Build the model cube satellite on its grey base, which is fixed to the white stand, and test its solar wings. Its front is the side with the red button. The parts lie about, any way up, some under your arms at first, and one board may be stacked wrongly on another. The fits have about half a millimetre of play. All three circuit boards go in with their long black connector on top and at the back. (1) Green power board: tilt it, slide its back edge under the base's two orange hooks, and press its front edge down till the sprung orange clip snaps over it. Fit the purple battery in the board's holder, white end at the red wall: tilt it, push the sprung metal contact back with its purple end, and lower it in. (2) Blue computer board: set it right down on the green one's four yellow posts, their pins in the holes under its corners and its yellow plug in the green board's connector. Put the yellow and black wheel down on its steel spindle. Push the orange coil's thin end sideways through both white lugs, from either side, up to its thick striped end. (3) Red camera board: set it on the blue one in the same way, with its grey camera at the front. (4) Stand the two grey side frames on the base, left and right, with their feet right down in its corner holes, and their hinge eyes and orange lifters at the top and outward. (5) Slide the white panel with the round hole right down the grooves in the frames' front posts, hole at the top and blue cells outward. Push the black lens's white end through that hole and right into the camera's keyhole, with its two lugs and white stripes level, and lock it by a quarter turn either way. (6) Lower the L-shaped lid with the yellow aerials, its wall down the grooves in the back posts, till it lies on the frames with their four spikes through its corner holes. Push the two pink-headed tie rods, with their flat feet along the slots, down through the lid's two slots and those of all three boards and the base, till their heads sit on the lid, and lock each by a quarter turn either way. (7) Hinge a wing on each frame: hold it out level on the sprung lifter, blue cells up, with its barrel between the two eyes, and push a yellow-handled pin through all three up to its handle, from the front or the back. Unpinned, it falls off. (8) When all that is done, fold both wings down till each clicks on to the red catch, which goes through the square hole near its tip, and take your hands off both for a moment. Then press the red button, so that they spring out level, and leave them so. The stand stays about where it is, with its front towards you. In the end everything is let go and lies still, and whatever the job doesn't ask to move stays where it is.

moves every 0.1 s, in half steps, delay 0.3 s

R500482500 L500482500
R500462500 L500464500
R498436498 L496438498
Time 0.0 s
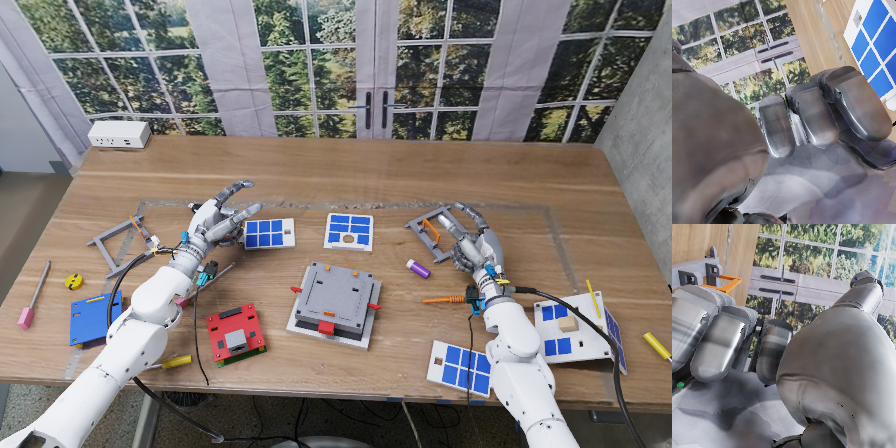C551 R559686405422486561451452427094e576660256 L458680410595498530473537589093e400662274

R493426495502498498500 L496428496502500502500
R449436475507484485460 L469436469512506521500
R409454459510474475460 L444450443520512538500
R380484444509466471479 L420472430523514548500
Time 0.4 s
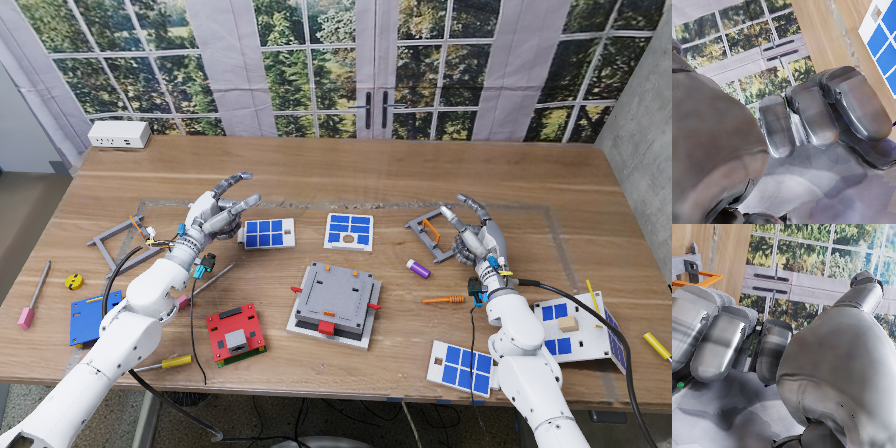C551 R558678405422487561451452427094e580659253 L458672410595498530473537589093e396659272

R369500437509464469495 L420482422525516550500
R371512435511464467500 L417490420523516552500
R371512433513462467500 L416492420523516552500
R374518430511462467500 L416490420525516552500
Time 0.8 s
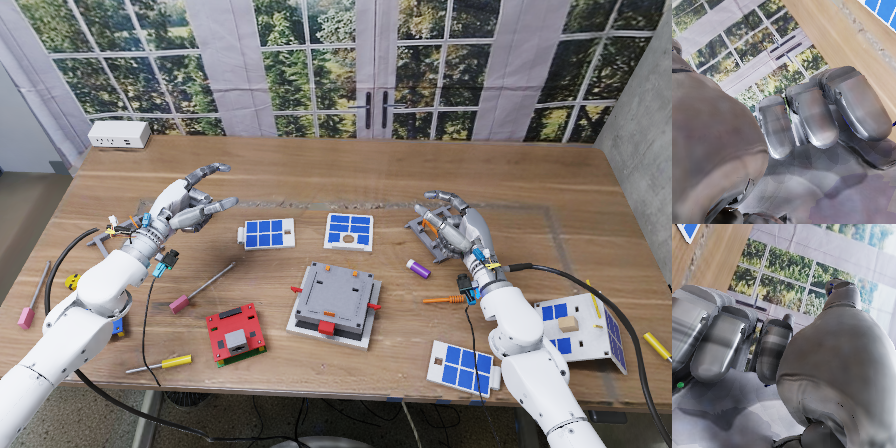C551 R541669397411498545458465416048e585656250 L447663399595520523474516595093e381649266

R376518430511464469500 L414492420526516554500
R378526430513464469500 L423494431521512546500
R380534428513462467500 L432492443518510538500
R384538425513460467500 L452496459513506527500
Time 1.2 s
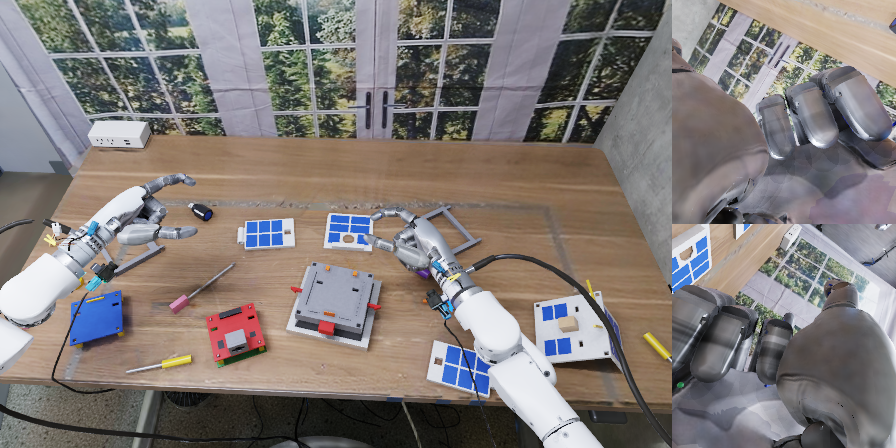C551 R515673383404518522475481405047e588654250 L431660383584551519484489598093e369634257

R388540425513462467500 L465494473508504517500
R392548425513462467500 L482496486503502508500
R392550423513460467500 L492500497
R396556424513460467500 Le504510496
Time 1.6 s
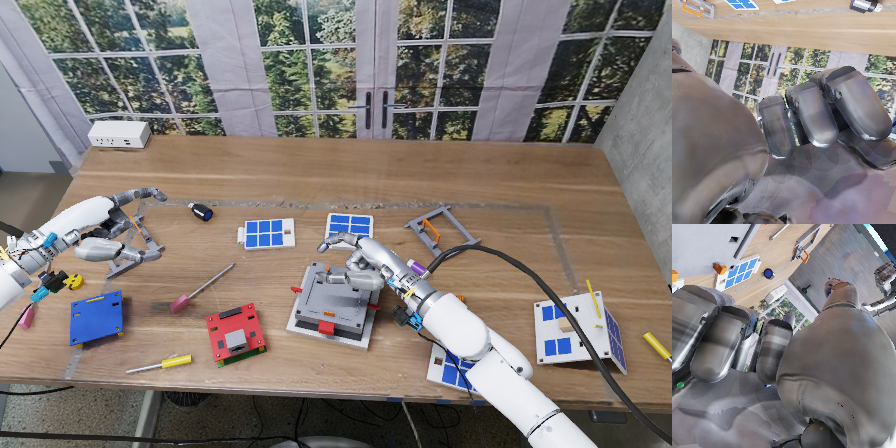C551 R492681368409541499498494400047e587653254 L420659373571567520496475597093e364624250

R398560426513462467500 Le504512496
R422550444508472475500
R444538461505482485500
R468526485501492494500
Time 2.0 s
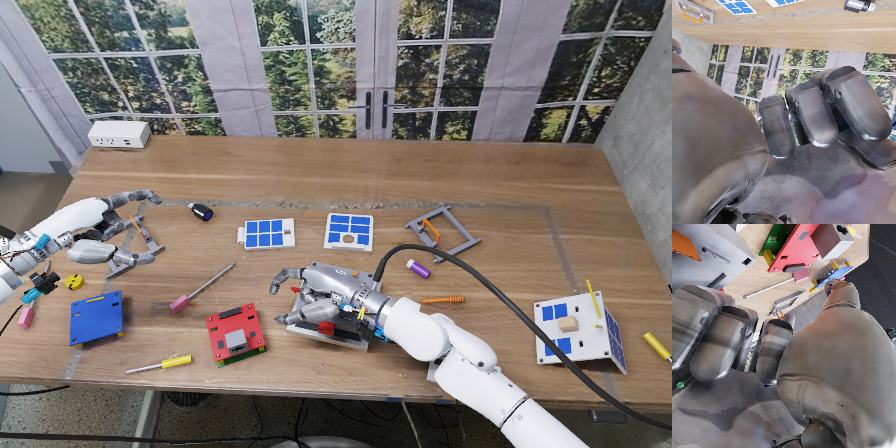C551 R472693353425563481524500403047e584654260 L418659372569569520497475597093e364624248

R481516492
R492508497
R496502498
hold
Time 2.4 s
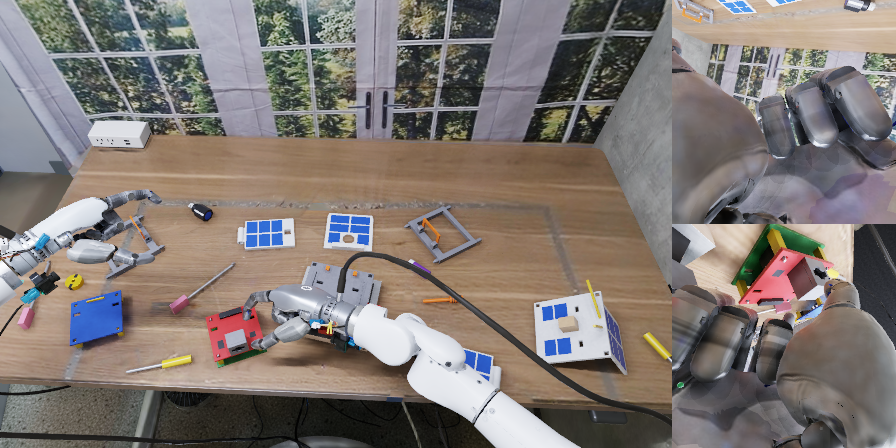C551 R462700346434570475535500406047e580655264 L418658372570569521496475597093e364625248

hold
R488512499
R480522500502502500500
R484518498
R485516493
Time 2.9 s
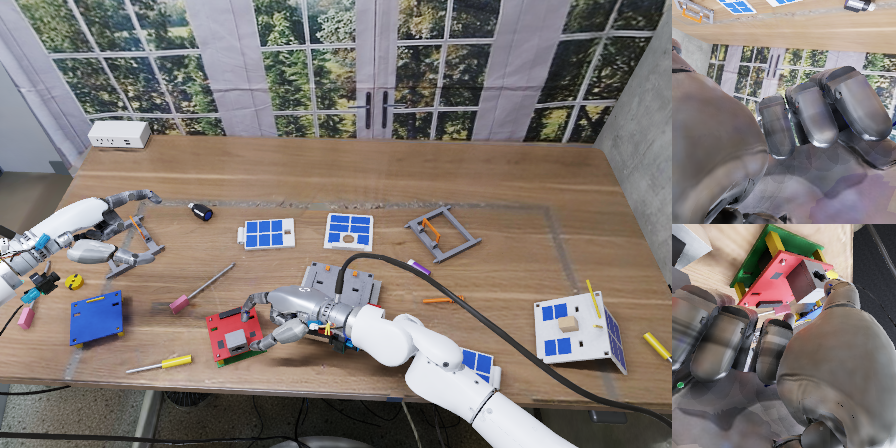C551 R461701346434571475535500406047e579655265 L418658372570569521497475597093e364625248

R485518493
R485518491
R487514493
R489512495
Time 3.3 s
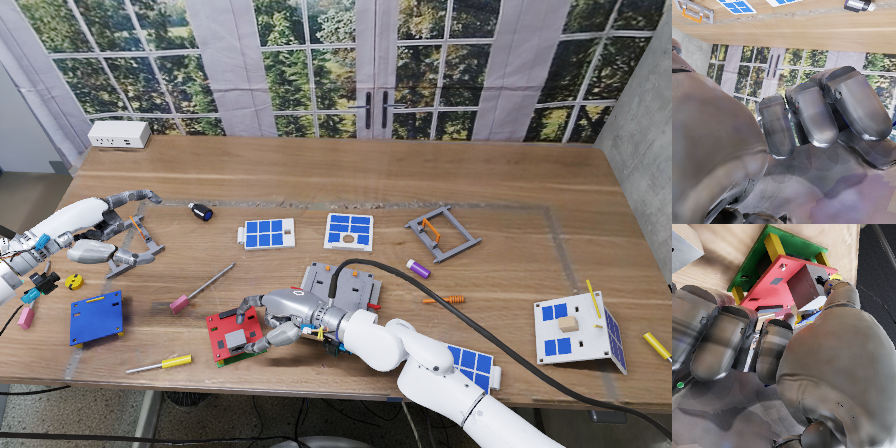C551 R458704346434571476534501406047e577657265 L418658372570569521497475597093e364625248

R489512495
R491510495
R493508495
R494506497498500500490
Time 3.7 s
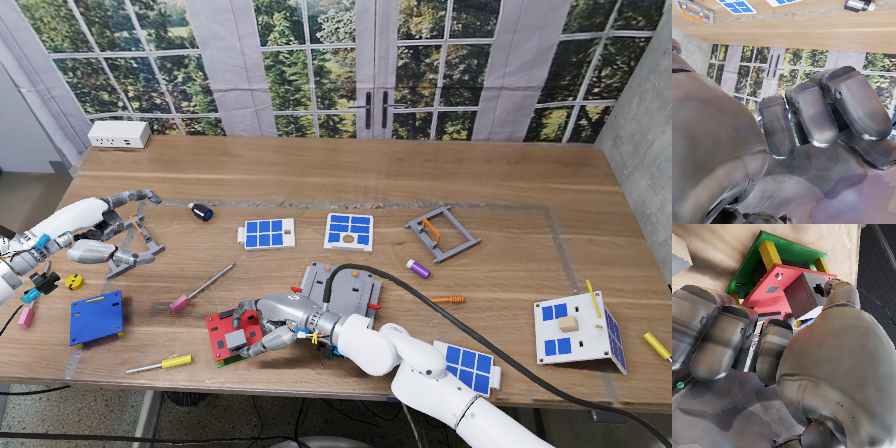C551 R456706345434571476534501406047e575657265 L418658372570569521497475597093e364625248

R494504497498500500490
R496502496
R498502496
R498502496500500500481
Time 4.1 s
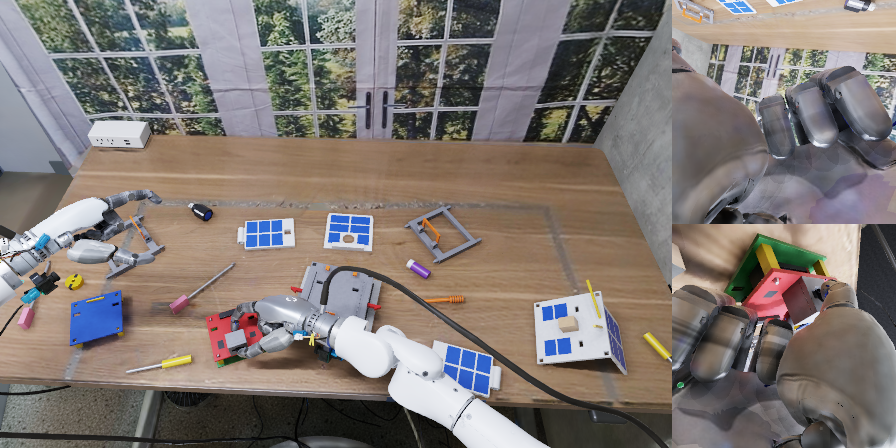C551 R454707345433571476534500406038e574658265 L418658372570569521497475597093e364625248

R498502496500500500481
R498502498500500500492
R498502498500500500493
R498502498500500500493
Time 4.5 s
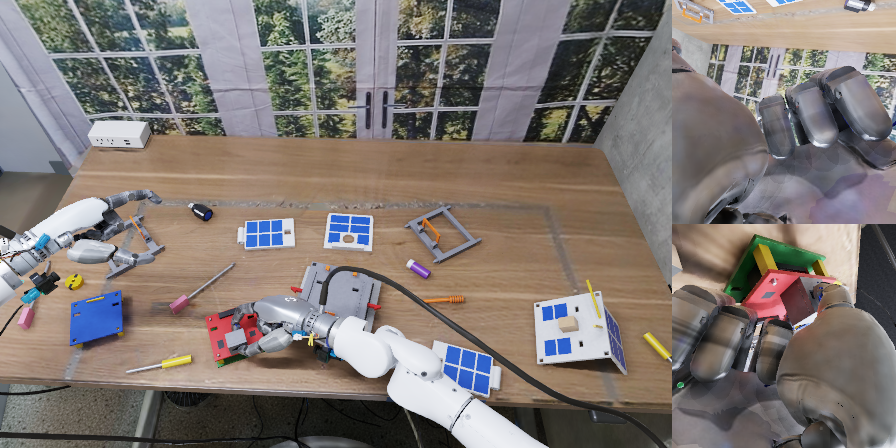C551 R454707345433571476534500406027e574658265 L418658372570569521497475597093e364625248

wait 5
R500496498
R500490498
R502484498
R502480500
R502466504
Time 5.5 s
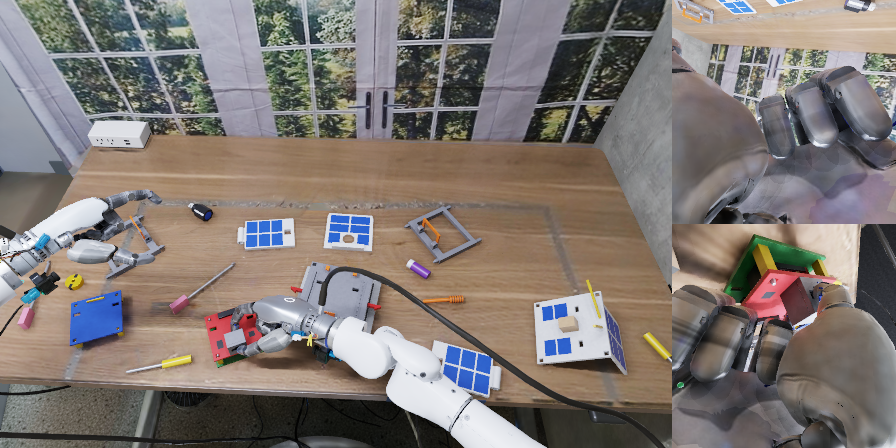C551 R454707345433571476534500406027e574658265 L418658372570569521497475597093e364625248

R502454504
R500464504
R500484504
R502496502
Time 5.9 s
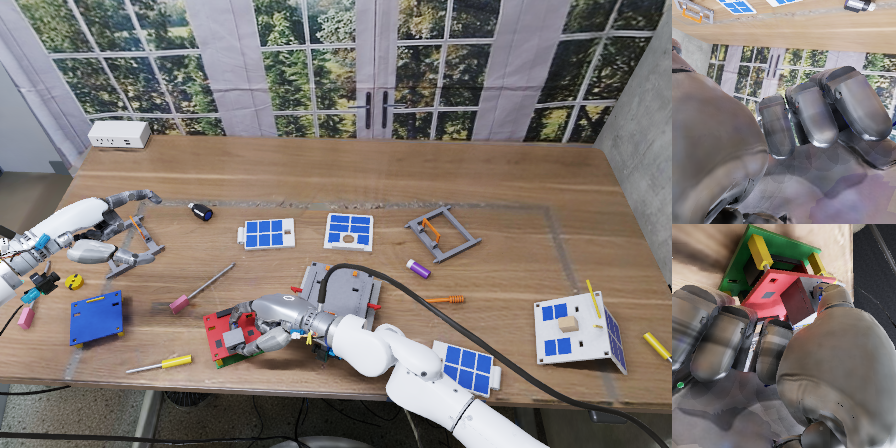C551 R454704344434571476534500406027e575658265 L418658372570569521497475597093e364625248

R502496502
R502496502
R502496502
R502496502
R502496502
R500496502
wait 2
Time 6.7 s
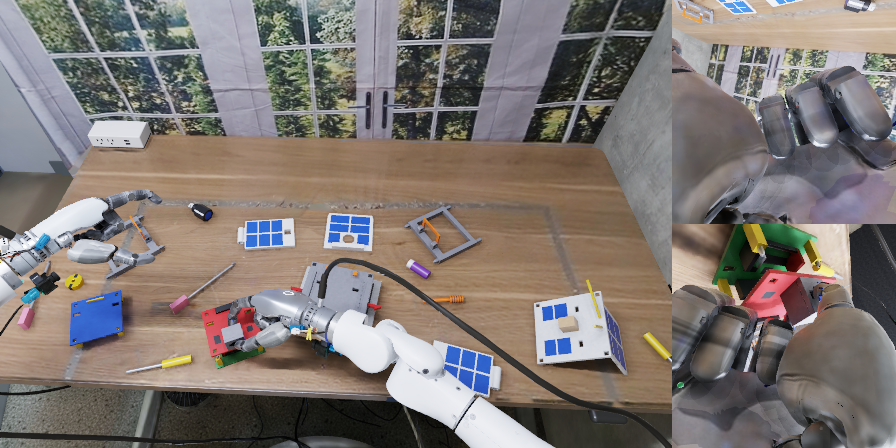C551 R454701344433571476534500406027e576657264 L418658372570569521497475597093e364625248

R525482510500506500490 L513514489505508512494
R552468517500514500490 L524528479511518525494
R589456529502524500490 L535540470516526537500
R608452531502530500490 L541548468521532544500
R620454534502534498490 L547552463523536546500
R622460532502534498490 L549550463523536546500e503508514
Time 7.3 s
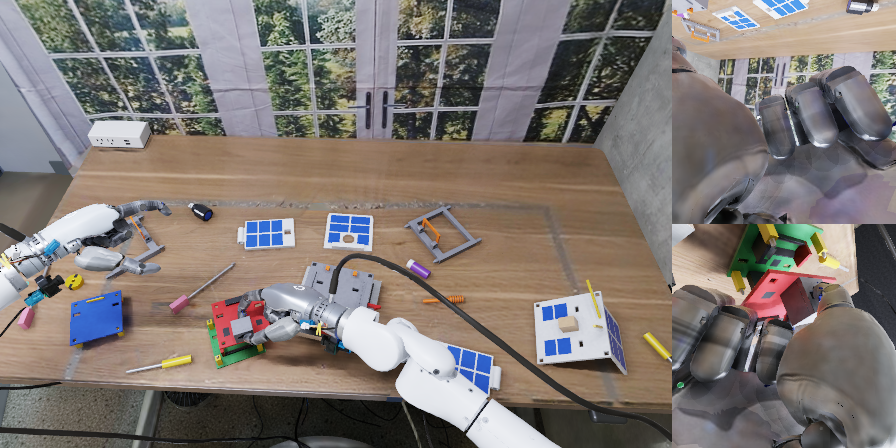C551 R461696347432571480528500404027e580656261 L422664369562577518509470595088e364624250

R622468532504534498490 L550548463521534544500e505512508
R624474534504534498490 L552544463521534544500
R626480531502534498490 L554546462523536544500
R626484533502536498490 L554548460523536544500
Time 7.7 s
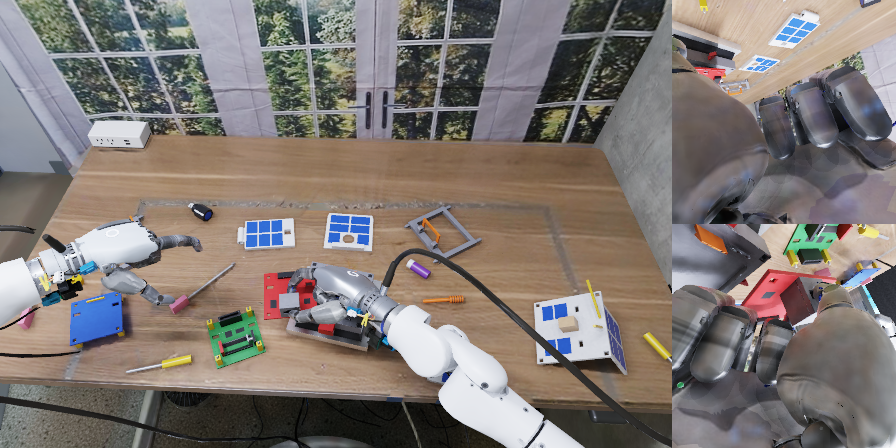C551 R484687354430571498504501400027e592650250 L430676361536591519543466584088e364623253

R626492533502536498490 L556550458521536546500
R626498533502536498490 L556550456521536546500e506512516
R628506533502536498490 L558552454521536546500e508520519
R626512533502534498490 L562550454519536544500
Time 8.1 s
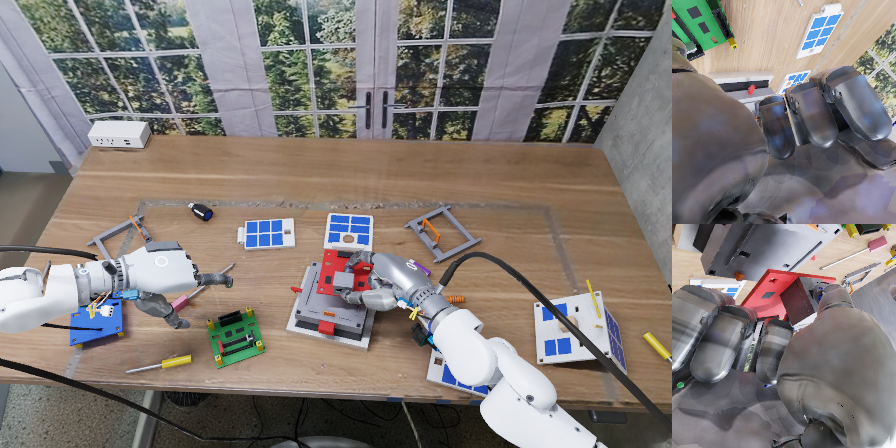C551 R508682362432571517480503402027e599644241 L439688353509596528572474565088e364624255

R626522535500534498490 L549544467513530533500
R628526535500536500490 L534542480510522523500e514532523
R626530535502536500490 L516530496505510512500e515536509
R624536536502536500490 L512516499
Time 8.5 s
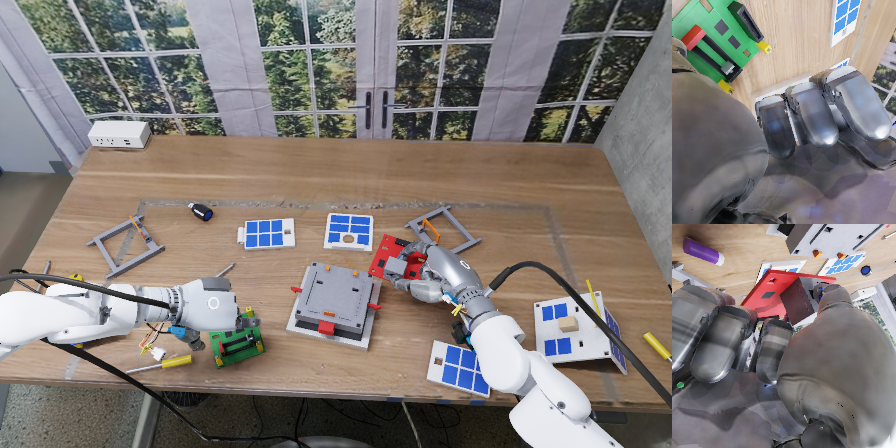C551 R533683369438571534456505410027e602641234 L448699346486589542590494543088e365625259

R622542536500536500490 L499506506
R620544536500534500490 L498504500
R616548538502534500490
R614550539504534500490
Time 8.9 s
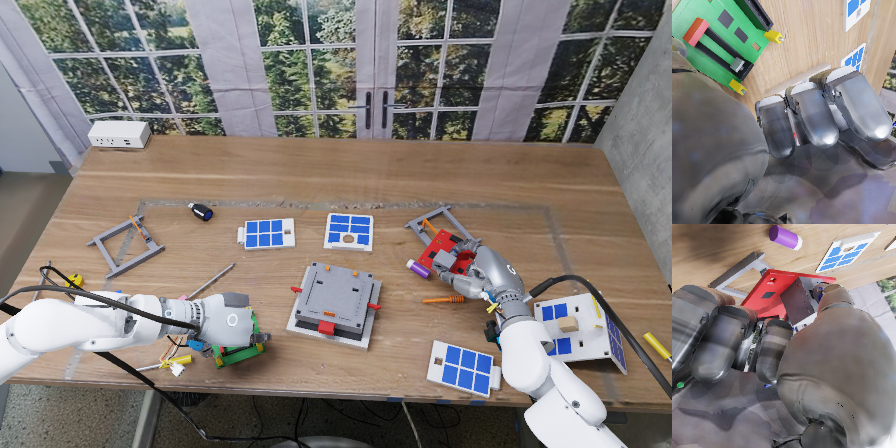C551 R558689376449571548436506424027e600643232 L451704345482587547593500536088e367630262

R596560532502528500490
R579562528502522500490 Le504512498
R544552518500512500490 Le506512497
R517544508
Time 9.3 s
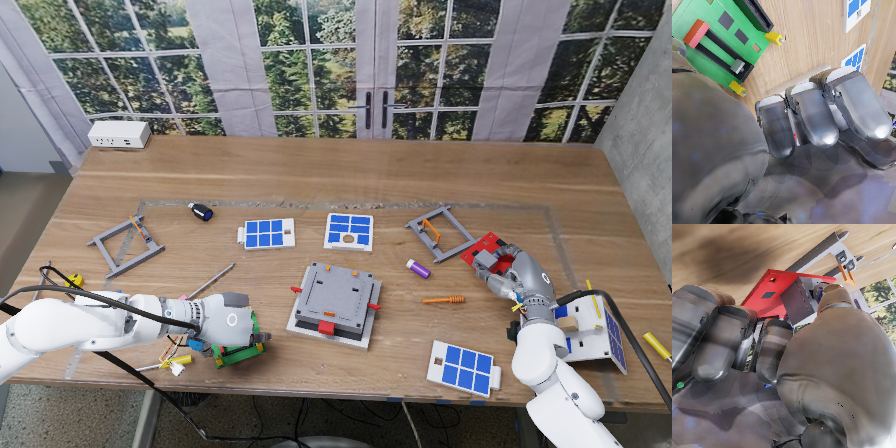C551 R581699383461570560420506441027e595649235 L451705345482587547593500536087e368630262

R503528506
R502520504
R500506504
hold
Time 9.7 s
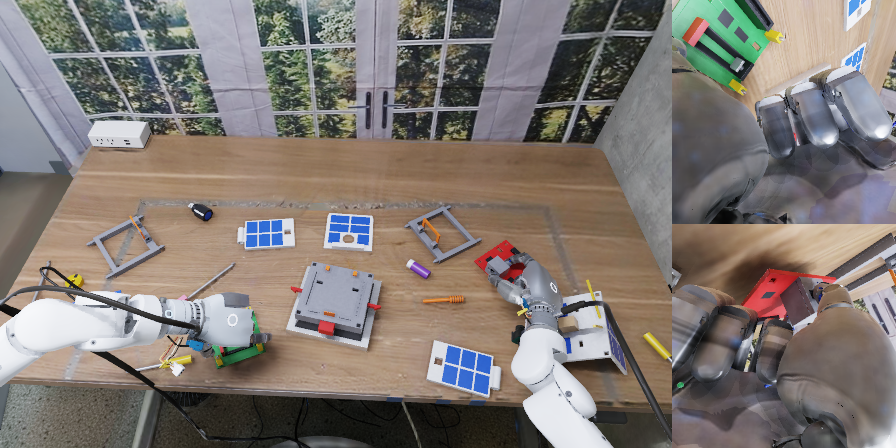C551 R589709386466570562416506447027e591653238 L451705345482587546593500536087e368631261

hold
hold
hold
hold
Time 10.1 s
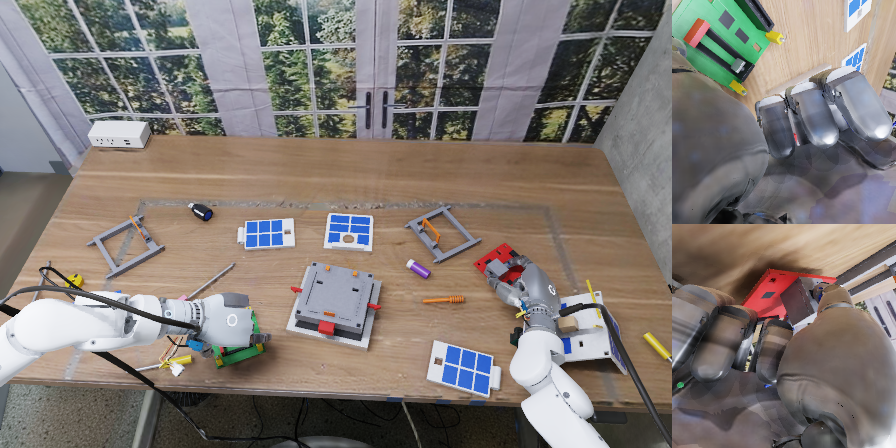C551 R589711386466570562416506447027e590653239 L451705345482587546593500536087e368631261

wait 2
R500506500502502500490
R500512500502504498490
R498518498
R498516500500504500490
R500512500
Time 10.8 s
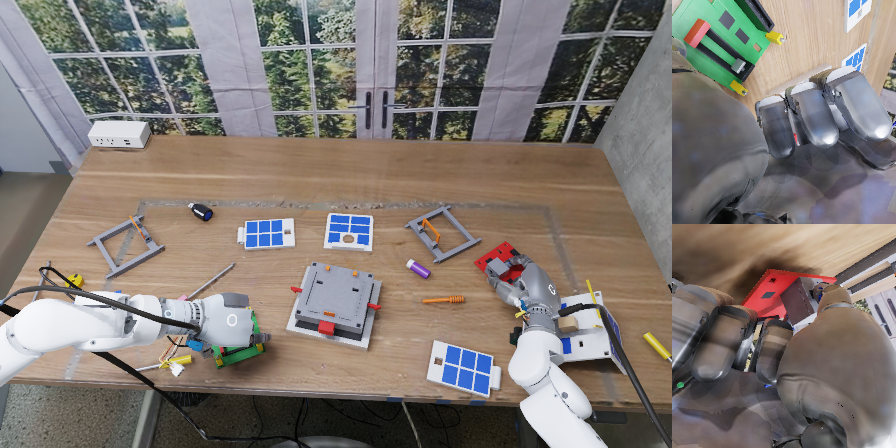C551 R589711386467570563415507448027e590654239 L451705345482587546593500536087e368631261

R498514500
R500508500
hold
hold
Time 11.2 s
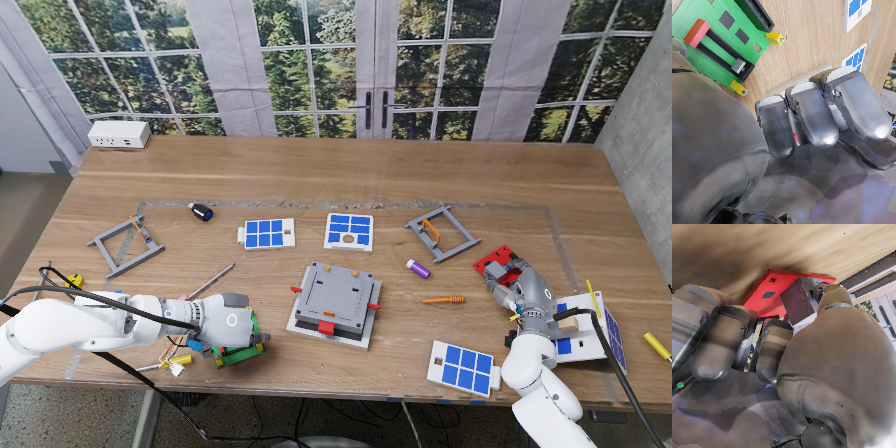C551 R589714386469570564414508449027e588655240 L451705345482587546593500536087e368631261

hold
R500502500498500500518 L502494498
R500502500498500500518 L504490496
R500500498500500500510 L502496498
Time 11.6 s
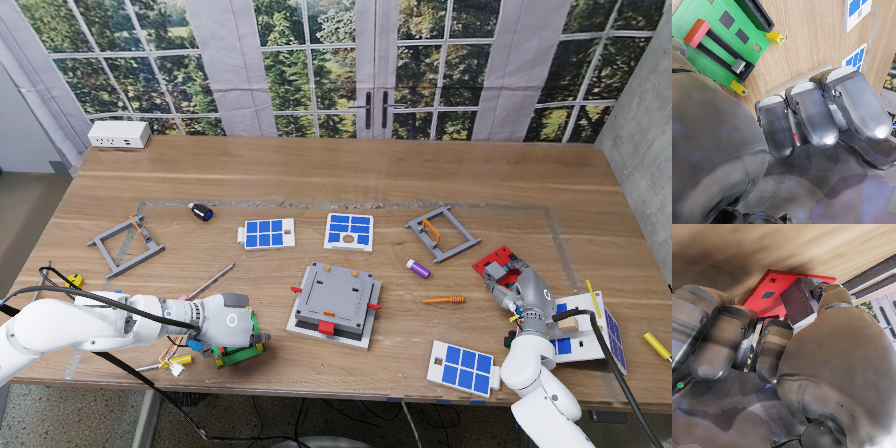C551 R589715386469570564414508449027e588655240 L451705345482587546593500536087e368631261

L498506504
R505486487 L498506504
R508472479
R515452470
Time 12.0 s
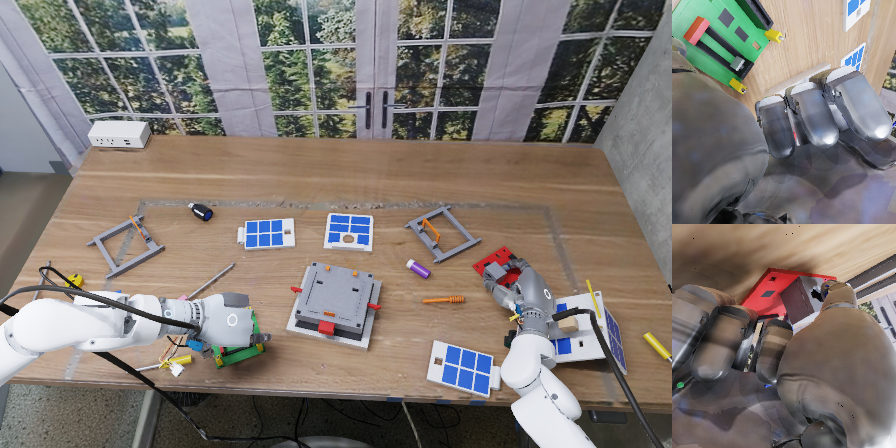C551 R589714387469570564414508450039e588655240 L451704344482587546593500536087e368631261

R514442462500496500500
R488416465506476497476
R465398467510460497476
R453388471514452495492
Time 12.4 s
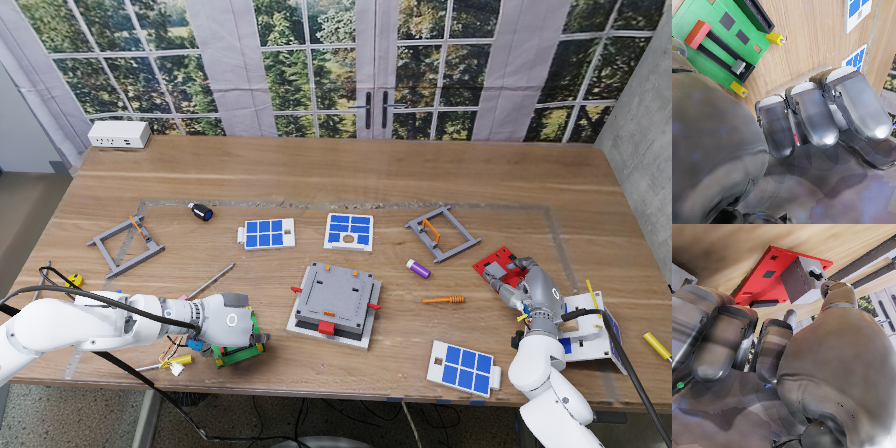C551 R591707383468569565414508449039e592652235 L451705345482587546593500536087e368631261

R453390473514450495500
R451394473514448495500
R453392477514448495500
R462406482512456495500
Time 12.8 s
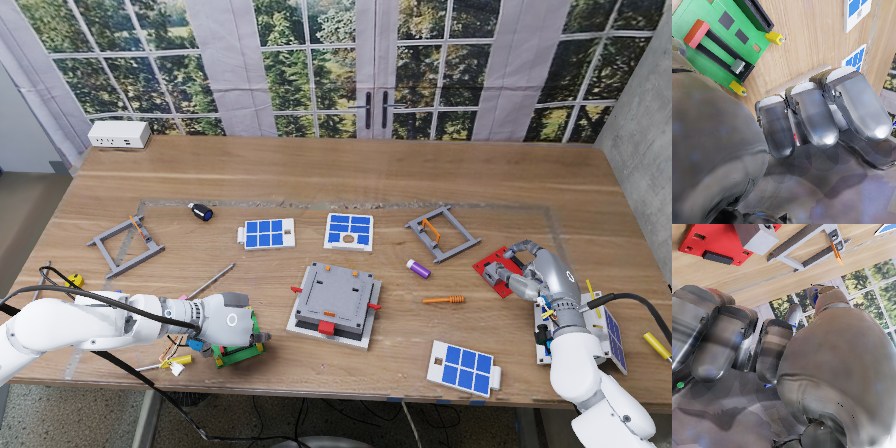C551 R582685378451564559432514428016e602640228 L451705345482587546593500536087e368631261

R471416487512464495500
R481440494510476497500
R490458499506484497500
R496482500502492500500
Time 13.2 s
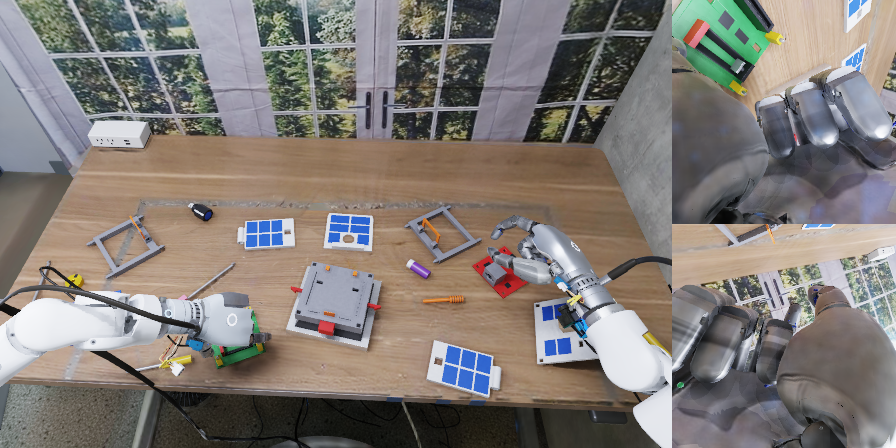C551 R571665373434561545461523411016e608629229 L451705345482587546593500536087e368631261

R500494500
hold
hold
hold
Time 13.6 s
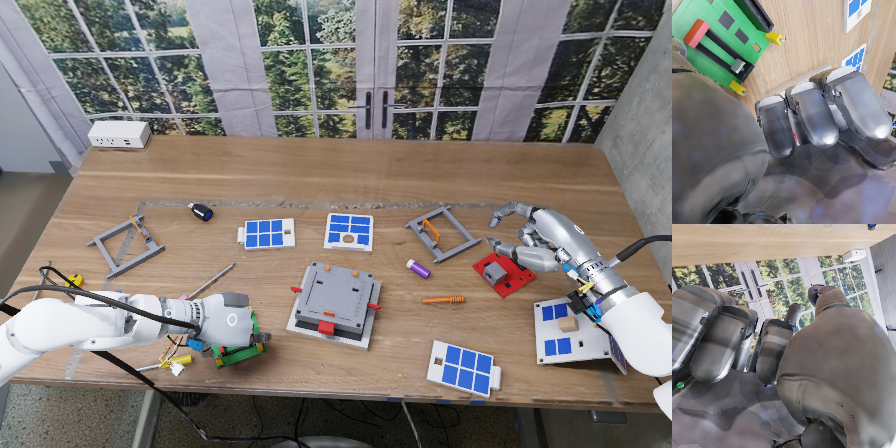C551 R569658372431560540470527408016e609627232 L451705345482587546593500536087e368631261

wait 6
L497516506
L493528511
L493524509
L495518509
L495518511498500502500
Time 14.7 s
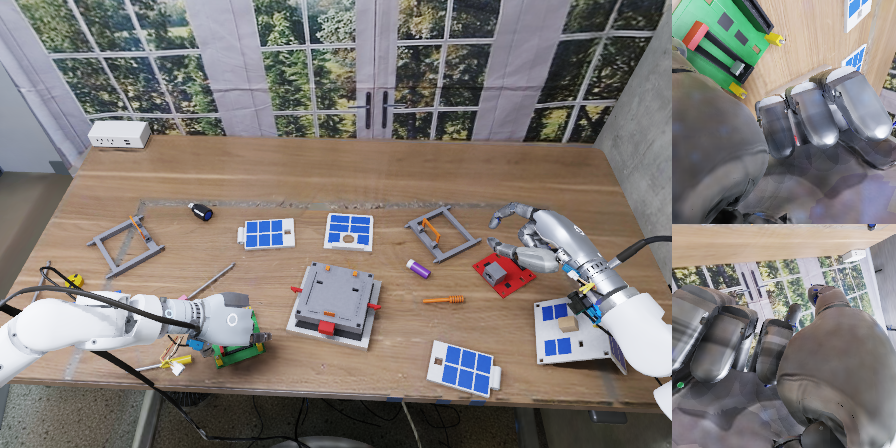C551 R569658372431560540470527408016e609627232 L451706346482587547593500536087e368632262

L495520509
L495516509
L496510504
L498508504
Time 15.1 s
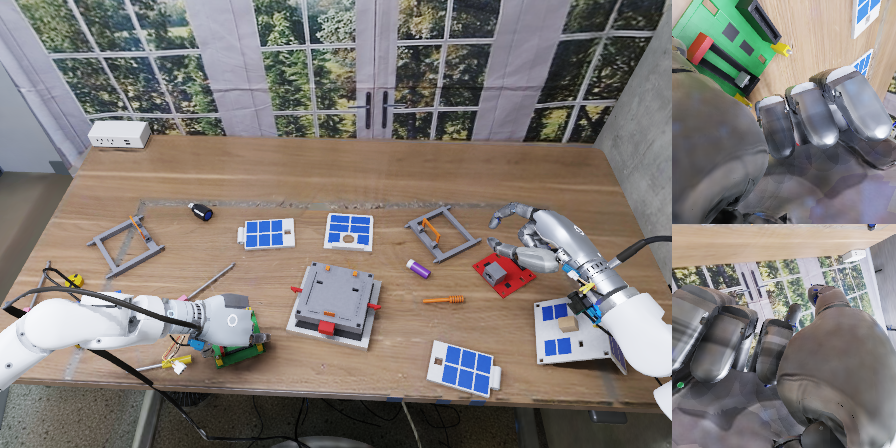C551 R569658372431560540470527408016e609627232 L450711347482587546593501536087e370634263

L499510506
L497510506
L496508504
L500504502500500500490
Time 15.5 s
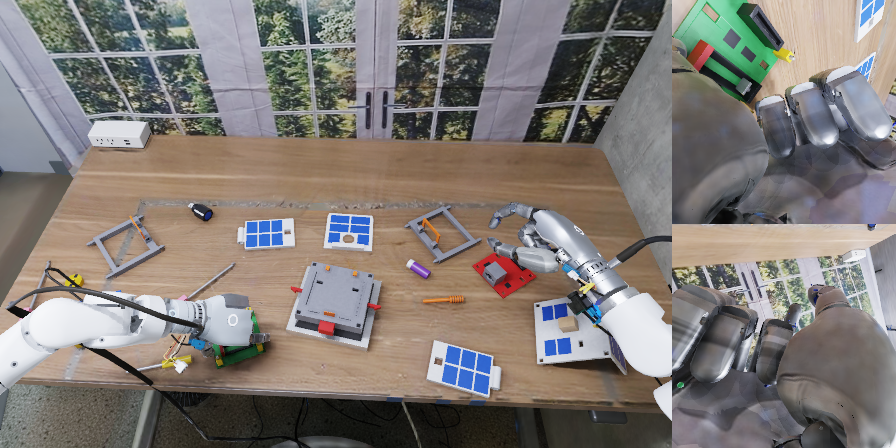C551 R569658372431560540470527408016e609627232 L449713348481587546593501536087e370635264

L502504498500500500490
hold
hold
L502502498500500500481
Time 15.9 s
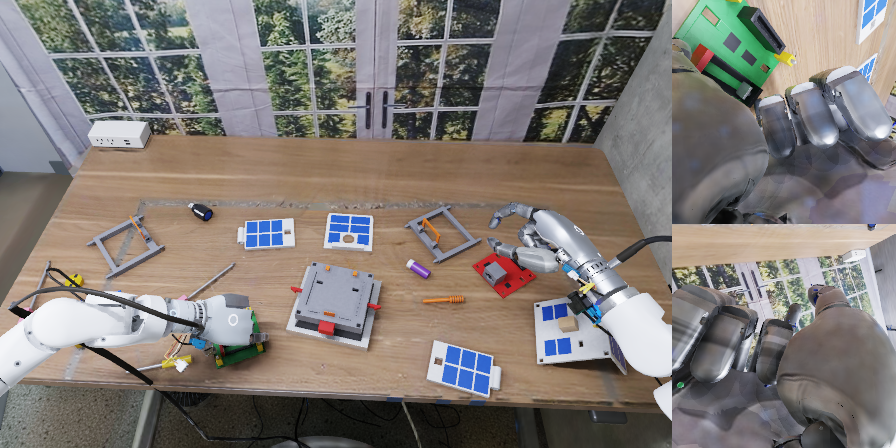C551 R569658372431560540470527408016e609627232 L449714349482587546593501536079e371636264

L502502498500500500481
L500502498500500500491
L500502498500500500492
L500502498500500500492
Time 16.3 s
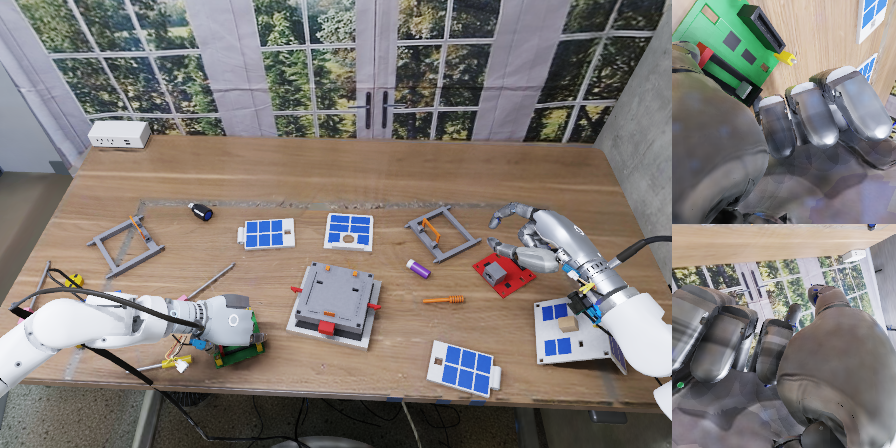C551 R569658372431560540470527408016e609627232 L449714349482587546593501536069e371636264

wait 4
R467514495490496505534 L500484498
R435528491479492512534 L500468498
R390540483470486517515 L513440511500504496490
R367546479464484522500 L526422519499506490490
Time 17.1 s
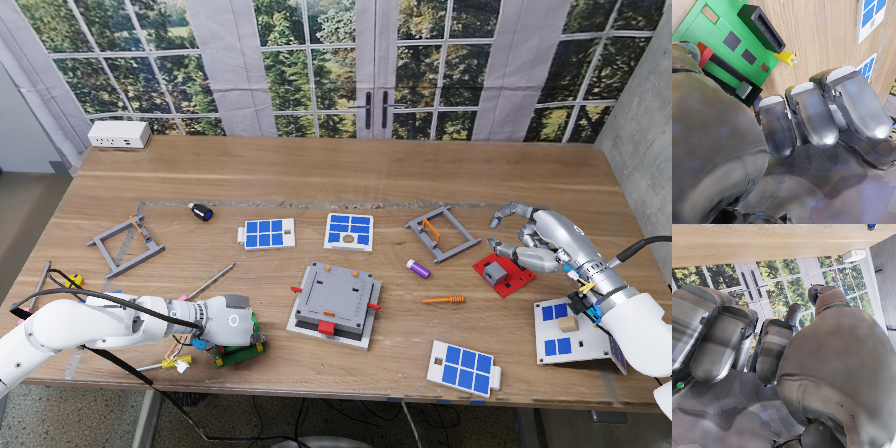C551 R568659372430560539470525408024e609628232 L449714348482587546593501536069e371636264

R355548477462482524500 L558414536496512482490
R357546480464484524500 L581420546494520477490
R374536485470486521500 L600428550494530477490
R388528487474486521500 L606432552494536479490
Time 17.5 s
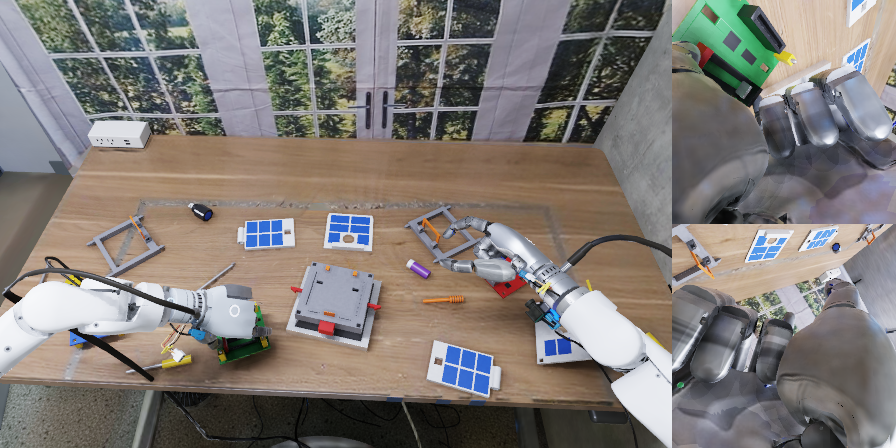C551 R548668368420557519476499403047e608631235 L454703348489590542594496533069e371634268

R423518494481490514500 L612440553493544487490
R450510499489494509500 L614450555494548497490e606460668
R478502504 L616460553497548510490e621430667
R492500503 L612470551502546522490
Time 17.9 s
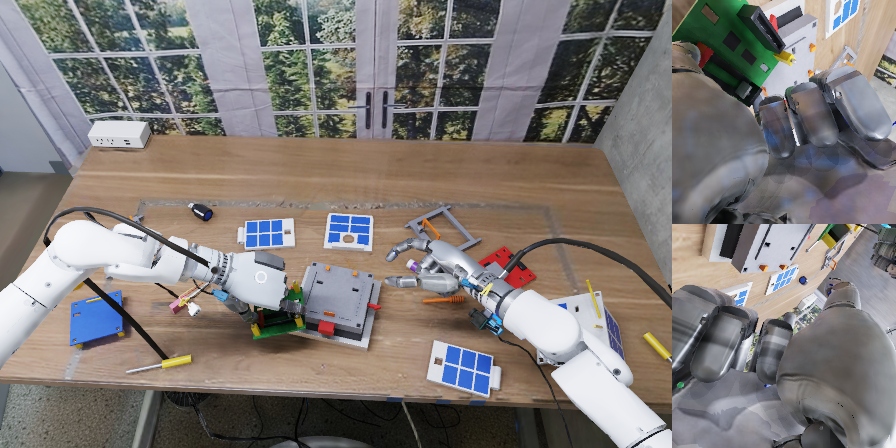C551 R525677364412547499488475404047e603639241 L474692355511593536598484511069e383637289

L580490538502530518490
L541508528503516514490
L506522518501504508490e516462522
L503512506e495468513
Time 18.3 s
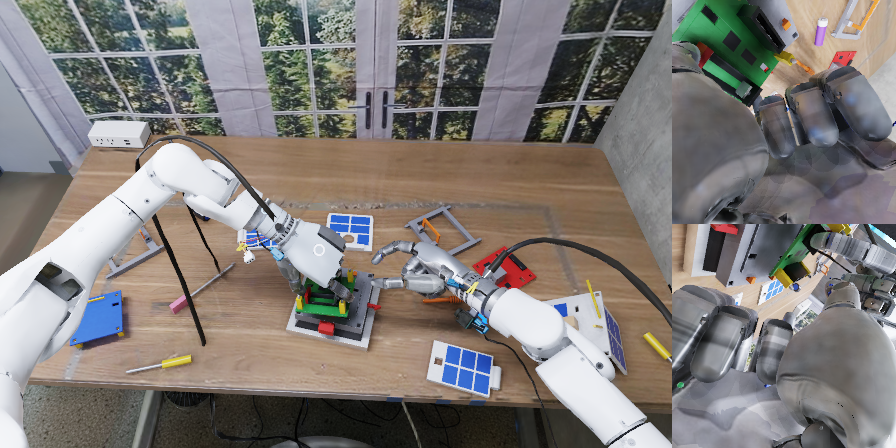C551 R520678364410544496490471405047e601641244 L496688363515595528598490480069e405628318

L491506509
L493500507
L501494506
L501492506
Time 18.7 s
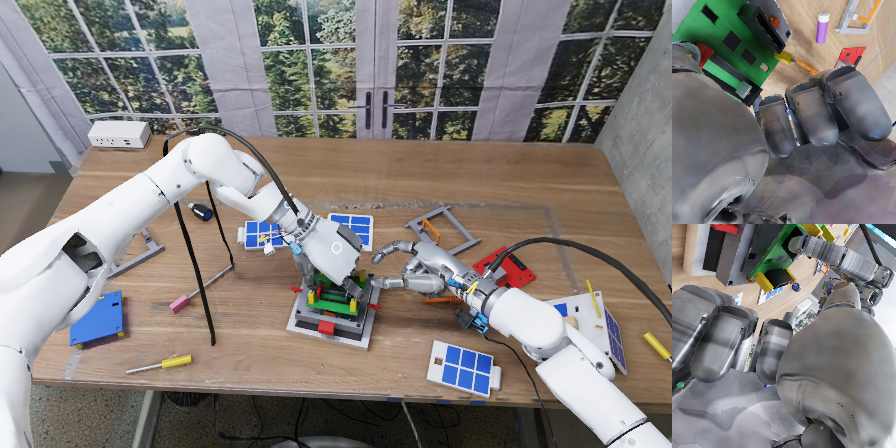C551 R520678364410544496490471405047e601641244 L500691365512595528597494476069e412621324

L501494506
L501494506
L501494506
L501492506
L501492506
L500494504
L500494504
L500496504
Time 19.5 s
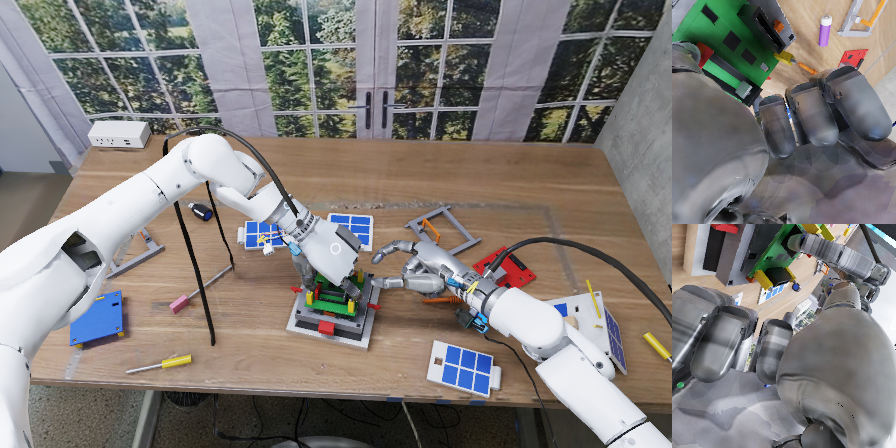C551 R520678364410544496490471405047e601641244 L499691365512595528597495476069e411620324

L500496504
L500496504
L500496504
L500496504
L500496502
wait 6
L498506502502500502490
L496510504
L496514500
L498516496e490480505
L500516496e490476505
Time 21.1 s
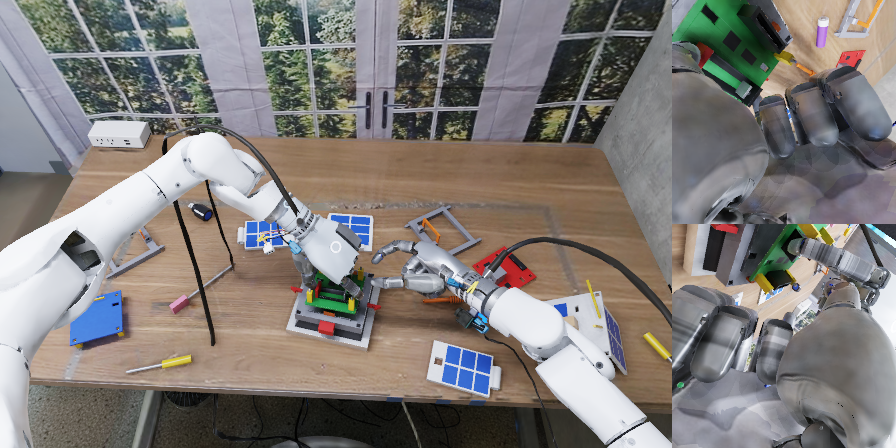C551 R520678364410544496490471405047e601641244 L499691366512595529597495476069e411620324

L492518501
L492510499
L490504501
L494504501503498506490e499476506
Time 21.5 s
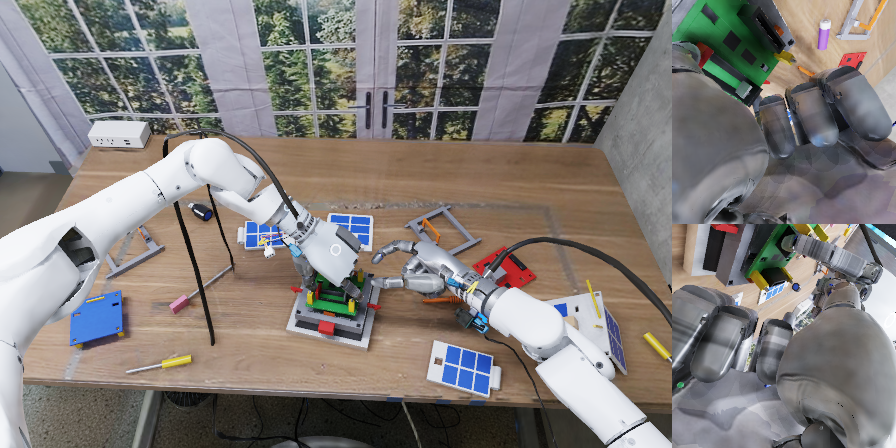C551 R520678364410544496490471405047e601641244 L499693366512595529597495477069e410617325

L502506500503500512490e507470511
L498508500503502514490
L500506500501500508490
L500504504502500502490
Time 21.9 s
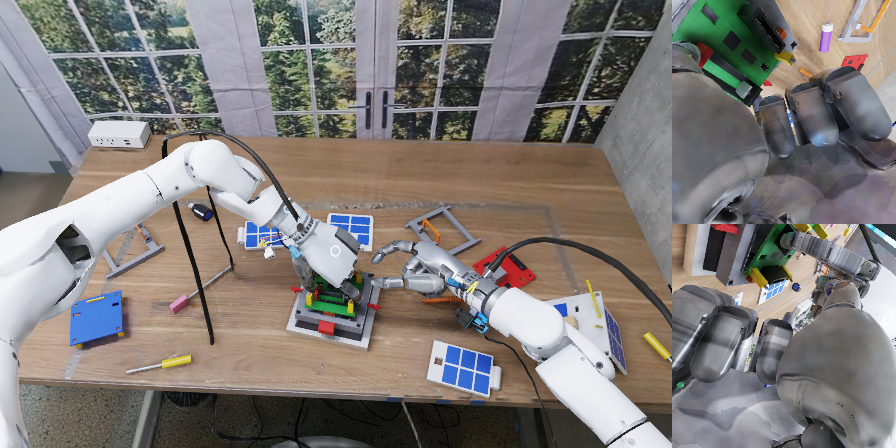C551 R520678364410544496490471405047e601641244 L499694366510595530597497477069e410616325

L501504508e503482506
L501504510e503478508
L499504512502500500490
L501502506
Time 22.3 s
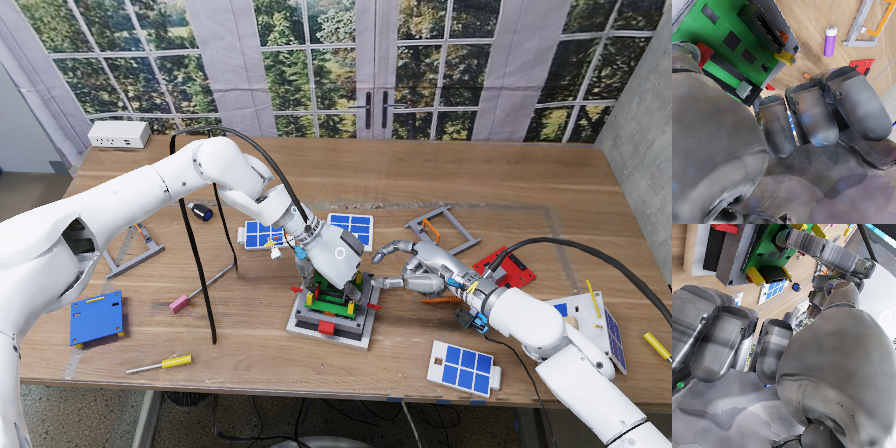C551 R520678364410544496490471405047e601641244 L499695366506595531597501477069e411613326

hold
hold
hold
L498504498506500499490
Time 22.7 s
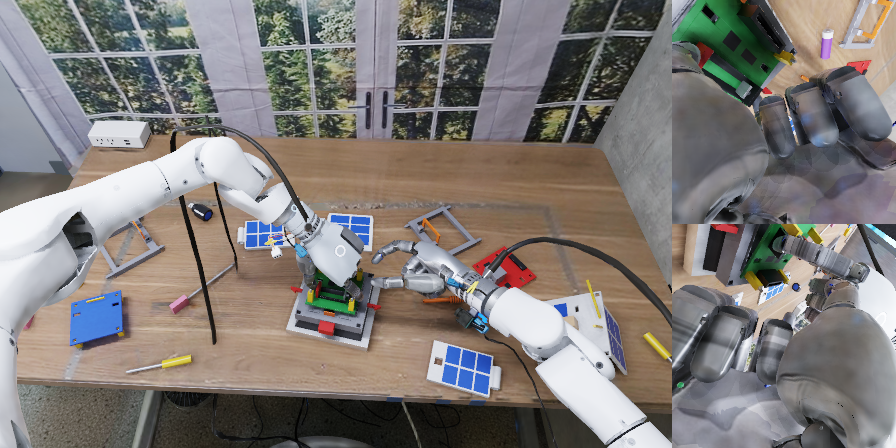C551 R520678364410544496490471405047e601641244 L499695368507595532597501477069e411611327

L500508496512500499490
L500508496514500497490
L499508494516500496490
L499508494516500496490
L499510494516500494490
L499510494516500494490
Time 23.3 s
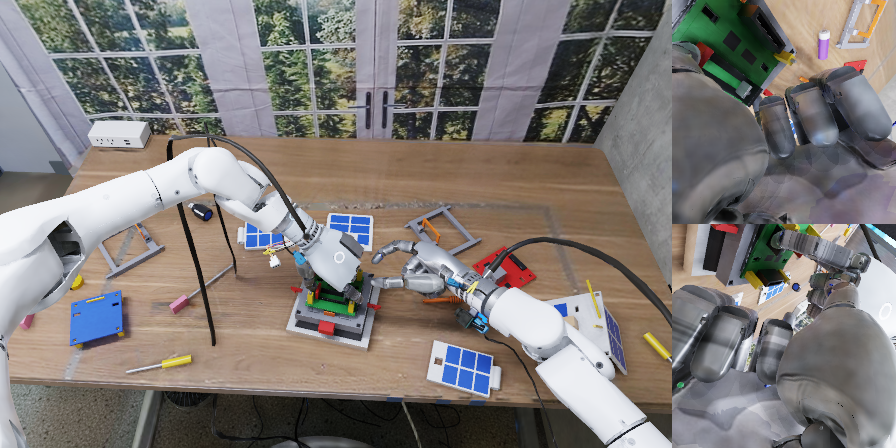C551 R520678364410544496490471405047e601641244 L499696367508592539597502477069e406613325

L499510494516500496490
L500506496510500499490
L500504498
L500506498
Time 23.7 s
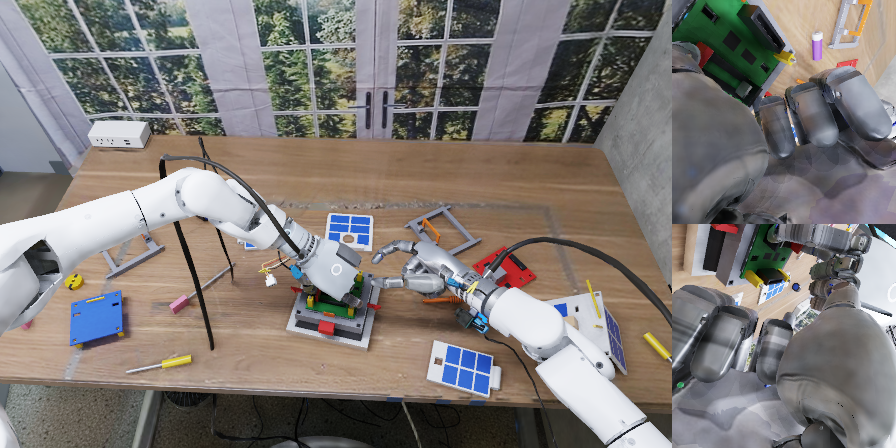C551 R520678364410544496490471405047e601641244 L499697367511586549597501477069e400615321

L498506498
L498506498
L500506498
L500506498
L498506498
L498506498
L500506498
L500506498
L498506498
L498506498
R516520516501510488487 L500504498500500500514
R533540533502518478487 L500502500500500500514
R551556545501526468500 L500502498500500500507
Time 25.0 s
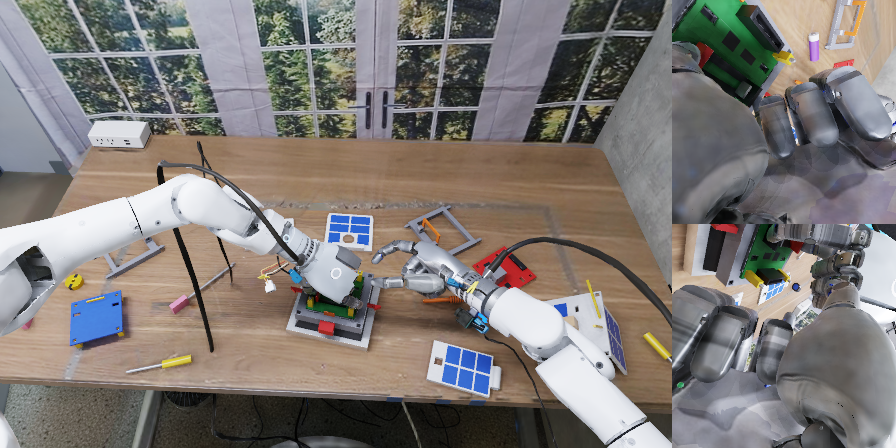C551 R520678364410544496490471405047e601641244 L499697367511585552597501477069e398616319

R566568556500532460500 L498500496
R572566555502534458500 L498480498
R570560553504534457500 L498464498
R571554547502534460500 L496436504
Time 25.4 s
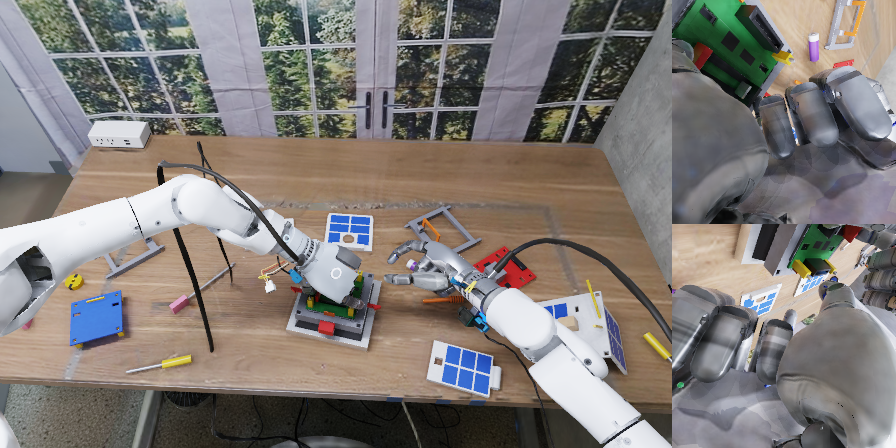C551 R530688373421560510470476408036e601641245 L499697367511585552597501477077e398615319

R571552545502534460500 L492422505500498498500
R548542537501524470500 L469404509491486487479
R521538526500516482500 L445396510484474478479
R504526518501508492500 L417402516477462472493
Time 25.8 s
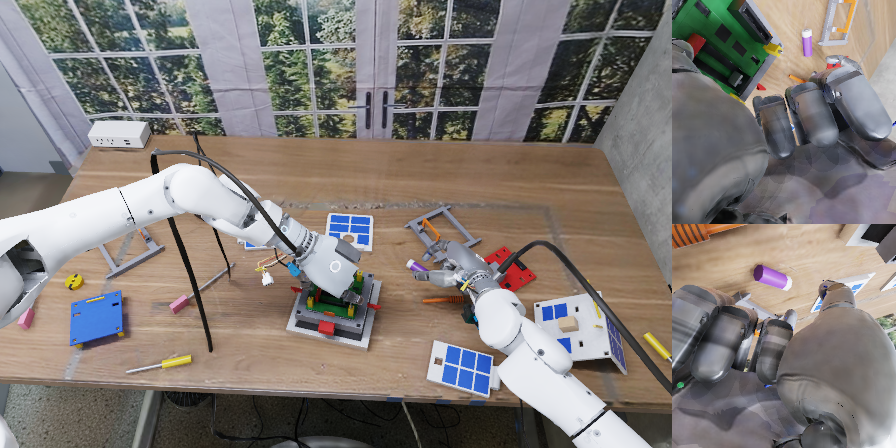C551 R548701384450581529441492420036e598644250 L499689366511586551598501478077e395612319

R493518509 L409410513475458468500
R494508503 L401428514473456469500
L404438508470458467500
L404452506470458467500
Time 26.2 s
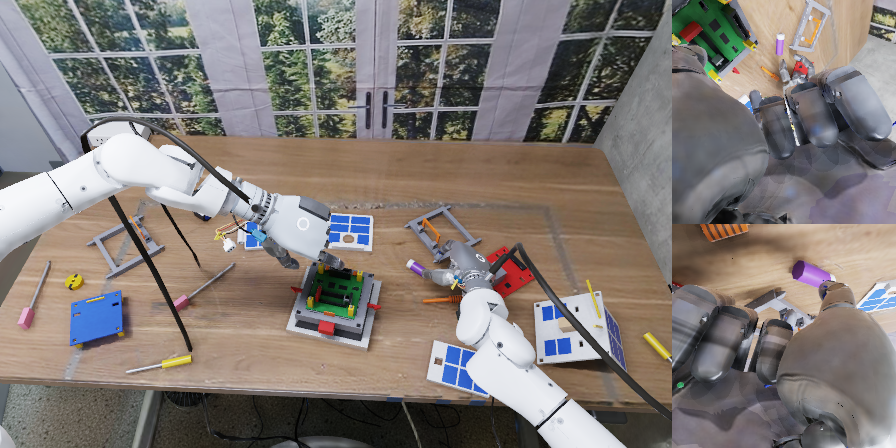C551 R553708388463586534432500426036e593648255 L488668367518590540598481499057e383606310

L404460506471458469500
L404474504469458469500
L406482502469458467500
L404498502467456467500
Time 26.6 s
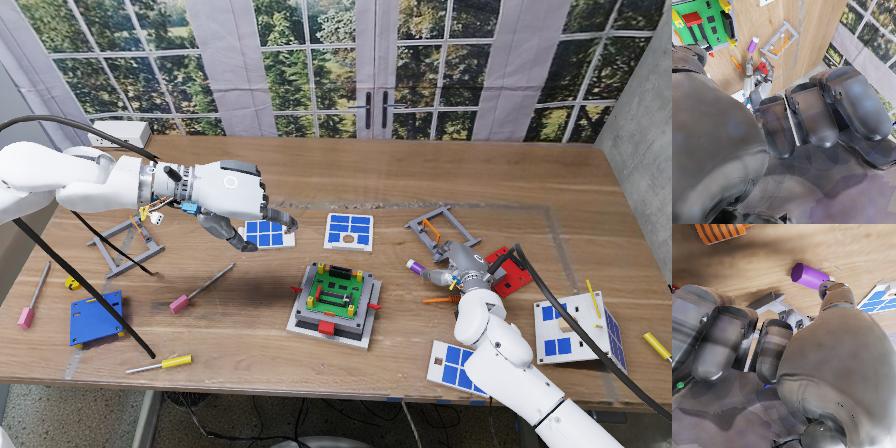C551 R553709389463586534432500426036e592649255 L469653369530591528585461534057e370602293

L404508502467456469500
L400516500466452465500e488542405
L379512498459440456500e486552381
L353522499450430447500e487584355
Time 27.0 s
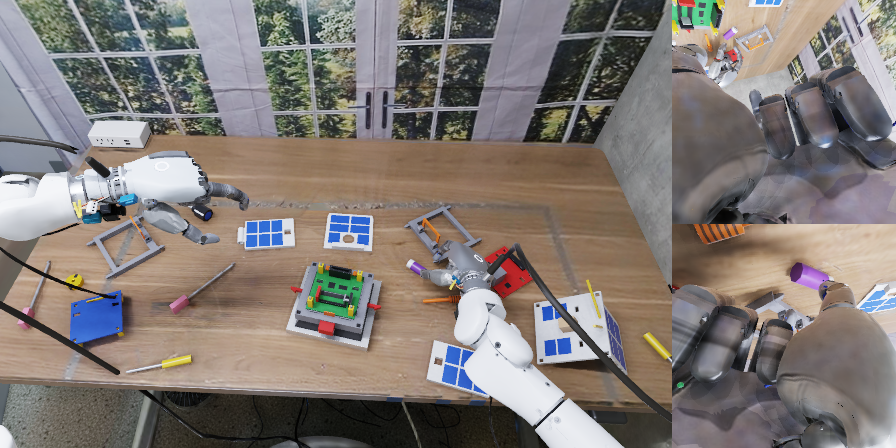C551 R552709389463586534432500426036e592649255 L453648371544587520563454563057e364600280

L329532499444420439500e491606334
L309542497441414436500e494612324
L285554498439412438500e498602317
L288560495447420449500e499578335
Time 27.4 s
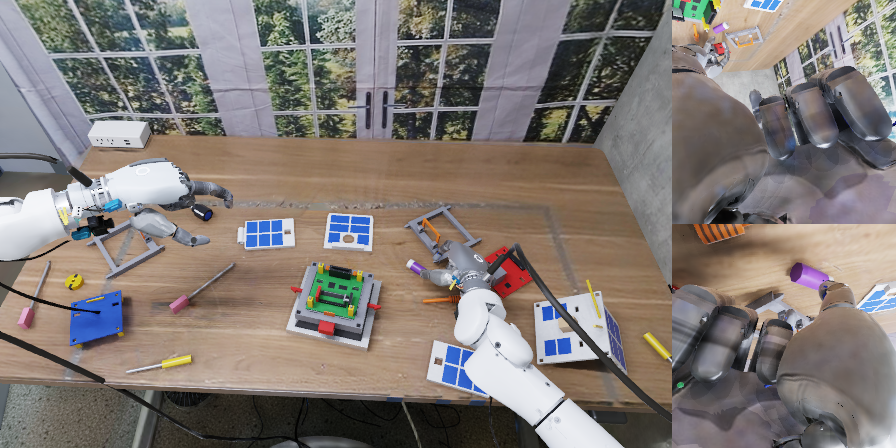C551 R552709389463586534433500426036e592649255 L448650372552584517549455575057e364608273

L312560489456436464500e500552363
L372546485472460483500e501522413
L453522489492486497500
L499498494
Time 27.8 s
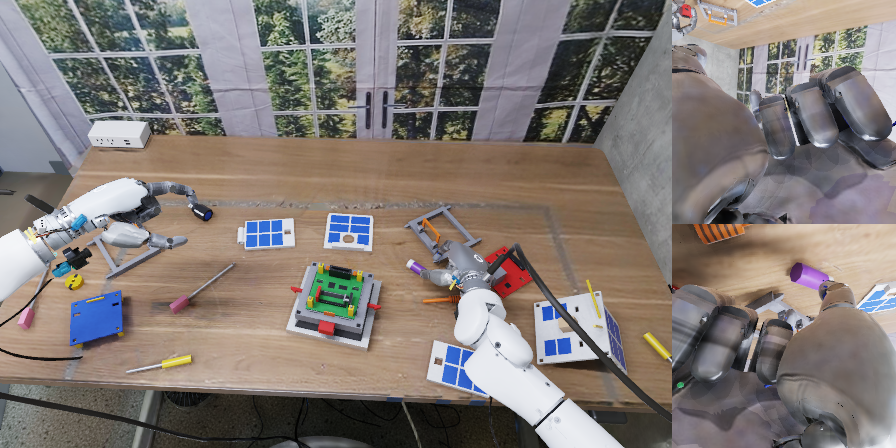C551 R552709389463586534433500426036e592649255 L430654374569570518509467594057e364621258

hold
hold
hold
hold
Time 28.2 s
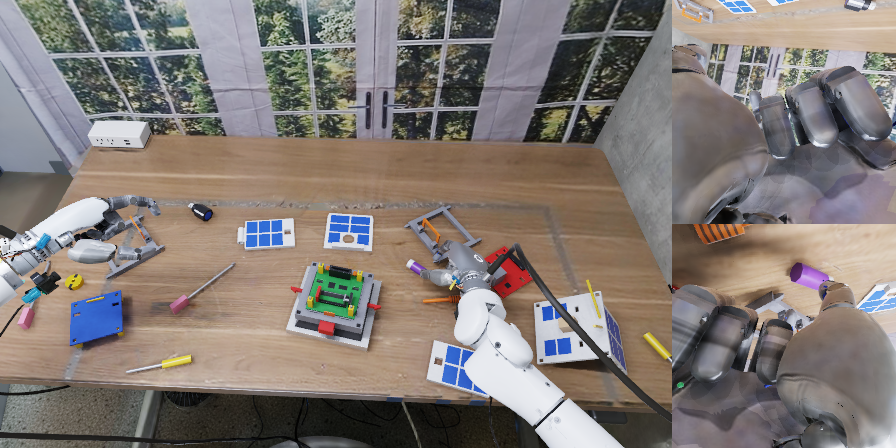C551 R552709389463586534433500426036e592649255 L419658372569569521496474597057e364624249

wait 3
R493514507500496500500
R487526511500494500500
R491522509
R493516509
R493514511
R491516511
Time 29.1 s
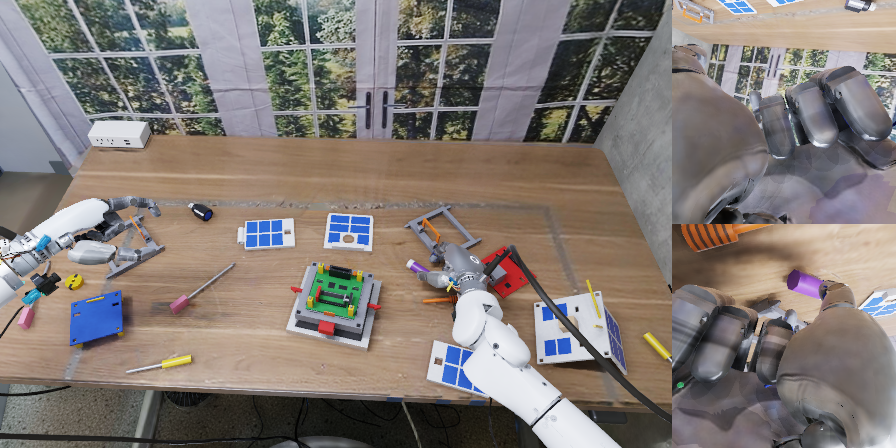C551 R551712389462586533434500425036e591649256 L419659372570569521497474597057e364624248

R493512509500498502500
R495504507
R499506506
R495510507
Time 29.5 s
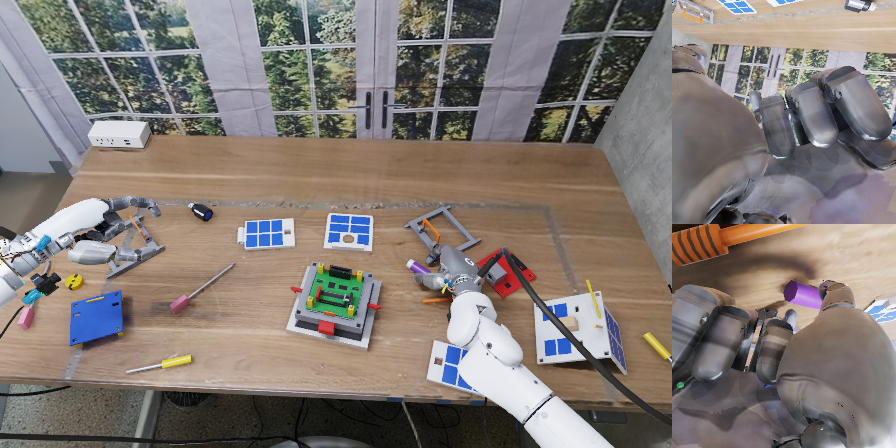C551 R549716391462586533435500424036e589651258 L419659372570569521497474597057e364624248

R494508505
R498502504
R499498506500500500490
R499498508500502500490
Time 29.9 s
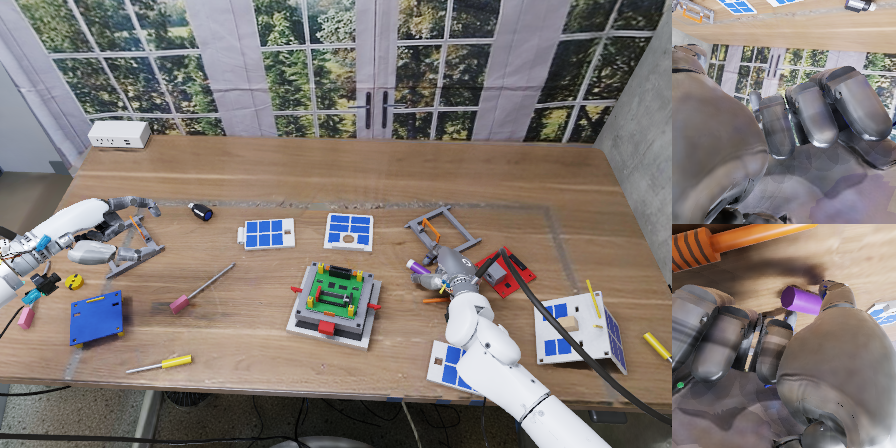C551 R548718392461586533435499424036e588651258 L419659372570569521497474597057e364624248

R499498508
R498498504
R500498504500500500483
R500498504500500500483
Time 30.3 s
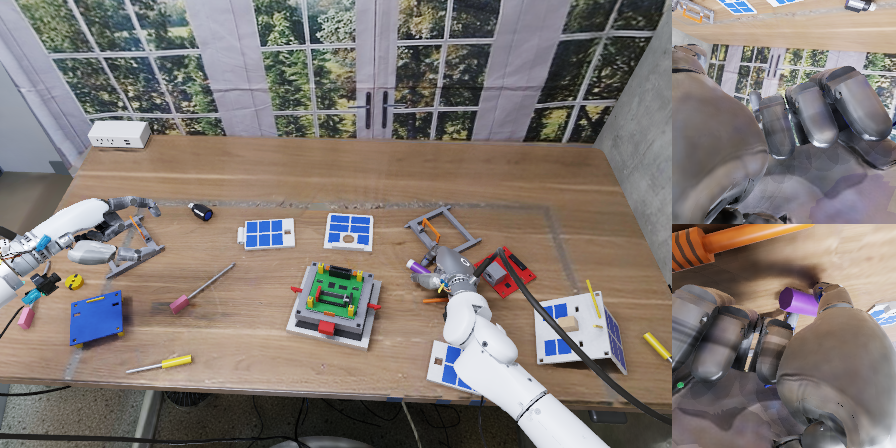C551 R548718392461586533435499424026e588652259 L419659372570569521497474597057e364624248

R500496502500500500494
R500496502500500500494
R500498502500500500494
hold
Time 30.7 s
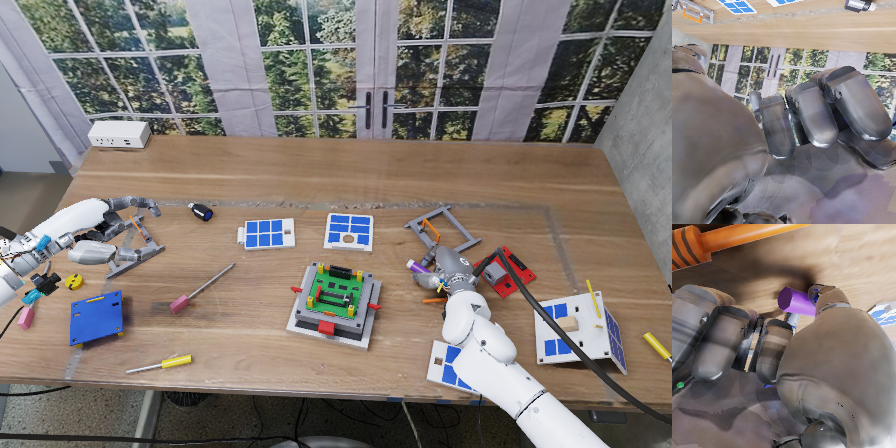C551 R548718393461586533435499424017e587651259 L419659372570569521497474597057e364624248

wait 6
R500482500 L533508489500506502492
R500468500 L568516475500510504492
R490440499502496502490 L610526459498518504500
R481426496502494502490 L634530450498520504500
R452416487505488506490 L645532445501522506500e507518509
R426416479505484510490 L647528445501522506500e510526517
R410424467505480512490 L645524447500522504500
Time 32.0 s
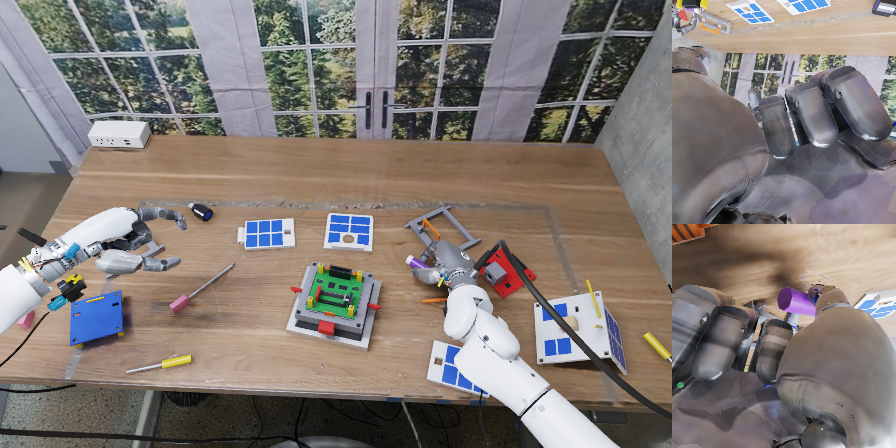C551 R546711392460586531436498423017e589650259 L434662366569571516505474596050e364624248

R410432461505478512490 L645524447500522504500
R409444453505476512490 L630524453500520504500
R406450449505476514490 L614520458500518504500
R403466439505474514490 L580512472500512502500
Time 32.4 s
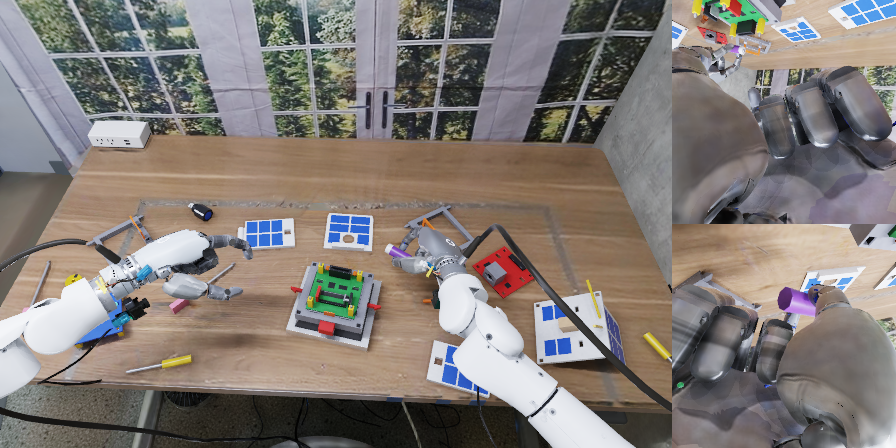C551 R531695387451582529445497416017e593647258 L462669356567574506520474594050e366628252

R403478435507474511490 L553504483500508500500
R408506427507474509490 L523502494
R412524423507472509490 L508500499
R448542445503482506490
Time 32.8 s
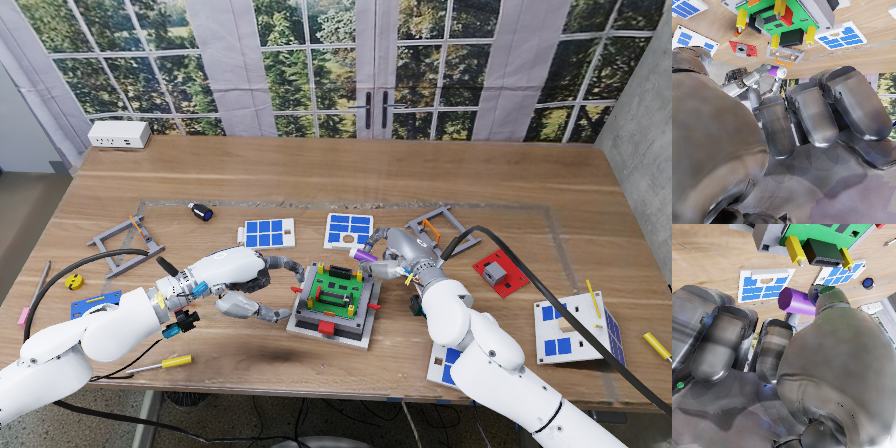C551 R512686377440576523461497408017e594647255 L481673349565576500531474592050e369634257

R483550472498494502490
R501538492
R500522496
R500510498
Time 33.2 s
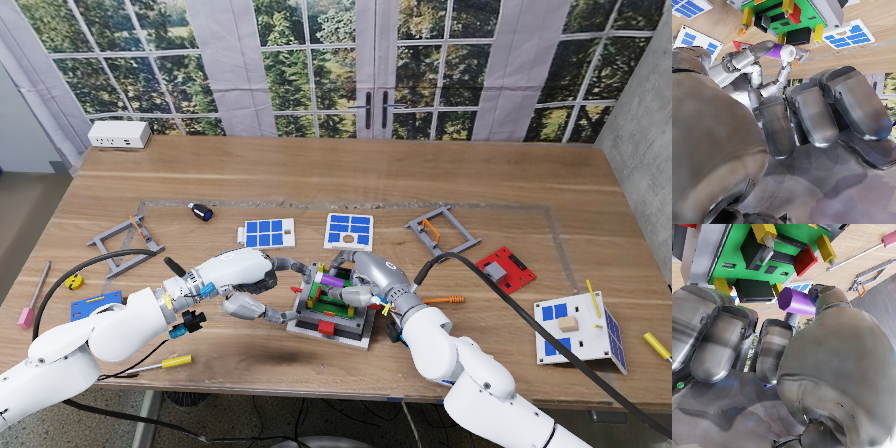C551 R498689366433572517476500403017e594648250 L483673348565576499531474591050e370636258

R500504498
hold
hold
hold
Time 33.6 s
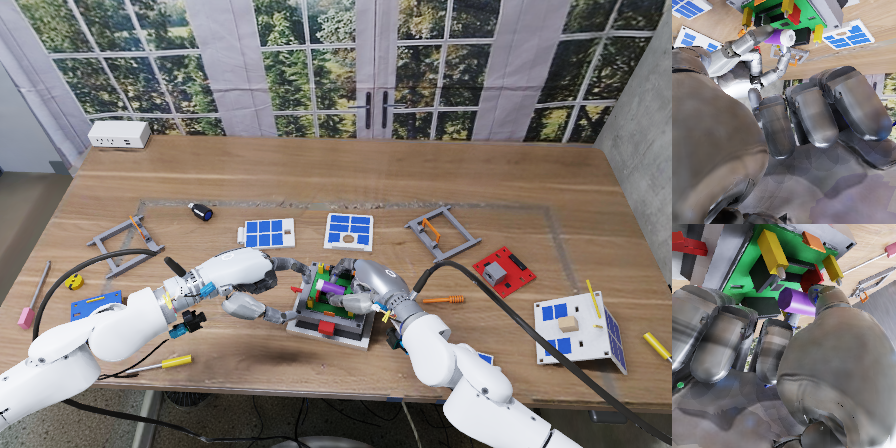C551 R498694365433572516476499403017e594649250 L483673348565576499532474591050e370636258

R498502498
R496504500498502502490
R498510500
R500514498
R502518498
R500518498
R502512500
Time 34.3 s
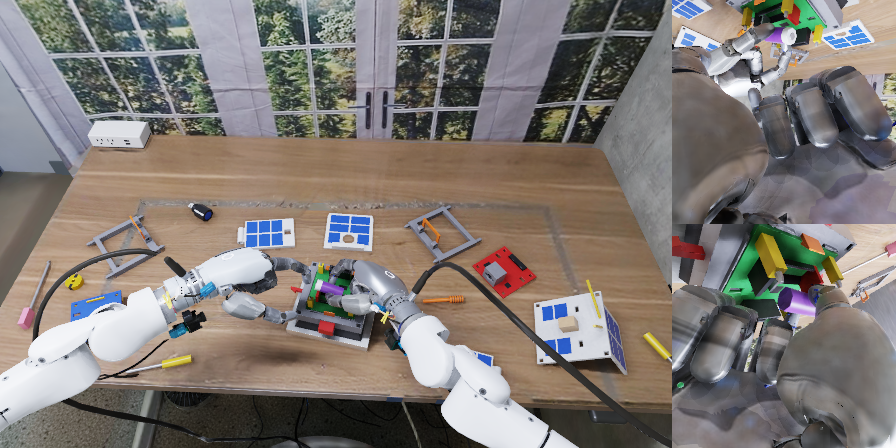C551 R498694365432572516475498403017e593649250 L483673348565576499532474591050e370636258

R500506498
hold
R506502497
R510502497
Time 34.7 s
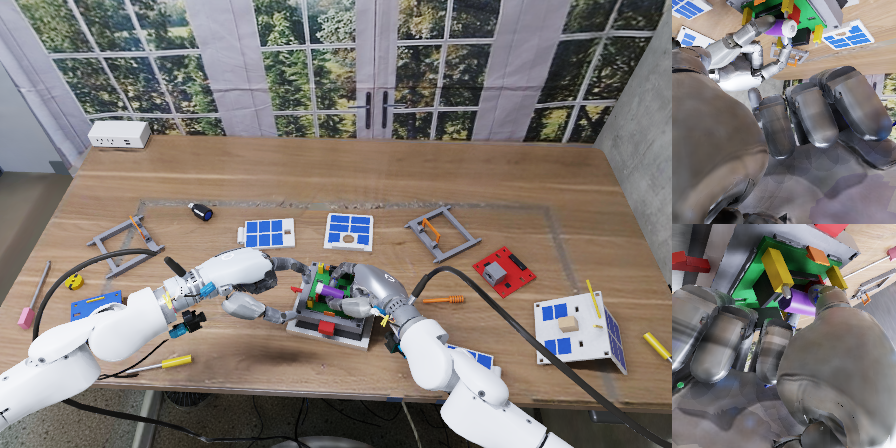C551 R498697365432571516475498403017e593650249 L483673348565576499532474591050e370636258

R516502496
R516502496
R514502499
R508502499
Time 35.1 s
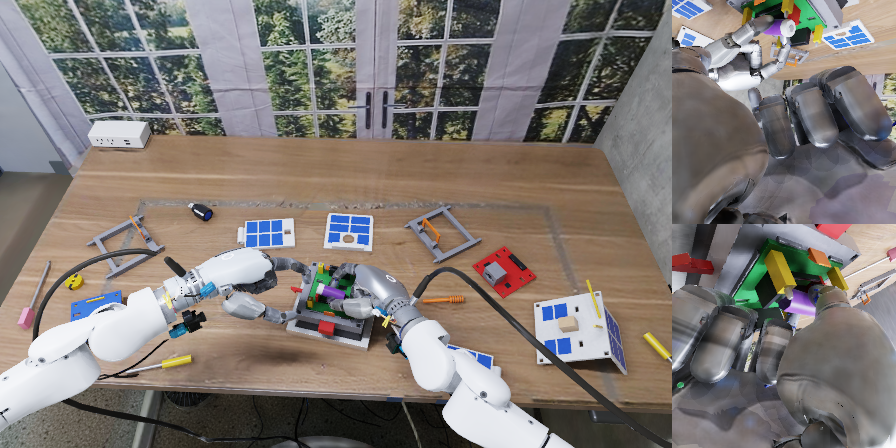C551 R499697365432571516475498403017e593649249 L483673348565576499532475591050e370636258

R506502499
R506502501
R506504501
R506504501
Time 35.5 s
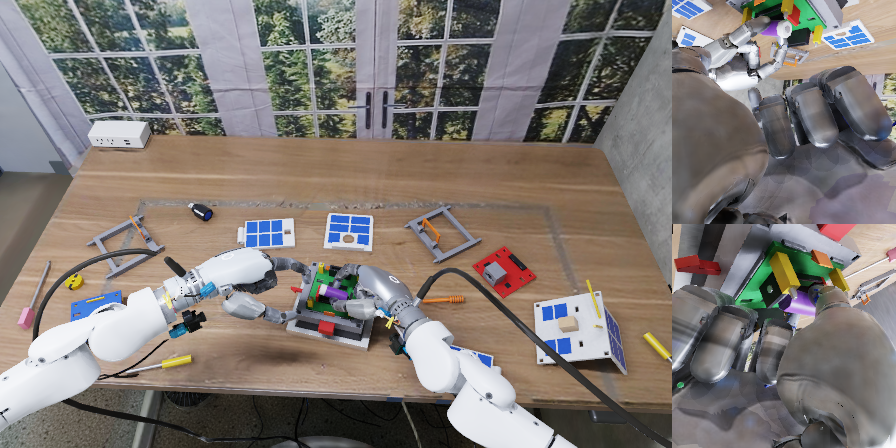C551 R500697364432571516476498403017e594649248 L483673348565576499532475591050e370636258

R506504501
R506504501
R506504501
R506502501
R506502501
R504502502
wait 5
R502506500497500492490
R500510500497500486490
R496510500496500484490
R496512500496500482490
R496512498494500482490
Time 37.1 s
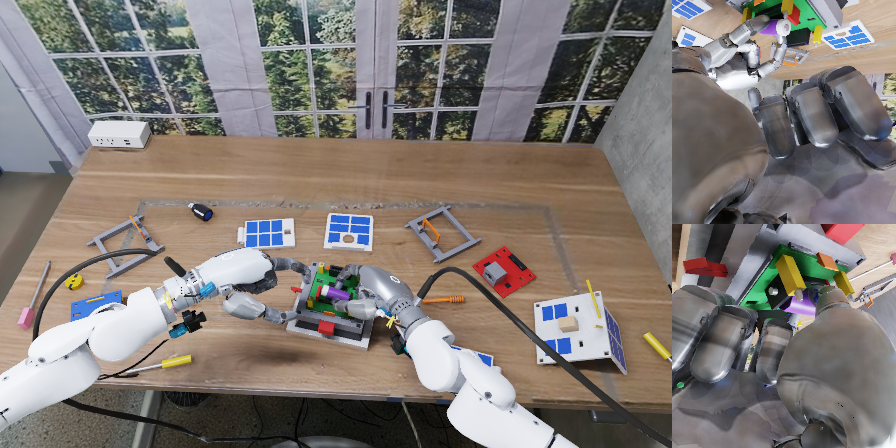C551 R501698365434574515475498403017e594649249 L483673348565576499532475591050e370636258

R496510498494500484490
R496512498494498484490
R498516496494498482490
R500516496495500488490
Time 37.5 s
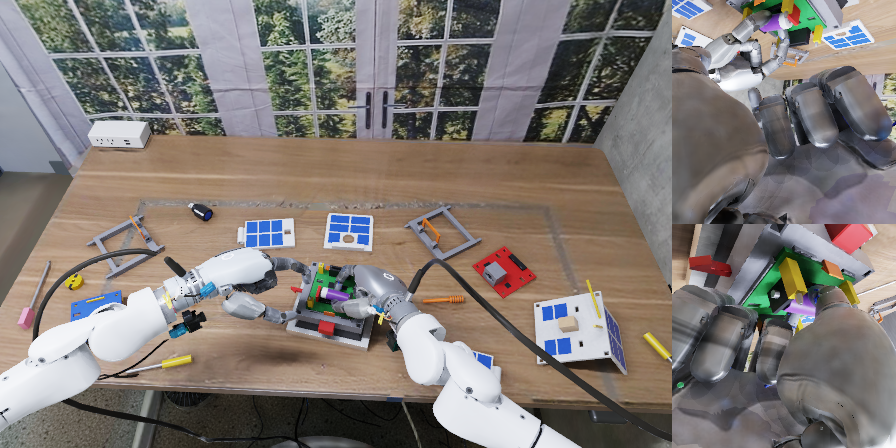C551 R500699365444581514474498403017e593649253 L483673348565576499532475591050e370636258

R499516494
R501516494
R501516494
R501516494
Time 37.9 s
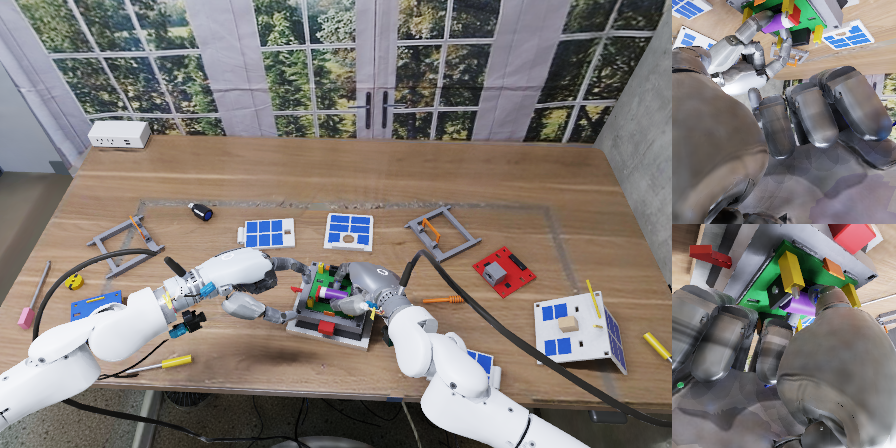C551 R500700365450586512475499403017e592649257 L483673348565576499532475591050e370636258

R501516494
R501516494
R501516494
R501516494
R501516494
R501516494
R501516494
R501516494
R499520494494500499490
R499522494490500499490
R499522494492500499490
R499522492
R501522492
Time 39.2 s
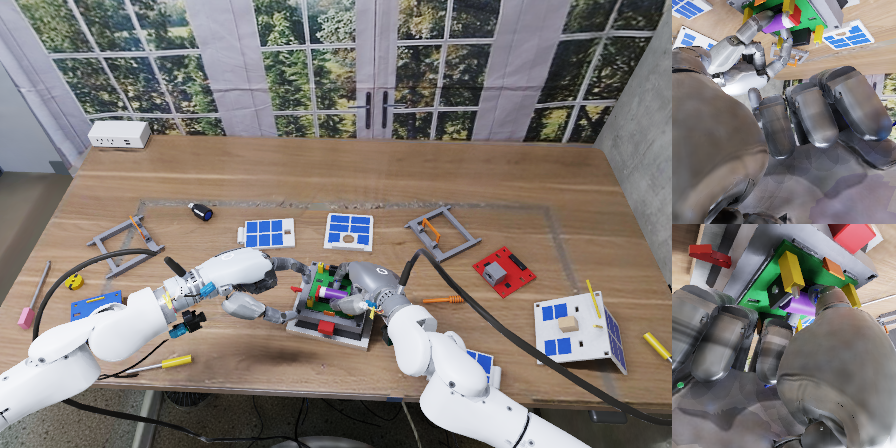C551 R500700366451586511475498403017e592649257 L483673348565576499532475591050e370636258

R501522490
R501522490
R501522490
R501522490
R501522490
R501522490
R501522490
R501522490
R501522490
R501522490
R501514494496500500514 L465492512500496498500
R500508498498500500514 L432486525500490496500
R500506496498500500510 L388482544500484498500
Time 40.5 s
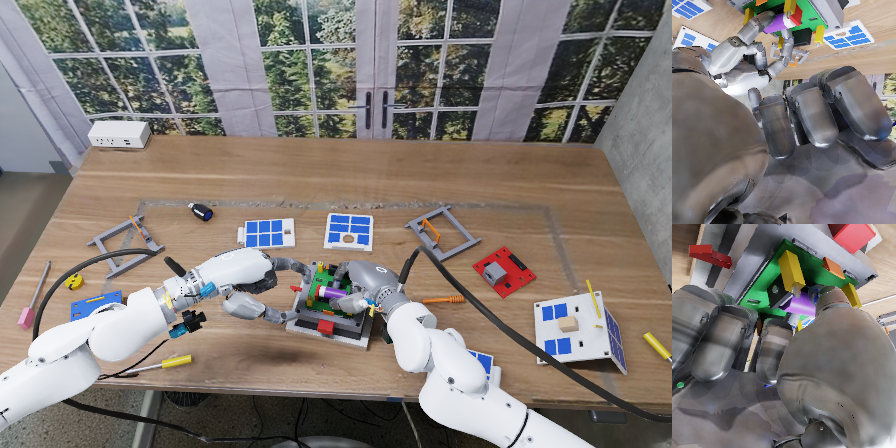C551 R500700366450586511475498403017e591649258 L483673348565576499532475591050e369635258

R495506490 L364478548498480496500
R500490482 L351474555500478496500
R504472476 L351476553500478496500e496494462
R504458478 L353476553500478496500e501506468
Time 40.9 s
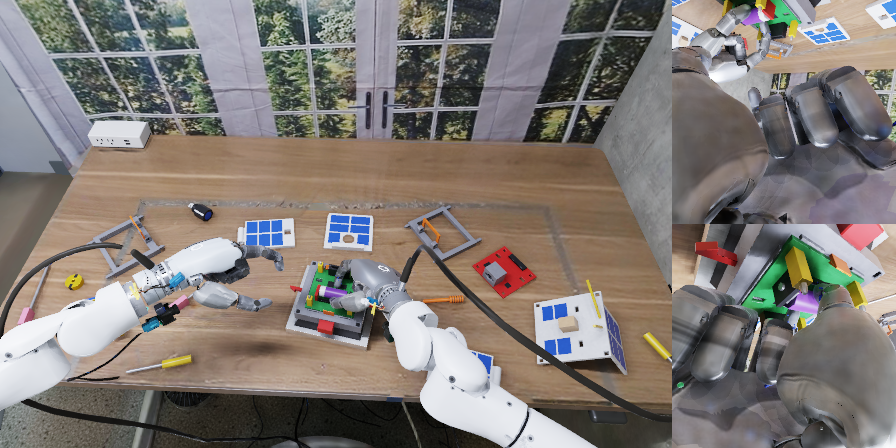C551 R501700367451586511474498403026e592648258 L468669354568573503524474594050e367629255

R504450479500498500500 L351470555499478494500
R504452478 L368472550500480496500
R504450478 L386478542500482498500
R499468486500498502472 L422486526500490498500
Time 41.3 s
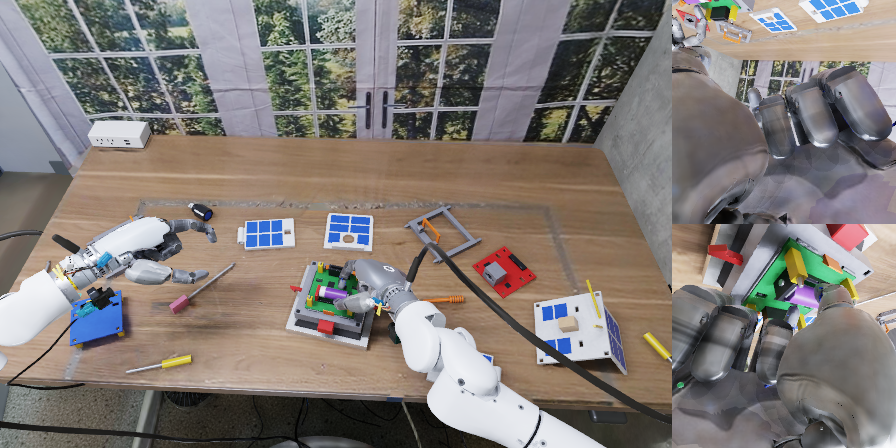C551 R503695363451587510474496404027e594646257 L439663364570570512508475596050e365626249

R495486492500498502472 L450492519500494498500
R491496495 L479496510
R489496495 L494498503
R474504503495500492500
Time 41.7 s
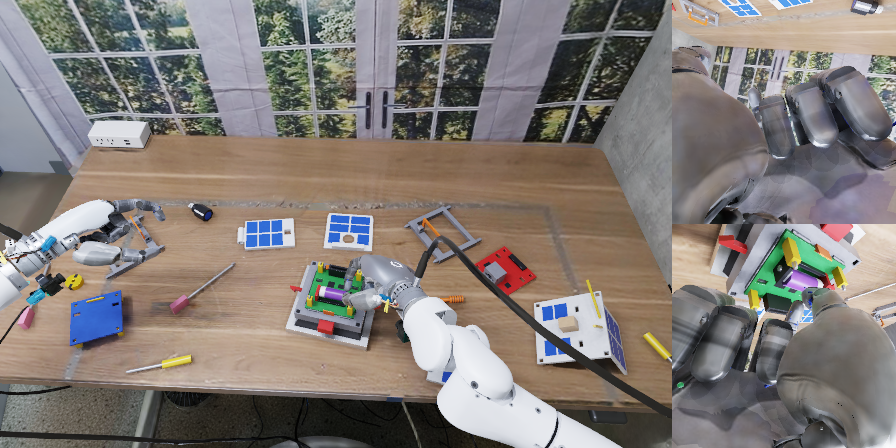C551 R505688361451587510474496404003e597643256 L420659372570569519498475597050e365625249

R459512510490500483500
R435510517486504483500
R432508525486508483500
R438500518489506491500
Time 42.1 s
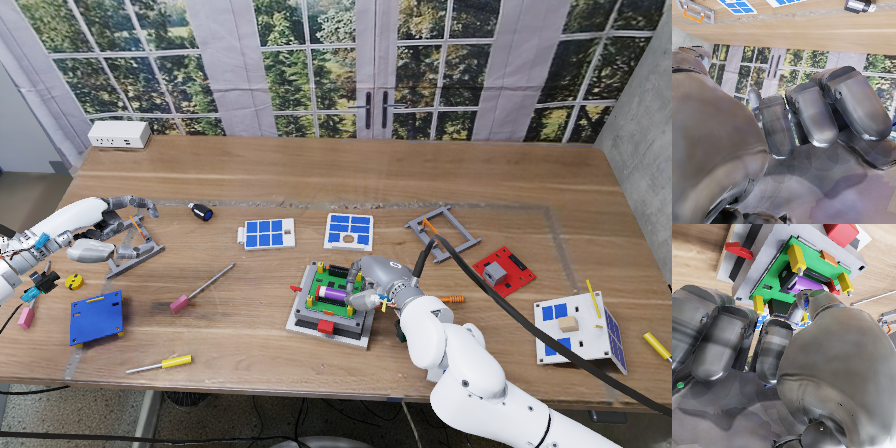C551 R505691361456589508471494404000e594644260 L418659373570568520497475597050e365625250

R451494513494502497500
R473494509
R484494502
R490496499
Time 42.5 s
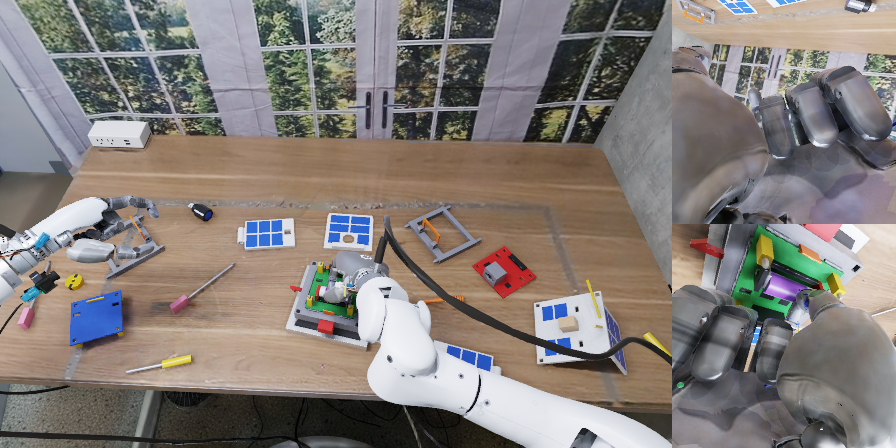C551 R496694365465594501464488408000e583646277 L418659372570568520497475597050e365625250

R492496497
R490496497
R490496497e494506497
R490496497
R489498493
R489498495
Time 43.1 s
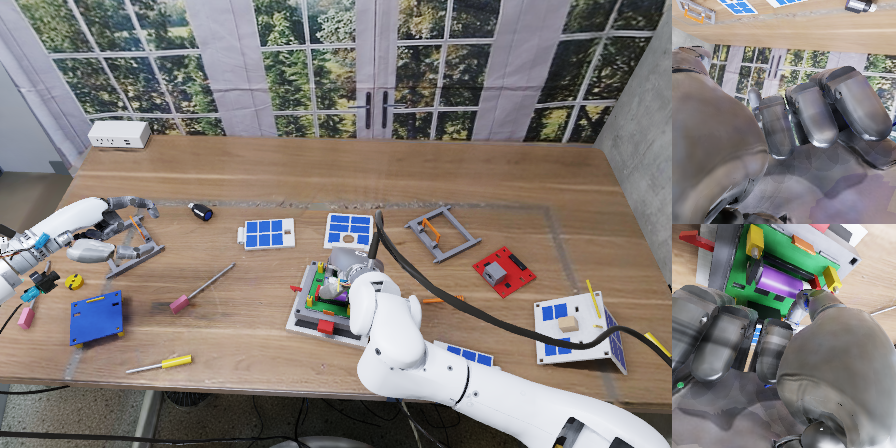C551 R495694366466594501463487408000e580645280 L418659372570568519497475597050e365625250

R490496497
R490496497
R490496497
R490496497
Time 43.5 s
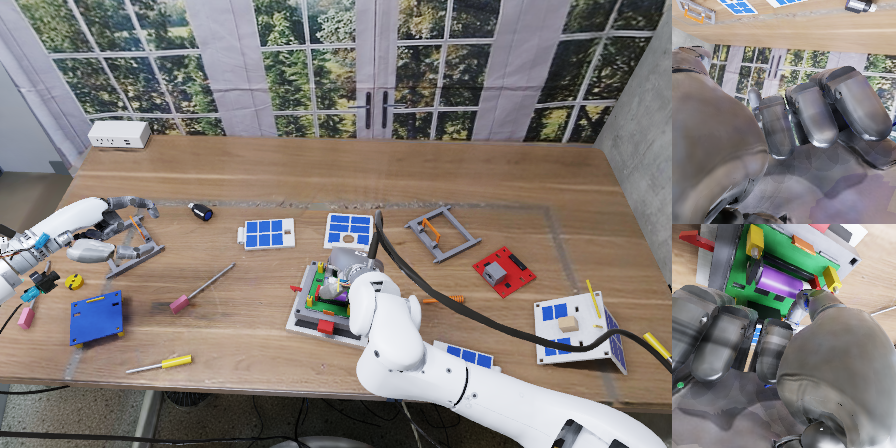C551 R495694366466594501463487408000e580646279 L418659372570568519497475597050e365625250

R494498497
R496498498
hold
hold
hold
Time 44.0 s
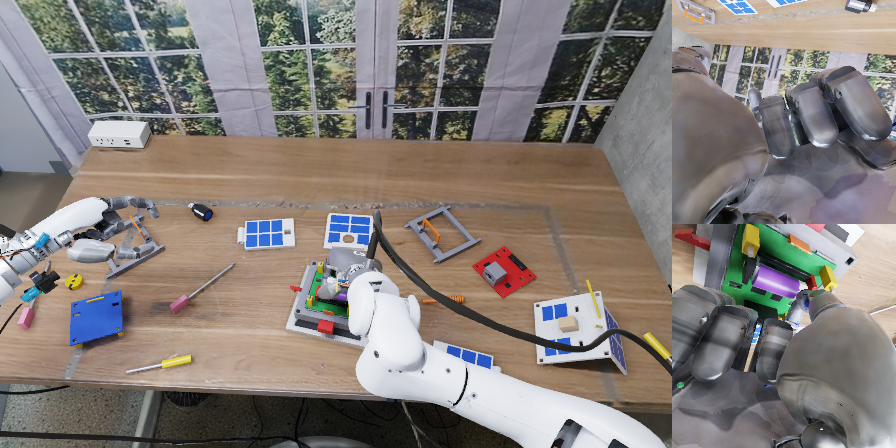C551 R494694366465594500464487408000e580646279 L418659372570568519497475597050e365625250

R498504498
R498508500
R498512500
R500512502500500498500
R500514502
R498514502e489518487
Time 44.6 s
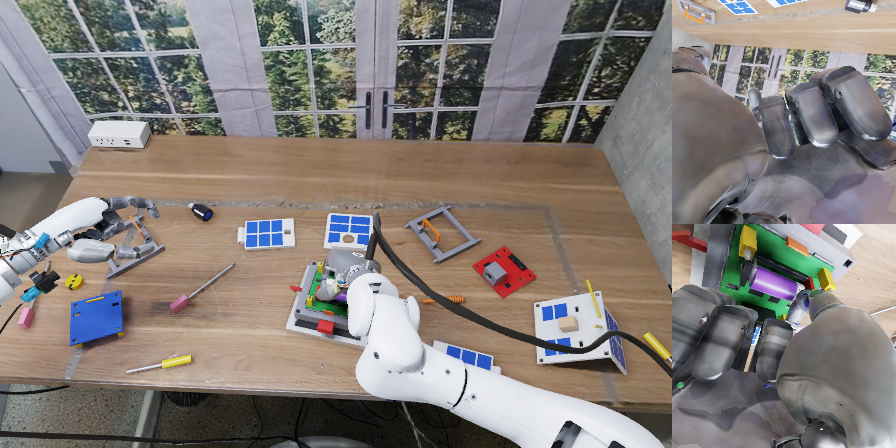C551 R493694365465594500465487407000e579647279 L418659372570568519497475597050e365625250

R498514500e486522483
R497520494
R497516494
R499512494
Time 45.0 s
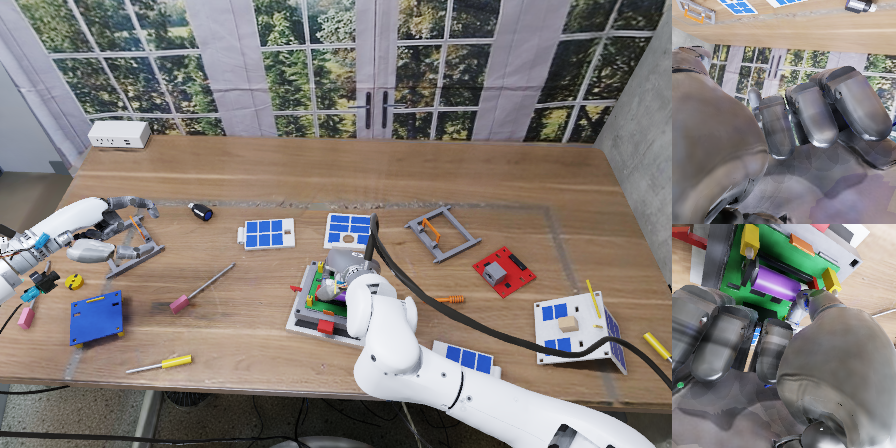C551 R493696367466594501465489407000e578648278 L418659372570568519497475597050e365625250

R499512492
R499512492
R499512492
R499512492
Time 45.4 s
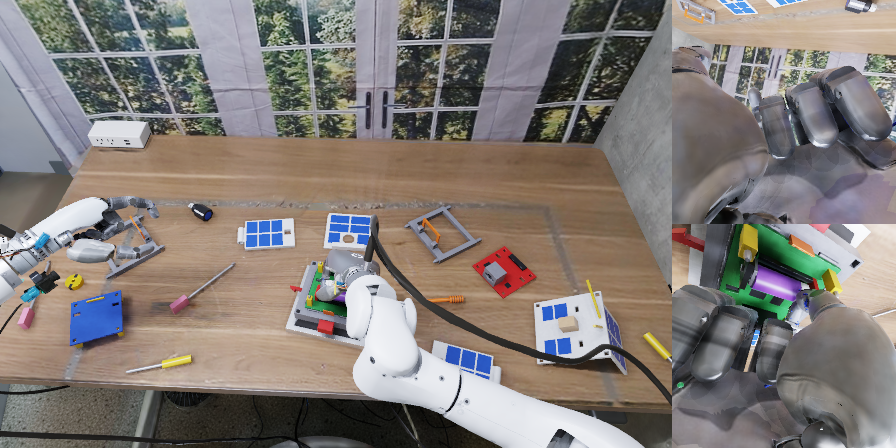C551 R493696367466594501464488407000e578649277 L418659372570568519497475597050e365625250

R499512492
R499512492
R499512492
R499512492
R499512492
R499512492
R499512492
R499502494
R502494498
R512492495
R522490496
R530496495e514506476
R527502493e511512471
R519508490
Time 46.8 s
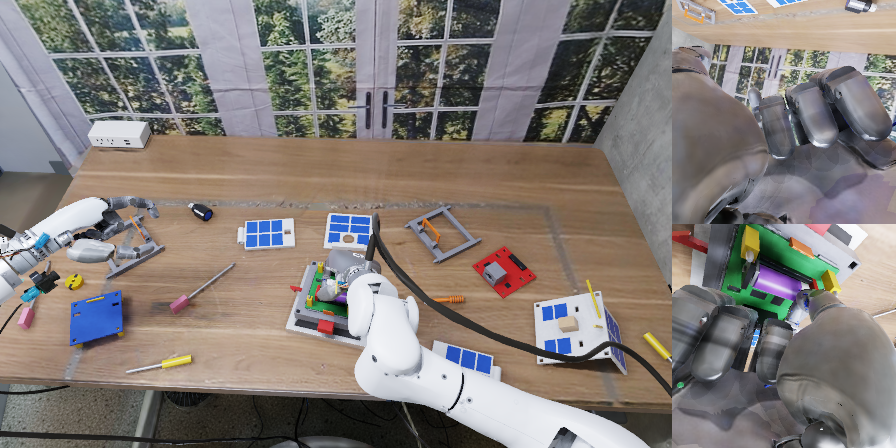C551 R494695366466594500465487407000e579649277 L418659372570568519497475597050e365625250

R513508493
R512508497
R508512497
R504514498e492516483
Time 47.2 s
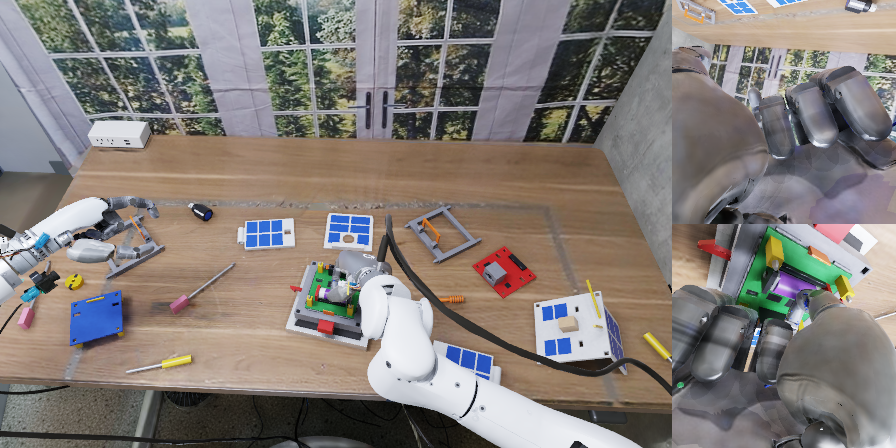C551 R499695365466594500465487407000e581650273 L418659372570568519497475597050e365625250

R502514498e488518481
R500518496
R499516494
R499516492
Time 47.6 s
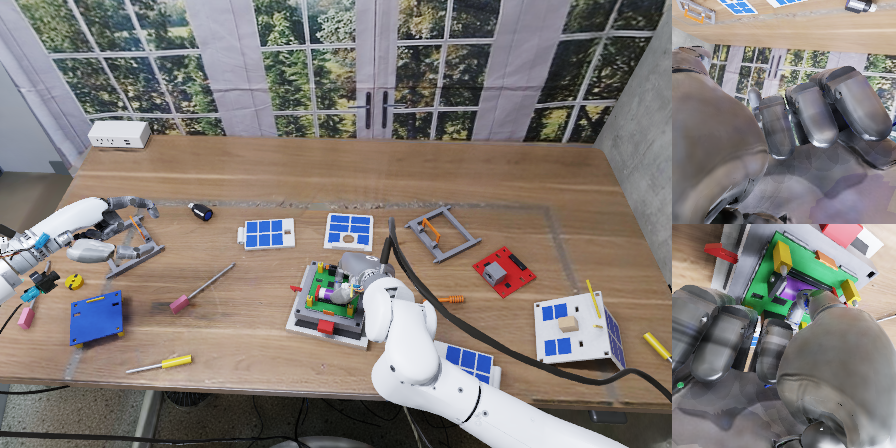C551 R500696365466594501465488407000e581651270 L418659372570568519497475597050e365625250

R499514492
R499514492
R499514492
R499514492
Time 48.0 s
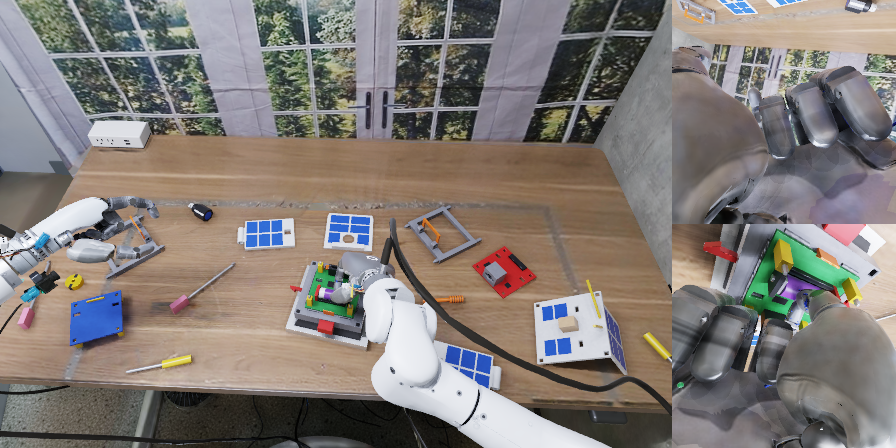C551 R500697366466594502464489407000e580652269 L418659372570568519497475597050e364624250

R499514492
R499514492
R499514492
R499514492
R499514492
R499514492
R499514492
R499496492 L477502510495504515476
R499478492 L452504521491510527476
R500448496 L427506534486514544493
R502424504 L417516535483516552500e498452577
R517414510508500501500e515484509 L416524529484516556500e503464572
R531412513513498505500e523492486 L420526528486514556500
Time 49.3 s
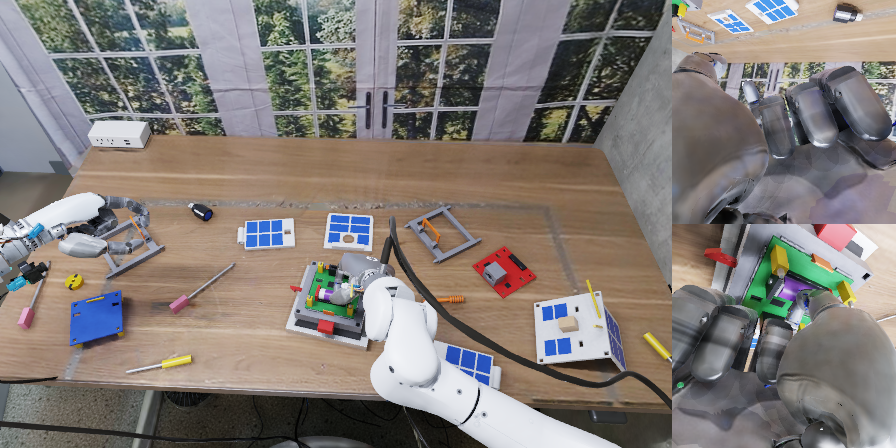C551 R500694364466594499464486408000e581651270 L412661374561578511506481598025e363620255

R578438514520498514500 L426526524488512558500
R618458518526498519500 L431532517488510558500
R655474518526502521500 L443536512492506557500e507514525
R658476514526500521500 L455536511494506557500e505520514
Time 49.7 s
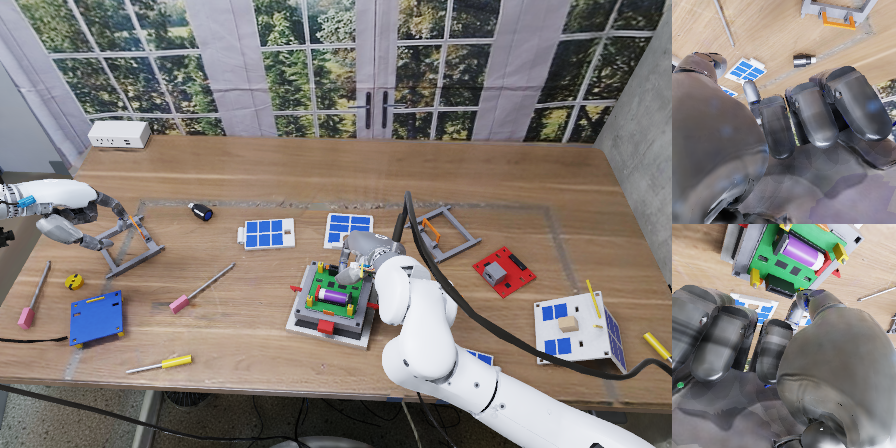C551 R503678366462593505467491406000e585648269 L396668378525597494522500598025e364611269

R662478514526502519500 L474538503498502557500
R662480510526502517500 L482542498500498558500
R656478508524502518500 L498558480502494558500e500528482
R653476507524502520500 L509568469504488556500e509562485
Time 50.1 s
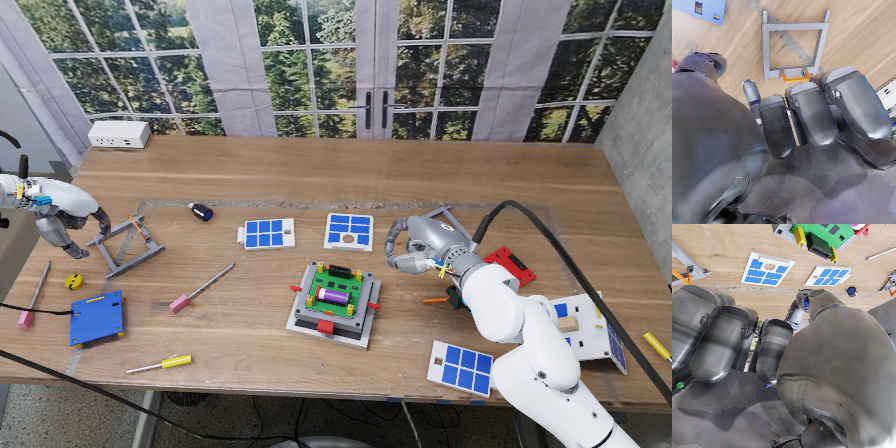C551 R527668370446582521472506404000e597647242 L382678379480597486521518596025e364612274

R635476506522500518500 L540572456507484550500
R617480506520502516500 L551574451509480549500
R581484508513502511500 L578586434511476545500
R555486506509502507500e505494512 L595594426514472541500
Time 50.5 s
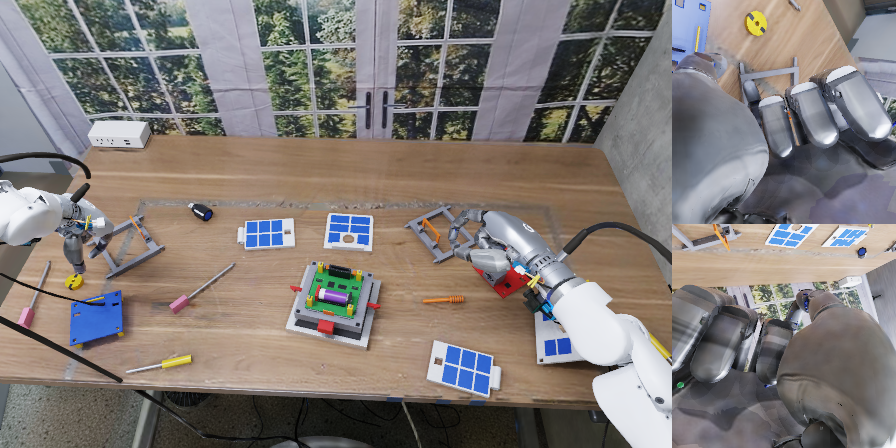C551 R554661371435568534473520406000e599644229 L377688376441579485503521598025e366618271

R524490504e507492507 L597592426513478525500
R510498503 L569562451503488510500e651680420
L555554452501486512500e690676392
L515542448503476510500e654616412
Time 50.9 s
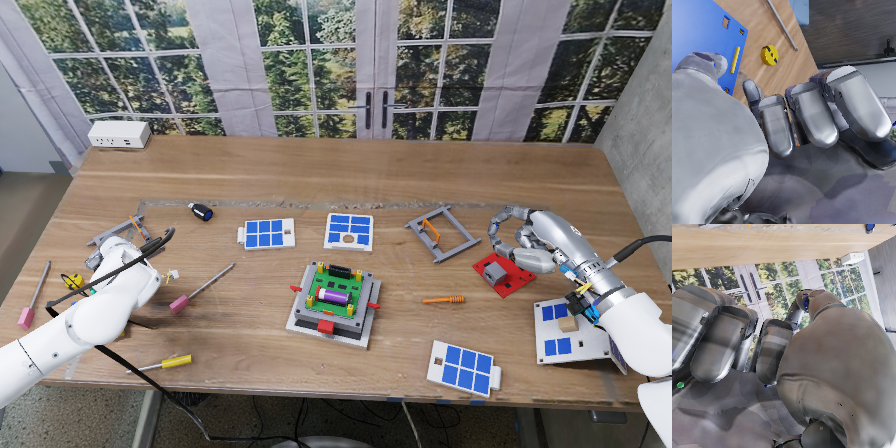C551 R568658372431560539471526408000e599644230 L387701365421557480479506598025e377641271

L516554442496480504500e595554448
L510526475498492502500
L505510493
hold
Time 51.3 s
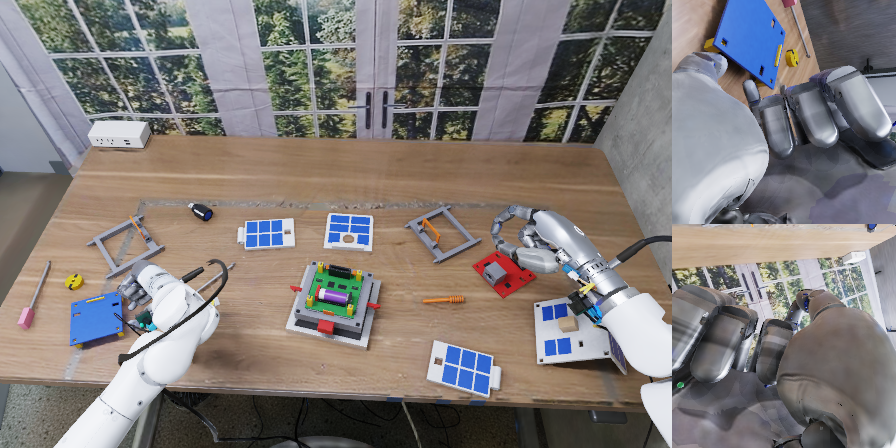C551 R569658372431560540470526408000e600643230 L398709358418551475471500596025e403666259

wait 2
L490512497
L479520496
L481516494e520508480
L481512494e528512475
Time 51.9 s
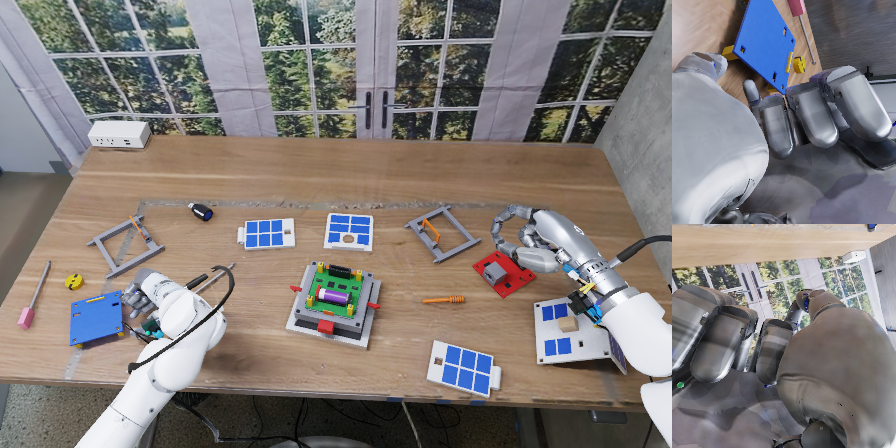C551 R569658372431560540470527408000e600643230 L398712356418550473469500595025e407668257

L483516490
L479512490
L485508493
L487506495e524508483
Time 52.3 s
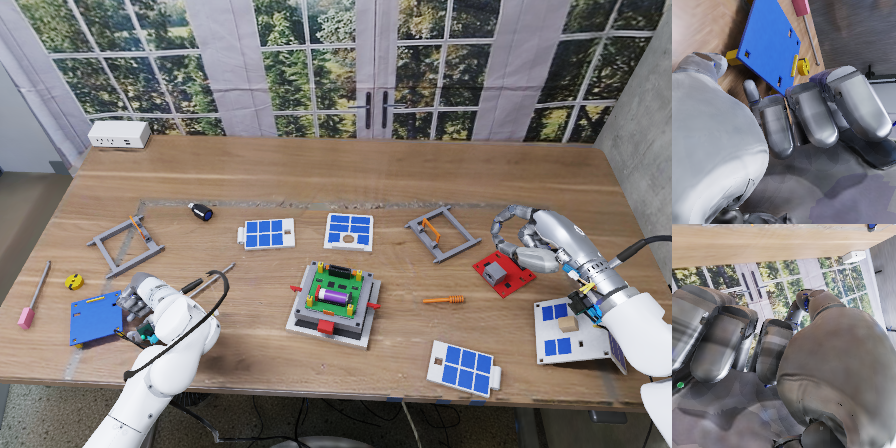C551 R569658372431560540470527408000e600643230 L395715355418550473469500595025e409669253

L485506495e532510481
L489510493
L489504495
L494504499500500500490
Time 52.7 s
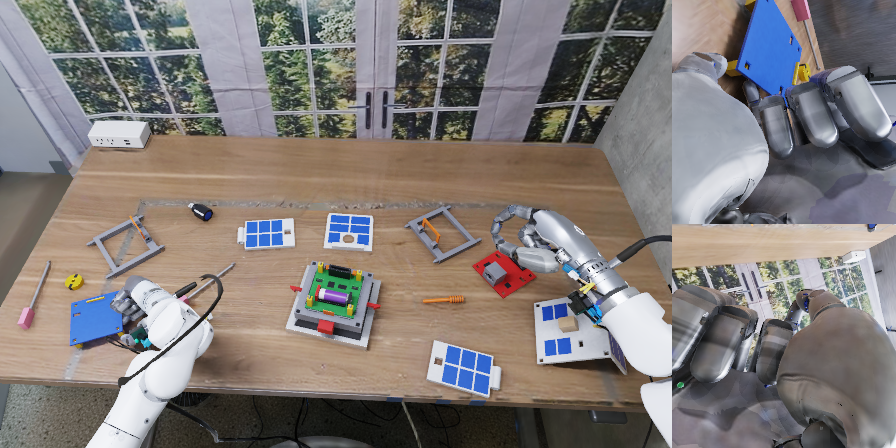C551 R569658372431560540470527408000e600643230 L392716354418550473469500595025e411670251

L496506498500500500490e525506491
L496504498e533508491
L500506496
L498500498500498500484
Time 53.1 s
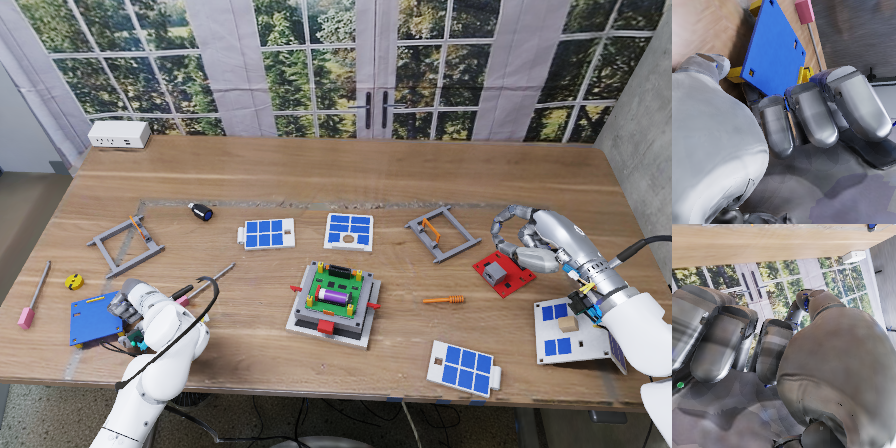C551 R569658372431560540470527408000e600643230 L391717354418550473469500595018e413670249

L500500500500500500484
L500500500500500500494
L500500502500500500494
L500500502500500500494
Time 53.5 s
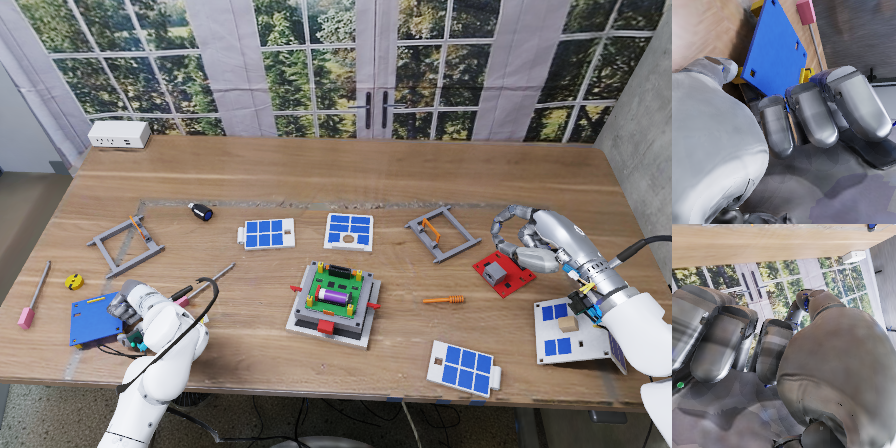C551 R569658372431560540470527408000e599643230 L391718353418550473469500595008e417671248

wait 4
R469498507499496506532 L500482500
R437494514495492513532 L500464500
R396490521494488517518 L513442507499506490494
R374484525494486521500 L525430513498514480494e510502501
R360482526494484523500 L538426522501520470494e517504506
R362480528494484523500 L549436523500522460494
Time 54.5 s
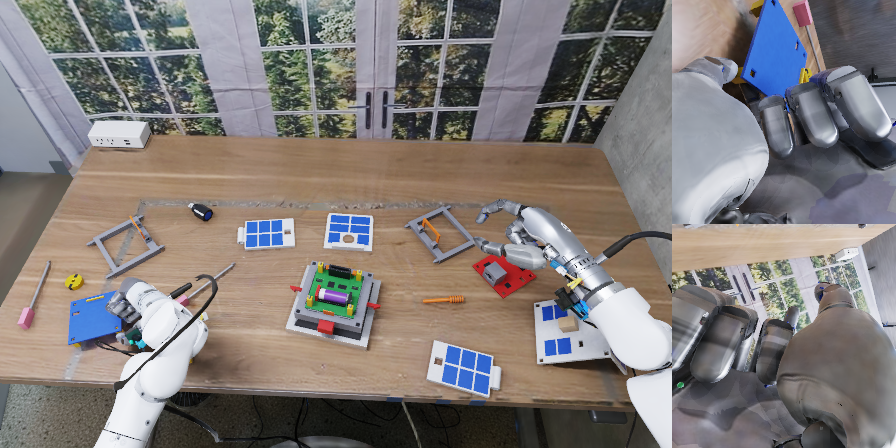C551 R561658374426557536472523407028e598645233 L392715353419552472470503595008e417671248

R362476528494484525500 L547438523500522460494
R360474528494484525500 L543436526500522460494
R362476526494486523500 L545440526500520458494
R368478525494486523500 L543440528500518458494
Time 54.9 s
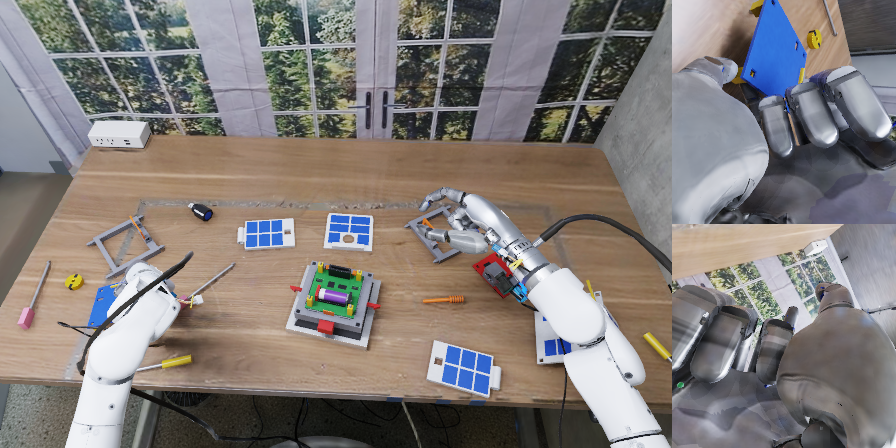C551 R536656379415546526478514403029e592651242 L404704356431571483488512598008e416671251

R404490520497490514500 L541446526498516458494e383452538
R435502513499496506500 L543452524496516460494
R467506507 L553452525498516456494
R476506502 L551448527497514454494e461472536
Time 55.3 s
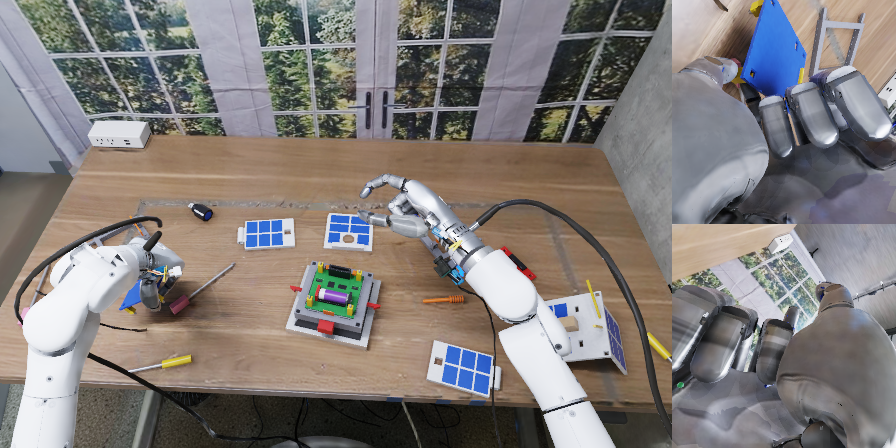C551 R511652384407534516485507401029e583657253 L417693360457590491509514599008e405667259

R490502503 L551450529497510452494e455468531
R496502502 L549454527495508454494
L557456524495508452494
L559454528495506450494e484484524
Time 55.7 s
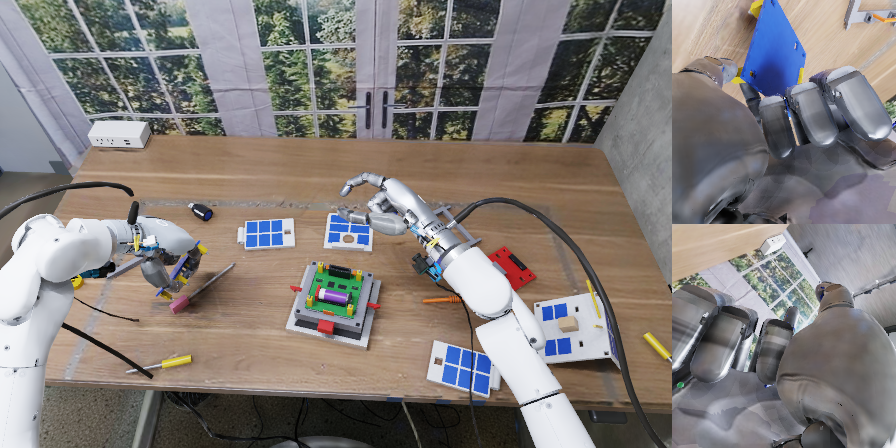C551 R504653385407532515486506401029e579658256 L430683364490599492526511596008e397662266

L561454528495502448494e480480516
L557462522491502453494
L564462520491500451494
L567456525493498448494e515506513
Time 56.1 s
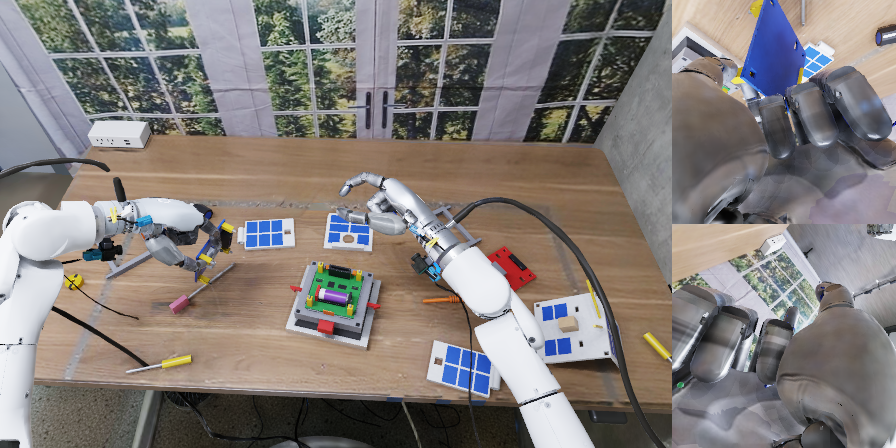C551 R504653386407532515486506401029e579658256 L443673369526596488534502594008e394659271

L567456523493496448494e515506507
L565466522489496451494
L570462519489494449494
L568458521489492449494
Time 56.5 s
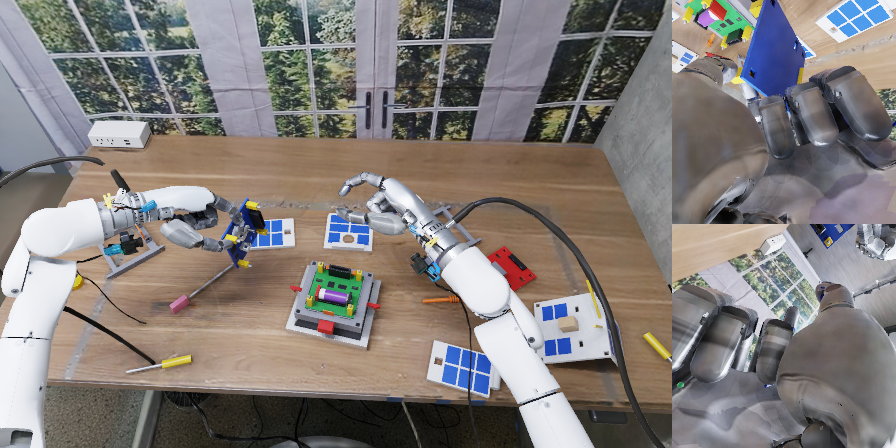C551 R504653386407532515486506401029e579659256 L456663374559579484533494594008e397660274

L568456519487490451494
L570460517485490451494
L562464514488490457494
L553472511490490463494
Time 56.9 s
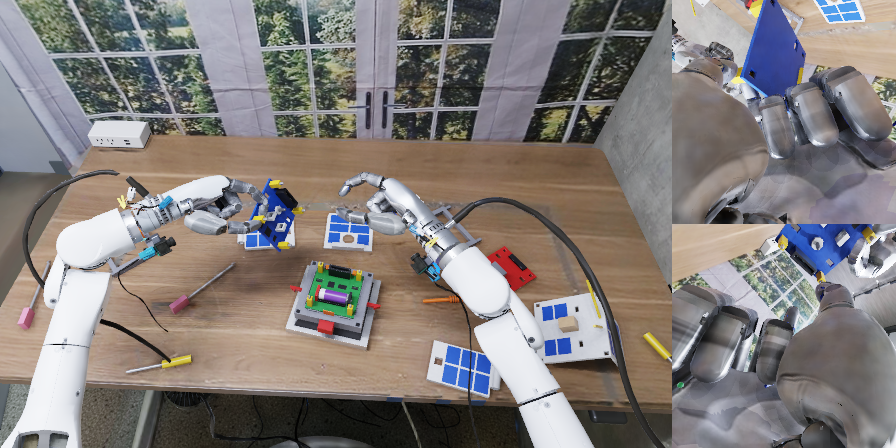C551 R504653386407532515486506401029e579659256 L469654378584551483525491596008e407664274

L537480506493494475494
L526488501494496484494e517506488
L512494501497498492494e501502494
L508502495
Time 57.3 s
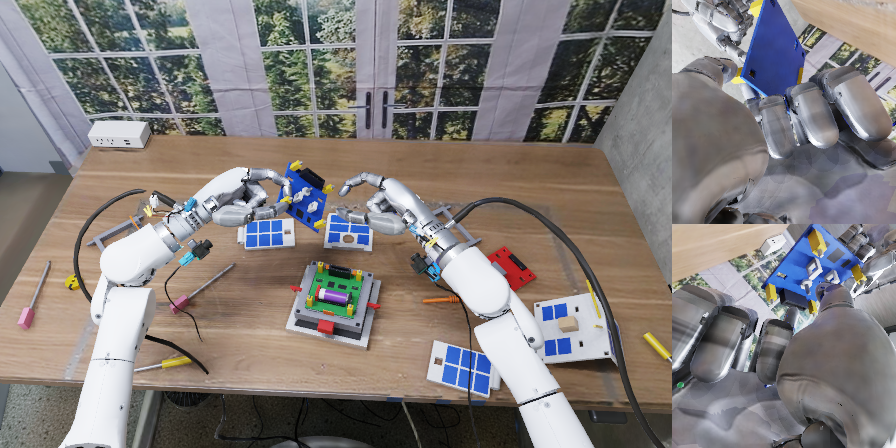C551 R504653386407532515486506401029e579659256 L480647382596524487516492598008e418669272

hold
hold
hold
hold
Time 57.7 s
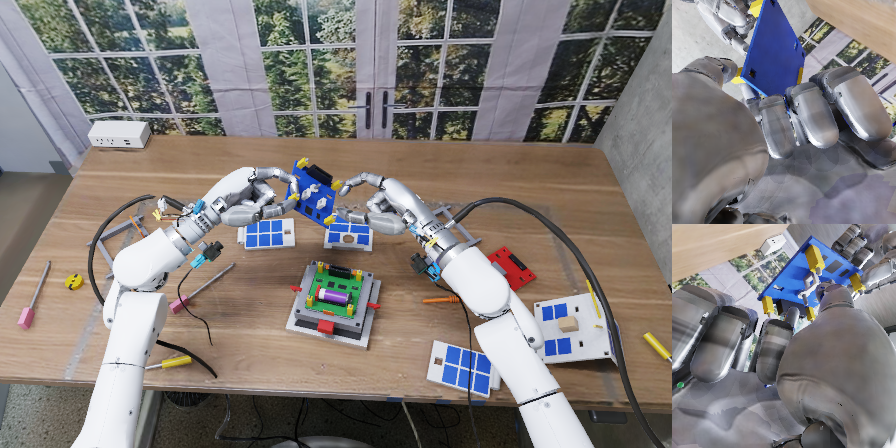C551 R504653386407532515486506401029e579659256 L483646382598518487514493599008e420670270

R486502501502502500500
R474506503504502498500
R478504498
R482502500
R482502504
R480504502
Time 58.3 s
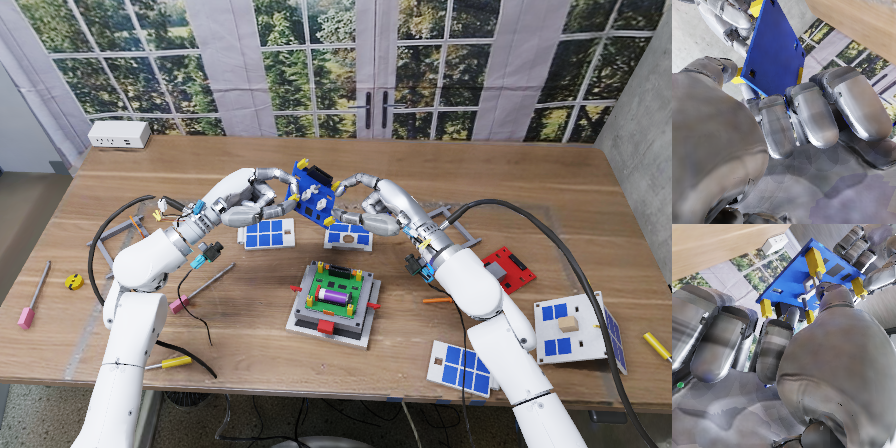C551 R501654386407533517485508401029e578659256 L483646382597518487514493599008e420670270

R488502501
R490502503
R488504503
R488504503
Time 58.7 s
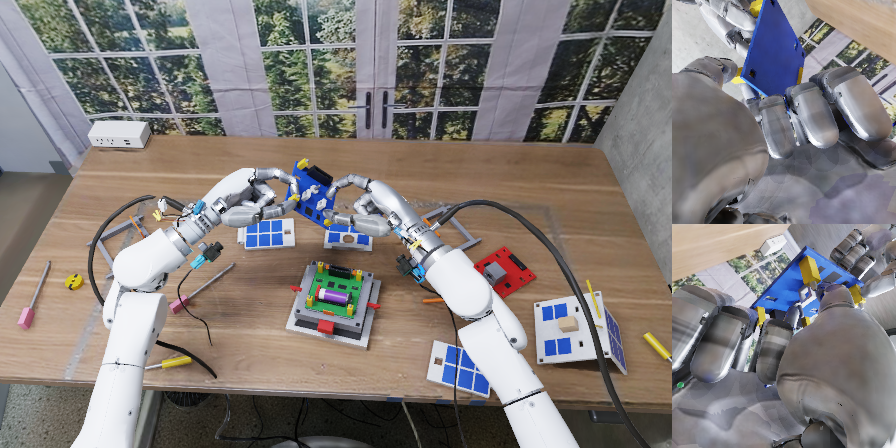C551 R498655386407533516485508401029e576660257 L483646382597518487514493599008e420670270

R492502501
R496498502502500500491
R496496502502500500491
R496496502
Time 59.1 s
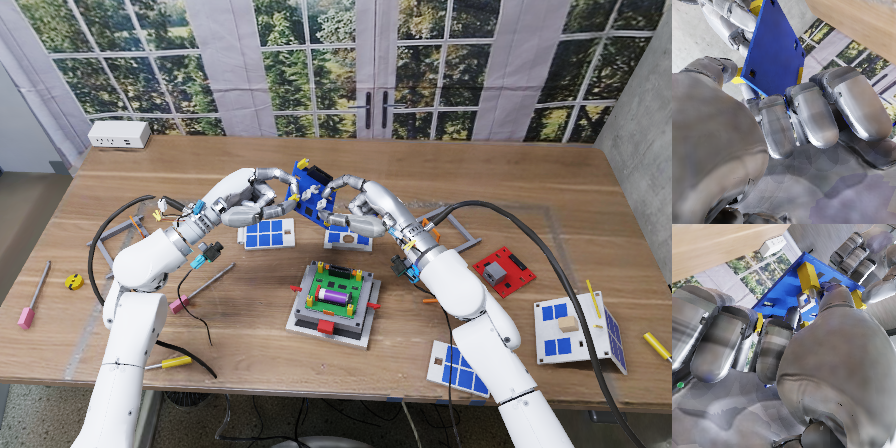C551 R496656387407533516485508401029e575660258 L483646382597518487514493599008e420670270

R496498502
R498500500500500500485
R500498500500500500485
R502498500500500500494
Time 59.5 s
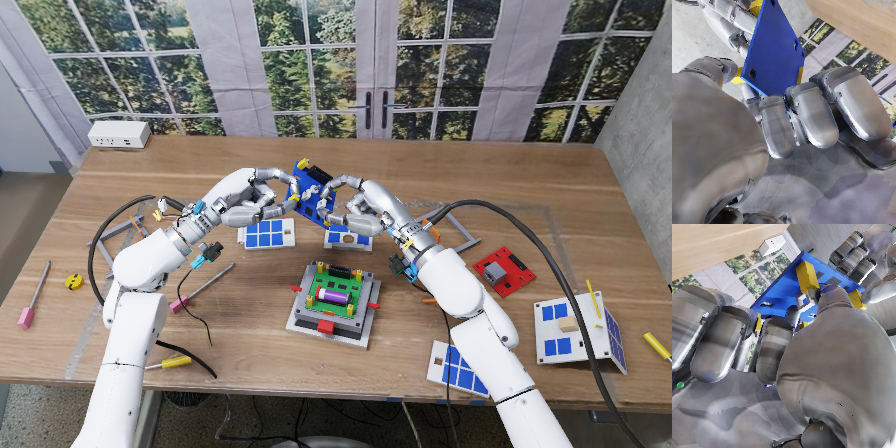C551 R495655387407533517486509401022e575660258 L483646382597518487514493599008e420670270

R502498500500500500495
R500498500500500500495
hold
hold
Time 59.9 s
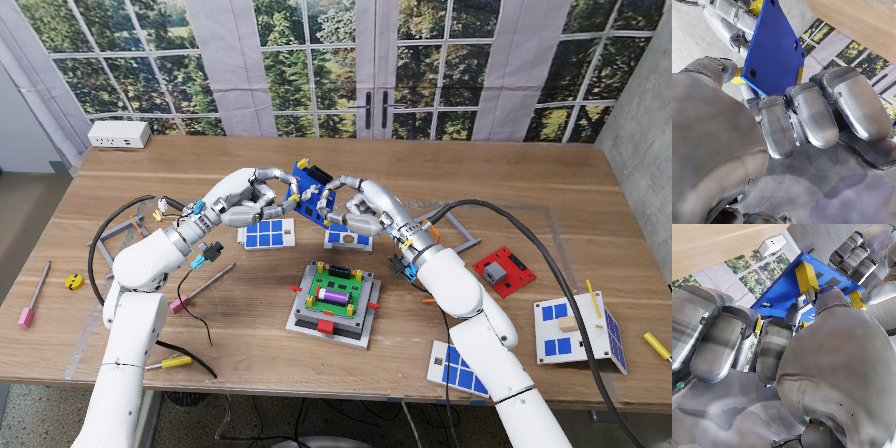C551 R495656387407533517486509401014e574660258 L483646382597518487514493599008e420670270

hold
hold
L500500500500500500516
L500500500500500500516
L500500500500500500510
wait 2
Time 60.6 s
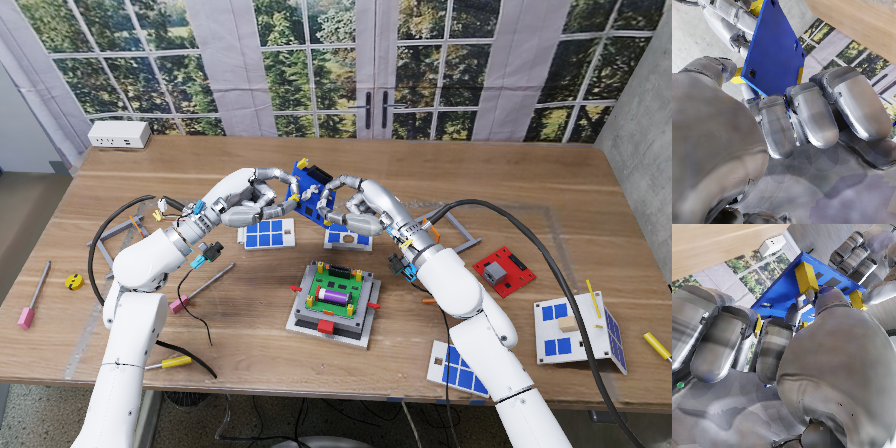C551 R495656387407533517485509401014e574660258 L483646382597518487514493599014e420670270

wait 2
L498500500
L496500500
L482496504
L470494505
L469494507
L481496506
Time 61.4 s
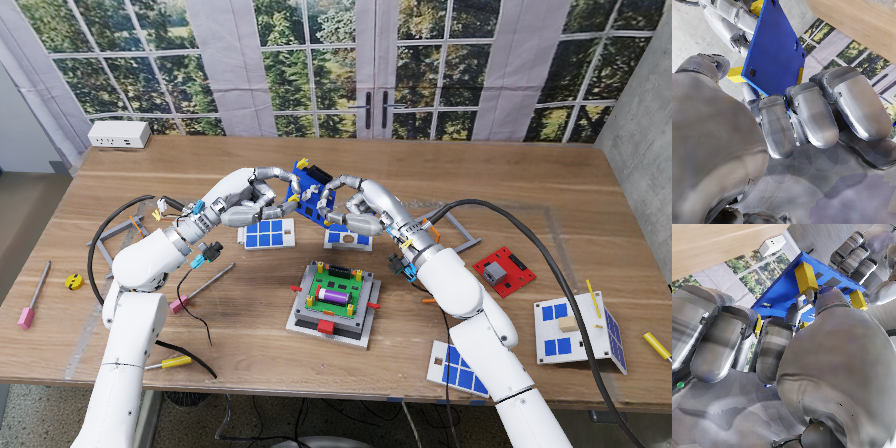C551 R495655387407533517485509401014e574660258 L482646382597518487515493599019e420669270

L484496506
L484496504
L482496504
L482496504
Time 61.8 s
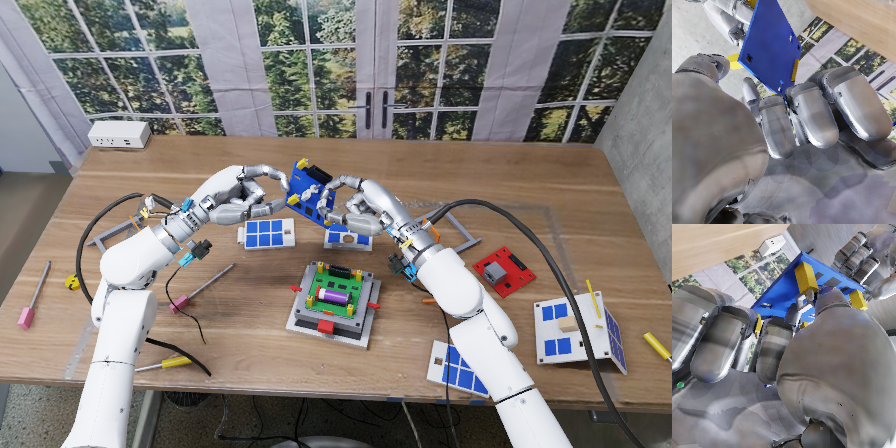C551 R495655387407533517486509401014e574660258 L478645382597518487514493599019e418669271

L482496506
L484496506
L490498503
L494498503
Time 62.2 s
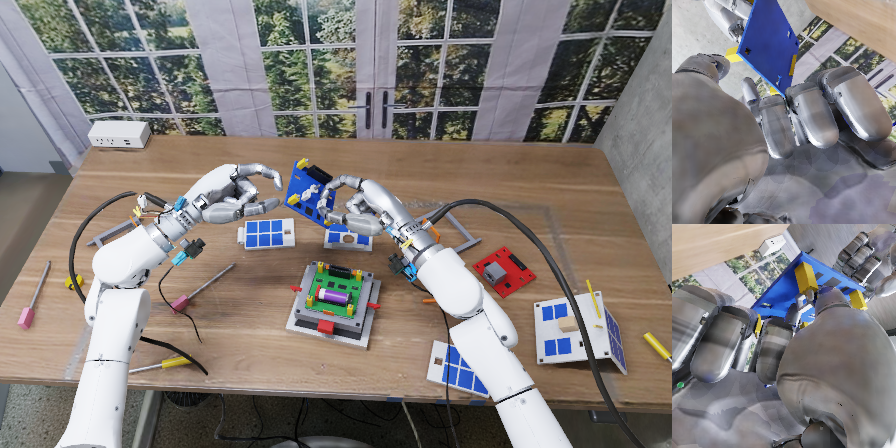C551 R495655387407533517486509401014e574660258 L475645383597518487515493599019e417669271

hold
hold
hold
hold
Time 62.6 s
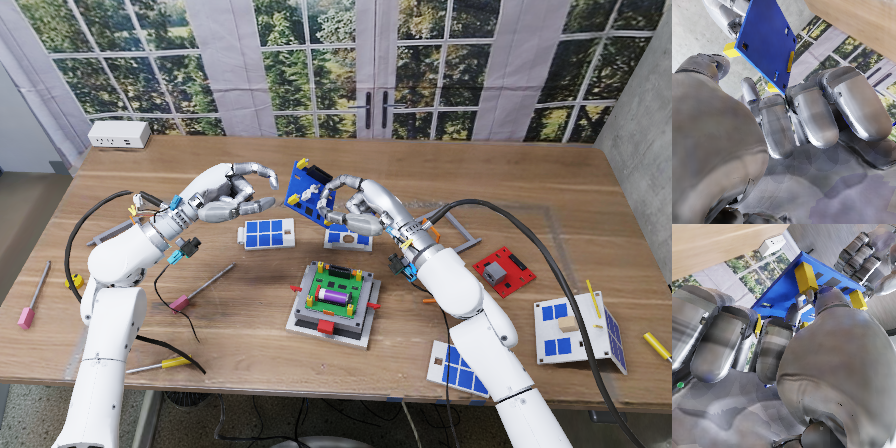C551 R495655387407533517486509401014e575660258 L473644383597518487514493599019e416668272

R507518485497502488490
R513536471492506477490
R519560452486508461490
R520574438483506453490
R519574432483506451490 L507508487486510505529
R517576430483506451490 L516518476473520513529
R513574430483506451490 L523548466458526522514
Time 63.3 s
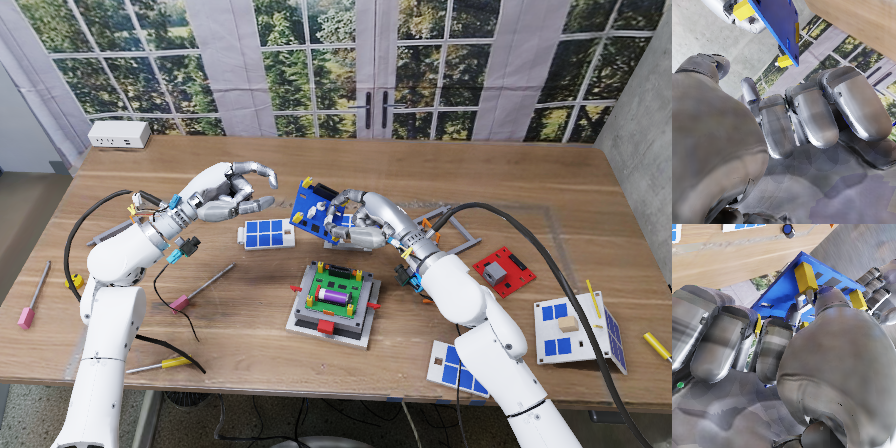C551 R498664382417553518482505402014e580659253 L473644383597518487514493599019e416668272

R513576430483506451490 L528578459449528529500
R503562451489502469490 L526592463451520531500
R495550474494500484490 L523592470457514529500
R499538490497500494490 L518570478470508519500
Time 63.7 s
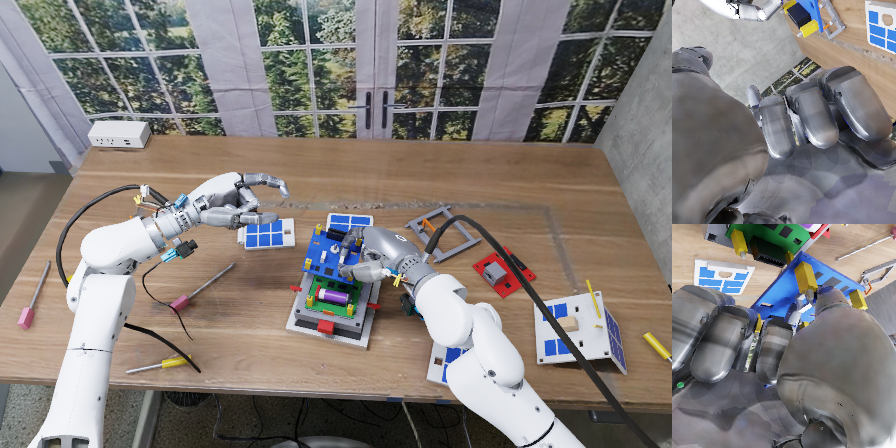C551 R504679369442580514477500403014e587655249 L476652378592524469527519594047e410666274

R500526496 L513548487481504512500
R502514500 L507524493490502505500e488492505
R502510500 L504510498e488494503
R502506498 L502504500
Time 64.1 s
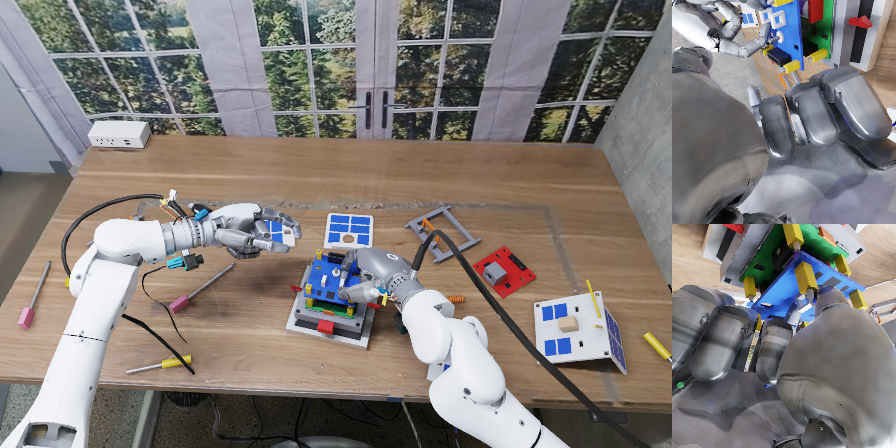C551 R503687364451586511477499403014e588654249 L479668373584528454529547583047e405663277

R500504498
R500504500
hold
hold
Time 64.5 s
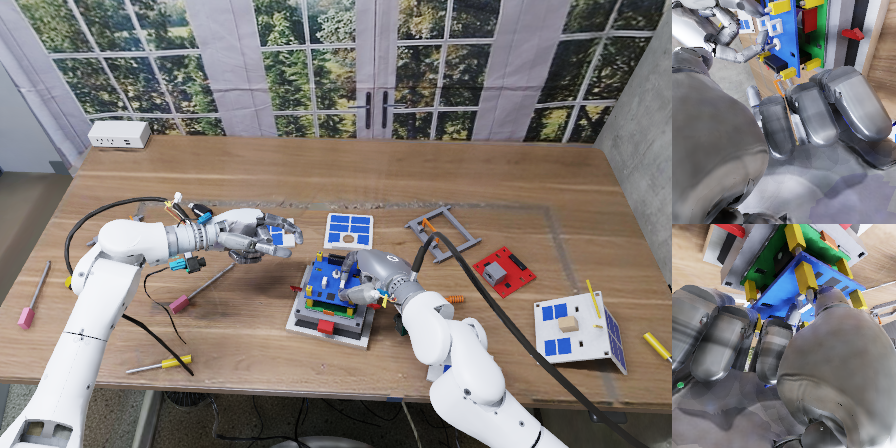C551 R504689364451586511477499403014e588654249 L480670372584528453529550581047e404662277

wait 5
R500500500502504498490
R500502500502506498490
R494504497
R496508496
R498512498
R498514498
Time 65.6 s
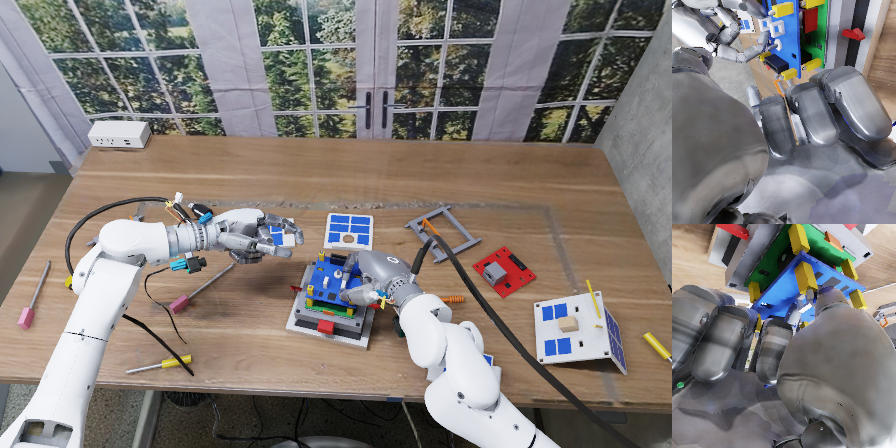C551 R504689365452587513474500403014e587655249 L480670372584528453529550581047e404662277

R498512498
R498510498
R498510498
R500512498
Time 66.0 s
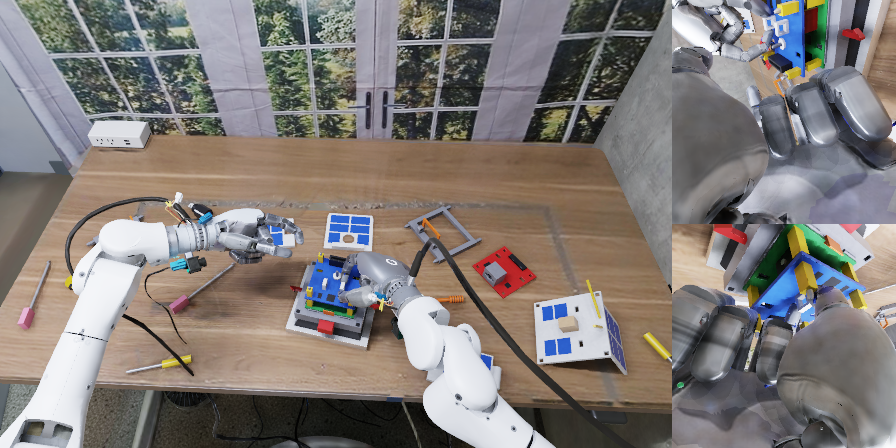C551 R504691365452587513474500403014e586655249 L480670372584528453529550581047e404662277

R500508498
R500504498
R500504498
R500504498
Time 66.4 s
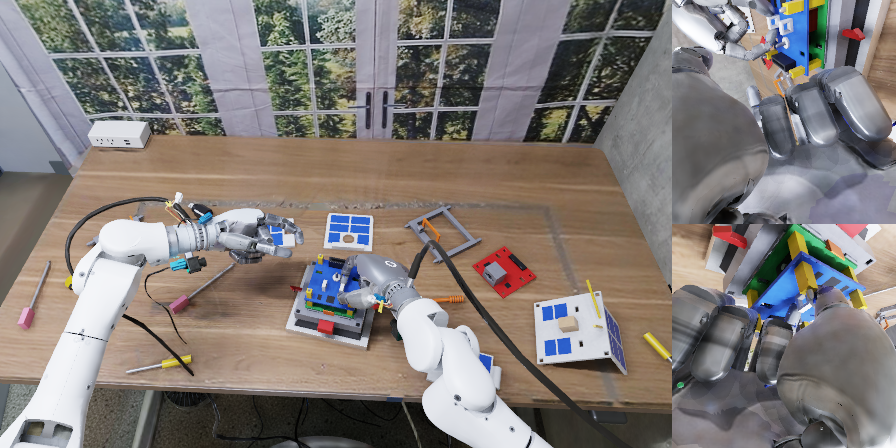C551 R503692365452587513474500403014e586656248 L480670372584528453529550581047e403662277

R500504498
R500504498
R500504498
R500504498
R500504498
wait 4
R500502498500500500514 L466510503507502511500
R500502498500500500514 L434518507512504521500
R502502498498500500509 L393528513519506530500
R502492502 L371532515524508536500
R508476499 L357534519526508540500e422442504
R514460499 L359534516524508540500e426438502
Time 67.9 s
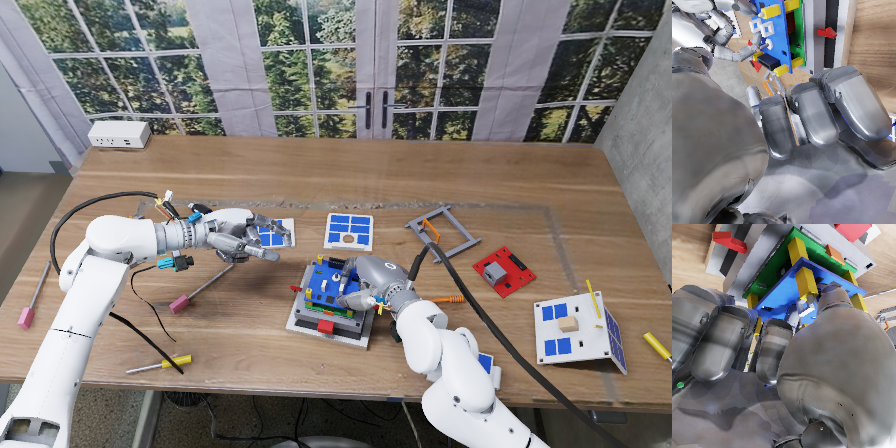C551 R503693364452587513474500403022e586656248 L471673372579539453526548584047e398659278

R524436502 L361538514524508542500
R530424501504500502500 L364540512524508540500
R569422511513500507483 L363536512524508538500
R602432518519500512483 L361538512524508538500e457448496
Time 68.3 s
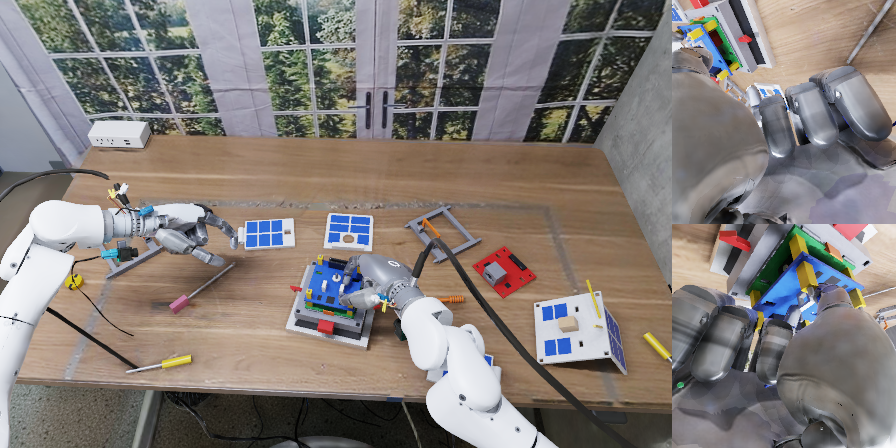C551 R505690363452587511474498403022e588654247 L444680375561567458520538590047e385649278

R635446524521504512500 L361538512524508540500e459448496
R641456524521504512500 L360542508522508542500
R643458522521504512500 L366542506522508538500
R643458520520506514500 L364540508522508538500
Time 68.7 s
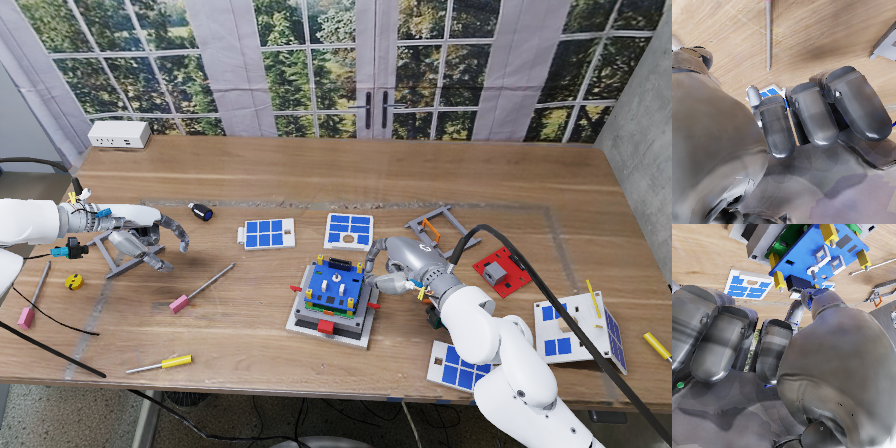C551 R518676365445582518476505403003e595649240 L416687379536588470517526595047e377640278

R641456520520504514500 L362538508522508538500
R639454518522504514500e513480487 L364534510524508538500
R622456518519504512500e510486499 L366532510524508536500
R606464515515504509500 L368534507524508536500
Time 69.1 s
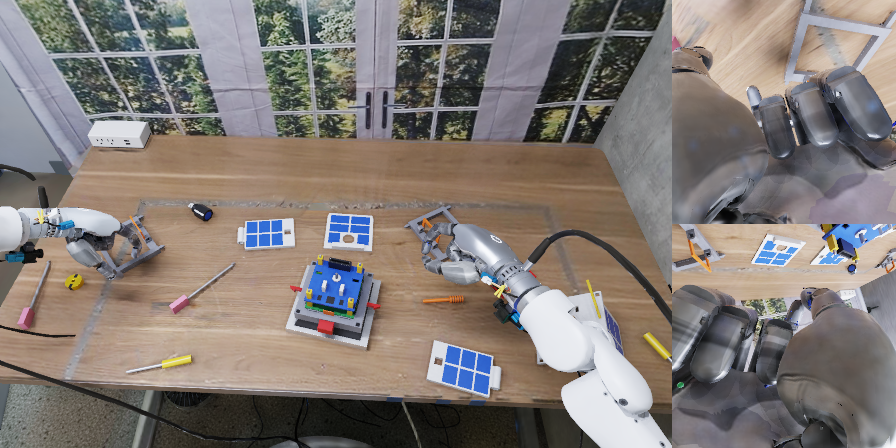C551 R543667369437572529474516405003e600643230 L388696381507599485517514597047e373633277

R572470513511502507500 L402534504517504526500
R549474511509502505500 L438532500510502515500
R521480506 L470528499503502506500
R509484505 L486520499
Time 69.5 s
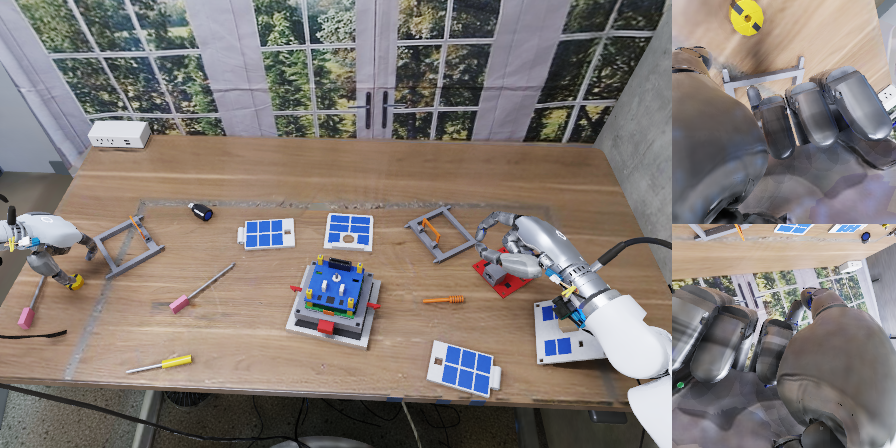C551 R565661371431562537471524407003e601641229 L362703383480598503521502598047e370628277

R498486502 L498506502
R498488502 L502504500
R498488502
R498488502
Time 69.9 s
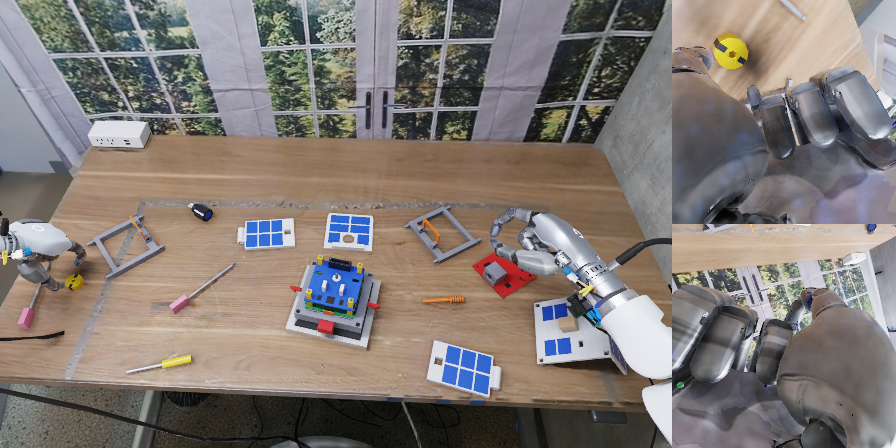C551 R569660372431560539470525408003e601641230 L355708383475597505522500598047e370628278

R498488502
R498488502
R498488502
R500492502
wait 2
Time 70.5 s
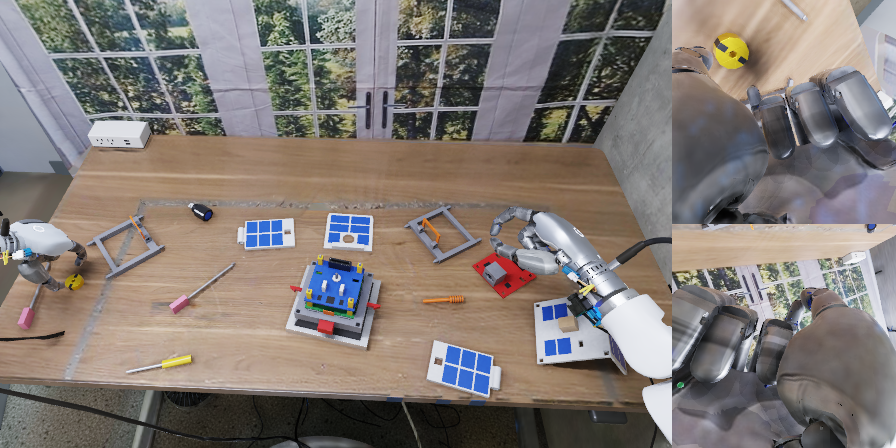C551 R569659372431560539470526408003e601641230 L356708383475597505522500598047e370628278

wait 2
L496514502500498500500
L492528505500496500500
L494522505
L496516504
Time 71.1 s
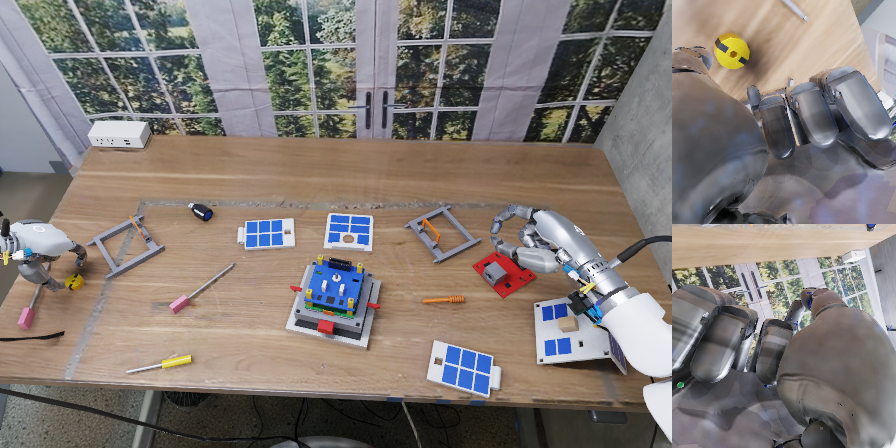C551 R569658372430560540470526408003e601641230 L356708383475597505522500598047e371628278

L494516505
L496520502
L496514502
L498510504
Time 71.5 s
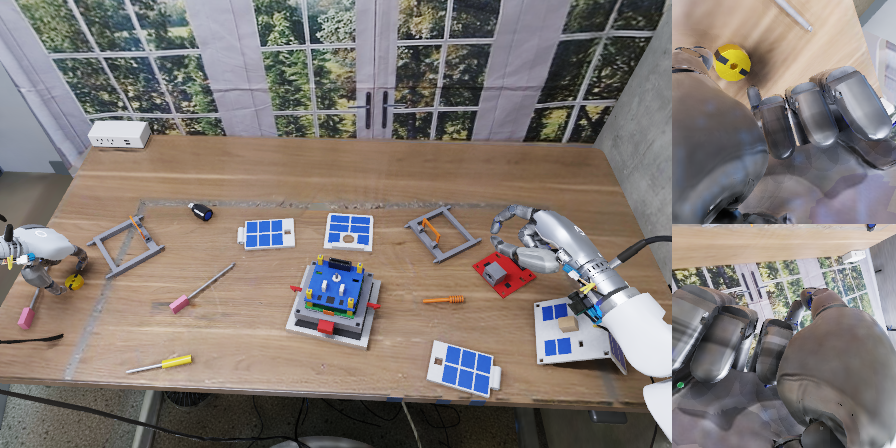C551 R569658372430560540470526408003e601641230 L354713384475597505521500598047e372629280

L498510504
L498510502
L498506502
L500504502502500500492
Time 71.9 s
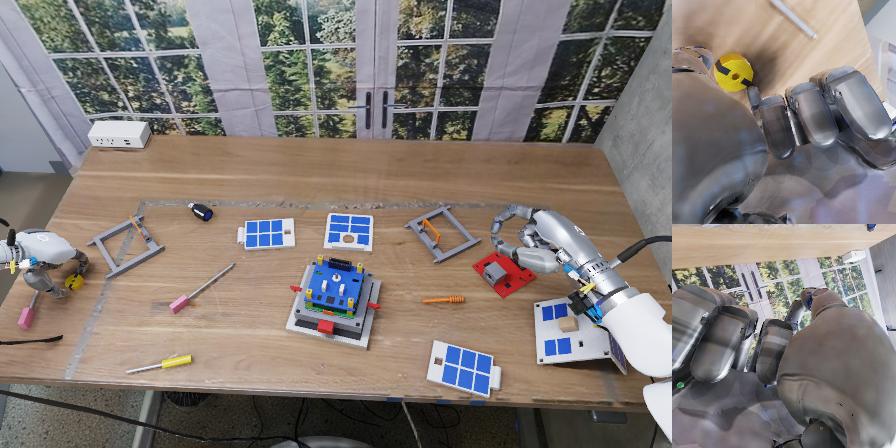C551 R569658372430560540470526408003e601641230 L353716384475597505520500598047e373630282

L504504504502500500492
L502504502
hold
L500500500500500500481
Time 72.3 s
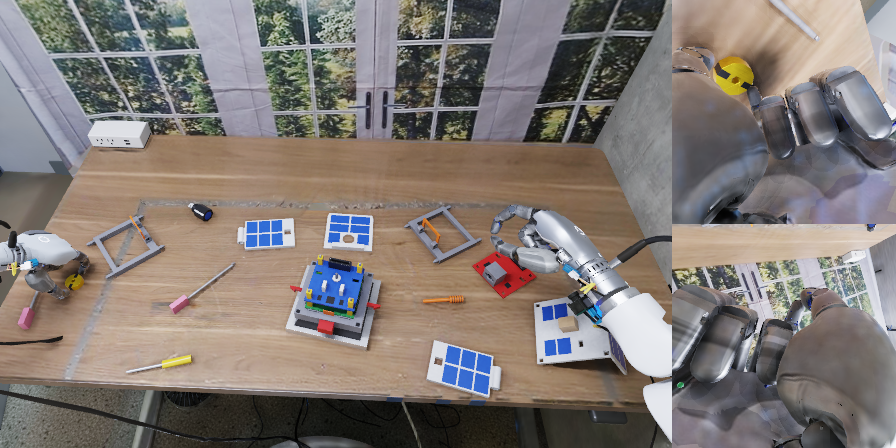C551 R569658372430560540470526408003e601641230 L353718384475597505520500598044e373630283

L500500500500500500481
L500500500500500500492
L500500500500500500492
L500500500500500500492
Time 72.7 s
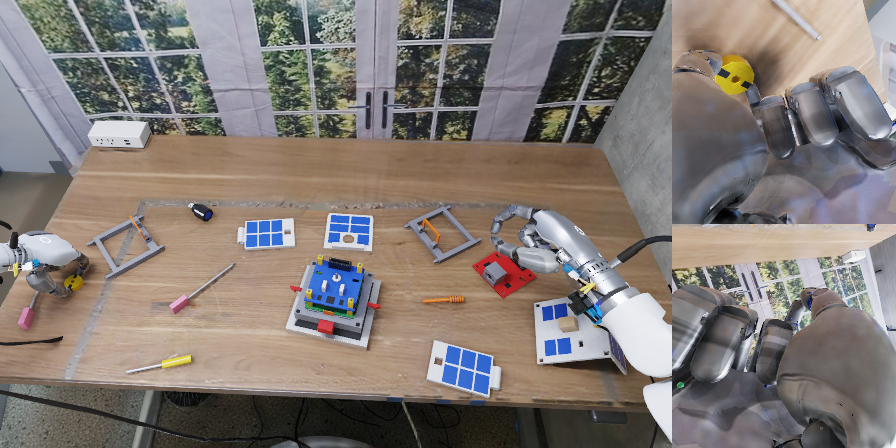C551 R569658372430560540470526408003e602641230 L354718384475597505520500598033e373630283

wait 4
R469512495491494513540 L500484500
R441522490483490526540 L500466500
R406540485474484541525 L520450500500504498490
R386546483467480552510 L544444498500510496490
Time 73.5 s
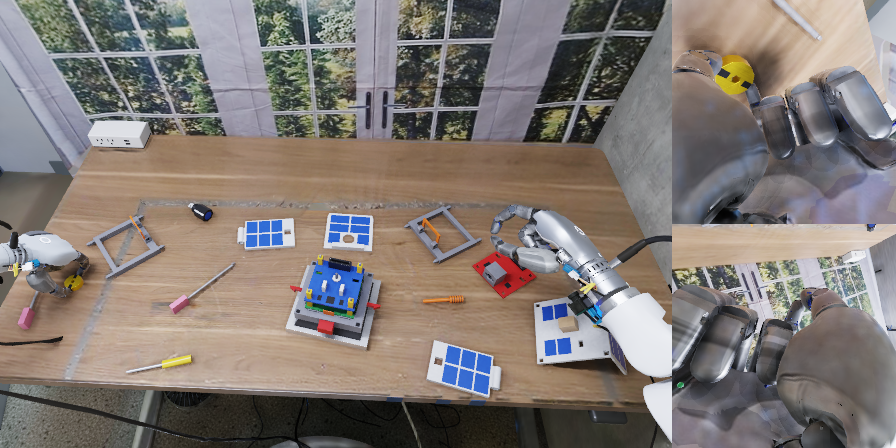C551 R568658372429559539470525408013e601641230 L354718384476597505520500598033e373630283

R376552484465480554500 L584456494499518492490
R376550484465480554500 L608468491497524490490
R388542485471482549500 L621476488497528490490
R404538490474484543500 L624476491499530490490
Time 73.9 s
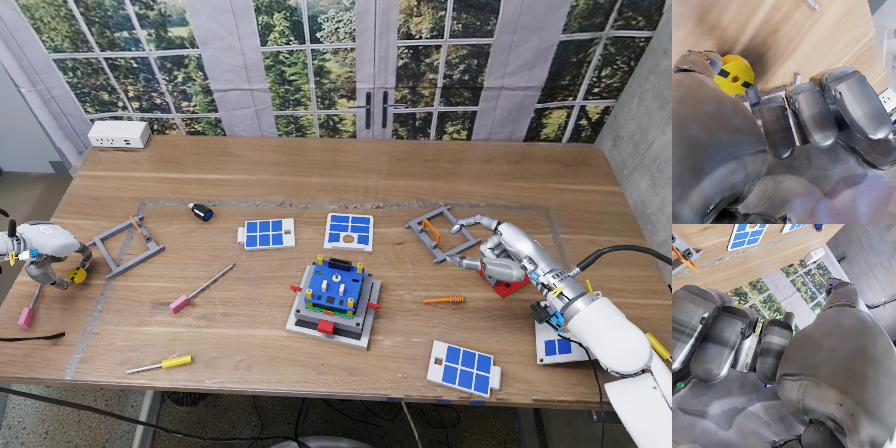C551 R550665369411540520478498403047e597647234 L361709384479598506524500597033e371629279

R433526495483490528500 L626476489499530490490
R453518497488494517500 L626474491499530490490
R478506498495496509500 L626472493501532492490
R490504499 L624472495501532494490e509498525
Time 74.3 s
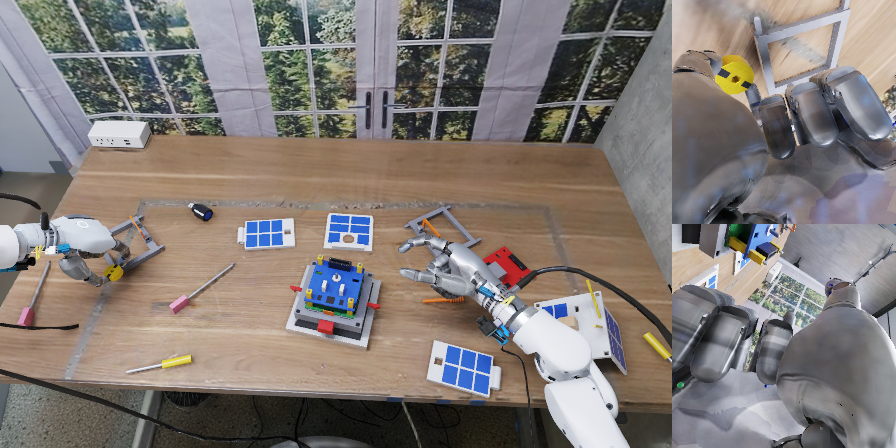C551 R530673366401512503494474404047e589655239 L385703382488599507542499591033e372630278

L626472495502534496490e511496531
L624474493502534498490
L628472493504534496490
L628470495506534497490
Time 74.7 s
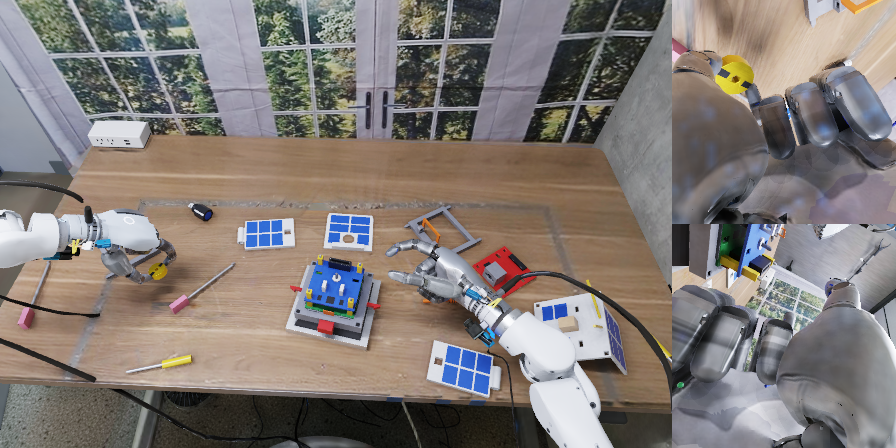C551 R527674366400507501498470405047e586656240 L410699380495600509561496579033e374632282

L626470495506536499490
L628470495506536499490e532492557
L628468495506536501490e536486561
L626470493506536503490
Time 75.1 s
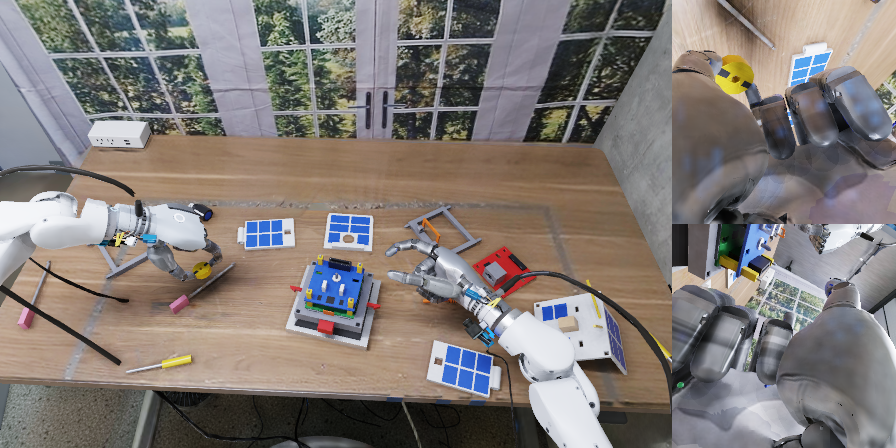C551 R526674366400506500498470405047e586657240 L435694378499599511578494563033e379633290

L630470493509538505490
L626470495511538505490
L626468495511536507490e564470572
L624468495509536509490e568458574
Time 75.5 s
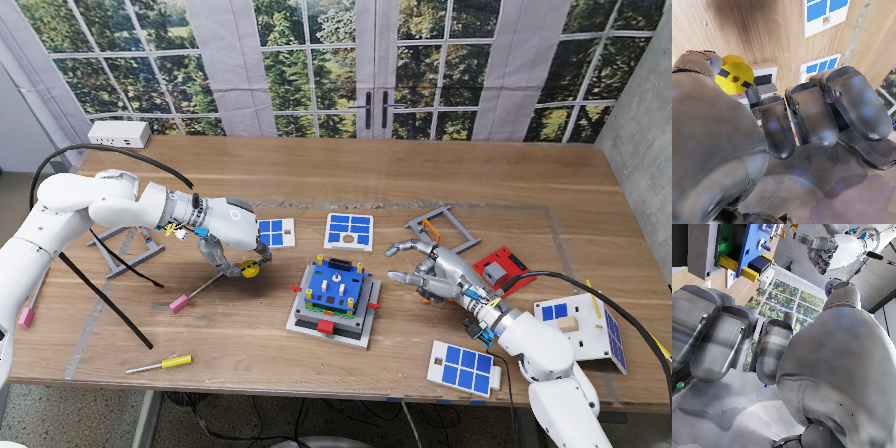C551 R526674366400506500498470405047e586657240 L460689376501599514591493541033e388632302

L622472496511536511490
L622474494511536511490
L584492497507524507490
L546508501504512504490e531468525
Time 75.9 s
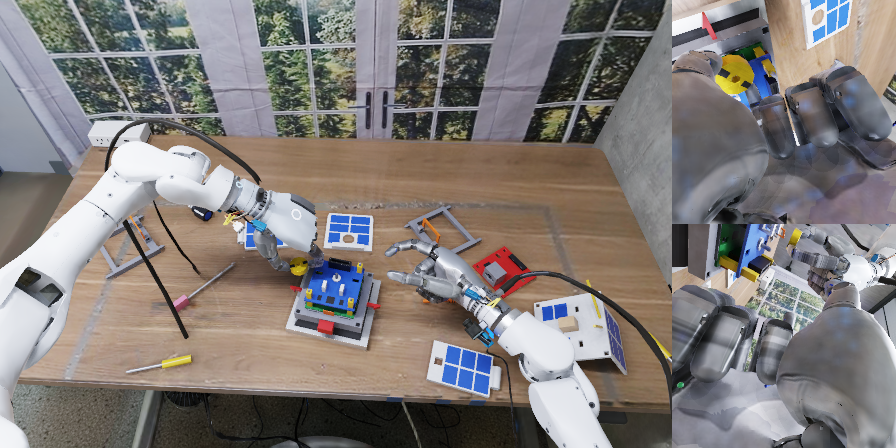C551 R526674366400506500498470405047e586657240 L485685374500598520599496516033e401628315

L510518503e499474510
L498516502
L496510502
hold
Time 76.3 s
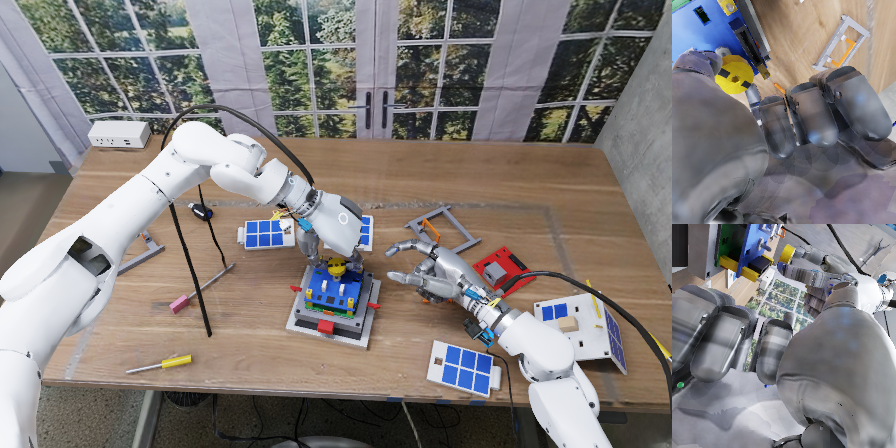C551 R526674366400506500498470405047e586657240 L500684373500597524600499502033e414623323

hold
hold
L500504502
L500510500
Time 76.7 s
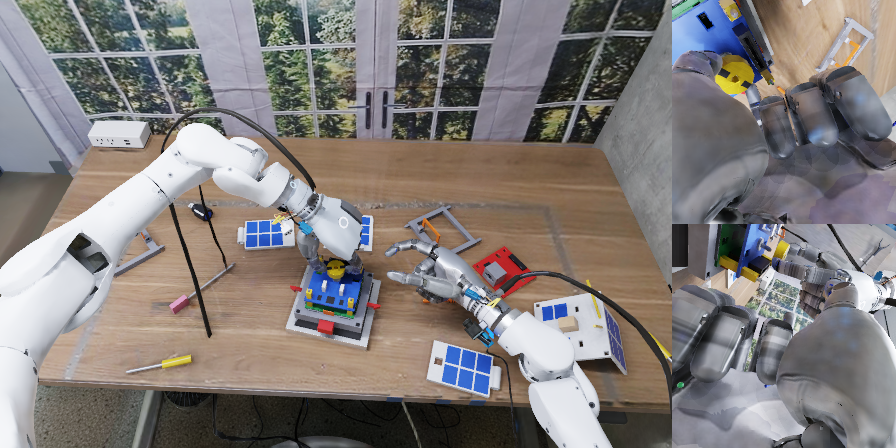C551 R526674366400506500498470405047e586657240 L500686373499597525600501501033e413622324

L502510498502498500490
L502508498e486488501
L500508498e486480503
L494514503
L498514500
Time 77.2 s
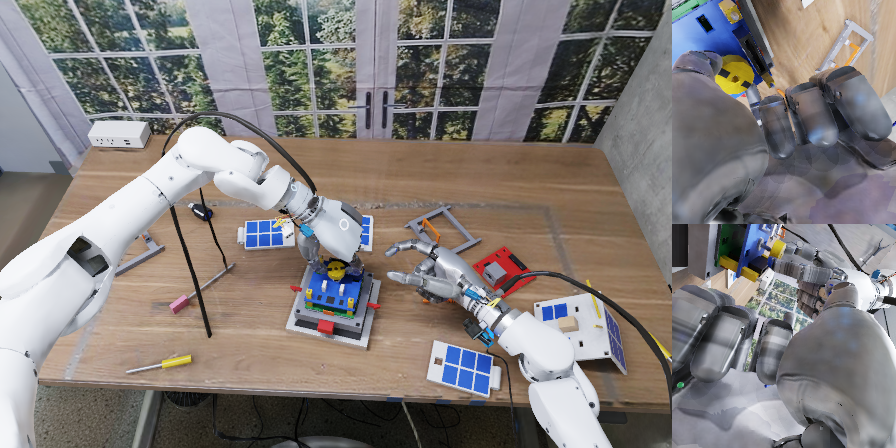C551 R526674366400506500498470405047e586657240 L501687373499597526600500502033e413623323

L500508502
Le500492504
hold
hold
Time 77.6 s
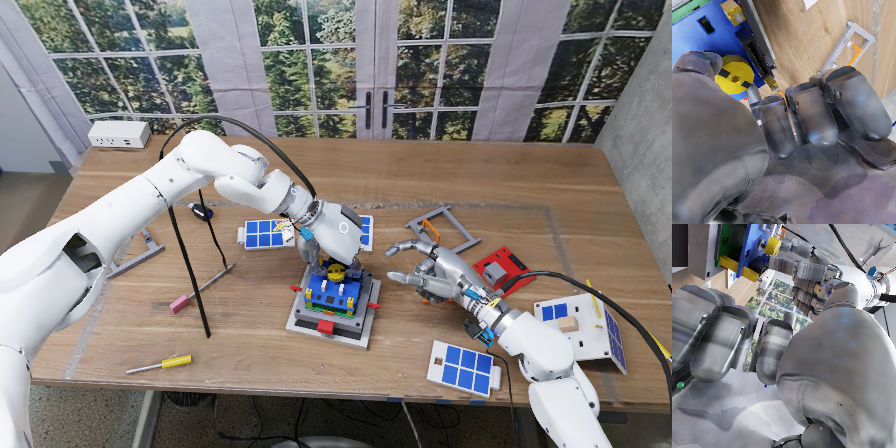C551 R526674366400506500498470405047e586657240 L500690373499597526600501502033e411621324

hold
hold
hold
hold
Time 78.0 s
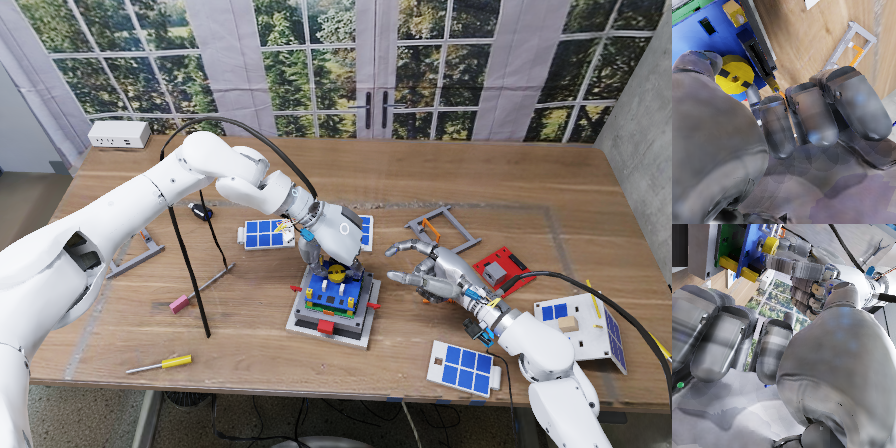C551 R526674366400506500498470405047e586657240 L500690373499597526600501502033e411620324

L500504500
L500510500
L500514500
L500516500
L500512500e498490504
L500508500e498488504
L498504500
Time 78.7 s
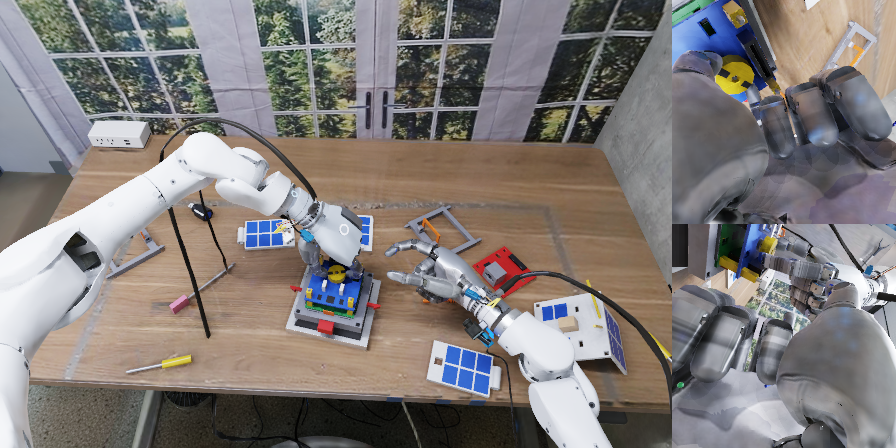C551 R526674366400506500498470405047e586657240 L500691373499597526600500502033e411620324

hold
hold
hold
hold
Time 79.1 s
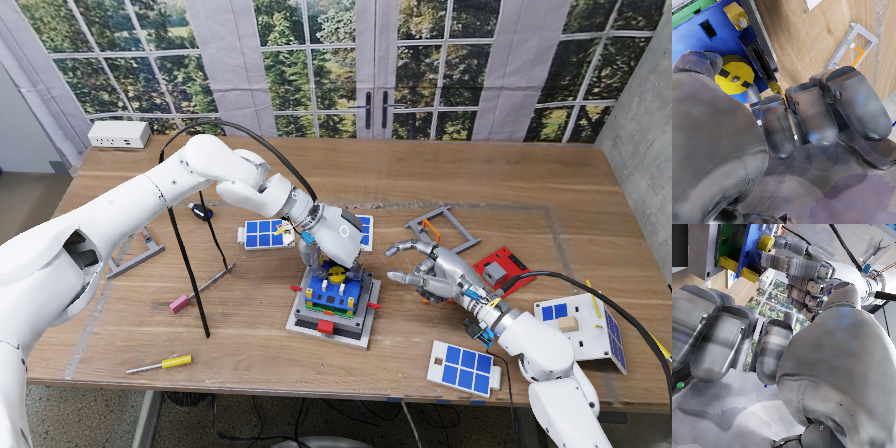C551 R526674366400506500498470405047e586656240 L500692373499597526600500502033e411619324

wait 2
R519512504503498486482 L500502500500500500514
R537524506505496471482 L500502500500500500514
R564534514509492455494 L500502498500500500507
R578538518512490444500 L500498498
R585538524514490440500 L501478492e490478505
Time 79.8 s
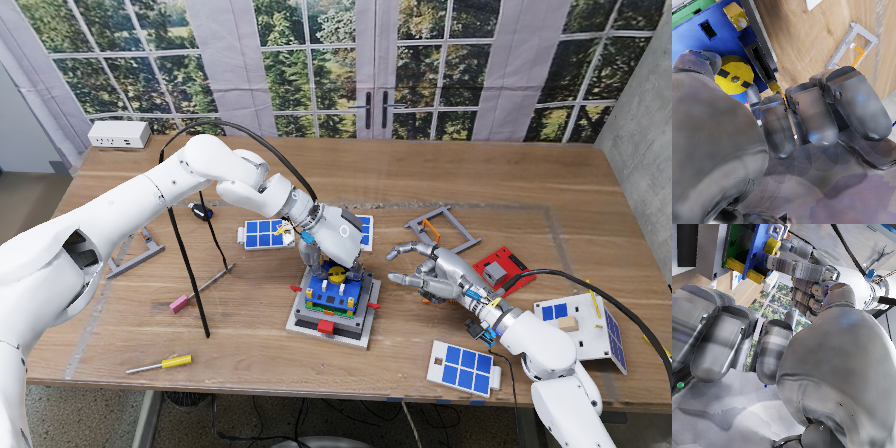C551 R528676366401513499497471404035e588655241 L500692373499597526600500502037e411619324

R583538522512490440500 L501460488e484470504
R580540520512490442500 L481434488497492494479
R580538520512488442500 L468416483493482487479
R578540520512488442500 L438412488488468477493
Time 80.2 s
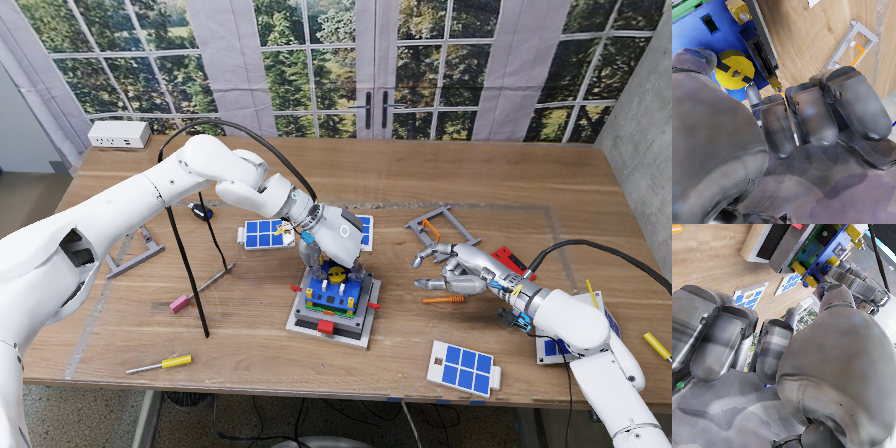C551 R542686368414550495495481402031e595648247 L501690372499597525600500503041e408617324

R578538520514490442500 L422418486483458468500
R576538518514490442500 L404434490480452466500
R574538517512488442500 L406440487478454464500
R552534515510490457500 L402450490478454464500
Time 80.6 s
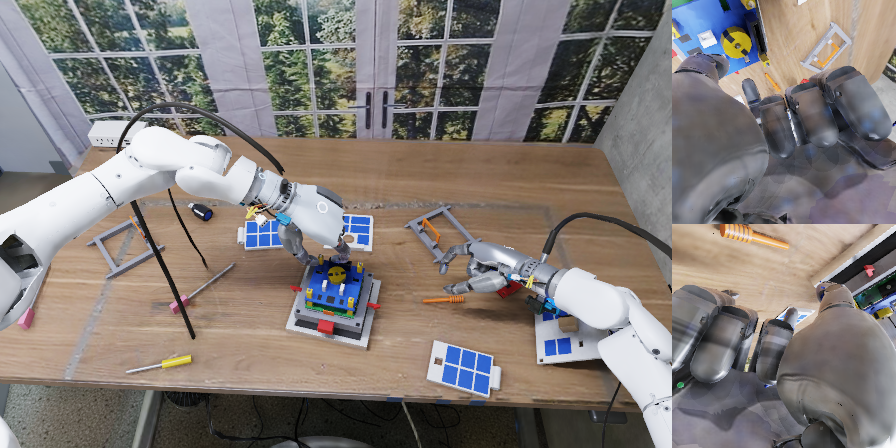C551 R558696372443582494497491400031e600641252 L493673370509598518597487521021e393613316

R533532511507494471500 L399456496480454466500
R510526503503496486500 L393470497478454466500
R500518500 L391476497478454466500
R498506502 L383490500476452466500
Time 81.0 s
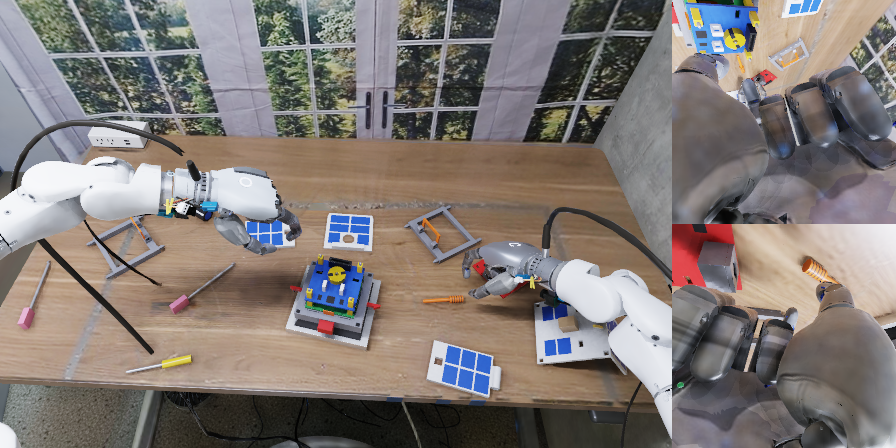C551 R571705374476597499502499400031e603637254 L473660369531595510578469555021e372610295

L381500500476452466500
L361498502473444456500e488548379
L320498508468430447500e488586344
L294504509466424441500e493604330
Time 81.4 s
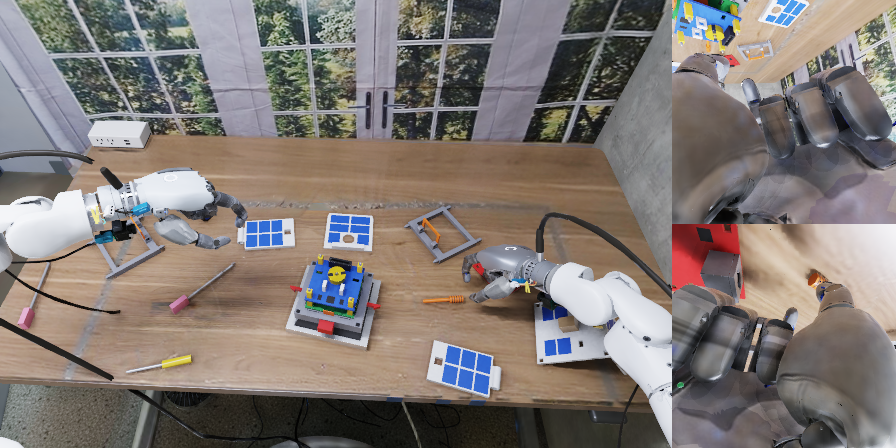C551 R572708374480598499503499400031e602637255 L455655370547588509552464578021e364604277

L262512510464416439500e496606320
L256518509467420449500e499588329
L269524503472430463500e501562351
L323524496482452480500e499530394
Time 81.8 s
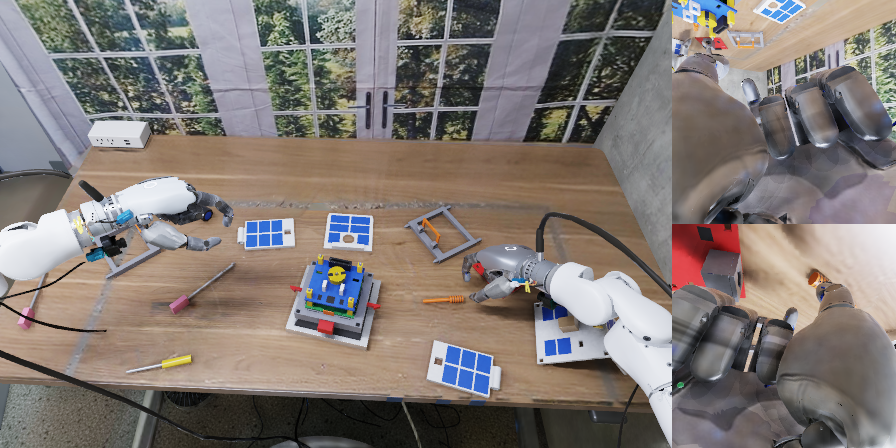C551 R572708375480598499503500400031e602637255 L449656371560580509534465587021e364613269

L415514491491480495500
L487494495
L500492498
L500496500
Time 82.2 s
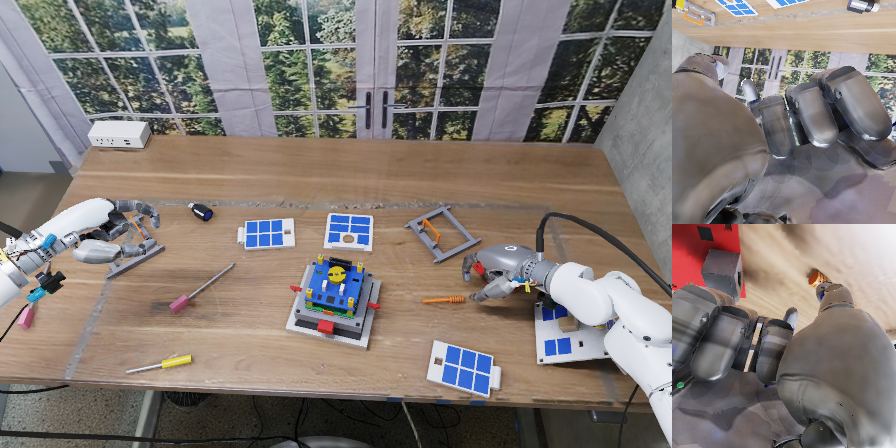C551 R572708375480598499503500400031e602637255 L419660372569569520497475597021e364623250

L500494500
L500494500
L500494500
L500494500
L500494500
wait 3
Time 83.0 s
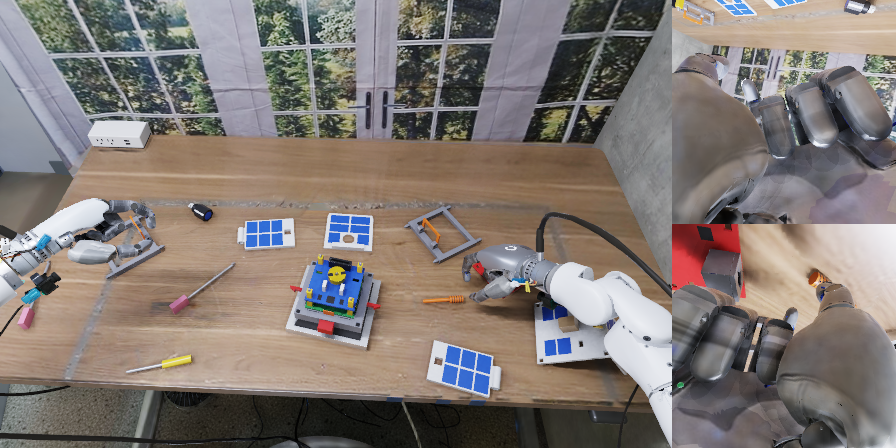C551 R572708375480598499503500400031e602637255 L418659372570569520497475597021e364623249

hold
R496516496
R491530495
R491530491
R491528491
R493524495
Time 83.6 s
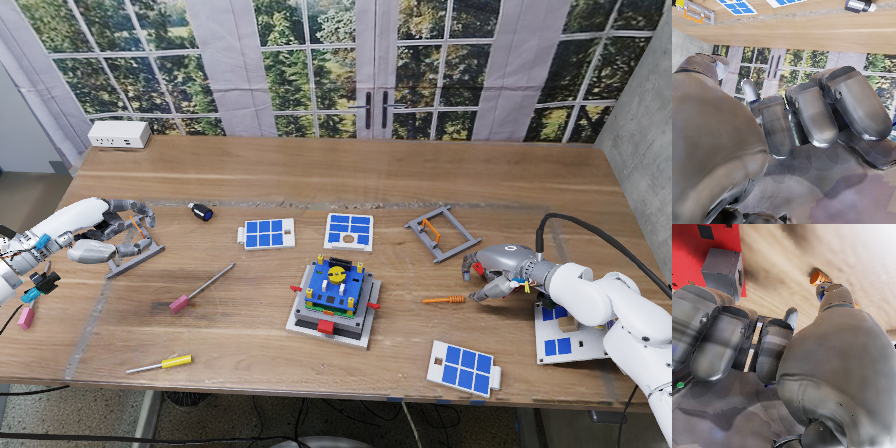C551 R572709375480598500503500400031e602637255 L418659372570569520497475597021e364623249

R493526495
R495522494
R498514496
R498512498
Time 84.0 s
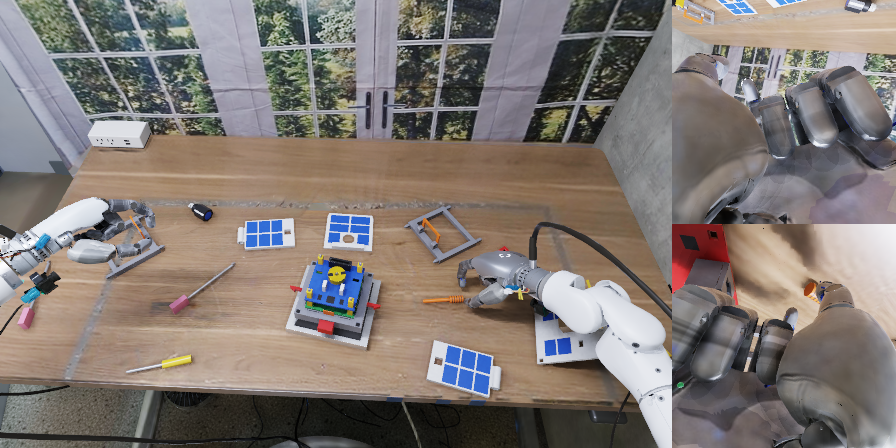C551 R570714374480598500503500400031e601639255 L418659372570569520497475597021e364623249

R498514498
R498512498
R498508498
R496506500500500498490
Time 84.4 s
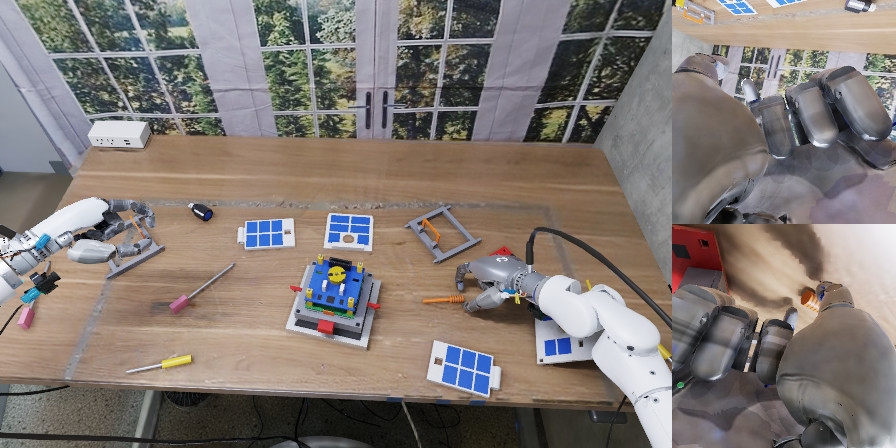C551 R570716374480598499503500400031e600640255 L418659372570569520497475597021e364623249

R494508501500500498490
R494506501
R496502500
R500500500500502500486
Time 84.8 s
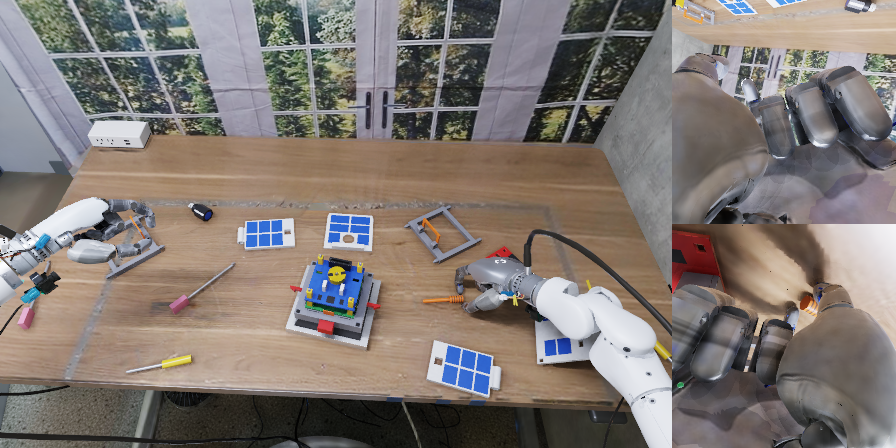C551 R569718374480598499503500400023e599641255 L418659372570569520497475597021e364623249

R500500500500502500486
hold
hold
hold
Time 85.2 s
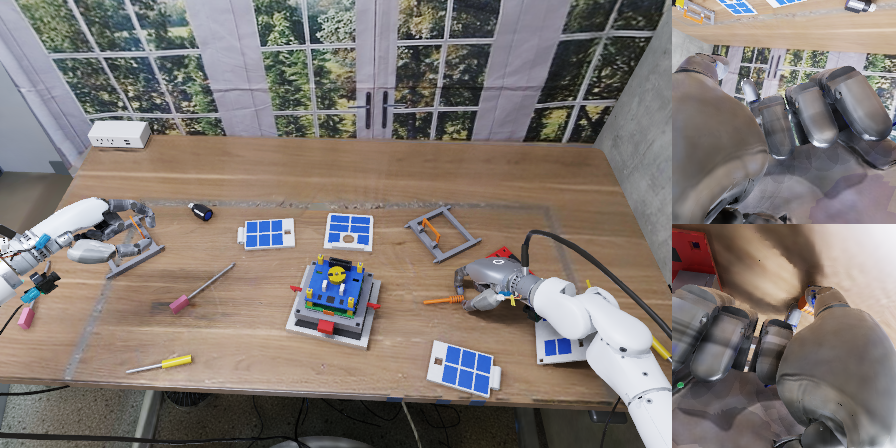C551 R569718374480598499503500400012e599641255 L418659372570569520497475597021e364623249

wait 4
R502484500 L531510489499502494528
R502468500 L562518480497504488528
R485448495500502500500 L603530463494508481513
R466438485500506502500 L625534459494510477500
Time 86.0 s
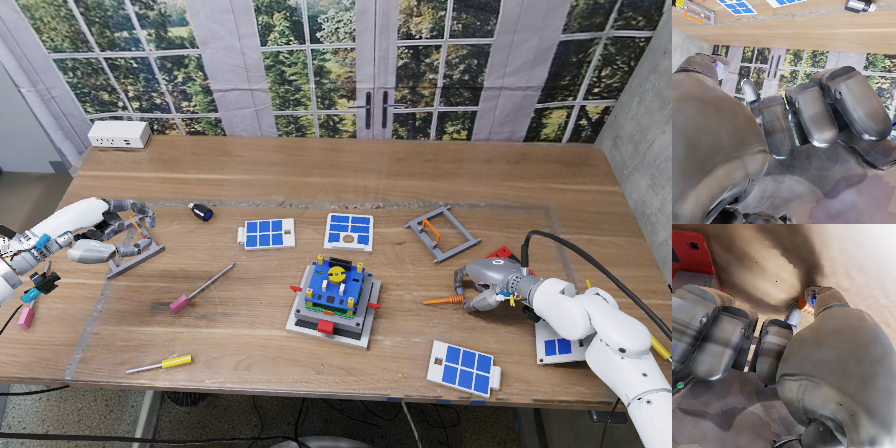C551 R568718374480598499502500400012e599641255 L419659372570568520497475597028e364623249

R429442469502512504500 L634540454492512477500
R405452455500518504500 L634538454492512477500
R383460441501518506500 L636534456491512475500e538574502
R384460443501518506500 L636532456491512475500e548582501
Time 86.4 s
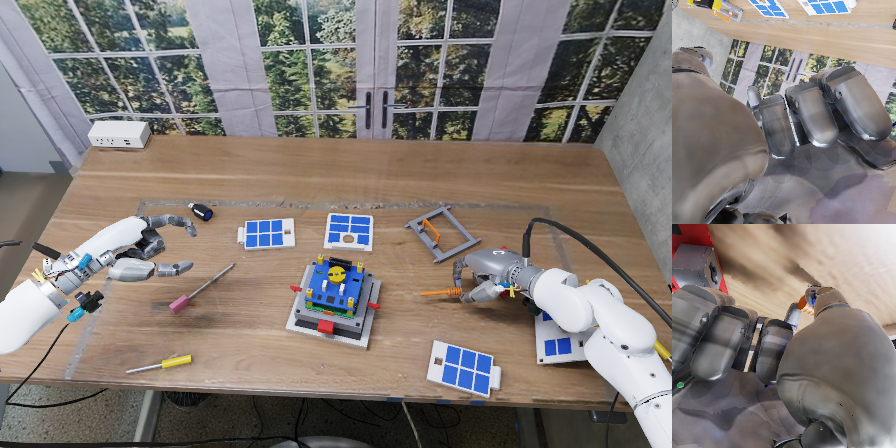C551 R564707373479598500497500400012e601640250 L438664365579560514499479598047e366629248

R384458443501518506500 L636530458493510475500
R380454446501518508500 L636530458493510475500
R398470464501510508500 L621526462494510477500
R420484484501502506500 L603522467494508479500
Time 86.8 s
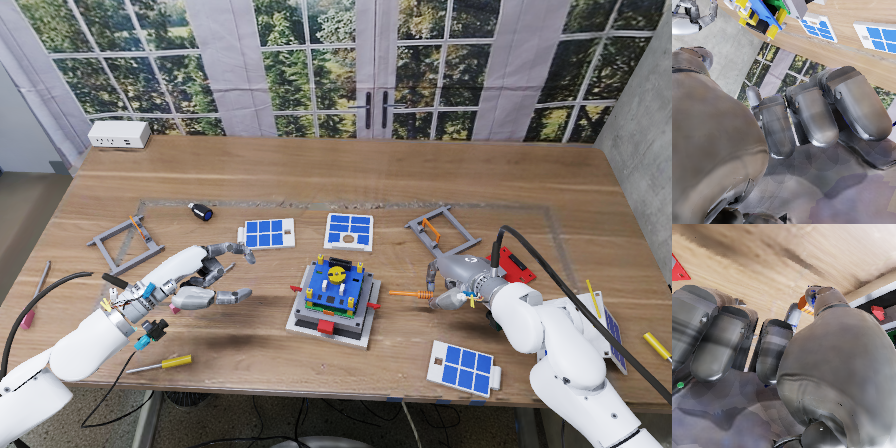C551 R546698364477597505482500402012e599644241 L464672356588547505503484599047e374642249

R458492500 L570514481497506486500
R472494505 L547510487497504490500
R488498503 L522502498
R494498503 L510500499
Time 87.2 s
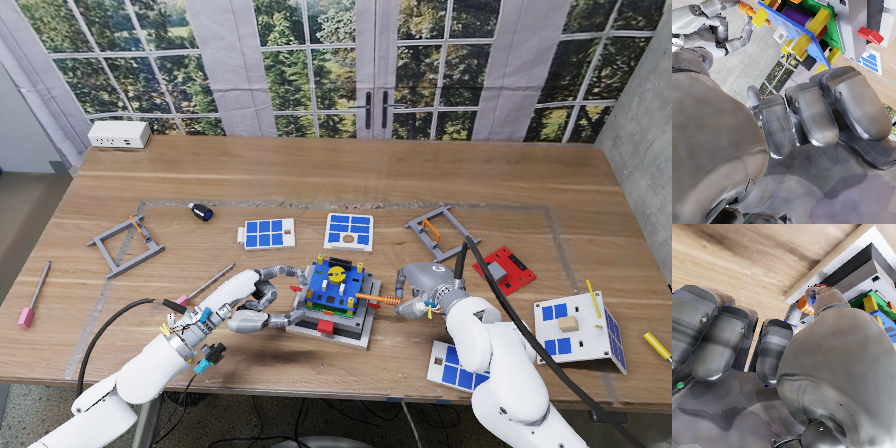C551 R529694358475597506475500403012e594650240 L486678349594533498507488599047e385655249

L502496502
L502496502
L502496502
L502496502
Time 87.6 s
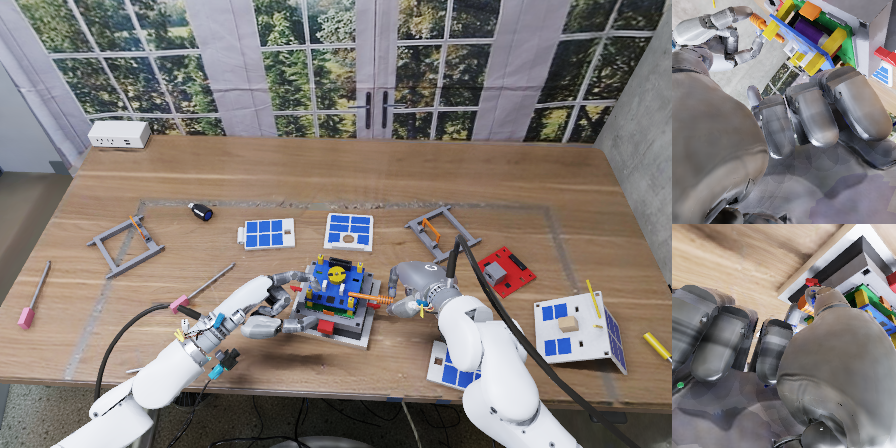C551 R527693359474596507475500403012e592651242 L490679348595531496508489599047e388658250

L502496502
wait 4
R500500498496508500500
R500500498490514501500
R490496499494508503500
R488492503
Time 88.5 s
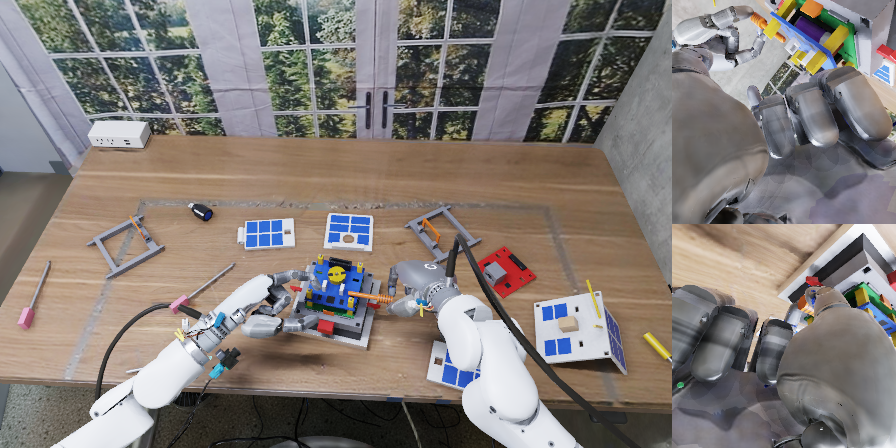C551 R527693359475597506474500404012e592651242 L490678348595530496508488599047e388658250

R488496501
R486496503
R484498504
R486498503
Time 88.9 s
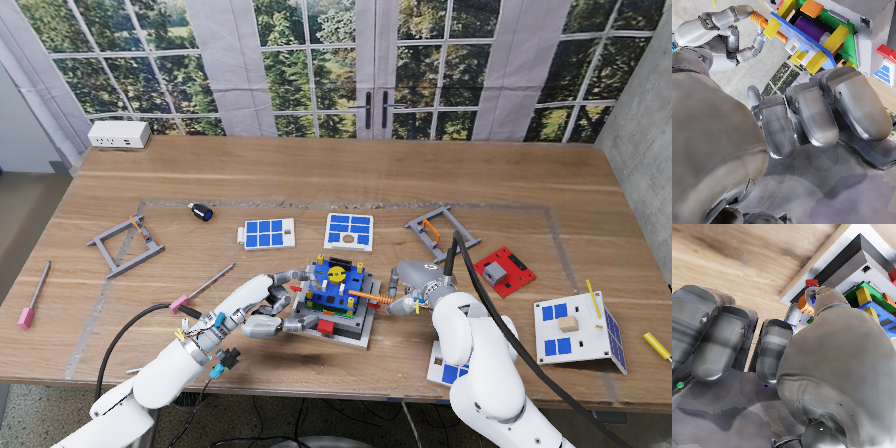C551 R527693359475597504469496405012e590653245 L490678348595530496508488599047e388658250

R488500503
R486500503
R490502503
R494500501
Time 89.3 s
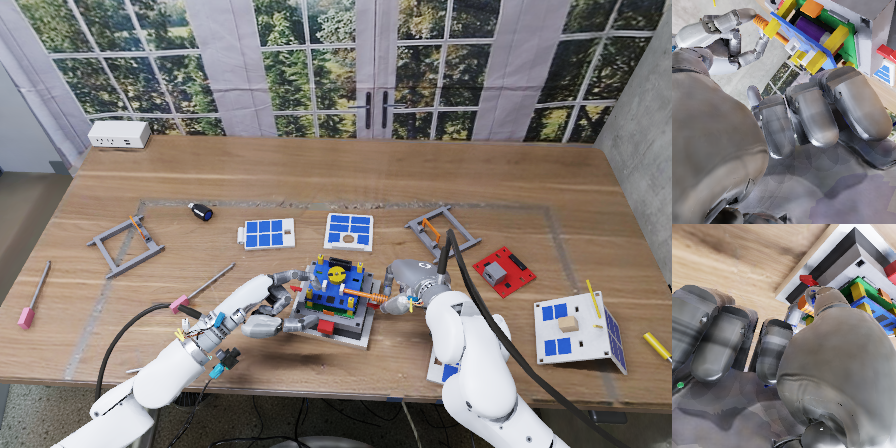C551 R524693359474597505469496405012e589654246 L490678348595530496508488599047e388658250

hold
hold
hold
R488500503
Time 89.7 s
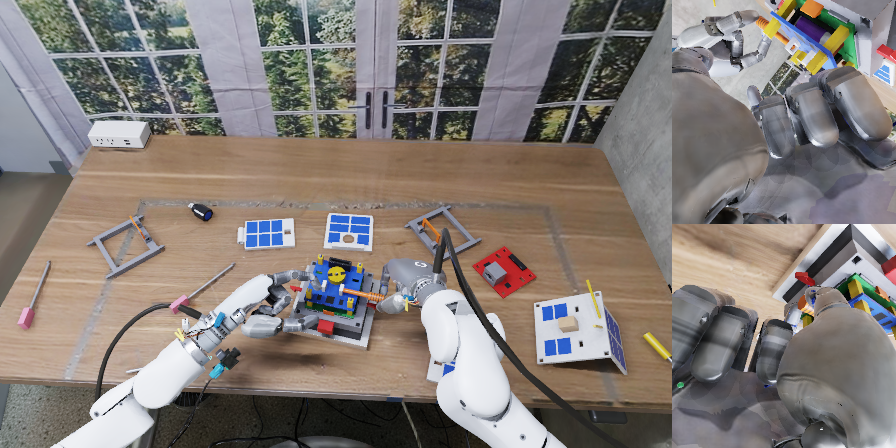C551 R523693360474597505469496405012e588655247 L490678348595530496508488599047e388658250

R475500507
R478500504
R480500504
R482500504
R480500504
R486500503
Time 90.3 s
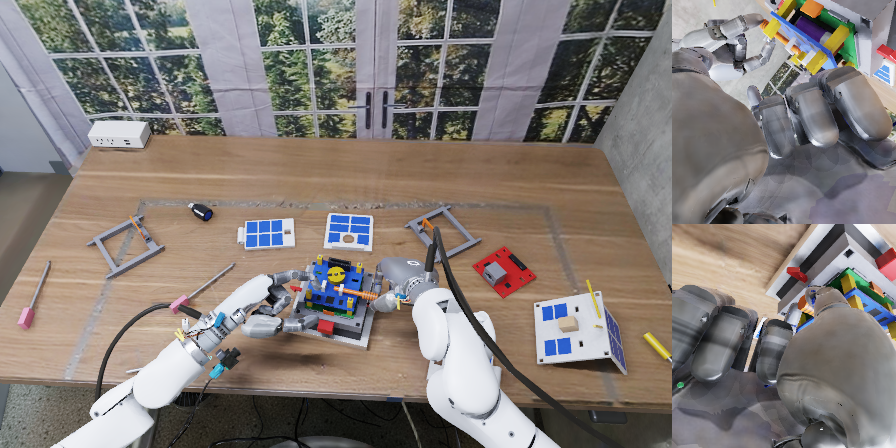C551 R519693360474597505469496405012e586656249 L490678348595530496508488599047e388658250

R490500503
R490500503
R488500503
R488500503
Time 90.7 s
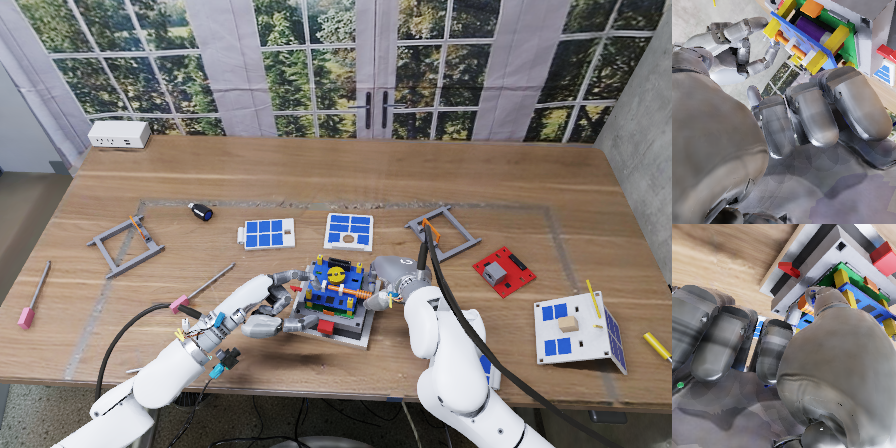C551 R517693361474597505469496405012e584656251 L490678348595530496508488599047e388658250

R490500503
R490500503
R494500503
R496500500
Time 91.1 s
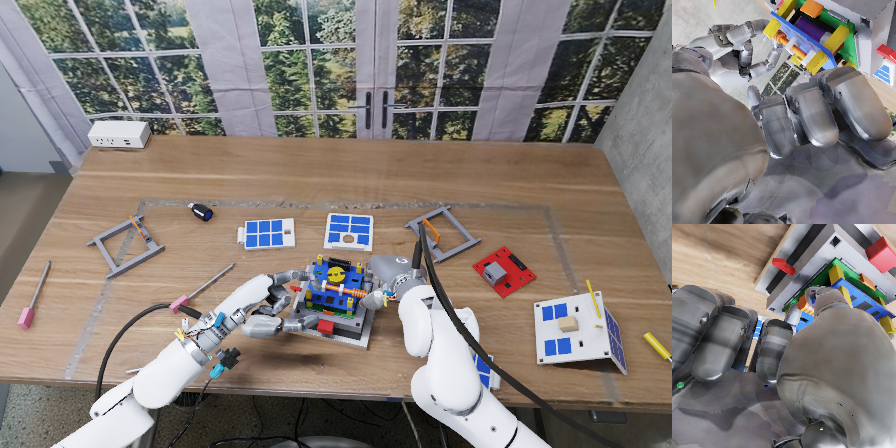C551 R515693362474597505469496405012e583657253 L490678348595530496508488599047e388658250

hold
hold
hold
R500500500500500500515
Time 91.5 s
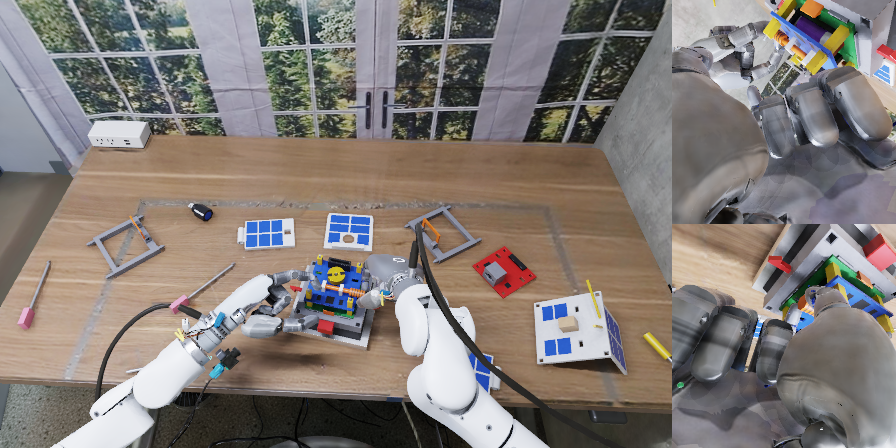C551 R514693362474597505469496405012e582657253 L490678348595530496508488599047e388658250

R500500500500500500515
R500500500500500500508
hold
hold
hold
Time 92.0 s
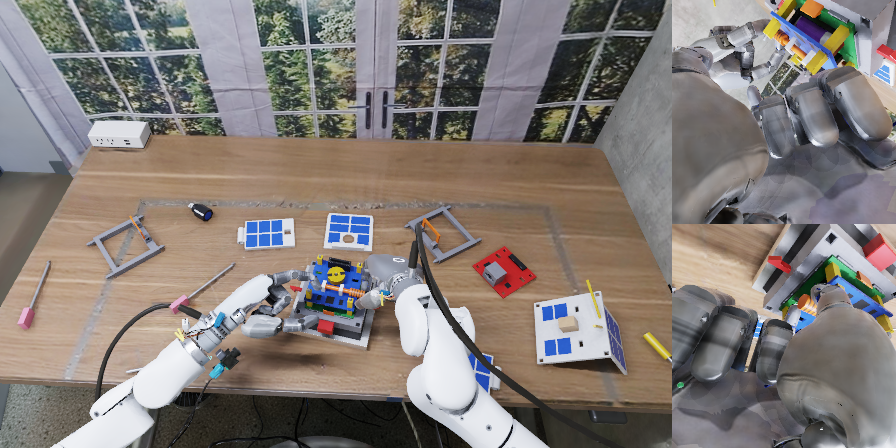C551 R513693362474597505469496405021e582657253 L490678348595530496508488599047e388658250

hold
R500498500
R506472499
R510446499
R515428505
R517426504
R513452505502500500477
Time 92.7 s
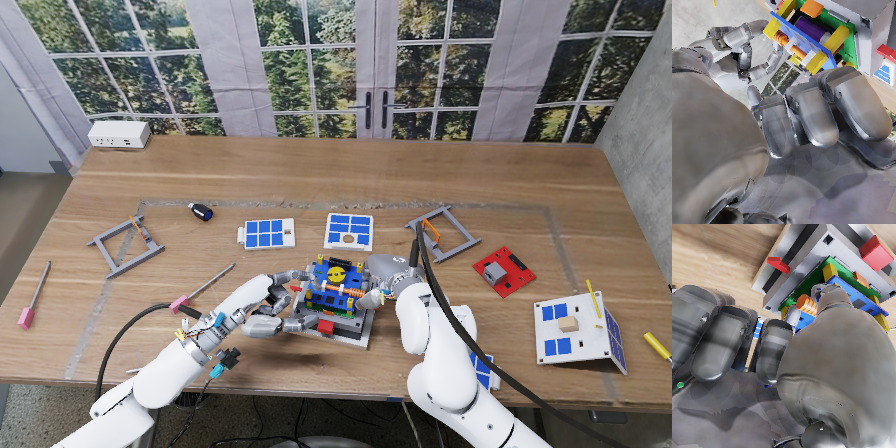C551 R514690361474597503469495405021e582657254 L490678348595530496508488599047e388658250

R507478505502500500477
hold
hold
hold
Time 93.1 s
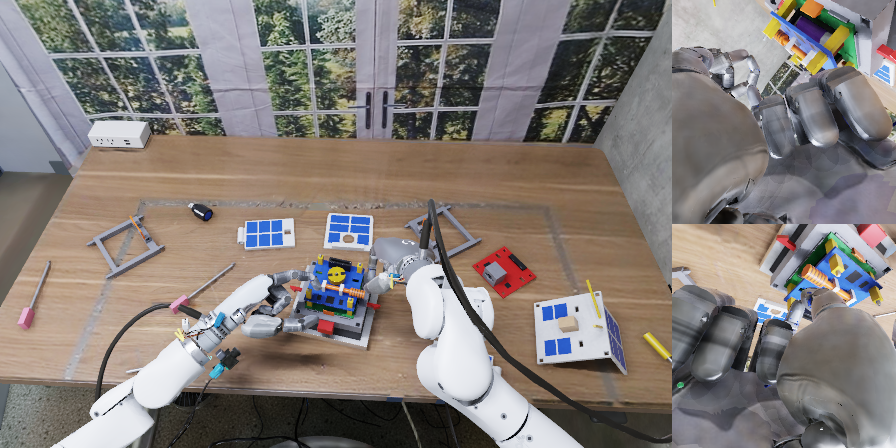C551 R516680361474597504469496405002e585654258 L490678348595530496508488599047e388658250

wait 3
R502496500503502514500
R502490498505502530500
R510498495504504544500
R516506494505506554500
R523524494504508556500
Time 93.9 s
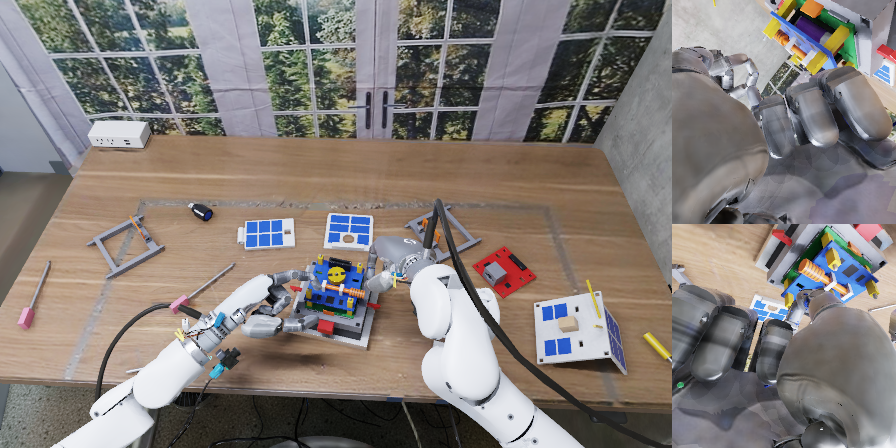C551 R515678362467594505470495405000e585655254 L490678348595530496508488599047e388658250

R525540491502510556500
R523554492502510558500
R521564490502508558500
R519572492501508550500
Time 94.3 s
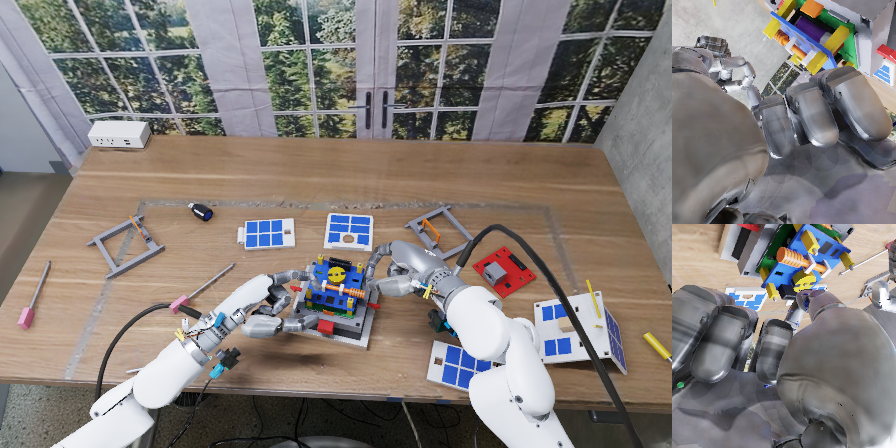C551 R515677361435575510473489404000e581660236 L490678348595530496508488599047e388658250

R516570494500506542500
R508554495499504530500
R508540499498504520500
R502518502501502510500
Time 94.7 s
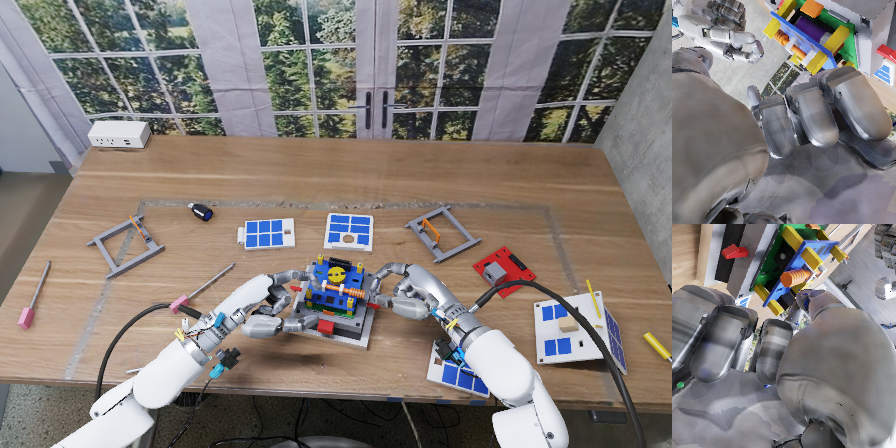C551 R517686360412544515475482405000e572664225 L490678348595530496508488599047e388658250

R500508502
hold
hold
hold
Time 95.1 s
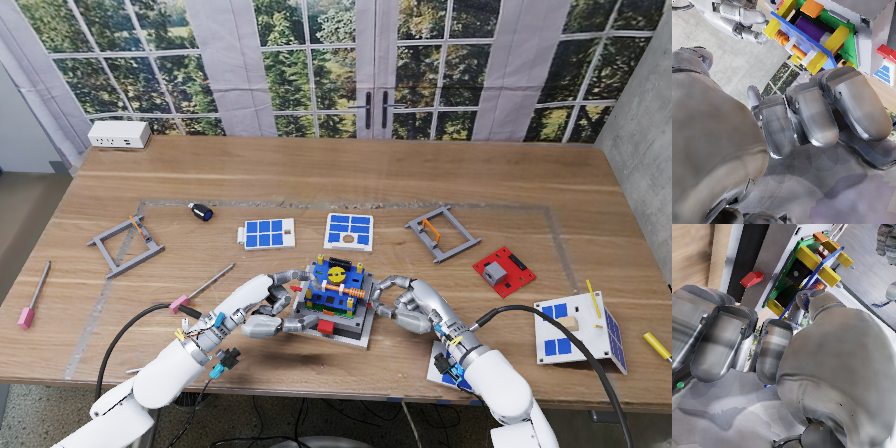C551 R518693359407533516476479405000e569665225 L490678348595530496508488599047e388658250

R492502501
R486502501
R484500504
R484498504
R484498504
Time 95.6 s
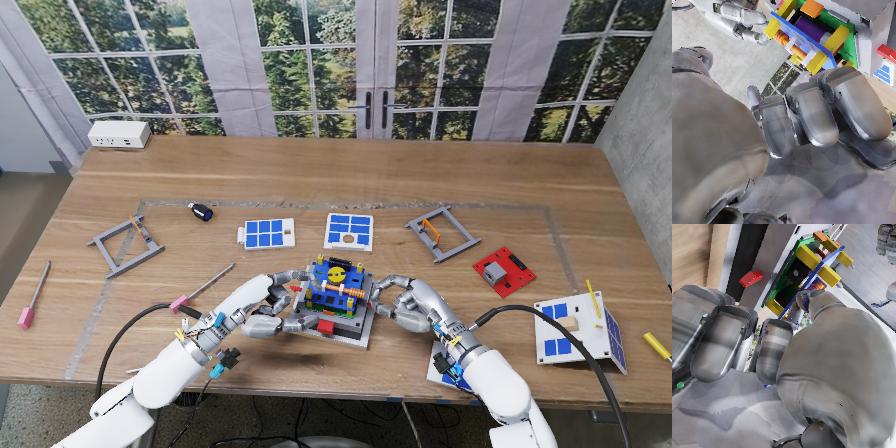C551 R517693360407533516476479405000e568665225 L490678348595530496508488599047e388658250

R482498504
R484498504
R484498504
R484500504
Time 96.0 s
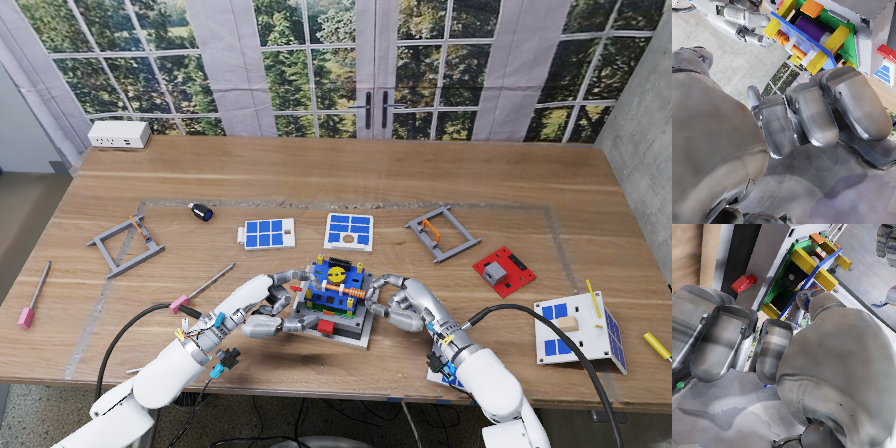C551 R515693360407533516476479405000e567666226 L490678348595530496508488599047e388658250

R482500504500502500500
R488498503
R494498499
R494500497
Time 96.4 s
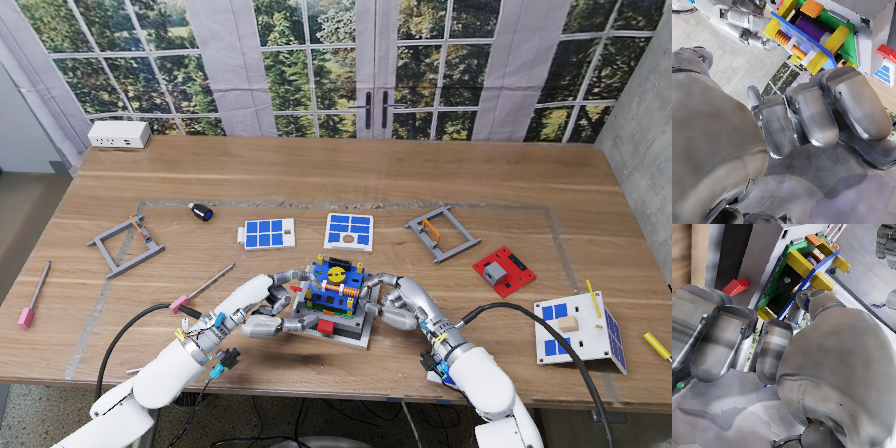C551 R512693361407533517476479405000e566666226 L490678348595530496508488599047e388658250

R494500497
R494500497
R494500497
R494500497
R496500498
R496500498
R496500498
R496500498
R496500498
R496500498
R514500495
R531500489
R561502484
R585506485
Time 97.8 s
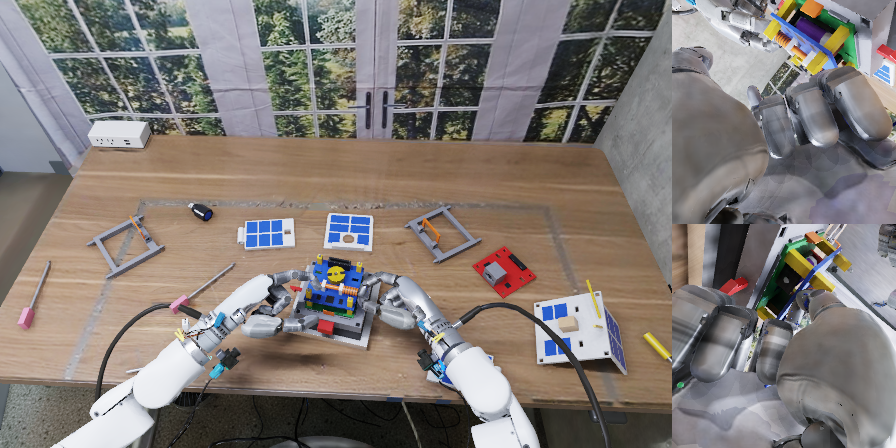C551 R511693361407533517475479405000e566666226 L490678348595530496508488599047e388658250

R606516499491510489540
R618524514486516481540
R628528535483526472529
R632534551480532464510
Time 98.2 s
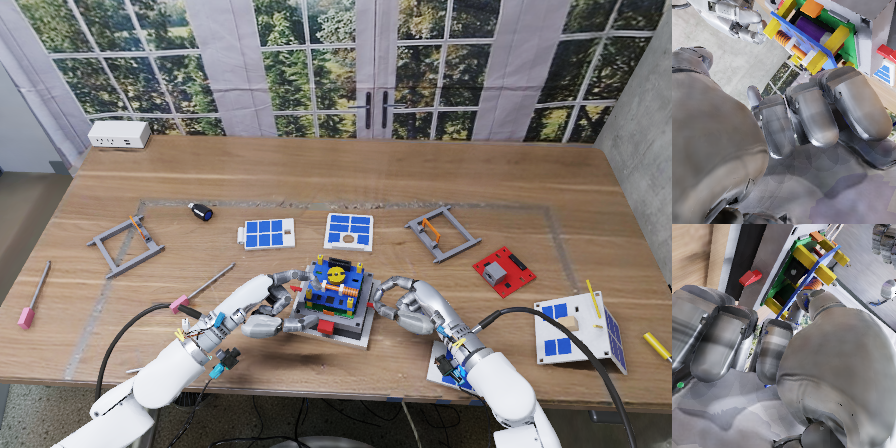C551 R521693359407533517475478406007e570664224 L490678348595530496508488599047e388658250

R634524553484536459500
R636514555490536457500
R636506551494536456500
R633504547494536456500
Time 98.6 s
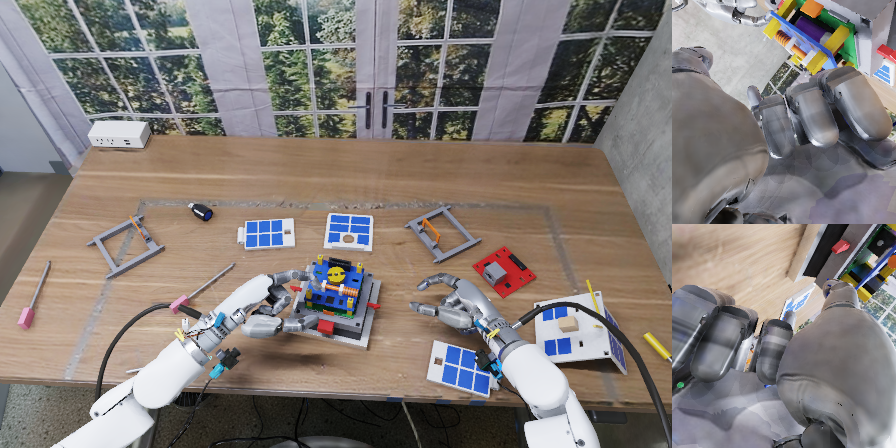C551 R545701365421555526454473416043e576662224 L490678348595530496508488599047e388658250

R633496543496534456500
R635490541499534454500
R604494536500528462500
R569504529501520474500
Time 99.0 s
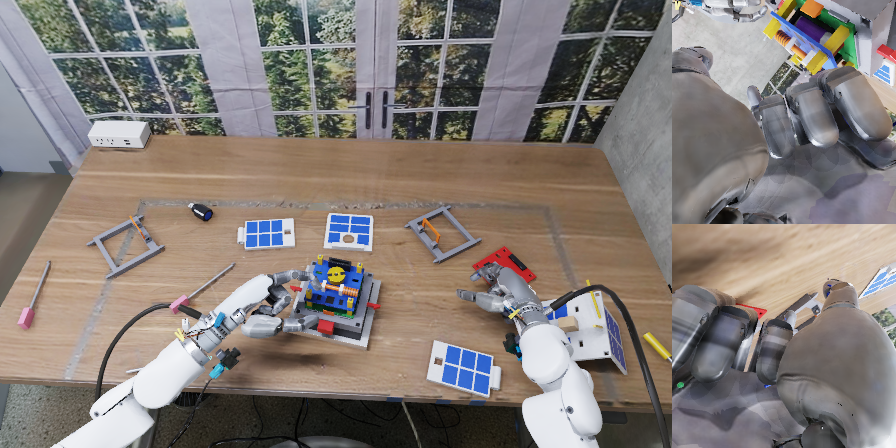C551 R573705374450578539427487433043e580661229 L490678348595530496508488599047e388658250

R532508523501510488500
R514510515e504498516
R509504507
R512500503
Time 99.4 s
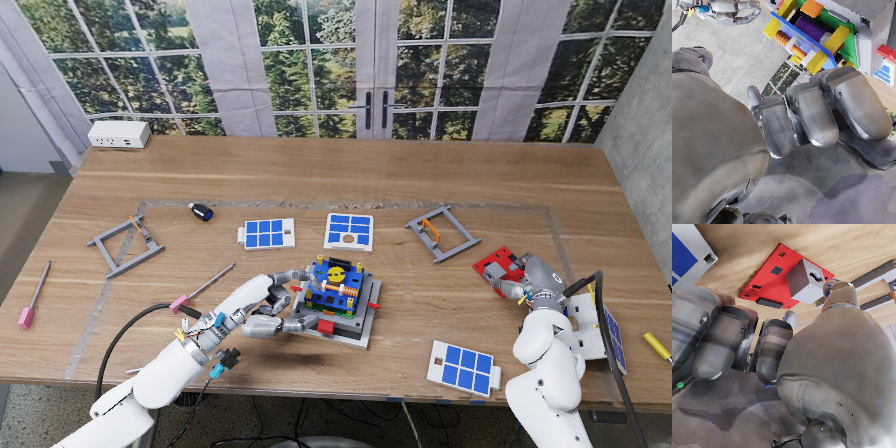C551 R590705380477586545416506446043e580660236 L490678348595530496508488599047e388658250

R514496501
R512496501
R512496501
R512496501
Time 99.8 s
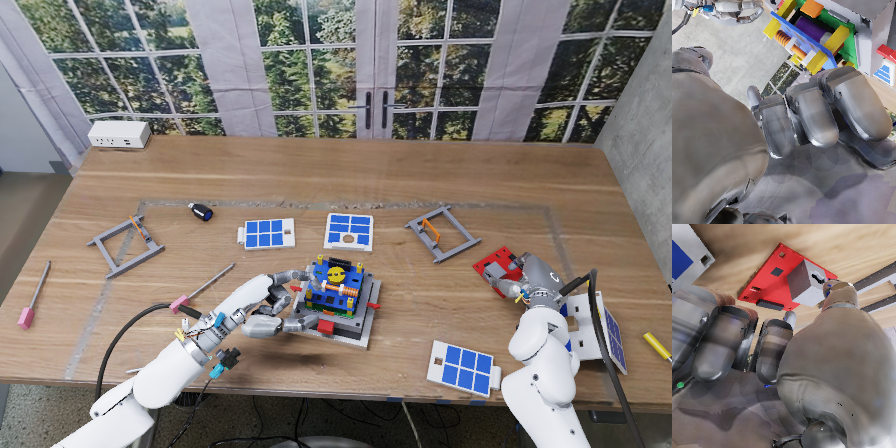C551 R590706381477586545416506446043e581660238 L490678348595530496508488599047e388658250

R512496501
R510498501
R508498499
hold
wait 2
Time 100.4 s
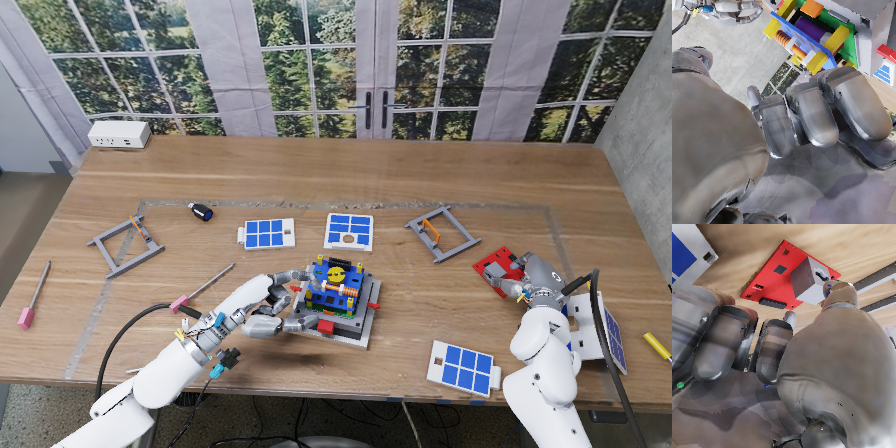C551 R591706381478586545415506447043e581660238 L490678348595530496508488599047e388658250

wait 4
R495514509
R491526515500502502500
R489522513
R489516511
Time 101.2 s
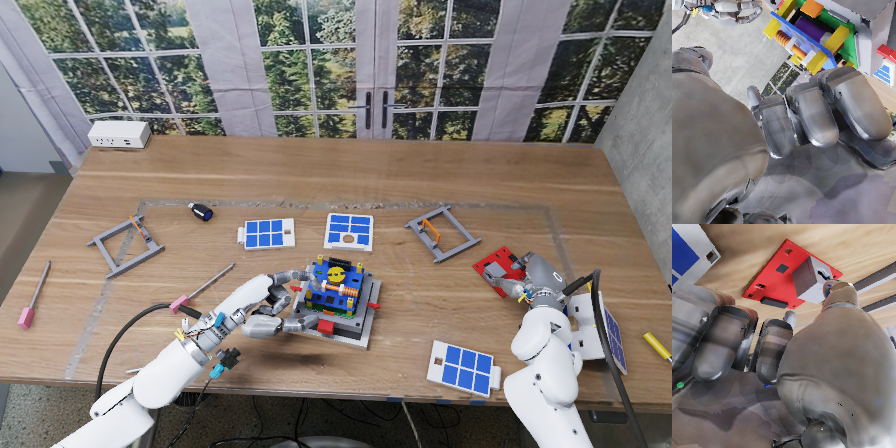C551 R592706381478586545415506447043e581660238 L490678348595530496508488599047e388658250

R493516513
R491518511
R491516511
R491512511
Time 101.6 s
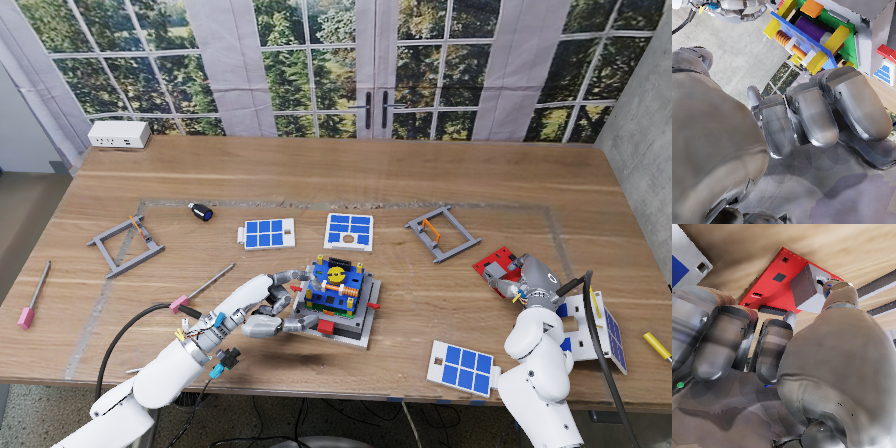C551 R591710383478586546415506448043e579661240 L490678348595530496508488599047e388658250

R493512511
R495508509
R494506505
R495504507500500500491
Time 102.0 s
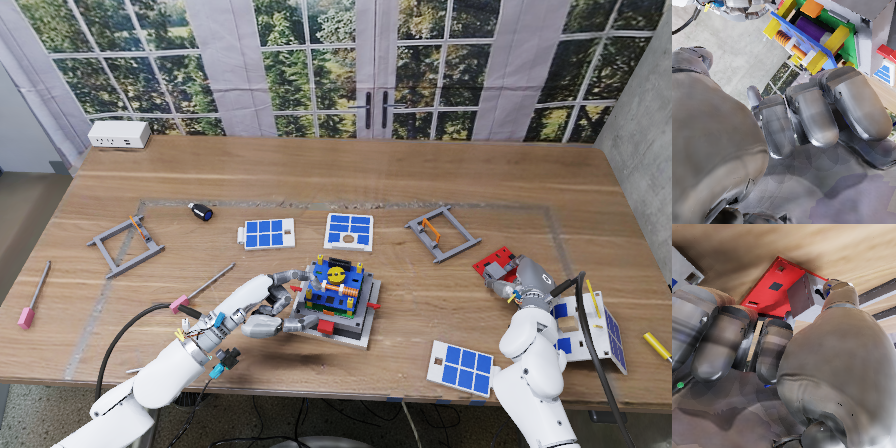C551 R590713385478586546415506448043e578662242 L490678348595530496508488599047e388658250

R495502507498500500491
R495500507
R497500506
R496500504500498500481
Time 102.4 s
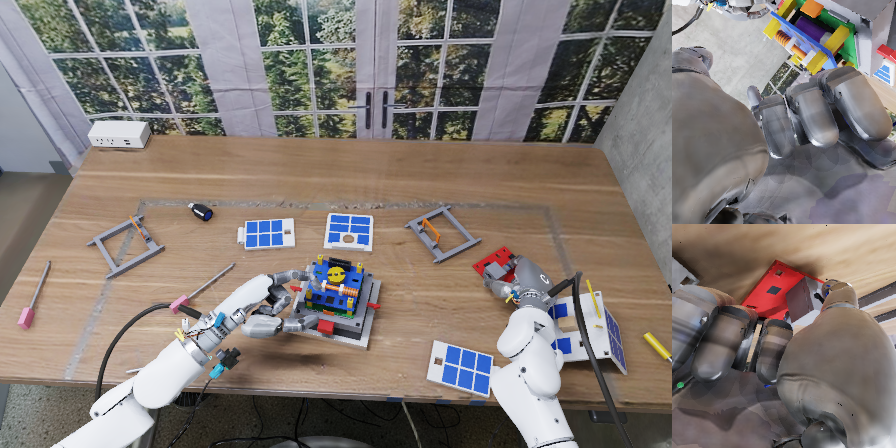C551 R590715386478586545415505448039e577662243 L490678348595530496508488599047e388658250

R496500502500498500481
R496500502500500500493
R498500500500500500493
R498500502500500500493
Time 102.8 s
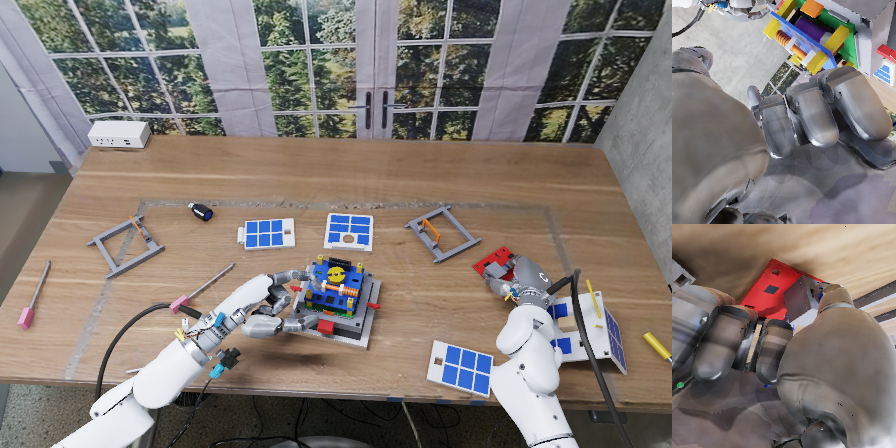C551 R589715386478587545415505448027e577662244 L490678348595530496508488599047e388657250

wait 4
R498484500 L481488512
R498466500 L462476522
R480440500502494500490 L449466529
R463424496504490500490 L447462532
R431422489504482500490 L460472524
R404430482504476500490 L473482515
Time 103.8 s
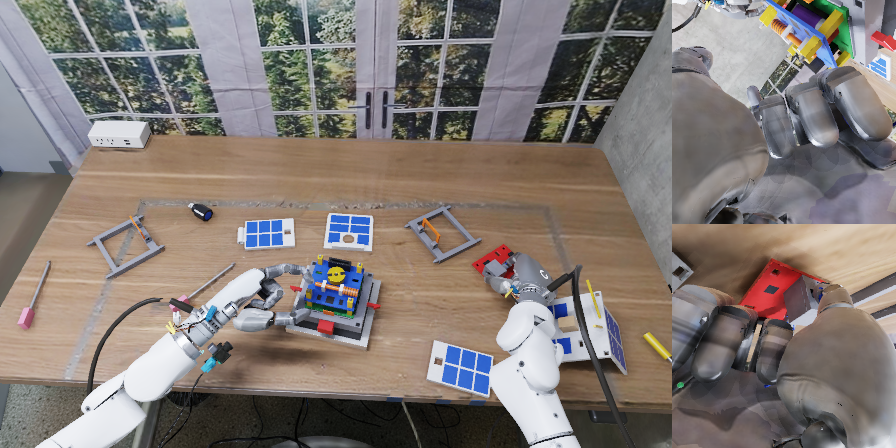C551 R588711386477587544415504448027e578661244 L486675351595530496508489599047e386656251

R385438477504472502490 L488492505
R383444474502470502490 L494498503
R385448472502470500490
R384448470502470500490
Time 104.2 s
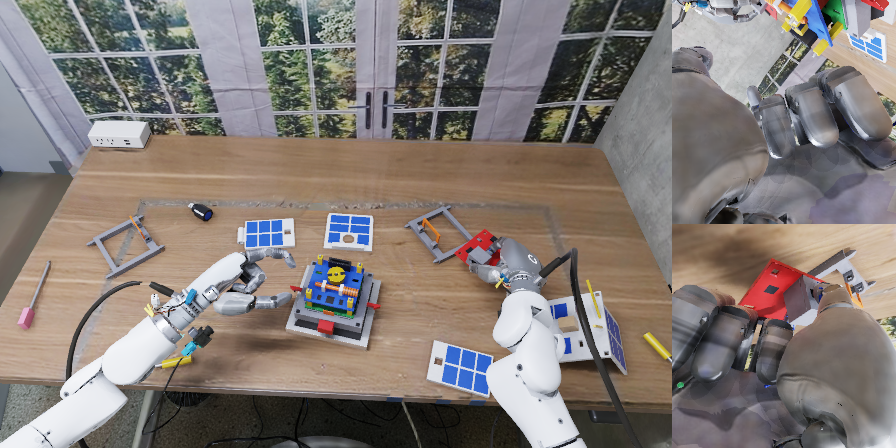C551 R573696384471586543422505437027e582660241 L479670355595530496508488599047e382652253

R380454466500470500490
R380456466498470500490
R378460464498470500490
R378460464500470500490
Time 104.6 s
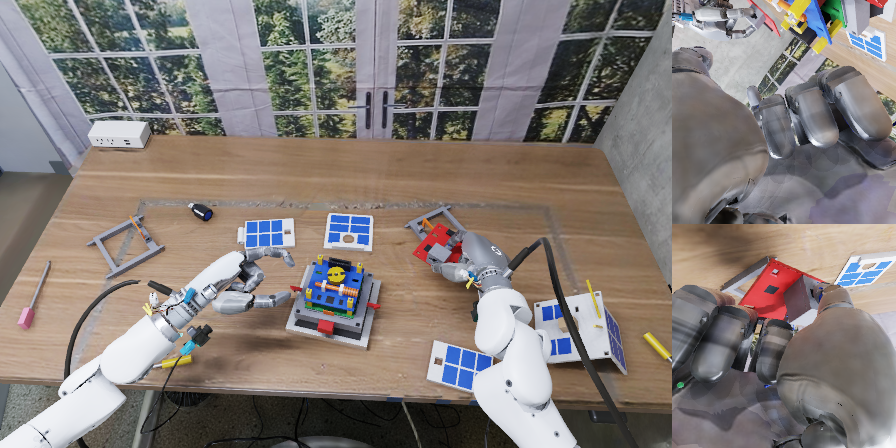C551 R550687378462585537437505423027e584658239 L479670355595530496508488599047e382652253

R377468460498470500490e511488533
R377472458498470500490e508488539
R379478456496470498490
R379482454496470498490
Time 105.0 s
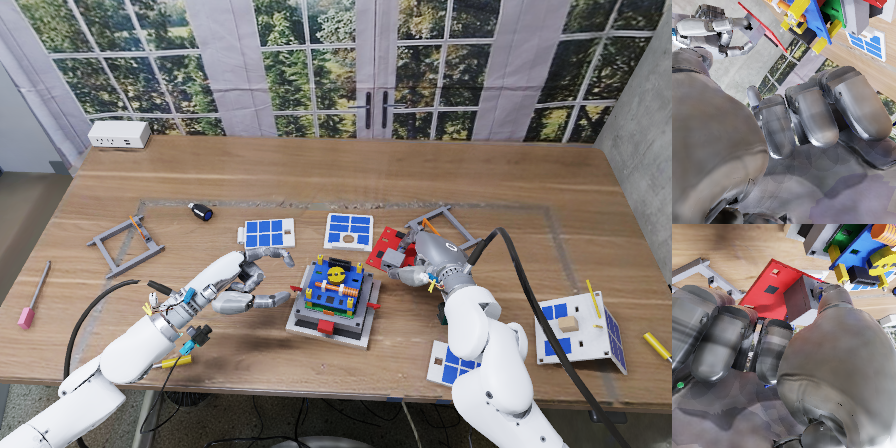C551 R526680371455586526454503411027e586657243 L478670355595530496508488599047e382652253

R415500470498478500490
R450516485498486500490
R483524496
R494518499
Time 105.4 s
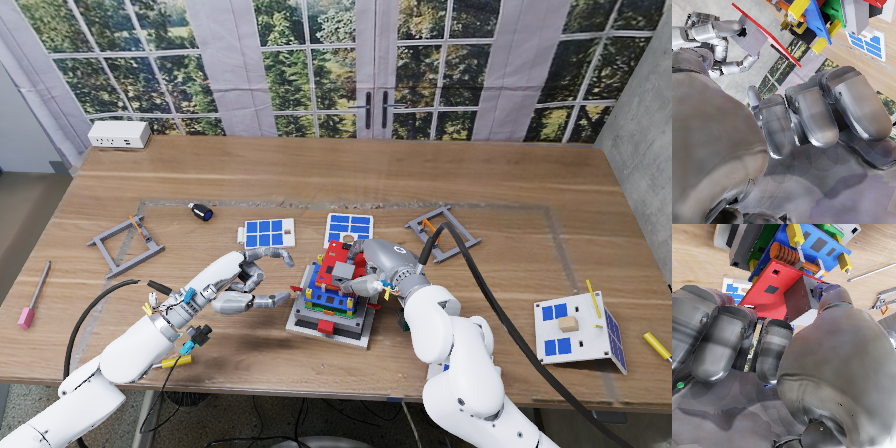C551 R504677362452587514472500404027e586656249 L478670355595530496508488599047e382652253

R498508500
R498504496
hold
hold
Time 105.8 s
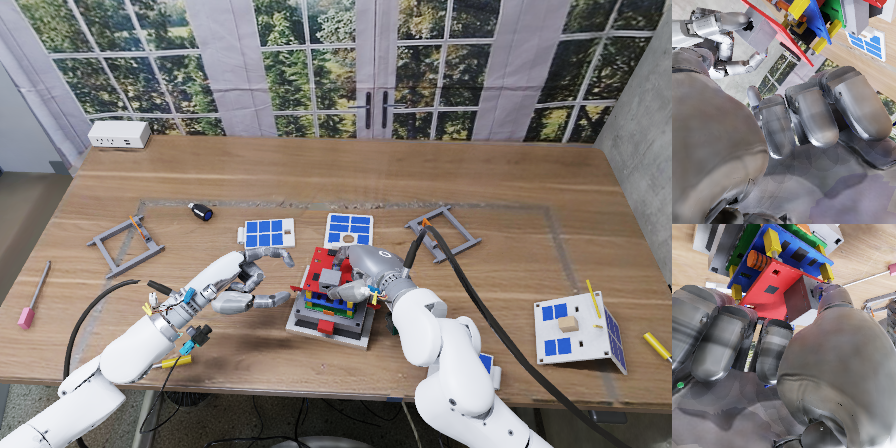C551 R500681361452587511476499403027e585656250 L478670355595530496508488599047e382652253

hold
R498504498502504502490
R500508496504506502490
R499514494
R497514494
R500512500
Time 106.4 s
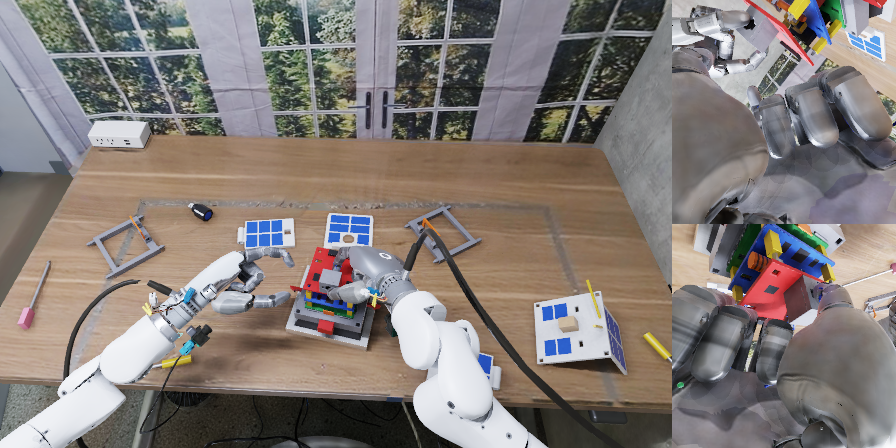C551 R500681361452586513474500403027e585657249 L478670355595530496508488599047e382652253

R500512500
R500510500
R498512500
R498508500
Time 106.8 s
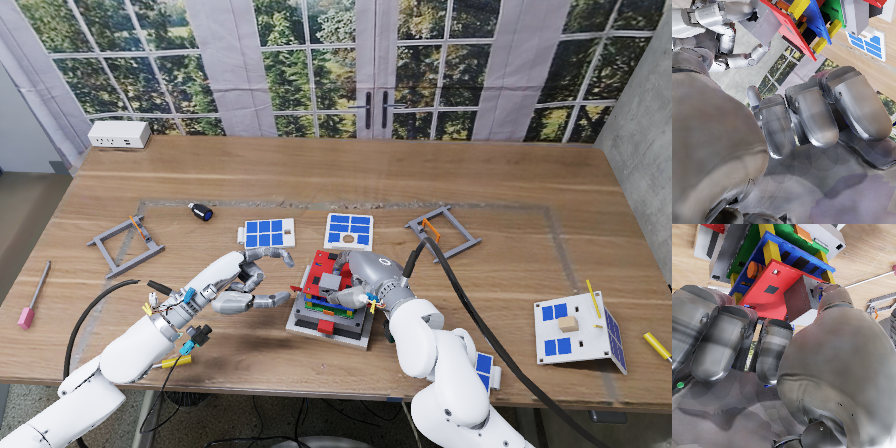C551 R500683360451586514473501404027e584657247 L478670355595530496508488599047e382652253

R500504500
R500504498
R500504498
R500504498
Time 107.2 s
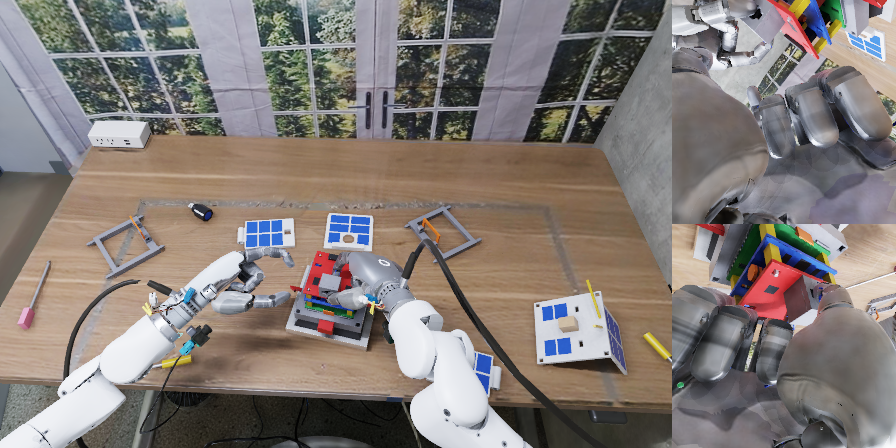C551 R499684361451586515473501404027e584657247 L478670355595530496508488599047e381652253

R500504498
R500504498
R500504498
R500504498
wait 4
R500502500498500500515 L512496517502500516479
R500502500498500500515 L521492532501498532479
R502500500498500500508 L535480551505498546494
R502490504 L546482560506498556500
R508474503 L551486565506500560500
R514456501 L553490565504500560500
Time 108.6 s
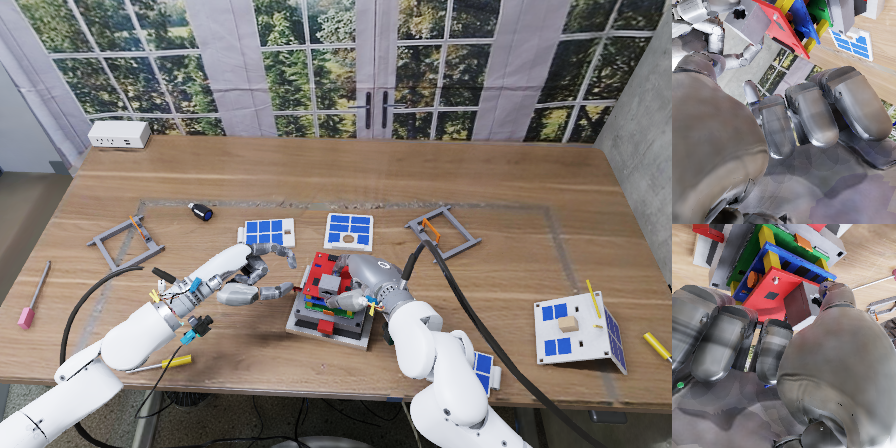C551 R499686360451586513473499404036e584657247 L481672360589546497508490599027e379649257

R526432503 L555500567504498560500
R534418503506500501500 L561502564506500558500
R576426518515502507479 L565514562504502556500
R614444531521502512479 L565524562504500558500
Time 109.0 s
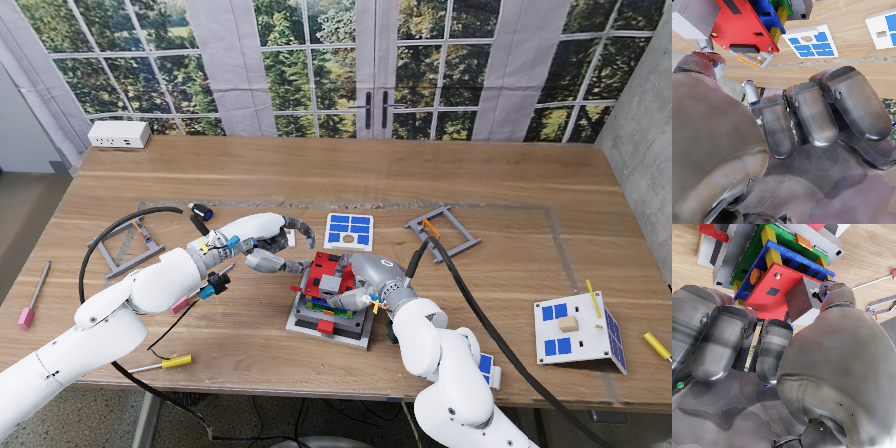C551 R501682359451586511473498404036e585656247 L488674373560580499510494599027e381645274

R646464535523504512494 L563542562502500560500
R656474534521506510500 L564552560502502560500
R656478532519506510500 L557564565502500562500
R652476531519506512500 L553570565502498564500
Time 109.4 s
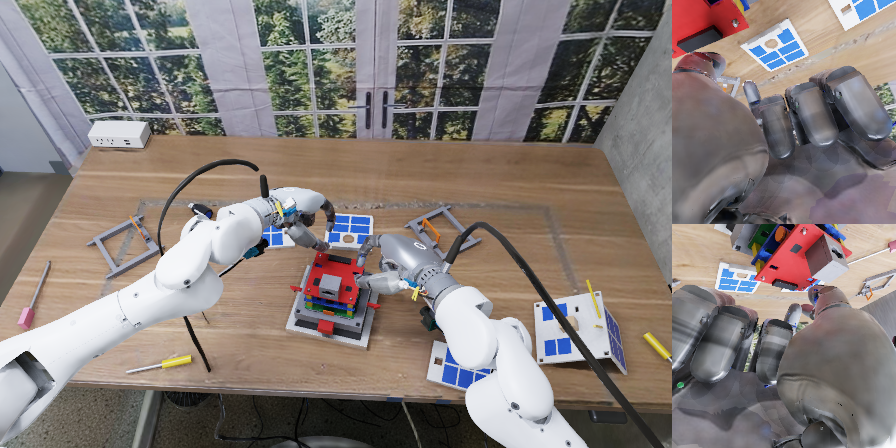C551 R514669362444581518476505403016e592651239 L497680387521598502510496599027e398643300

R652474531521506512500 L549580567502498564500
R650472529522504514500 L541582564504498560500
R595482521513504507500e510488503 L517554545504498540500
R578482520511504505500e511490511 L501542532503498526500
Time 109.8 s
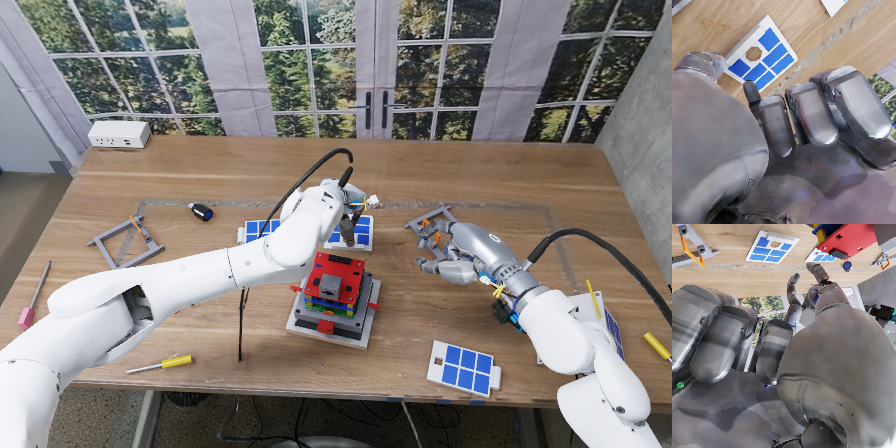C551 R541664367436571529474516405016e596647228 L509693399478598503511499599027e426634319

R576474516513500507500 L495546531502496522500
R578480518511504505500 L497538514501498514500
R554482515508502503500 L490522505
R523484508506500501500 L488512501
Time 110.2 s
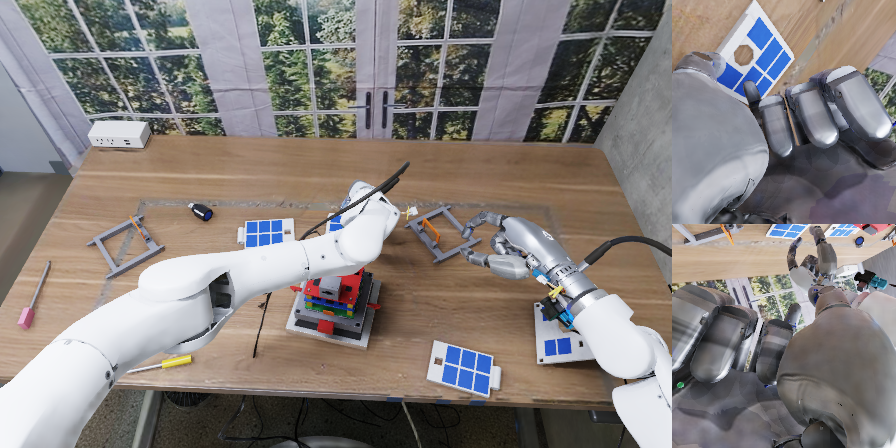C551 R560661370431563536472522407016e598645228 L514705408454589504510500600027e452629320

R509490507 L500506498
R500490504 L502504498
R500490504
R500492504 L504502498
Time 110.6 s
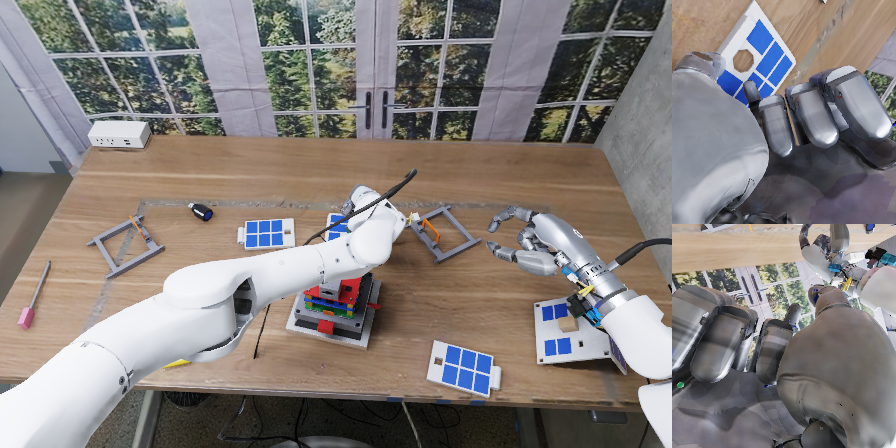C551 R569660372430560539470525408016e598645230 L513709409450587504509500600027e459628318

R500492504 L504502498
R500492504 L504500498
R500492504 L504500498
R500492504
R500494502
R500496502
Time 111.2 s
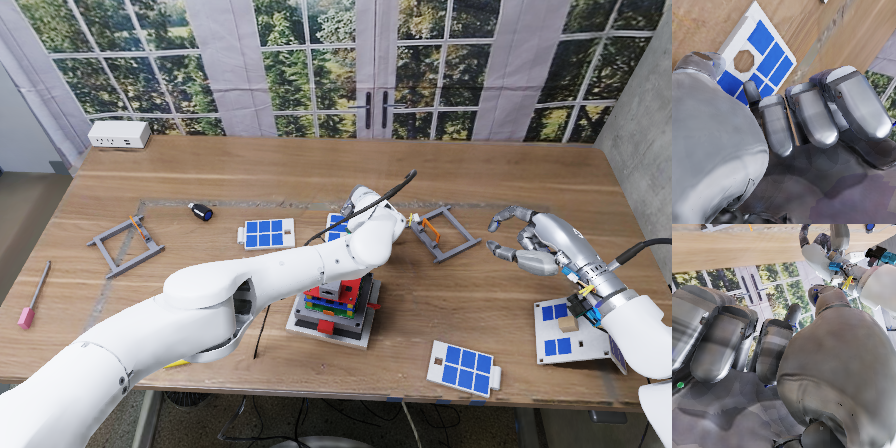C551 R569659372430560539470525408016e598645230 L513709409450587504509500600027e459629318

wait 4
L492516501
L486528501
L488524499
L488520499
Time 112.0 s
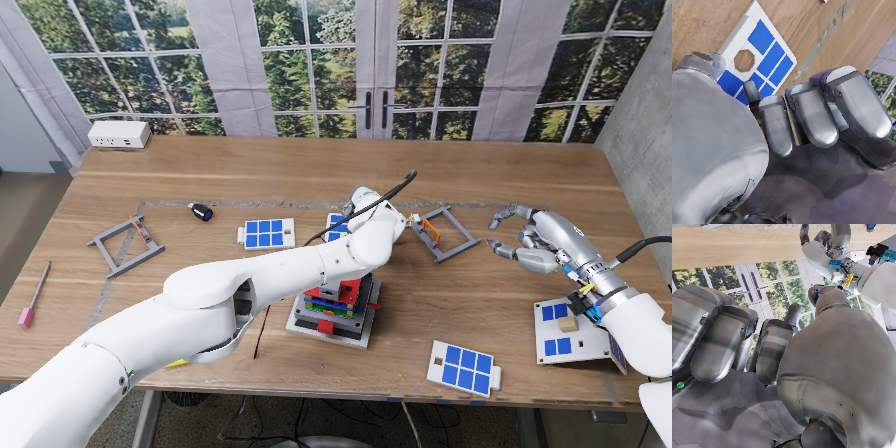C551 R569659372430560539470526408016e598645230 L513709409450587504509500600027e459629318

L488518501
L484520502
L486516501
L490514501
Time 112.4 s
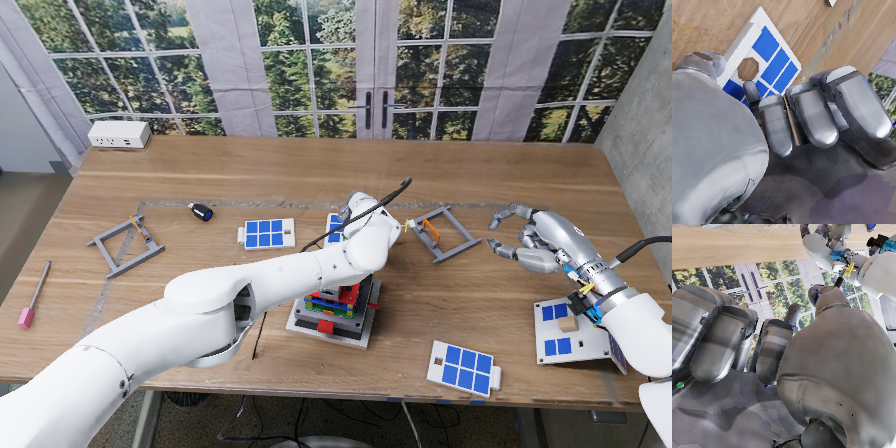C551 R569659372430560539470526408016e598645230 L511713409450586505509500600027e459631317

L492514501
L492512501
L496508500
L498506502500500498490
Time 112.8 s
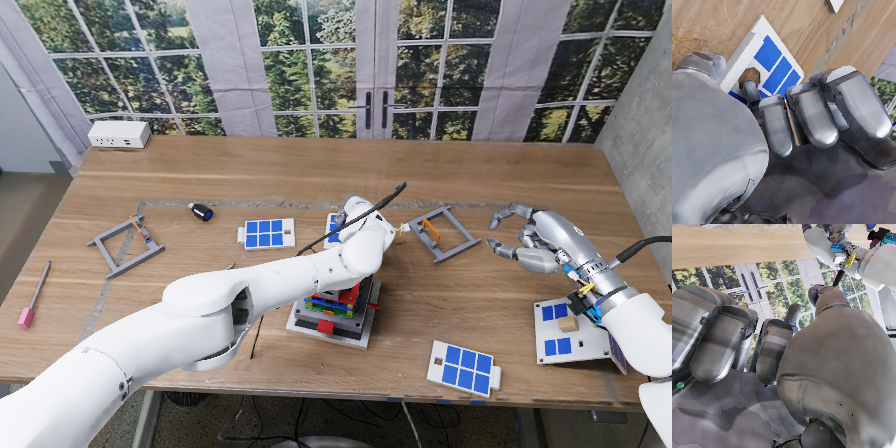C551 R569659372430560539470526408016e598645230 L509716409450586505509500600027e458632316

L498508502500500498490
L498506500
L498504500
L500502500498500500482
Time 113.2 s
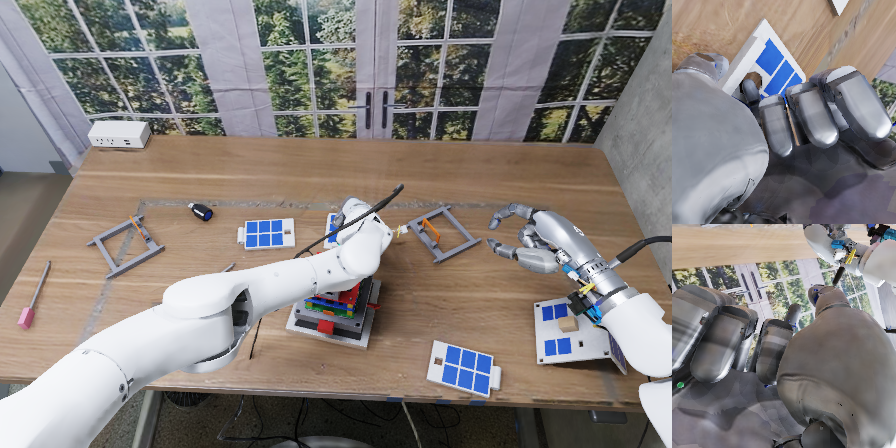C551 R569658372430560539470526408016e598645230 L508718409450587505509500600020e458632316

L500502500498500500482
L502500500500500500491
L500500500500500500491
L500500500500500500491
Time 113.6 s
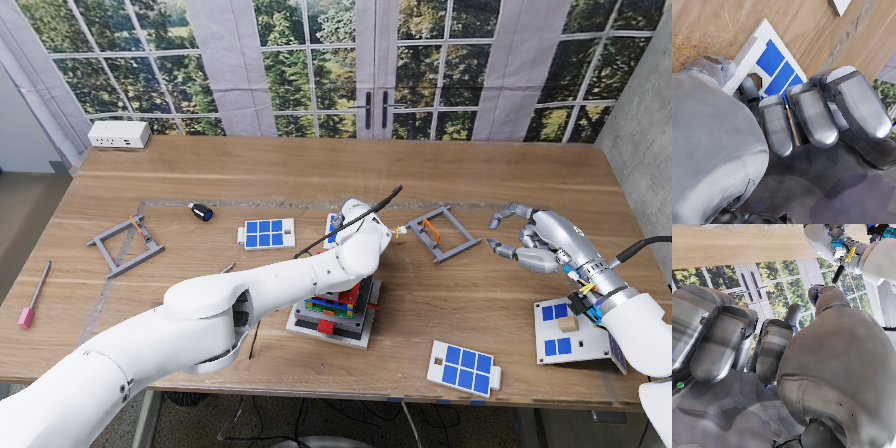C551 R569658372430560539470526408016e598645230 L508719409450587504509500600010e458633316

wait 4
L500484500
L500466500
L499454508501512492492
L500454516500524484492
L478470518502536478492
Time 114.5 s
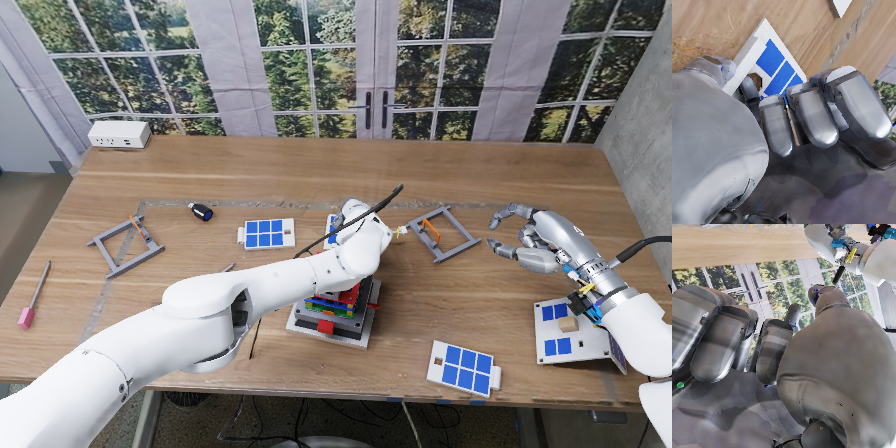C551 R569658372430560539470526408016e598645230 L508718408450586503509501600010e456632317

L472478519507544473492
L437480508514544476492
L417474498516544478492
L397468480519544486492
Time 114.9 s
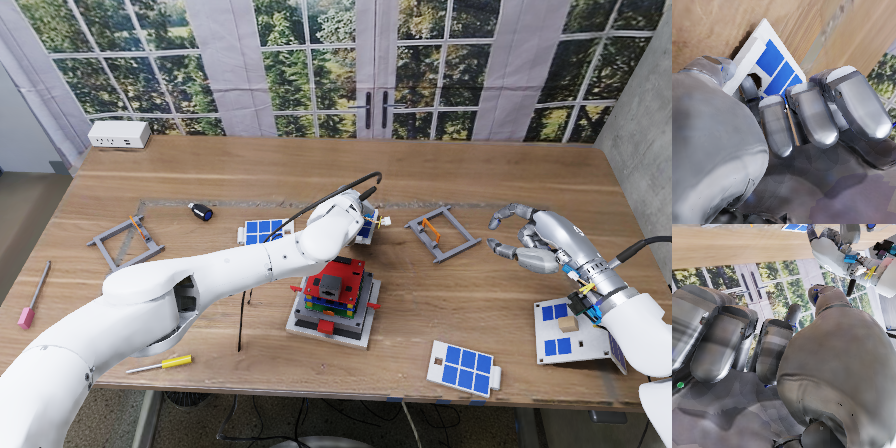C551 R569658372430560539470526408016e598645230 L506711411462591514529498596010e435632321

L384462470521542492492
L386470447518542498492
L389478437515540505492
L396488424509538511492
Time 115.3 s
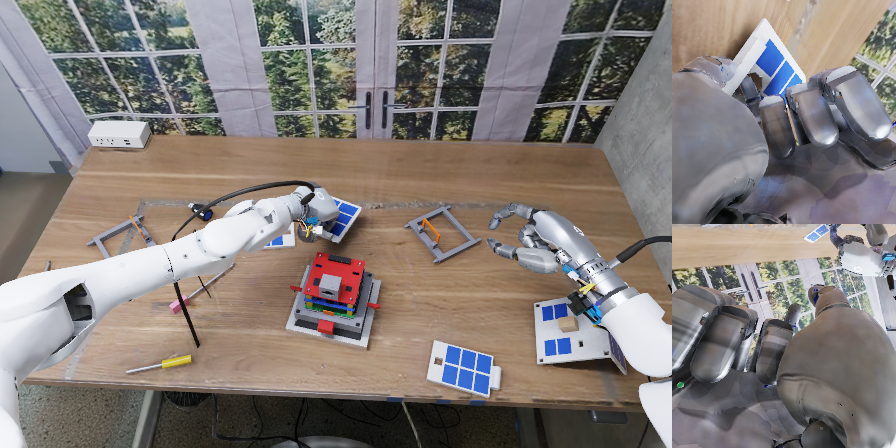C551 R569658372430560539470526408016e598645230 L488706410481592534556481581010e403630314

L401494418507538513492
L409500411504536516492
L410504409500534518492
L416508406498534518492
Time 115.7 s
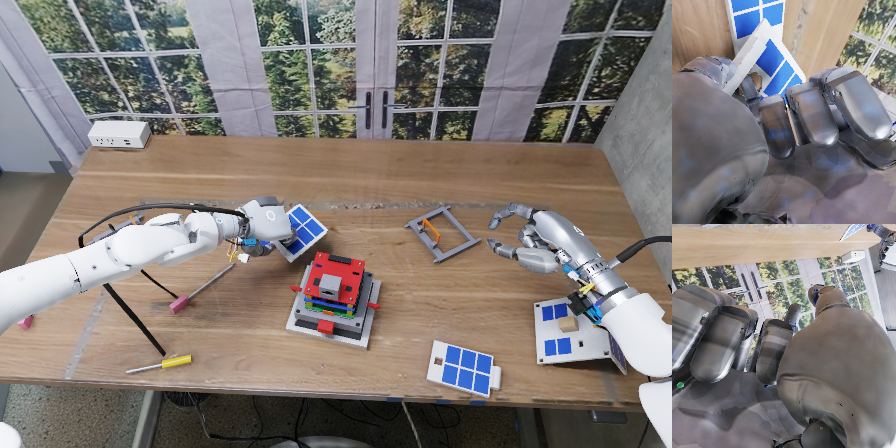C551 R569658372430560539470526408016e598645230 L466703397490587547578478559010e381621302

L418510408496532521492
L427516413494528519492
L436520420494526517492
L459528452495516511492
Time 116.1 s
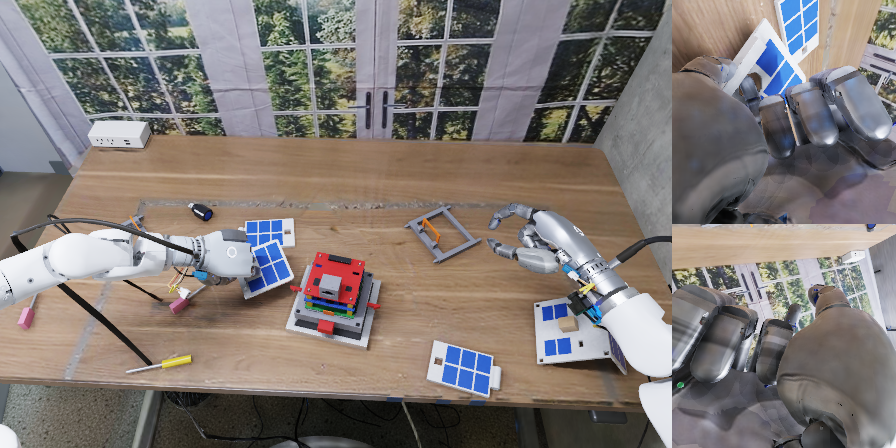C551 R569658372430560539470526408016e598645230 L448705377490586550592489537010e371612291

L482534478496506504492
L497526494
L500520496
L502508502
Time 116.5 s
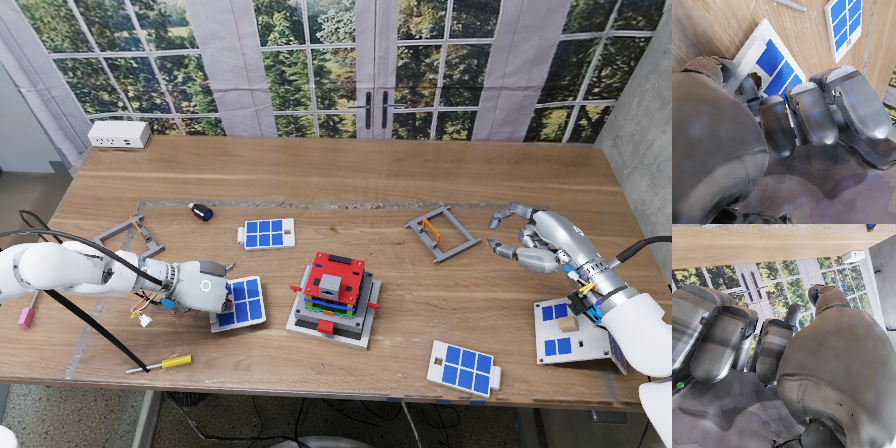C551 R569658372430560539470526408016e598645230 L436710364489587548597500523010e367609285

hold
hold
hold
hold
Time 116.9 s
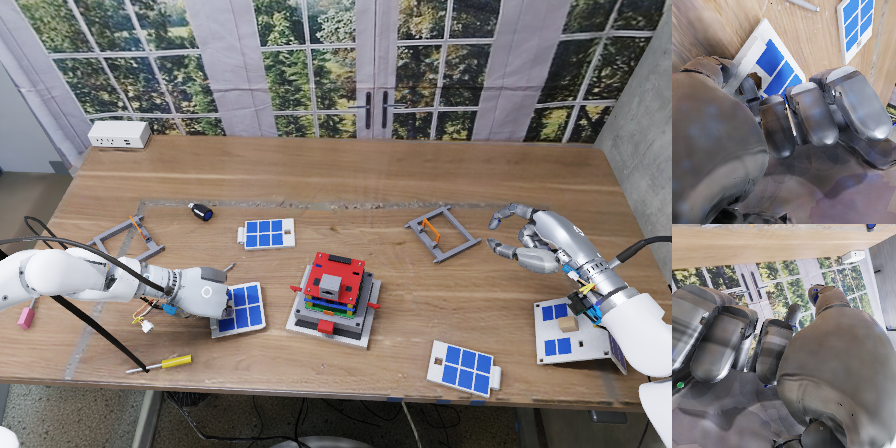C551 R569658372430560539470526408016e598645230 L436714364489587547597501523010e368610286

L500506502
L502512502504500498492
L502510500
L500514496
L500514498500498498492
L502514498
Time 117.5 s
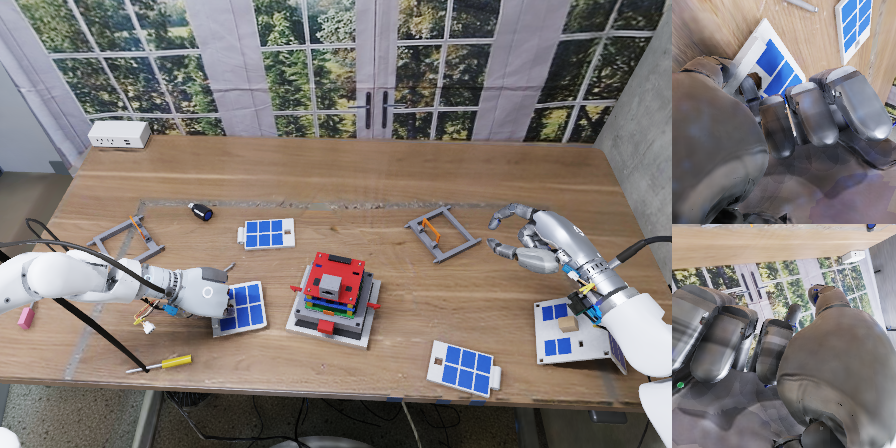C551 R569658372430560539470526408016e598645230 L437715364489587549597499522010e368611286

L500512496
L500512498
L500508498
L502504498
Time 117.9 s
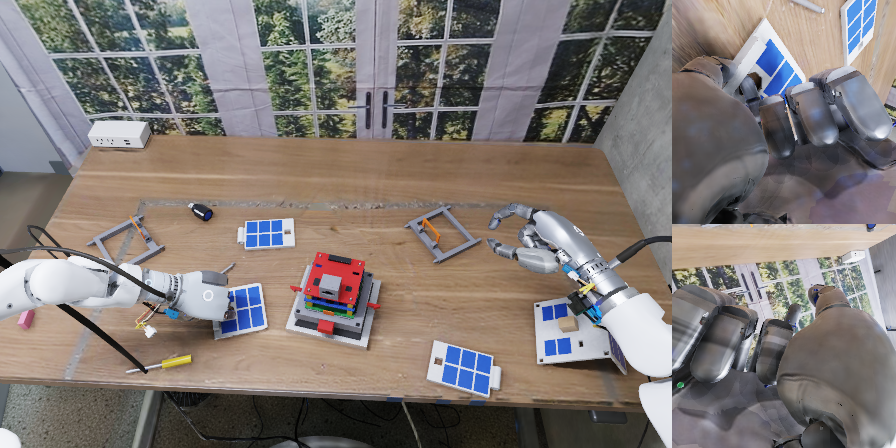C551 R569658372430560539470526408016e598645230 L437717364490587549597498523010e368612286

hold
hold
hold
hold
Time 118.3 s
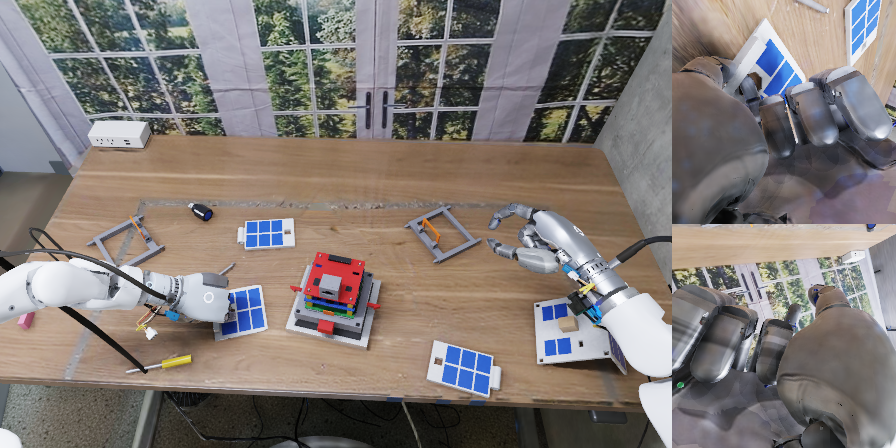C551 R569658372430560539470526408016e598645230 L437718364490587549597498523010e368613286

L500500500500500500515
L498500500500500500515
L500498500500500500510
hold
L501482490
L502466482
L485442495500486498506
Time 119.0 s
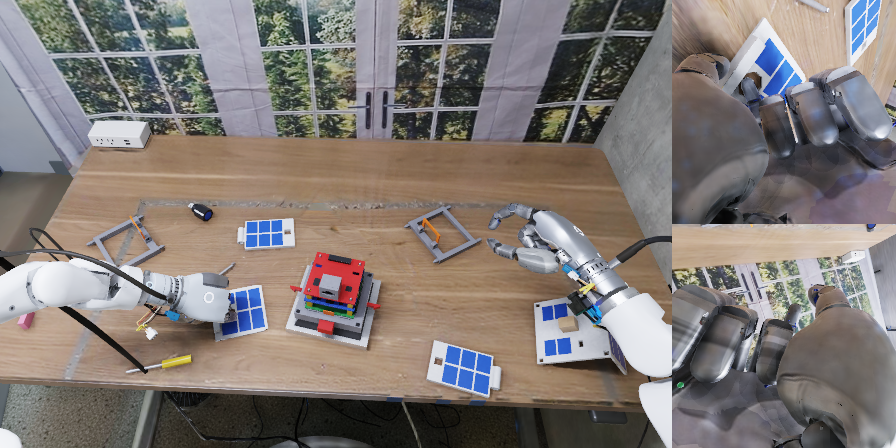C551 R569658372430560539470526408016e598645230 L437718364490587549597498523020e368612286

L471426511500472496506
L444430546502456496500
L432442565499446494500
L421458574497440494500
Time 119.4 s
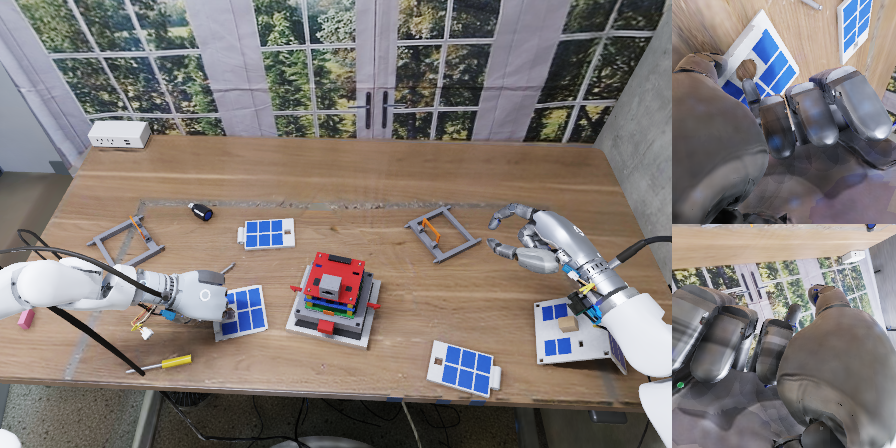C551 R569658372430560539470526408016e598645230 L436711362488588546595497531024e366609282

L415462577497432492500
L406466580497428492500
L413476573497436494500
L422486568497440492500
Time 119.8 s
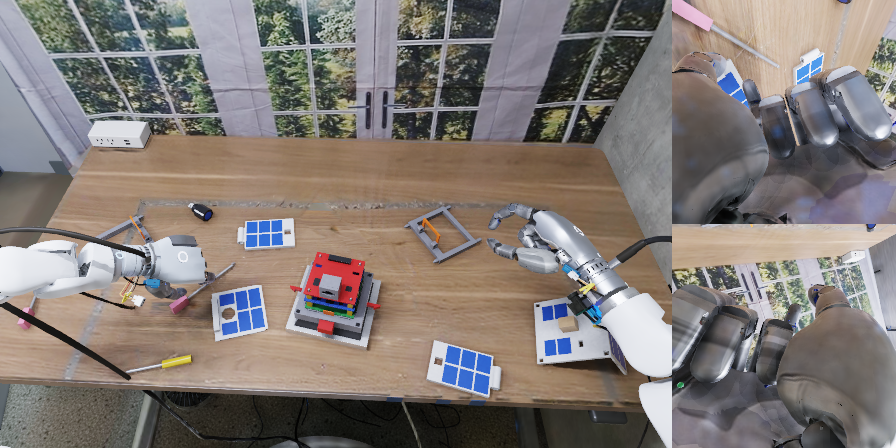C551 R569658372430560539470526408016e598645230 L425700374477590538577493563025e364606276

L427486574497440492500
L425492574497440492500
L429492578499440490500e525572526
L427498578499438490500e534582535
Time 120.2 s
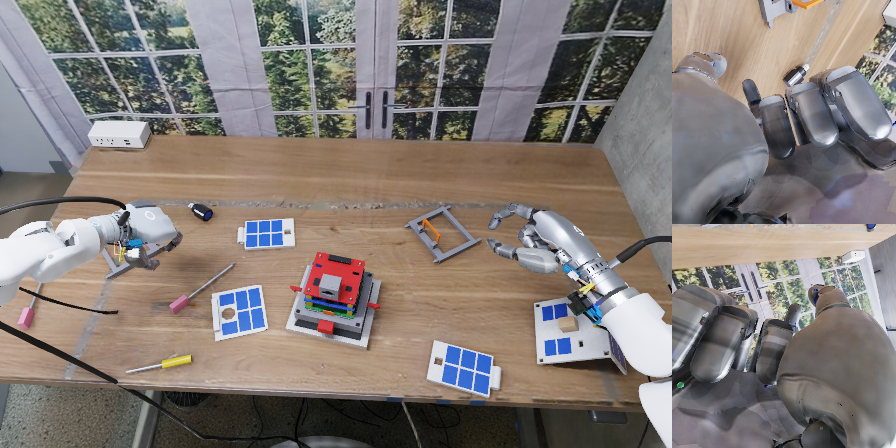C551 R569658372430560539470526408016e598645230 L407696389467592521539493592025e365610276

L427504576499436490500
L425512576497438490500
L428512580499438490500
L426522580497438490500
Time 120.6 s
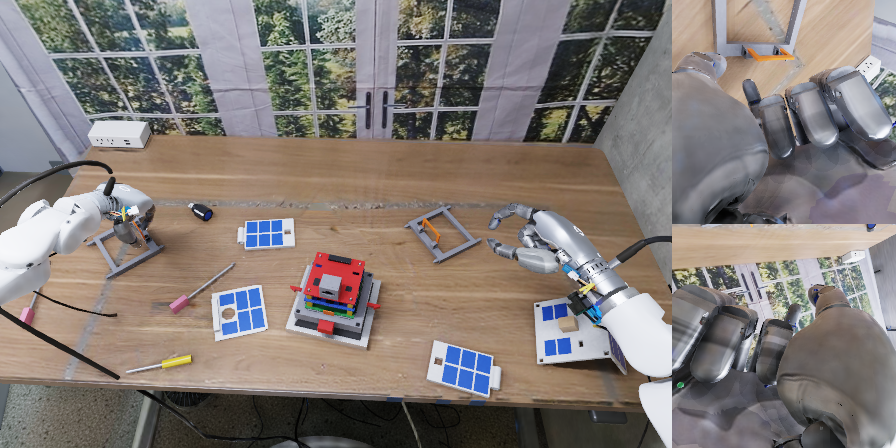C551 R569658372430560539470526408016e598645230 L392697403467594504496494600025e370623282

L430528580497438490500
L444530558497452492500
L458528538500468496500
L472520519500484500500
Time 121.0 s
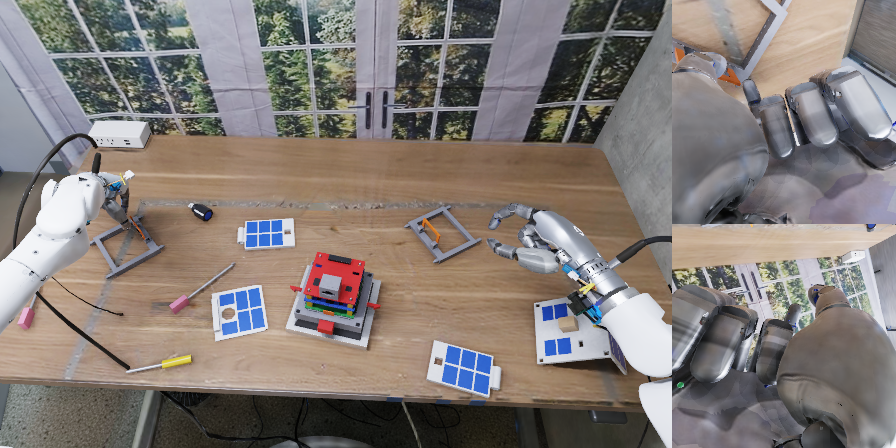C551 R569658372430560539470526408016e598645230 L378702417475596489453498588025e383632297

L486514503
L494504501
hold
hold
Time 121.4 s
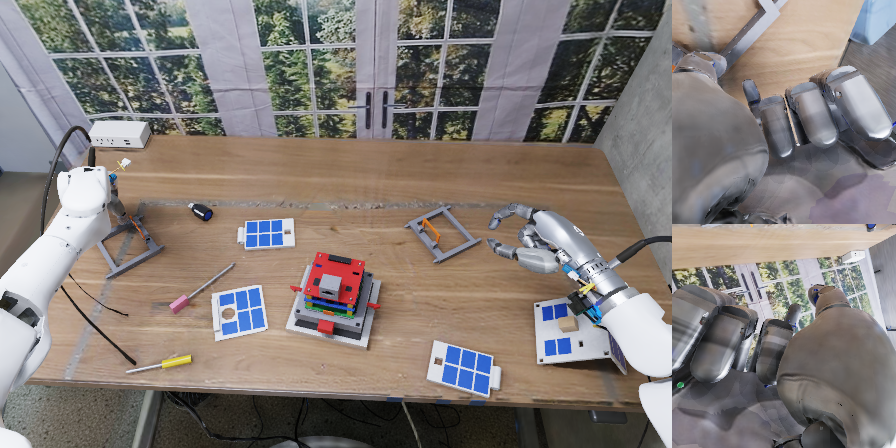C551 R569658372430560539470526408016e598645230 L371708424480597483437501578025e395633309

hold
L498516500
L496530500
L496524496
L494518497
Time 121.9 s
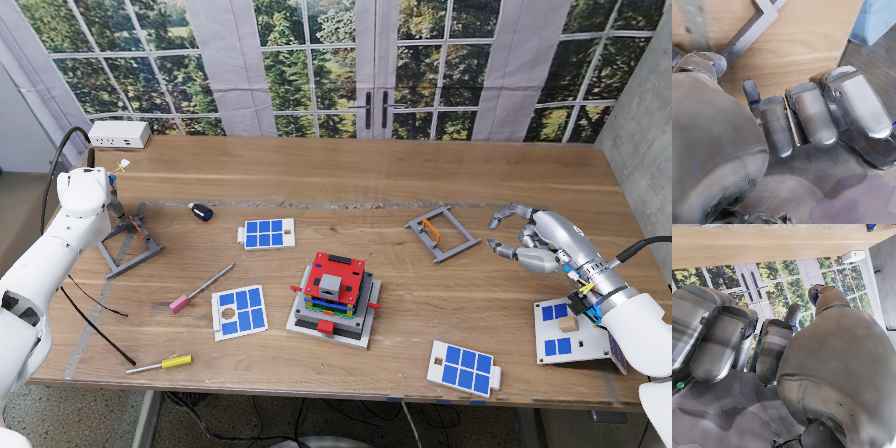C551 R569658372430560539470526408016e598645230 L370709424480597484437500578025e396633309

L494518499
L496522496
L498516496
L498514496
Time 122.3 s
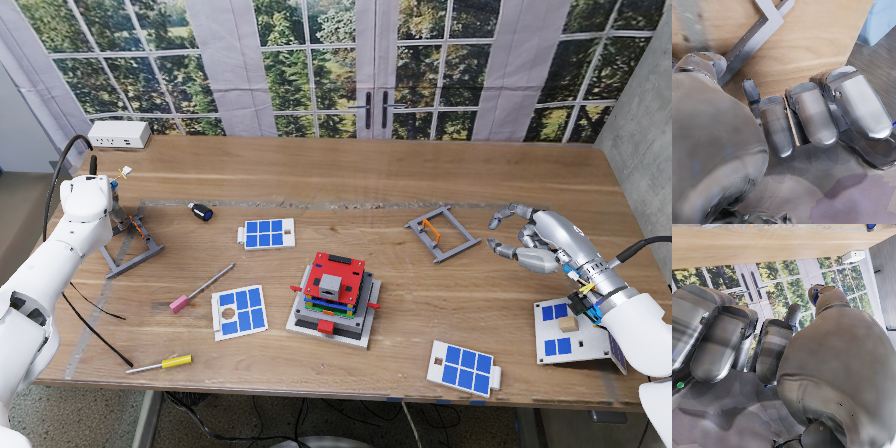C551 R569658372430560539470526408016e598645230 L369714424480597484437500578025e398634310

L498514496
L498514496
L498510496
L498508500502500500491
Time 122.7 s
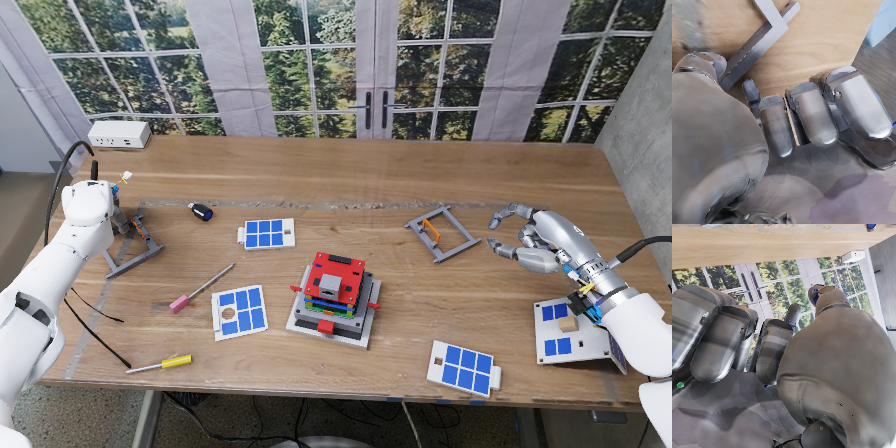C551 R569658372430560540470526408016e598645230 L369717423480597484437500578025e399634310

L500506502502500500491
L500508498
L500504500
L500502500500500500482
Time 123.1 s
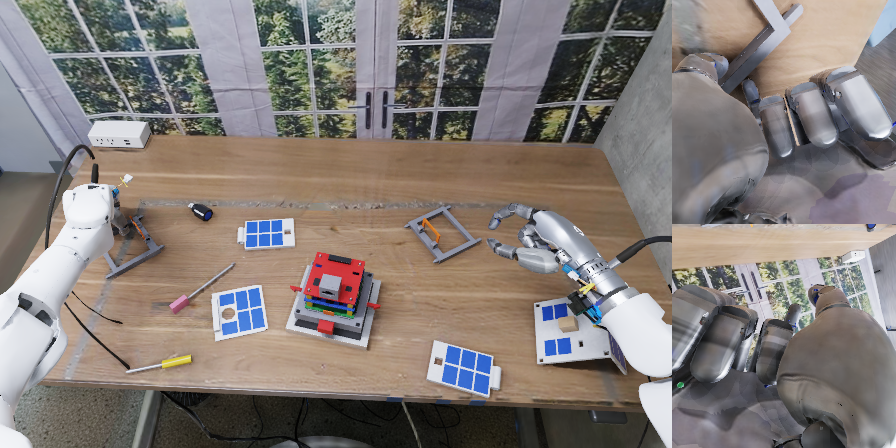C551 R569658372430560540470526408016e598645230 L369718423480597484437500578021e399635310

L500500500500500500482
L500500500500500500492
L500500500500500500492
L500500500500500500492
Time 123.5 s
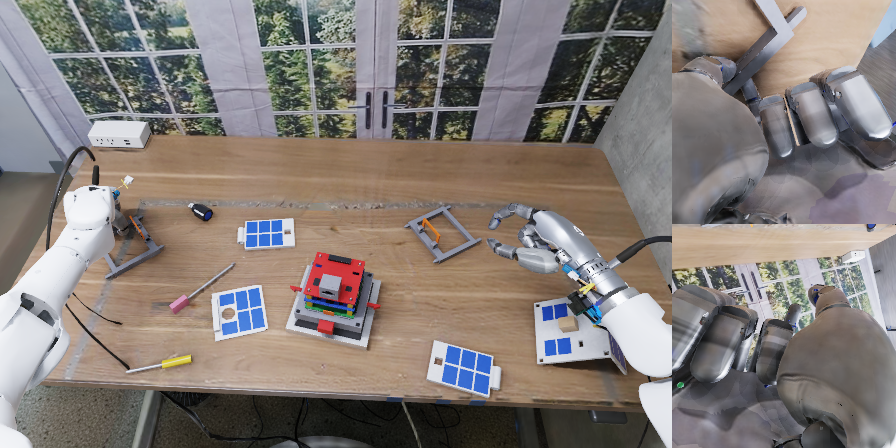C551 R569658372430560540470526408016e598645230 L369719423480597484437500578010e400635310

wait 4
L500482500
L500466500
L519448494503504492492
L543440488504508483492
L578448476509516469492
L603458469510520459492
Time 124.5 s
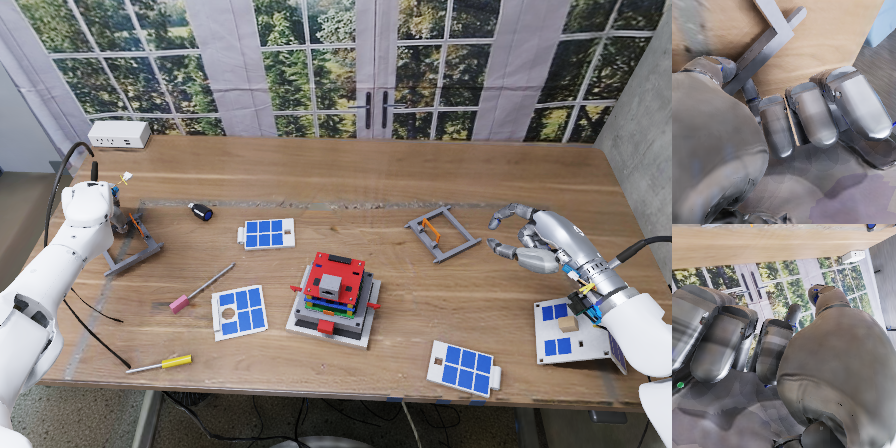C551 R569658372430560540470526408016e598645230 L370715423481597484437501578010e397635308

L609464461510522457492
L611464463512522457492
L607464463512520457492
L605466461510520457492
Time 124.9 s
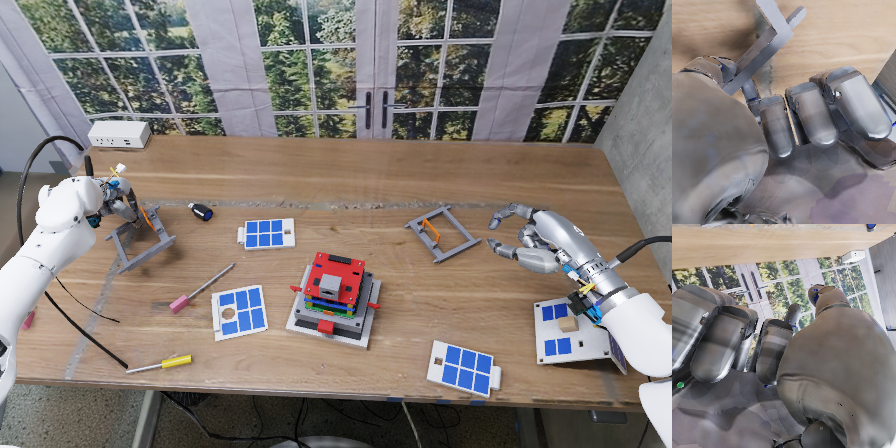C551 R569658372430560540470526408016e598645230 L388706418504599490448511585010e386636297

L605468461510520457492
L605468463512520457492
L609470463512520457492
L609470463510520457492
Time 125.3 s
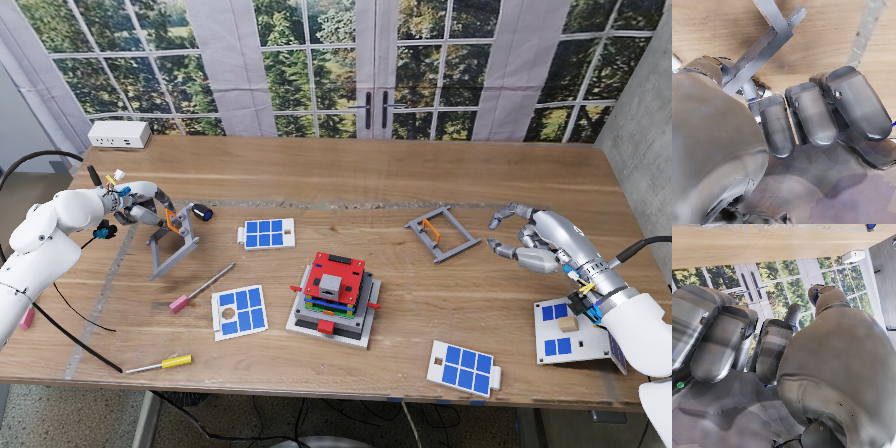C551 R569658372430560540470526408016e598645230 L412698411535593494466518592010e382639287

L611470463509520455492
L609470463509520455492
L609472463509520455492
L611472465509520455492
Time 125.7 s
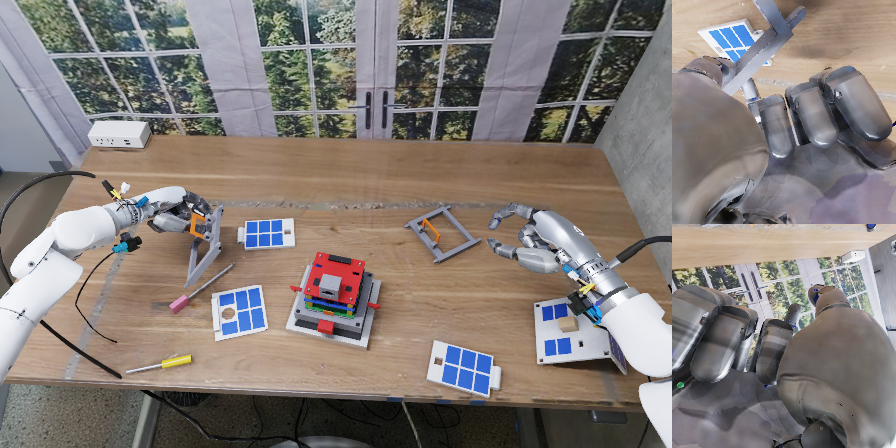C551 R569658372430560540470526408016e598645231 L435691403562578494487518597010e384645282

L613474464507520455492
L615472466507522455492
L613472468510520457492
L614472470510520459492
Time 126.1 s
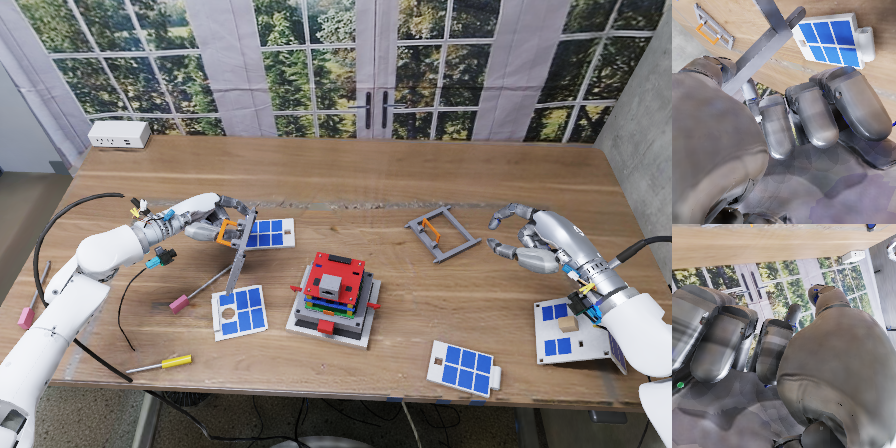C551 R569658372430560540470526408016e598645231 L458685396583554488507512599010e393653282

L584490479505514471492
L555506490503506486492
L526510497
L516508498
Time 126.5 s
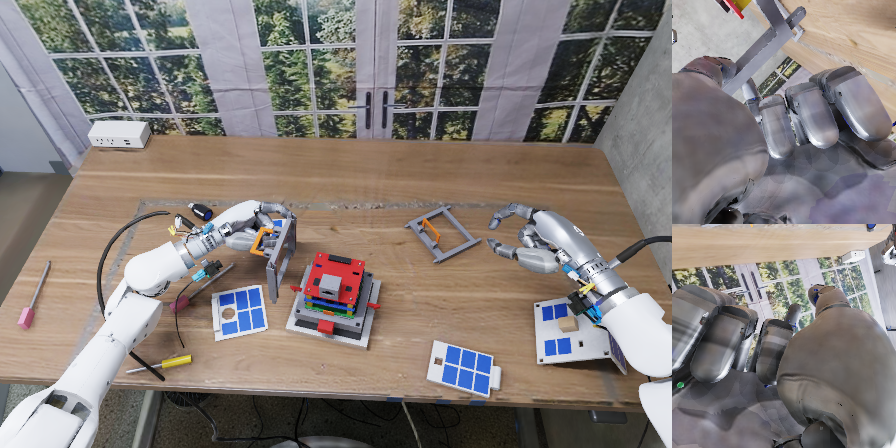C551 R569658372430560540470526408016e598645231 L481679389593529477523502597010e408659288

L504502502
hold
hold
hold
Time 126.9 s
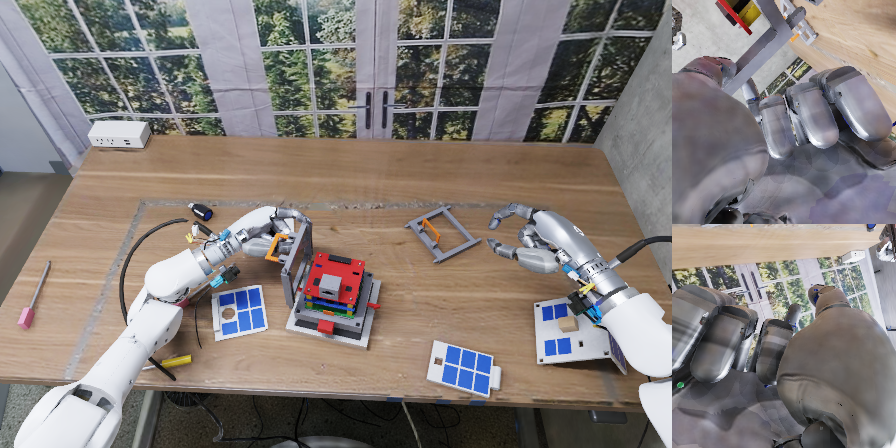C551 R569658372430560540470526408016e598645231 L486681387594525476525500597010e413660291

L506498499
L510500499500498502492
L514500497
L511502493498498502492
L504506496
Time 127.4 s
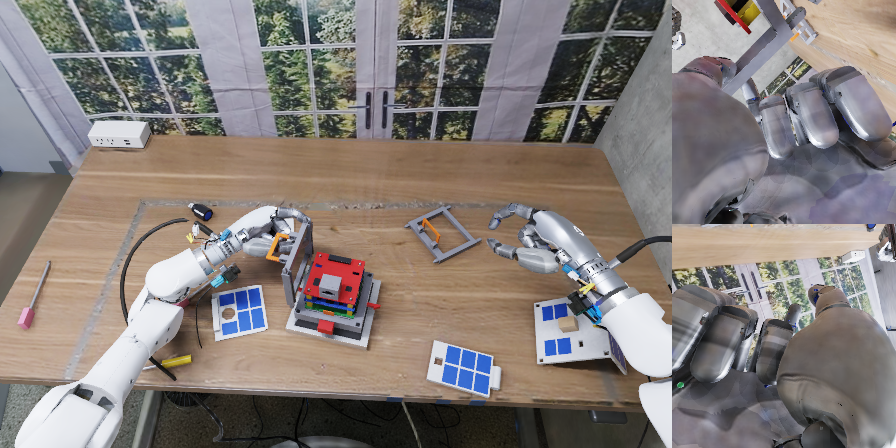C551 R569658372430560540470526408016e598645231 L487681388594525477524500597010e414660291

L500506496
L498512498
L500516498
L502512500
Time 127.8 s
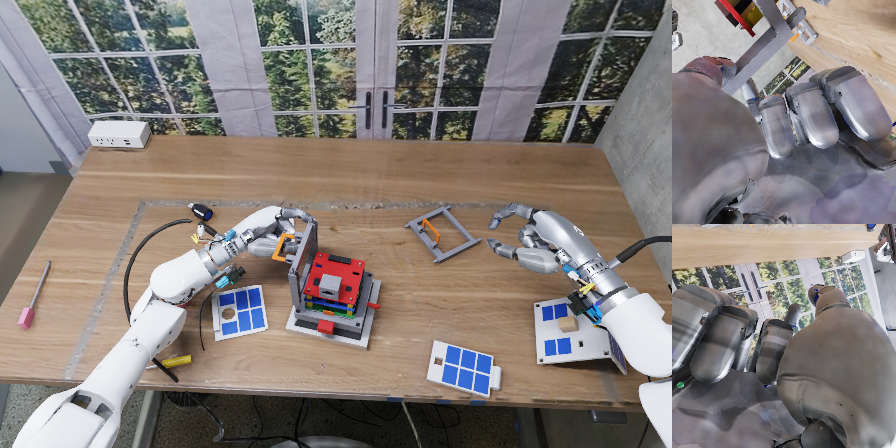C551 R569658372430560540470526408016e598645231 L489681387594526478523501597010e413661289

L502508500
L500508500
L500512500
L502512502
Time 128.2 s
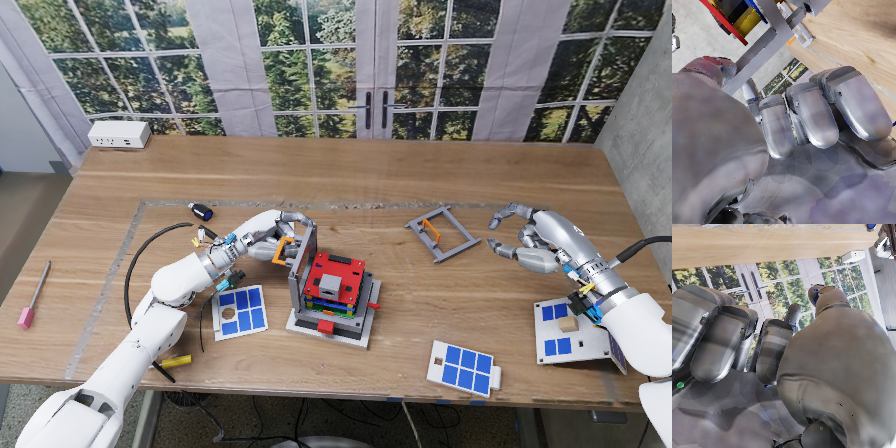C551 R569658372430560540470526408016e598645231 L489684387594526478523501597010e414661290

L502510500
L500506500
L500504498
L500504498
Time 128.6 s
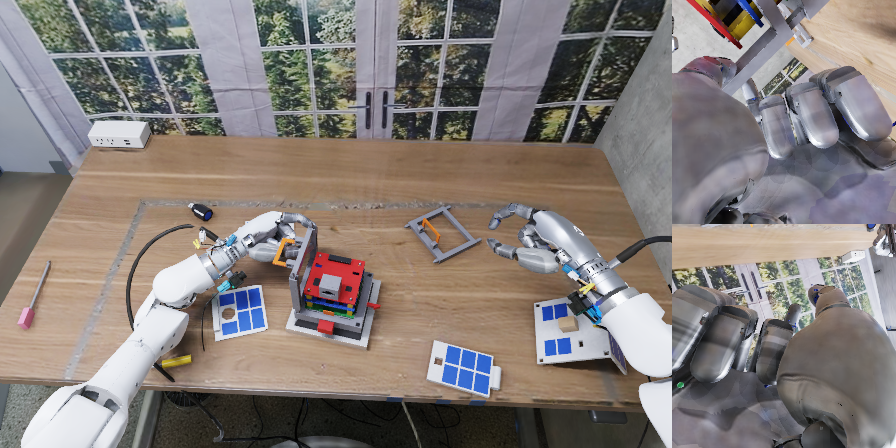C551 R569658372430560540470526408016e598645231 L489685387594526478523501597010e415660291

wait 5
L500502496
L497500494
L497500494
L498502496
L498504502
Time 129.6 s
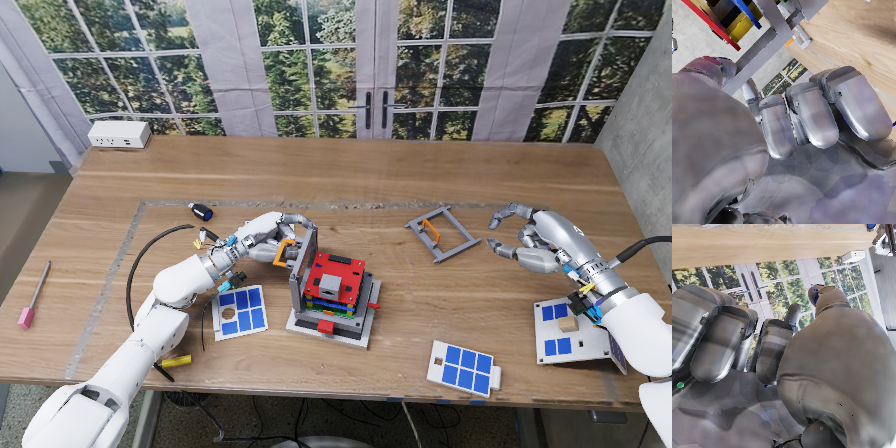C551 R569658372430560540470526408016e598645231 L489685387594526478523501597010e415660291

L501504506
L501504506
L500500504
L498496502
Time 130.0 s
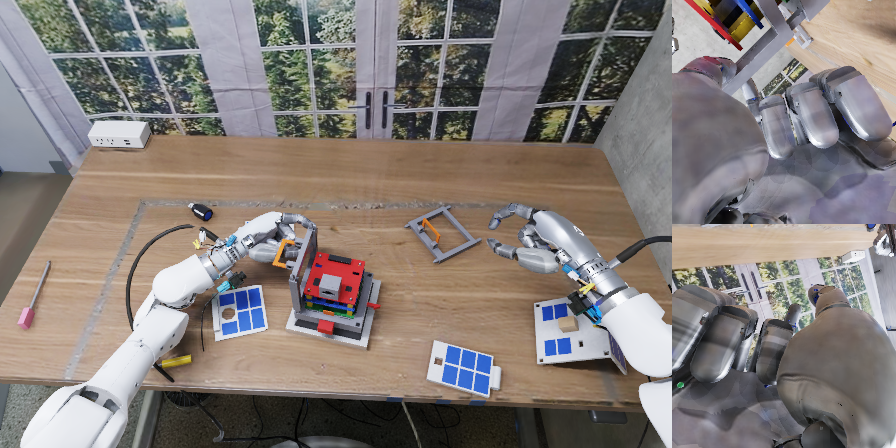C551 R569658372430560540470526408016e598645231 L489685387594526478523501597010e415660291

L494496501
L496496500
L496496500
L500496500
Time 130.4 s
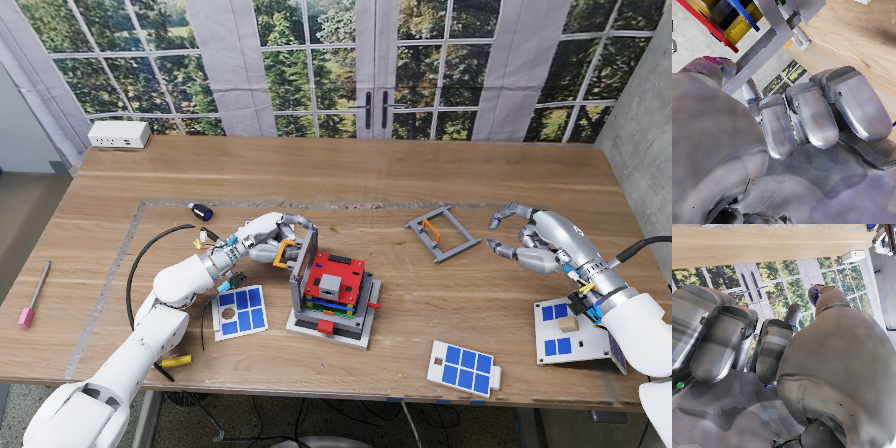C551 R569658372430560540470526408016e598645231 L489686387594526477523501597010e416660292

L504498500
L504498500
hold
L500498500
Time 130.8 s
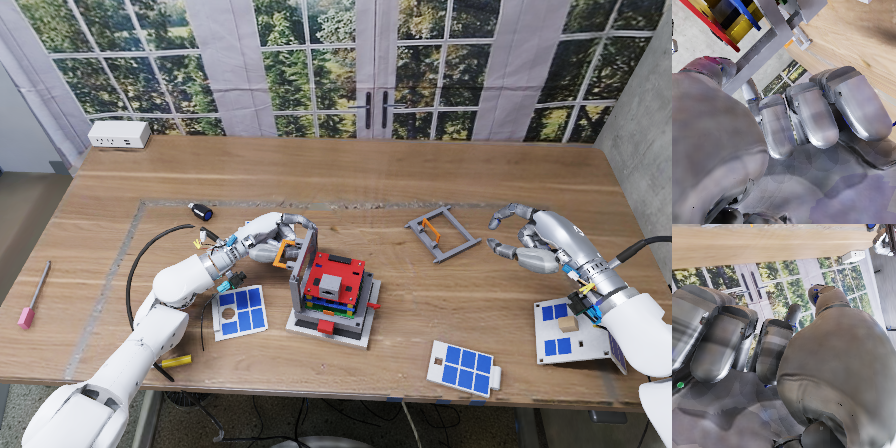C551 R569658372430560540470526408016e598645231 L489686387594526477523501597010e415660291

L498498500
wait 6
L500506500
L500512500
L500514502
L500514502
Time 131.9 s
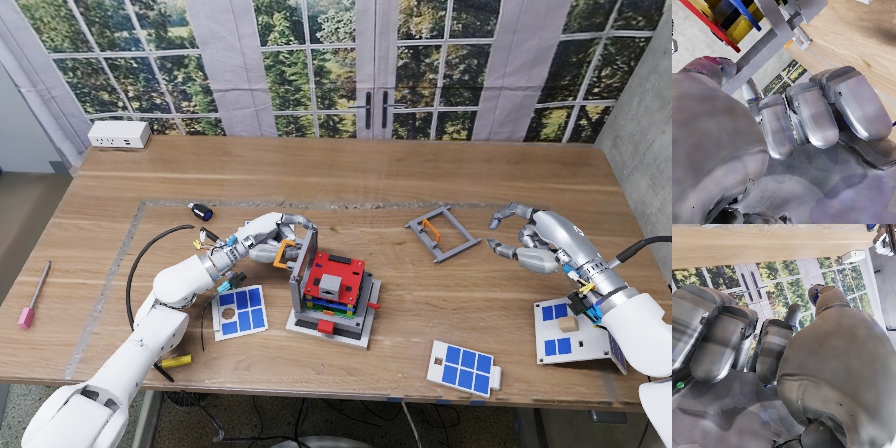C551 R569658372430560540470526408016e598645231 L489686387594526477523501597010e416660291

L500514500
L500512500
L502508500
L502506500
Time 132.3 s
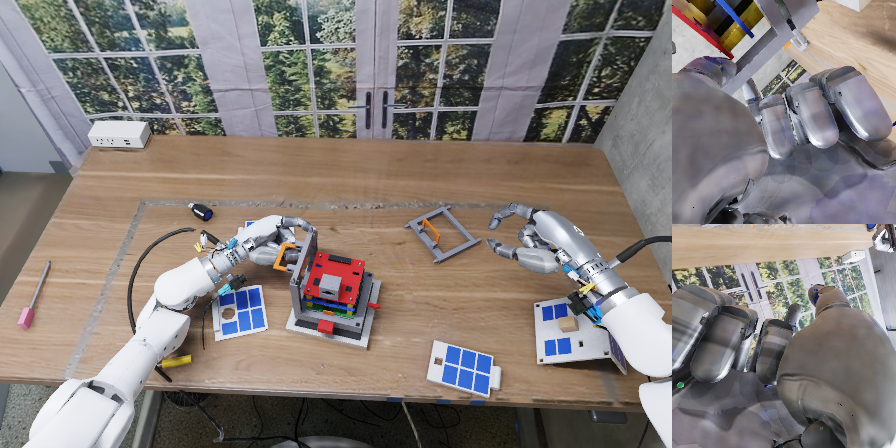C551 R569658372430560540470526408016e598645231 L489688387594526478523501597010e417659293

L502506500
L502506500
L502504498
L502504498
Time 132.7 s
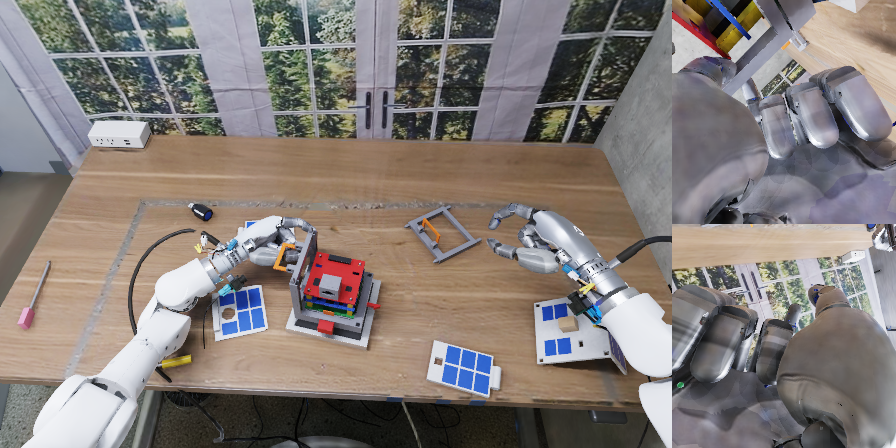C551 R569658372430560540470526408016e598645231 L489689387594526478523500597010e418659294

L500504498
L500504498
L500504498
L502504498
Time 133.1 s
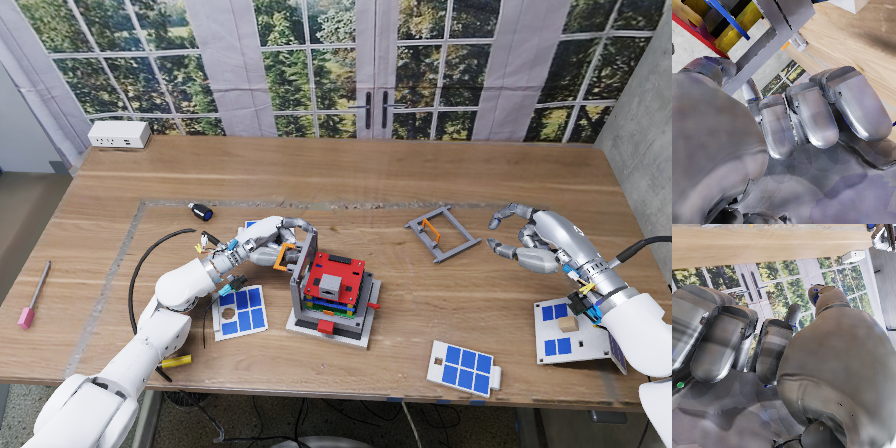C551 R569658372430560540470526408016e598645230 L489689387594526478523501597010e418659295

L502504498
L500504498
L500504498
R492528521492514499516 L500502498500500500514
R486558540483526496516 L500500500500500500513
R467590556475538494507 L498500500500500500509
R461608572471548495500
R448608580471550495500 L481494506
R444604584471550495500 L463488510
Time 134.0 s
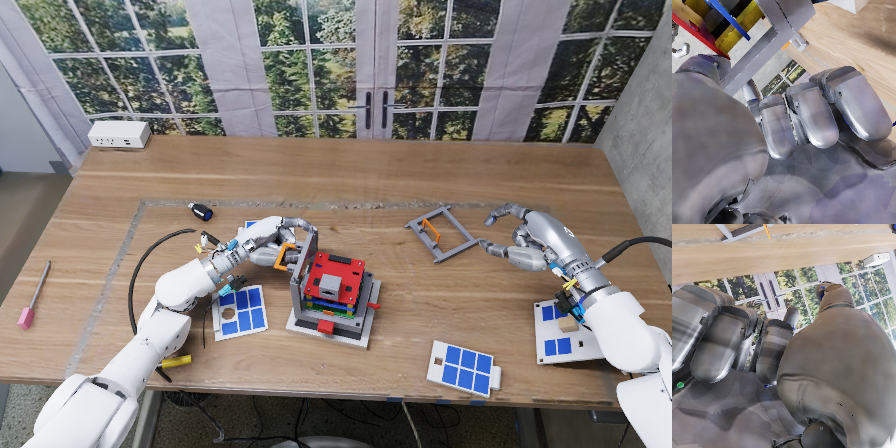C551 R570667378439566544457520412030e595648232 L489689387594526478523500597018e418659295

R441598590473548495500 L440480518
R439598595474548497500 L428476521
R446578580480536498500 L413470517503496506480
R452554565486522499500 L405466512505494510480
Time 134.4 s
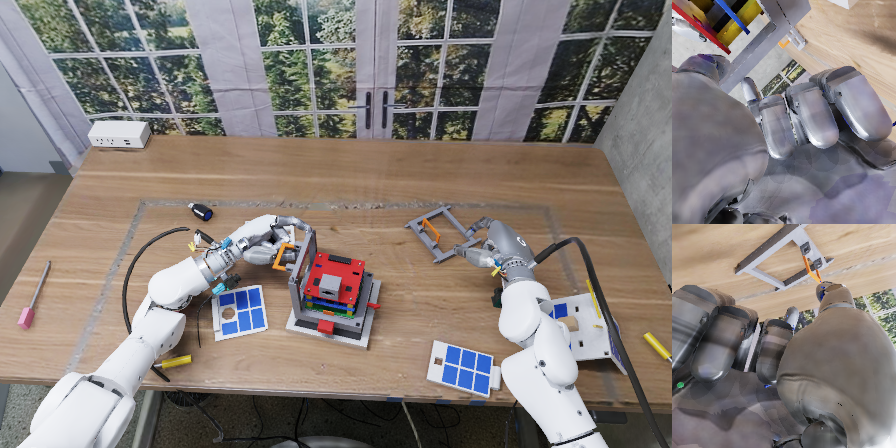C551 R566692393462579547427506432030e582658246 L484687388594525477524501597018e416658295

R478530540494510499500 L392458483512486519500
R490510517 L433474477510488515500
R499506508 L427470455514488521500
R500506504 L408460447517484530500
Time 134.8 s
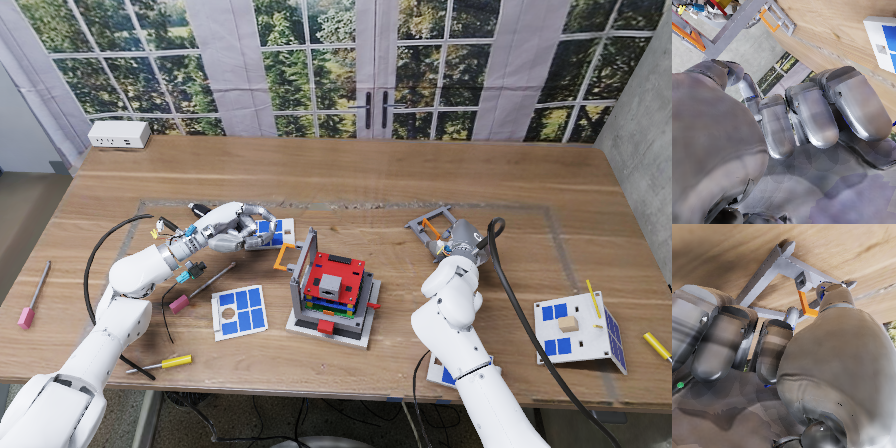C551 R558708406474586544413499450030e564661268 L466681391593531481520499598000e406656292

R498504502 L374442446522478534500
L380442442522480534500
L382446442517480532500
L392452451515482529500
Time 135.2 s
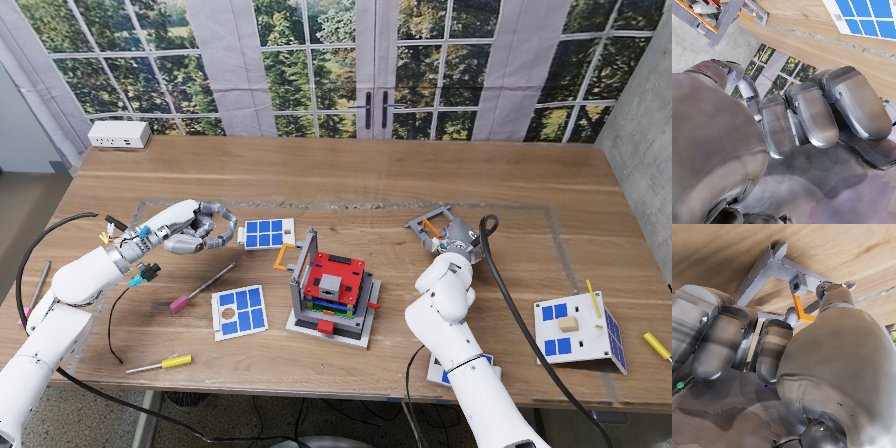C551 R557710408475586543413499451030e562660270 L448673384588548497509490599000e387652272

L407458459515484525500
L435472472510490517500
L456480482505494512500e484472465
L479490490503496506500e490482483
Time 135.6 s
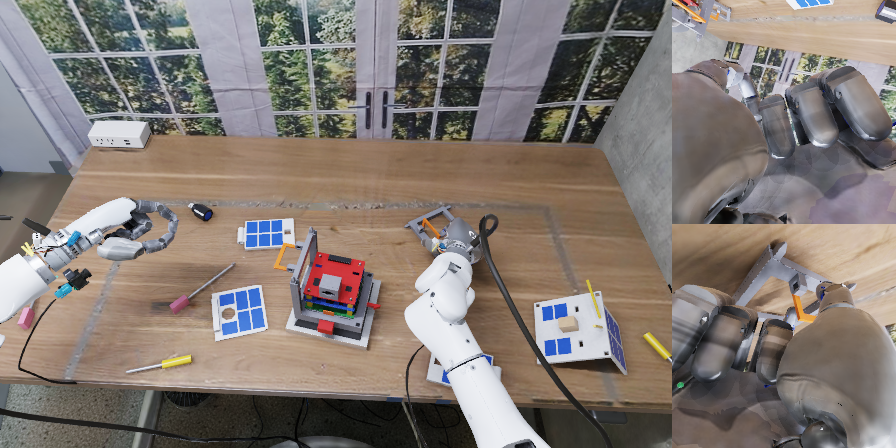C551 R557710408475586543413499451030e562660270 L426662375575564515499478598000e372640253

L493496495
hold
hold
hold
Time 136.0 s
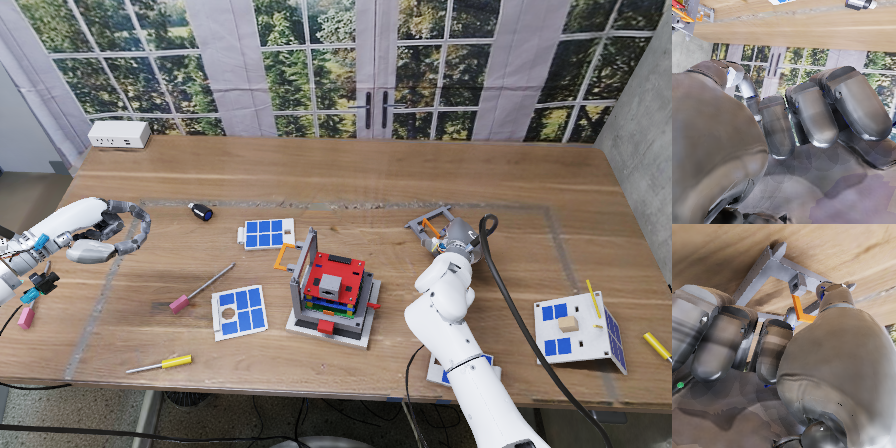C551 R557710408475586543413499451030e562660271 L418658372570569521497474597000e369636246

hold
R497514506500502500500
R491526513
R491522509
R495518509500502498500
R497516510
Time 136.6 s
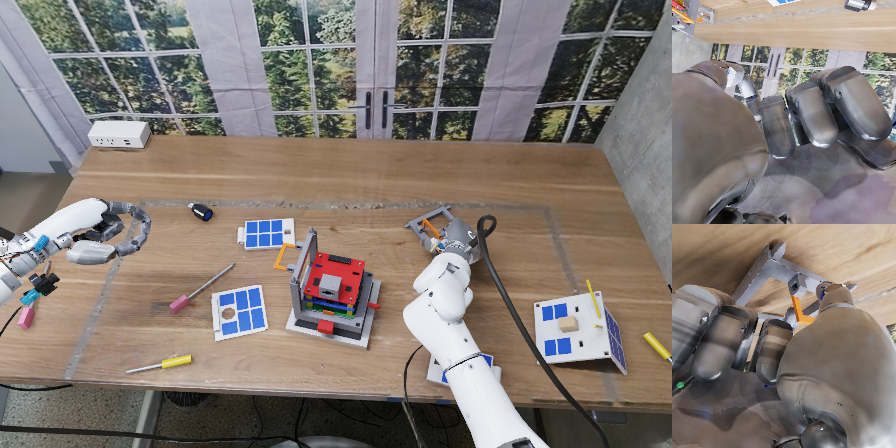C551 R557711409475586544413500451030e561660271 L418658371570569521496474597000e369635245

R493518509
R497514508
R497514508
R499514508
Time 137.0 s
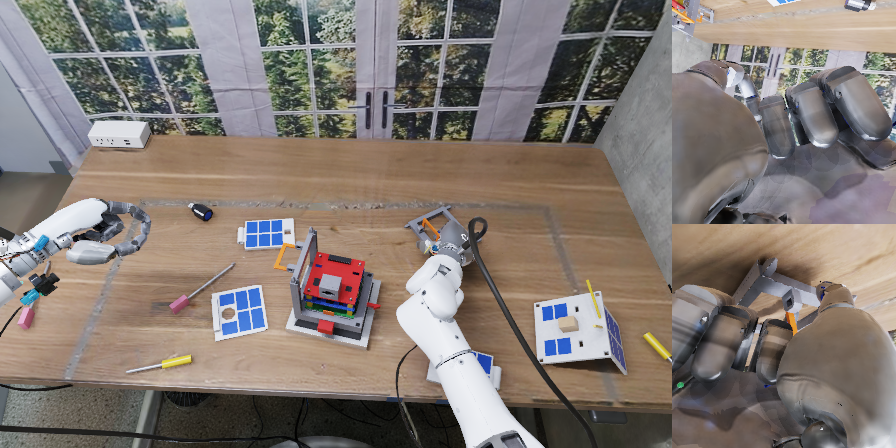C551 R555715411476587544412500452030e557660273 L418658371570569521496474597000e369635245

R498510504
R500504502
R502502504500500500491
R503502506500500500491
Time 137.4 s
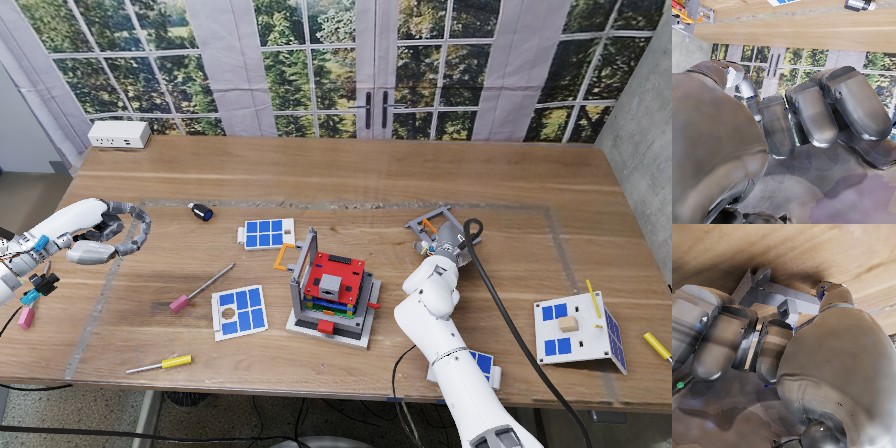C551 R555718412476587544412500452030e556659275 L418658371570569521496474597000e369635245

R502502504
hold
R502502500500500500484
R502502500500500500484
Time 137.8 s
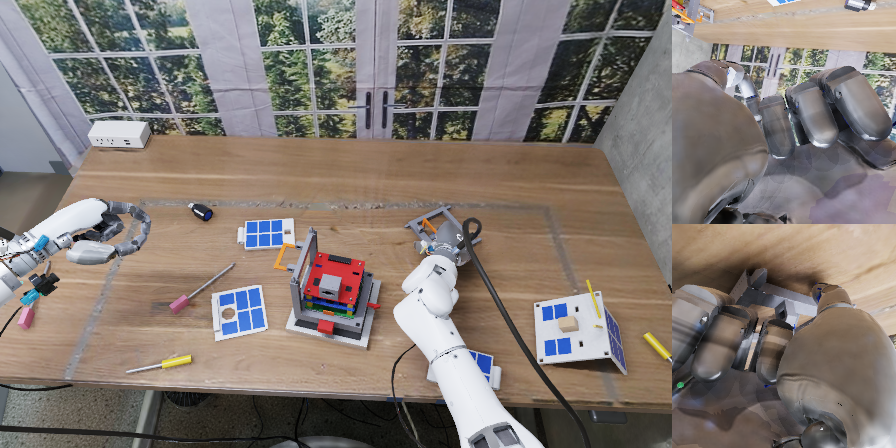C551 R554718413476587544412500452023e555659276 L418658371570569521496474597000e369635245

R502502500500502500494
R504502500500502500494
R504502498500500502494
R504502498
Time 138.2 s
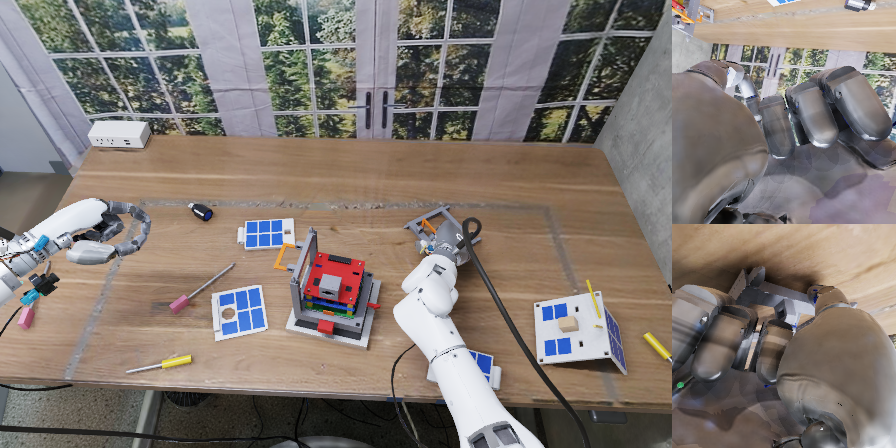C551 R554718413476586544412501452015e555659276 L418658371570569521496474597000e369635245

R504502498
R504502498
R504502498
R504502498
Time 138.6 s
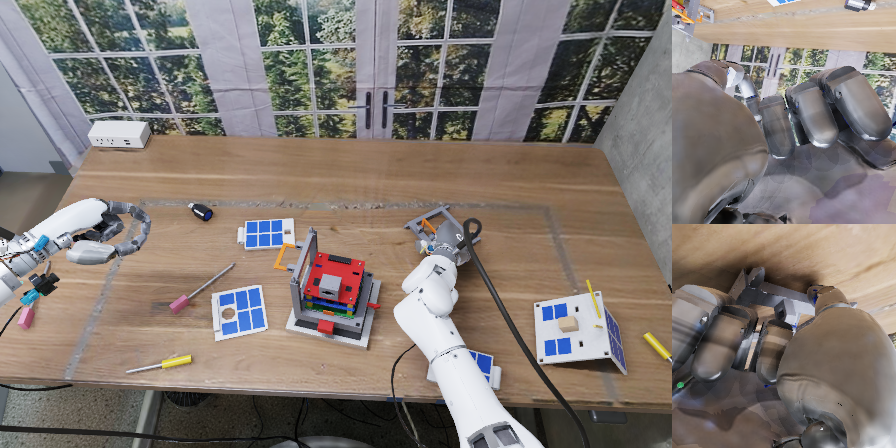C551 R554718414476586545412500452015e555659276 L418658371570569521496474597000e369635245

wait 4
R500486500
R500468500
R507442505502500502490
R511424509504498504490
R526402515507496511490
R538386520512494517490
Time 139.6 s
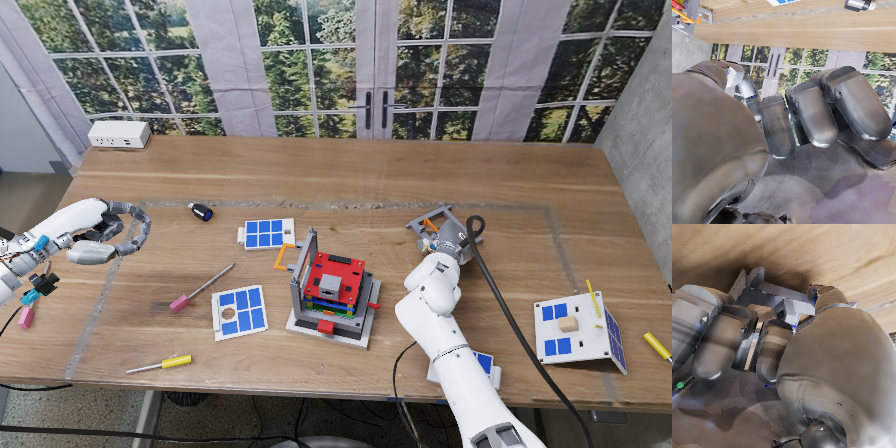C551 R555715413475586543412498452015e557659275 L418658371570569521496474597000e369635245

R550370521514494523490
R550370515517494524490
R549368511517496530490
R545372506518496534490
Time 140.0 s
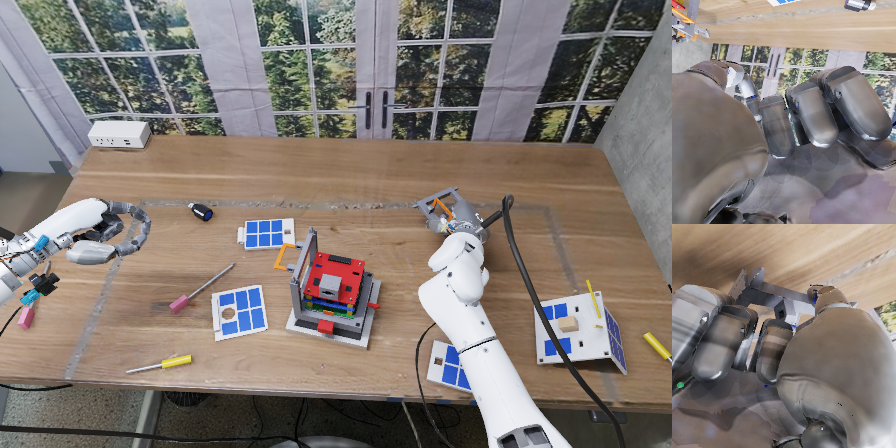C551 R558698415464581545415491449015e565657274 L418658371570569521496474597000e369635245

R542370500518496538490
R538372494518496542490
R529384489517500547490
R520396484515502549490
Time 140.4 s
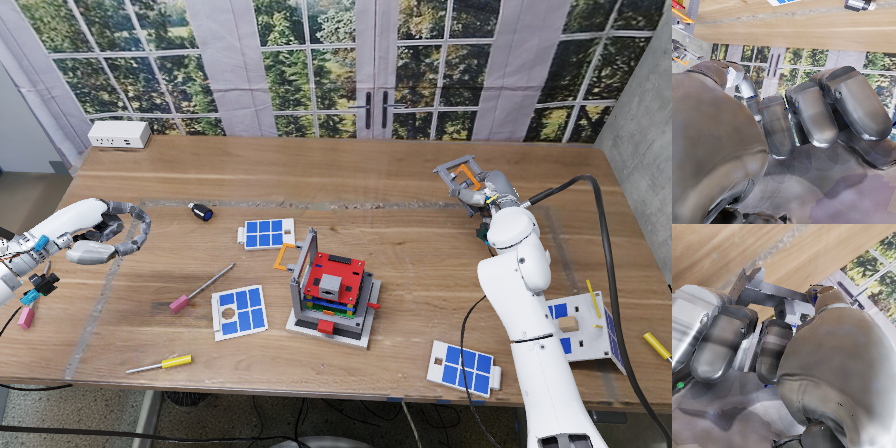C551 R565674416443565550422476443015e573655272 L418658371570569521496474597000e369635245

R501416474509502549490e487510493
R493428469505504550490e477514494
R482446462501506548490
R471458457497506549490
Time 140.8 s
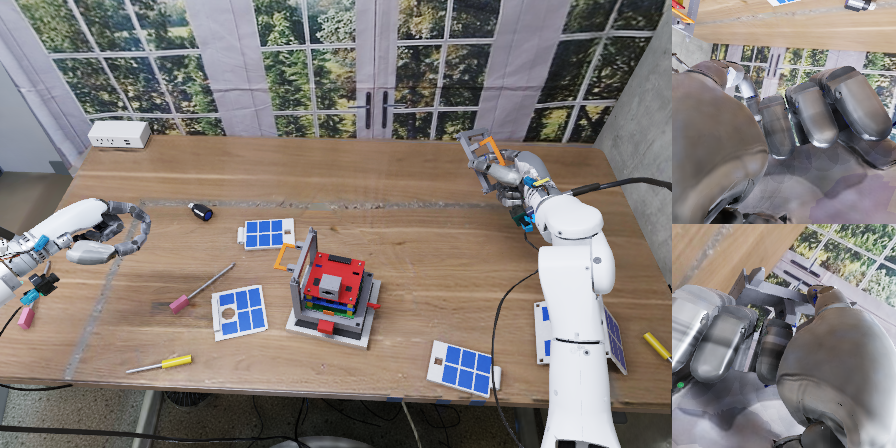C551 R568653413425538554434457438015e573656270 L418658371570569521496474597000e369635245

R457476448491508549490
R452486443489508547490
R437502436483508546490
R433516430478510544490
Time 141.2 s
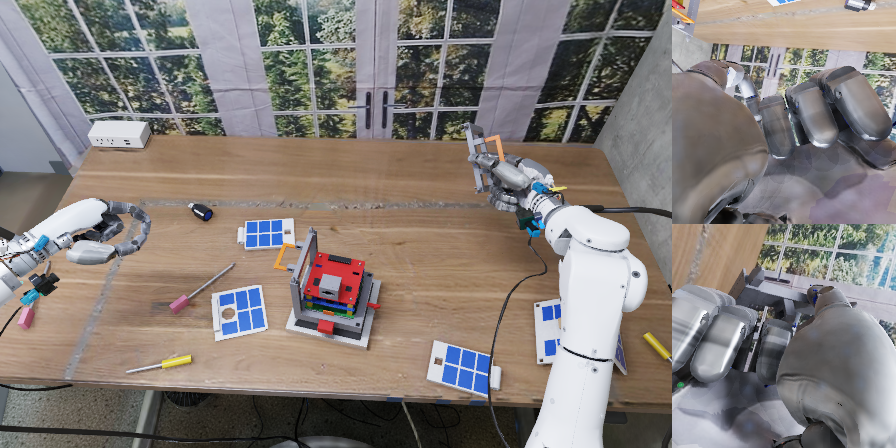C551 R563644404418511557451435442015e565660269 L418658371570569521496474597000e369635245

R456510460485506526490
R456530444475510527490e535512450
R438552420463512534490e503520445
R412572402453512537490e489524431
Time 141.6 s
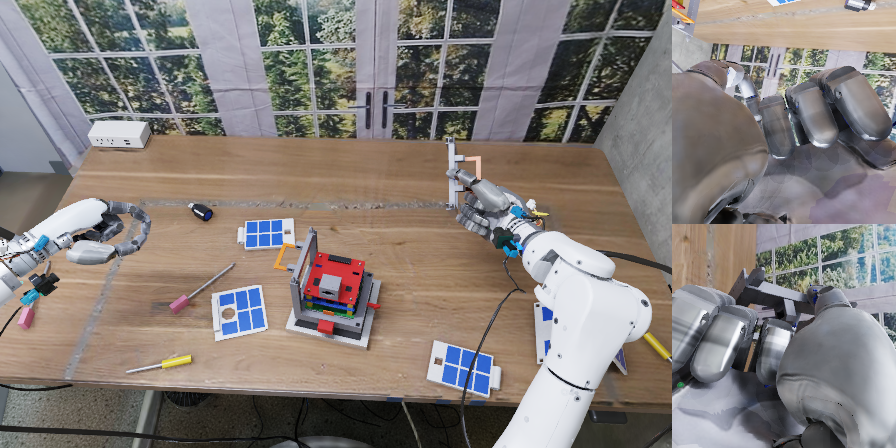C551 R551643394420493559470419450015e554664266 L418658371570569521496474597000e369635245

R398586390448512539490e649482362
R388602383442510538490e736428351
R378644372431506531490e755384378
R380680371426504524490e705376421
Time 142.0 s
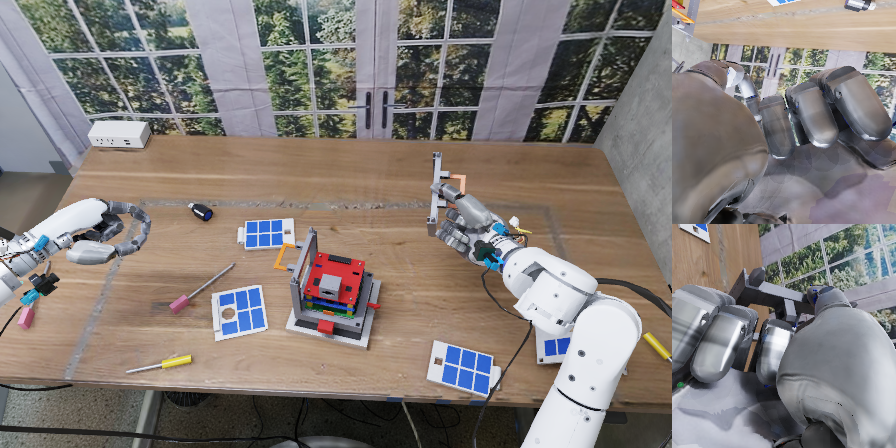C551 R543645387424488564481410460015e560664258 L418658371570569521496474597000e369635245

R396684382431504515490e647388461
R427648415452502505490e581426490
R456584458481498496490
R477524494
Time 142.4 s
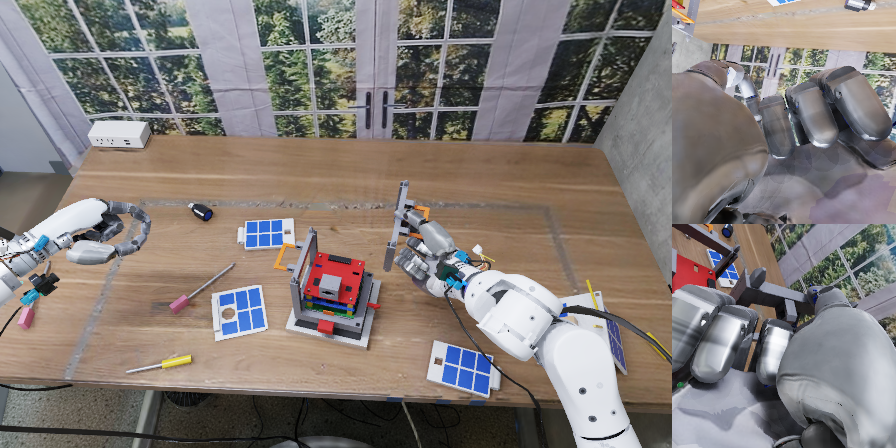C551 R525656373429490570499401485015e588655244 L418658371570569521496474597000e369635245

R482510500e516482515
R492502503e518478514
hold
R498496502
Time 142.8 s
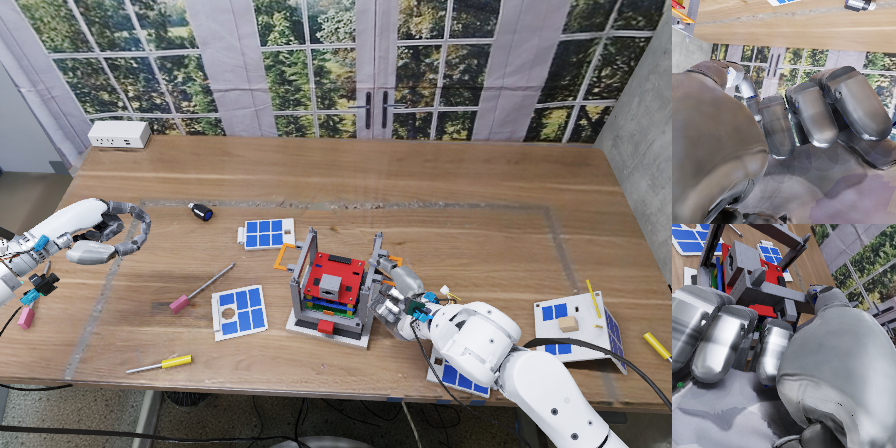C551 R517672365430500571500400500015e596647243 L418658371570569521496474597000e369635245

R496496502
R498496502
R498498502
hold
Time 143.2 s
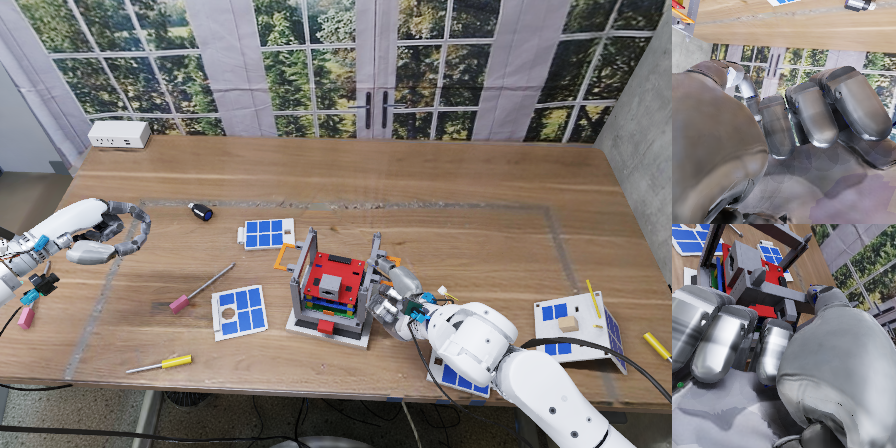C551 R517672365429500571499400500015e598645245 L418658371570569521496474597000e369635245

R494502501496498500490
R492504501494496501490
R494502503e518474520
R498500504e524466518
R500502502
R498502502
R498504502
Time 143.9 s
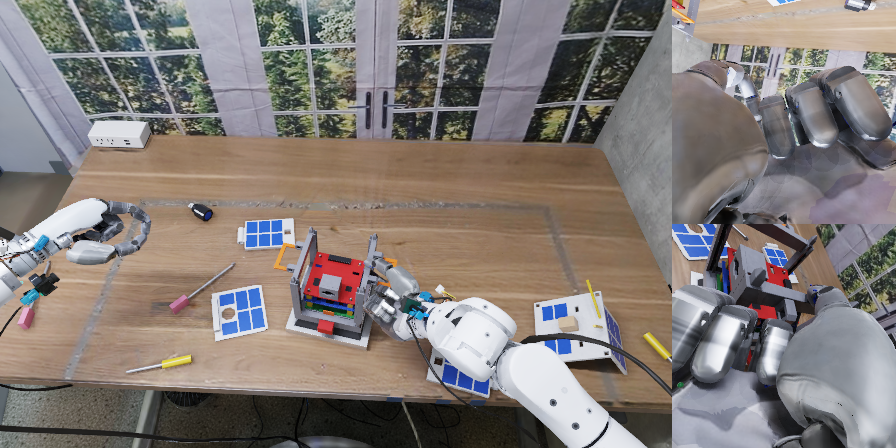C551 R515673365428502570500400503015e599643247 L418658371570569521496474597000e369635245

R500506502e515474511
R500510502e518472514
R500514502
R498510500
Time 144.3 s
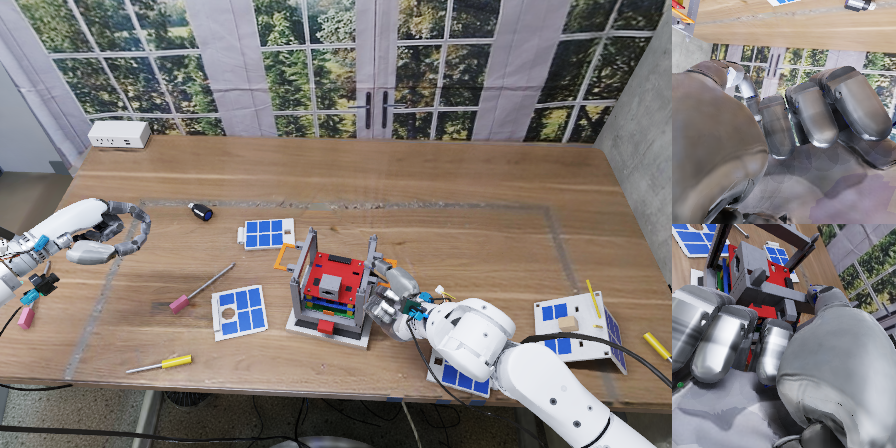C551 R515674365428502570500400502015e601640248 L418658371570569521496474597000e369635245

R500508500
R500506500
R500504500
hold
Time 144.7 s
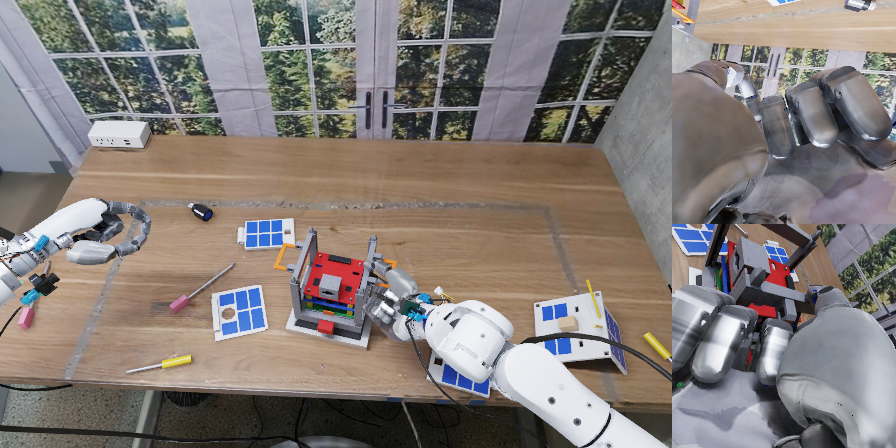C551 R515676366428501570500400502015e603637249 L418658371570569521496474597000e369635245

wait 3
R500508500
R500514500
R500514500
R500514500e509486505
R500514498e509484507
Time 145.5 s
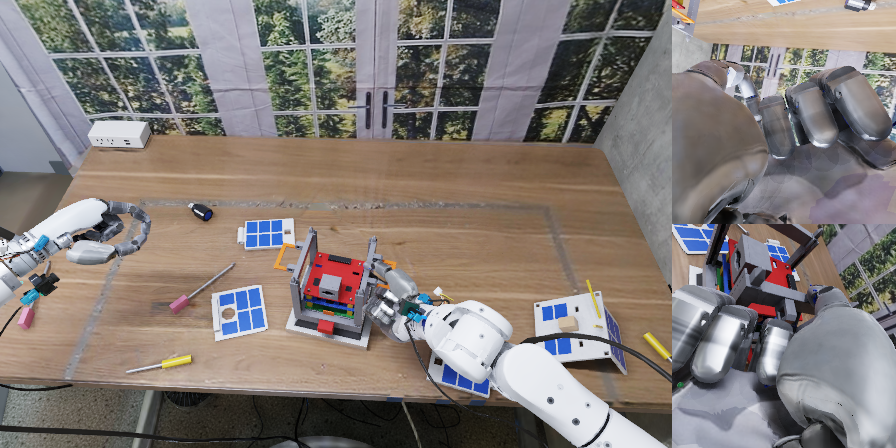C551 R515677366428502570500400502015e603637249 L418658371570569521496474597000e369635245

R500510498
R500506500
R500506498
R500506498
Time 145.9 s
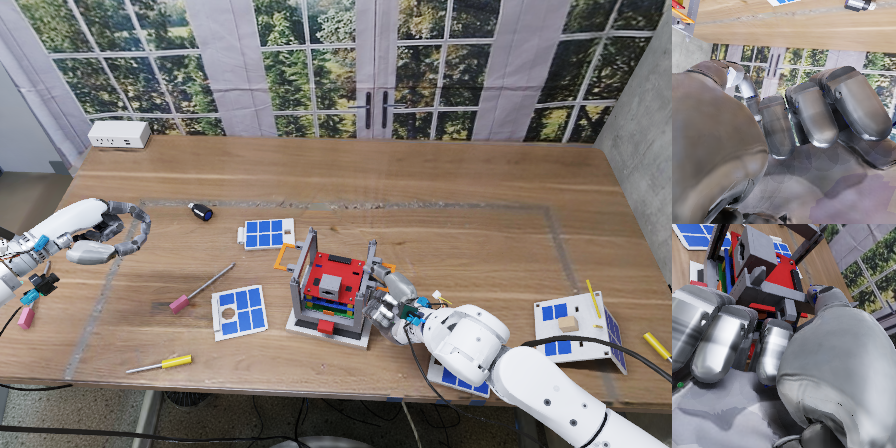C551 R515679366428502570500400502015e604636250 L418658371570569521496474597000e369635245

R500506498
R500506498
R500506498
R500506498
R500506498
R500506498
R500506498
R500504498
R500504498
R500506498
R500504498500500500522 L514528501495496513540
R500502500500500500522 L528556499489492527540
R502502498500500500525 L545578491484488540540
R504496498500500502513 L551590489481486550540
R509494491500500502505e518472498 L556592482479486552540
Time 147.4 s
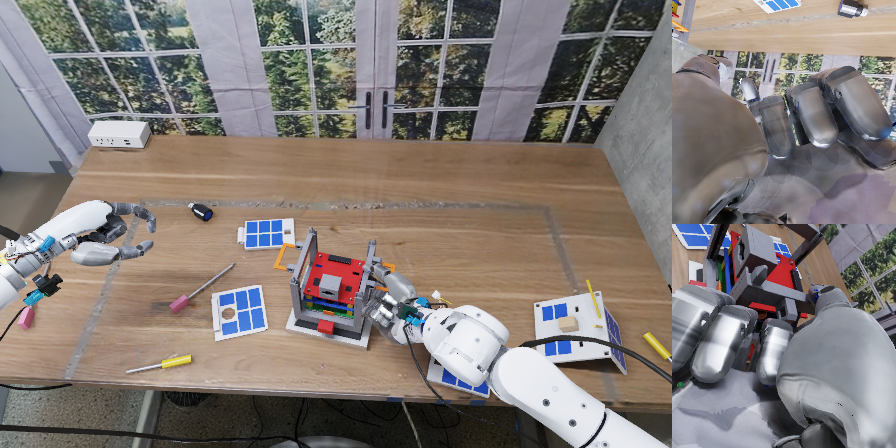C551 R515679366428502570499400502023e604636250 L419663372564574521496476597025e369634245

R515492488e522464496 L556590478479488550525
R524494477 L555588470479488550510
R531494469 L551582471479488552500
R544498453 L551572469479488552500
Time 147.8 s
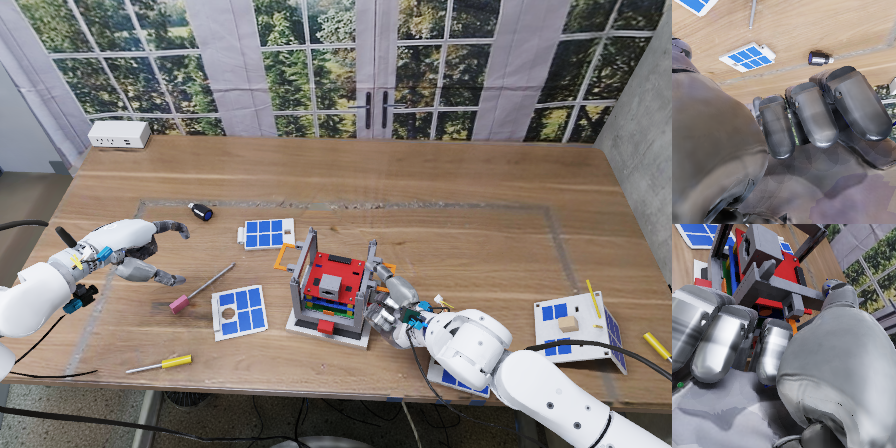C551 R516680364428501570500400503041e606633249 L426681371531594515490487599083e367630246

R554498442 L547570469477486555500e562584634
R567496449511494485464 L541564472481486548500e574594615
R574494460519488472464 L549560471482486538500e579588603
R569488491528480461491 L544546479488494521500e557556569
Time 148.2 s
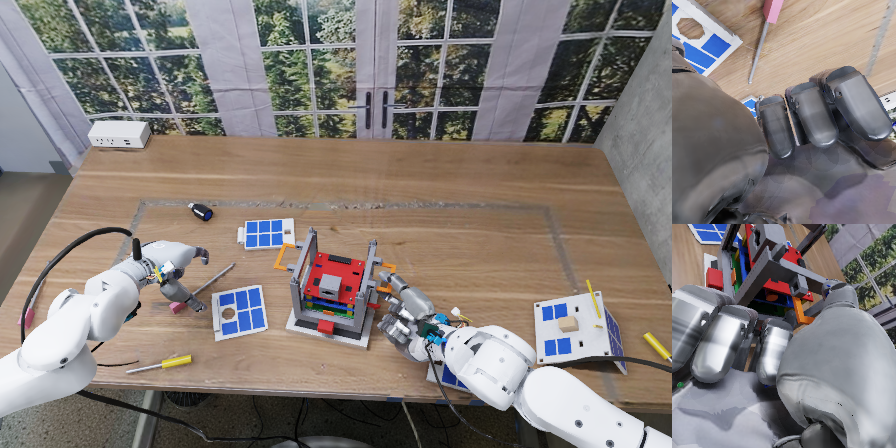C551 R523679357428500570501400502041e611622244 L431696367496600504484495599088e367629262

R563482510537474452506e498480456 L533534487493500507500e527524531
R567480521544470443505e496496458 L508514497
R567480527544470443500
R559484526537476452500
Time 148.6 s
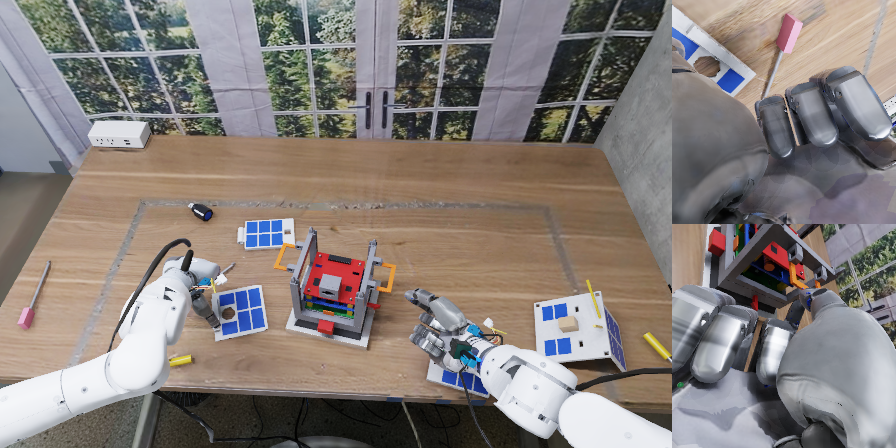C551 R534676354423503564485402487001e614608237 L436706363476597495478500597088e377641275

R549480525536476456500e495526472
R547474527538476456500e495534472
R550468533540478458500
R546464534540476458500
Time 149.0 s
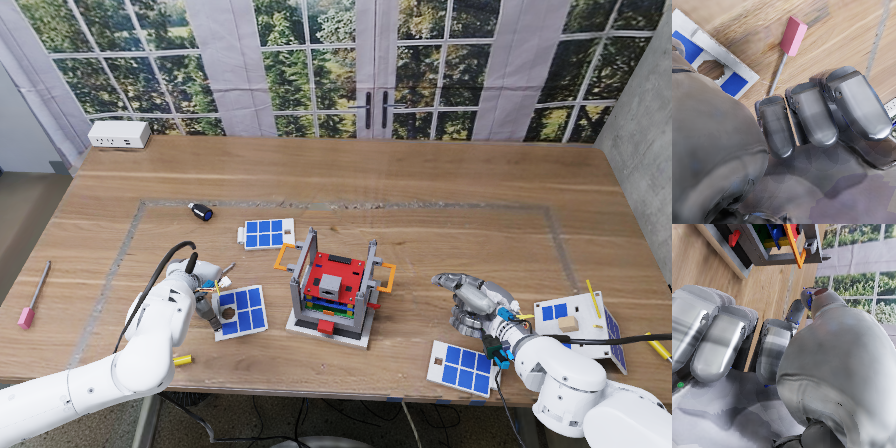C551 R546672359414518549456424452003e614608231 L437707363475597494477500597088e378641276

R545468530540476456500e498520496
R543474526540476454500e495532494
R545470530540478458500
R543466530540476458500
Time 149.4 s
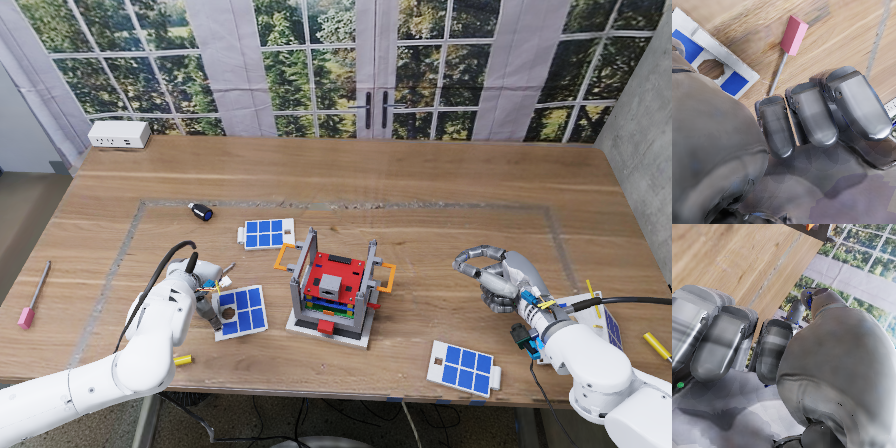C551 R555667364415534540448458425003e613611229 L437707363475597494477500597088e378642277

R541470528540476456500e493536515
R537472524536478460500e487554511
R535468527533484470500
R526472521524490479500
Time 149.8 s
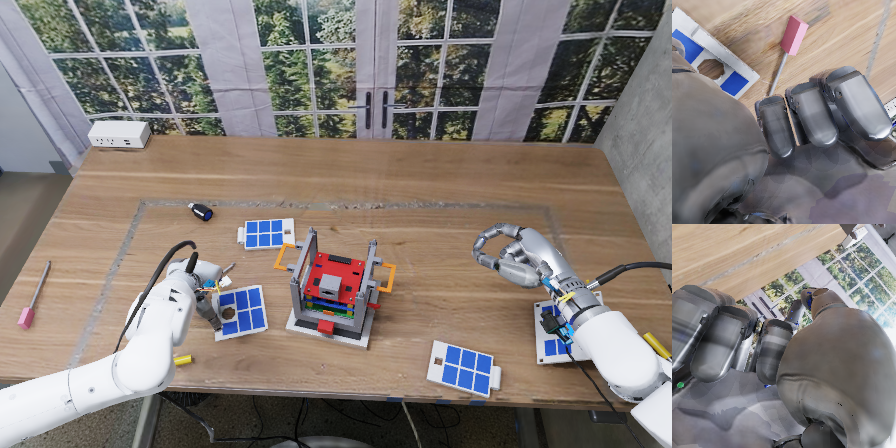C551 R562663368422551536457498410003e613615230 L437707363475597494477500597088e378642277

R516478515515492486500
R505484508507496493500e492524503
R503490506e492522497
R500488504
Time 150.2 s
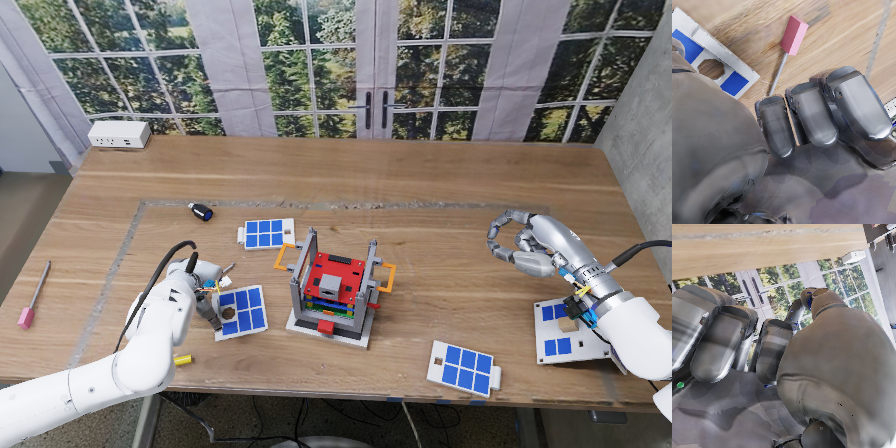C551 R568660372430560538469523408003e611622233 L437707363475597494477500597088e378642277

R498490502
R498492500
R498492500
R498492500
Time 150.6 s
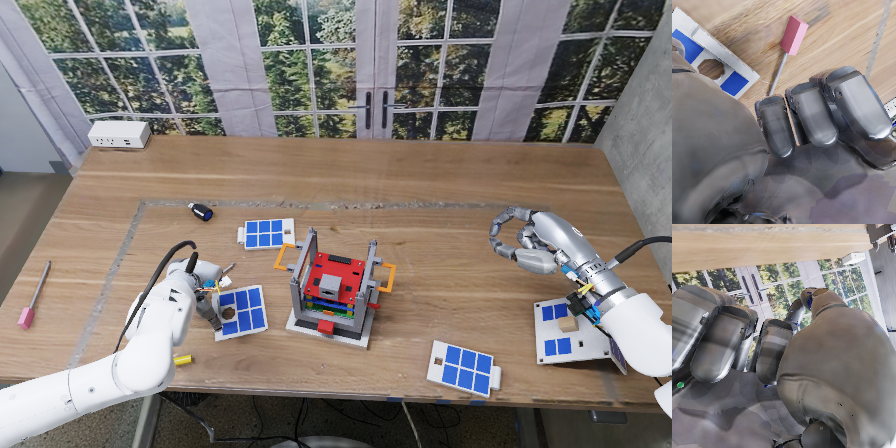C551 R569659372430560539470525408003e610625233 L437707363475597494477500597088e378642277

R498492500
R496494500
R496494500
R498494500
R498496500
R498496500
R498496500
R498496500
R498496500
R498496500
R498496500
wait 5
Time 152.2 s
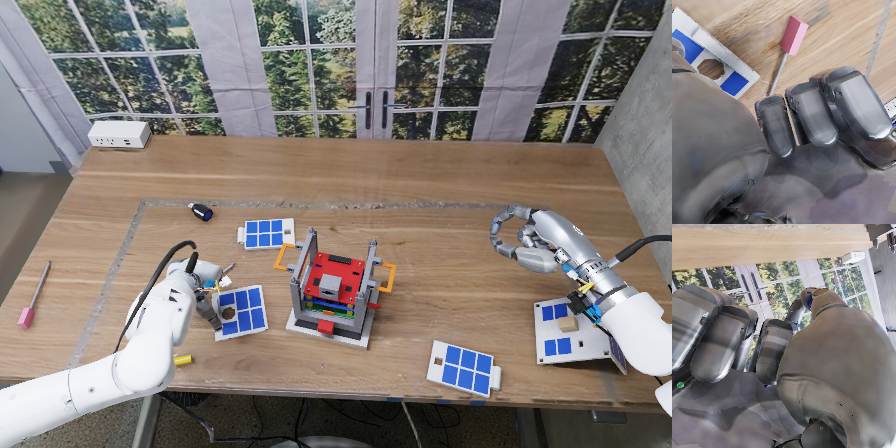C551 R569659372430560539471526408003e610625233 L437707363475597494477500597088e378642276

hold
L494514501
L490528499
L491526495
L493522495
L496520498
L496522496
L496520496
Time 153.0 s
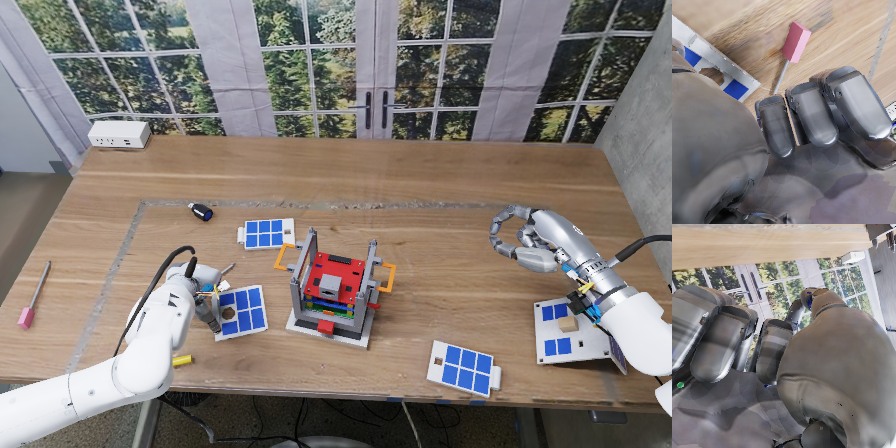C551 R568658372430560539471526408003e610625233 L436710363475597494477500597088e378642275

L498512496
L498512496
L498514498
L496512496
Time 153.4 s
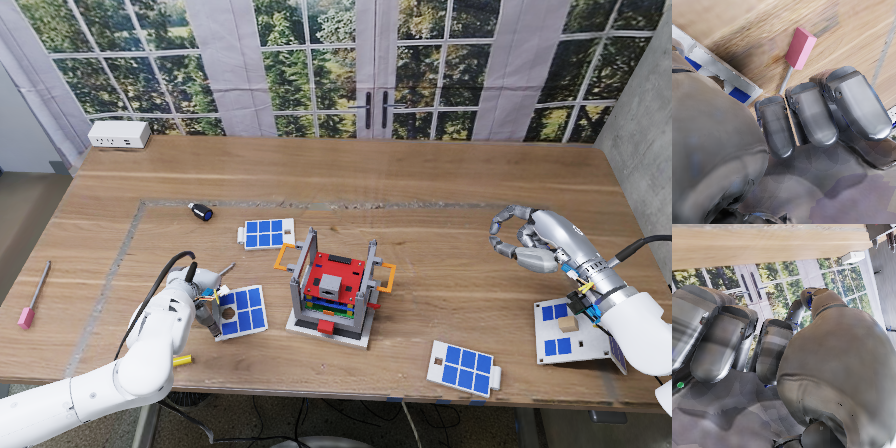C551 R569658372430560539471526408003e610625233 L435714363475597494477500597088e378643274

L498508496
L500504500500500498491
L500504502500500498491
hold
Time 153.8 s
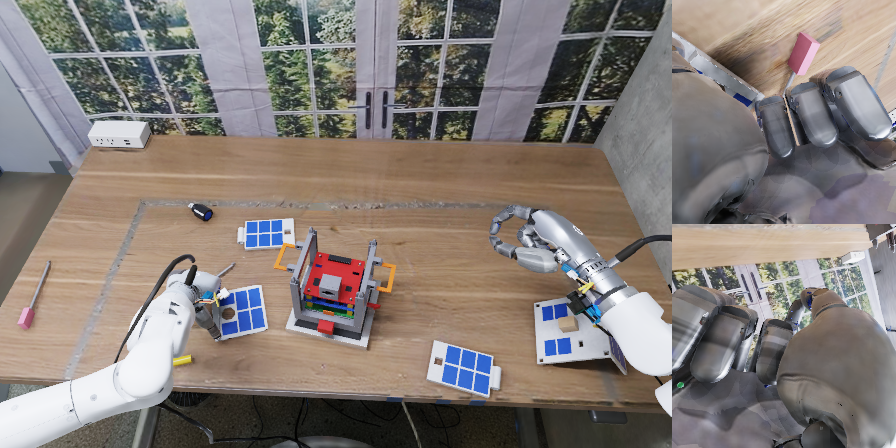C551 R569658372430560539471526408003e610625233 L434716362475597494477500597088e378643273

L502502500
L502502498500500500481
L502502498500500500481
L500502498500500500491
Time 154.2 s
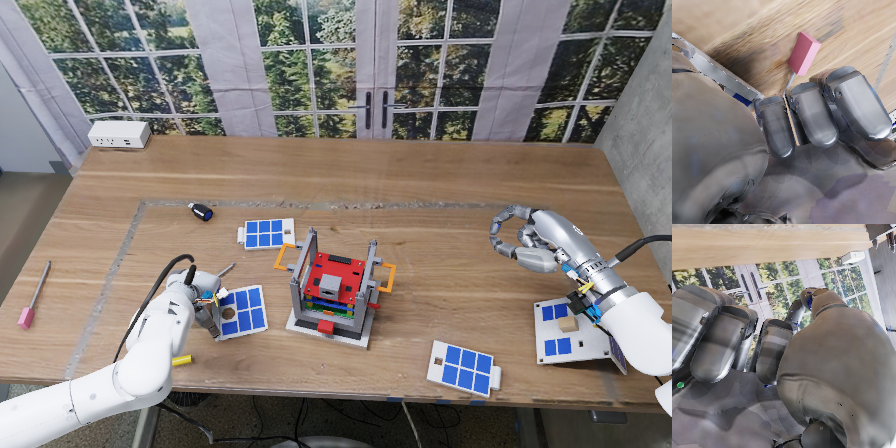C551 R569658372430560539471526408003e610625233 L434716363476597494477500597082e378644273

L500502498500500500491
L500502498500500500491
hold
hold
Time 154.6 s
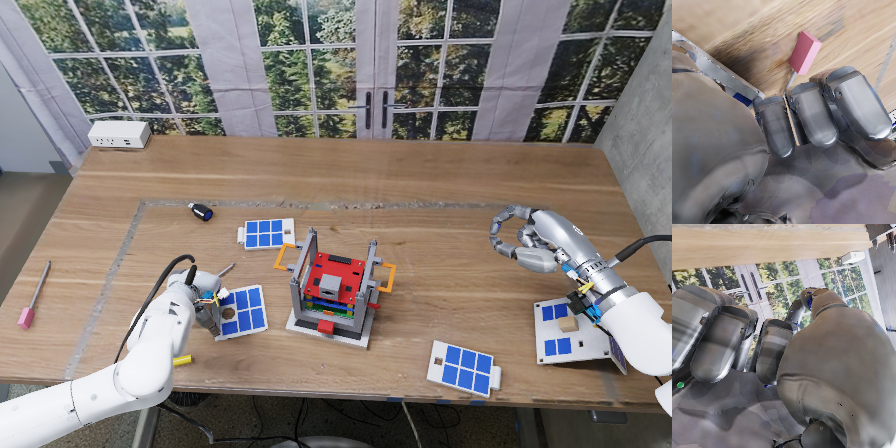C551 R569658372430560539471526408003e610625233 L435716363476597494477500597073e378643273

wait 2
L500484498
L500466498
L496434504505504506490
L493412509511510509490
L494392503520522516490
L494378497526530521490
L503378492527534525490
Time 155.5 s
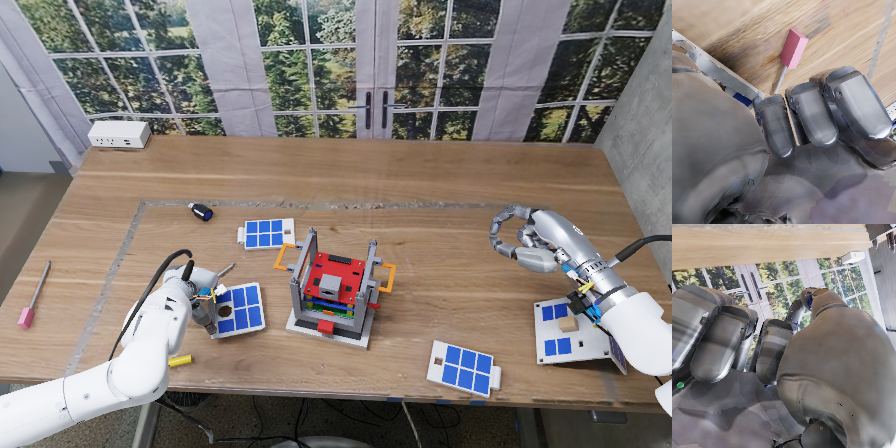C551 R569658372430560539471526408003e610625233 L434708362473596495479499598073e376640274

L507386489527536527490
L513398487527536527490
L515402488529536529490e474420479
L521410488527536527490
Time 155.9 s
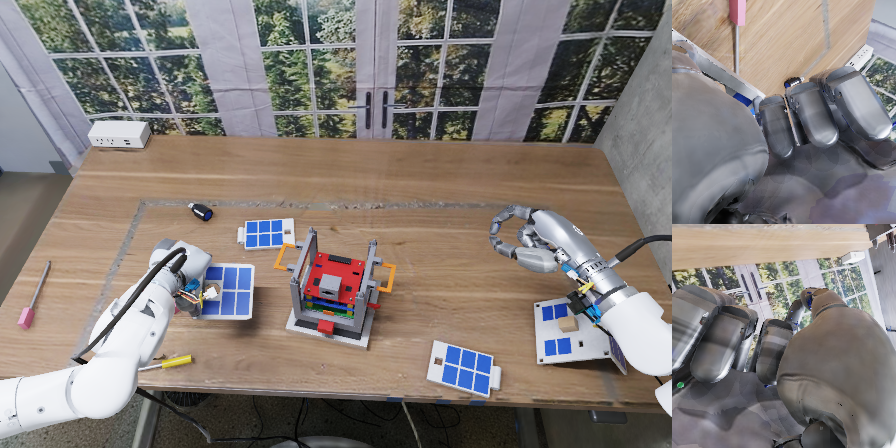C551 R569658372430560539471526408003e610625233 L433685361460589519501479598073e368626272

L523416488527534527490
L527420487529536527490
L531418487531540531490e490514384
L537408486538546538490e491526370
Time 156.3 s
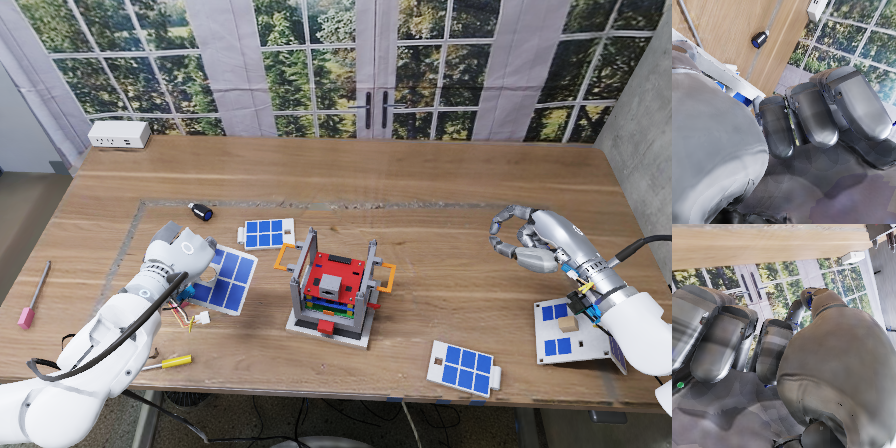C551 R569658372430560539471526408003e610625233 L436666360451574546529464588073e363612268

L533400485543548544490e492524366
L529410485543546548490e494512386
L531430485539542544490e498500420
L541456488530534533490
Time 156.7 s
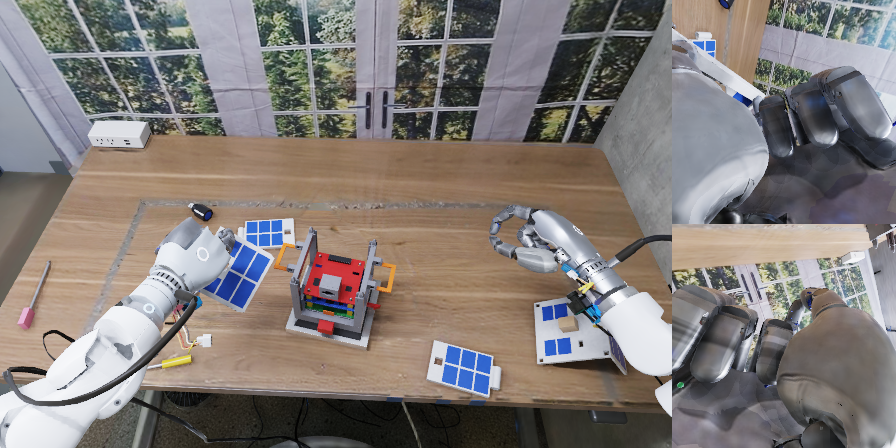C551 R569658372430560539471526408003e610625233 L445654358455558568552455572073e362614257

L553466491527532529490
L563474492527534529490
L567478491527534529490e502506516
L574484493527534527490e503510528
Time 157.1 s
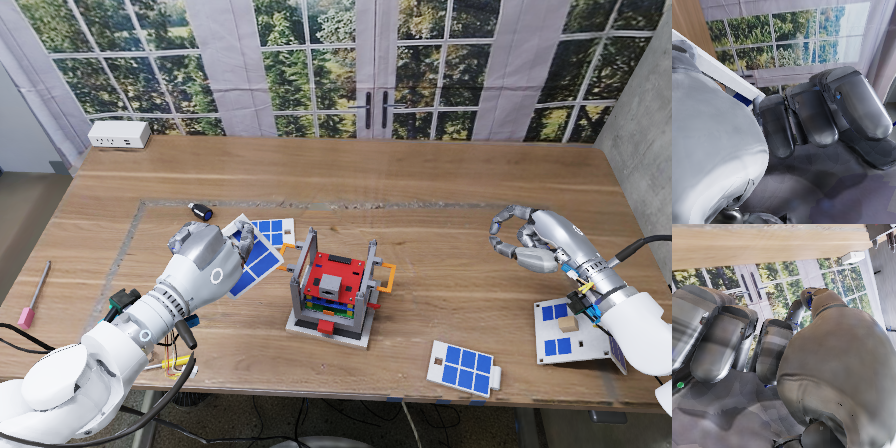C551 R569658372430560539471526408003e610625233 L454641356467525591581459541073e362615244

L576484494529534525490
L584492494529534527490
L588500493527534529490
L594510492527534529490e514548563
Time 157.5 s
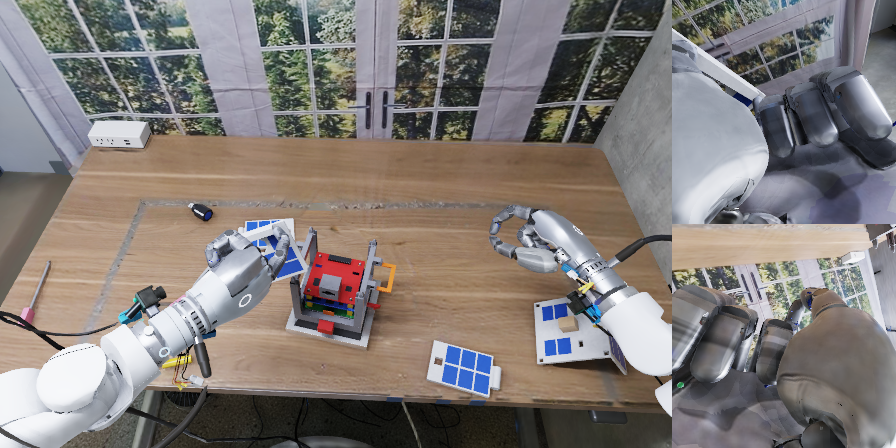C551 R569658372430560539471526408003e610625233 L468637353488500599595472512073e362614249

L596514496529534527490e527630523
L584520497522526518490e533638509
L566522497513518509490
L528520501504508502490
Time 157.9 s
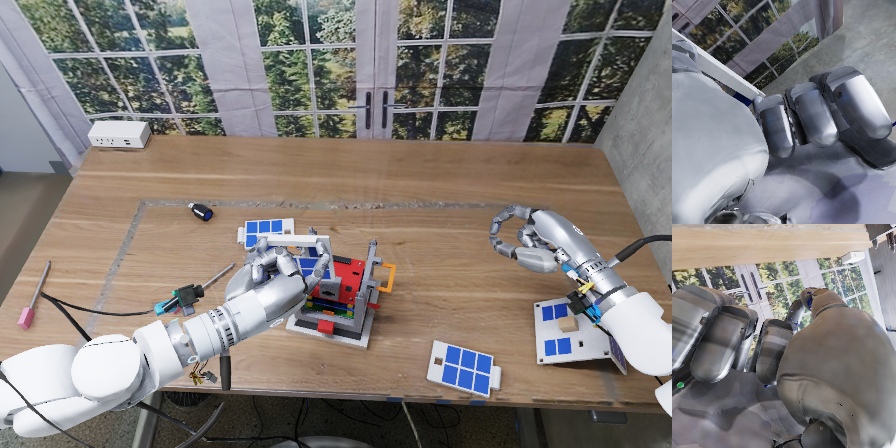C551 R569658372430560539471526408003e610625233 L484639352513482598599493486073e363612263

L506516503
L500506502
Le503512494
L500496502e503510494
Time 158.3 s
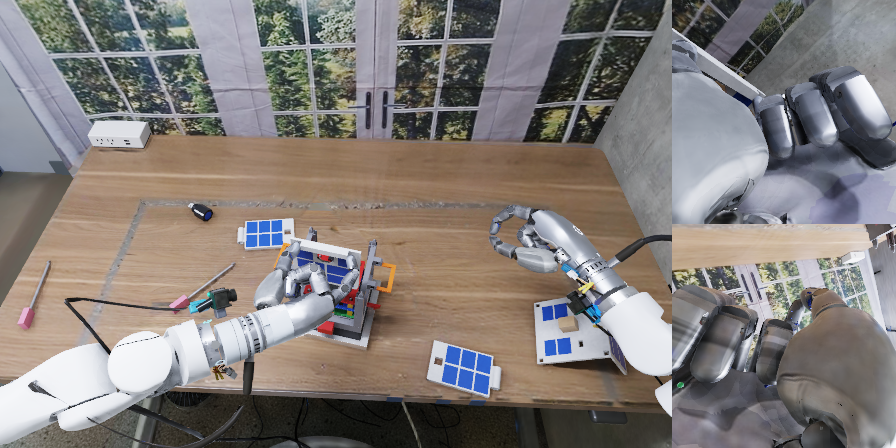C551 R569658372430560539471526408003e610625233 L494643351525475594597500475073e368630264

L498496502
hold
hold
hold
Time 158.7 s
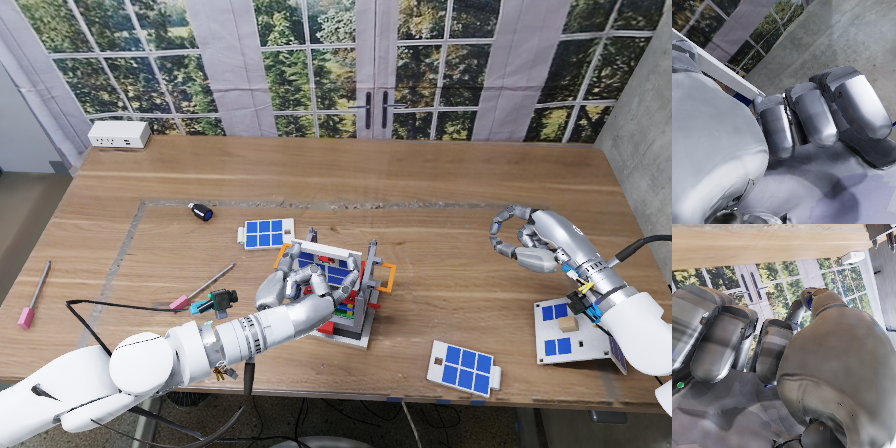C551 R569658372430560539471526408003e610625233 L494644351525475594597500475073e368631263

L498498500500498500490
L496500498
L498510498
L500520500e507518487
L500526500e509522487
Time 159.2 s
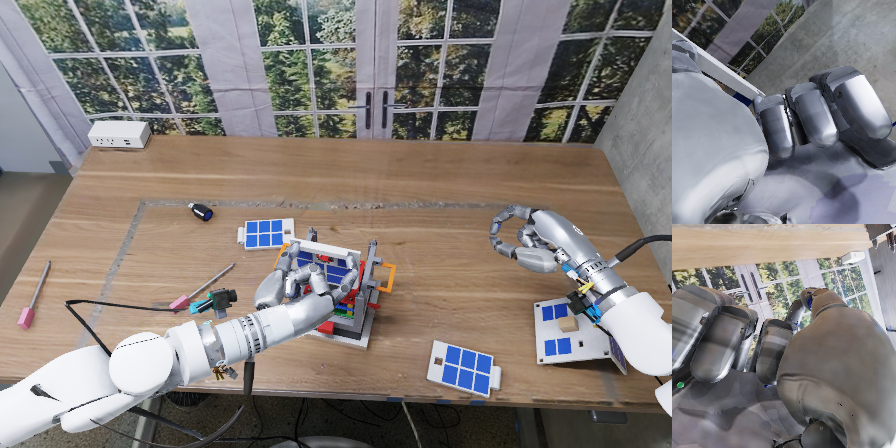C551 R569658372430560539471526408003e610625233 L494644351524475594597500475073e368631263

L500524500
L500518500
L500514500
L500512500
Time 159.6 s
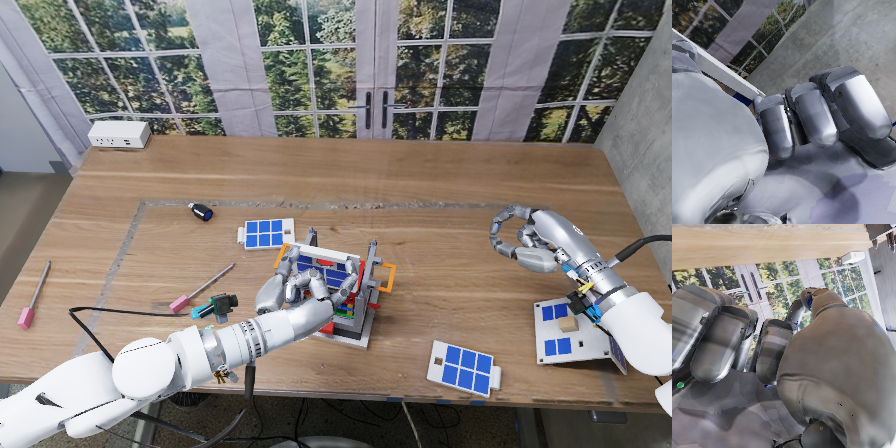C551 R569658372430560539471526408003e610625233 L494647351524475594597500475073e369633261

L500512500
L502512500
L502512500
L502510500
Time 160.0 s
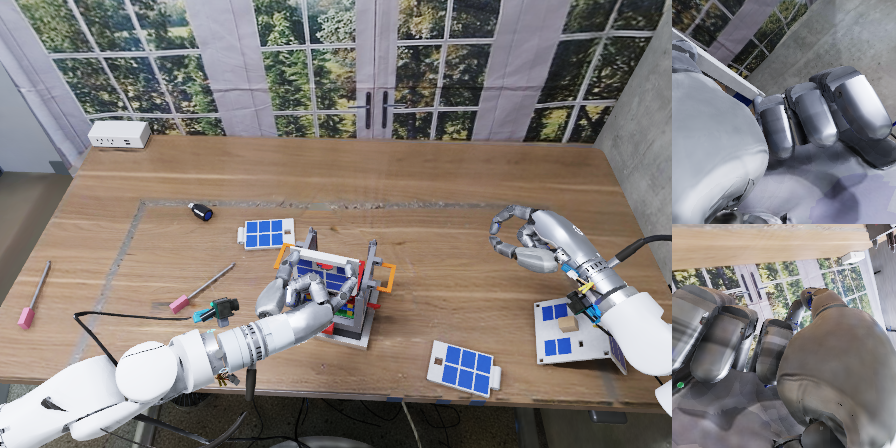C551 R569658372430560539471526408003e610625233 L494650351524475594597500476073e370635260

L502506500
hold
hold
hold
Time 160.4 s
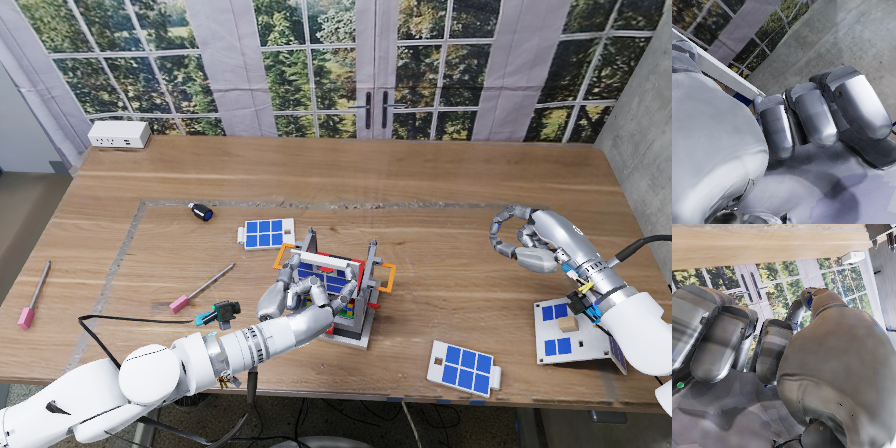C551 R569658372430560539471526408003e610625233 L494652351524475594597500476073e370636260

hold
L500518500
L500538500
L498554500
L498558500
L500558498
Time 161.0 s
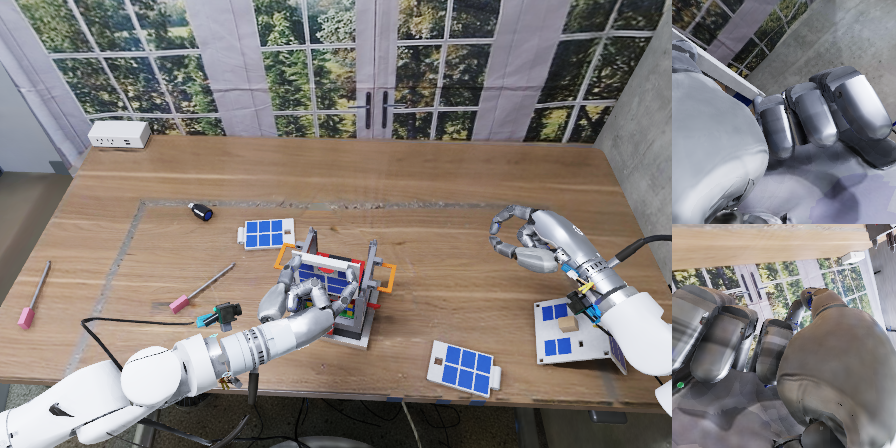C551 R569658372430560539471526408003e610625233 L494654351524474594597500475073e371637259

L500558498e507508507
L500552498e503504512
L500544500
L500534500
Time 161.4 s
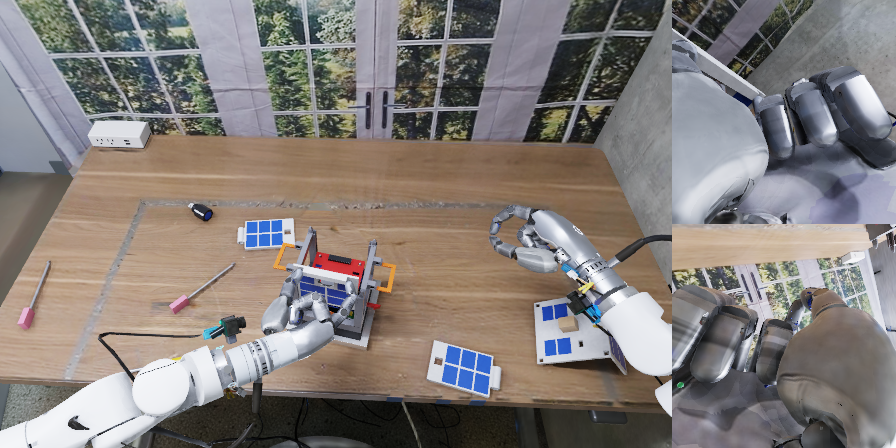C551 R569658372430560539471526408003e610625233 L494664351524475594597500476073e373641258

L500520500
L500516500
L500516500e497494514
L498518500e498492518
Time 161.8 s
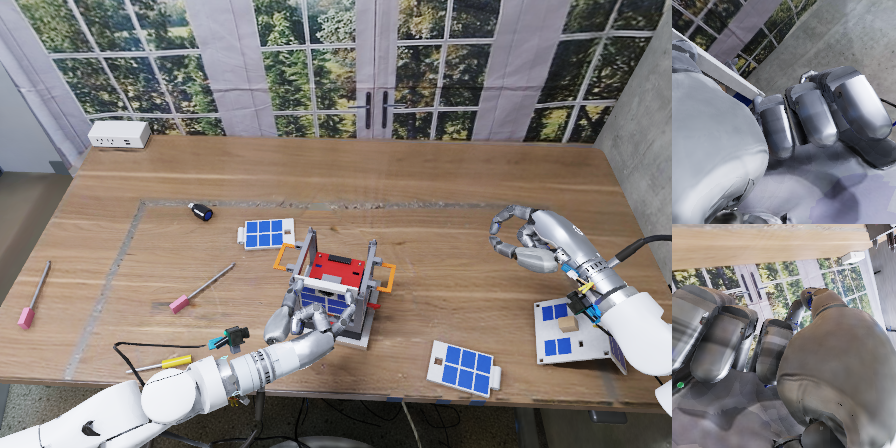C551 R569658372430560539471526408003e610625233 L494671351524475594597500476073e374642259

L500518500
L500518500
L500516500
L498512500
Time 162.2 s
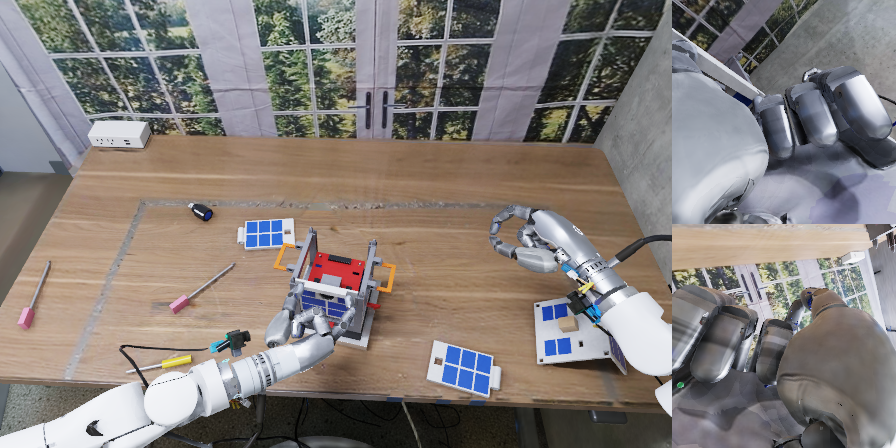C551 R569658372430560539471526408003e610625233 L494674351524475594597500475073e374642261

L498506500e497494512
Le497492512
L500504500
hold
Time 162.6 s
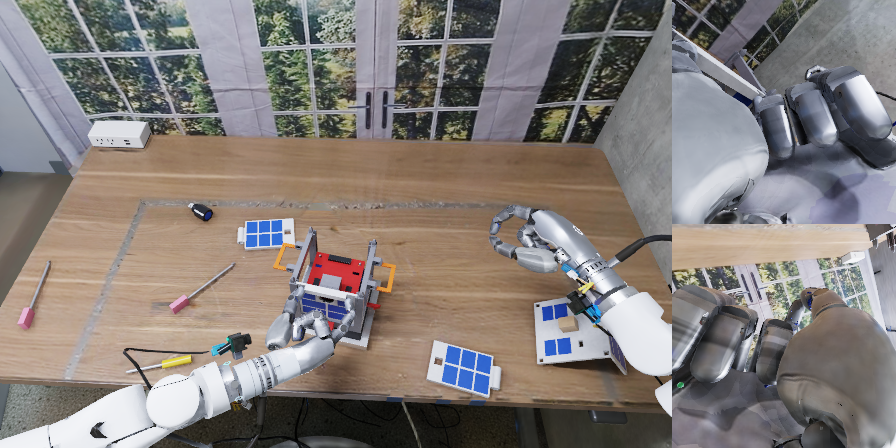C551 R569658372430560539471526408003e610625233 L494676351524475594597500475073e375643261

L498504500
L498504500
L498504500
L498504500
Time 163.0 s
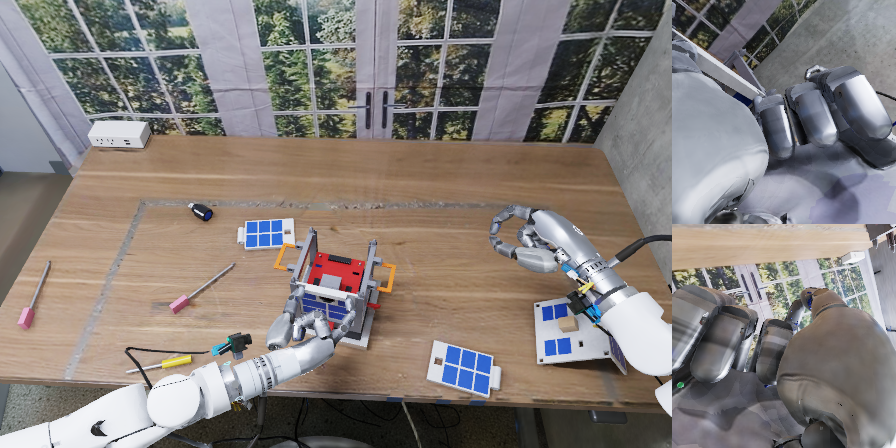C551 R569658372430560539471526408003e610625233 L494677351524475594597500475073e375642262

L498504500
L498504500
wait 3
L498502500500498500514
L498500500500500500513
L500500498500500500507
L502496496
L498500478e490486503
L494504460e486478499
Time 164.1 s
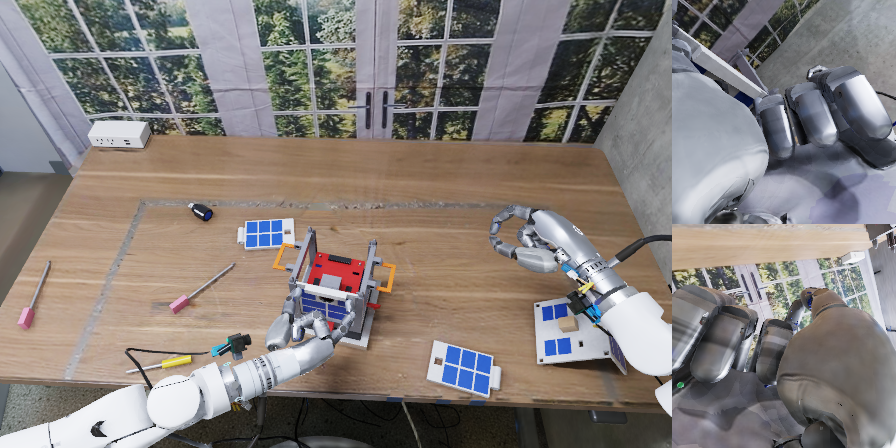C551 R569658372430560539471526408003e610625233 L494677351523476594597500476081e374642262

L481474470496494498500
L467440489494486497500
L457404531493478495465
L450394561489472493465
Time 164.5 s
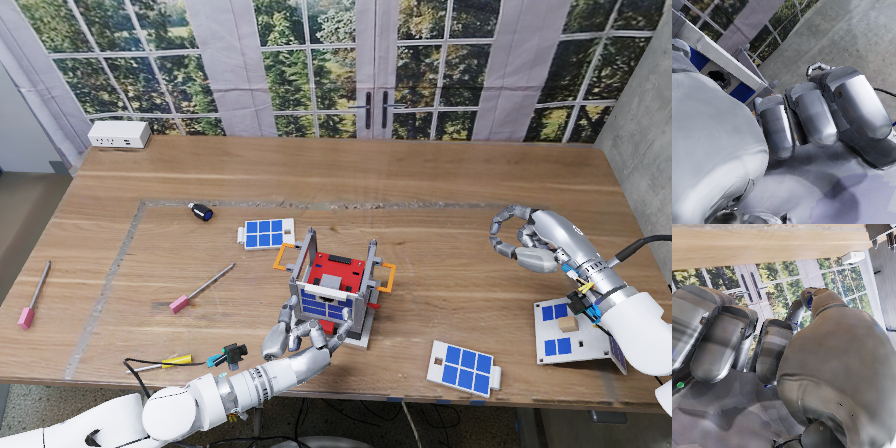C551 R569658372430560539471526408003e610625233 L491678348522476595598500478081e372639262

L444392584491466493488
L441398594491464495500
L434420603491462495500
L429434612491460493500e523540526
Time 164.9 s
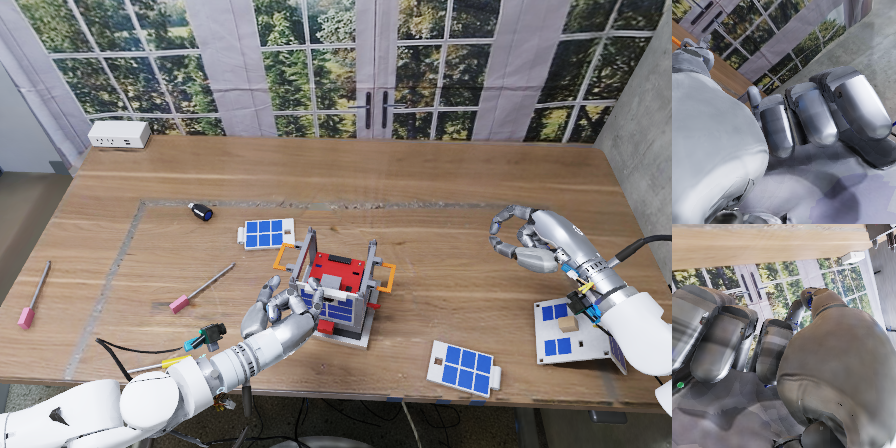C551 R569658372430560539471526408003e610625233 L480665355502487599600496497046e367628265

L427470614489458491500e537570528
L419494617489454491500
L425530610489458493500
L432550603489462493500
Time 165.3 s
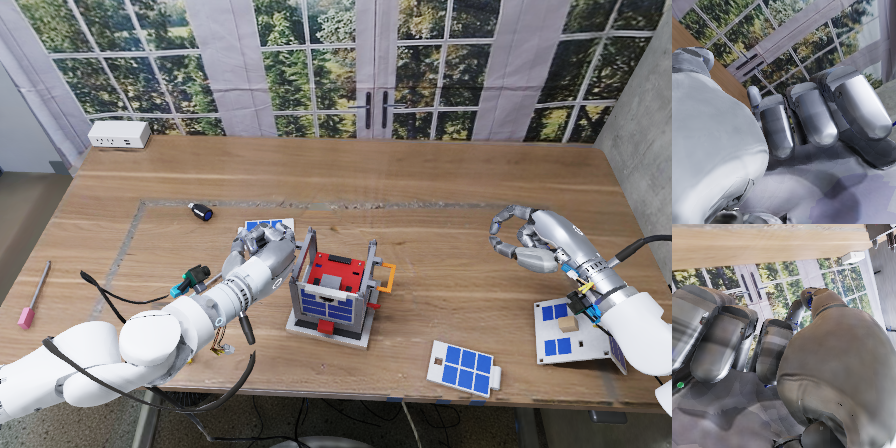C551 R569658372430560539471526408003e610625233 L466656375474500596596494526046e369630271

L437578593487464493500
L442588586487466493500
L448600578487468493500
L449602575487470495500
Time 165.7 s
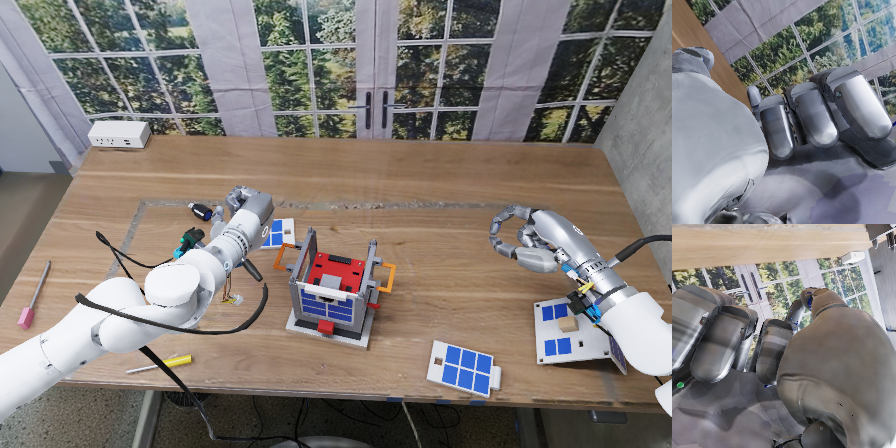C551 R569658372430560539471526408003e610625233 L450665396447510584584494554046e380643279

L453608569489472495500
L455610567491474495500
L460614558491478495500
L461612554492480497500
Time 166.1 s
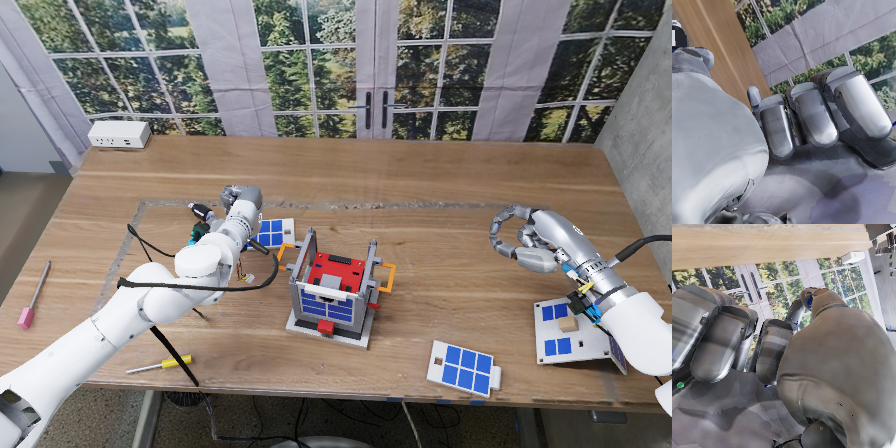C551 R569658372430560539471526408003e610625233 L439686411430519569570497572046e392651286

L468580541494486499500
L475550531496490498500
L480518524
L488502517
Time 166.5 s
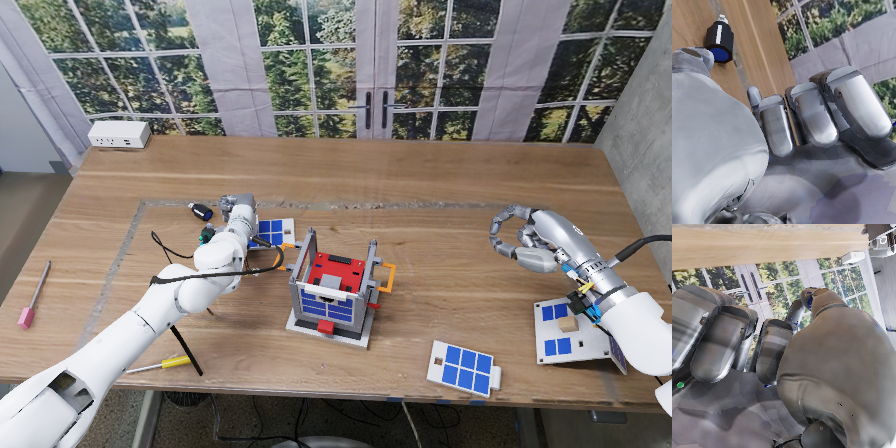C551 R569658372430560539471526408003e610625233 L431708422422525557559501581046e405655292

L495494511
L501492508
L503490506
L505490506
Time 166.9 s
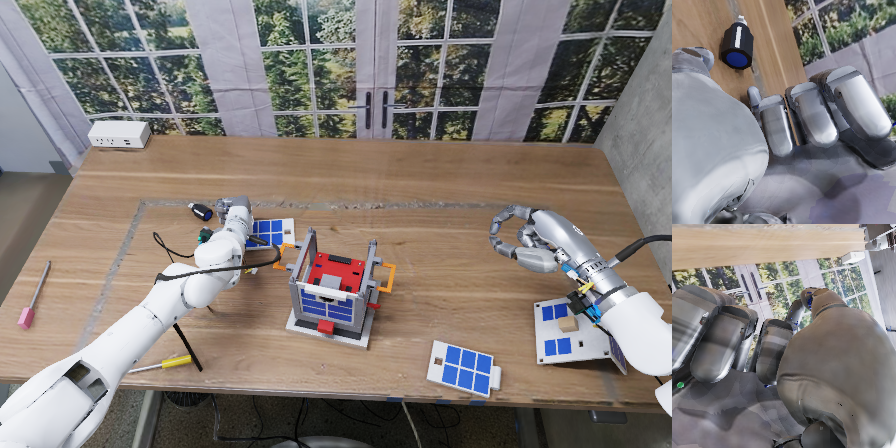C551 R569658372430560539471526408003e610625233 L427714425420527553556502583046e409655295

L505490506
L505490506
L505490506
L505492506
L502494504
L500496502
hold
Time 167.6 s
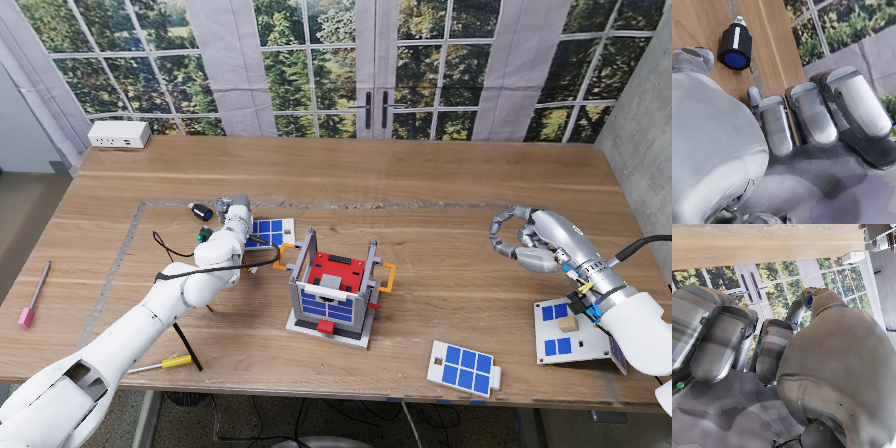C551 R569658372430560539471526408003e610625233 L427714426420526554556502583046e409655295

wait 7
L487504509
L478508518502500500500
L478506516
L481504514
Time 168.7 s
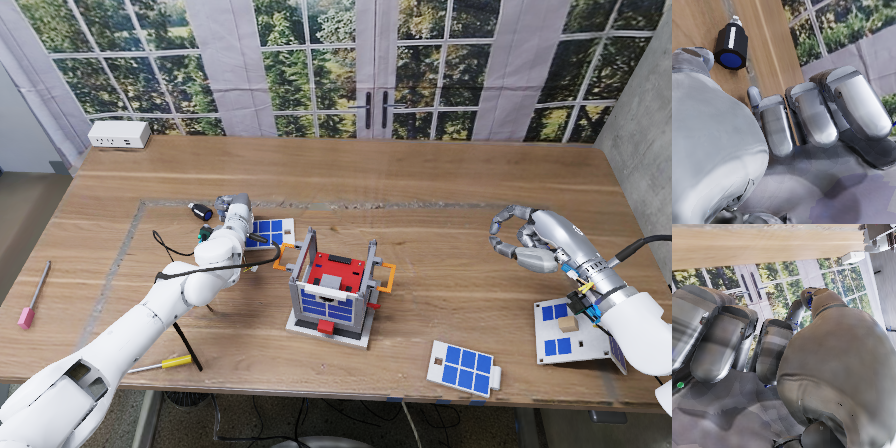C551 R569658372430560539471526408003e610625233 L427713426420527554556501583046e409655296

L485504514
L483504514
L487504511
L495502507
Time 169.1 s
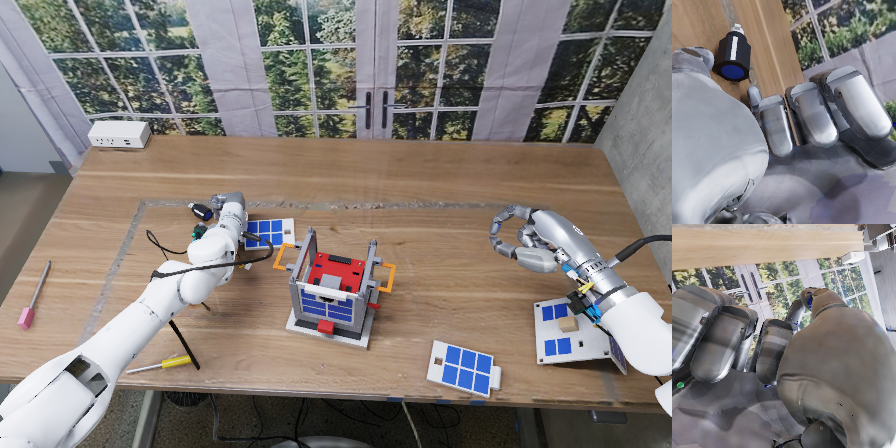C551 R569658372430560539471526408003e610625233 L423715429420526554556500583046e409654297

L495500507
L493502509
L493502507
L496500504
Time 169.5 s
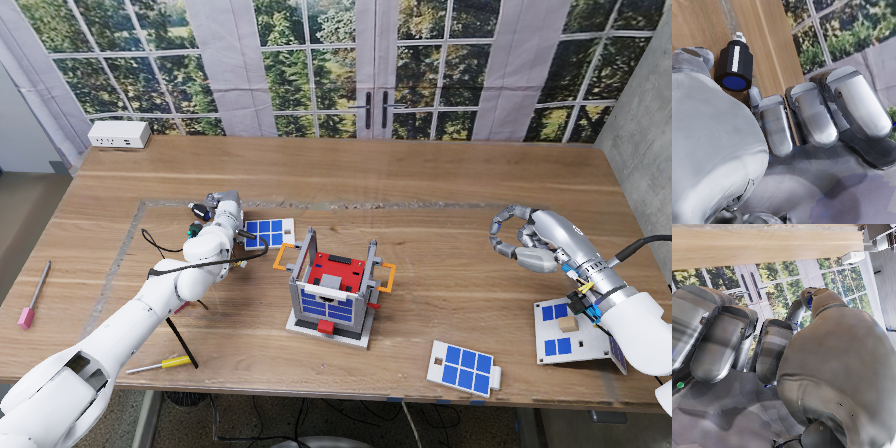C551 R569658372430560539471526408003e610625233 L420715431420526554556500583046e409653298

L500502504502500500491
L501504506502500500491
L502506502
hold
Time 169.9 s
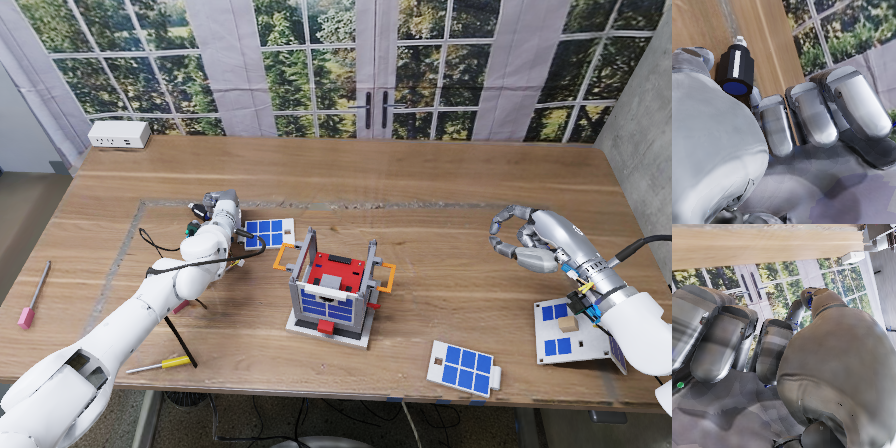C551 R569658372430560539471526408003e610625233 L419716432420526554556500583044e409653299

L504500502500500500481
L504500502500500500481
L504500502500502500491
L502500502500502500491
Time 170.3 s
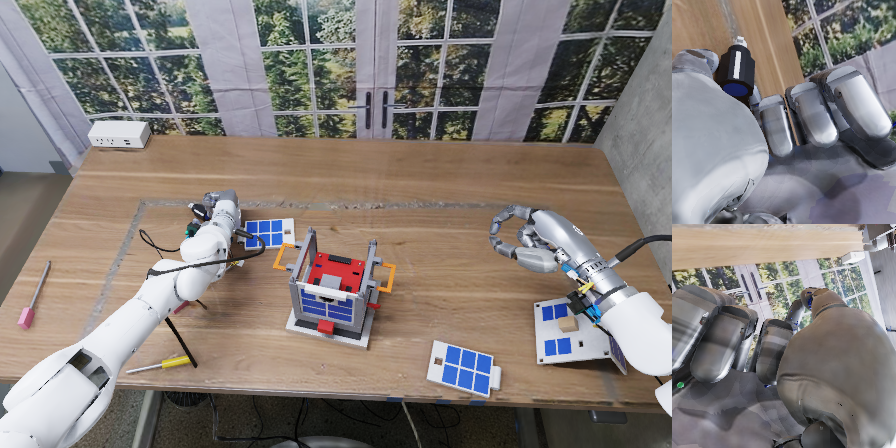C551 R569658372430560539471526408003e610625233 L418716432420525554556499583034e410653299

L502500500500500500491
hold
hold
hold
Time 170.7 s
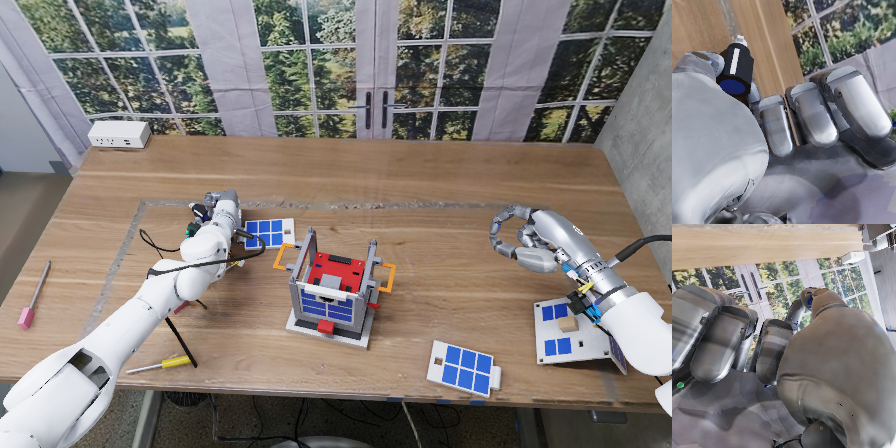C551 R569658372430560539471526408003e610625233 L419716432420526555556499583030e410653299

hold
L502484500
L502466500
L498444504500510504490
L499432508499520506490
L501434506497534508490
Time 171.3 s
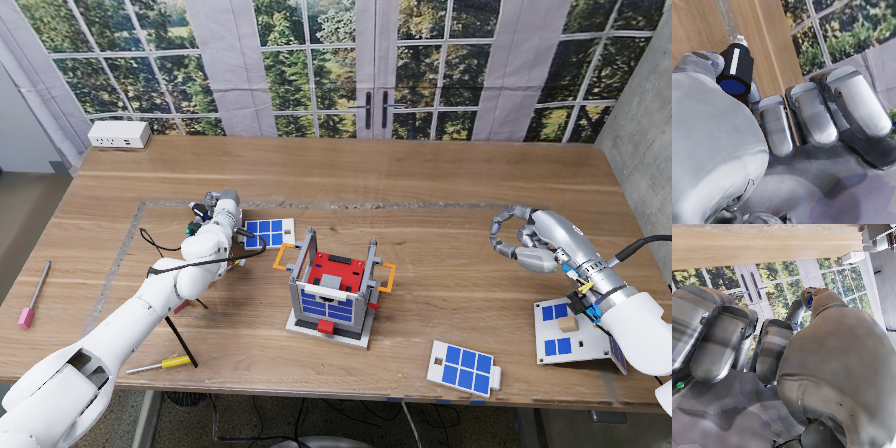C551 R569658372430560539471526408003e610625233 L419714432420526554556500583030e408652299

L504440504497546508490
L499456490493548511490
L496472476489546511490
L496486456485546510490
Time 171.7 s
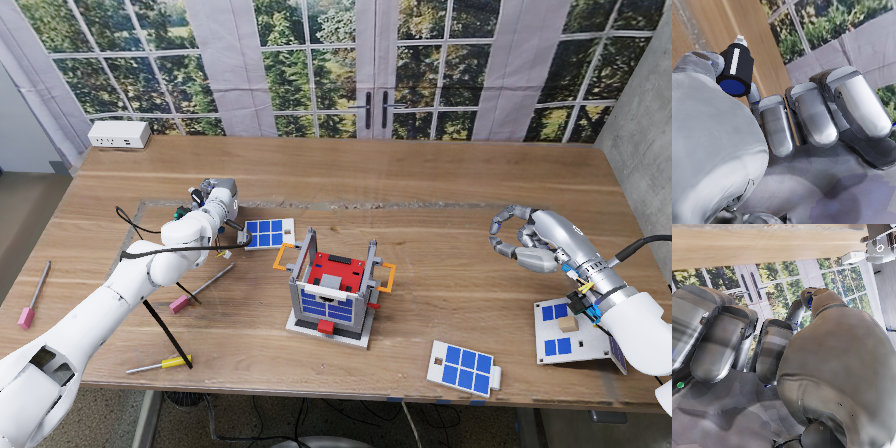C551 R569658372430560539471526408003e610625233 L420703433431524568571503571030e398647297

L490492445483546508490
L486500425479546506490
L487506411476544504490
L491512394476542502490
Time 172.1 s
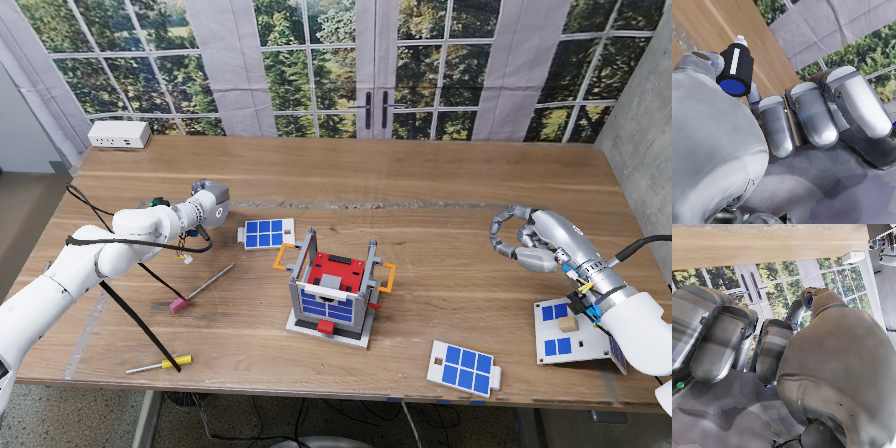C551 R569658372430560539471526408003e610625233 L421698427456527586590513542030e384637293

L496520382474540499490
L506522377474536497490
L512518378477534494490
L528518379479532490490
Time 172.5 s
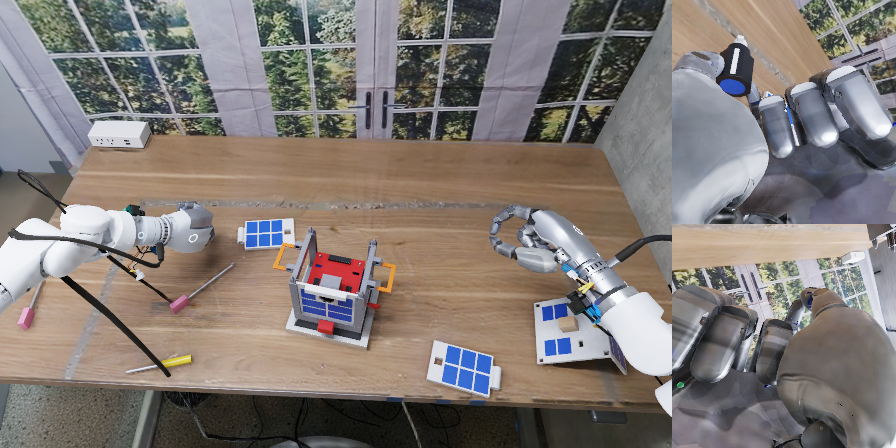C551 R569658372430560539471526408003e610625233 L420699408485541590598519508030e373625287

L536520382481528488490
L553518386482526486490
L561516389484524484490
L574514396488520479490
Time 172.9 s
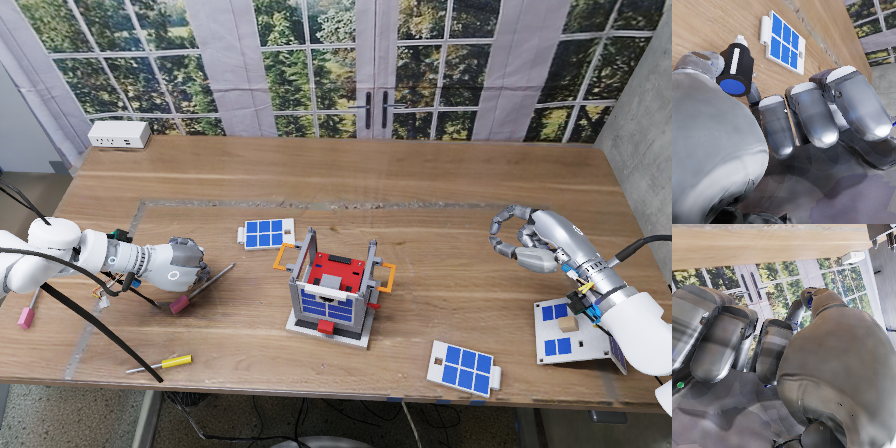C551 R569658372430560539471526408003e610625233 L424702384509555583598512482030e367617280

L581512403492518479490
L589508409494516477490
L594504412495514474490
L598498420497510472490
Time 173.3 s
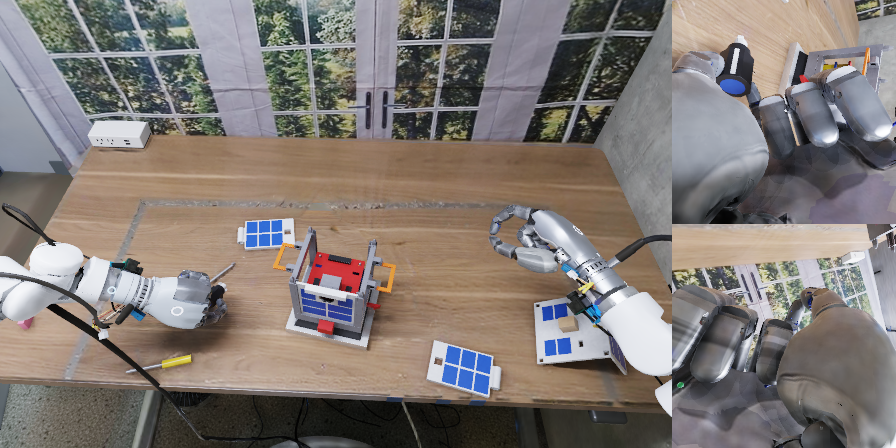C551 R569658372430560539471526408003e610625233 L438703364529559575594497466030e365615275

L605494425497506470490
L608484433499500466490
L610478437500496464490
L605468445502490460490
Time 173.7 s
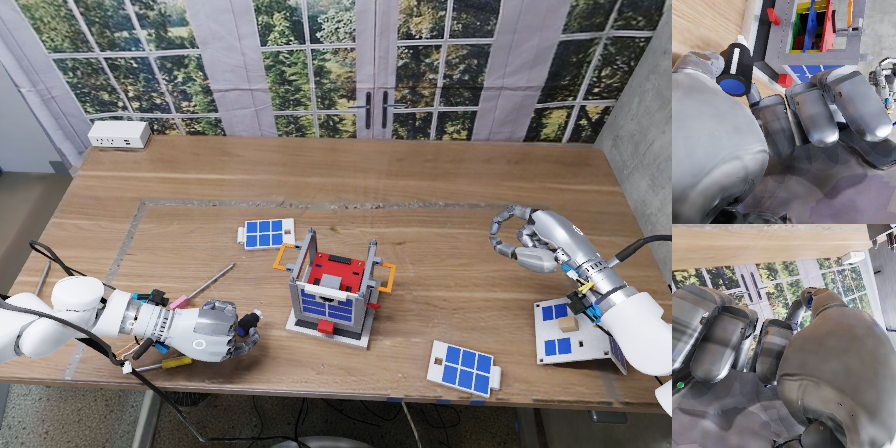C551 R569658372430560539471526408003e610625233 L458703348546553571589479459030e366619272

L600458452502484456490e520570456
L577456468500478458490e523568449
L558454480500472458490
L532462497500470462490
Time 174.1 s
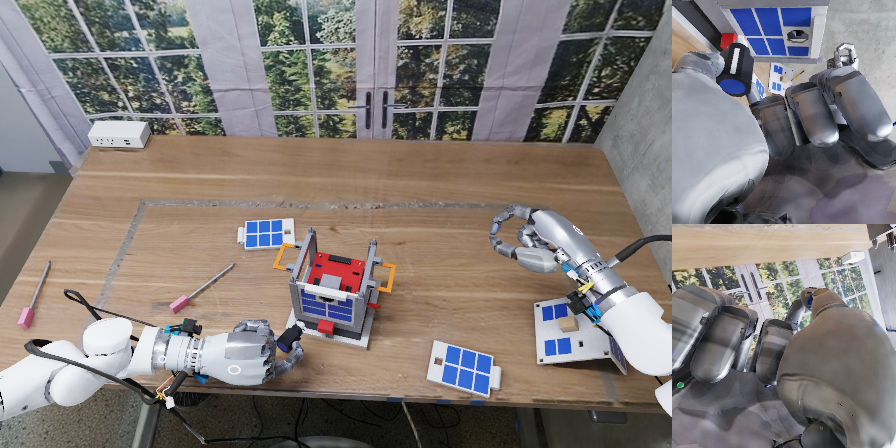C551 R569658372430560539471526408003e610625233 L479696338554537575582457462030e368628268

L518470502498470464490
L508490515498478478490
L504500522497488488490
L500502524498494496490
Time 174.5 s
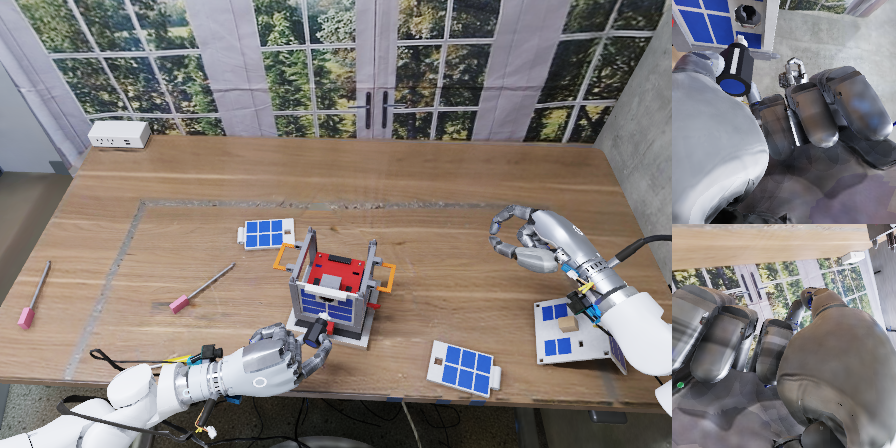C551 R569658372430560539471526408003e610625233 L490686337547521586572435476030e373641259

L502498520
L501500512
L501500506
hold
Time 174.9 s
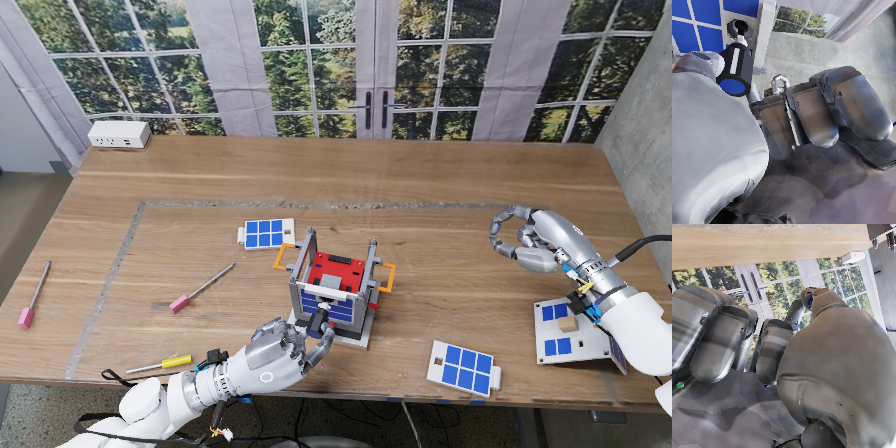C551 R569658372430560539471526408003e610625233 L491685340542519589568429483030e377647256

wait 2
L500498500496494504490
L500496498493488509490
L501496492495492507490
L501498494
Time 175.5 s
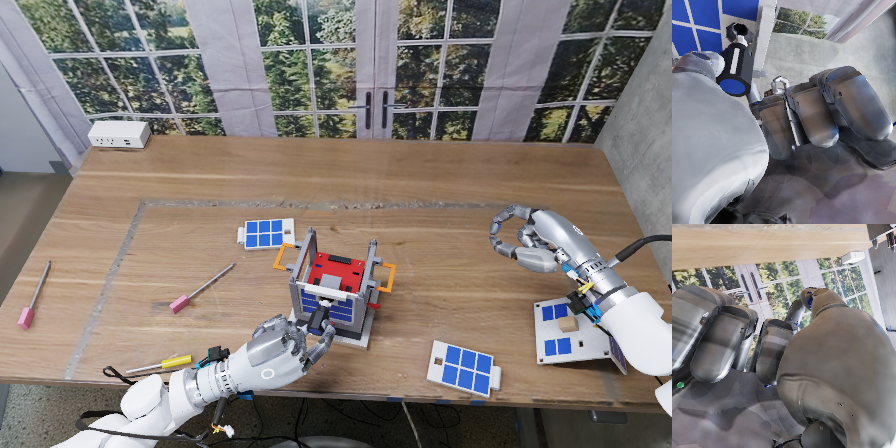C551 R569658372430560539471526408003e610625233 L491685341540519589569429484030e377647256

L501502506
L501502514
L504500520
L504498520
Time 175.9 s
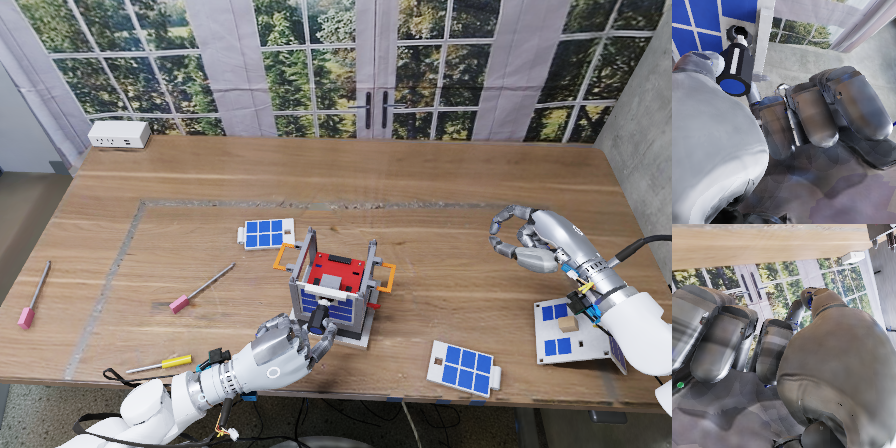C551 R569658372430560539471526408003e610625233 L491684341535523591572431490030e376645255

L501498514
L501498510
L503500510
L503500510
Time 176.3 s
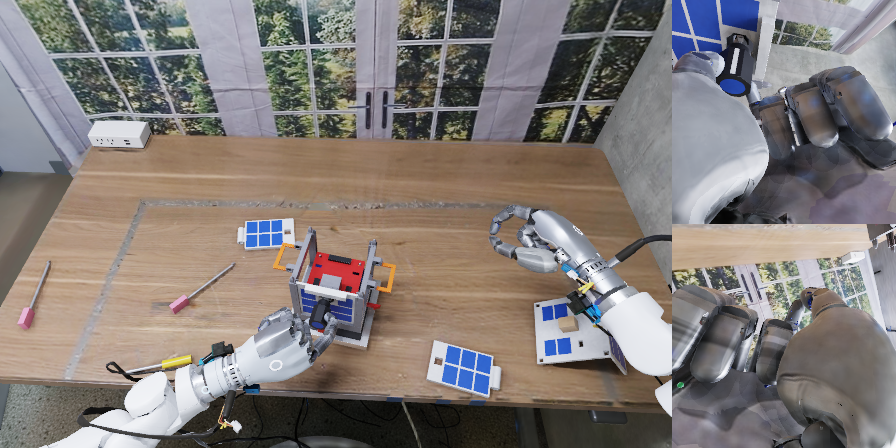C551 R569658372430560539471526408003e610625233 L492685344535523591572431490030e377646257

L503500510
L503500510
L503500510
L501498508
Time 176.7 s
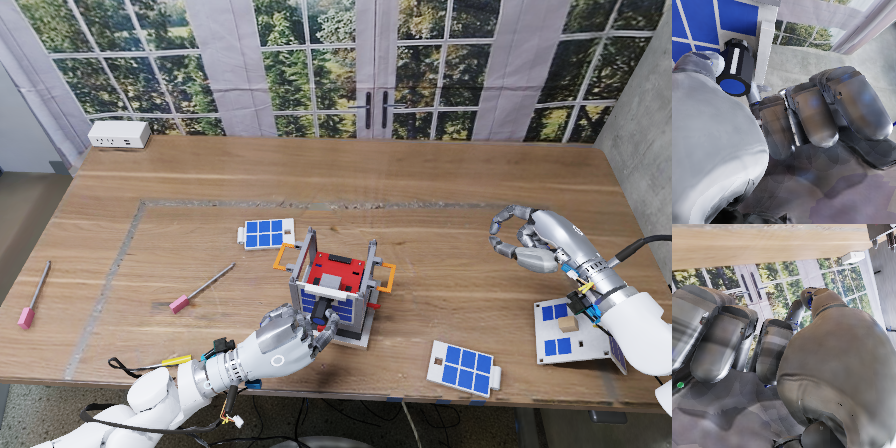C551 R569658372430560539471526408003e610625233 L492685346535523591572431490030e377647257

hold
hold
hold
L500500504
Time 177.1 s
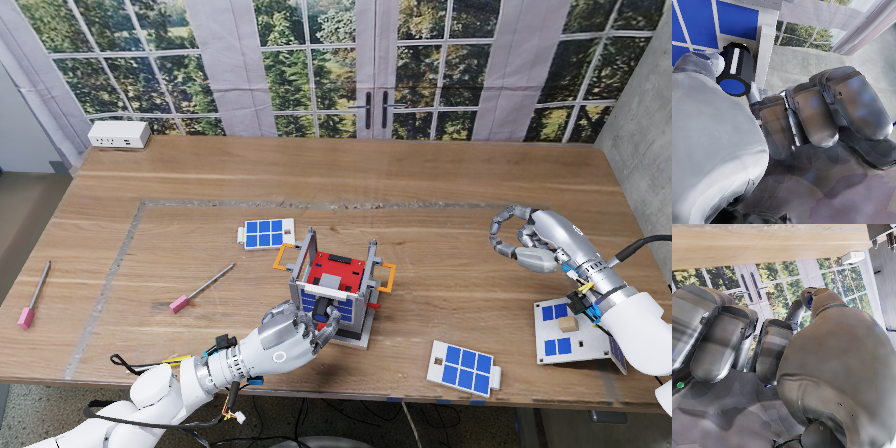C551 R569658372430560539471526408003e610625233 L493685347535523591572431490030e378648258

L501500508
L501500510
L501500510
L501500506
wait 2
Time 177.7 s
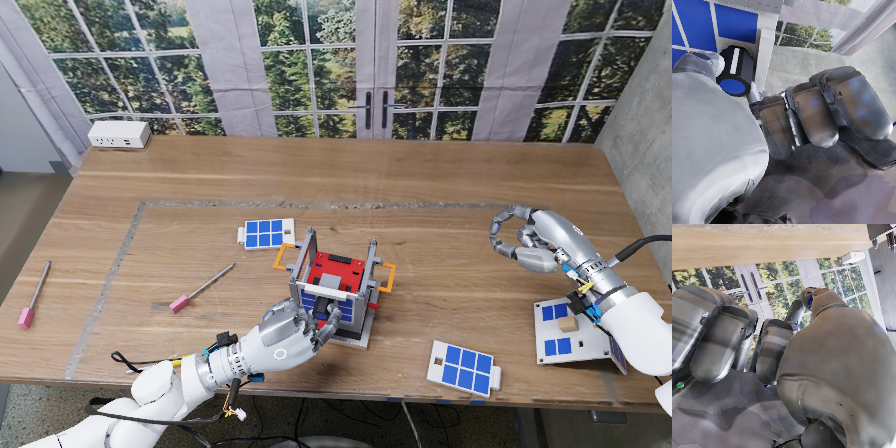C551 R569658372430560539471526408003e610625233 L493685349536523591572431489030e378648259

hold
L498500502504502516490
L500500500507506529490
L498498502508504535490
L500498502508502537490
L500498502510500537490
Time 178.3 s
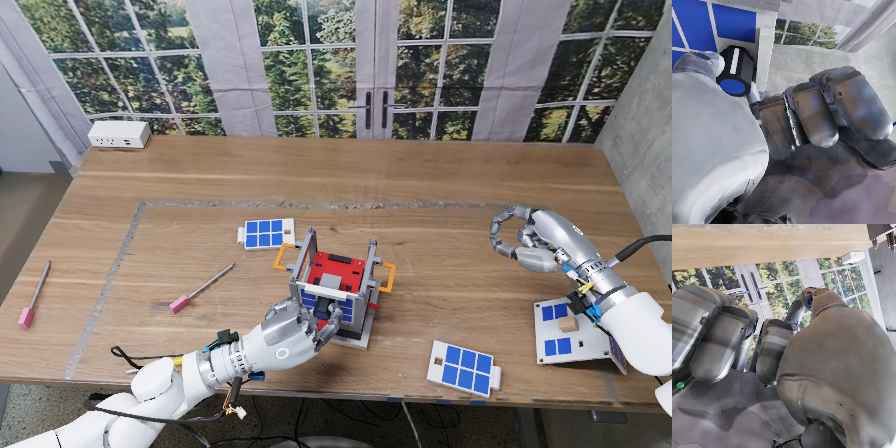C551 R569658372430560539471526408003e610625233 L494685349535524590576436487029e377646260

L500498502510500537490
L500498502510500537490
L498496502510500537490
L498496502510500537490
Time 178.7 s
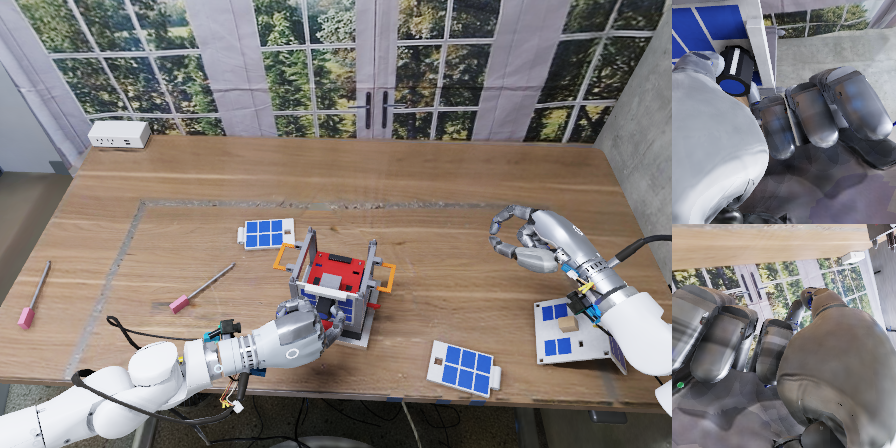C551 R569658372430560539471526408003e610625233 L494685349530527592590459483029e372638265

L500496502512500537490
L500498502512500537490
L500498502510500535490
L500498502506500521490
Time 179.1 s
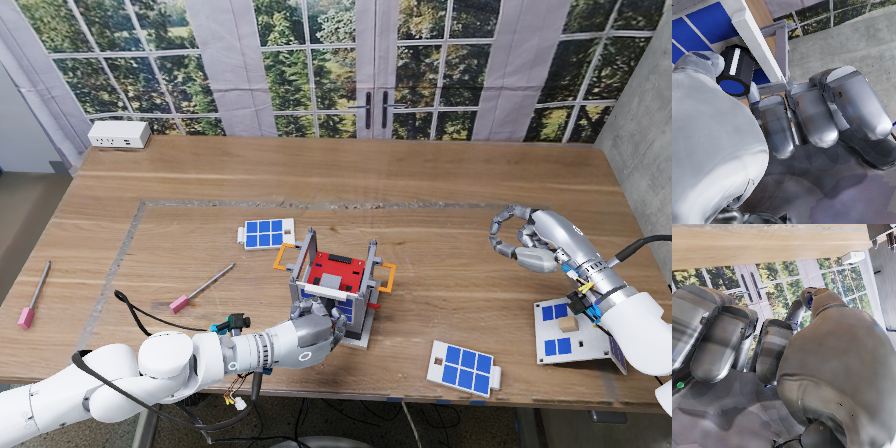C551 R569658372430560539471526408003e610625233 L494685349522528593597485482029e371635270

L500498502503500508490
hold
hold
hold
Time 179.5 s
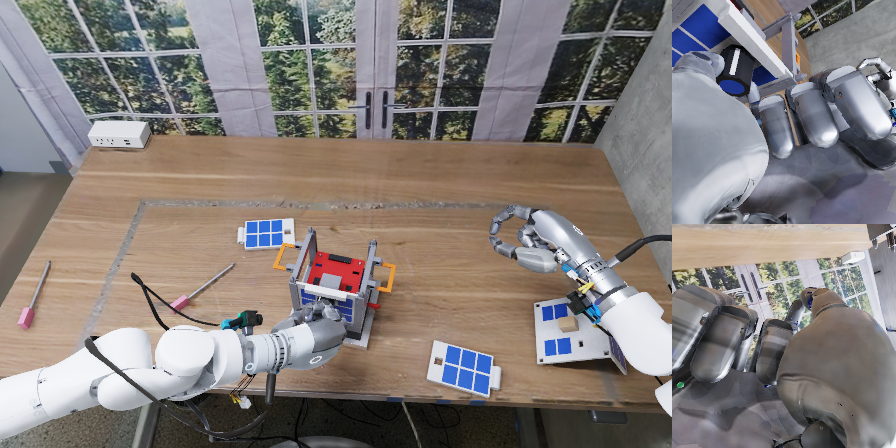C551 R569658372430560539471526408003e610625233 L494685349517527595598504482029e374636275

L498500500502500500527
L498500500500500500527
L498502498500500500514
L498504496
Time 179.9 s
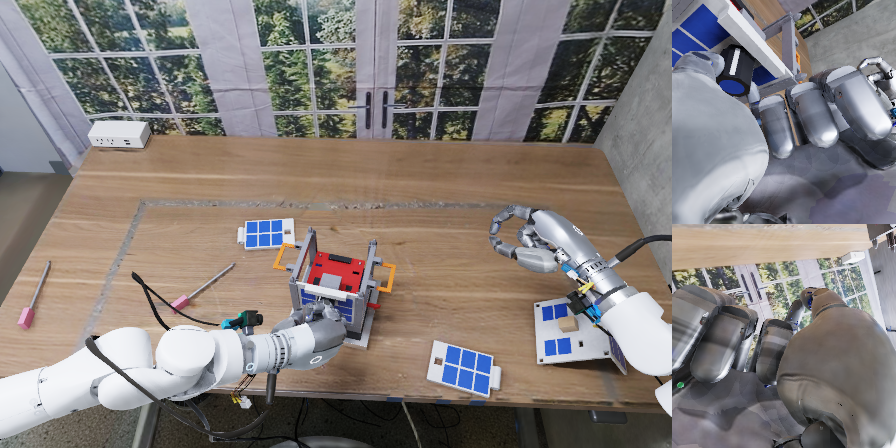C551 R569658372430560539471526408003e610625233 L494684349517527595598504482033e374636275

L497504494
L499506492
L497498472
L493492452
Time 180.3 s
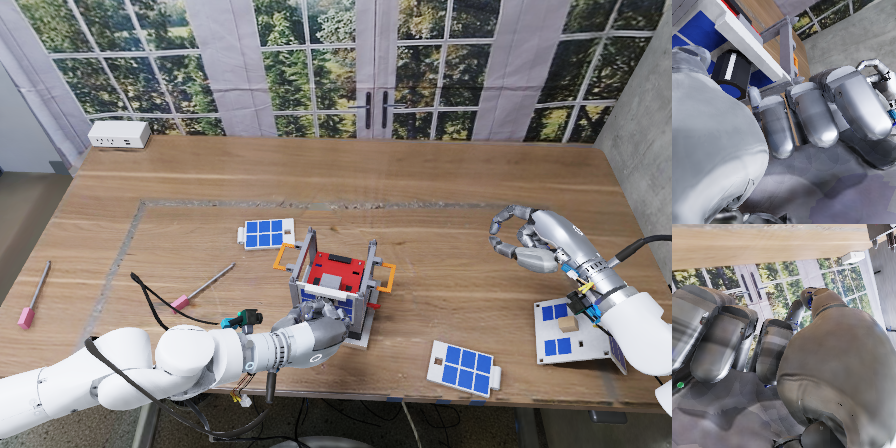C551 R569658372430560539471526408003e610625233 L494684349516526595598504482051e373636275

L488492441494504481500
L484492441490506463500
L476510458485504449495
L475520472482504440495
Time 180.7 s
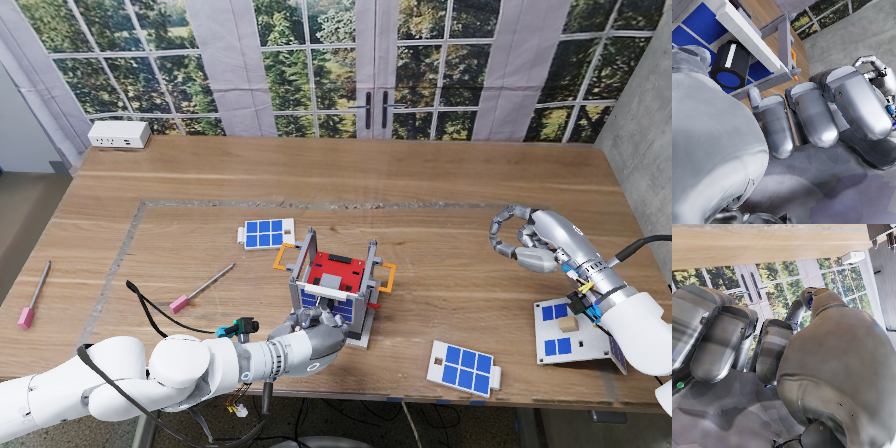C551 R569658372430560539471526408003e610625233 L493682344518525595598501482051e371633272

L470526481480504438500
L470528481480504438500
L479524492485502449500e533576452
L488526501490500463500e536572462
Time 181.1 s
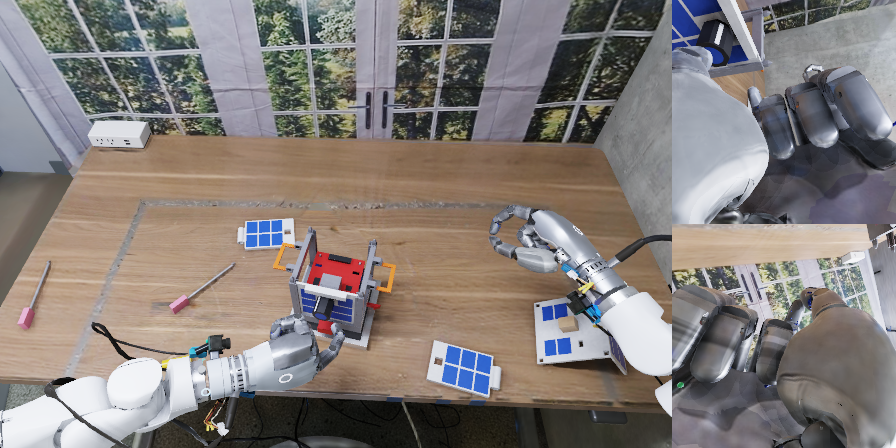C551 R569658372430560539471526408003e610625233 L491679338532523592590461478049e367628263

L495516513494498481500
L501514514
L505504508
hold
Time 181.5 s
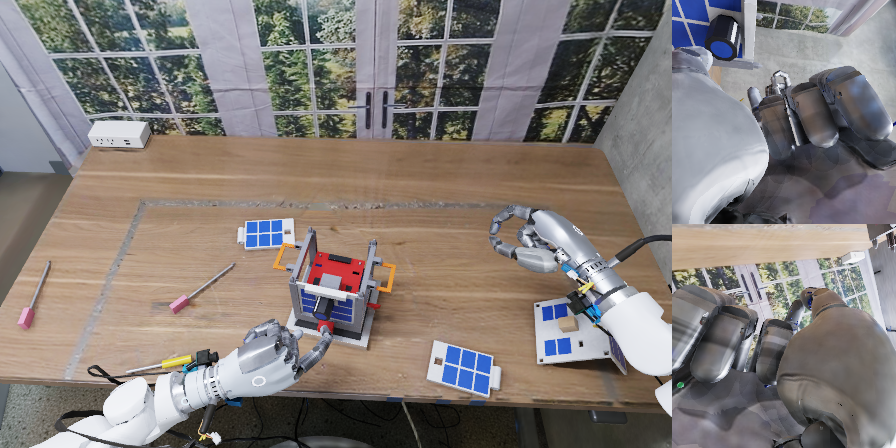C551 R569658372430560539471526408003e610625233 L488682337541519589571432482049e372640256

L502500496
L502500496
L502502496
L502502496
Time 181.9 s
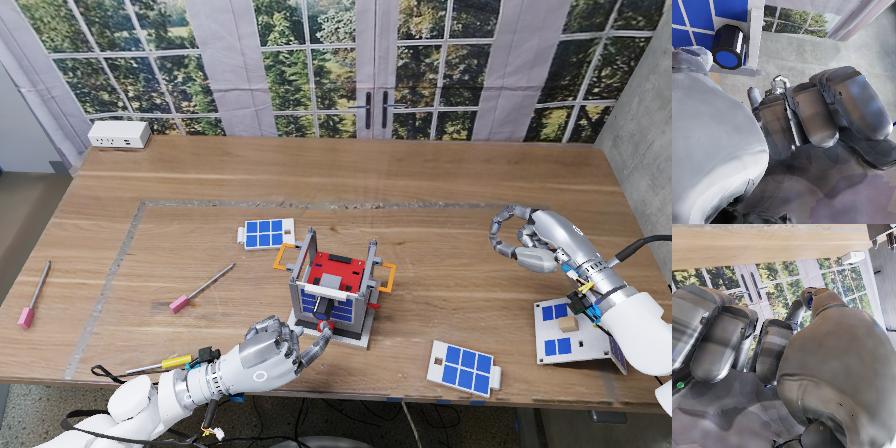C551 R569658372430560539471526408003e610625233 L488683339541519589571431483049e374643256

L501500494
L501500494
L501502494
L502502496
L502502496
L502502496
L502502496
L507508509506502495500
L510512521509502493500
L504512522506500495500
L504508522
L508504519502500498500
L508502519
L508504515
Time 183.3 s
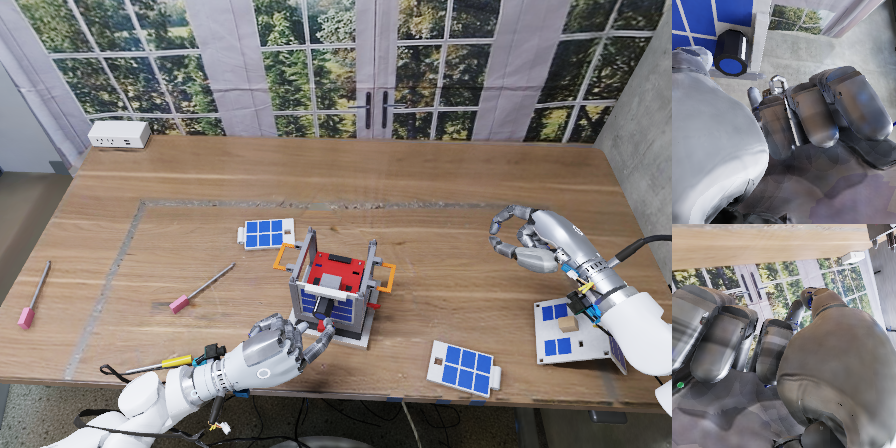C551 R569658372430560539471526408003e610625233 L490685342542514590568430479049e378648257

L505502514
L507502511
L505502510
L505500506e500498516
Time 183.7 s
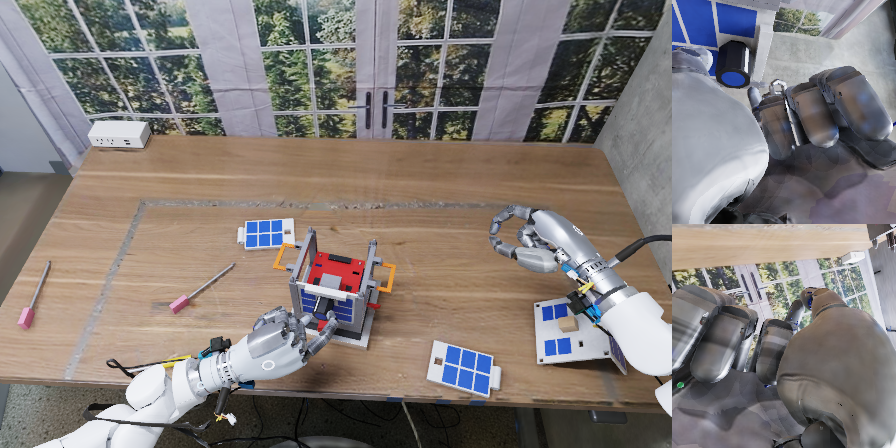C551 R569658372430560539471526408003e610625233 L491685346542513590567429479049e380650259

L504500502502502500490e498496516
L504502500502502502490
L502504500
hold
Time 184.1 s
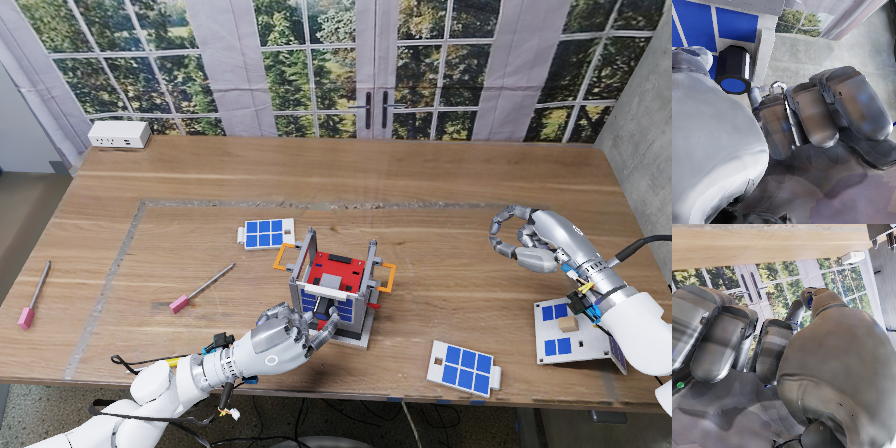C551 R569658372430560539471526408003e610625233 L492685348542513590567429479045e381650261

L500502500500500500481
L502502498500500500481
L500502500500500500492
L500502500500500500492
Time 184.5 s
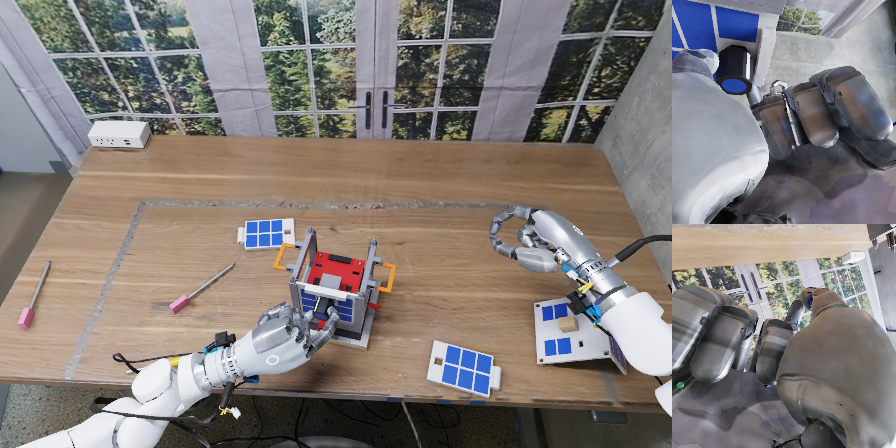C551 R569658372430560539471526408003e610625233 L493685348543513590567430478034e381650262

L500500498500500500492
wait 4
L500498500498500516490
L502494500495498533490
L502494500502500538490
L502496498508500537490
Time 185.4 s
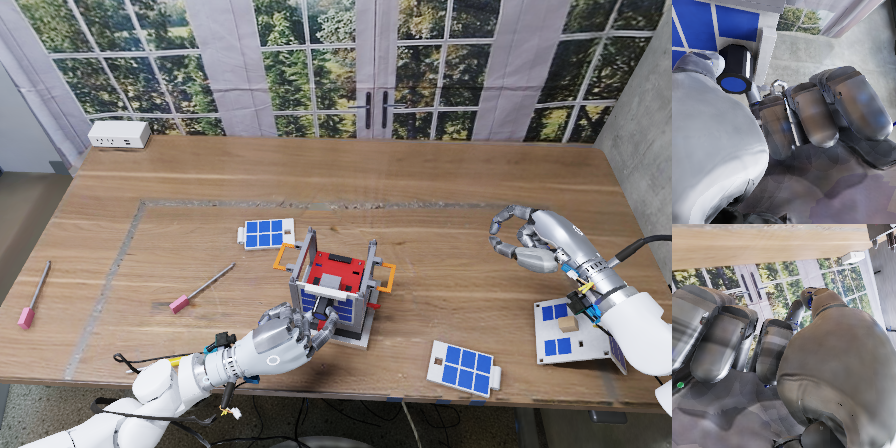C551 R569658372430560539471526408003e610625233 L493685348542513590569431478029e380649262

L502498498508500535490
L502498498508500535490
L502498500510502537490
L502498500510502535490
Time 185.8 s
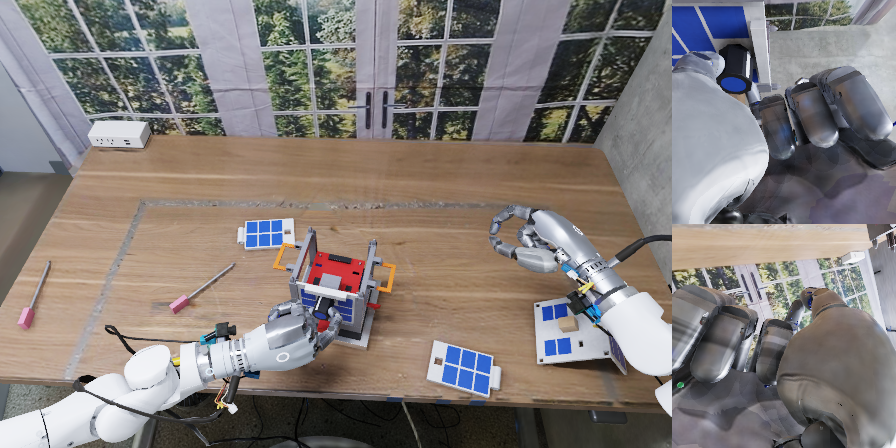C551 R569658372430560539471526408003e610625233 L493685348536521591584451478029e373639265

L502498498508500535490
L500498498508500537490
L500498500510502537490
L502498500510502537490
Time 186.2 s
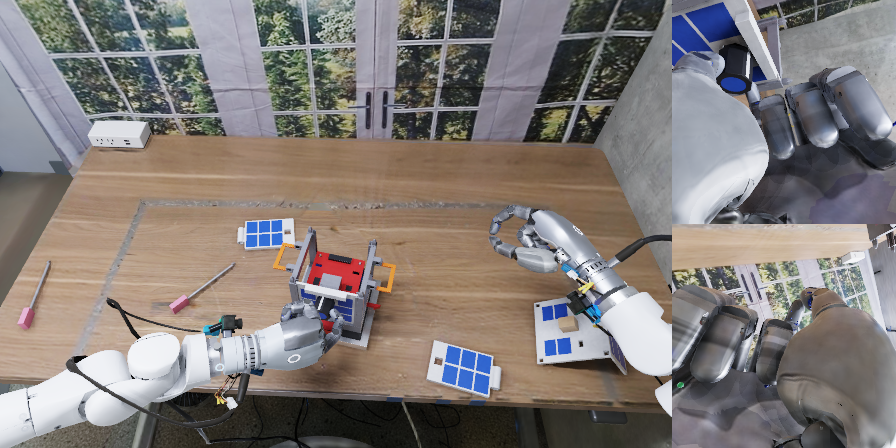C551 R569658372430560539471526408003e610625233 L493684348530524592594475476029e370633269

L502500500506500521490
L502500500501500506490e504508502
hold
hold
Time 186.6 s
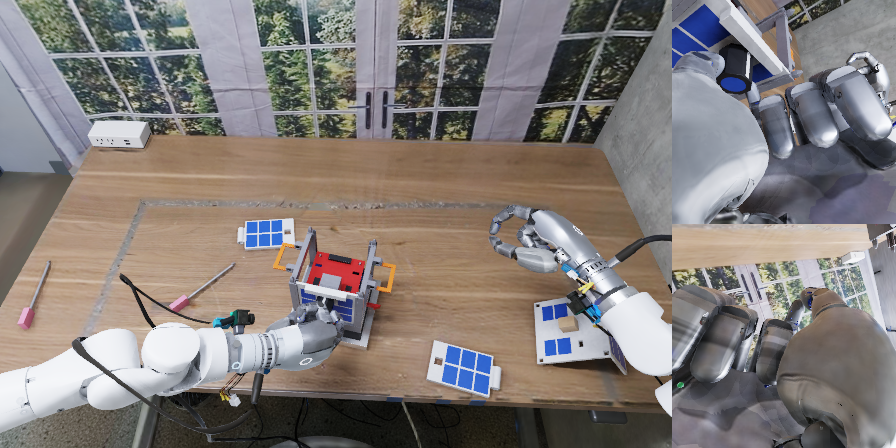C551 R569658372430560539471526408003e610625233 L493684348524525594597500475029e371631274

hold
hold
R504518500494502484534 L500500500500500500527
R506536499489502469534 L500500500500500500527
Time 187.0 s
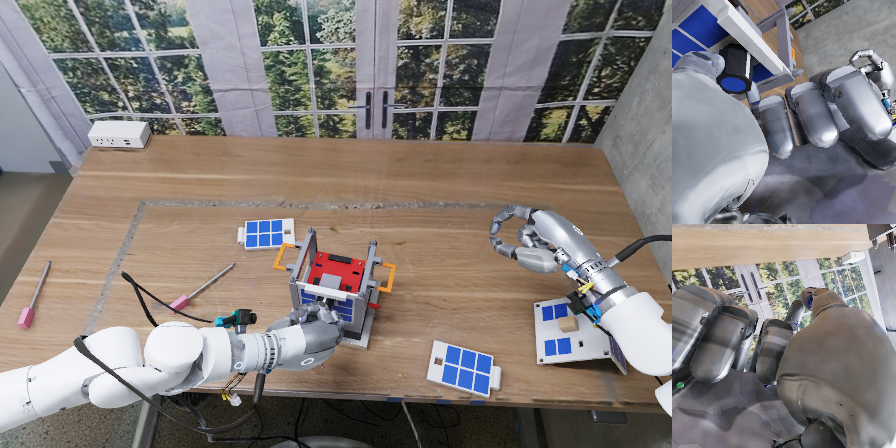C551 R569658372430560539471526408003e610624233 L494684348524525594597502475029e371632274

R510550495485504453516e509470491 L500500500500500500515
R513564491480506444500e507476491
R517564486478506442500 L500500498
R519562486478504440500 L500500496
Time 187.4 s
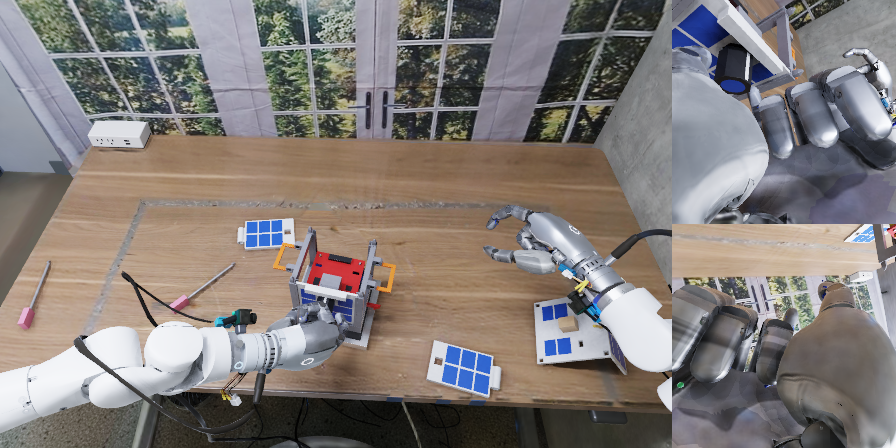C551 R570664373442572537473525407034e612620233 L494684348524526594597502475050e371632274

R524560483478504438500e507474525 L494494479
R526558481478504438500e501500530 L488488463
R525546485480506444500 L464478463488490497466
R527540487482504444500 L439470472473480495466e464412478
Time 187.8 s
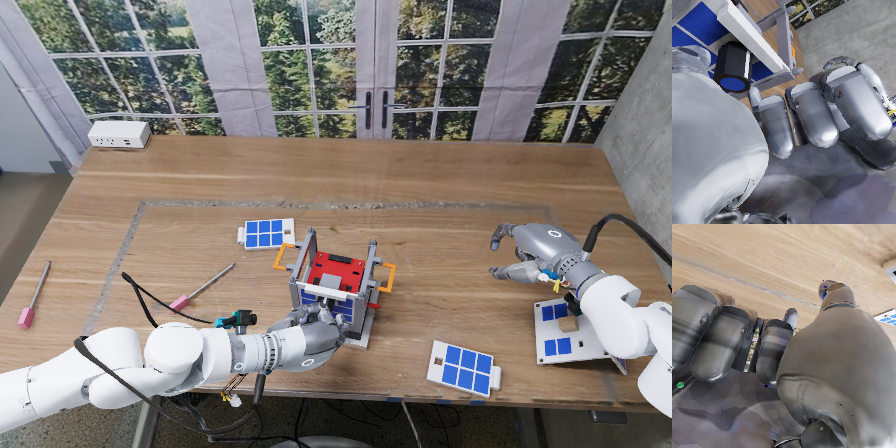C551 R577678370481595525478521405035e613613235 L493684347524526594597502475051e370631273

R529534487482504444500 L418464504465470493490e466384485
R527534485480506446500e473576547 L408464523459464490500
R523530486480506446500e467578550 L405466538461462488500
R522532484478506446500 L401470530450458483500e492520422
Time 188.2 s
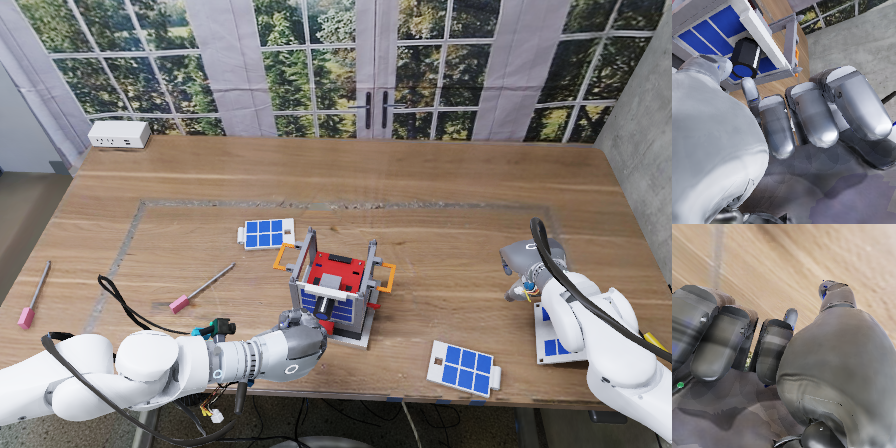C551 R586690365527596509482515403035e612618242 L485680340516540590599494485017e365620270

R522532482478506446500 L392468529439450474500e497558414
R524526481478506444500 L379458536439444470500e500564418
R520524482476506442500 L383456540447446469500e502546438
R518522482476506442500 L404466540459456472500
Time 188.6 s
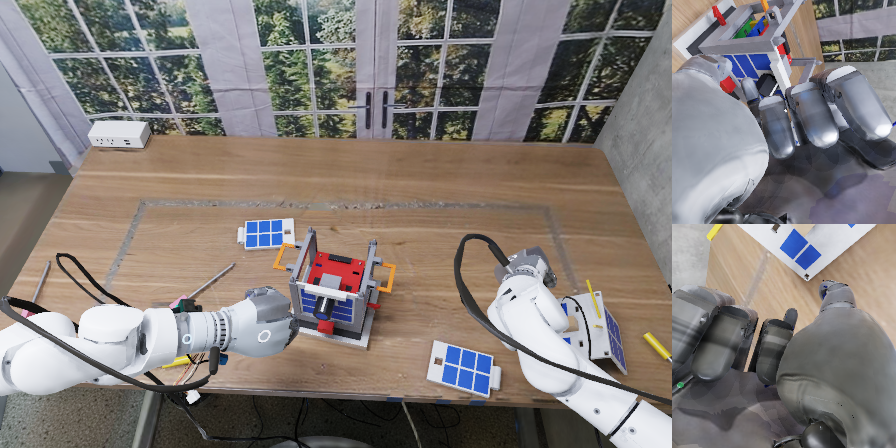C551 R595695361565576494482508402035e606632250 L472678343502563578599486508017e363611264

R515532474482510462500 L425480530461462470500
R529552451481516476500e402584466 L428484527461462468500
R524544463487510489500 L435486529462462466500
R513520489 L437486531464462463500e506522483
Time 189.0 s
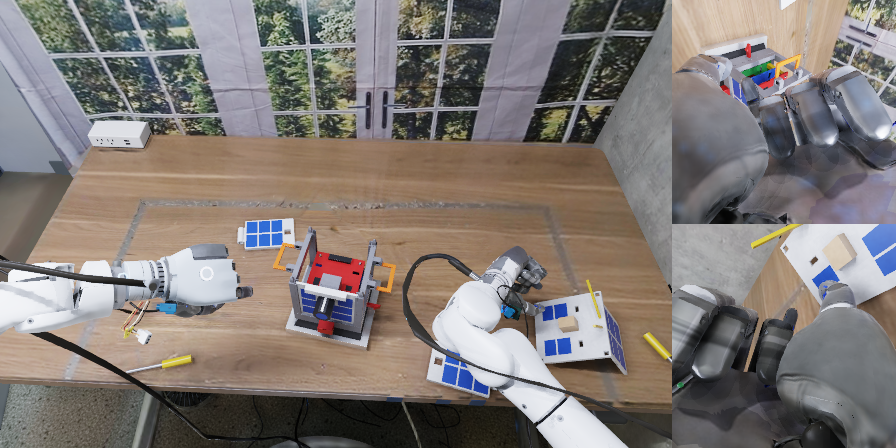C551 R600695361590540486483505402035e591650255 L453670348499588547585476547017e363620253

R510504497 L439486532468462459500e506526483
R506502497e474518485 L443484536471464457500
Re466522483 L442486540473464454500
R495508494 L440488542475464452500
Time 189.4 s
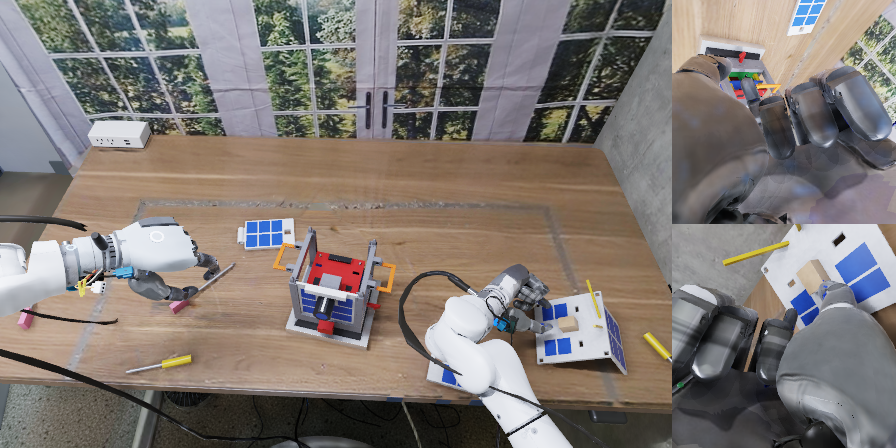C551 R604701355592532479477500403035e580659250 L442666352516596523561472574017e364622250

R498504498 L438490546479464450500
L439488550481464450500
Re469518489 L443492550487468455500
Re460522486 L448494545492474463500
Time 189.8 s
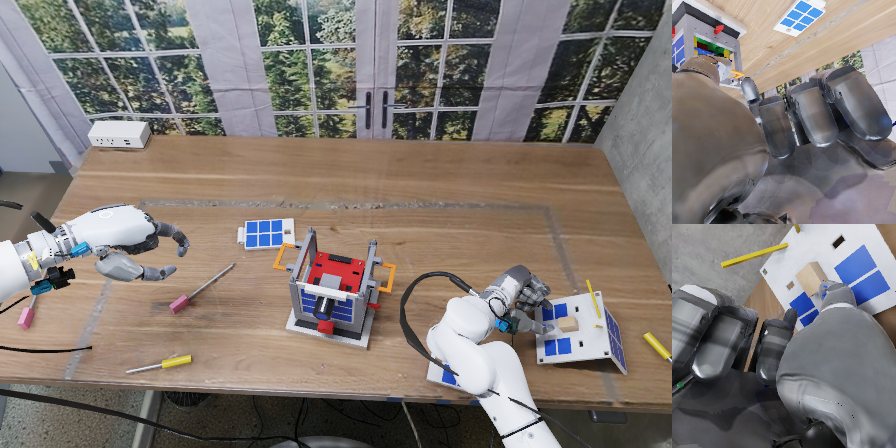C551 R605701355592532478477500403035e576662248 L431661361545588513530471591017e365626247

R495508494 L465498532495482474500
R498504496 L478498520498488484500
L491498509499494492500
Re483508494 L496500504
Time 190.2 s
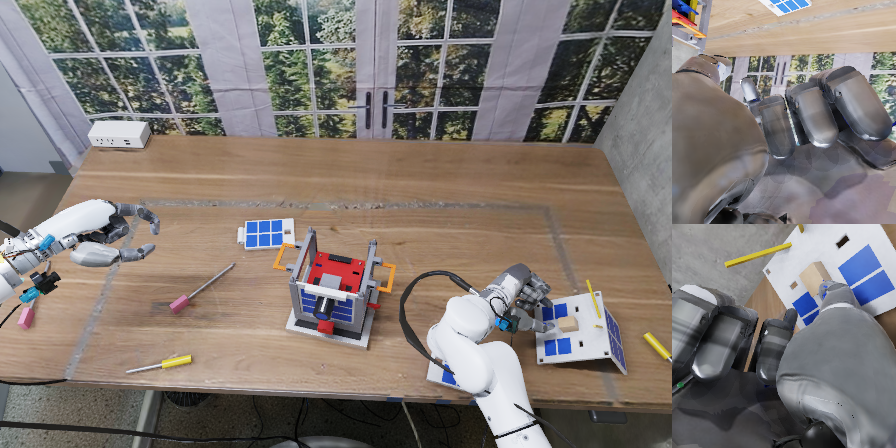C551 R605701355592532479478500403035e572664247 L420659370566573518502474597017e367631246

Re483508494
R498504498
hold
hold
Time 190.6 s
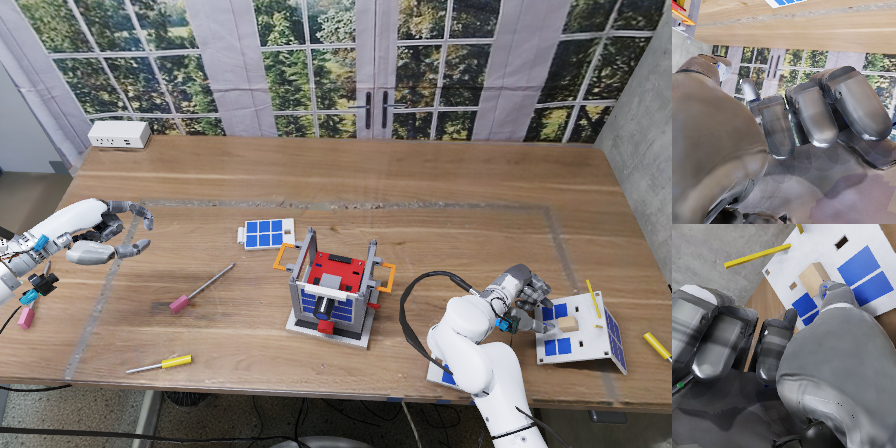C551 R605701355592531479477500403035e570665247 L418658371569569520497475597017e368633246

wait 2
R514506495500498500500
R525510491
R525508489
R521508494500500498500e484508484
R521508494e478510484
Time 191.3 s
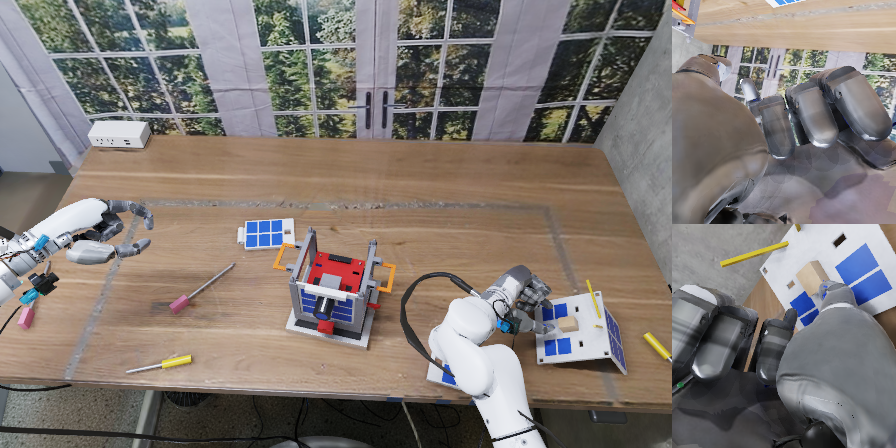C551 R606702355592532479478500402035e570665246 L418658371569569520497475597017e368633246

R517516488
R517510492
R516506494
R516506494
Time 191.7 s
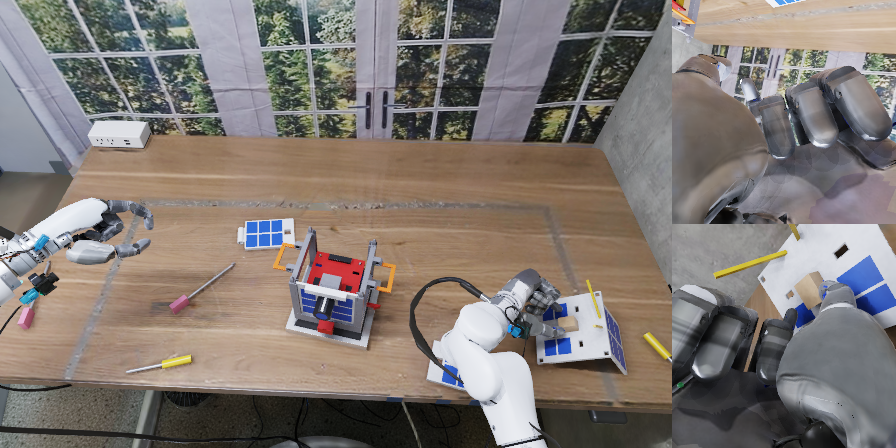C551 R610703354593531480479500402035e569666243 L418658371569569520497475597017e368633246

R512506497e485506491
R510504497e479508494
R504508496500500502491
R502508498500500500491
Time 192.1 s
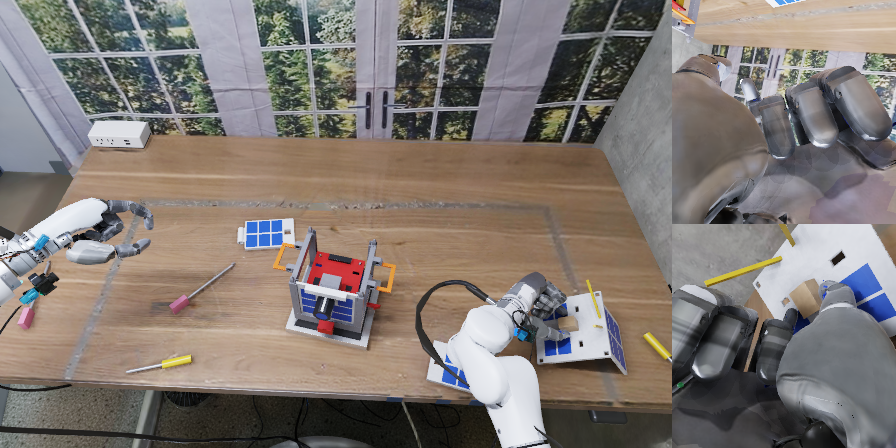C551 R613704353593531480479500402035e569666242 L418658371569569520497475597017e368633246

R502504500
hold
R498502502500500502482
R498500502500500502482e488504501
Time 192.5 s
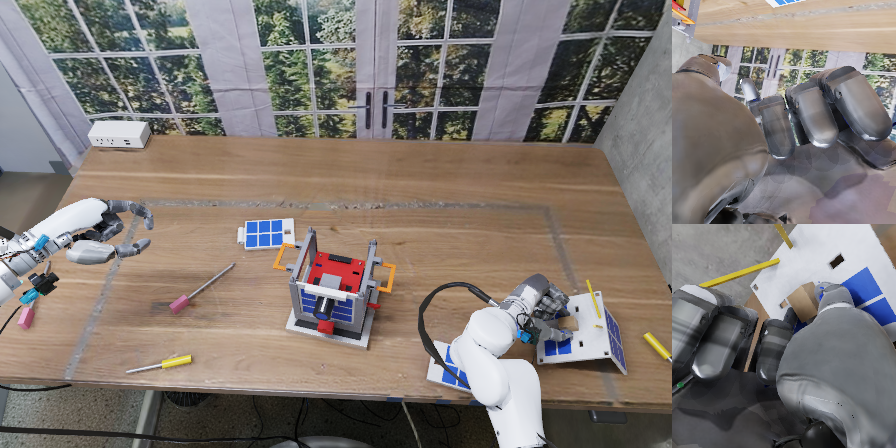C551 R614705353593531480479500402029e566667241 L418658371569569520497475597017e368633246

R500500502500500500492e488504499
R498500500502500500492
R500500500500500500492
hold
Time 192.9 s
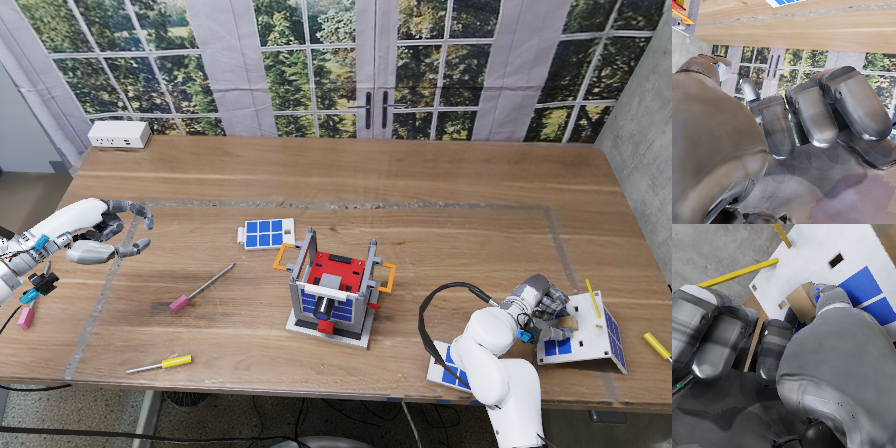C551 R614705353593531480479500402020e566667241 L418658371569569520497475597017e368633246

hold
hold
hold
R500484500
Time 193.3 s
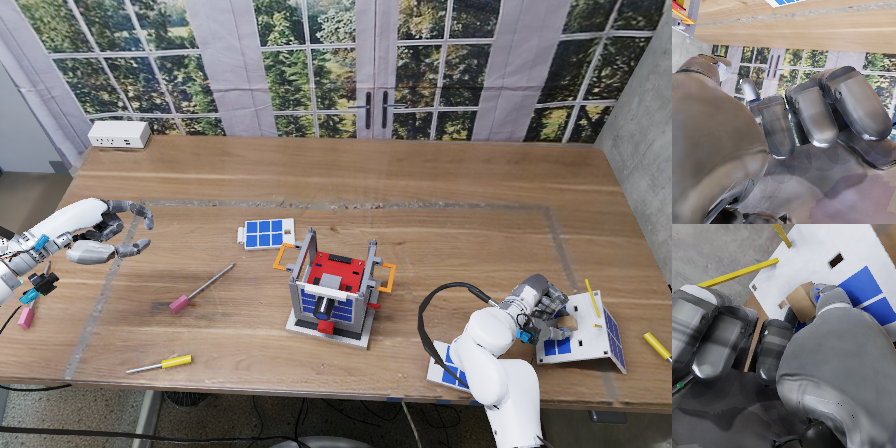C551 R614705353593531480479500402020e565667241 L418658371569569520497475597017e368633246

R500468500
R487444511503494506490
R474426521503488510490
R445420536506478516490
R422424544504470524490e488502519
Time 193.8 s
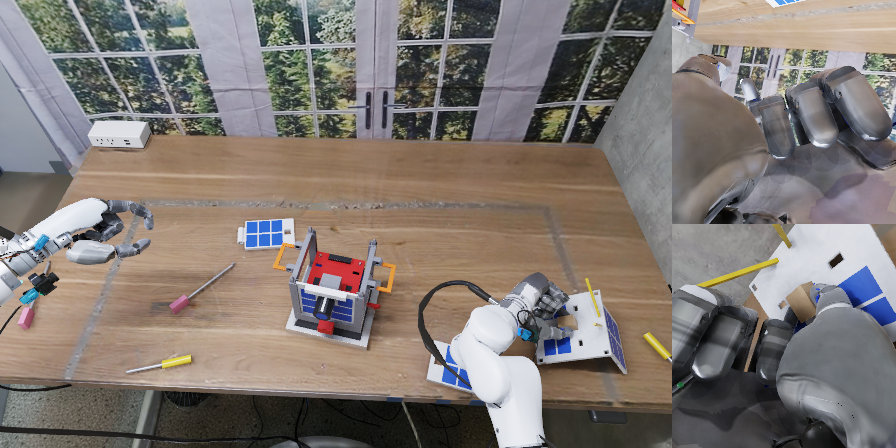C551 R613703353592533480480498402020e565667241 L418658371569569520497475597017e368633246

R408426547503464526490e483502530
R408424547502466524490
R412424543502466520490
R410424541502464520490
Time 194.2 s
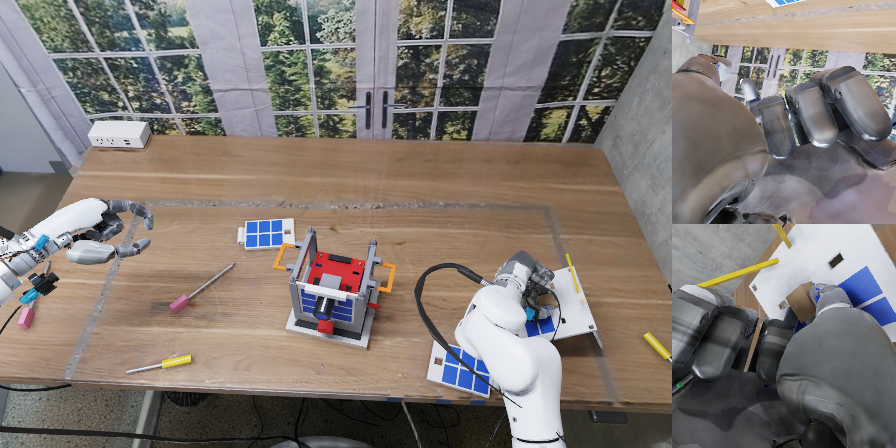C551 R598691359589546497499496400020e565667244 L418658371569569520497475597017e368633246

R409424537502464518490
R409422535500464516490
R407424532497464514490e537466571
R407424532497464514490e616436555
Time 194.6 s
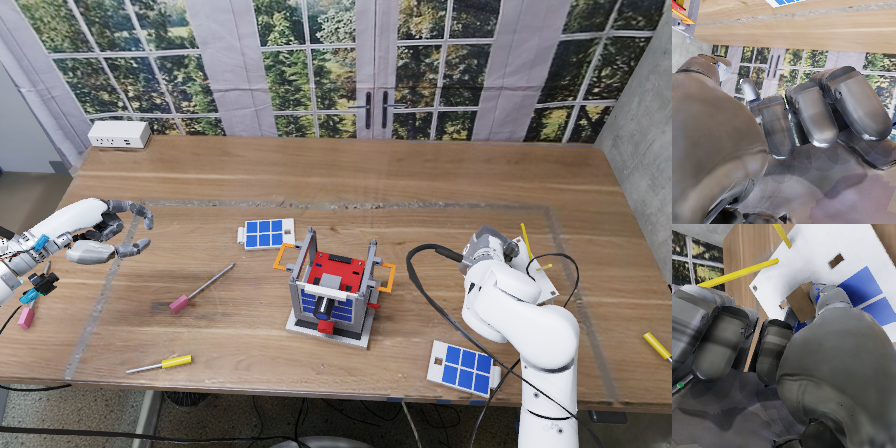C551 R577679366577560519527496404020e563665254 L418658371569569520497475597017e368633246

R414432523495462507490
R419436518494462503490
R411434515494462505490
R407432513495460507490e547416572
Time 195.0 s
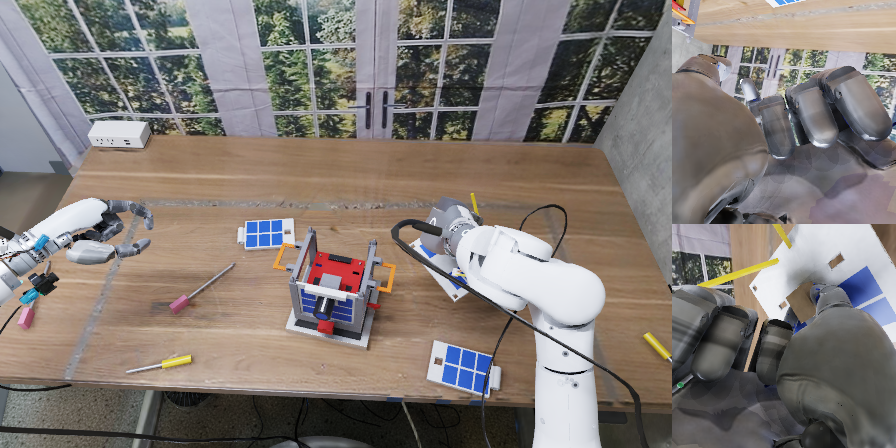C551 R555666371560571537553499415020e572658266 L418658371569569520497475597017e368633246

R405432512492460505490e538410575
R406430509490462503490
R402430506490460505490
R400428502493460507490e500404574
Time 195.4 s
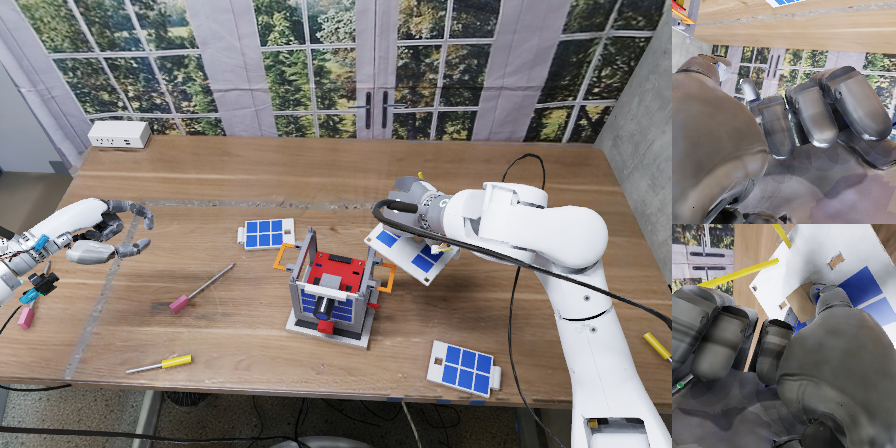C551 R534654372542577547576498435020e584643279 L418658371569569520497475597017e368633246

R397432498491460507490e497396571
R403434496488462505490
R432462501492474503490
R452490501496484502490e490456525
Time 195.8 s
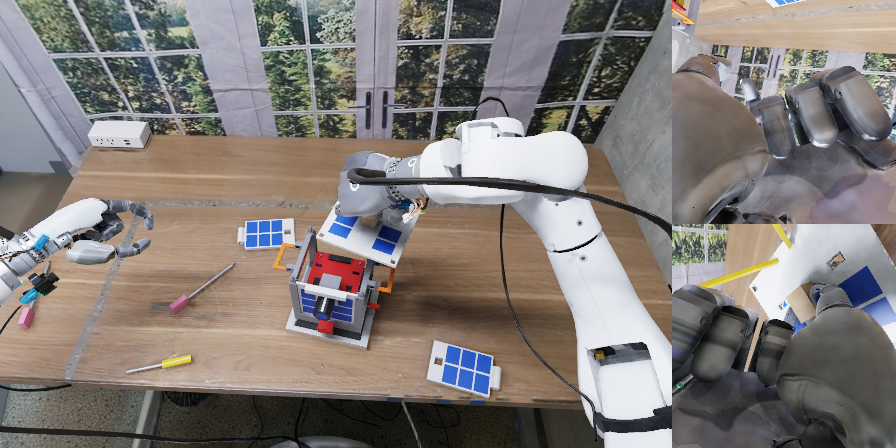C551 R513642371523584550592499460020e584627293 L418658371569569520497475597017e368633246

R478510500498492500490e511470505
R500514502
R507508505
hold
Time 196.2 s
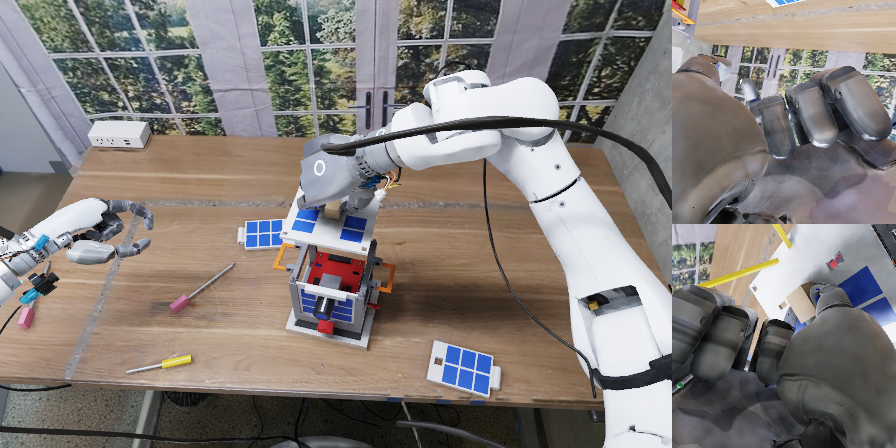C551 R499637370511587549597500477020e581616301 L418658371569569520497475597017e368633246

hold
hold
R502502502500502500490
R506502501500504500490
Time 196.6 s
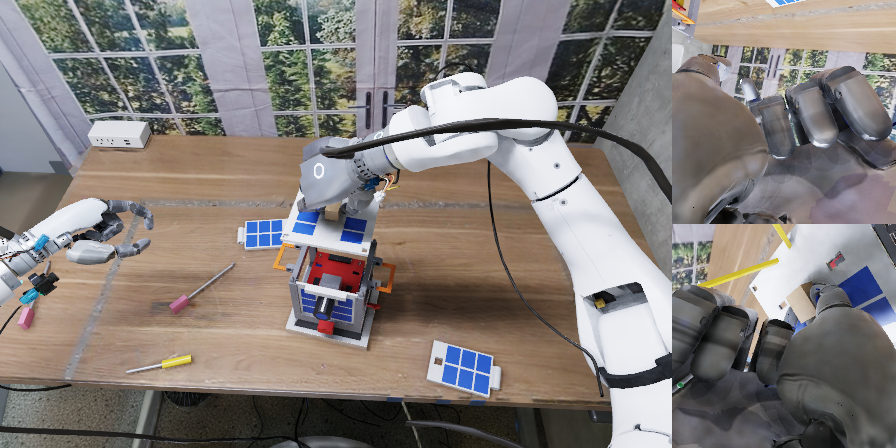C551 R500638370512586549597499477020e582614301 L418658371569569520497475597017e368633246

R504502502
Re521484492
R502510500e521486490
R506518501
R502524500
R500524498
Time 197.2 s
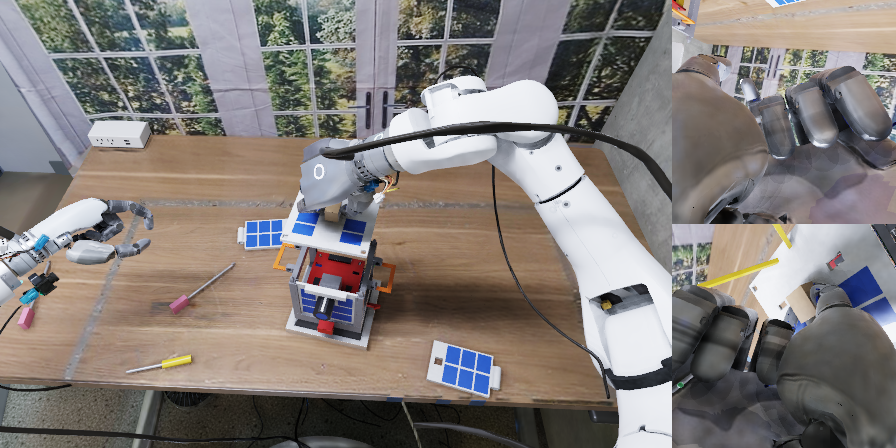C551 R500639370512587548597500476020e584614301 L418658371569569520497475597017e368633246

R500516498
R500510500
R498508500e511496493
R498508500e513494493
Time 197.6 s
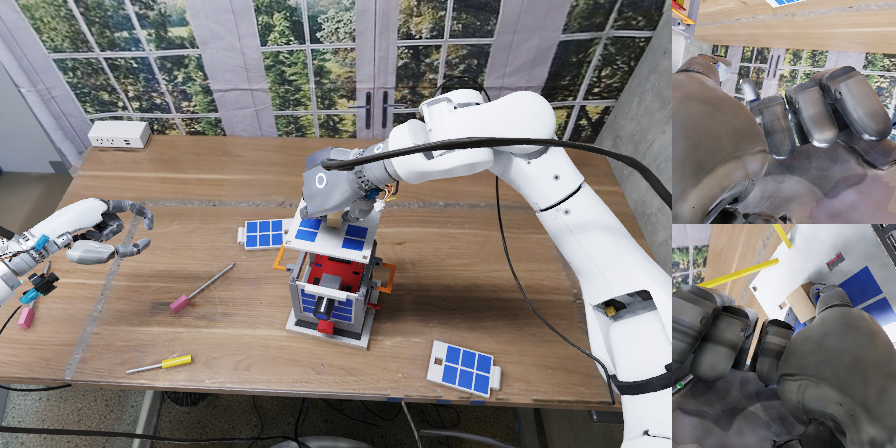C551 R501644370513586548597499475020e585614299 L418658371569569520497475597017e368633246

R502508500
R500510500
R498510500
R498506498
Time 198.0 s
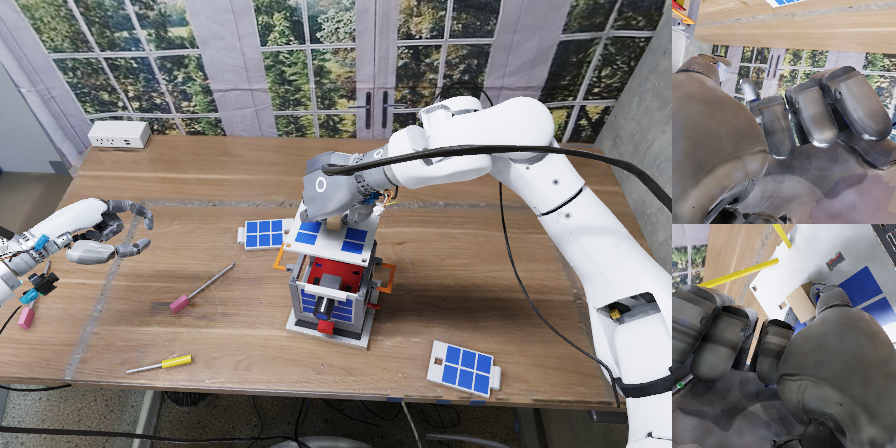C551 R501646370513586549597499475020e586614299 L418658371569569520497475597017e368633246

hold
hold
hold
hold
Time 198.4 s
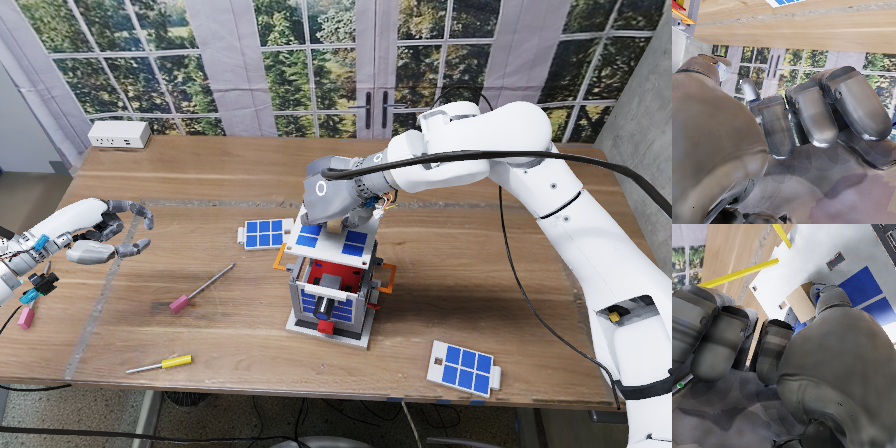C551 R501647370513586548597499475020e586615298 L418658371569569520497475597017e368633246

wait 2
R500520500
R500540500
R500554498
R500552498
R500552496
R500552496e508518483
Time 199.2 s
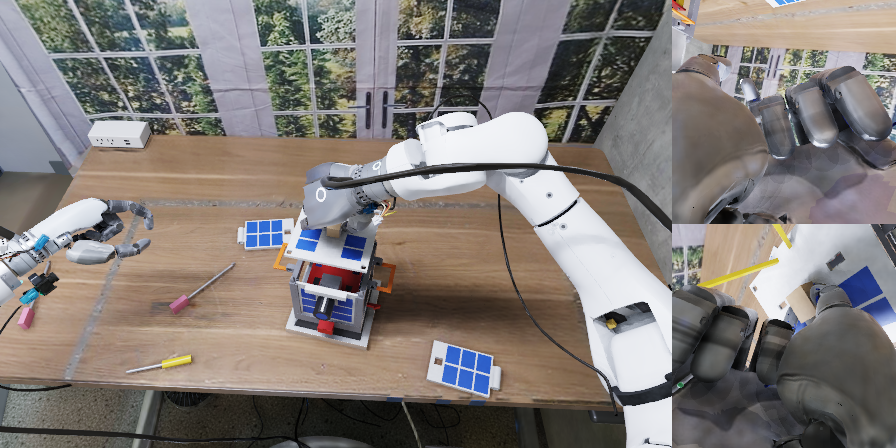C551 R500652371513586549597500475020e586618297 L418658371569569520497475597017e368633246

R500550496e511512485
R504544496
R502536496
R502520498
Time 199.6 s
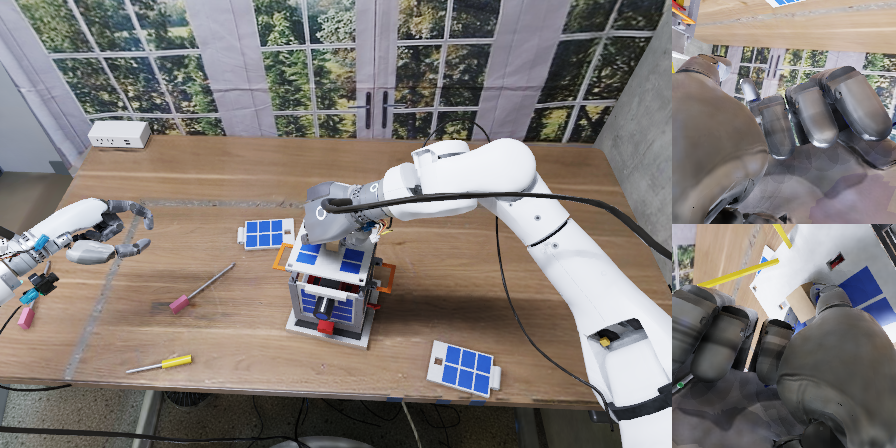C551 R500661371513586549597500475020e586623295 L418658371569569520497475597017e368633246

R500516498
R500518498
R500520498
R500518498e510498495
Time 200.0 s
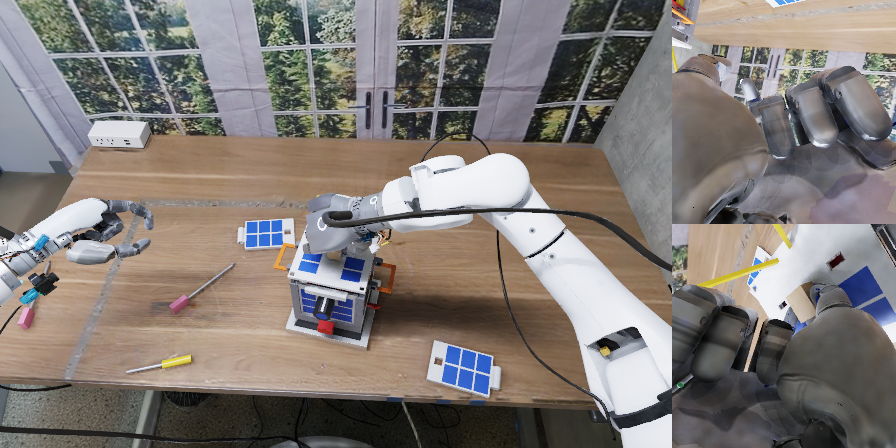C551 R500667370513586549597500475020e587625293 L418658371569569520497475597017e368633246

R500512498e510494495
R502512498
R500514498
R500514500
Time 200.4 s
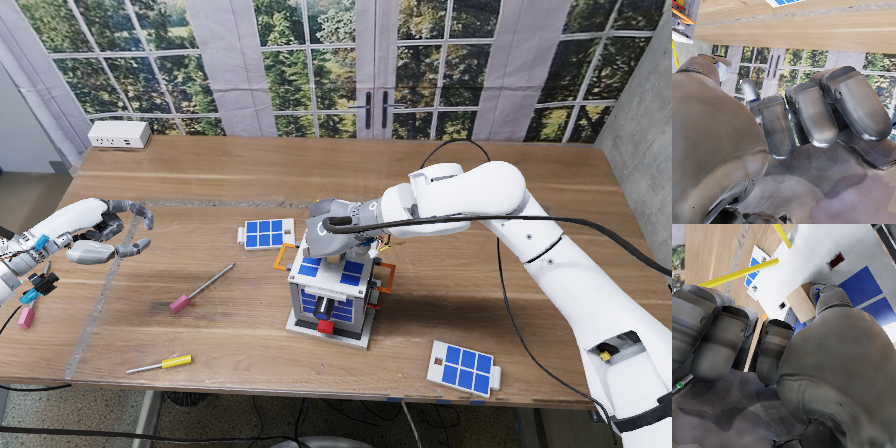C551 R500670370513586549597500475020e587625292 L418658371569569520497475597017e368633246

R500508498
R502506498
R502506498
R502506498
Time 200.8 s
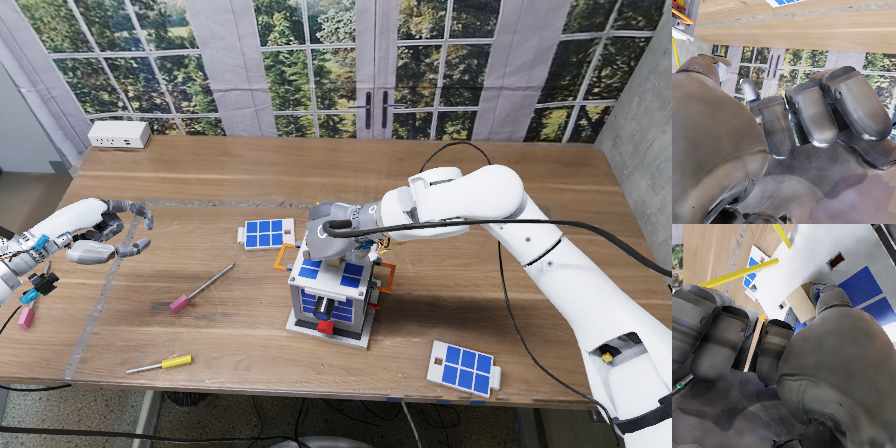C551 R500671370513586549597500475020e587625292 L418658371569569520497475597017e368633246

R502506498
R502506498
R502506500
R500506500
R500506500
R502506498
R502506498
R500506500
R500506500
R500504498500500500514 L504522504493488509500
R500502498500500500513 L507544507484476518500
R500502498500500500508 L514566503475466527500
R500496500 L518578502471460531500
R497480490 L526576501471460531500
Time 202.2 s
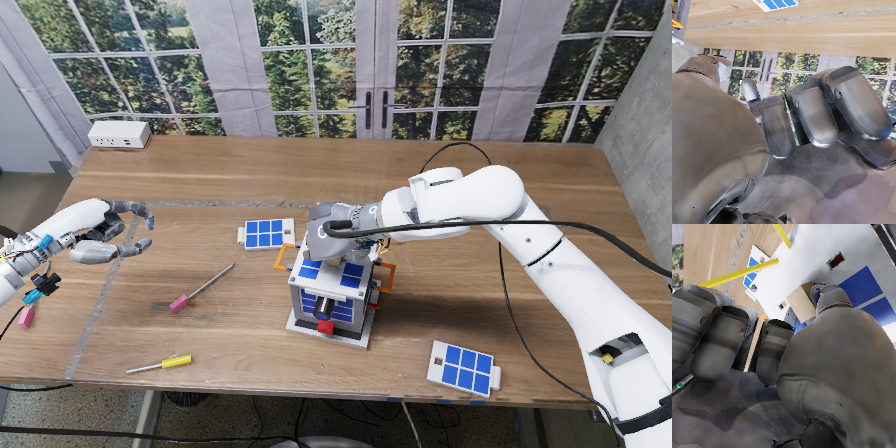C551 R500672370512586549597500475024e587625292 L418662373565573522491478597017e368632244

R499480492 L528548495480476520500
R499472490 L530546499482478520500
R502480496 L515536505485482516500
R518466494497510510500 L524550504480476522500
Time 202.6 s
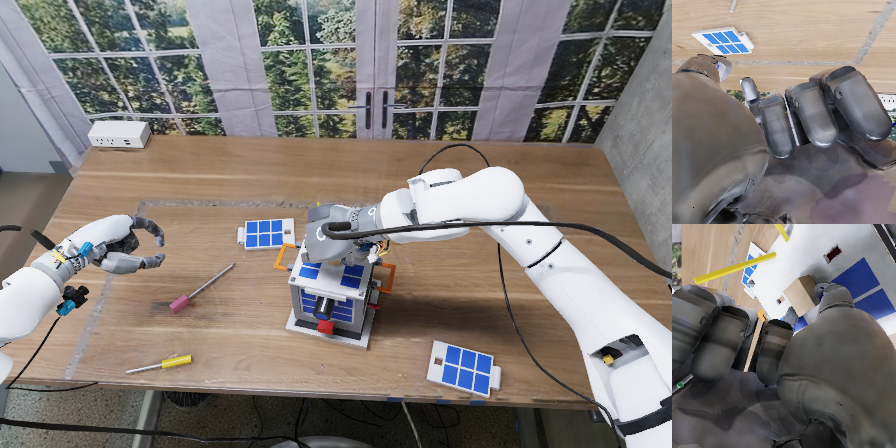C551 R500671369512587548597500476028e588625291 L419676375542588522467492594017e367629242

R537456490492520521500 L517572510473462531500
R568470499489530533480 L529586511468456537500
R585490505486536542480 L527594507464454540500e648660650
R565506505488524525494 L533566513473464531500e654656611
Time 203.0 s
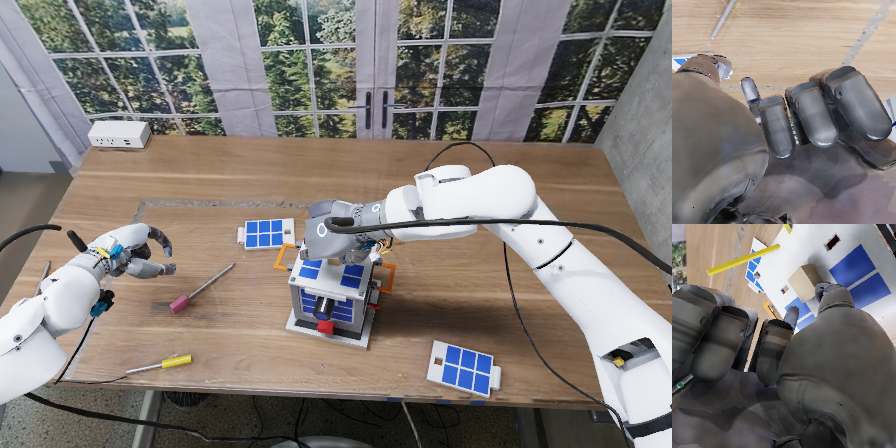C551 R500665366509588546596505472028e591625289 L420686376525595516451499587017e367630254

R563508504488524525500 L543574506473460527500e669648595
R567498503484532540500 L556582500472460523500e676630591
R596504510480540542500e545488409 L560570498480468516500e651604565
R597510506480540542500e537482414 L562560496485478510500e624580538
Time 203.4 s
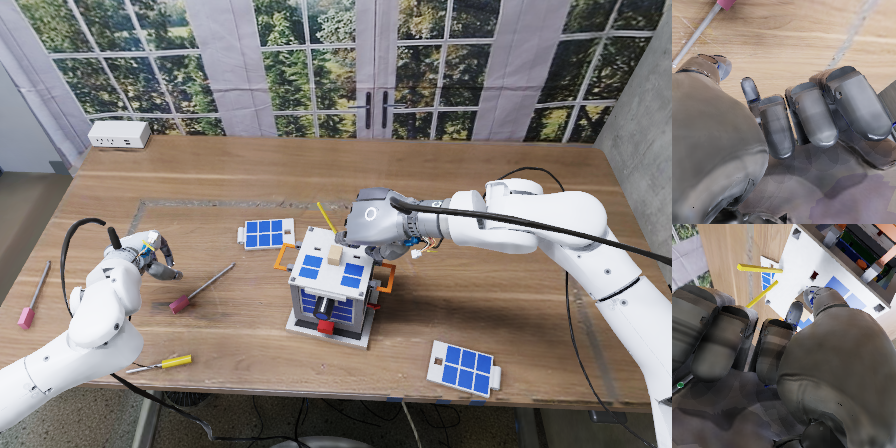C551 R512662367495592538585524454008e601626274 L417697378506600506437499577017e378643271

R597510506480540542500 L552542493490490505500e588554515
R595512504480538542500 L529526491494498499500
R595514504480538542500 L498506498
R593512505480538544500
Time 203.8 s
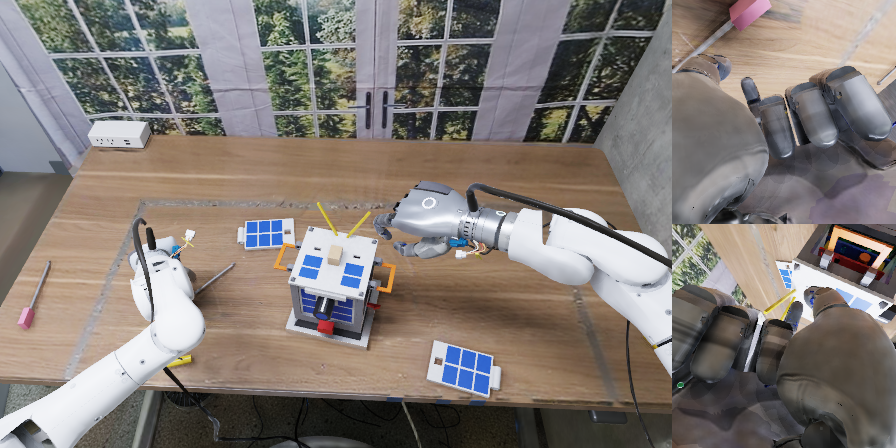C551 R527659369474591531560541431008e608624259 L423706379497600498426499567017e396658278

R591514503478538544500 Le526520479
R591514503478538542500e499512446 Le533526472
R589514503480538542500e495522446 L499508492
R587510501481538546500 L495506494
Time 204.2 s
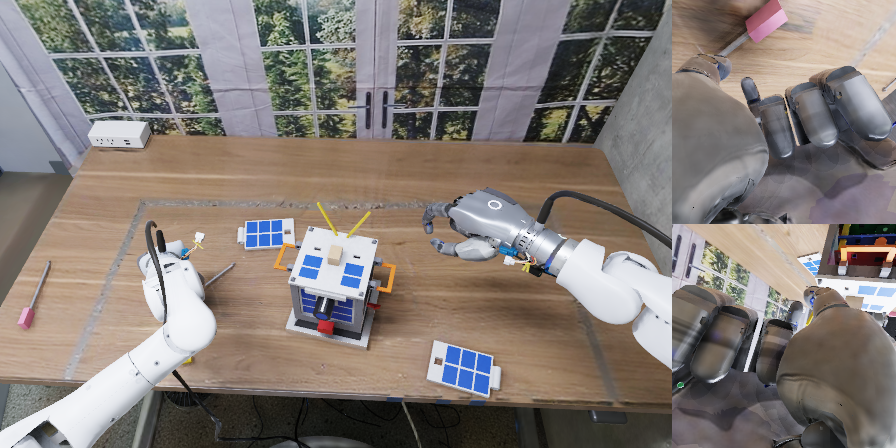C551 R544658370451582530524545414008e611622247 L425707379497600497426499567017e400660278

R576510500482532540500 Le522514484
R564510500485528532500 Le528518479
R544506500490520521500e489526471 L499508494
R526506499493512515500e488530477 L495506494
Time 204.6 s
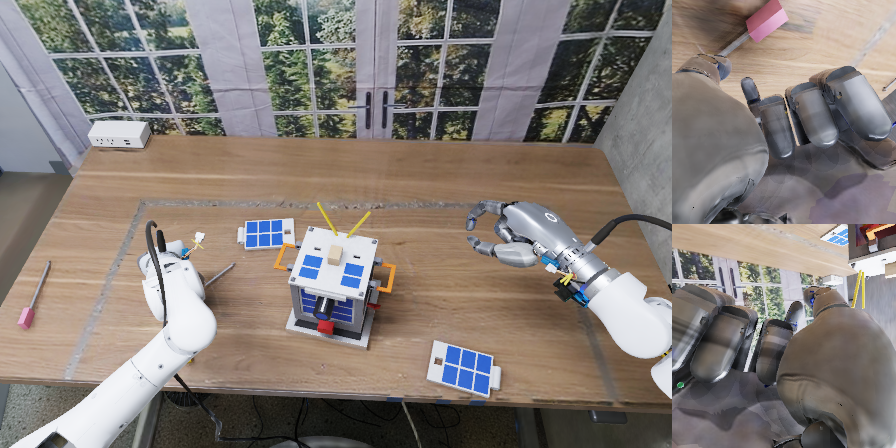C551 R560658372435568535487535407008e611624238 L425707379497600497426500567017e404664274

R512498501499506510500 L498502496
R506496501 Le513508491
R502496500 Le513508493
R502496500 L502504496
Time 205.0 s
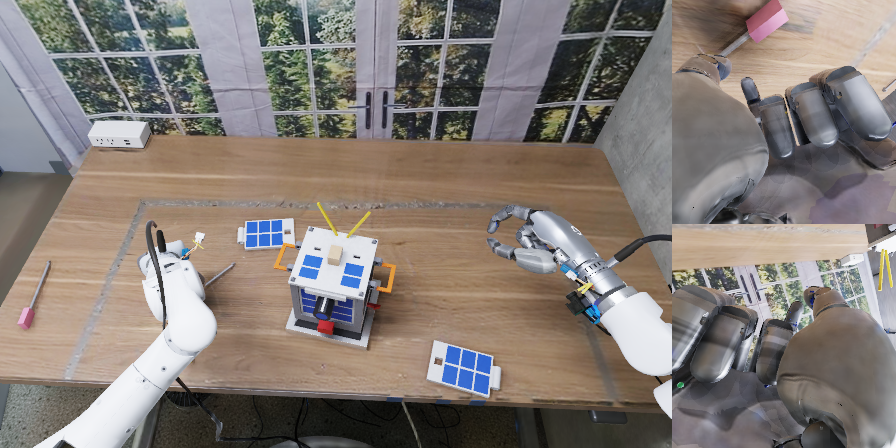C551 R568659372430561539471526408008e610626233 L425707379497600497425500566017e408666272

R500496502 L500504498
R500496502
R500496502
R500496502
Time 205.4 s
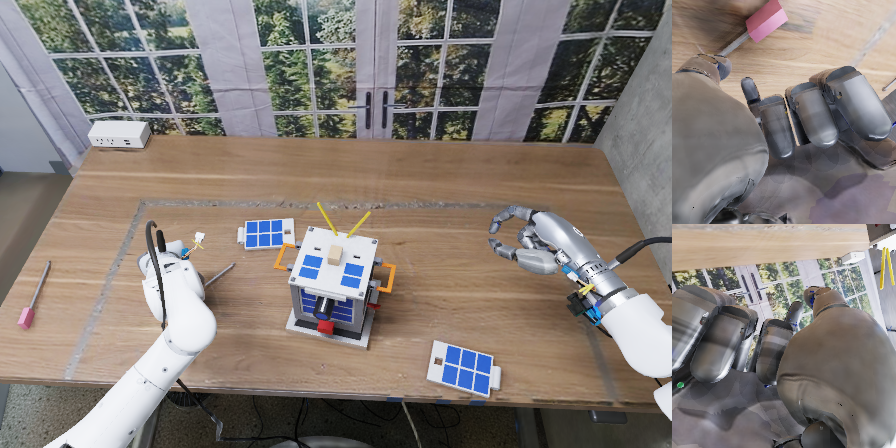C551 R569659372430560539470526408008e609627232 L425707379497600497425500567017e409666271

R500496502
R500496502
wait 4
L500516498500502500500
L500530498500504502500
L499526494
L500522496e518510480
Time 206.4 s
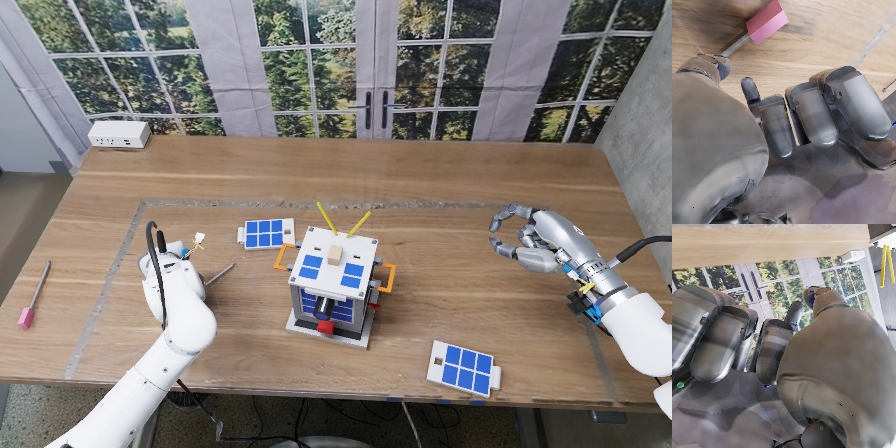C551 R569658372430560539470526408008e609627232 L425708379498600497426500567017e409667271

L502522498e520512480
L498526496
L496518496
L498514498
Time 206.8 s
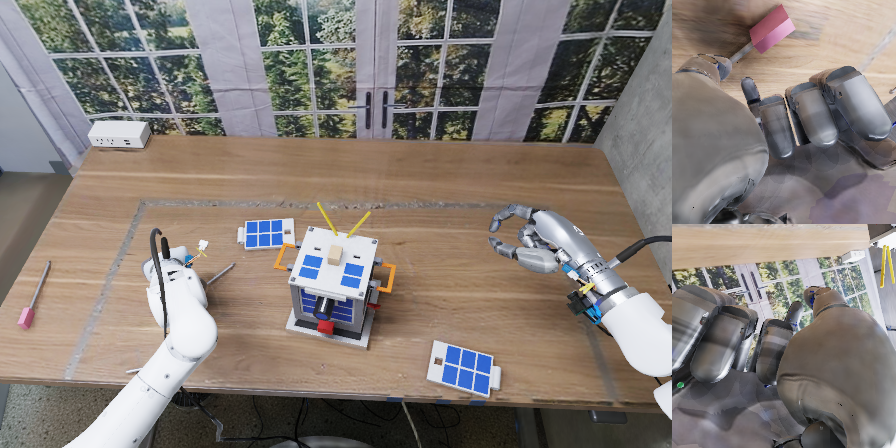C551 R569658372430560539470526408008e609627232 L425713379496600497427499568017e411668268

L500514500
L500512498
L500508498
L500506500500500500494
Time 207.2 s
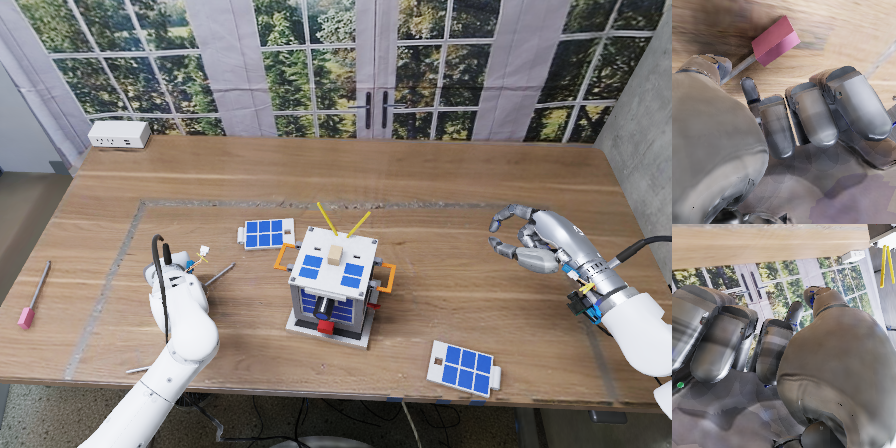C551 R569658372430560539470526408008e609627232 L425716378497600497427500568017e413669267

L500508502500500500494
L500506502e511504493
L500504500e509504493
L500502500500500500488
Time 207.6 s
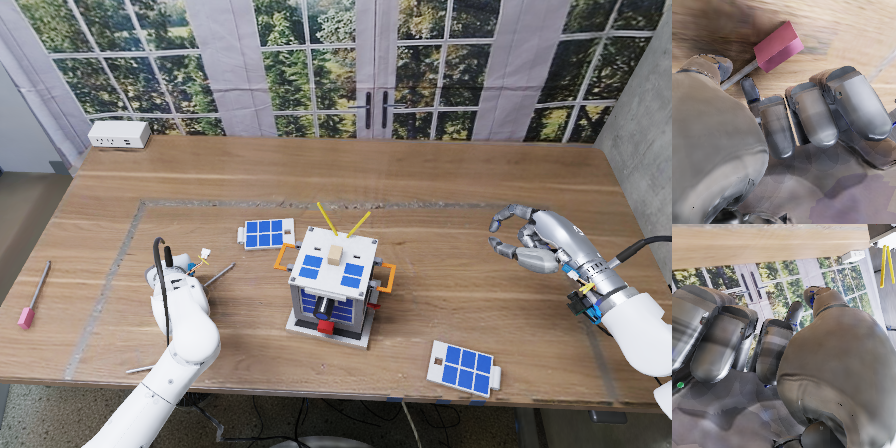C551 R569658372430560539470526408008e609627232 L425718378497600497427500568014e413669266

L498500500500500500488
hold
hold
hold
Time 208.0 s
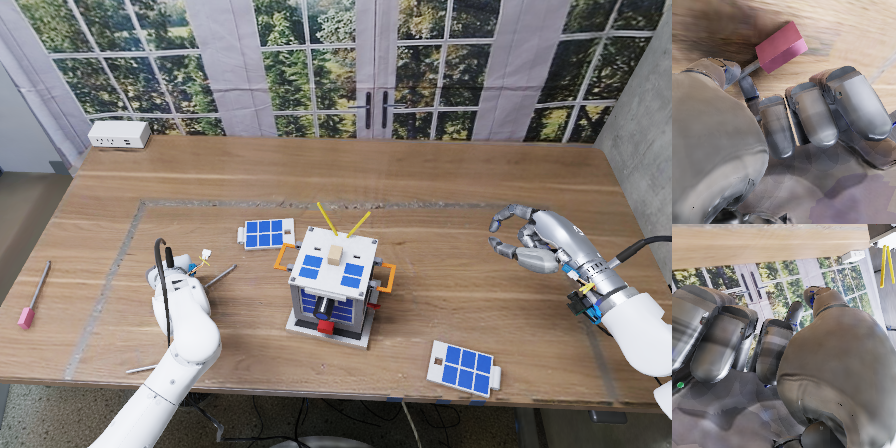C551 R569658372430560539470526408008e609627232 L425719378497600497427500568003e415669265

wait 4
R479488492511498489519 L500482500
R458474486522496480519 L500466500
R431460475535492470509 L507438505499502494499
R418454468545492463500 L513420505497504490499
R408448465547492463500e491512469 L521392510494506481499
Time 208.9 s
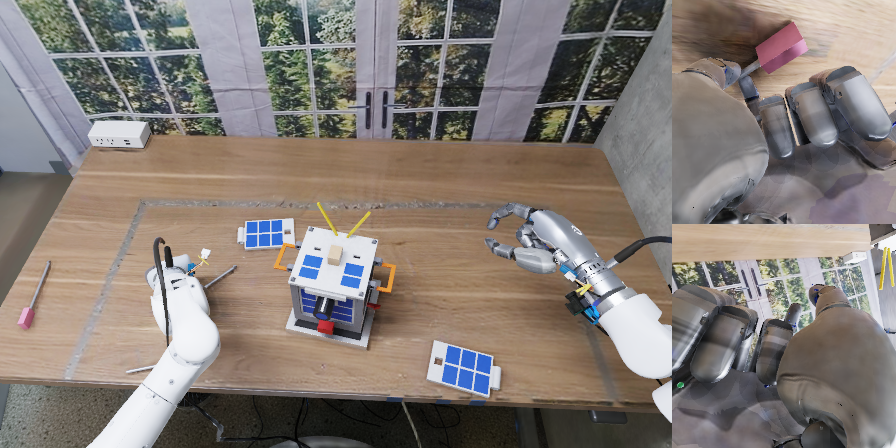C551 R567657372433561542472532410020e609627231 L425717378497600496427500568003e414669266

R408448465545492465500e489516473 L533378509491508471499
R410444467547492465500 L538364514490510465499
R412444469547490465500 L538362514488510463499
R410444467547490465500 L529358511487508467499e380344607
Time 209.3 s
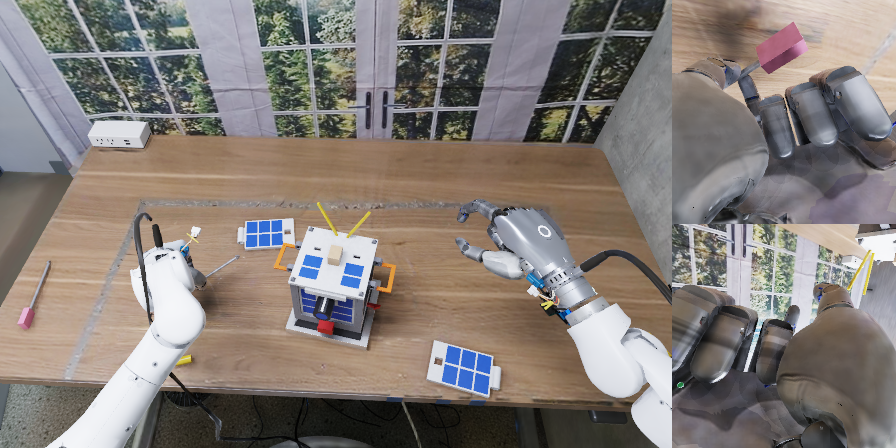C551 R551648366448562558491564424025e609627226 L429703376508599489430514570003e407664273

R410446467547492463500 L540354514486510465499e437382577
R408444467547492463500 L544358516488508461499
R408442467547490465500 L544364516488504457499
R408442467547490465500 L542372516485502455499
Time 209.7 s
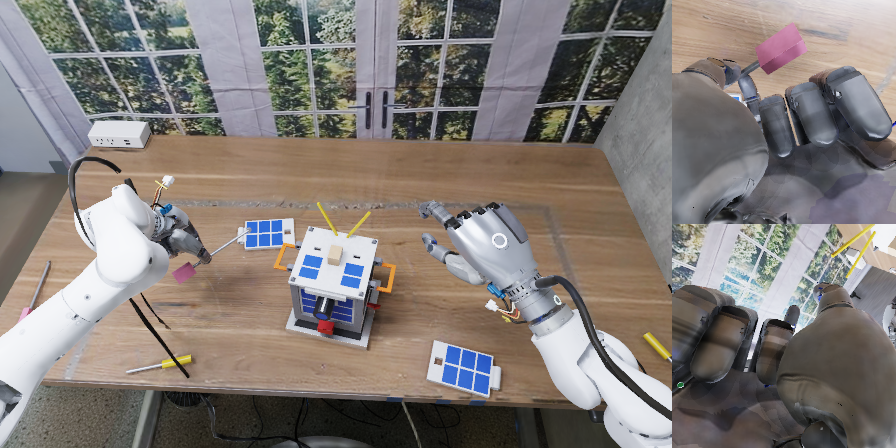C551 R534638360460552575516585450025e608628225 L439679375535590473444543571003e387642291

R408442469547490463500 L542378514483502455499
R408442469547490463500 L544386514483502453499
R408440469549490463500 L545392511483502453499
R411440471549490463500 L547404509481500454499
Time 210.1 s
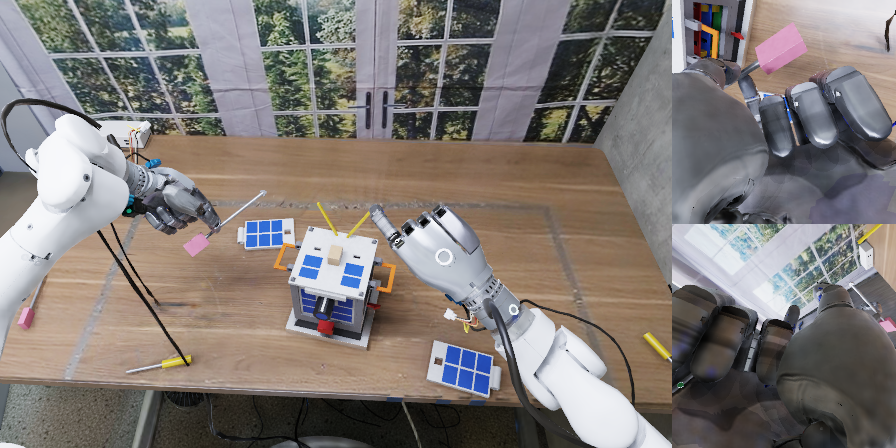C551 R516628354468534588542589481025e608629228 L450655374559570459465567565003e384630300

R413438475547490465500 L549410507481498454499
R436454499530492477500 L551418505481500452499
R458470520515496490500 L551424503481500452499
R479484526508500497500 L549432503479498452499e482474498
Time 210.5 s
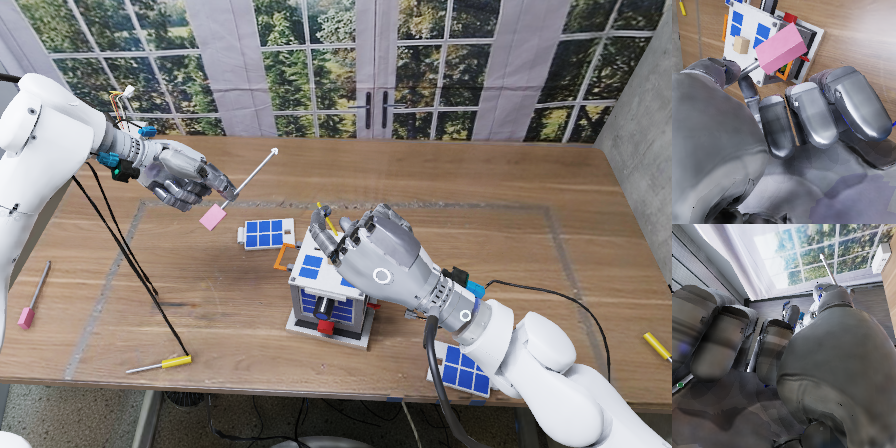C551 R499618349469513594566574512025e608631236 L461635375576541449492583555003e387626306

R490492519 L549438505477494454499e477480492
R497496508 L549438507475492448499e495504494
R498498504 L557436504472496443499
L557448504474498442499
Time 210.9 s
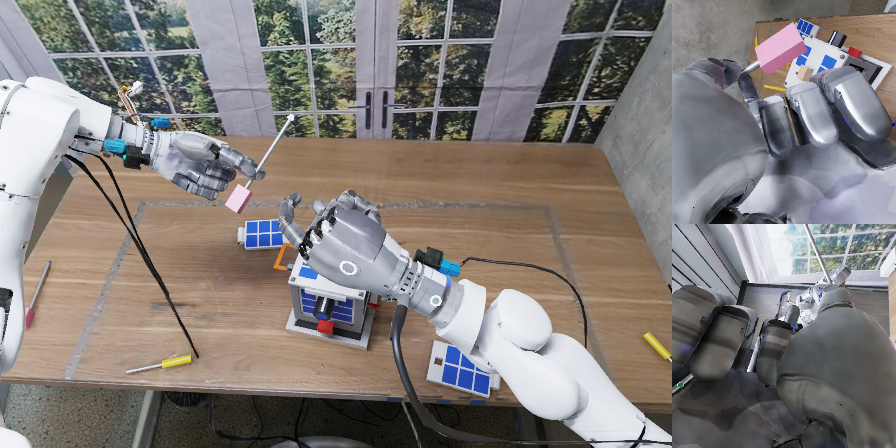C551 R491614351467506594571567521025e605635245 L471622373582508444521588543003e391628309

L551466503477498448499
L540480502479498456499e541558484
L534488503482500464499e526544481
L525502506488500477499
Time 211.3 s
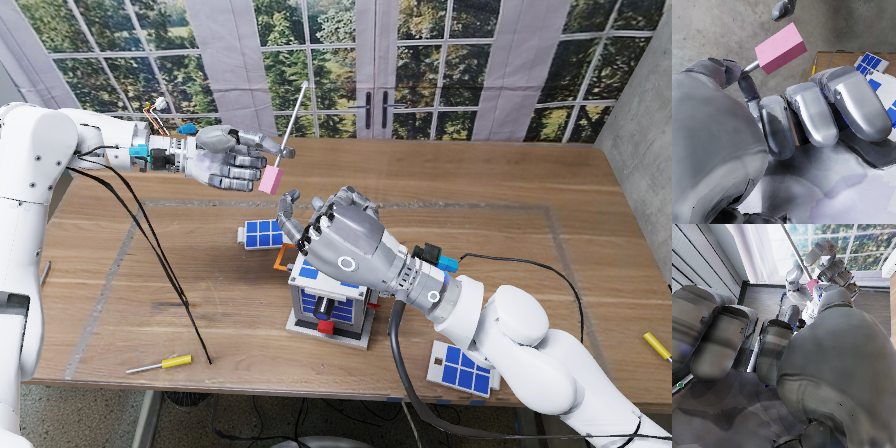C551 R491614352467505594571567521025e605636246 L483610373578468446553580529003e396634308

L520506500492500485499
L508504501497500492499
Le490496497
Le486492499
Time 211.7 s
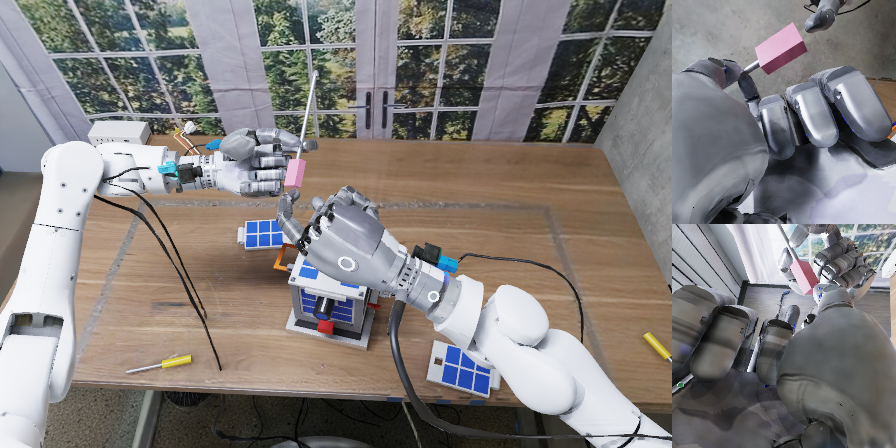C551 R491614352467505594571567521025e605636246 L489607373568446450570568522003e402642306

L502504502
hold
hold
hold
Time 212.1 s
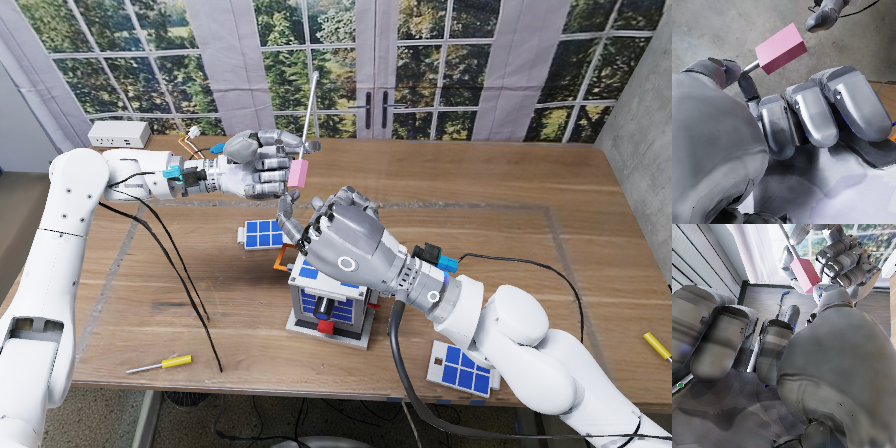C551 R491614352467505594571567521025e605636246 L490607373567444451572566521003e402643305

R495502511503498494500
R490504521505498487500
R489498527503498490500
R490494525
R494494523
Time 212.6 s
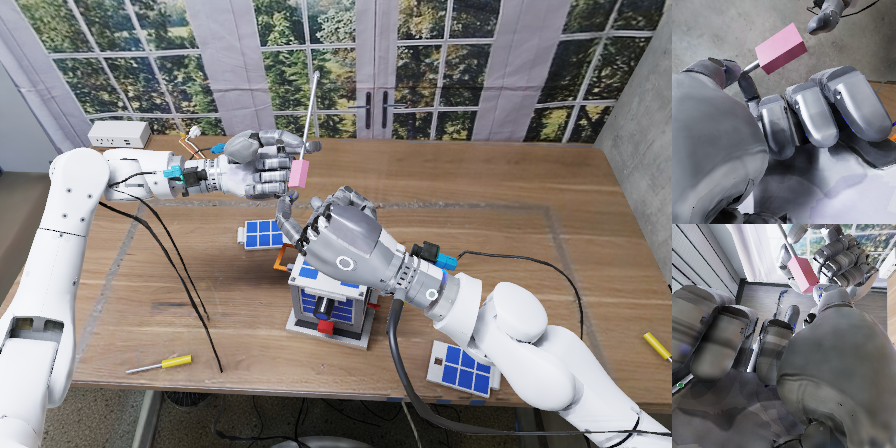C551 R490615354467505594573565522025e604636247 L490607373567444451572567521003e402643305

R496498517
R495498513
R493498513
R495498511
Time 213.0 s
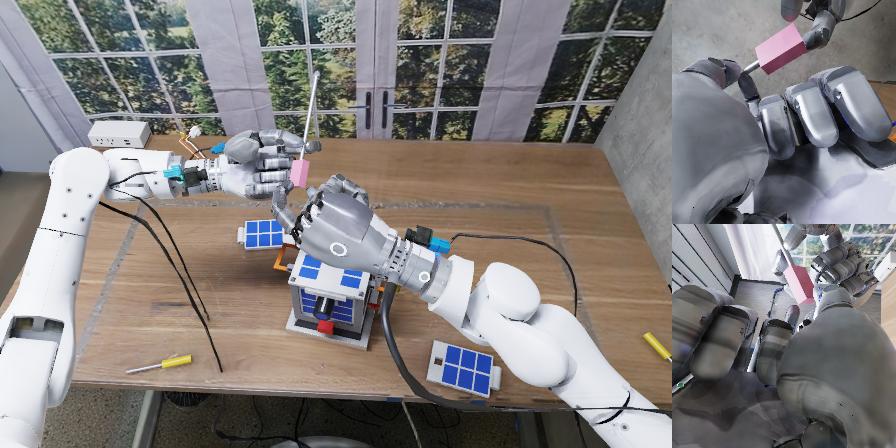C551 R488615358467506594575562523025e603637253 L490607373567444451571567521003e402643305

R497498506
R496500504502500498492
R496502504500500498492
R496500502
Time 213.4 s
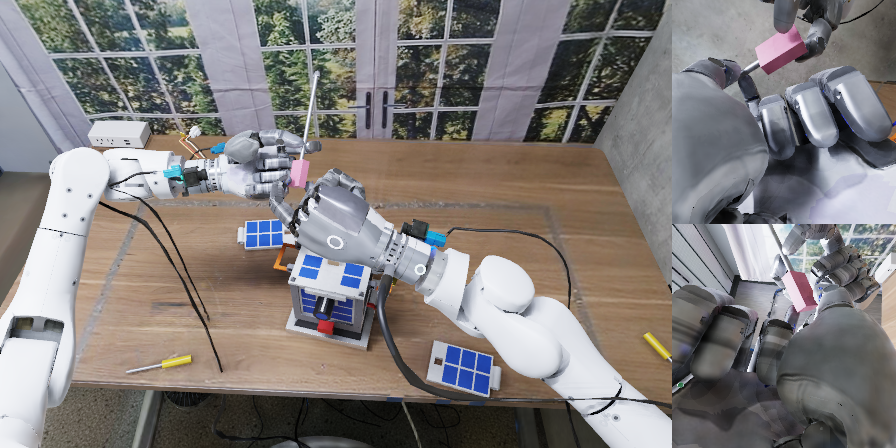C551 R488615360467506594575562523025e601638255 L490607373567444451571567521003e402643305

R498500502
R498500500500500502482
R500500500500500502482
R500498500500500500493
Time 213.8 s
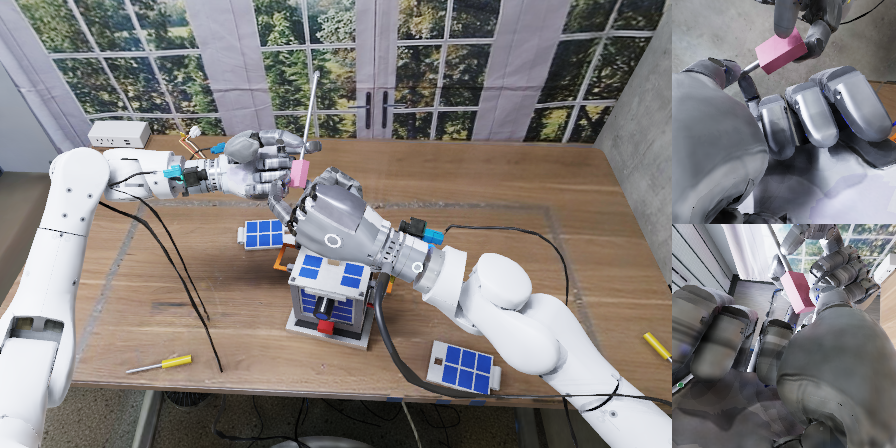C551 R487615361467506594576561523019e601638256 L490607373567444451571567521003e402643305

R500498500500500500493
R500498500500500500493
hold
hold
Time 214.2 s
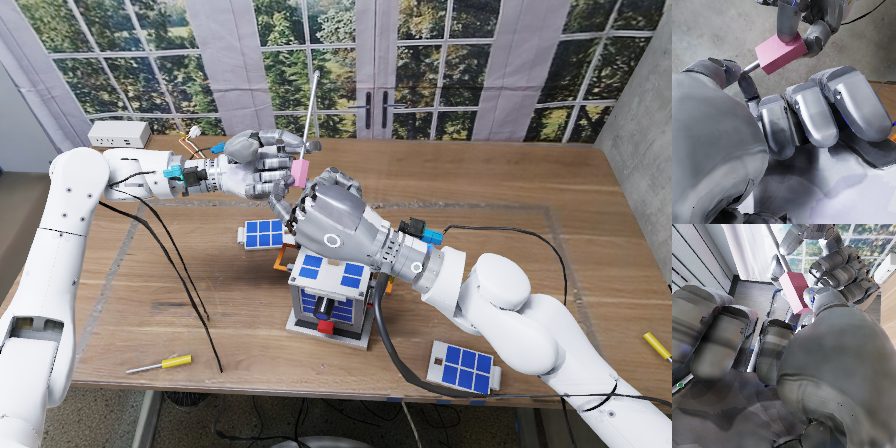C551 R487615361467506594576561523009e601639256 L490607373567444451572567521003e402643305

hold
hold
L500500500500500500527
L500500500500500500527
L500500500500500500516
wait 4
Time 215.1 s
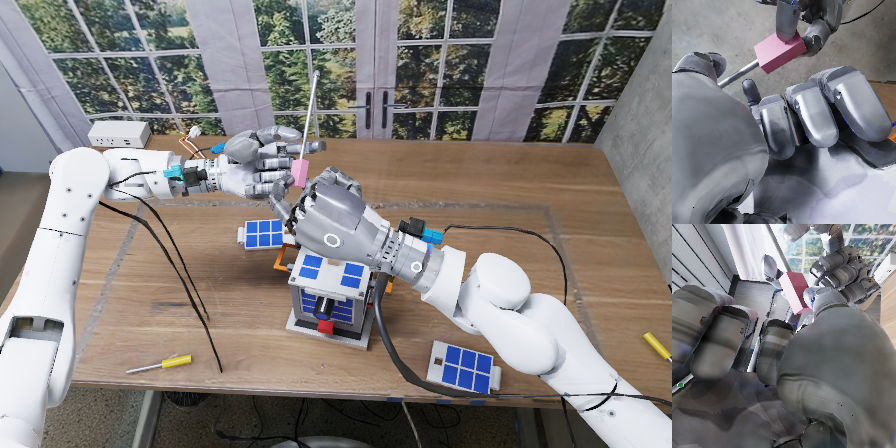C551 R487615361467506594576561523009e601639256 L490607373567444451571567521025e401643305

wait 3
L498502500
L489510507
L479516514e464474498
L480518516e462470498
L491518511
L495514507
L491508507
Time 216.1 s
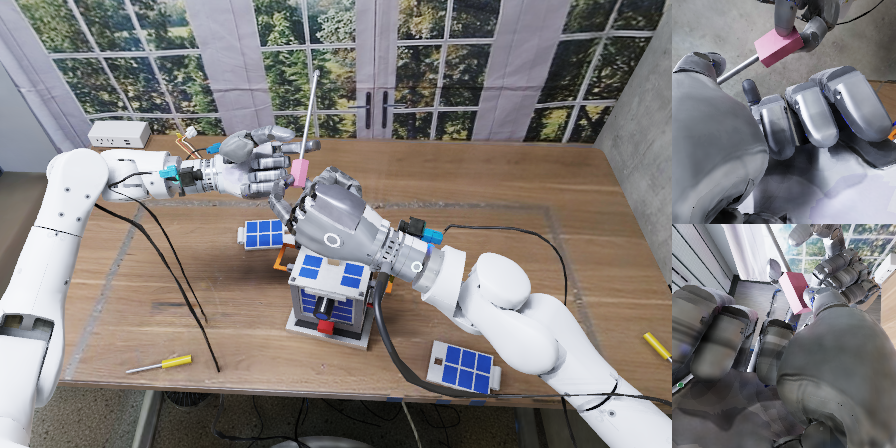C551 R487615361467506594576561523009e601639256 L487608375566444451572566522026e398641305

L489508509e484484500
L489506509e482482500
L489512509
L491510507
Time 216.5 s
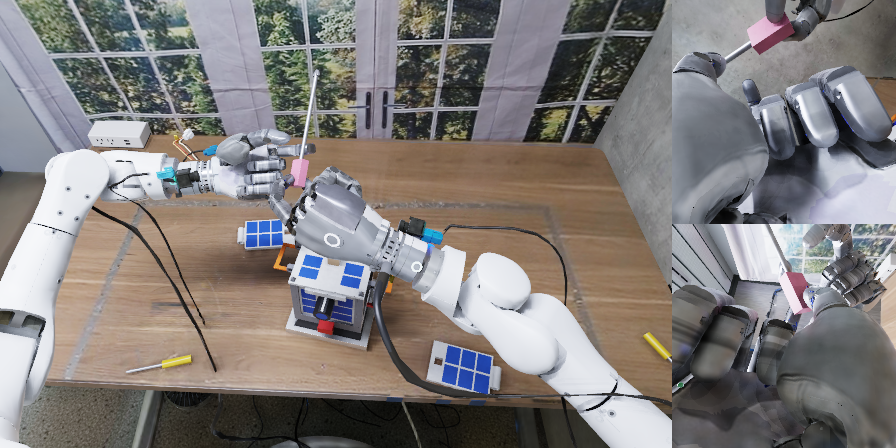C551 R487615361467506594576561523009e601639256 L485611376567444451572567521026e396638305

L494506505
L496500502
hold
hold
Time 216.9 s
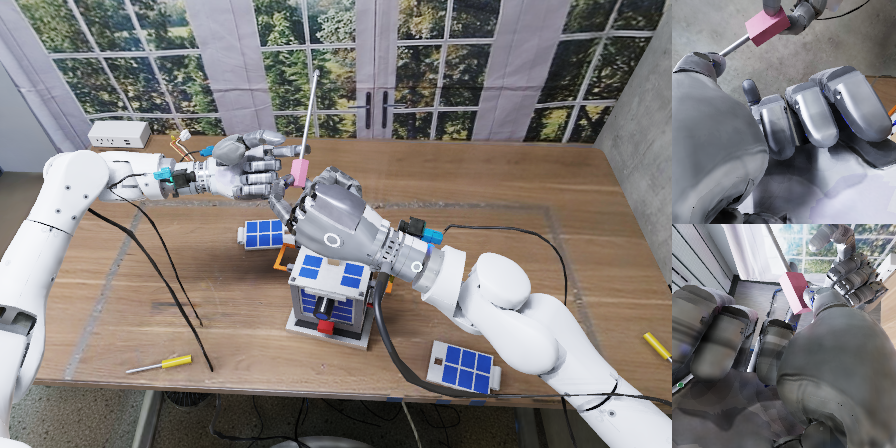C551 R487615361467506594576561523009e601639256 L483613378567444451571567521026e394636305

hold
R518498502491502507493 L493512507505494512523
R535494507479506514493 L489528513512486523523
R551492511470510521493 L478552516522482536510
R557492510462510524493 L469572515527480544500
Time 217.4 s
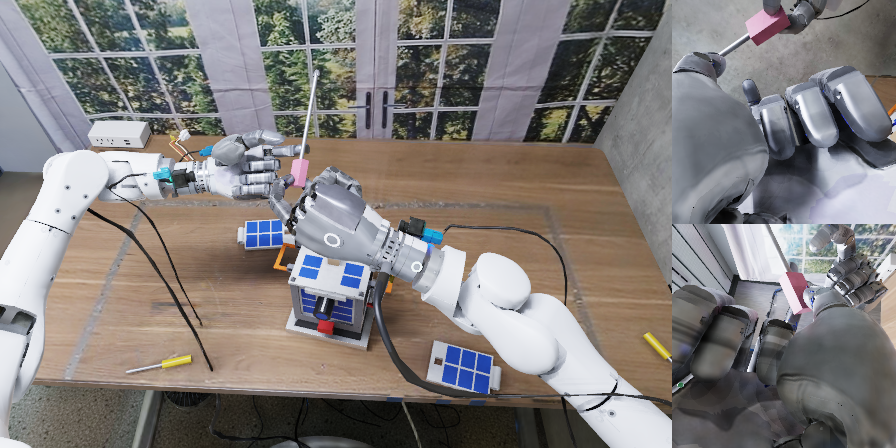C551 R487615361467507594575563522009e601638255 L483613378568445451570568522031e393635305

R556496512460512526493 L461592514529480545500
R550498513460512524493 L459602508531484543500
R539502512460512526493 L464602504526488538500
R537500512462512526493 L470592499521492530500
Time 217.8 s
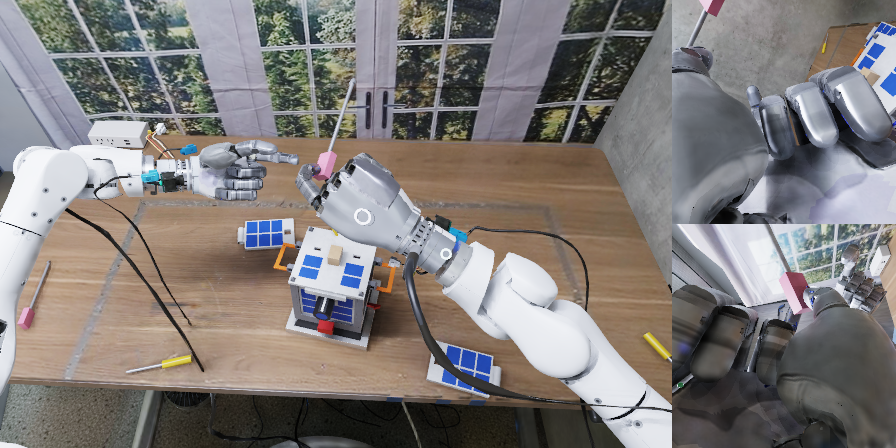C551 R497612363470524592563577501009e604636251 L478625382586474455546578542047e386633300

R529502511460510526493 L481568494512496521500
R525502512460510526493 L489548493507498511500
R519500512461512528493 L498522496
R513502513461512528493 L500510498
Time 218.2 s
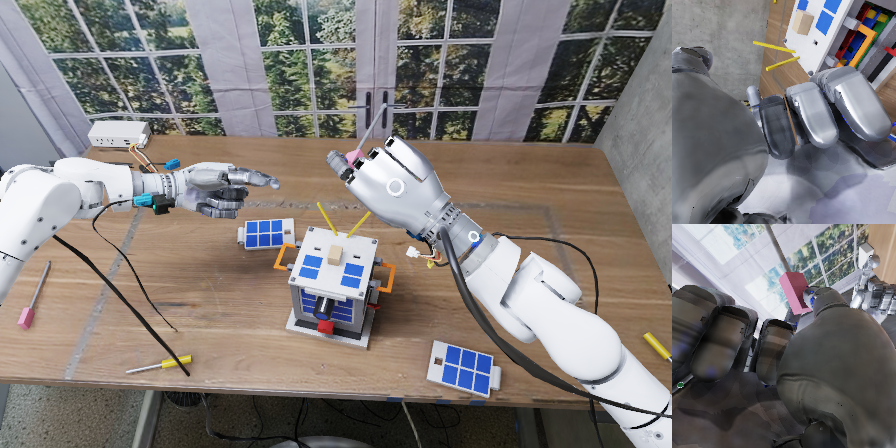C551 R505613366470545584546584472009e605635248 L470644384592504461522578559047e380632293

R505504512461510528493
R501500512463510528493
R493504511463510528493
R487506509463510530493
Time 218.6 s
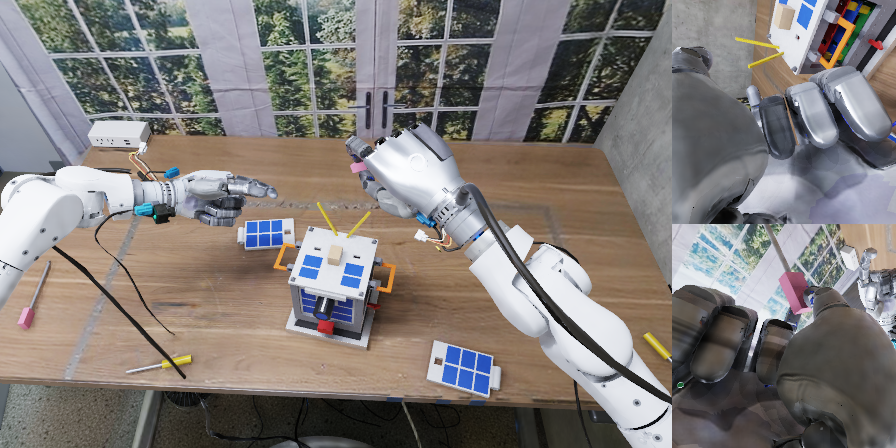C551 R509614369466563570526578443009e603638249 L469648384592508462519577561047e379633291

R479508510461510530493
R475508511461510530493
R467508509461510530493
R461510510463510530493
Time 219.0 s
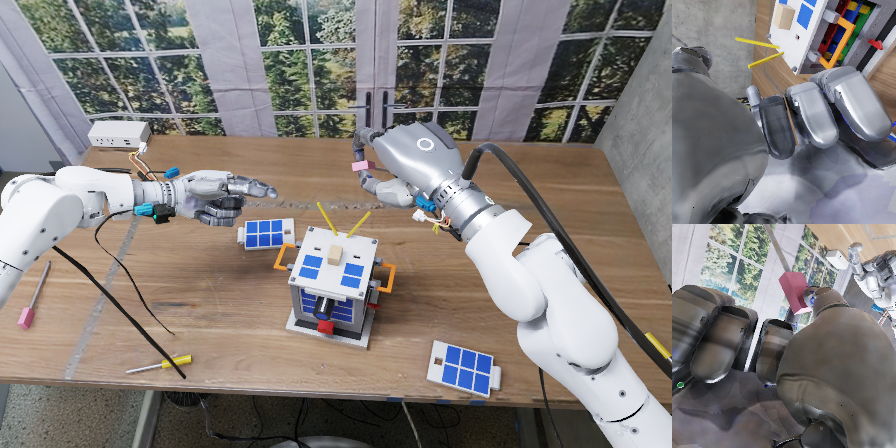C551 R509617371458573553506561421009e598643254 L469648384592508462519577561047e379633291

R453512511463508530493
R449516509461508530493
R443520512461508528493
R437524512463508528493
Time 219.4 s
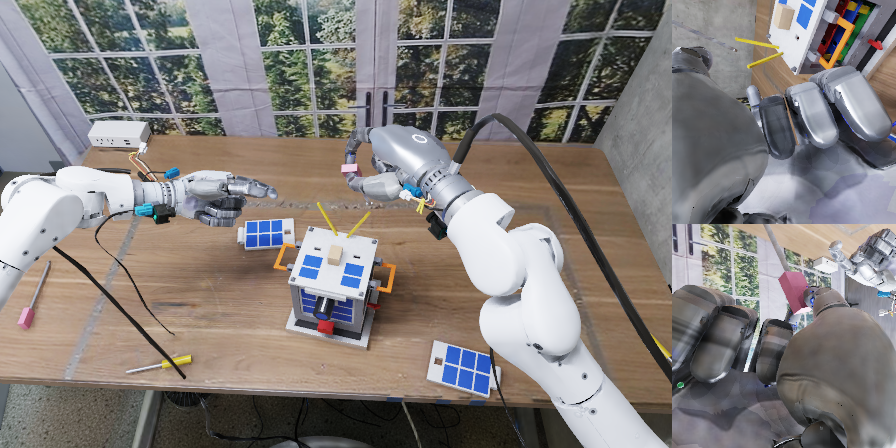C551 R504621374446576535488535407009e589648264 L470648384592508462519577561047e379633291

R451526509476506519493
R466530503487502511493
R484526502494500505493
R494522501
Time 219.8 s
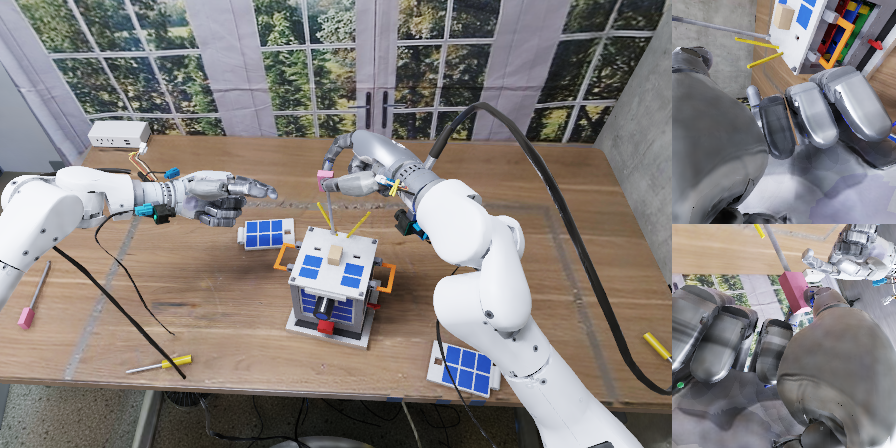C551 R495627376433572519477505403009e579650275 L470648384592508462519577561047e379633291

R496512500
R498506500
hold
hold
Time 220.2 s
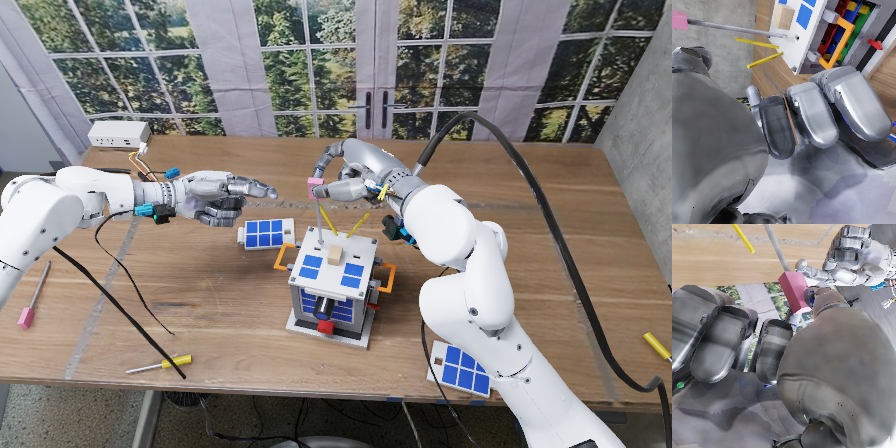C551 R492631376431571517477500403009e576652275 L470648384592508462519577561047e379633291

hold
R496500502498506502493
R496500500498510504493
R492496497498510504493
R494496497498510504493
R494498499
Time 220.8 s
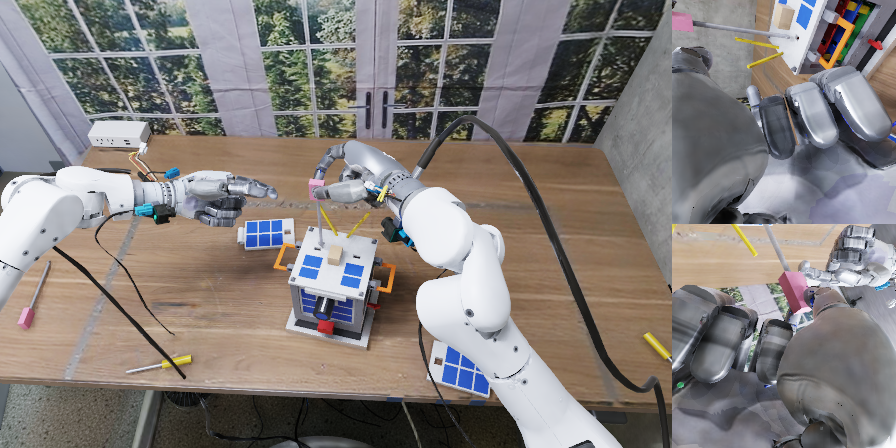C551 R492632377431570518474499403009e575652275 L470648384592508462519577561047e379633291

R494498499
R498506500
R500512500
R500512500e487514487
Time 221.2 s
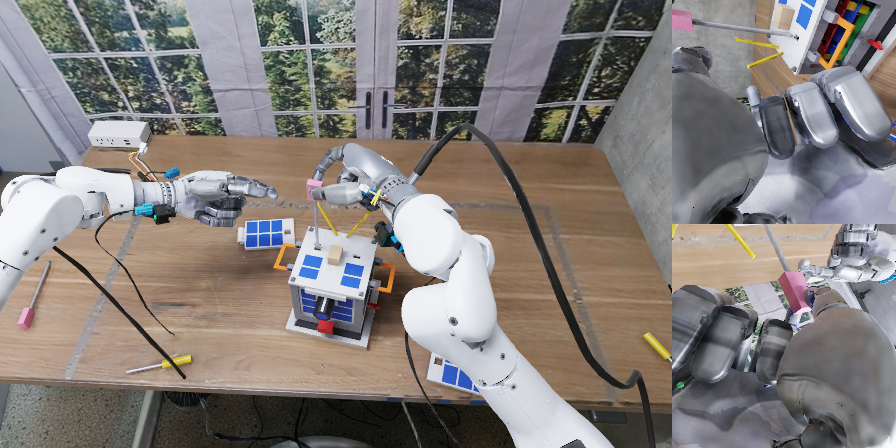C551 R491632376431569521469497405009e573653275 L470648384592508462519577561047e379633291

R500510500e487514489
R498510500
R500512500
R502512502
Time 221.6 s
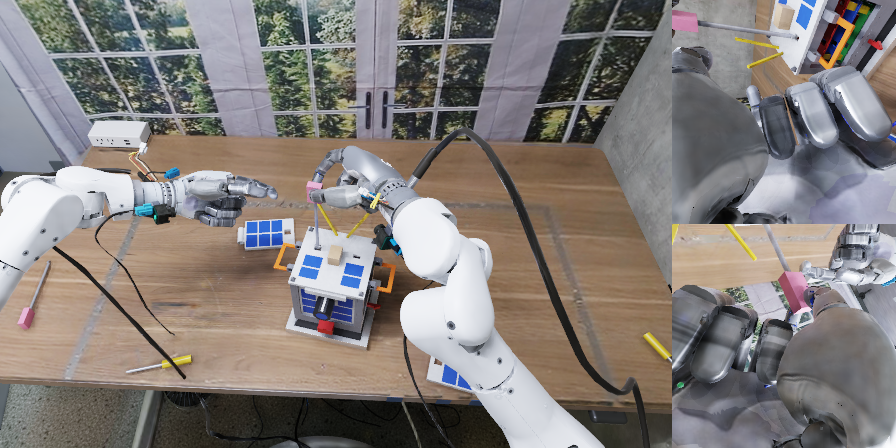C551 R491633376431569521469498405009e572654274 L470648384592508462519577561047e379633291

R500514502
R500512502
R500508500
hold
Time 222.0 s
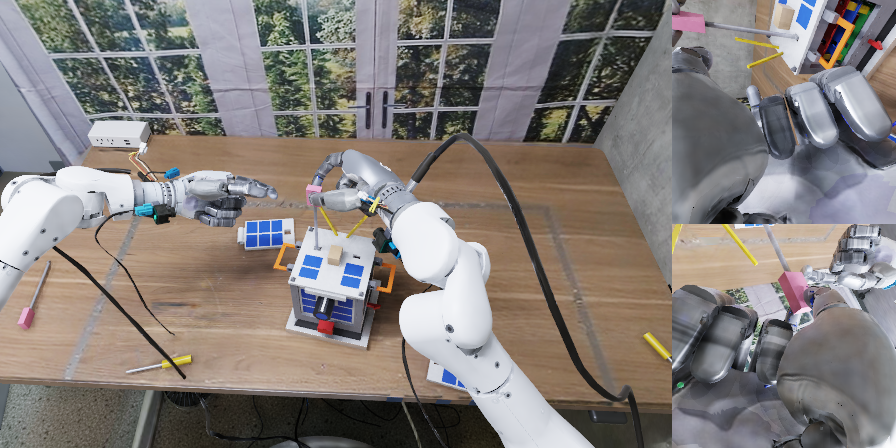C551 R491635376431569521469498405009e571656272 L470648384592508462519577561047e379633291

hold
hold
hold
R500514500
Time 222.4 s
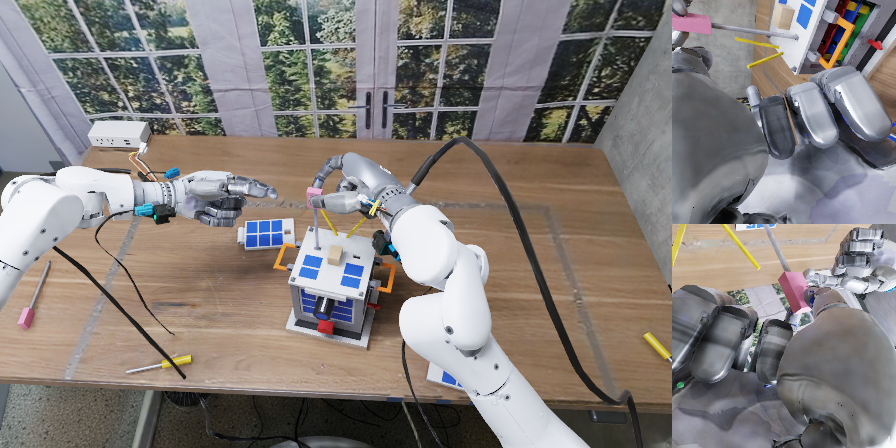C551 R491637376431569521469498405009e571657271 L470648384592508462519577561047e379633291

R500530500
R500544498
R502546498
R502546498
R502544500
R502544500
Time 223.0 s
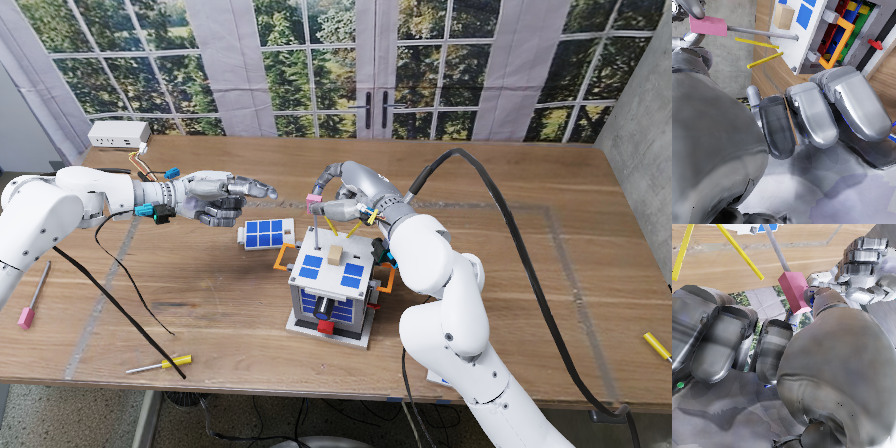C551 R491642376430569521469498405009e571659267 L470648384592508462519577561047e379633291

R502544500
R502544498
R502546498
R502546498
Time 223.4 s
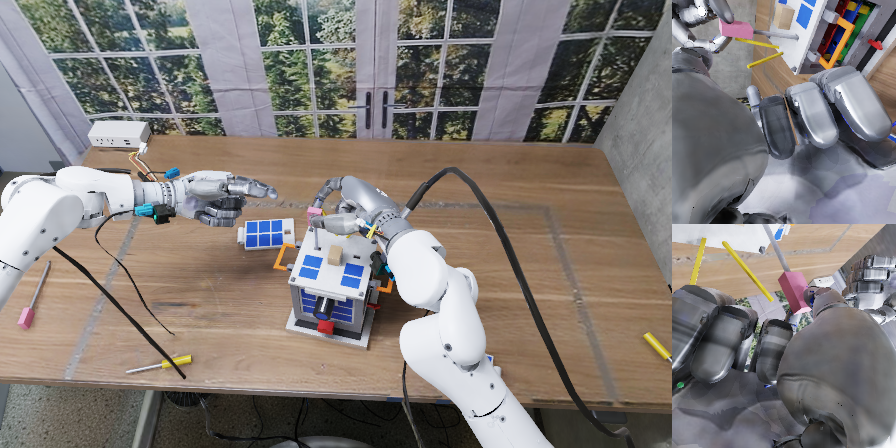C551 R491650376430569521469498405009e570661262 L470648384592508462519577561047e379633291

R502546498
R502544498
R502538498
R502532498
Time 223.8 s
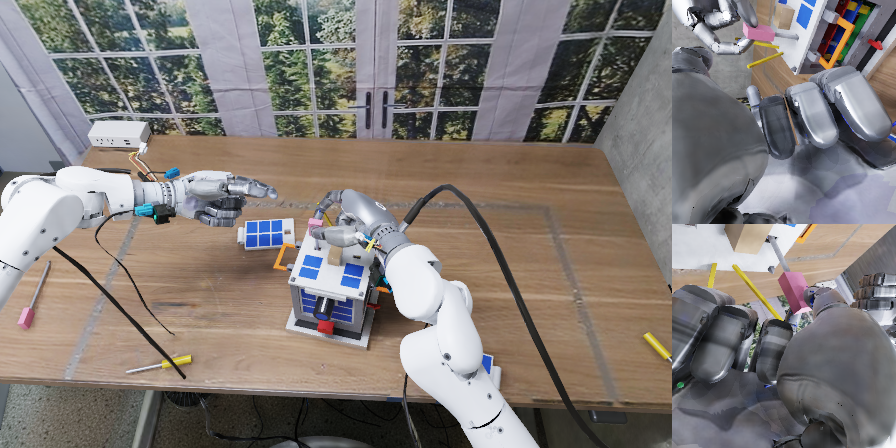C551 R491658376430568522469498405009e570663257 L470648384592508462519577561047e379633291

R500520498
R500516498
R500516498
R500520498
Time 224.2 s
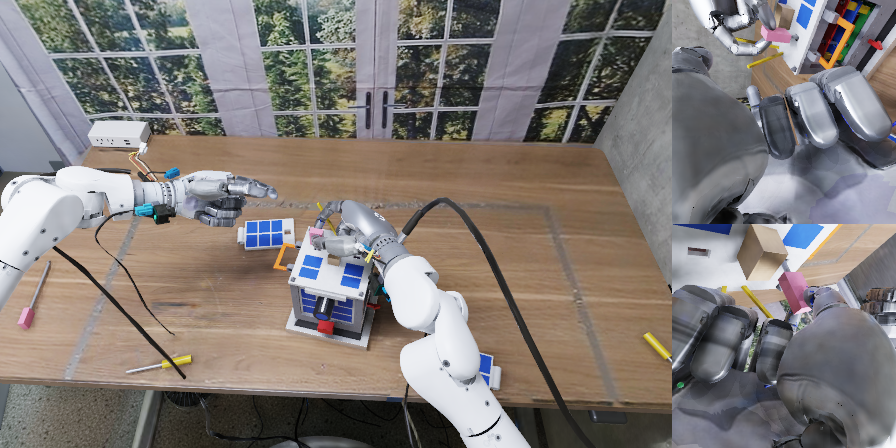C551 R491663376430568522469498405009e569664254 L470648384592508462519577561047e379633291

R500520498
R500520498
R500516498
R500510498
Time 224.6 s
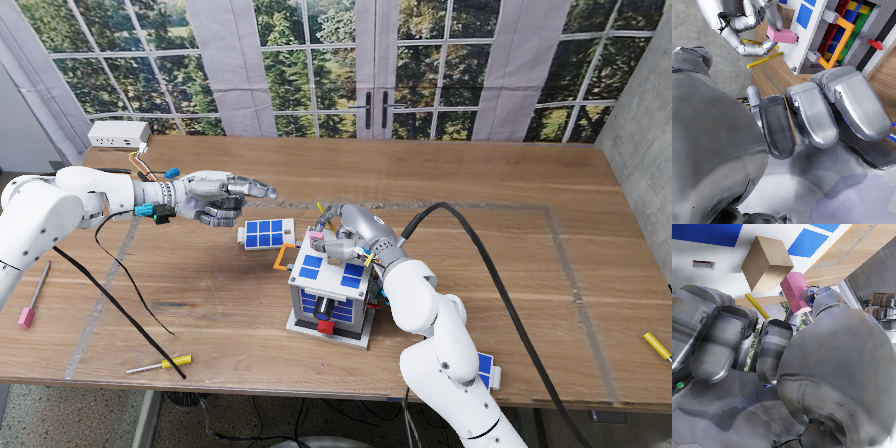C551 R491666376430568522469498405009e569664253 L470648384592508462519577561047e379633291

R502508498
R502508498
R502508498
R500508498
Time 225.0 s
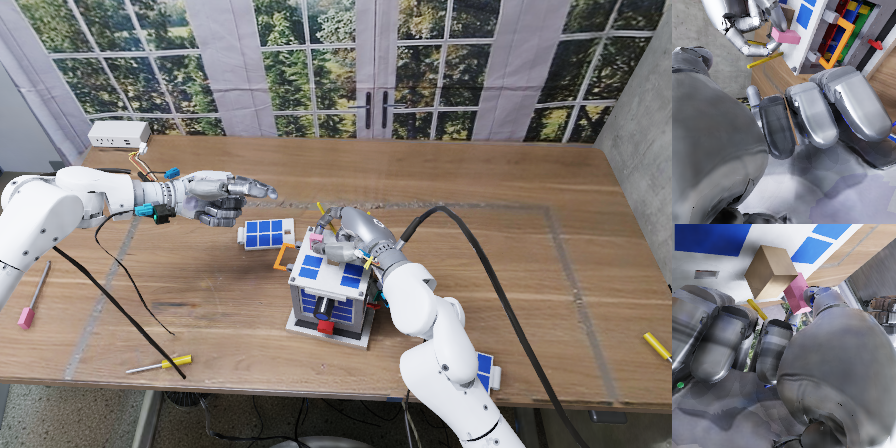C551 R491667376430568522469498405009e569664252 L470648384592508462519577561047e378633290

R500508498
R500506498
R500506498
R500506498
R500506498
R500506498
R500506498
R500506498
R500504498500500500515 L477504494513500507500
R500502498500500500515 L457508488527498513500
R500502498500500500510 L428514481544496522500
R498494502 L413520477553496525500
R500492502 L407524471555496527500
R502490502 L408526469555496527500
R514476499 L408528469553498525500
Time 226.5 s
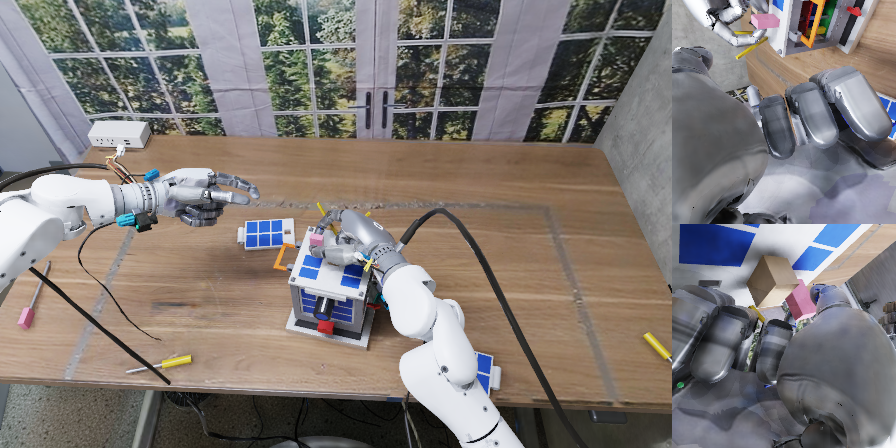C551 R491669376430569521469497405018e569664251 L459649382591527468510561579047e373630280

R528464495 L407526471553496525500
R531452493507488489500 L401524476555494525500
R529448491510478477500 L401522474555494523500
R516454498517466466500 L413520479546494519500
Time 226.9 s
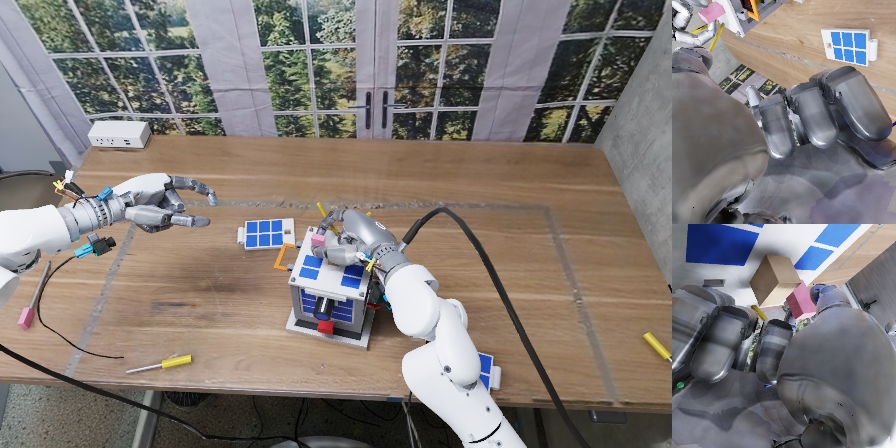C551 R493668375431569520469497405019e571663252 L442653378583554487500524597047e367627262

R501464506520460460500 L424516484540496516500
R497476508520458456500 L447506489527498511500
R493476509520456456500 L463504496517496506500
R493474509520456456500 L482500498508498503500
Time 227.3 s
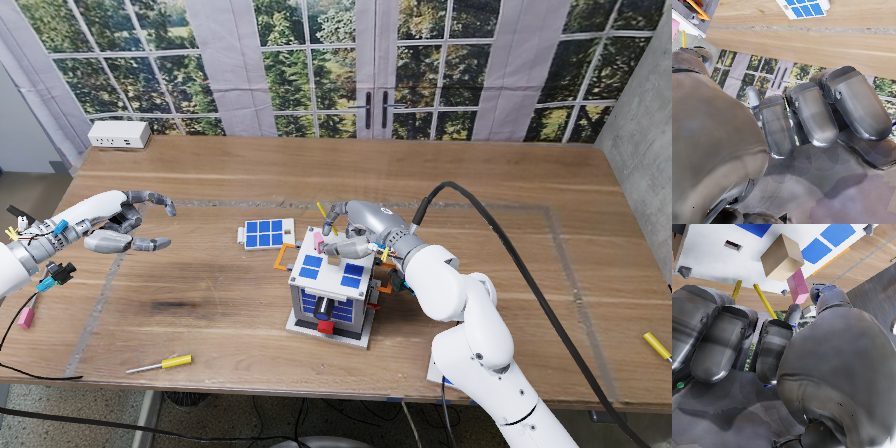C551 R496662372441580512488505401019e581657257 L424657373573568512497486599047e368633248

R493474511520458456500 L492500501
R491474509520458456500
R487474509520456458500
R487472509520454458500
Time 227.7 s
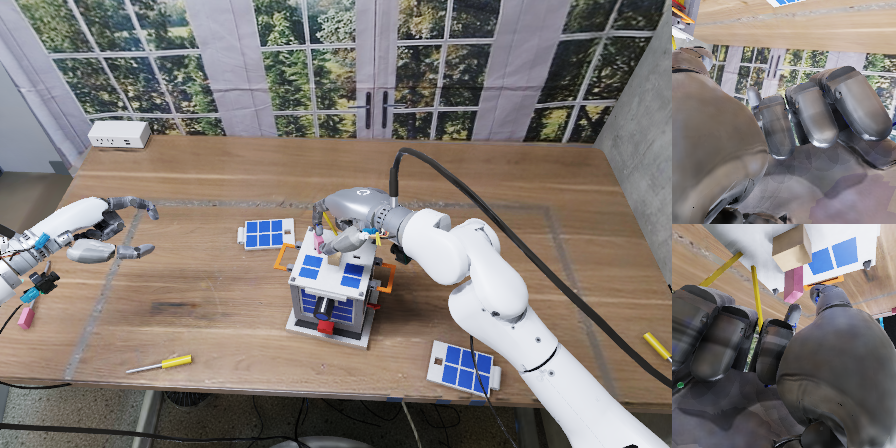C551 R494661371465594506522514403019e588645271 L419658372569569520497475597047e369635246

R485472508520456458500
R483470508520456458521
R481472506520454458521
R481472506520454458510
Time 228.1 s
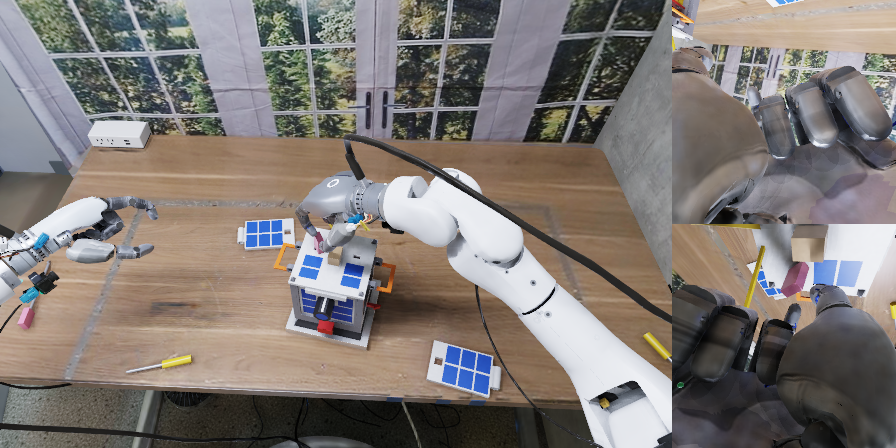C551 R493660371493599509555511417019e588634285 L418658372569569520496475597047e369635246

R478474504518454458500
R478476504518454458500
R478476504518454458500e456412559
R484484506515464468500e468424541
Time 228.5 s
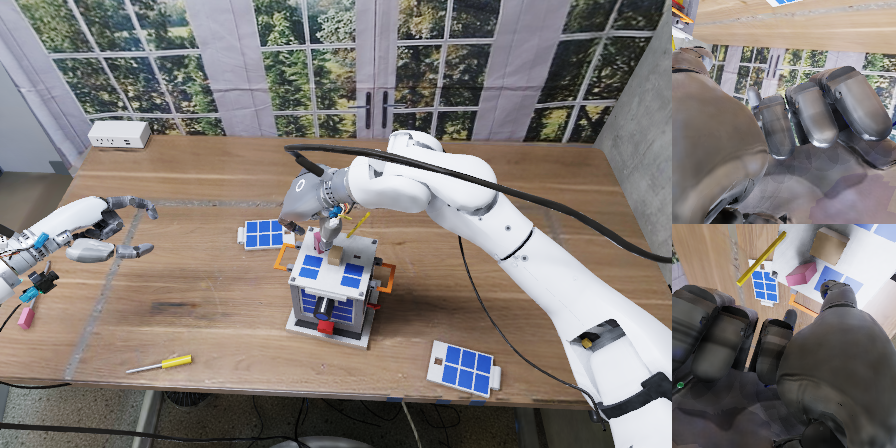C551 R491658371519596522579498439038e582622298 L418658372569569520497475597047e369635246

R493492509512474477500
R499502510507488487500
R497506506502494498500
R496502504e504488502
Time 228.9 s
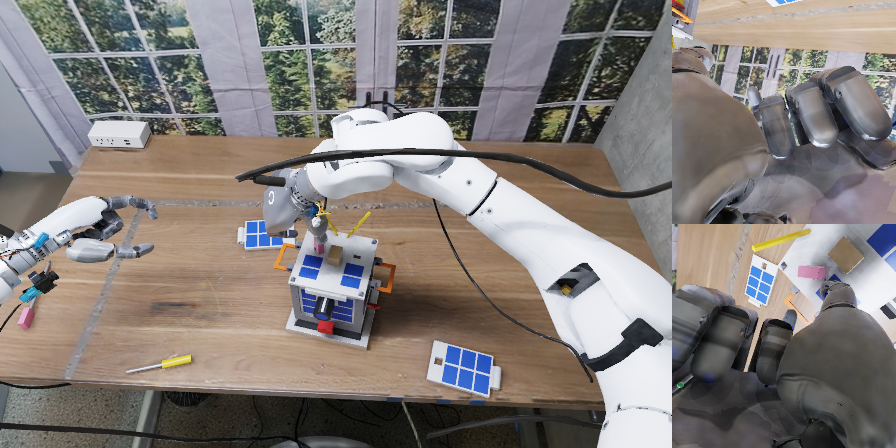C551 R488657371535586538590481461038e575609307 L418658372569569520497475597047e369635246

R496498500e504488502
R496492500
R494492499
R494494499
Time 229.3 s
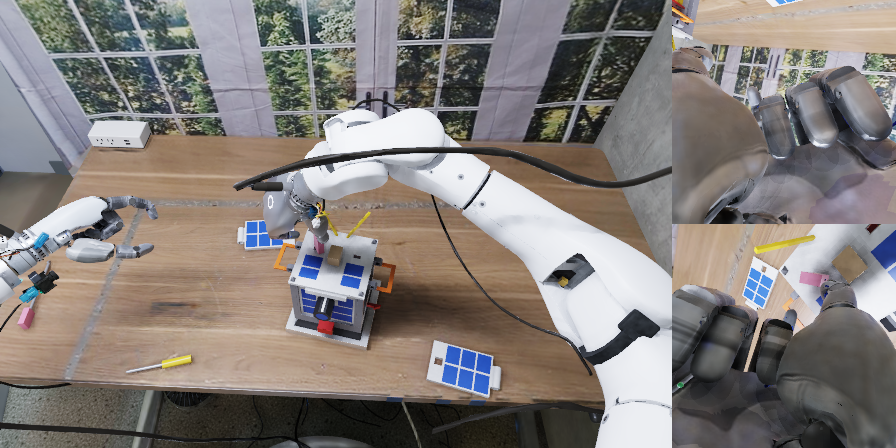C551 R489659373536584540591478464038e574607308 L418658372569569520497475597047e369635246

R494494499
R494494499
R494494499
R494494499
R496494498
R496496498
R496496498
R498496500
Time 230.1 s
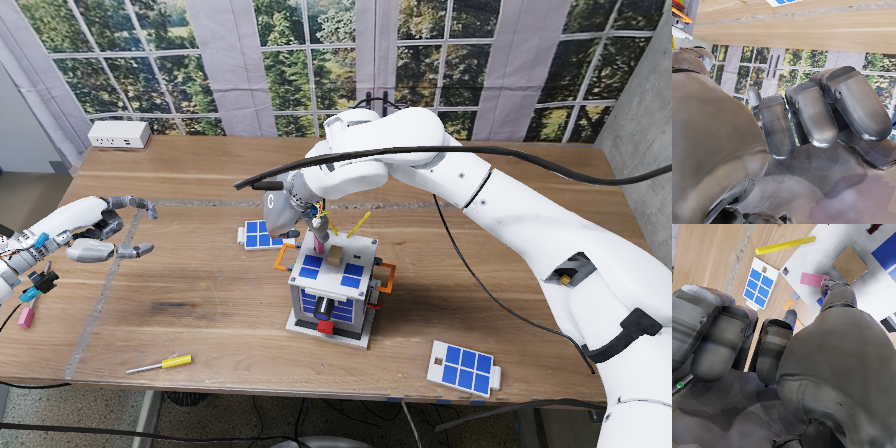C551 R489659373536584540591478464038e575606308 L418658372569569520497475597047e369636246

R498496500
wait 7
R514482495499510512500 L536502498497494494491
R531464491496520524500 L574504497495488488491
R557452490494530539500 L621510488490486483500
R573450489491536547500 L649512487488482479500
R586458491491540551500 L665510483486482477500
R588468493491542549500 L669508483485482475500
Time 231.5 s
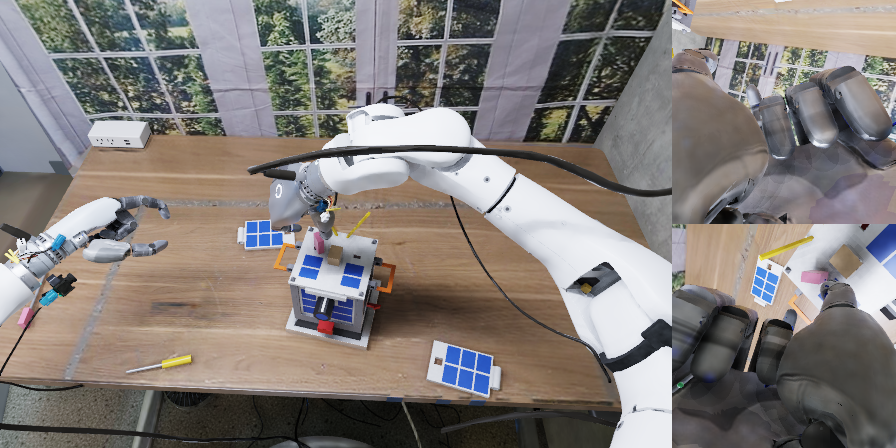C551 R491652371528589536590490457038e582608303 L427658373571566524488478597040e371638243

R592480493489542547500 L669502485487482475500
R596488494489540547500 L671500485489484473500
R602500498489540547500 L642502490492488479500
R606510497489540547500 L612504495494494484500
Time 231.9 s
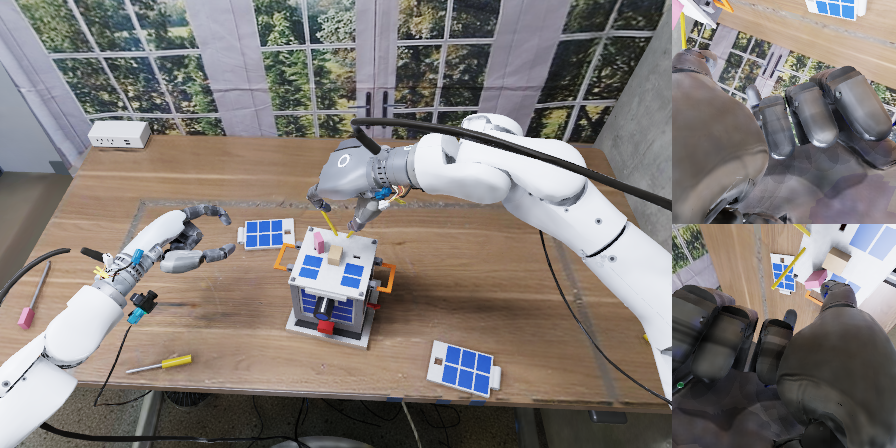C551 R504642369500596526574517435038e600612284 L456662372576558530470491595040e379648240

R610524499487540548500 L566504501497498492500
R614536498487540546500 L536504502
R621550500484540544500 L511502505
R625560501484540544500
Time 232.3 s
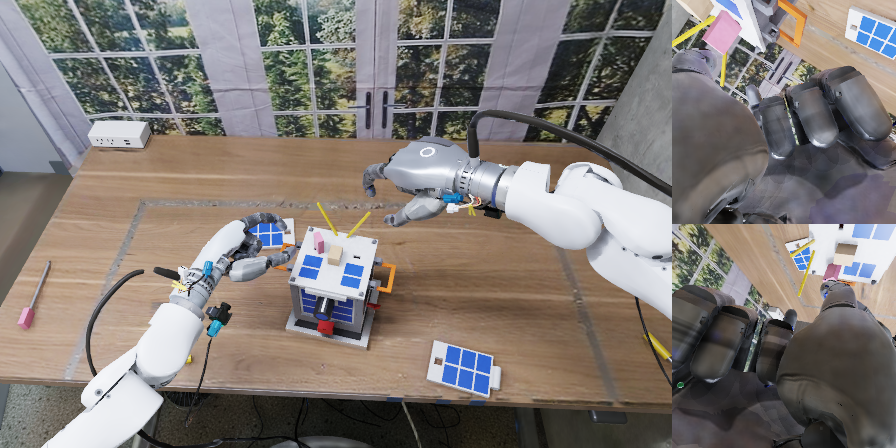C551 R521636370469592524544536418038e612609260 L480663371580550533461500592040e391659245

R627576499485540546500
R634582496486542556500e492552439
R644596497484544558500e488582437
R646604497483544554500e482604438
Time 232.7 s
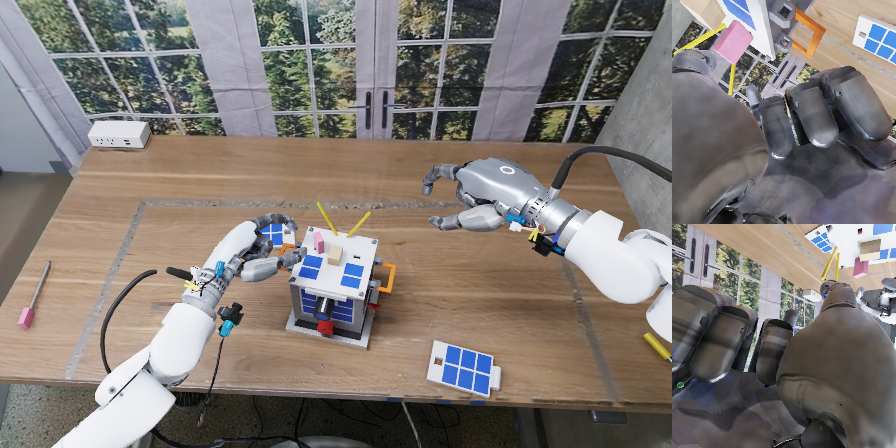C551 R541640371449581529510540409038e615603244 L483664372580550533462500592040e393661247

R602594492485530532500
R544548494494514519500
R518516498499504508500e489538489
R508510499e491526493
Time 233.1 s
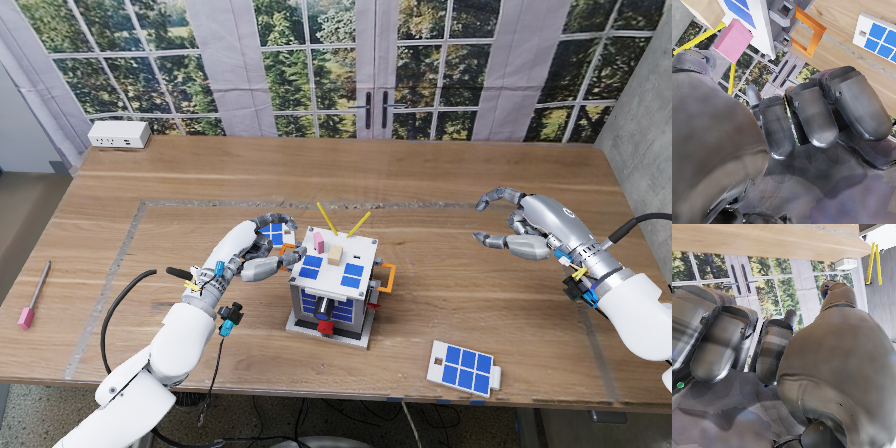C551 R564653372433564538476530408038e613615235 L483664372580550533462500592040e393661247

hold
hold
hold
R500504498
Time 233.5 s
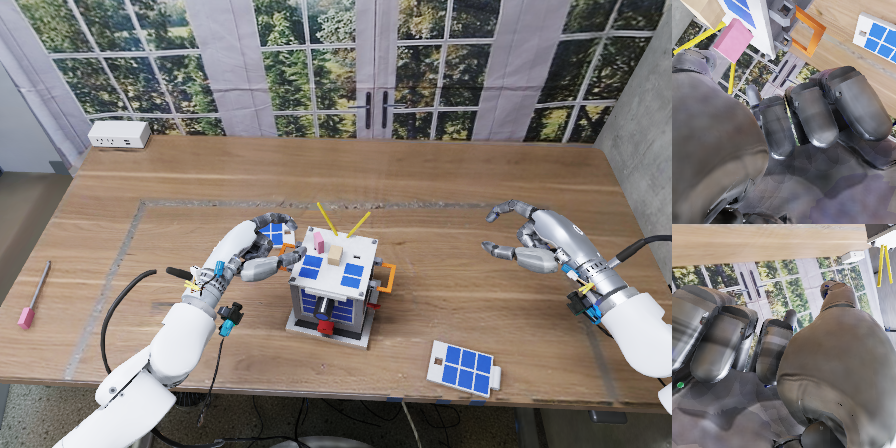C551 R568657372431560540471527408038e611622233 L483664372580550533461500592040e393661247

hold
hold
R500504498
R500504498
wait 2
L515506505
L527512507
L524510504500502502500
L521510504
L519510506
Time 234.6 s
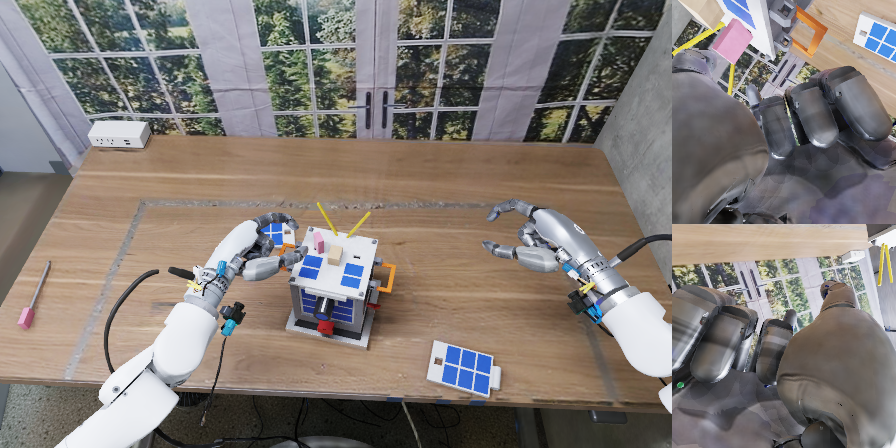C551 R568657372431560540471527408038e611622233 L484664372580550534461500592040e394662248

L521510506
L517508506
L510504503
L508506503
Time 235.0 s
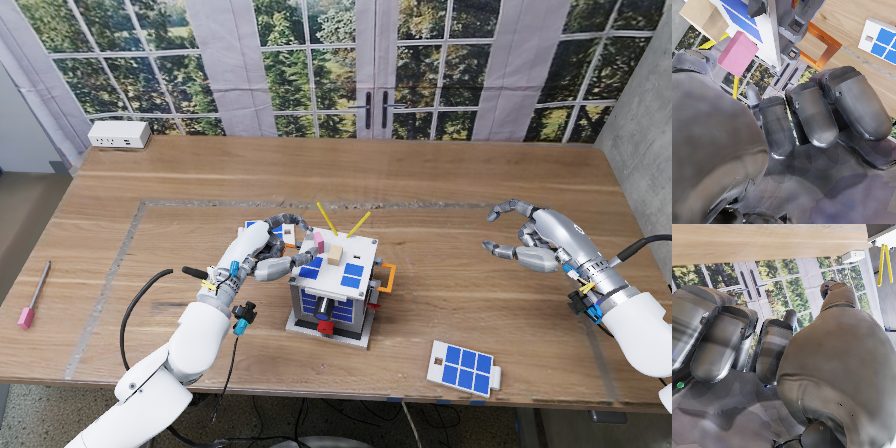C551 R568657372431560540471527408038e611622233 L488666374580551533462499592040e396663251

L510506503
L510506503
L508502501
L504500502500500500490
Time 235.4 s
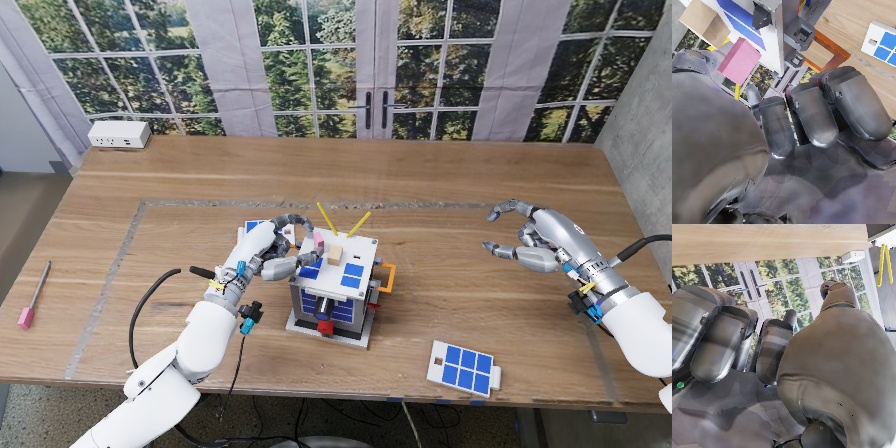C551 R568657372431560540471527408038e611622233 L490668374580551533462500592040e397664252

L504498504500500500490
L504498504
hold
L502500500500500500481
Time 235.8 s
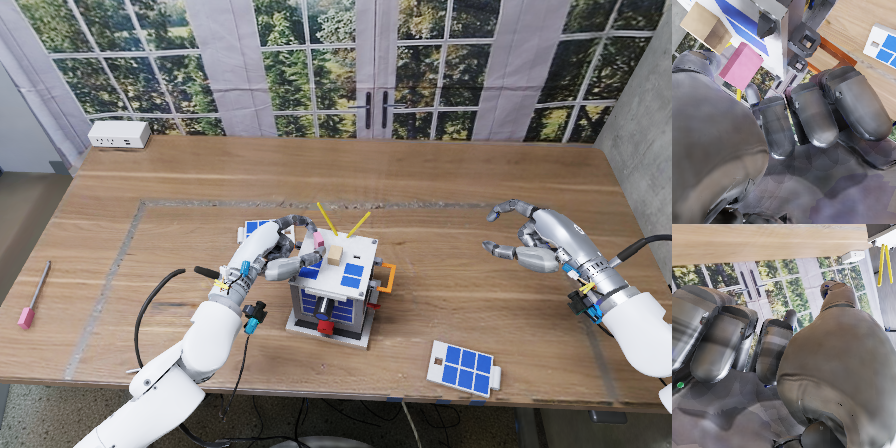C551 R568657372431560540471527408038e611622233 L492668375580551533462500592032e398664253

L500500500500500500481
L500502500498500500491
L500502500498500500492
L500502500500500500492
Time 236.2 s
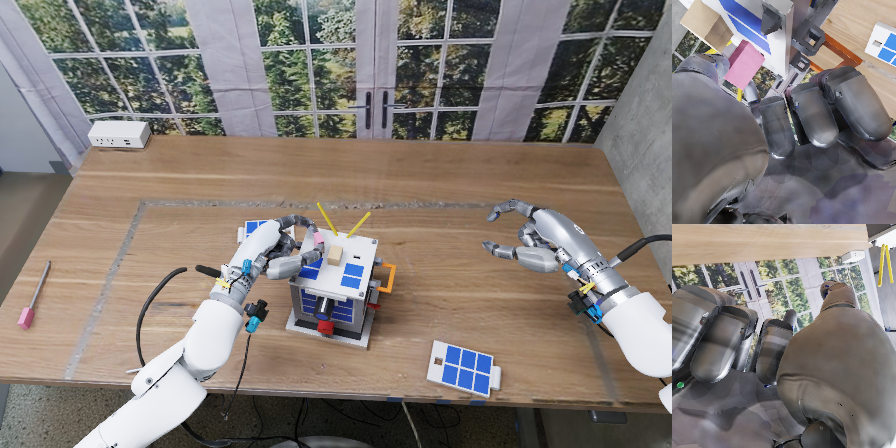C551 R568657372431560540471527408038e611622233 L492668375580551533462499592021e399665254

hold
hold
hold
hold
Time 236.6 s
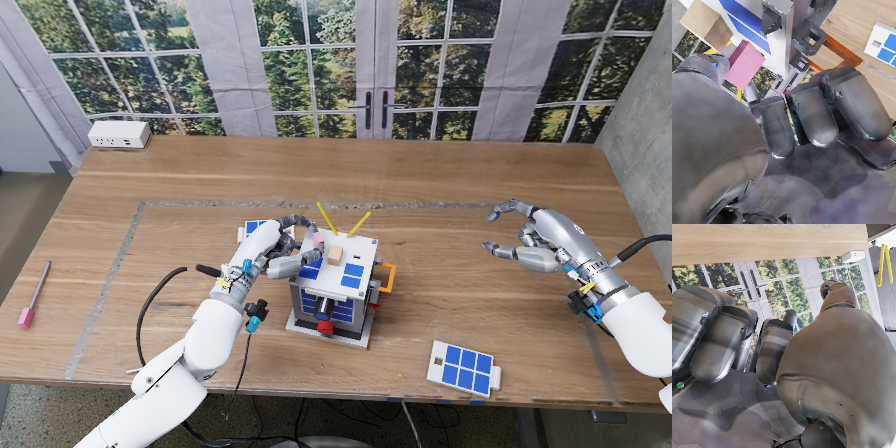C551 R568657372431560540471527408038e611622233 L492668375580551533462500592021e399665254

L496502498500514500490
L494502501500526500490
L490504503500530500490
L492504505500532502490
L494504505500532502490
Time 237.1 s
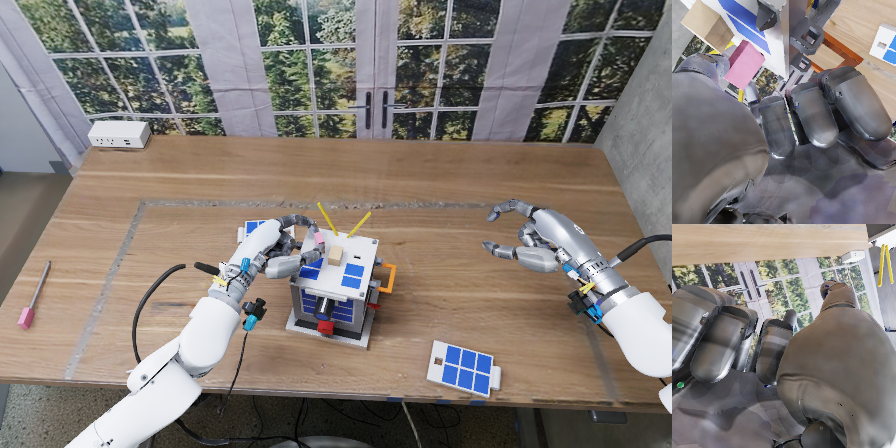C551 R568657372431560540471527408038e611622233 L492668375582550528468500595021e396663255

L494504505500532502490
L494504505500530502490
L494504505500530502490
L496504504500532502490
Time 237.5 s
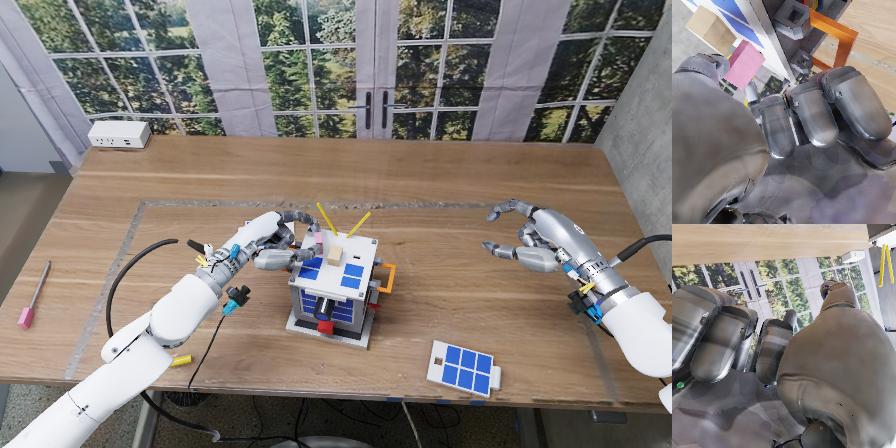C551 R568657372431560540471527408038e611622233 L492668375586549509490500600021e390658262

L496504504500532502490
L496504502500532502490
L498504502500532502490
L498504502500520502490
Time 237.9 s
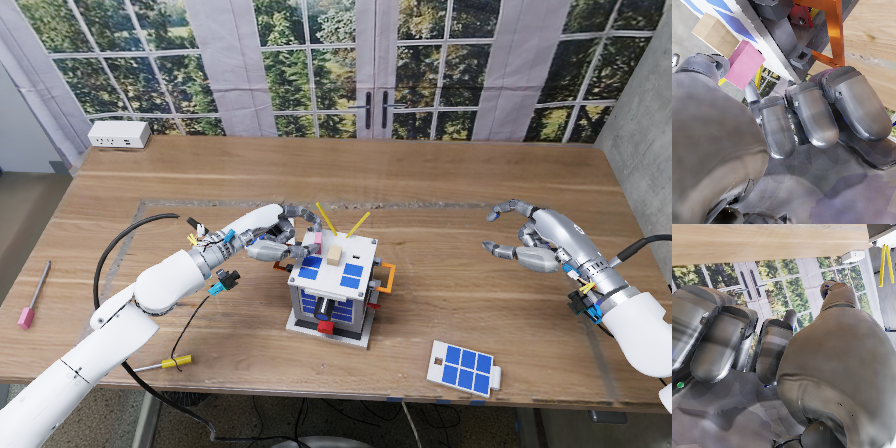C551 R568657372431560540471527408038e611622233 L491668375586549489512499599021e388655271

L500504502500506502490
hold
hold
hold
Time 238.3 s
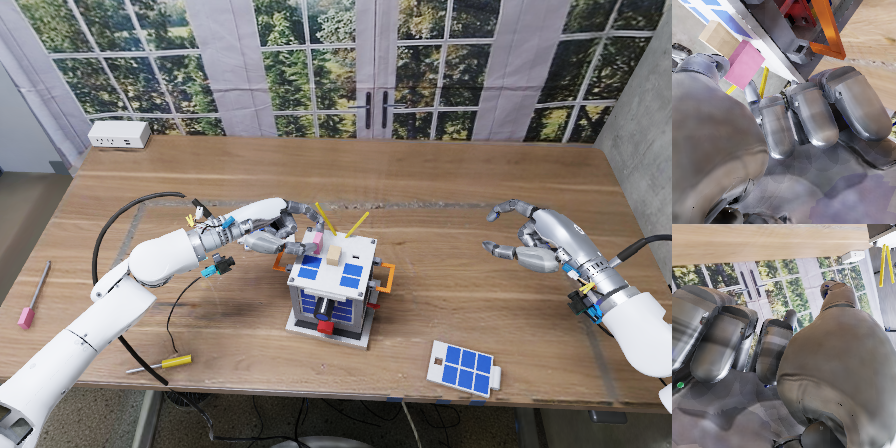C551 R568657372431560540471527408038e611622233 L491668376583550475529499596021e390653280

hold
L500502500500500500514
L500500500500500500514
L500500498500500500507
L500496498
L500494498
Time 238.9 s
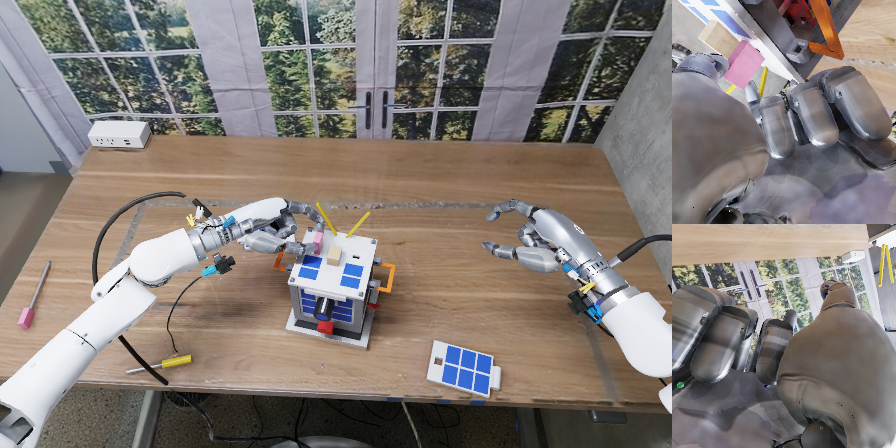C551 R568657372431560540471527408038e611622233 L491668376583550475529499596026e390653280

L498494500
L484480500
L470468497
L439466498496494500490
L419470494492488503490
L387500493484474506500
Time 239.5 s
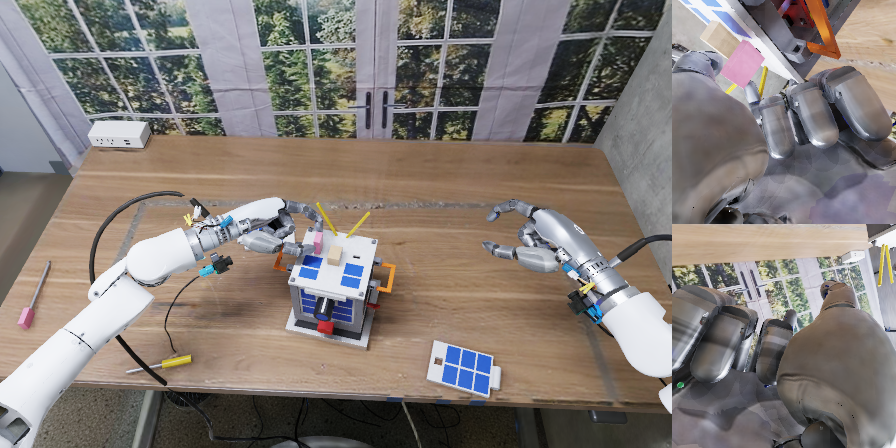C551 R568657372431560540471527408038e611622233 L489667376583550475529500596030e388651279

L370522491477464508500
L360542486471460511500
L362540484473460509500
L362542484473458509500
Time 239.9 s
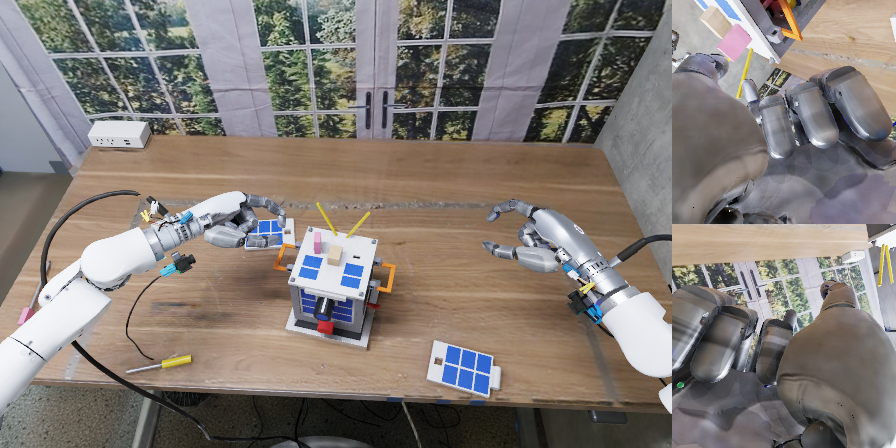C551 R568657372431560540471527408038e611622233 L471664376585550482515509598022e378644270

L360542484471458509500
L360540486471460509500
L358536490473458511500
L360534490473458509500
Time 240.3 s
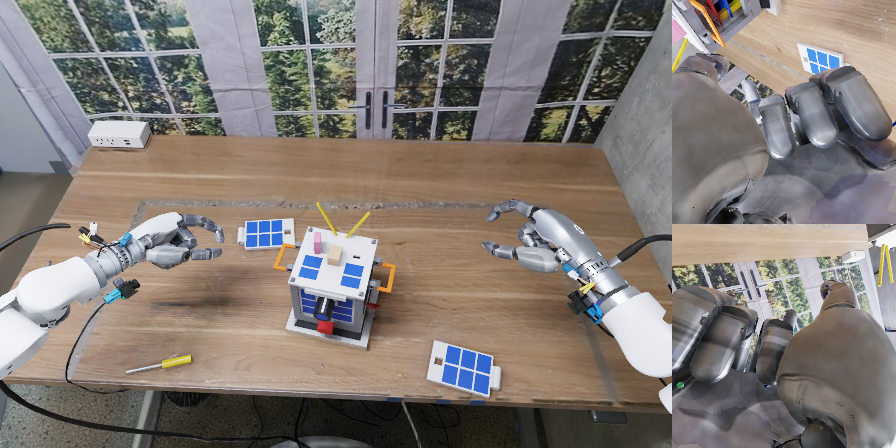C551 R568657372431560540471527408038e611622233 L443673374585553498485529594022e368633253

L362532490473458509500
L361532494475458509500
L363530496475458509500
L361532496475456507500
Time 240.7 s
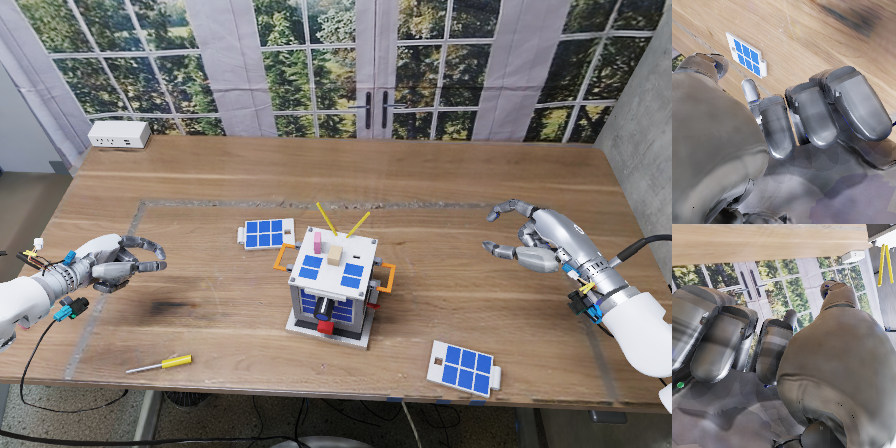C551 R568657372431560540471527408039e611622233 L414682372579560510456545577022e366628243

L361532498475458507500
L361528502475458509500e492482537
L362528504475458509500e491480551
L362530504475458509500
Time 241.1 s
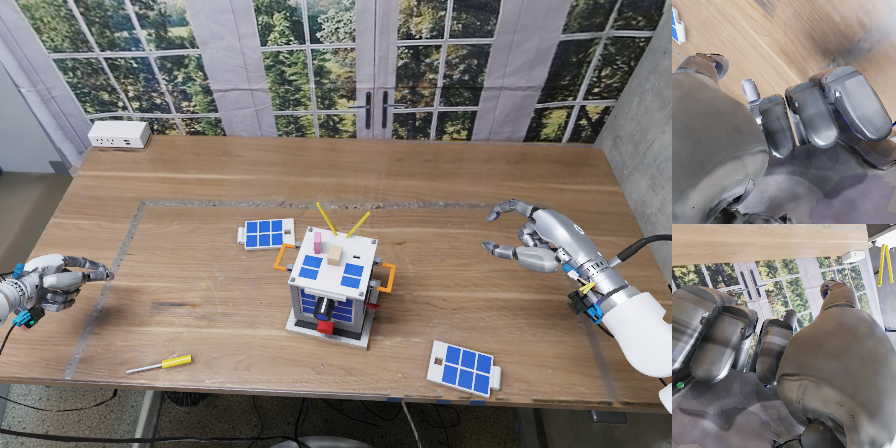C551 R568657372431560540471527408039e611622233 L385691370570568520433555550022e365626242

L363534502473458509500
L366532504475458509500
L366532506475458509500
L402532508481468506500
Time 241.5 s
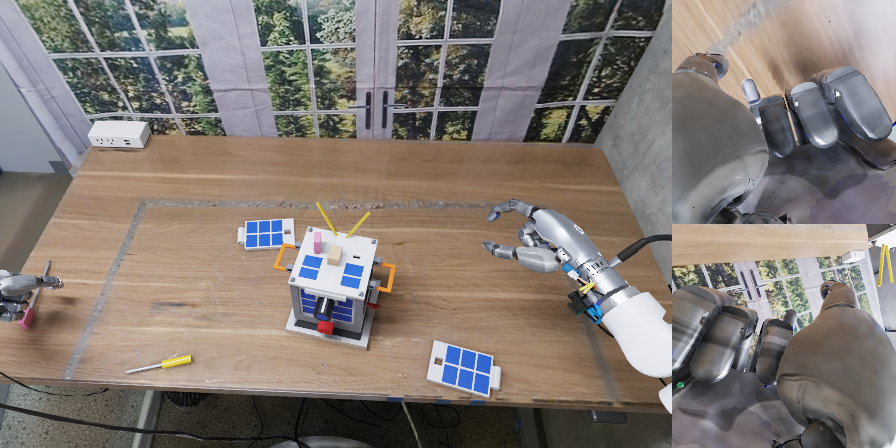C551 R568657372431560540471527408039e611622233 L357698369558577526419556515022e364624252

L437528512486478503500
L479520514494488499500
L505514514
L511506511
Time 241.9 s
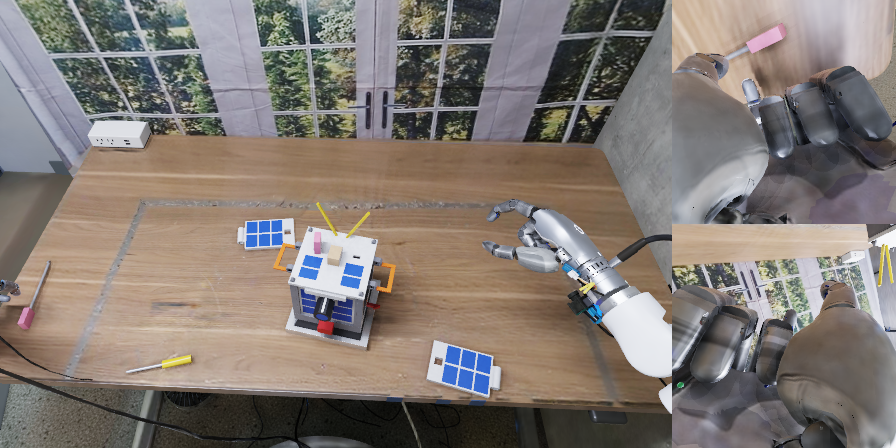C551 R568657372431560540471527408039e611622233 L333706368546585525415551485022e366622268

L507502507
L505498508
L505498506
L505498506
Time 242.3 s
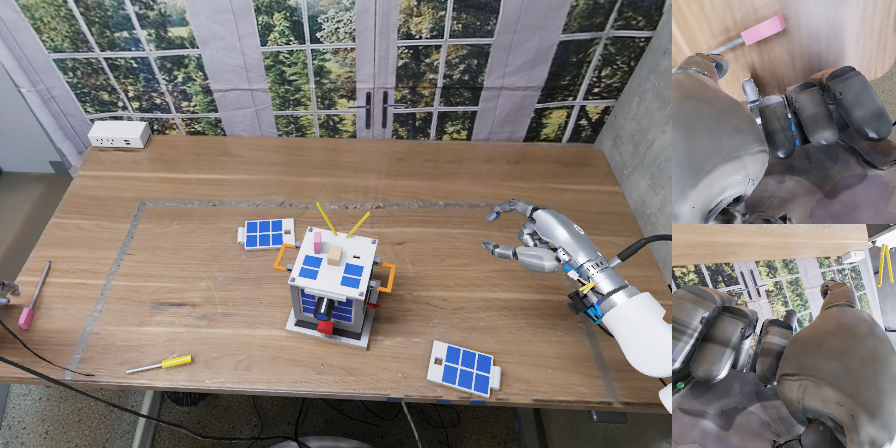C551 R568657372431560540471527408039e611622233 L331709369546585525416551481022e367623273

L505498506
L504498504
L504500504
L504500504
L505500506
L505500506
L507498505
L507498505
L507498505
L506498503
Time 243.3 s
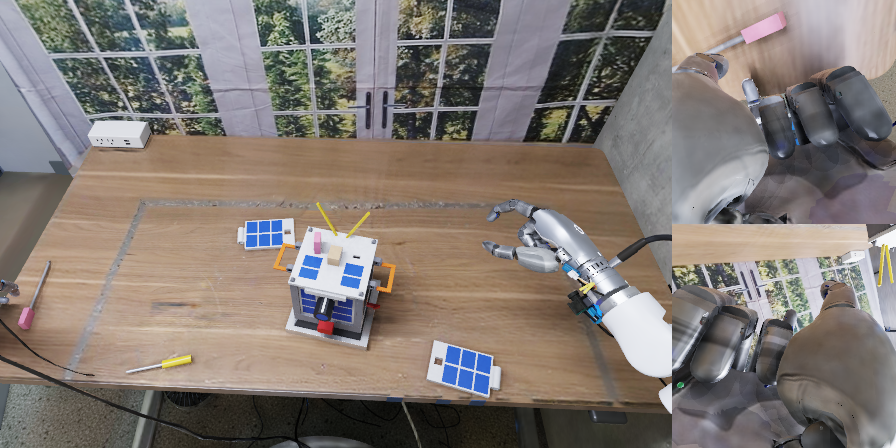C551 R568657372431560540471527408039e611622233 L331709370546585525416551481022e367623273

L506498503
L506500503
L504500504
L507500505
L515510511504502500500
L524520516504504498500
L521516512
L517516510
L515516513
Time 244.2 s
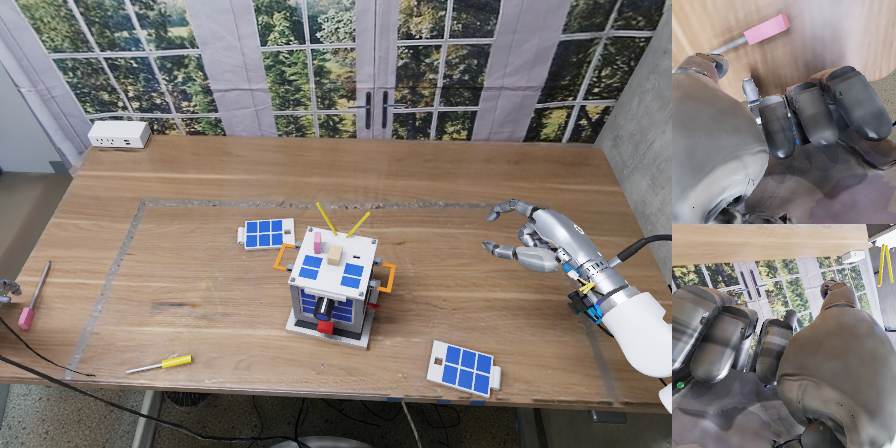C551 R568657372431560540471527408039e611622233 L332710371546585526416551482022e367624273

L519520512
L513510511
L511506509e498494500
L511508509e498494500
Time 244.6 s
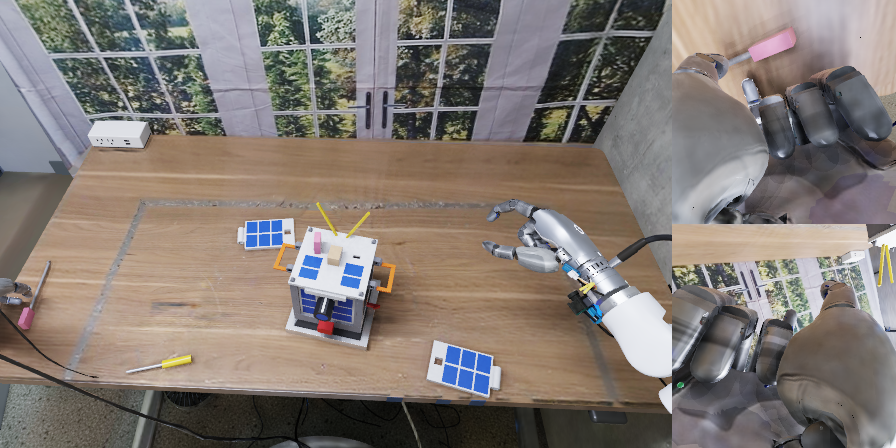C551 R568657372431560540471527408039e611622233 L335714372547585525416551482022e368626274

L505506506
L507504505
L507504509504502500491
L507510511502502500491
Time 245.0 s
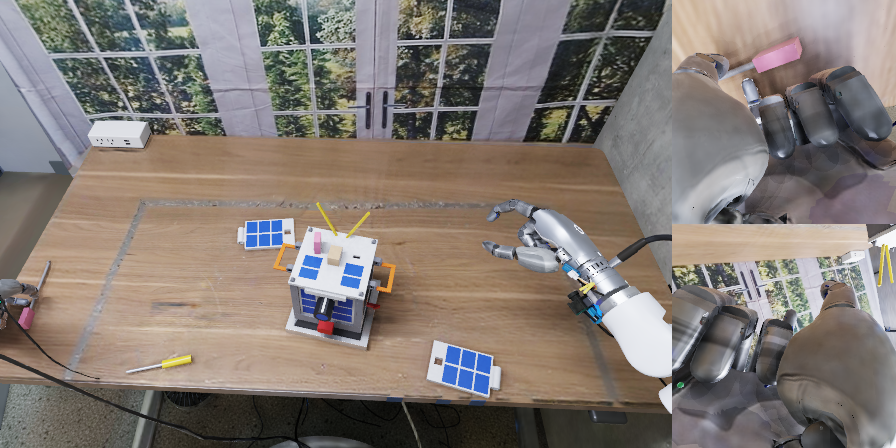C551 R568657372431560540471527408039e611622233 L336716372547585526416551482022e369627274

L507510507
L511506507
L511506505502500498487
L511506505502500496487
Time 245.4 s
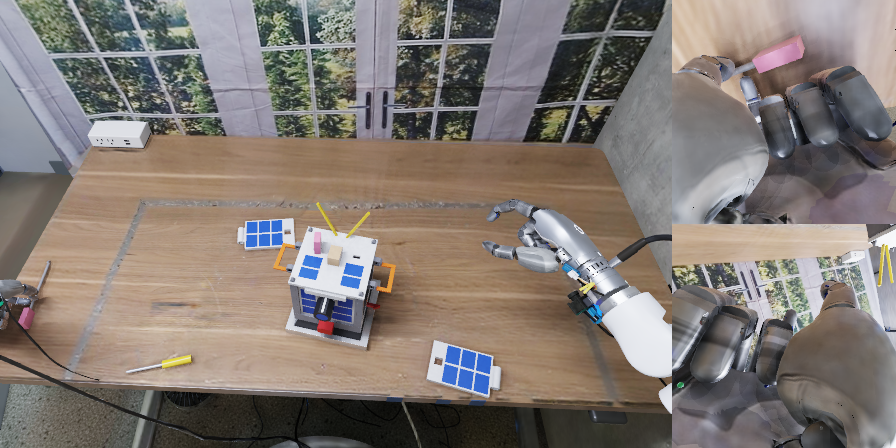C551 R568657372431560540471527408039e611622233 L336717373546585526415551483013e369627275

L508502503
L508502501
L508502501
L508502501
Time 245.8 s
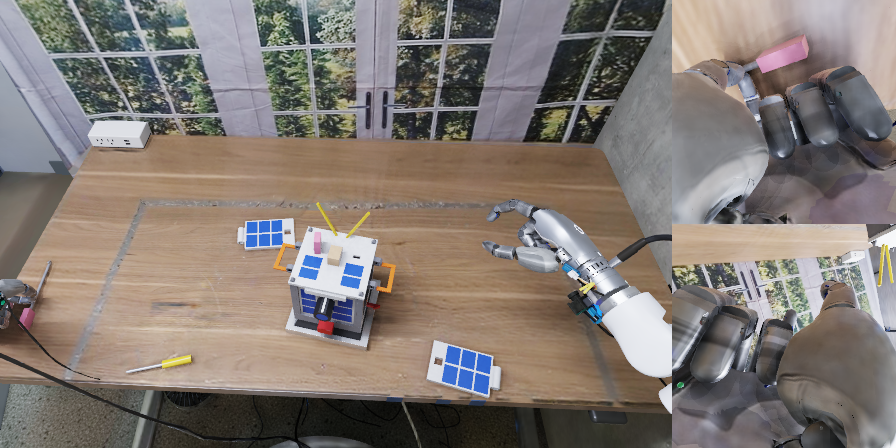C551 R568657372431560540471527408039e611622233 L337717374546585526416551483000e369627275

L508502501
L508502501
L506502501
L504502502
L504502500
hold
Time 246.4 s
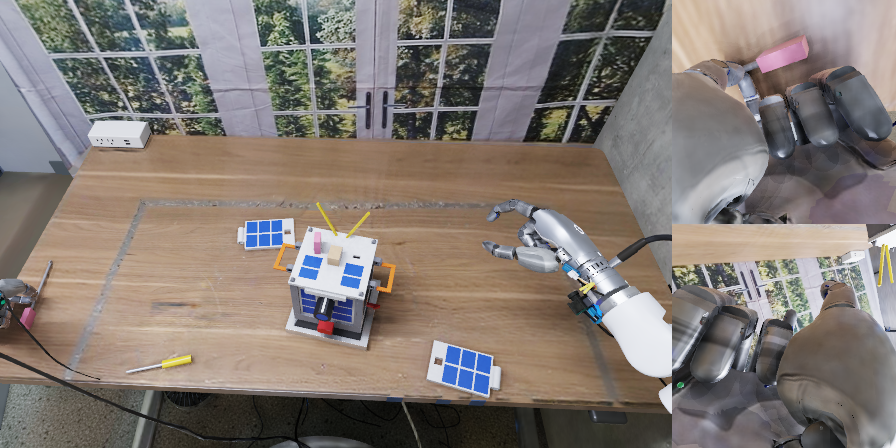C551 R568657372431560540471527408039e611622233 L337717374547584526416552483000e369627275

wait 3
R470482497492492503488 L502486500
R441464496484482506488 L500468500
R407434493477470508500e503498530 L504440502507502507500
R391418495473466511500e499510546 L510420503514506515500
R379400498475464513500 L536412496521512524500
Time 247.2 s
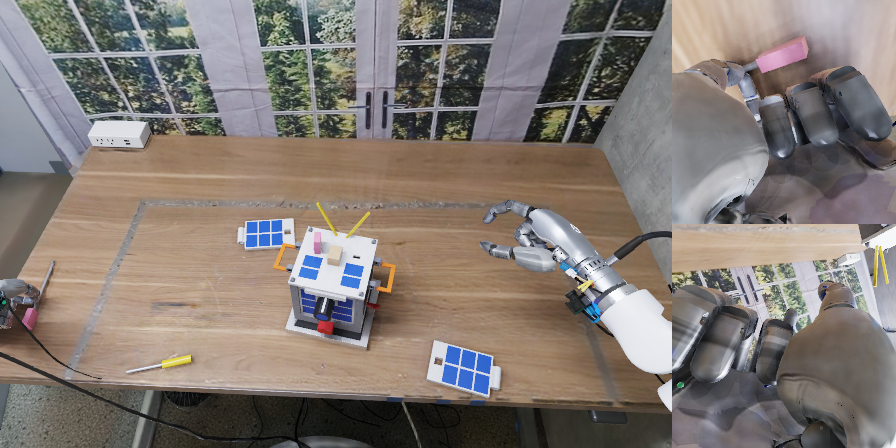C551 R565656371428561534474522406031e611621234 L339717373548584525417553483000e369627274

R379398498475462513500 L549408491528516533500
R379400498473462513500 L565412487532520535500e487502395
R377398500475464513500 L567414485534520535500e494502400
R373396501475462513500 L569420485534522535500
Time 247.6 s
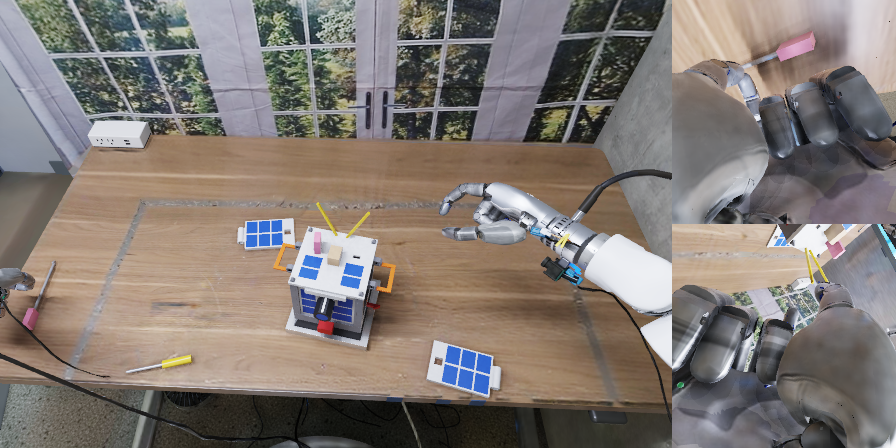C551 R543644368419559502496498400029e611622244 L344702374539586532410543493000e366625264

R373398499473462515500 L573426485533522533500
R375400499473464515500 L575430484533522531500
R375406495475464513500 L575436484531524531500
R406442487487476507500 L575442484531524531500e515510434
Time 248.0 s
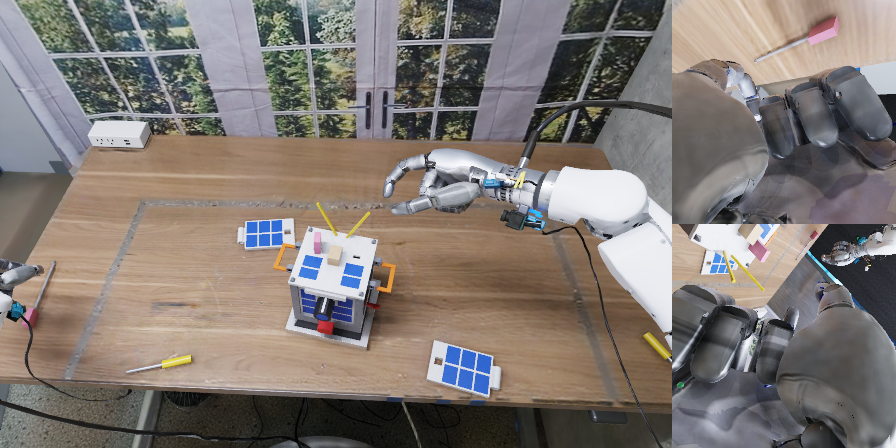C551 R520629366418548468523476406029e606624265 L356685372522584549403518514000e366627245

R436476482496490504500 L573446483531524531500e518514440
R466500485 L579456482529526527500
R478506486 L575456484529526527500
R491504493 L571458485529526529500e509498467
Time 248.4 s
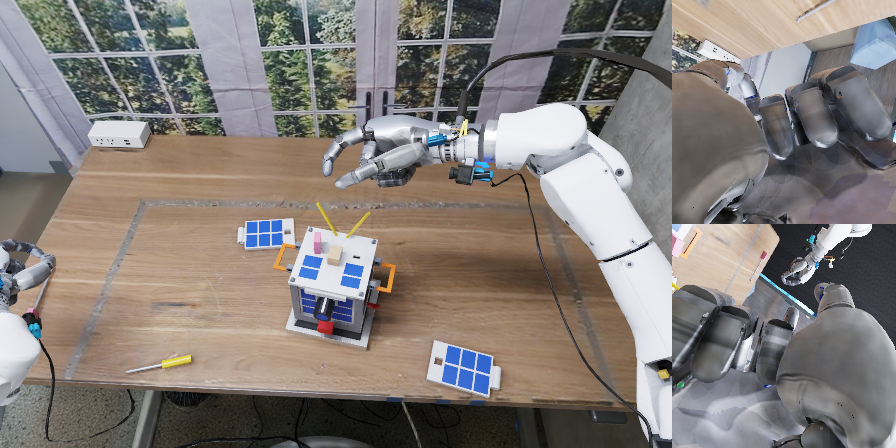C551 R499616364424536447542466416029e596623284 L370670370512574566405488530000e367627232

R496502496 L569460485529526529500e513508471
L567468485527526525500
L565464487529528529500
L565464489529528531500e506508495
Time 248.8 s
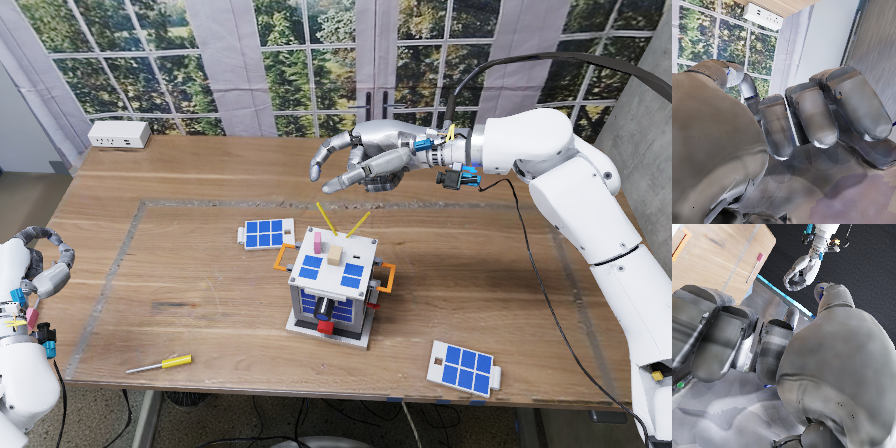C551 R496616362424536446543465417029e596624284 L384658368510559580418459541000e369626225

L563466490527528529500e511520493
L558466492527526527500
L560460494529528529500
L564464496529530531500e500514520
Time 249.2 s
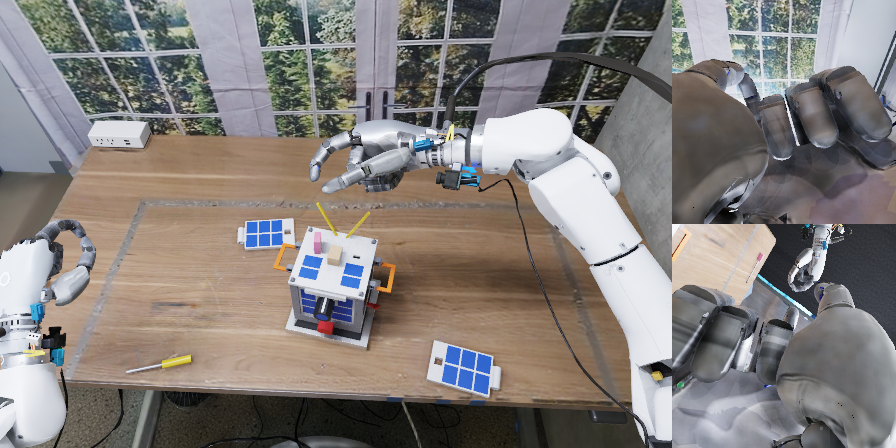C551 R496616362424535446543465417029e596624284 L399649365517544588439434544000e369626224

L562464496528530533500e509530513
L556466496527528531500
L556460496529528531500
L560462498527528531500e509532529
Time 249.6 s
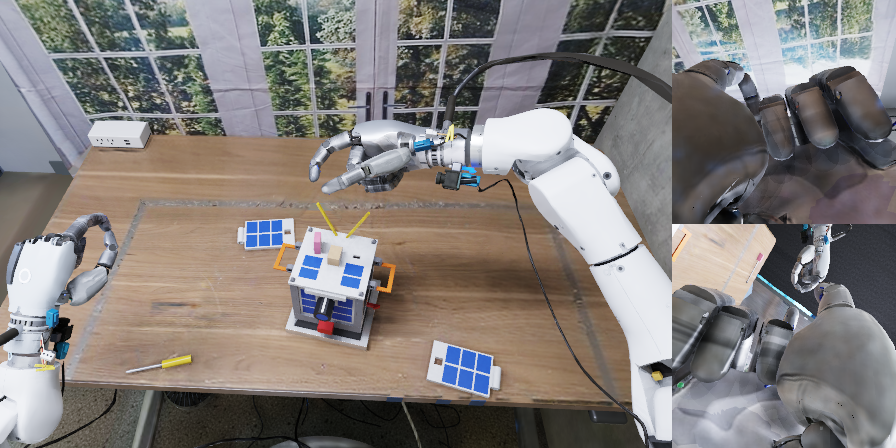C551 R496616362424535446543465417029e596624284 L413642362528531591465415540000e369628227

L558462498527528531500
L558464500528528533500
L560464498528528535500
L562464498526528536500
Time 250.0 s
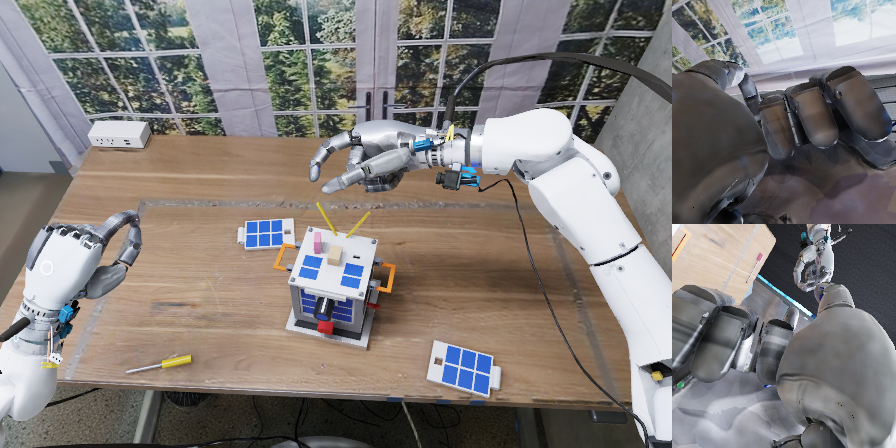C551 R496616362424535446543465417029e596624284 L426637360541523588493404528000e370634231

L560466498526528536500
L564468498524528538500e500510562
L564466498524526536500
L568472497524526540500
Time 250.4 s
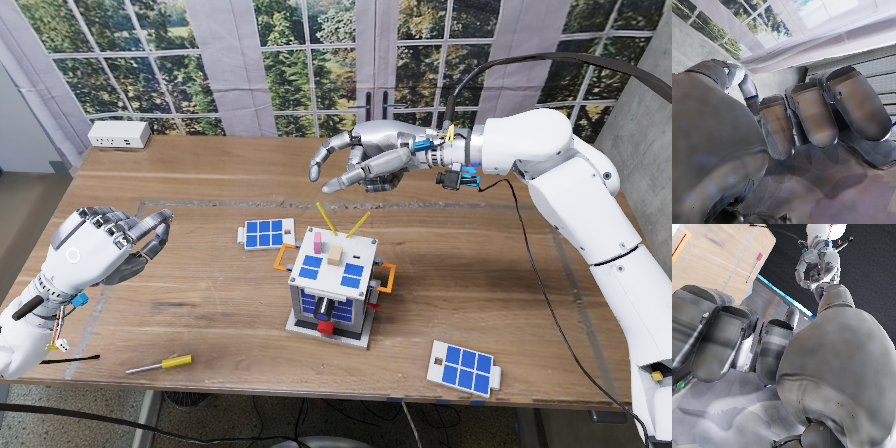C551 R496616362424535446543465417029e596624284 L440634358554521582523403510000e371637240

L574480493522526540500
L575484490520526542500e491470571
L575488488521524544500e493466573
L575486490523522544500
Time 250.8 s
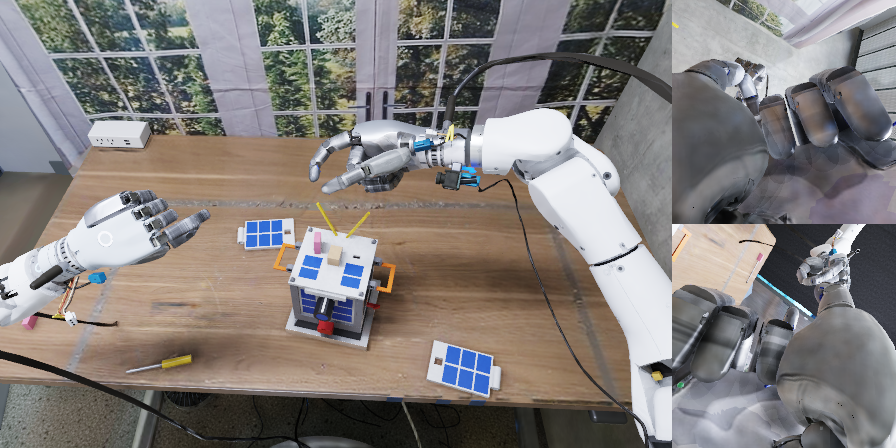C551 R496616362424535446543465417029e596624284 L453630357562525574548413490000e369634253

L577492490521522546500
L579500488519520546500
L579502488519518548500e518470595
L571506489516514543500e528494594
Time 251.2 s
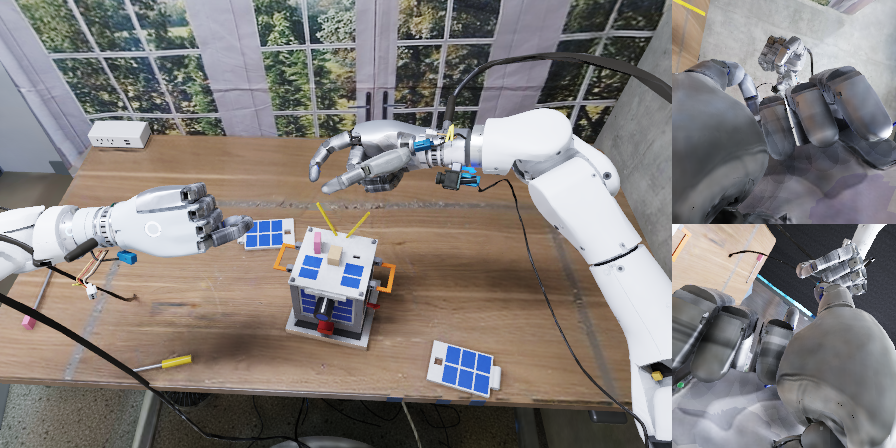C551 R496616362424535446543465417029e596624284 L469630354564536568569434470000e367626267

L565498491516512535500
L546498495513508525500
L530496497510508515500
L512496501505504508500
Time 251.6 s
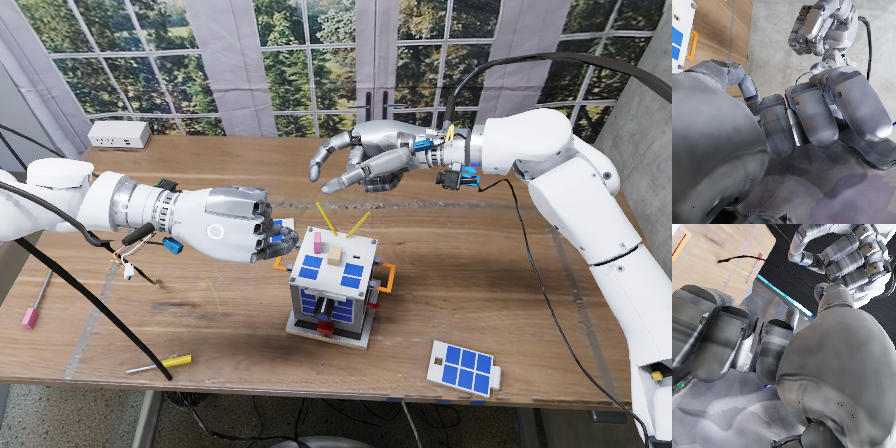C551 R496616362424535446543465417029e596624284 L483633352557549566582461458000e369620283

L504496504
L498496504
L498496502
L498496502
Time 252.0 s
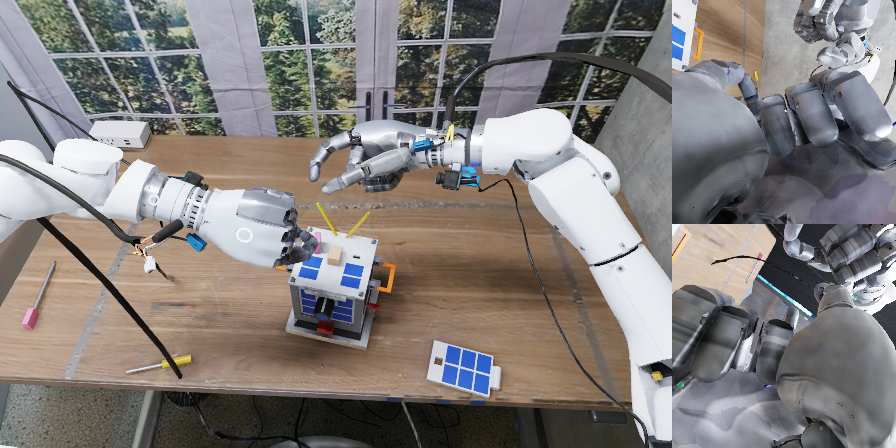C551 R496616362424535446543465417029e596624284 L488633351555552565583471453000e373619292

L496496504
L496498504
L496496504
L496496504
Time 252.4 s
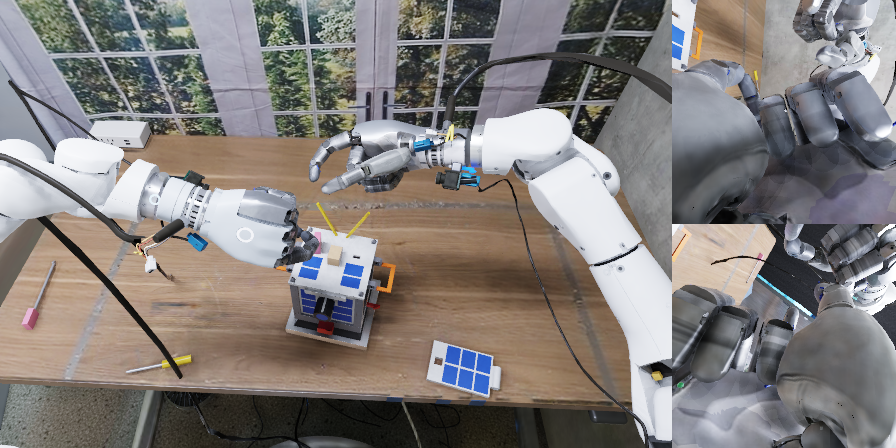C551 R496616362424535446543465417029e596624284 L489633351555552565583471453000e373619291

L496498504
L496498504
L496496504
L496496504
L485492510506492497530
L471486515507486493530
L444492546512468483509
L427496574515454474495
L410510582513446473500e488566383
L402512580511442471500e511598392
L393510575507442467500
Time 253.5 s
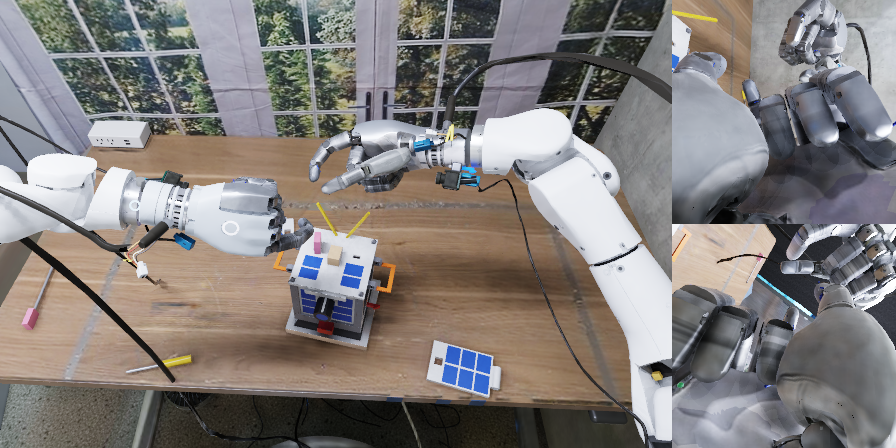C551 R496616362424535446543465417029e596624284 L482629358549541577586465464024e369620280

L389508572505442469500
L382514566503442470500
L379516560503442470500
L375524555499442470500
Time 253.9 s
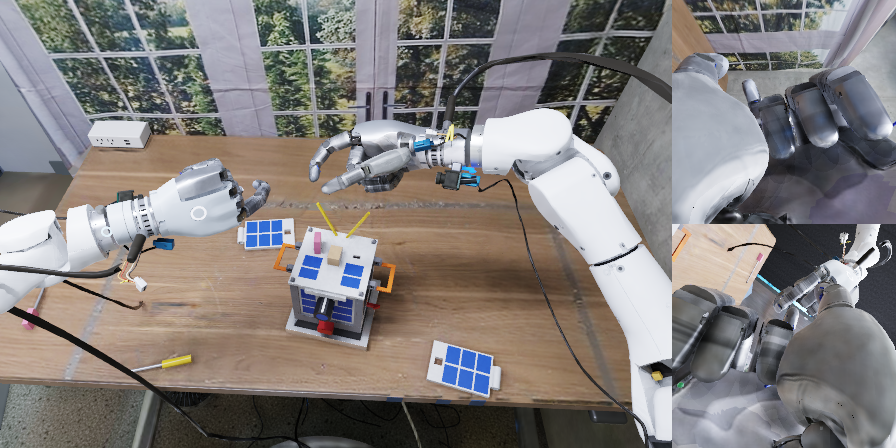C551 R496616362424535446543465417029e596624284 L462630375521526594585448496023e370635260

L376528549497442470500
L373536541495442470500
L373540535493444471500e550544481
L374544529491444471500e549538491
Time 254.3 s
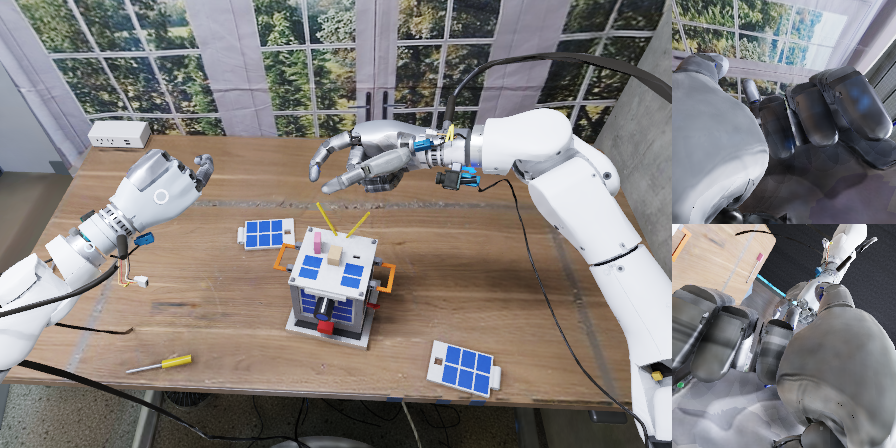C551 R496616362424535446543465417028e596624284 L437633388485525596567431528023e379649247

L376548523491444471500
L381550516491446469500
L381554512489446467500
L384556506489446467500
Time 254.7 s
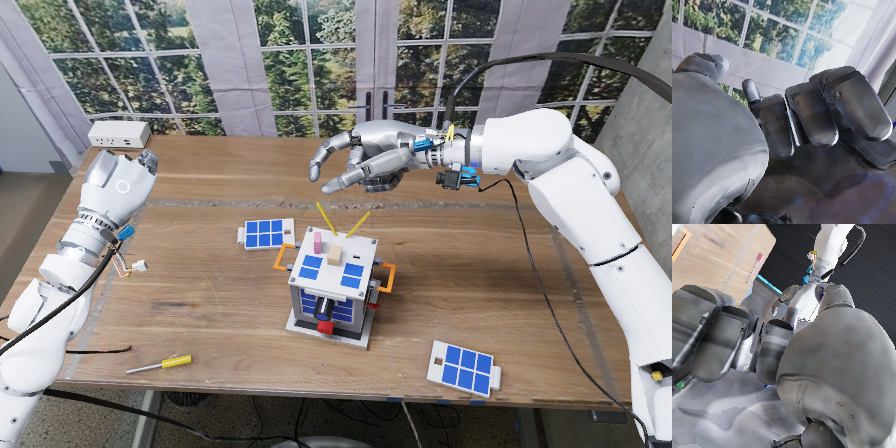C551 R496616362424535446543465417028e596624284 L410642394454537581533423554023e390659243

L388556501489446469500
L395560495487446469500
L400560490487446467500
L408562487486446465500e538508575
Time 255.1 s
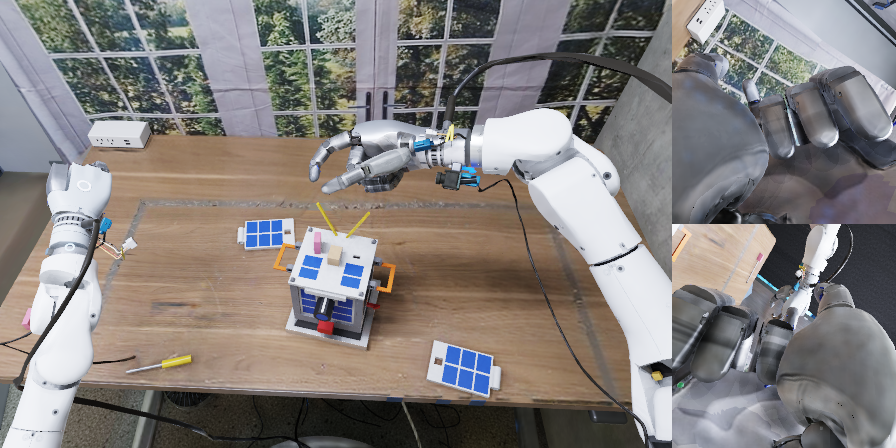C551 R496616362424535446543465417028e596624284 L385655395437556554491426566023e403666248

L412562485486446465500e532500581
L420562482489448467500
L426564479488448465500
L431564477486446465500
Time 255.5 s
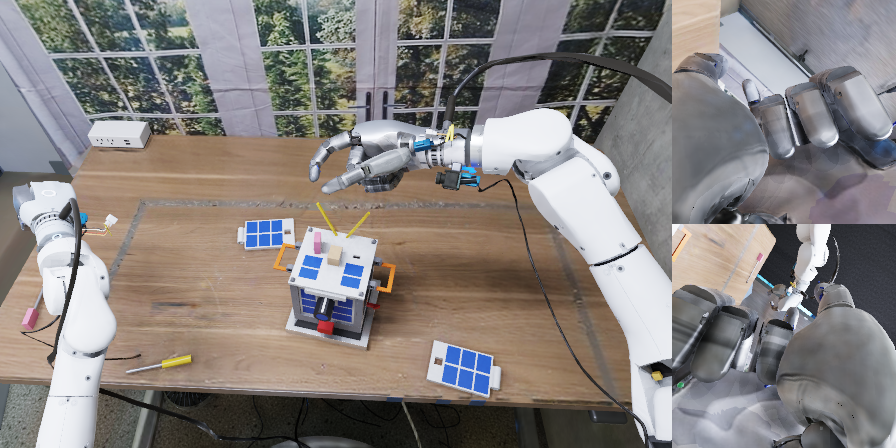C551 R496616362424535446543465417028e596624284 L365671390438576521449441562023e412669260

L437560478488446465500
L448560479490446465500
L449560477490446463500
L460558482490448463500
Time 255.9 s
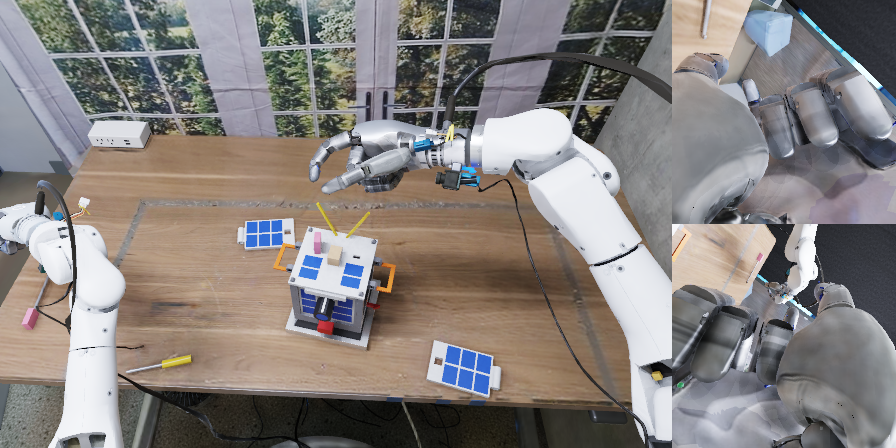C551 R496616362424535446543465417028e596624284 L351686384456590492417463541023e419667277

L464554484492448465500
L475544488495460474500
L481534492496472482500
L491524495497486490500
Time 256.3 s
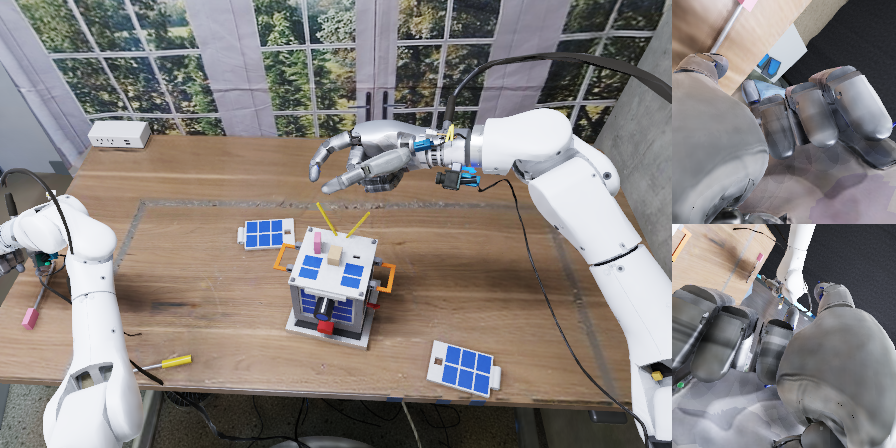C551 R496616362424535446543465417028e596624284 L342700379487595473401489509023e420657297

L496514496
L496504498
L496498500
L496498500
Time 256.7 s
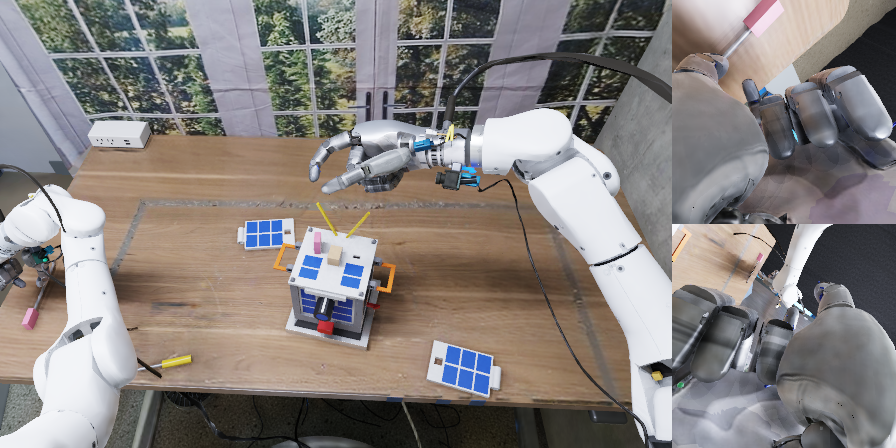C551 R496616362424535446543465417028e596624284 L340707376503595470400500492023e418648308

L496498500
L496496500
L496496500
L496496500
L496496500
L496496500
L496496502
L498496502
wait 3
L500514496502502502500
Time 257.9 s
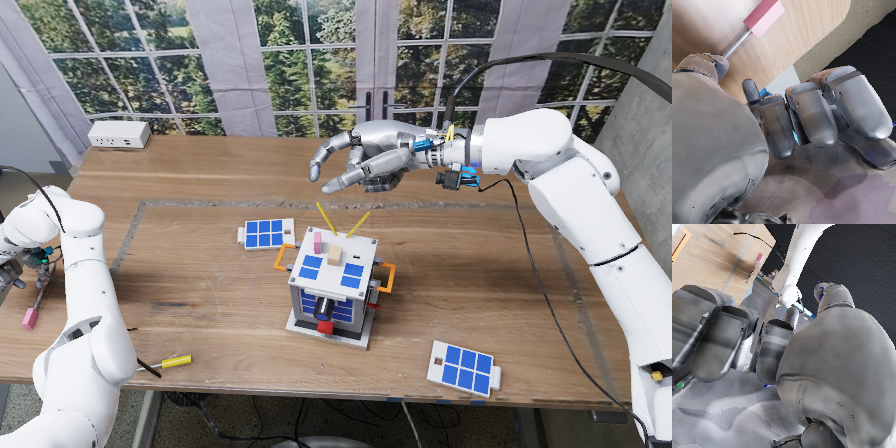C551 R496616362424535446543465417028e596624284 L340708376503595470400500492023e418648308

L501528492
L505528487
L503524490
L501522492
L503526490
L503522492
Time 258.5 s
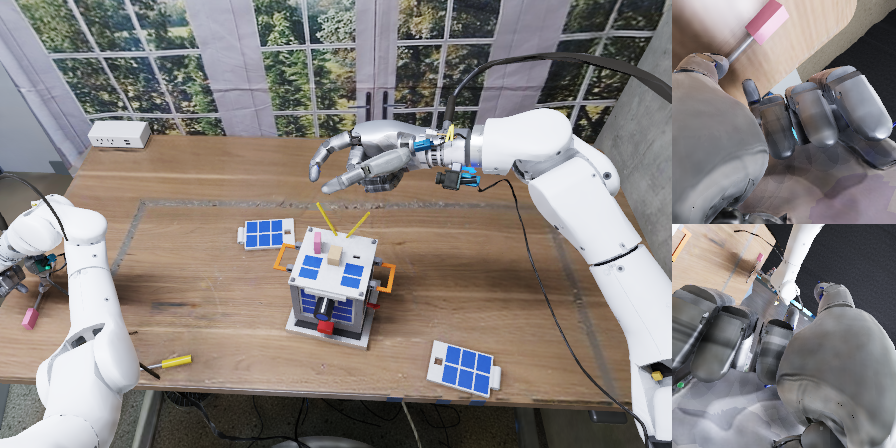C551 R496616362424535446543465417028e596624284 L340711376502596471400499493023e419650306

L501518494
L501518494
L503516494
L503512494
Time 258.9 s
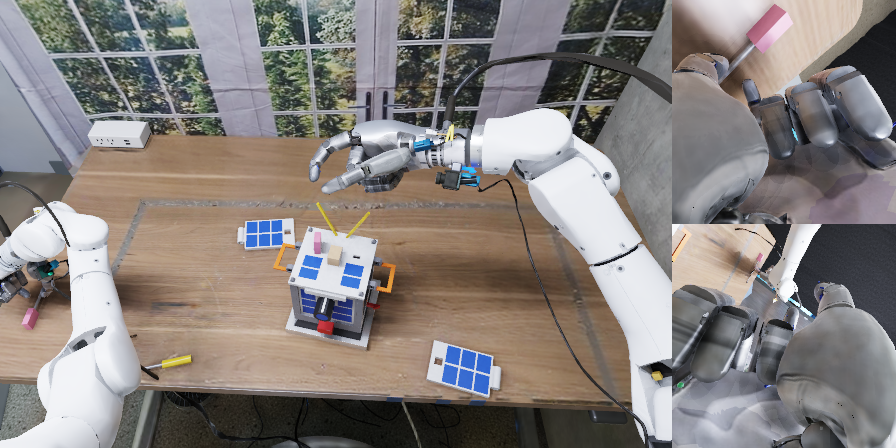C551 R496616362424535446543465417028e596624284 L340714374501596471400499493023e419650306

L502512496498500500490
L502514498498500500490
L502510500
L502504502
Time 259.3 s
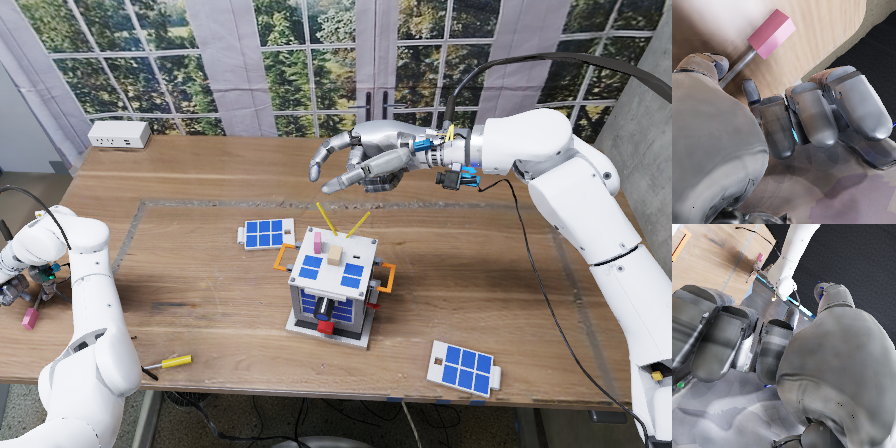C551 R496616362424535446543465417028e596624284 L340716374501596471400499493019e420651306

L502502502500500500488
L502502502500500500488
hold
hold
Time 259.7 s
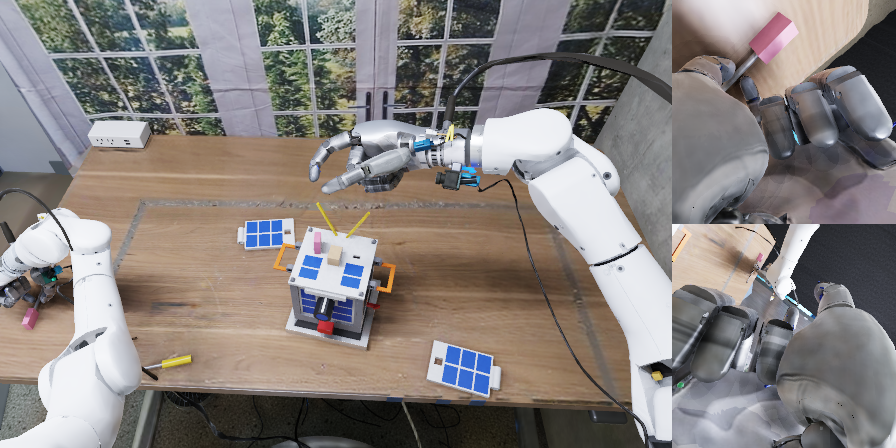C551 R496616362424535446543465417028e596624284 L340718373501595470400499493007e420650306

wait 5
R502500498516498496500 L500484500
R502500496532498495500 L500466498
R503500492550498493500 L500434500
R507504489559496490500 L502414498
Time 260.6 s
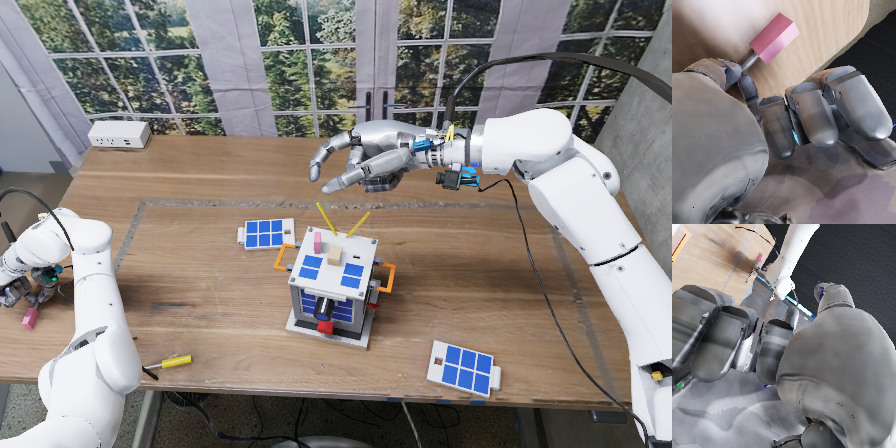C551 R496616362424537446543467416028e596624284 L340718374502595470400499493002e420650306

R507506489561494490500 L526412515515504492500
R507506491561496490500 L551422531528508483500
R505506491561496490500 L562444538536512476500
R505506489561494490500 L565462542537514472500
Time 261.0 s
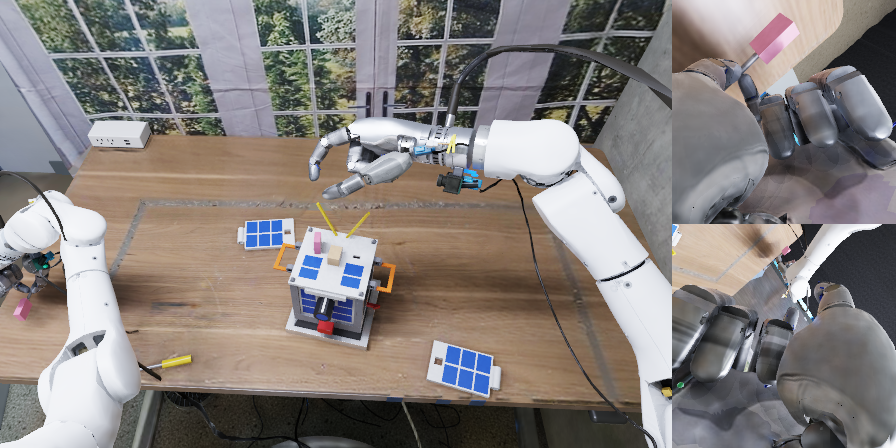C551 R496616361428558462544497410028e598626280 L343705374504596471400502493002e420652304

R505506489561494490500 L562470536535512468500e531514487
R505506489561496492500 L562468536535512468500e533510493
R505504487561496492500 L568462535535514464500
R505506487561494490500 L569458531533516465500
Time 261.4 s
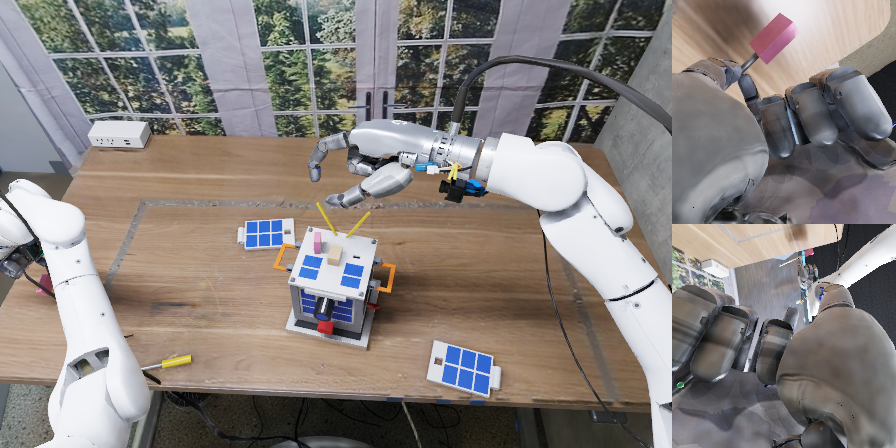C551 R497617360434575491549533419028e600628274 L356695383521597494403522505002e423656299

R505504485561494490500 L575456525529516465500
R505504485559496492500 L580456518526518463500
R502504482559496492500 L584450516524520461500
R500504478561494492500 L583448510522520462500
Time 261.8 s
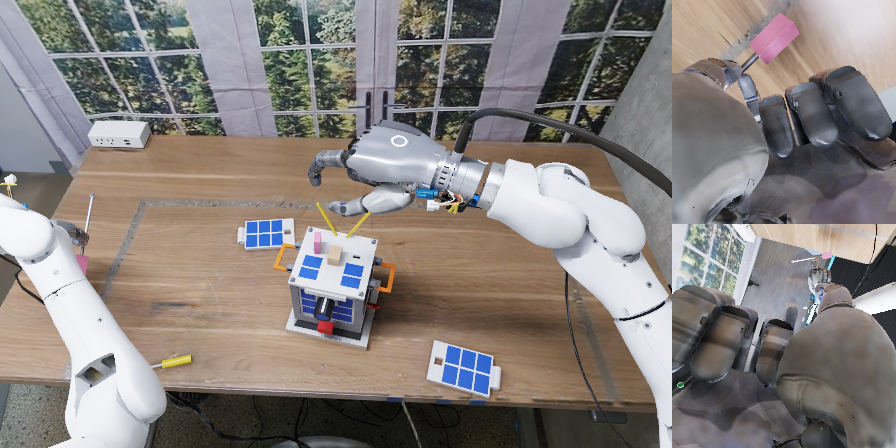C551 R498618358440576525555562443028e601631269 L373688391547587513413543524002e427658298

R499504474561494492500 L582460494513522467500
R501504474559494492500 L596460490510524463500e431506459
R499508474559494492500 L593456487506524463500e443498470
R495510474558496492500 L591454483504524463500
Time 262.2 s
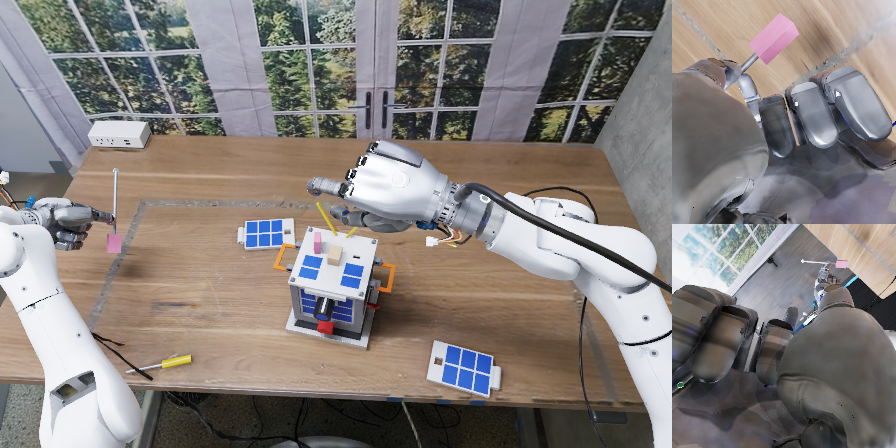C551 R498619356444562555562576478028e599638263 L392676395574565518435561546002e419660292

R487512491536498496500 L590450477502524462500
R479514508518498500500 L592446475500526458500
R482512516508498501500 L586448471494526458500e461484496
R485508514 L585450469490526459500
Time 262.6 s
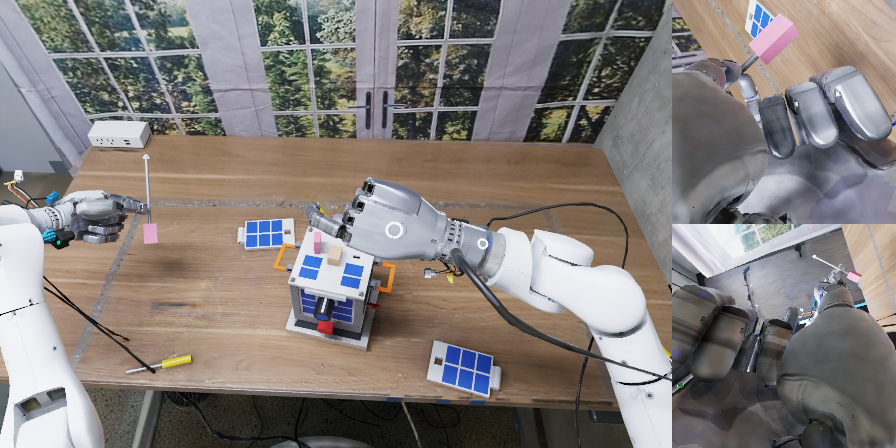C551 R497621352446538575567573511028e595646256 L413665393592539506465573559002e409660287

R495502509 L579454466486524463500
R498498504 L583448465484524461500
L577446468482524462500
L575446468480524462500
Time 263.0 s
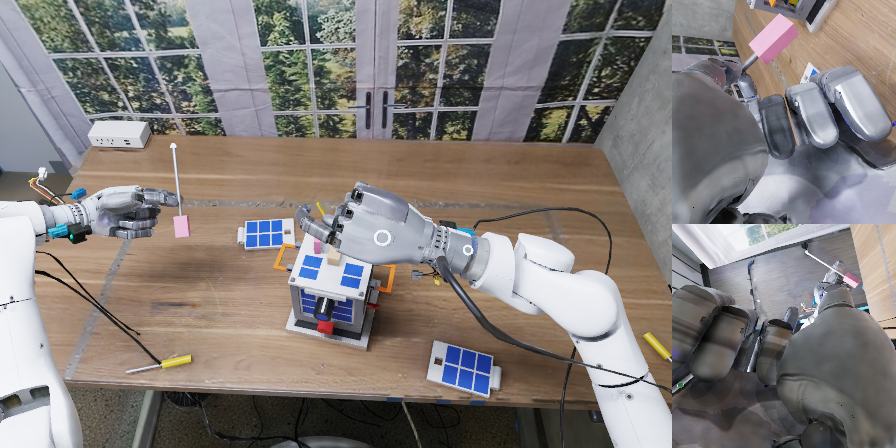C551 R494624354445534576567573516028e592648256 L432653387599507487502581559002e403657287

L569446471476524462500
L567446471474524462500
L574446474472522467500
L584446475472522467500
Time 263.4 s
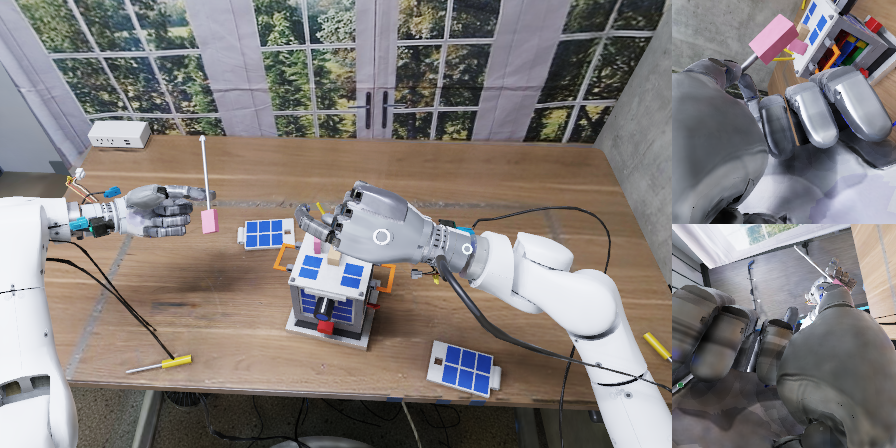C551 R494623354445534576567573516028e592648257 L448641380593475472536582545002e402655290

L599460484478514478500e452470501
L619468488476510484500e478482504
L634476488481508488500e511498511
L634484490487506495500
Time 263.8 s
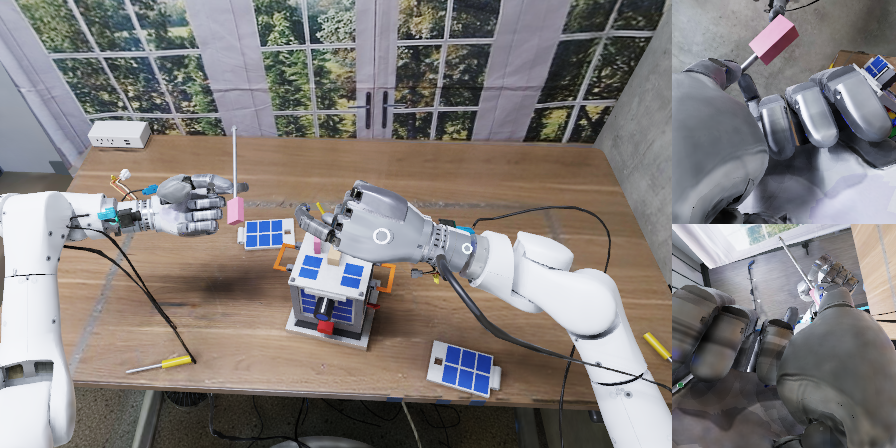C551 R494623355445534576567573516028e592648257 L462629375578449464561575526002e402652294

L598496492494504501500
L556496492
L520498500e490494499
L508498499e484492498
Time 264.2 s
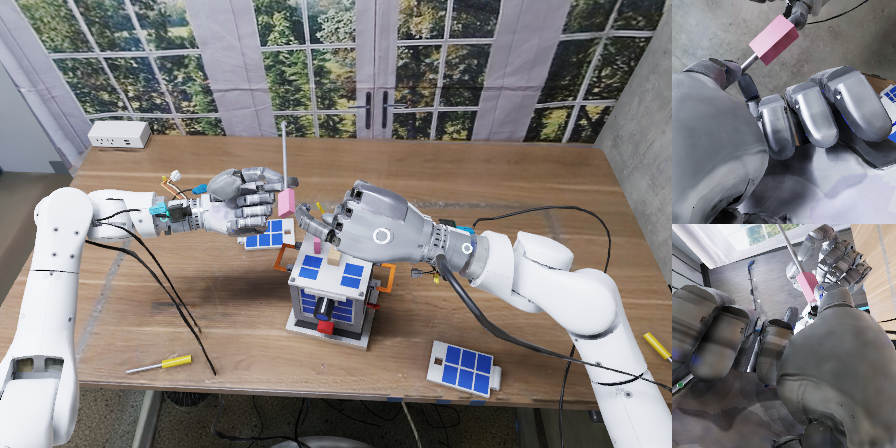C551 R494623355445534576567573516028e592648257 L483625374573441467566573516002e403652295

L500510502
L502506500
hold
hold
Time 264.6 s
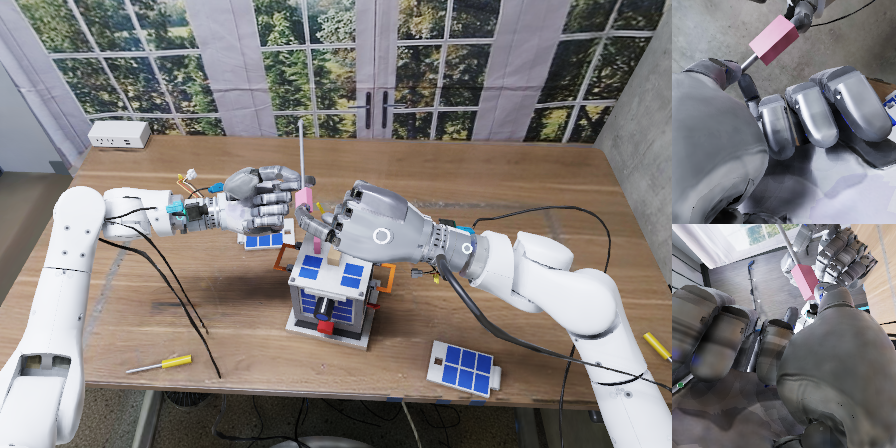C551 R494623355445534576567573516028e592648257 L488624373573441466567573516002e404652296

R495504509503500494500
R490506517507498487500
R488506521507498489500
R488504519506498495500
R487506515
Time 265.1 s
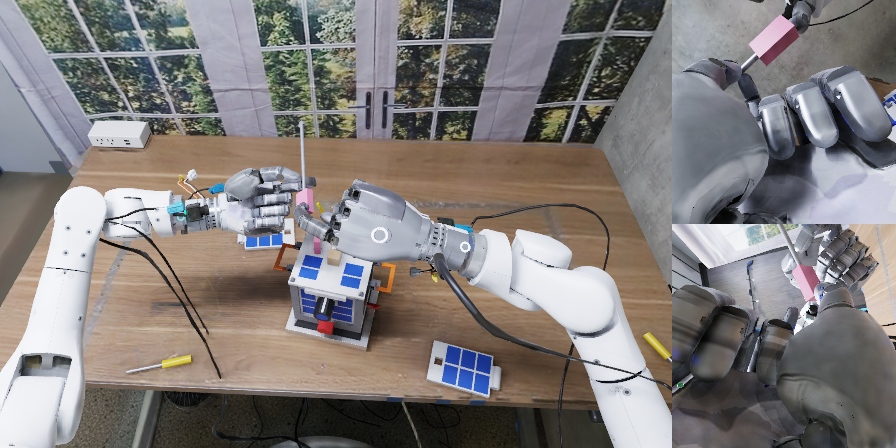C551 R494624356446534577569571517028e592648258 L488625373573441466566573516002e404652296

R491504511
R493502511
R491502511
R493502507
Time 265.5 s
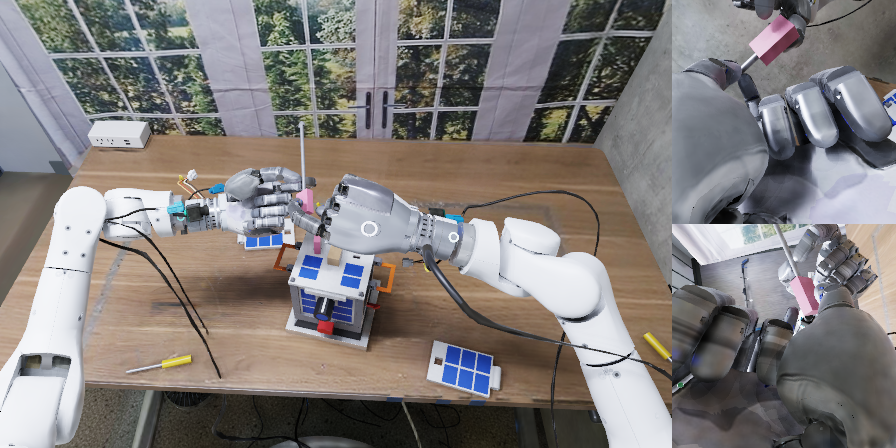C551 R491625359446534577571568519028e592647262 L488625373573441466566573516002e404652296

R494502505
R496504504500500498490
R494504503500500498490
R496502502
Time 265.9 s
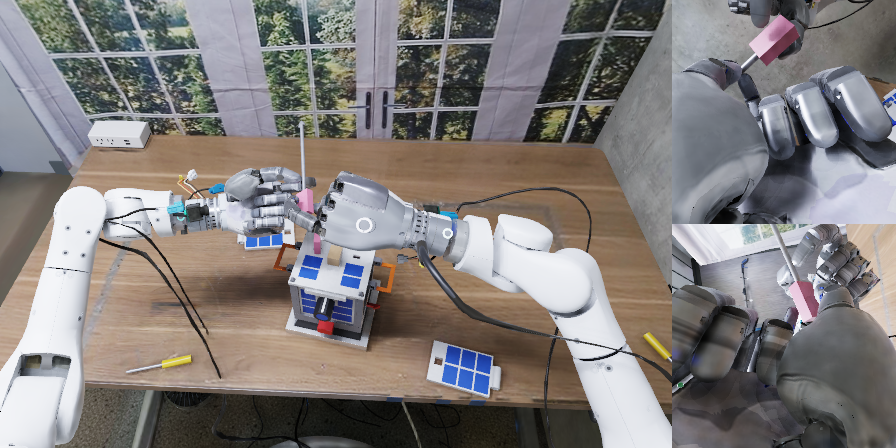C551 R490626361446534577571568520028e591647264 L488625373573441466566573516002e404652296

hold
R500502500502500500482
R500504500502500500482
R500502498500500500493
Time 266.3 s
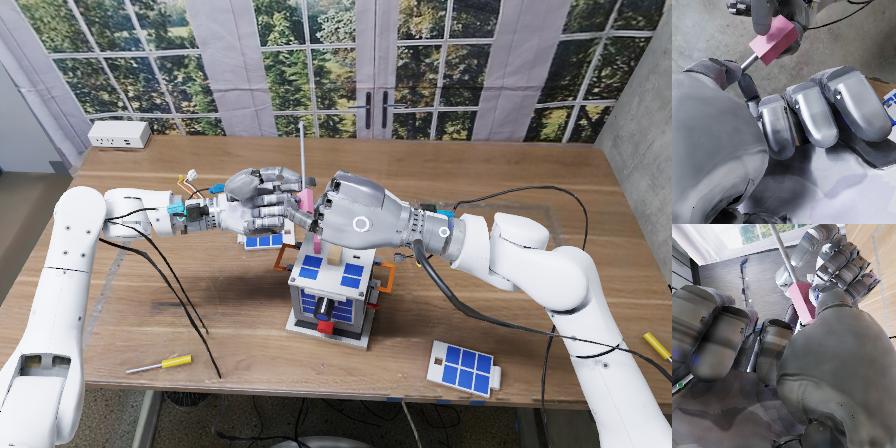C551 R489626362446534577571568520018e590647265 L488625373573441466566573516002e404652296

R500502498500500500493
R500502498500500500493
hold
hold
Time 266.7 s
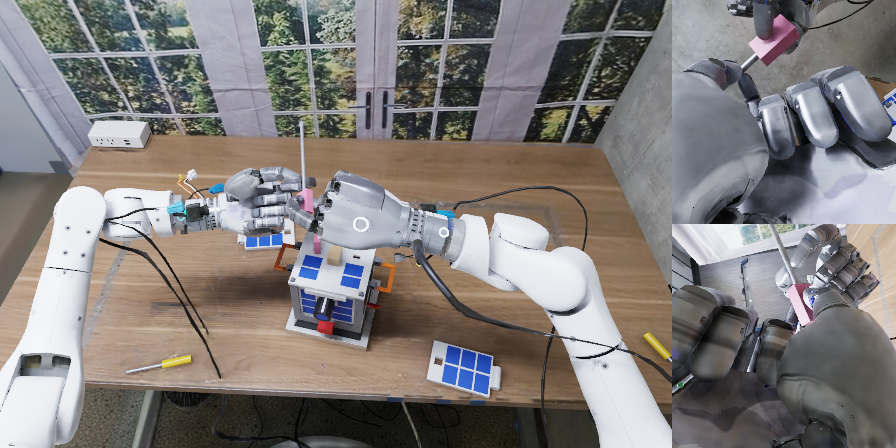C551 R489626362447534577571567520009e590647265 L488625373573441466566573516001e404652296

hold
hold
L500500500500500500528
L500500500500500500528
L500500500500500500516
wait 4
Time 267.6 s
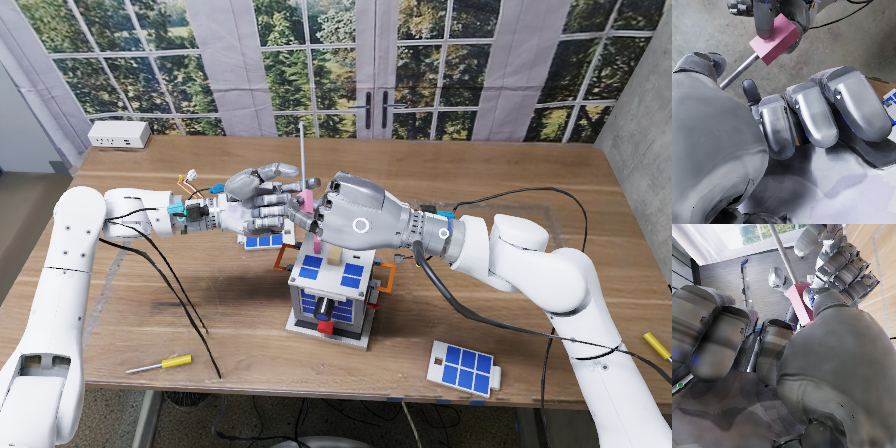C551 R489627362447534577571567520009e590647264 L488625373573441466566573516025e404652296

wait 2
L498500500
L496502500
L486510505
L479518510e455476494
L479520512e449470495
L491520507
L494514503
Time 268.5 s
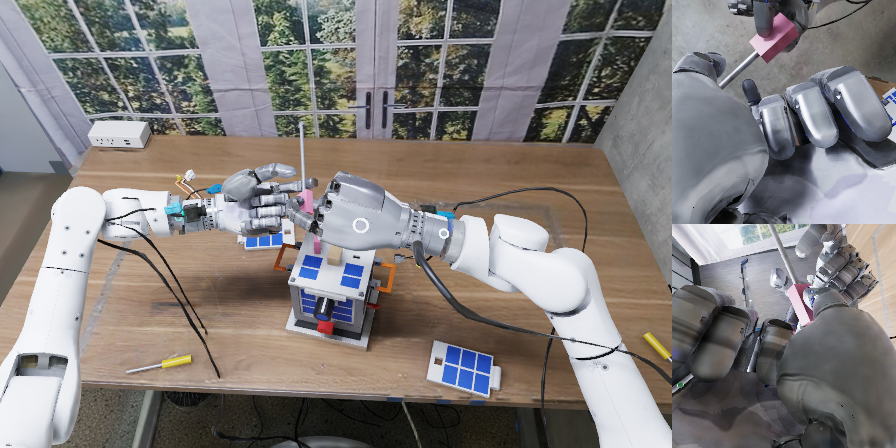C551 R489627362447534577571567520009e590647264 L486625374573441466567573516025e402651296

L490508503
L489510507e472478499
L489508507e470476499
L490516505
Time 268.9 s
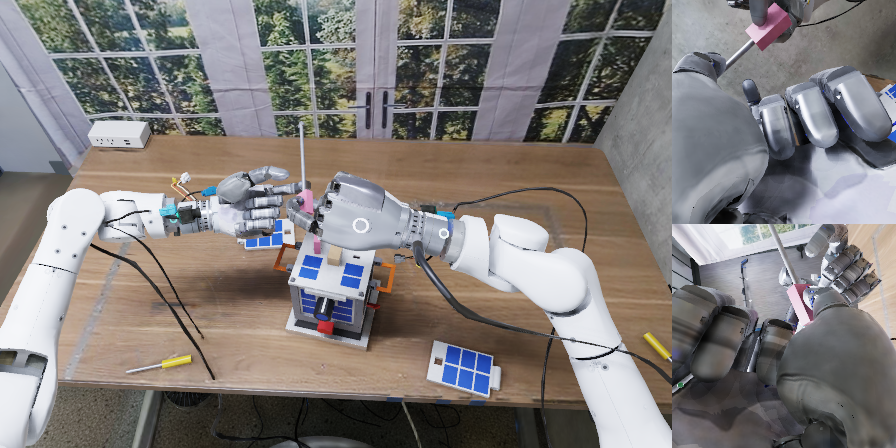C551 R489627362447534577571567520009e590647264 L483628375573441466566573516025e396647295

L492514505
L494506505
L496500502
Le490490499
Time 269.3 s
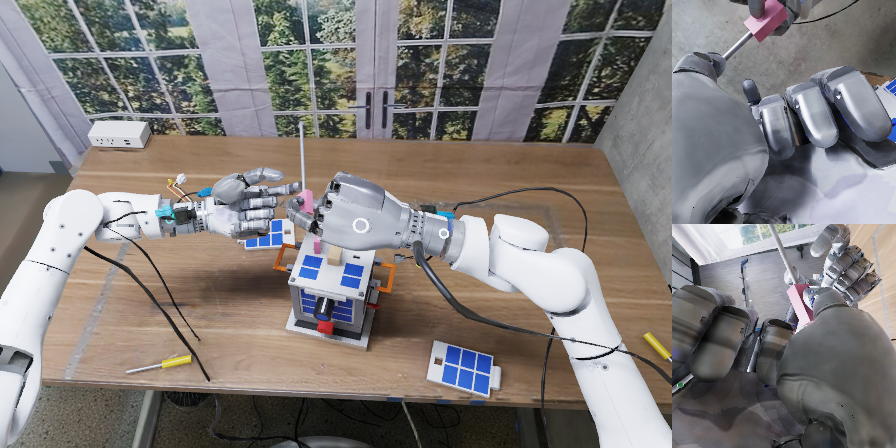C551 R489627362447534577571567520009e590647264 L481630376573441466566573516025e392644295

Le490492499
hold
hold
hold
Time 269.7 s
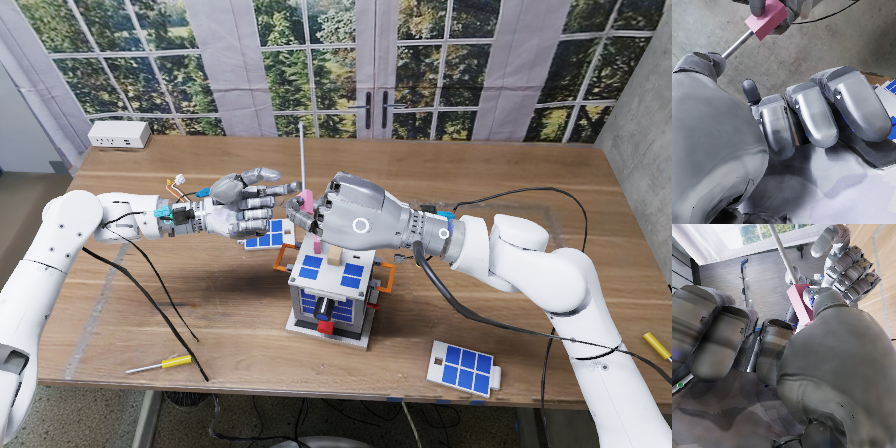C551 R489627362447534577571567520009e590647264 L480630376573441466566573516026e391643295

hold
R504472504488506505494 L506506499515500509523
R509446505479510510494 L510514499530498515523
R517418510472516517494 L516516496544500522511
R522412514464520522494 L521524492551500529500
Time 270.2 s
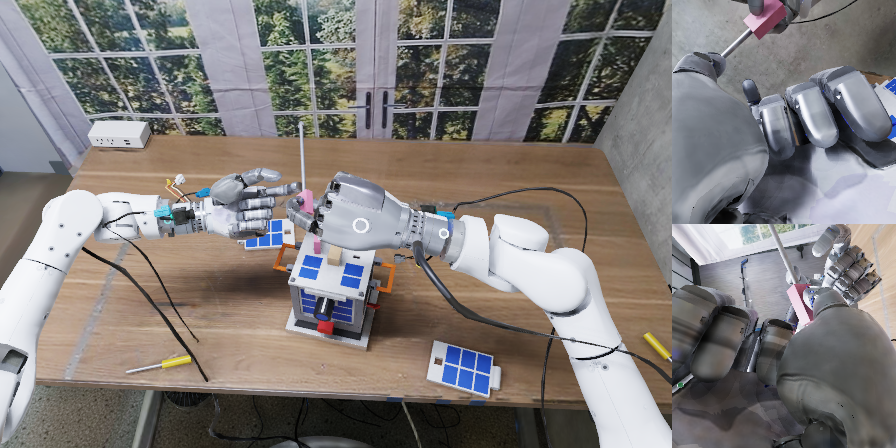C551 R489626362447535577571568518009e590647265 L481631377574443465565574517031e390643295

R524418514462522522494 L523524490555500531500
R524430516462522522494 L523524490555500529500
R522442514462520522494 L523528488553502529500
R519452512460520522494 L525530487553500531500
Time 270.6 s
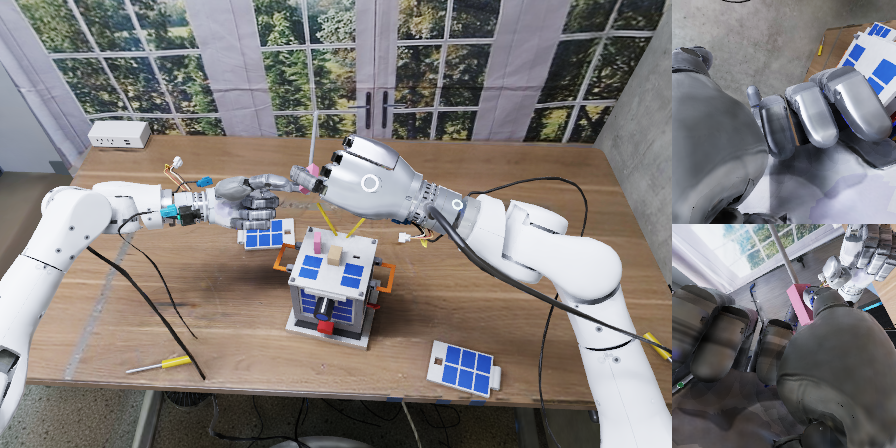C551 R492612363450547572562578492009e589647267 L483636377583472452550575543047e388641295

R519462510460520522494 L521526488549500527500
R519470508460520522494 L521522486540502522500
R519482506458520522494 L515518490528502515500
R519492506458520522494 L509512491517502508500
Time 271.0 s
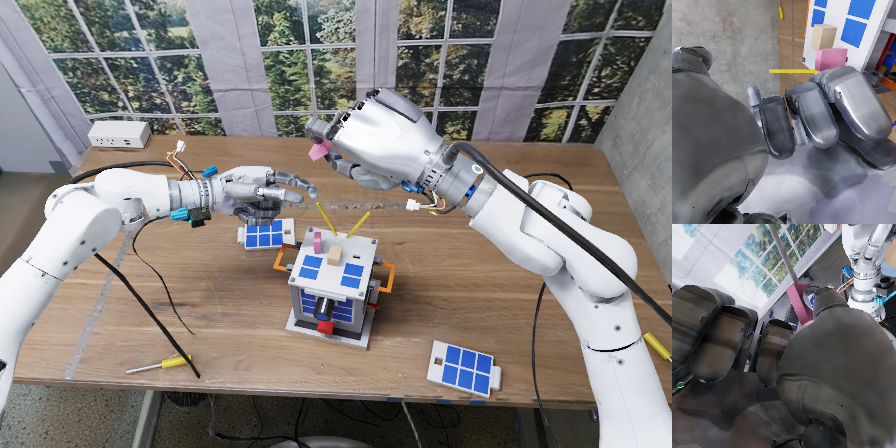C551 R496602366451560564545579460009e589647268 L487642376586511450534561571047e385639293

R517502506460520524494 L504508496507500505500
R517510504460520524494 L502504496
R515524505458520524494
R513532505458518524494
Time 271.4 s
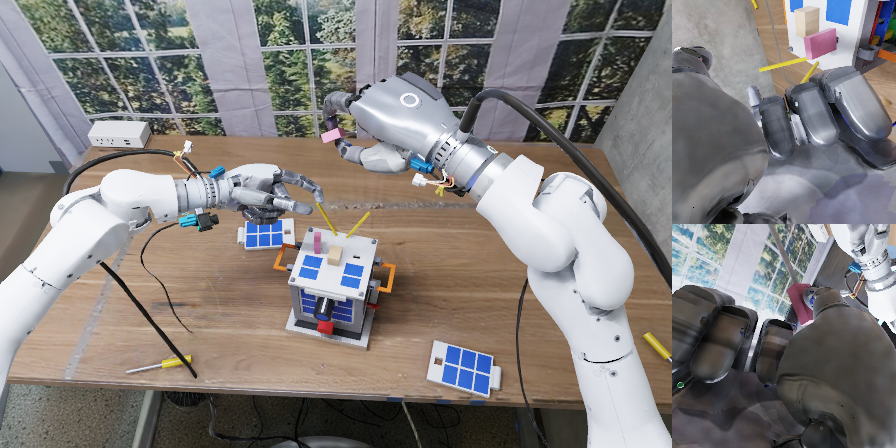C551 R501599368450570551525568431009e586649269 L490644375584528453529550582047e383639291

R512546503456518525494
R515554505456520525494
R513566505456518523494
R513574505458518522494
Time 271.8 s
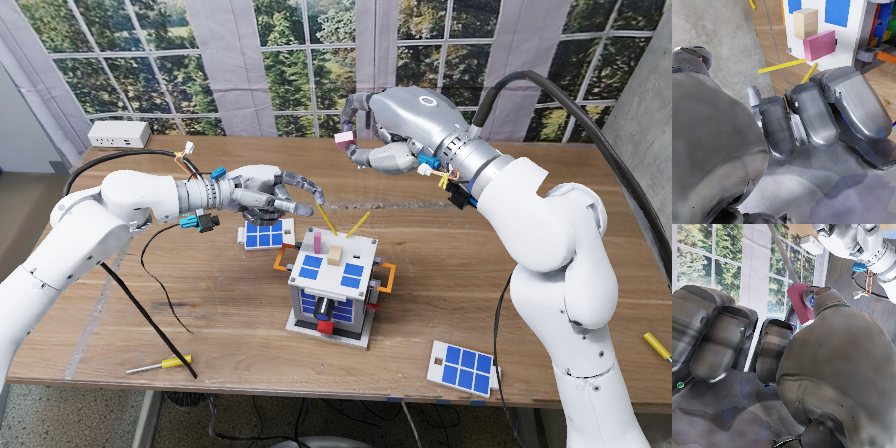C551 R505604370444574537503547412009e581652269 L490645375583529453529550582047e383638291

R515588505458518522494
R512600503458518522494
R506586503471512515494
R500566500485504508494
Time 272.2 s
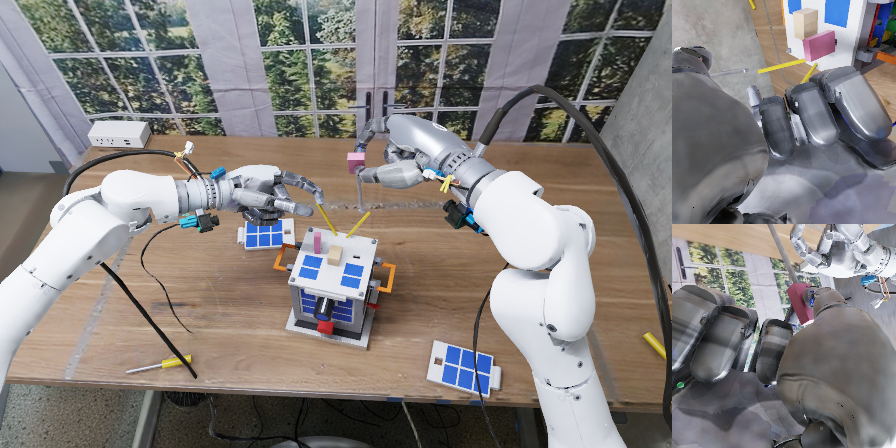C551 R509618371437574524484518403009e577655267 L490645375583529453529550582047e383638291

R500540498494502505494
R500526498
R502512500
R502506500
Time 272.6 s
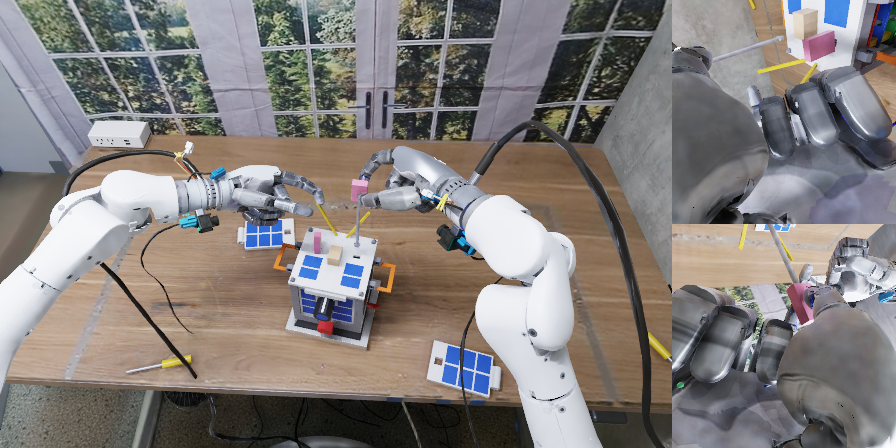C551 R510632372432571517477500403009e575658263 L490645375583529453529550582047e383638291

hold
hold
hold
hold
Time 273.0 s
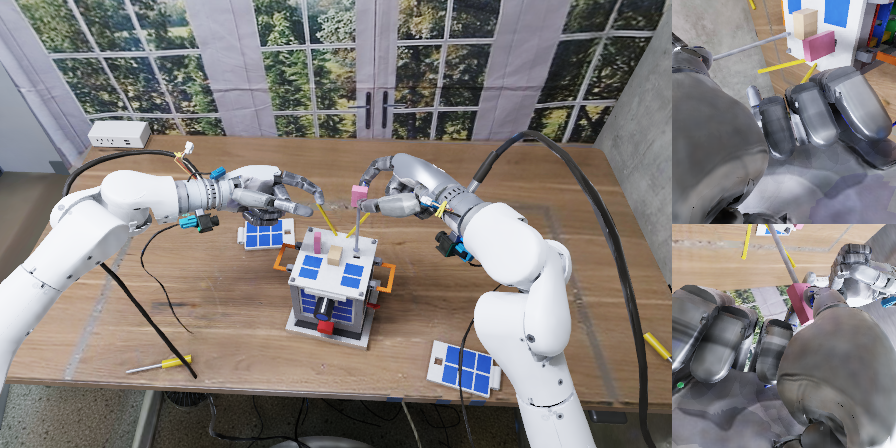C551 R510634372431571517476500403009e574659261 L490645375583529453529550582047e383638291

R502500498498508500494
R504500496498514500494
R495500492498508500494
R493502495
R498510498
R498514498
R500514498
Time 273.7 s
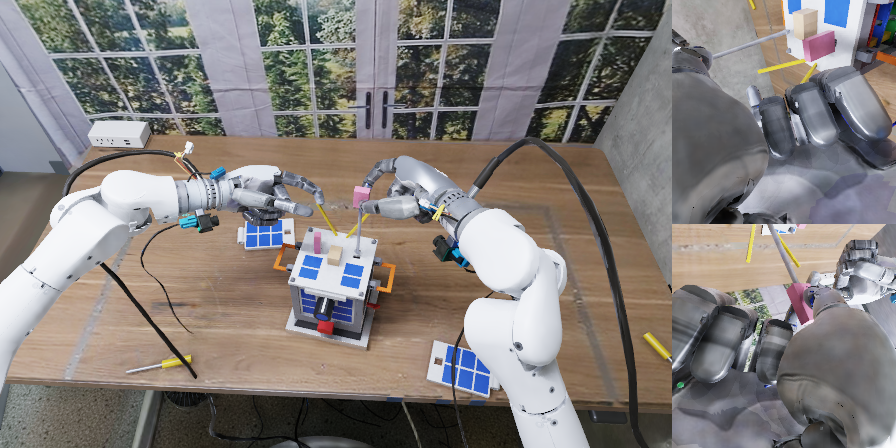C551 R511635371432571520470498405009e574660261 L490645375583529453529550582047e383638291

R500514498
R500512500
R500512500
R500512500
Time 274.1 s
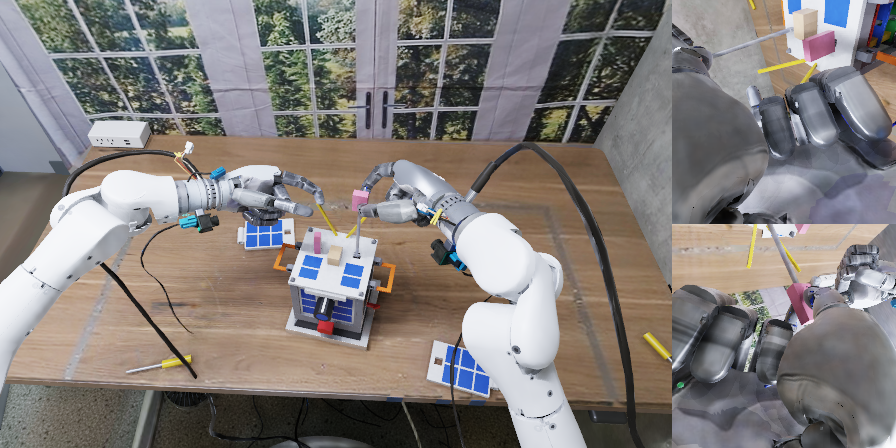C551 R511636371432571520470498405009e573660259 L490645375583529453529550582047e383638291

R500512500
R500512500
R500508500
R500506500
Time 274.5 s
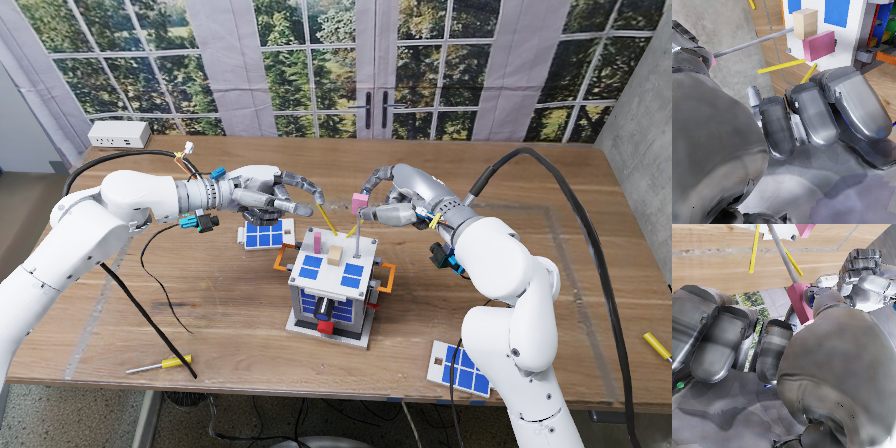C551 R511638371432571520470498405009e573661258 L490645375583529453529550582047e383638291

hold
hold
hold
hold
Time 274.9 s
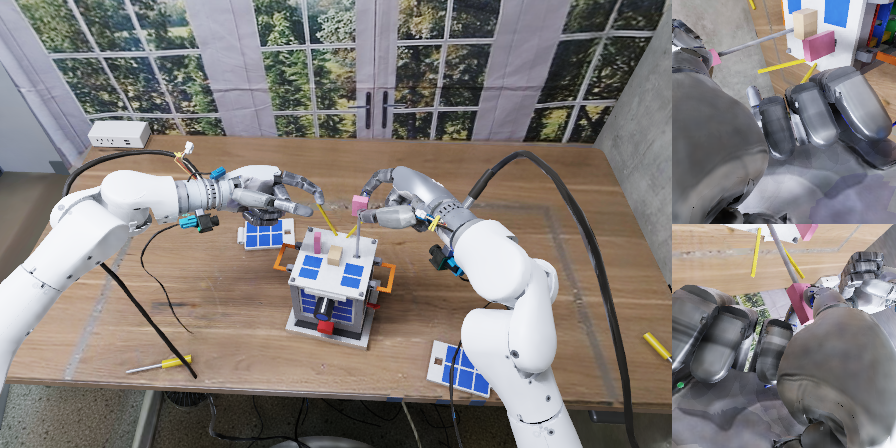C551 R511640371432571520470498405009e573661257 L490645375583529453529550582047e383638291

R500516500
R500532500
R500542498
R500544498
R500544498
R502544498
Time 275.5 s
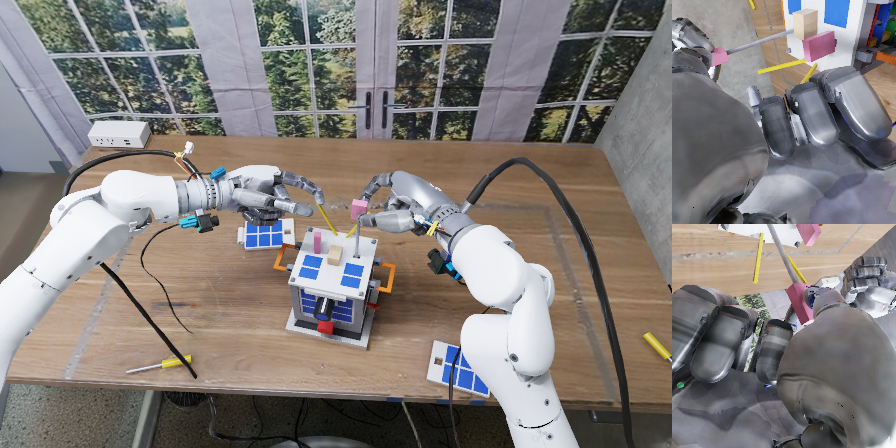C551 R510643372432571520470499405009e573662254 L490645375583529453529550582047e383638291

R502544500
R502544500
R500544498
R500544498
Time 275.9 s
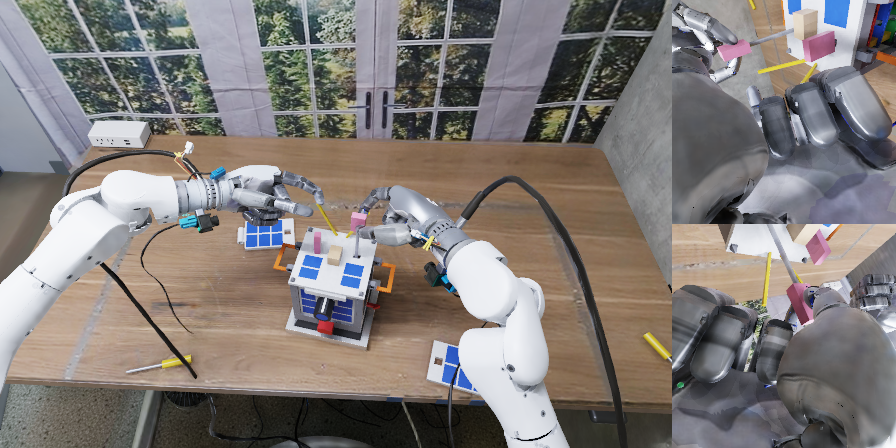C551 R510651372432571520470499405009e572664249 L490645375583529453529550582047e383638291

R500544498
R500544498
R500542498
R500536498
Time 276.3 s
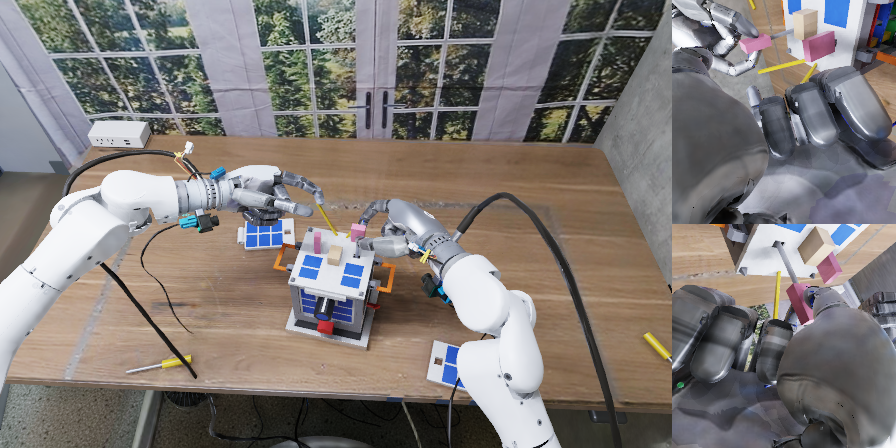C551 R510659372432571520470499405009e571664245 L490645375583529453529550582047e383638291

R500528498
R500518498
R498514498
R500516498
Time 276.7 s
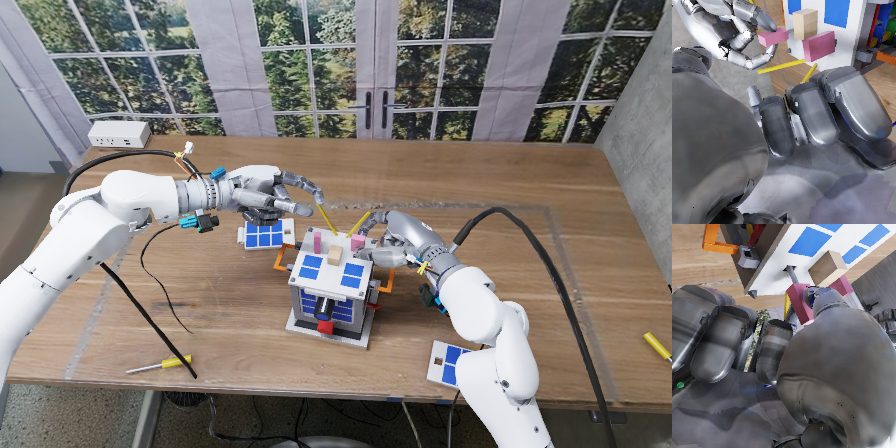C551 R511666372432571520470498405009e571665241 L490645375583529453529550582047e383638291

R500518498
R500518498
R498518498
R498514498
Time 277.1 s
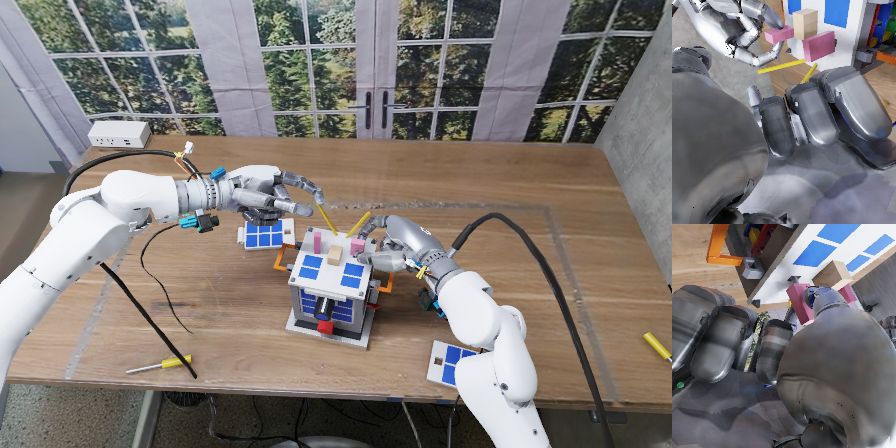C551 R511668372432571520470498405009e571665240 L490645375583529453529550582047e383638291

R498508498
R500506498
R500506498
R500506498
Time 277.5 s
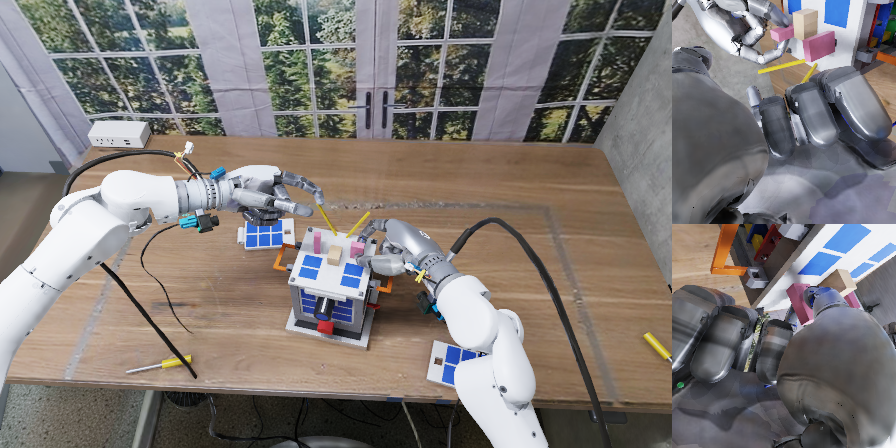C551 R511670372432571520470498405009e571665239 L490645375583529453529550582047e383638291

R500506498
R500506498
R500506498
R500506498
R500506500
R500504500
R500504498
R500504500
R500504500
R500504500500500500528
R500502500500500500528
R500500498500500500518 L516488494505504514480
R498490500 L533474489511510529480
R500490502 L551458483521516544493
R500488502 L560458480526520556500
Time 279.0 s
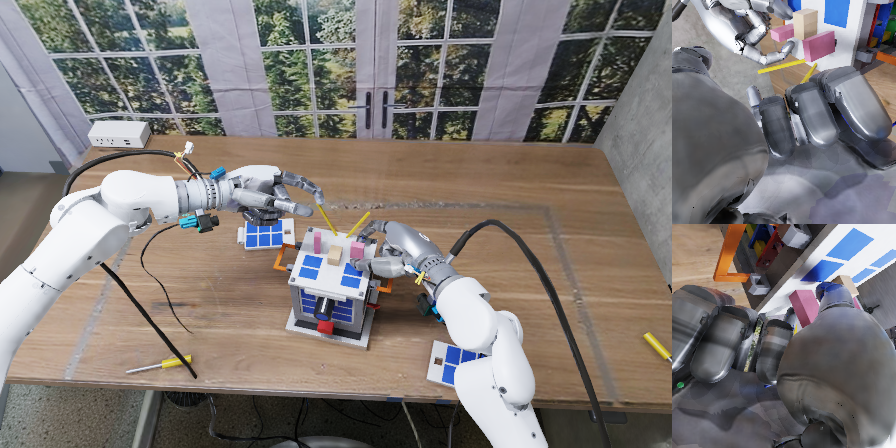C551 R511672371432571520470498405030e571665239 L490645375583531453528551582042e383637292

R510474499 L560464480526522560500
R520458496 L560472480526524560500
R538440498 L551488485524524560500
R550432497504500498500 L547498487524522560500
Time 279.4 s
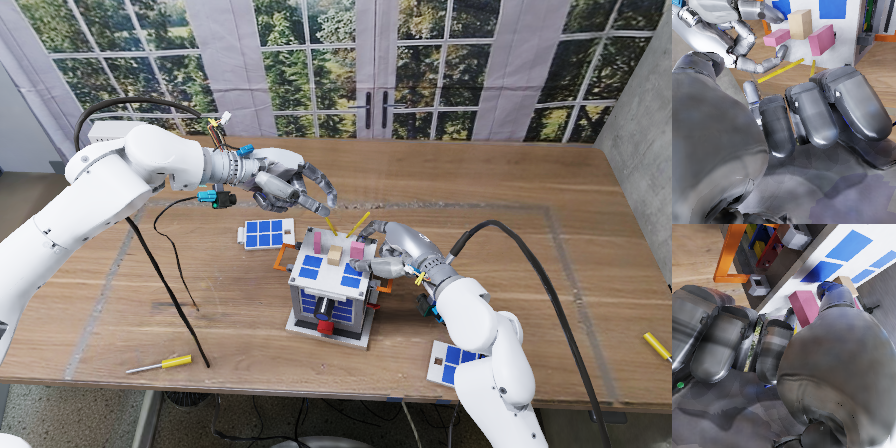C551 R511672371432571519470498405031e571665239 L498641372562561452519548586029e388625306

R587468507509496491467 L538512494524520562500
R616510514515490488467 L534522497525522564500
R644528516516496494500 L528532503525520564500
R652516511518502500500 L523538510525518564500
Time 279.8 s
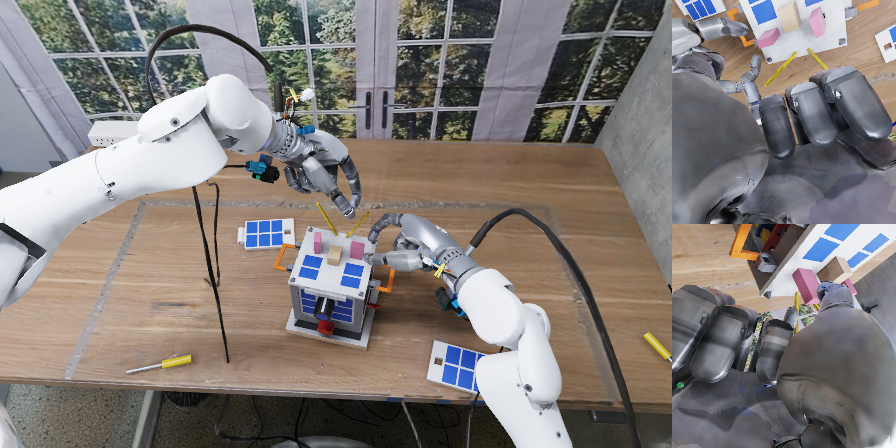C551 R518664369432571518472498404019e576663239 L508640370524588458513540591029e403604324

R650492509521506504500 L522546514525518564500
R645476507523506506500 L522554518525518564500
R625464507523508506500 L510554515519514550500
R607462507521508506500 L499552514516510537500
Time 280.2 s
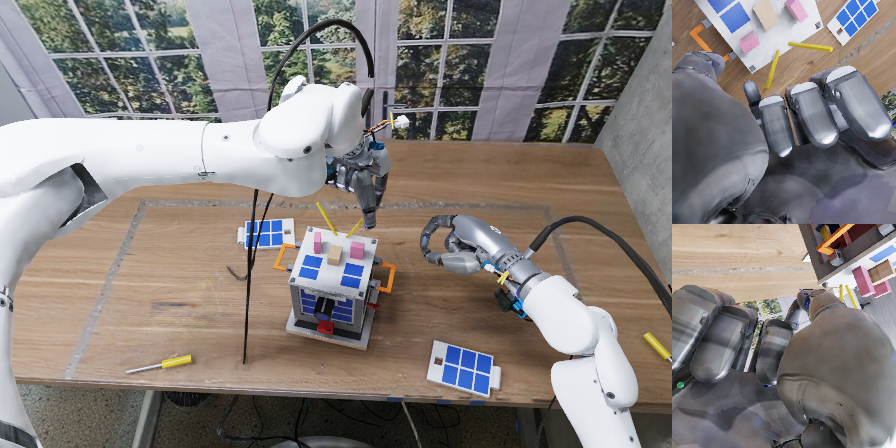C551 R542666371432570524476511403000e584658234 L514647370479594473511530595029e425584332

R571468505515506505500 L489536511508504519500
R549474507510504503500 L488522501503500508500
R521478504506502501500 L490508503e502492498
R511486505 L496504500e502492498
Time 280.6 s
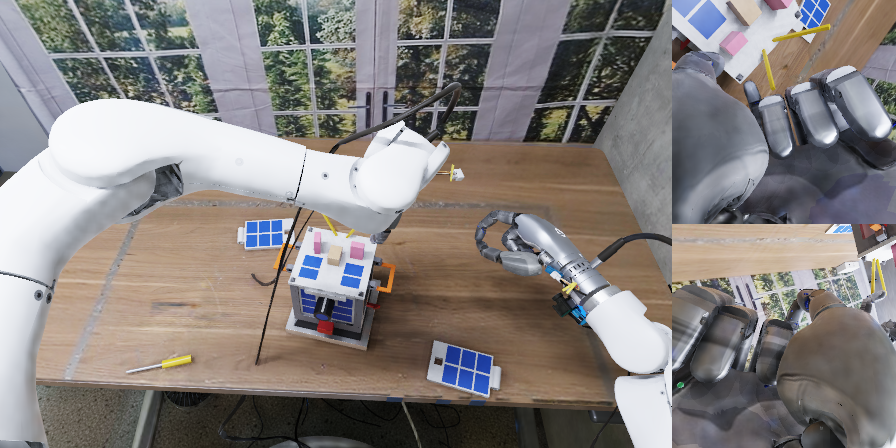C551 R564661372430562536472522407000e588655232 L517657372449585488513522597029e446577330

R502488504 L500498502
R500488502 L502496502
R500488502
R500488502
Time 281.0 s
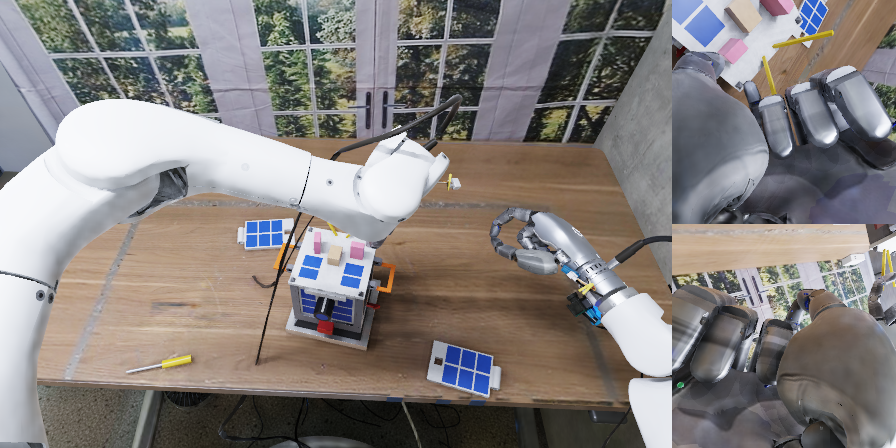C551 R569660372430561538470524408000e588655233 L516659372448584487511521597029e447577330

R500488502
R500488502
R500492502
R500494502
R500496502
R500496502
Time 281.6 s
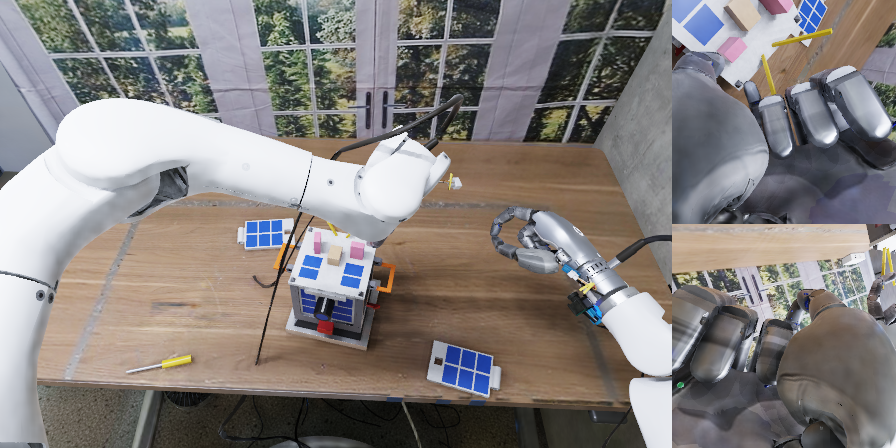C551 R569659372430561539470525408000e589655233 L516659372448584488512521597029e447577330

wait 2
L492514499
L484526498500502500500
L483526496
L485524495
L490520497
L487522495
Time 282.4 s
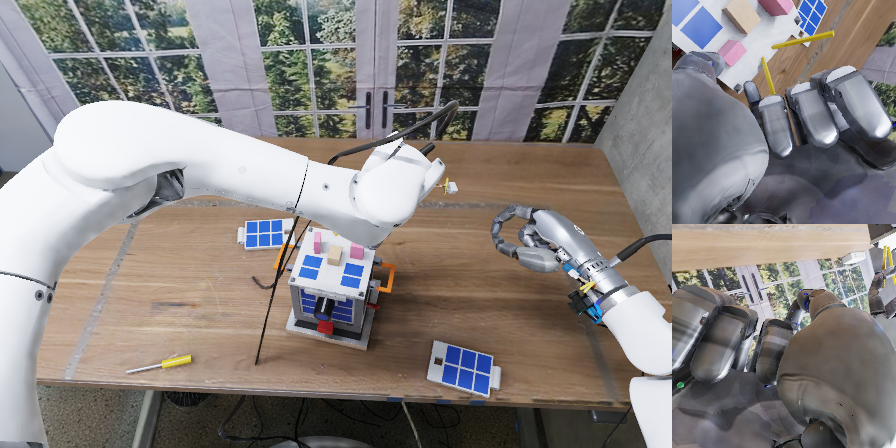C551 R569658372430560539470525408000e589655233 L514661372448584489513521597029e446578330

L490518497
L490516497
L490516497
L492514497
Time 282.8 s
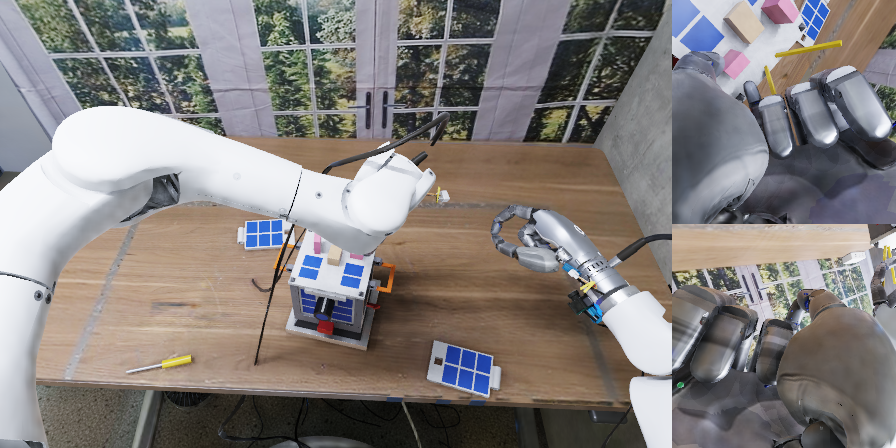C551 R569658372430560539470525408000e589655233 L512665372447584489513521597029e445580331

L494510499
L498508500500500500489
L498510500500500500489
L498510498
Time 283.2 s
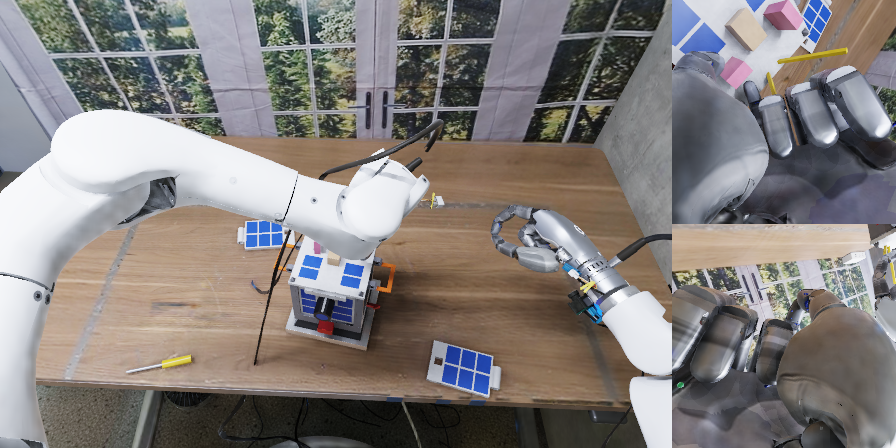C551 R569658372430560539470525408000e589655233 L511667371447584489513521597029e444581331

L500506498
L500504498500500500482
L500504500500500500482
L500504498500500500491
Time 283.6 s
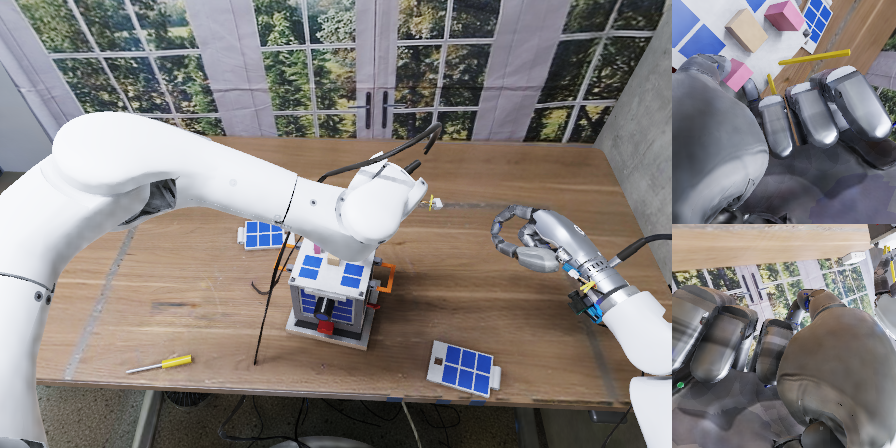C551 R569658372430560539470525408000e589655233 L511668371447584489513521597018e443582331

L500504498500500500491
L500504496498500500491
L500504496
L500504496
L500504496
L500504496
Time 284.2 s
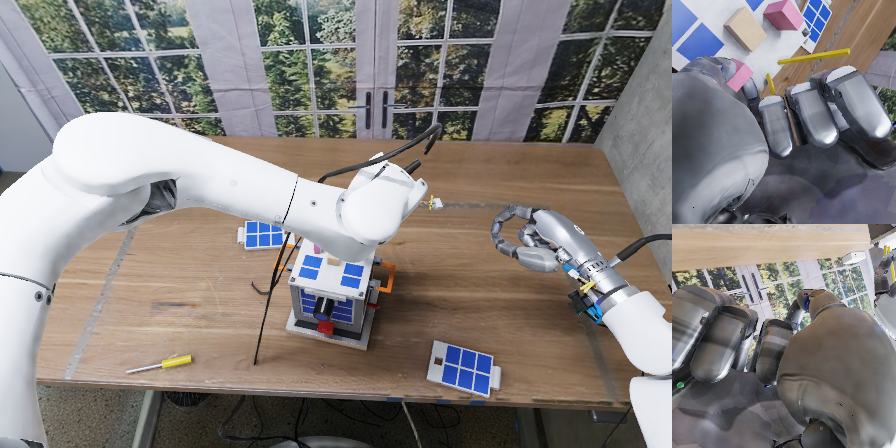C551 R569658372430560539470525408000e589655233 L511668372447584489513520597011e443582331

L500502496
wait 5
L500502498500516500491
L500502500500530500492
L498502500500538502492
L496502500500538502492
L494502501500536500492
L494502501500536500492
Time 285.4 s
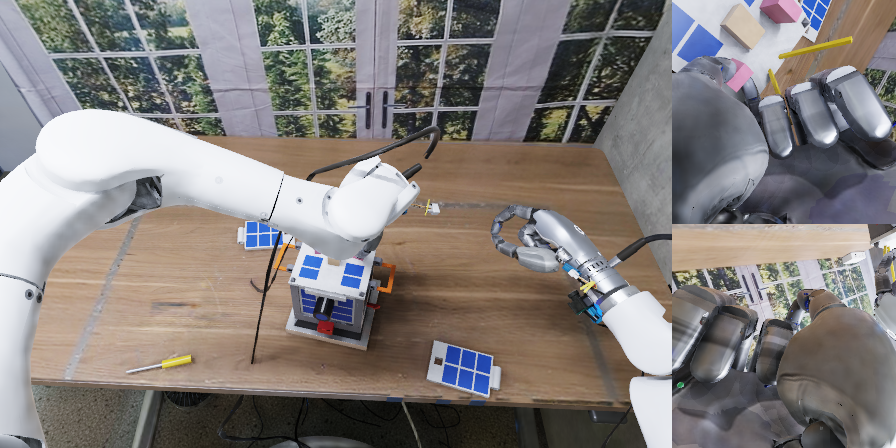C551 R569658372430560539470525408000e589655233 L511668371446584496526521594010e439581332

L496502500502538502492
L496502500502538502492
L494502503500536500492
L494502503500536500492
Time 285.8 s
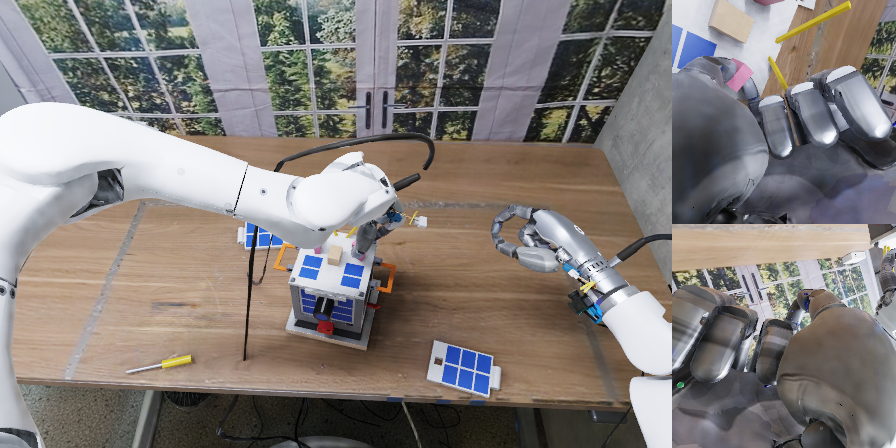C551 R569658372430560539470525408000e589655233 L511668371447584511550521584010e429579332

L494502503500536500492
L494502503502536500492
L494502503502536502492
L494502503500536502492
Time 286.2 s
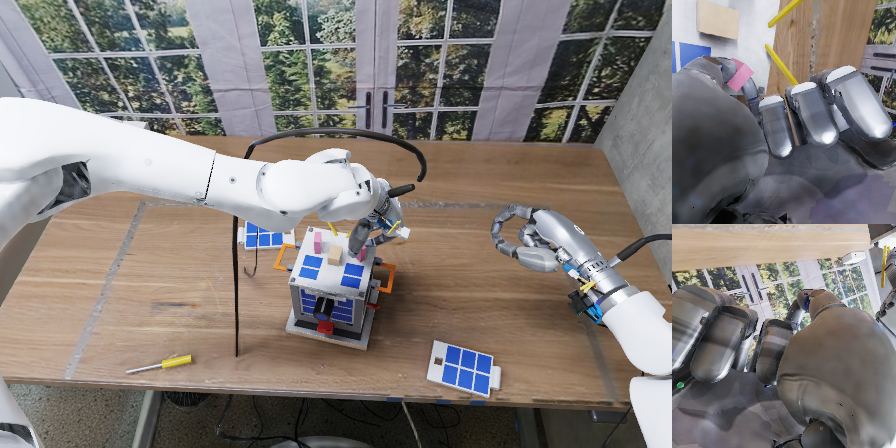C551 R569658372430560539470525408000e589655233 L511668371452584524571521567010e422577330

L496502504500536500492
L494502505500536500492
L494502505500536500492
L496502504500536500492
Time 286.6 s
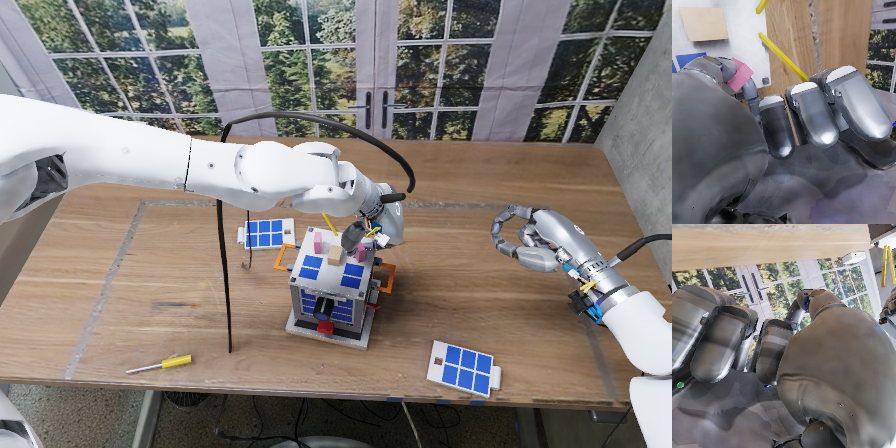C551 R569658372430560539470525408000e589655233 L511668371460584537586520546010e417575329

L496502504500536500492
L496502504500536500492e500506502
L496502504500536502492e504508504
L498502504500534500492
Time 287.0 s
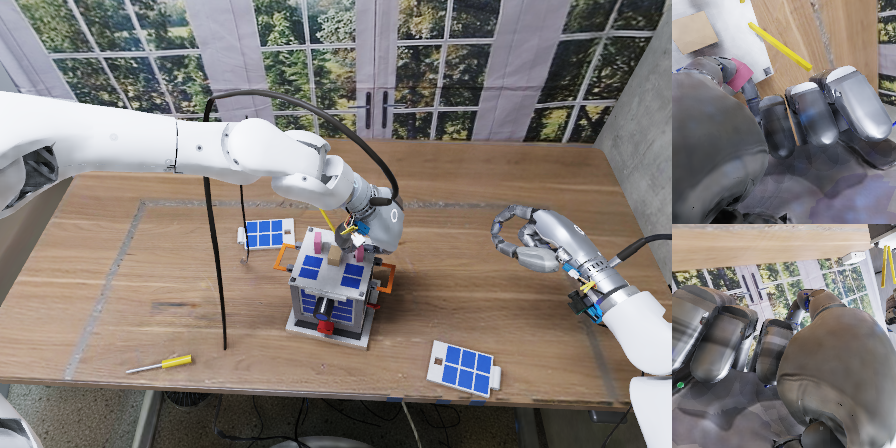C551 R569658372430560539470525408000e589655233 L511668371472584546596520522010e415574328

L498502504500536500492
L498502504500536500492
L498502504500520500492
L498502504
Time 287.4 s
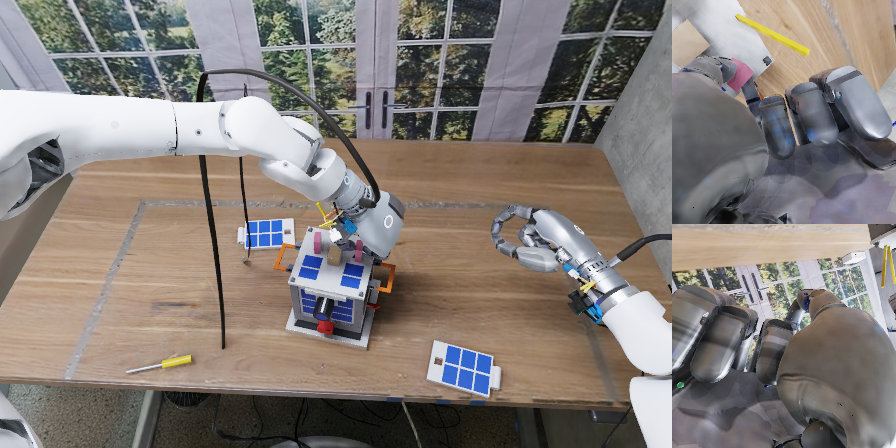C551 R569658372430560539470525408000e589655233 L511668371485584552598520496010e416575329

L498502504
L498502504
L498502504
hold
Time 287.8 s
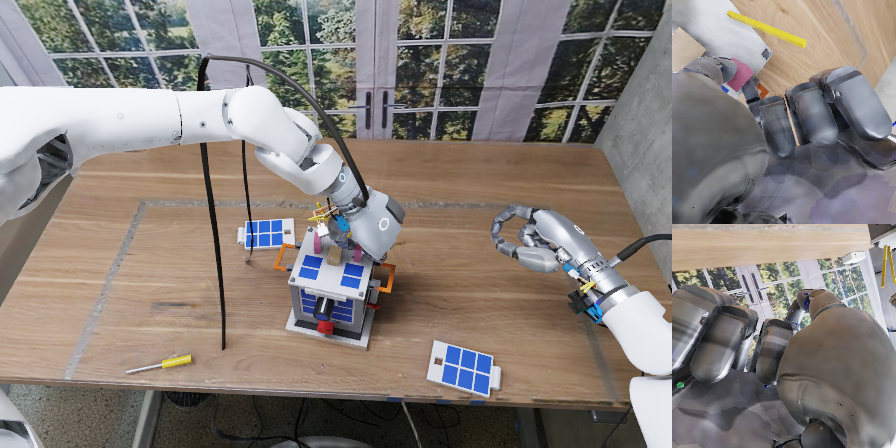C551 R569658372430560539470525408000e589655233 L511668371491584553597520484010e418575329

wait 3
L498502500500500500526
L500500500500500500526
L500500498500500500517
L504496498
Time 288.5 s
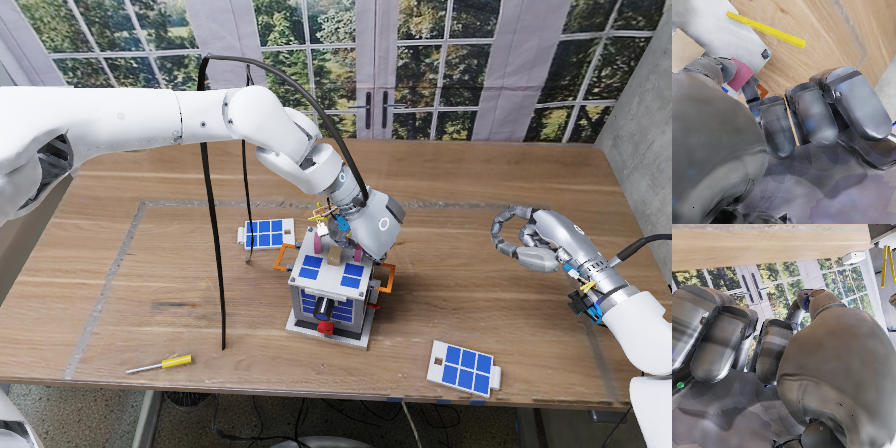C551 R569658372430560539470525408000e589655233 L511668371492584553597520483012e418575329

L504494496
L504492496
L507476485
L508460477
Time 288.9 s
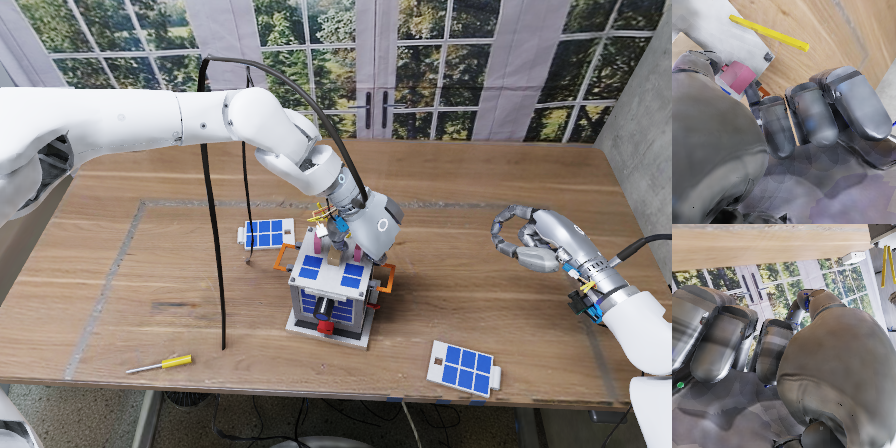C551 R569658372430560539470525408000e589655233 L510669372491584553596521483031e418575329

L493432487497488492526
L474414499493476487526
L445418530488462477512
L430432545483454472500
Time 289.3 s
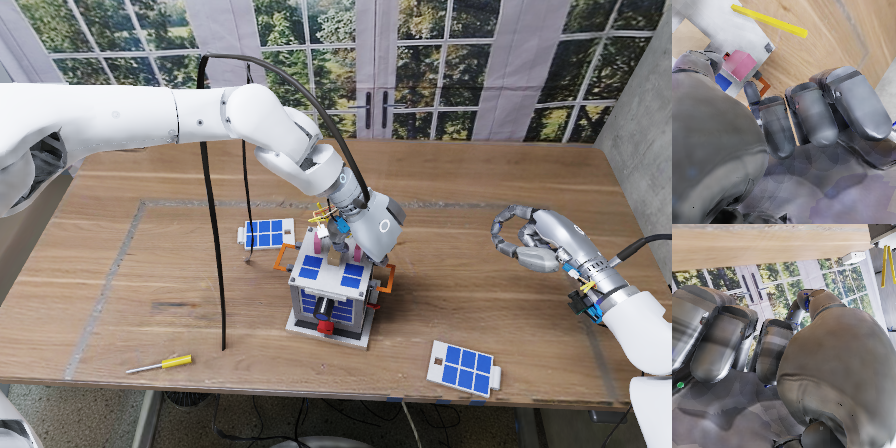C551 R569658372430560539470525408000e589655233 L510665368490585552597520485038e416573328

L415456557479448470500
L417472553479448470500e413538457
L417490553479446472500e421546456
L421502550477448470500
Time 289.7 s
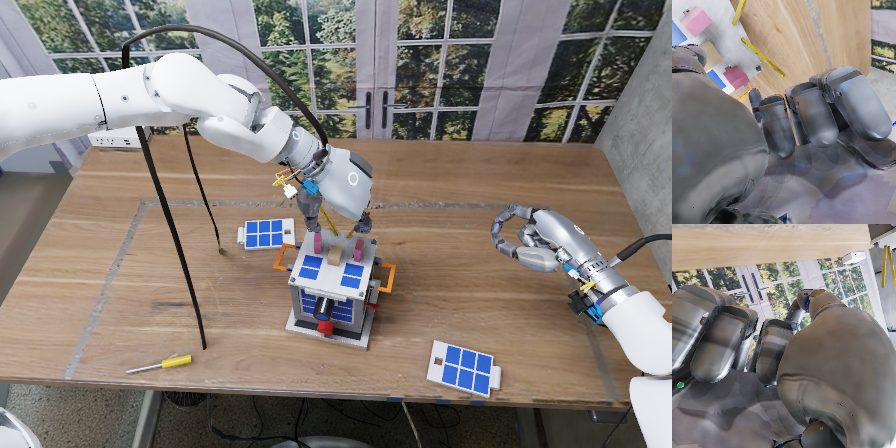C551 R569658372430560539470525408000e589655233 L499651374492592539599504512056e400572322

L421516550477448470500
L417528553479446470500
L417548551479448470500
L418558546477448470500
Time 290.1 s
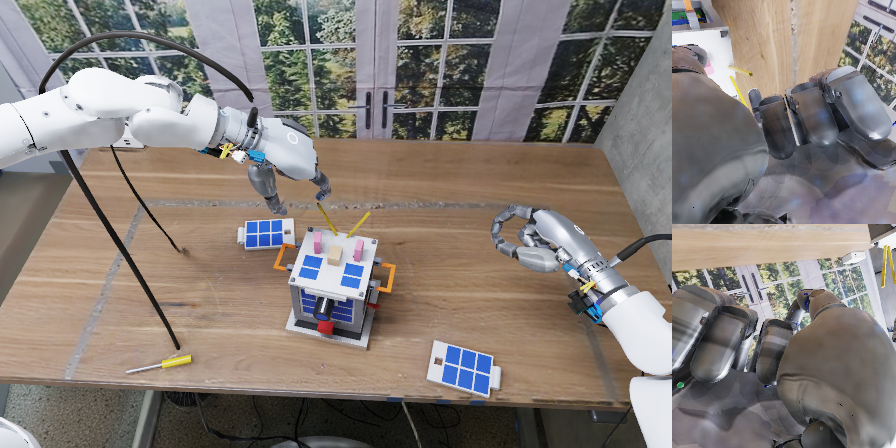C551 R569658372430560539470525408000e589655233 L482650385500597523587489548056e385579313

L416576549475448470500
L415586551477448472500
L416604549477448472500
L418612546477448472500e499564494
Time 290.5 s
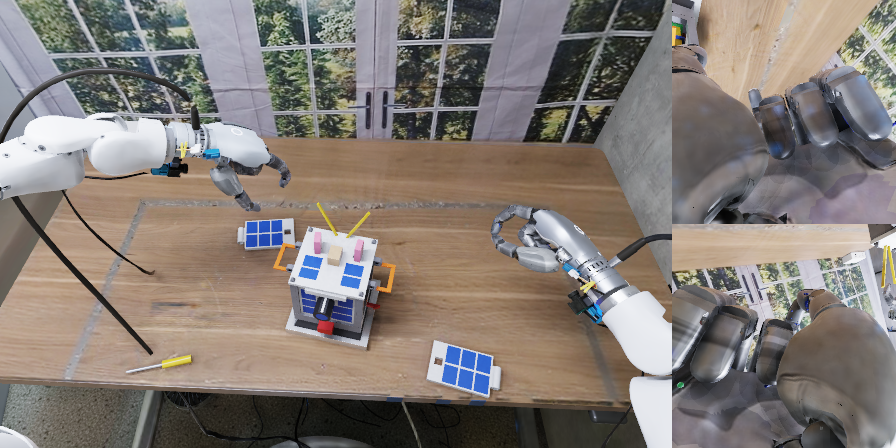C551 R569658372430560539470525408000e589655233 L466659396515598510559483579056e378588306

L420622542477452476500e508568501
L428620542479454476500
L438620539484458478500
L439624534484462480500
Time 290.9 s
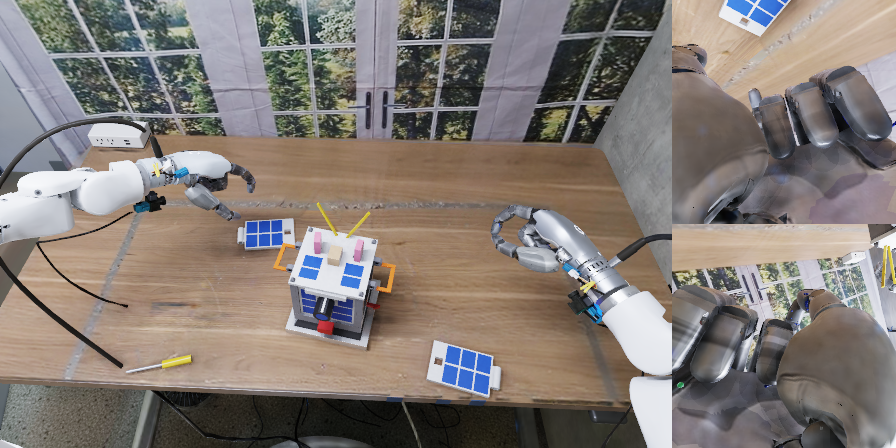C551 R569658372430560539470525408000e589655233 L449679407532595503524489597056e377599304

L462600522489474487500
L479572514493484493500
L499534512497492494500
L507516507
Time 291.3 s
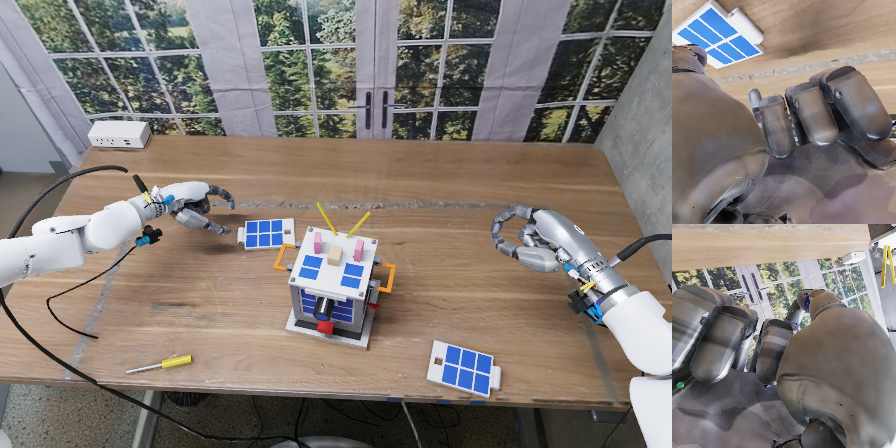C551 R569658372430560539470525408000e589655233 L437702414546589503495500600056e382612308

L507500507
L505494508
L503490508
L503490506
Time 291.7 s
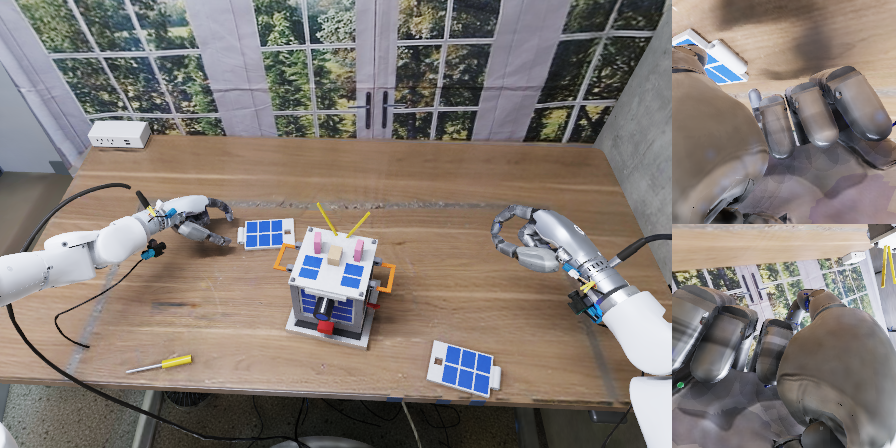C551 R569658372430560539470525408000e589655233 L436711415547588502490502599056e386618309

L505490506
L503490506
L503490506
L503490506
L503490506
L503490508
L501490508
L501490506
L505490506
L505490506
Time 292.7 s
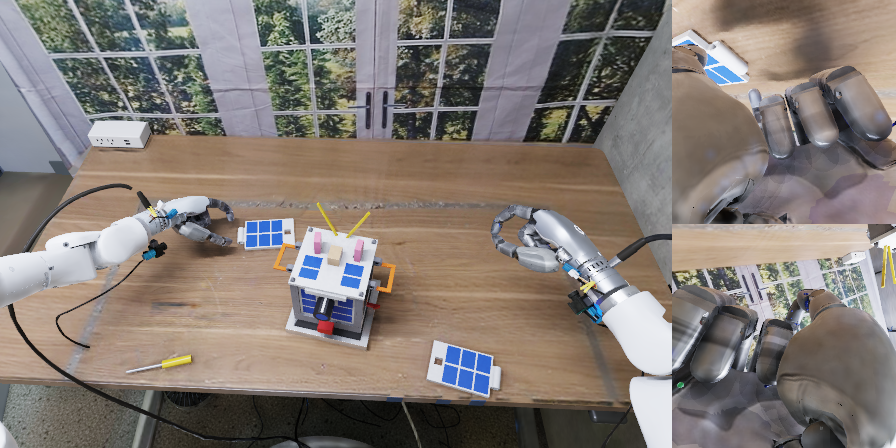C551 R569658372430560539470525408000e589655233 L436711415547588503490502599056e387619310

L503490506
L503490506
L503490506
L501490506
L501490508
L509502509504500500500
L517512510
L519510504
L513508505
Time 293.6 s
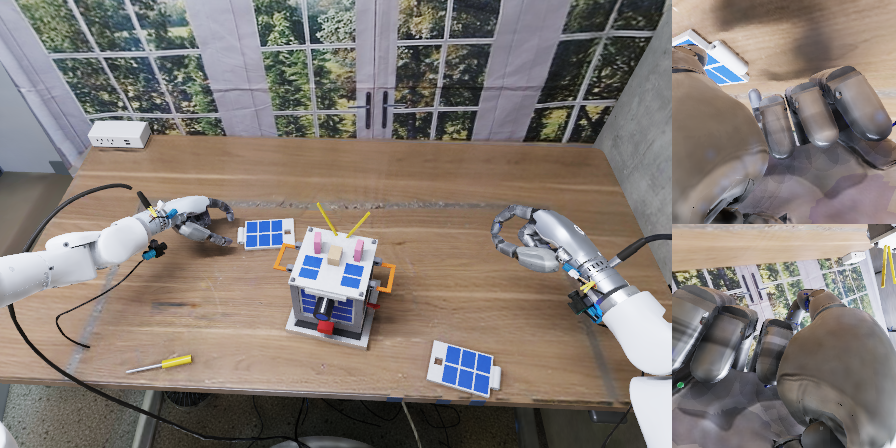C551 R569658372430560539470525408000e589655233 L436711415547588503490502599056e387619310

L511508509
L515510507
L511506507
L509504507
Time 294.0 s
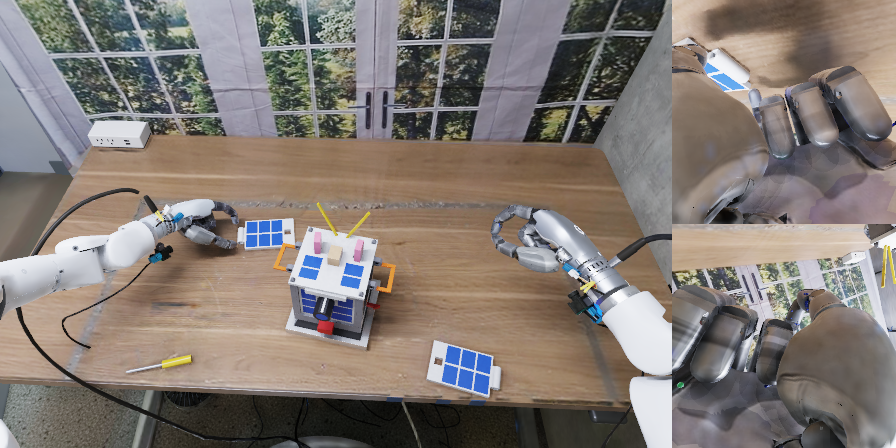C551 R569658372430560539470525408000e589655233 L439715416547588503491501600056e390621311

L509502509
L509500507
L507498507
L507494507504498498491
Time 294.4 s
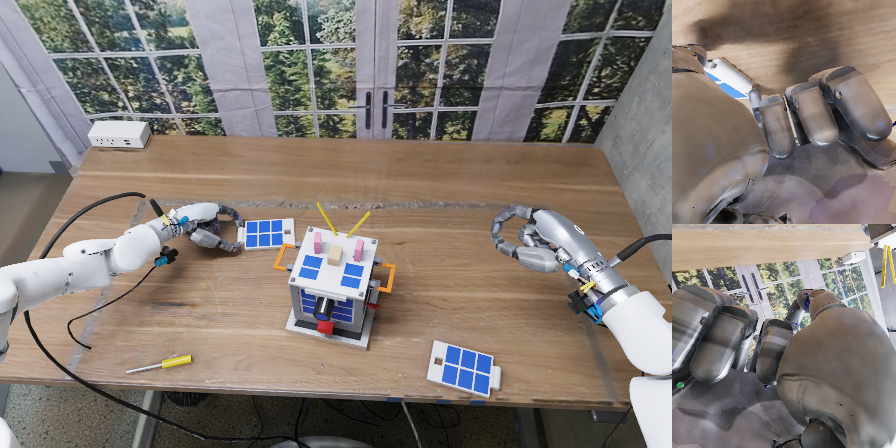C551 R569658372430560539470525408000e589655233 L440718416547588503491501600056e392624312

L509492507504498498491
L507492505
L505492506
L505492506500500498481
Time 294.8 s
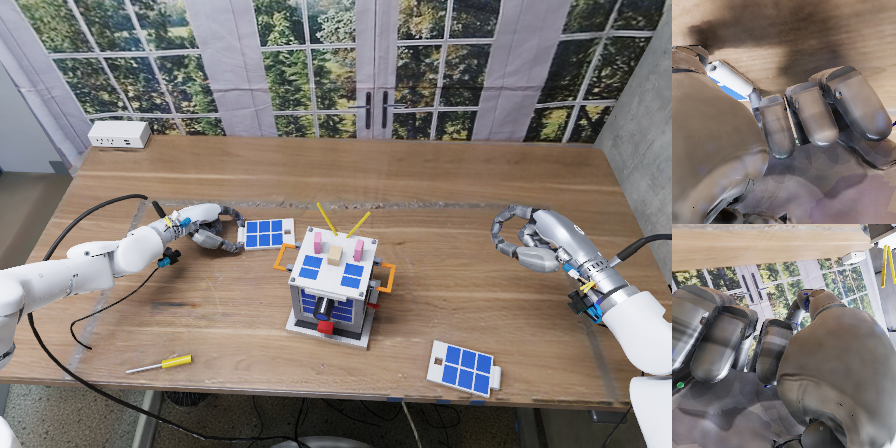C551 R569658372430560539470525408000e589655233 L441719416547588504490500600052e393625312

L503492506500500498481
L501494506502498498493
L501494506502498498493
L503494506502500498493
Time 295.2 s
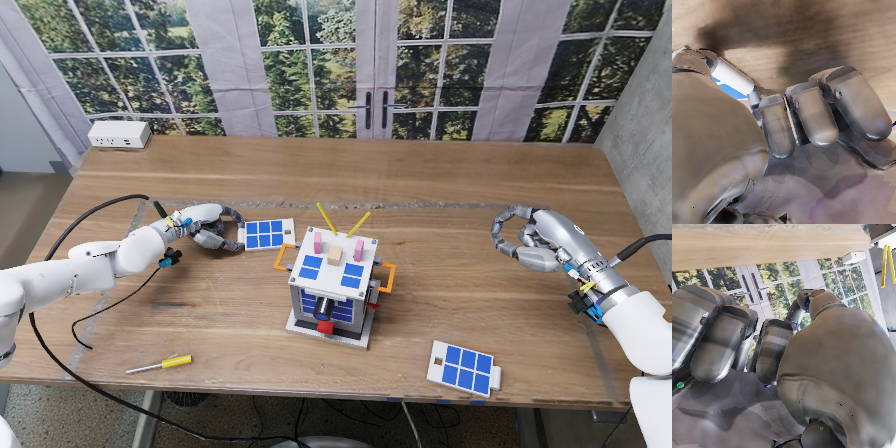C551 R569658372430560539470525408000e589655233 L442719416547588504491501600040e393625312

L503494506
L501494506
L500494504
L502494504
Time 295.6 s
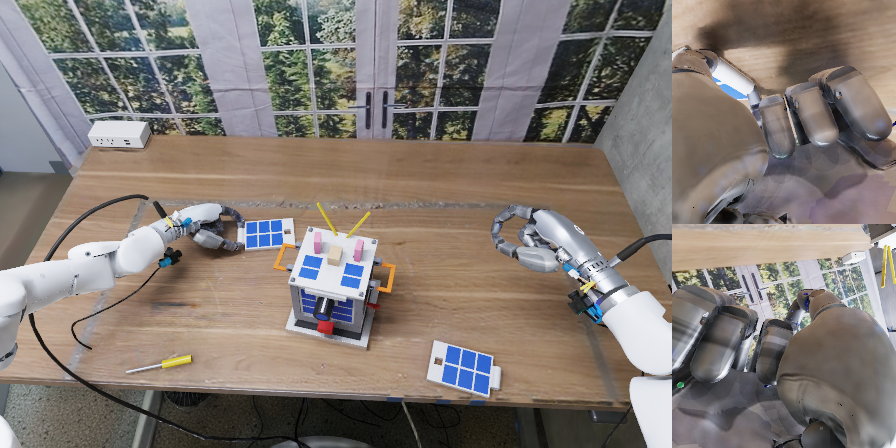C551 R569658372430560539470525408000e589655233 L442719416547588504491500600039e394625312

L503494506
L503494506
L500494504
L500494504
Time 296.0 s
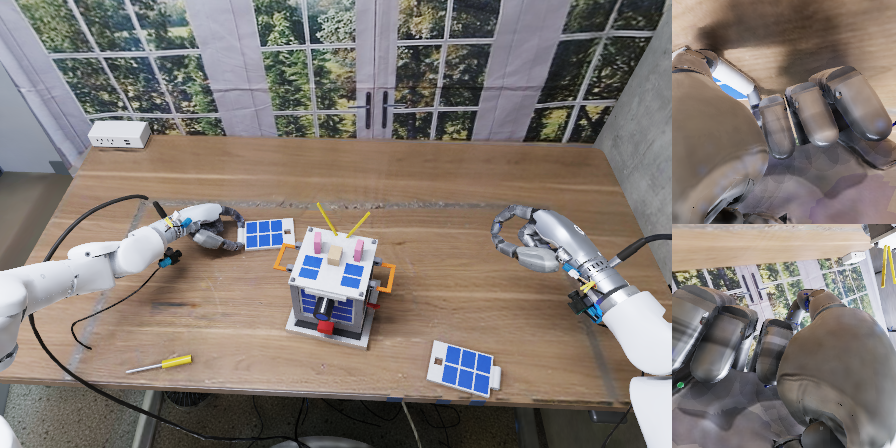C551 R569658372430560539470525408000e588655233 L442719416548588504491500600039e393625312

L503494506
L503494506
L500494504
L500494504
L503494506
R472484501505500493540 L503476506
R444468504509500487540 L500458504
R404446502512500483540 L508424515
R386436502514500478540 L517402528
R371426499516498476540 L536374539506500497490
R373426501516498476527 L544360542508500499490
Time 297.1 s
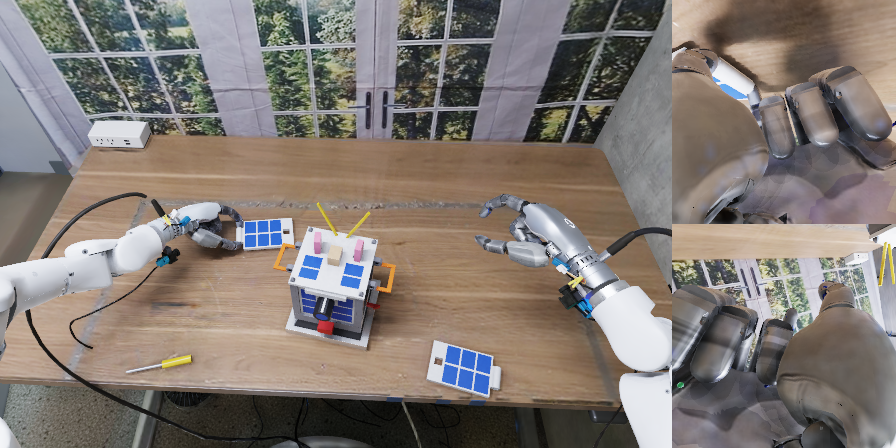C551 R563654373435563542471531409040e588655232 L441716416547588503491501600039e391622311

R371422501516498476512 L552350537519502504490
R371420501516498476500 L555348529527504509490
R371420499516498476500 L558350512531506511490
R371420501516498478500 L558352500535508512490e467462473
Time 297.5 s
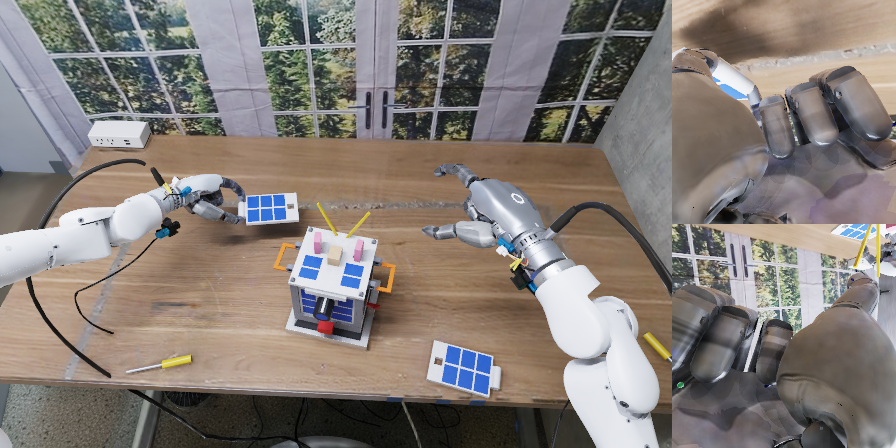C551 R541641375448569550476544413088e586657234 L446696421545589506490498600039e384610311

R369420501516496478500 L558358482538508514490e467470467
R370422503516496478500 L561358472538506514490
R403456510511496487500 L564366453536506514490
R435492517506494495500 L562370441536508514490
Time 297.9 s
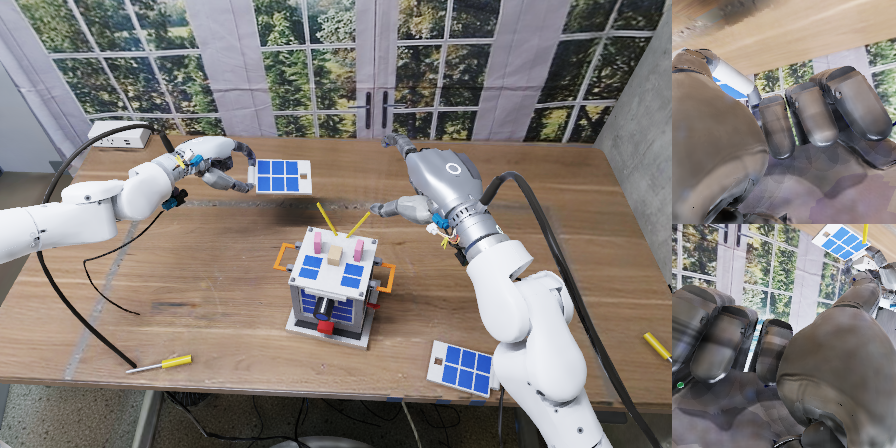C551 R518628376462572557483556419090e584657246 L455671422534591524496476597039e379600307

R476516519 L559382426536508514490
R489514513 L556390416533508513490
R497506506 L555402404525506510490
R498502502 L550410398519504508490
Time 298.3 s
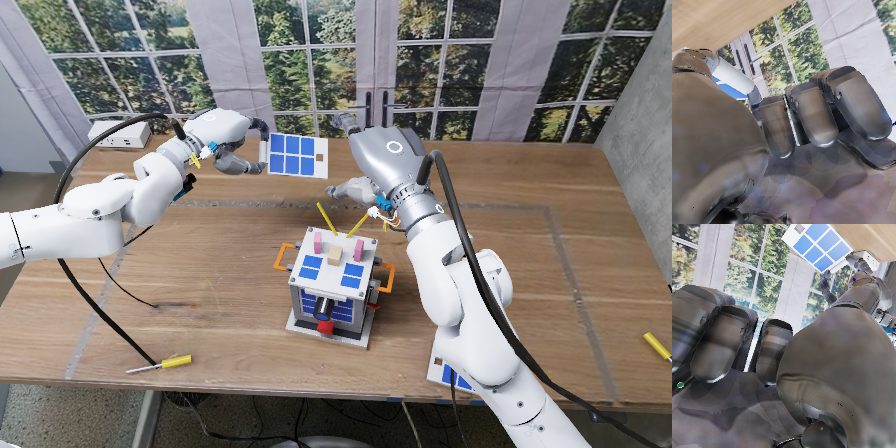C551 R502621379467572561489562422090e580657260 L465647413524586546505452588039e374595301

L545426405510504503490
L537440414
L524458439
L518468460e498504496
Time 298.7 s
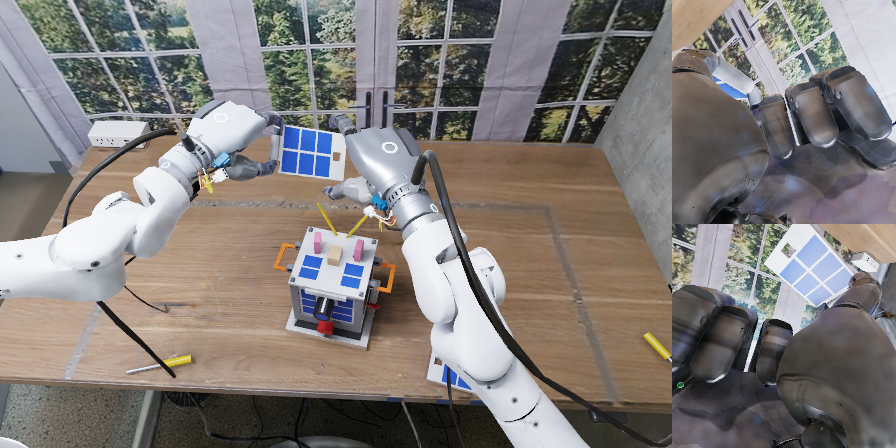C551 R502623380467572561490562422090e579657261 L474630395518579558512439579039e371593296

L508482481e500506498
L505488493
L502492500
L502492500
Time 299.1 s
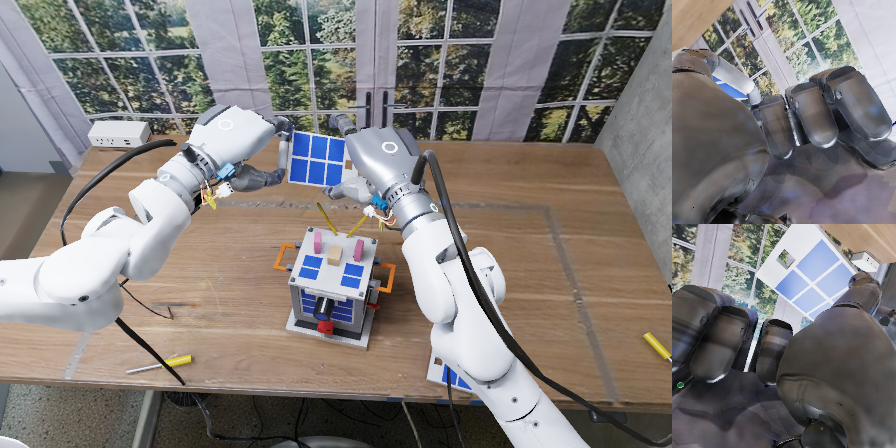C551 R502623380467572561490562422090e579657261 L478624384519579559512439578039e370593295

L502492500
L502492500
L502494498
L502494498
L502494500
L500494500
L500494500
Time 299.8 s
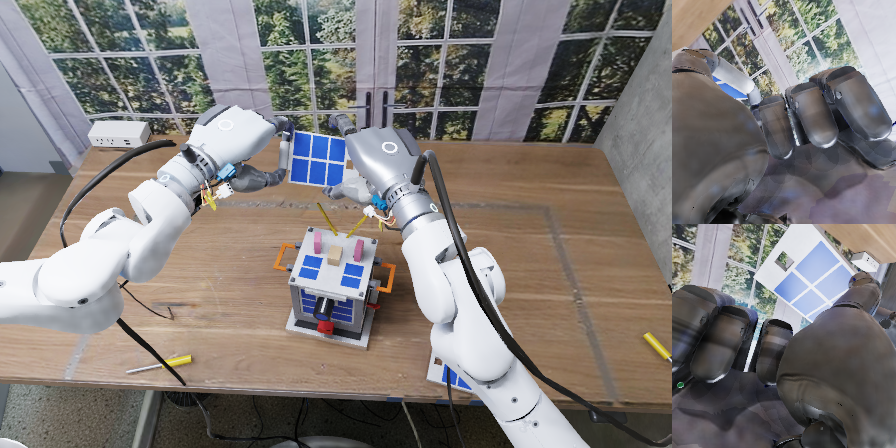C551 R502623380467572561490562422090e579657261 L479623383519579559512439578039e370593294

L500494500
L500494500
L500494500
L500494500
L500496500
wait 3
R495510509502500498500
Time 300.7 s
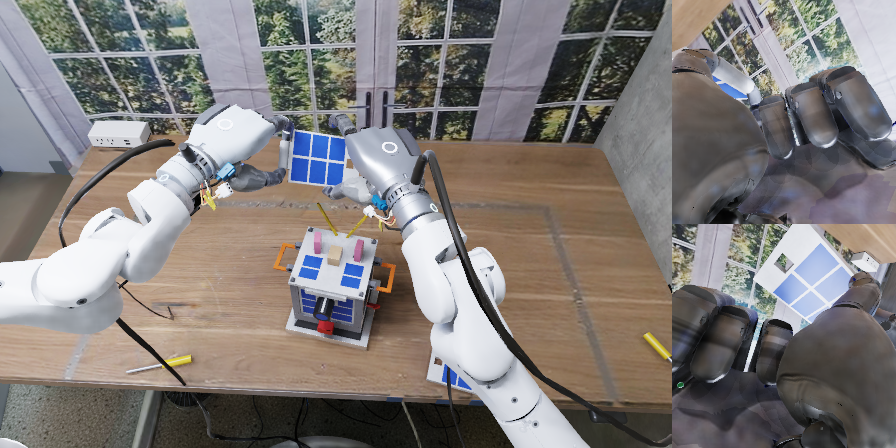C551 R502623380467572561490562422090e579657261 L479623383519578559512438578039e370593294

R489518515
R489518511
R491514509
R493512511
R495514511
R497510508
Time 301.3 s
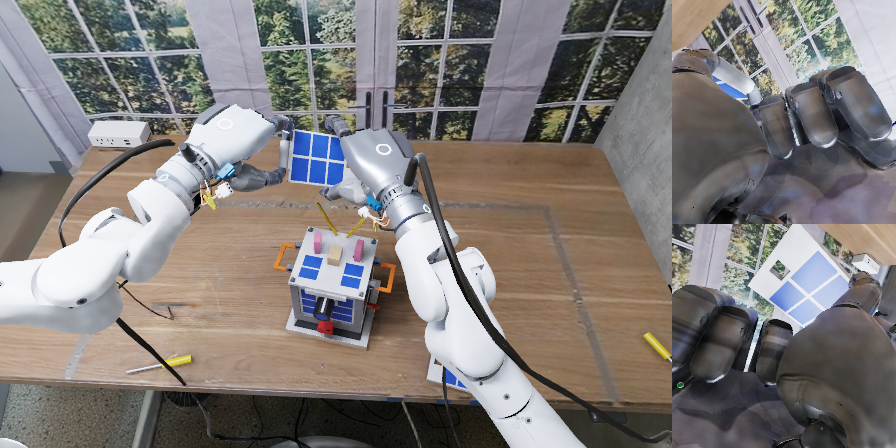C551 R500625382467571562490563423090e578657262 L479623383519578559512438578039e370593294

R495510509
R495510509
R497508506
R498506504
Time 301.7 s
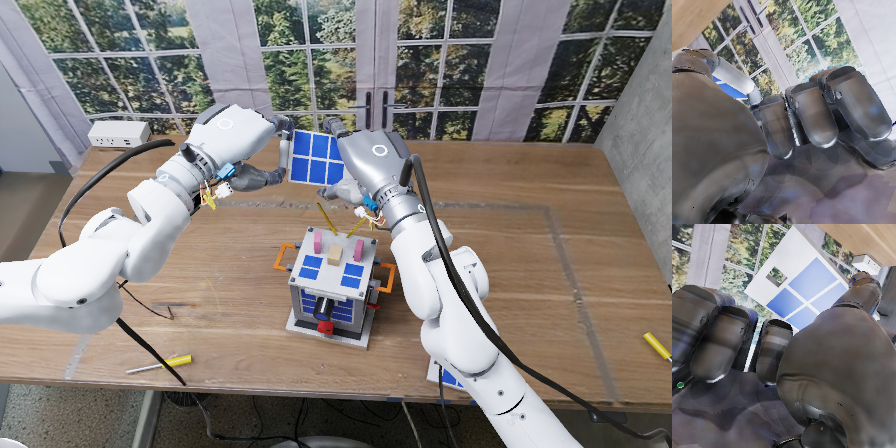C551 R499627384467571562490563423090e577657262 L479623383519578559512438578039e370593294

R498502502
R496500500
hold
hold
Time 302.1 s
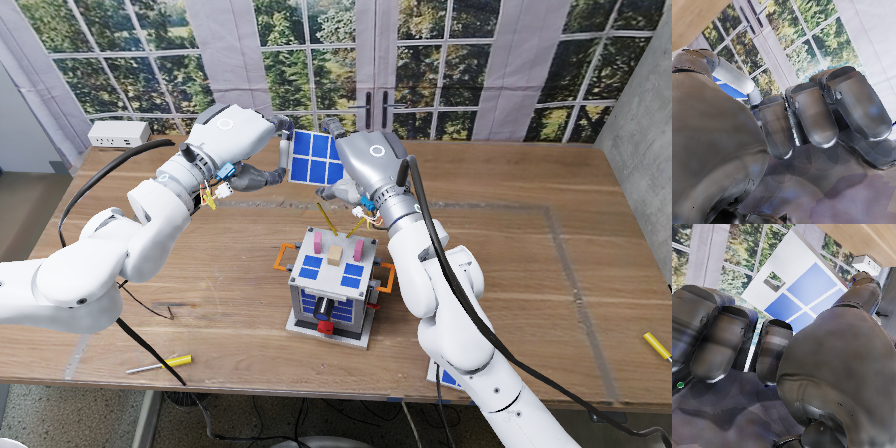C551 R499629385467571562490563423090e577658262 L479623383519578559512438578039e370593294

R502502500500500498479
R502502500500500498479
R502502500500500500491
R502502500500500500492
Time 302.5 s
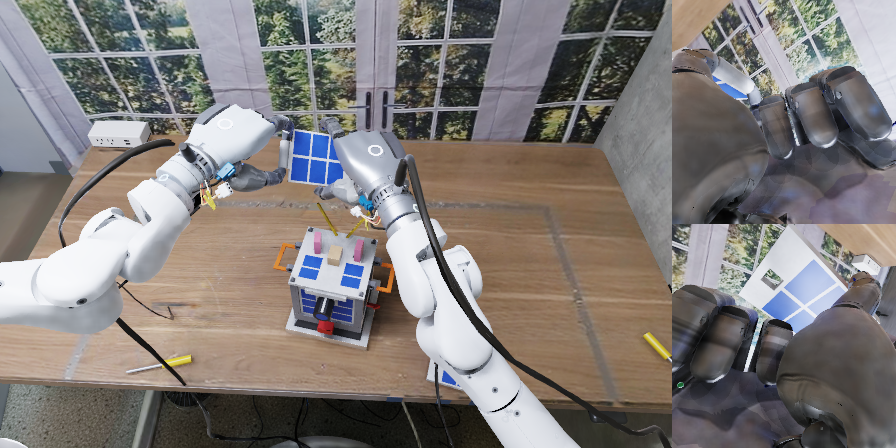C551 R498628385467571562490563423086e576658263 L479623383519578559512438578039e370593294

R502502500500500500492
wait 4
L500500500502500500518
L500498500502500500518
L500498500500500500510
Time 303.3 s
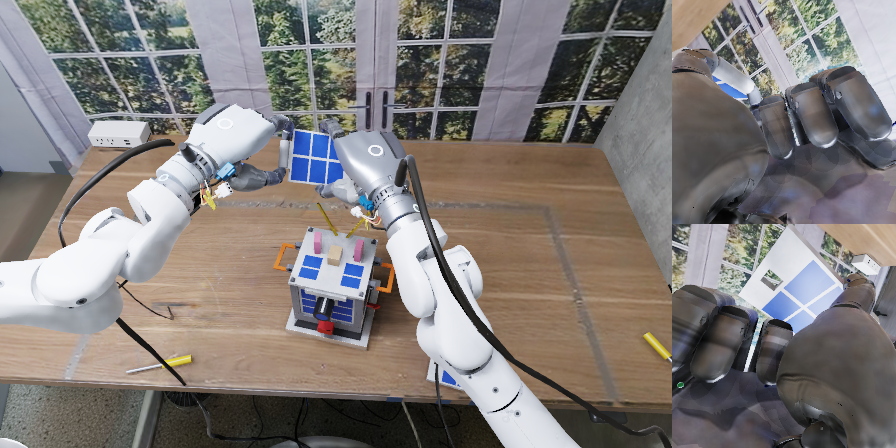C551 R498628385467571562491563423082e577658263 L479623383519578559512438578039e370593294

L498500498
L495484486
L492470477
L491460473
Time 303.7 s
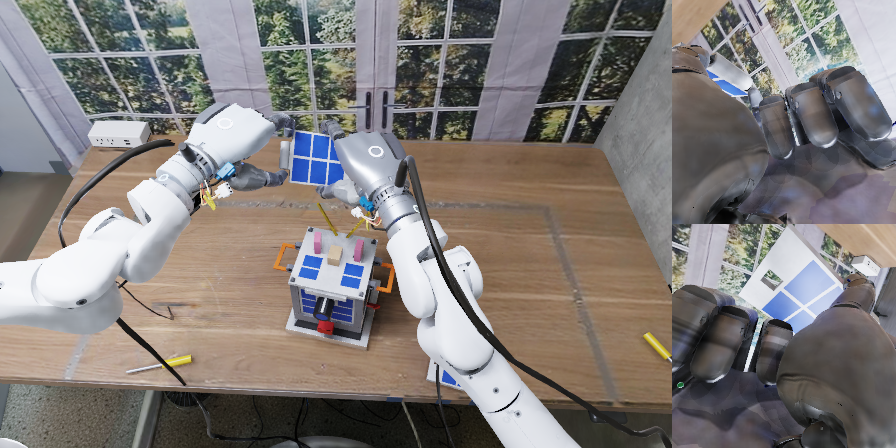C551 R498629385467571562491563423082e577658262 L479622383519578560512438577052e370593294

L491458473
L496472482
L499488494
hold
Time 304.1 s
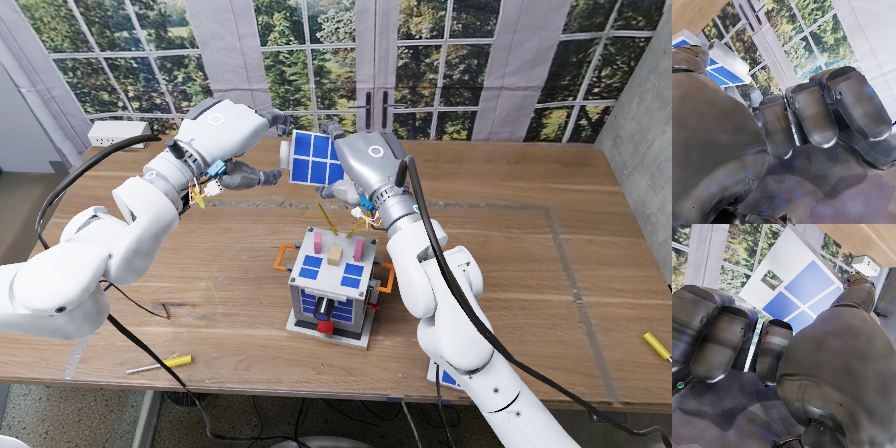C551 R498629385468571562491563423082e577658262 L477617379519578559512438578052e368591290

hold
hold
L472504521500492504477
L444504544501484508477
L410518561499476514492
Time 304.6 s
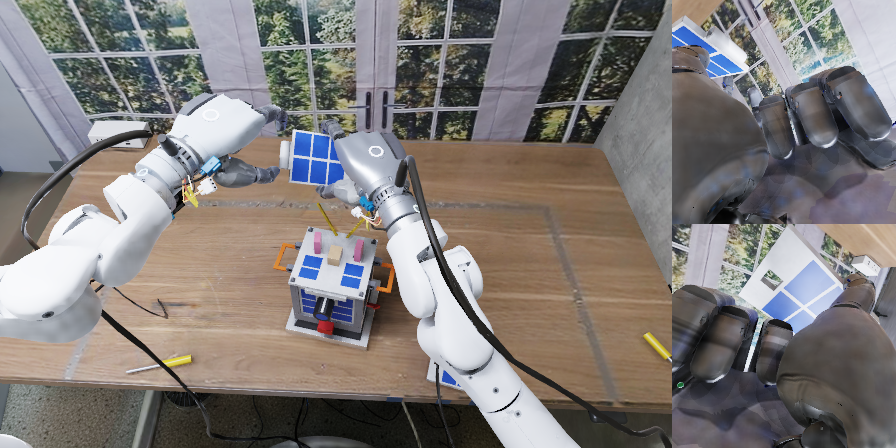C551 R498629385467571562491563423082e577658262 L477614377520578560512438577052e367591288

L388530568500474518500
L379556555496474522500
L379574540495474527500
L393600511491478529500
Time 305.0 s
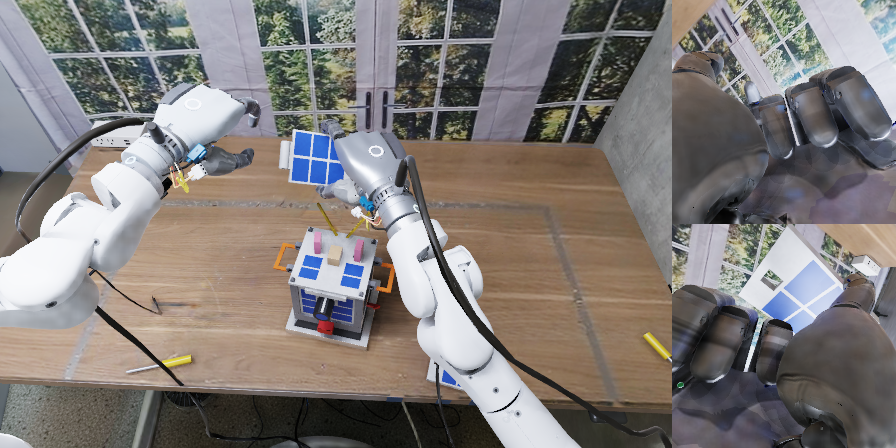C551 R498629385467571562491563423082e577658262 L464616386507578562508438578030e366591287

L402616490487482529500
L432634461481490526500
L458636444478494522500
L491636427475498513500
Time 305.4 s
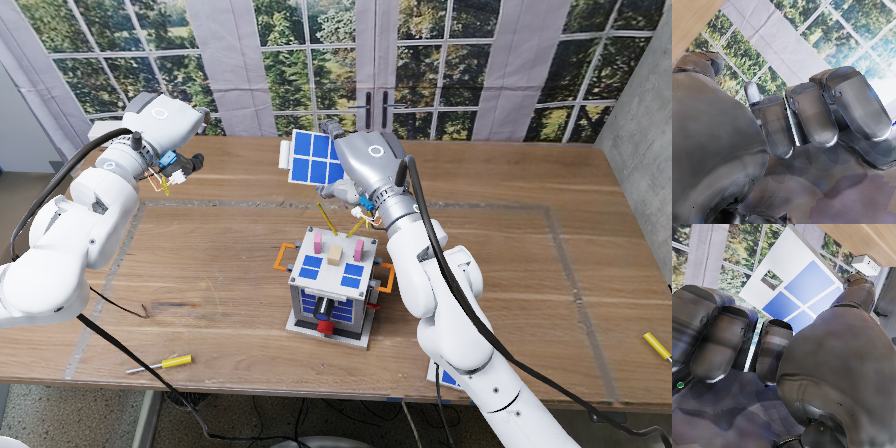C551 R498629385467571562491563423082e577658262 L442628393481578560507440580030e365594282

L514632420474498505500
L533628410472496499500
L539624408469494493500
L531622404467488489500
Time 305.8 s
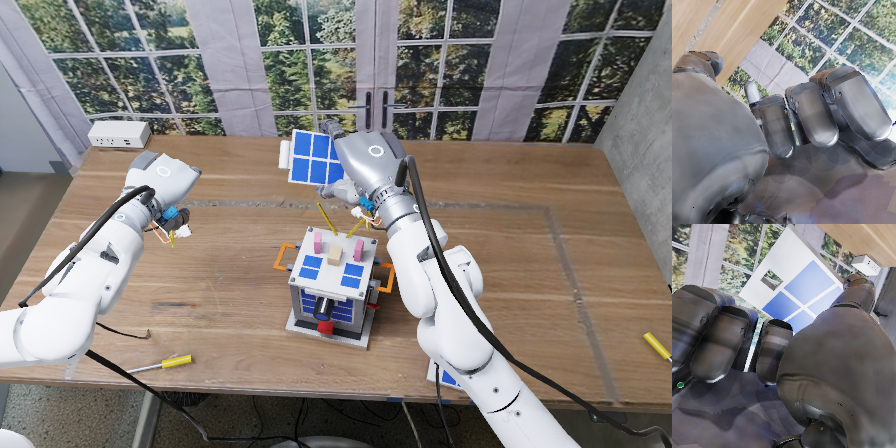C551 R498629385467571562491563423082e577658262 L435652382468581548510452587030e365597281

L520618403465484488500
L498610404466480485500
L476612404466474485500
L453610410469472491500
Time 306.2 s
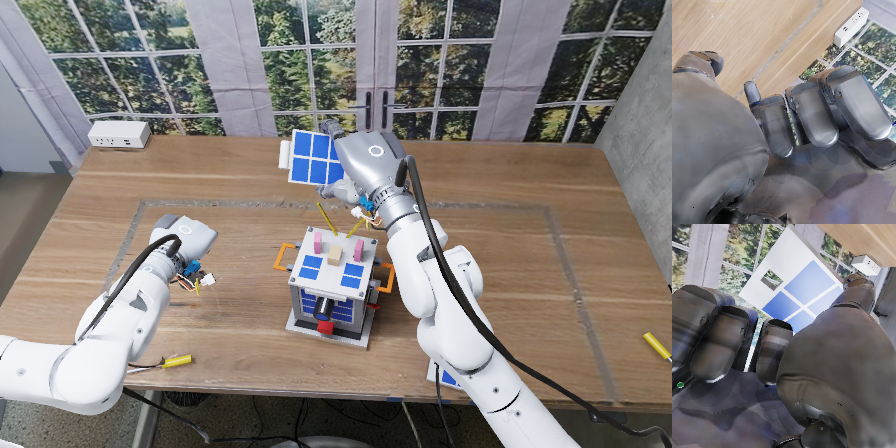C551 R498629385467571562491563423082e577658262 L440676365470591528501471596030e369603291

L443612411471472493500
L447594431478478496500
L461568456488486499500
L480538482496494500500
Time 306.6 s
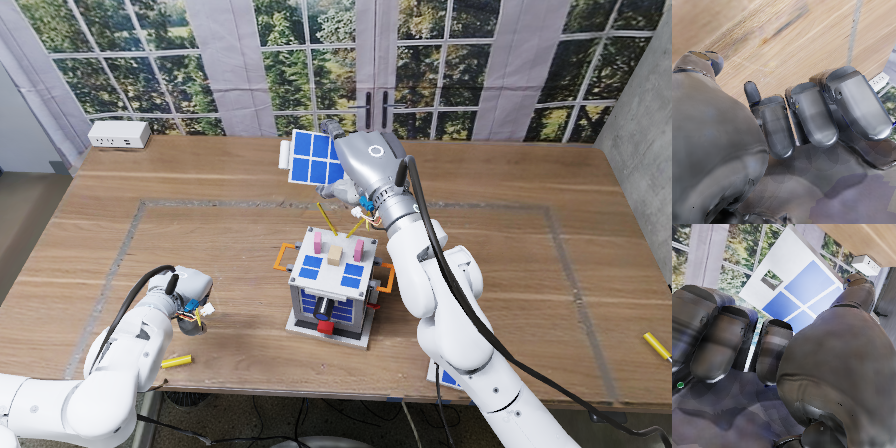C551 R498629385467571562491563423082e577658262 L436695349475597504484492598030e369617284

L491526493
L500512498
L502504498
hold
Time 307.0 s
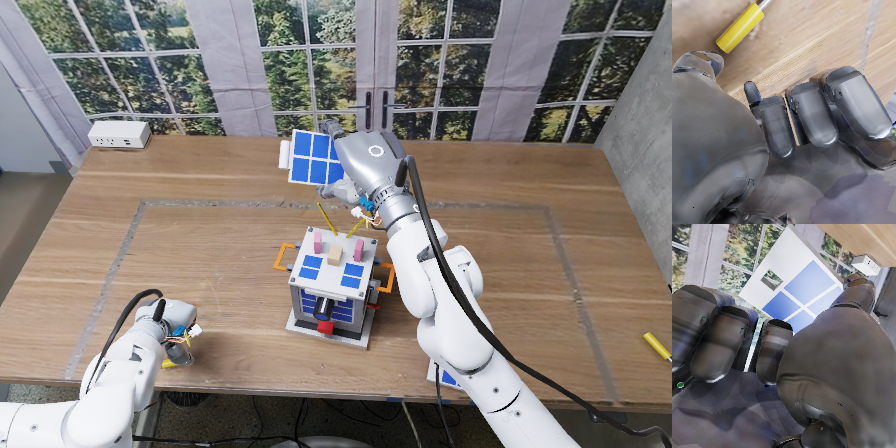C551 R498629385467571562491563423082e577658262 L429707341476597494476500597030e368622276

L502504498
L502504498
L502502498
hold
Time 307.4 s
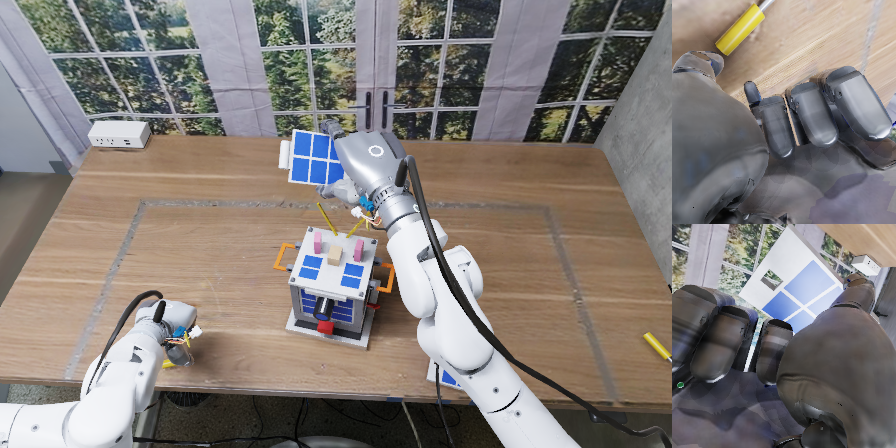C551 R498629385467571562491563423082e577658262 L429708342476597494476499597030e368623276

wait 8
L498516496500504500500
L495530492
L489524491
L489520495500502500500
L494522499
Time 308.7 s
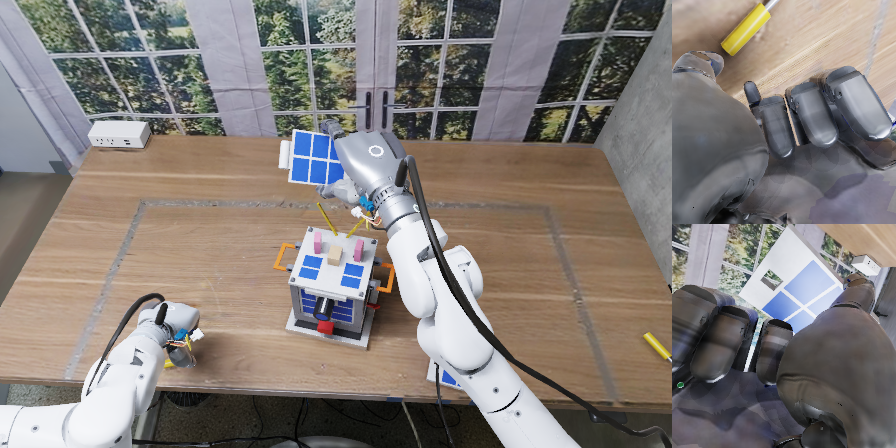C551 R498629385467571562491563423082e577658262 L430710341476597495478500597030e368623275

L488522499e500510484
L490518499e501514486
L492516497
L492516497
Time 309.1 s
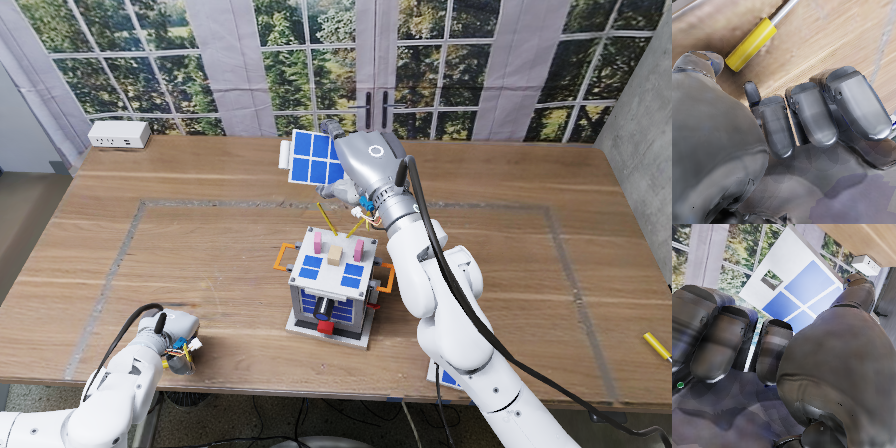C551 R498629385467571562491563423082e577658262 L428714340476597495479500598030e367623273

L494512499
L496508500
L498506502500500502490
L500506502500500502490
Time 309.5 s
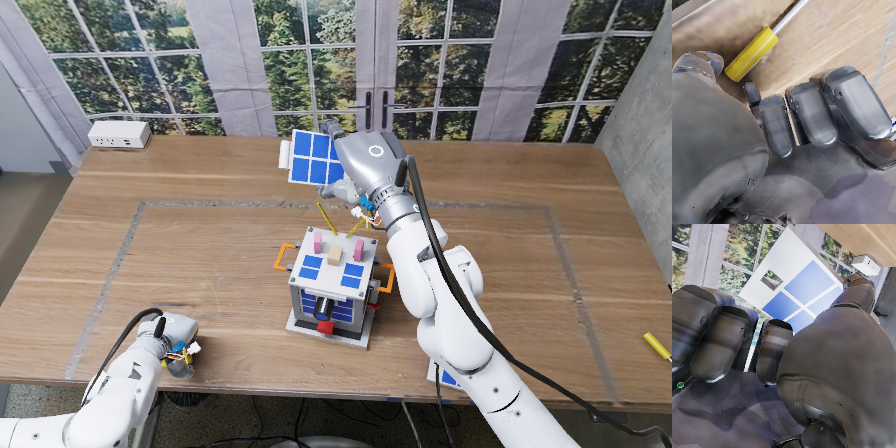C551 R498629385467571562491563423082e577658262 L427717340476597495479500598030e367625272

L498506500e503512488
L496504502e501510486
L496504498498498500485
L496502498498498500485
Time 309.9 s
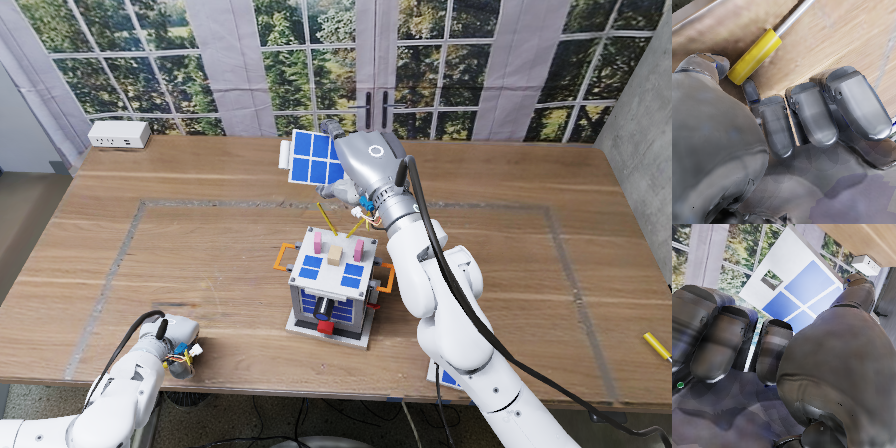C551 R498629385467571562491563423082e577658262 L428718340476597496479499598021e368626271

L498500502500500500495
L498500500500500500495
hold
L496500500
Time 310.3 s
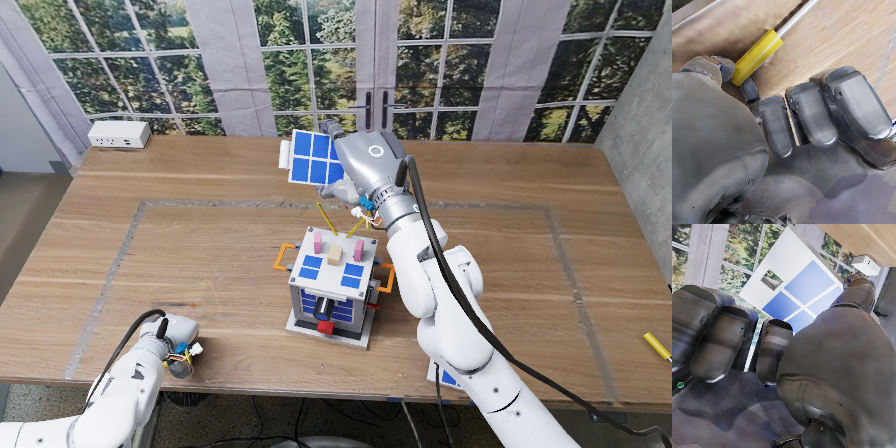C551 R498629385467571562491563423082e577657262 L428719340476597495479500598012e368627270

L496500500
L496500500
L496500500
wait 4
R523510486489504495490 L498484500
R547520471479508492490 L498468500
R574532458471512489490 L513446513504504498490
R587548451462514486490 L526432521506508497490
R589558449462514486490 L550422537512516495490
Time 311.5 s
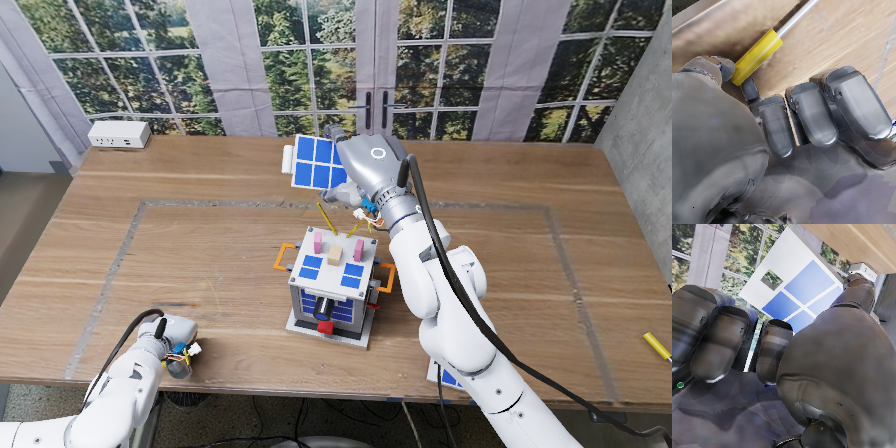C551 R501631383470575558490558419082e578657262 L427717339475597494479501598012e367626270

R586560451467512487490 L567422545515524492490
R584570453467512487490 L579418550517528490490e496486502
R584578453464512486490 L582416552517528490490e498490504
R580582456467512487490 L585416550519530490490
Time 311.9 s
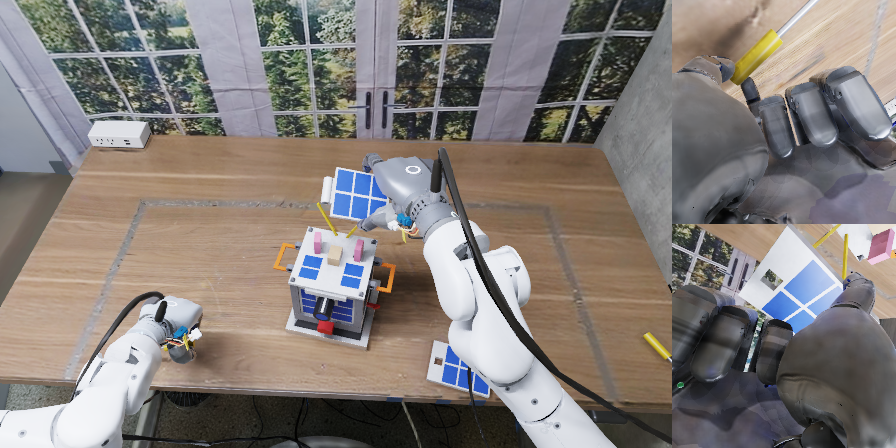C551 R517641373482590539487537408082e586653260 L433705344477597501487496599012e366621271

R578584458469512487490e548460477 L589418543519532490490
R574594458469512487490e548454479 L591416541519532492490
R572596460469512487490 L590414539521532492490
R540578474479506492490 L594414533521534490490
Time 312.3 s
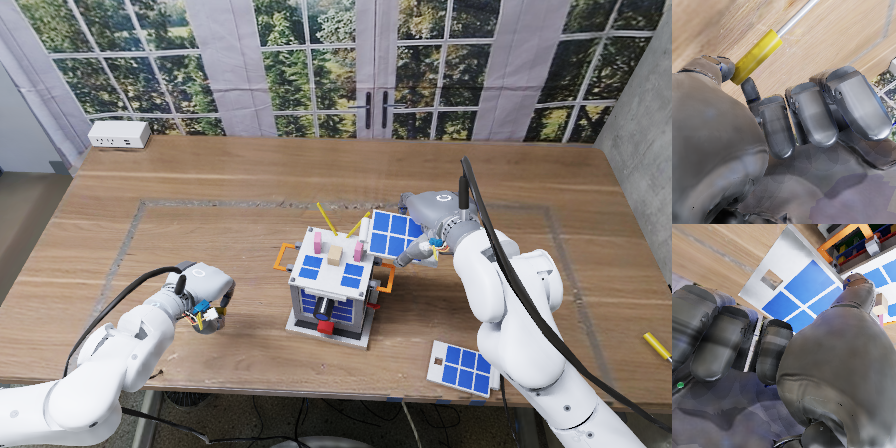C551 R532656364492598518482516403082e593648256 L450689353486598516507485599012e366619273

R509558487489504495490e512486497 L593416527521536492490
R493538495e513482505 L596416518521538492490e508510517
R496522498 L598416512521540492490e512518519
R500510502 L595422500521542492490
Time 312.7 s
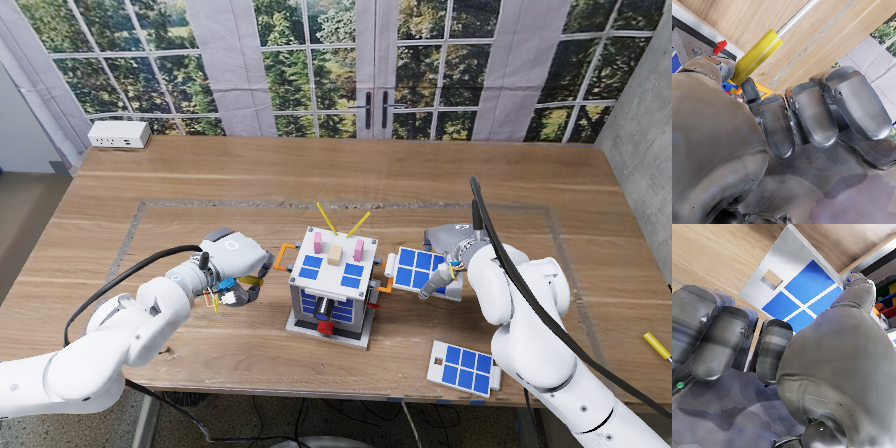C551 R543671358498600501476501403082e599643253 L468674359497595530528472592012e366618277

R502506502 L594428492521544492490
Re514480503 L591438483521544494490
Re517476504 L586446475519546494490
L575464462518548496490
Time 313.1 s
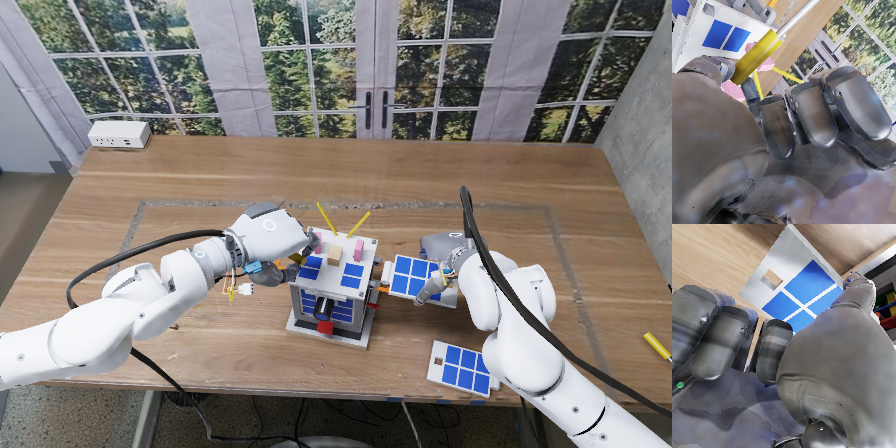C551 R542675358499600500476500403082e600641254 L488659359513590542552458574012e368620281

L566476455518546496490e521522526
L555496446514546499490e520524522
Re510482503 L544510439510548499490
Re512480503 L528530435508548501490
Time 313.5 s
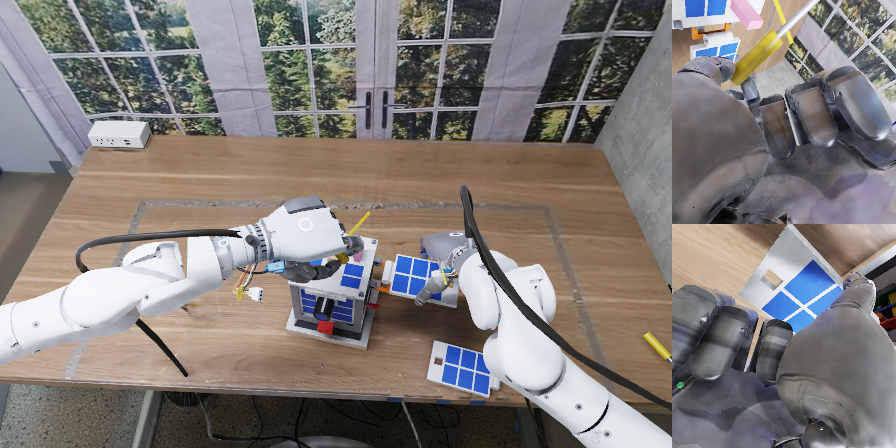C551 R542675358500600500475500403082e602638255 L505650351532583546571447547012e371622287

L519544432506548503490
L502566425503548506490
L490576425501548506490
L475588430497544506490
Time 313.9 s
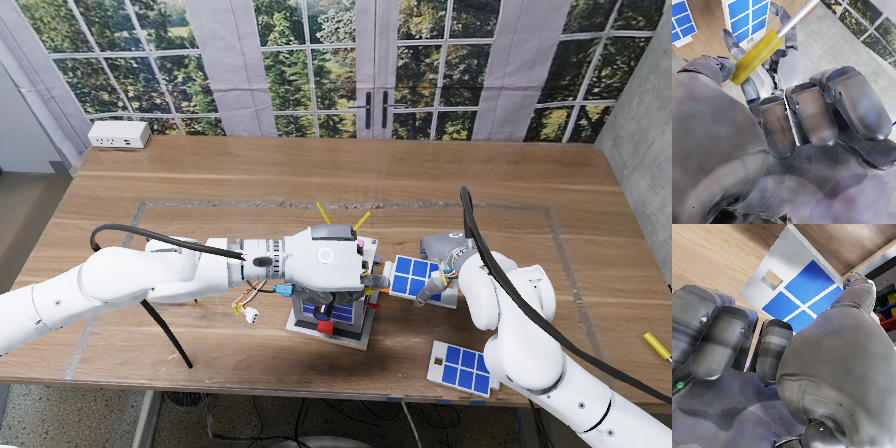C551 R542675358500600500475500403082e603636255 L513653338547580538582444516012e375625291

Re510484503 L469592435493540507490
Re510482503 L473578456493528507490
L481558474495520507490
L494528497498510502490
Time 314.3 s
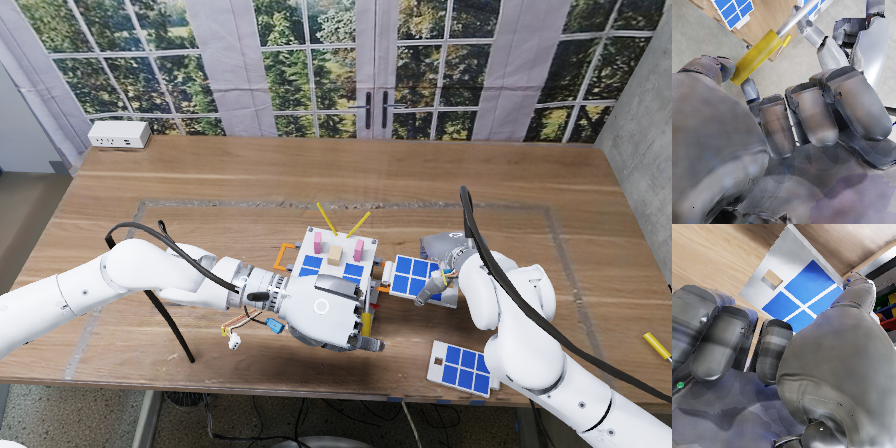C551 R542676358499600500475500403082e603635255 L510669323554581522584447487012e379628295

L503508508
L503500508
hold
hold
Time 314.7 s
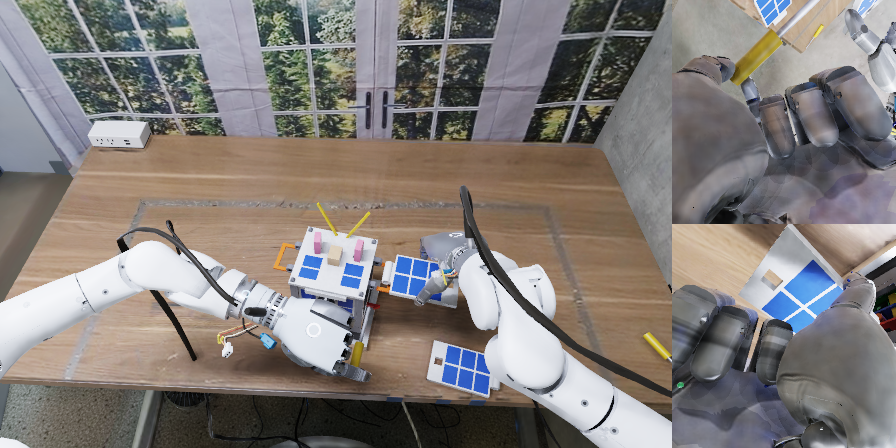C551 R542675358500600500476500403081e604634256 L507679318554583513584450479012e382631297

hold
R500502500 L502500504
R500506500 L505498510498500498490
R500510498 L505498514
R500514498 L503500514498498496490
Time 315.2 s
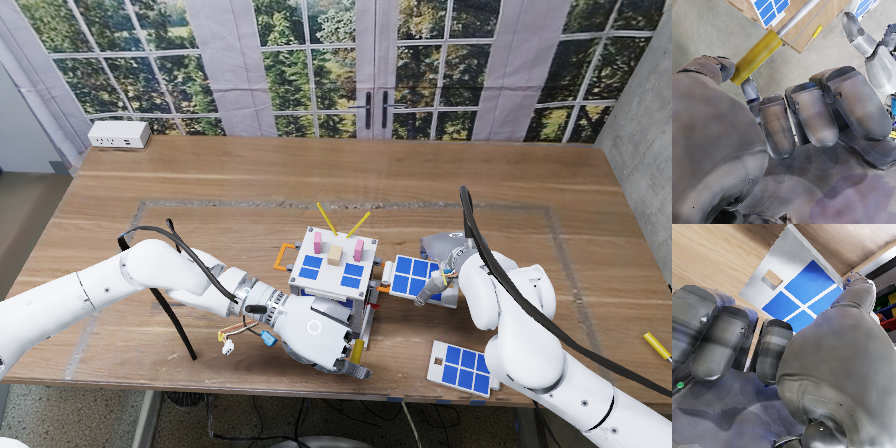C551 R542675358500600500476500403081e604634256 L507679319554583513584449479012e383631298

R500510498 L503500514
R500506500e504492502 L503502514500498496490
R496502500e505492506 L505500512
R496500502 L505498514498498496490
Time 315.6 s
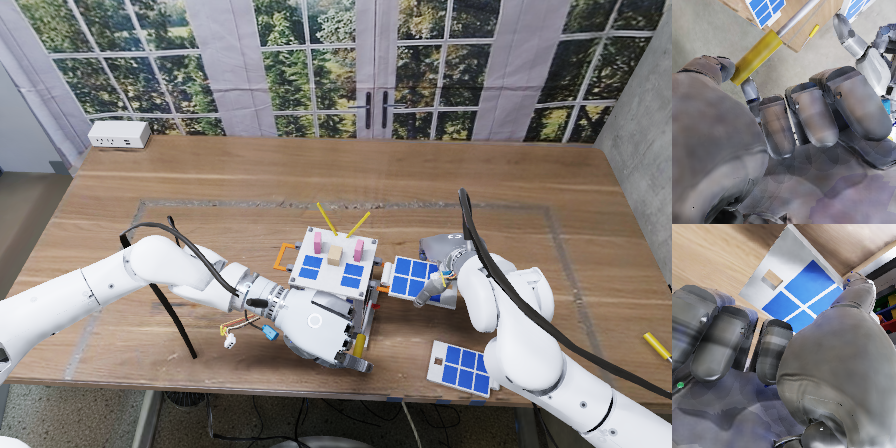C551 R542677358500600500476500403081e604634256 L508679322555582512583448480012e384632299

R494496501 L505498514
R494498499 L503500514498498498490
R492498499 L503500514498498496490
R492500501 L503500514
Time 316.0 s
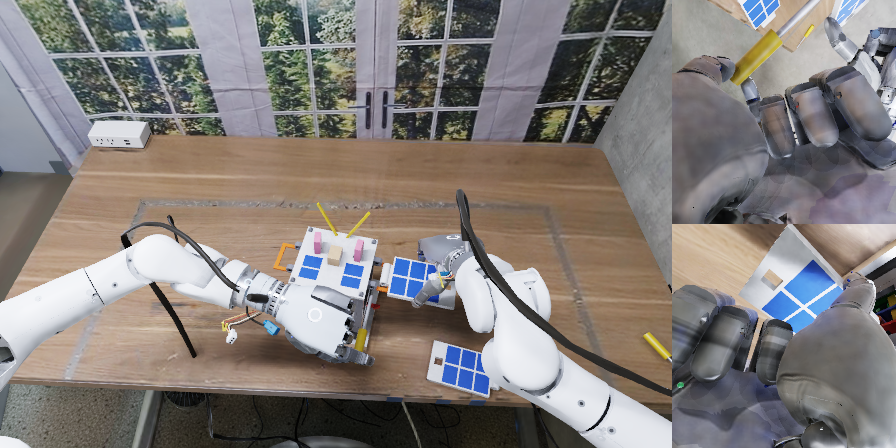C551 R541677358500600500476500403081e604633257 L508679324557581512582445481012e385633299

R494500501 L503500512
R496500500e503492506 L503498510
R496502502e505490508 L505500512
R494502503 L505500512
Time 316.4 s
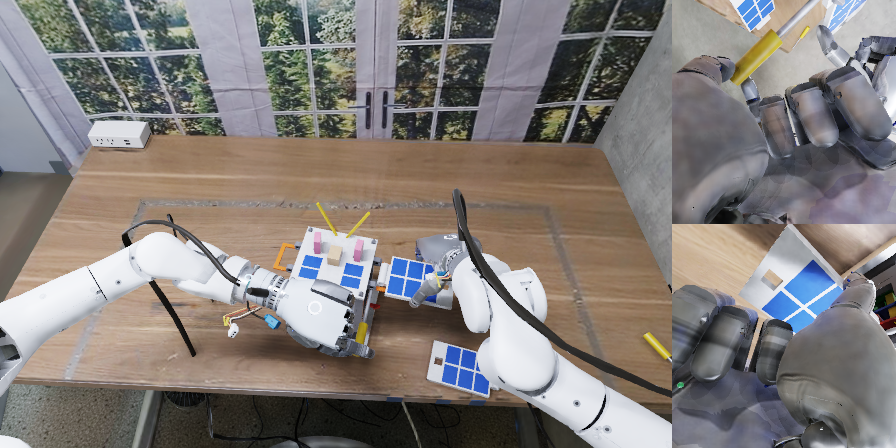C551 R540677358500600500476500403081e604633257 L509679327558580511581444483012e386633300

R494502503 L503500508
R494502503
hold
hold
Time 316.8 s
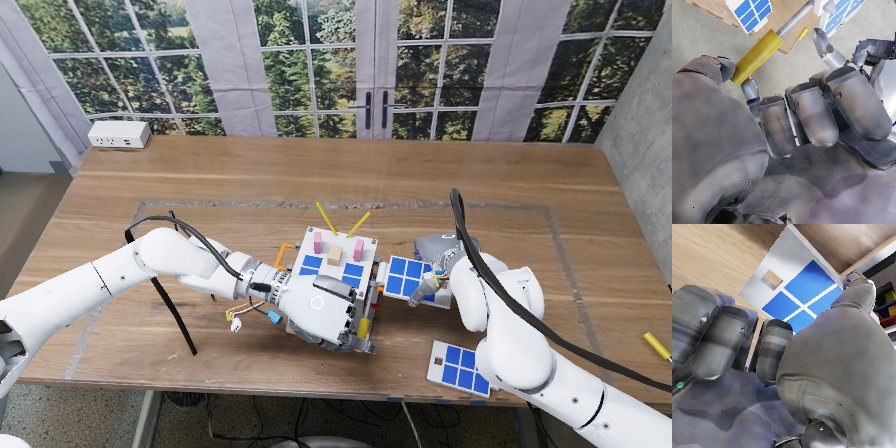C551 R539677359500600500475500403081e604632259 L509679329558580511581444483012e388633302

hold
hold
hold
hold
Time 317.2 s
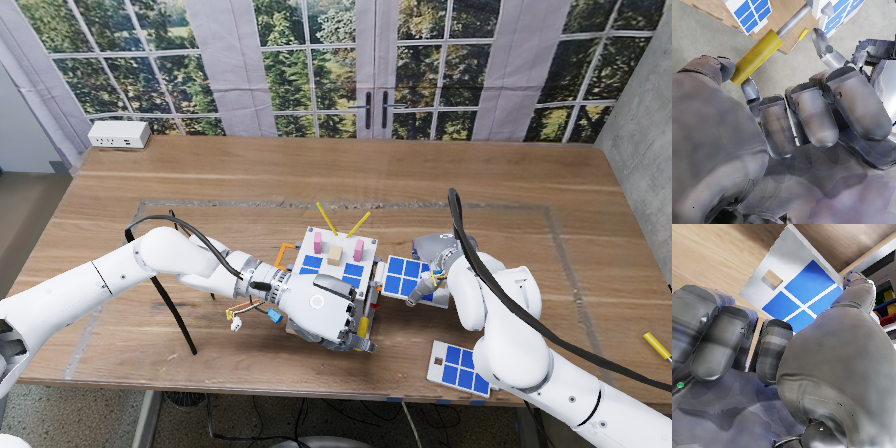C551 R539677359500600500476500403081e604633259 L510679329558580511581444483012e388633302

R496502500
R492502501
R490504501
R490504503
R494502503
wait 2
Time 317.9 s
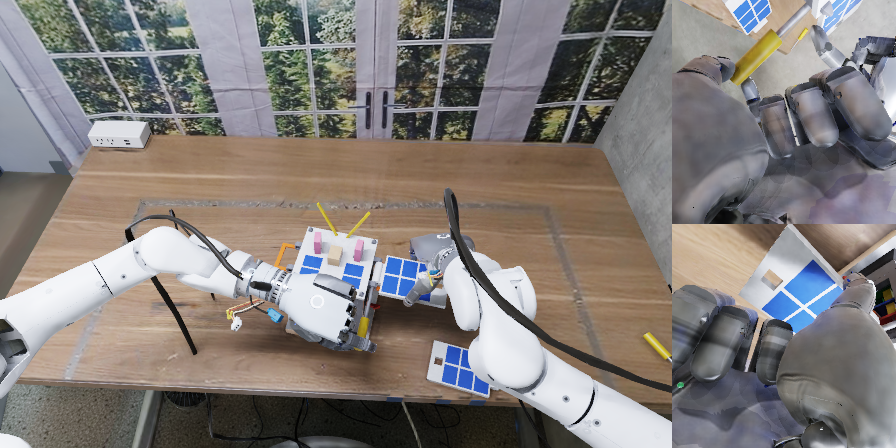C551 R537678359500600500476500403081e603634260 L510679329558580512581444483012e388633302

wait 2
L502500502502500498490
L502500504
L505498506
L503498510
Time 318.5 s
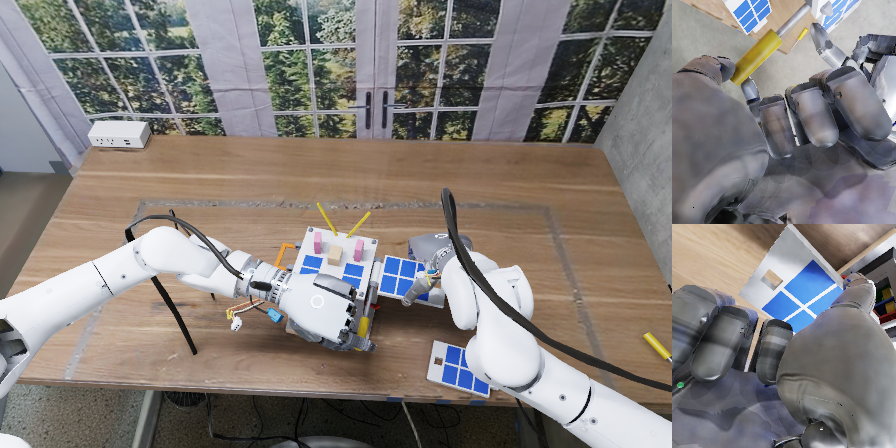C551 R537678359500600500476500403081e602634261 L510679329558580512581444483012e388633302

L503498512
L503500510
L503500510
L503500508
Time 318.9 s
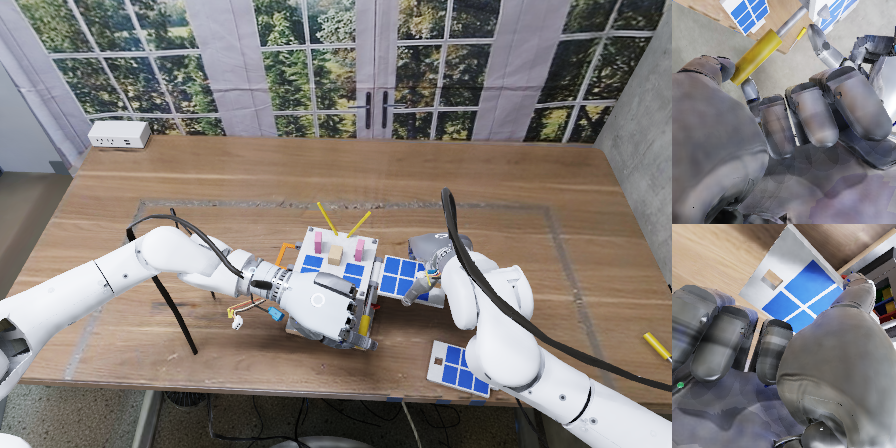C551 R537678359500600500476500403081e602634261 L510679330559580512580443482012e389634302

L503500506
hold
hold
hold
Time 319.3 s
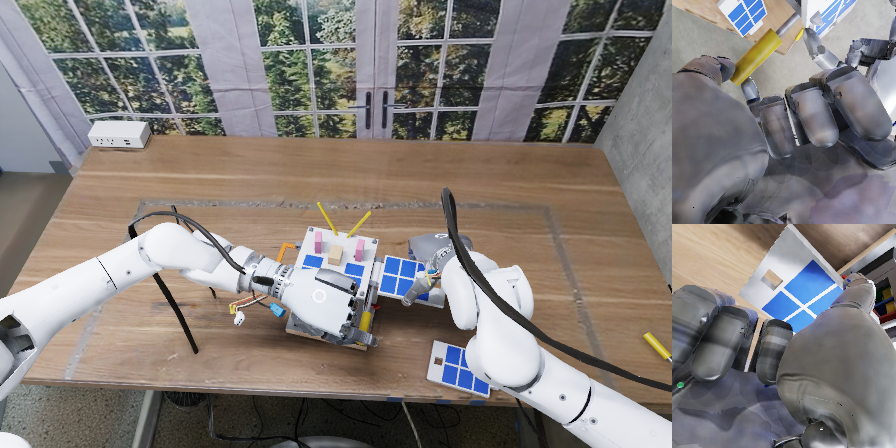C551 R537678359500600500475500403081e602634261 L511679332559580512580443482012e390634303

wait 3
L504500516
L507500531
L508498539
L508498537
L505500526
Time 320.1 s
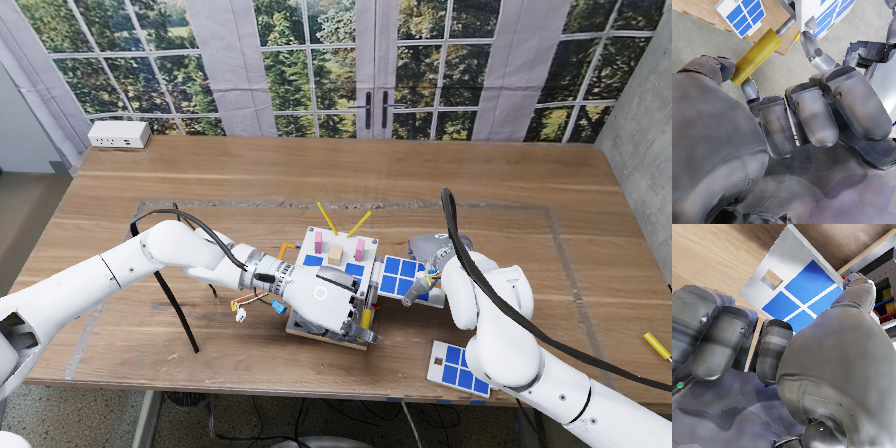C551 R537678359500600500475500403081e602634261 L511679334559580512580443482012e391633305

L504500522
L504500520
L504500522
L504500518
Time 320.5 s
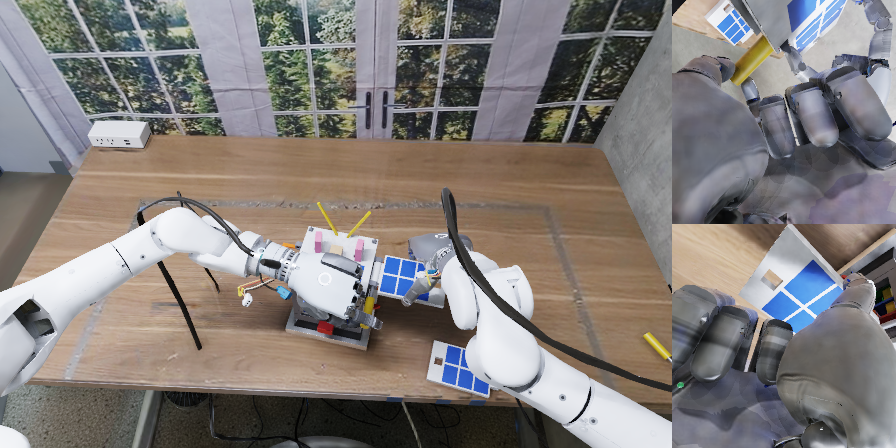C551 R537678359500600500475500403081e602634261 L513679339559580512580443482012e395633308

L502500516
L502500516
L504500518
L504500516
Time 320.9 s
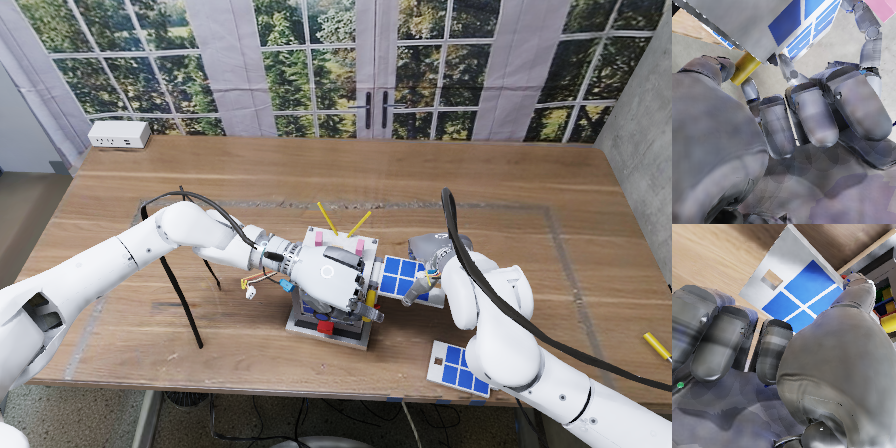C551 R537678359500600500475500403081e602634261 L513679343559580512580443482012e397633310

L501500510
L501500506
L500500504
L500500504
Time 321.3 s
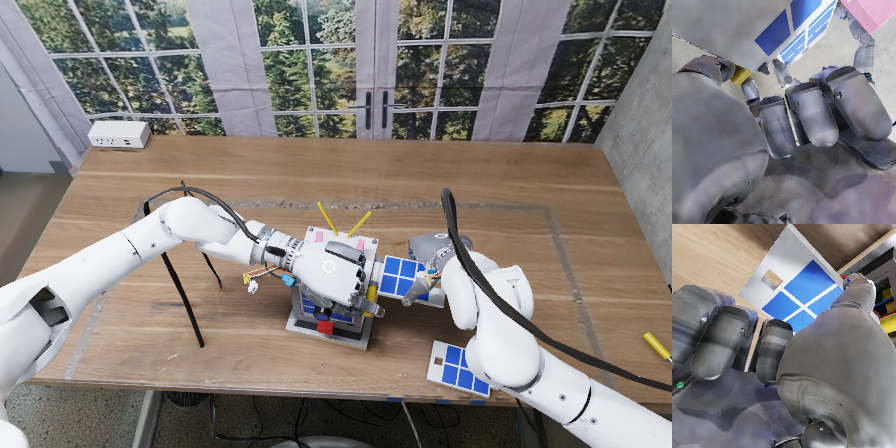C551 R537678359500600500475500403081e602634261 L514679345559580512580443482012e399632312

L498500504
L498500504
L500500504
L500500504
L500500504
L500500504
L498500504
L498500504
hold
R500500500500500500514 L500498502500498500514
R500500500500500500514 L502498502500500500514
R500500498500500500508 L500498500500500500510
R500498500 L497500494
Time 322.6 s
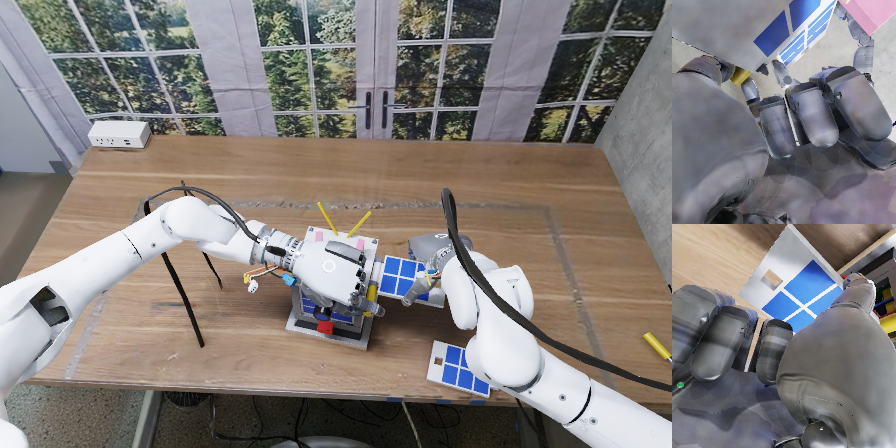C551 R537678359500600500475500403082e602634261 L514679345559580512580443482012e399632312

R502480500 L483486492
R502460500e512472515 L473470489
R531446485505502508467e541444468 L459452490500498500500
R561444468508502515467 L451440491
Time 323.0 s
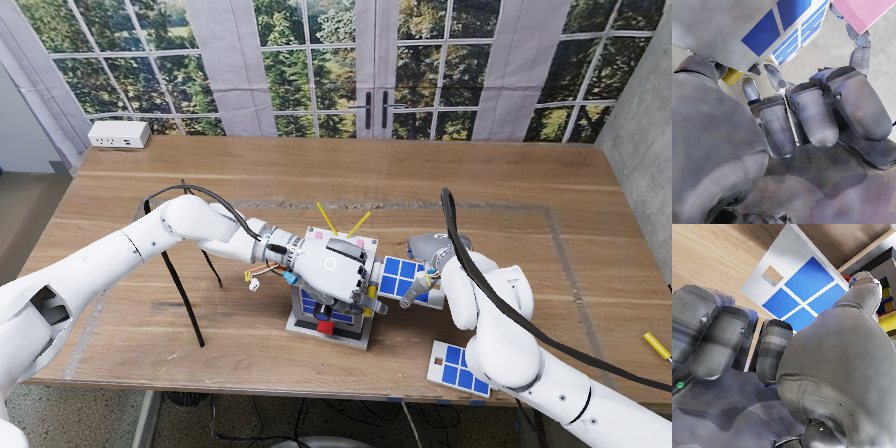C551 R537677359500600500476500403091e603633260 L514678346559580512580443483022e398631312

R607484445508506519489 L436422500492490497483
R631526428508506523500 L428406507485480493483
R639572407507506529500e461554239 L410406521479470494500
R660600389506508540500e427582218 L400410524471466493505
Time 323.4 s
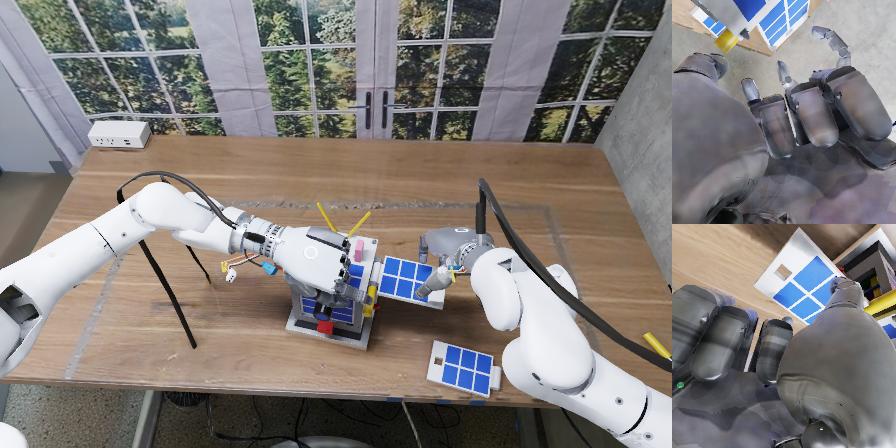C551 R542668355490599503476500403057e609625252 L507666344560579512580441486016e390627308

R696634374506512544500e413572221 L388422529467460491500
R729666360502520542500e410548250 L384432530467458491500
R732690354500522538500e422526307 L376454531463454492500
R705694359497520532500e444514383 L374466531461452490500
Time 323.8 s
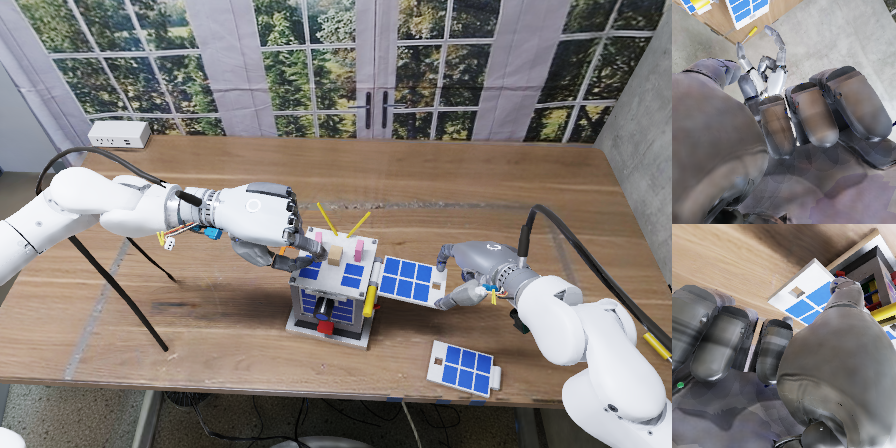C551 R549671351477597508480504402057e608627229 L489644350564576512574435515002e376616297

R630656398494514523500e469514453 L372498529457452490500
R563608447495510513500 L374516527457454490500
R511550489 L355538533450444483500e488560379
R500530498 L318550549441430478500e489588354
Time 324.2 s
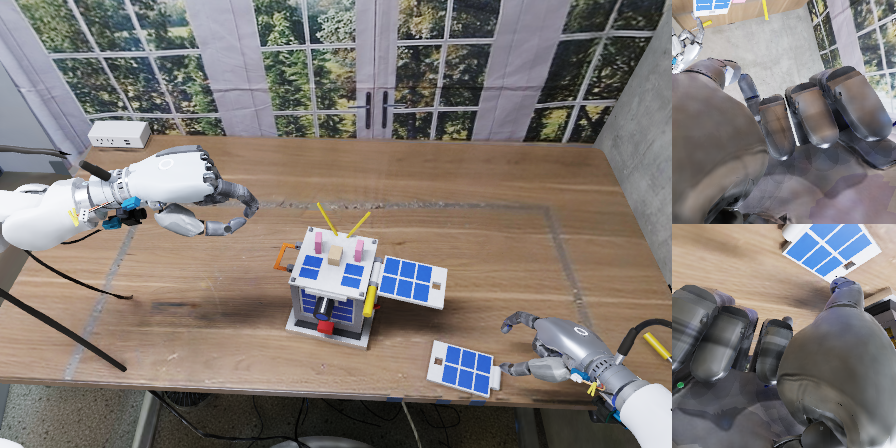C551 R581699331457589514473502404057e598634202 L466631358567573515557437553002e365604279

R496512502 L288582554433420477500e492602340
R500506500 L256610557427412475500e495596334
L256630549432416479500e499576349
R502504498 L282638530440428484500e504552379
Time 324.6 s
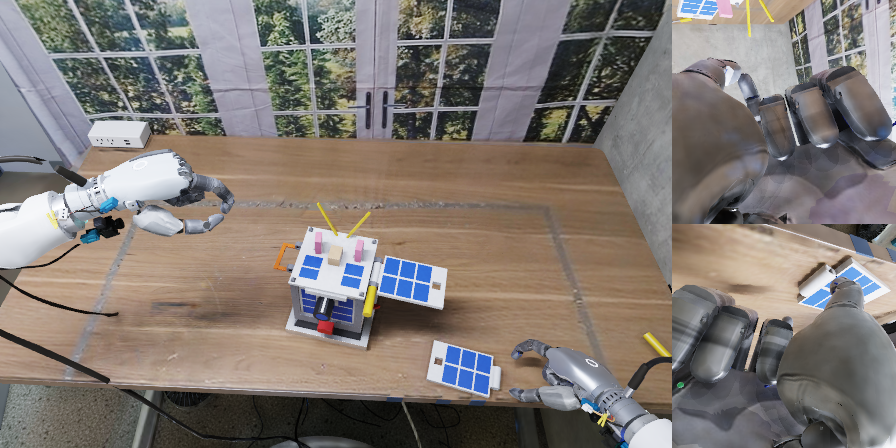C551 R585709328454588515470500405058e596636202 L457634363569571515544443570002e364610269

R502504498 L366606508463458492500
R502504498 L453552497486486497500
L492516499
L500510496
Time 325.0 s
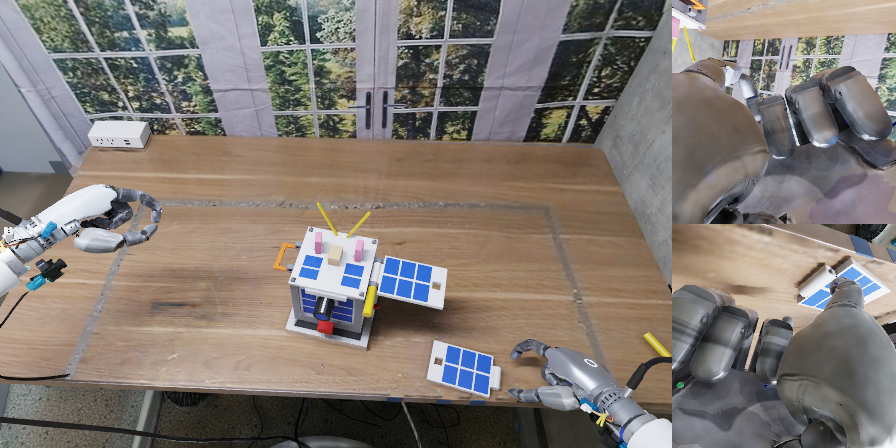C551 R585709328454588515470500405058e596636202 L422654372570569520501471596002e364622250

L504504496
L504502496
L504502496
L504502496
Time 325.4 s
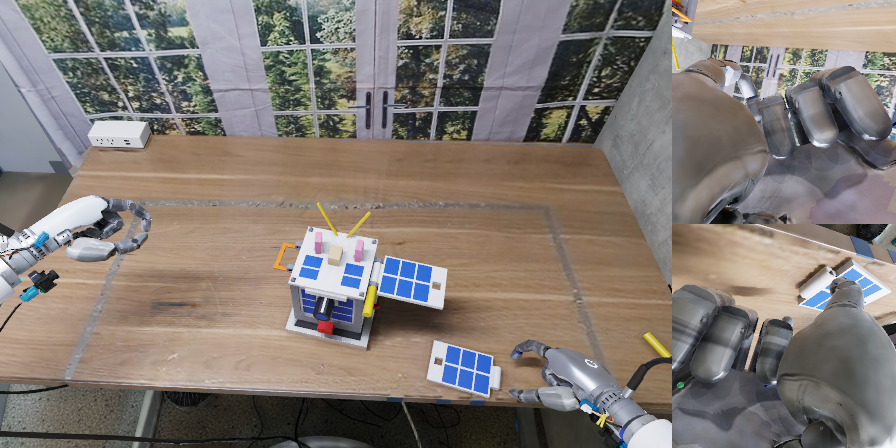C551 R585710328454588515470500405058e596636202 L418658372569569521497475597002e364623249

L504502496
L504502496
L504502498
L504500498
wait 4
R492512503
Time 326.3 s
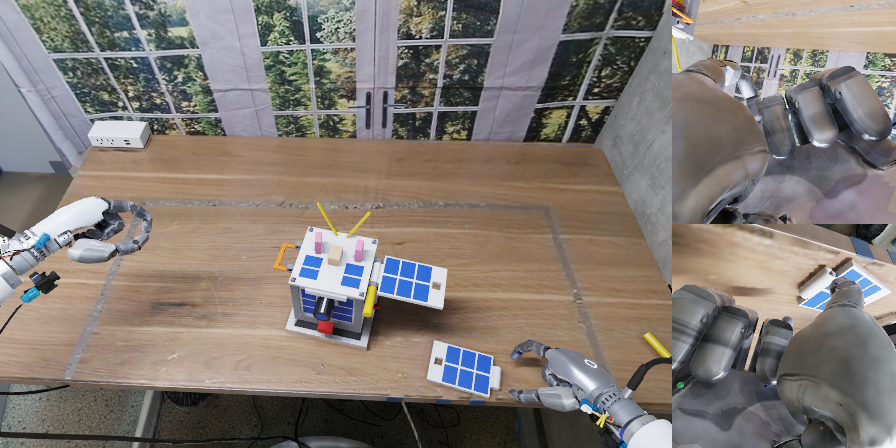C551 R585710328454588515470500405058e596637202 L419658372569569520497475597002e364623248

R484524504498500498500
R486518505
R487512507
R489512509
R488516505
R492512505
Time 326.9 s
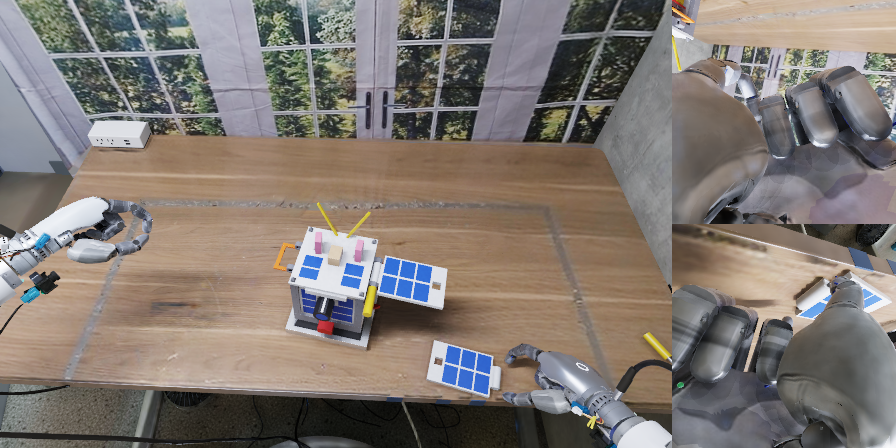C551 R583714328455588513470499405058e595638203 L419658372569569520497475597002e364623248

R492510505
R495510507
R495508507
R498504504
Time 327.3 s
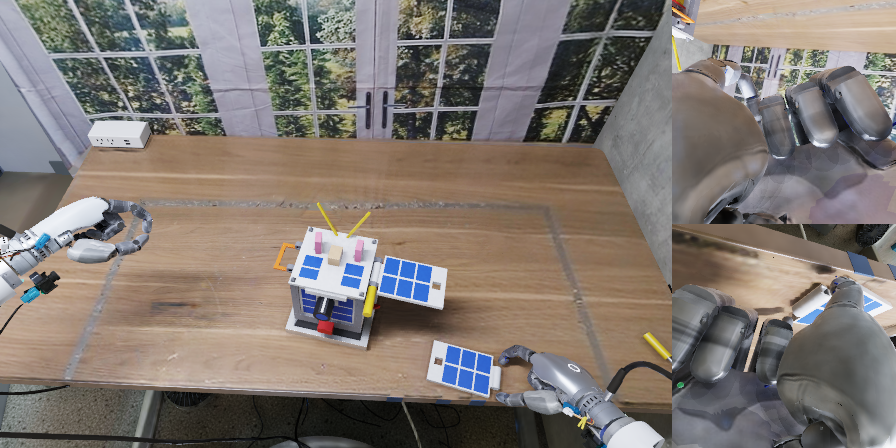C551 R581717328455588513470499405058e595639203 L419658372569569520497475597002e364623248

R498500504500500500490
R497500506500500500490
R497498506
R496498504
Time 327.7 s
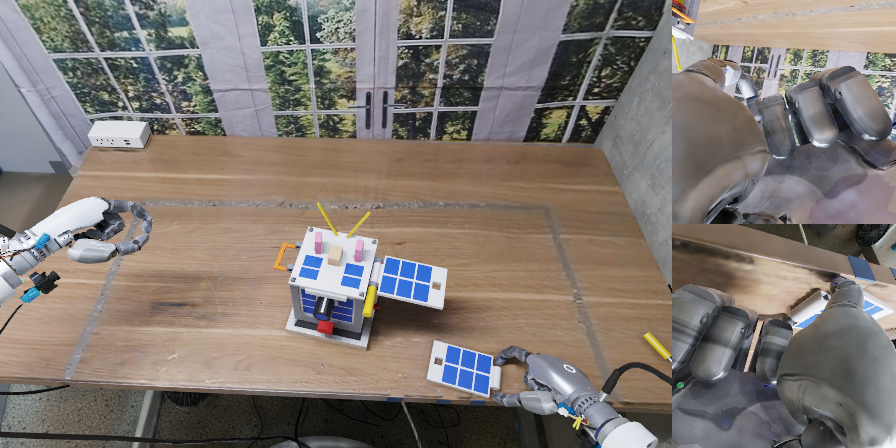C551 R580718329455588513470499405056e594640204 L419658372569569520497475597002e364623248

R498498502500500500482
R498498502500500500482
R498500500500500500492
R498500500500500500492
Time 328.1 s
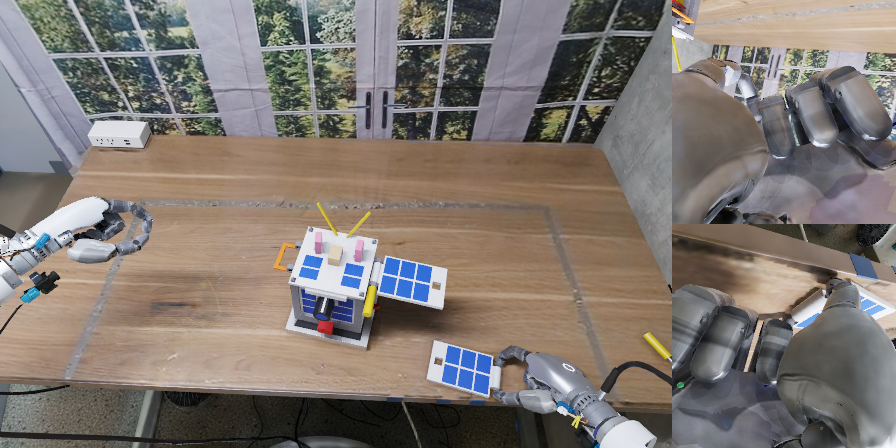C551 R580718329455588514470499405045e594640204 L419658372569569520497475597002e364623248

R498500500500500500492
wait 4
R500482500 L534500501499508508540
R500466500 L571500503498516516540
R506446521 L613488507501526530540
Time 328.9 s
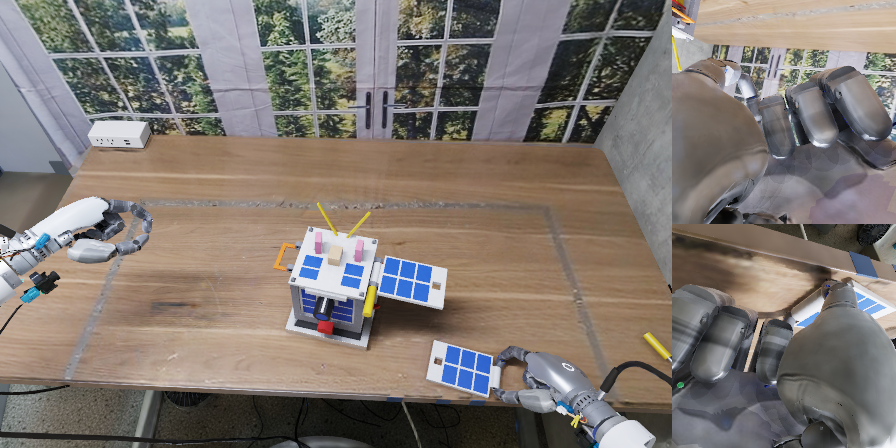C551 R580718329455588514469499405041e594640204 L419658372569569520497475597002e364622249

R514436539 L636482512504530538540e497466573
R519430572504500496490 L641458520510530543539e501452584
R520430600506500495490 L636438530515526547522
R510426618508500495490 L622410536523520548508
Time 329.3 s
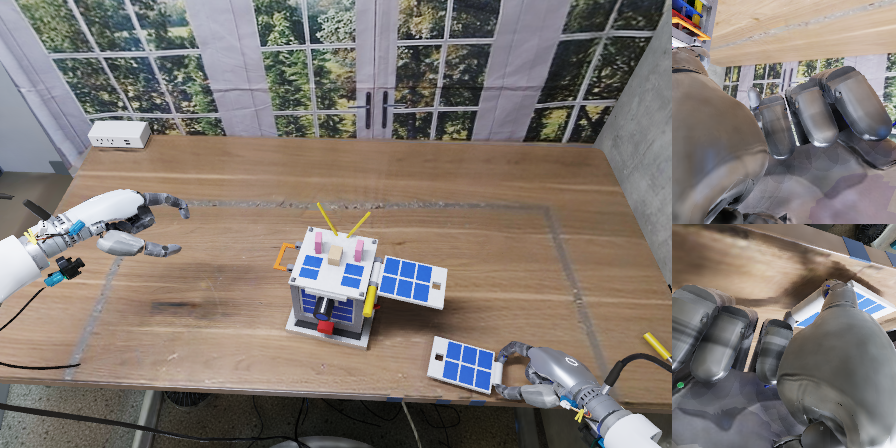C551 R580713331454588513469498405041e595639205 L434658373559580511513477596060e363616256

R506428622506502495490 L609398539529514551500e528544598
R494426619508502497490 L611360539537508547500e541568608
R486422618510500497490 L616320534544504540500e553548627
R477418613510500497490 L604306516547500531500
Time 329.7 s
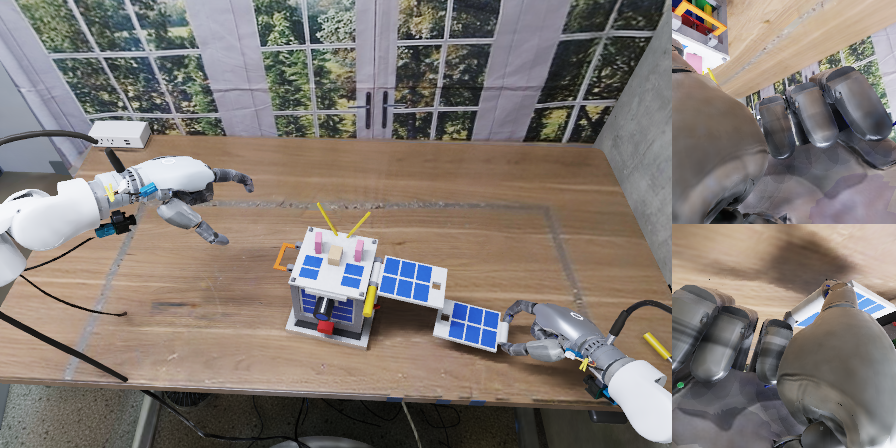C551 R583701348457589514468499405041e600639216 L456651377534593511534477591090e364609273

R473412611512502495490 L588322495542500522500
R460408605514502497490 L556402496529500513500
R450404598514500497490 L536462502519500506500
R440404586514500499490 L517506504
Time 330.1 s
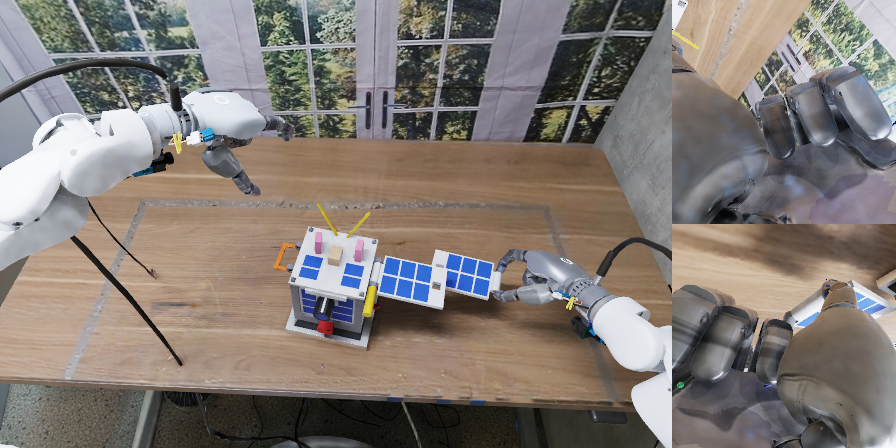C551 R580689369459590518467504406041e602640231 L473623383507593536541465584090e372617292

R434400581516500498490 L510514503
R422402568518502500490 L504508504
R416402559518502500490 L502504504
R406404544518500502490e485504550
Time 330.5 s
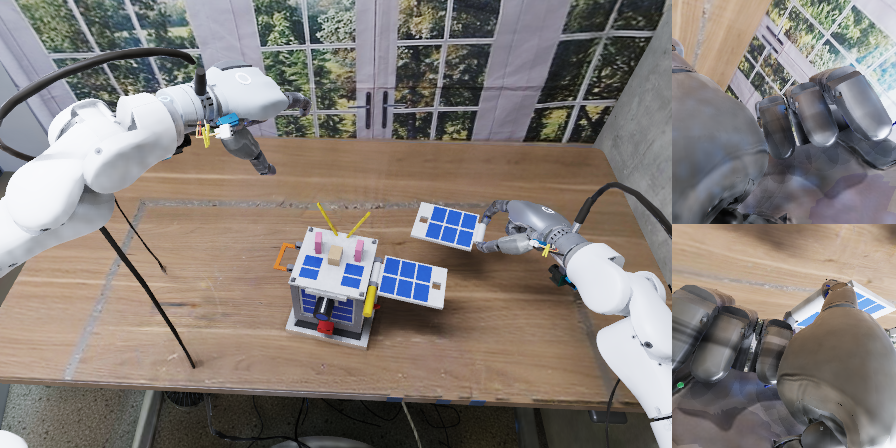C551 R571674386462589525465512407041e601642245 L479615383502589546543458580090e376616299

R403404532518500502490e483504548
R399410518518500502490
R392414507519500504490
R387420493517500506490
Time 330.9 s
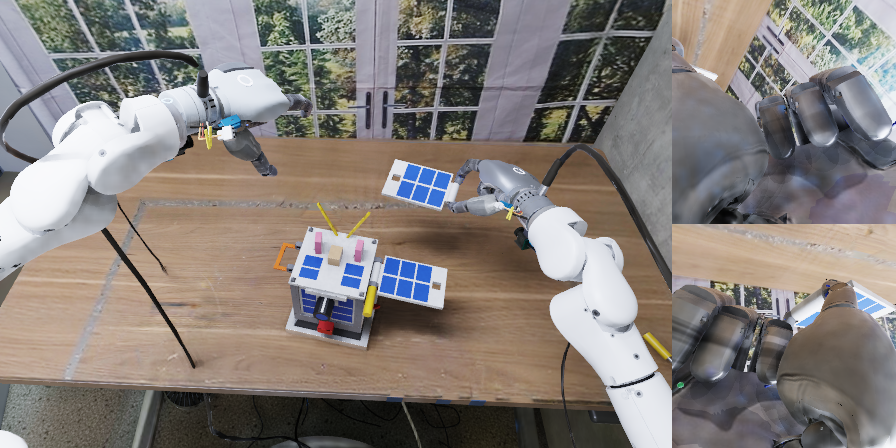C551 R556657396463586536463522410041e597644255 L479616384502589546543458580090e377616299

R384424486517500506490
R383434474517498506490
R380440464517498508490
R381452454515498509490
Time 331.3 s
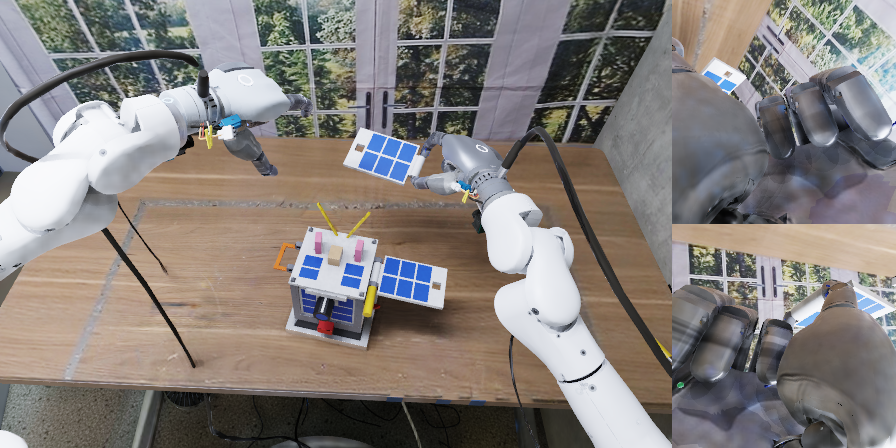C551 R537642397462580546460531414041e591647262 L479616384502589546543458580090e377616299

R380458446513496509490
R392472449511496507490
R407480453509496507490
R434490466507498505490
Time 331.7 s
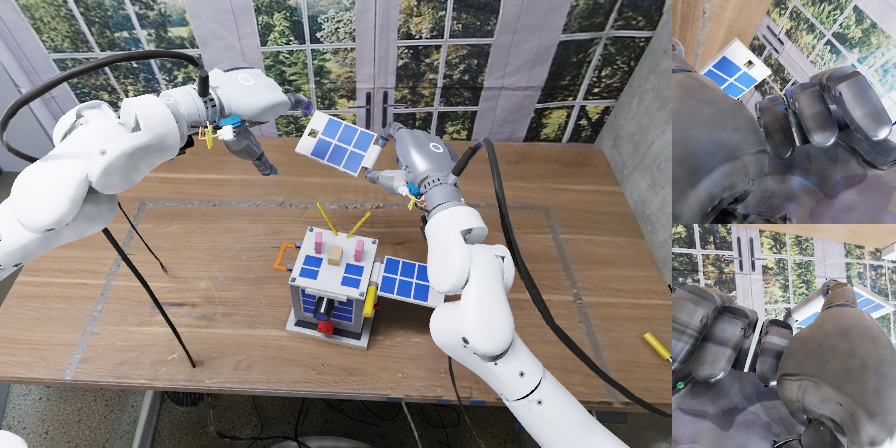C551 R515632390460573555458538418041e583652266 L479616384502589546543458580090e377616299

R455490476
R479494490
R490494497
R500494500
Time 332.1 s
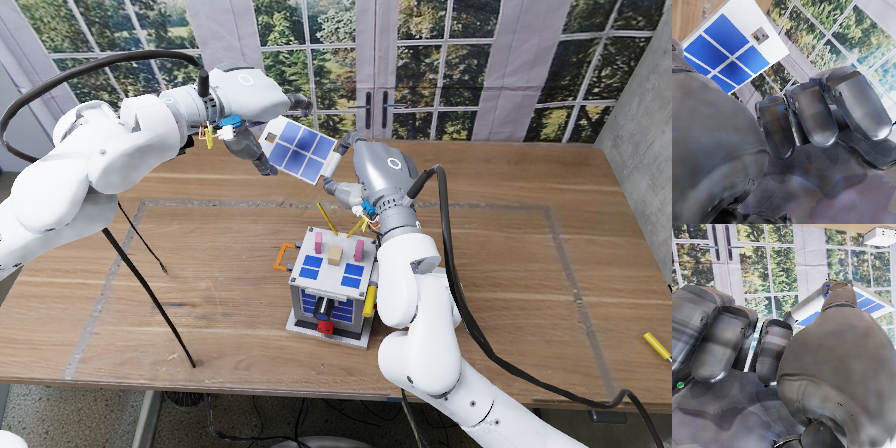C551 R500629382457569559457541420041e575656268 L479616384502589546543458580090e377616299

R500494502
R500494502
R500494502
R502496502
R502496502
R502496502
R502496502
R502496502
R502496502
R502496502
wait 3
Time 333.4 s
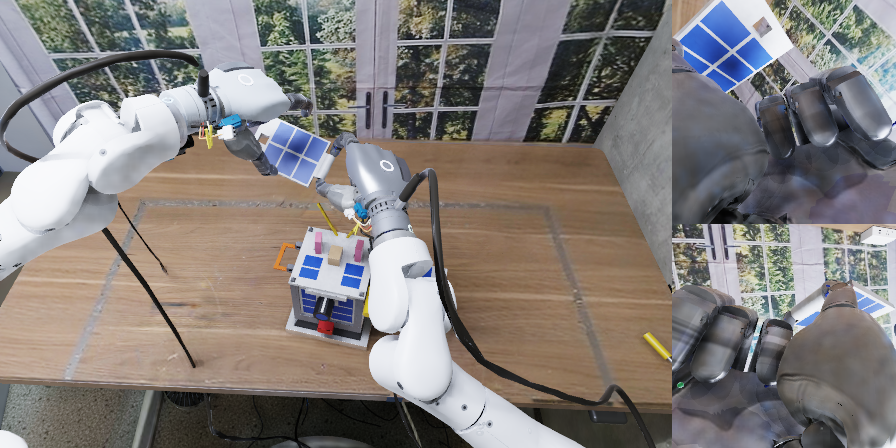C551 R498628381456568559457541420041e574656269 L479616384502589546543458580090e377616299

hold
L499514506
L499524512498502500500
L497528508
L497524508
L499522508
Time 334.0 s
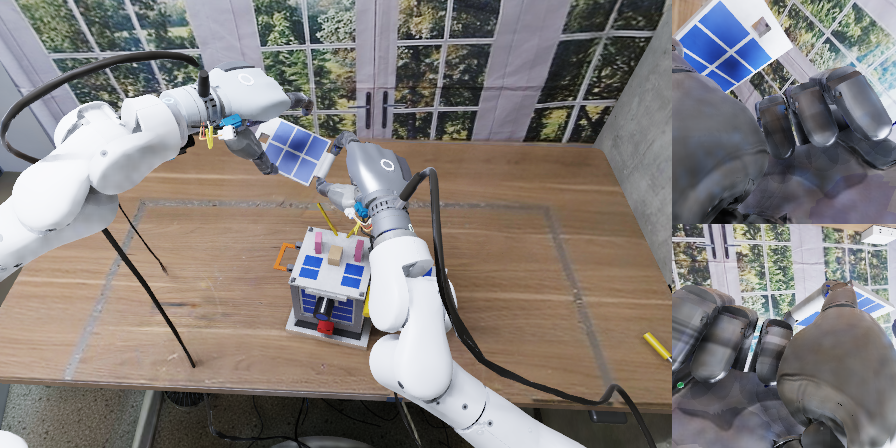C551 R498628381456568559457542420041e574656269 L479616385503588547543457579090e377617299

L499522508
L499520506
L498514504
L498514504
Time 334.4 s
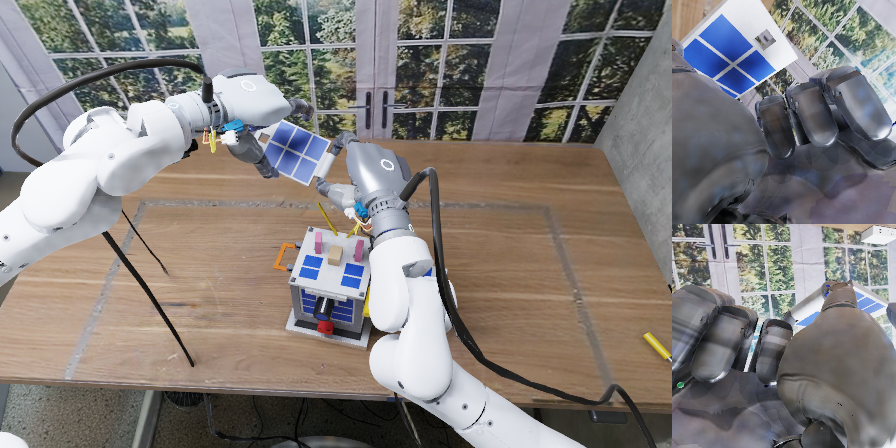C551 R498628381456568559457542420041e574656269 L479620387503589546544458579090e377618299

L500516504
L500516502
L500512502
L500508502
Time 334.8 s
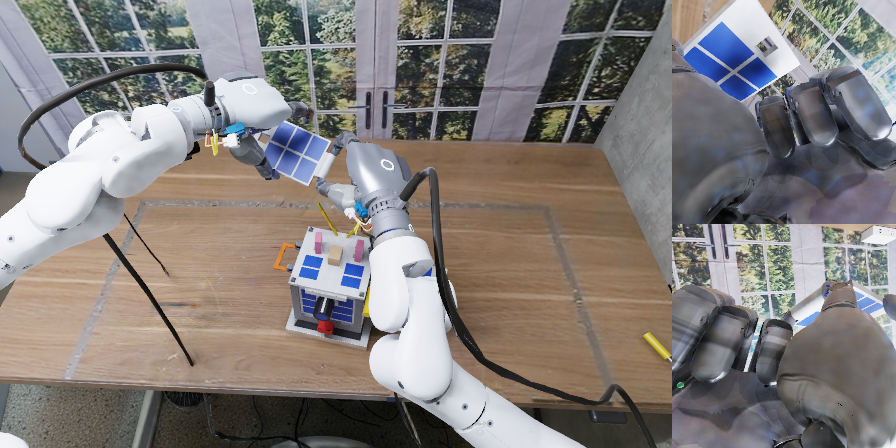C551 R498628381456568559457542420041e574656269 L479622388503589546544458579090e377618299

L502504500
L502504498
hold
L500502500500500500479
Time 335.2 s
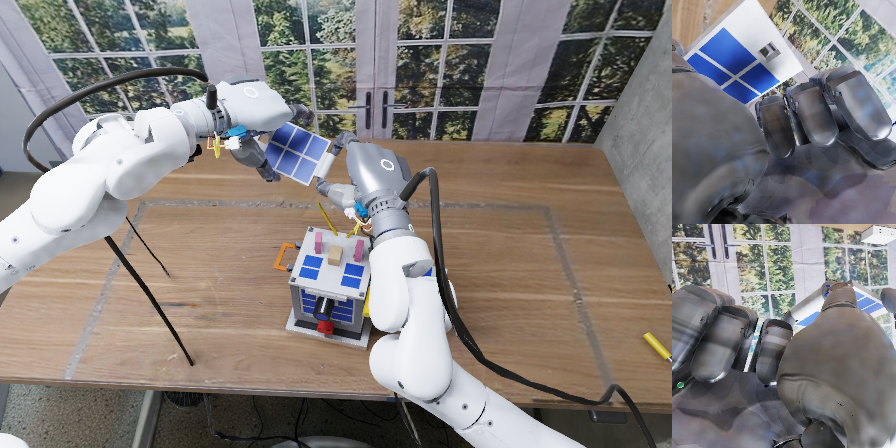C551 R498628381456568559457542420041e574656269 L479624388503589546544458580090e377619298

L500502498500500500479
L500502498500500500492
L500502500500500500493
L500502500500500500493
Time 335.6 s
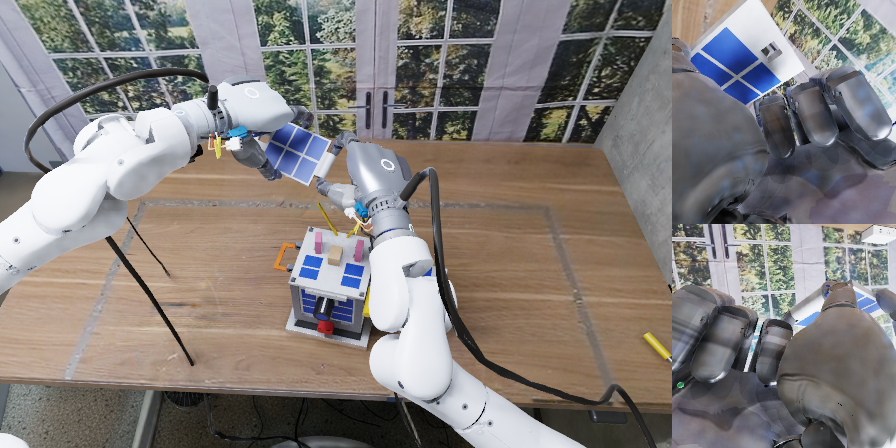C551 R498628381456568559457542420041e574656269 L479624388503589546544458579081e377619299

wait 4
R498500500500500500517
R498500500500500500517
R500500500500500500509
hold
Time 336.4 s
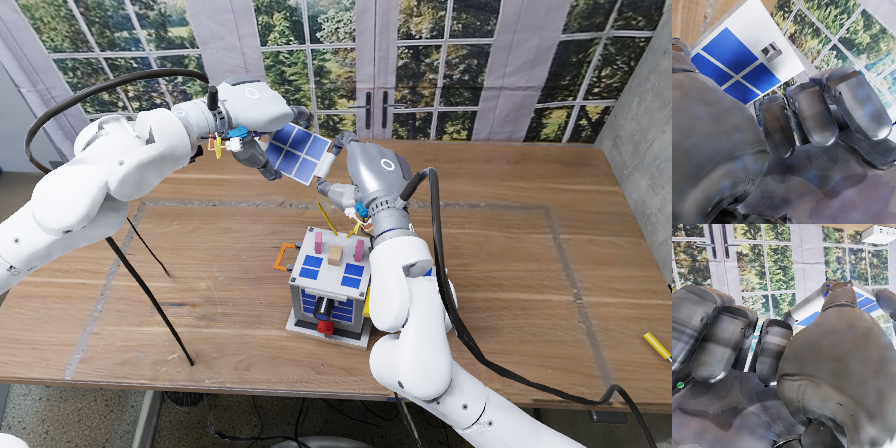C551 R498628381456568559457542420042e574656269 L479624388503589546544458579080e377619299

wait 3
R500502498
R502502498
R511488487
R518476476
R523464473
R523462473e509500491
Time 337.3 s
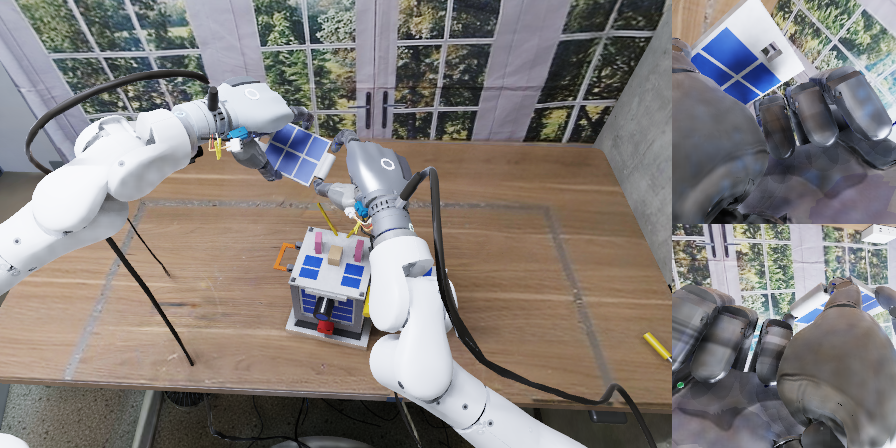C551 R498628380456568559457542420052e575656269 L479624388503589546544458579080e377619298

R515476484e501504490
R503494494
R500504498
hold
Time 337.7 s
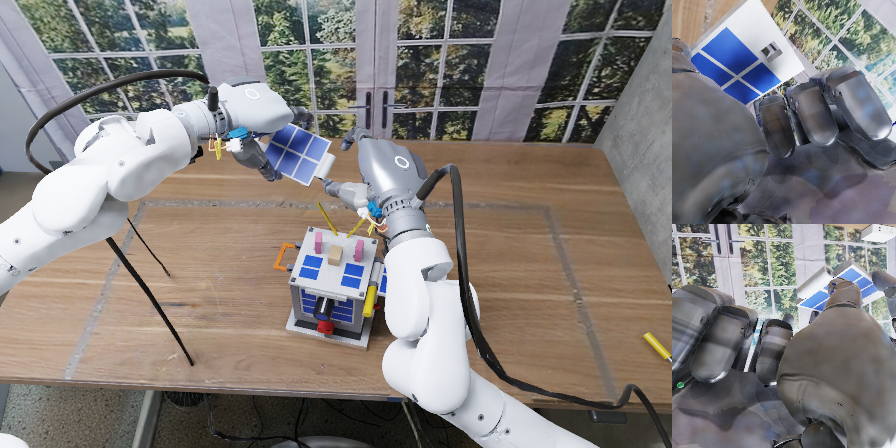C551 R503622376457568559457542420052e577654269 L479624388503589546544458580080e377619298

hold
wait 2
R530516497494504499477
R563534492487508495477
R605552489483516494493
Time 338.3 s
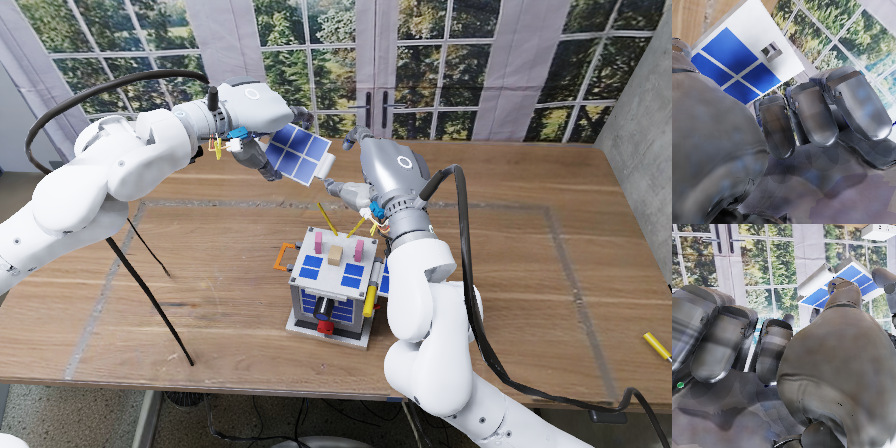C551 R503621375456568559457542420052e578655268 L479624388503589546544458580080e377619298

R627564485479520492500e546492439
R637572482477522490500e543492433
R639572482477522490500
R639572482475520490500
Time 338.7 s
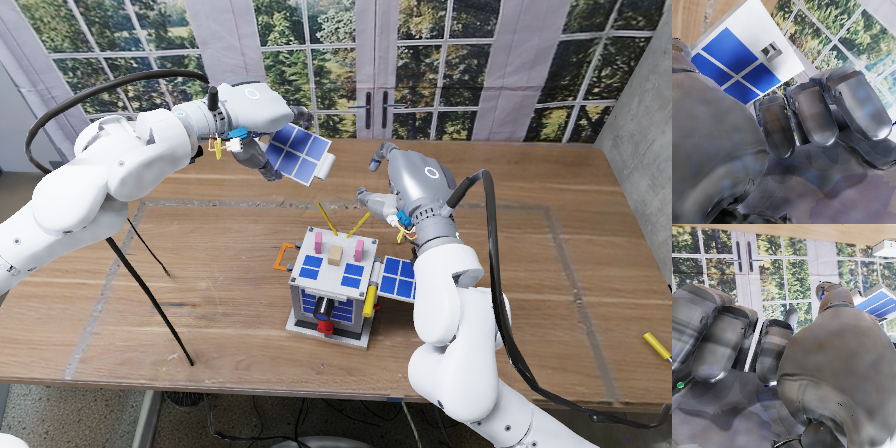C551 R517629373462575555453535419030e584653262 L479624388503589546544458579080e377619298

R641570484475520488500
R643568485477522488500e529482445
R643570483477522488500e521486450
R641574482475522490500
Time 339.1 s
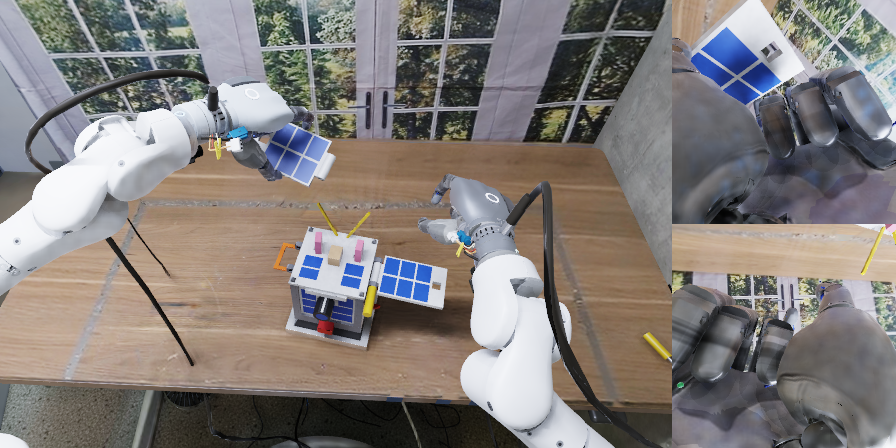C551 R543643370474585545444525421030e593649250 L479624388503589546544458579080e377619298

R641574482475522490500
R641570482477522490500
R641572482475522490500
R641572482475522490500
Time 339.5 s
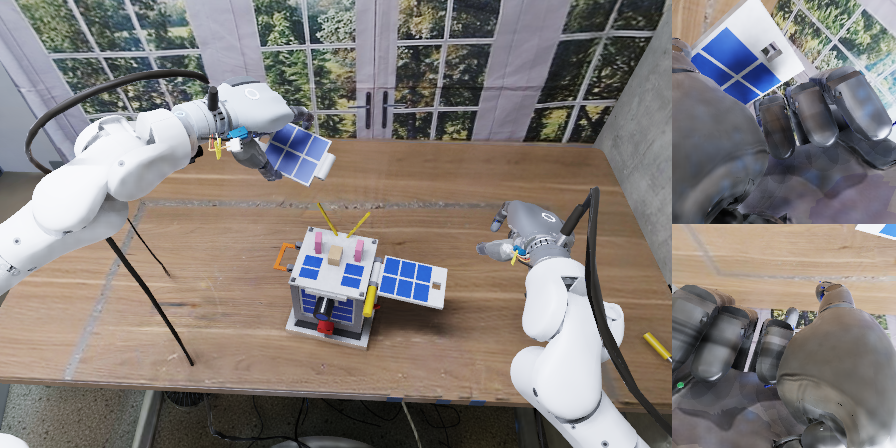C551 R569657367485593533435516426030e598645242 L479624388503589546544458579080e377619298

R641570482475520488500
R639570482475520488500
R639570482477522490500
R637566484477522490500
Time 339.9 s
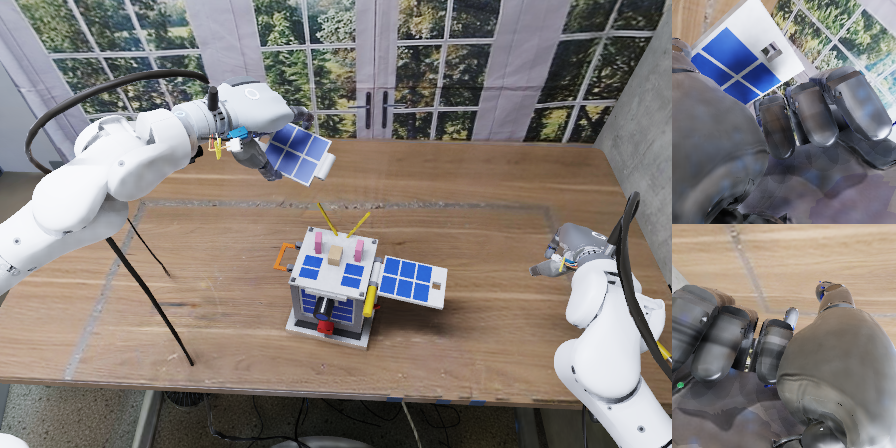C551 R596671363495598518426508434030e602641239 L479624388503589546544458579080e377619298

R635568484475520490500
R635566484475520490500
R637566484477520490500
R635564484477520490500
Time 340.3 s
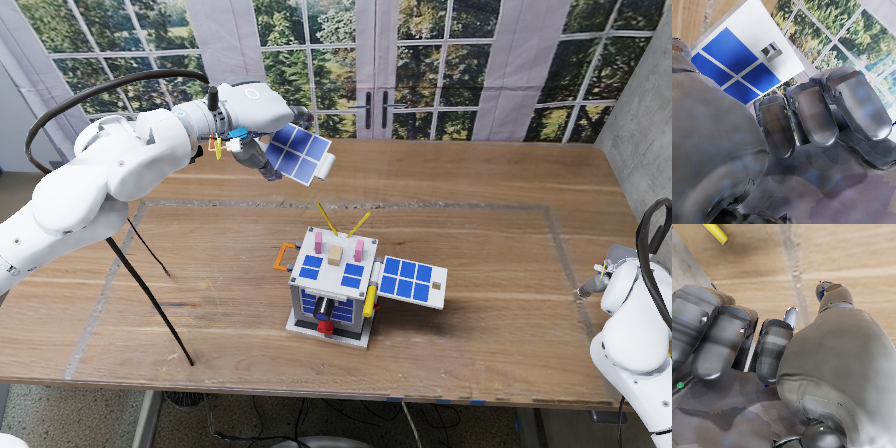C551 R623685359503600501417503444030e604637241 L479624388503589546544458579080e377619298

R633562486479520490500
R598552492485516493500
R562542496490510497500e493496545
R528528499496504498500e496496524
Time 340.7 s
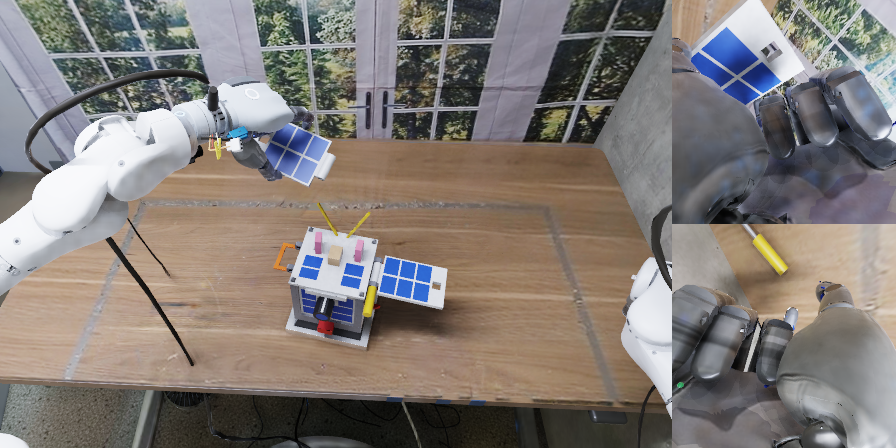C551 R650699355509598483411500455030e604635250 L479624388503589546544458579080e377619298

R512516499
R504506500
R502504500
hold
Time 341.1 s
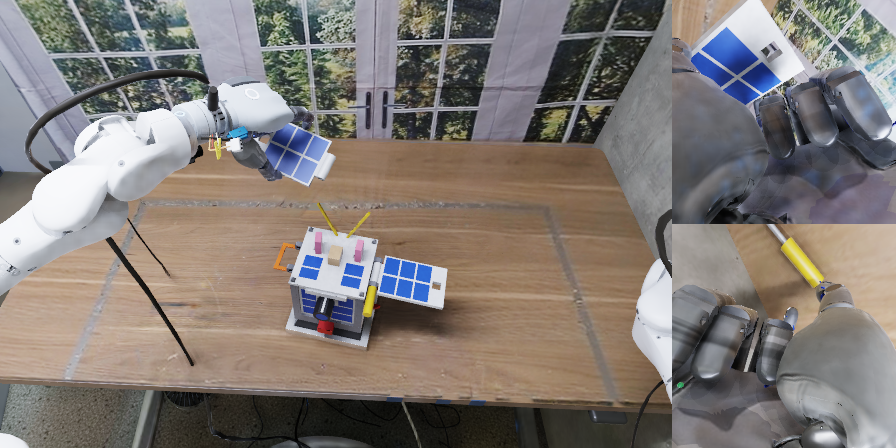C551 R661707354510597476408499460030e603635257 L479624388503589546544458579080e377619298

hold
hold
hold
R498516496500496500500
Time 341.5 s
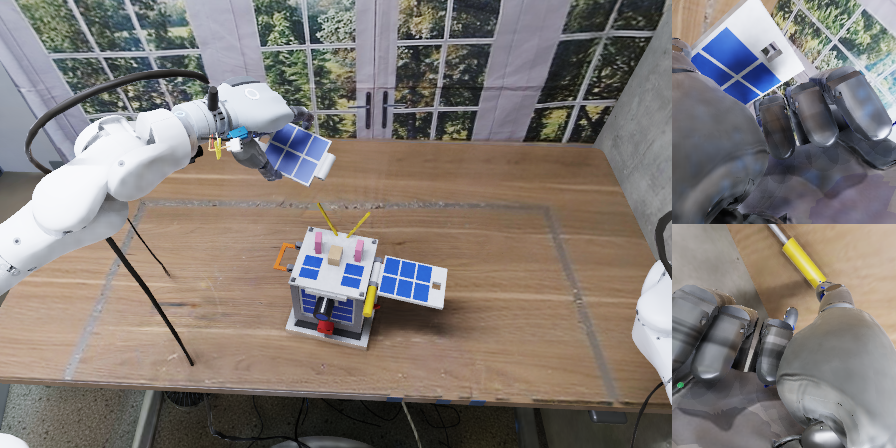C551 R661708354510597476408500461030e603635257 L479624388503589546544458579080e377619298

R495530492502494500500
R495526488
R497524490
R500520496
R501522492
R501518492
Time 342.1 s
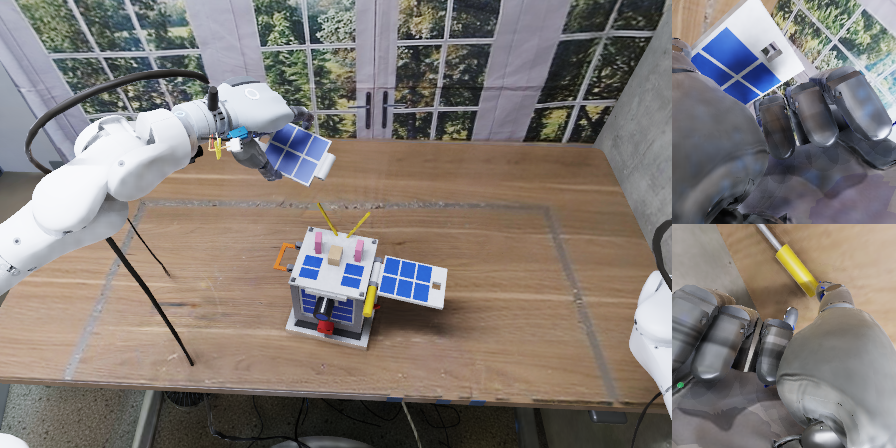C551 R661712353511597478409500458030e602636256 L479624388503589546544458579080e377619298

R501516494
R502516496
R502514496
R499510494
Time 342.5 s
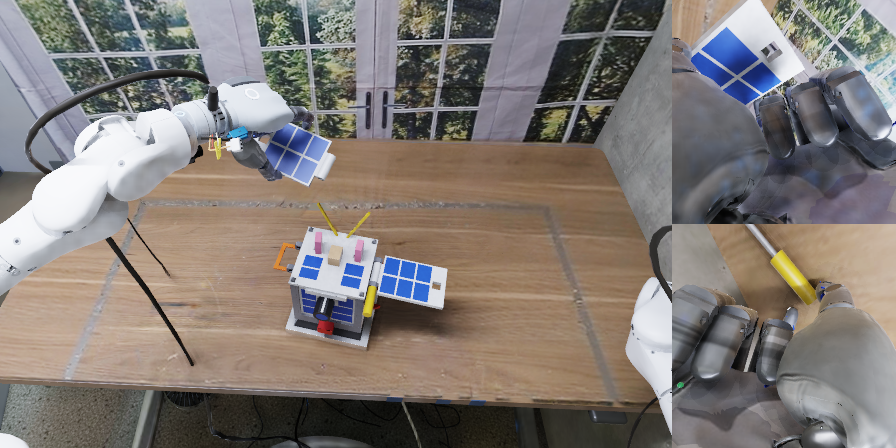C551 R661715352511597478409500458030e602638255 L479624388503589546544458579080e377619298

R500508496500498502490
R500508500500498502490
R504504500
hold
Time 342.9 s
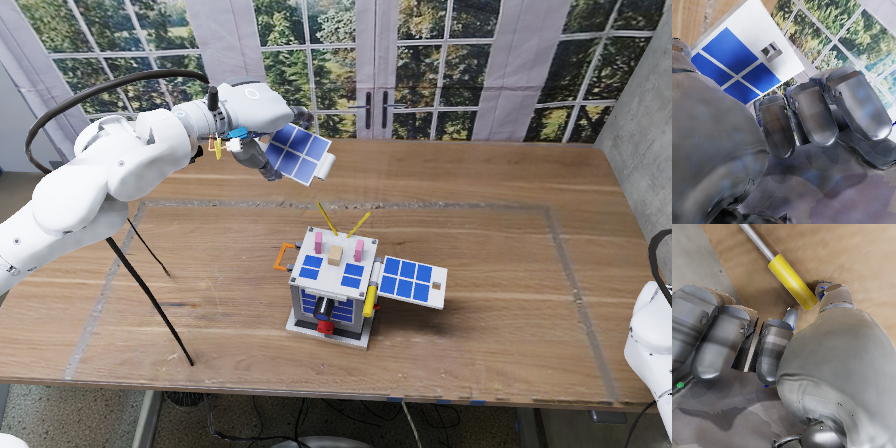C551 R661717352510597478409500458028e601638255 L479624388503589546544458579080e377619298

R500500502500500498485
R500500500500500498485
hold
hold
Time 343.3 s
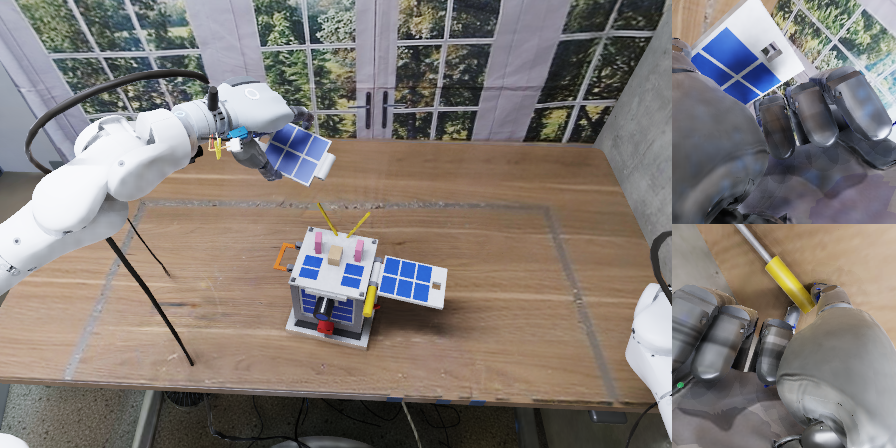C551 R661718352510597478410499457017e601638255 L479624388503589546544458579080e377619298

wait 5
R502482500 L487524495494498499490
R502466500 L475548490488496499490
R490444503502496500491 L460580484480492500490
R476434502502492500491 L454598481474490499490
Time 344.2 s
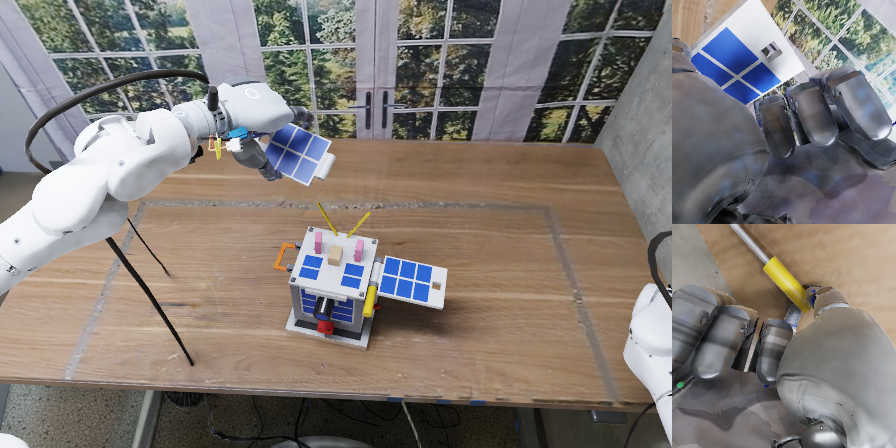C551 R661718352510597478410500457012e601638255 L479625388503589545543458580080e377619298

R450426505502484498491 L448606479472488499490
R430424505502478498491 L446606481472488499490
R412422507502472498491 L446606481470486499490
R408422503504470496491 L446606481470486499490
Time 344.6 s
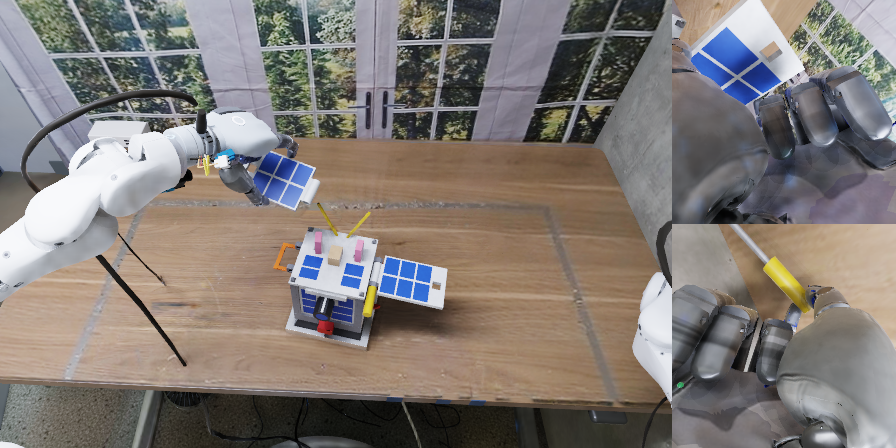C551 R657707353512597479411501454012e605634251 L471639385502595532539470587080e373619292

R402424504504468496491 L450606481468484499490
R398430502504468496491 L450606481468484499490e504530483
R396432505504466496491 L476582484480490500490e509534489
R394436505504464498491 L501556488490496499490
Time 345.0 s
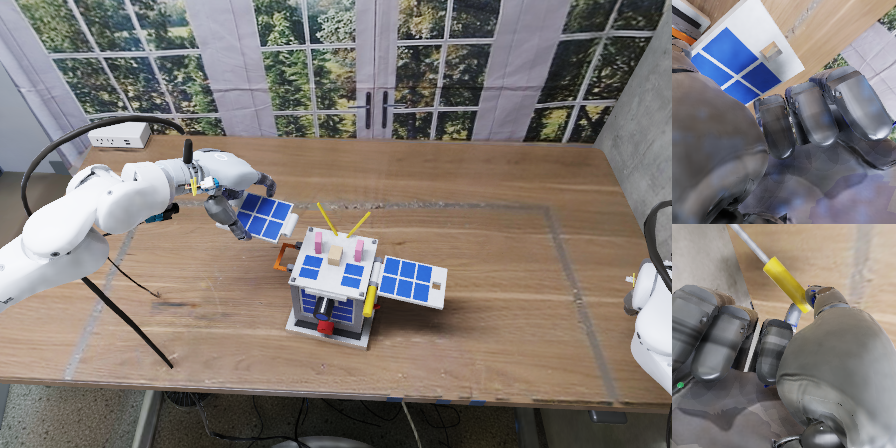C551 R640691355517597485422504438012e609627243 L461659381501599512530488595080e371620286

R394438503506464497491 L513532491
R392438503506466497491e498506476 L510522495
R388444501506466497491e494516481 L506512497
R386446504508464501491 L504508498
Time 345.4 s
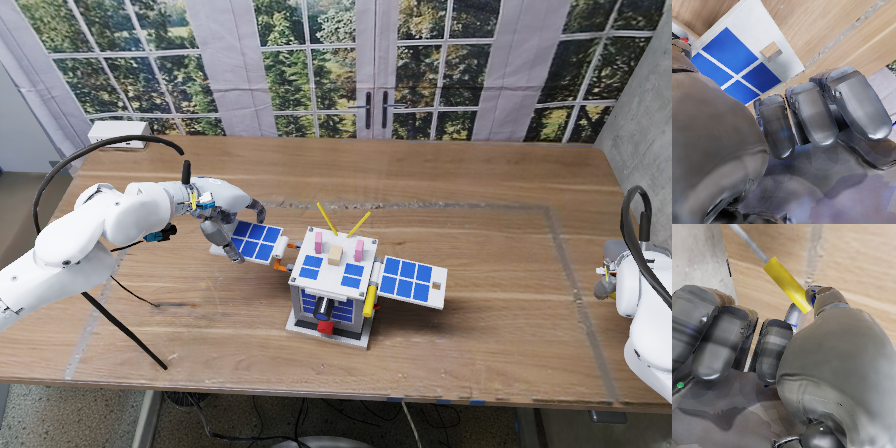C551 R619677356522597493439508421012e612621237 L457673379500600500524500597080e372625284

R386446504508464499491 L502504498
R388448501508464499491 L502504498
R381452500508462499491e496512498 L502504498
R383454500510462501491e494516503 L502504498
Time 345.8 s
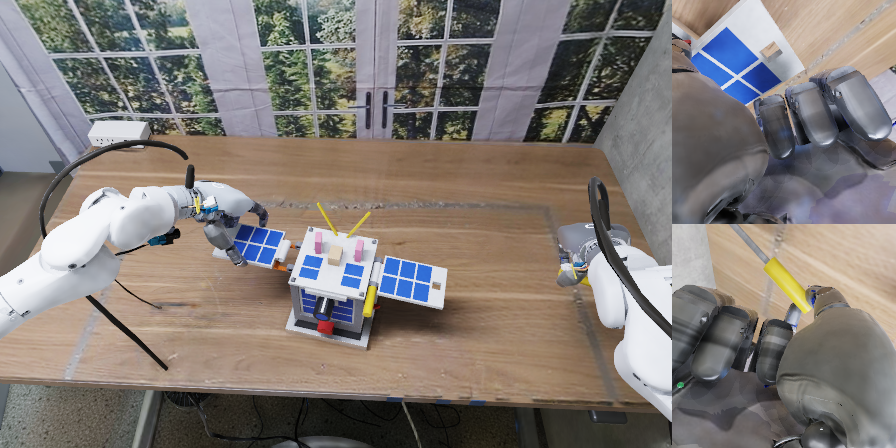C551 R596666357524597504460513409012e611622234 L458674379500600500524500597080e372626285

R381458498510462503491 L502504498
R381460496510462501491 L502504498
R379466494510460501491
R376472490510458501491
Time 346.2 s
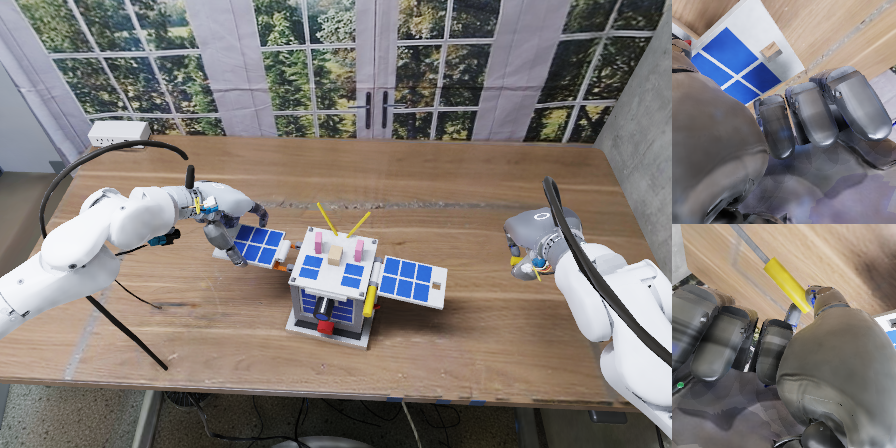C551 R573657357522596515486519403012e611623234 L458675379501600500524500597080e372626284

R378480486510460501491e496514519
R378484484510458503491e494518523 Le504510498
R373490481511456505491 Le504510498
R379496478511458505491
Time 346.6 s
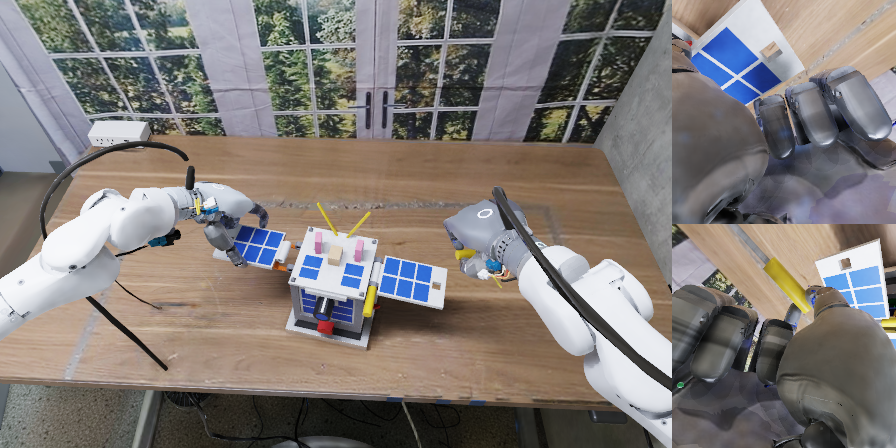C551 R548651355515595527513526404012e611623236 L458675379501600499524500597080e372626284

R379506472510456503491
R380512468510456503491
R384522464509456505491
R386530463509456505491
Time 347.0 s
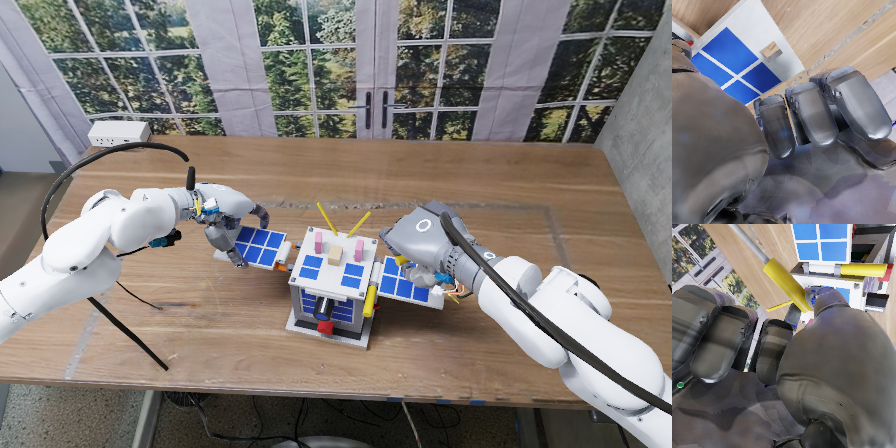C551 R523650351502593537540534415012e610626241 L458675378501600499524501597080e372627284

R389540461509454505491
R391544455509454505491
R401554454509456505491
R404562449507454507491
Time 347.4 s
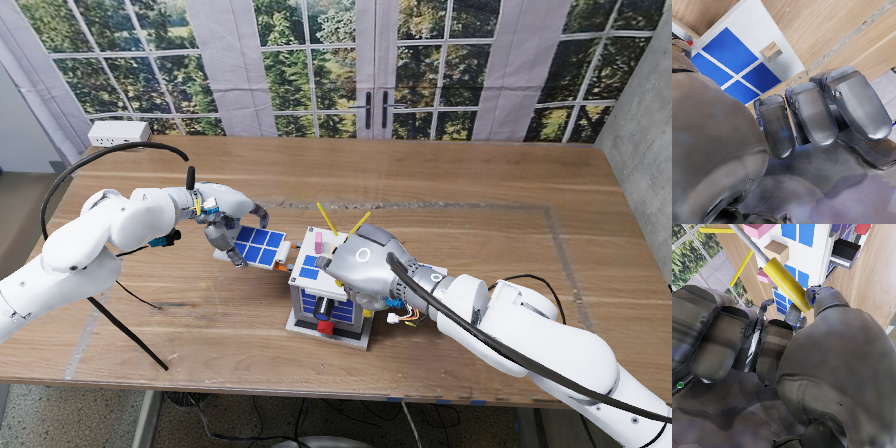C551 R500655344487589543564541435012e607631248 L458675378501600499524501597080e372627284

R414576448505456506491
R425582451505460506491
R444570465502470504491
R464556480500478502491
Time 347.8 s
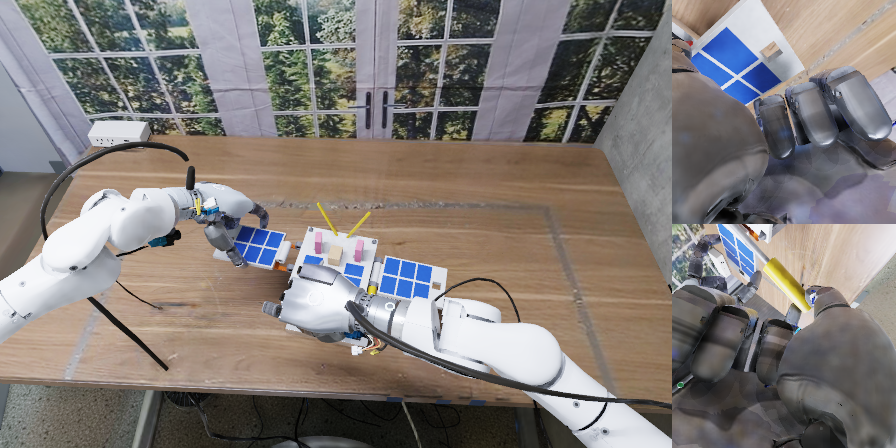C551 R480666334470586542579547462012e600640254 L458675379501600499524501597080e372627284

R484526500500488502491
R497508510
R501500512
R500500504
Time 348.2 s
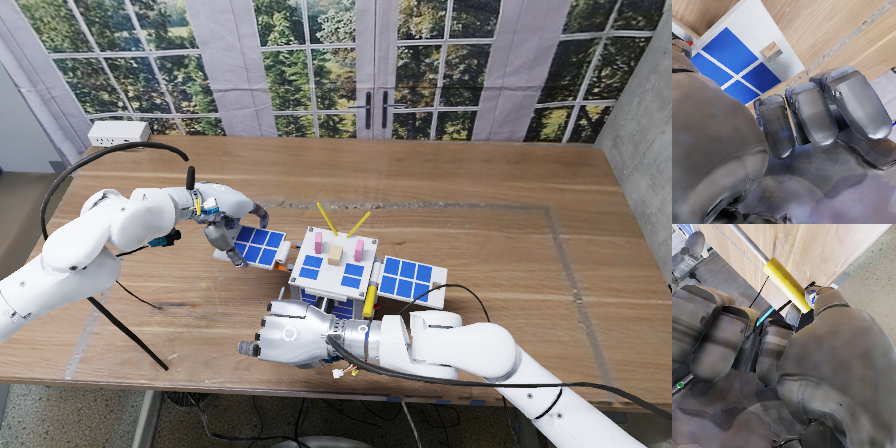C551 R470679327460584537584550479012e594645259 L458675379501600499524501597080e372627284

hold
hold
R501500506 L502502502
R503500512500502498491 L502506502502500502490
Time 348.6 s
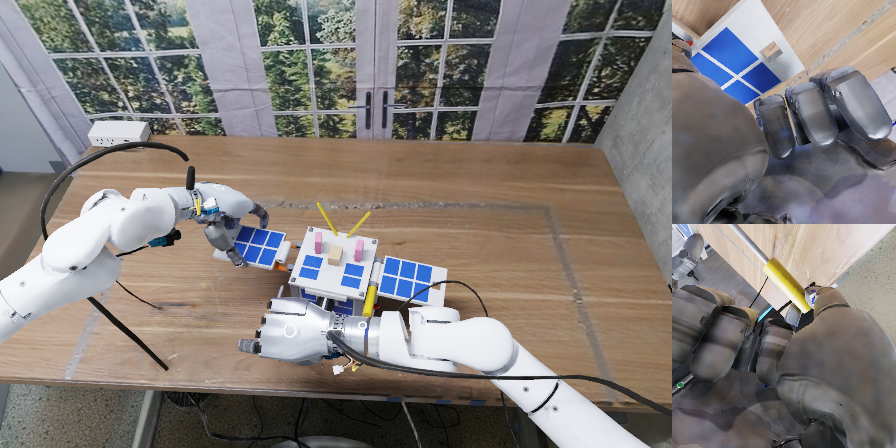C551 R470679329459584537584550480012e593646260 L458675379501600499524501597080e373627284

R504500516 L502508502
R502498516 L504506500502500504490
R504500516498502500491 L504504500
R503500514 L508500497
R503500514498502500491 L506498499
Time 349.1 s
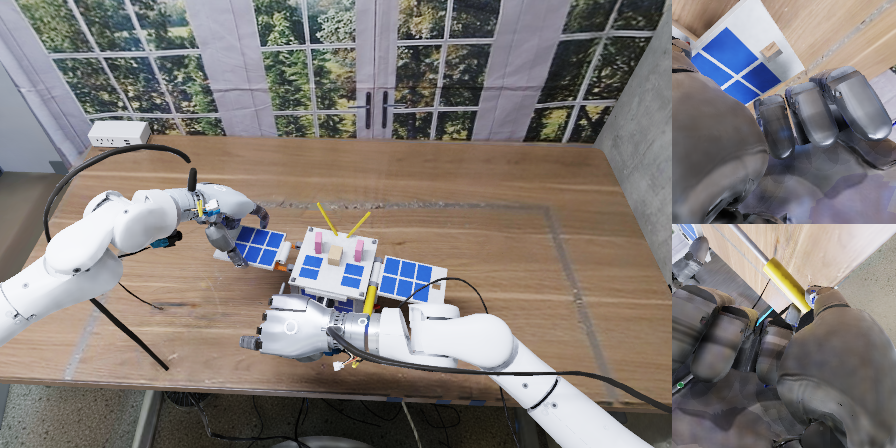C551 R471679331460584537584549479012e593646261 L458676379499600500524500597080e373628284

R501498514 L506498499
R503500514498502498491 L506498497
R503500514 L508498497
R503500514498502500491 L508498497
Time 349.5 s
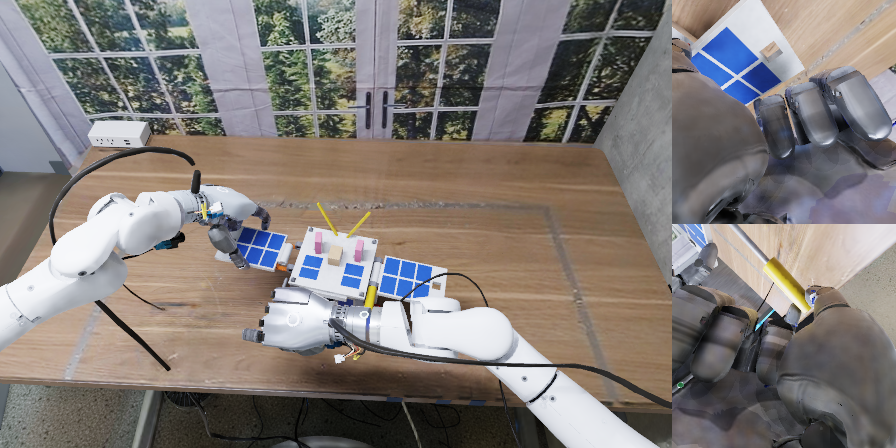C551 R471679333460584536584549478012e593646262 L459677379498600501524500597080e373628285

R504500516 L508498497
R503500514 L506496499
R501498512 L506498499
R501500510 L506498499
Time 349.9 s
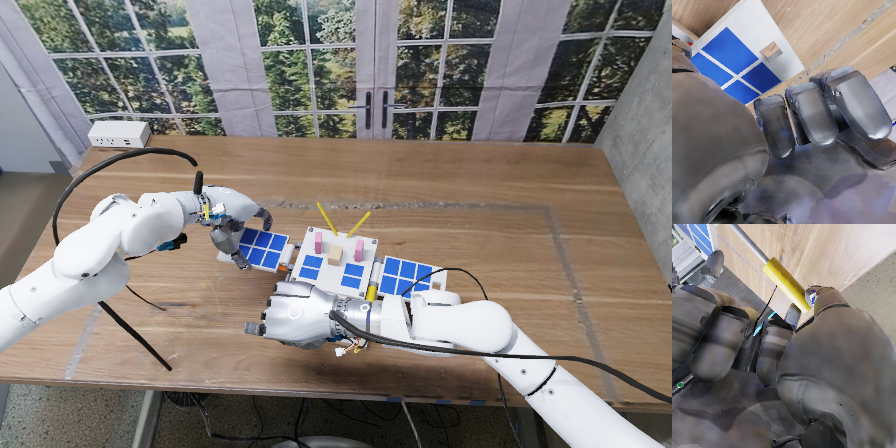C551 R472679336461585536584549476012e592645264 L460677378498600501524500597080e374629285

R501500512 L506500499
R501500508 L506500501
R501498506 L506500501
R500500502 L504498502
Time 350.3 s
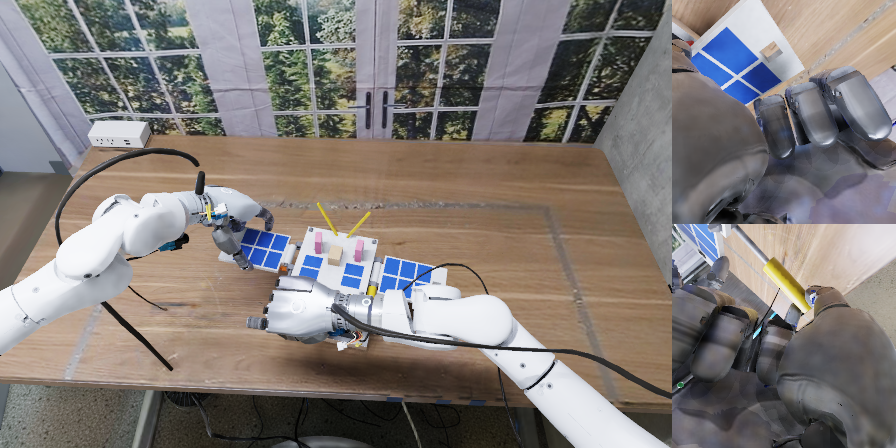C551 R473679338461585536584549476012e592645265 L460677378498600501524500597080e374629285

hold
hold
hold
L504500500
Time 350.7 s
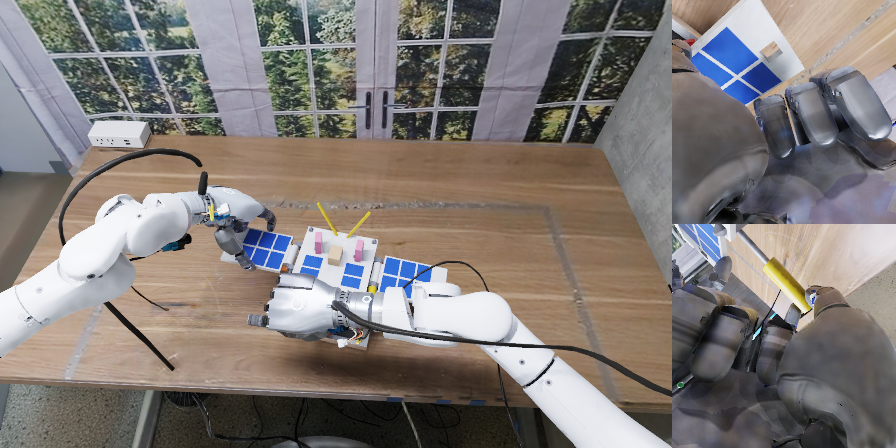C551 R473679339461585536584549476012e591645266 L461677378498600501524500597080e375630286

L508500499
L512502499
L512502499
L508500499
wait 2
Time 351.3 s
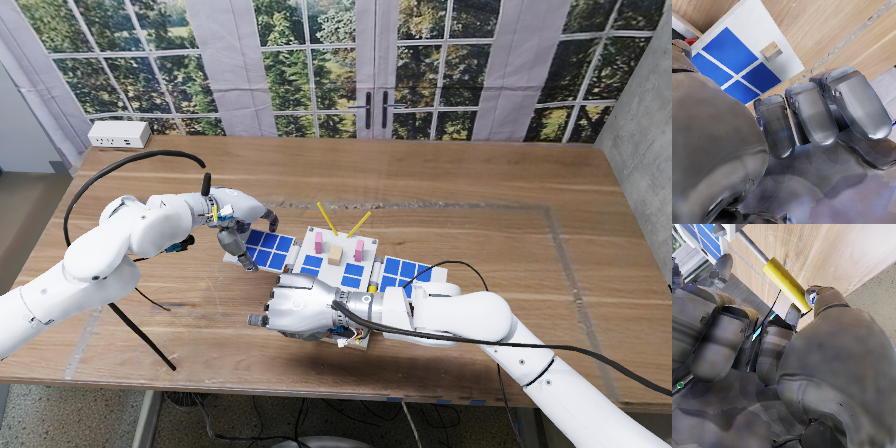C551 R473679339461585536584549476012e591645266 L463677378498600501524500597080e375631286

hold
R500498500
R500496502
R503498506
R503498510
R503498512
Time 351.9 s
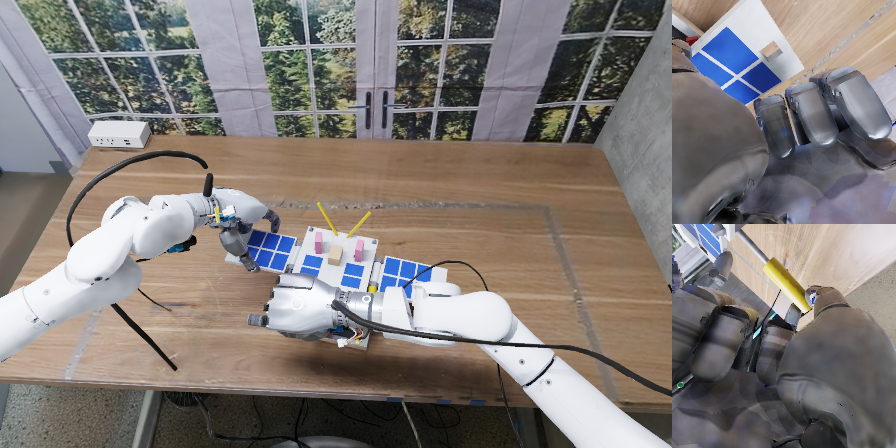C551 R473679339461585536584549476012e591645266 L463677378498600501524500597080e376631287

R501498510
R501498510
R501498510
R501498508
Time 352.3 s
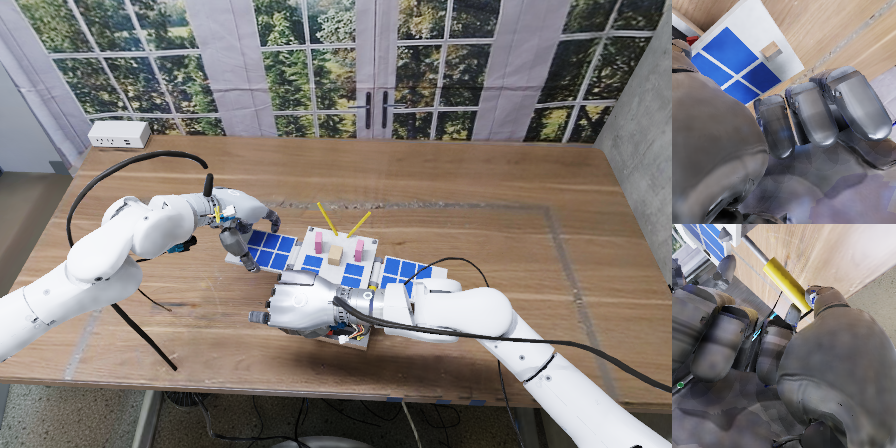C551 R473679341461585536584549476012e591645267 L463677378498600501524500597080e376631287

R501498508
R503498508
R503498508
R503498508
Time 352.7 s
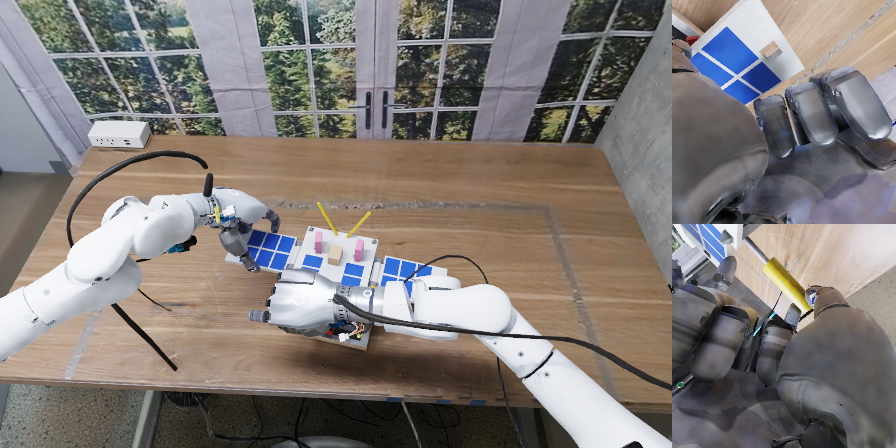C551 R473679341461585535584549476012e591645268 L463677378498600501524500597080e376631287

R503498508
R503498508
R503498506
R503498506
R503498506
R503498506
R503498506
R503498506
R503498506
R502498504
R502500504
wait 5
R504500518
R509500533
R513500545
R505500528
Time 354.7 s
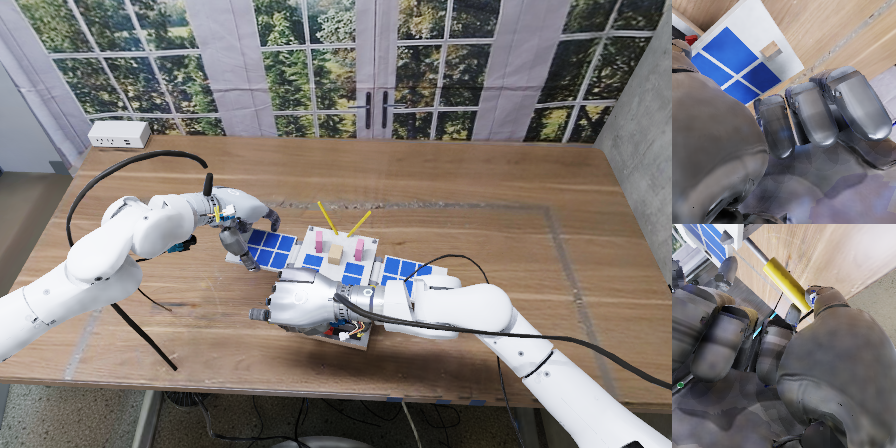C551 R473679342461585535584549476012e590645268 L463677378498600501524499597080e376631287

R501502514
R499502508
R499502508
R501502510
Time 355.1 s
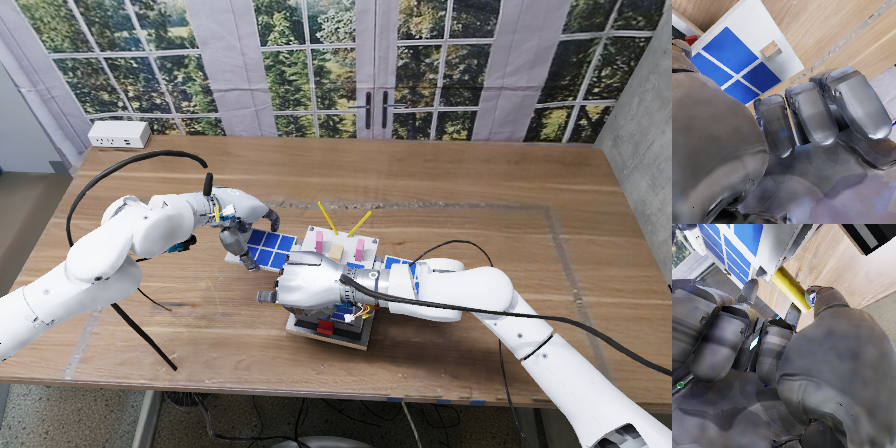C551 R476679350461585537584549475012e589643272 L463677378498600501524499597080e376631287

R499502508
R499502508
R499502506
R498502504
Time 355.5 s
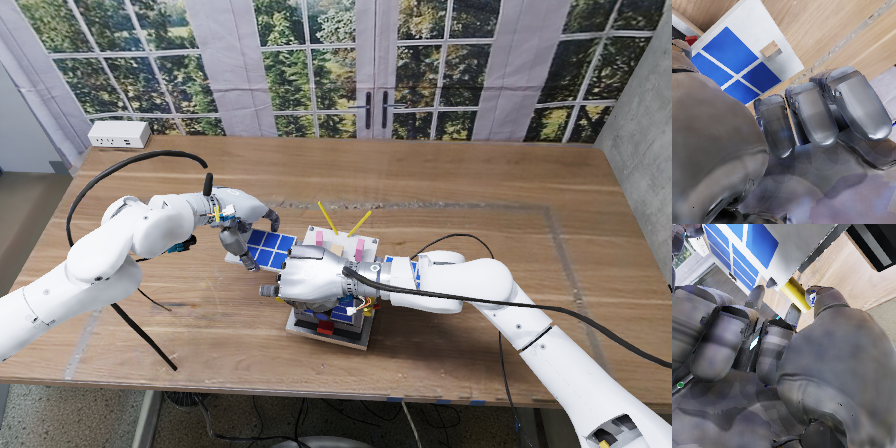C551 R477679353461585536584549475012e588643274 L463677378498600501524499597080e376631287

R498502502
hold
hold
hold
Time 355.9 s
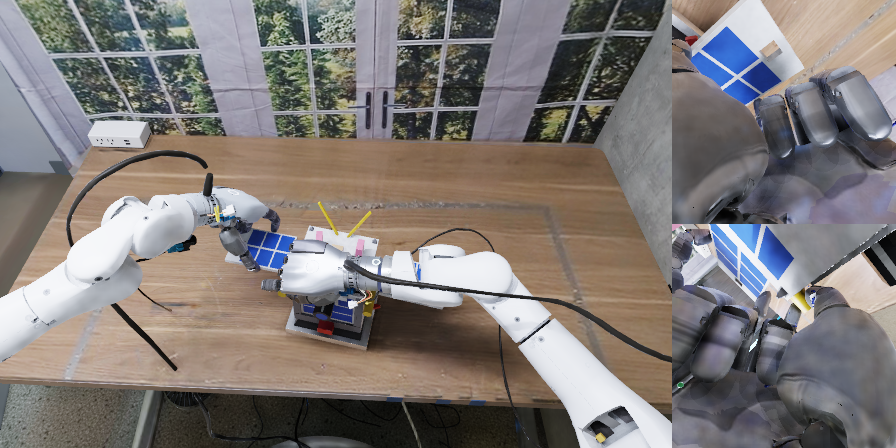C551 R477678355461585536584549476012e588642276 L463677378498600501524499597080e376631287

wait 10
R500504500498500498515 L500500500500500500515
R500504500498500498515 L502500500500500500515
R500502500498500500511 L500498500500500500508
R497502486 L493496507
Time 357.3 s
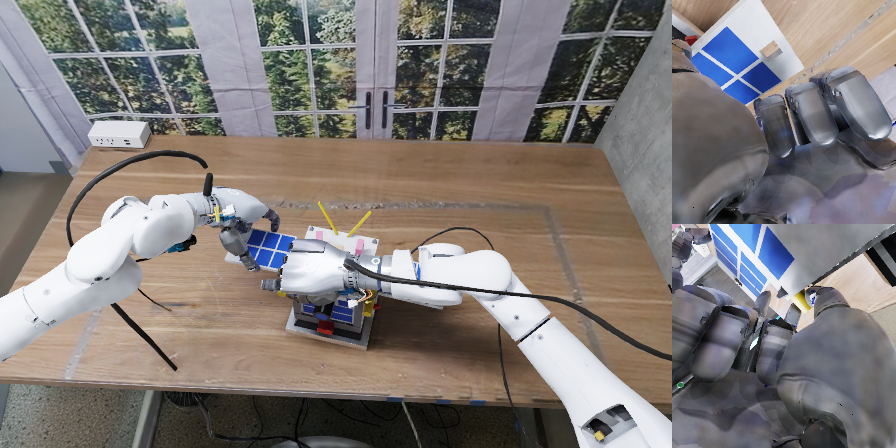C551 R477678355461585536584549476012e587642277 L463677378498600501524499597081e376631287

R502486482 L491478509
R508468475 L491458509
R517448472496500500500 L489444513
R525438467492504503500 L487444513
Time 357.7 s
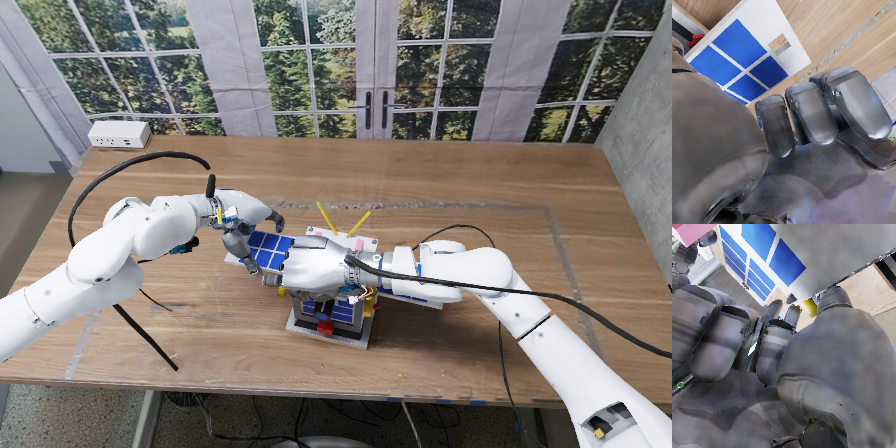C551 R478678357462585536583549474022e588641277 L465677376499600500525500597090e376631287

R546454477479520512477 L487464513502496502460
R561478484468534521477 L489484513502496500460
R571504487462540522500 L489496509500496500460
R569512483460540522500 L487498509502496502460
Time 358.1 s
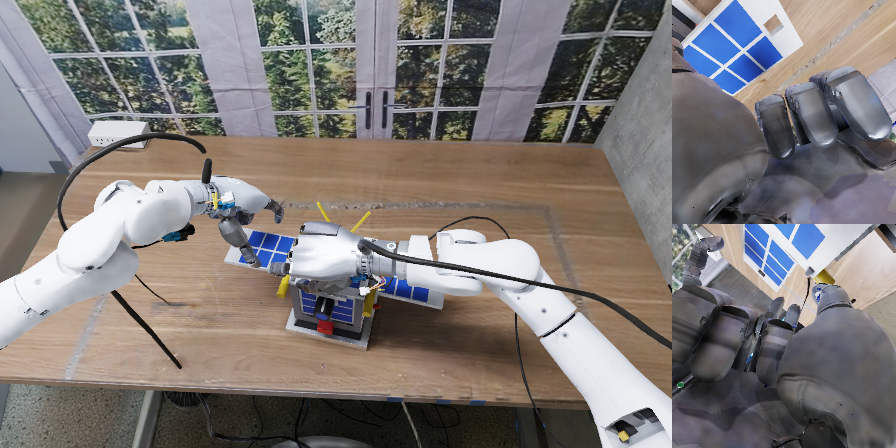C551 R483665355461585535580550468013e593639273 L465668376499600500525500597079e376629289

R567516485460542522500 L487500509500496502468
R565518483460542524500 L487500509500496502489
R562522482458540524500 L489500509
R560526482458540524500 L489500509
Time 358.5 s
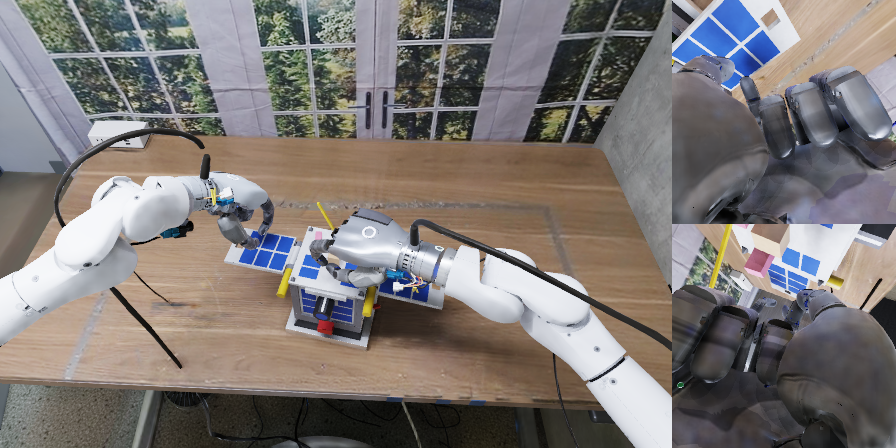C551 R497661357455585527556550434000e601637258 L465667377499600500525500597006e376628289

R559526484460540524500 L489500509
R557528484460540524500 L489498509
R557530486462542526500 L489502509497492486500
R557530486462542526500 L487508511489488473500
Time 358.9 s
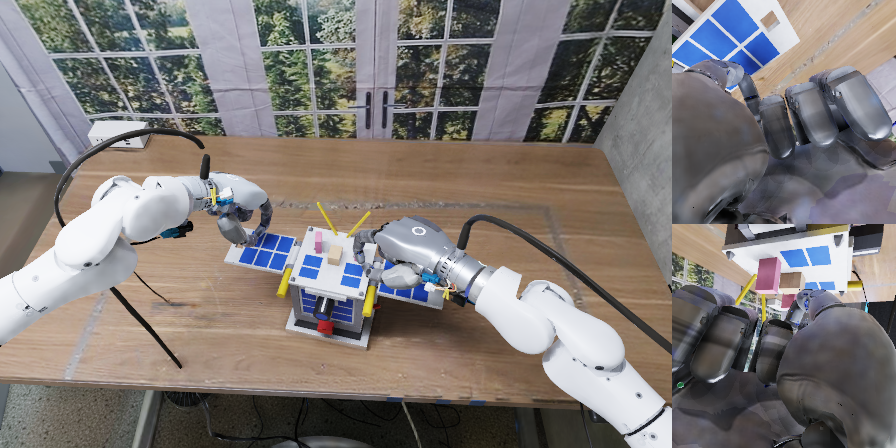C551 R513662359448583520522536409000e606634243 L465667377499600500525500597000e375629289

R555534488460540526500e498500456 L473518515482482460500
R553532491462540526500e493510467 L472520517479478450500
R546530493468536523500 L466526518479474448500
R536526494472532523500 L469528513476476446500
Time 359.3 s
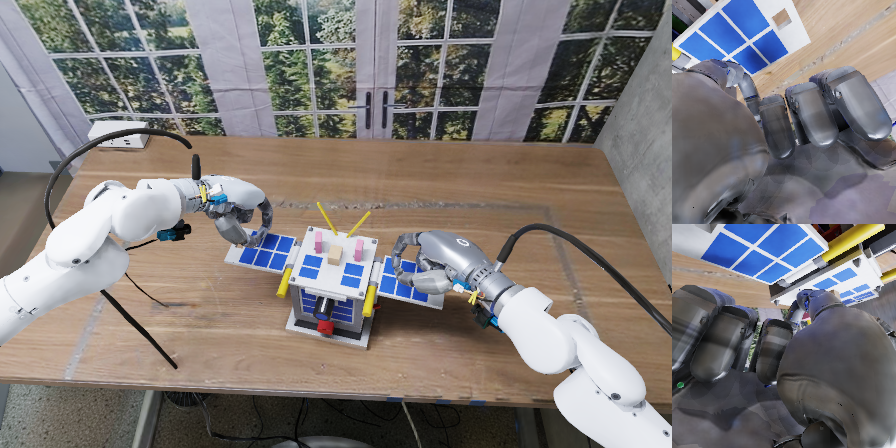C551 R527667359440578517486511402000e607633233 L467667376515599494522503597000e374630285

R519518494482520516500 L471528511477478454500
R505510493489510511500 L471528513482480462500
R491506493495504507500 L477520510487486473500
R485504491 L481520508490490485500
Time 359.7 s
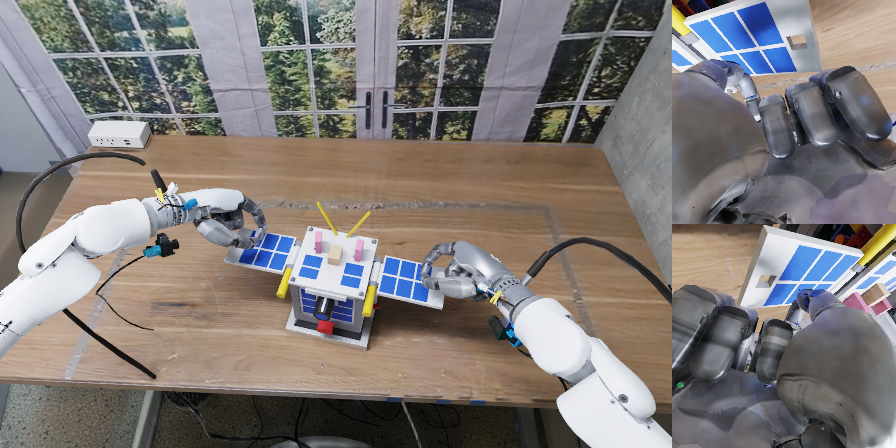C551 R539672360434573518460487409000e605635228 L465670377553583483512512599000e374636275

R481500492 L485512508495494494500
R483502492 L486508505
R483502494 L488506505
R483502494 L489506507
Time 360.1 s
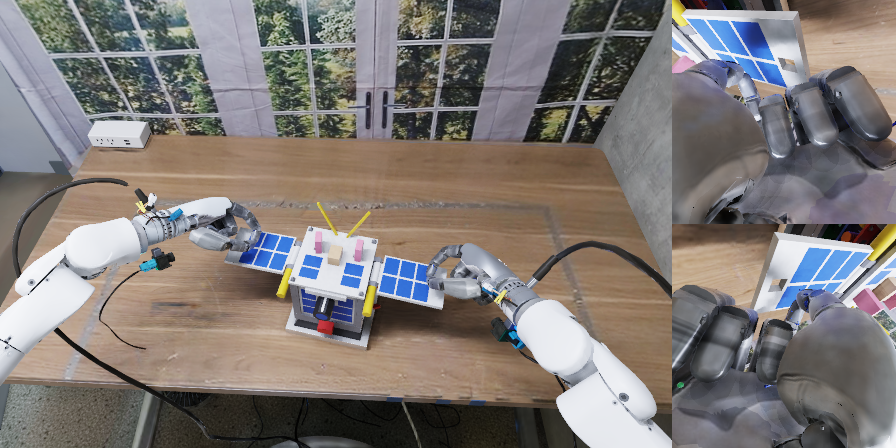C551 R541673360433572519456483412000e604636228 L463672378569570481508518598000e376642271

R483502494 L488506505
R485502491 L490506505
R485502491 L490506505
R487502493 L490506505
R487502495 L490506505
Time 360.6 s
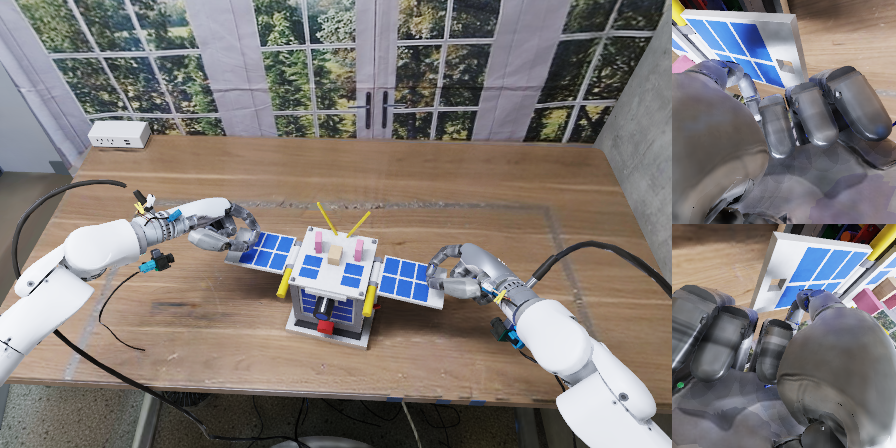C551 R541673360433572519457483412000e604636228 L463673378569570482508518598000e376642270

R489502495 L490506505
R489502495 L490506505
R489500495 L490506505
R489502495 L494504503
R489502495
R489502495
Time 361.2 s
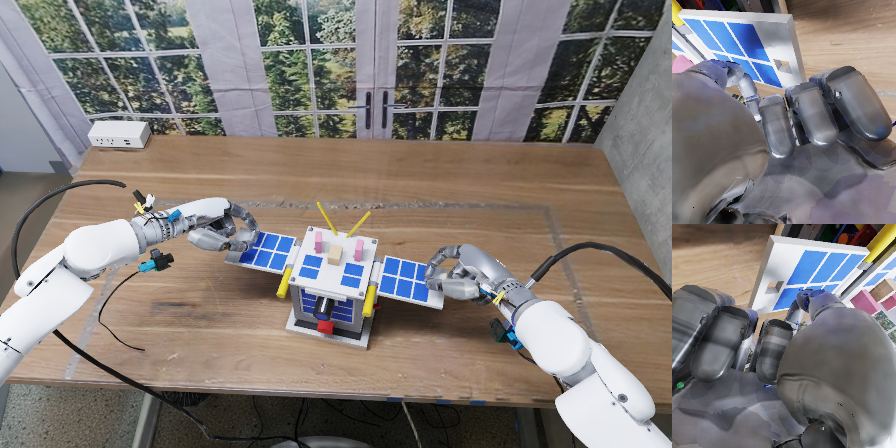C551 R540673360433572519457483411000e604637228 L462673378569570482507518598000e376642270

R489502495
R489502495
R492500497
R496500496
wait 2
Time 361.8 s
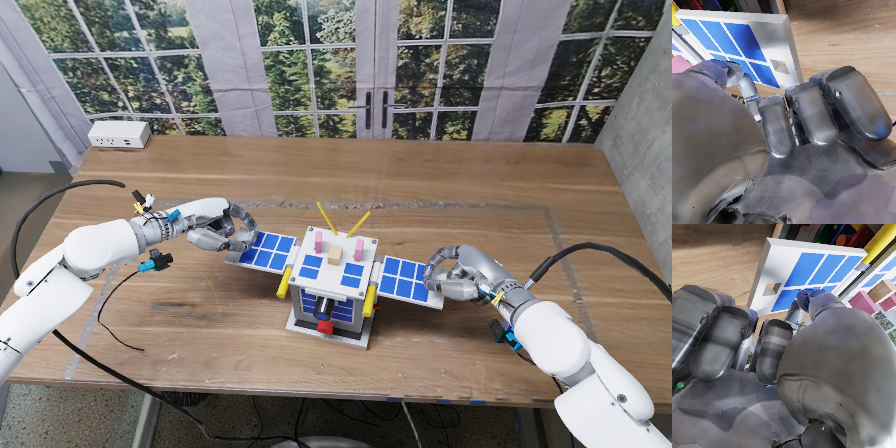C551 R540673359432571518457482411000e604637228 L462673379569570482507519598000e376642270

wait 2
L524492500498498496500
L550484497495498490500
L570474495497500486500
L570474495497498488500
L570478495495498488500
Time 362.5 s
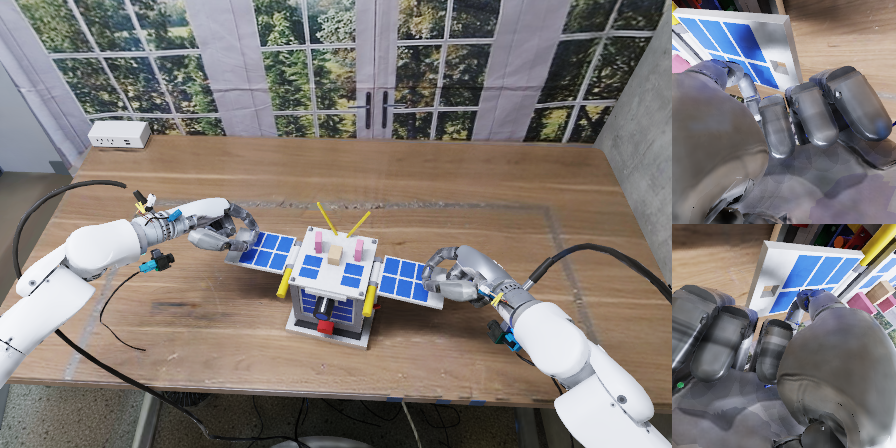C551 R539673359432571518458482411000e604637227 L464673379570569482505520598000e377643271

L568484495495498488500
L548490497497500490500
L540492496499500492500
L536492498499498494500
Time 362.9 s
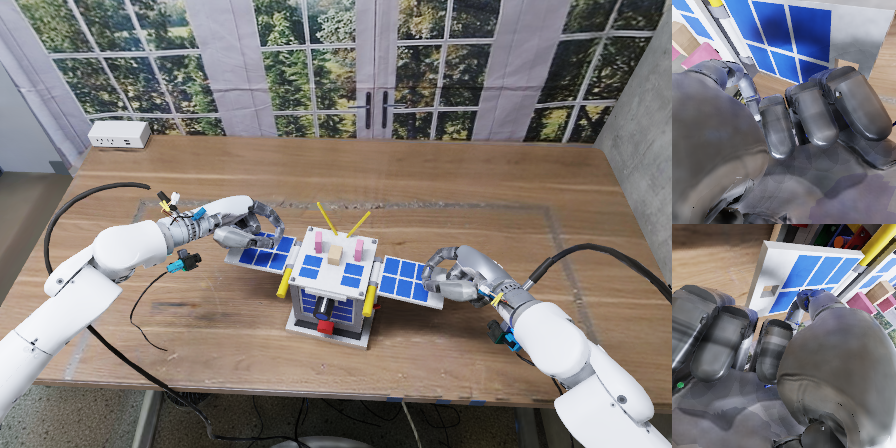C551 R539673359432571518458482411000e604637227 L476670378575563481505523597000e381647273

L536492496497500494500
L530492497497500494500
L524492500
L516494498
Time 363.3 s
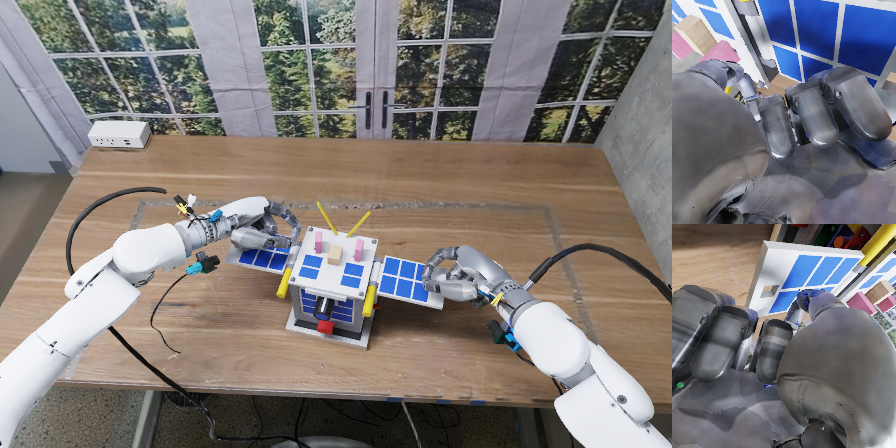C551 R539673359432571518458482411000e604637227 L484669377578559481505525597000e385650274

L514494499
L514496499
L516494496
L516494496
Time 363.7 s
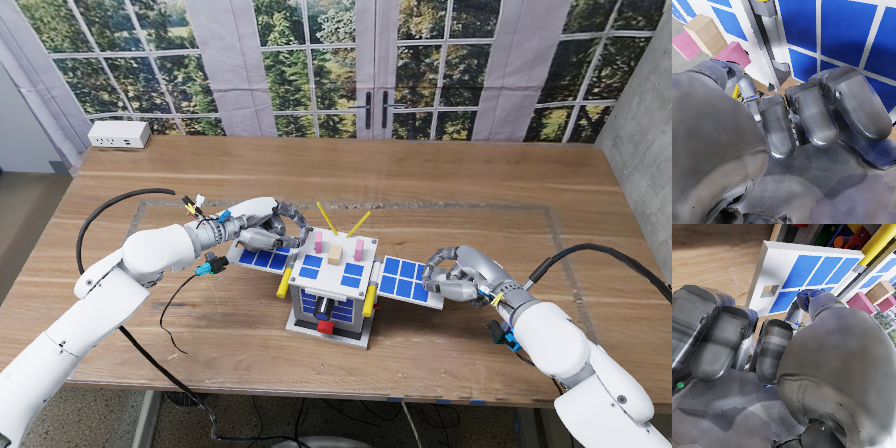C551 R539673359432571518458482411000e604637227 L487669377579557480505526596000e386651275

L514494499
L512494499
L510494499
L510496499
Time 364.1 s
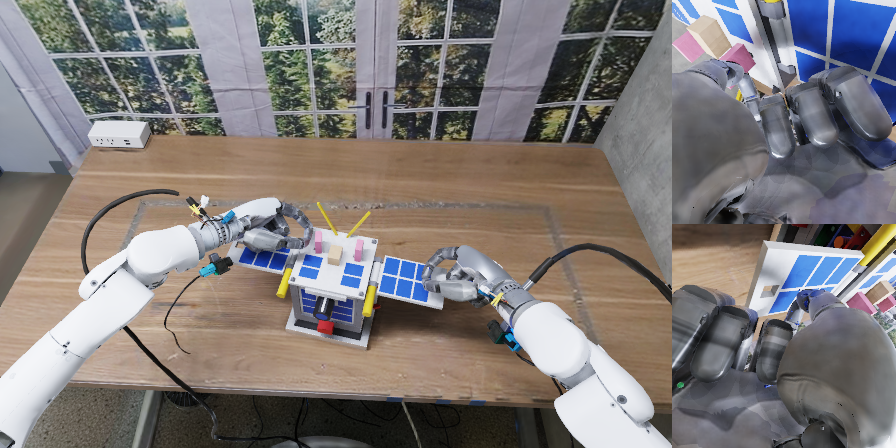C551 R539673359432571518458482411000e604637227 L489669377579557480505526596000e387652276

L508496499
L506496499
L504494502
L504494502
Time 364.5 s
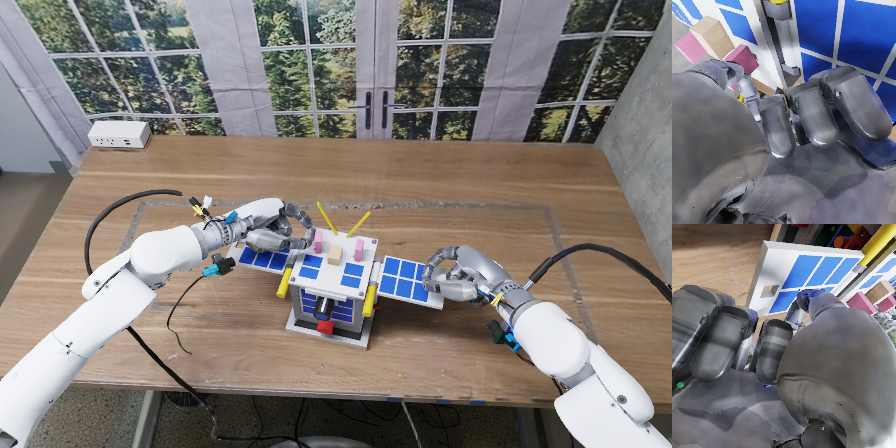C551 R539673359432571518458482411000e604637227 L490669376579557480505526596000e387652276

L502496500
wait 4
L504498500
L506498501
L506500501
hold
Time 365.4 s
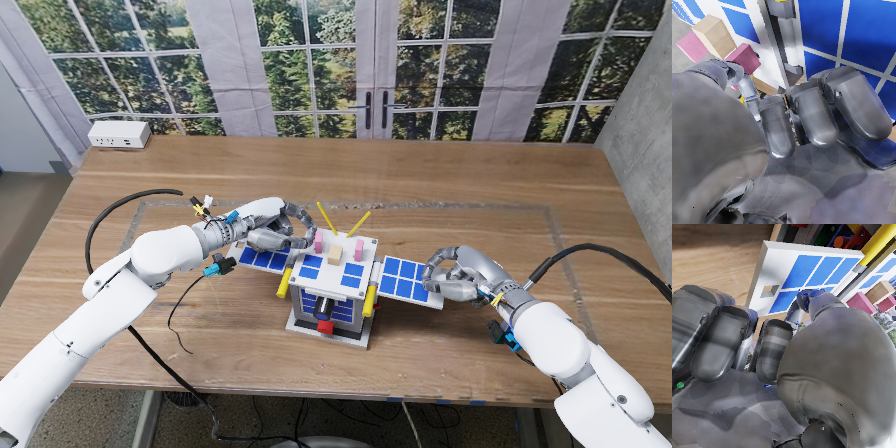C551 R539673359432571518458482411000e604637227 L490668376580557480506526596000e388652276

hold
hold
hold
hold
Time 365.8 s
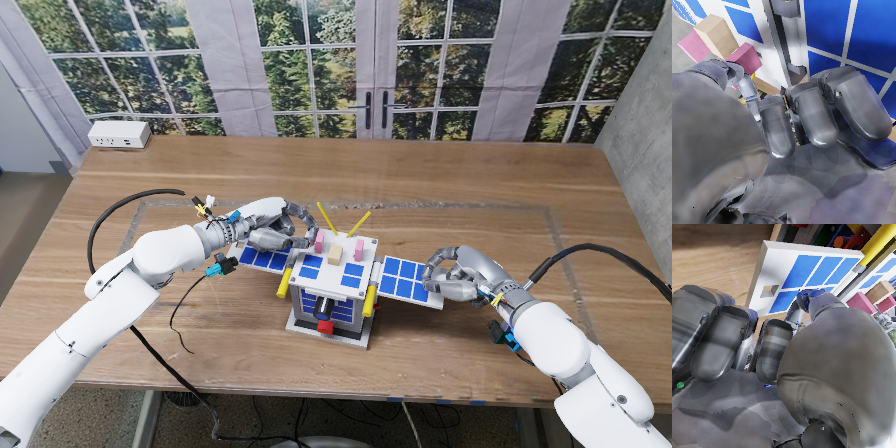C551 R539673359432571518458482411000e604637227 L491668376580557480506526596000e388652276

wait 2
L470500503
L441500508502500504500
L447504509503500506500
L448504505503500508500
L438506498505502510500
L448506501505500508500
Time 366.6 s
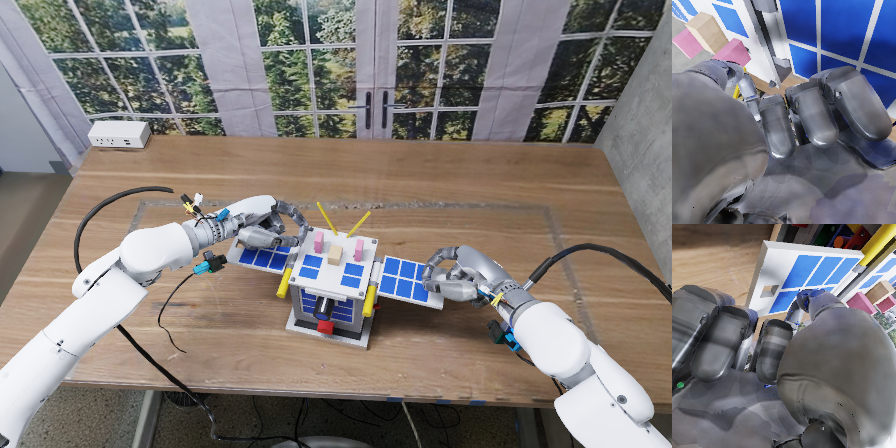C551 R539673359432571518458482411000e604637227 L485668378579558481506525597000e385650275

L454512501503502508500
L454516499503504510500
L448516503503500510500
L470510501
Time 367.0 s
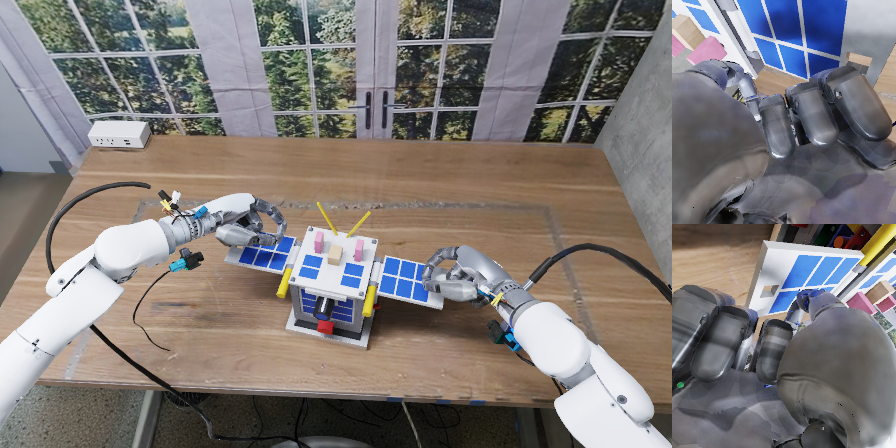C551 R539673359432571518458482411000e604637227 L476668378576563482506522597000e381647273

L478510498500500504500
L476510496502502504500
L474512499
L478512500500500504500
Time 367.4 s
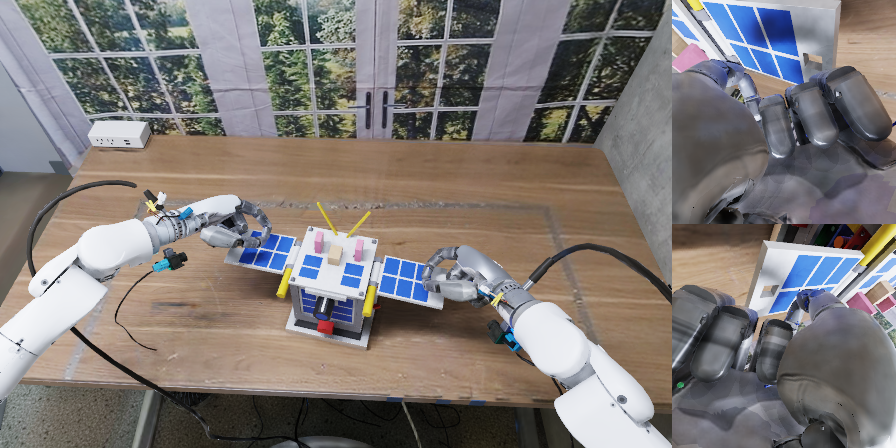C551 R539673359432571518458482411000e604637227 L468670378572567482505520598000e378644271

L482510498
L484506498500502504500
L484506498
L484506500502500504500
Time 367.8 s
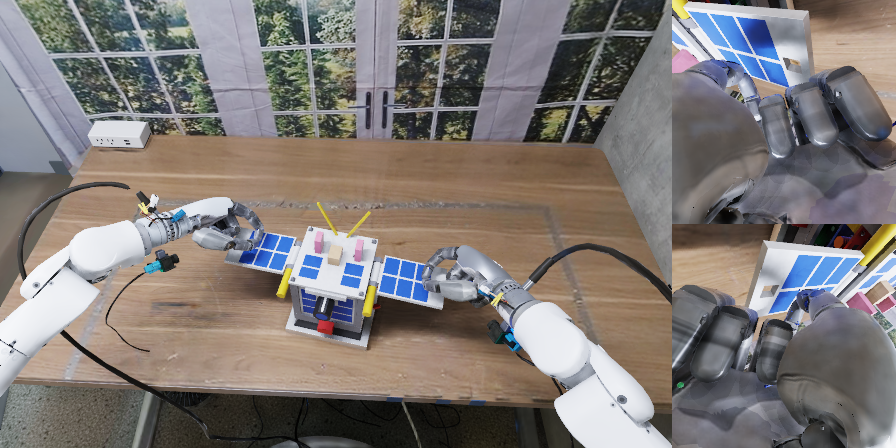C551 R539673359432571518458482411000e604637227 L464672379571568483505519598000e377643270

L488504499
L494504499
L496502498
hold
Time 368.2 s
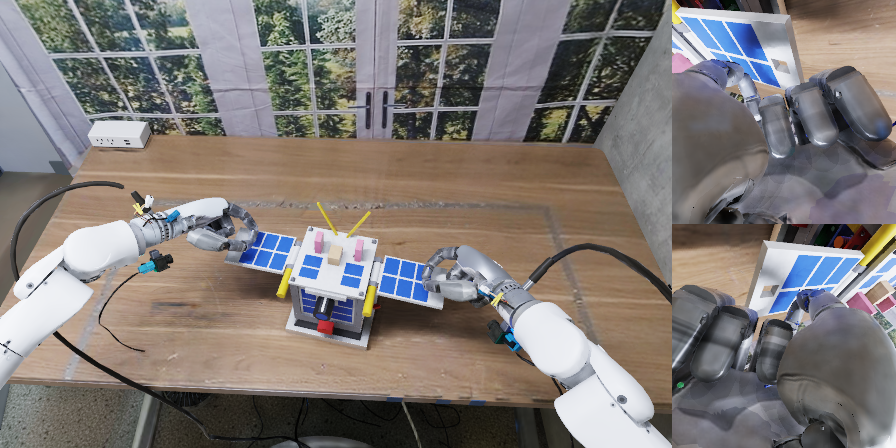C551 R539673359432571518458482411000e604637227 L462673378570570483505518598000e376642270

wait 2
R502520500500500502500 L496520500
R506538499500498504500 L494540501498500498500
R508556497501500506500 L500552498495500494500
R504558500501502508500 L504552498497500490500
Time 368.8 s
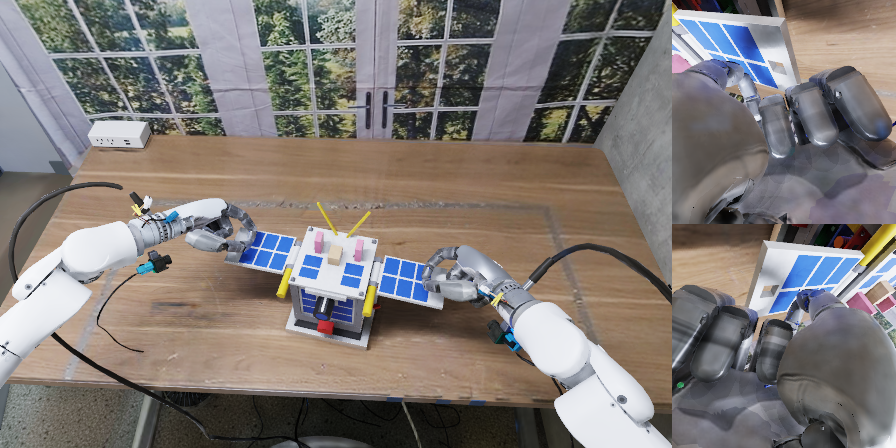C551 R539673359432571518458482411000e604637227 L461674379569570484505518598000e376643269

R496558498499502510500 L510552495497500490500
R492556501499502510500 L512554495495500490500
R484552504501500508500 L519552492495500490500
R481550506501500508500 L523548494497500490500
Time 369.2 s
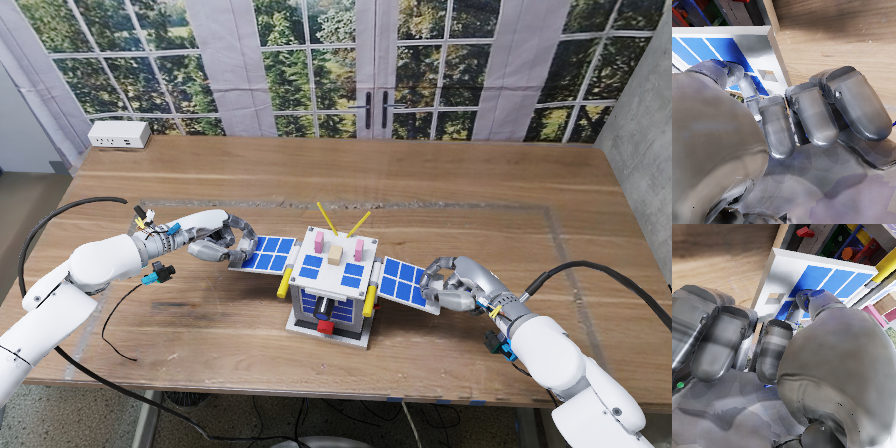C551 R539682359428567519460482410000e601640225 L461682379572567483506519598000e379646269

R475544509501502510500 L529542491497500490500
R471542509501502510500 L531540491497500492500
R465538510503500510500 L537536490497500492500
R463534510503500508500 L541532490497502490500
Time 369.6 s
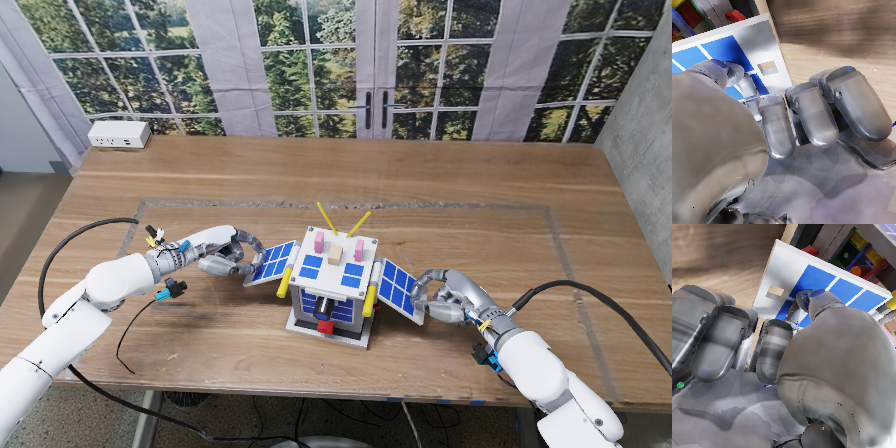C551 R536691360424562519461480410000e598645226 L464692378577562482507520598000e383651269

R479520506 L527518491497502494500
R479514506500500504500 L523514494498500496500
R477512508501500506500 L526510495499500494500
R473512509 L531512491497500494500
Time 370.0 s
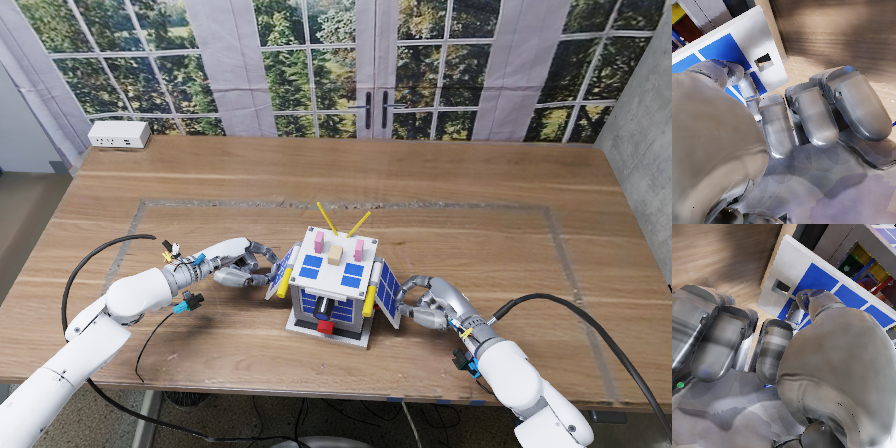C551 R529698361420557521462479410000e593650227 L471698376580557480509521597000e388655269

R482508506 L521508494
R486506505502500502500 L518504494500502498500
R488506505502500504500 L518504494500502496500
R492504505 L514502497
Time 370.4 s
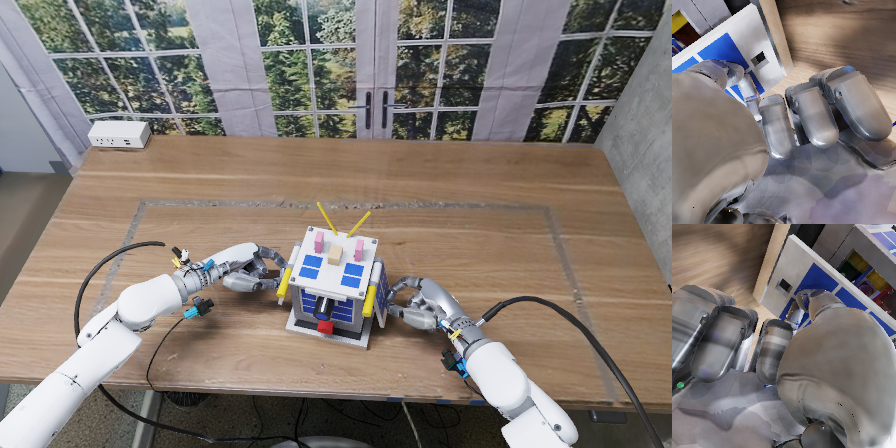C551 R525700362419554521463478410000e590653229 L475700375582554480509522597000e390657269

R490504505 L514502497
R488504505 L518502494500500498500
R484504506500500502500 L519502494500500496500
R484504506 L521502494
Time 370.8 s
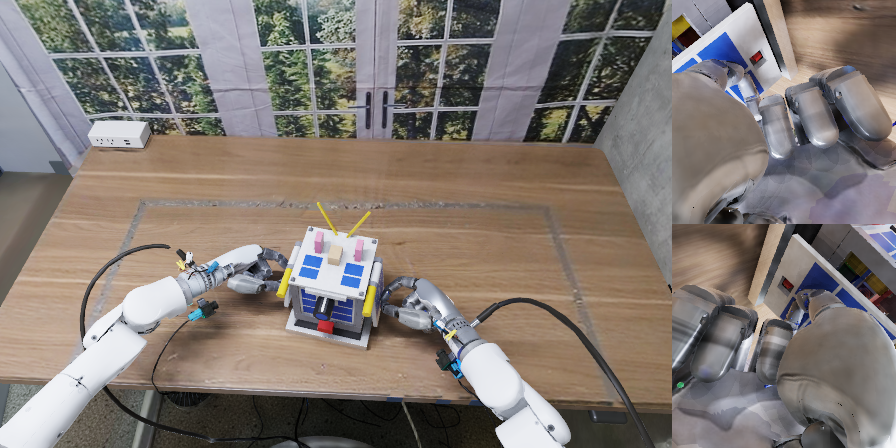C551 R523700363418553521463478410000e589654230 L477701375582553480510522597000e391658269

R490504503 L516502494
R496502502 L508502495
L506500497
L506500497
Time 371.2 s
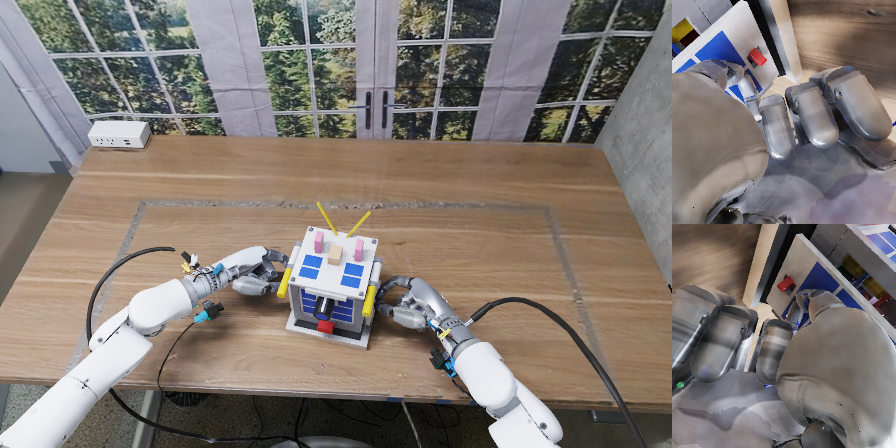C551 R520701364417552521464478410000e588655231 L480701374583552480510522597000e393659269

L506500497
L504500498
L504500498
L504500498
L504500498
L504500498
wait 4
L484500504
L467500507
L439498516
L422494522
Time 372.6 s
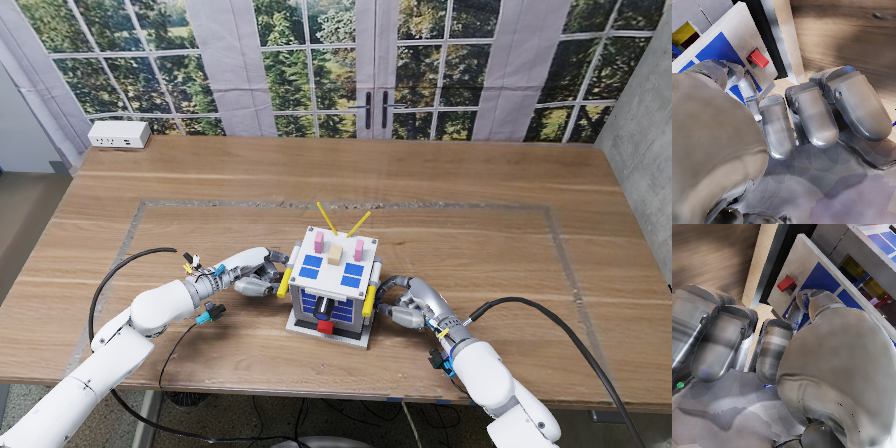C551 R520701364417552521463478410000e588655231 L480701374583551480510522597000e393659269

L403464518513494507530
L392434507523492512530
L391416497527490511517
L393414491527490513500
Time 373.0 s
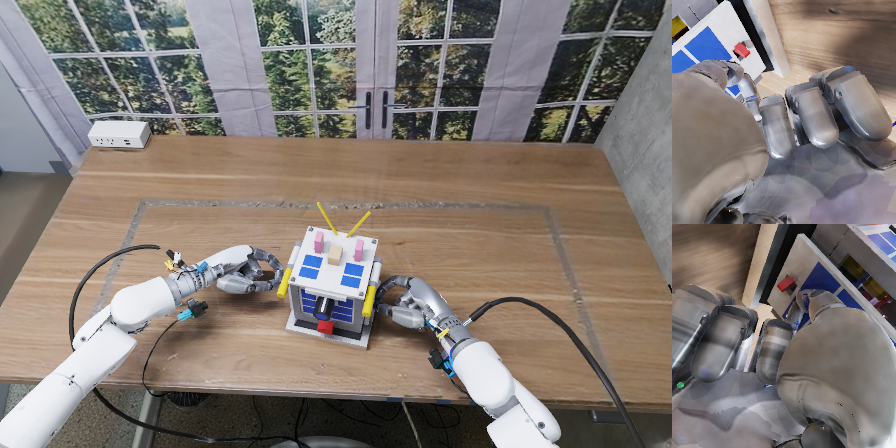C551 R520701364417552521463478410000e588655231 L469700375583552480511521597005e389656268

L394414489527492513500
L394412489527492513500
L393414491527490513500
L392414489527490513500
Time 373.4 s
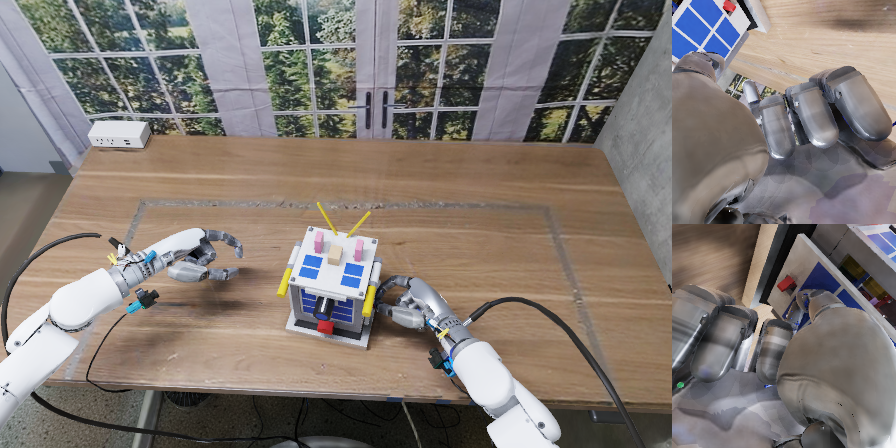C551 R520701364417552521463478410000e588655231 L449684375579561495504503600027e378647260

L404424490523492512500
L417434492521492512500
L439454496515494509500
L458466498511496505500
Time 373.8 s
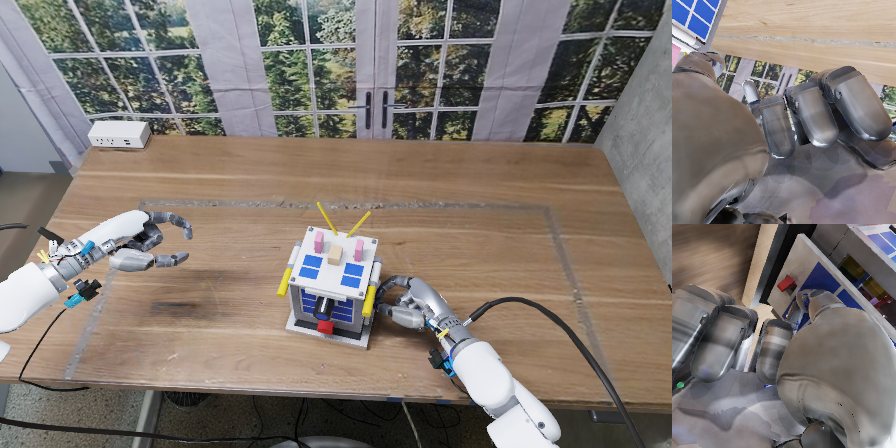C551 R520701364417552521463478410000e588655231 L430667372574567511499484599027e370637251

L478486500
L490494501
L496500500
L496498502
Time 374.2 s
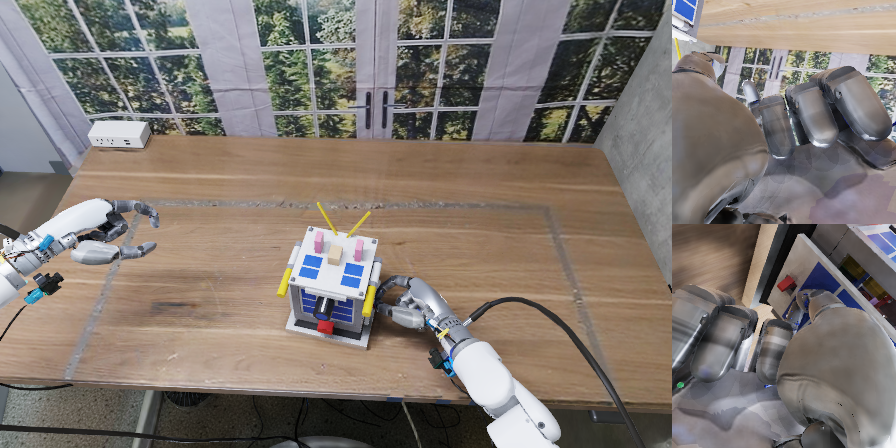C551 R520701364417552521463478410000e588655231 L420659371570569520498475597027e368634246

L496498502
L496498502
L496498502
L496498502
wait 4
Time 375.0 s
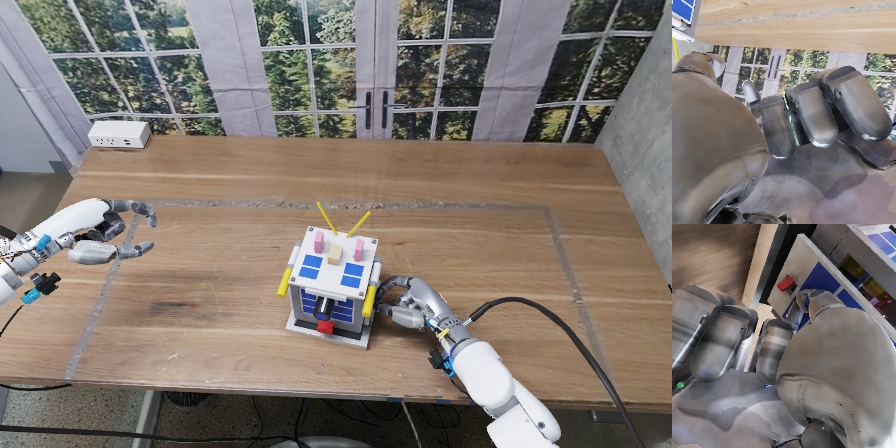C551 R520701364417552521463478410000e588655230 L419659372569569520497475597027e368634246

R524496481506498495500
R550492463513496487500
R539498444521490474500
R509504433525486465500
R489506427527484465500
R487504429527484467500
R486508437527484465500
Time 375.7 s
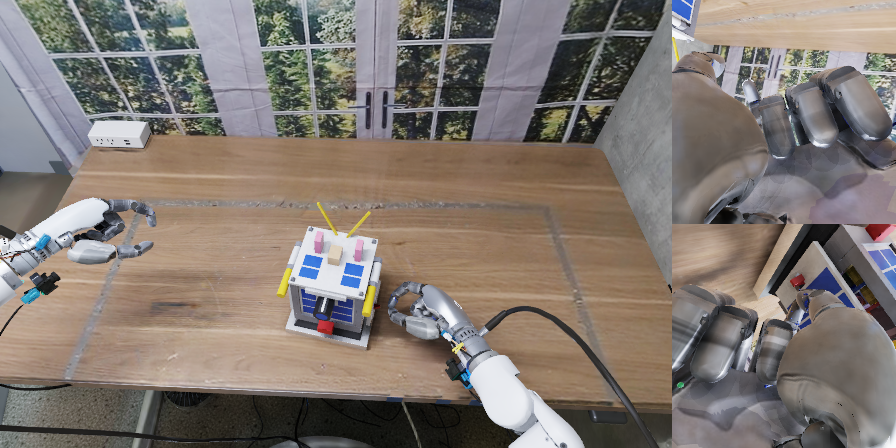C551 R526700357424560524466494406000e593650225 L419658372569569520497475597027e368634246

R483508447527484465500
R478508462527484467500
R475510472527484465500
R474510481527486465500
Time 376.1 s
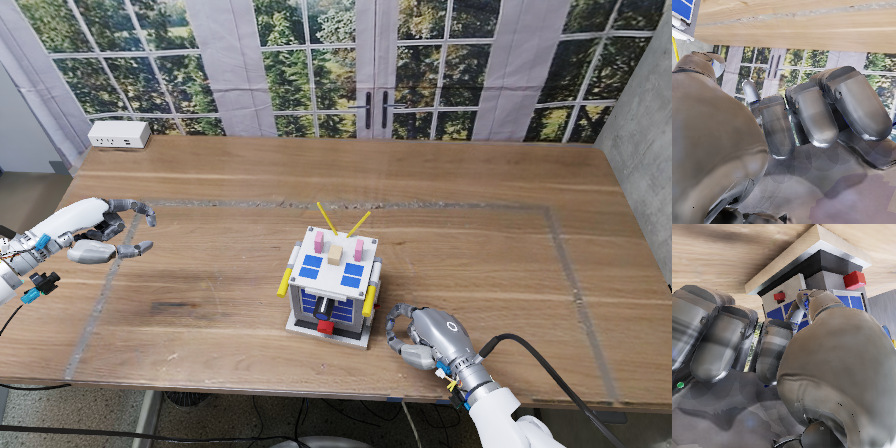C551 R524700346438572531478522405000e597644219 L419658372569569520497475597027e368634246

R472506485527486467500
R473506487527484467500
R475506488529484467500
R475506490529484467500
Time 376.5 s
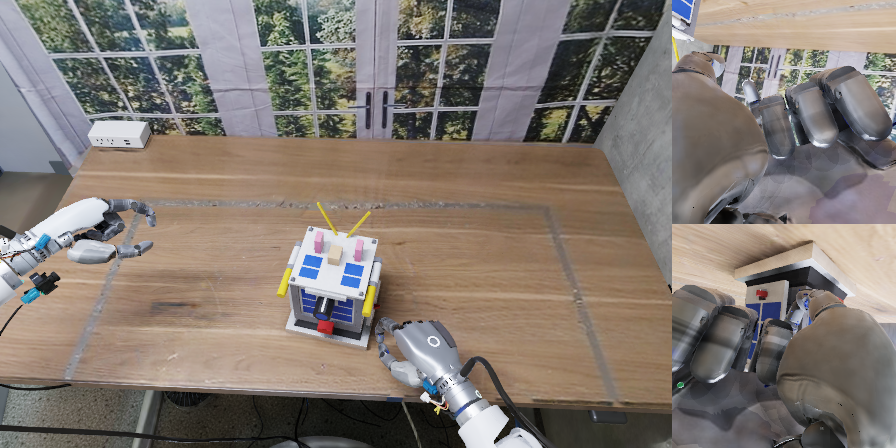C551 R520702341455579541497545411000e598642218 L419658372569569520497475597027e368634246

R475508490527486465500
R477508490529486465500
R473506491529486467500
R473508493527486467500
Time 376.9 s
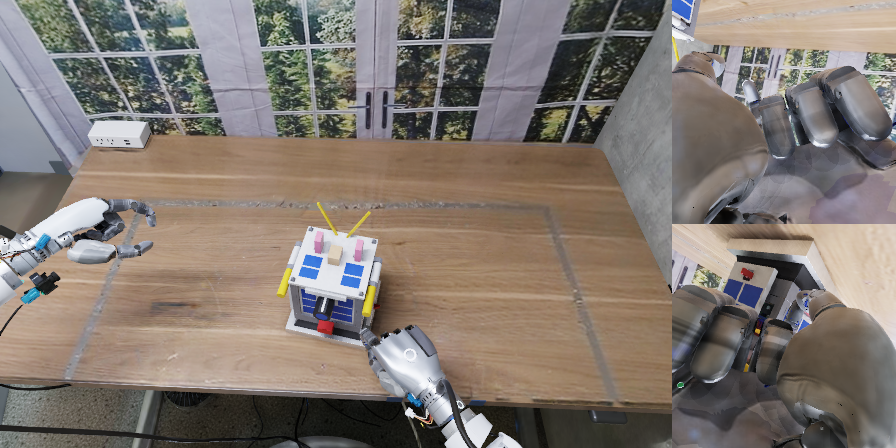C551 R515704339470579554521560423000e598643219 L419658372569569520497475597027e368634246

R473510495527486467500
R461510510527486467500
R446512524525486467500
R434508543523488473500
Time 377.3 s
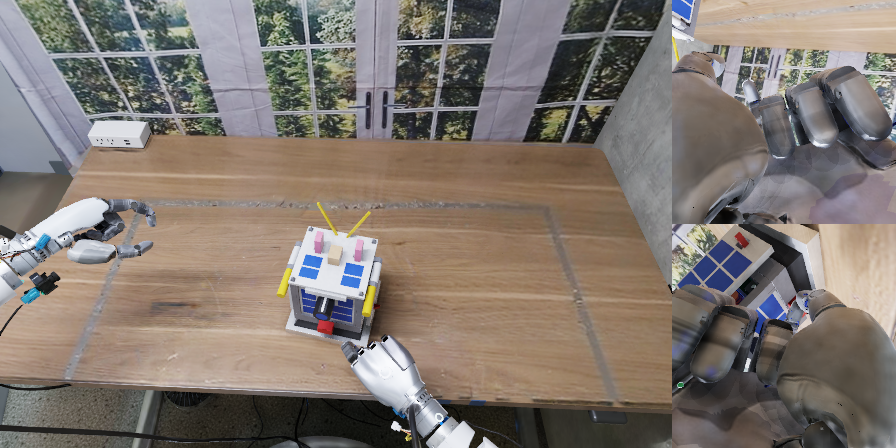C551 R509705337483572568545567441000e596645221 L419658372569569520497475597027e368634246

R427508554524490475500
R454504539513494487500
R482498518
R501498506
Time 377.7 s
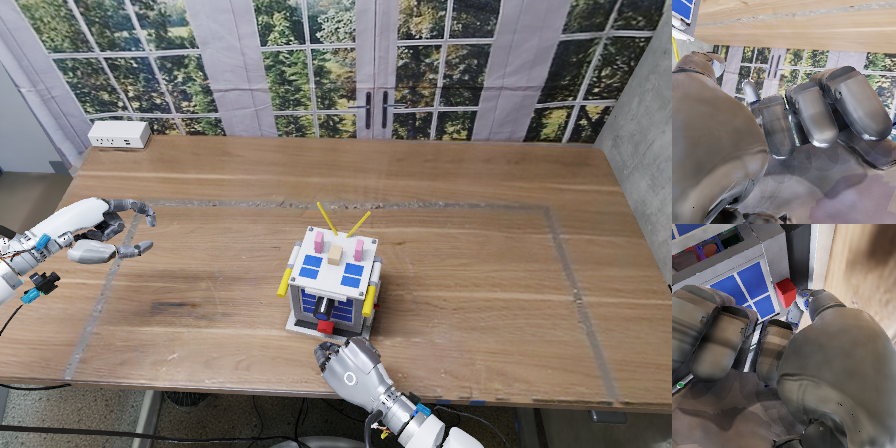C551 R499708341492561579565563458000e591652225 L419658372569569520497475597027e368634246

hold
hold
hold
R503502506
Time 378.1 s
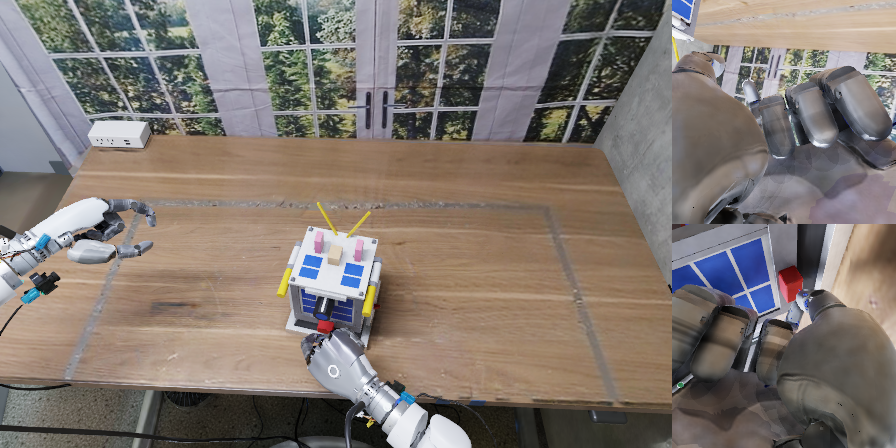C551 R494708345492558581568562462000e588655229 L419658372569569520497475597027e368634246

R503502512
R506500518
R504498518
R503498512
R505498512
R506498516
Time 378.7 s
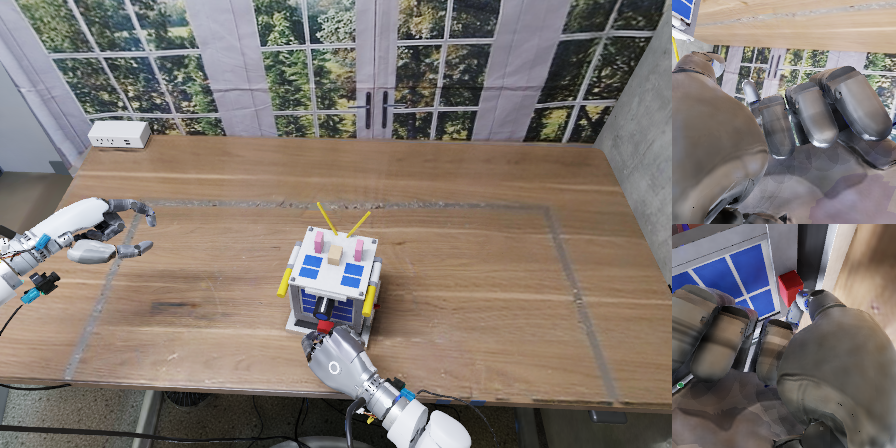C551 R495708347492559580568562461000e587655230 L419658372569569520497475597027e368634246

R506498516
R505498510
R505498506
R505498506
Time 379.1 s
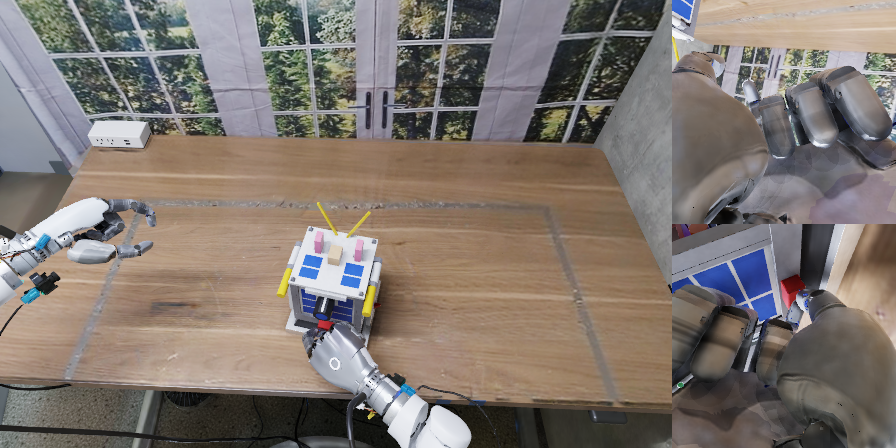C551 R495708348492559580568562461000e587656231 L419658372569569520497475597027e368634246

R505498506
R505498506
R504498504
R504498504
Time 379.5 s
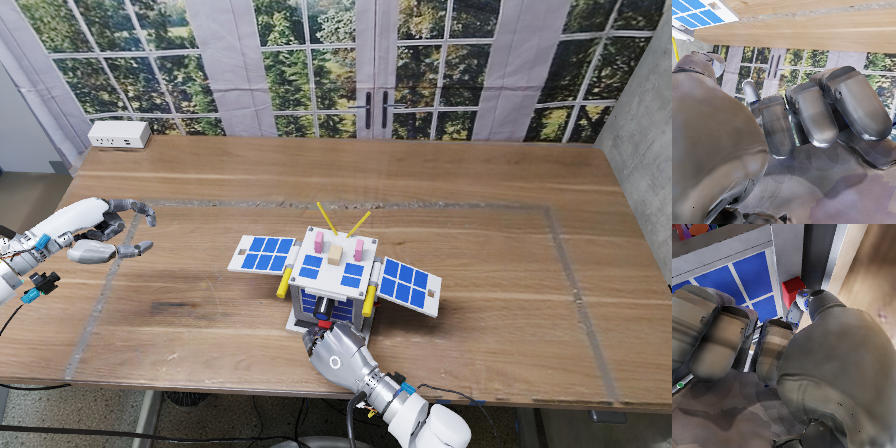C551 R495708349492559580568562462000e587656232 L419658372569569520497475597027e368634246

R502498504
R502498504
R502498504
R502498504
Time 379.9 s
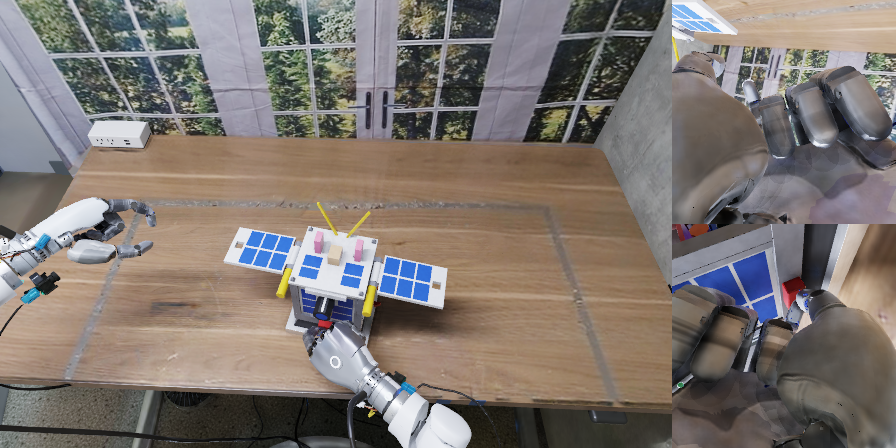C551 R495708349492559580568562462000e587656231 L419658372569569520497475597027e368634246

R502498504
R502498502
R502498502
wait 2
R498498478
R491498455
R490502461
R507502469498498500530
R522498476498498500530
R526498477498498500518
R512502481
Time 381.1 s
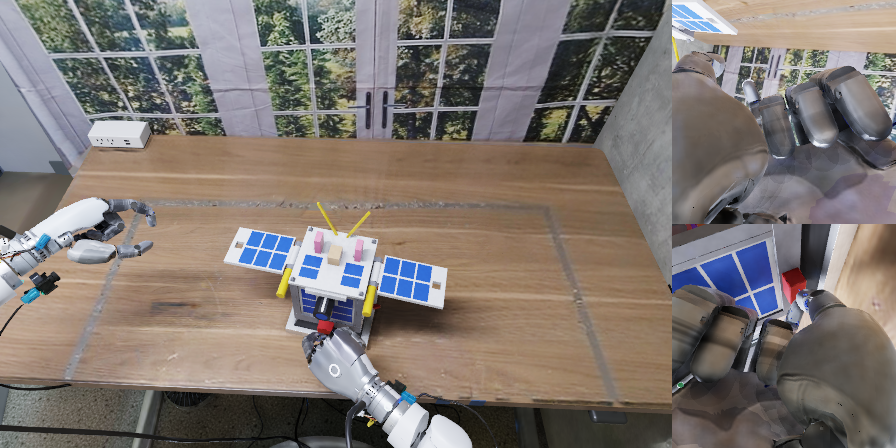C551 R495707345493558581568563461005e588655229 L419658372569569520497475597028e368634246

R508502481
R508500483
R511500485
R508500483
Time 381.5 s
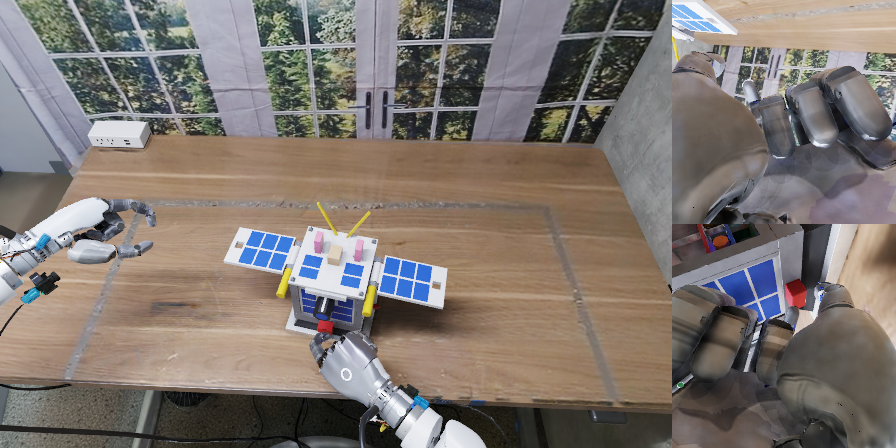C551 R500706343493558581568562461027e592651227 L419658372569569520497475597028e368634246

R508500483
R508502483
R507502485
R501504486
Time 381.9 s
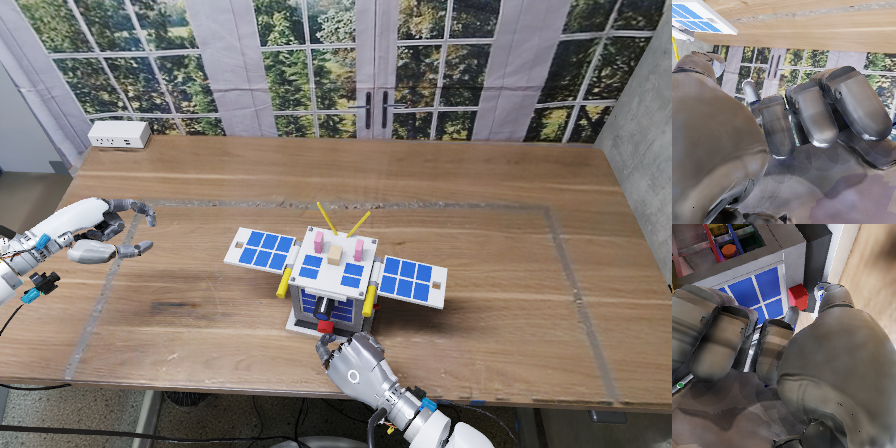C551 R503705342493558581568562461027e594649226 L419658372569569520497474597028e368634246

R497504488
R493504489
R493504491
R493504491
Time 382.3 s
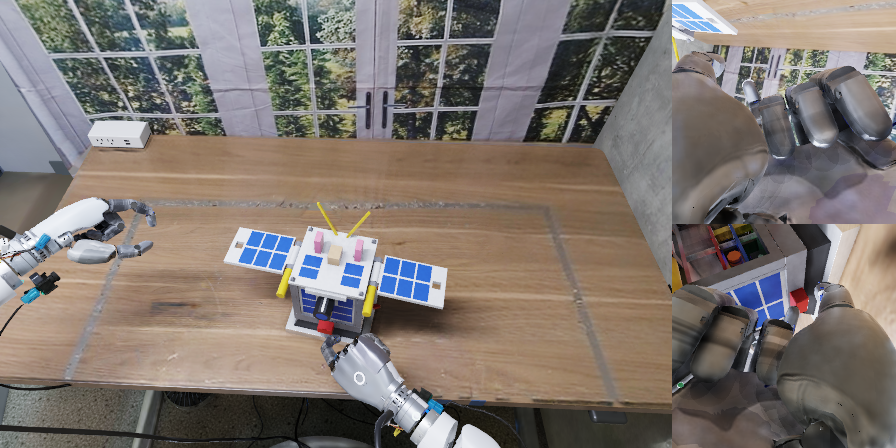C551 R505705341493558581568562461027e595648225 L419658372569569520497475597028e368634246

R495506490
R495506490
R493506491
R495506490
R495506490
R495506490
R495506490
R495506490
R495504492
R495504494
R496502496
R496502496
R498502496
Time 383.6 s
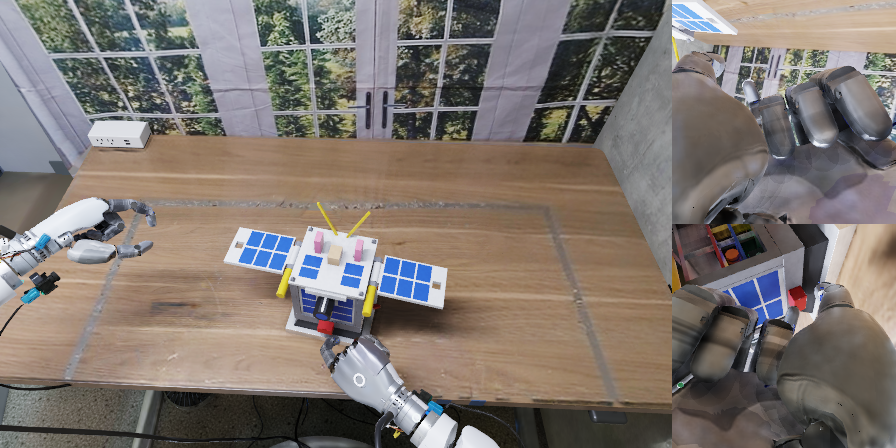C551 R505705340492558581568562461027e595647225 L419658372569569520497474597028e368634246

R498502496
R498502496
R498500498
hold
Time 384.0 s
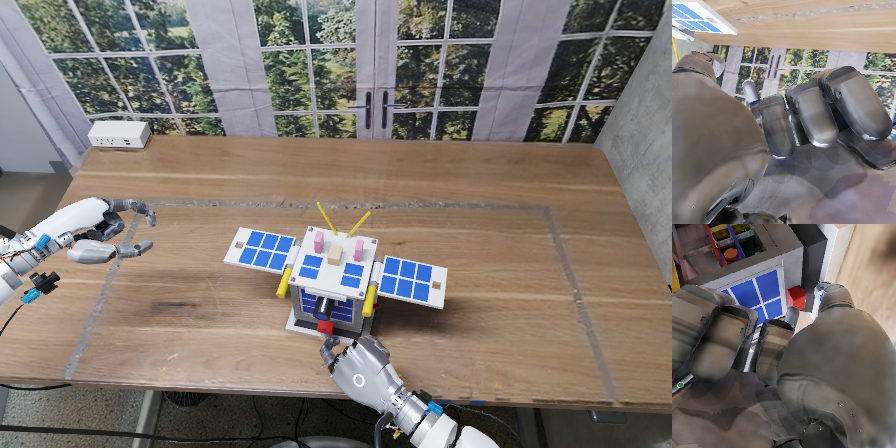C551 R505705340492558581568562461028e595647225 L419658372569569520497474597028e368634246

hold
hold
hold
hold
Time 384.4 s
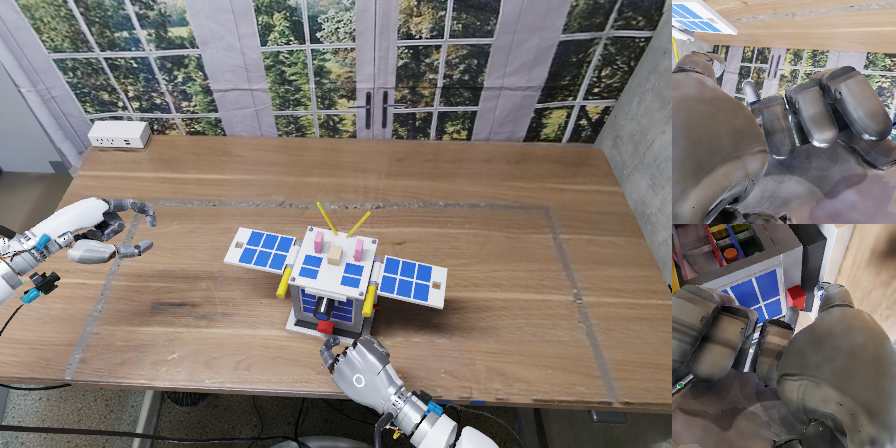C551 R505705340492558581568562461028e595647225 L419658372569569520497474597028e368634246

hold
hold
hold
hold
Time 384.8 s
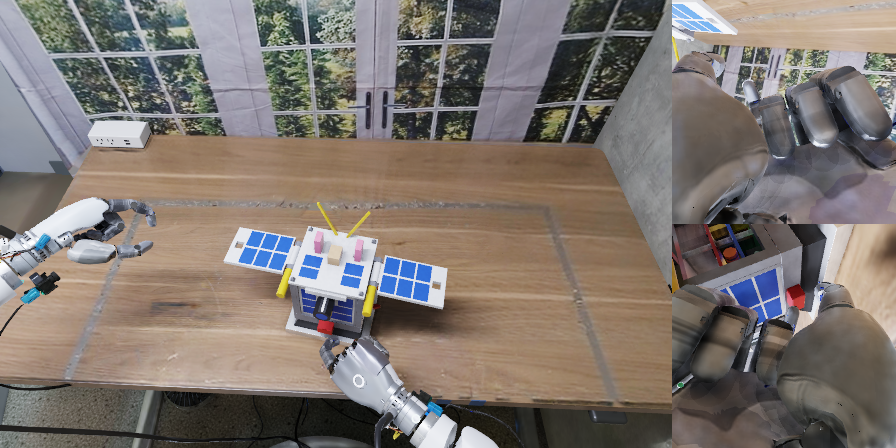C551 R505705340492559581568562461028e595647225 L419658372569569520497474597028e368634246

done
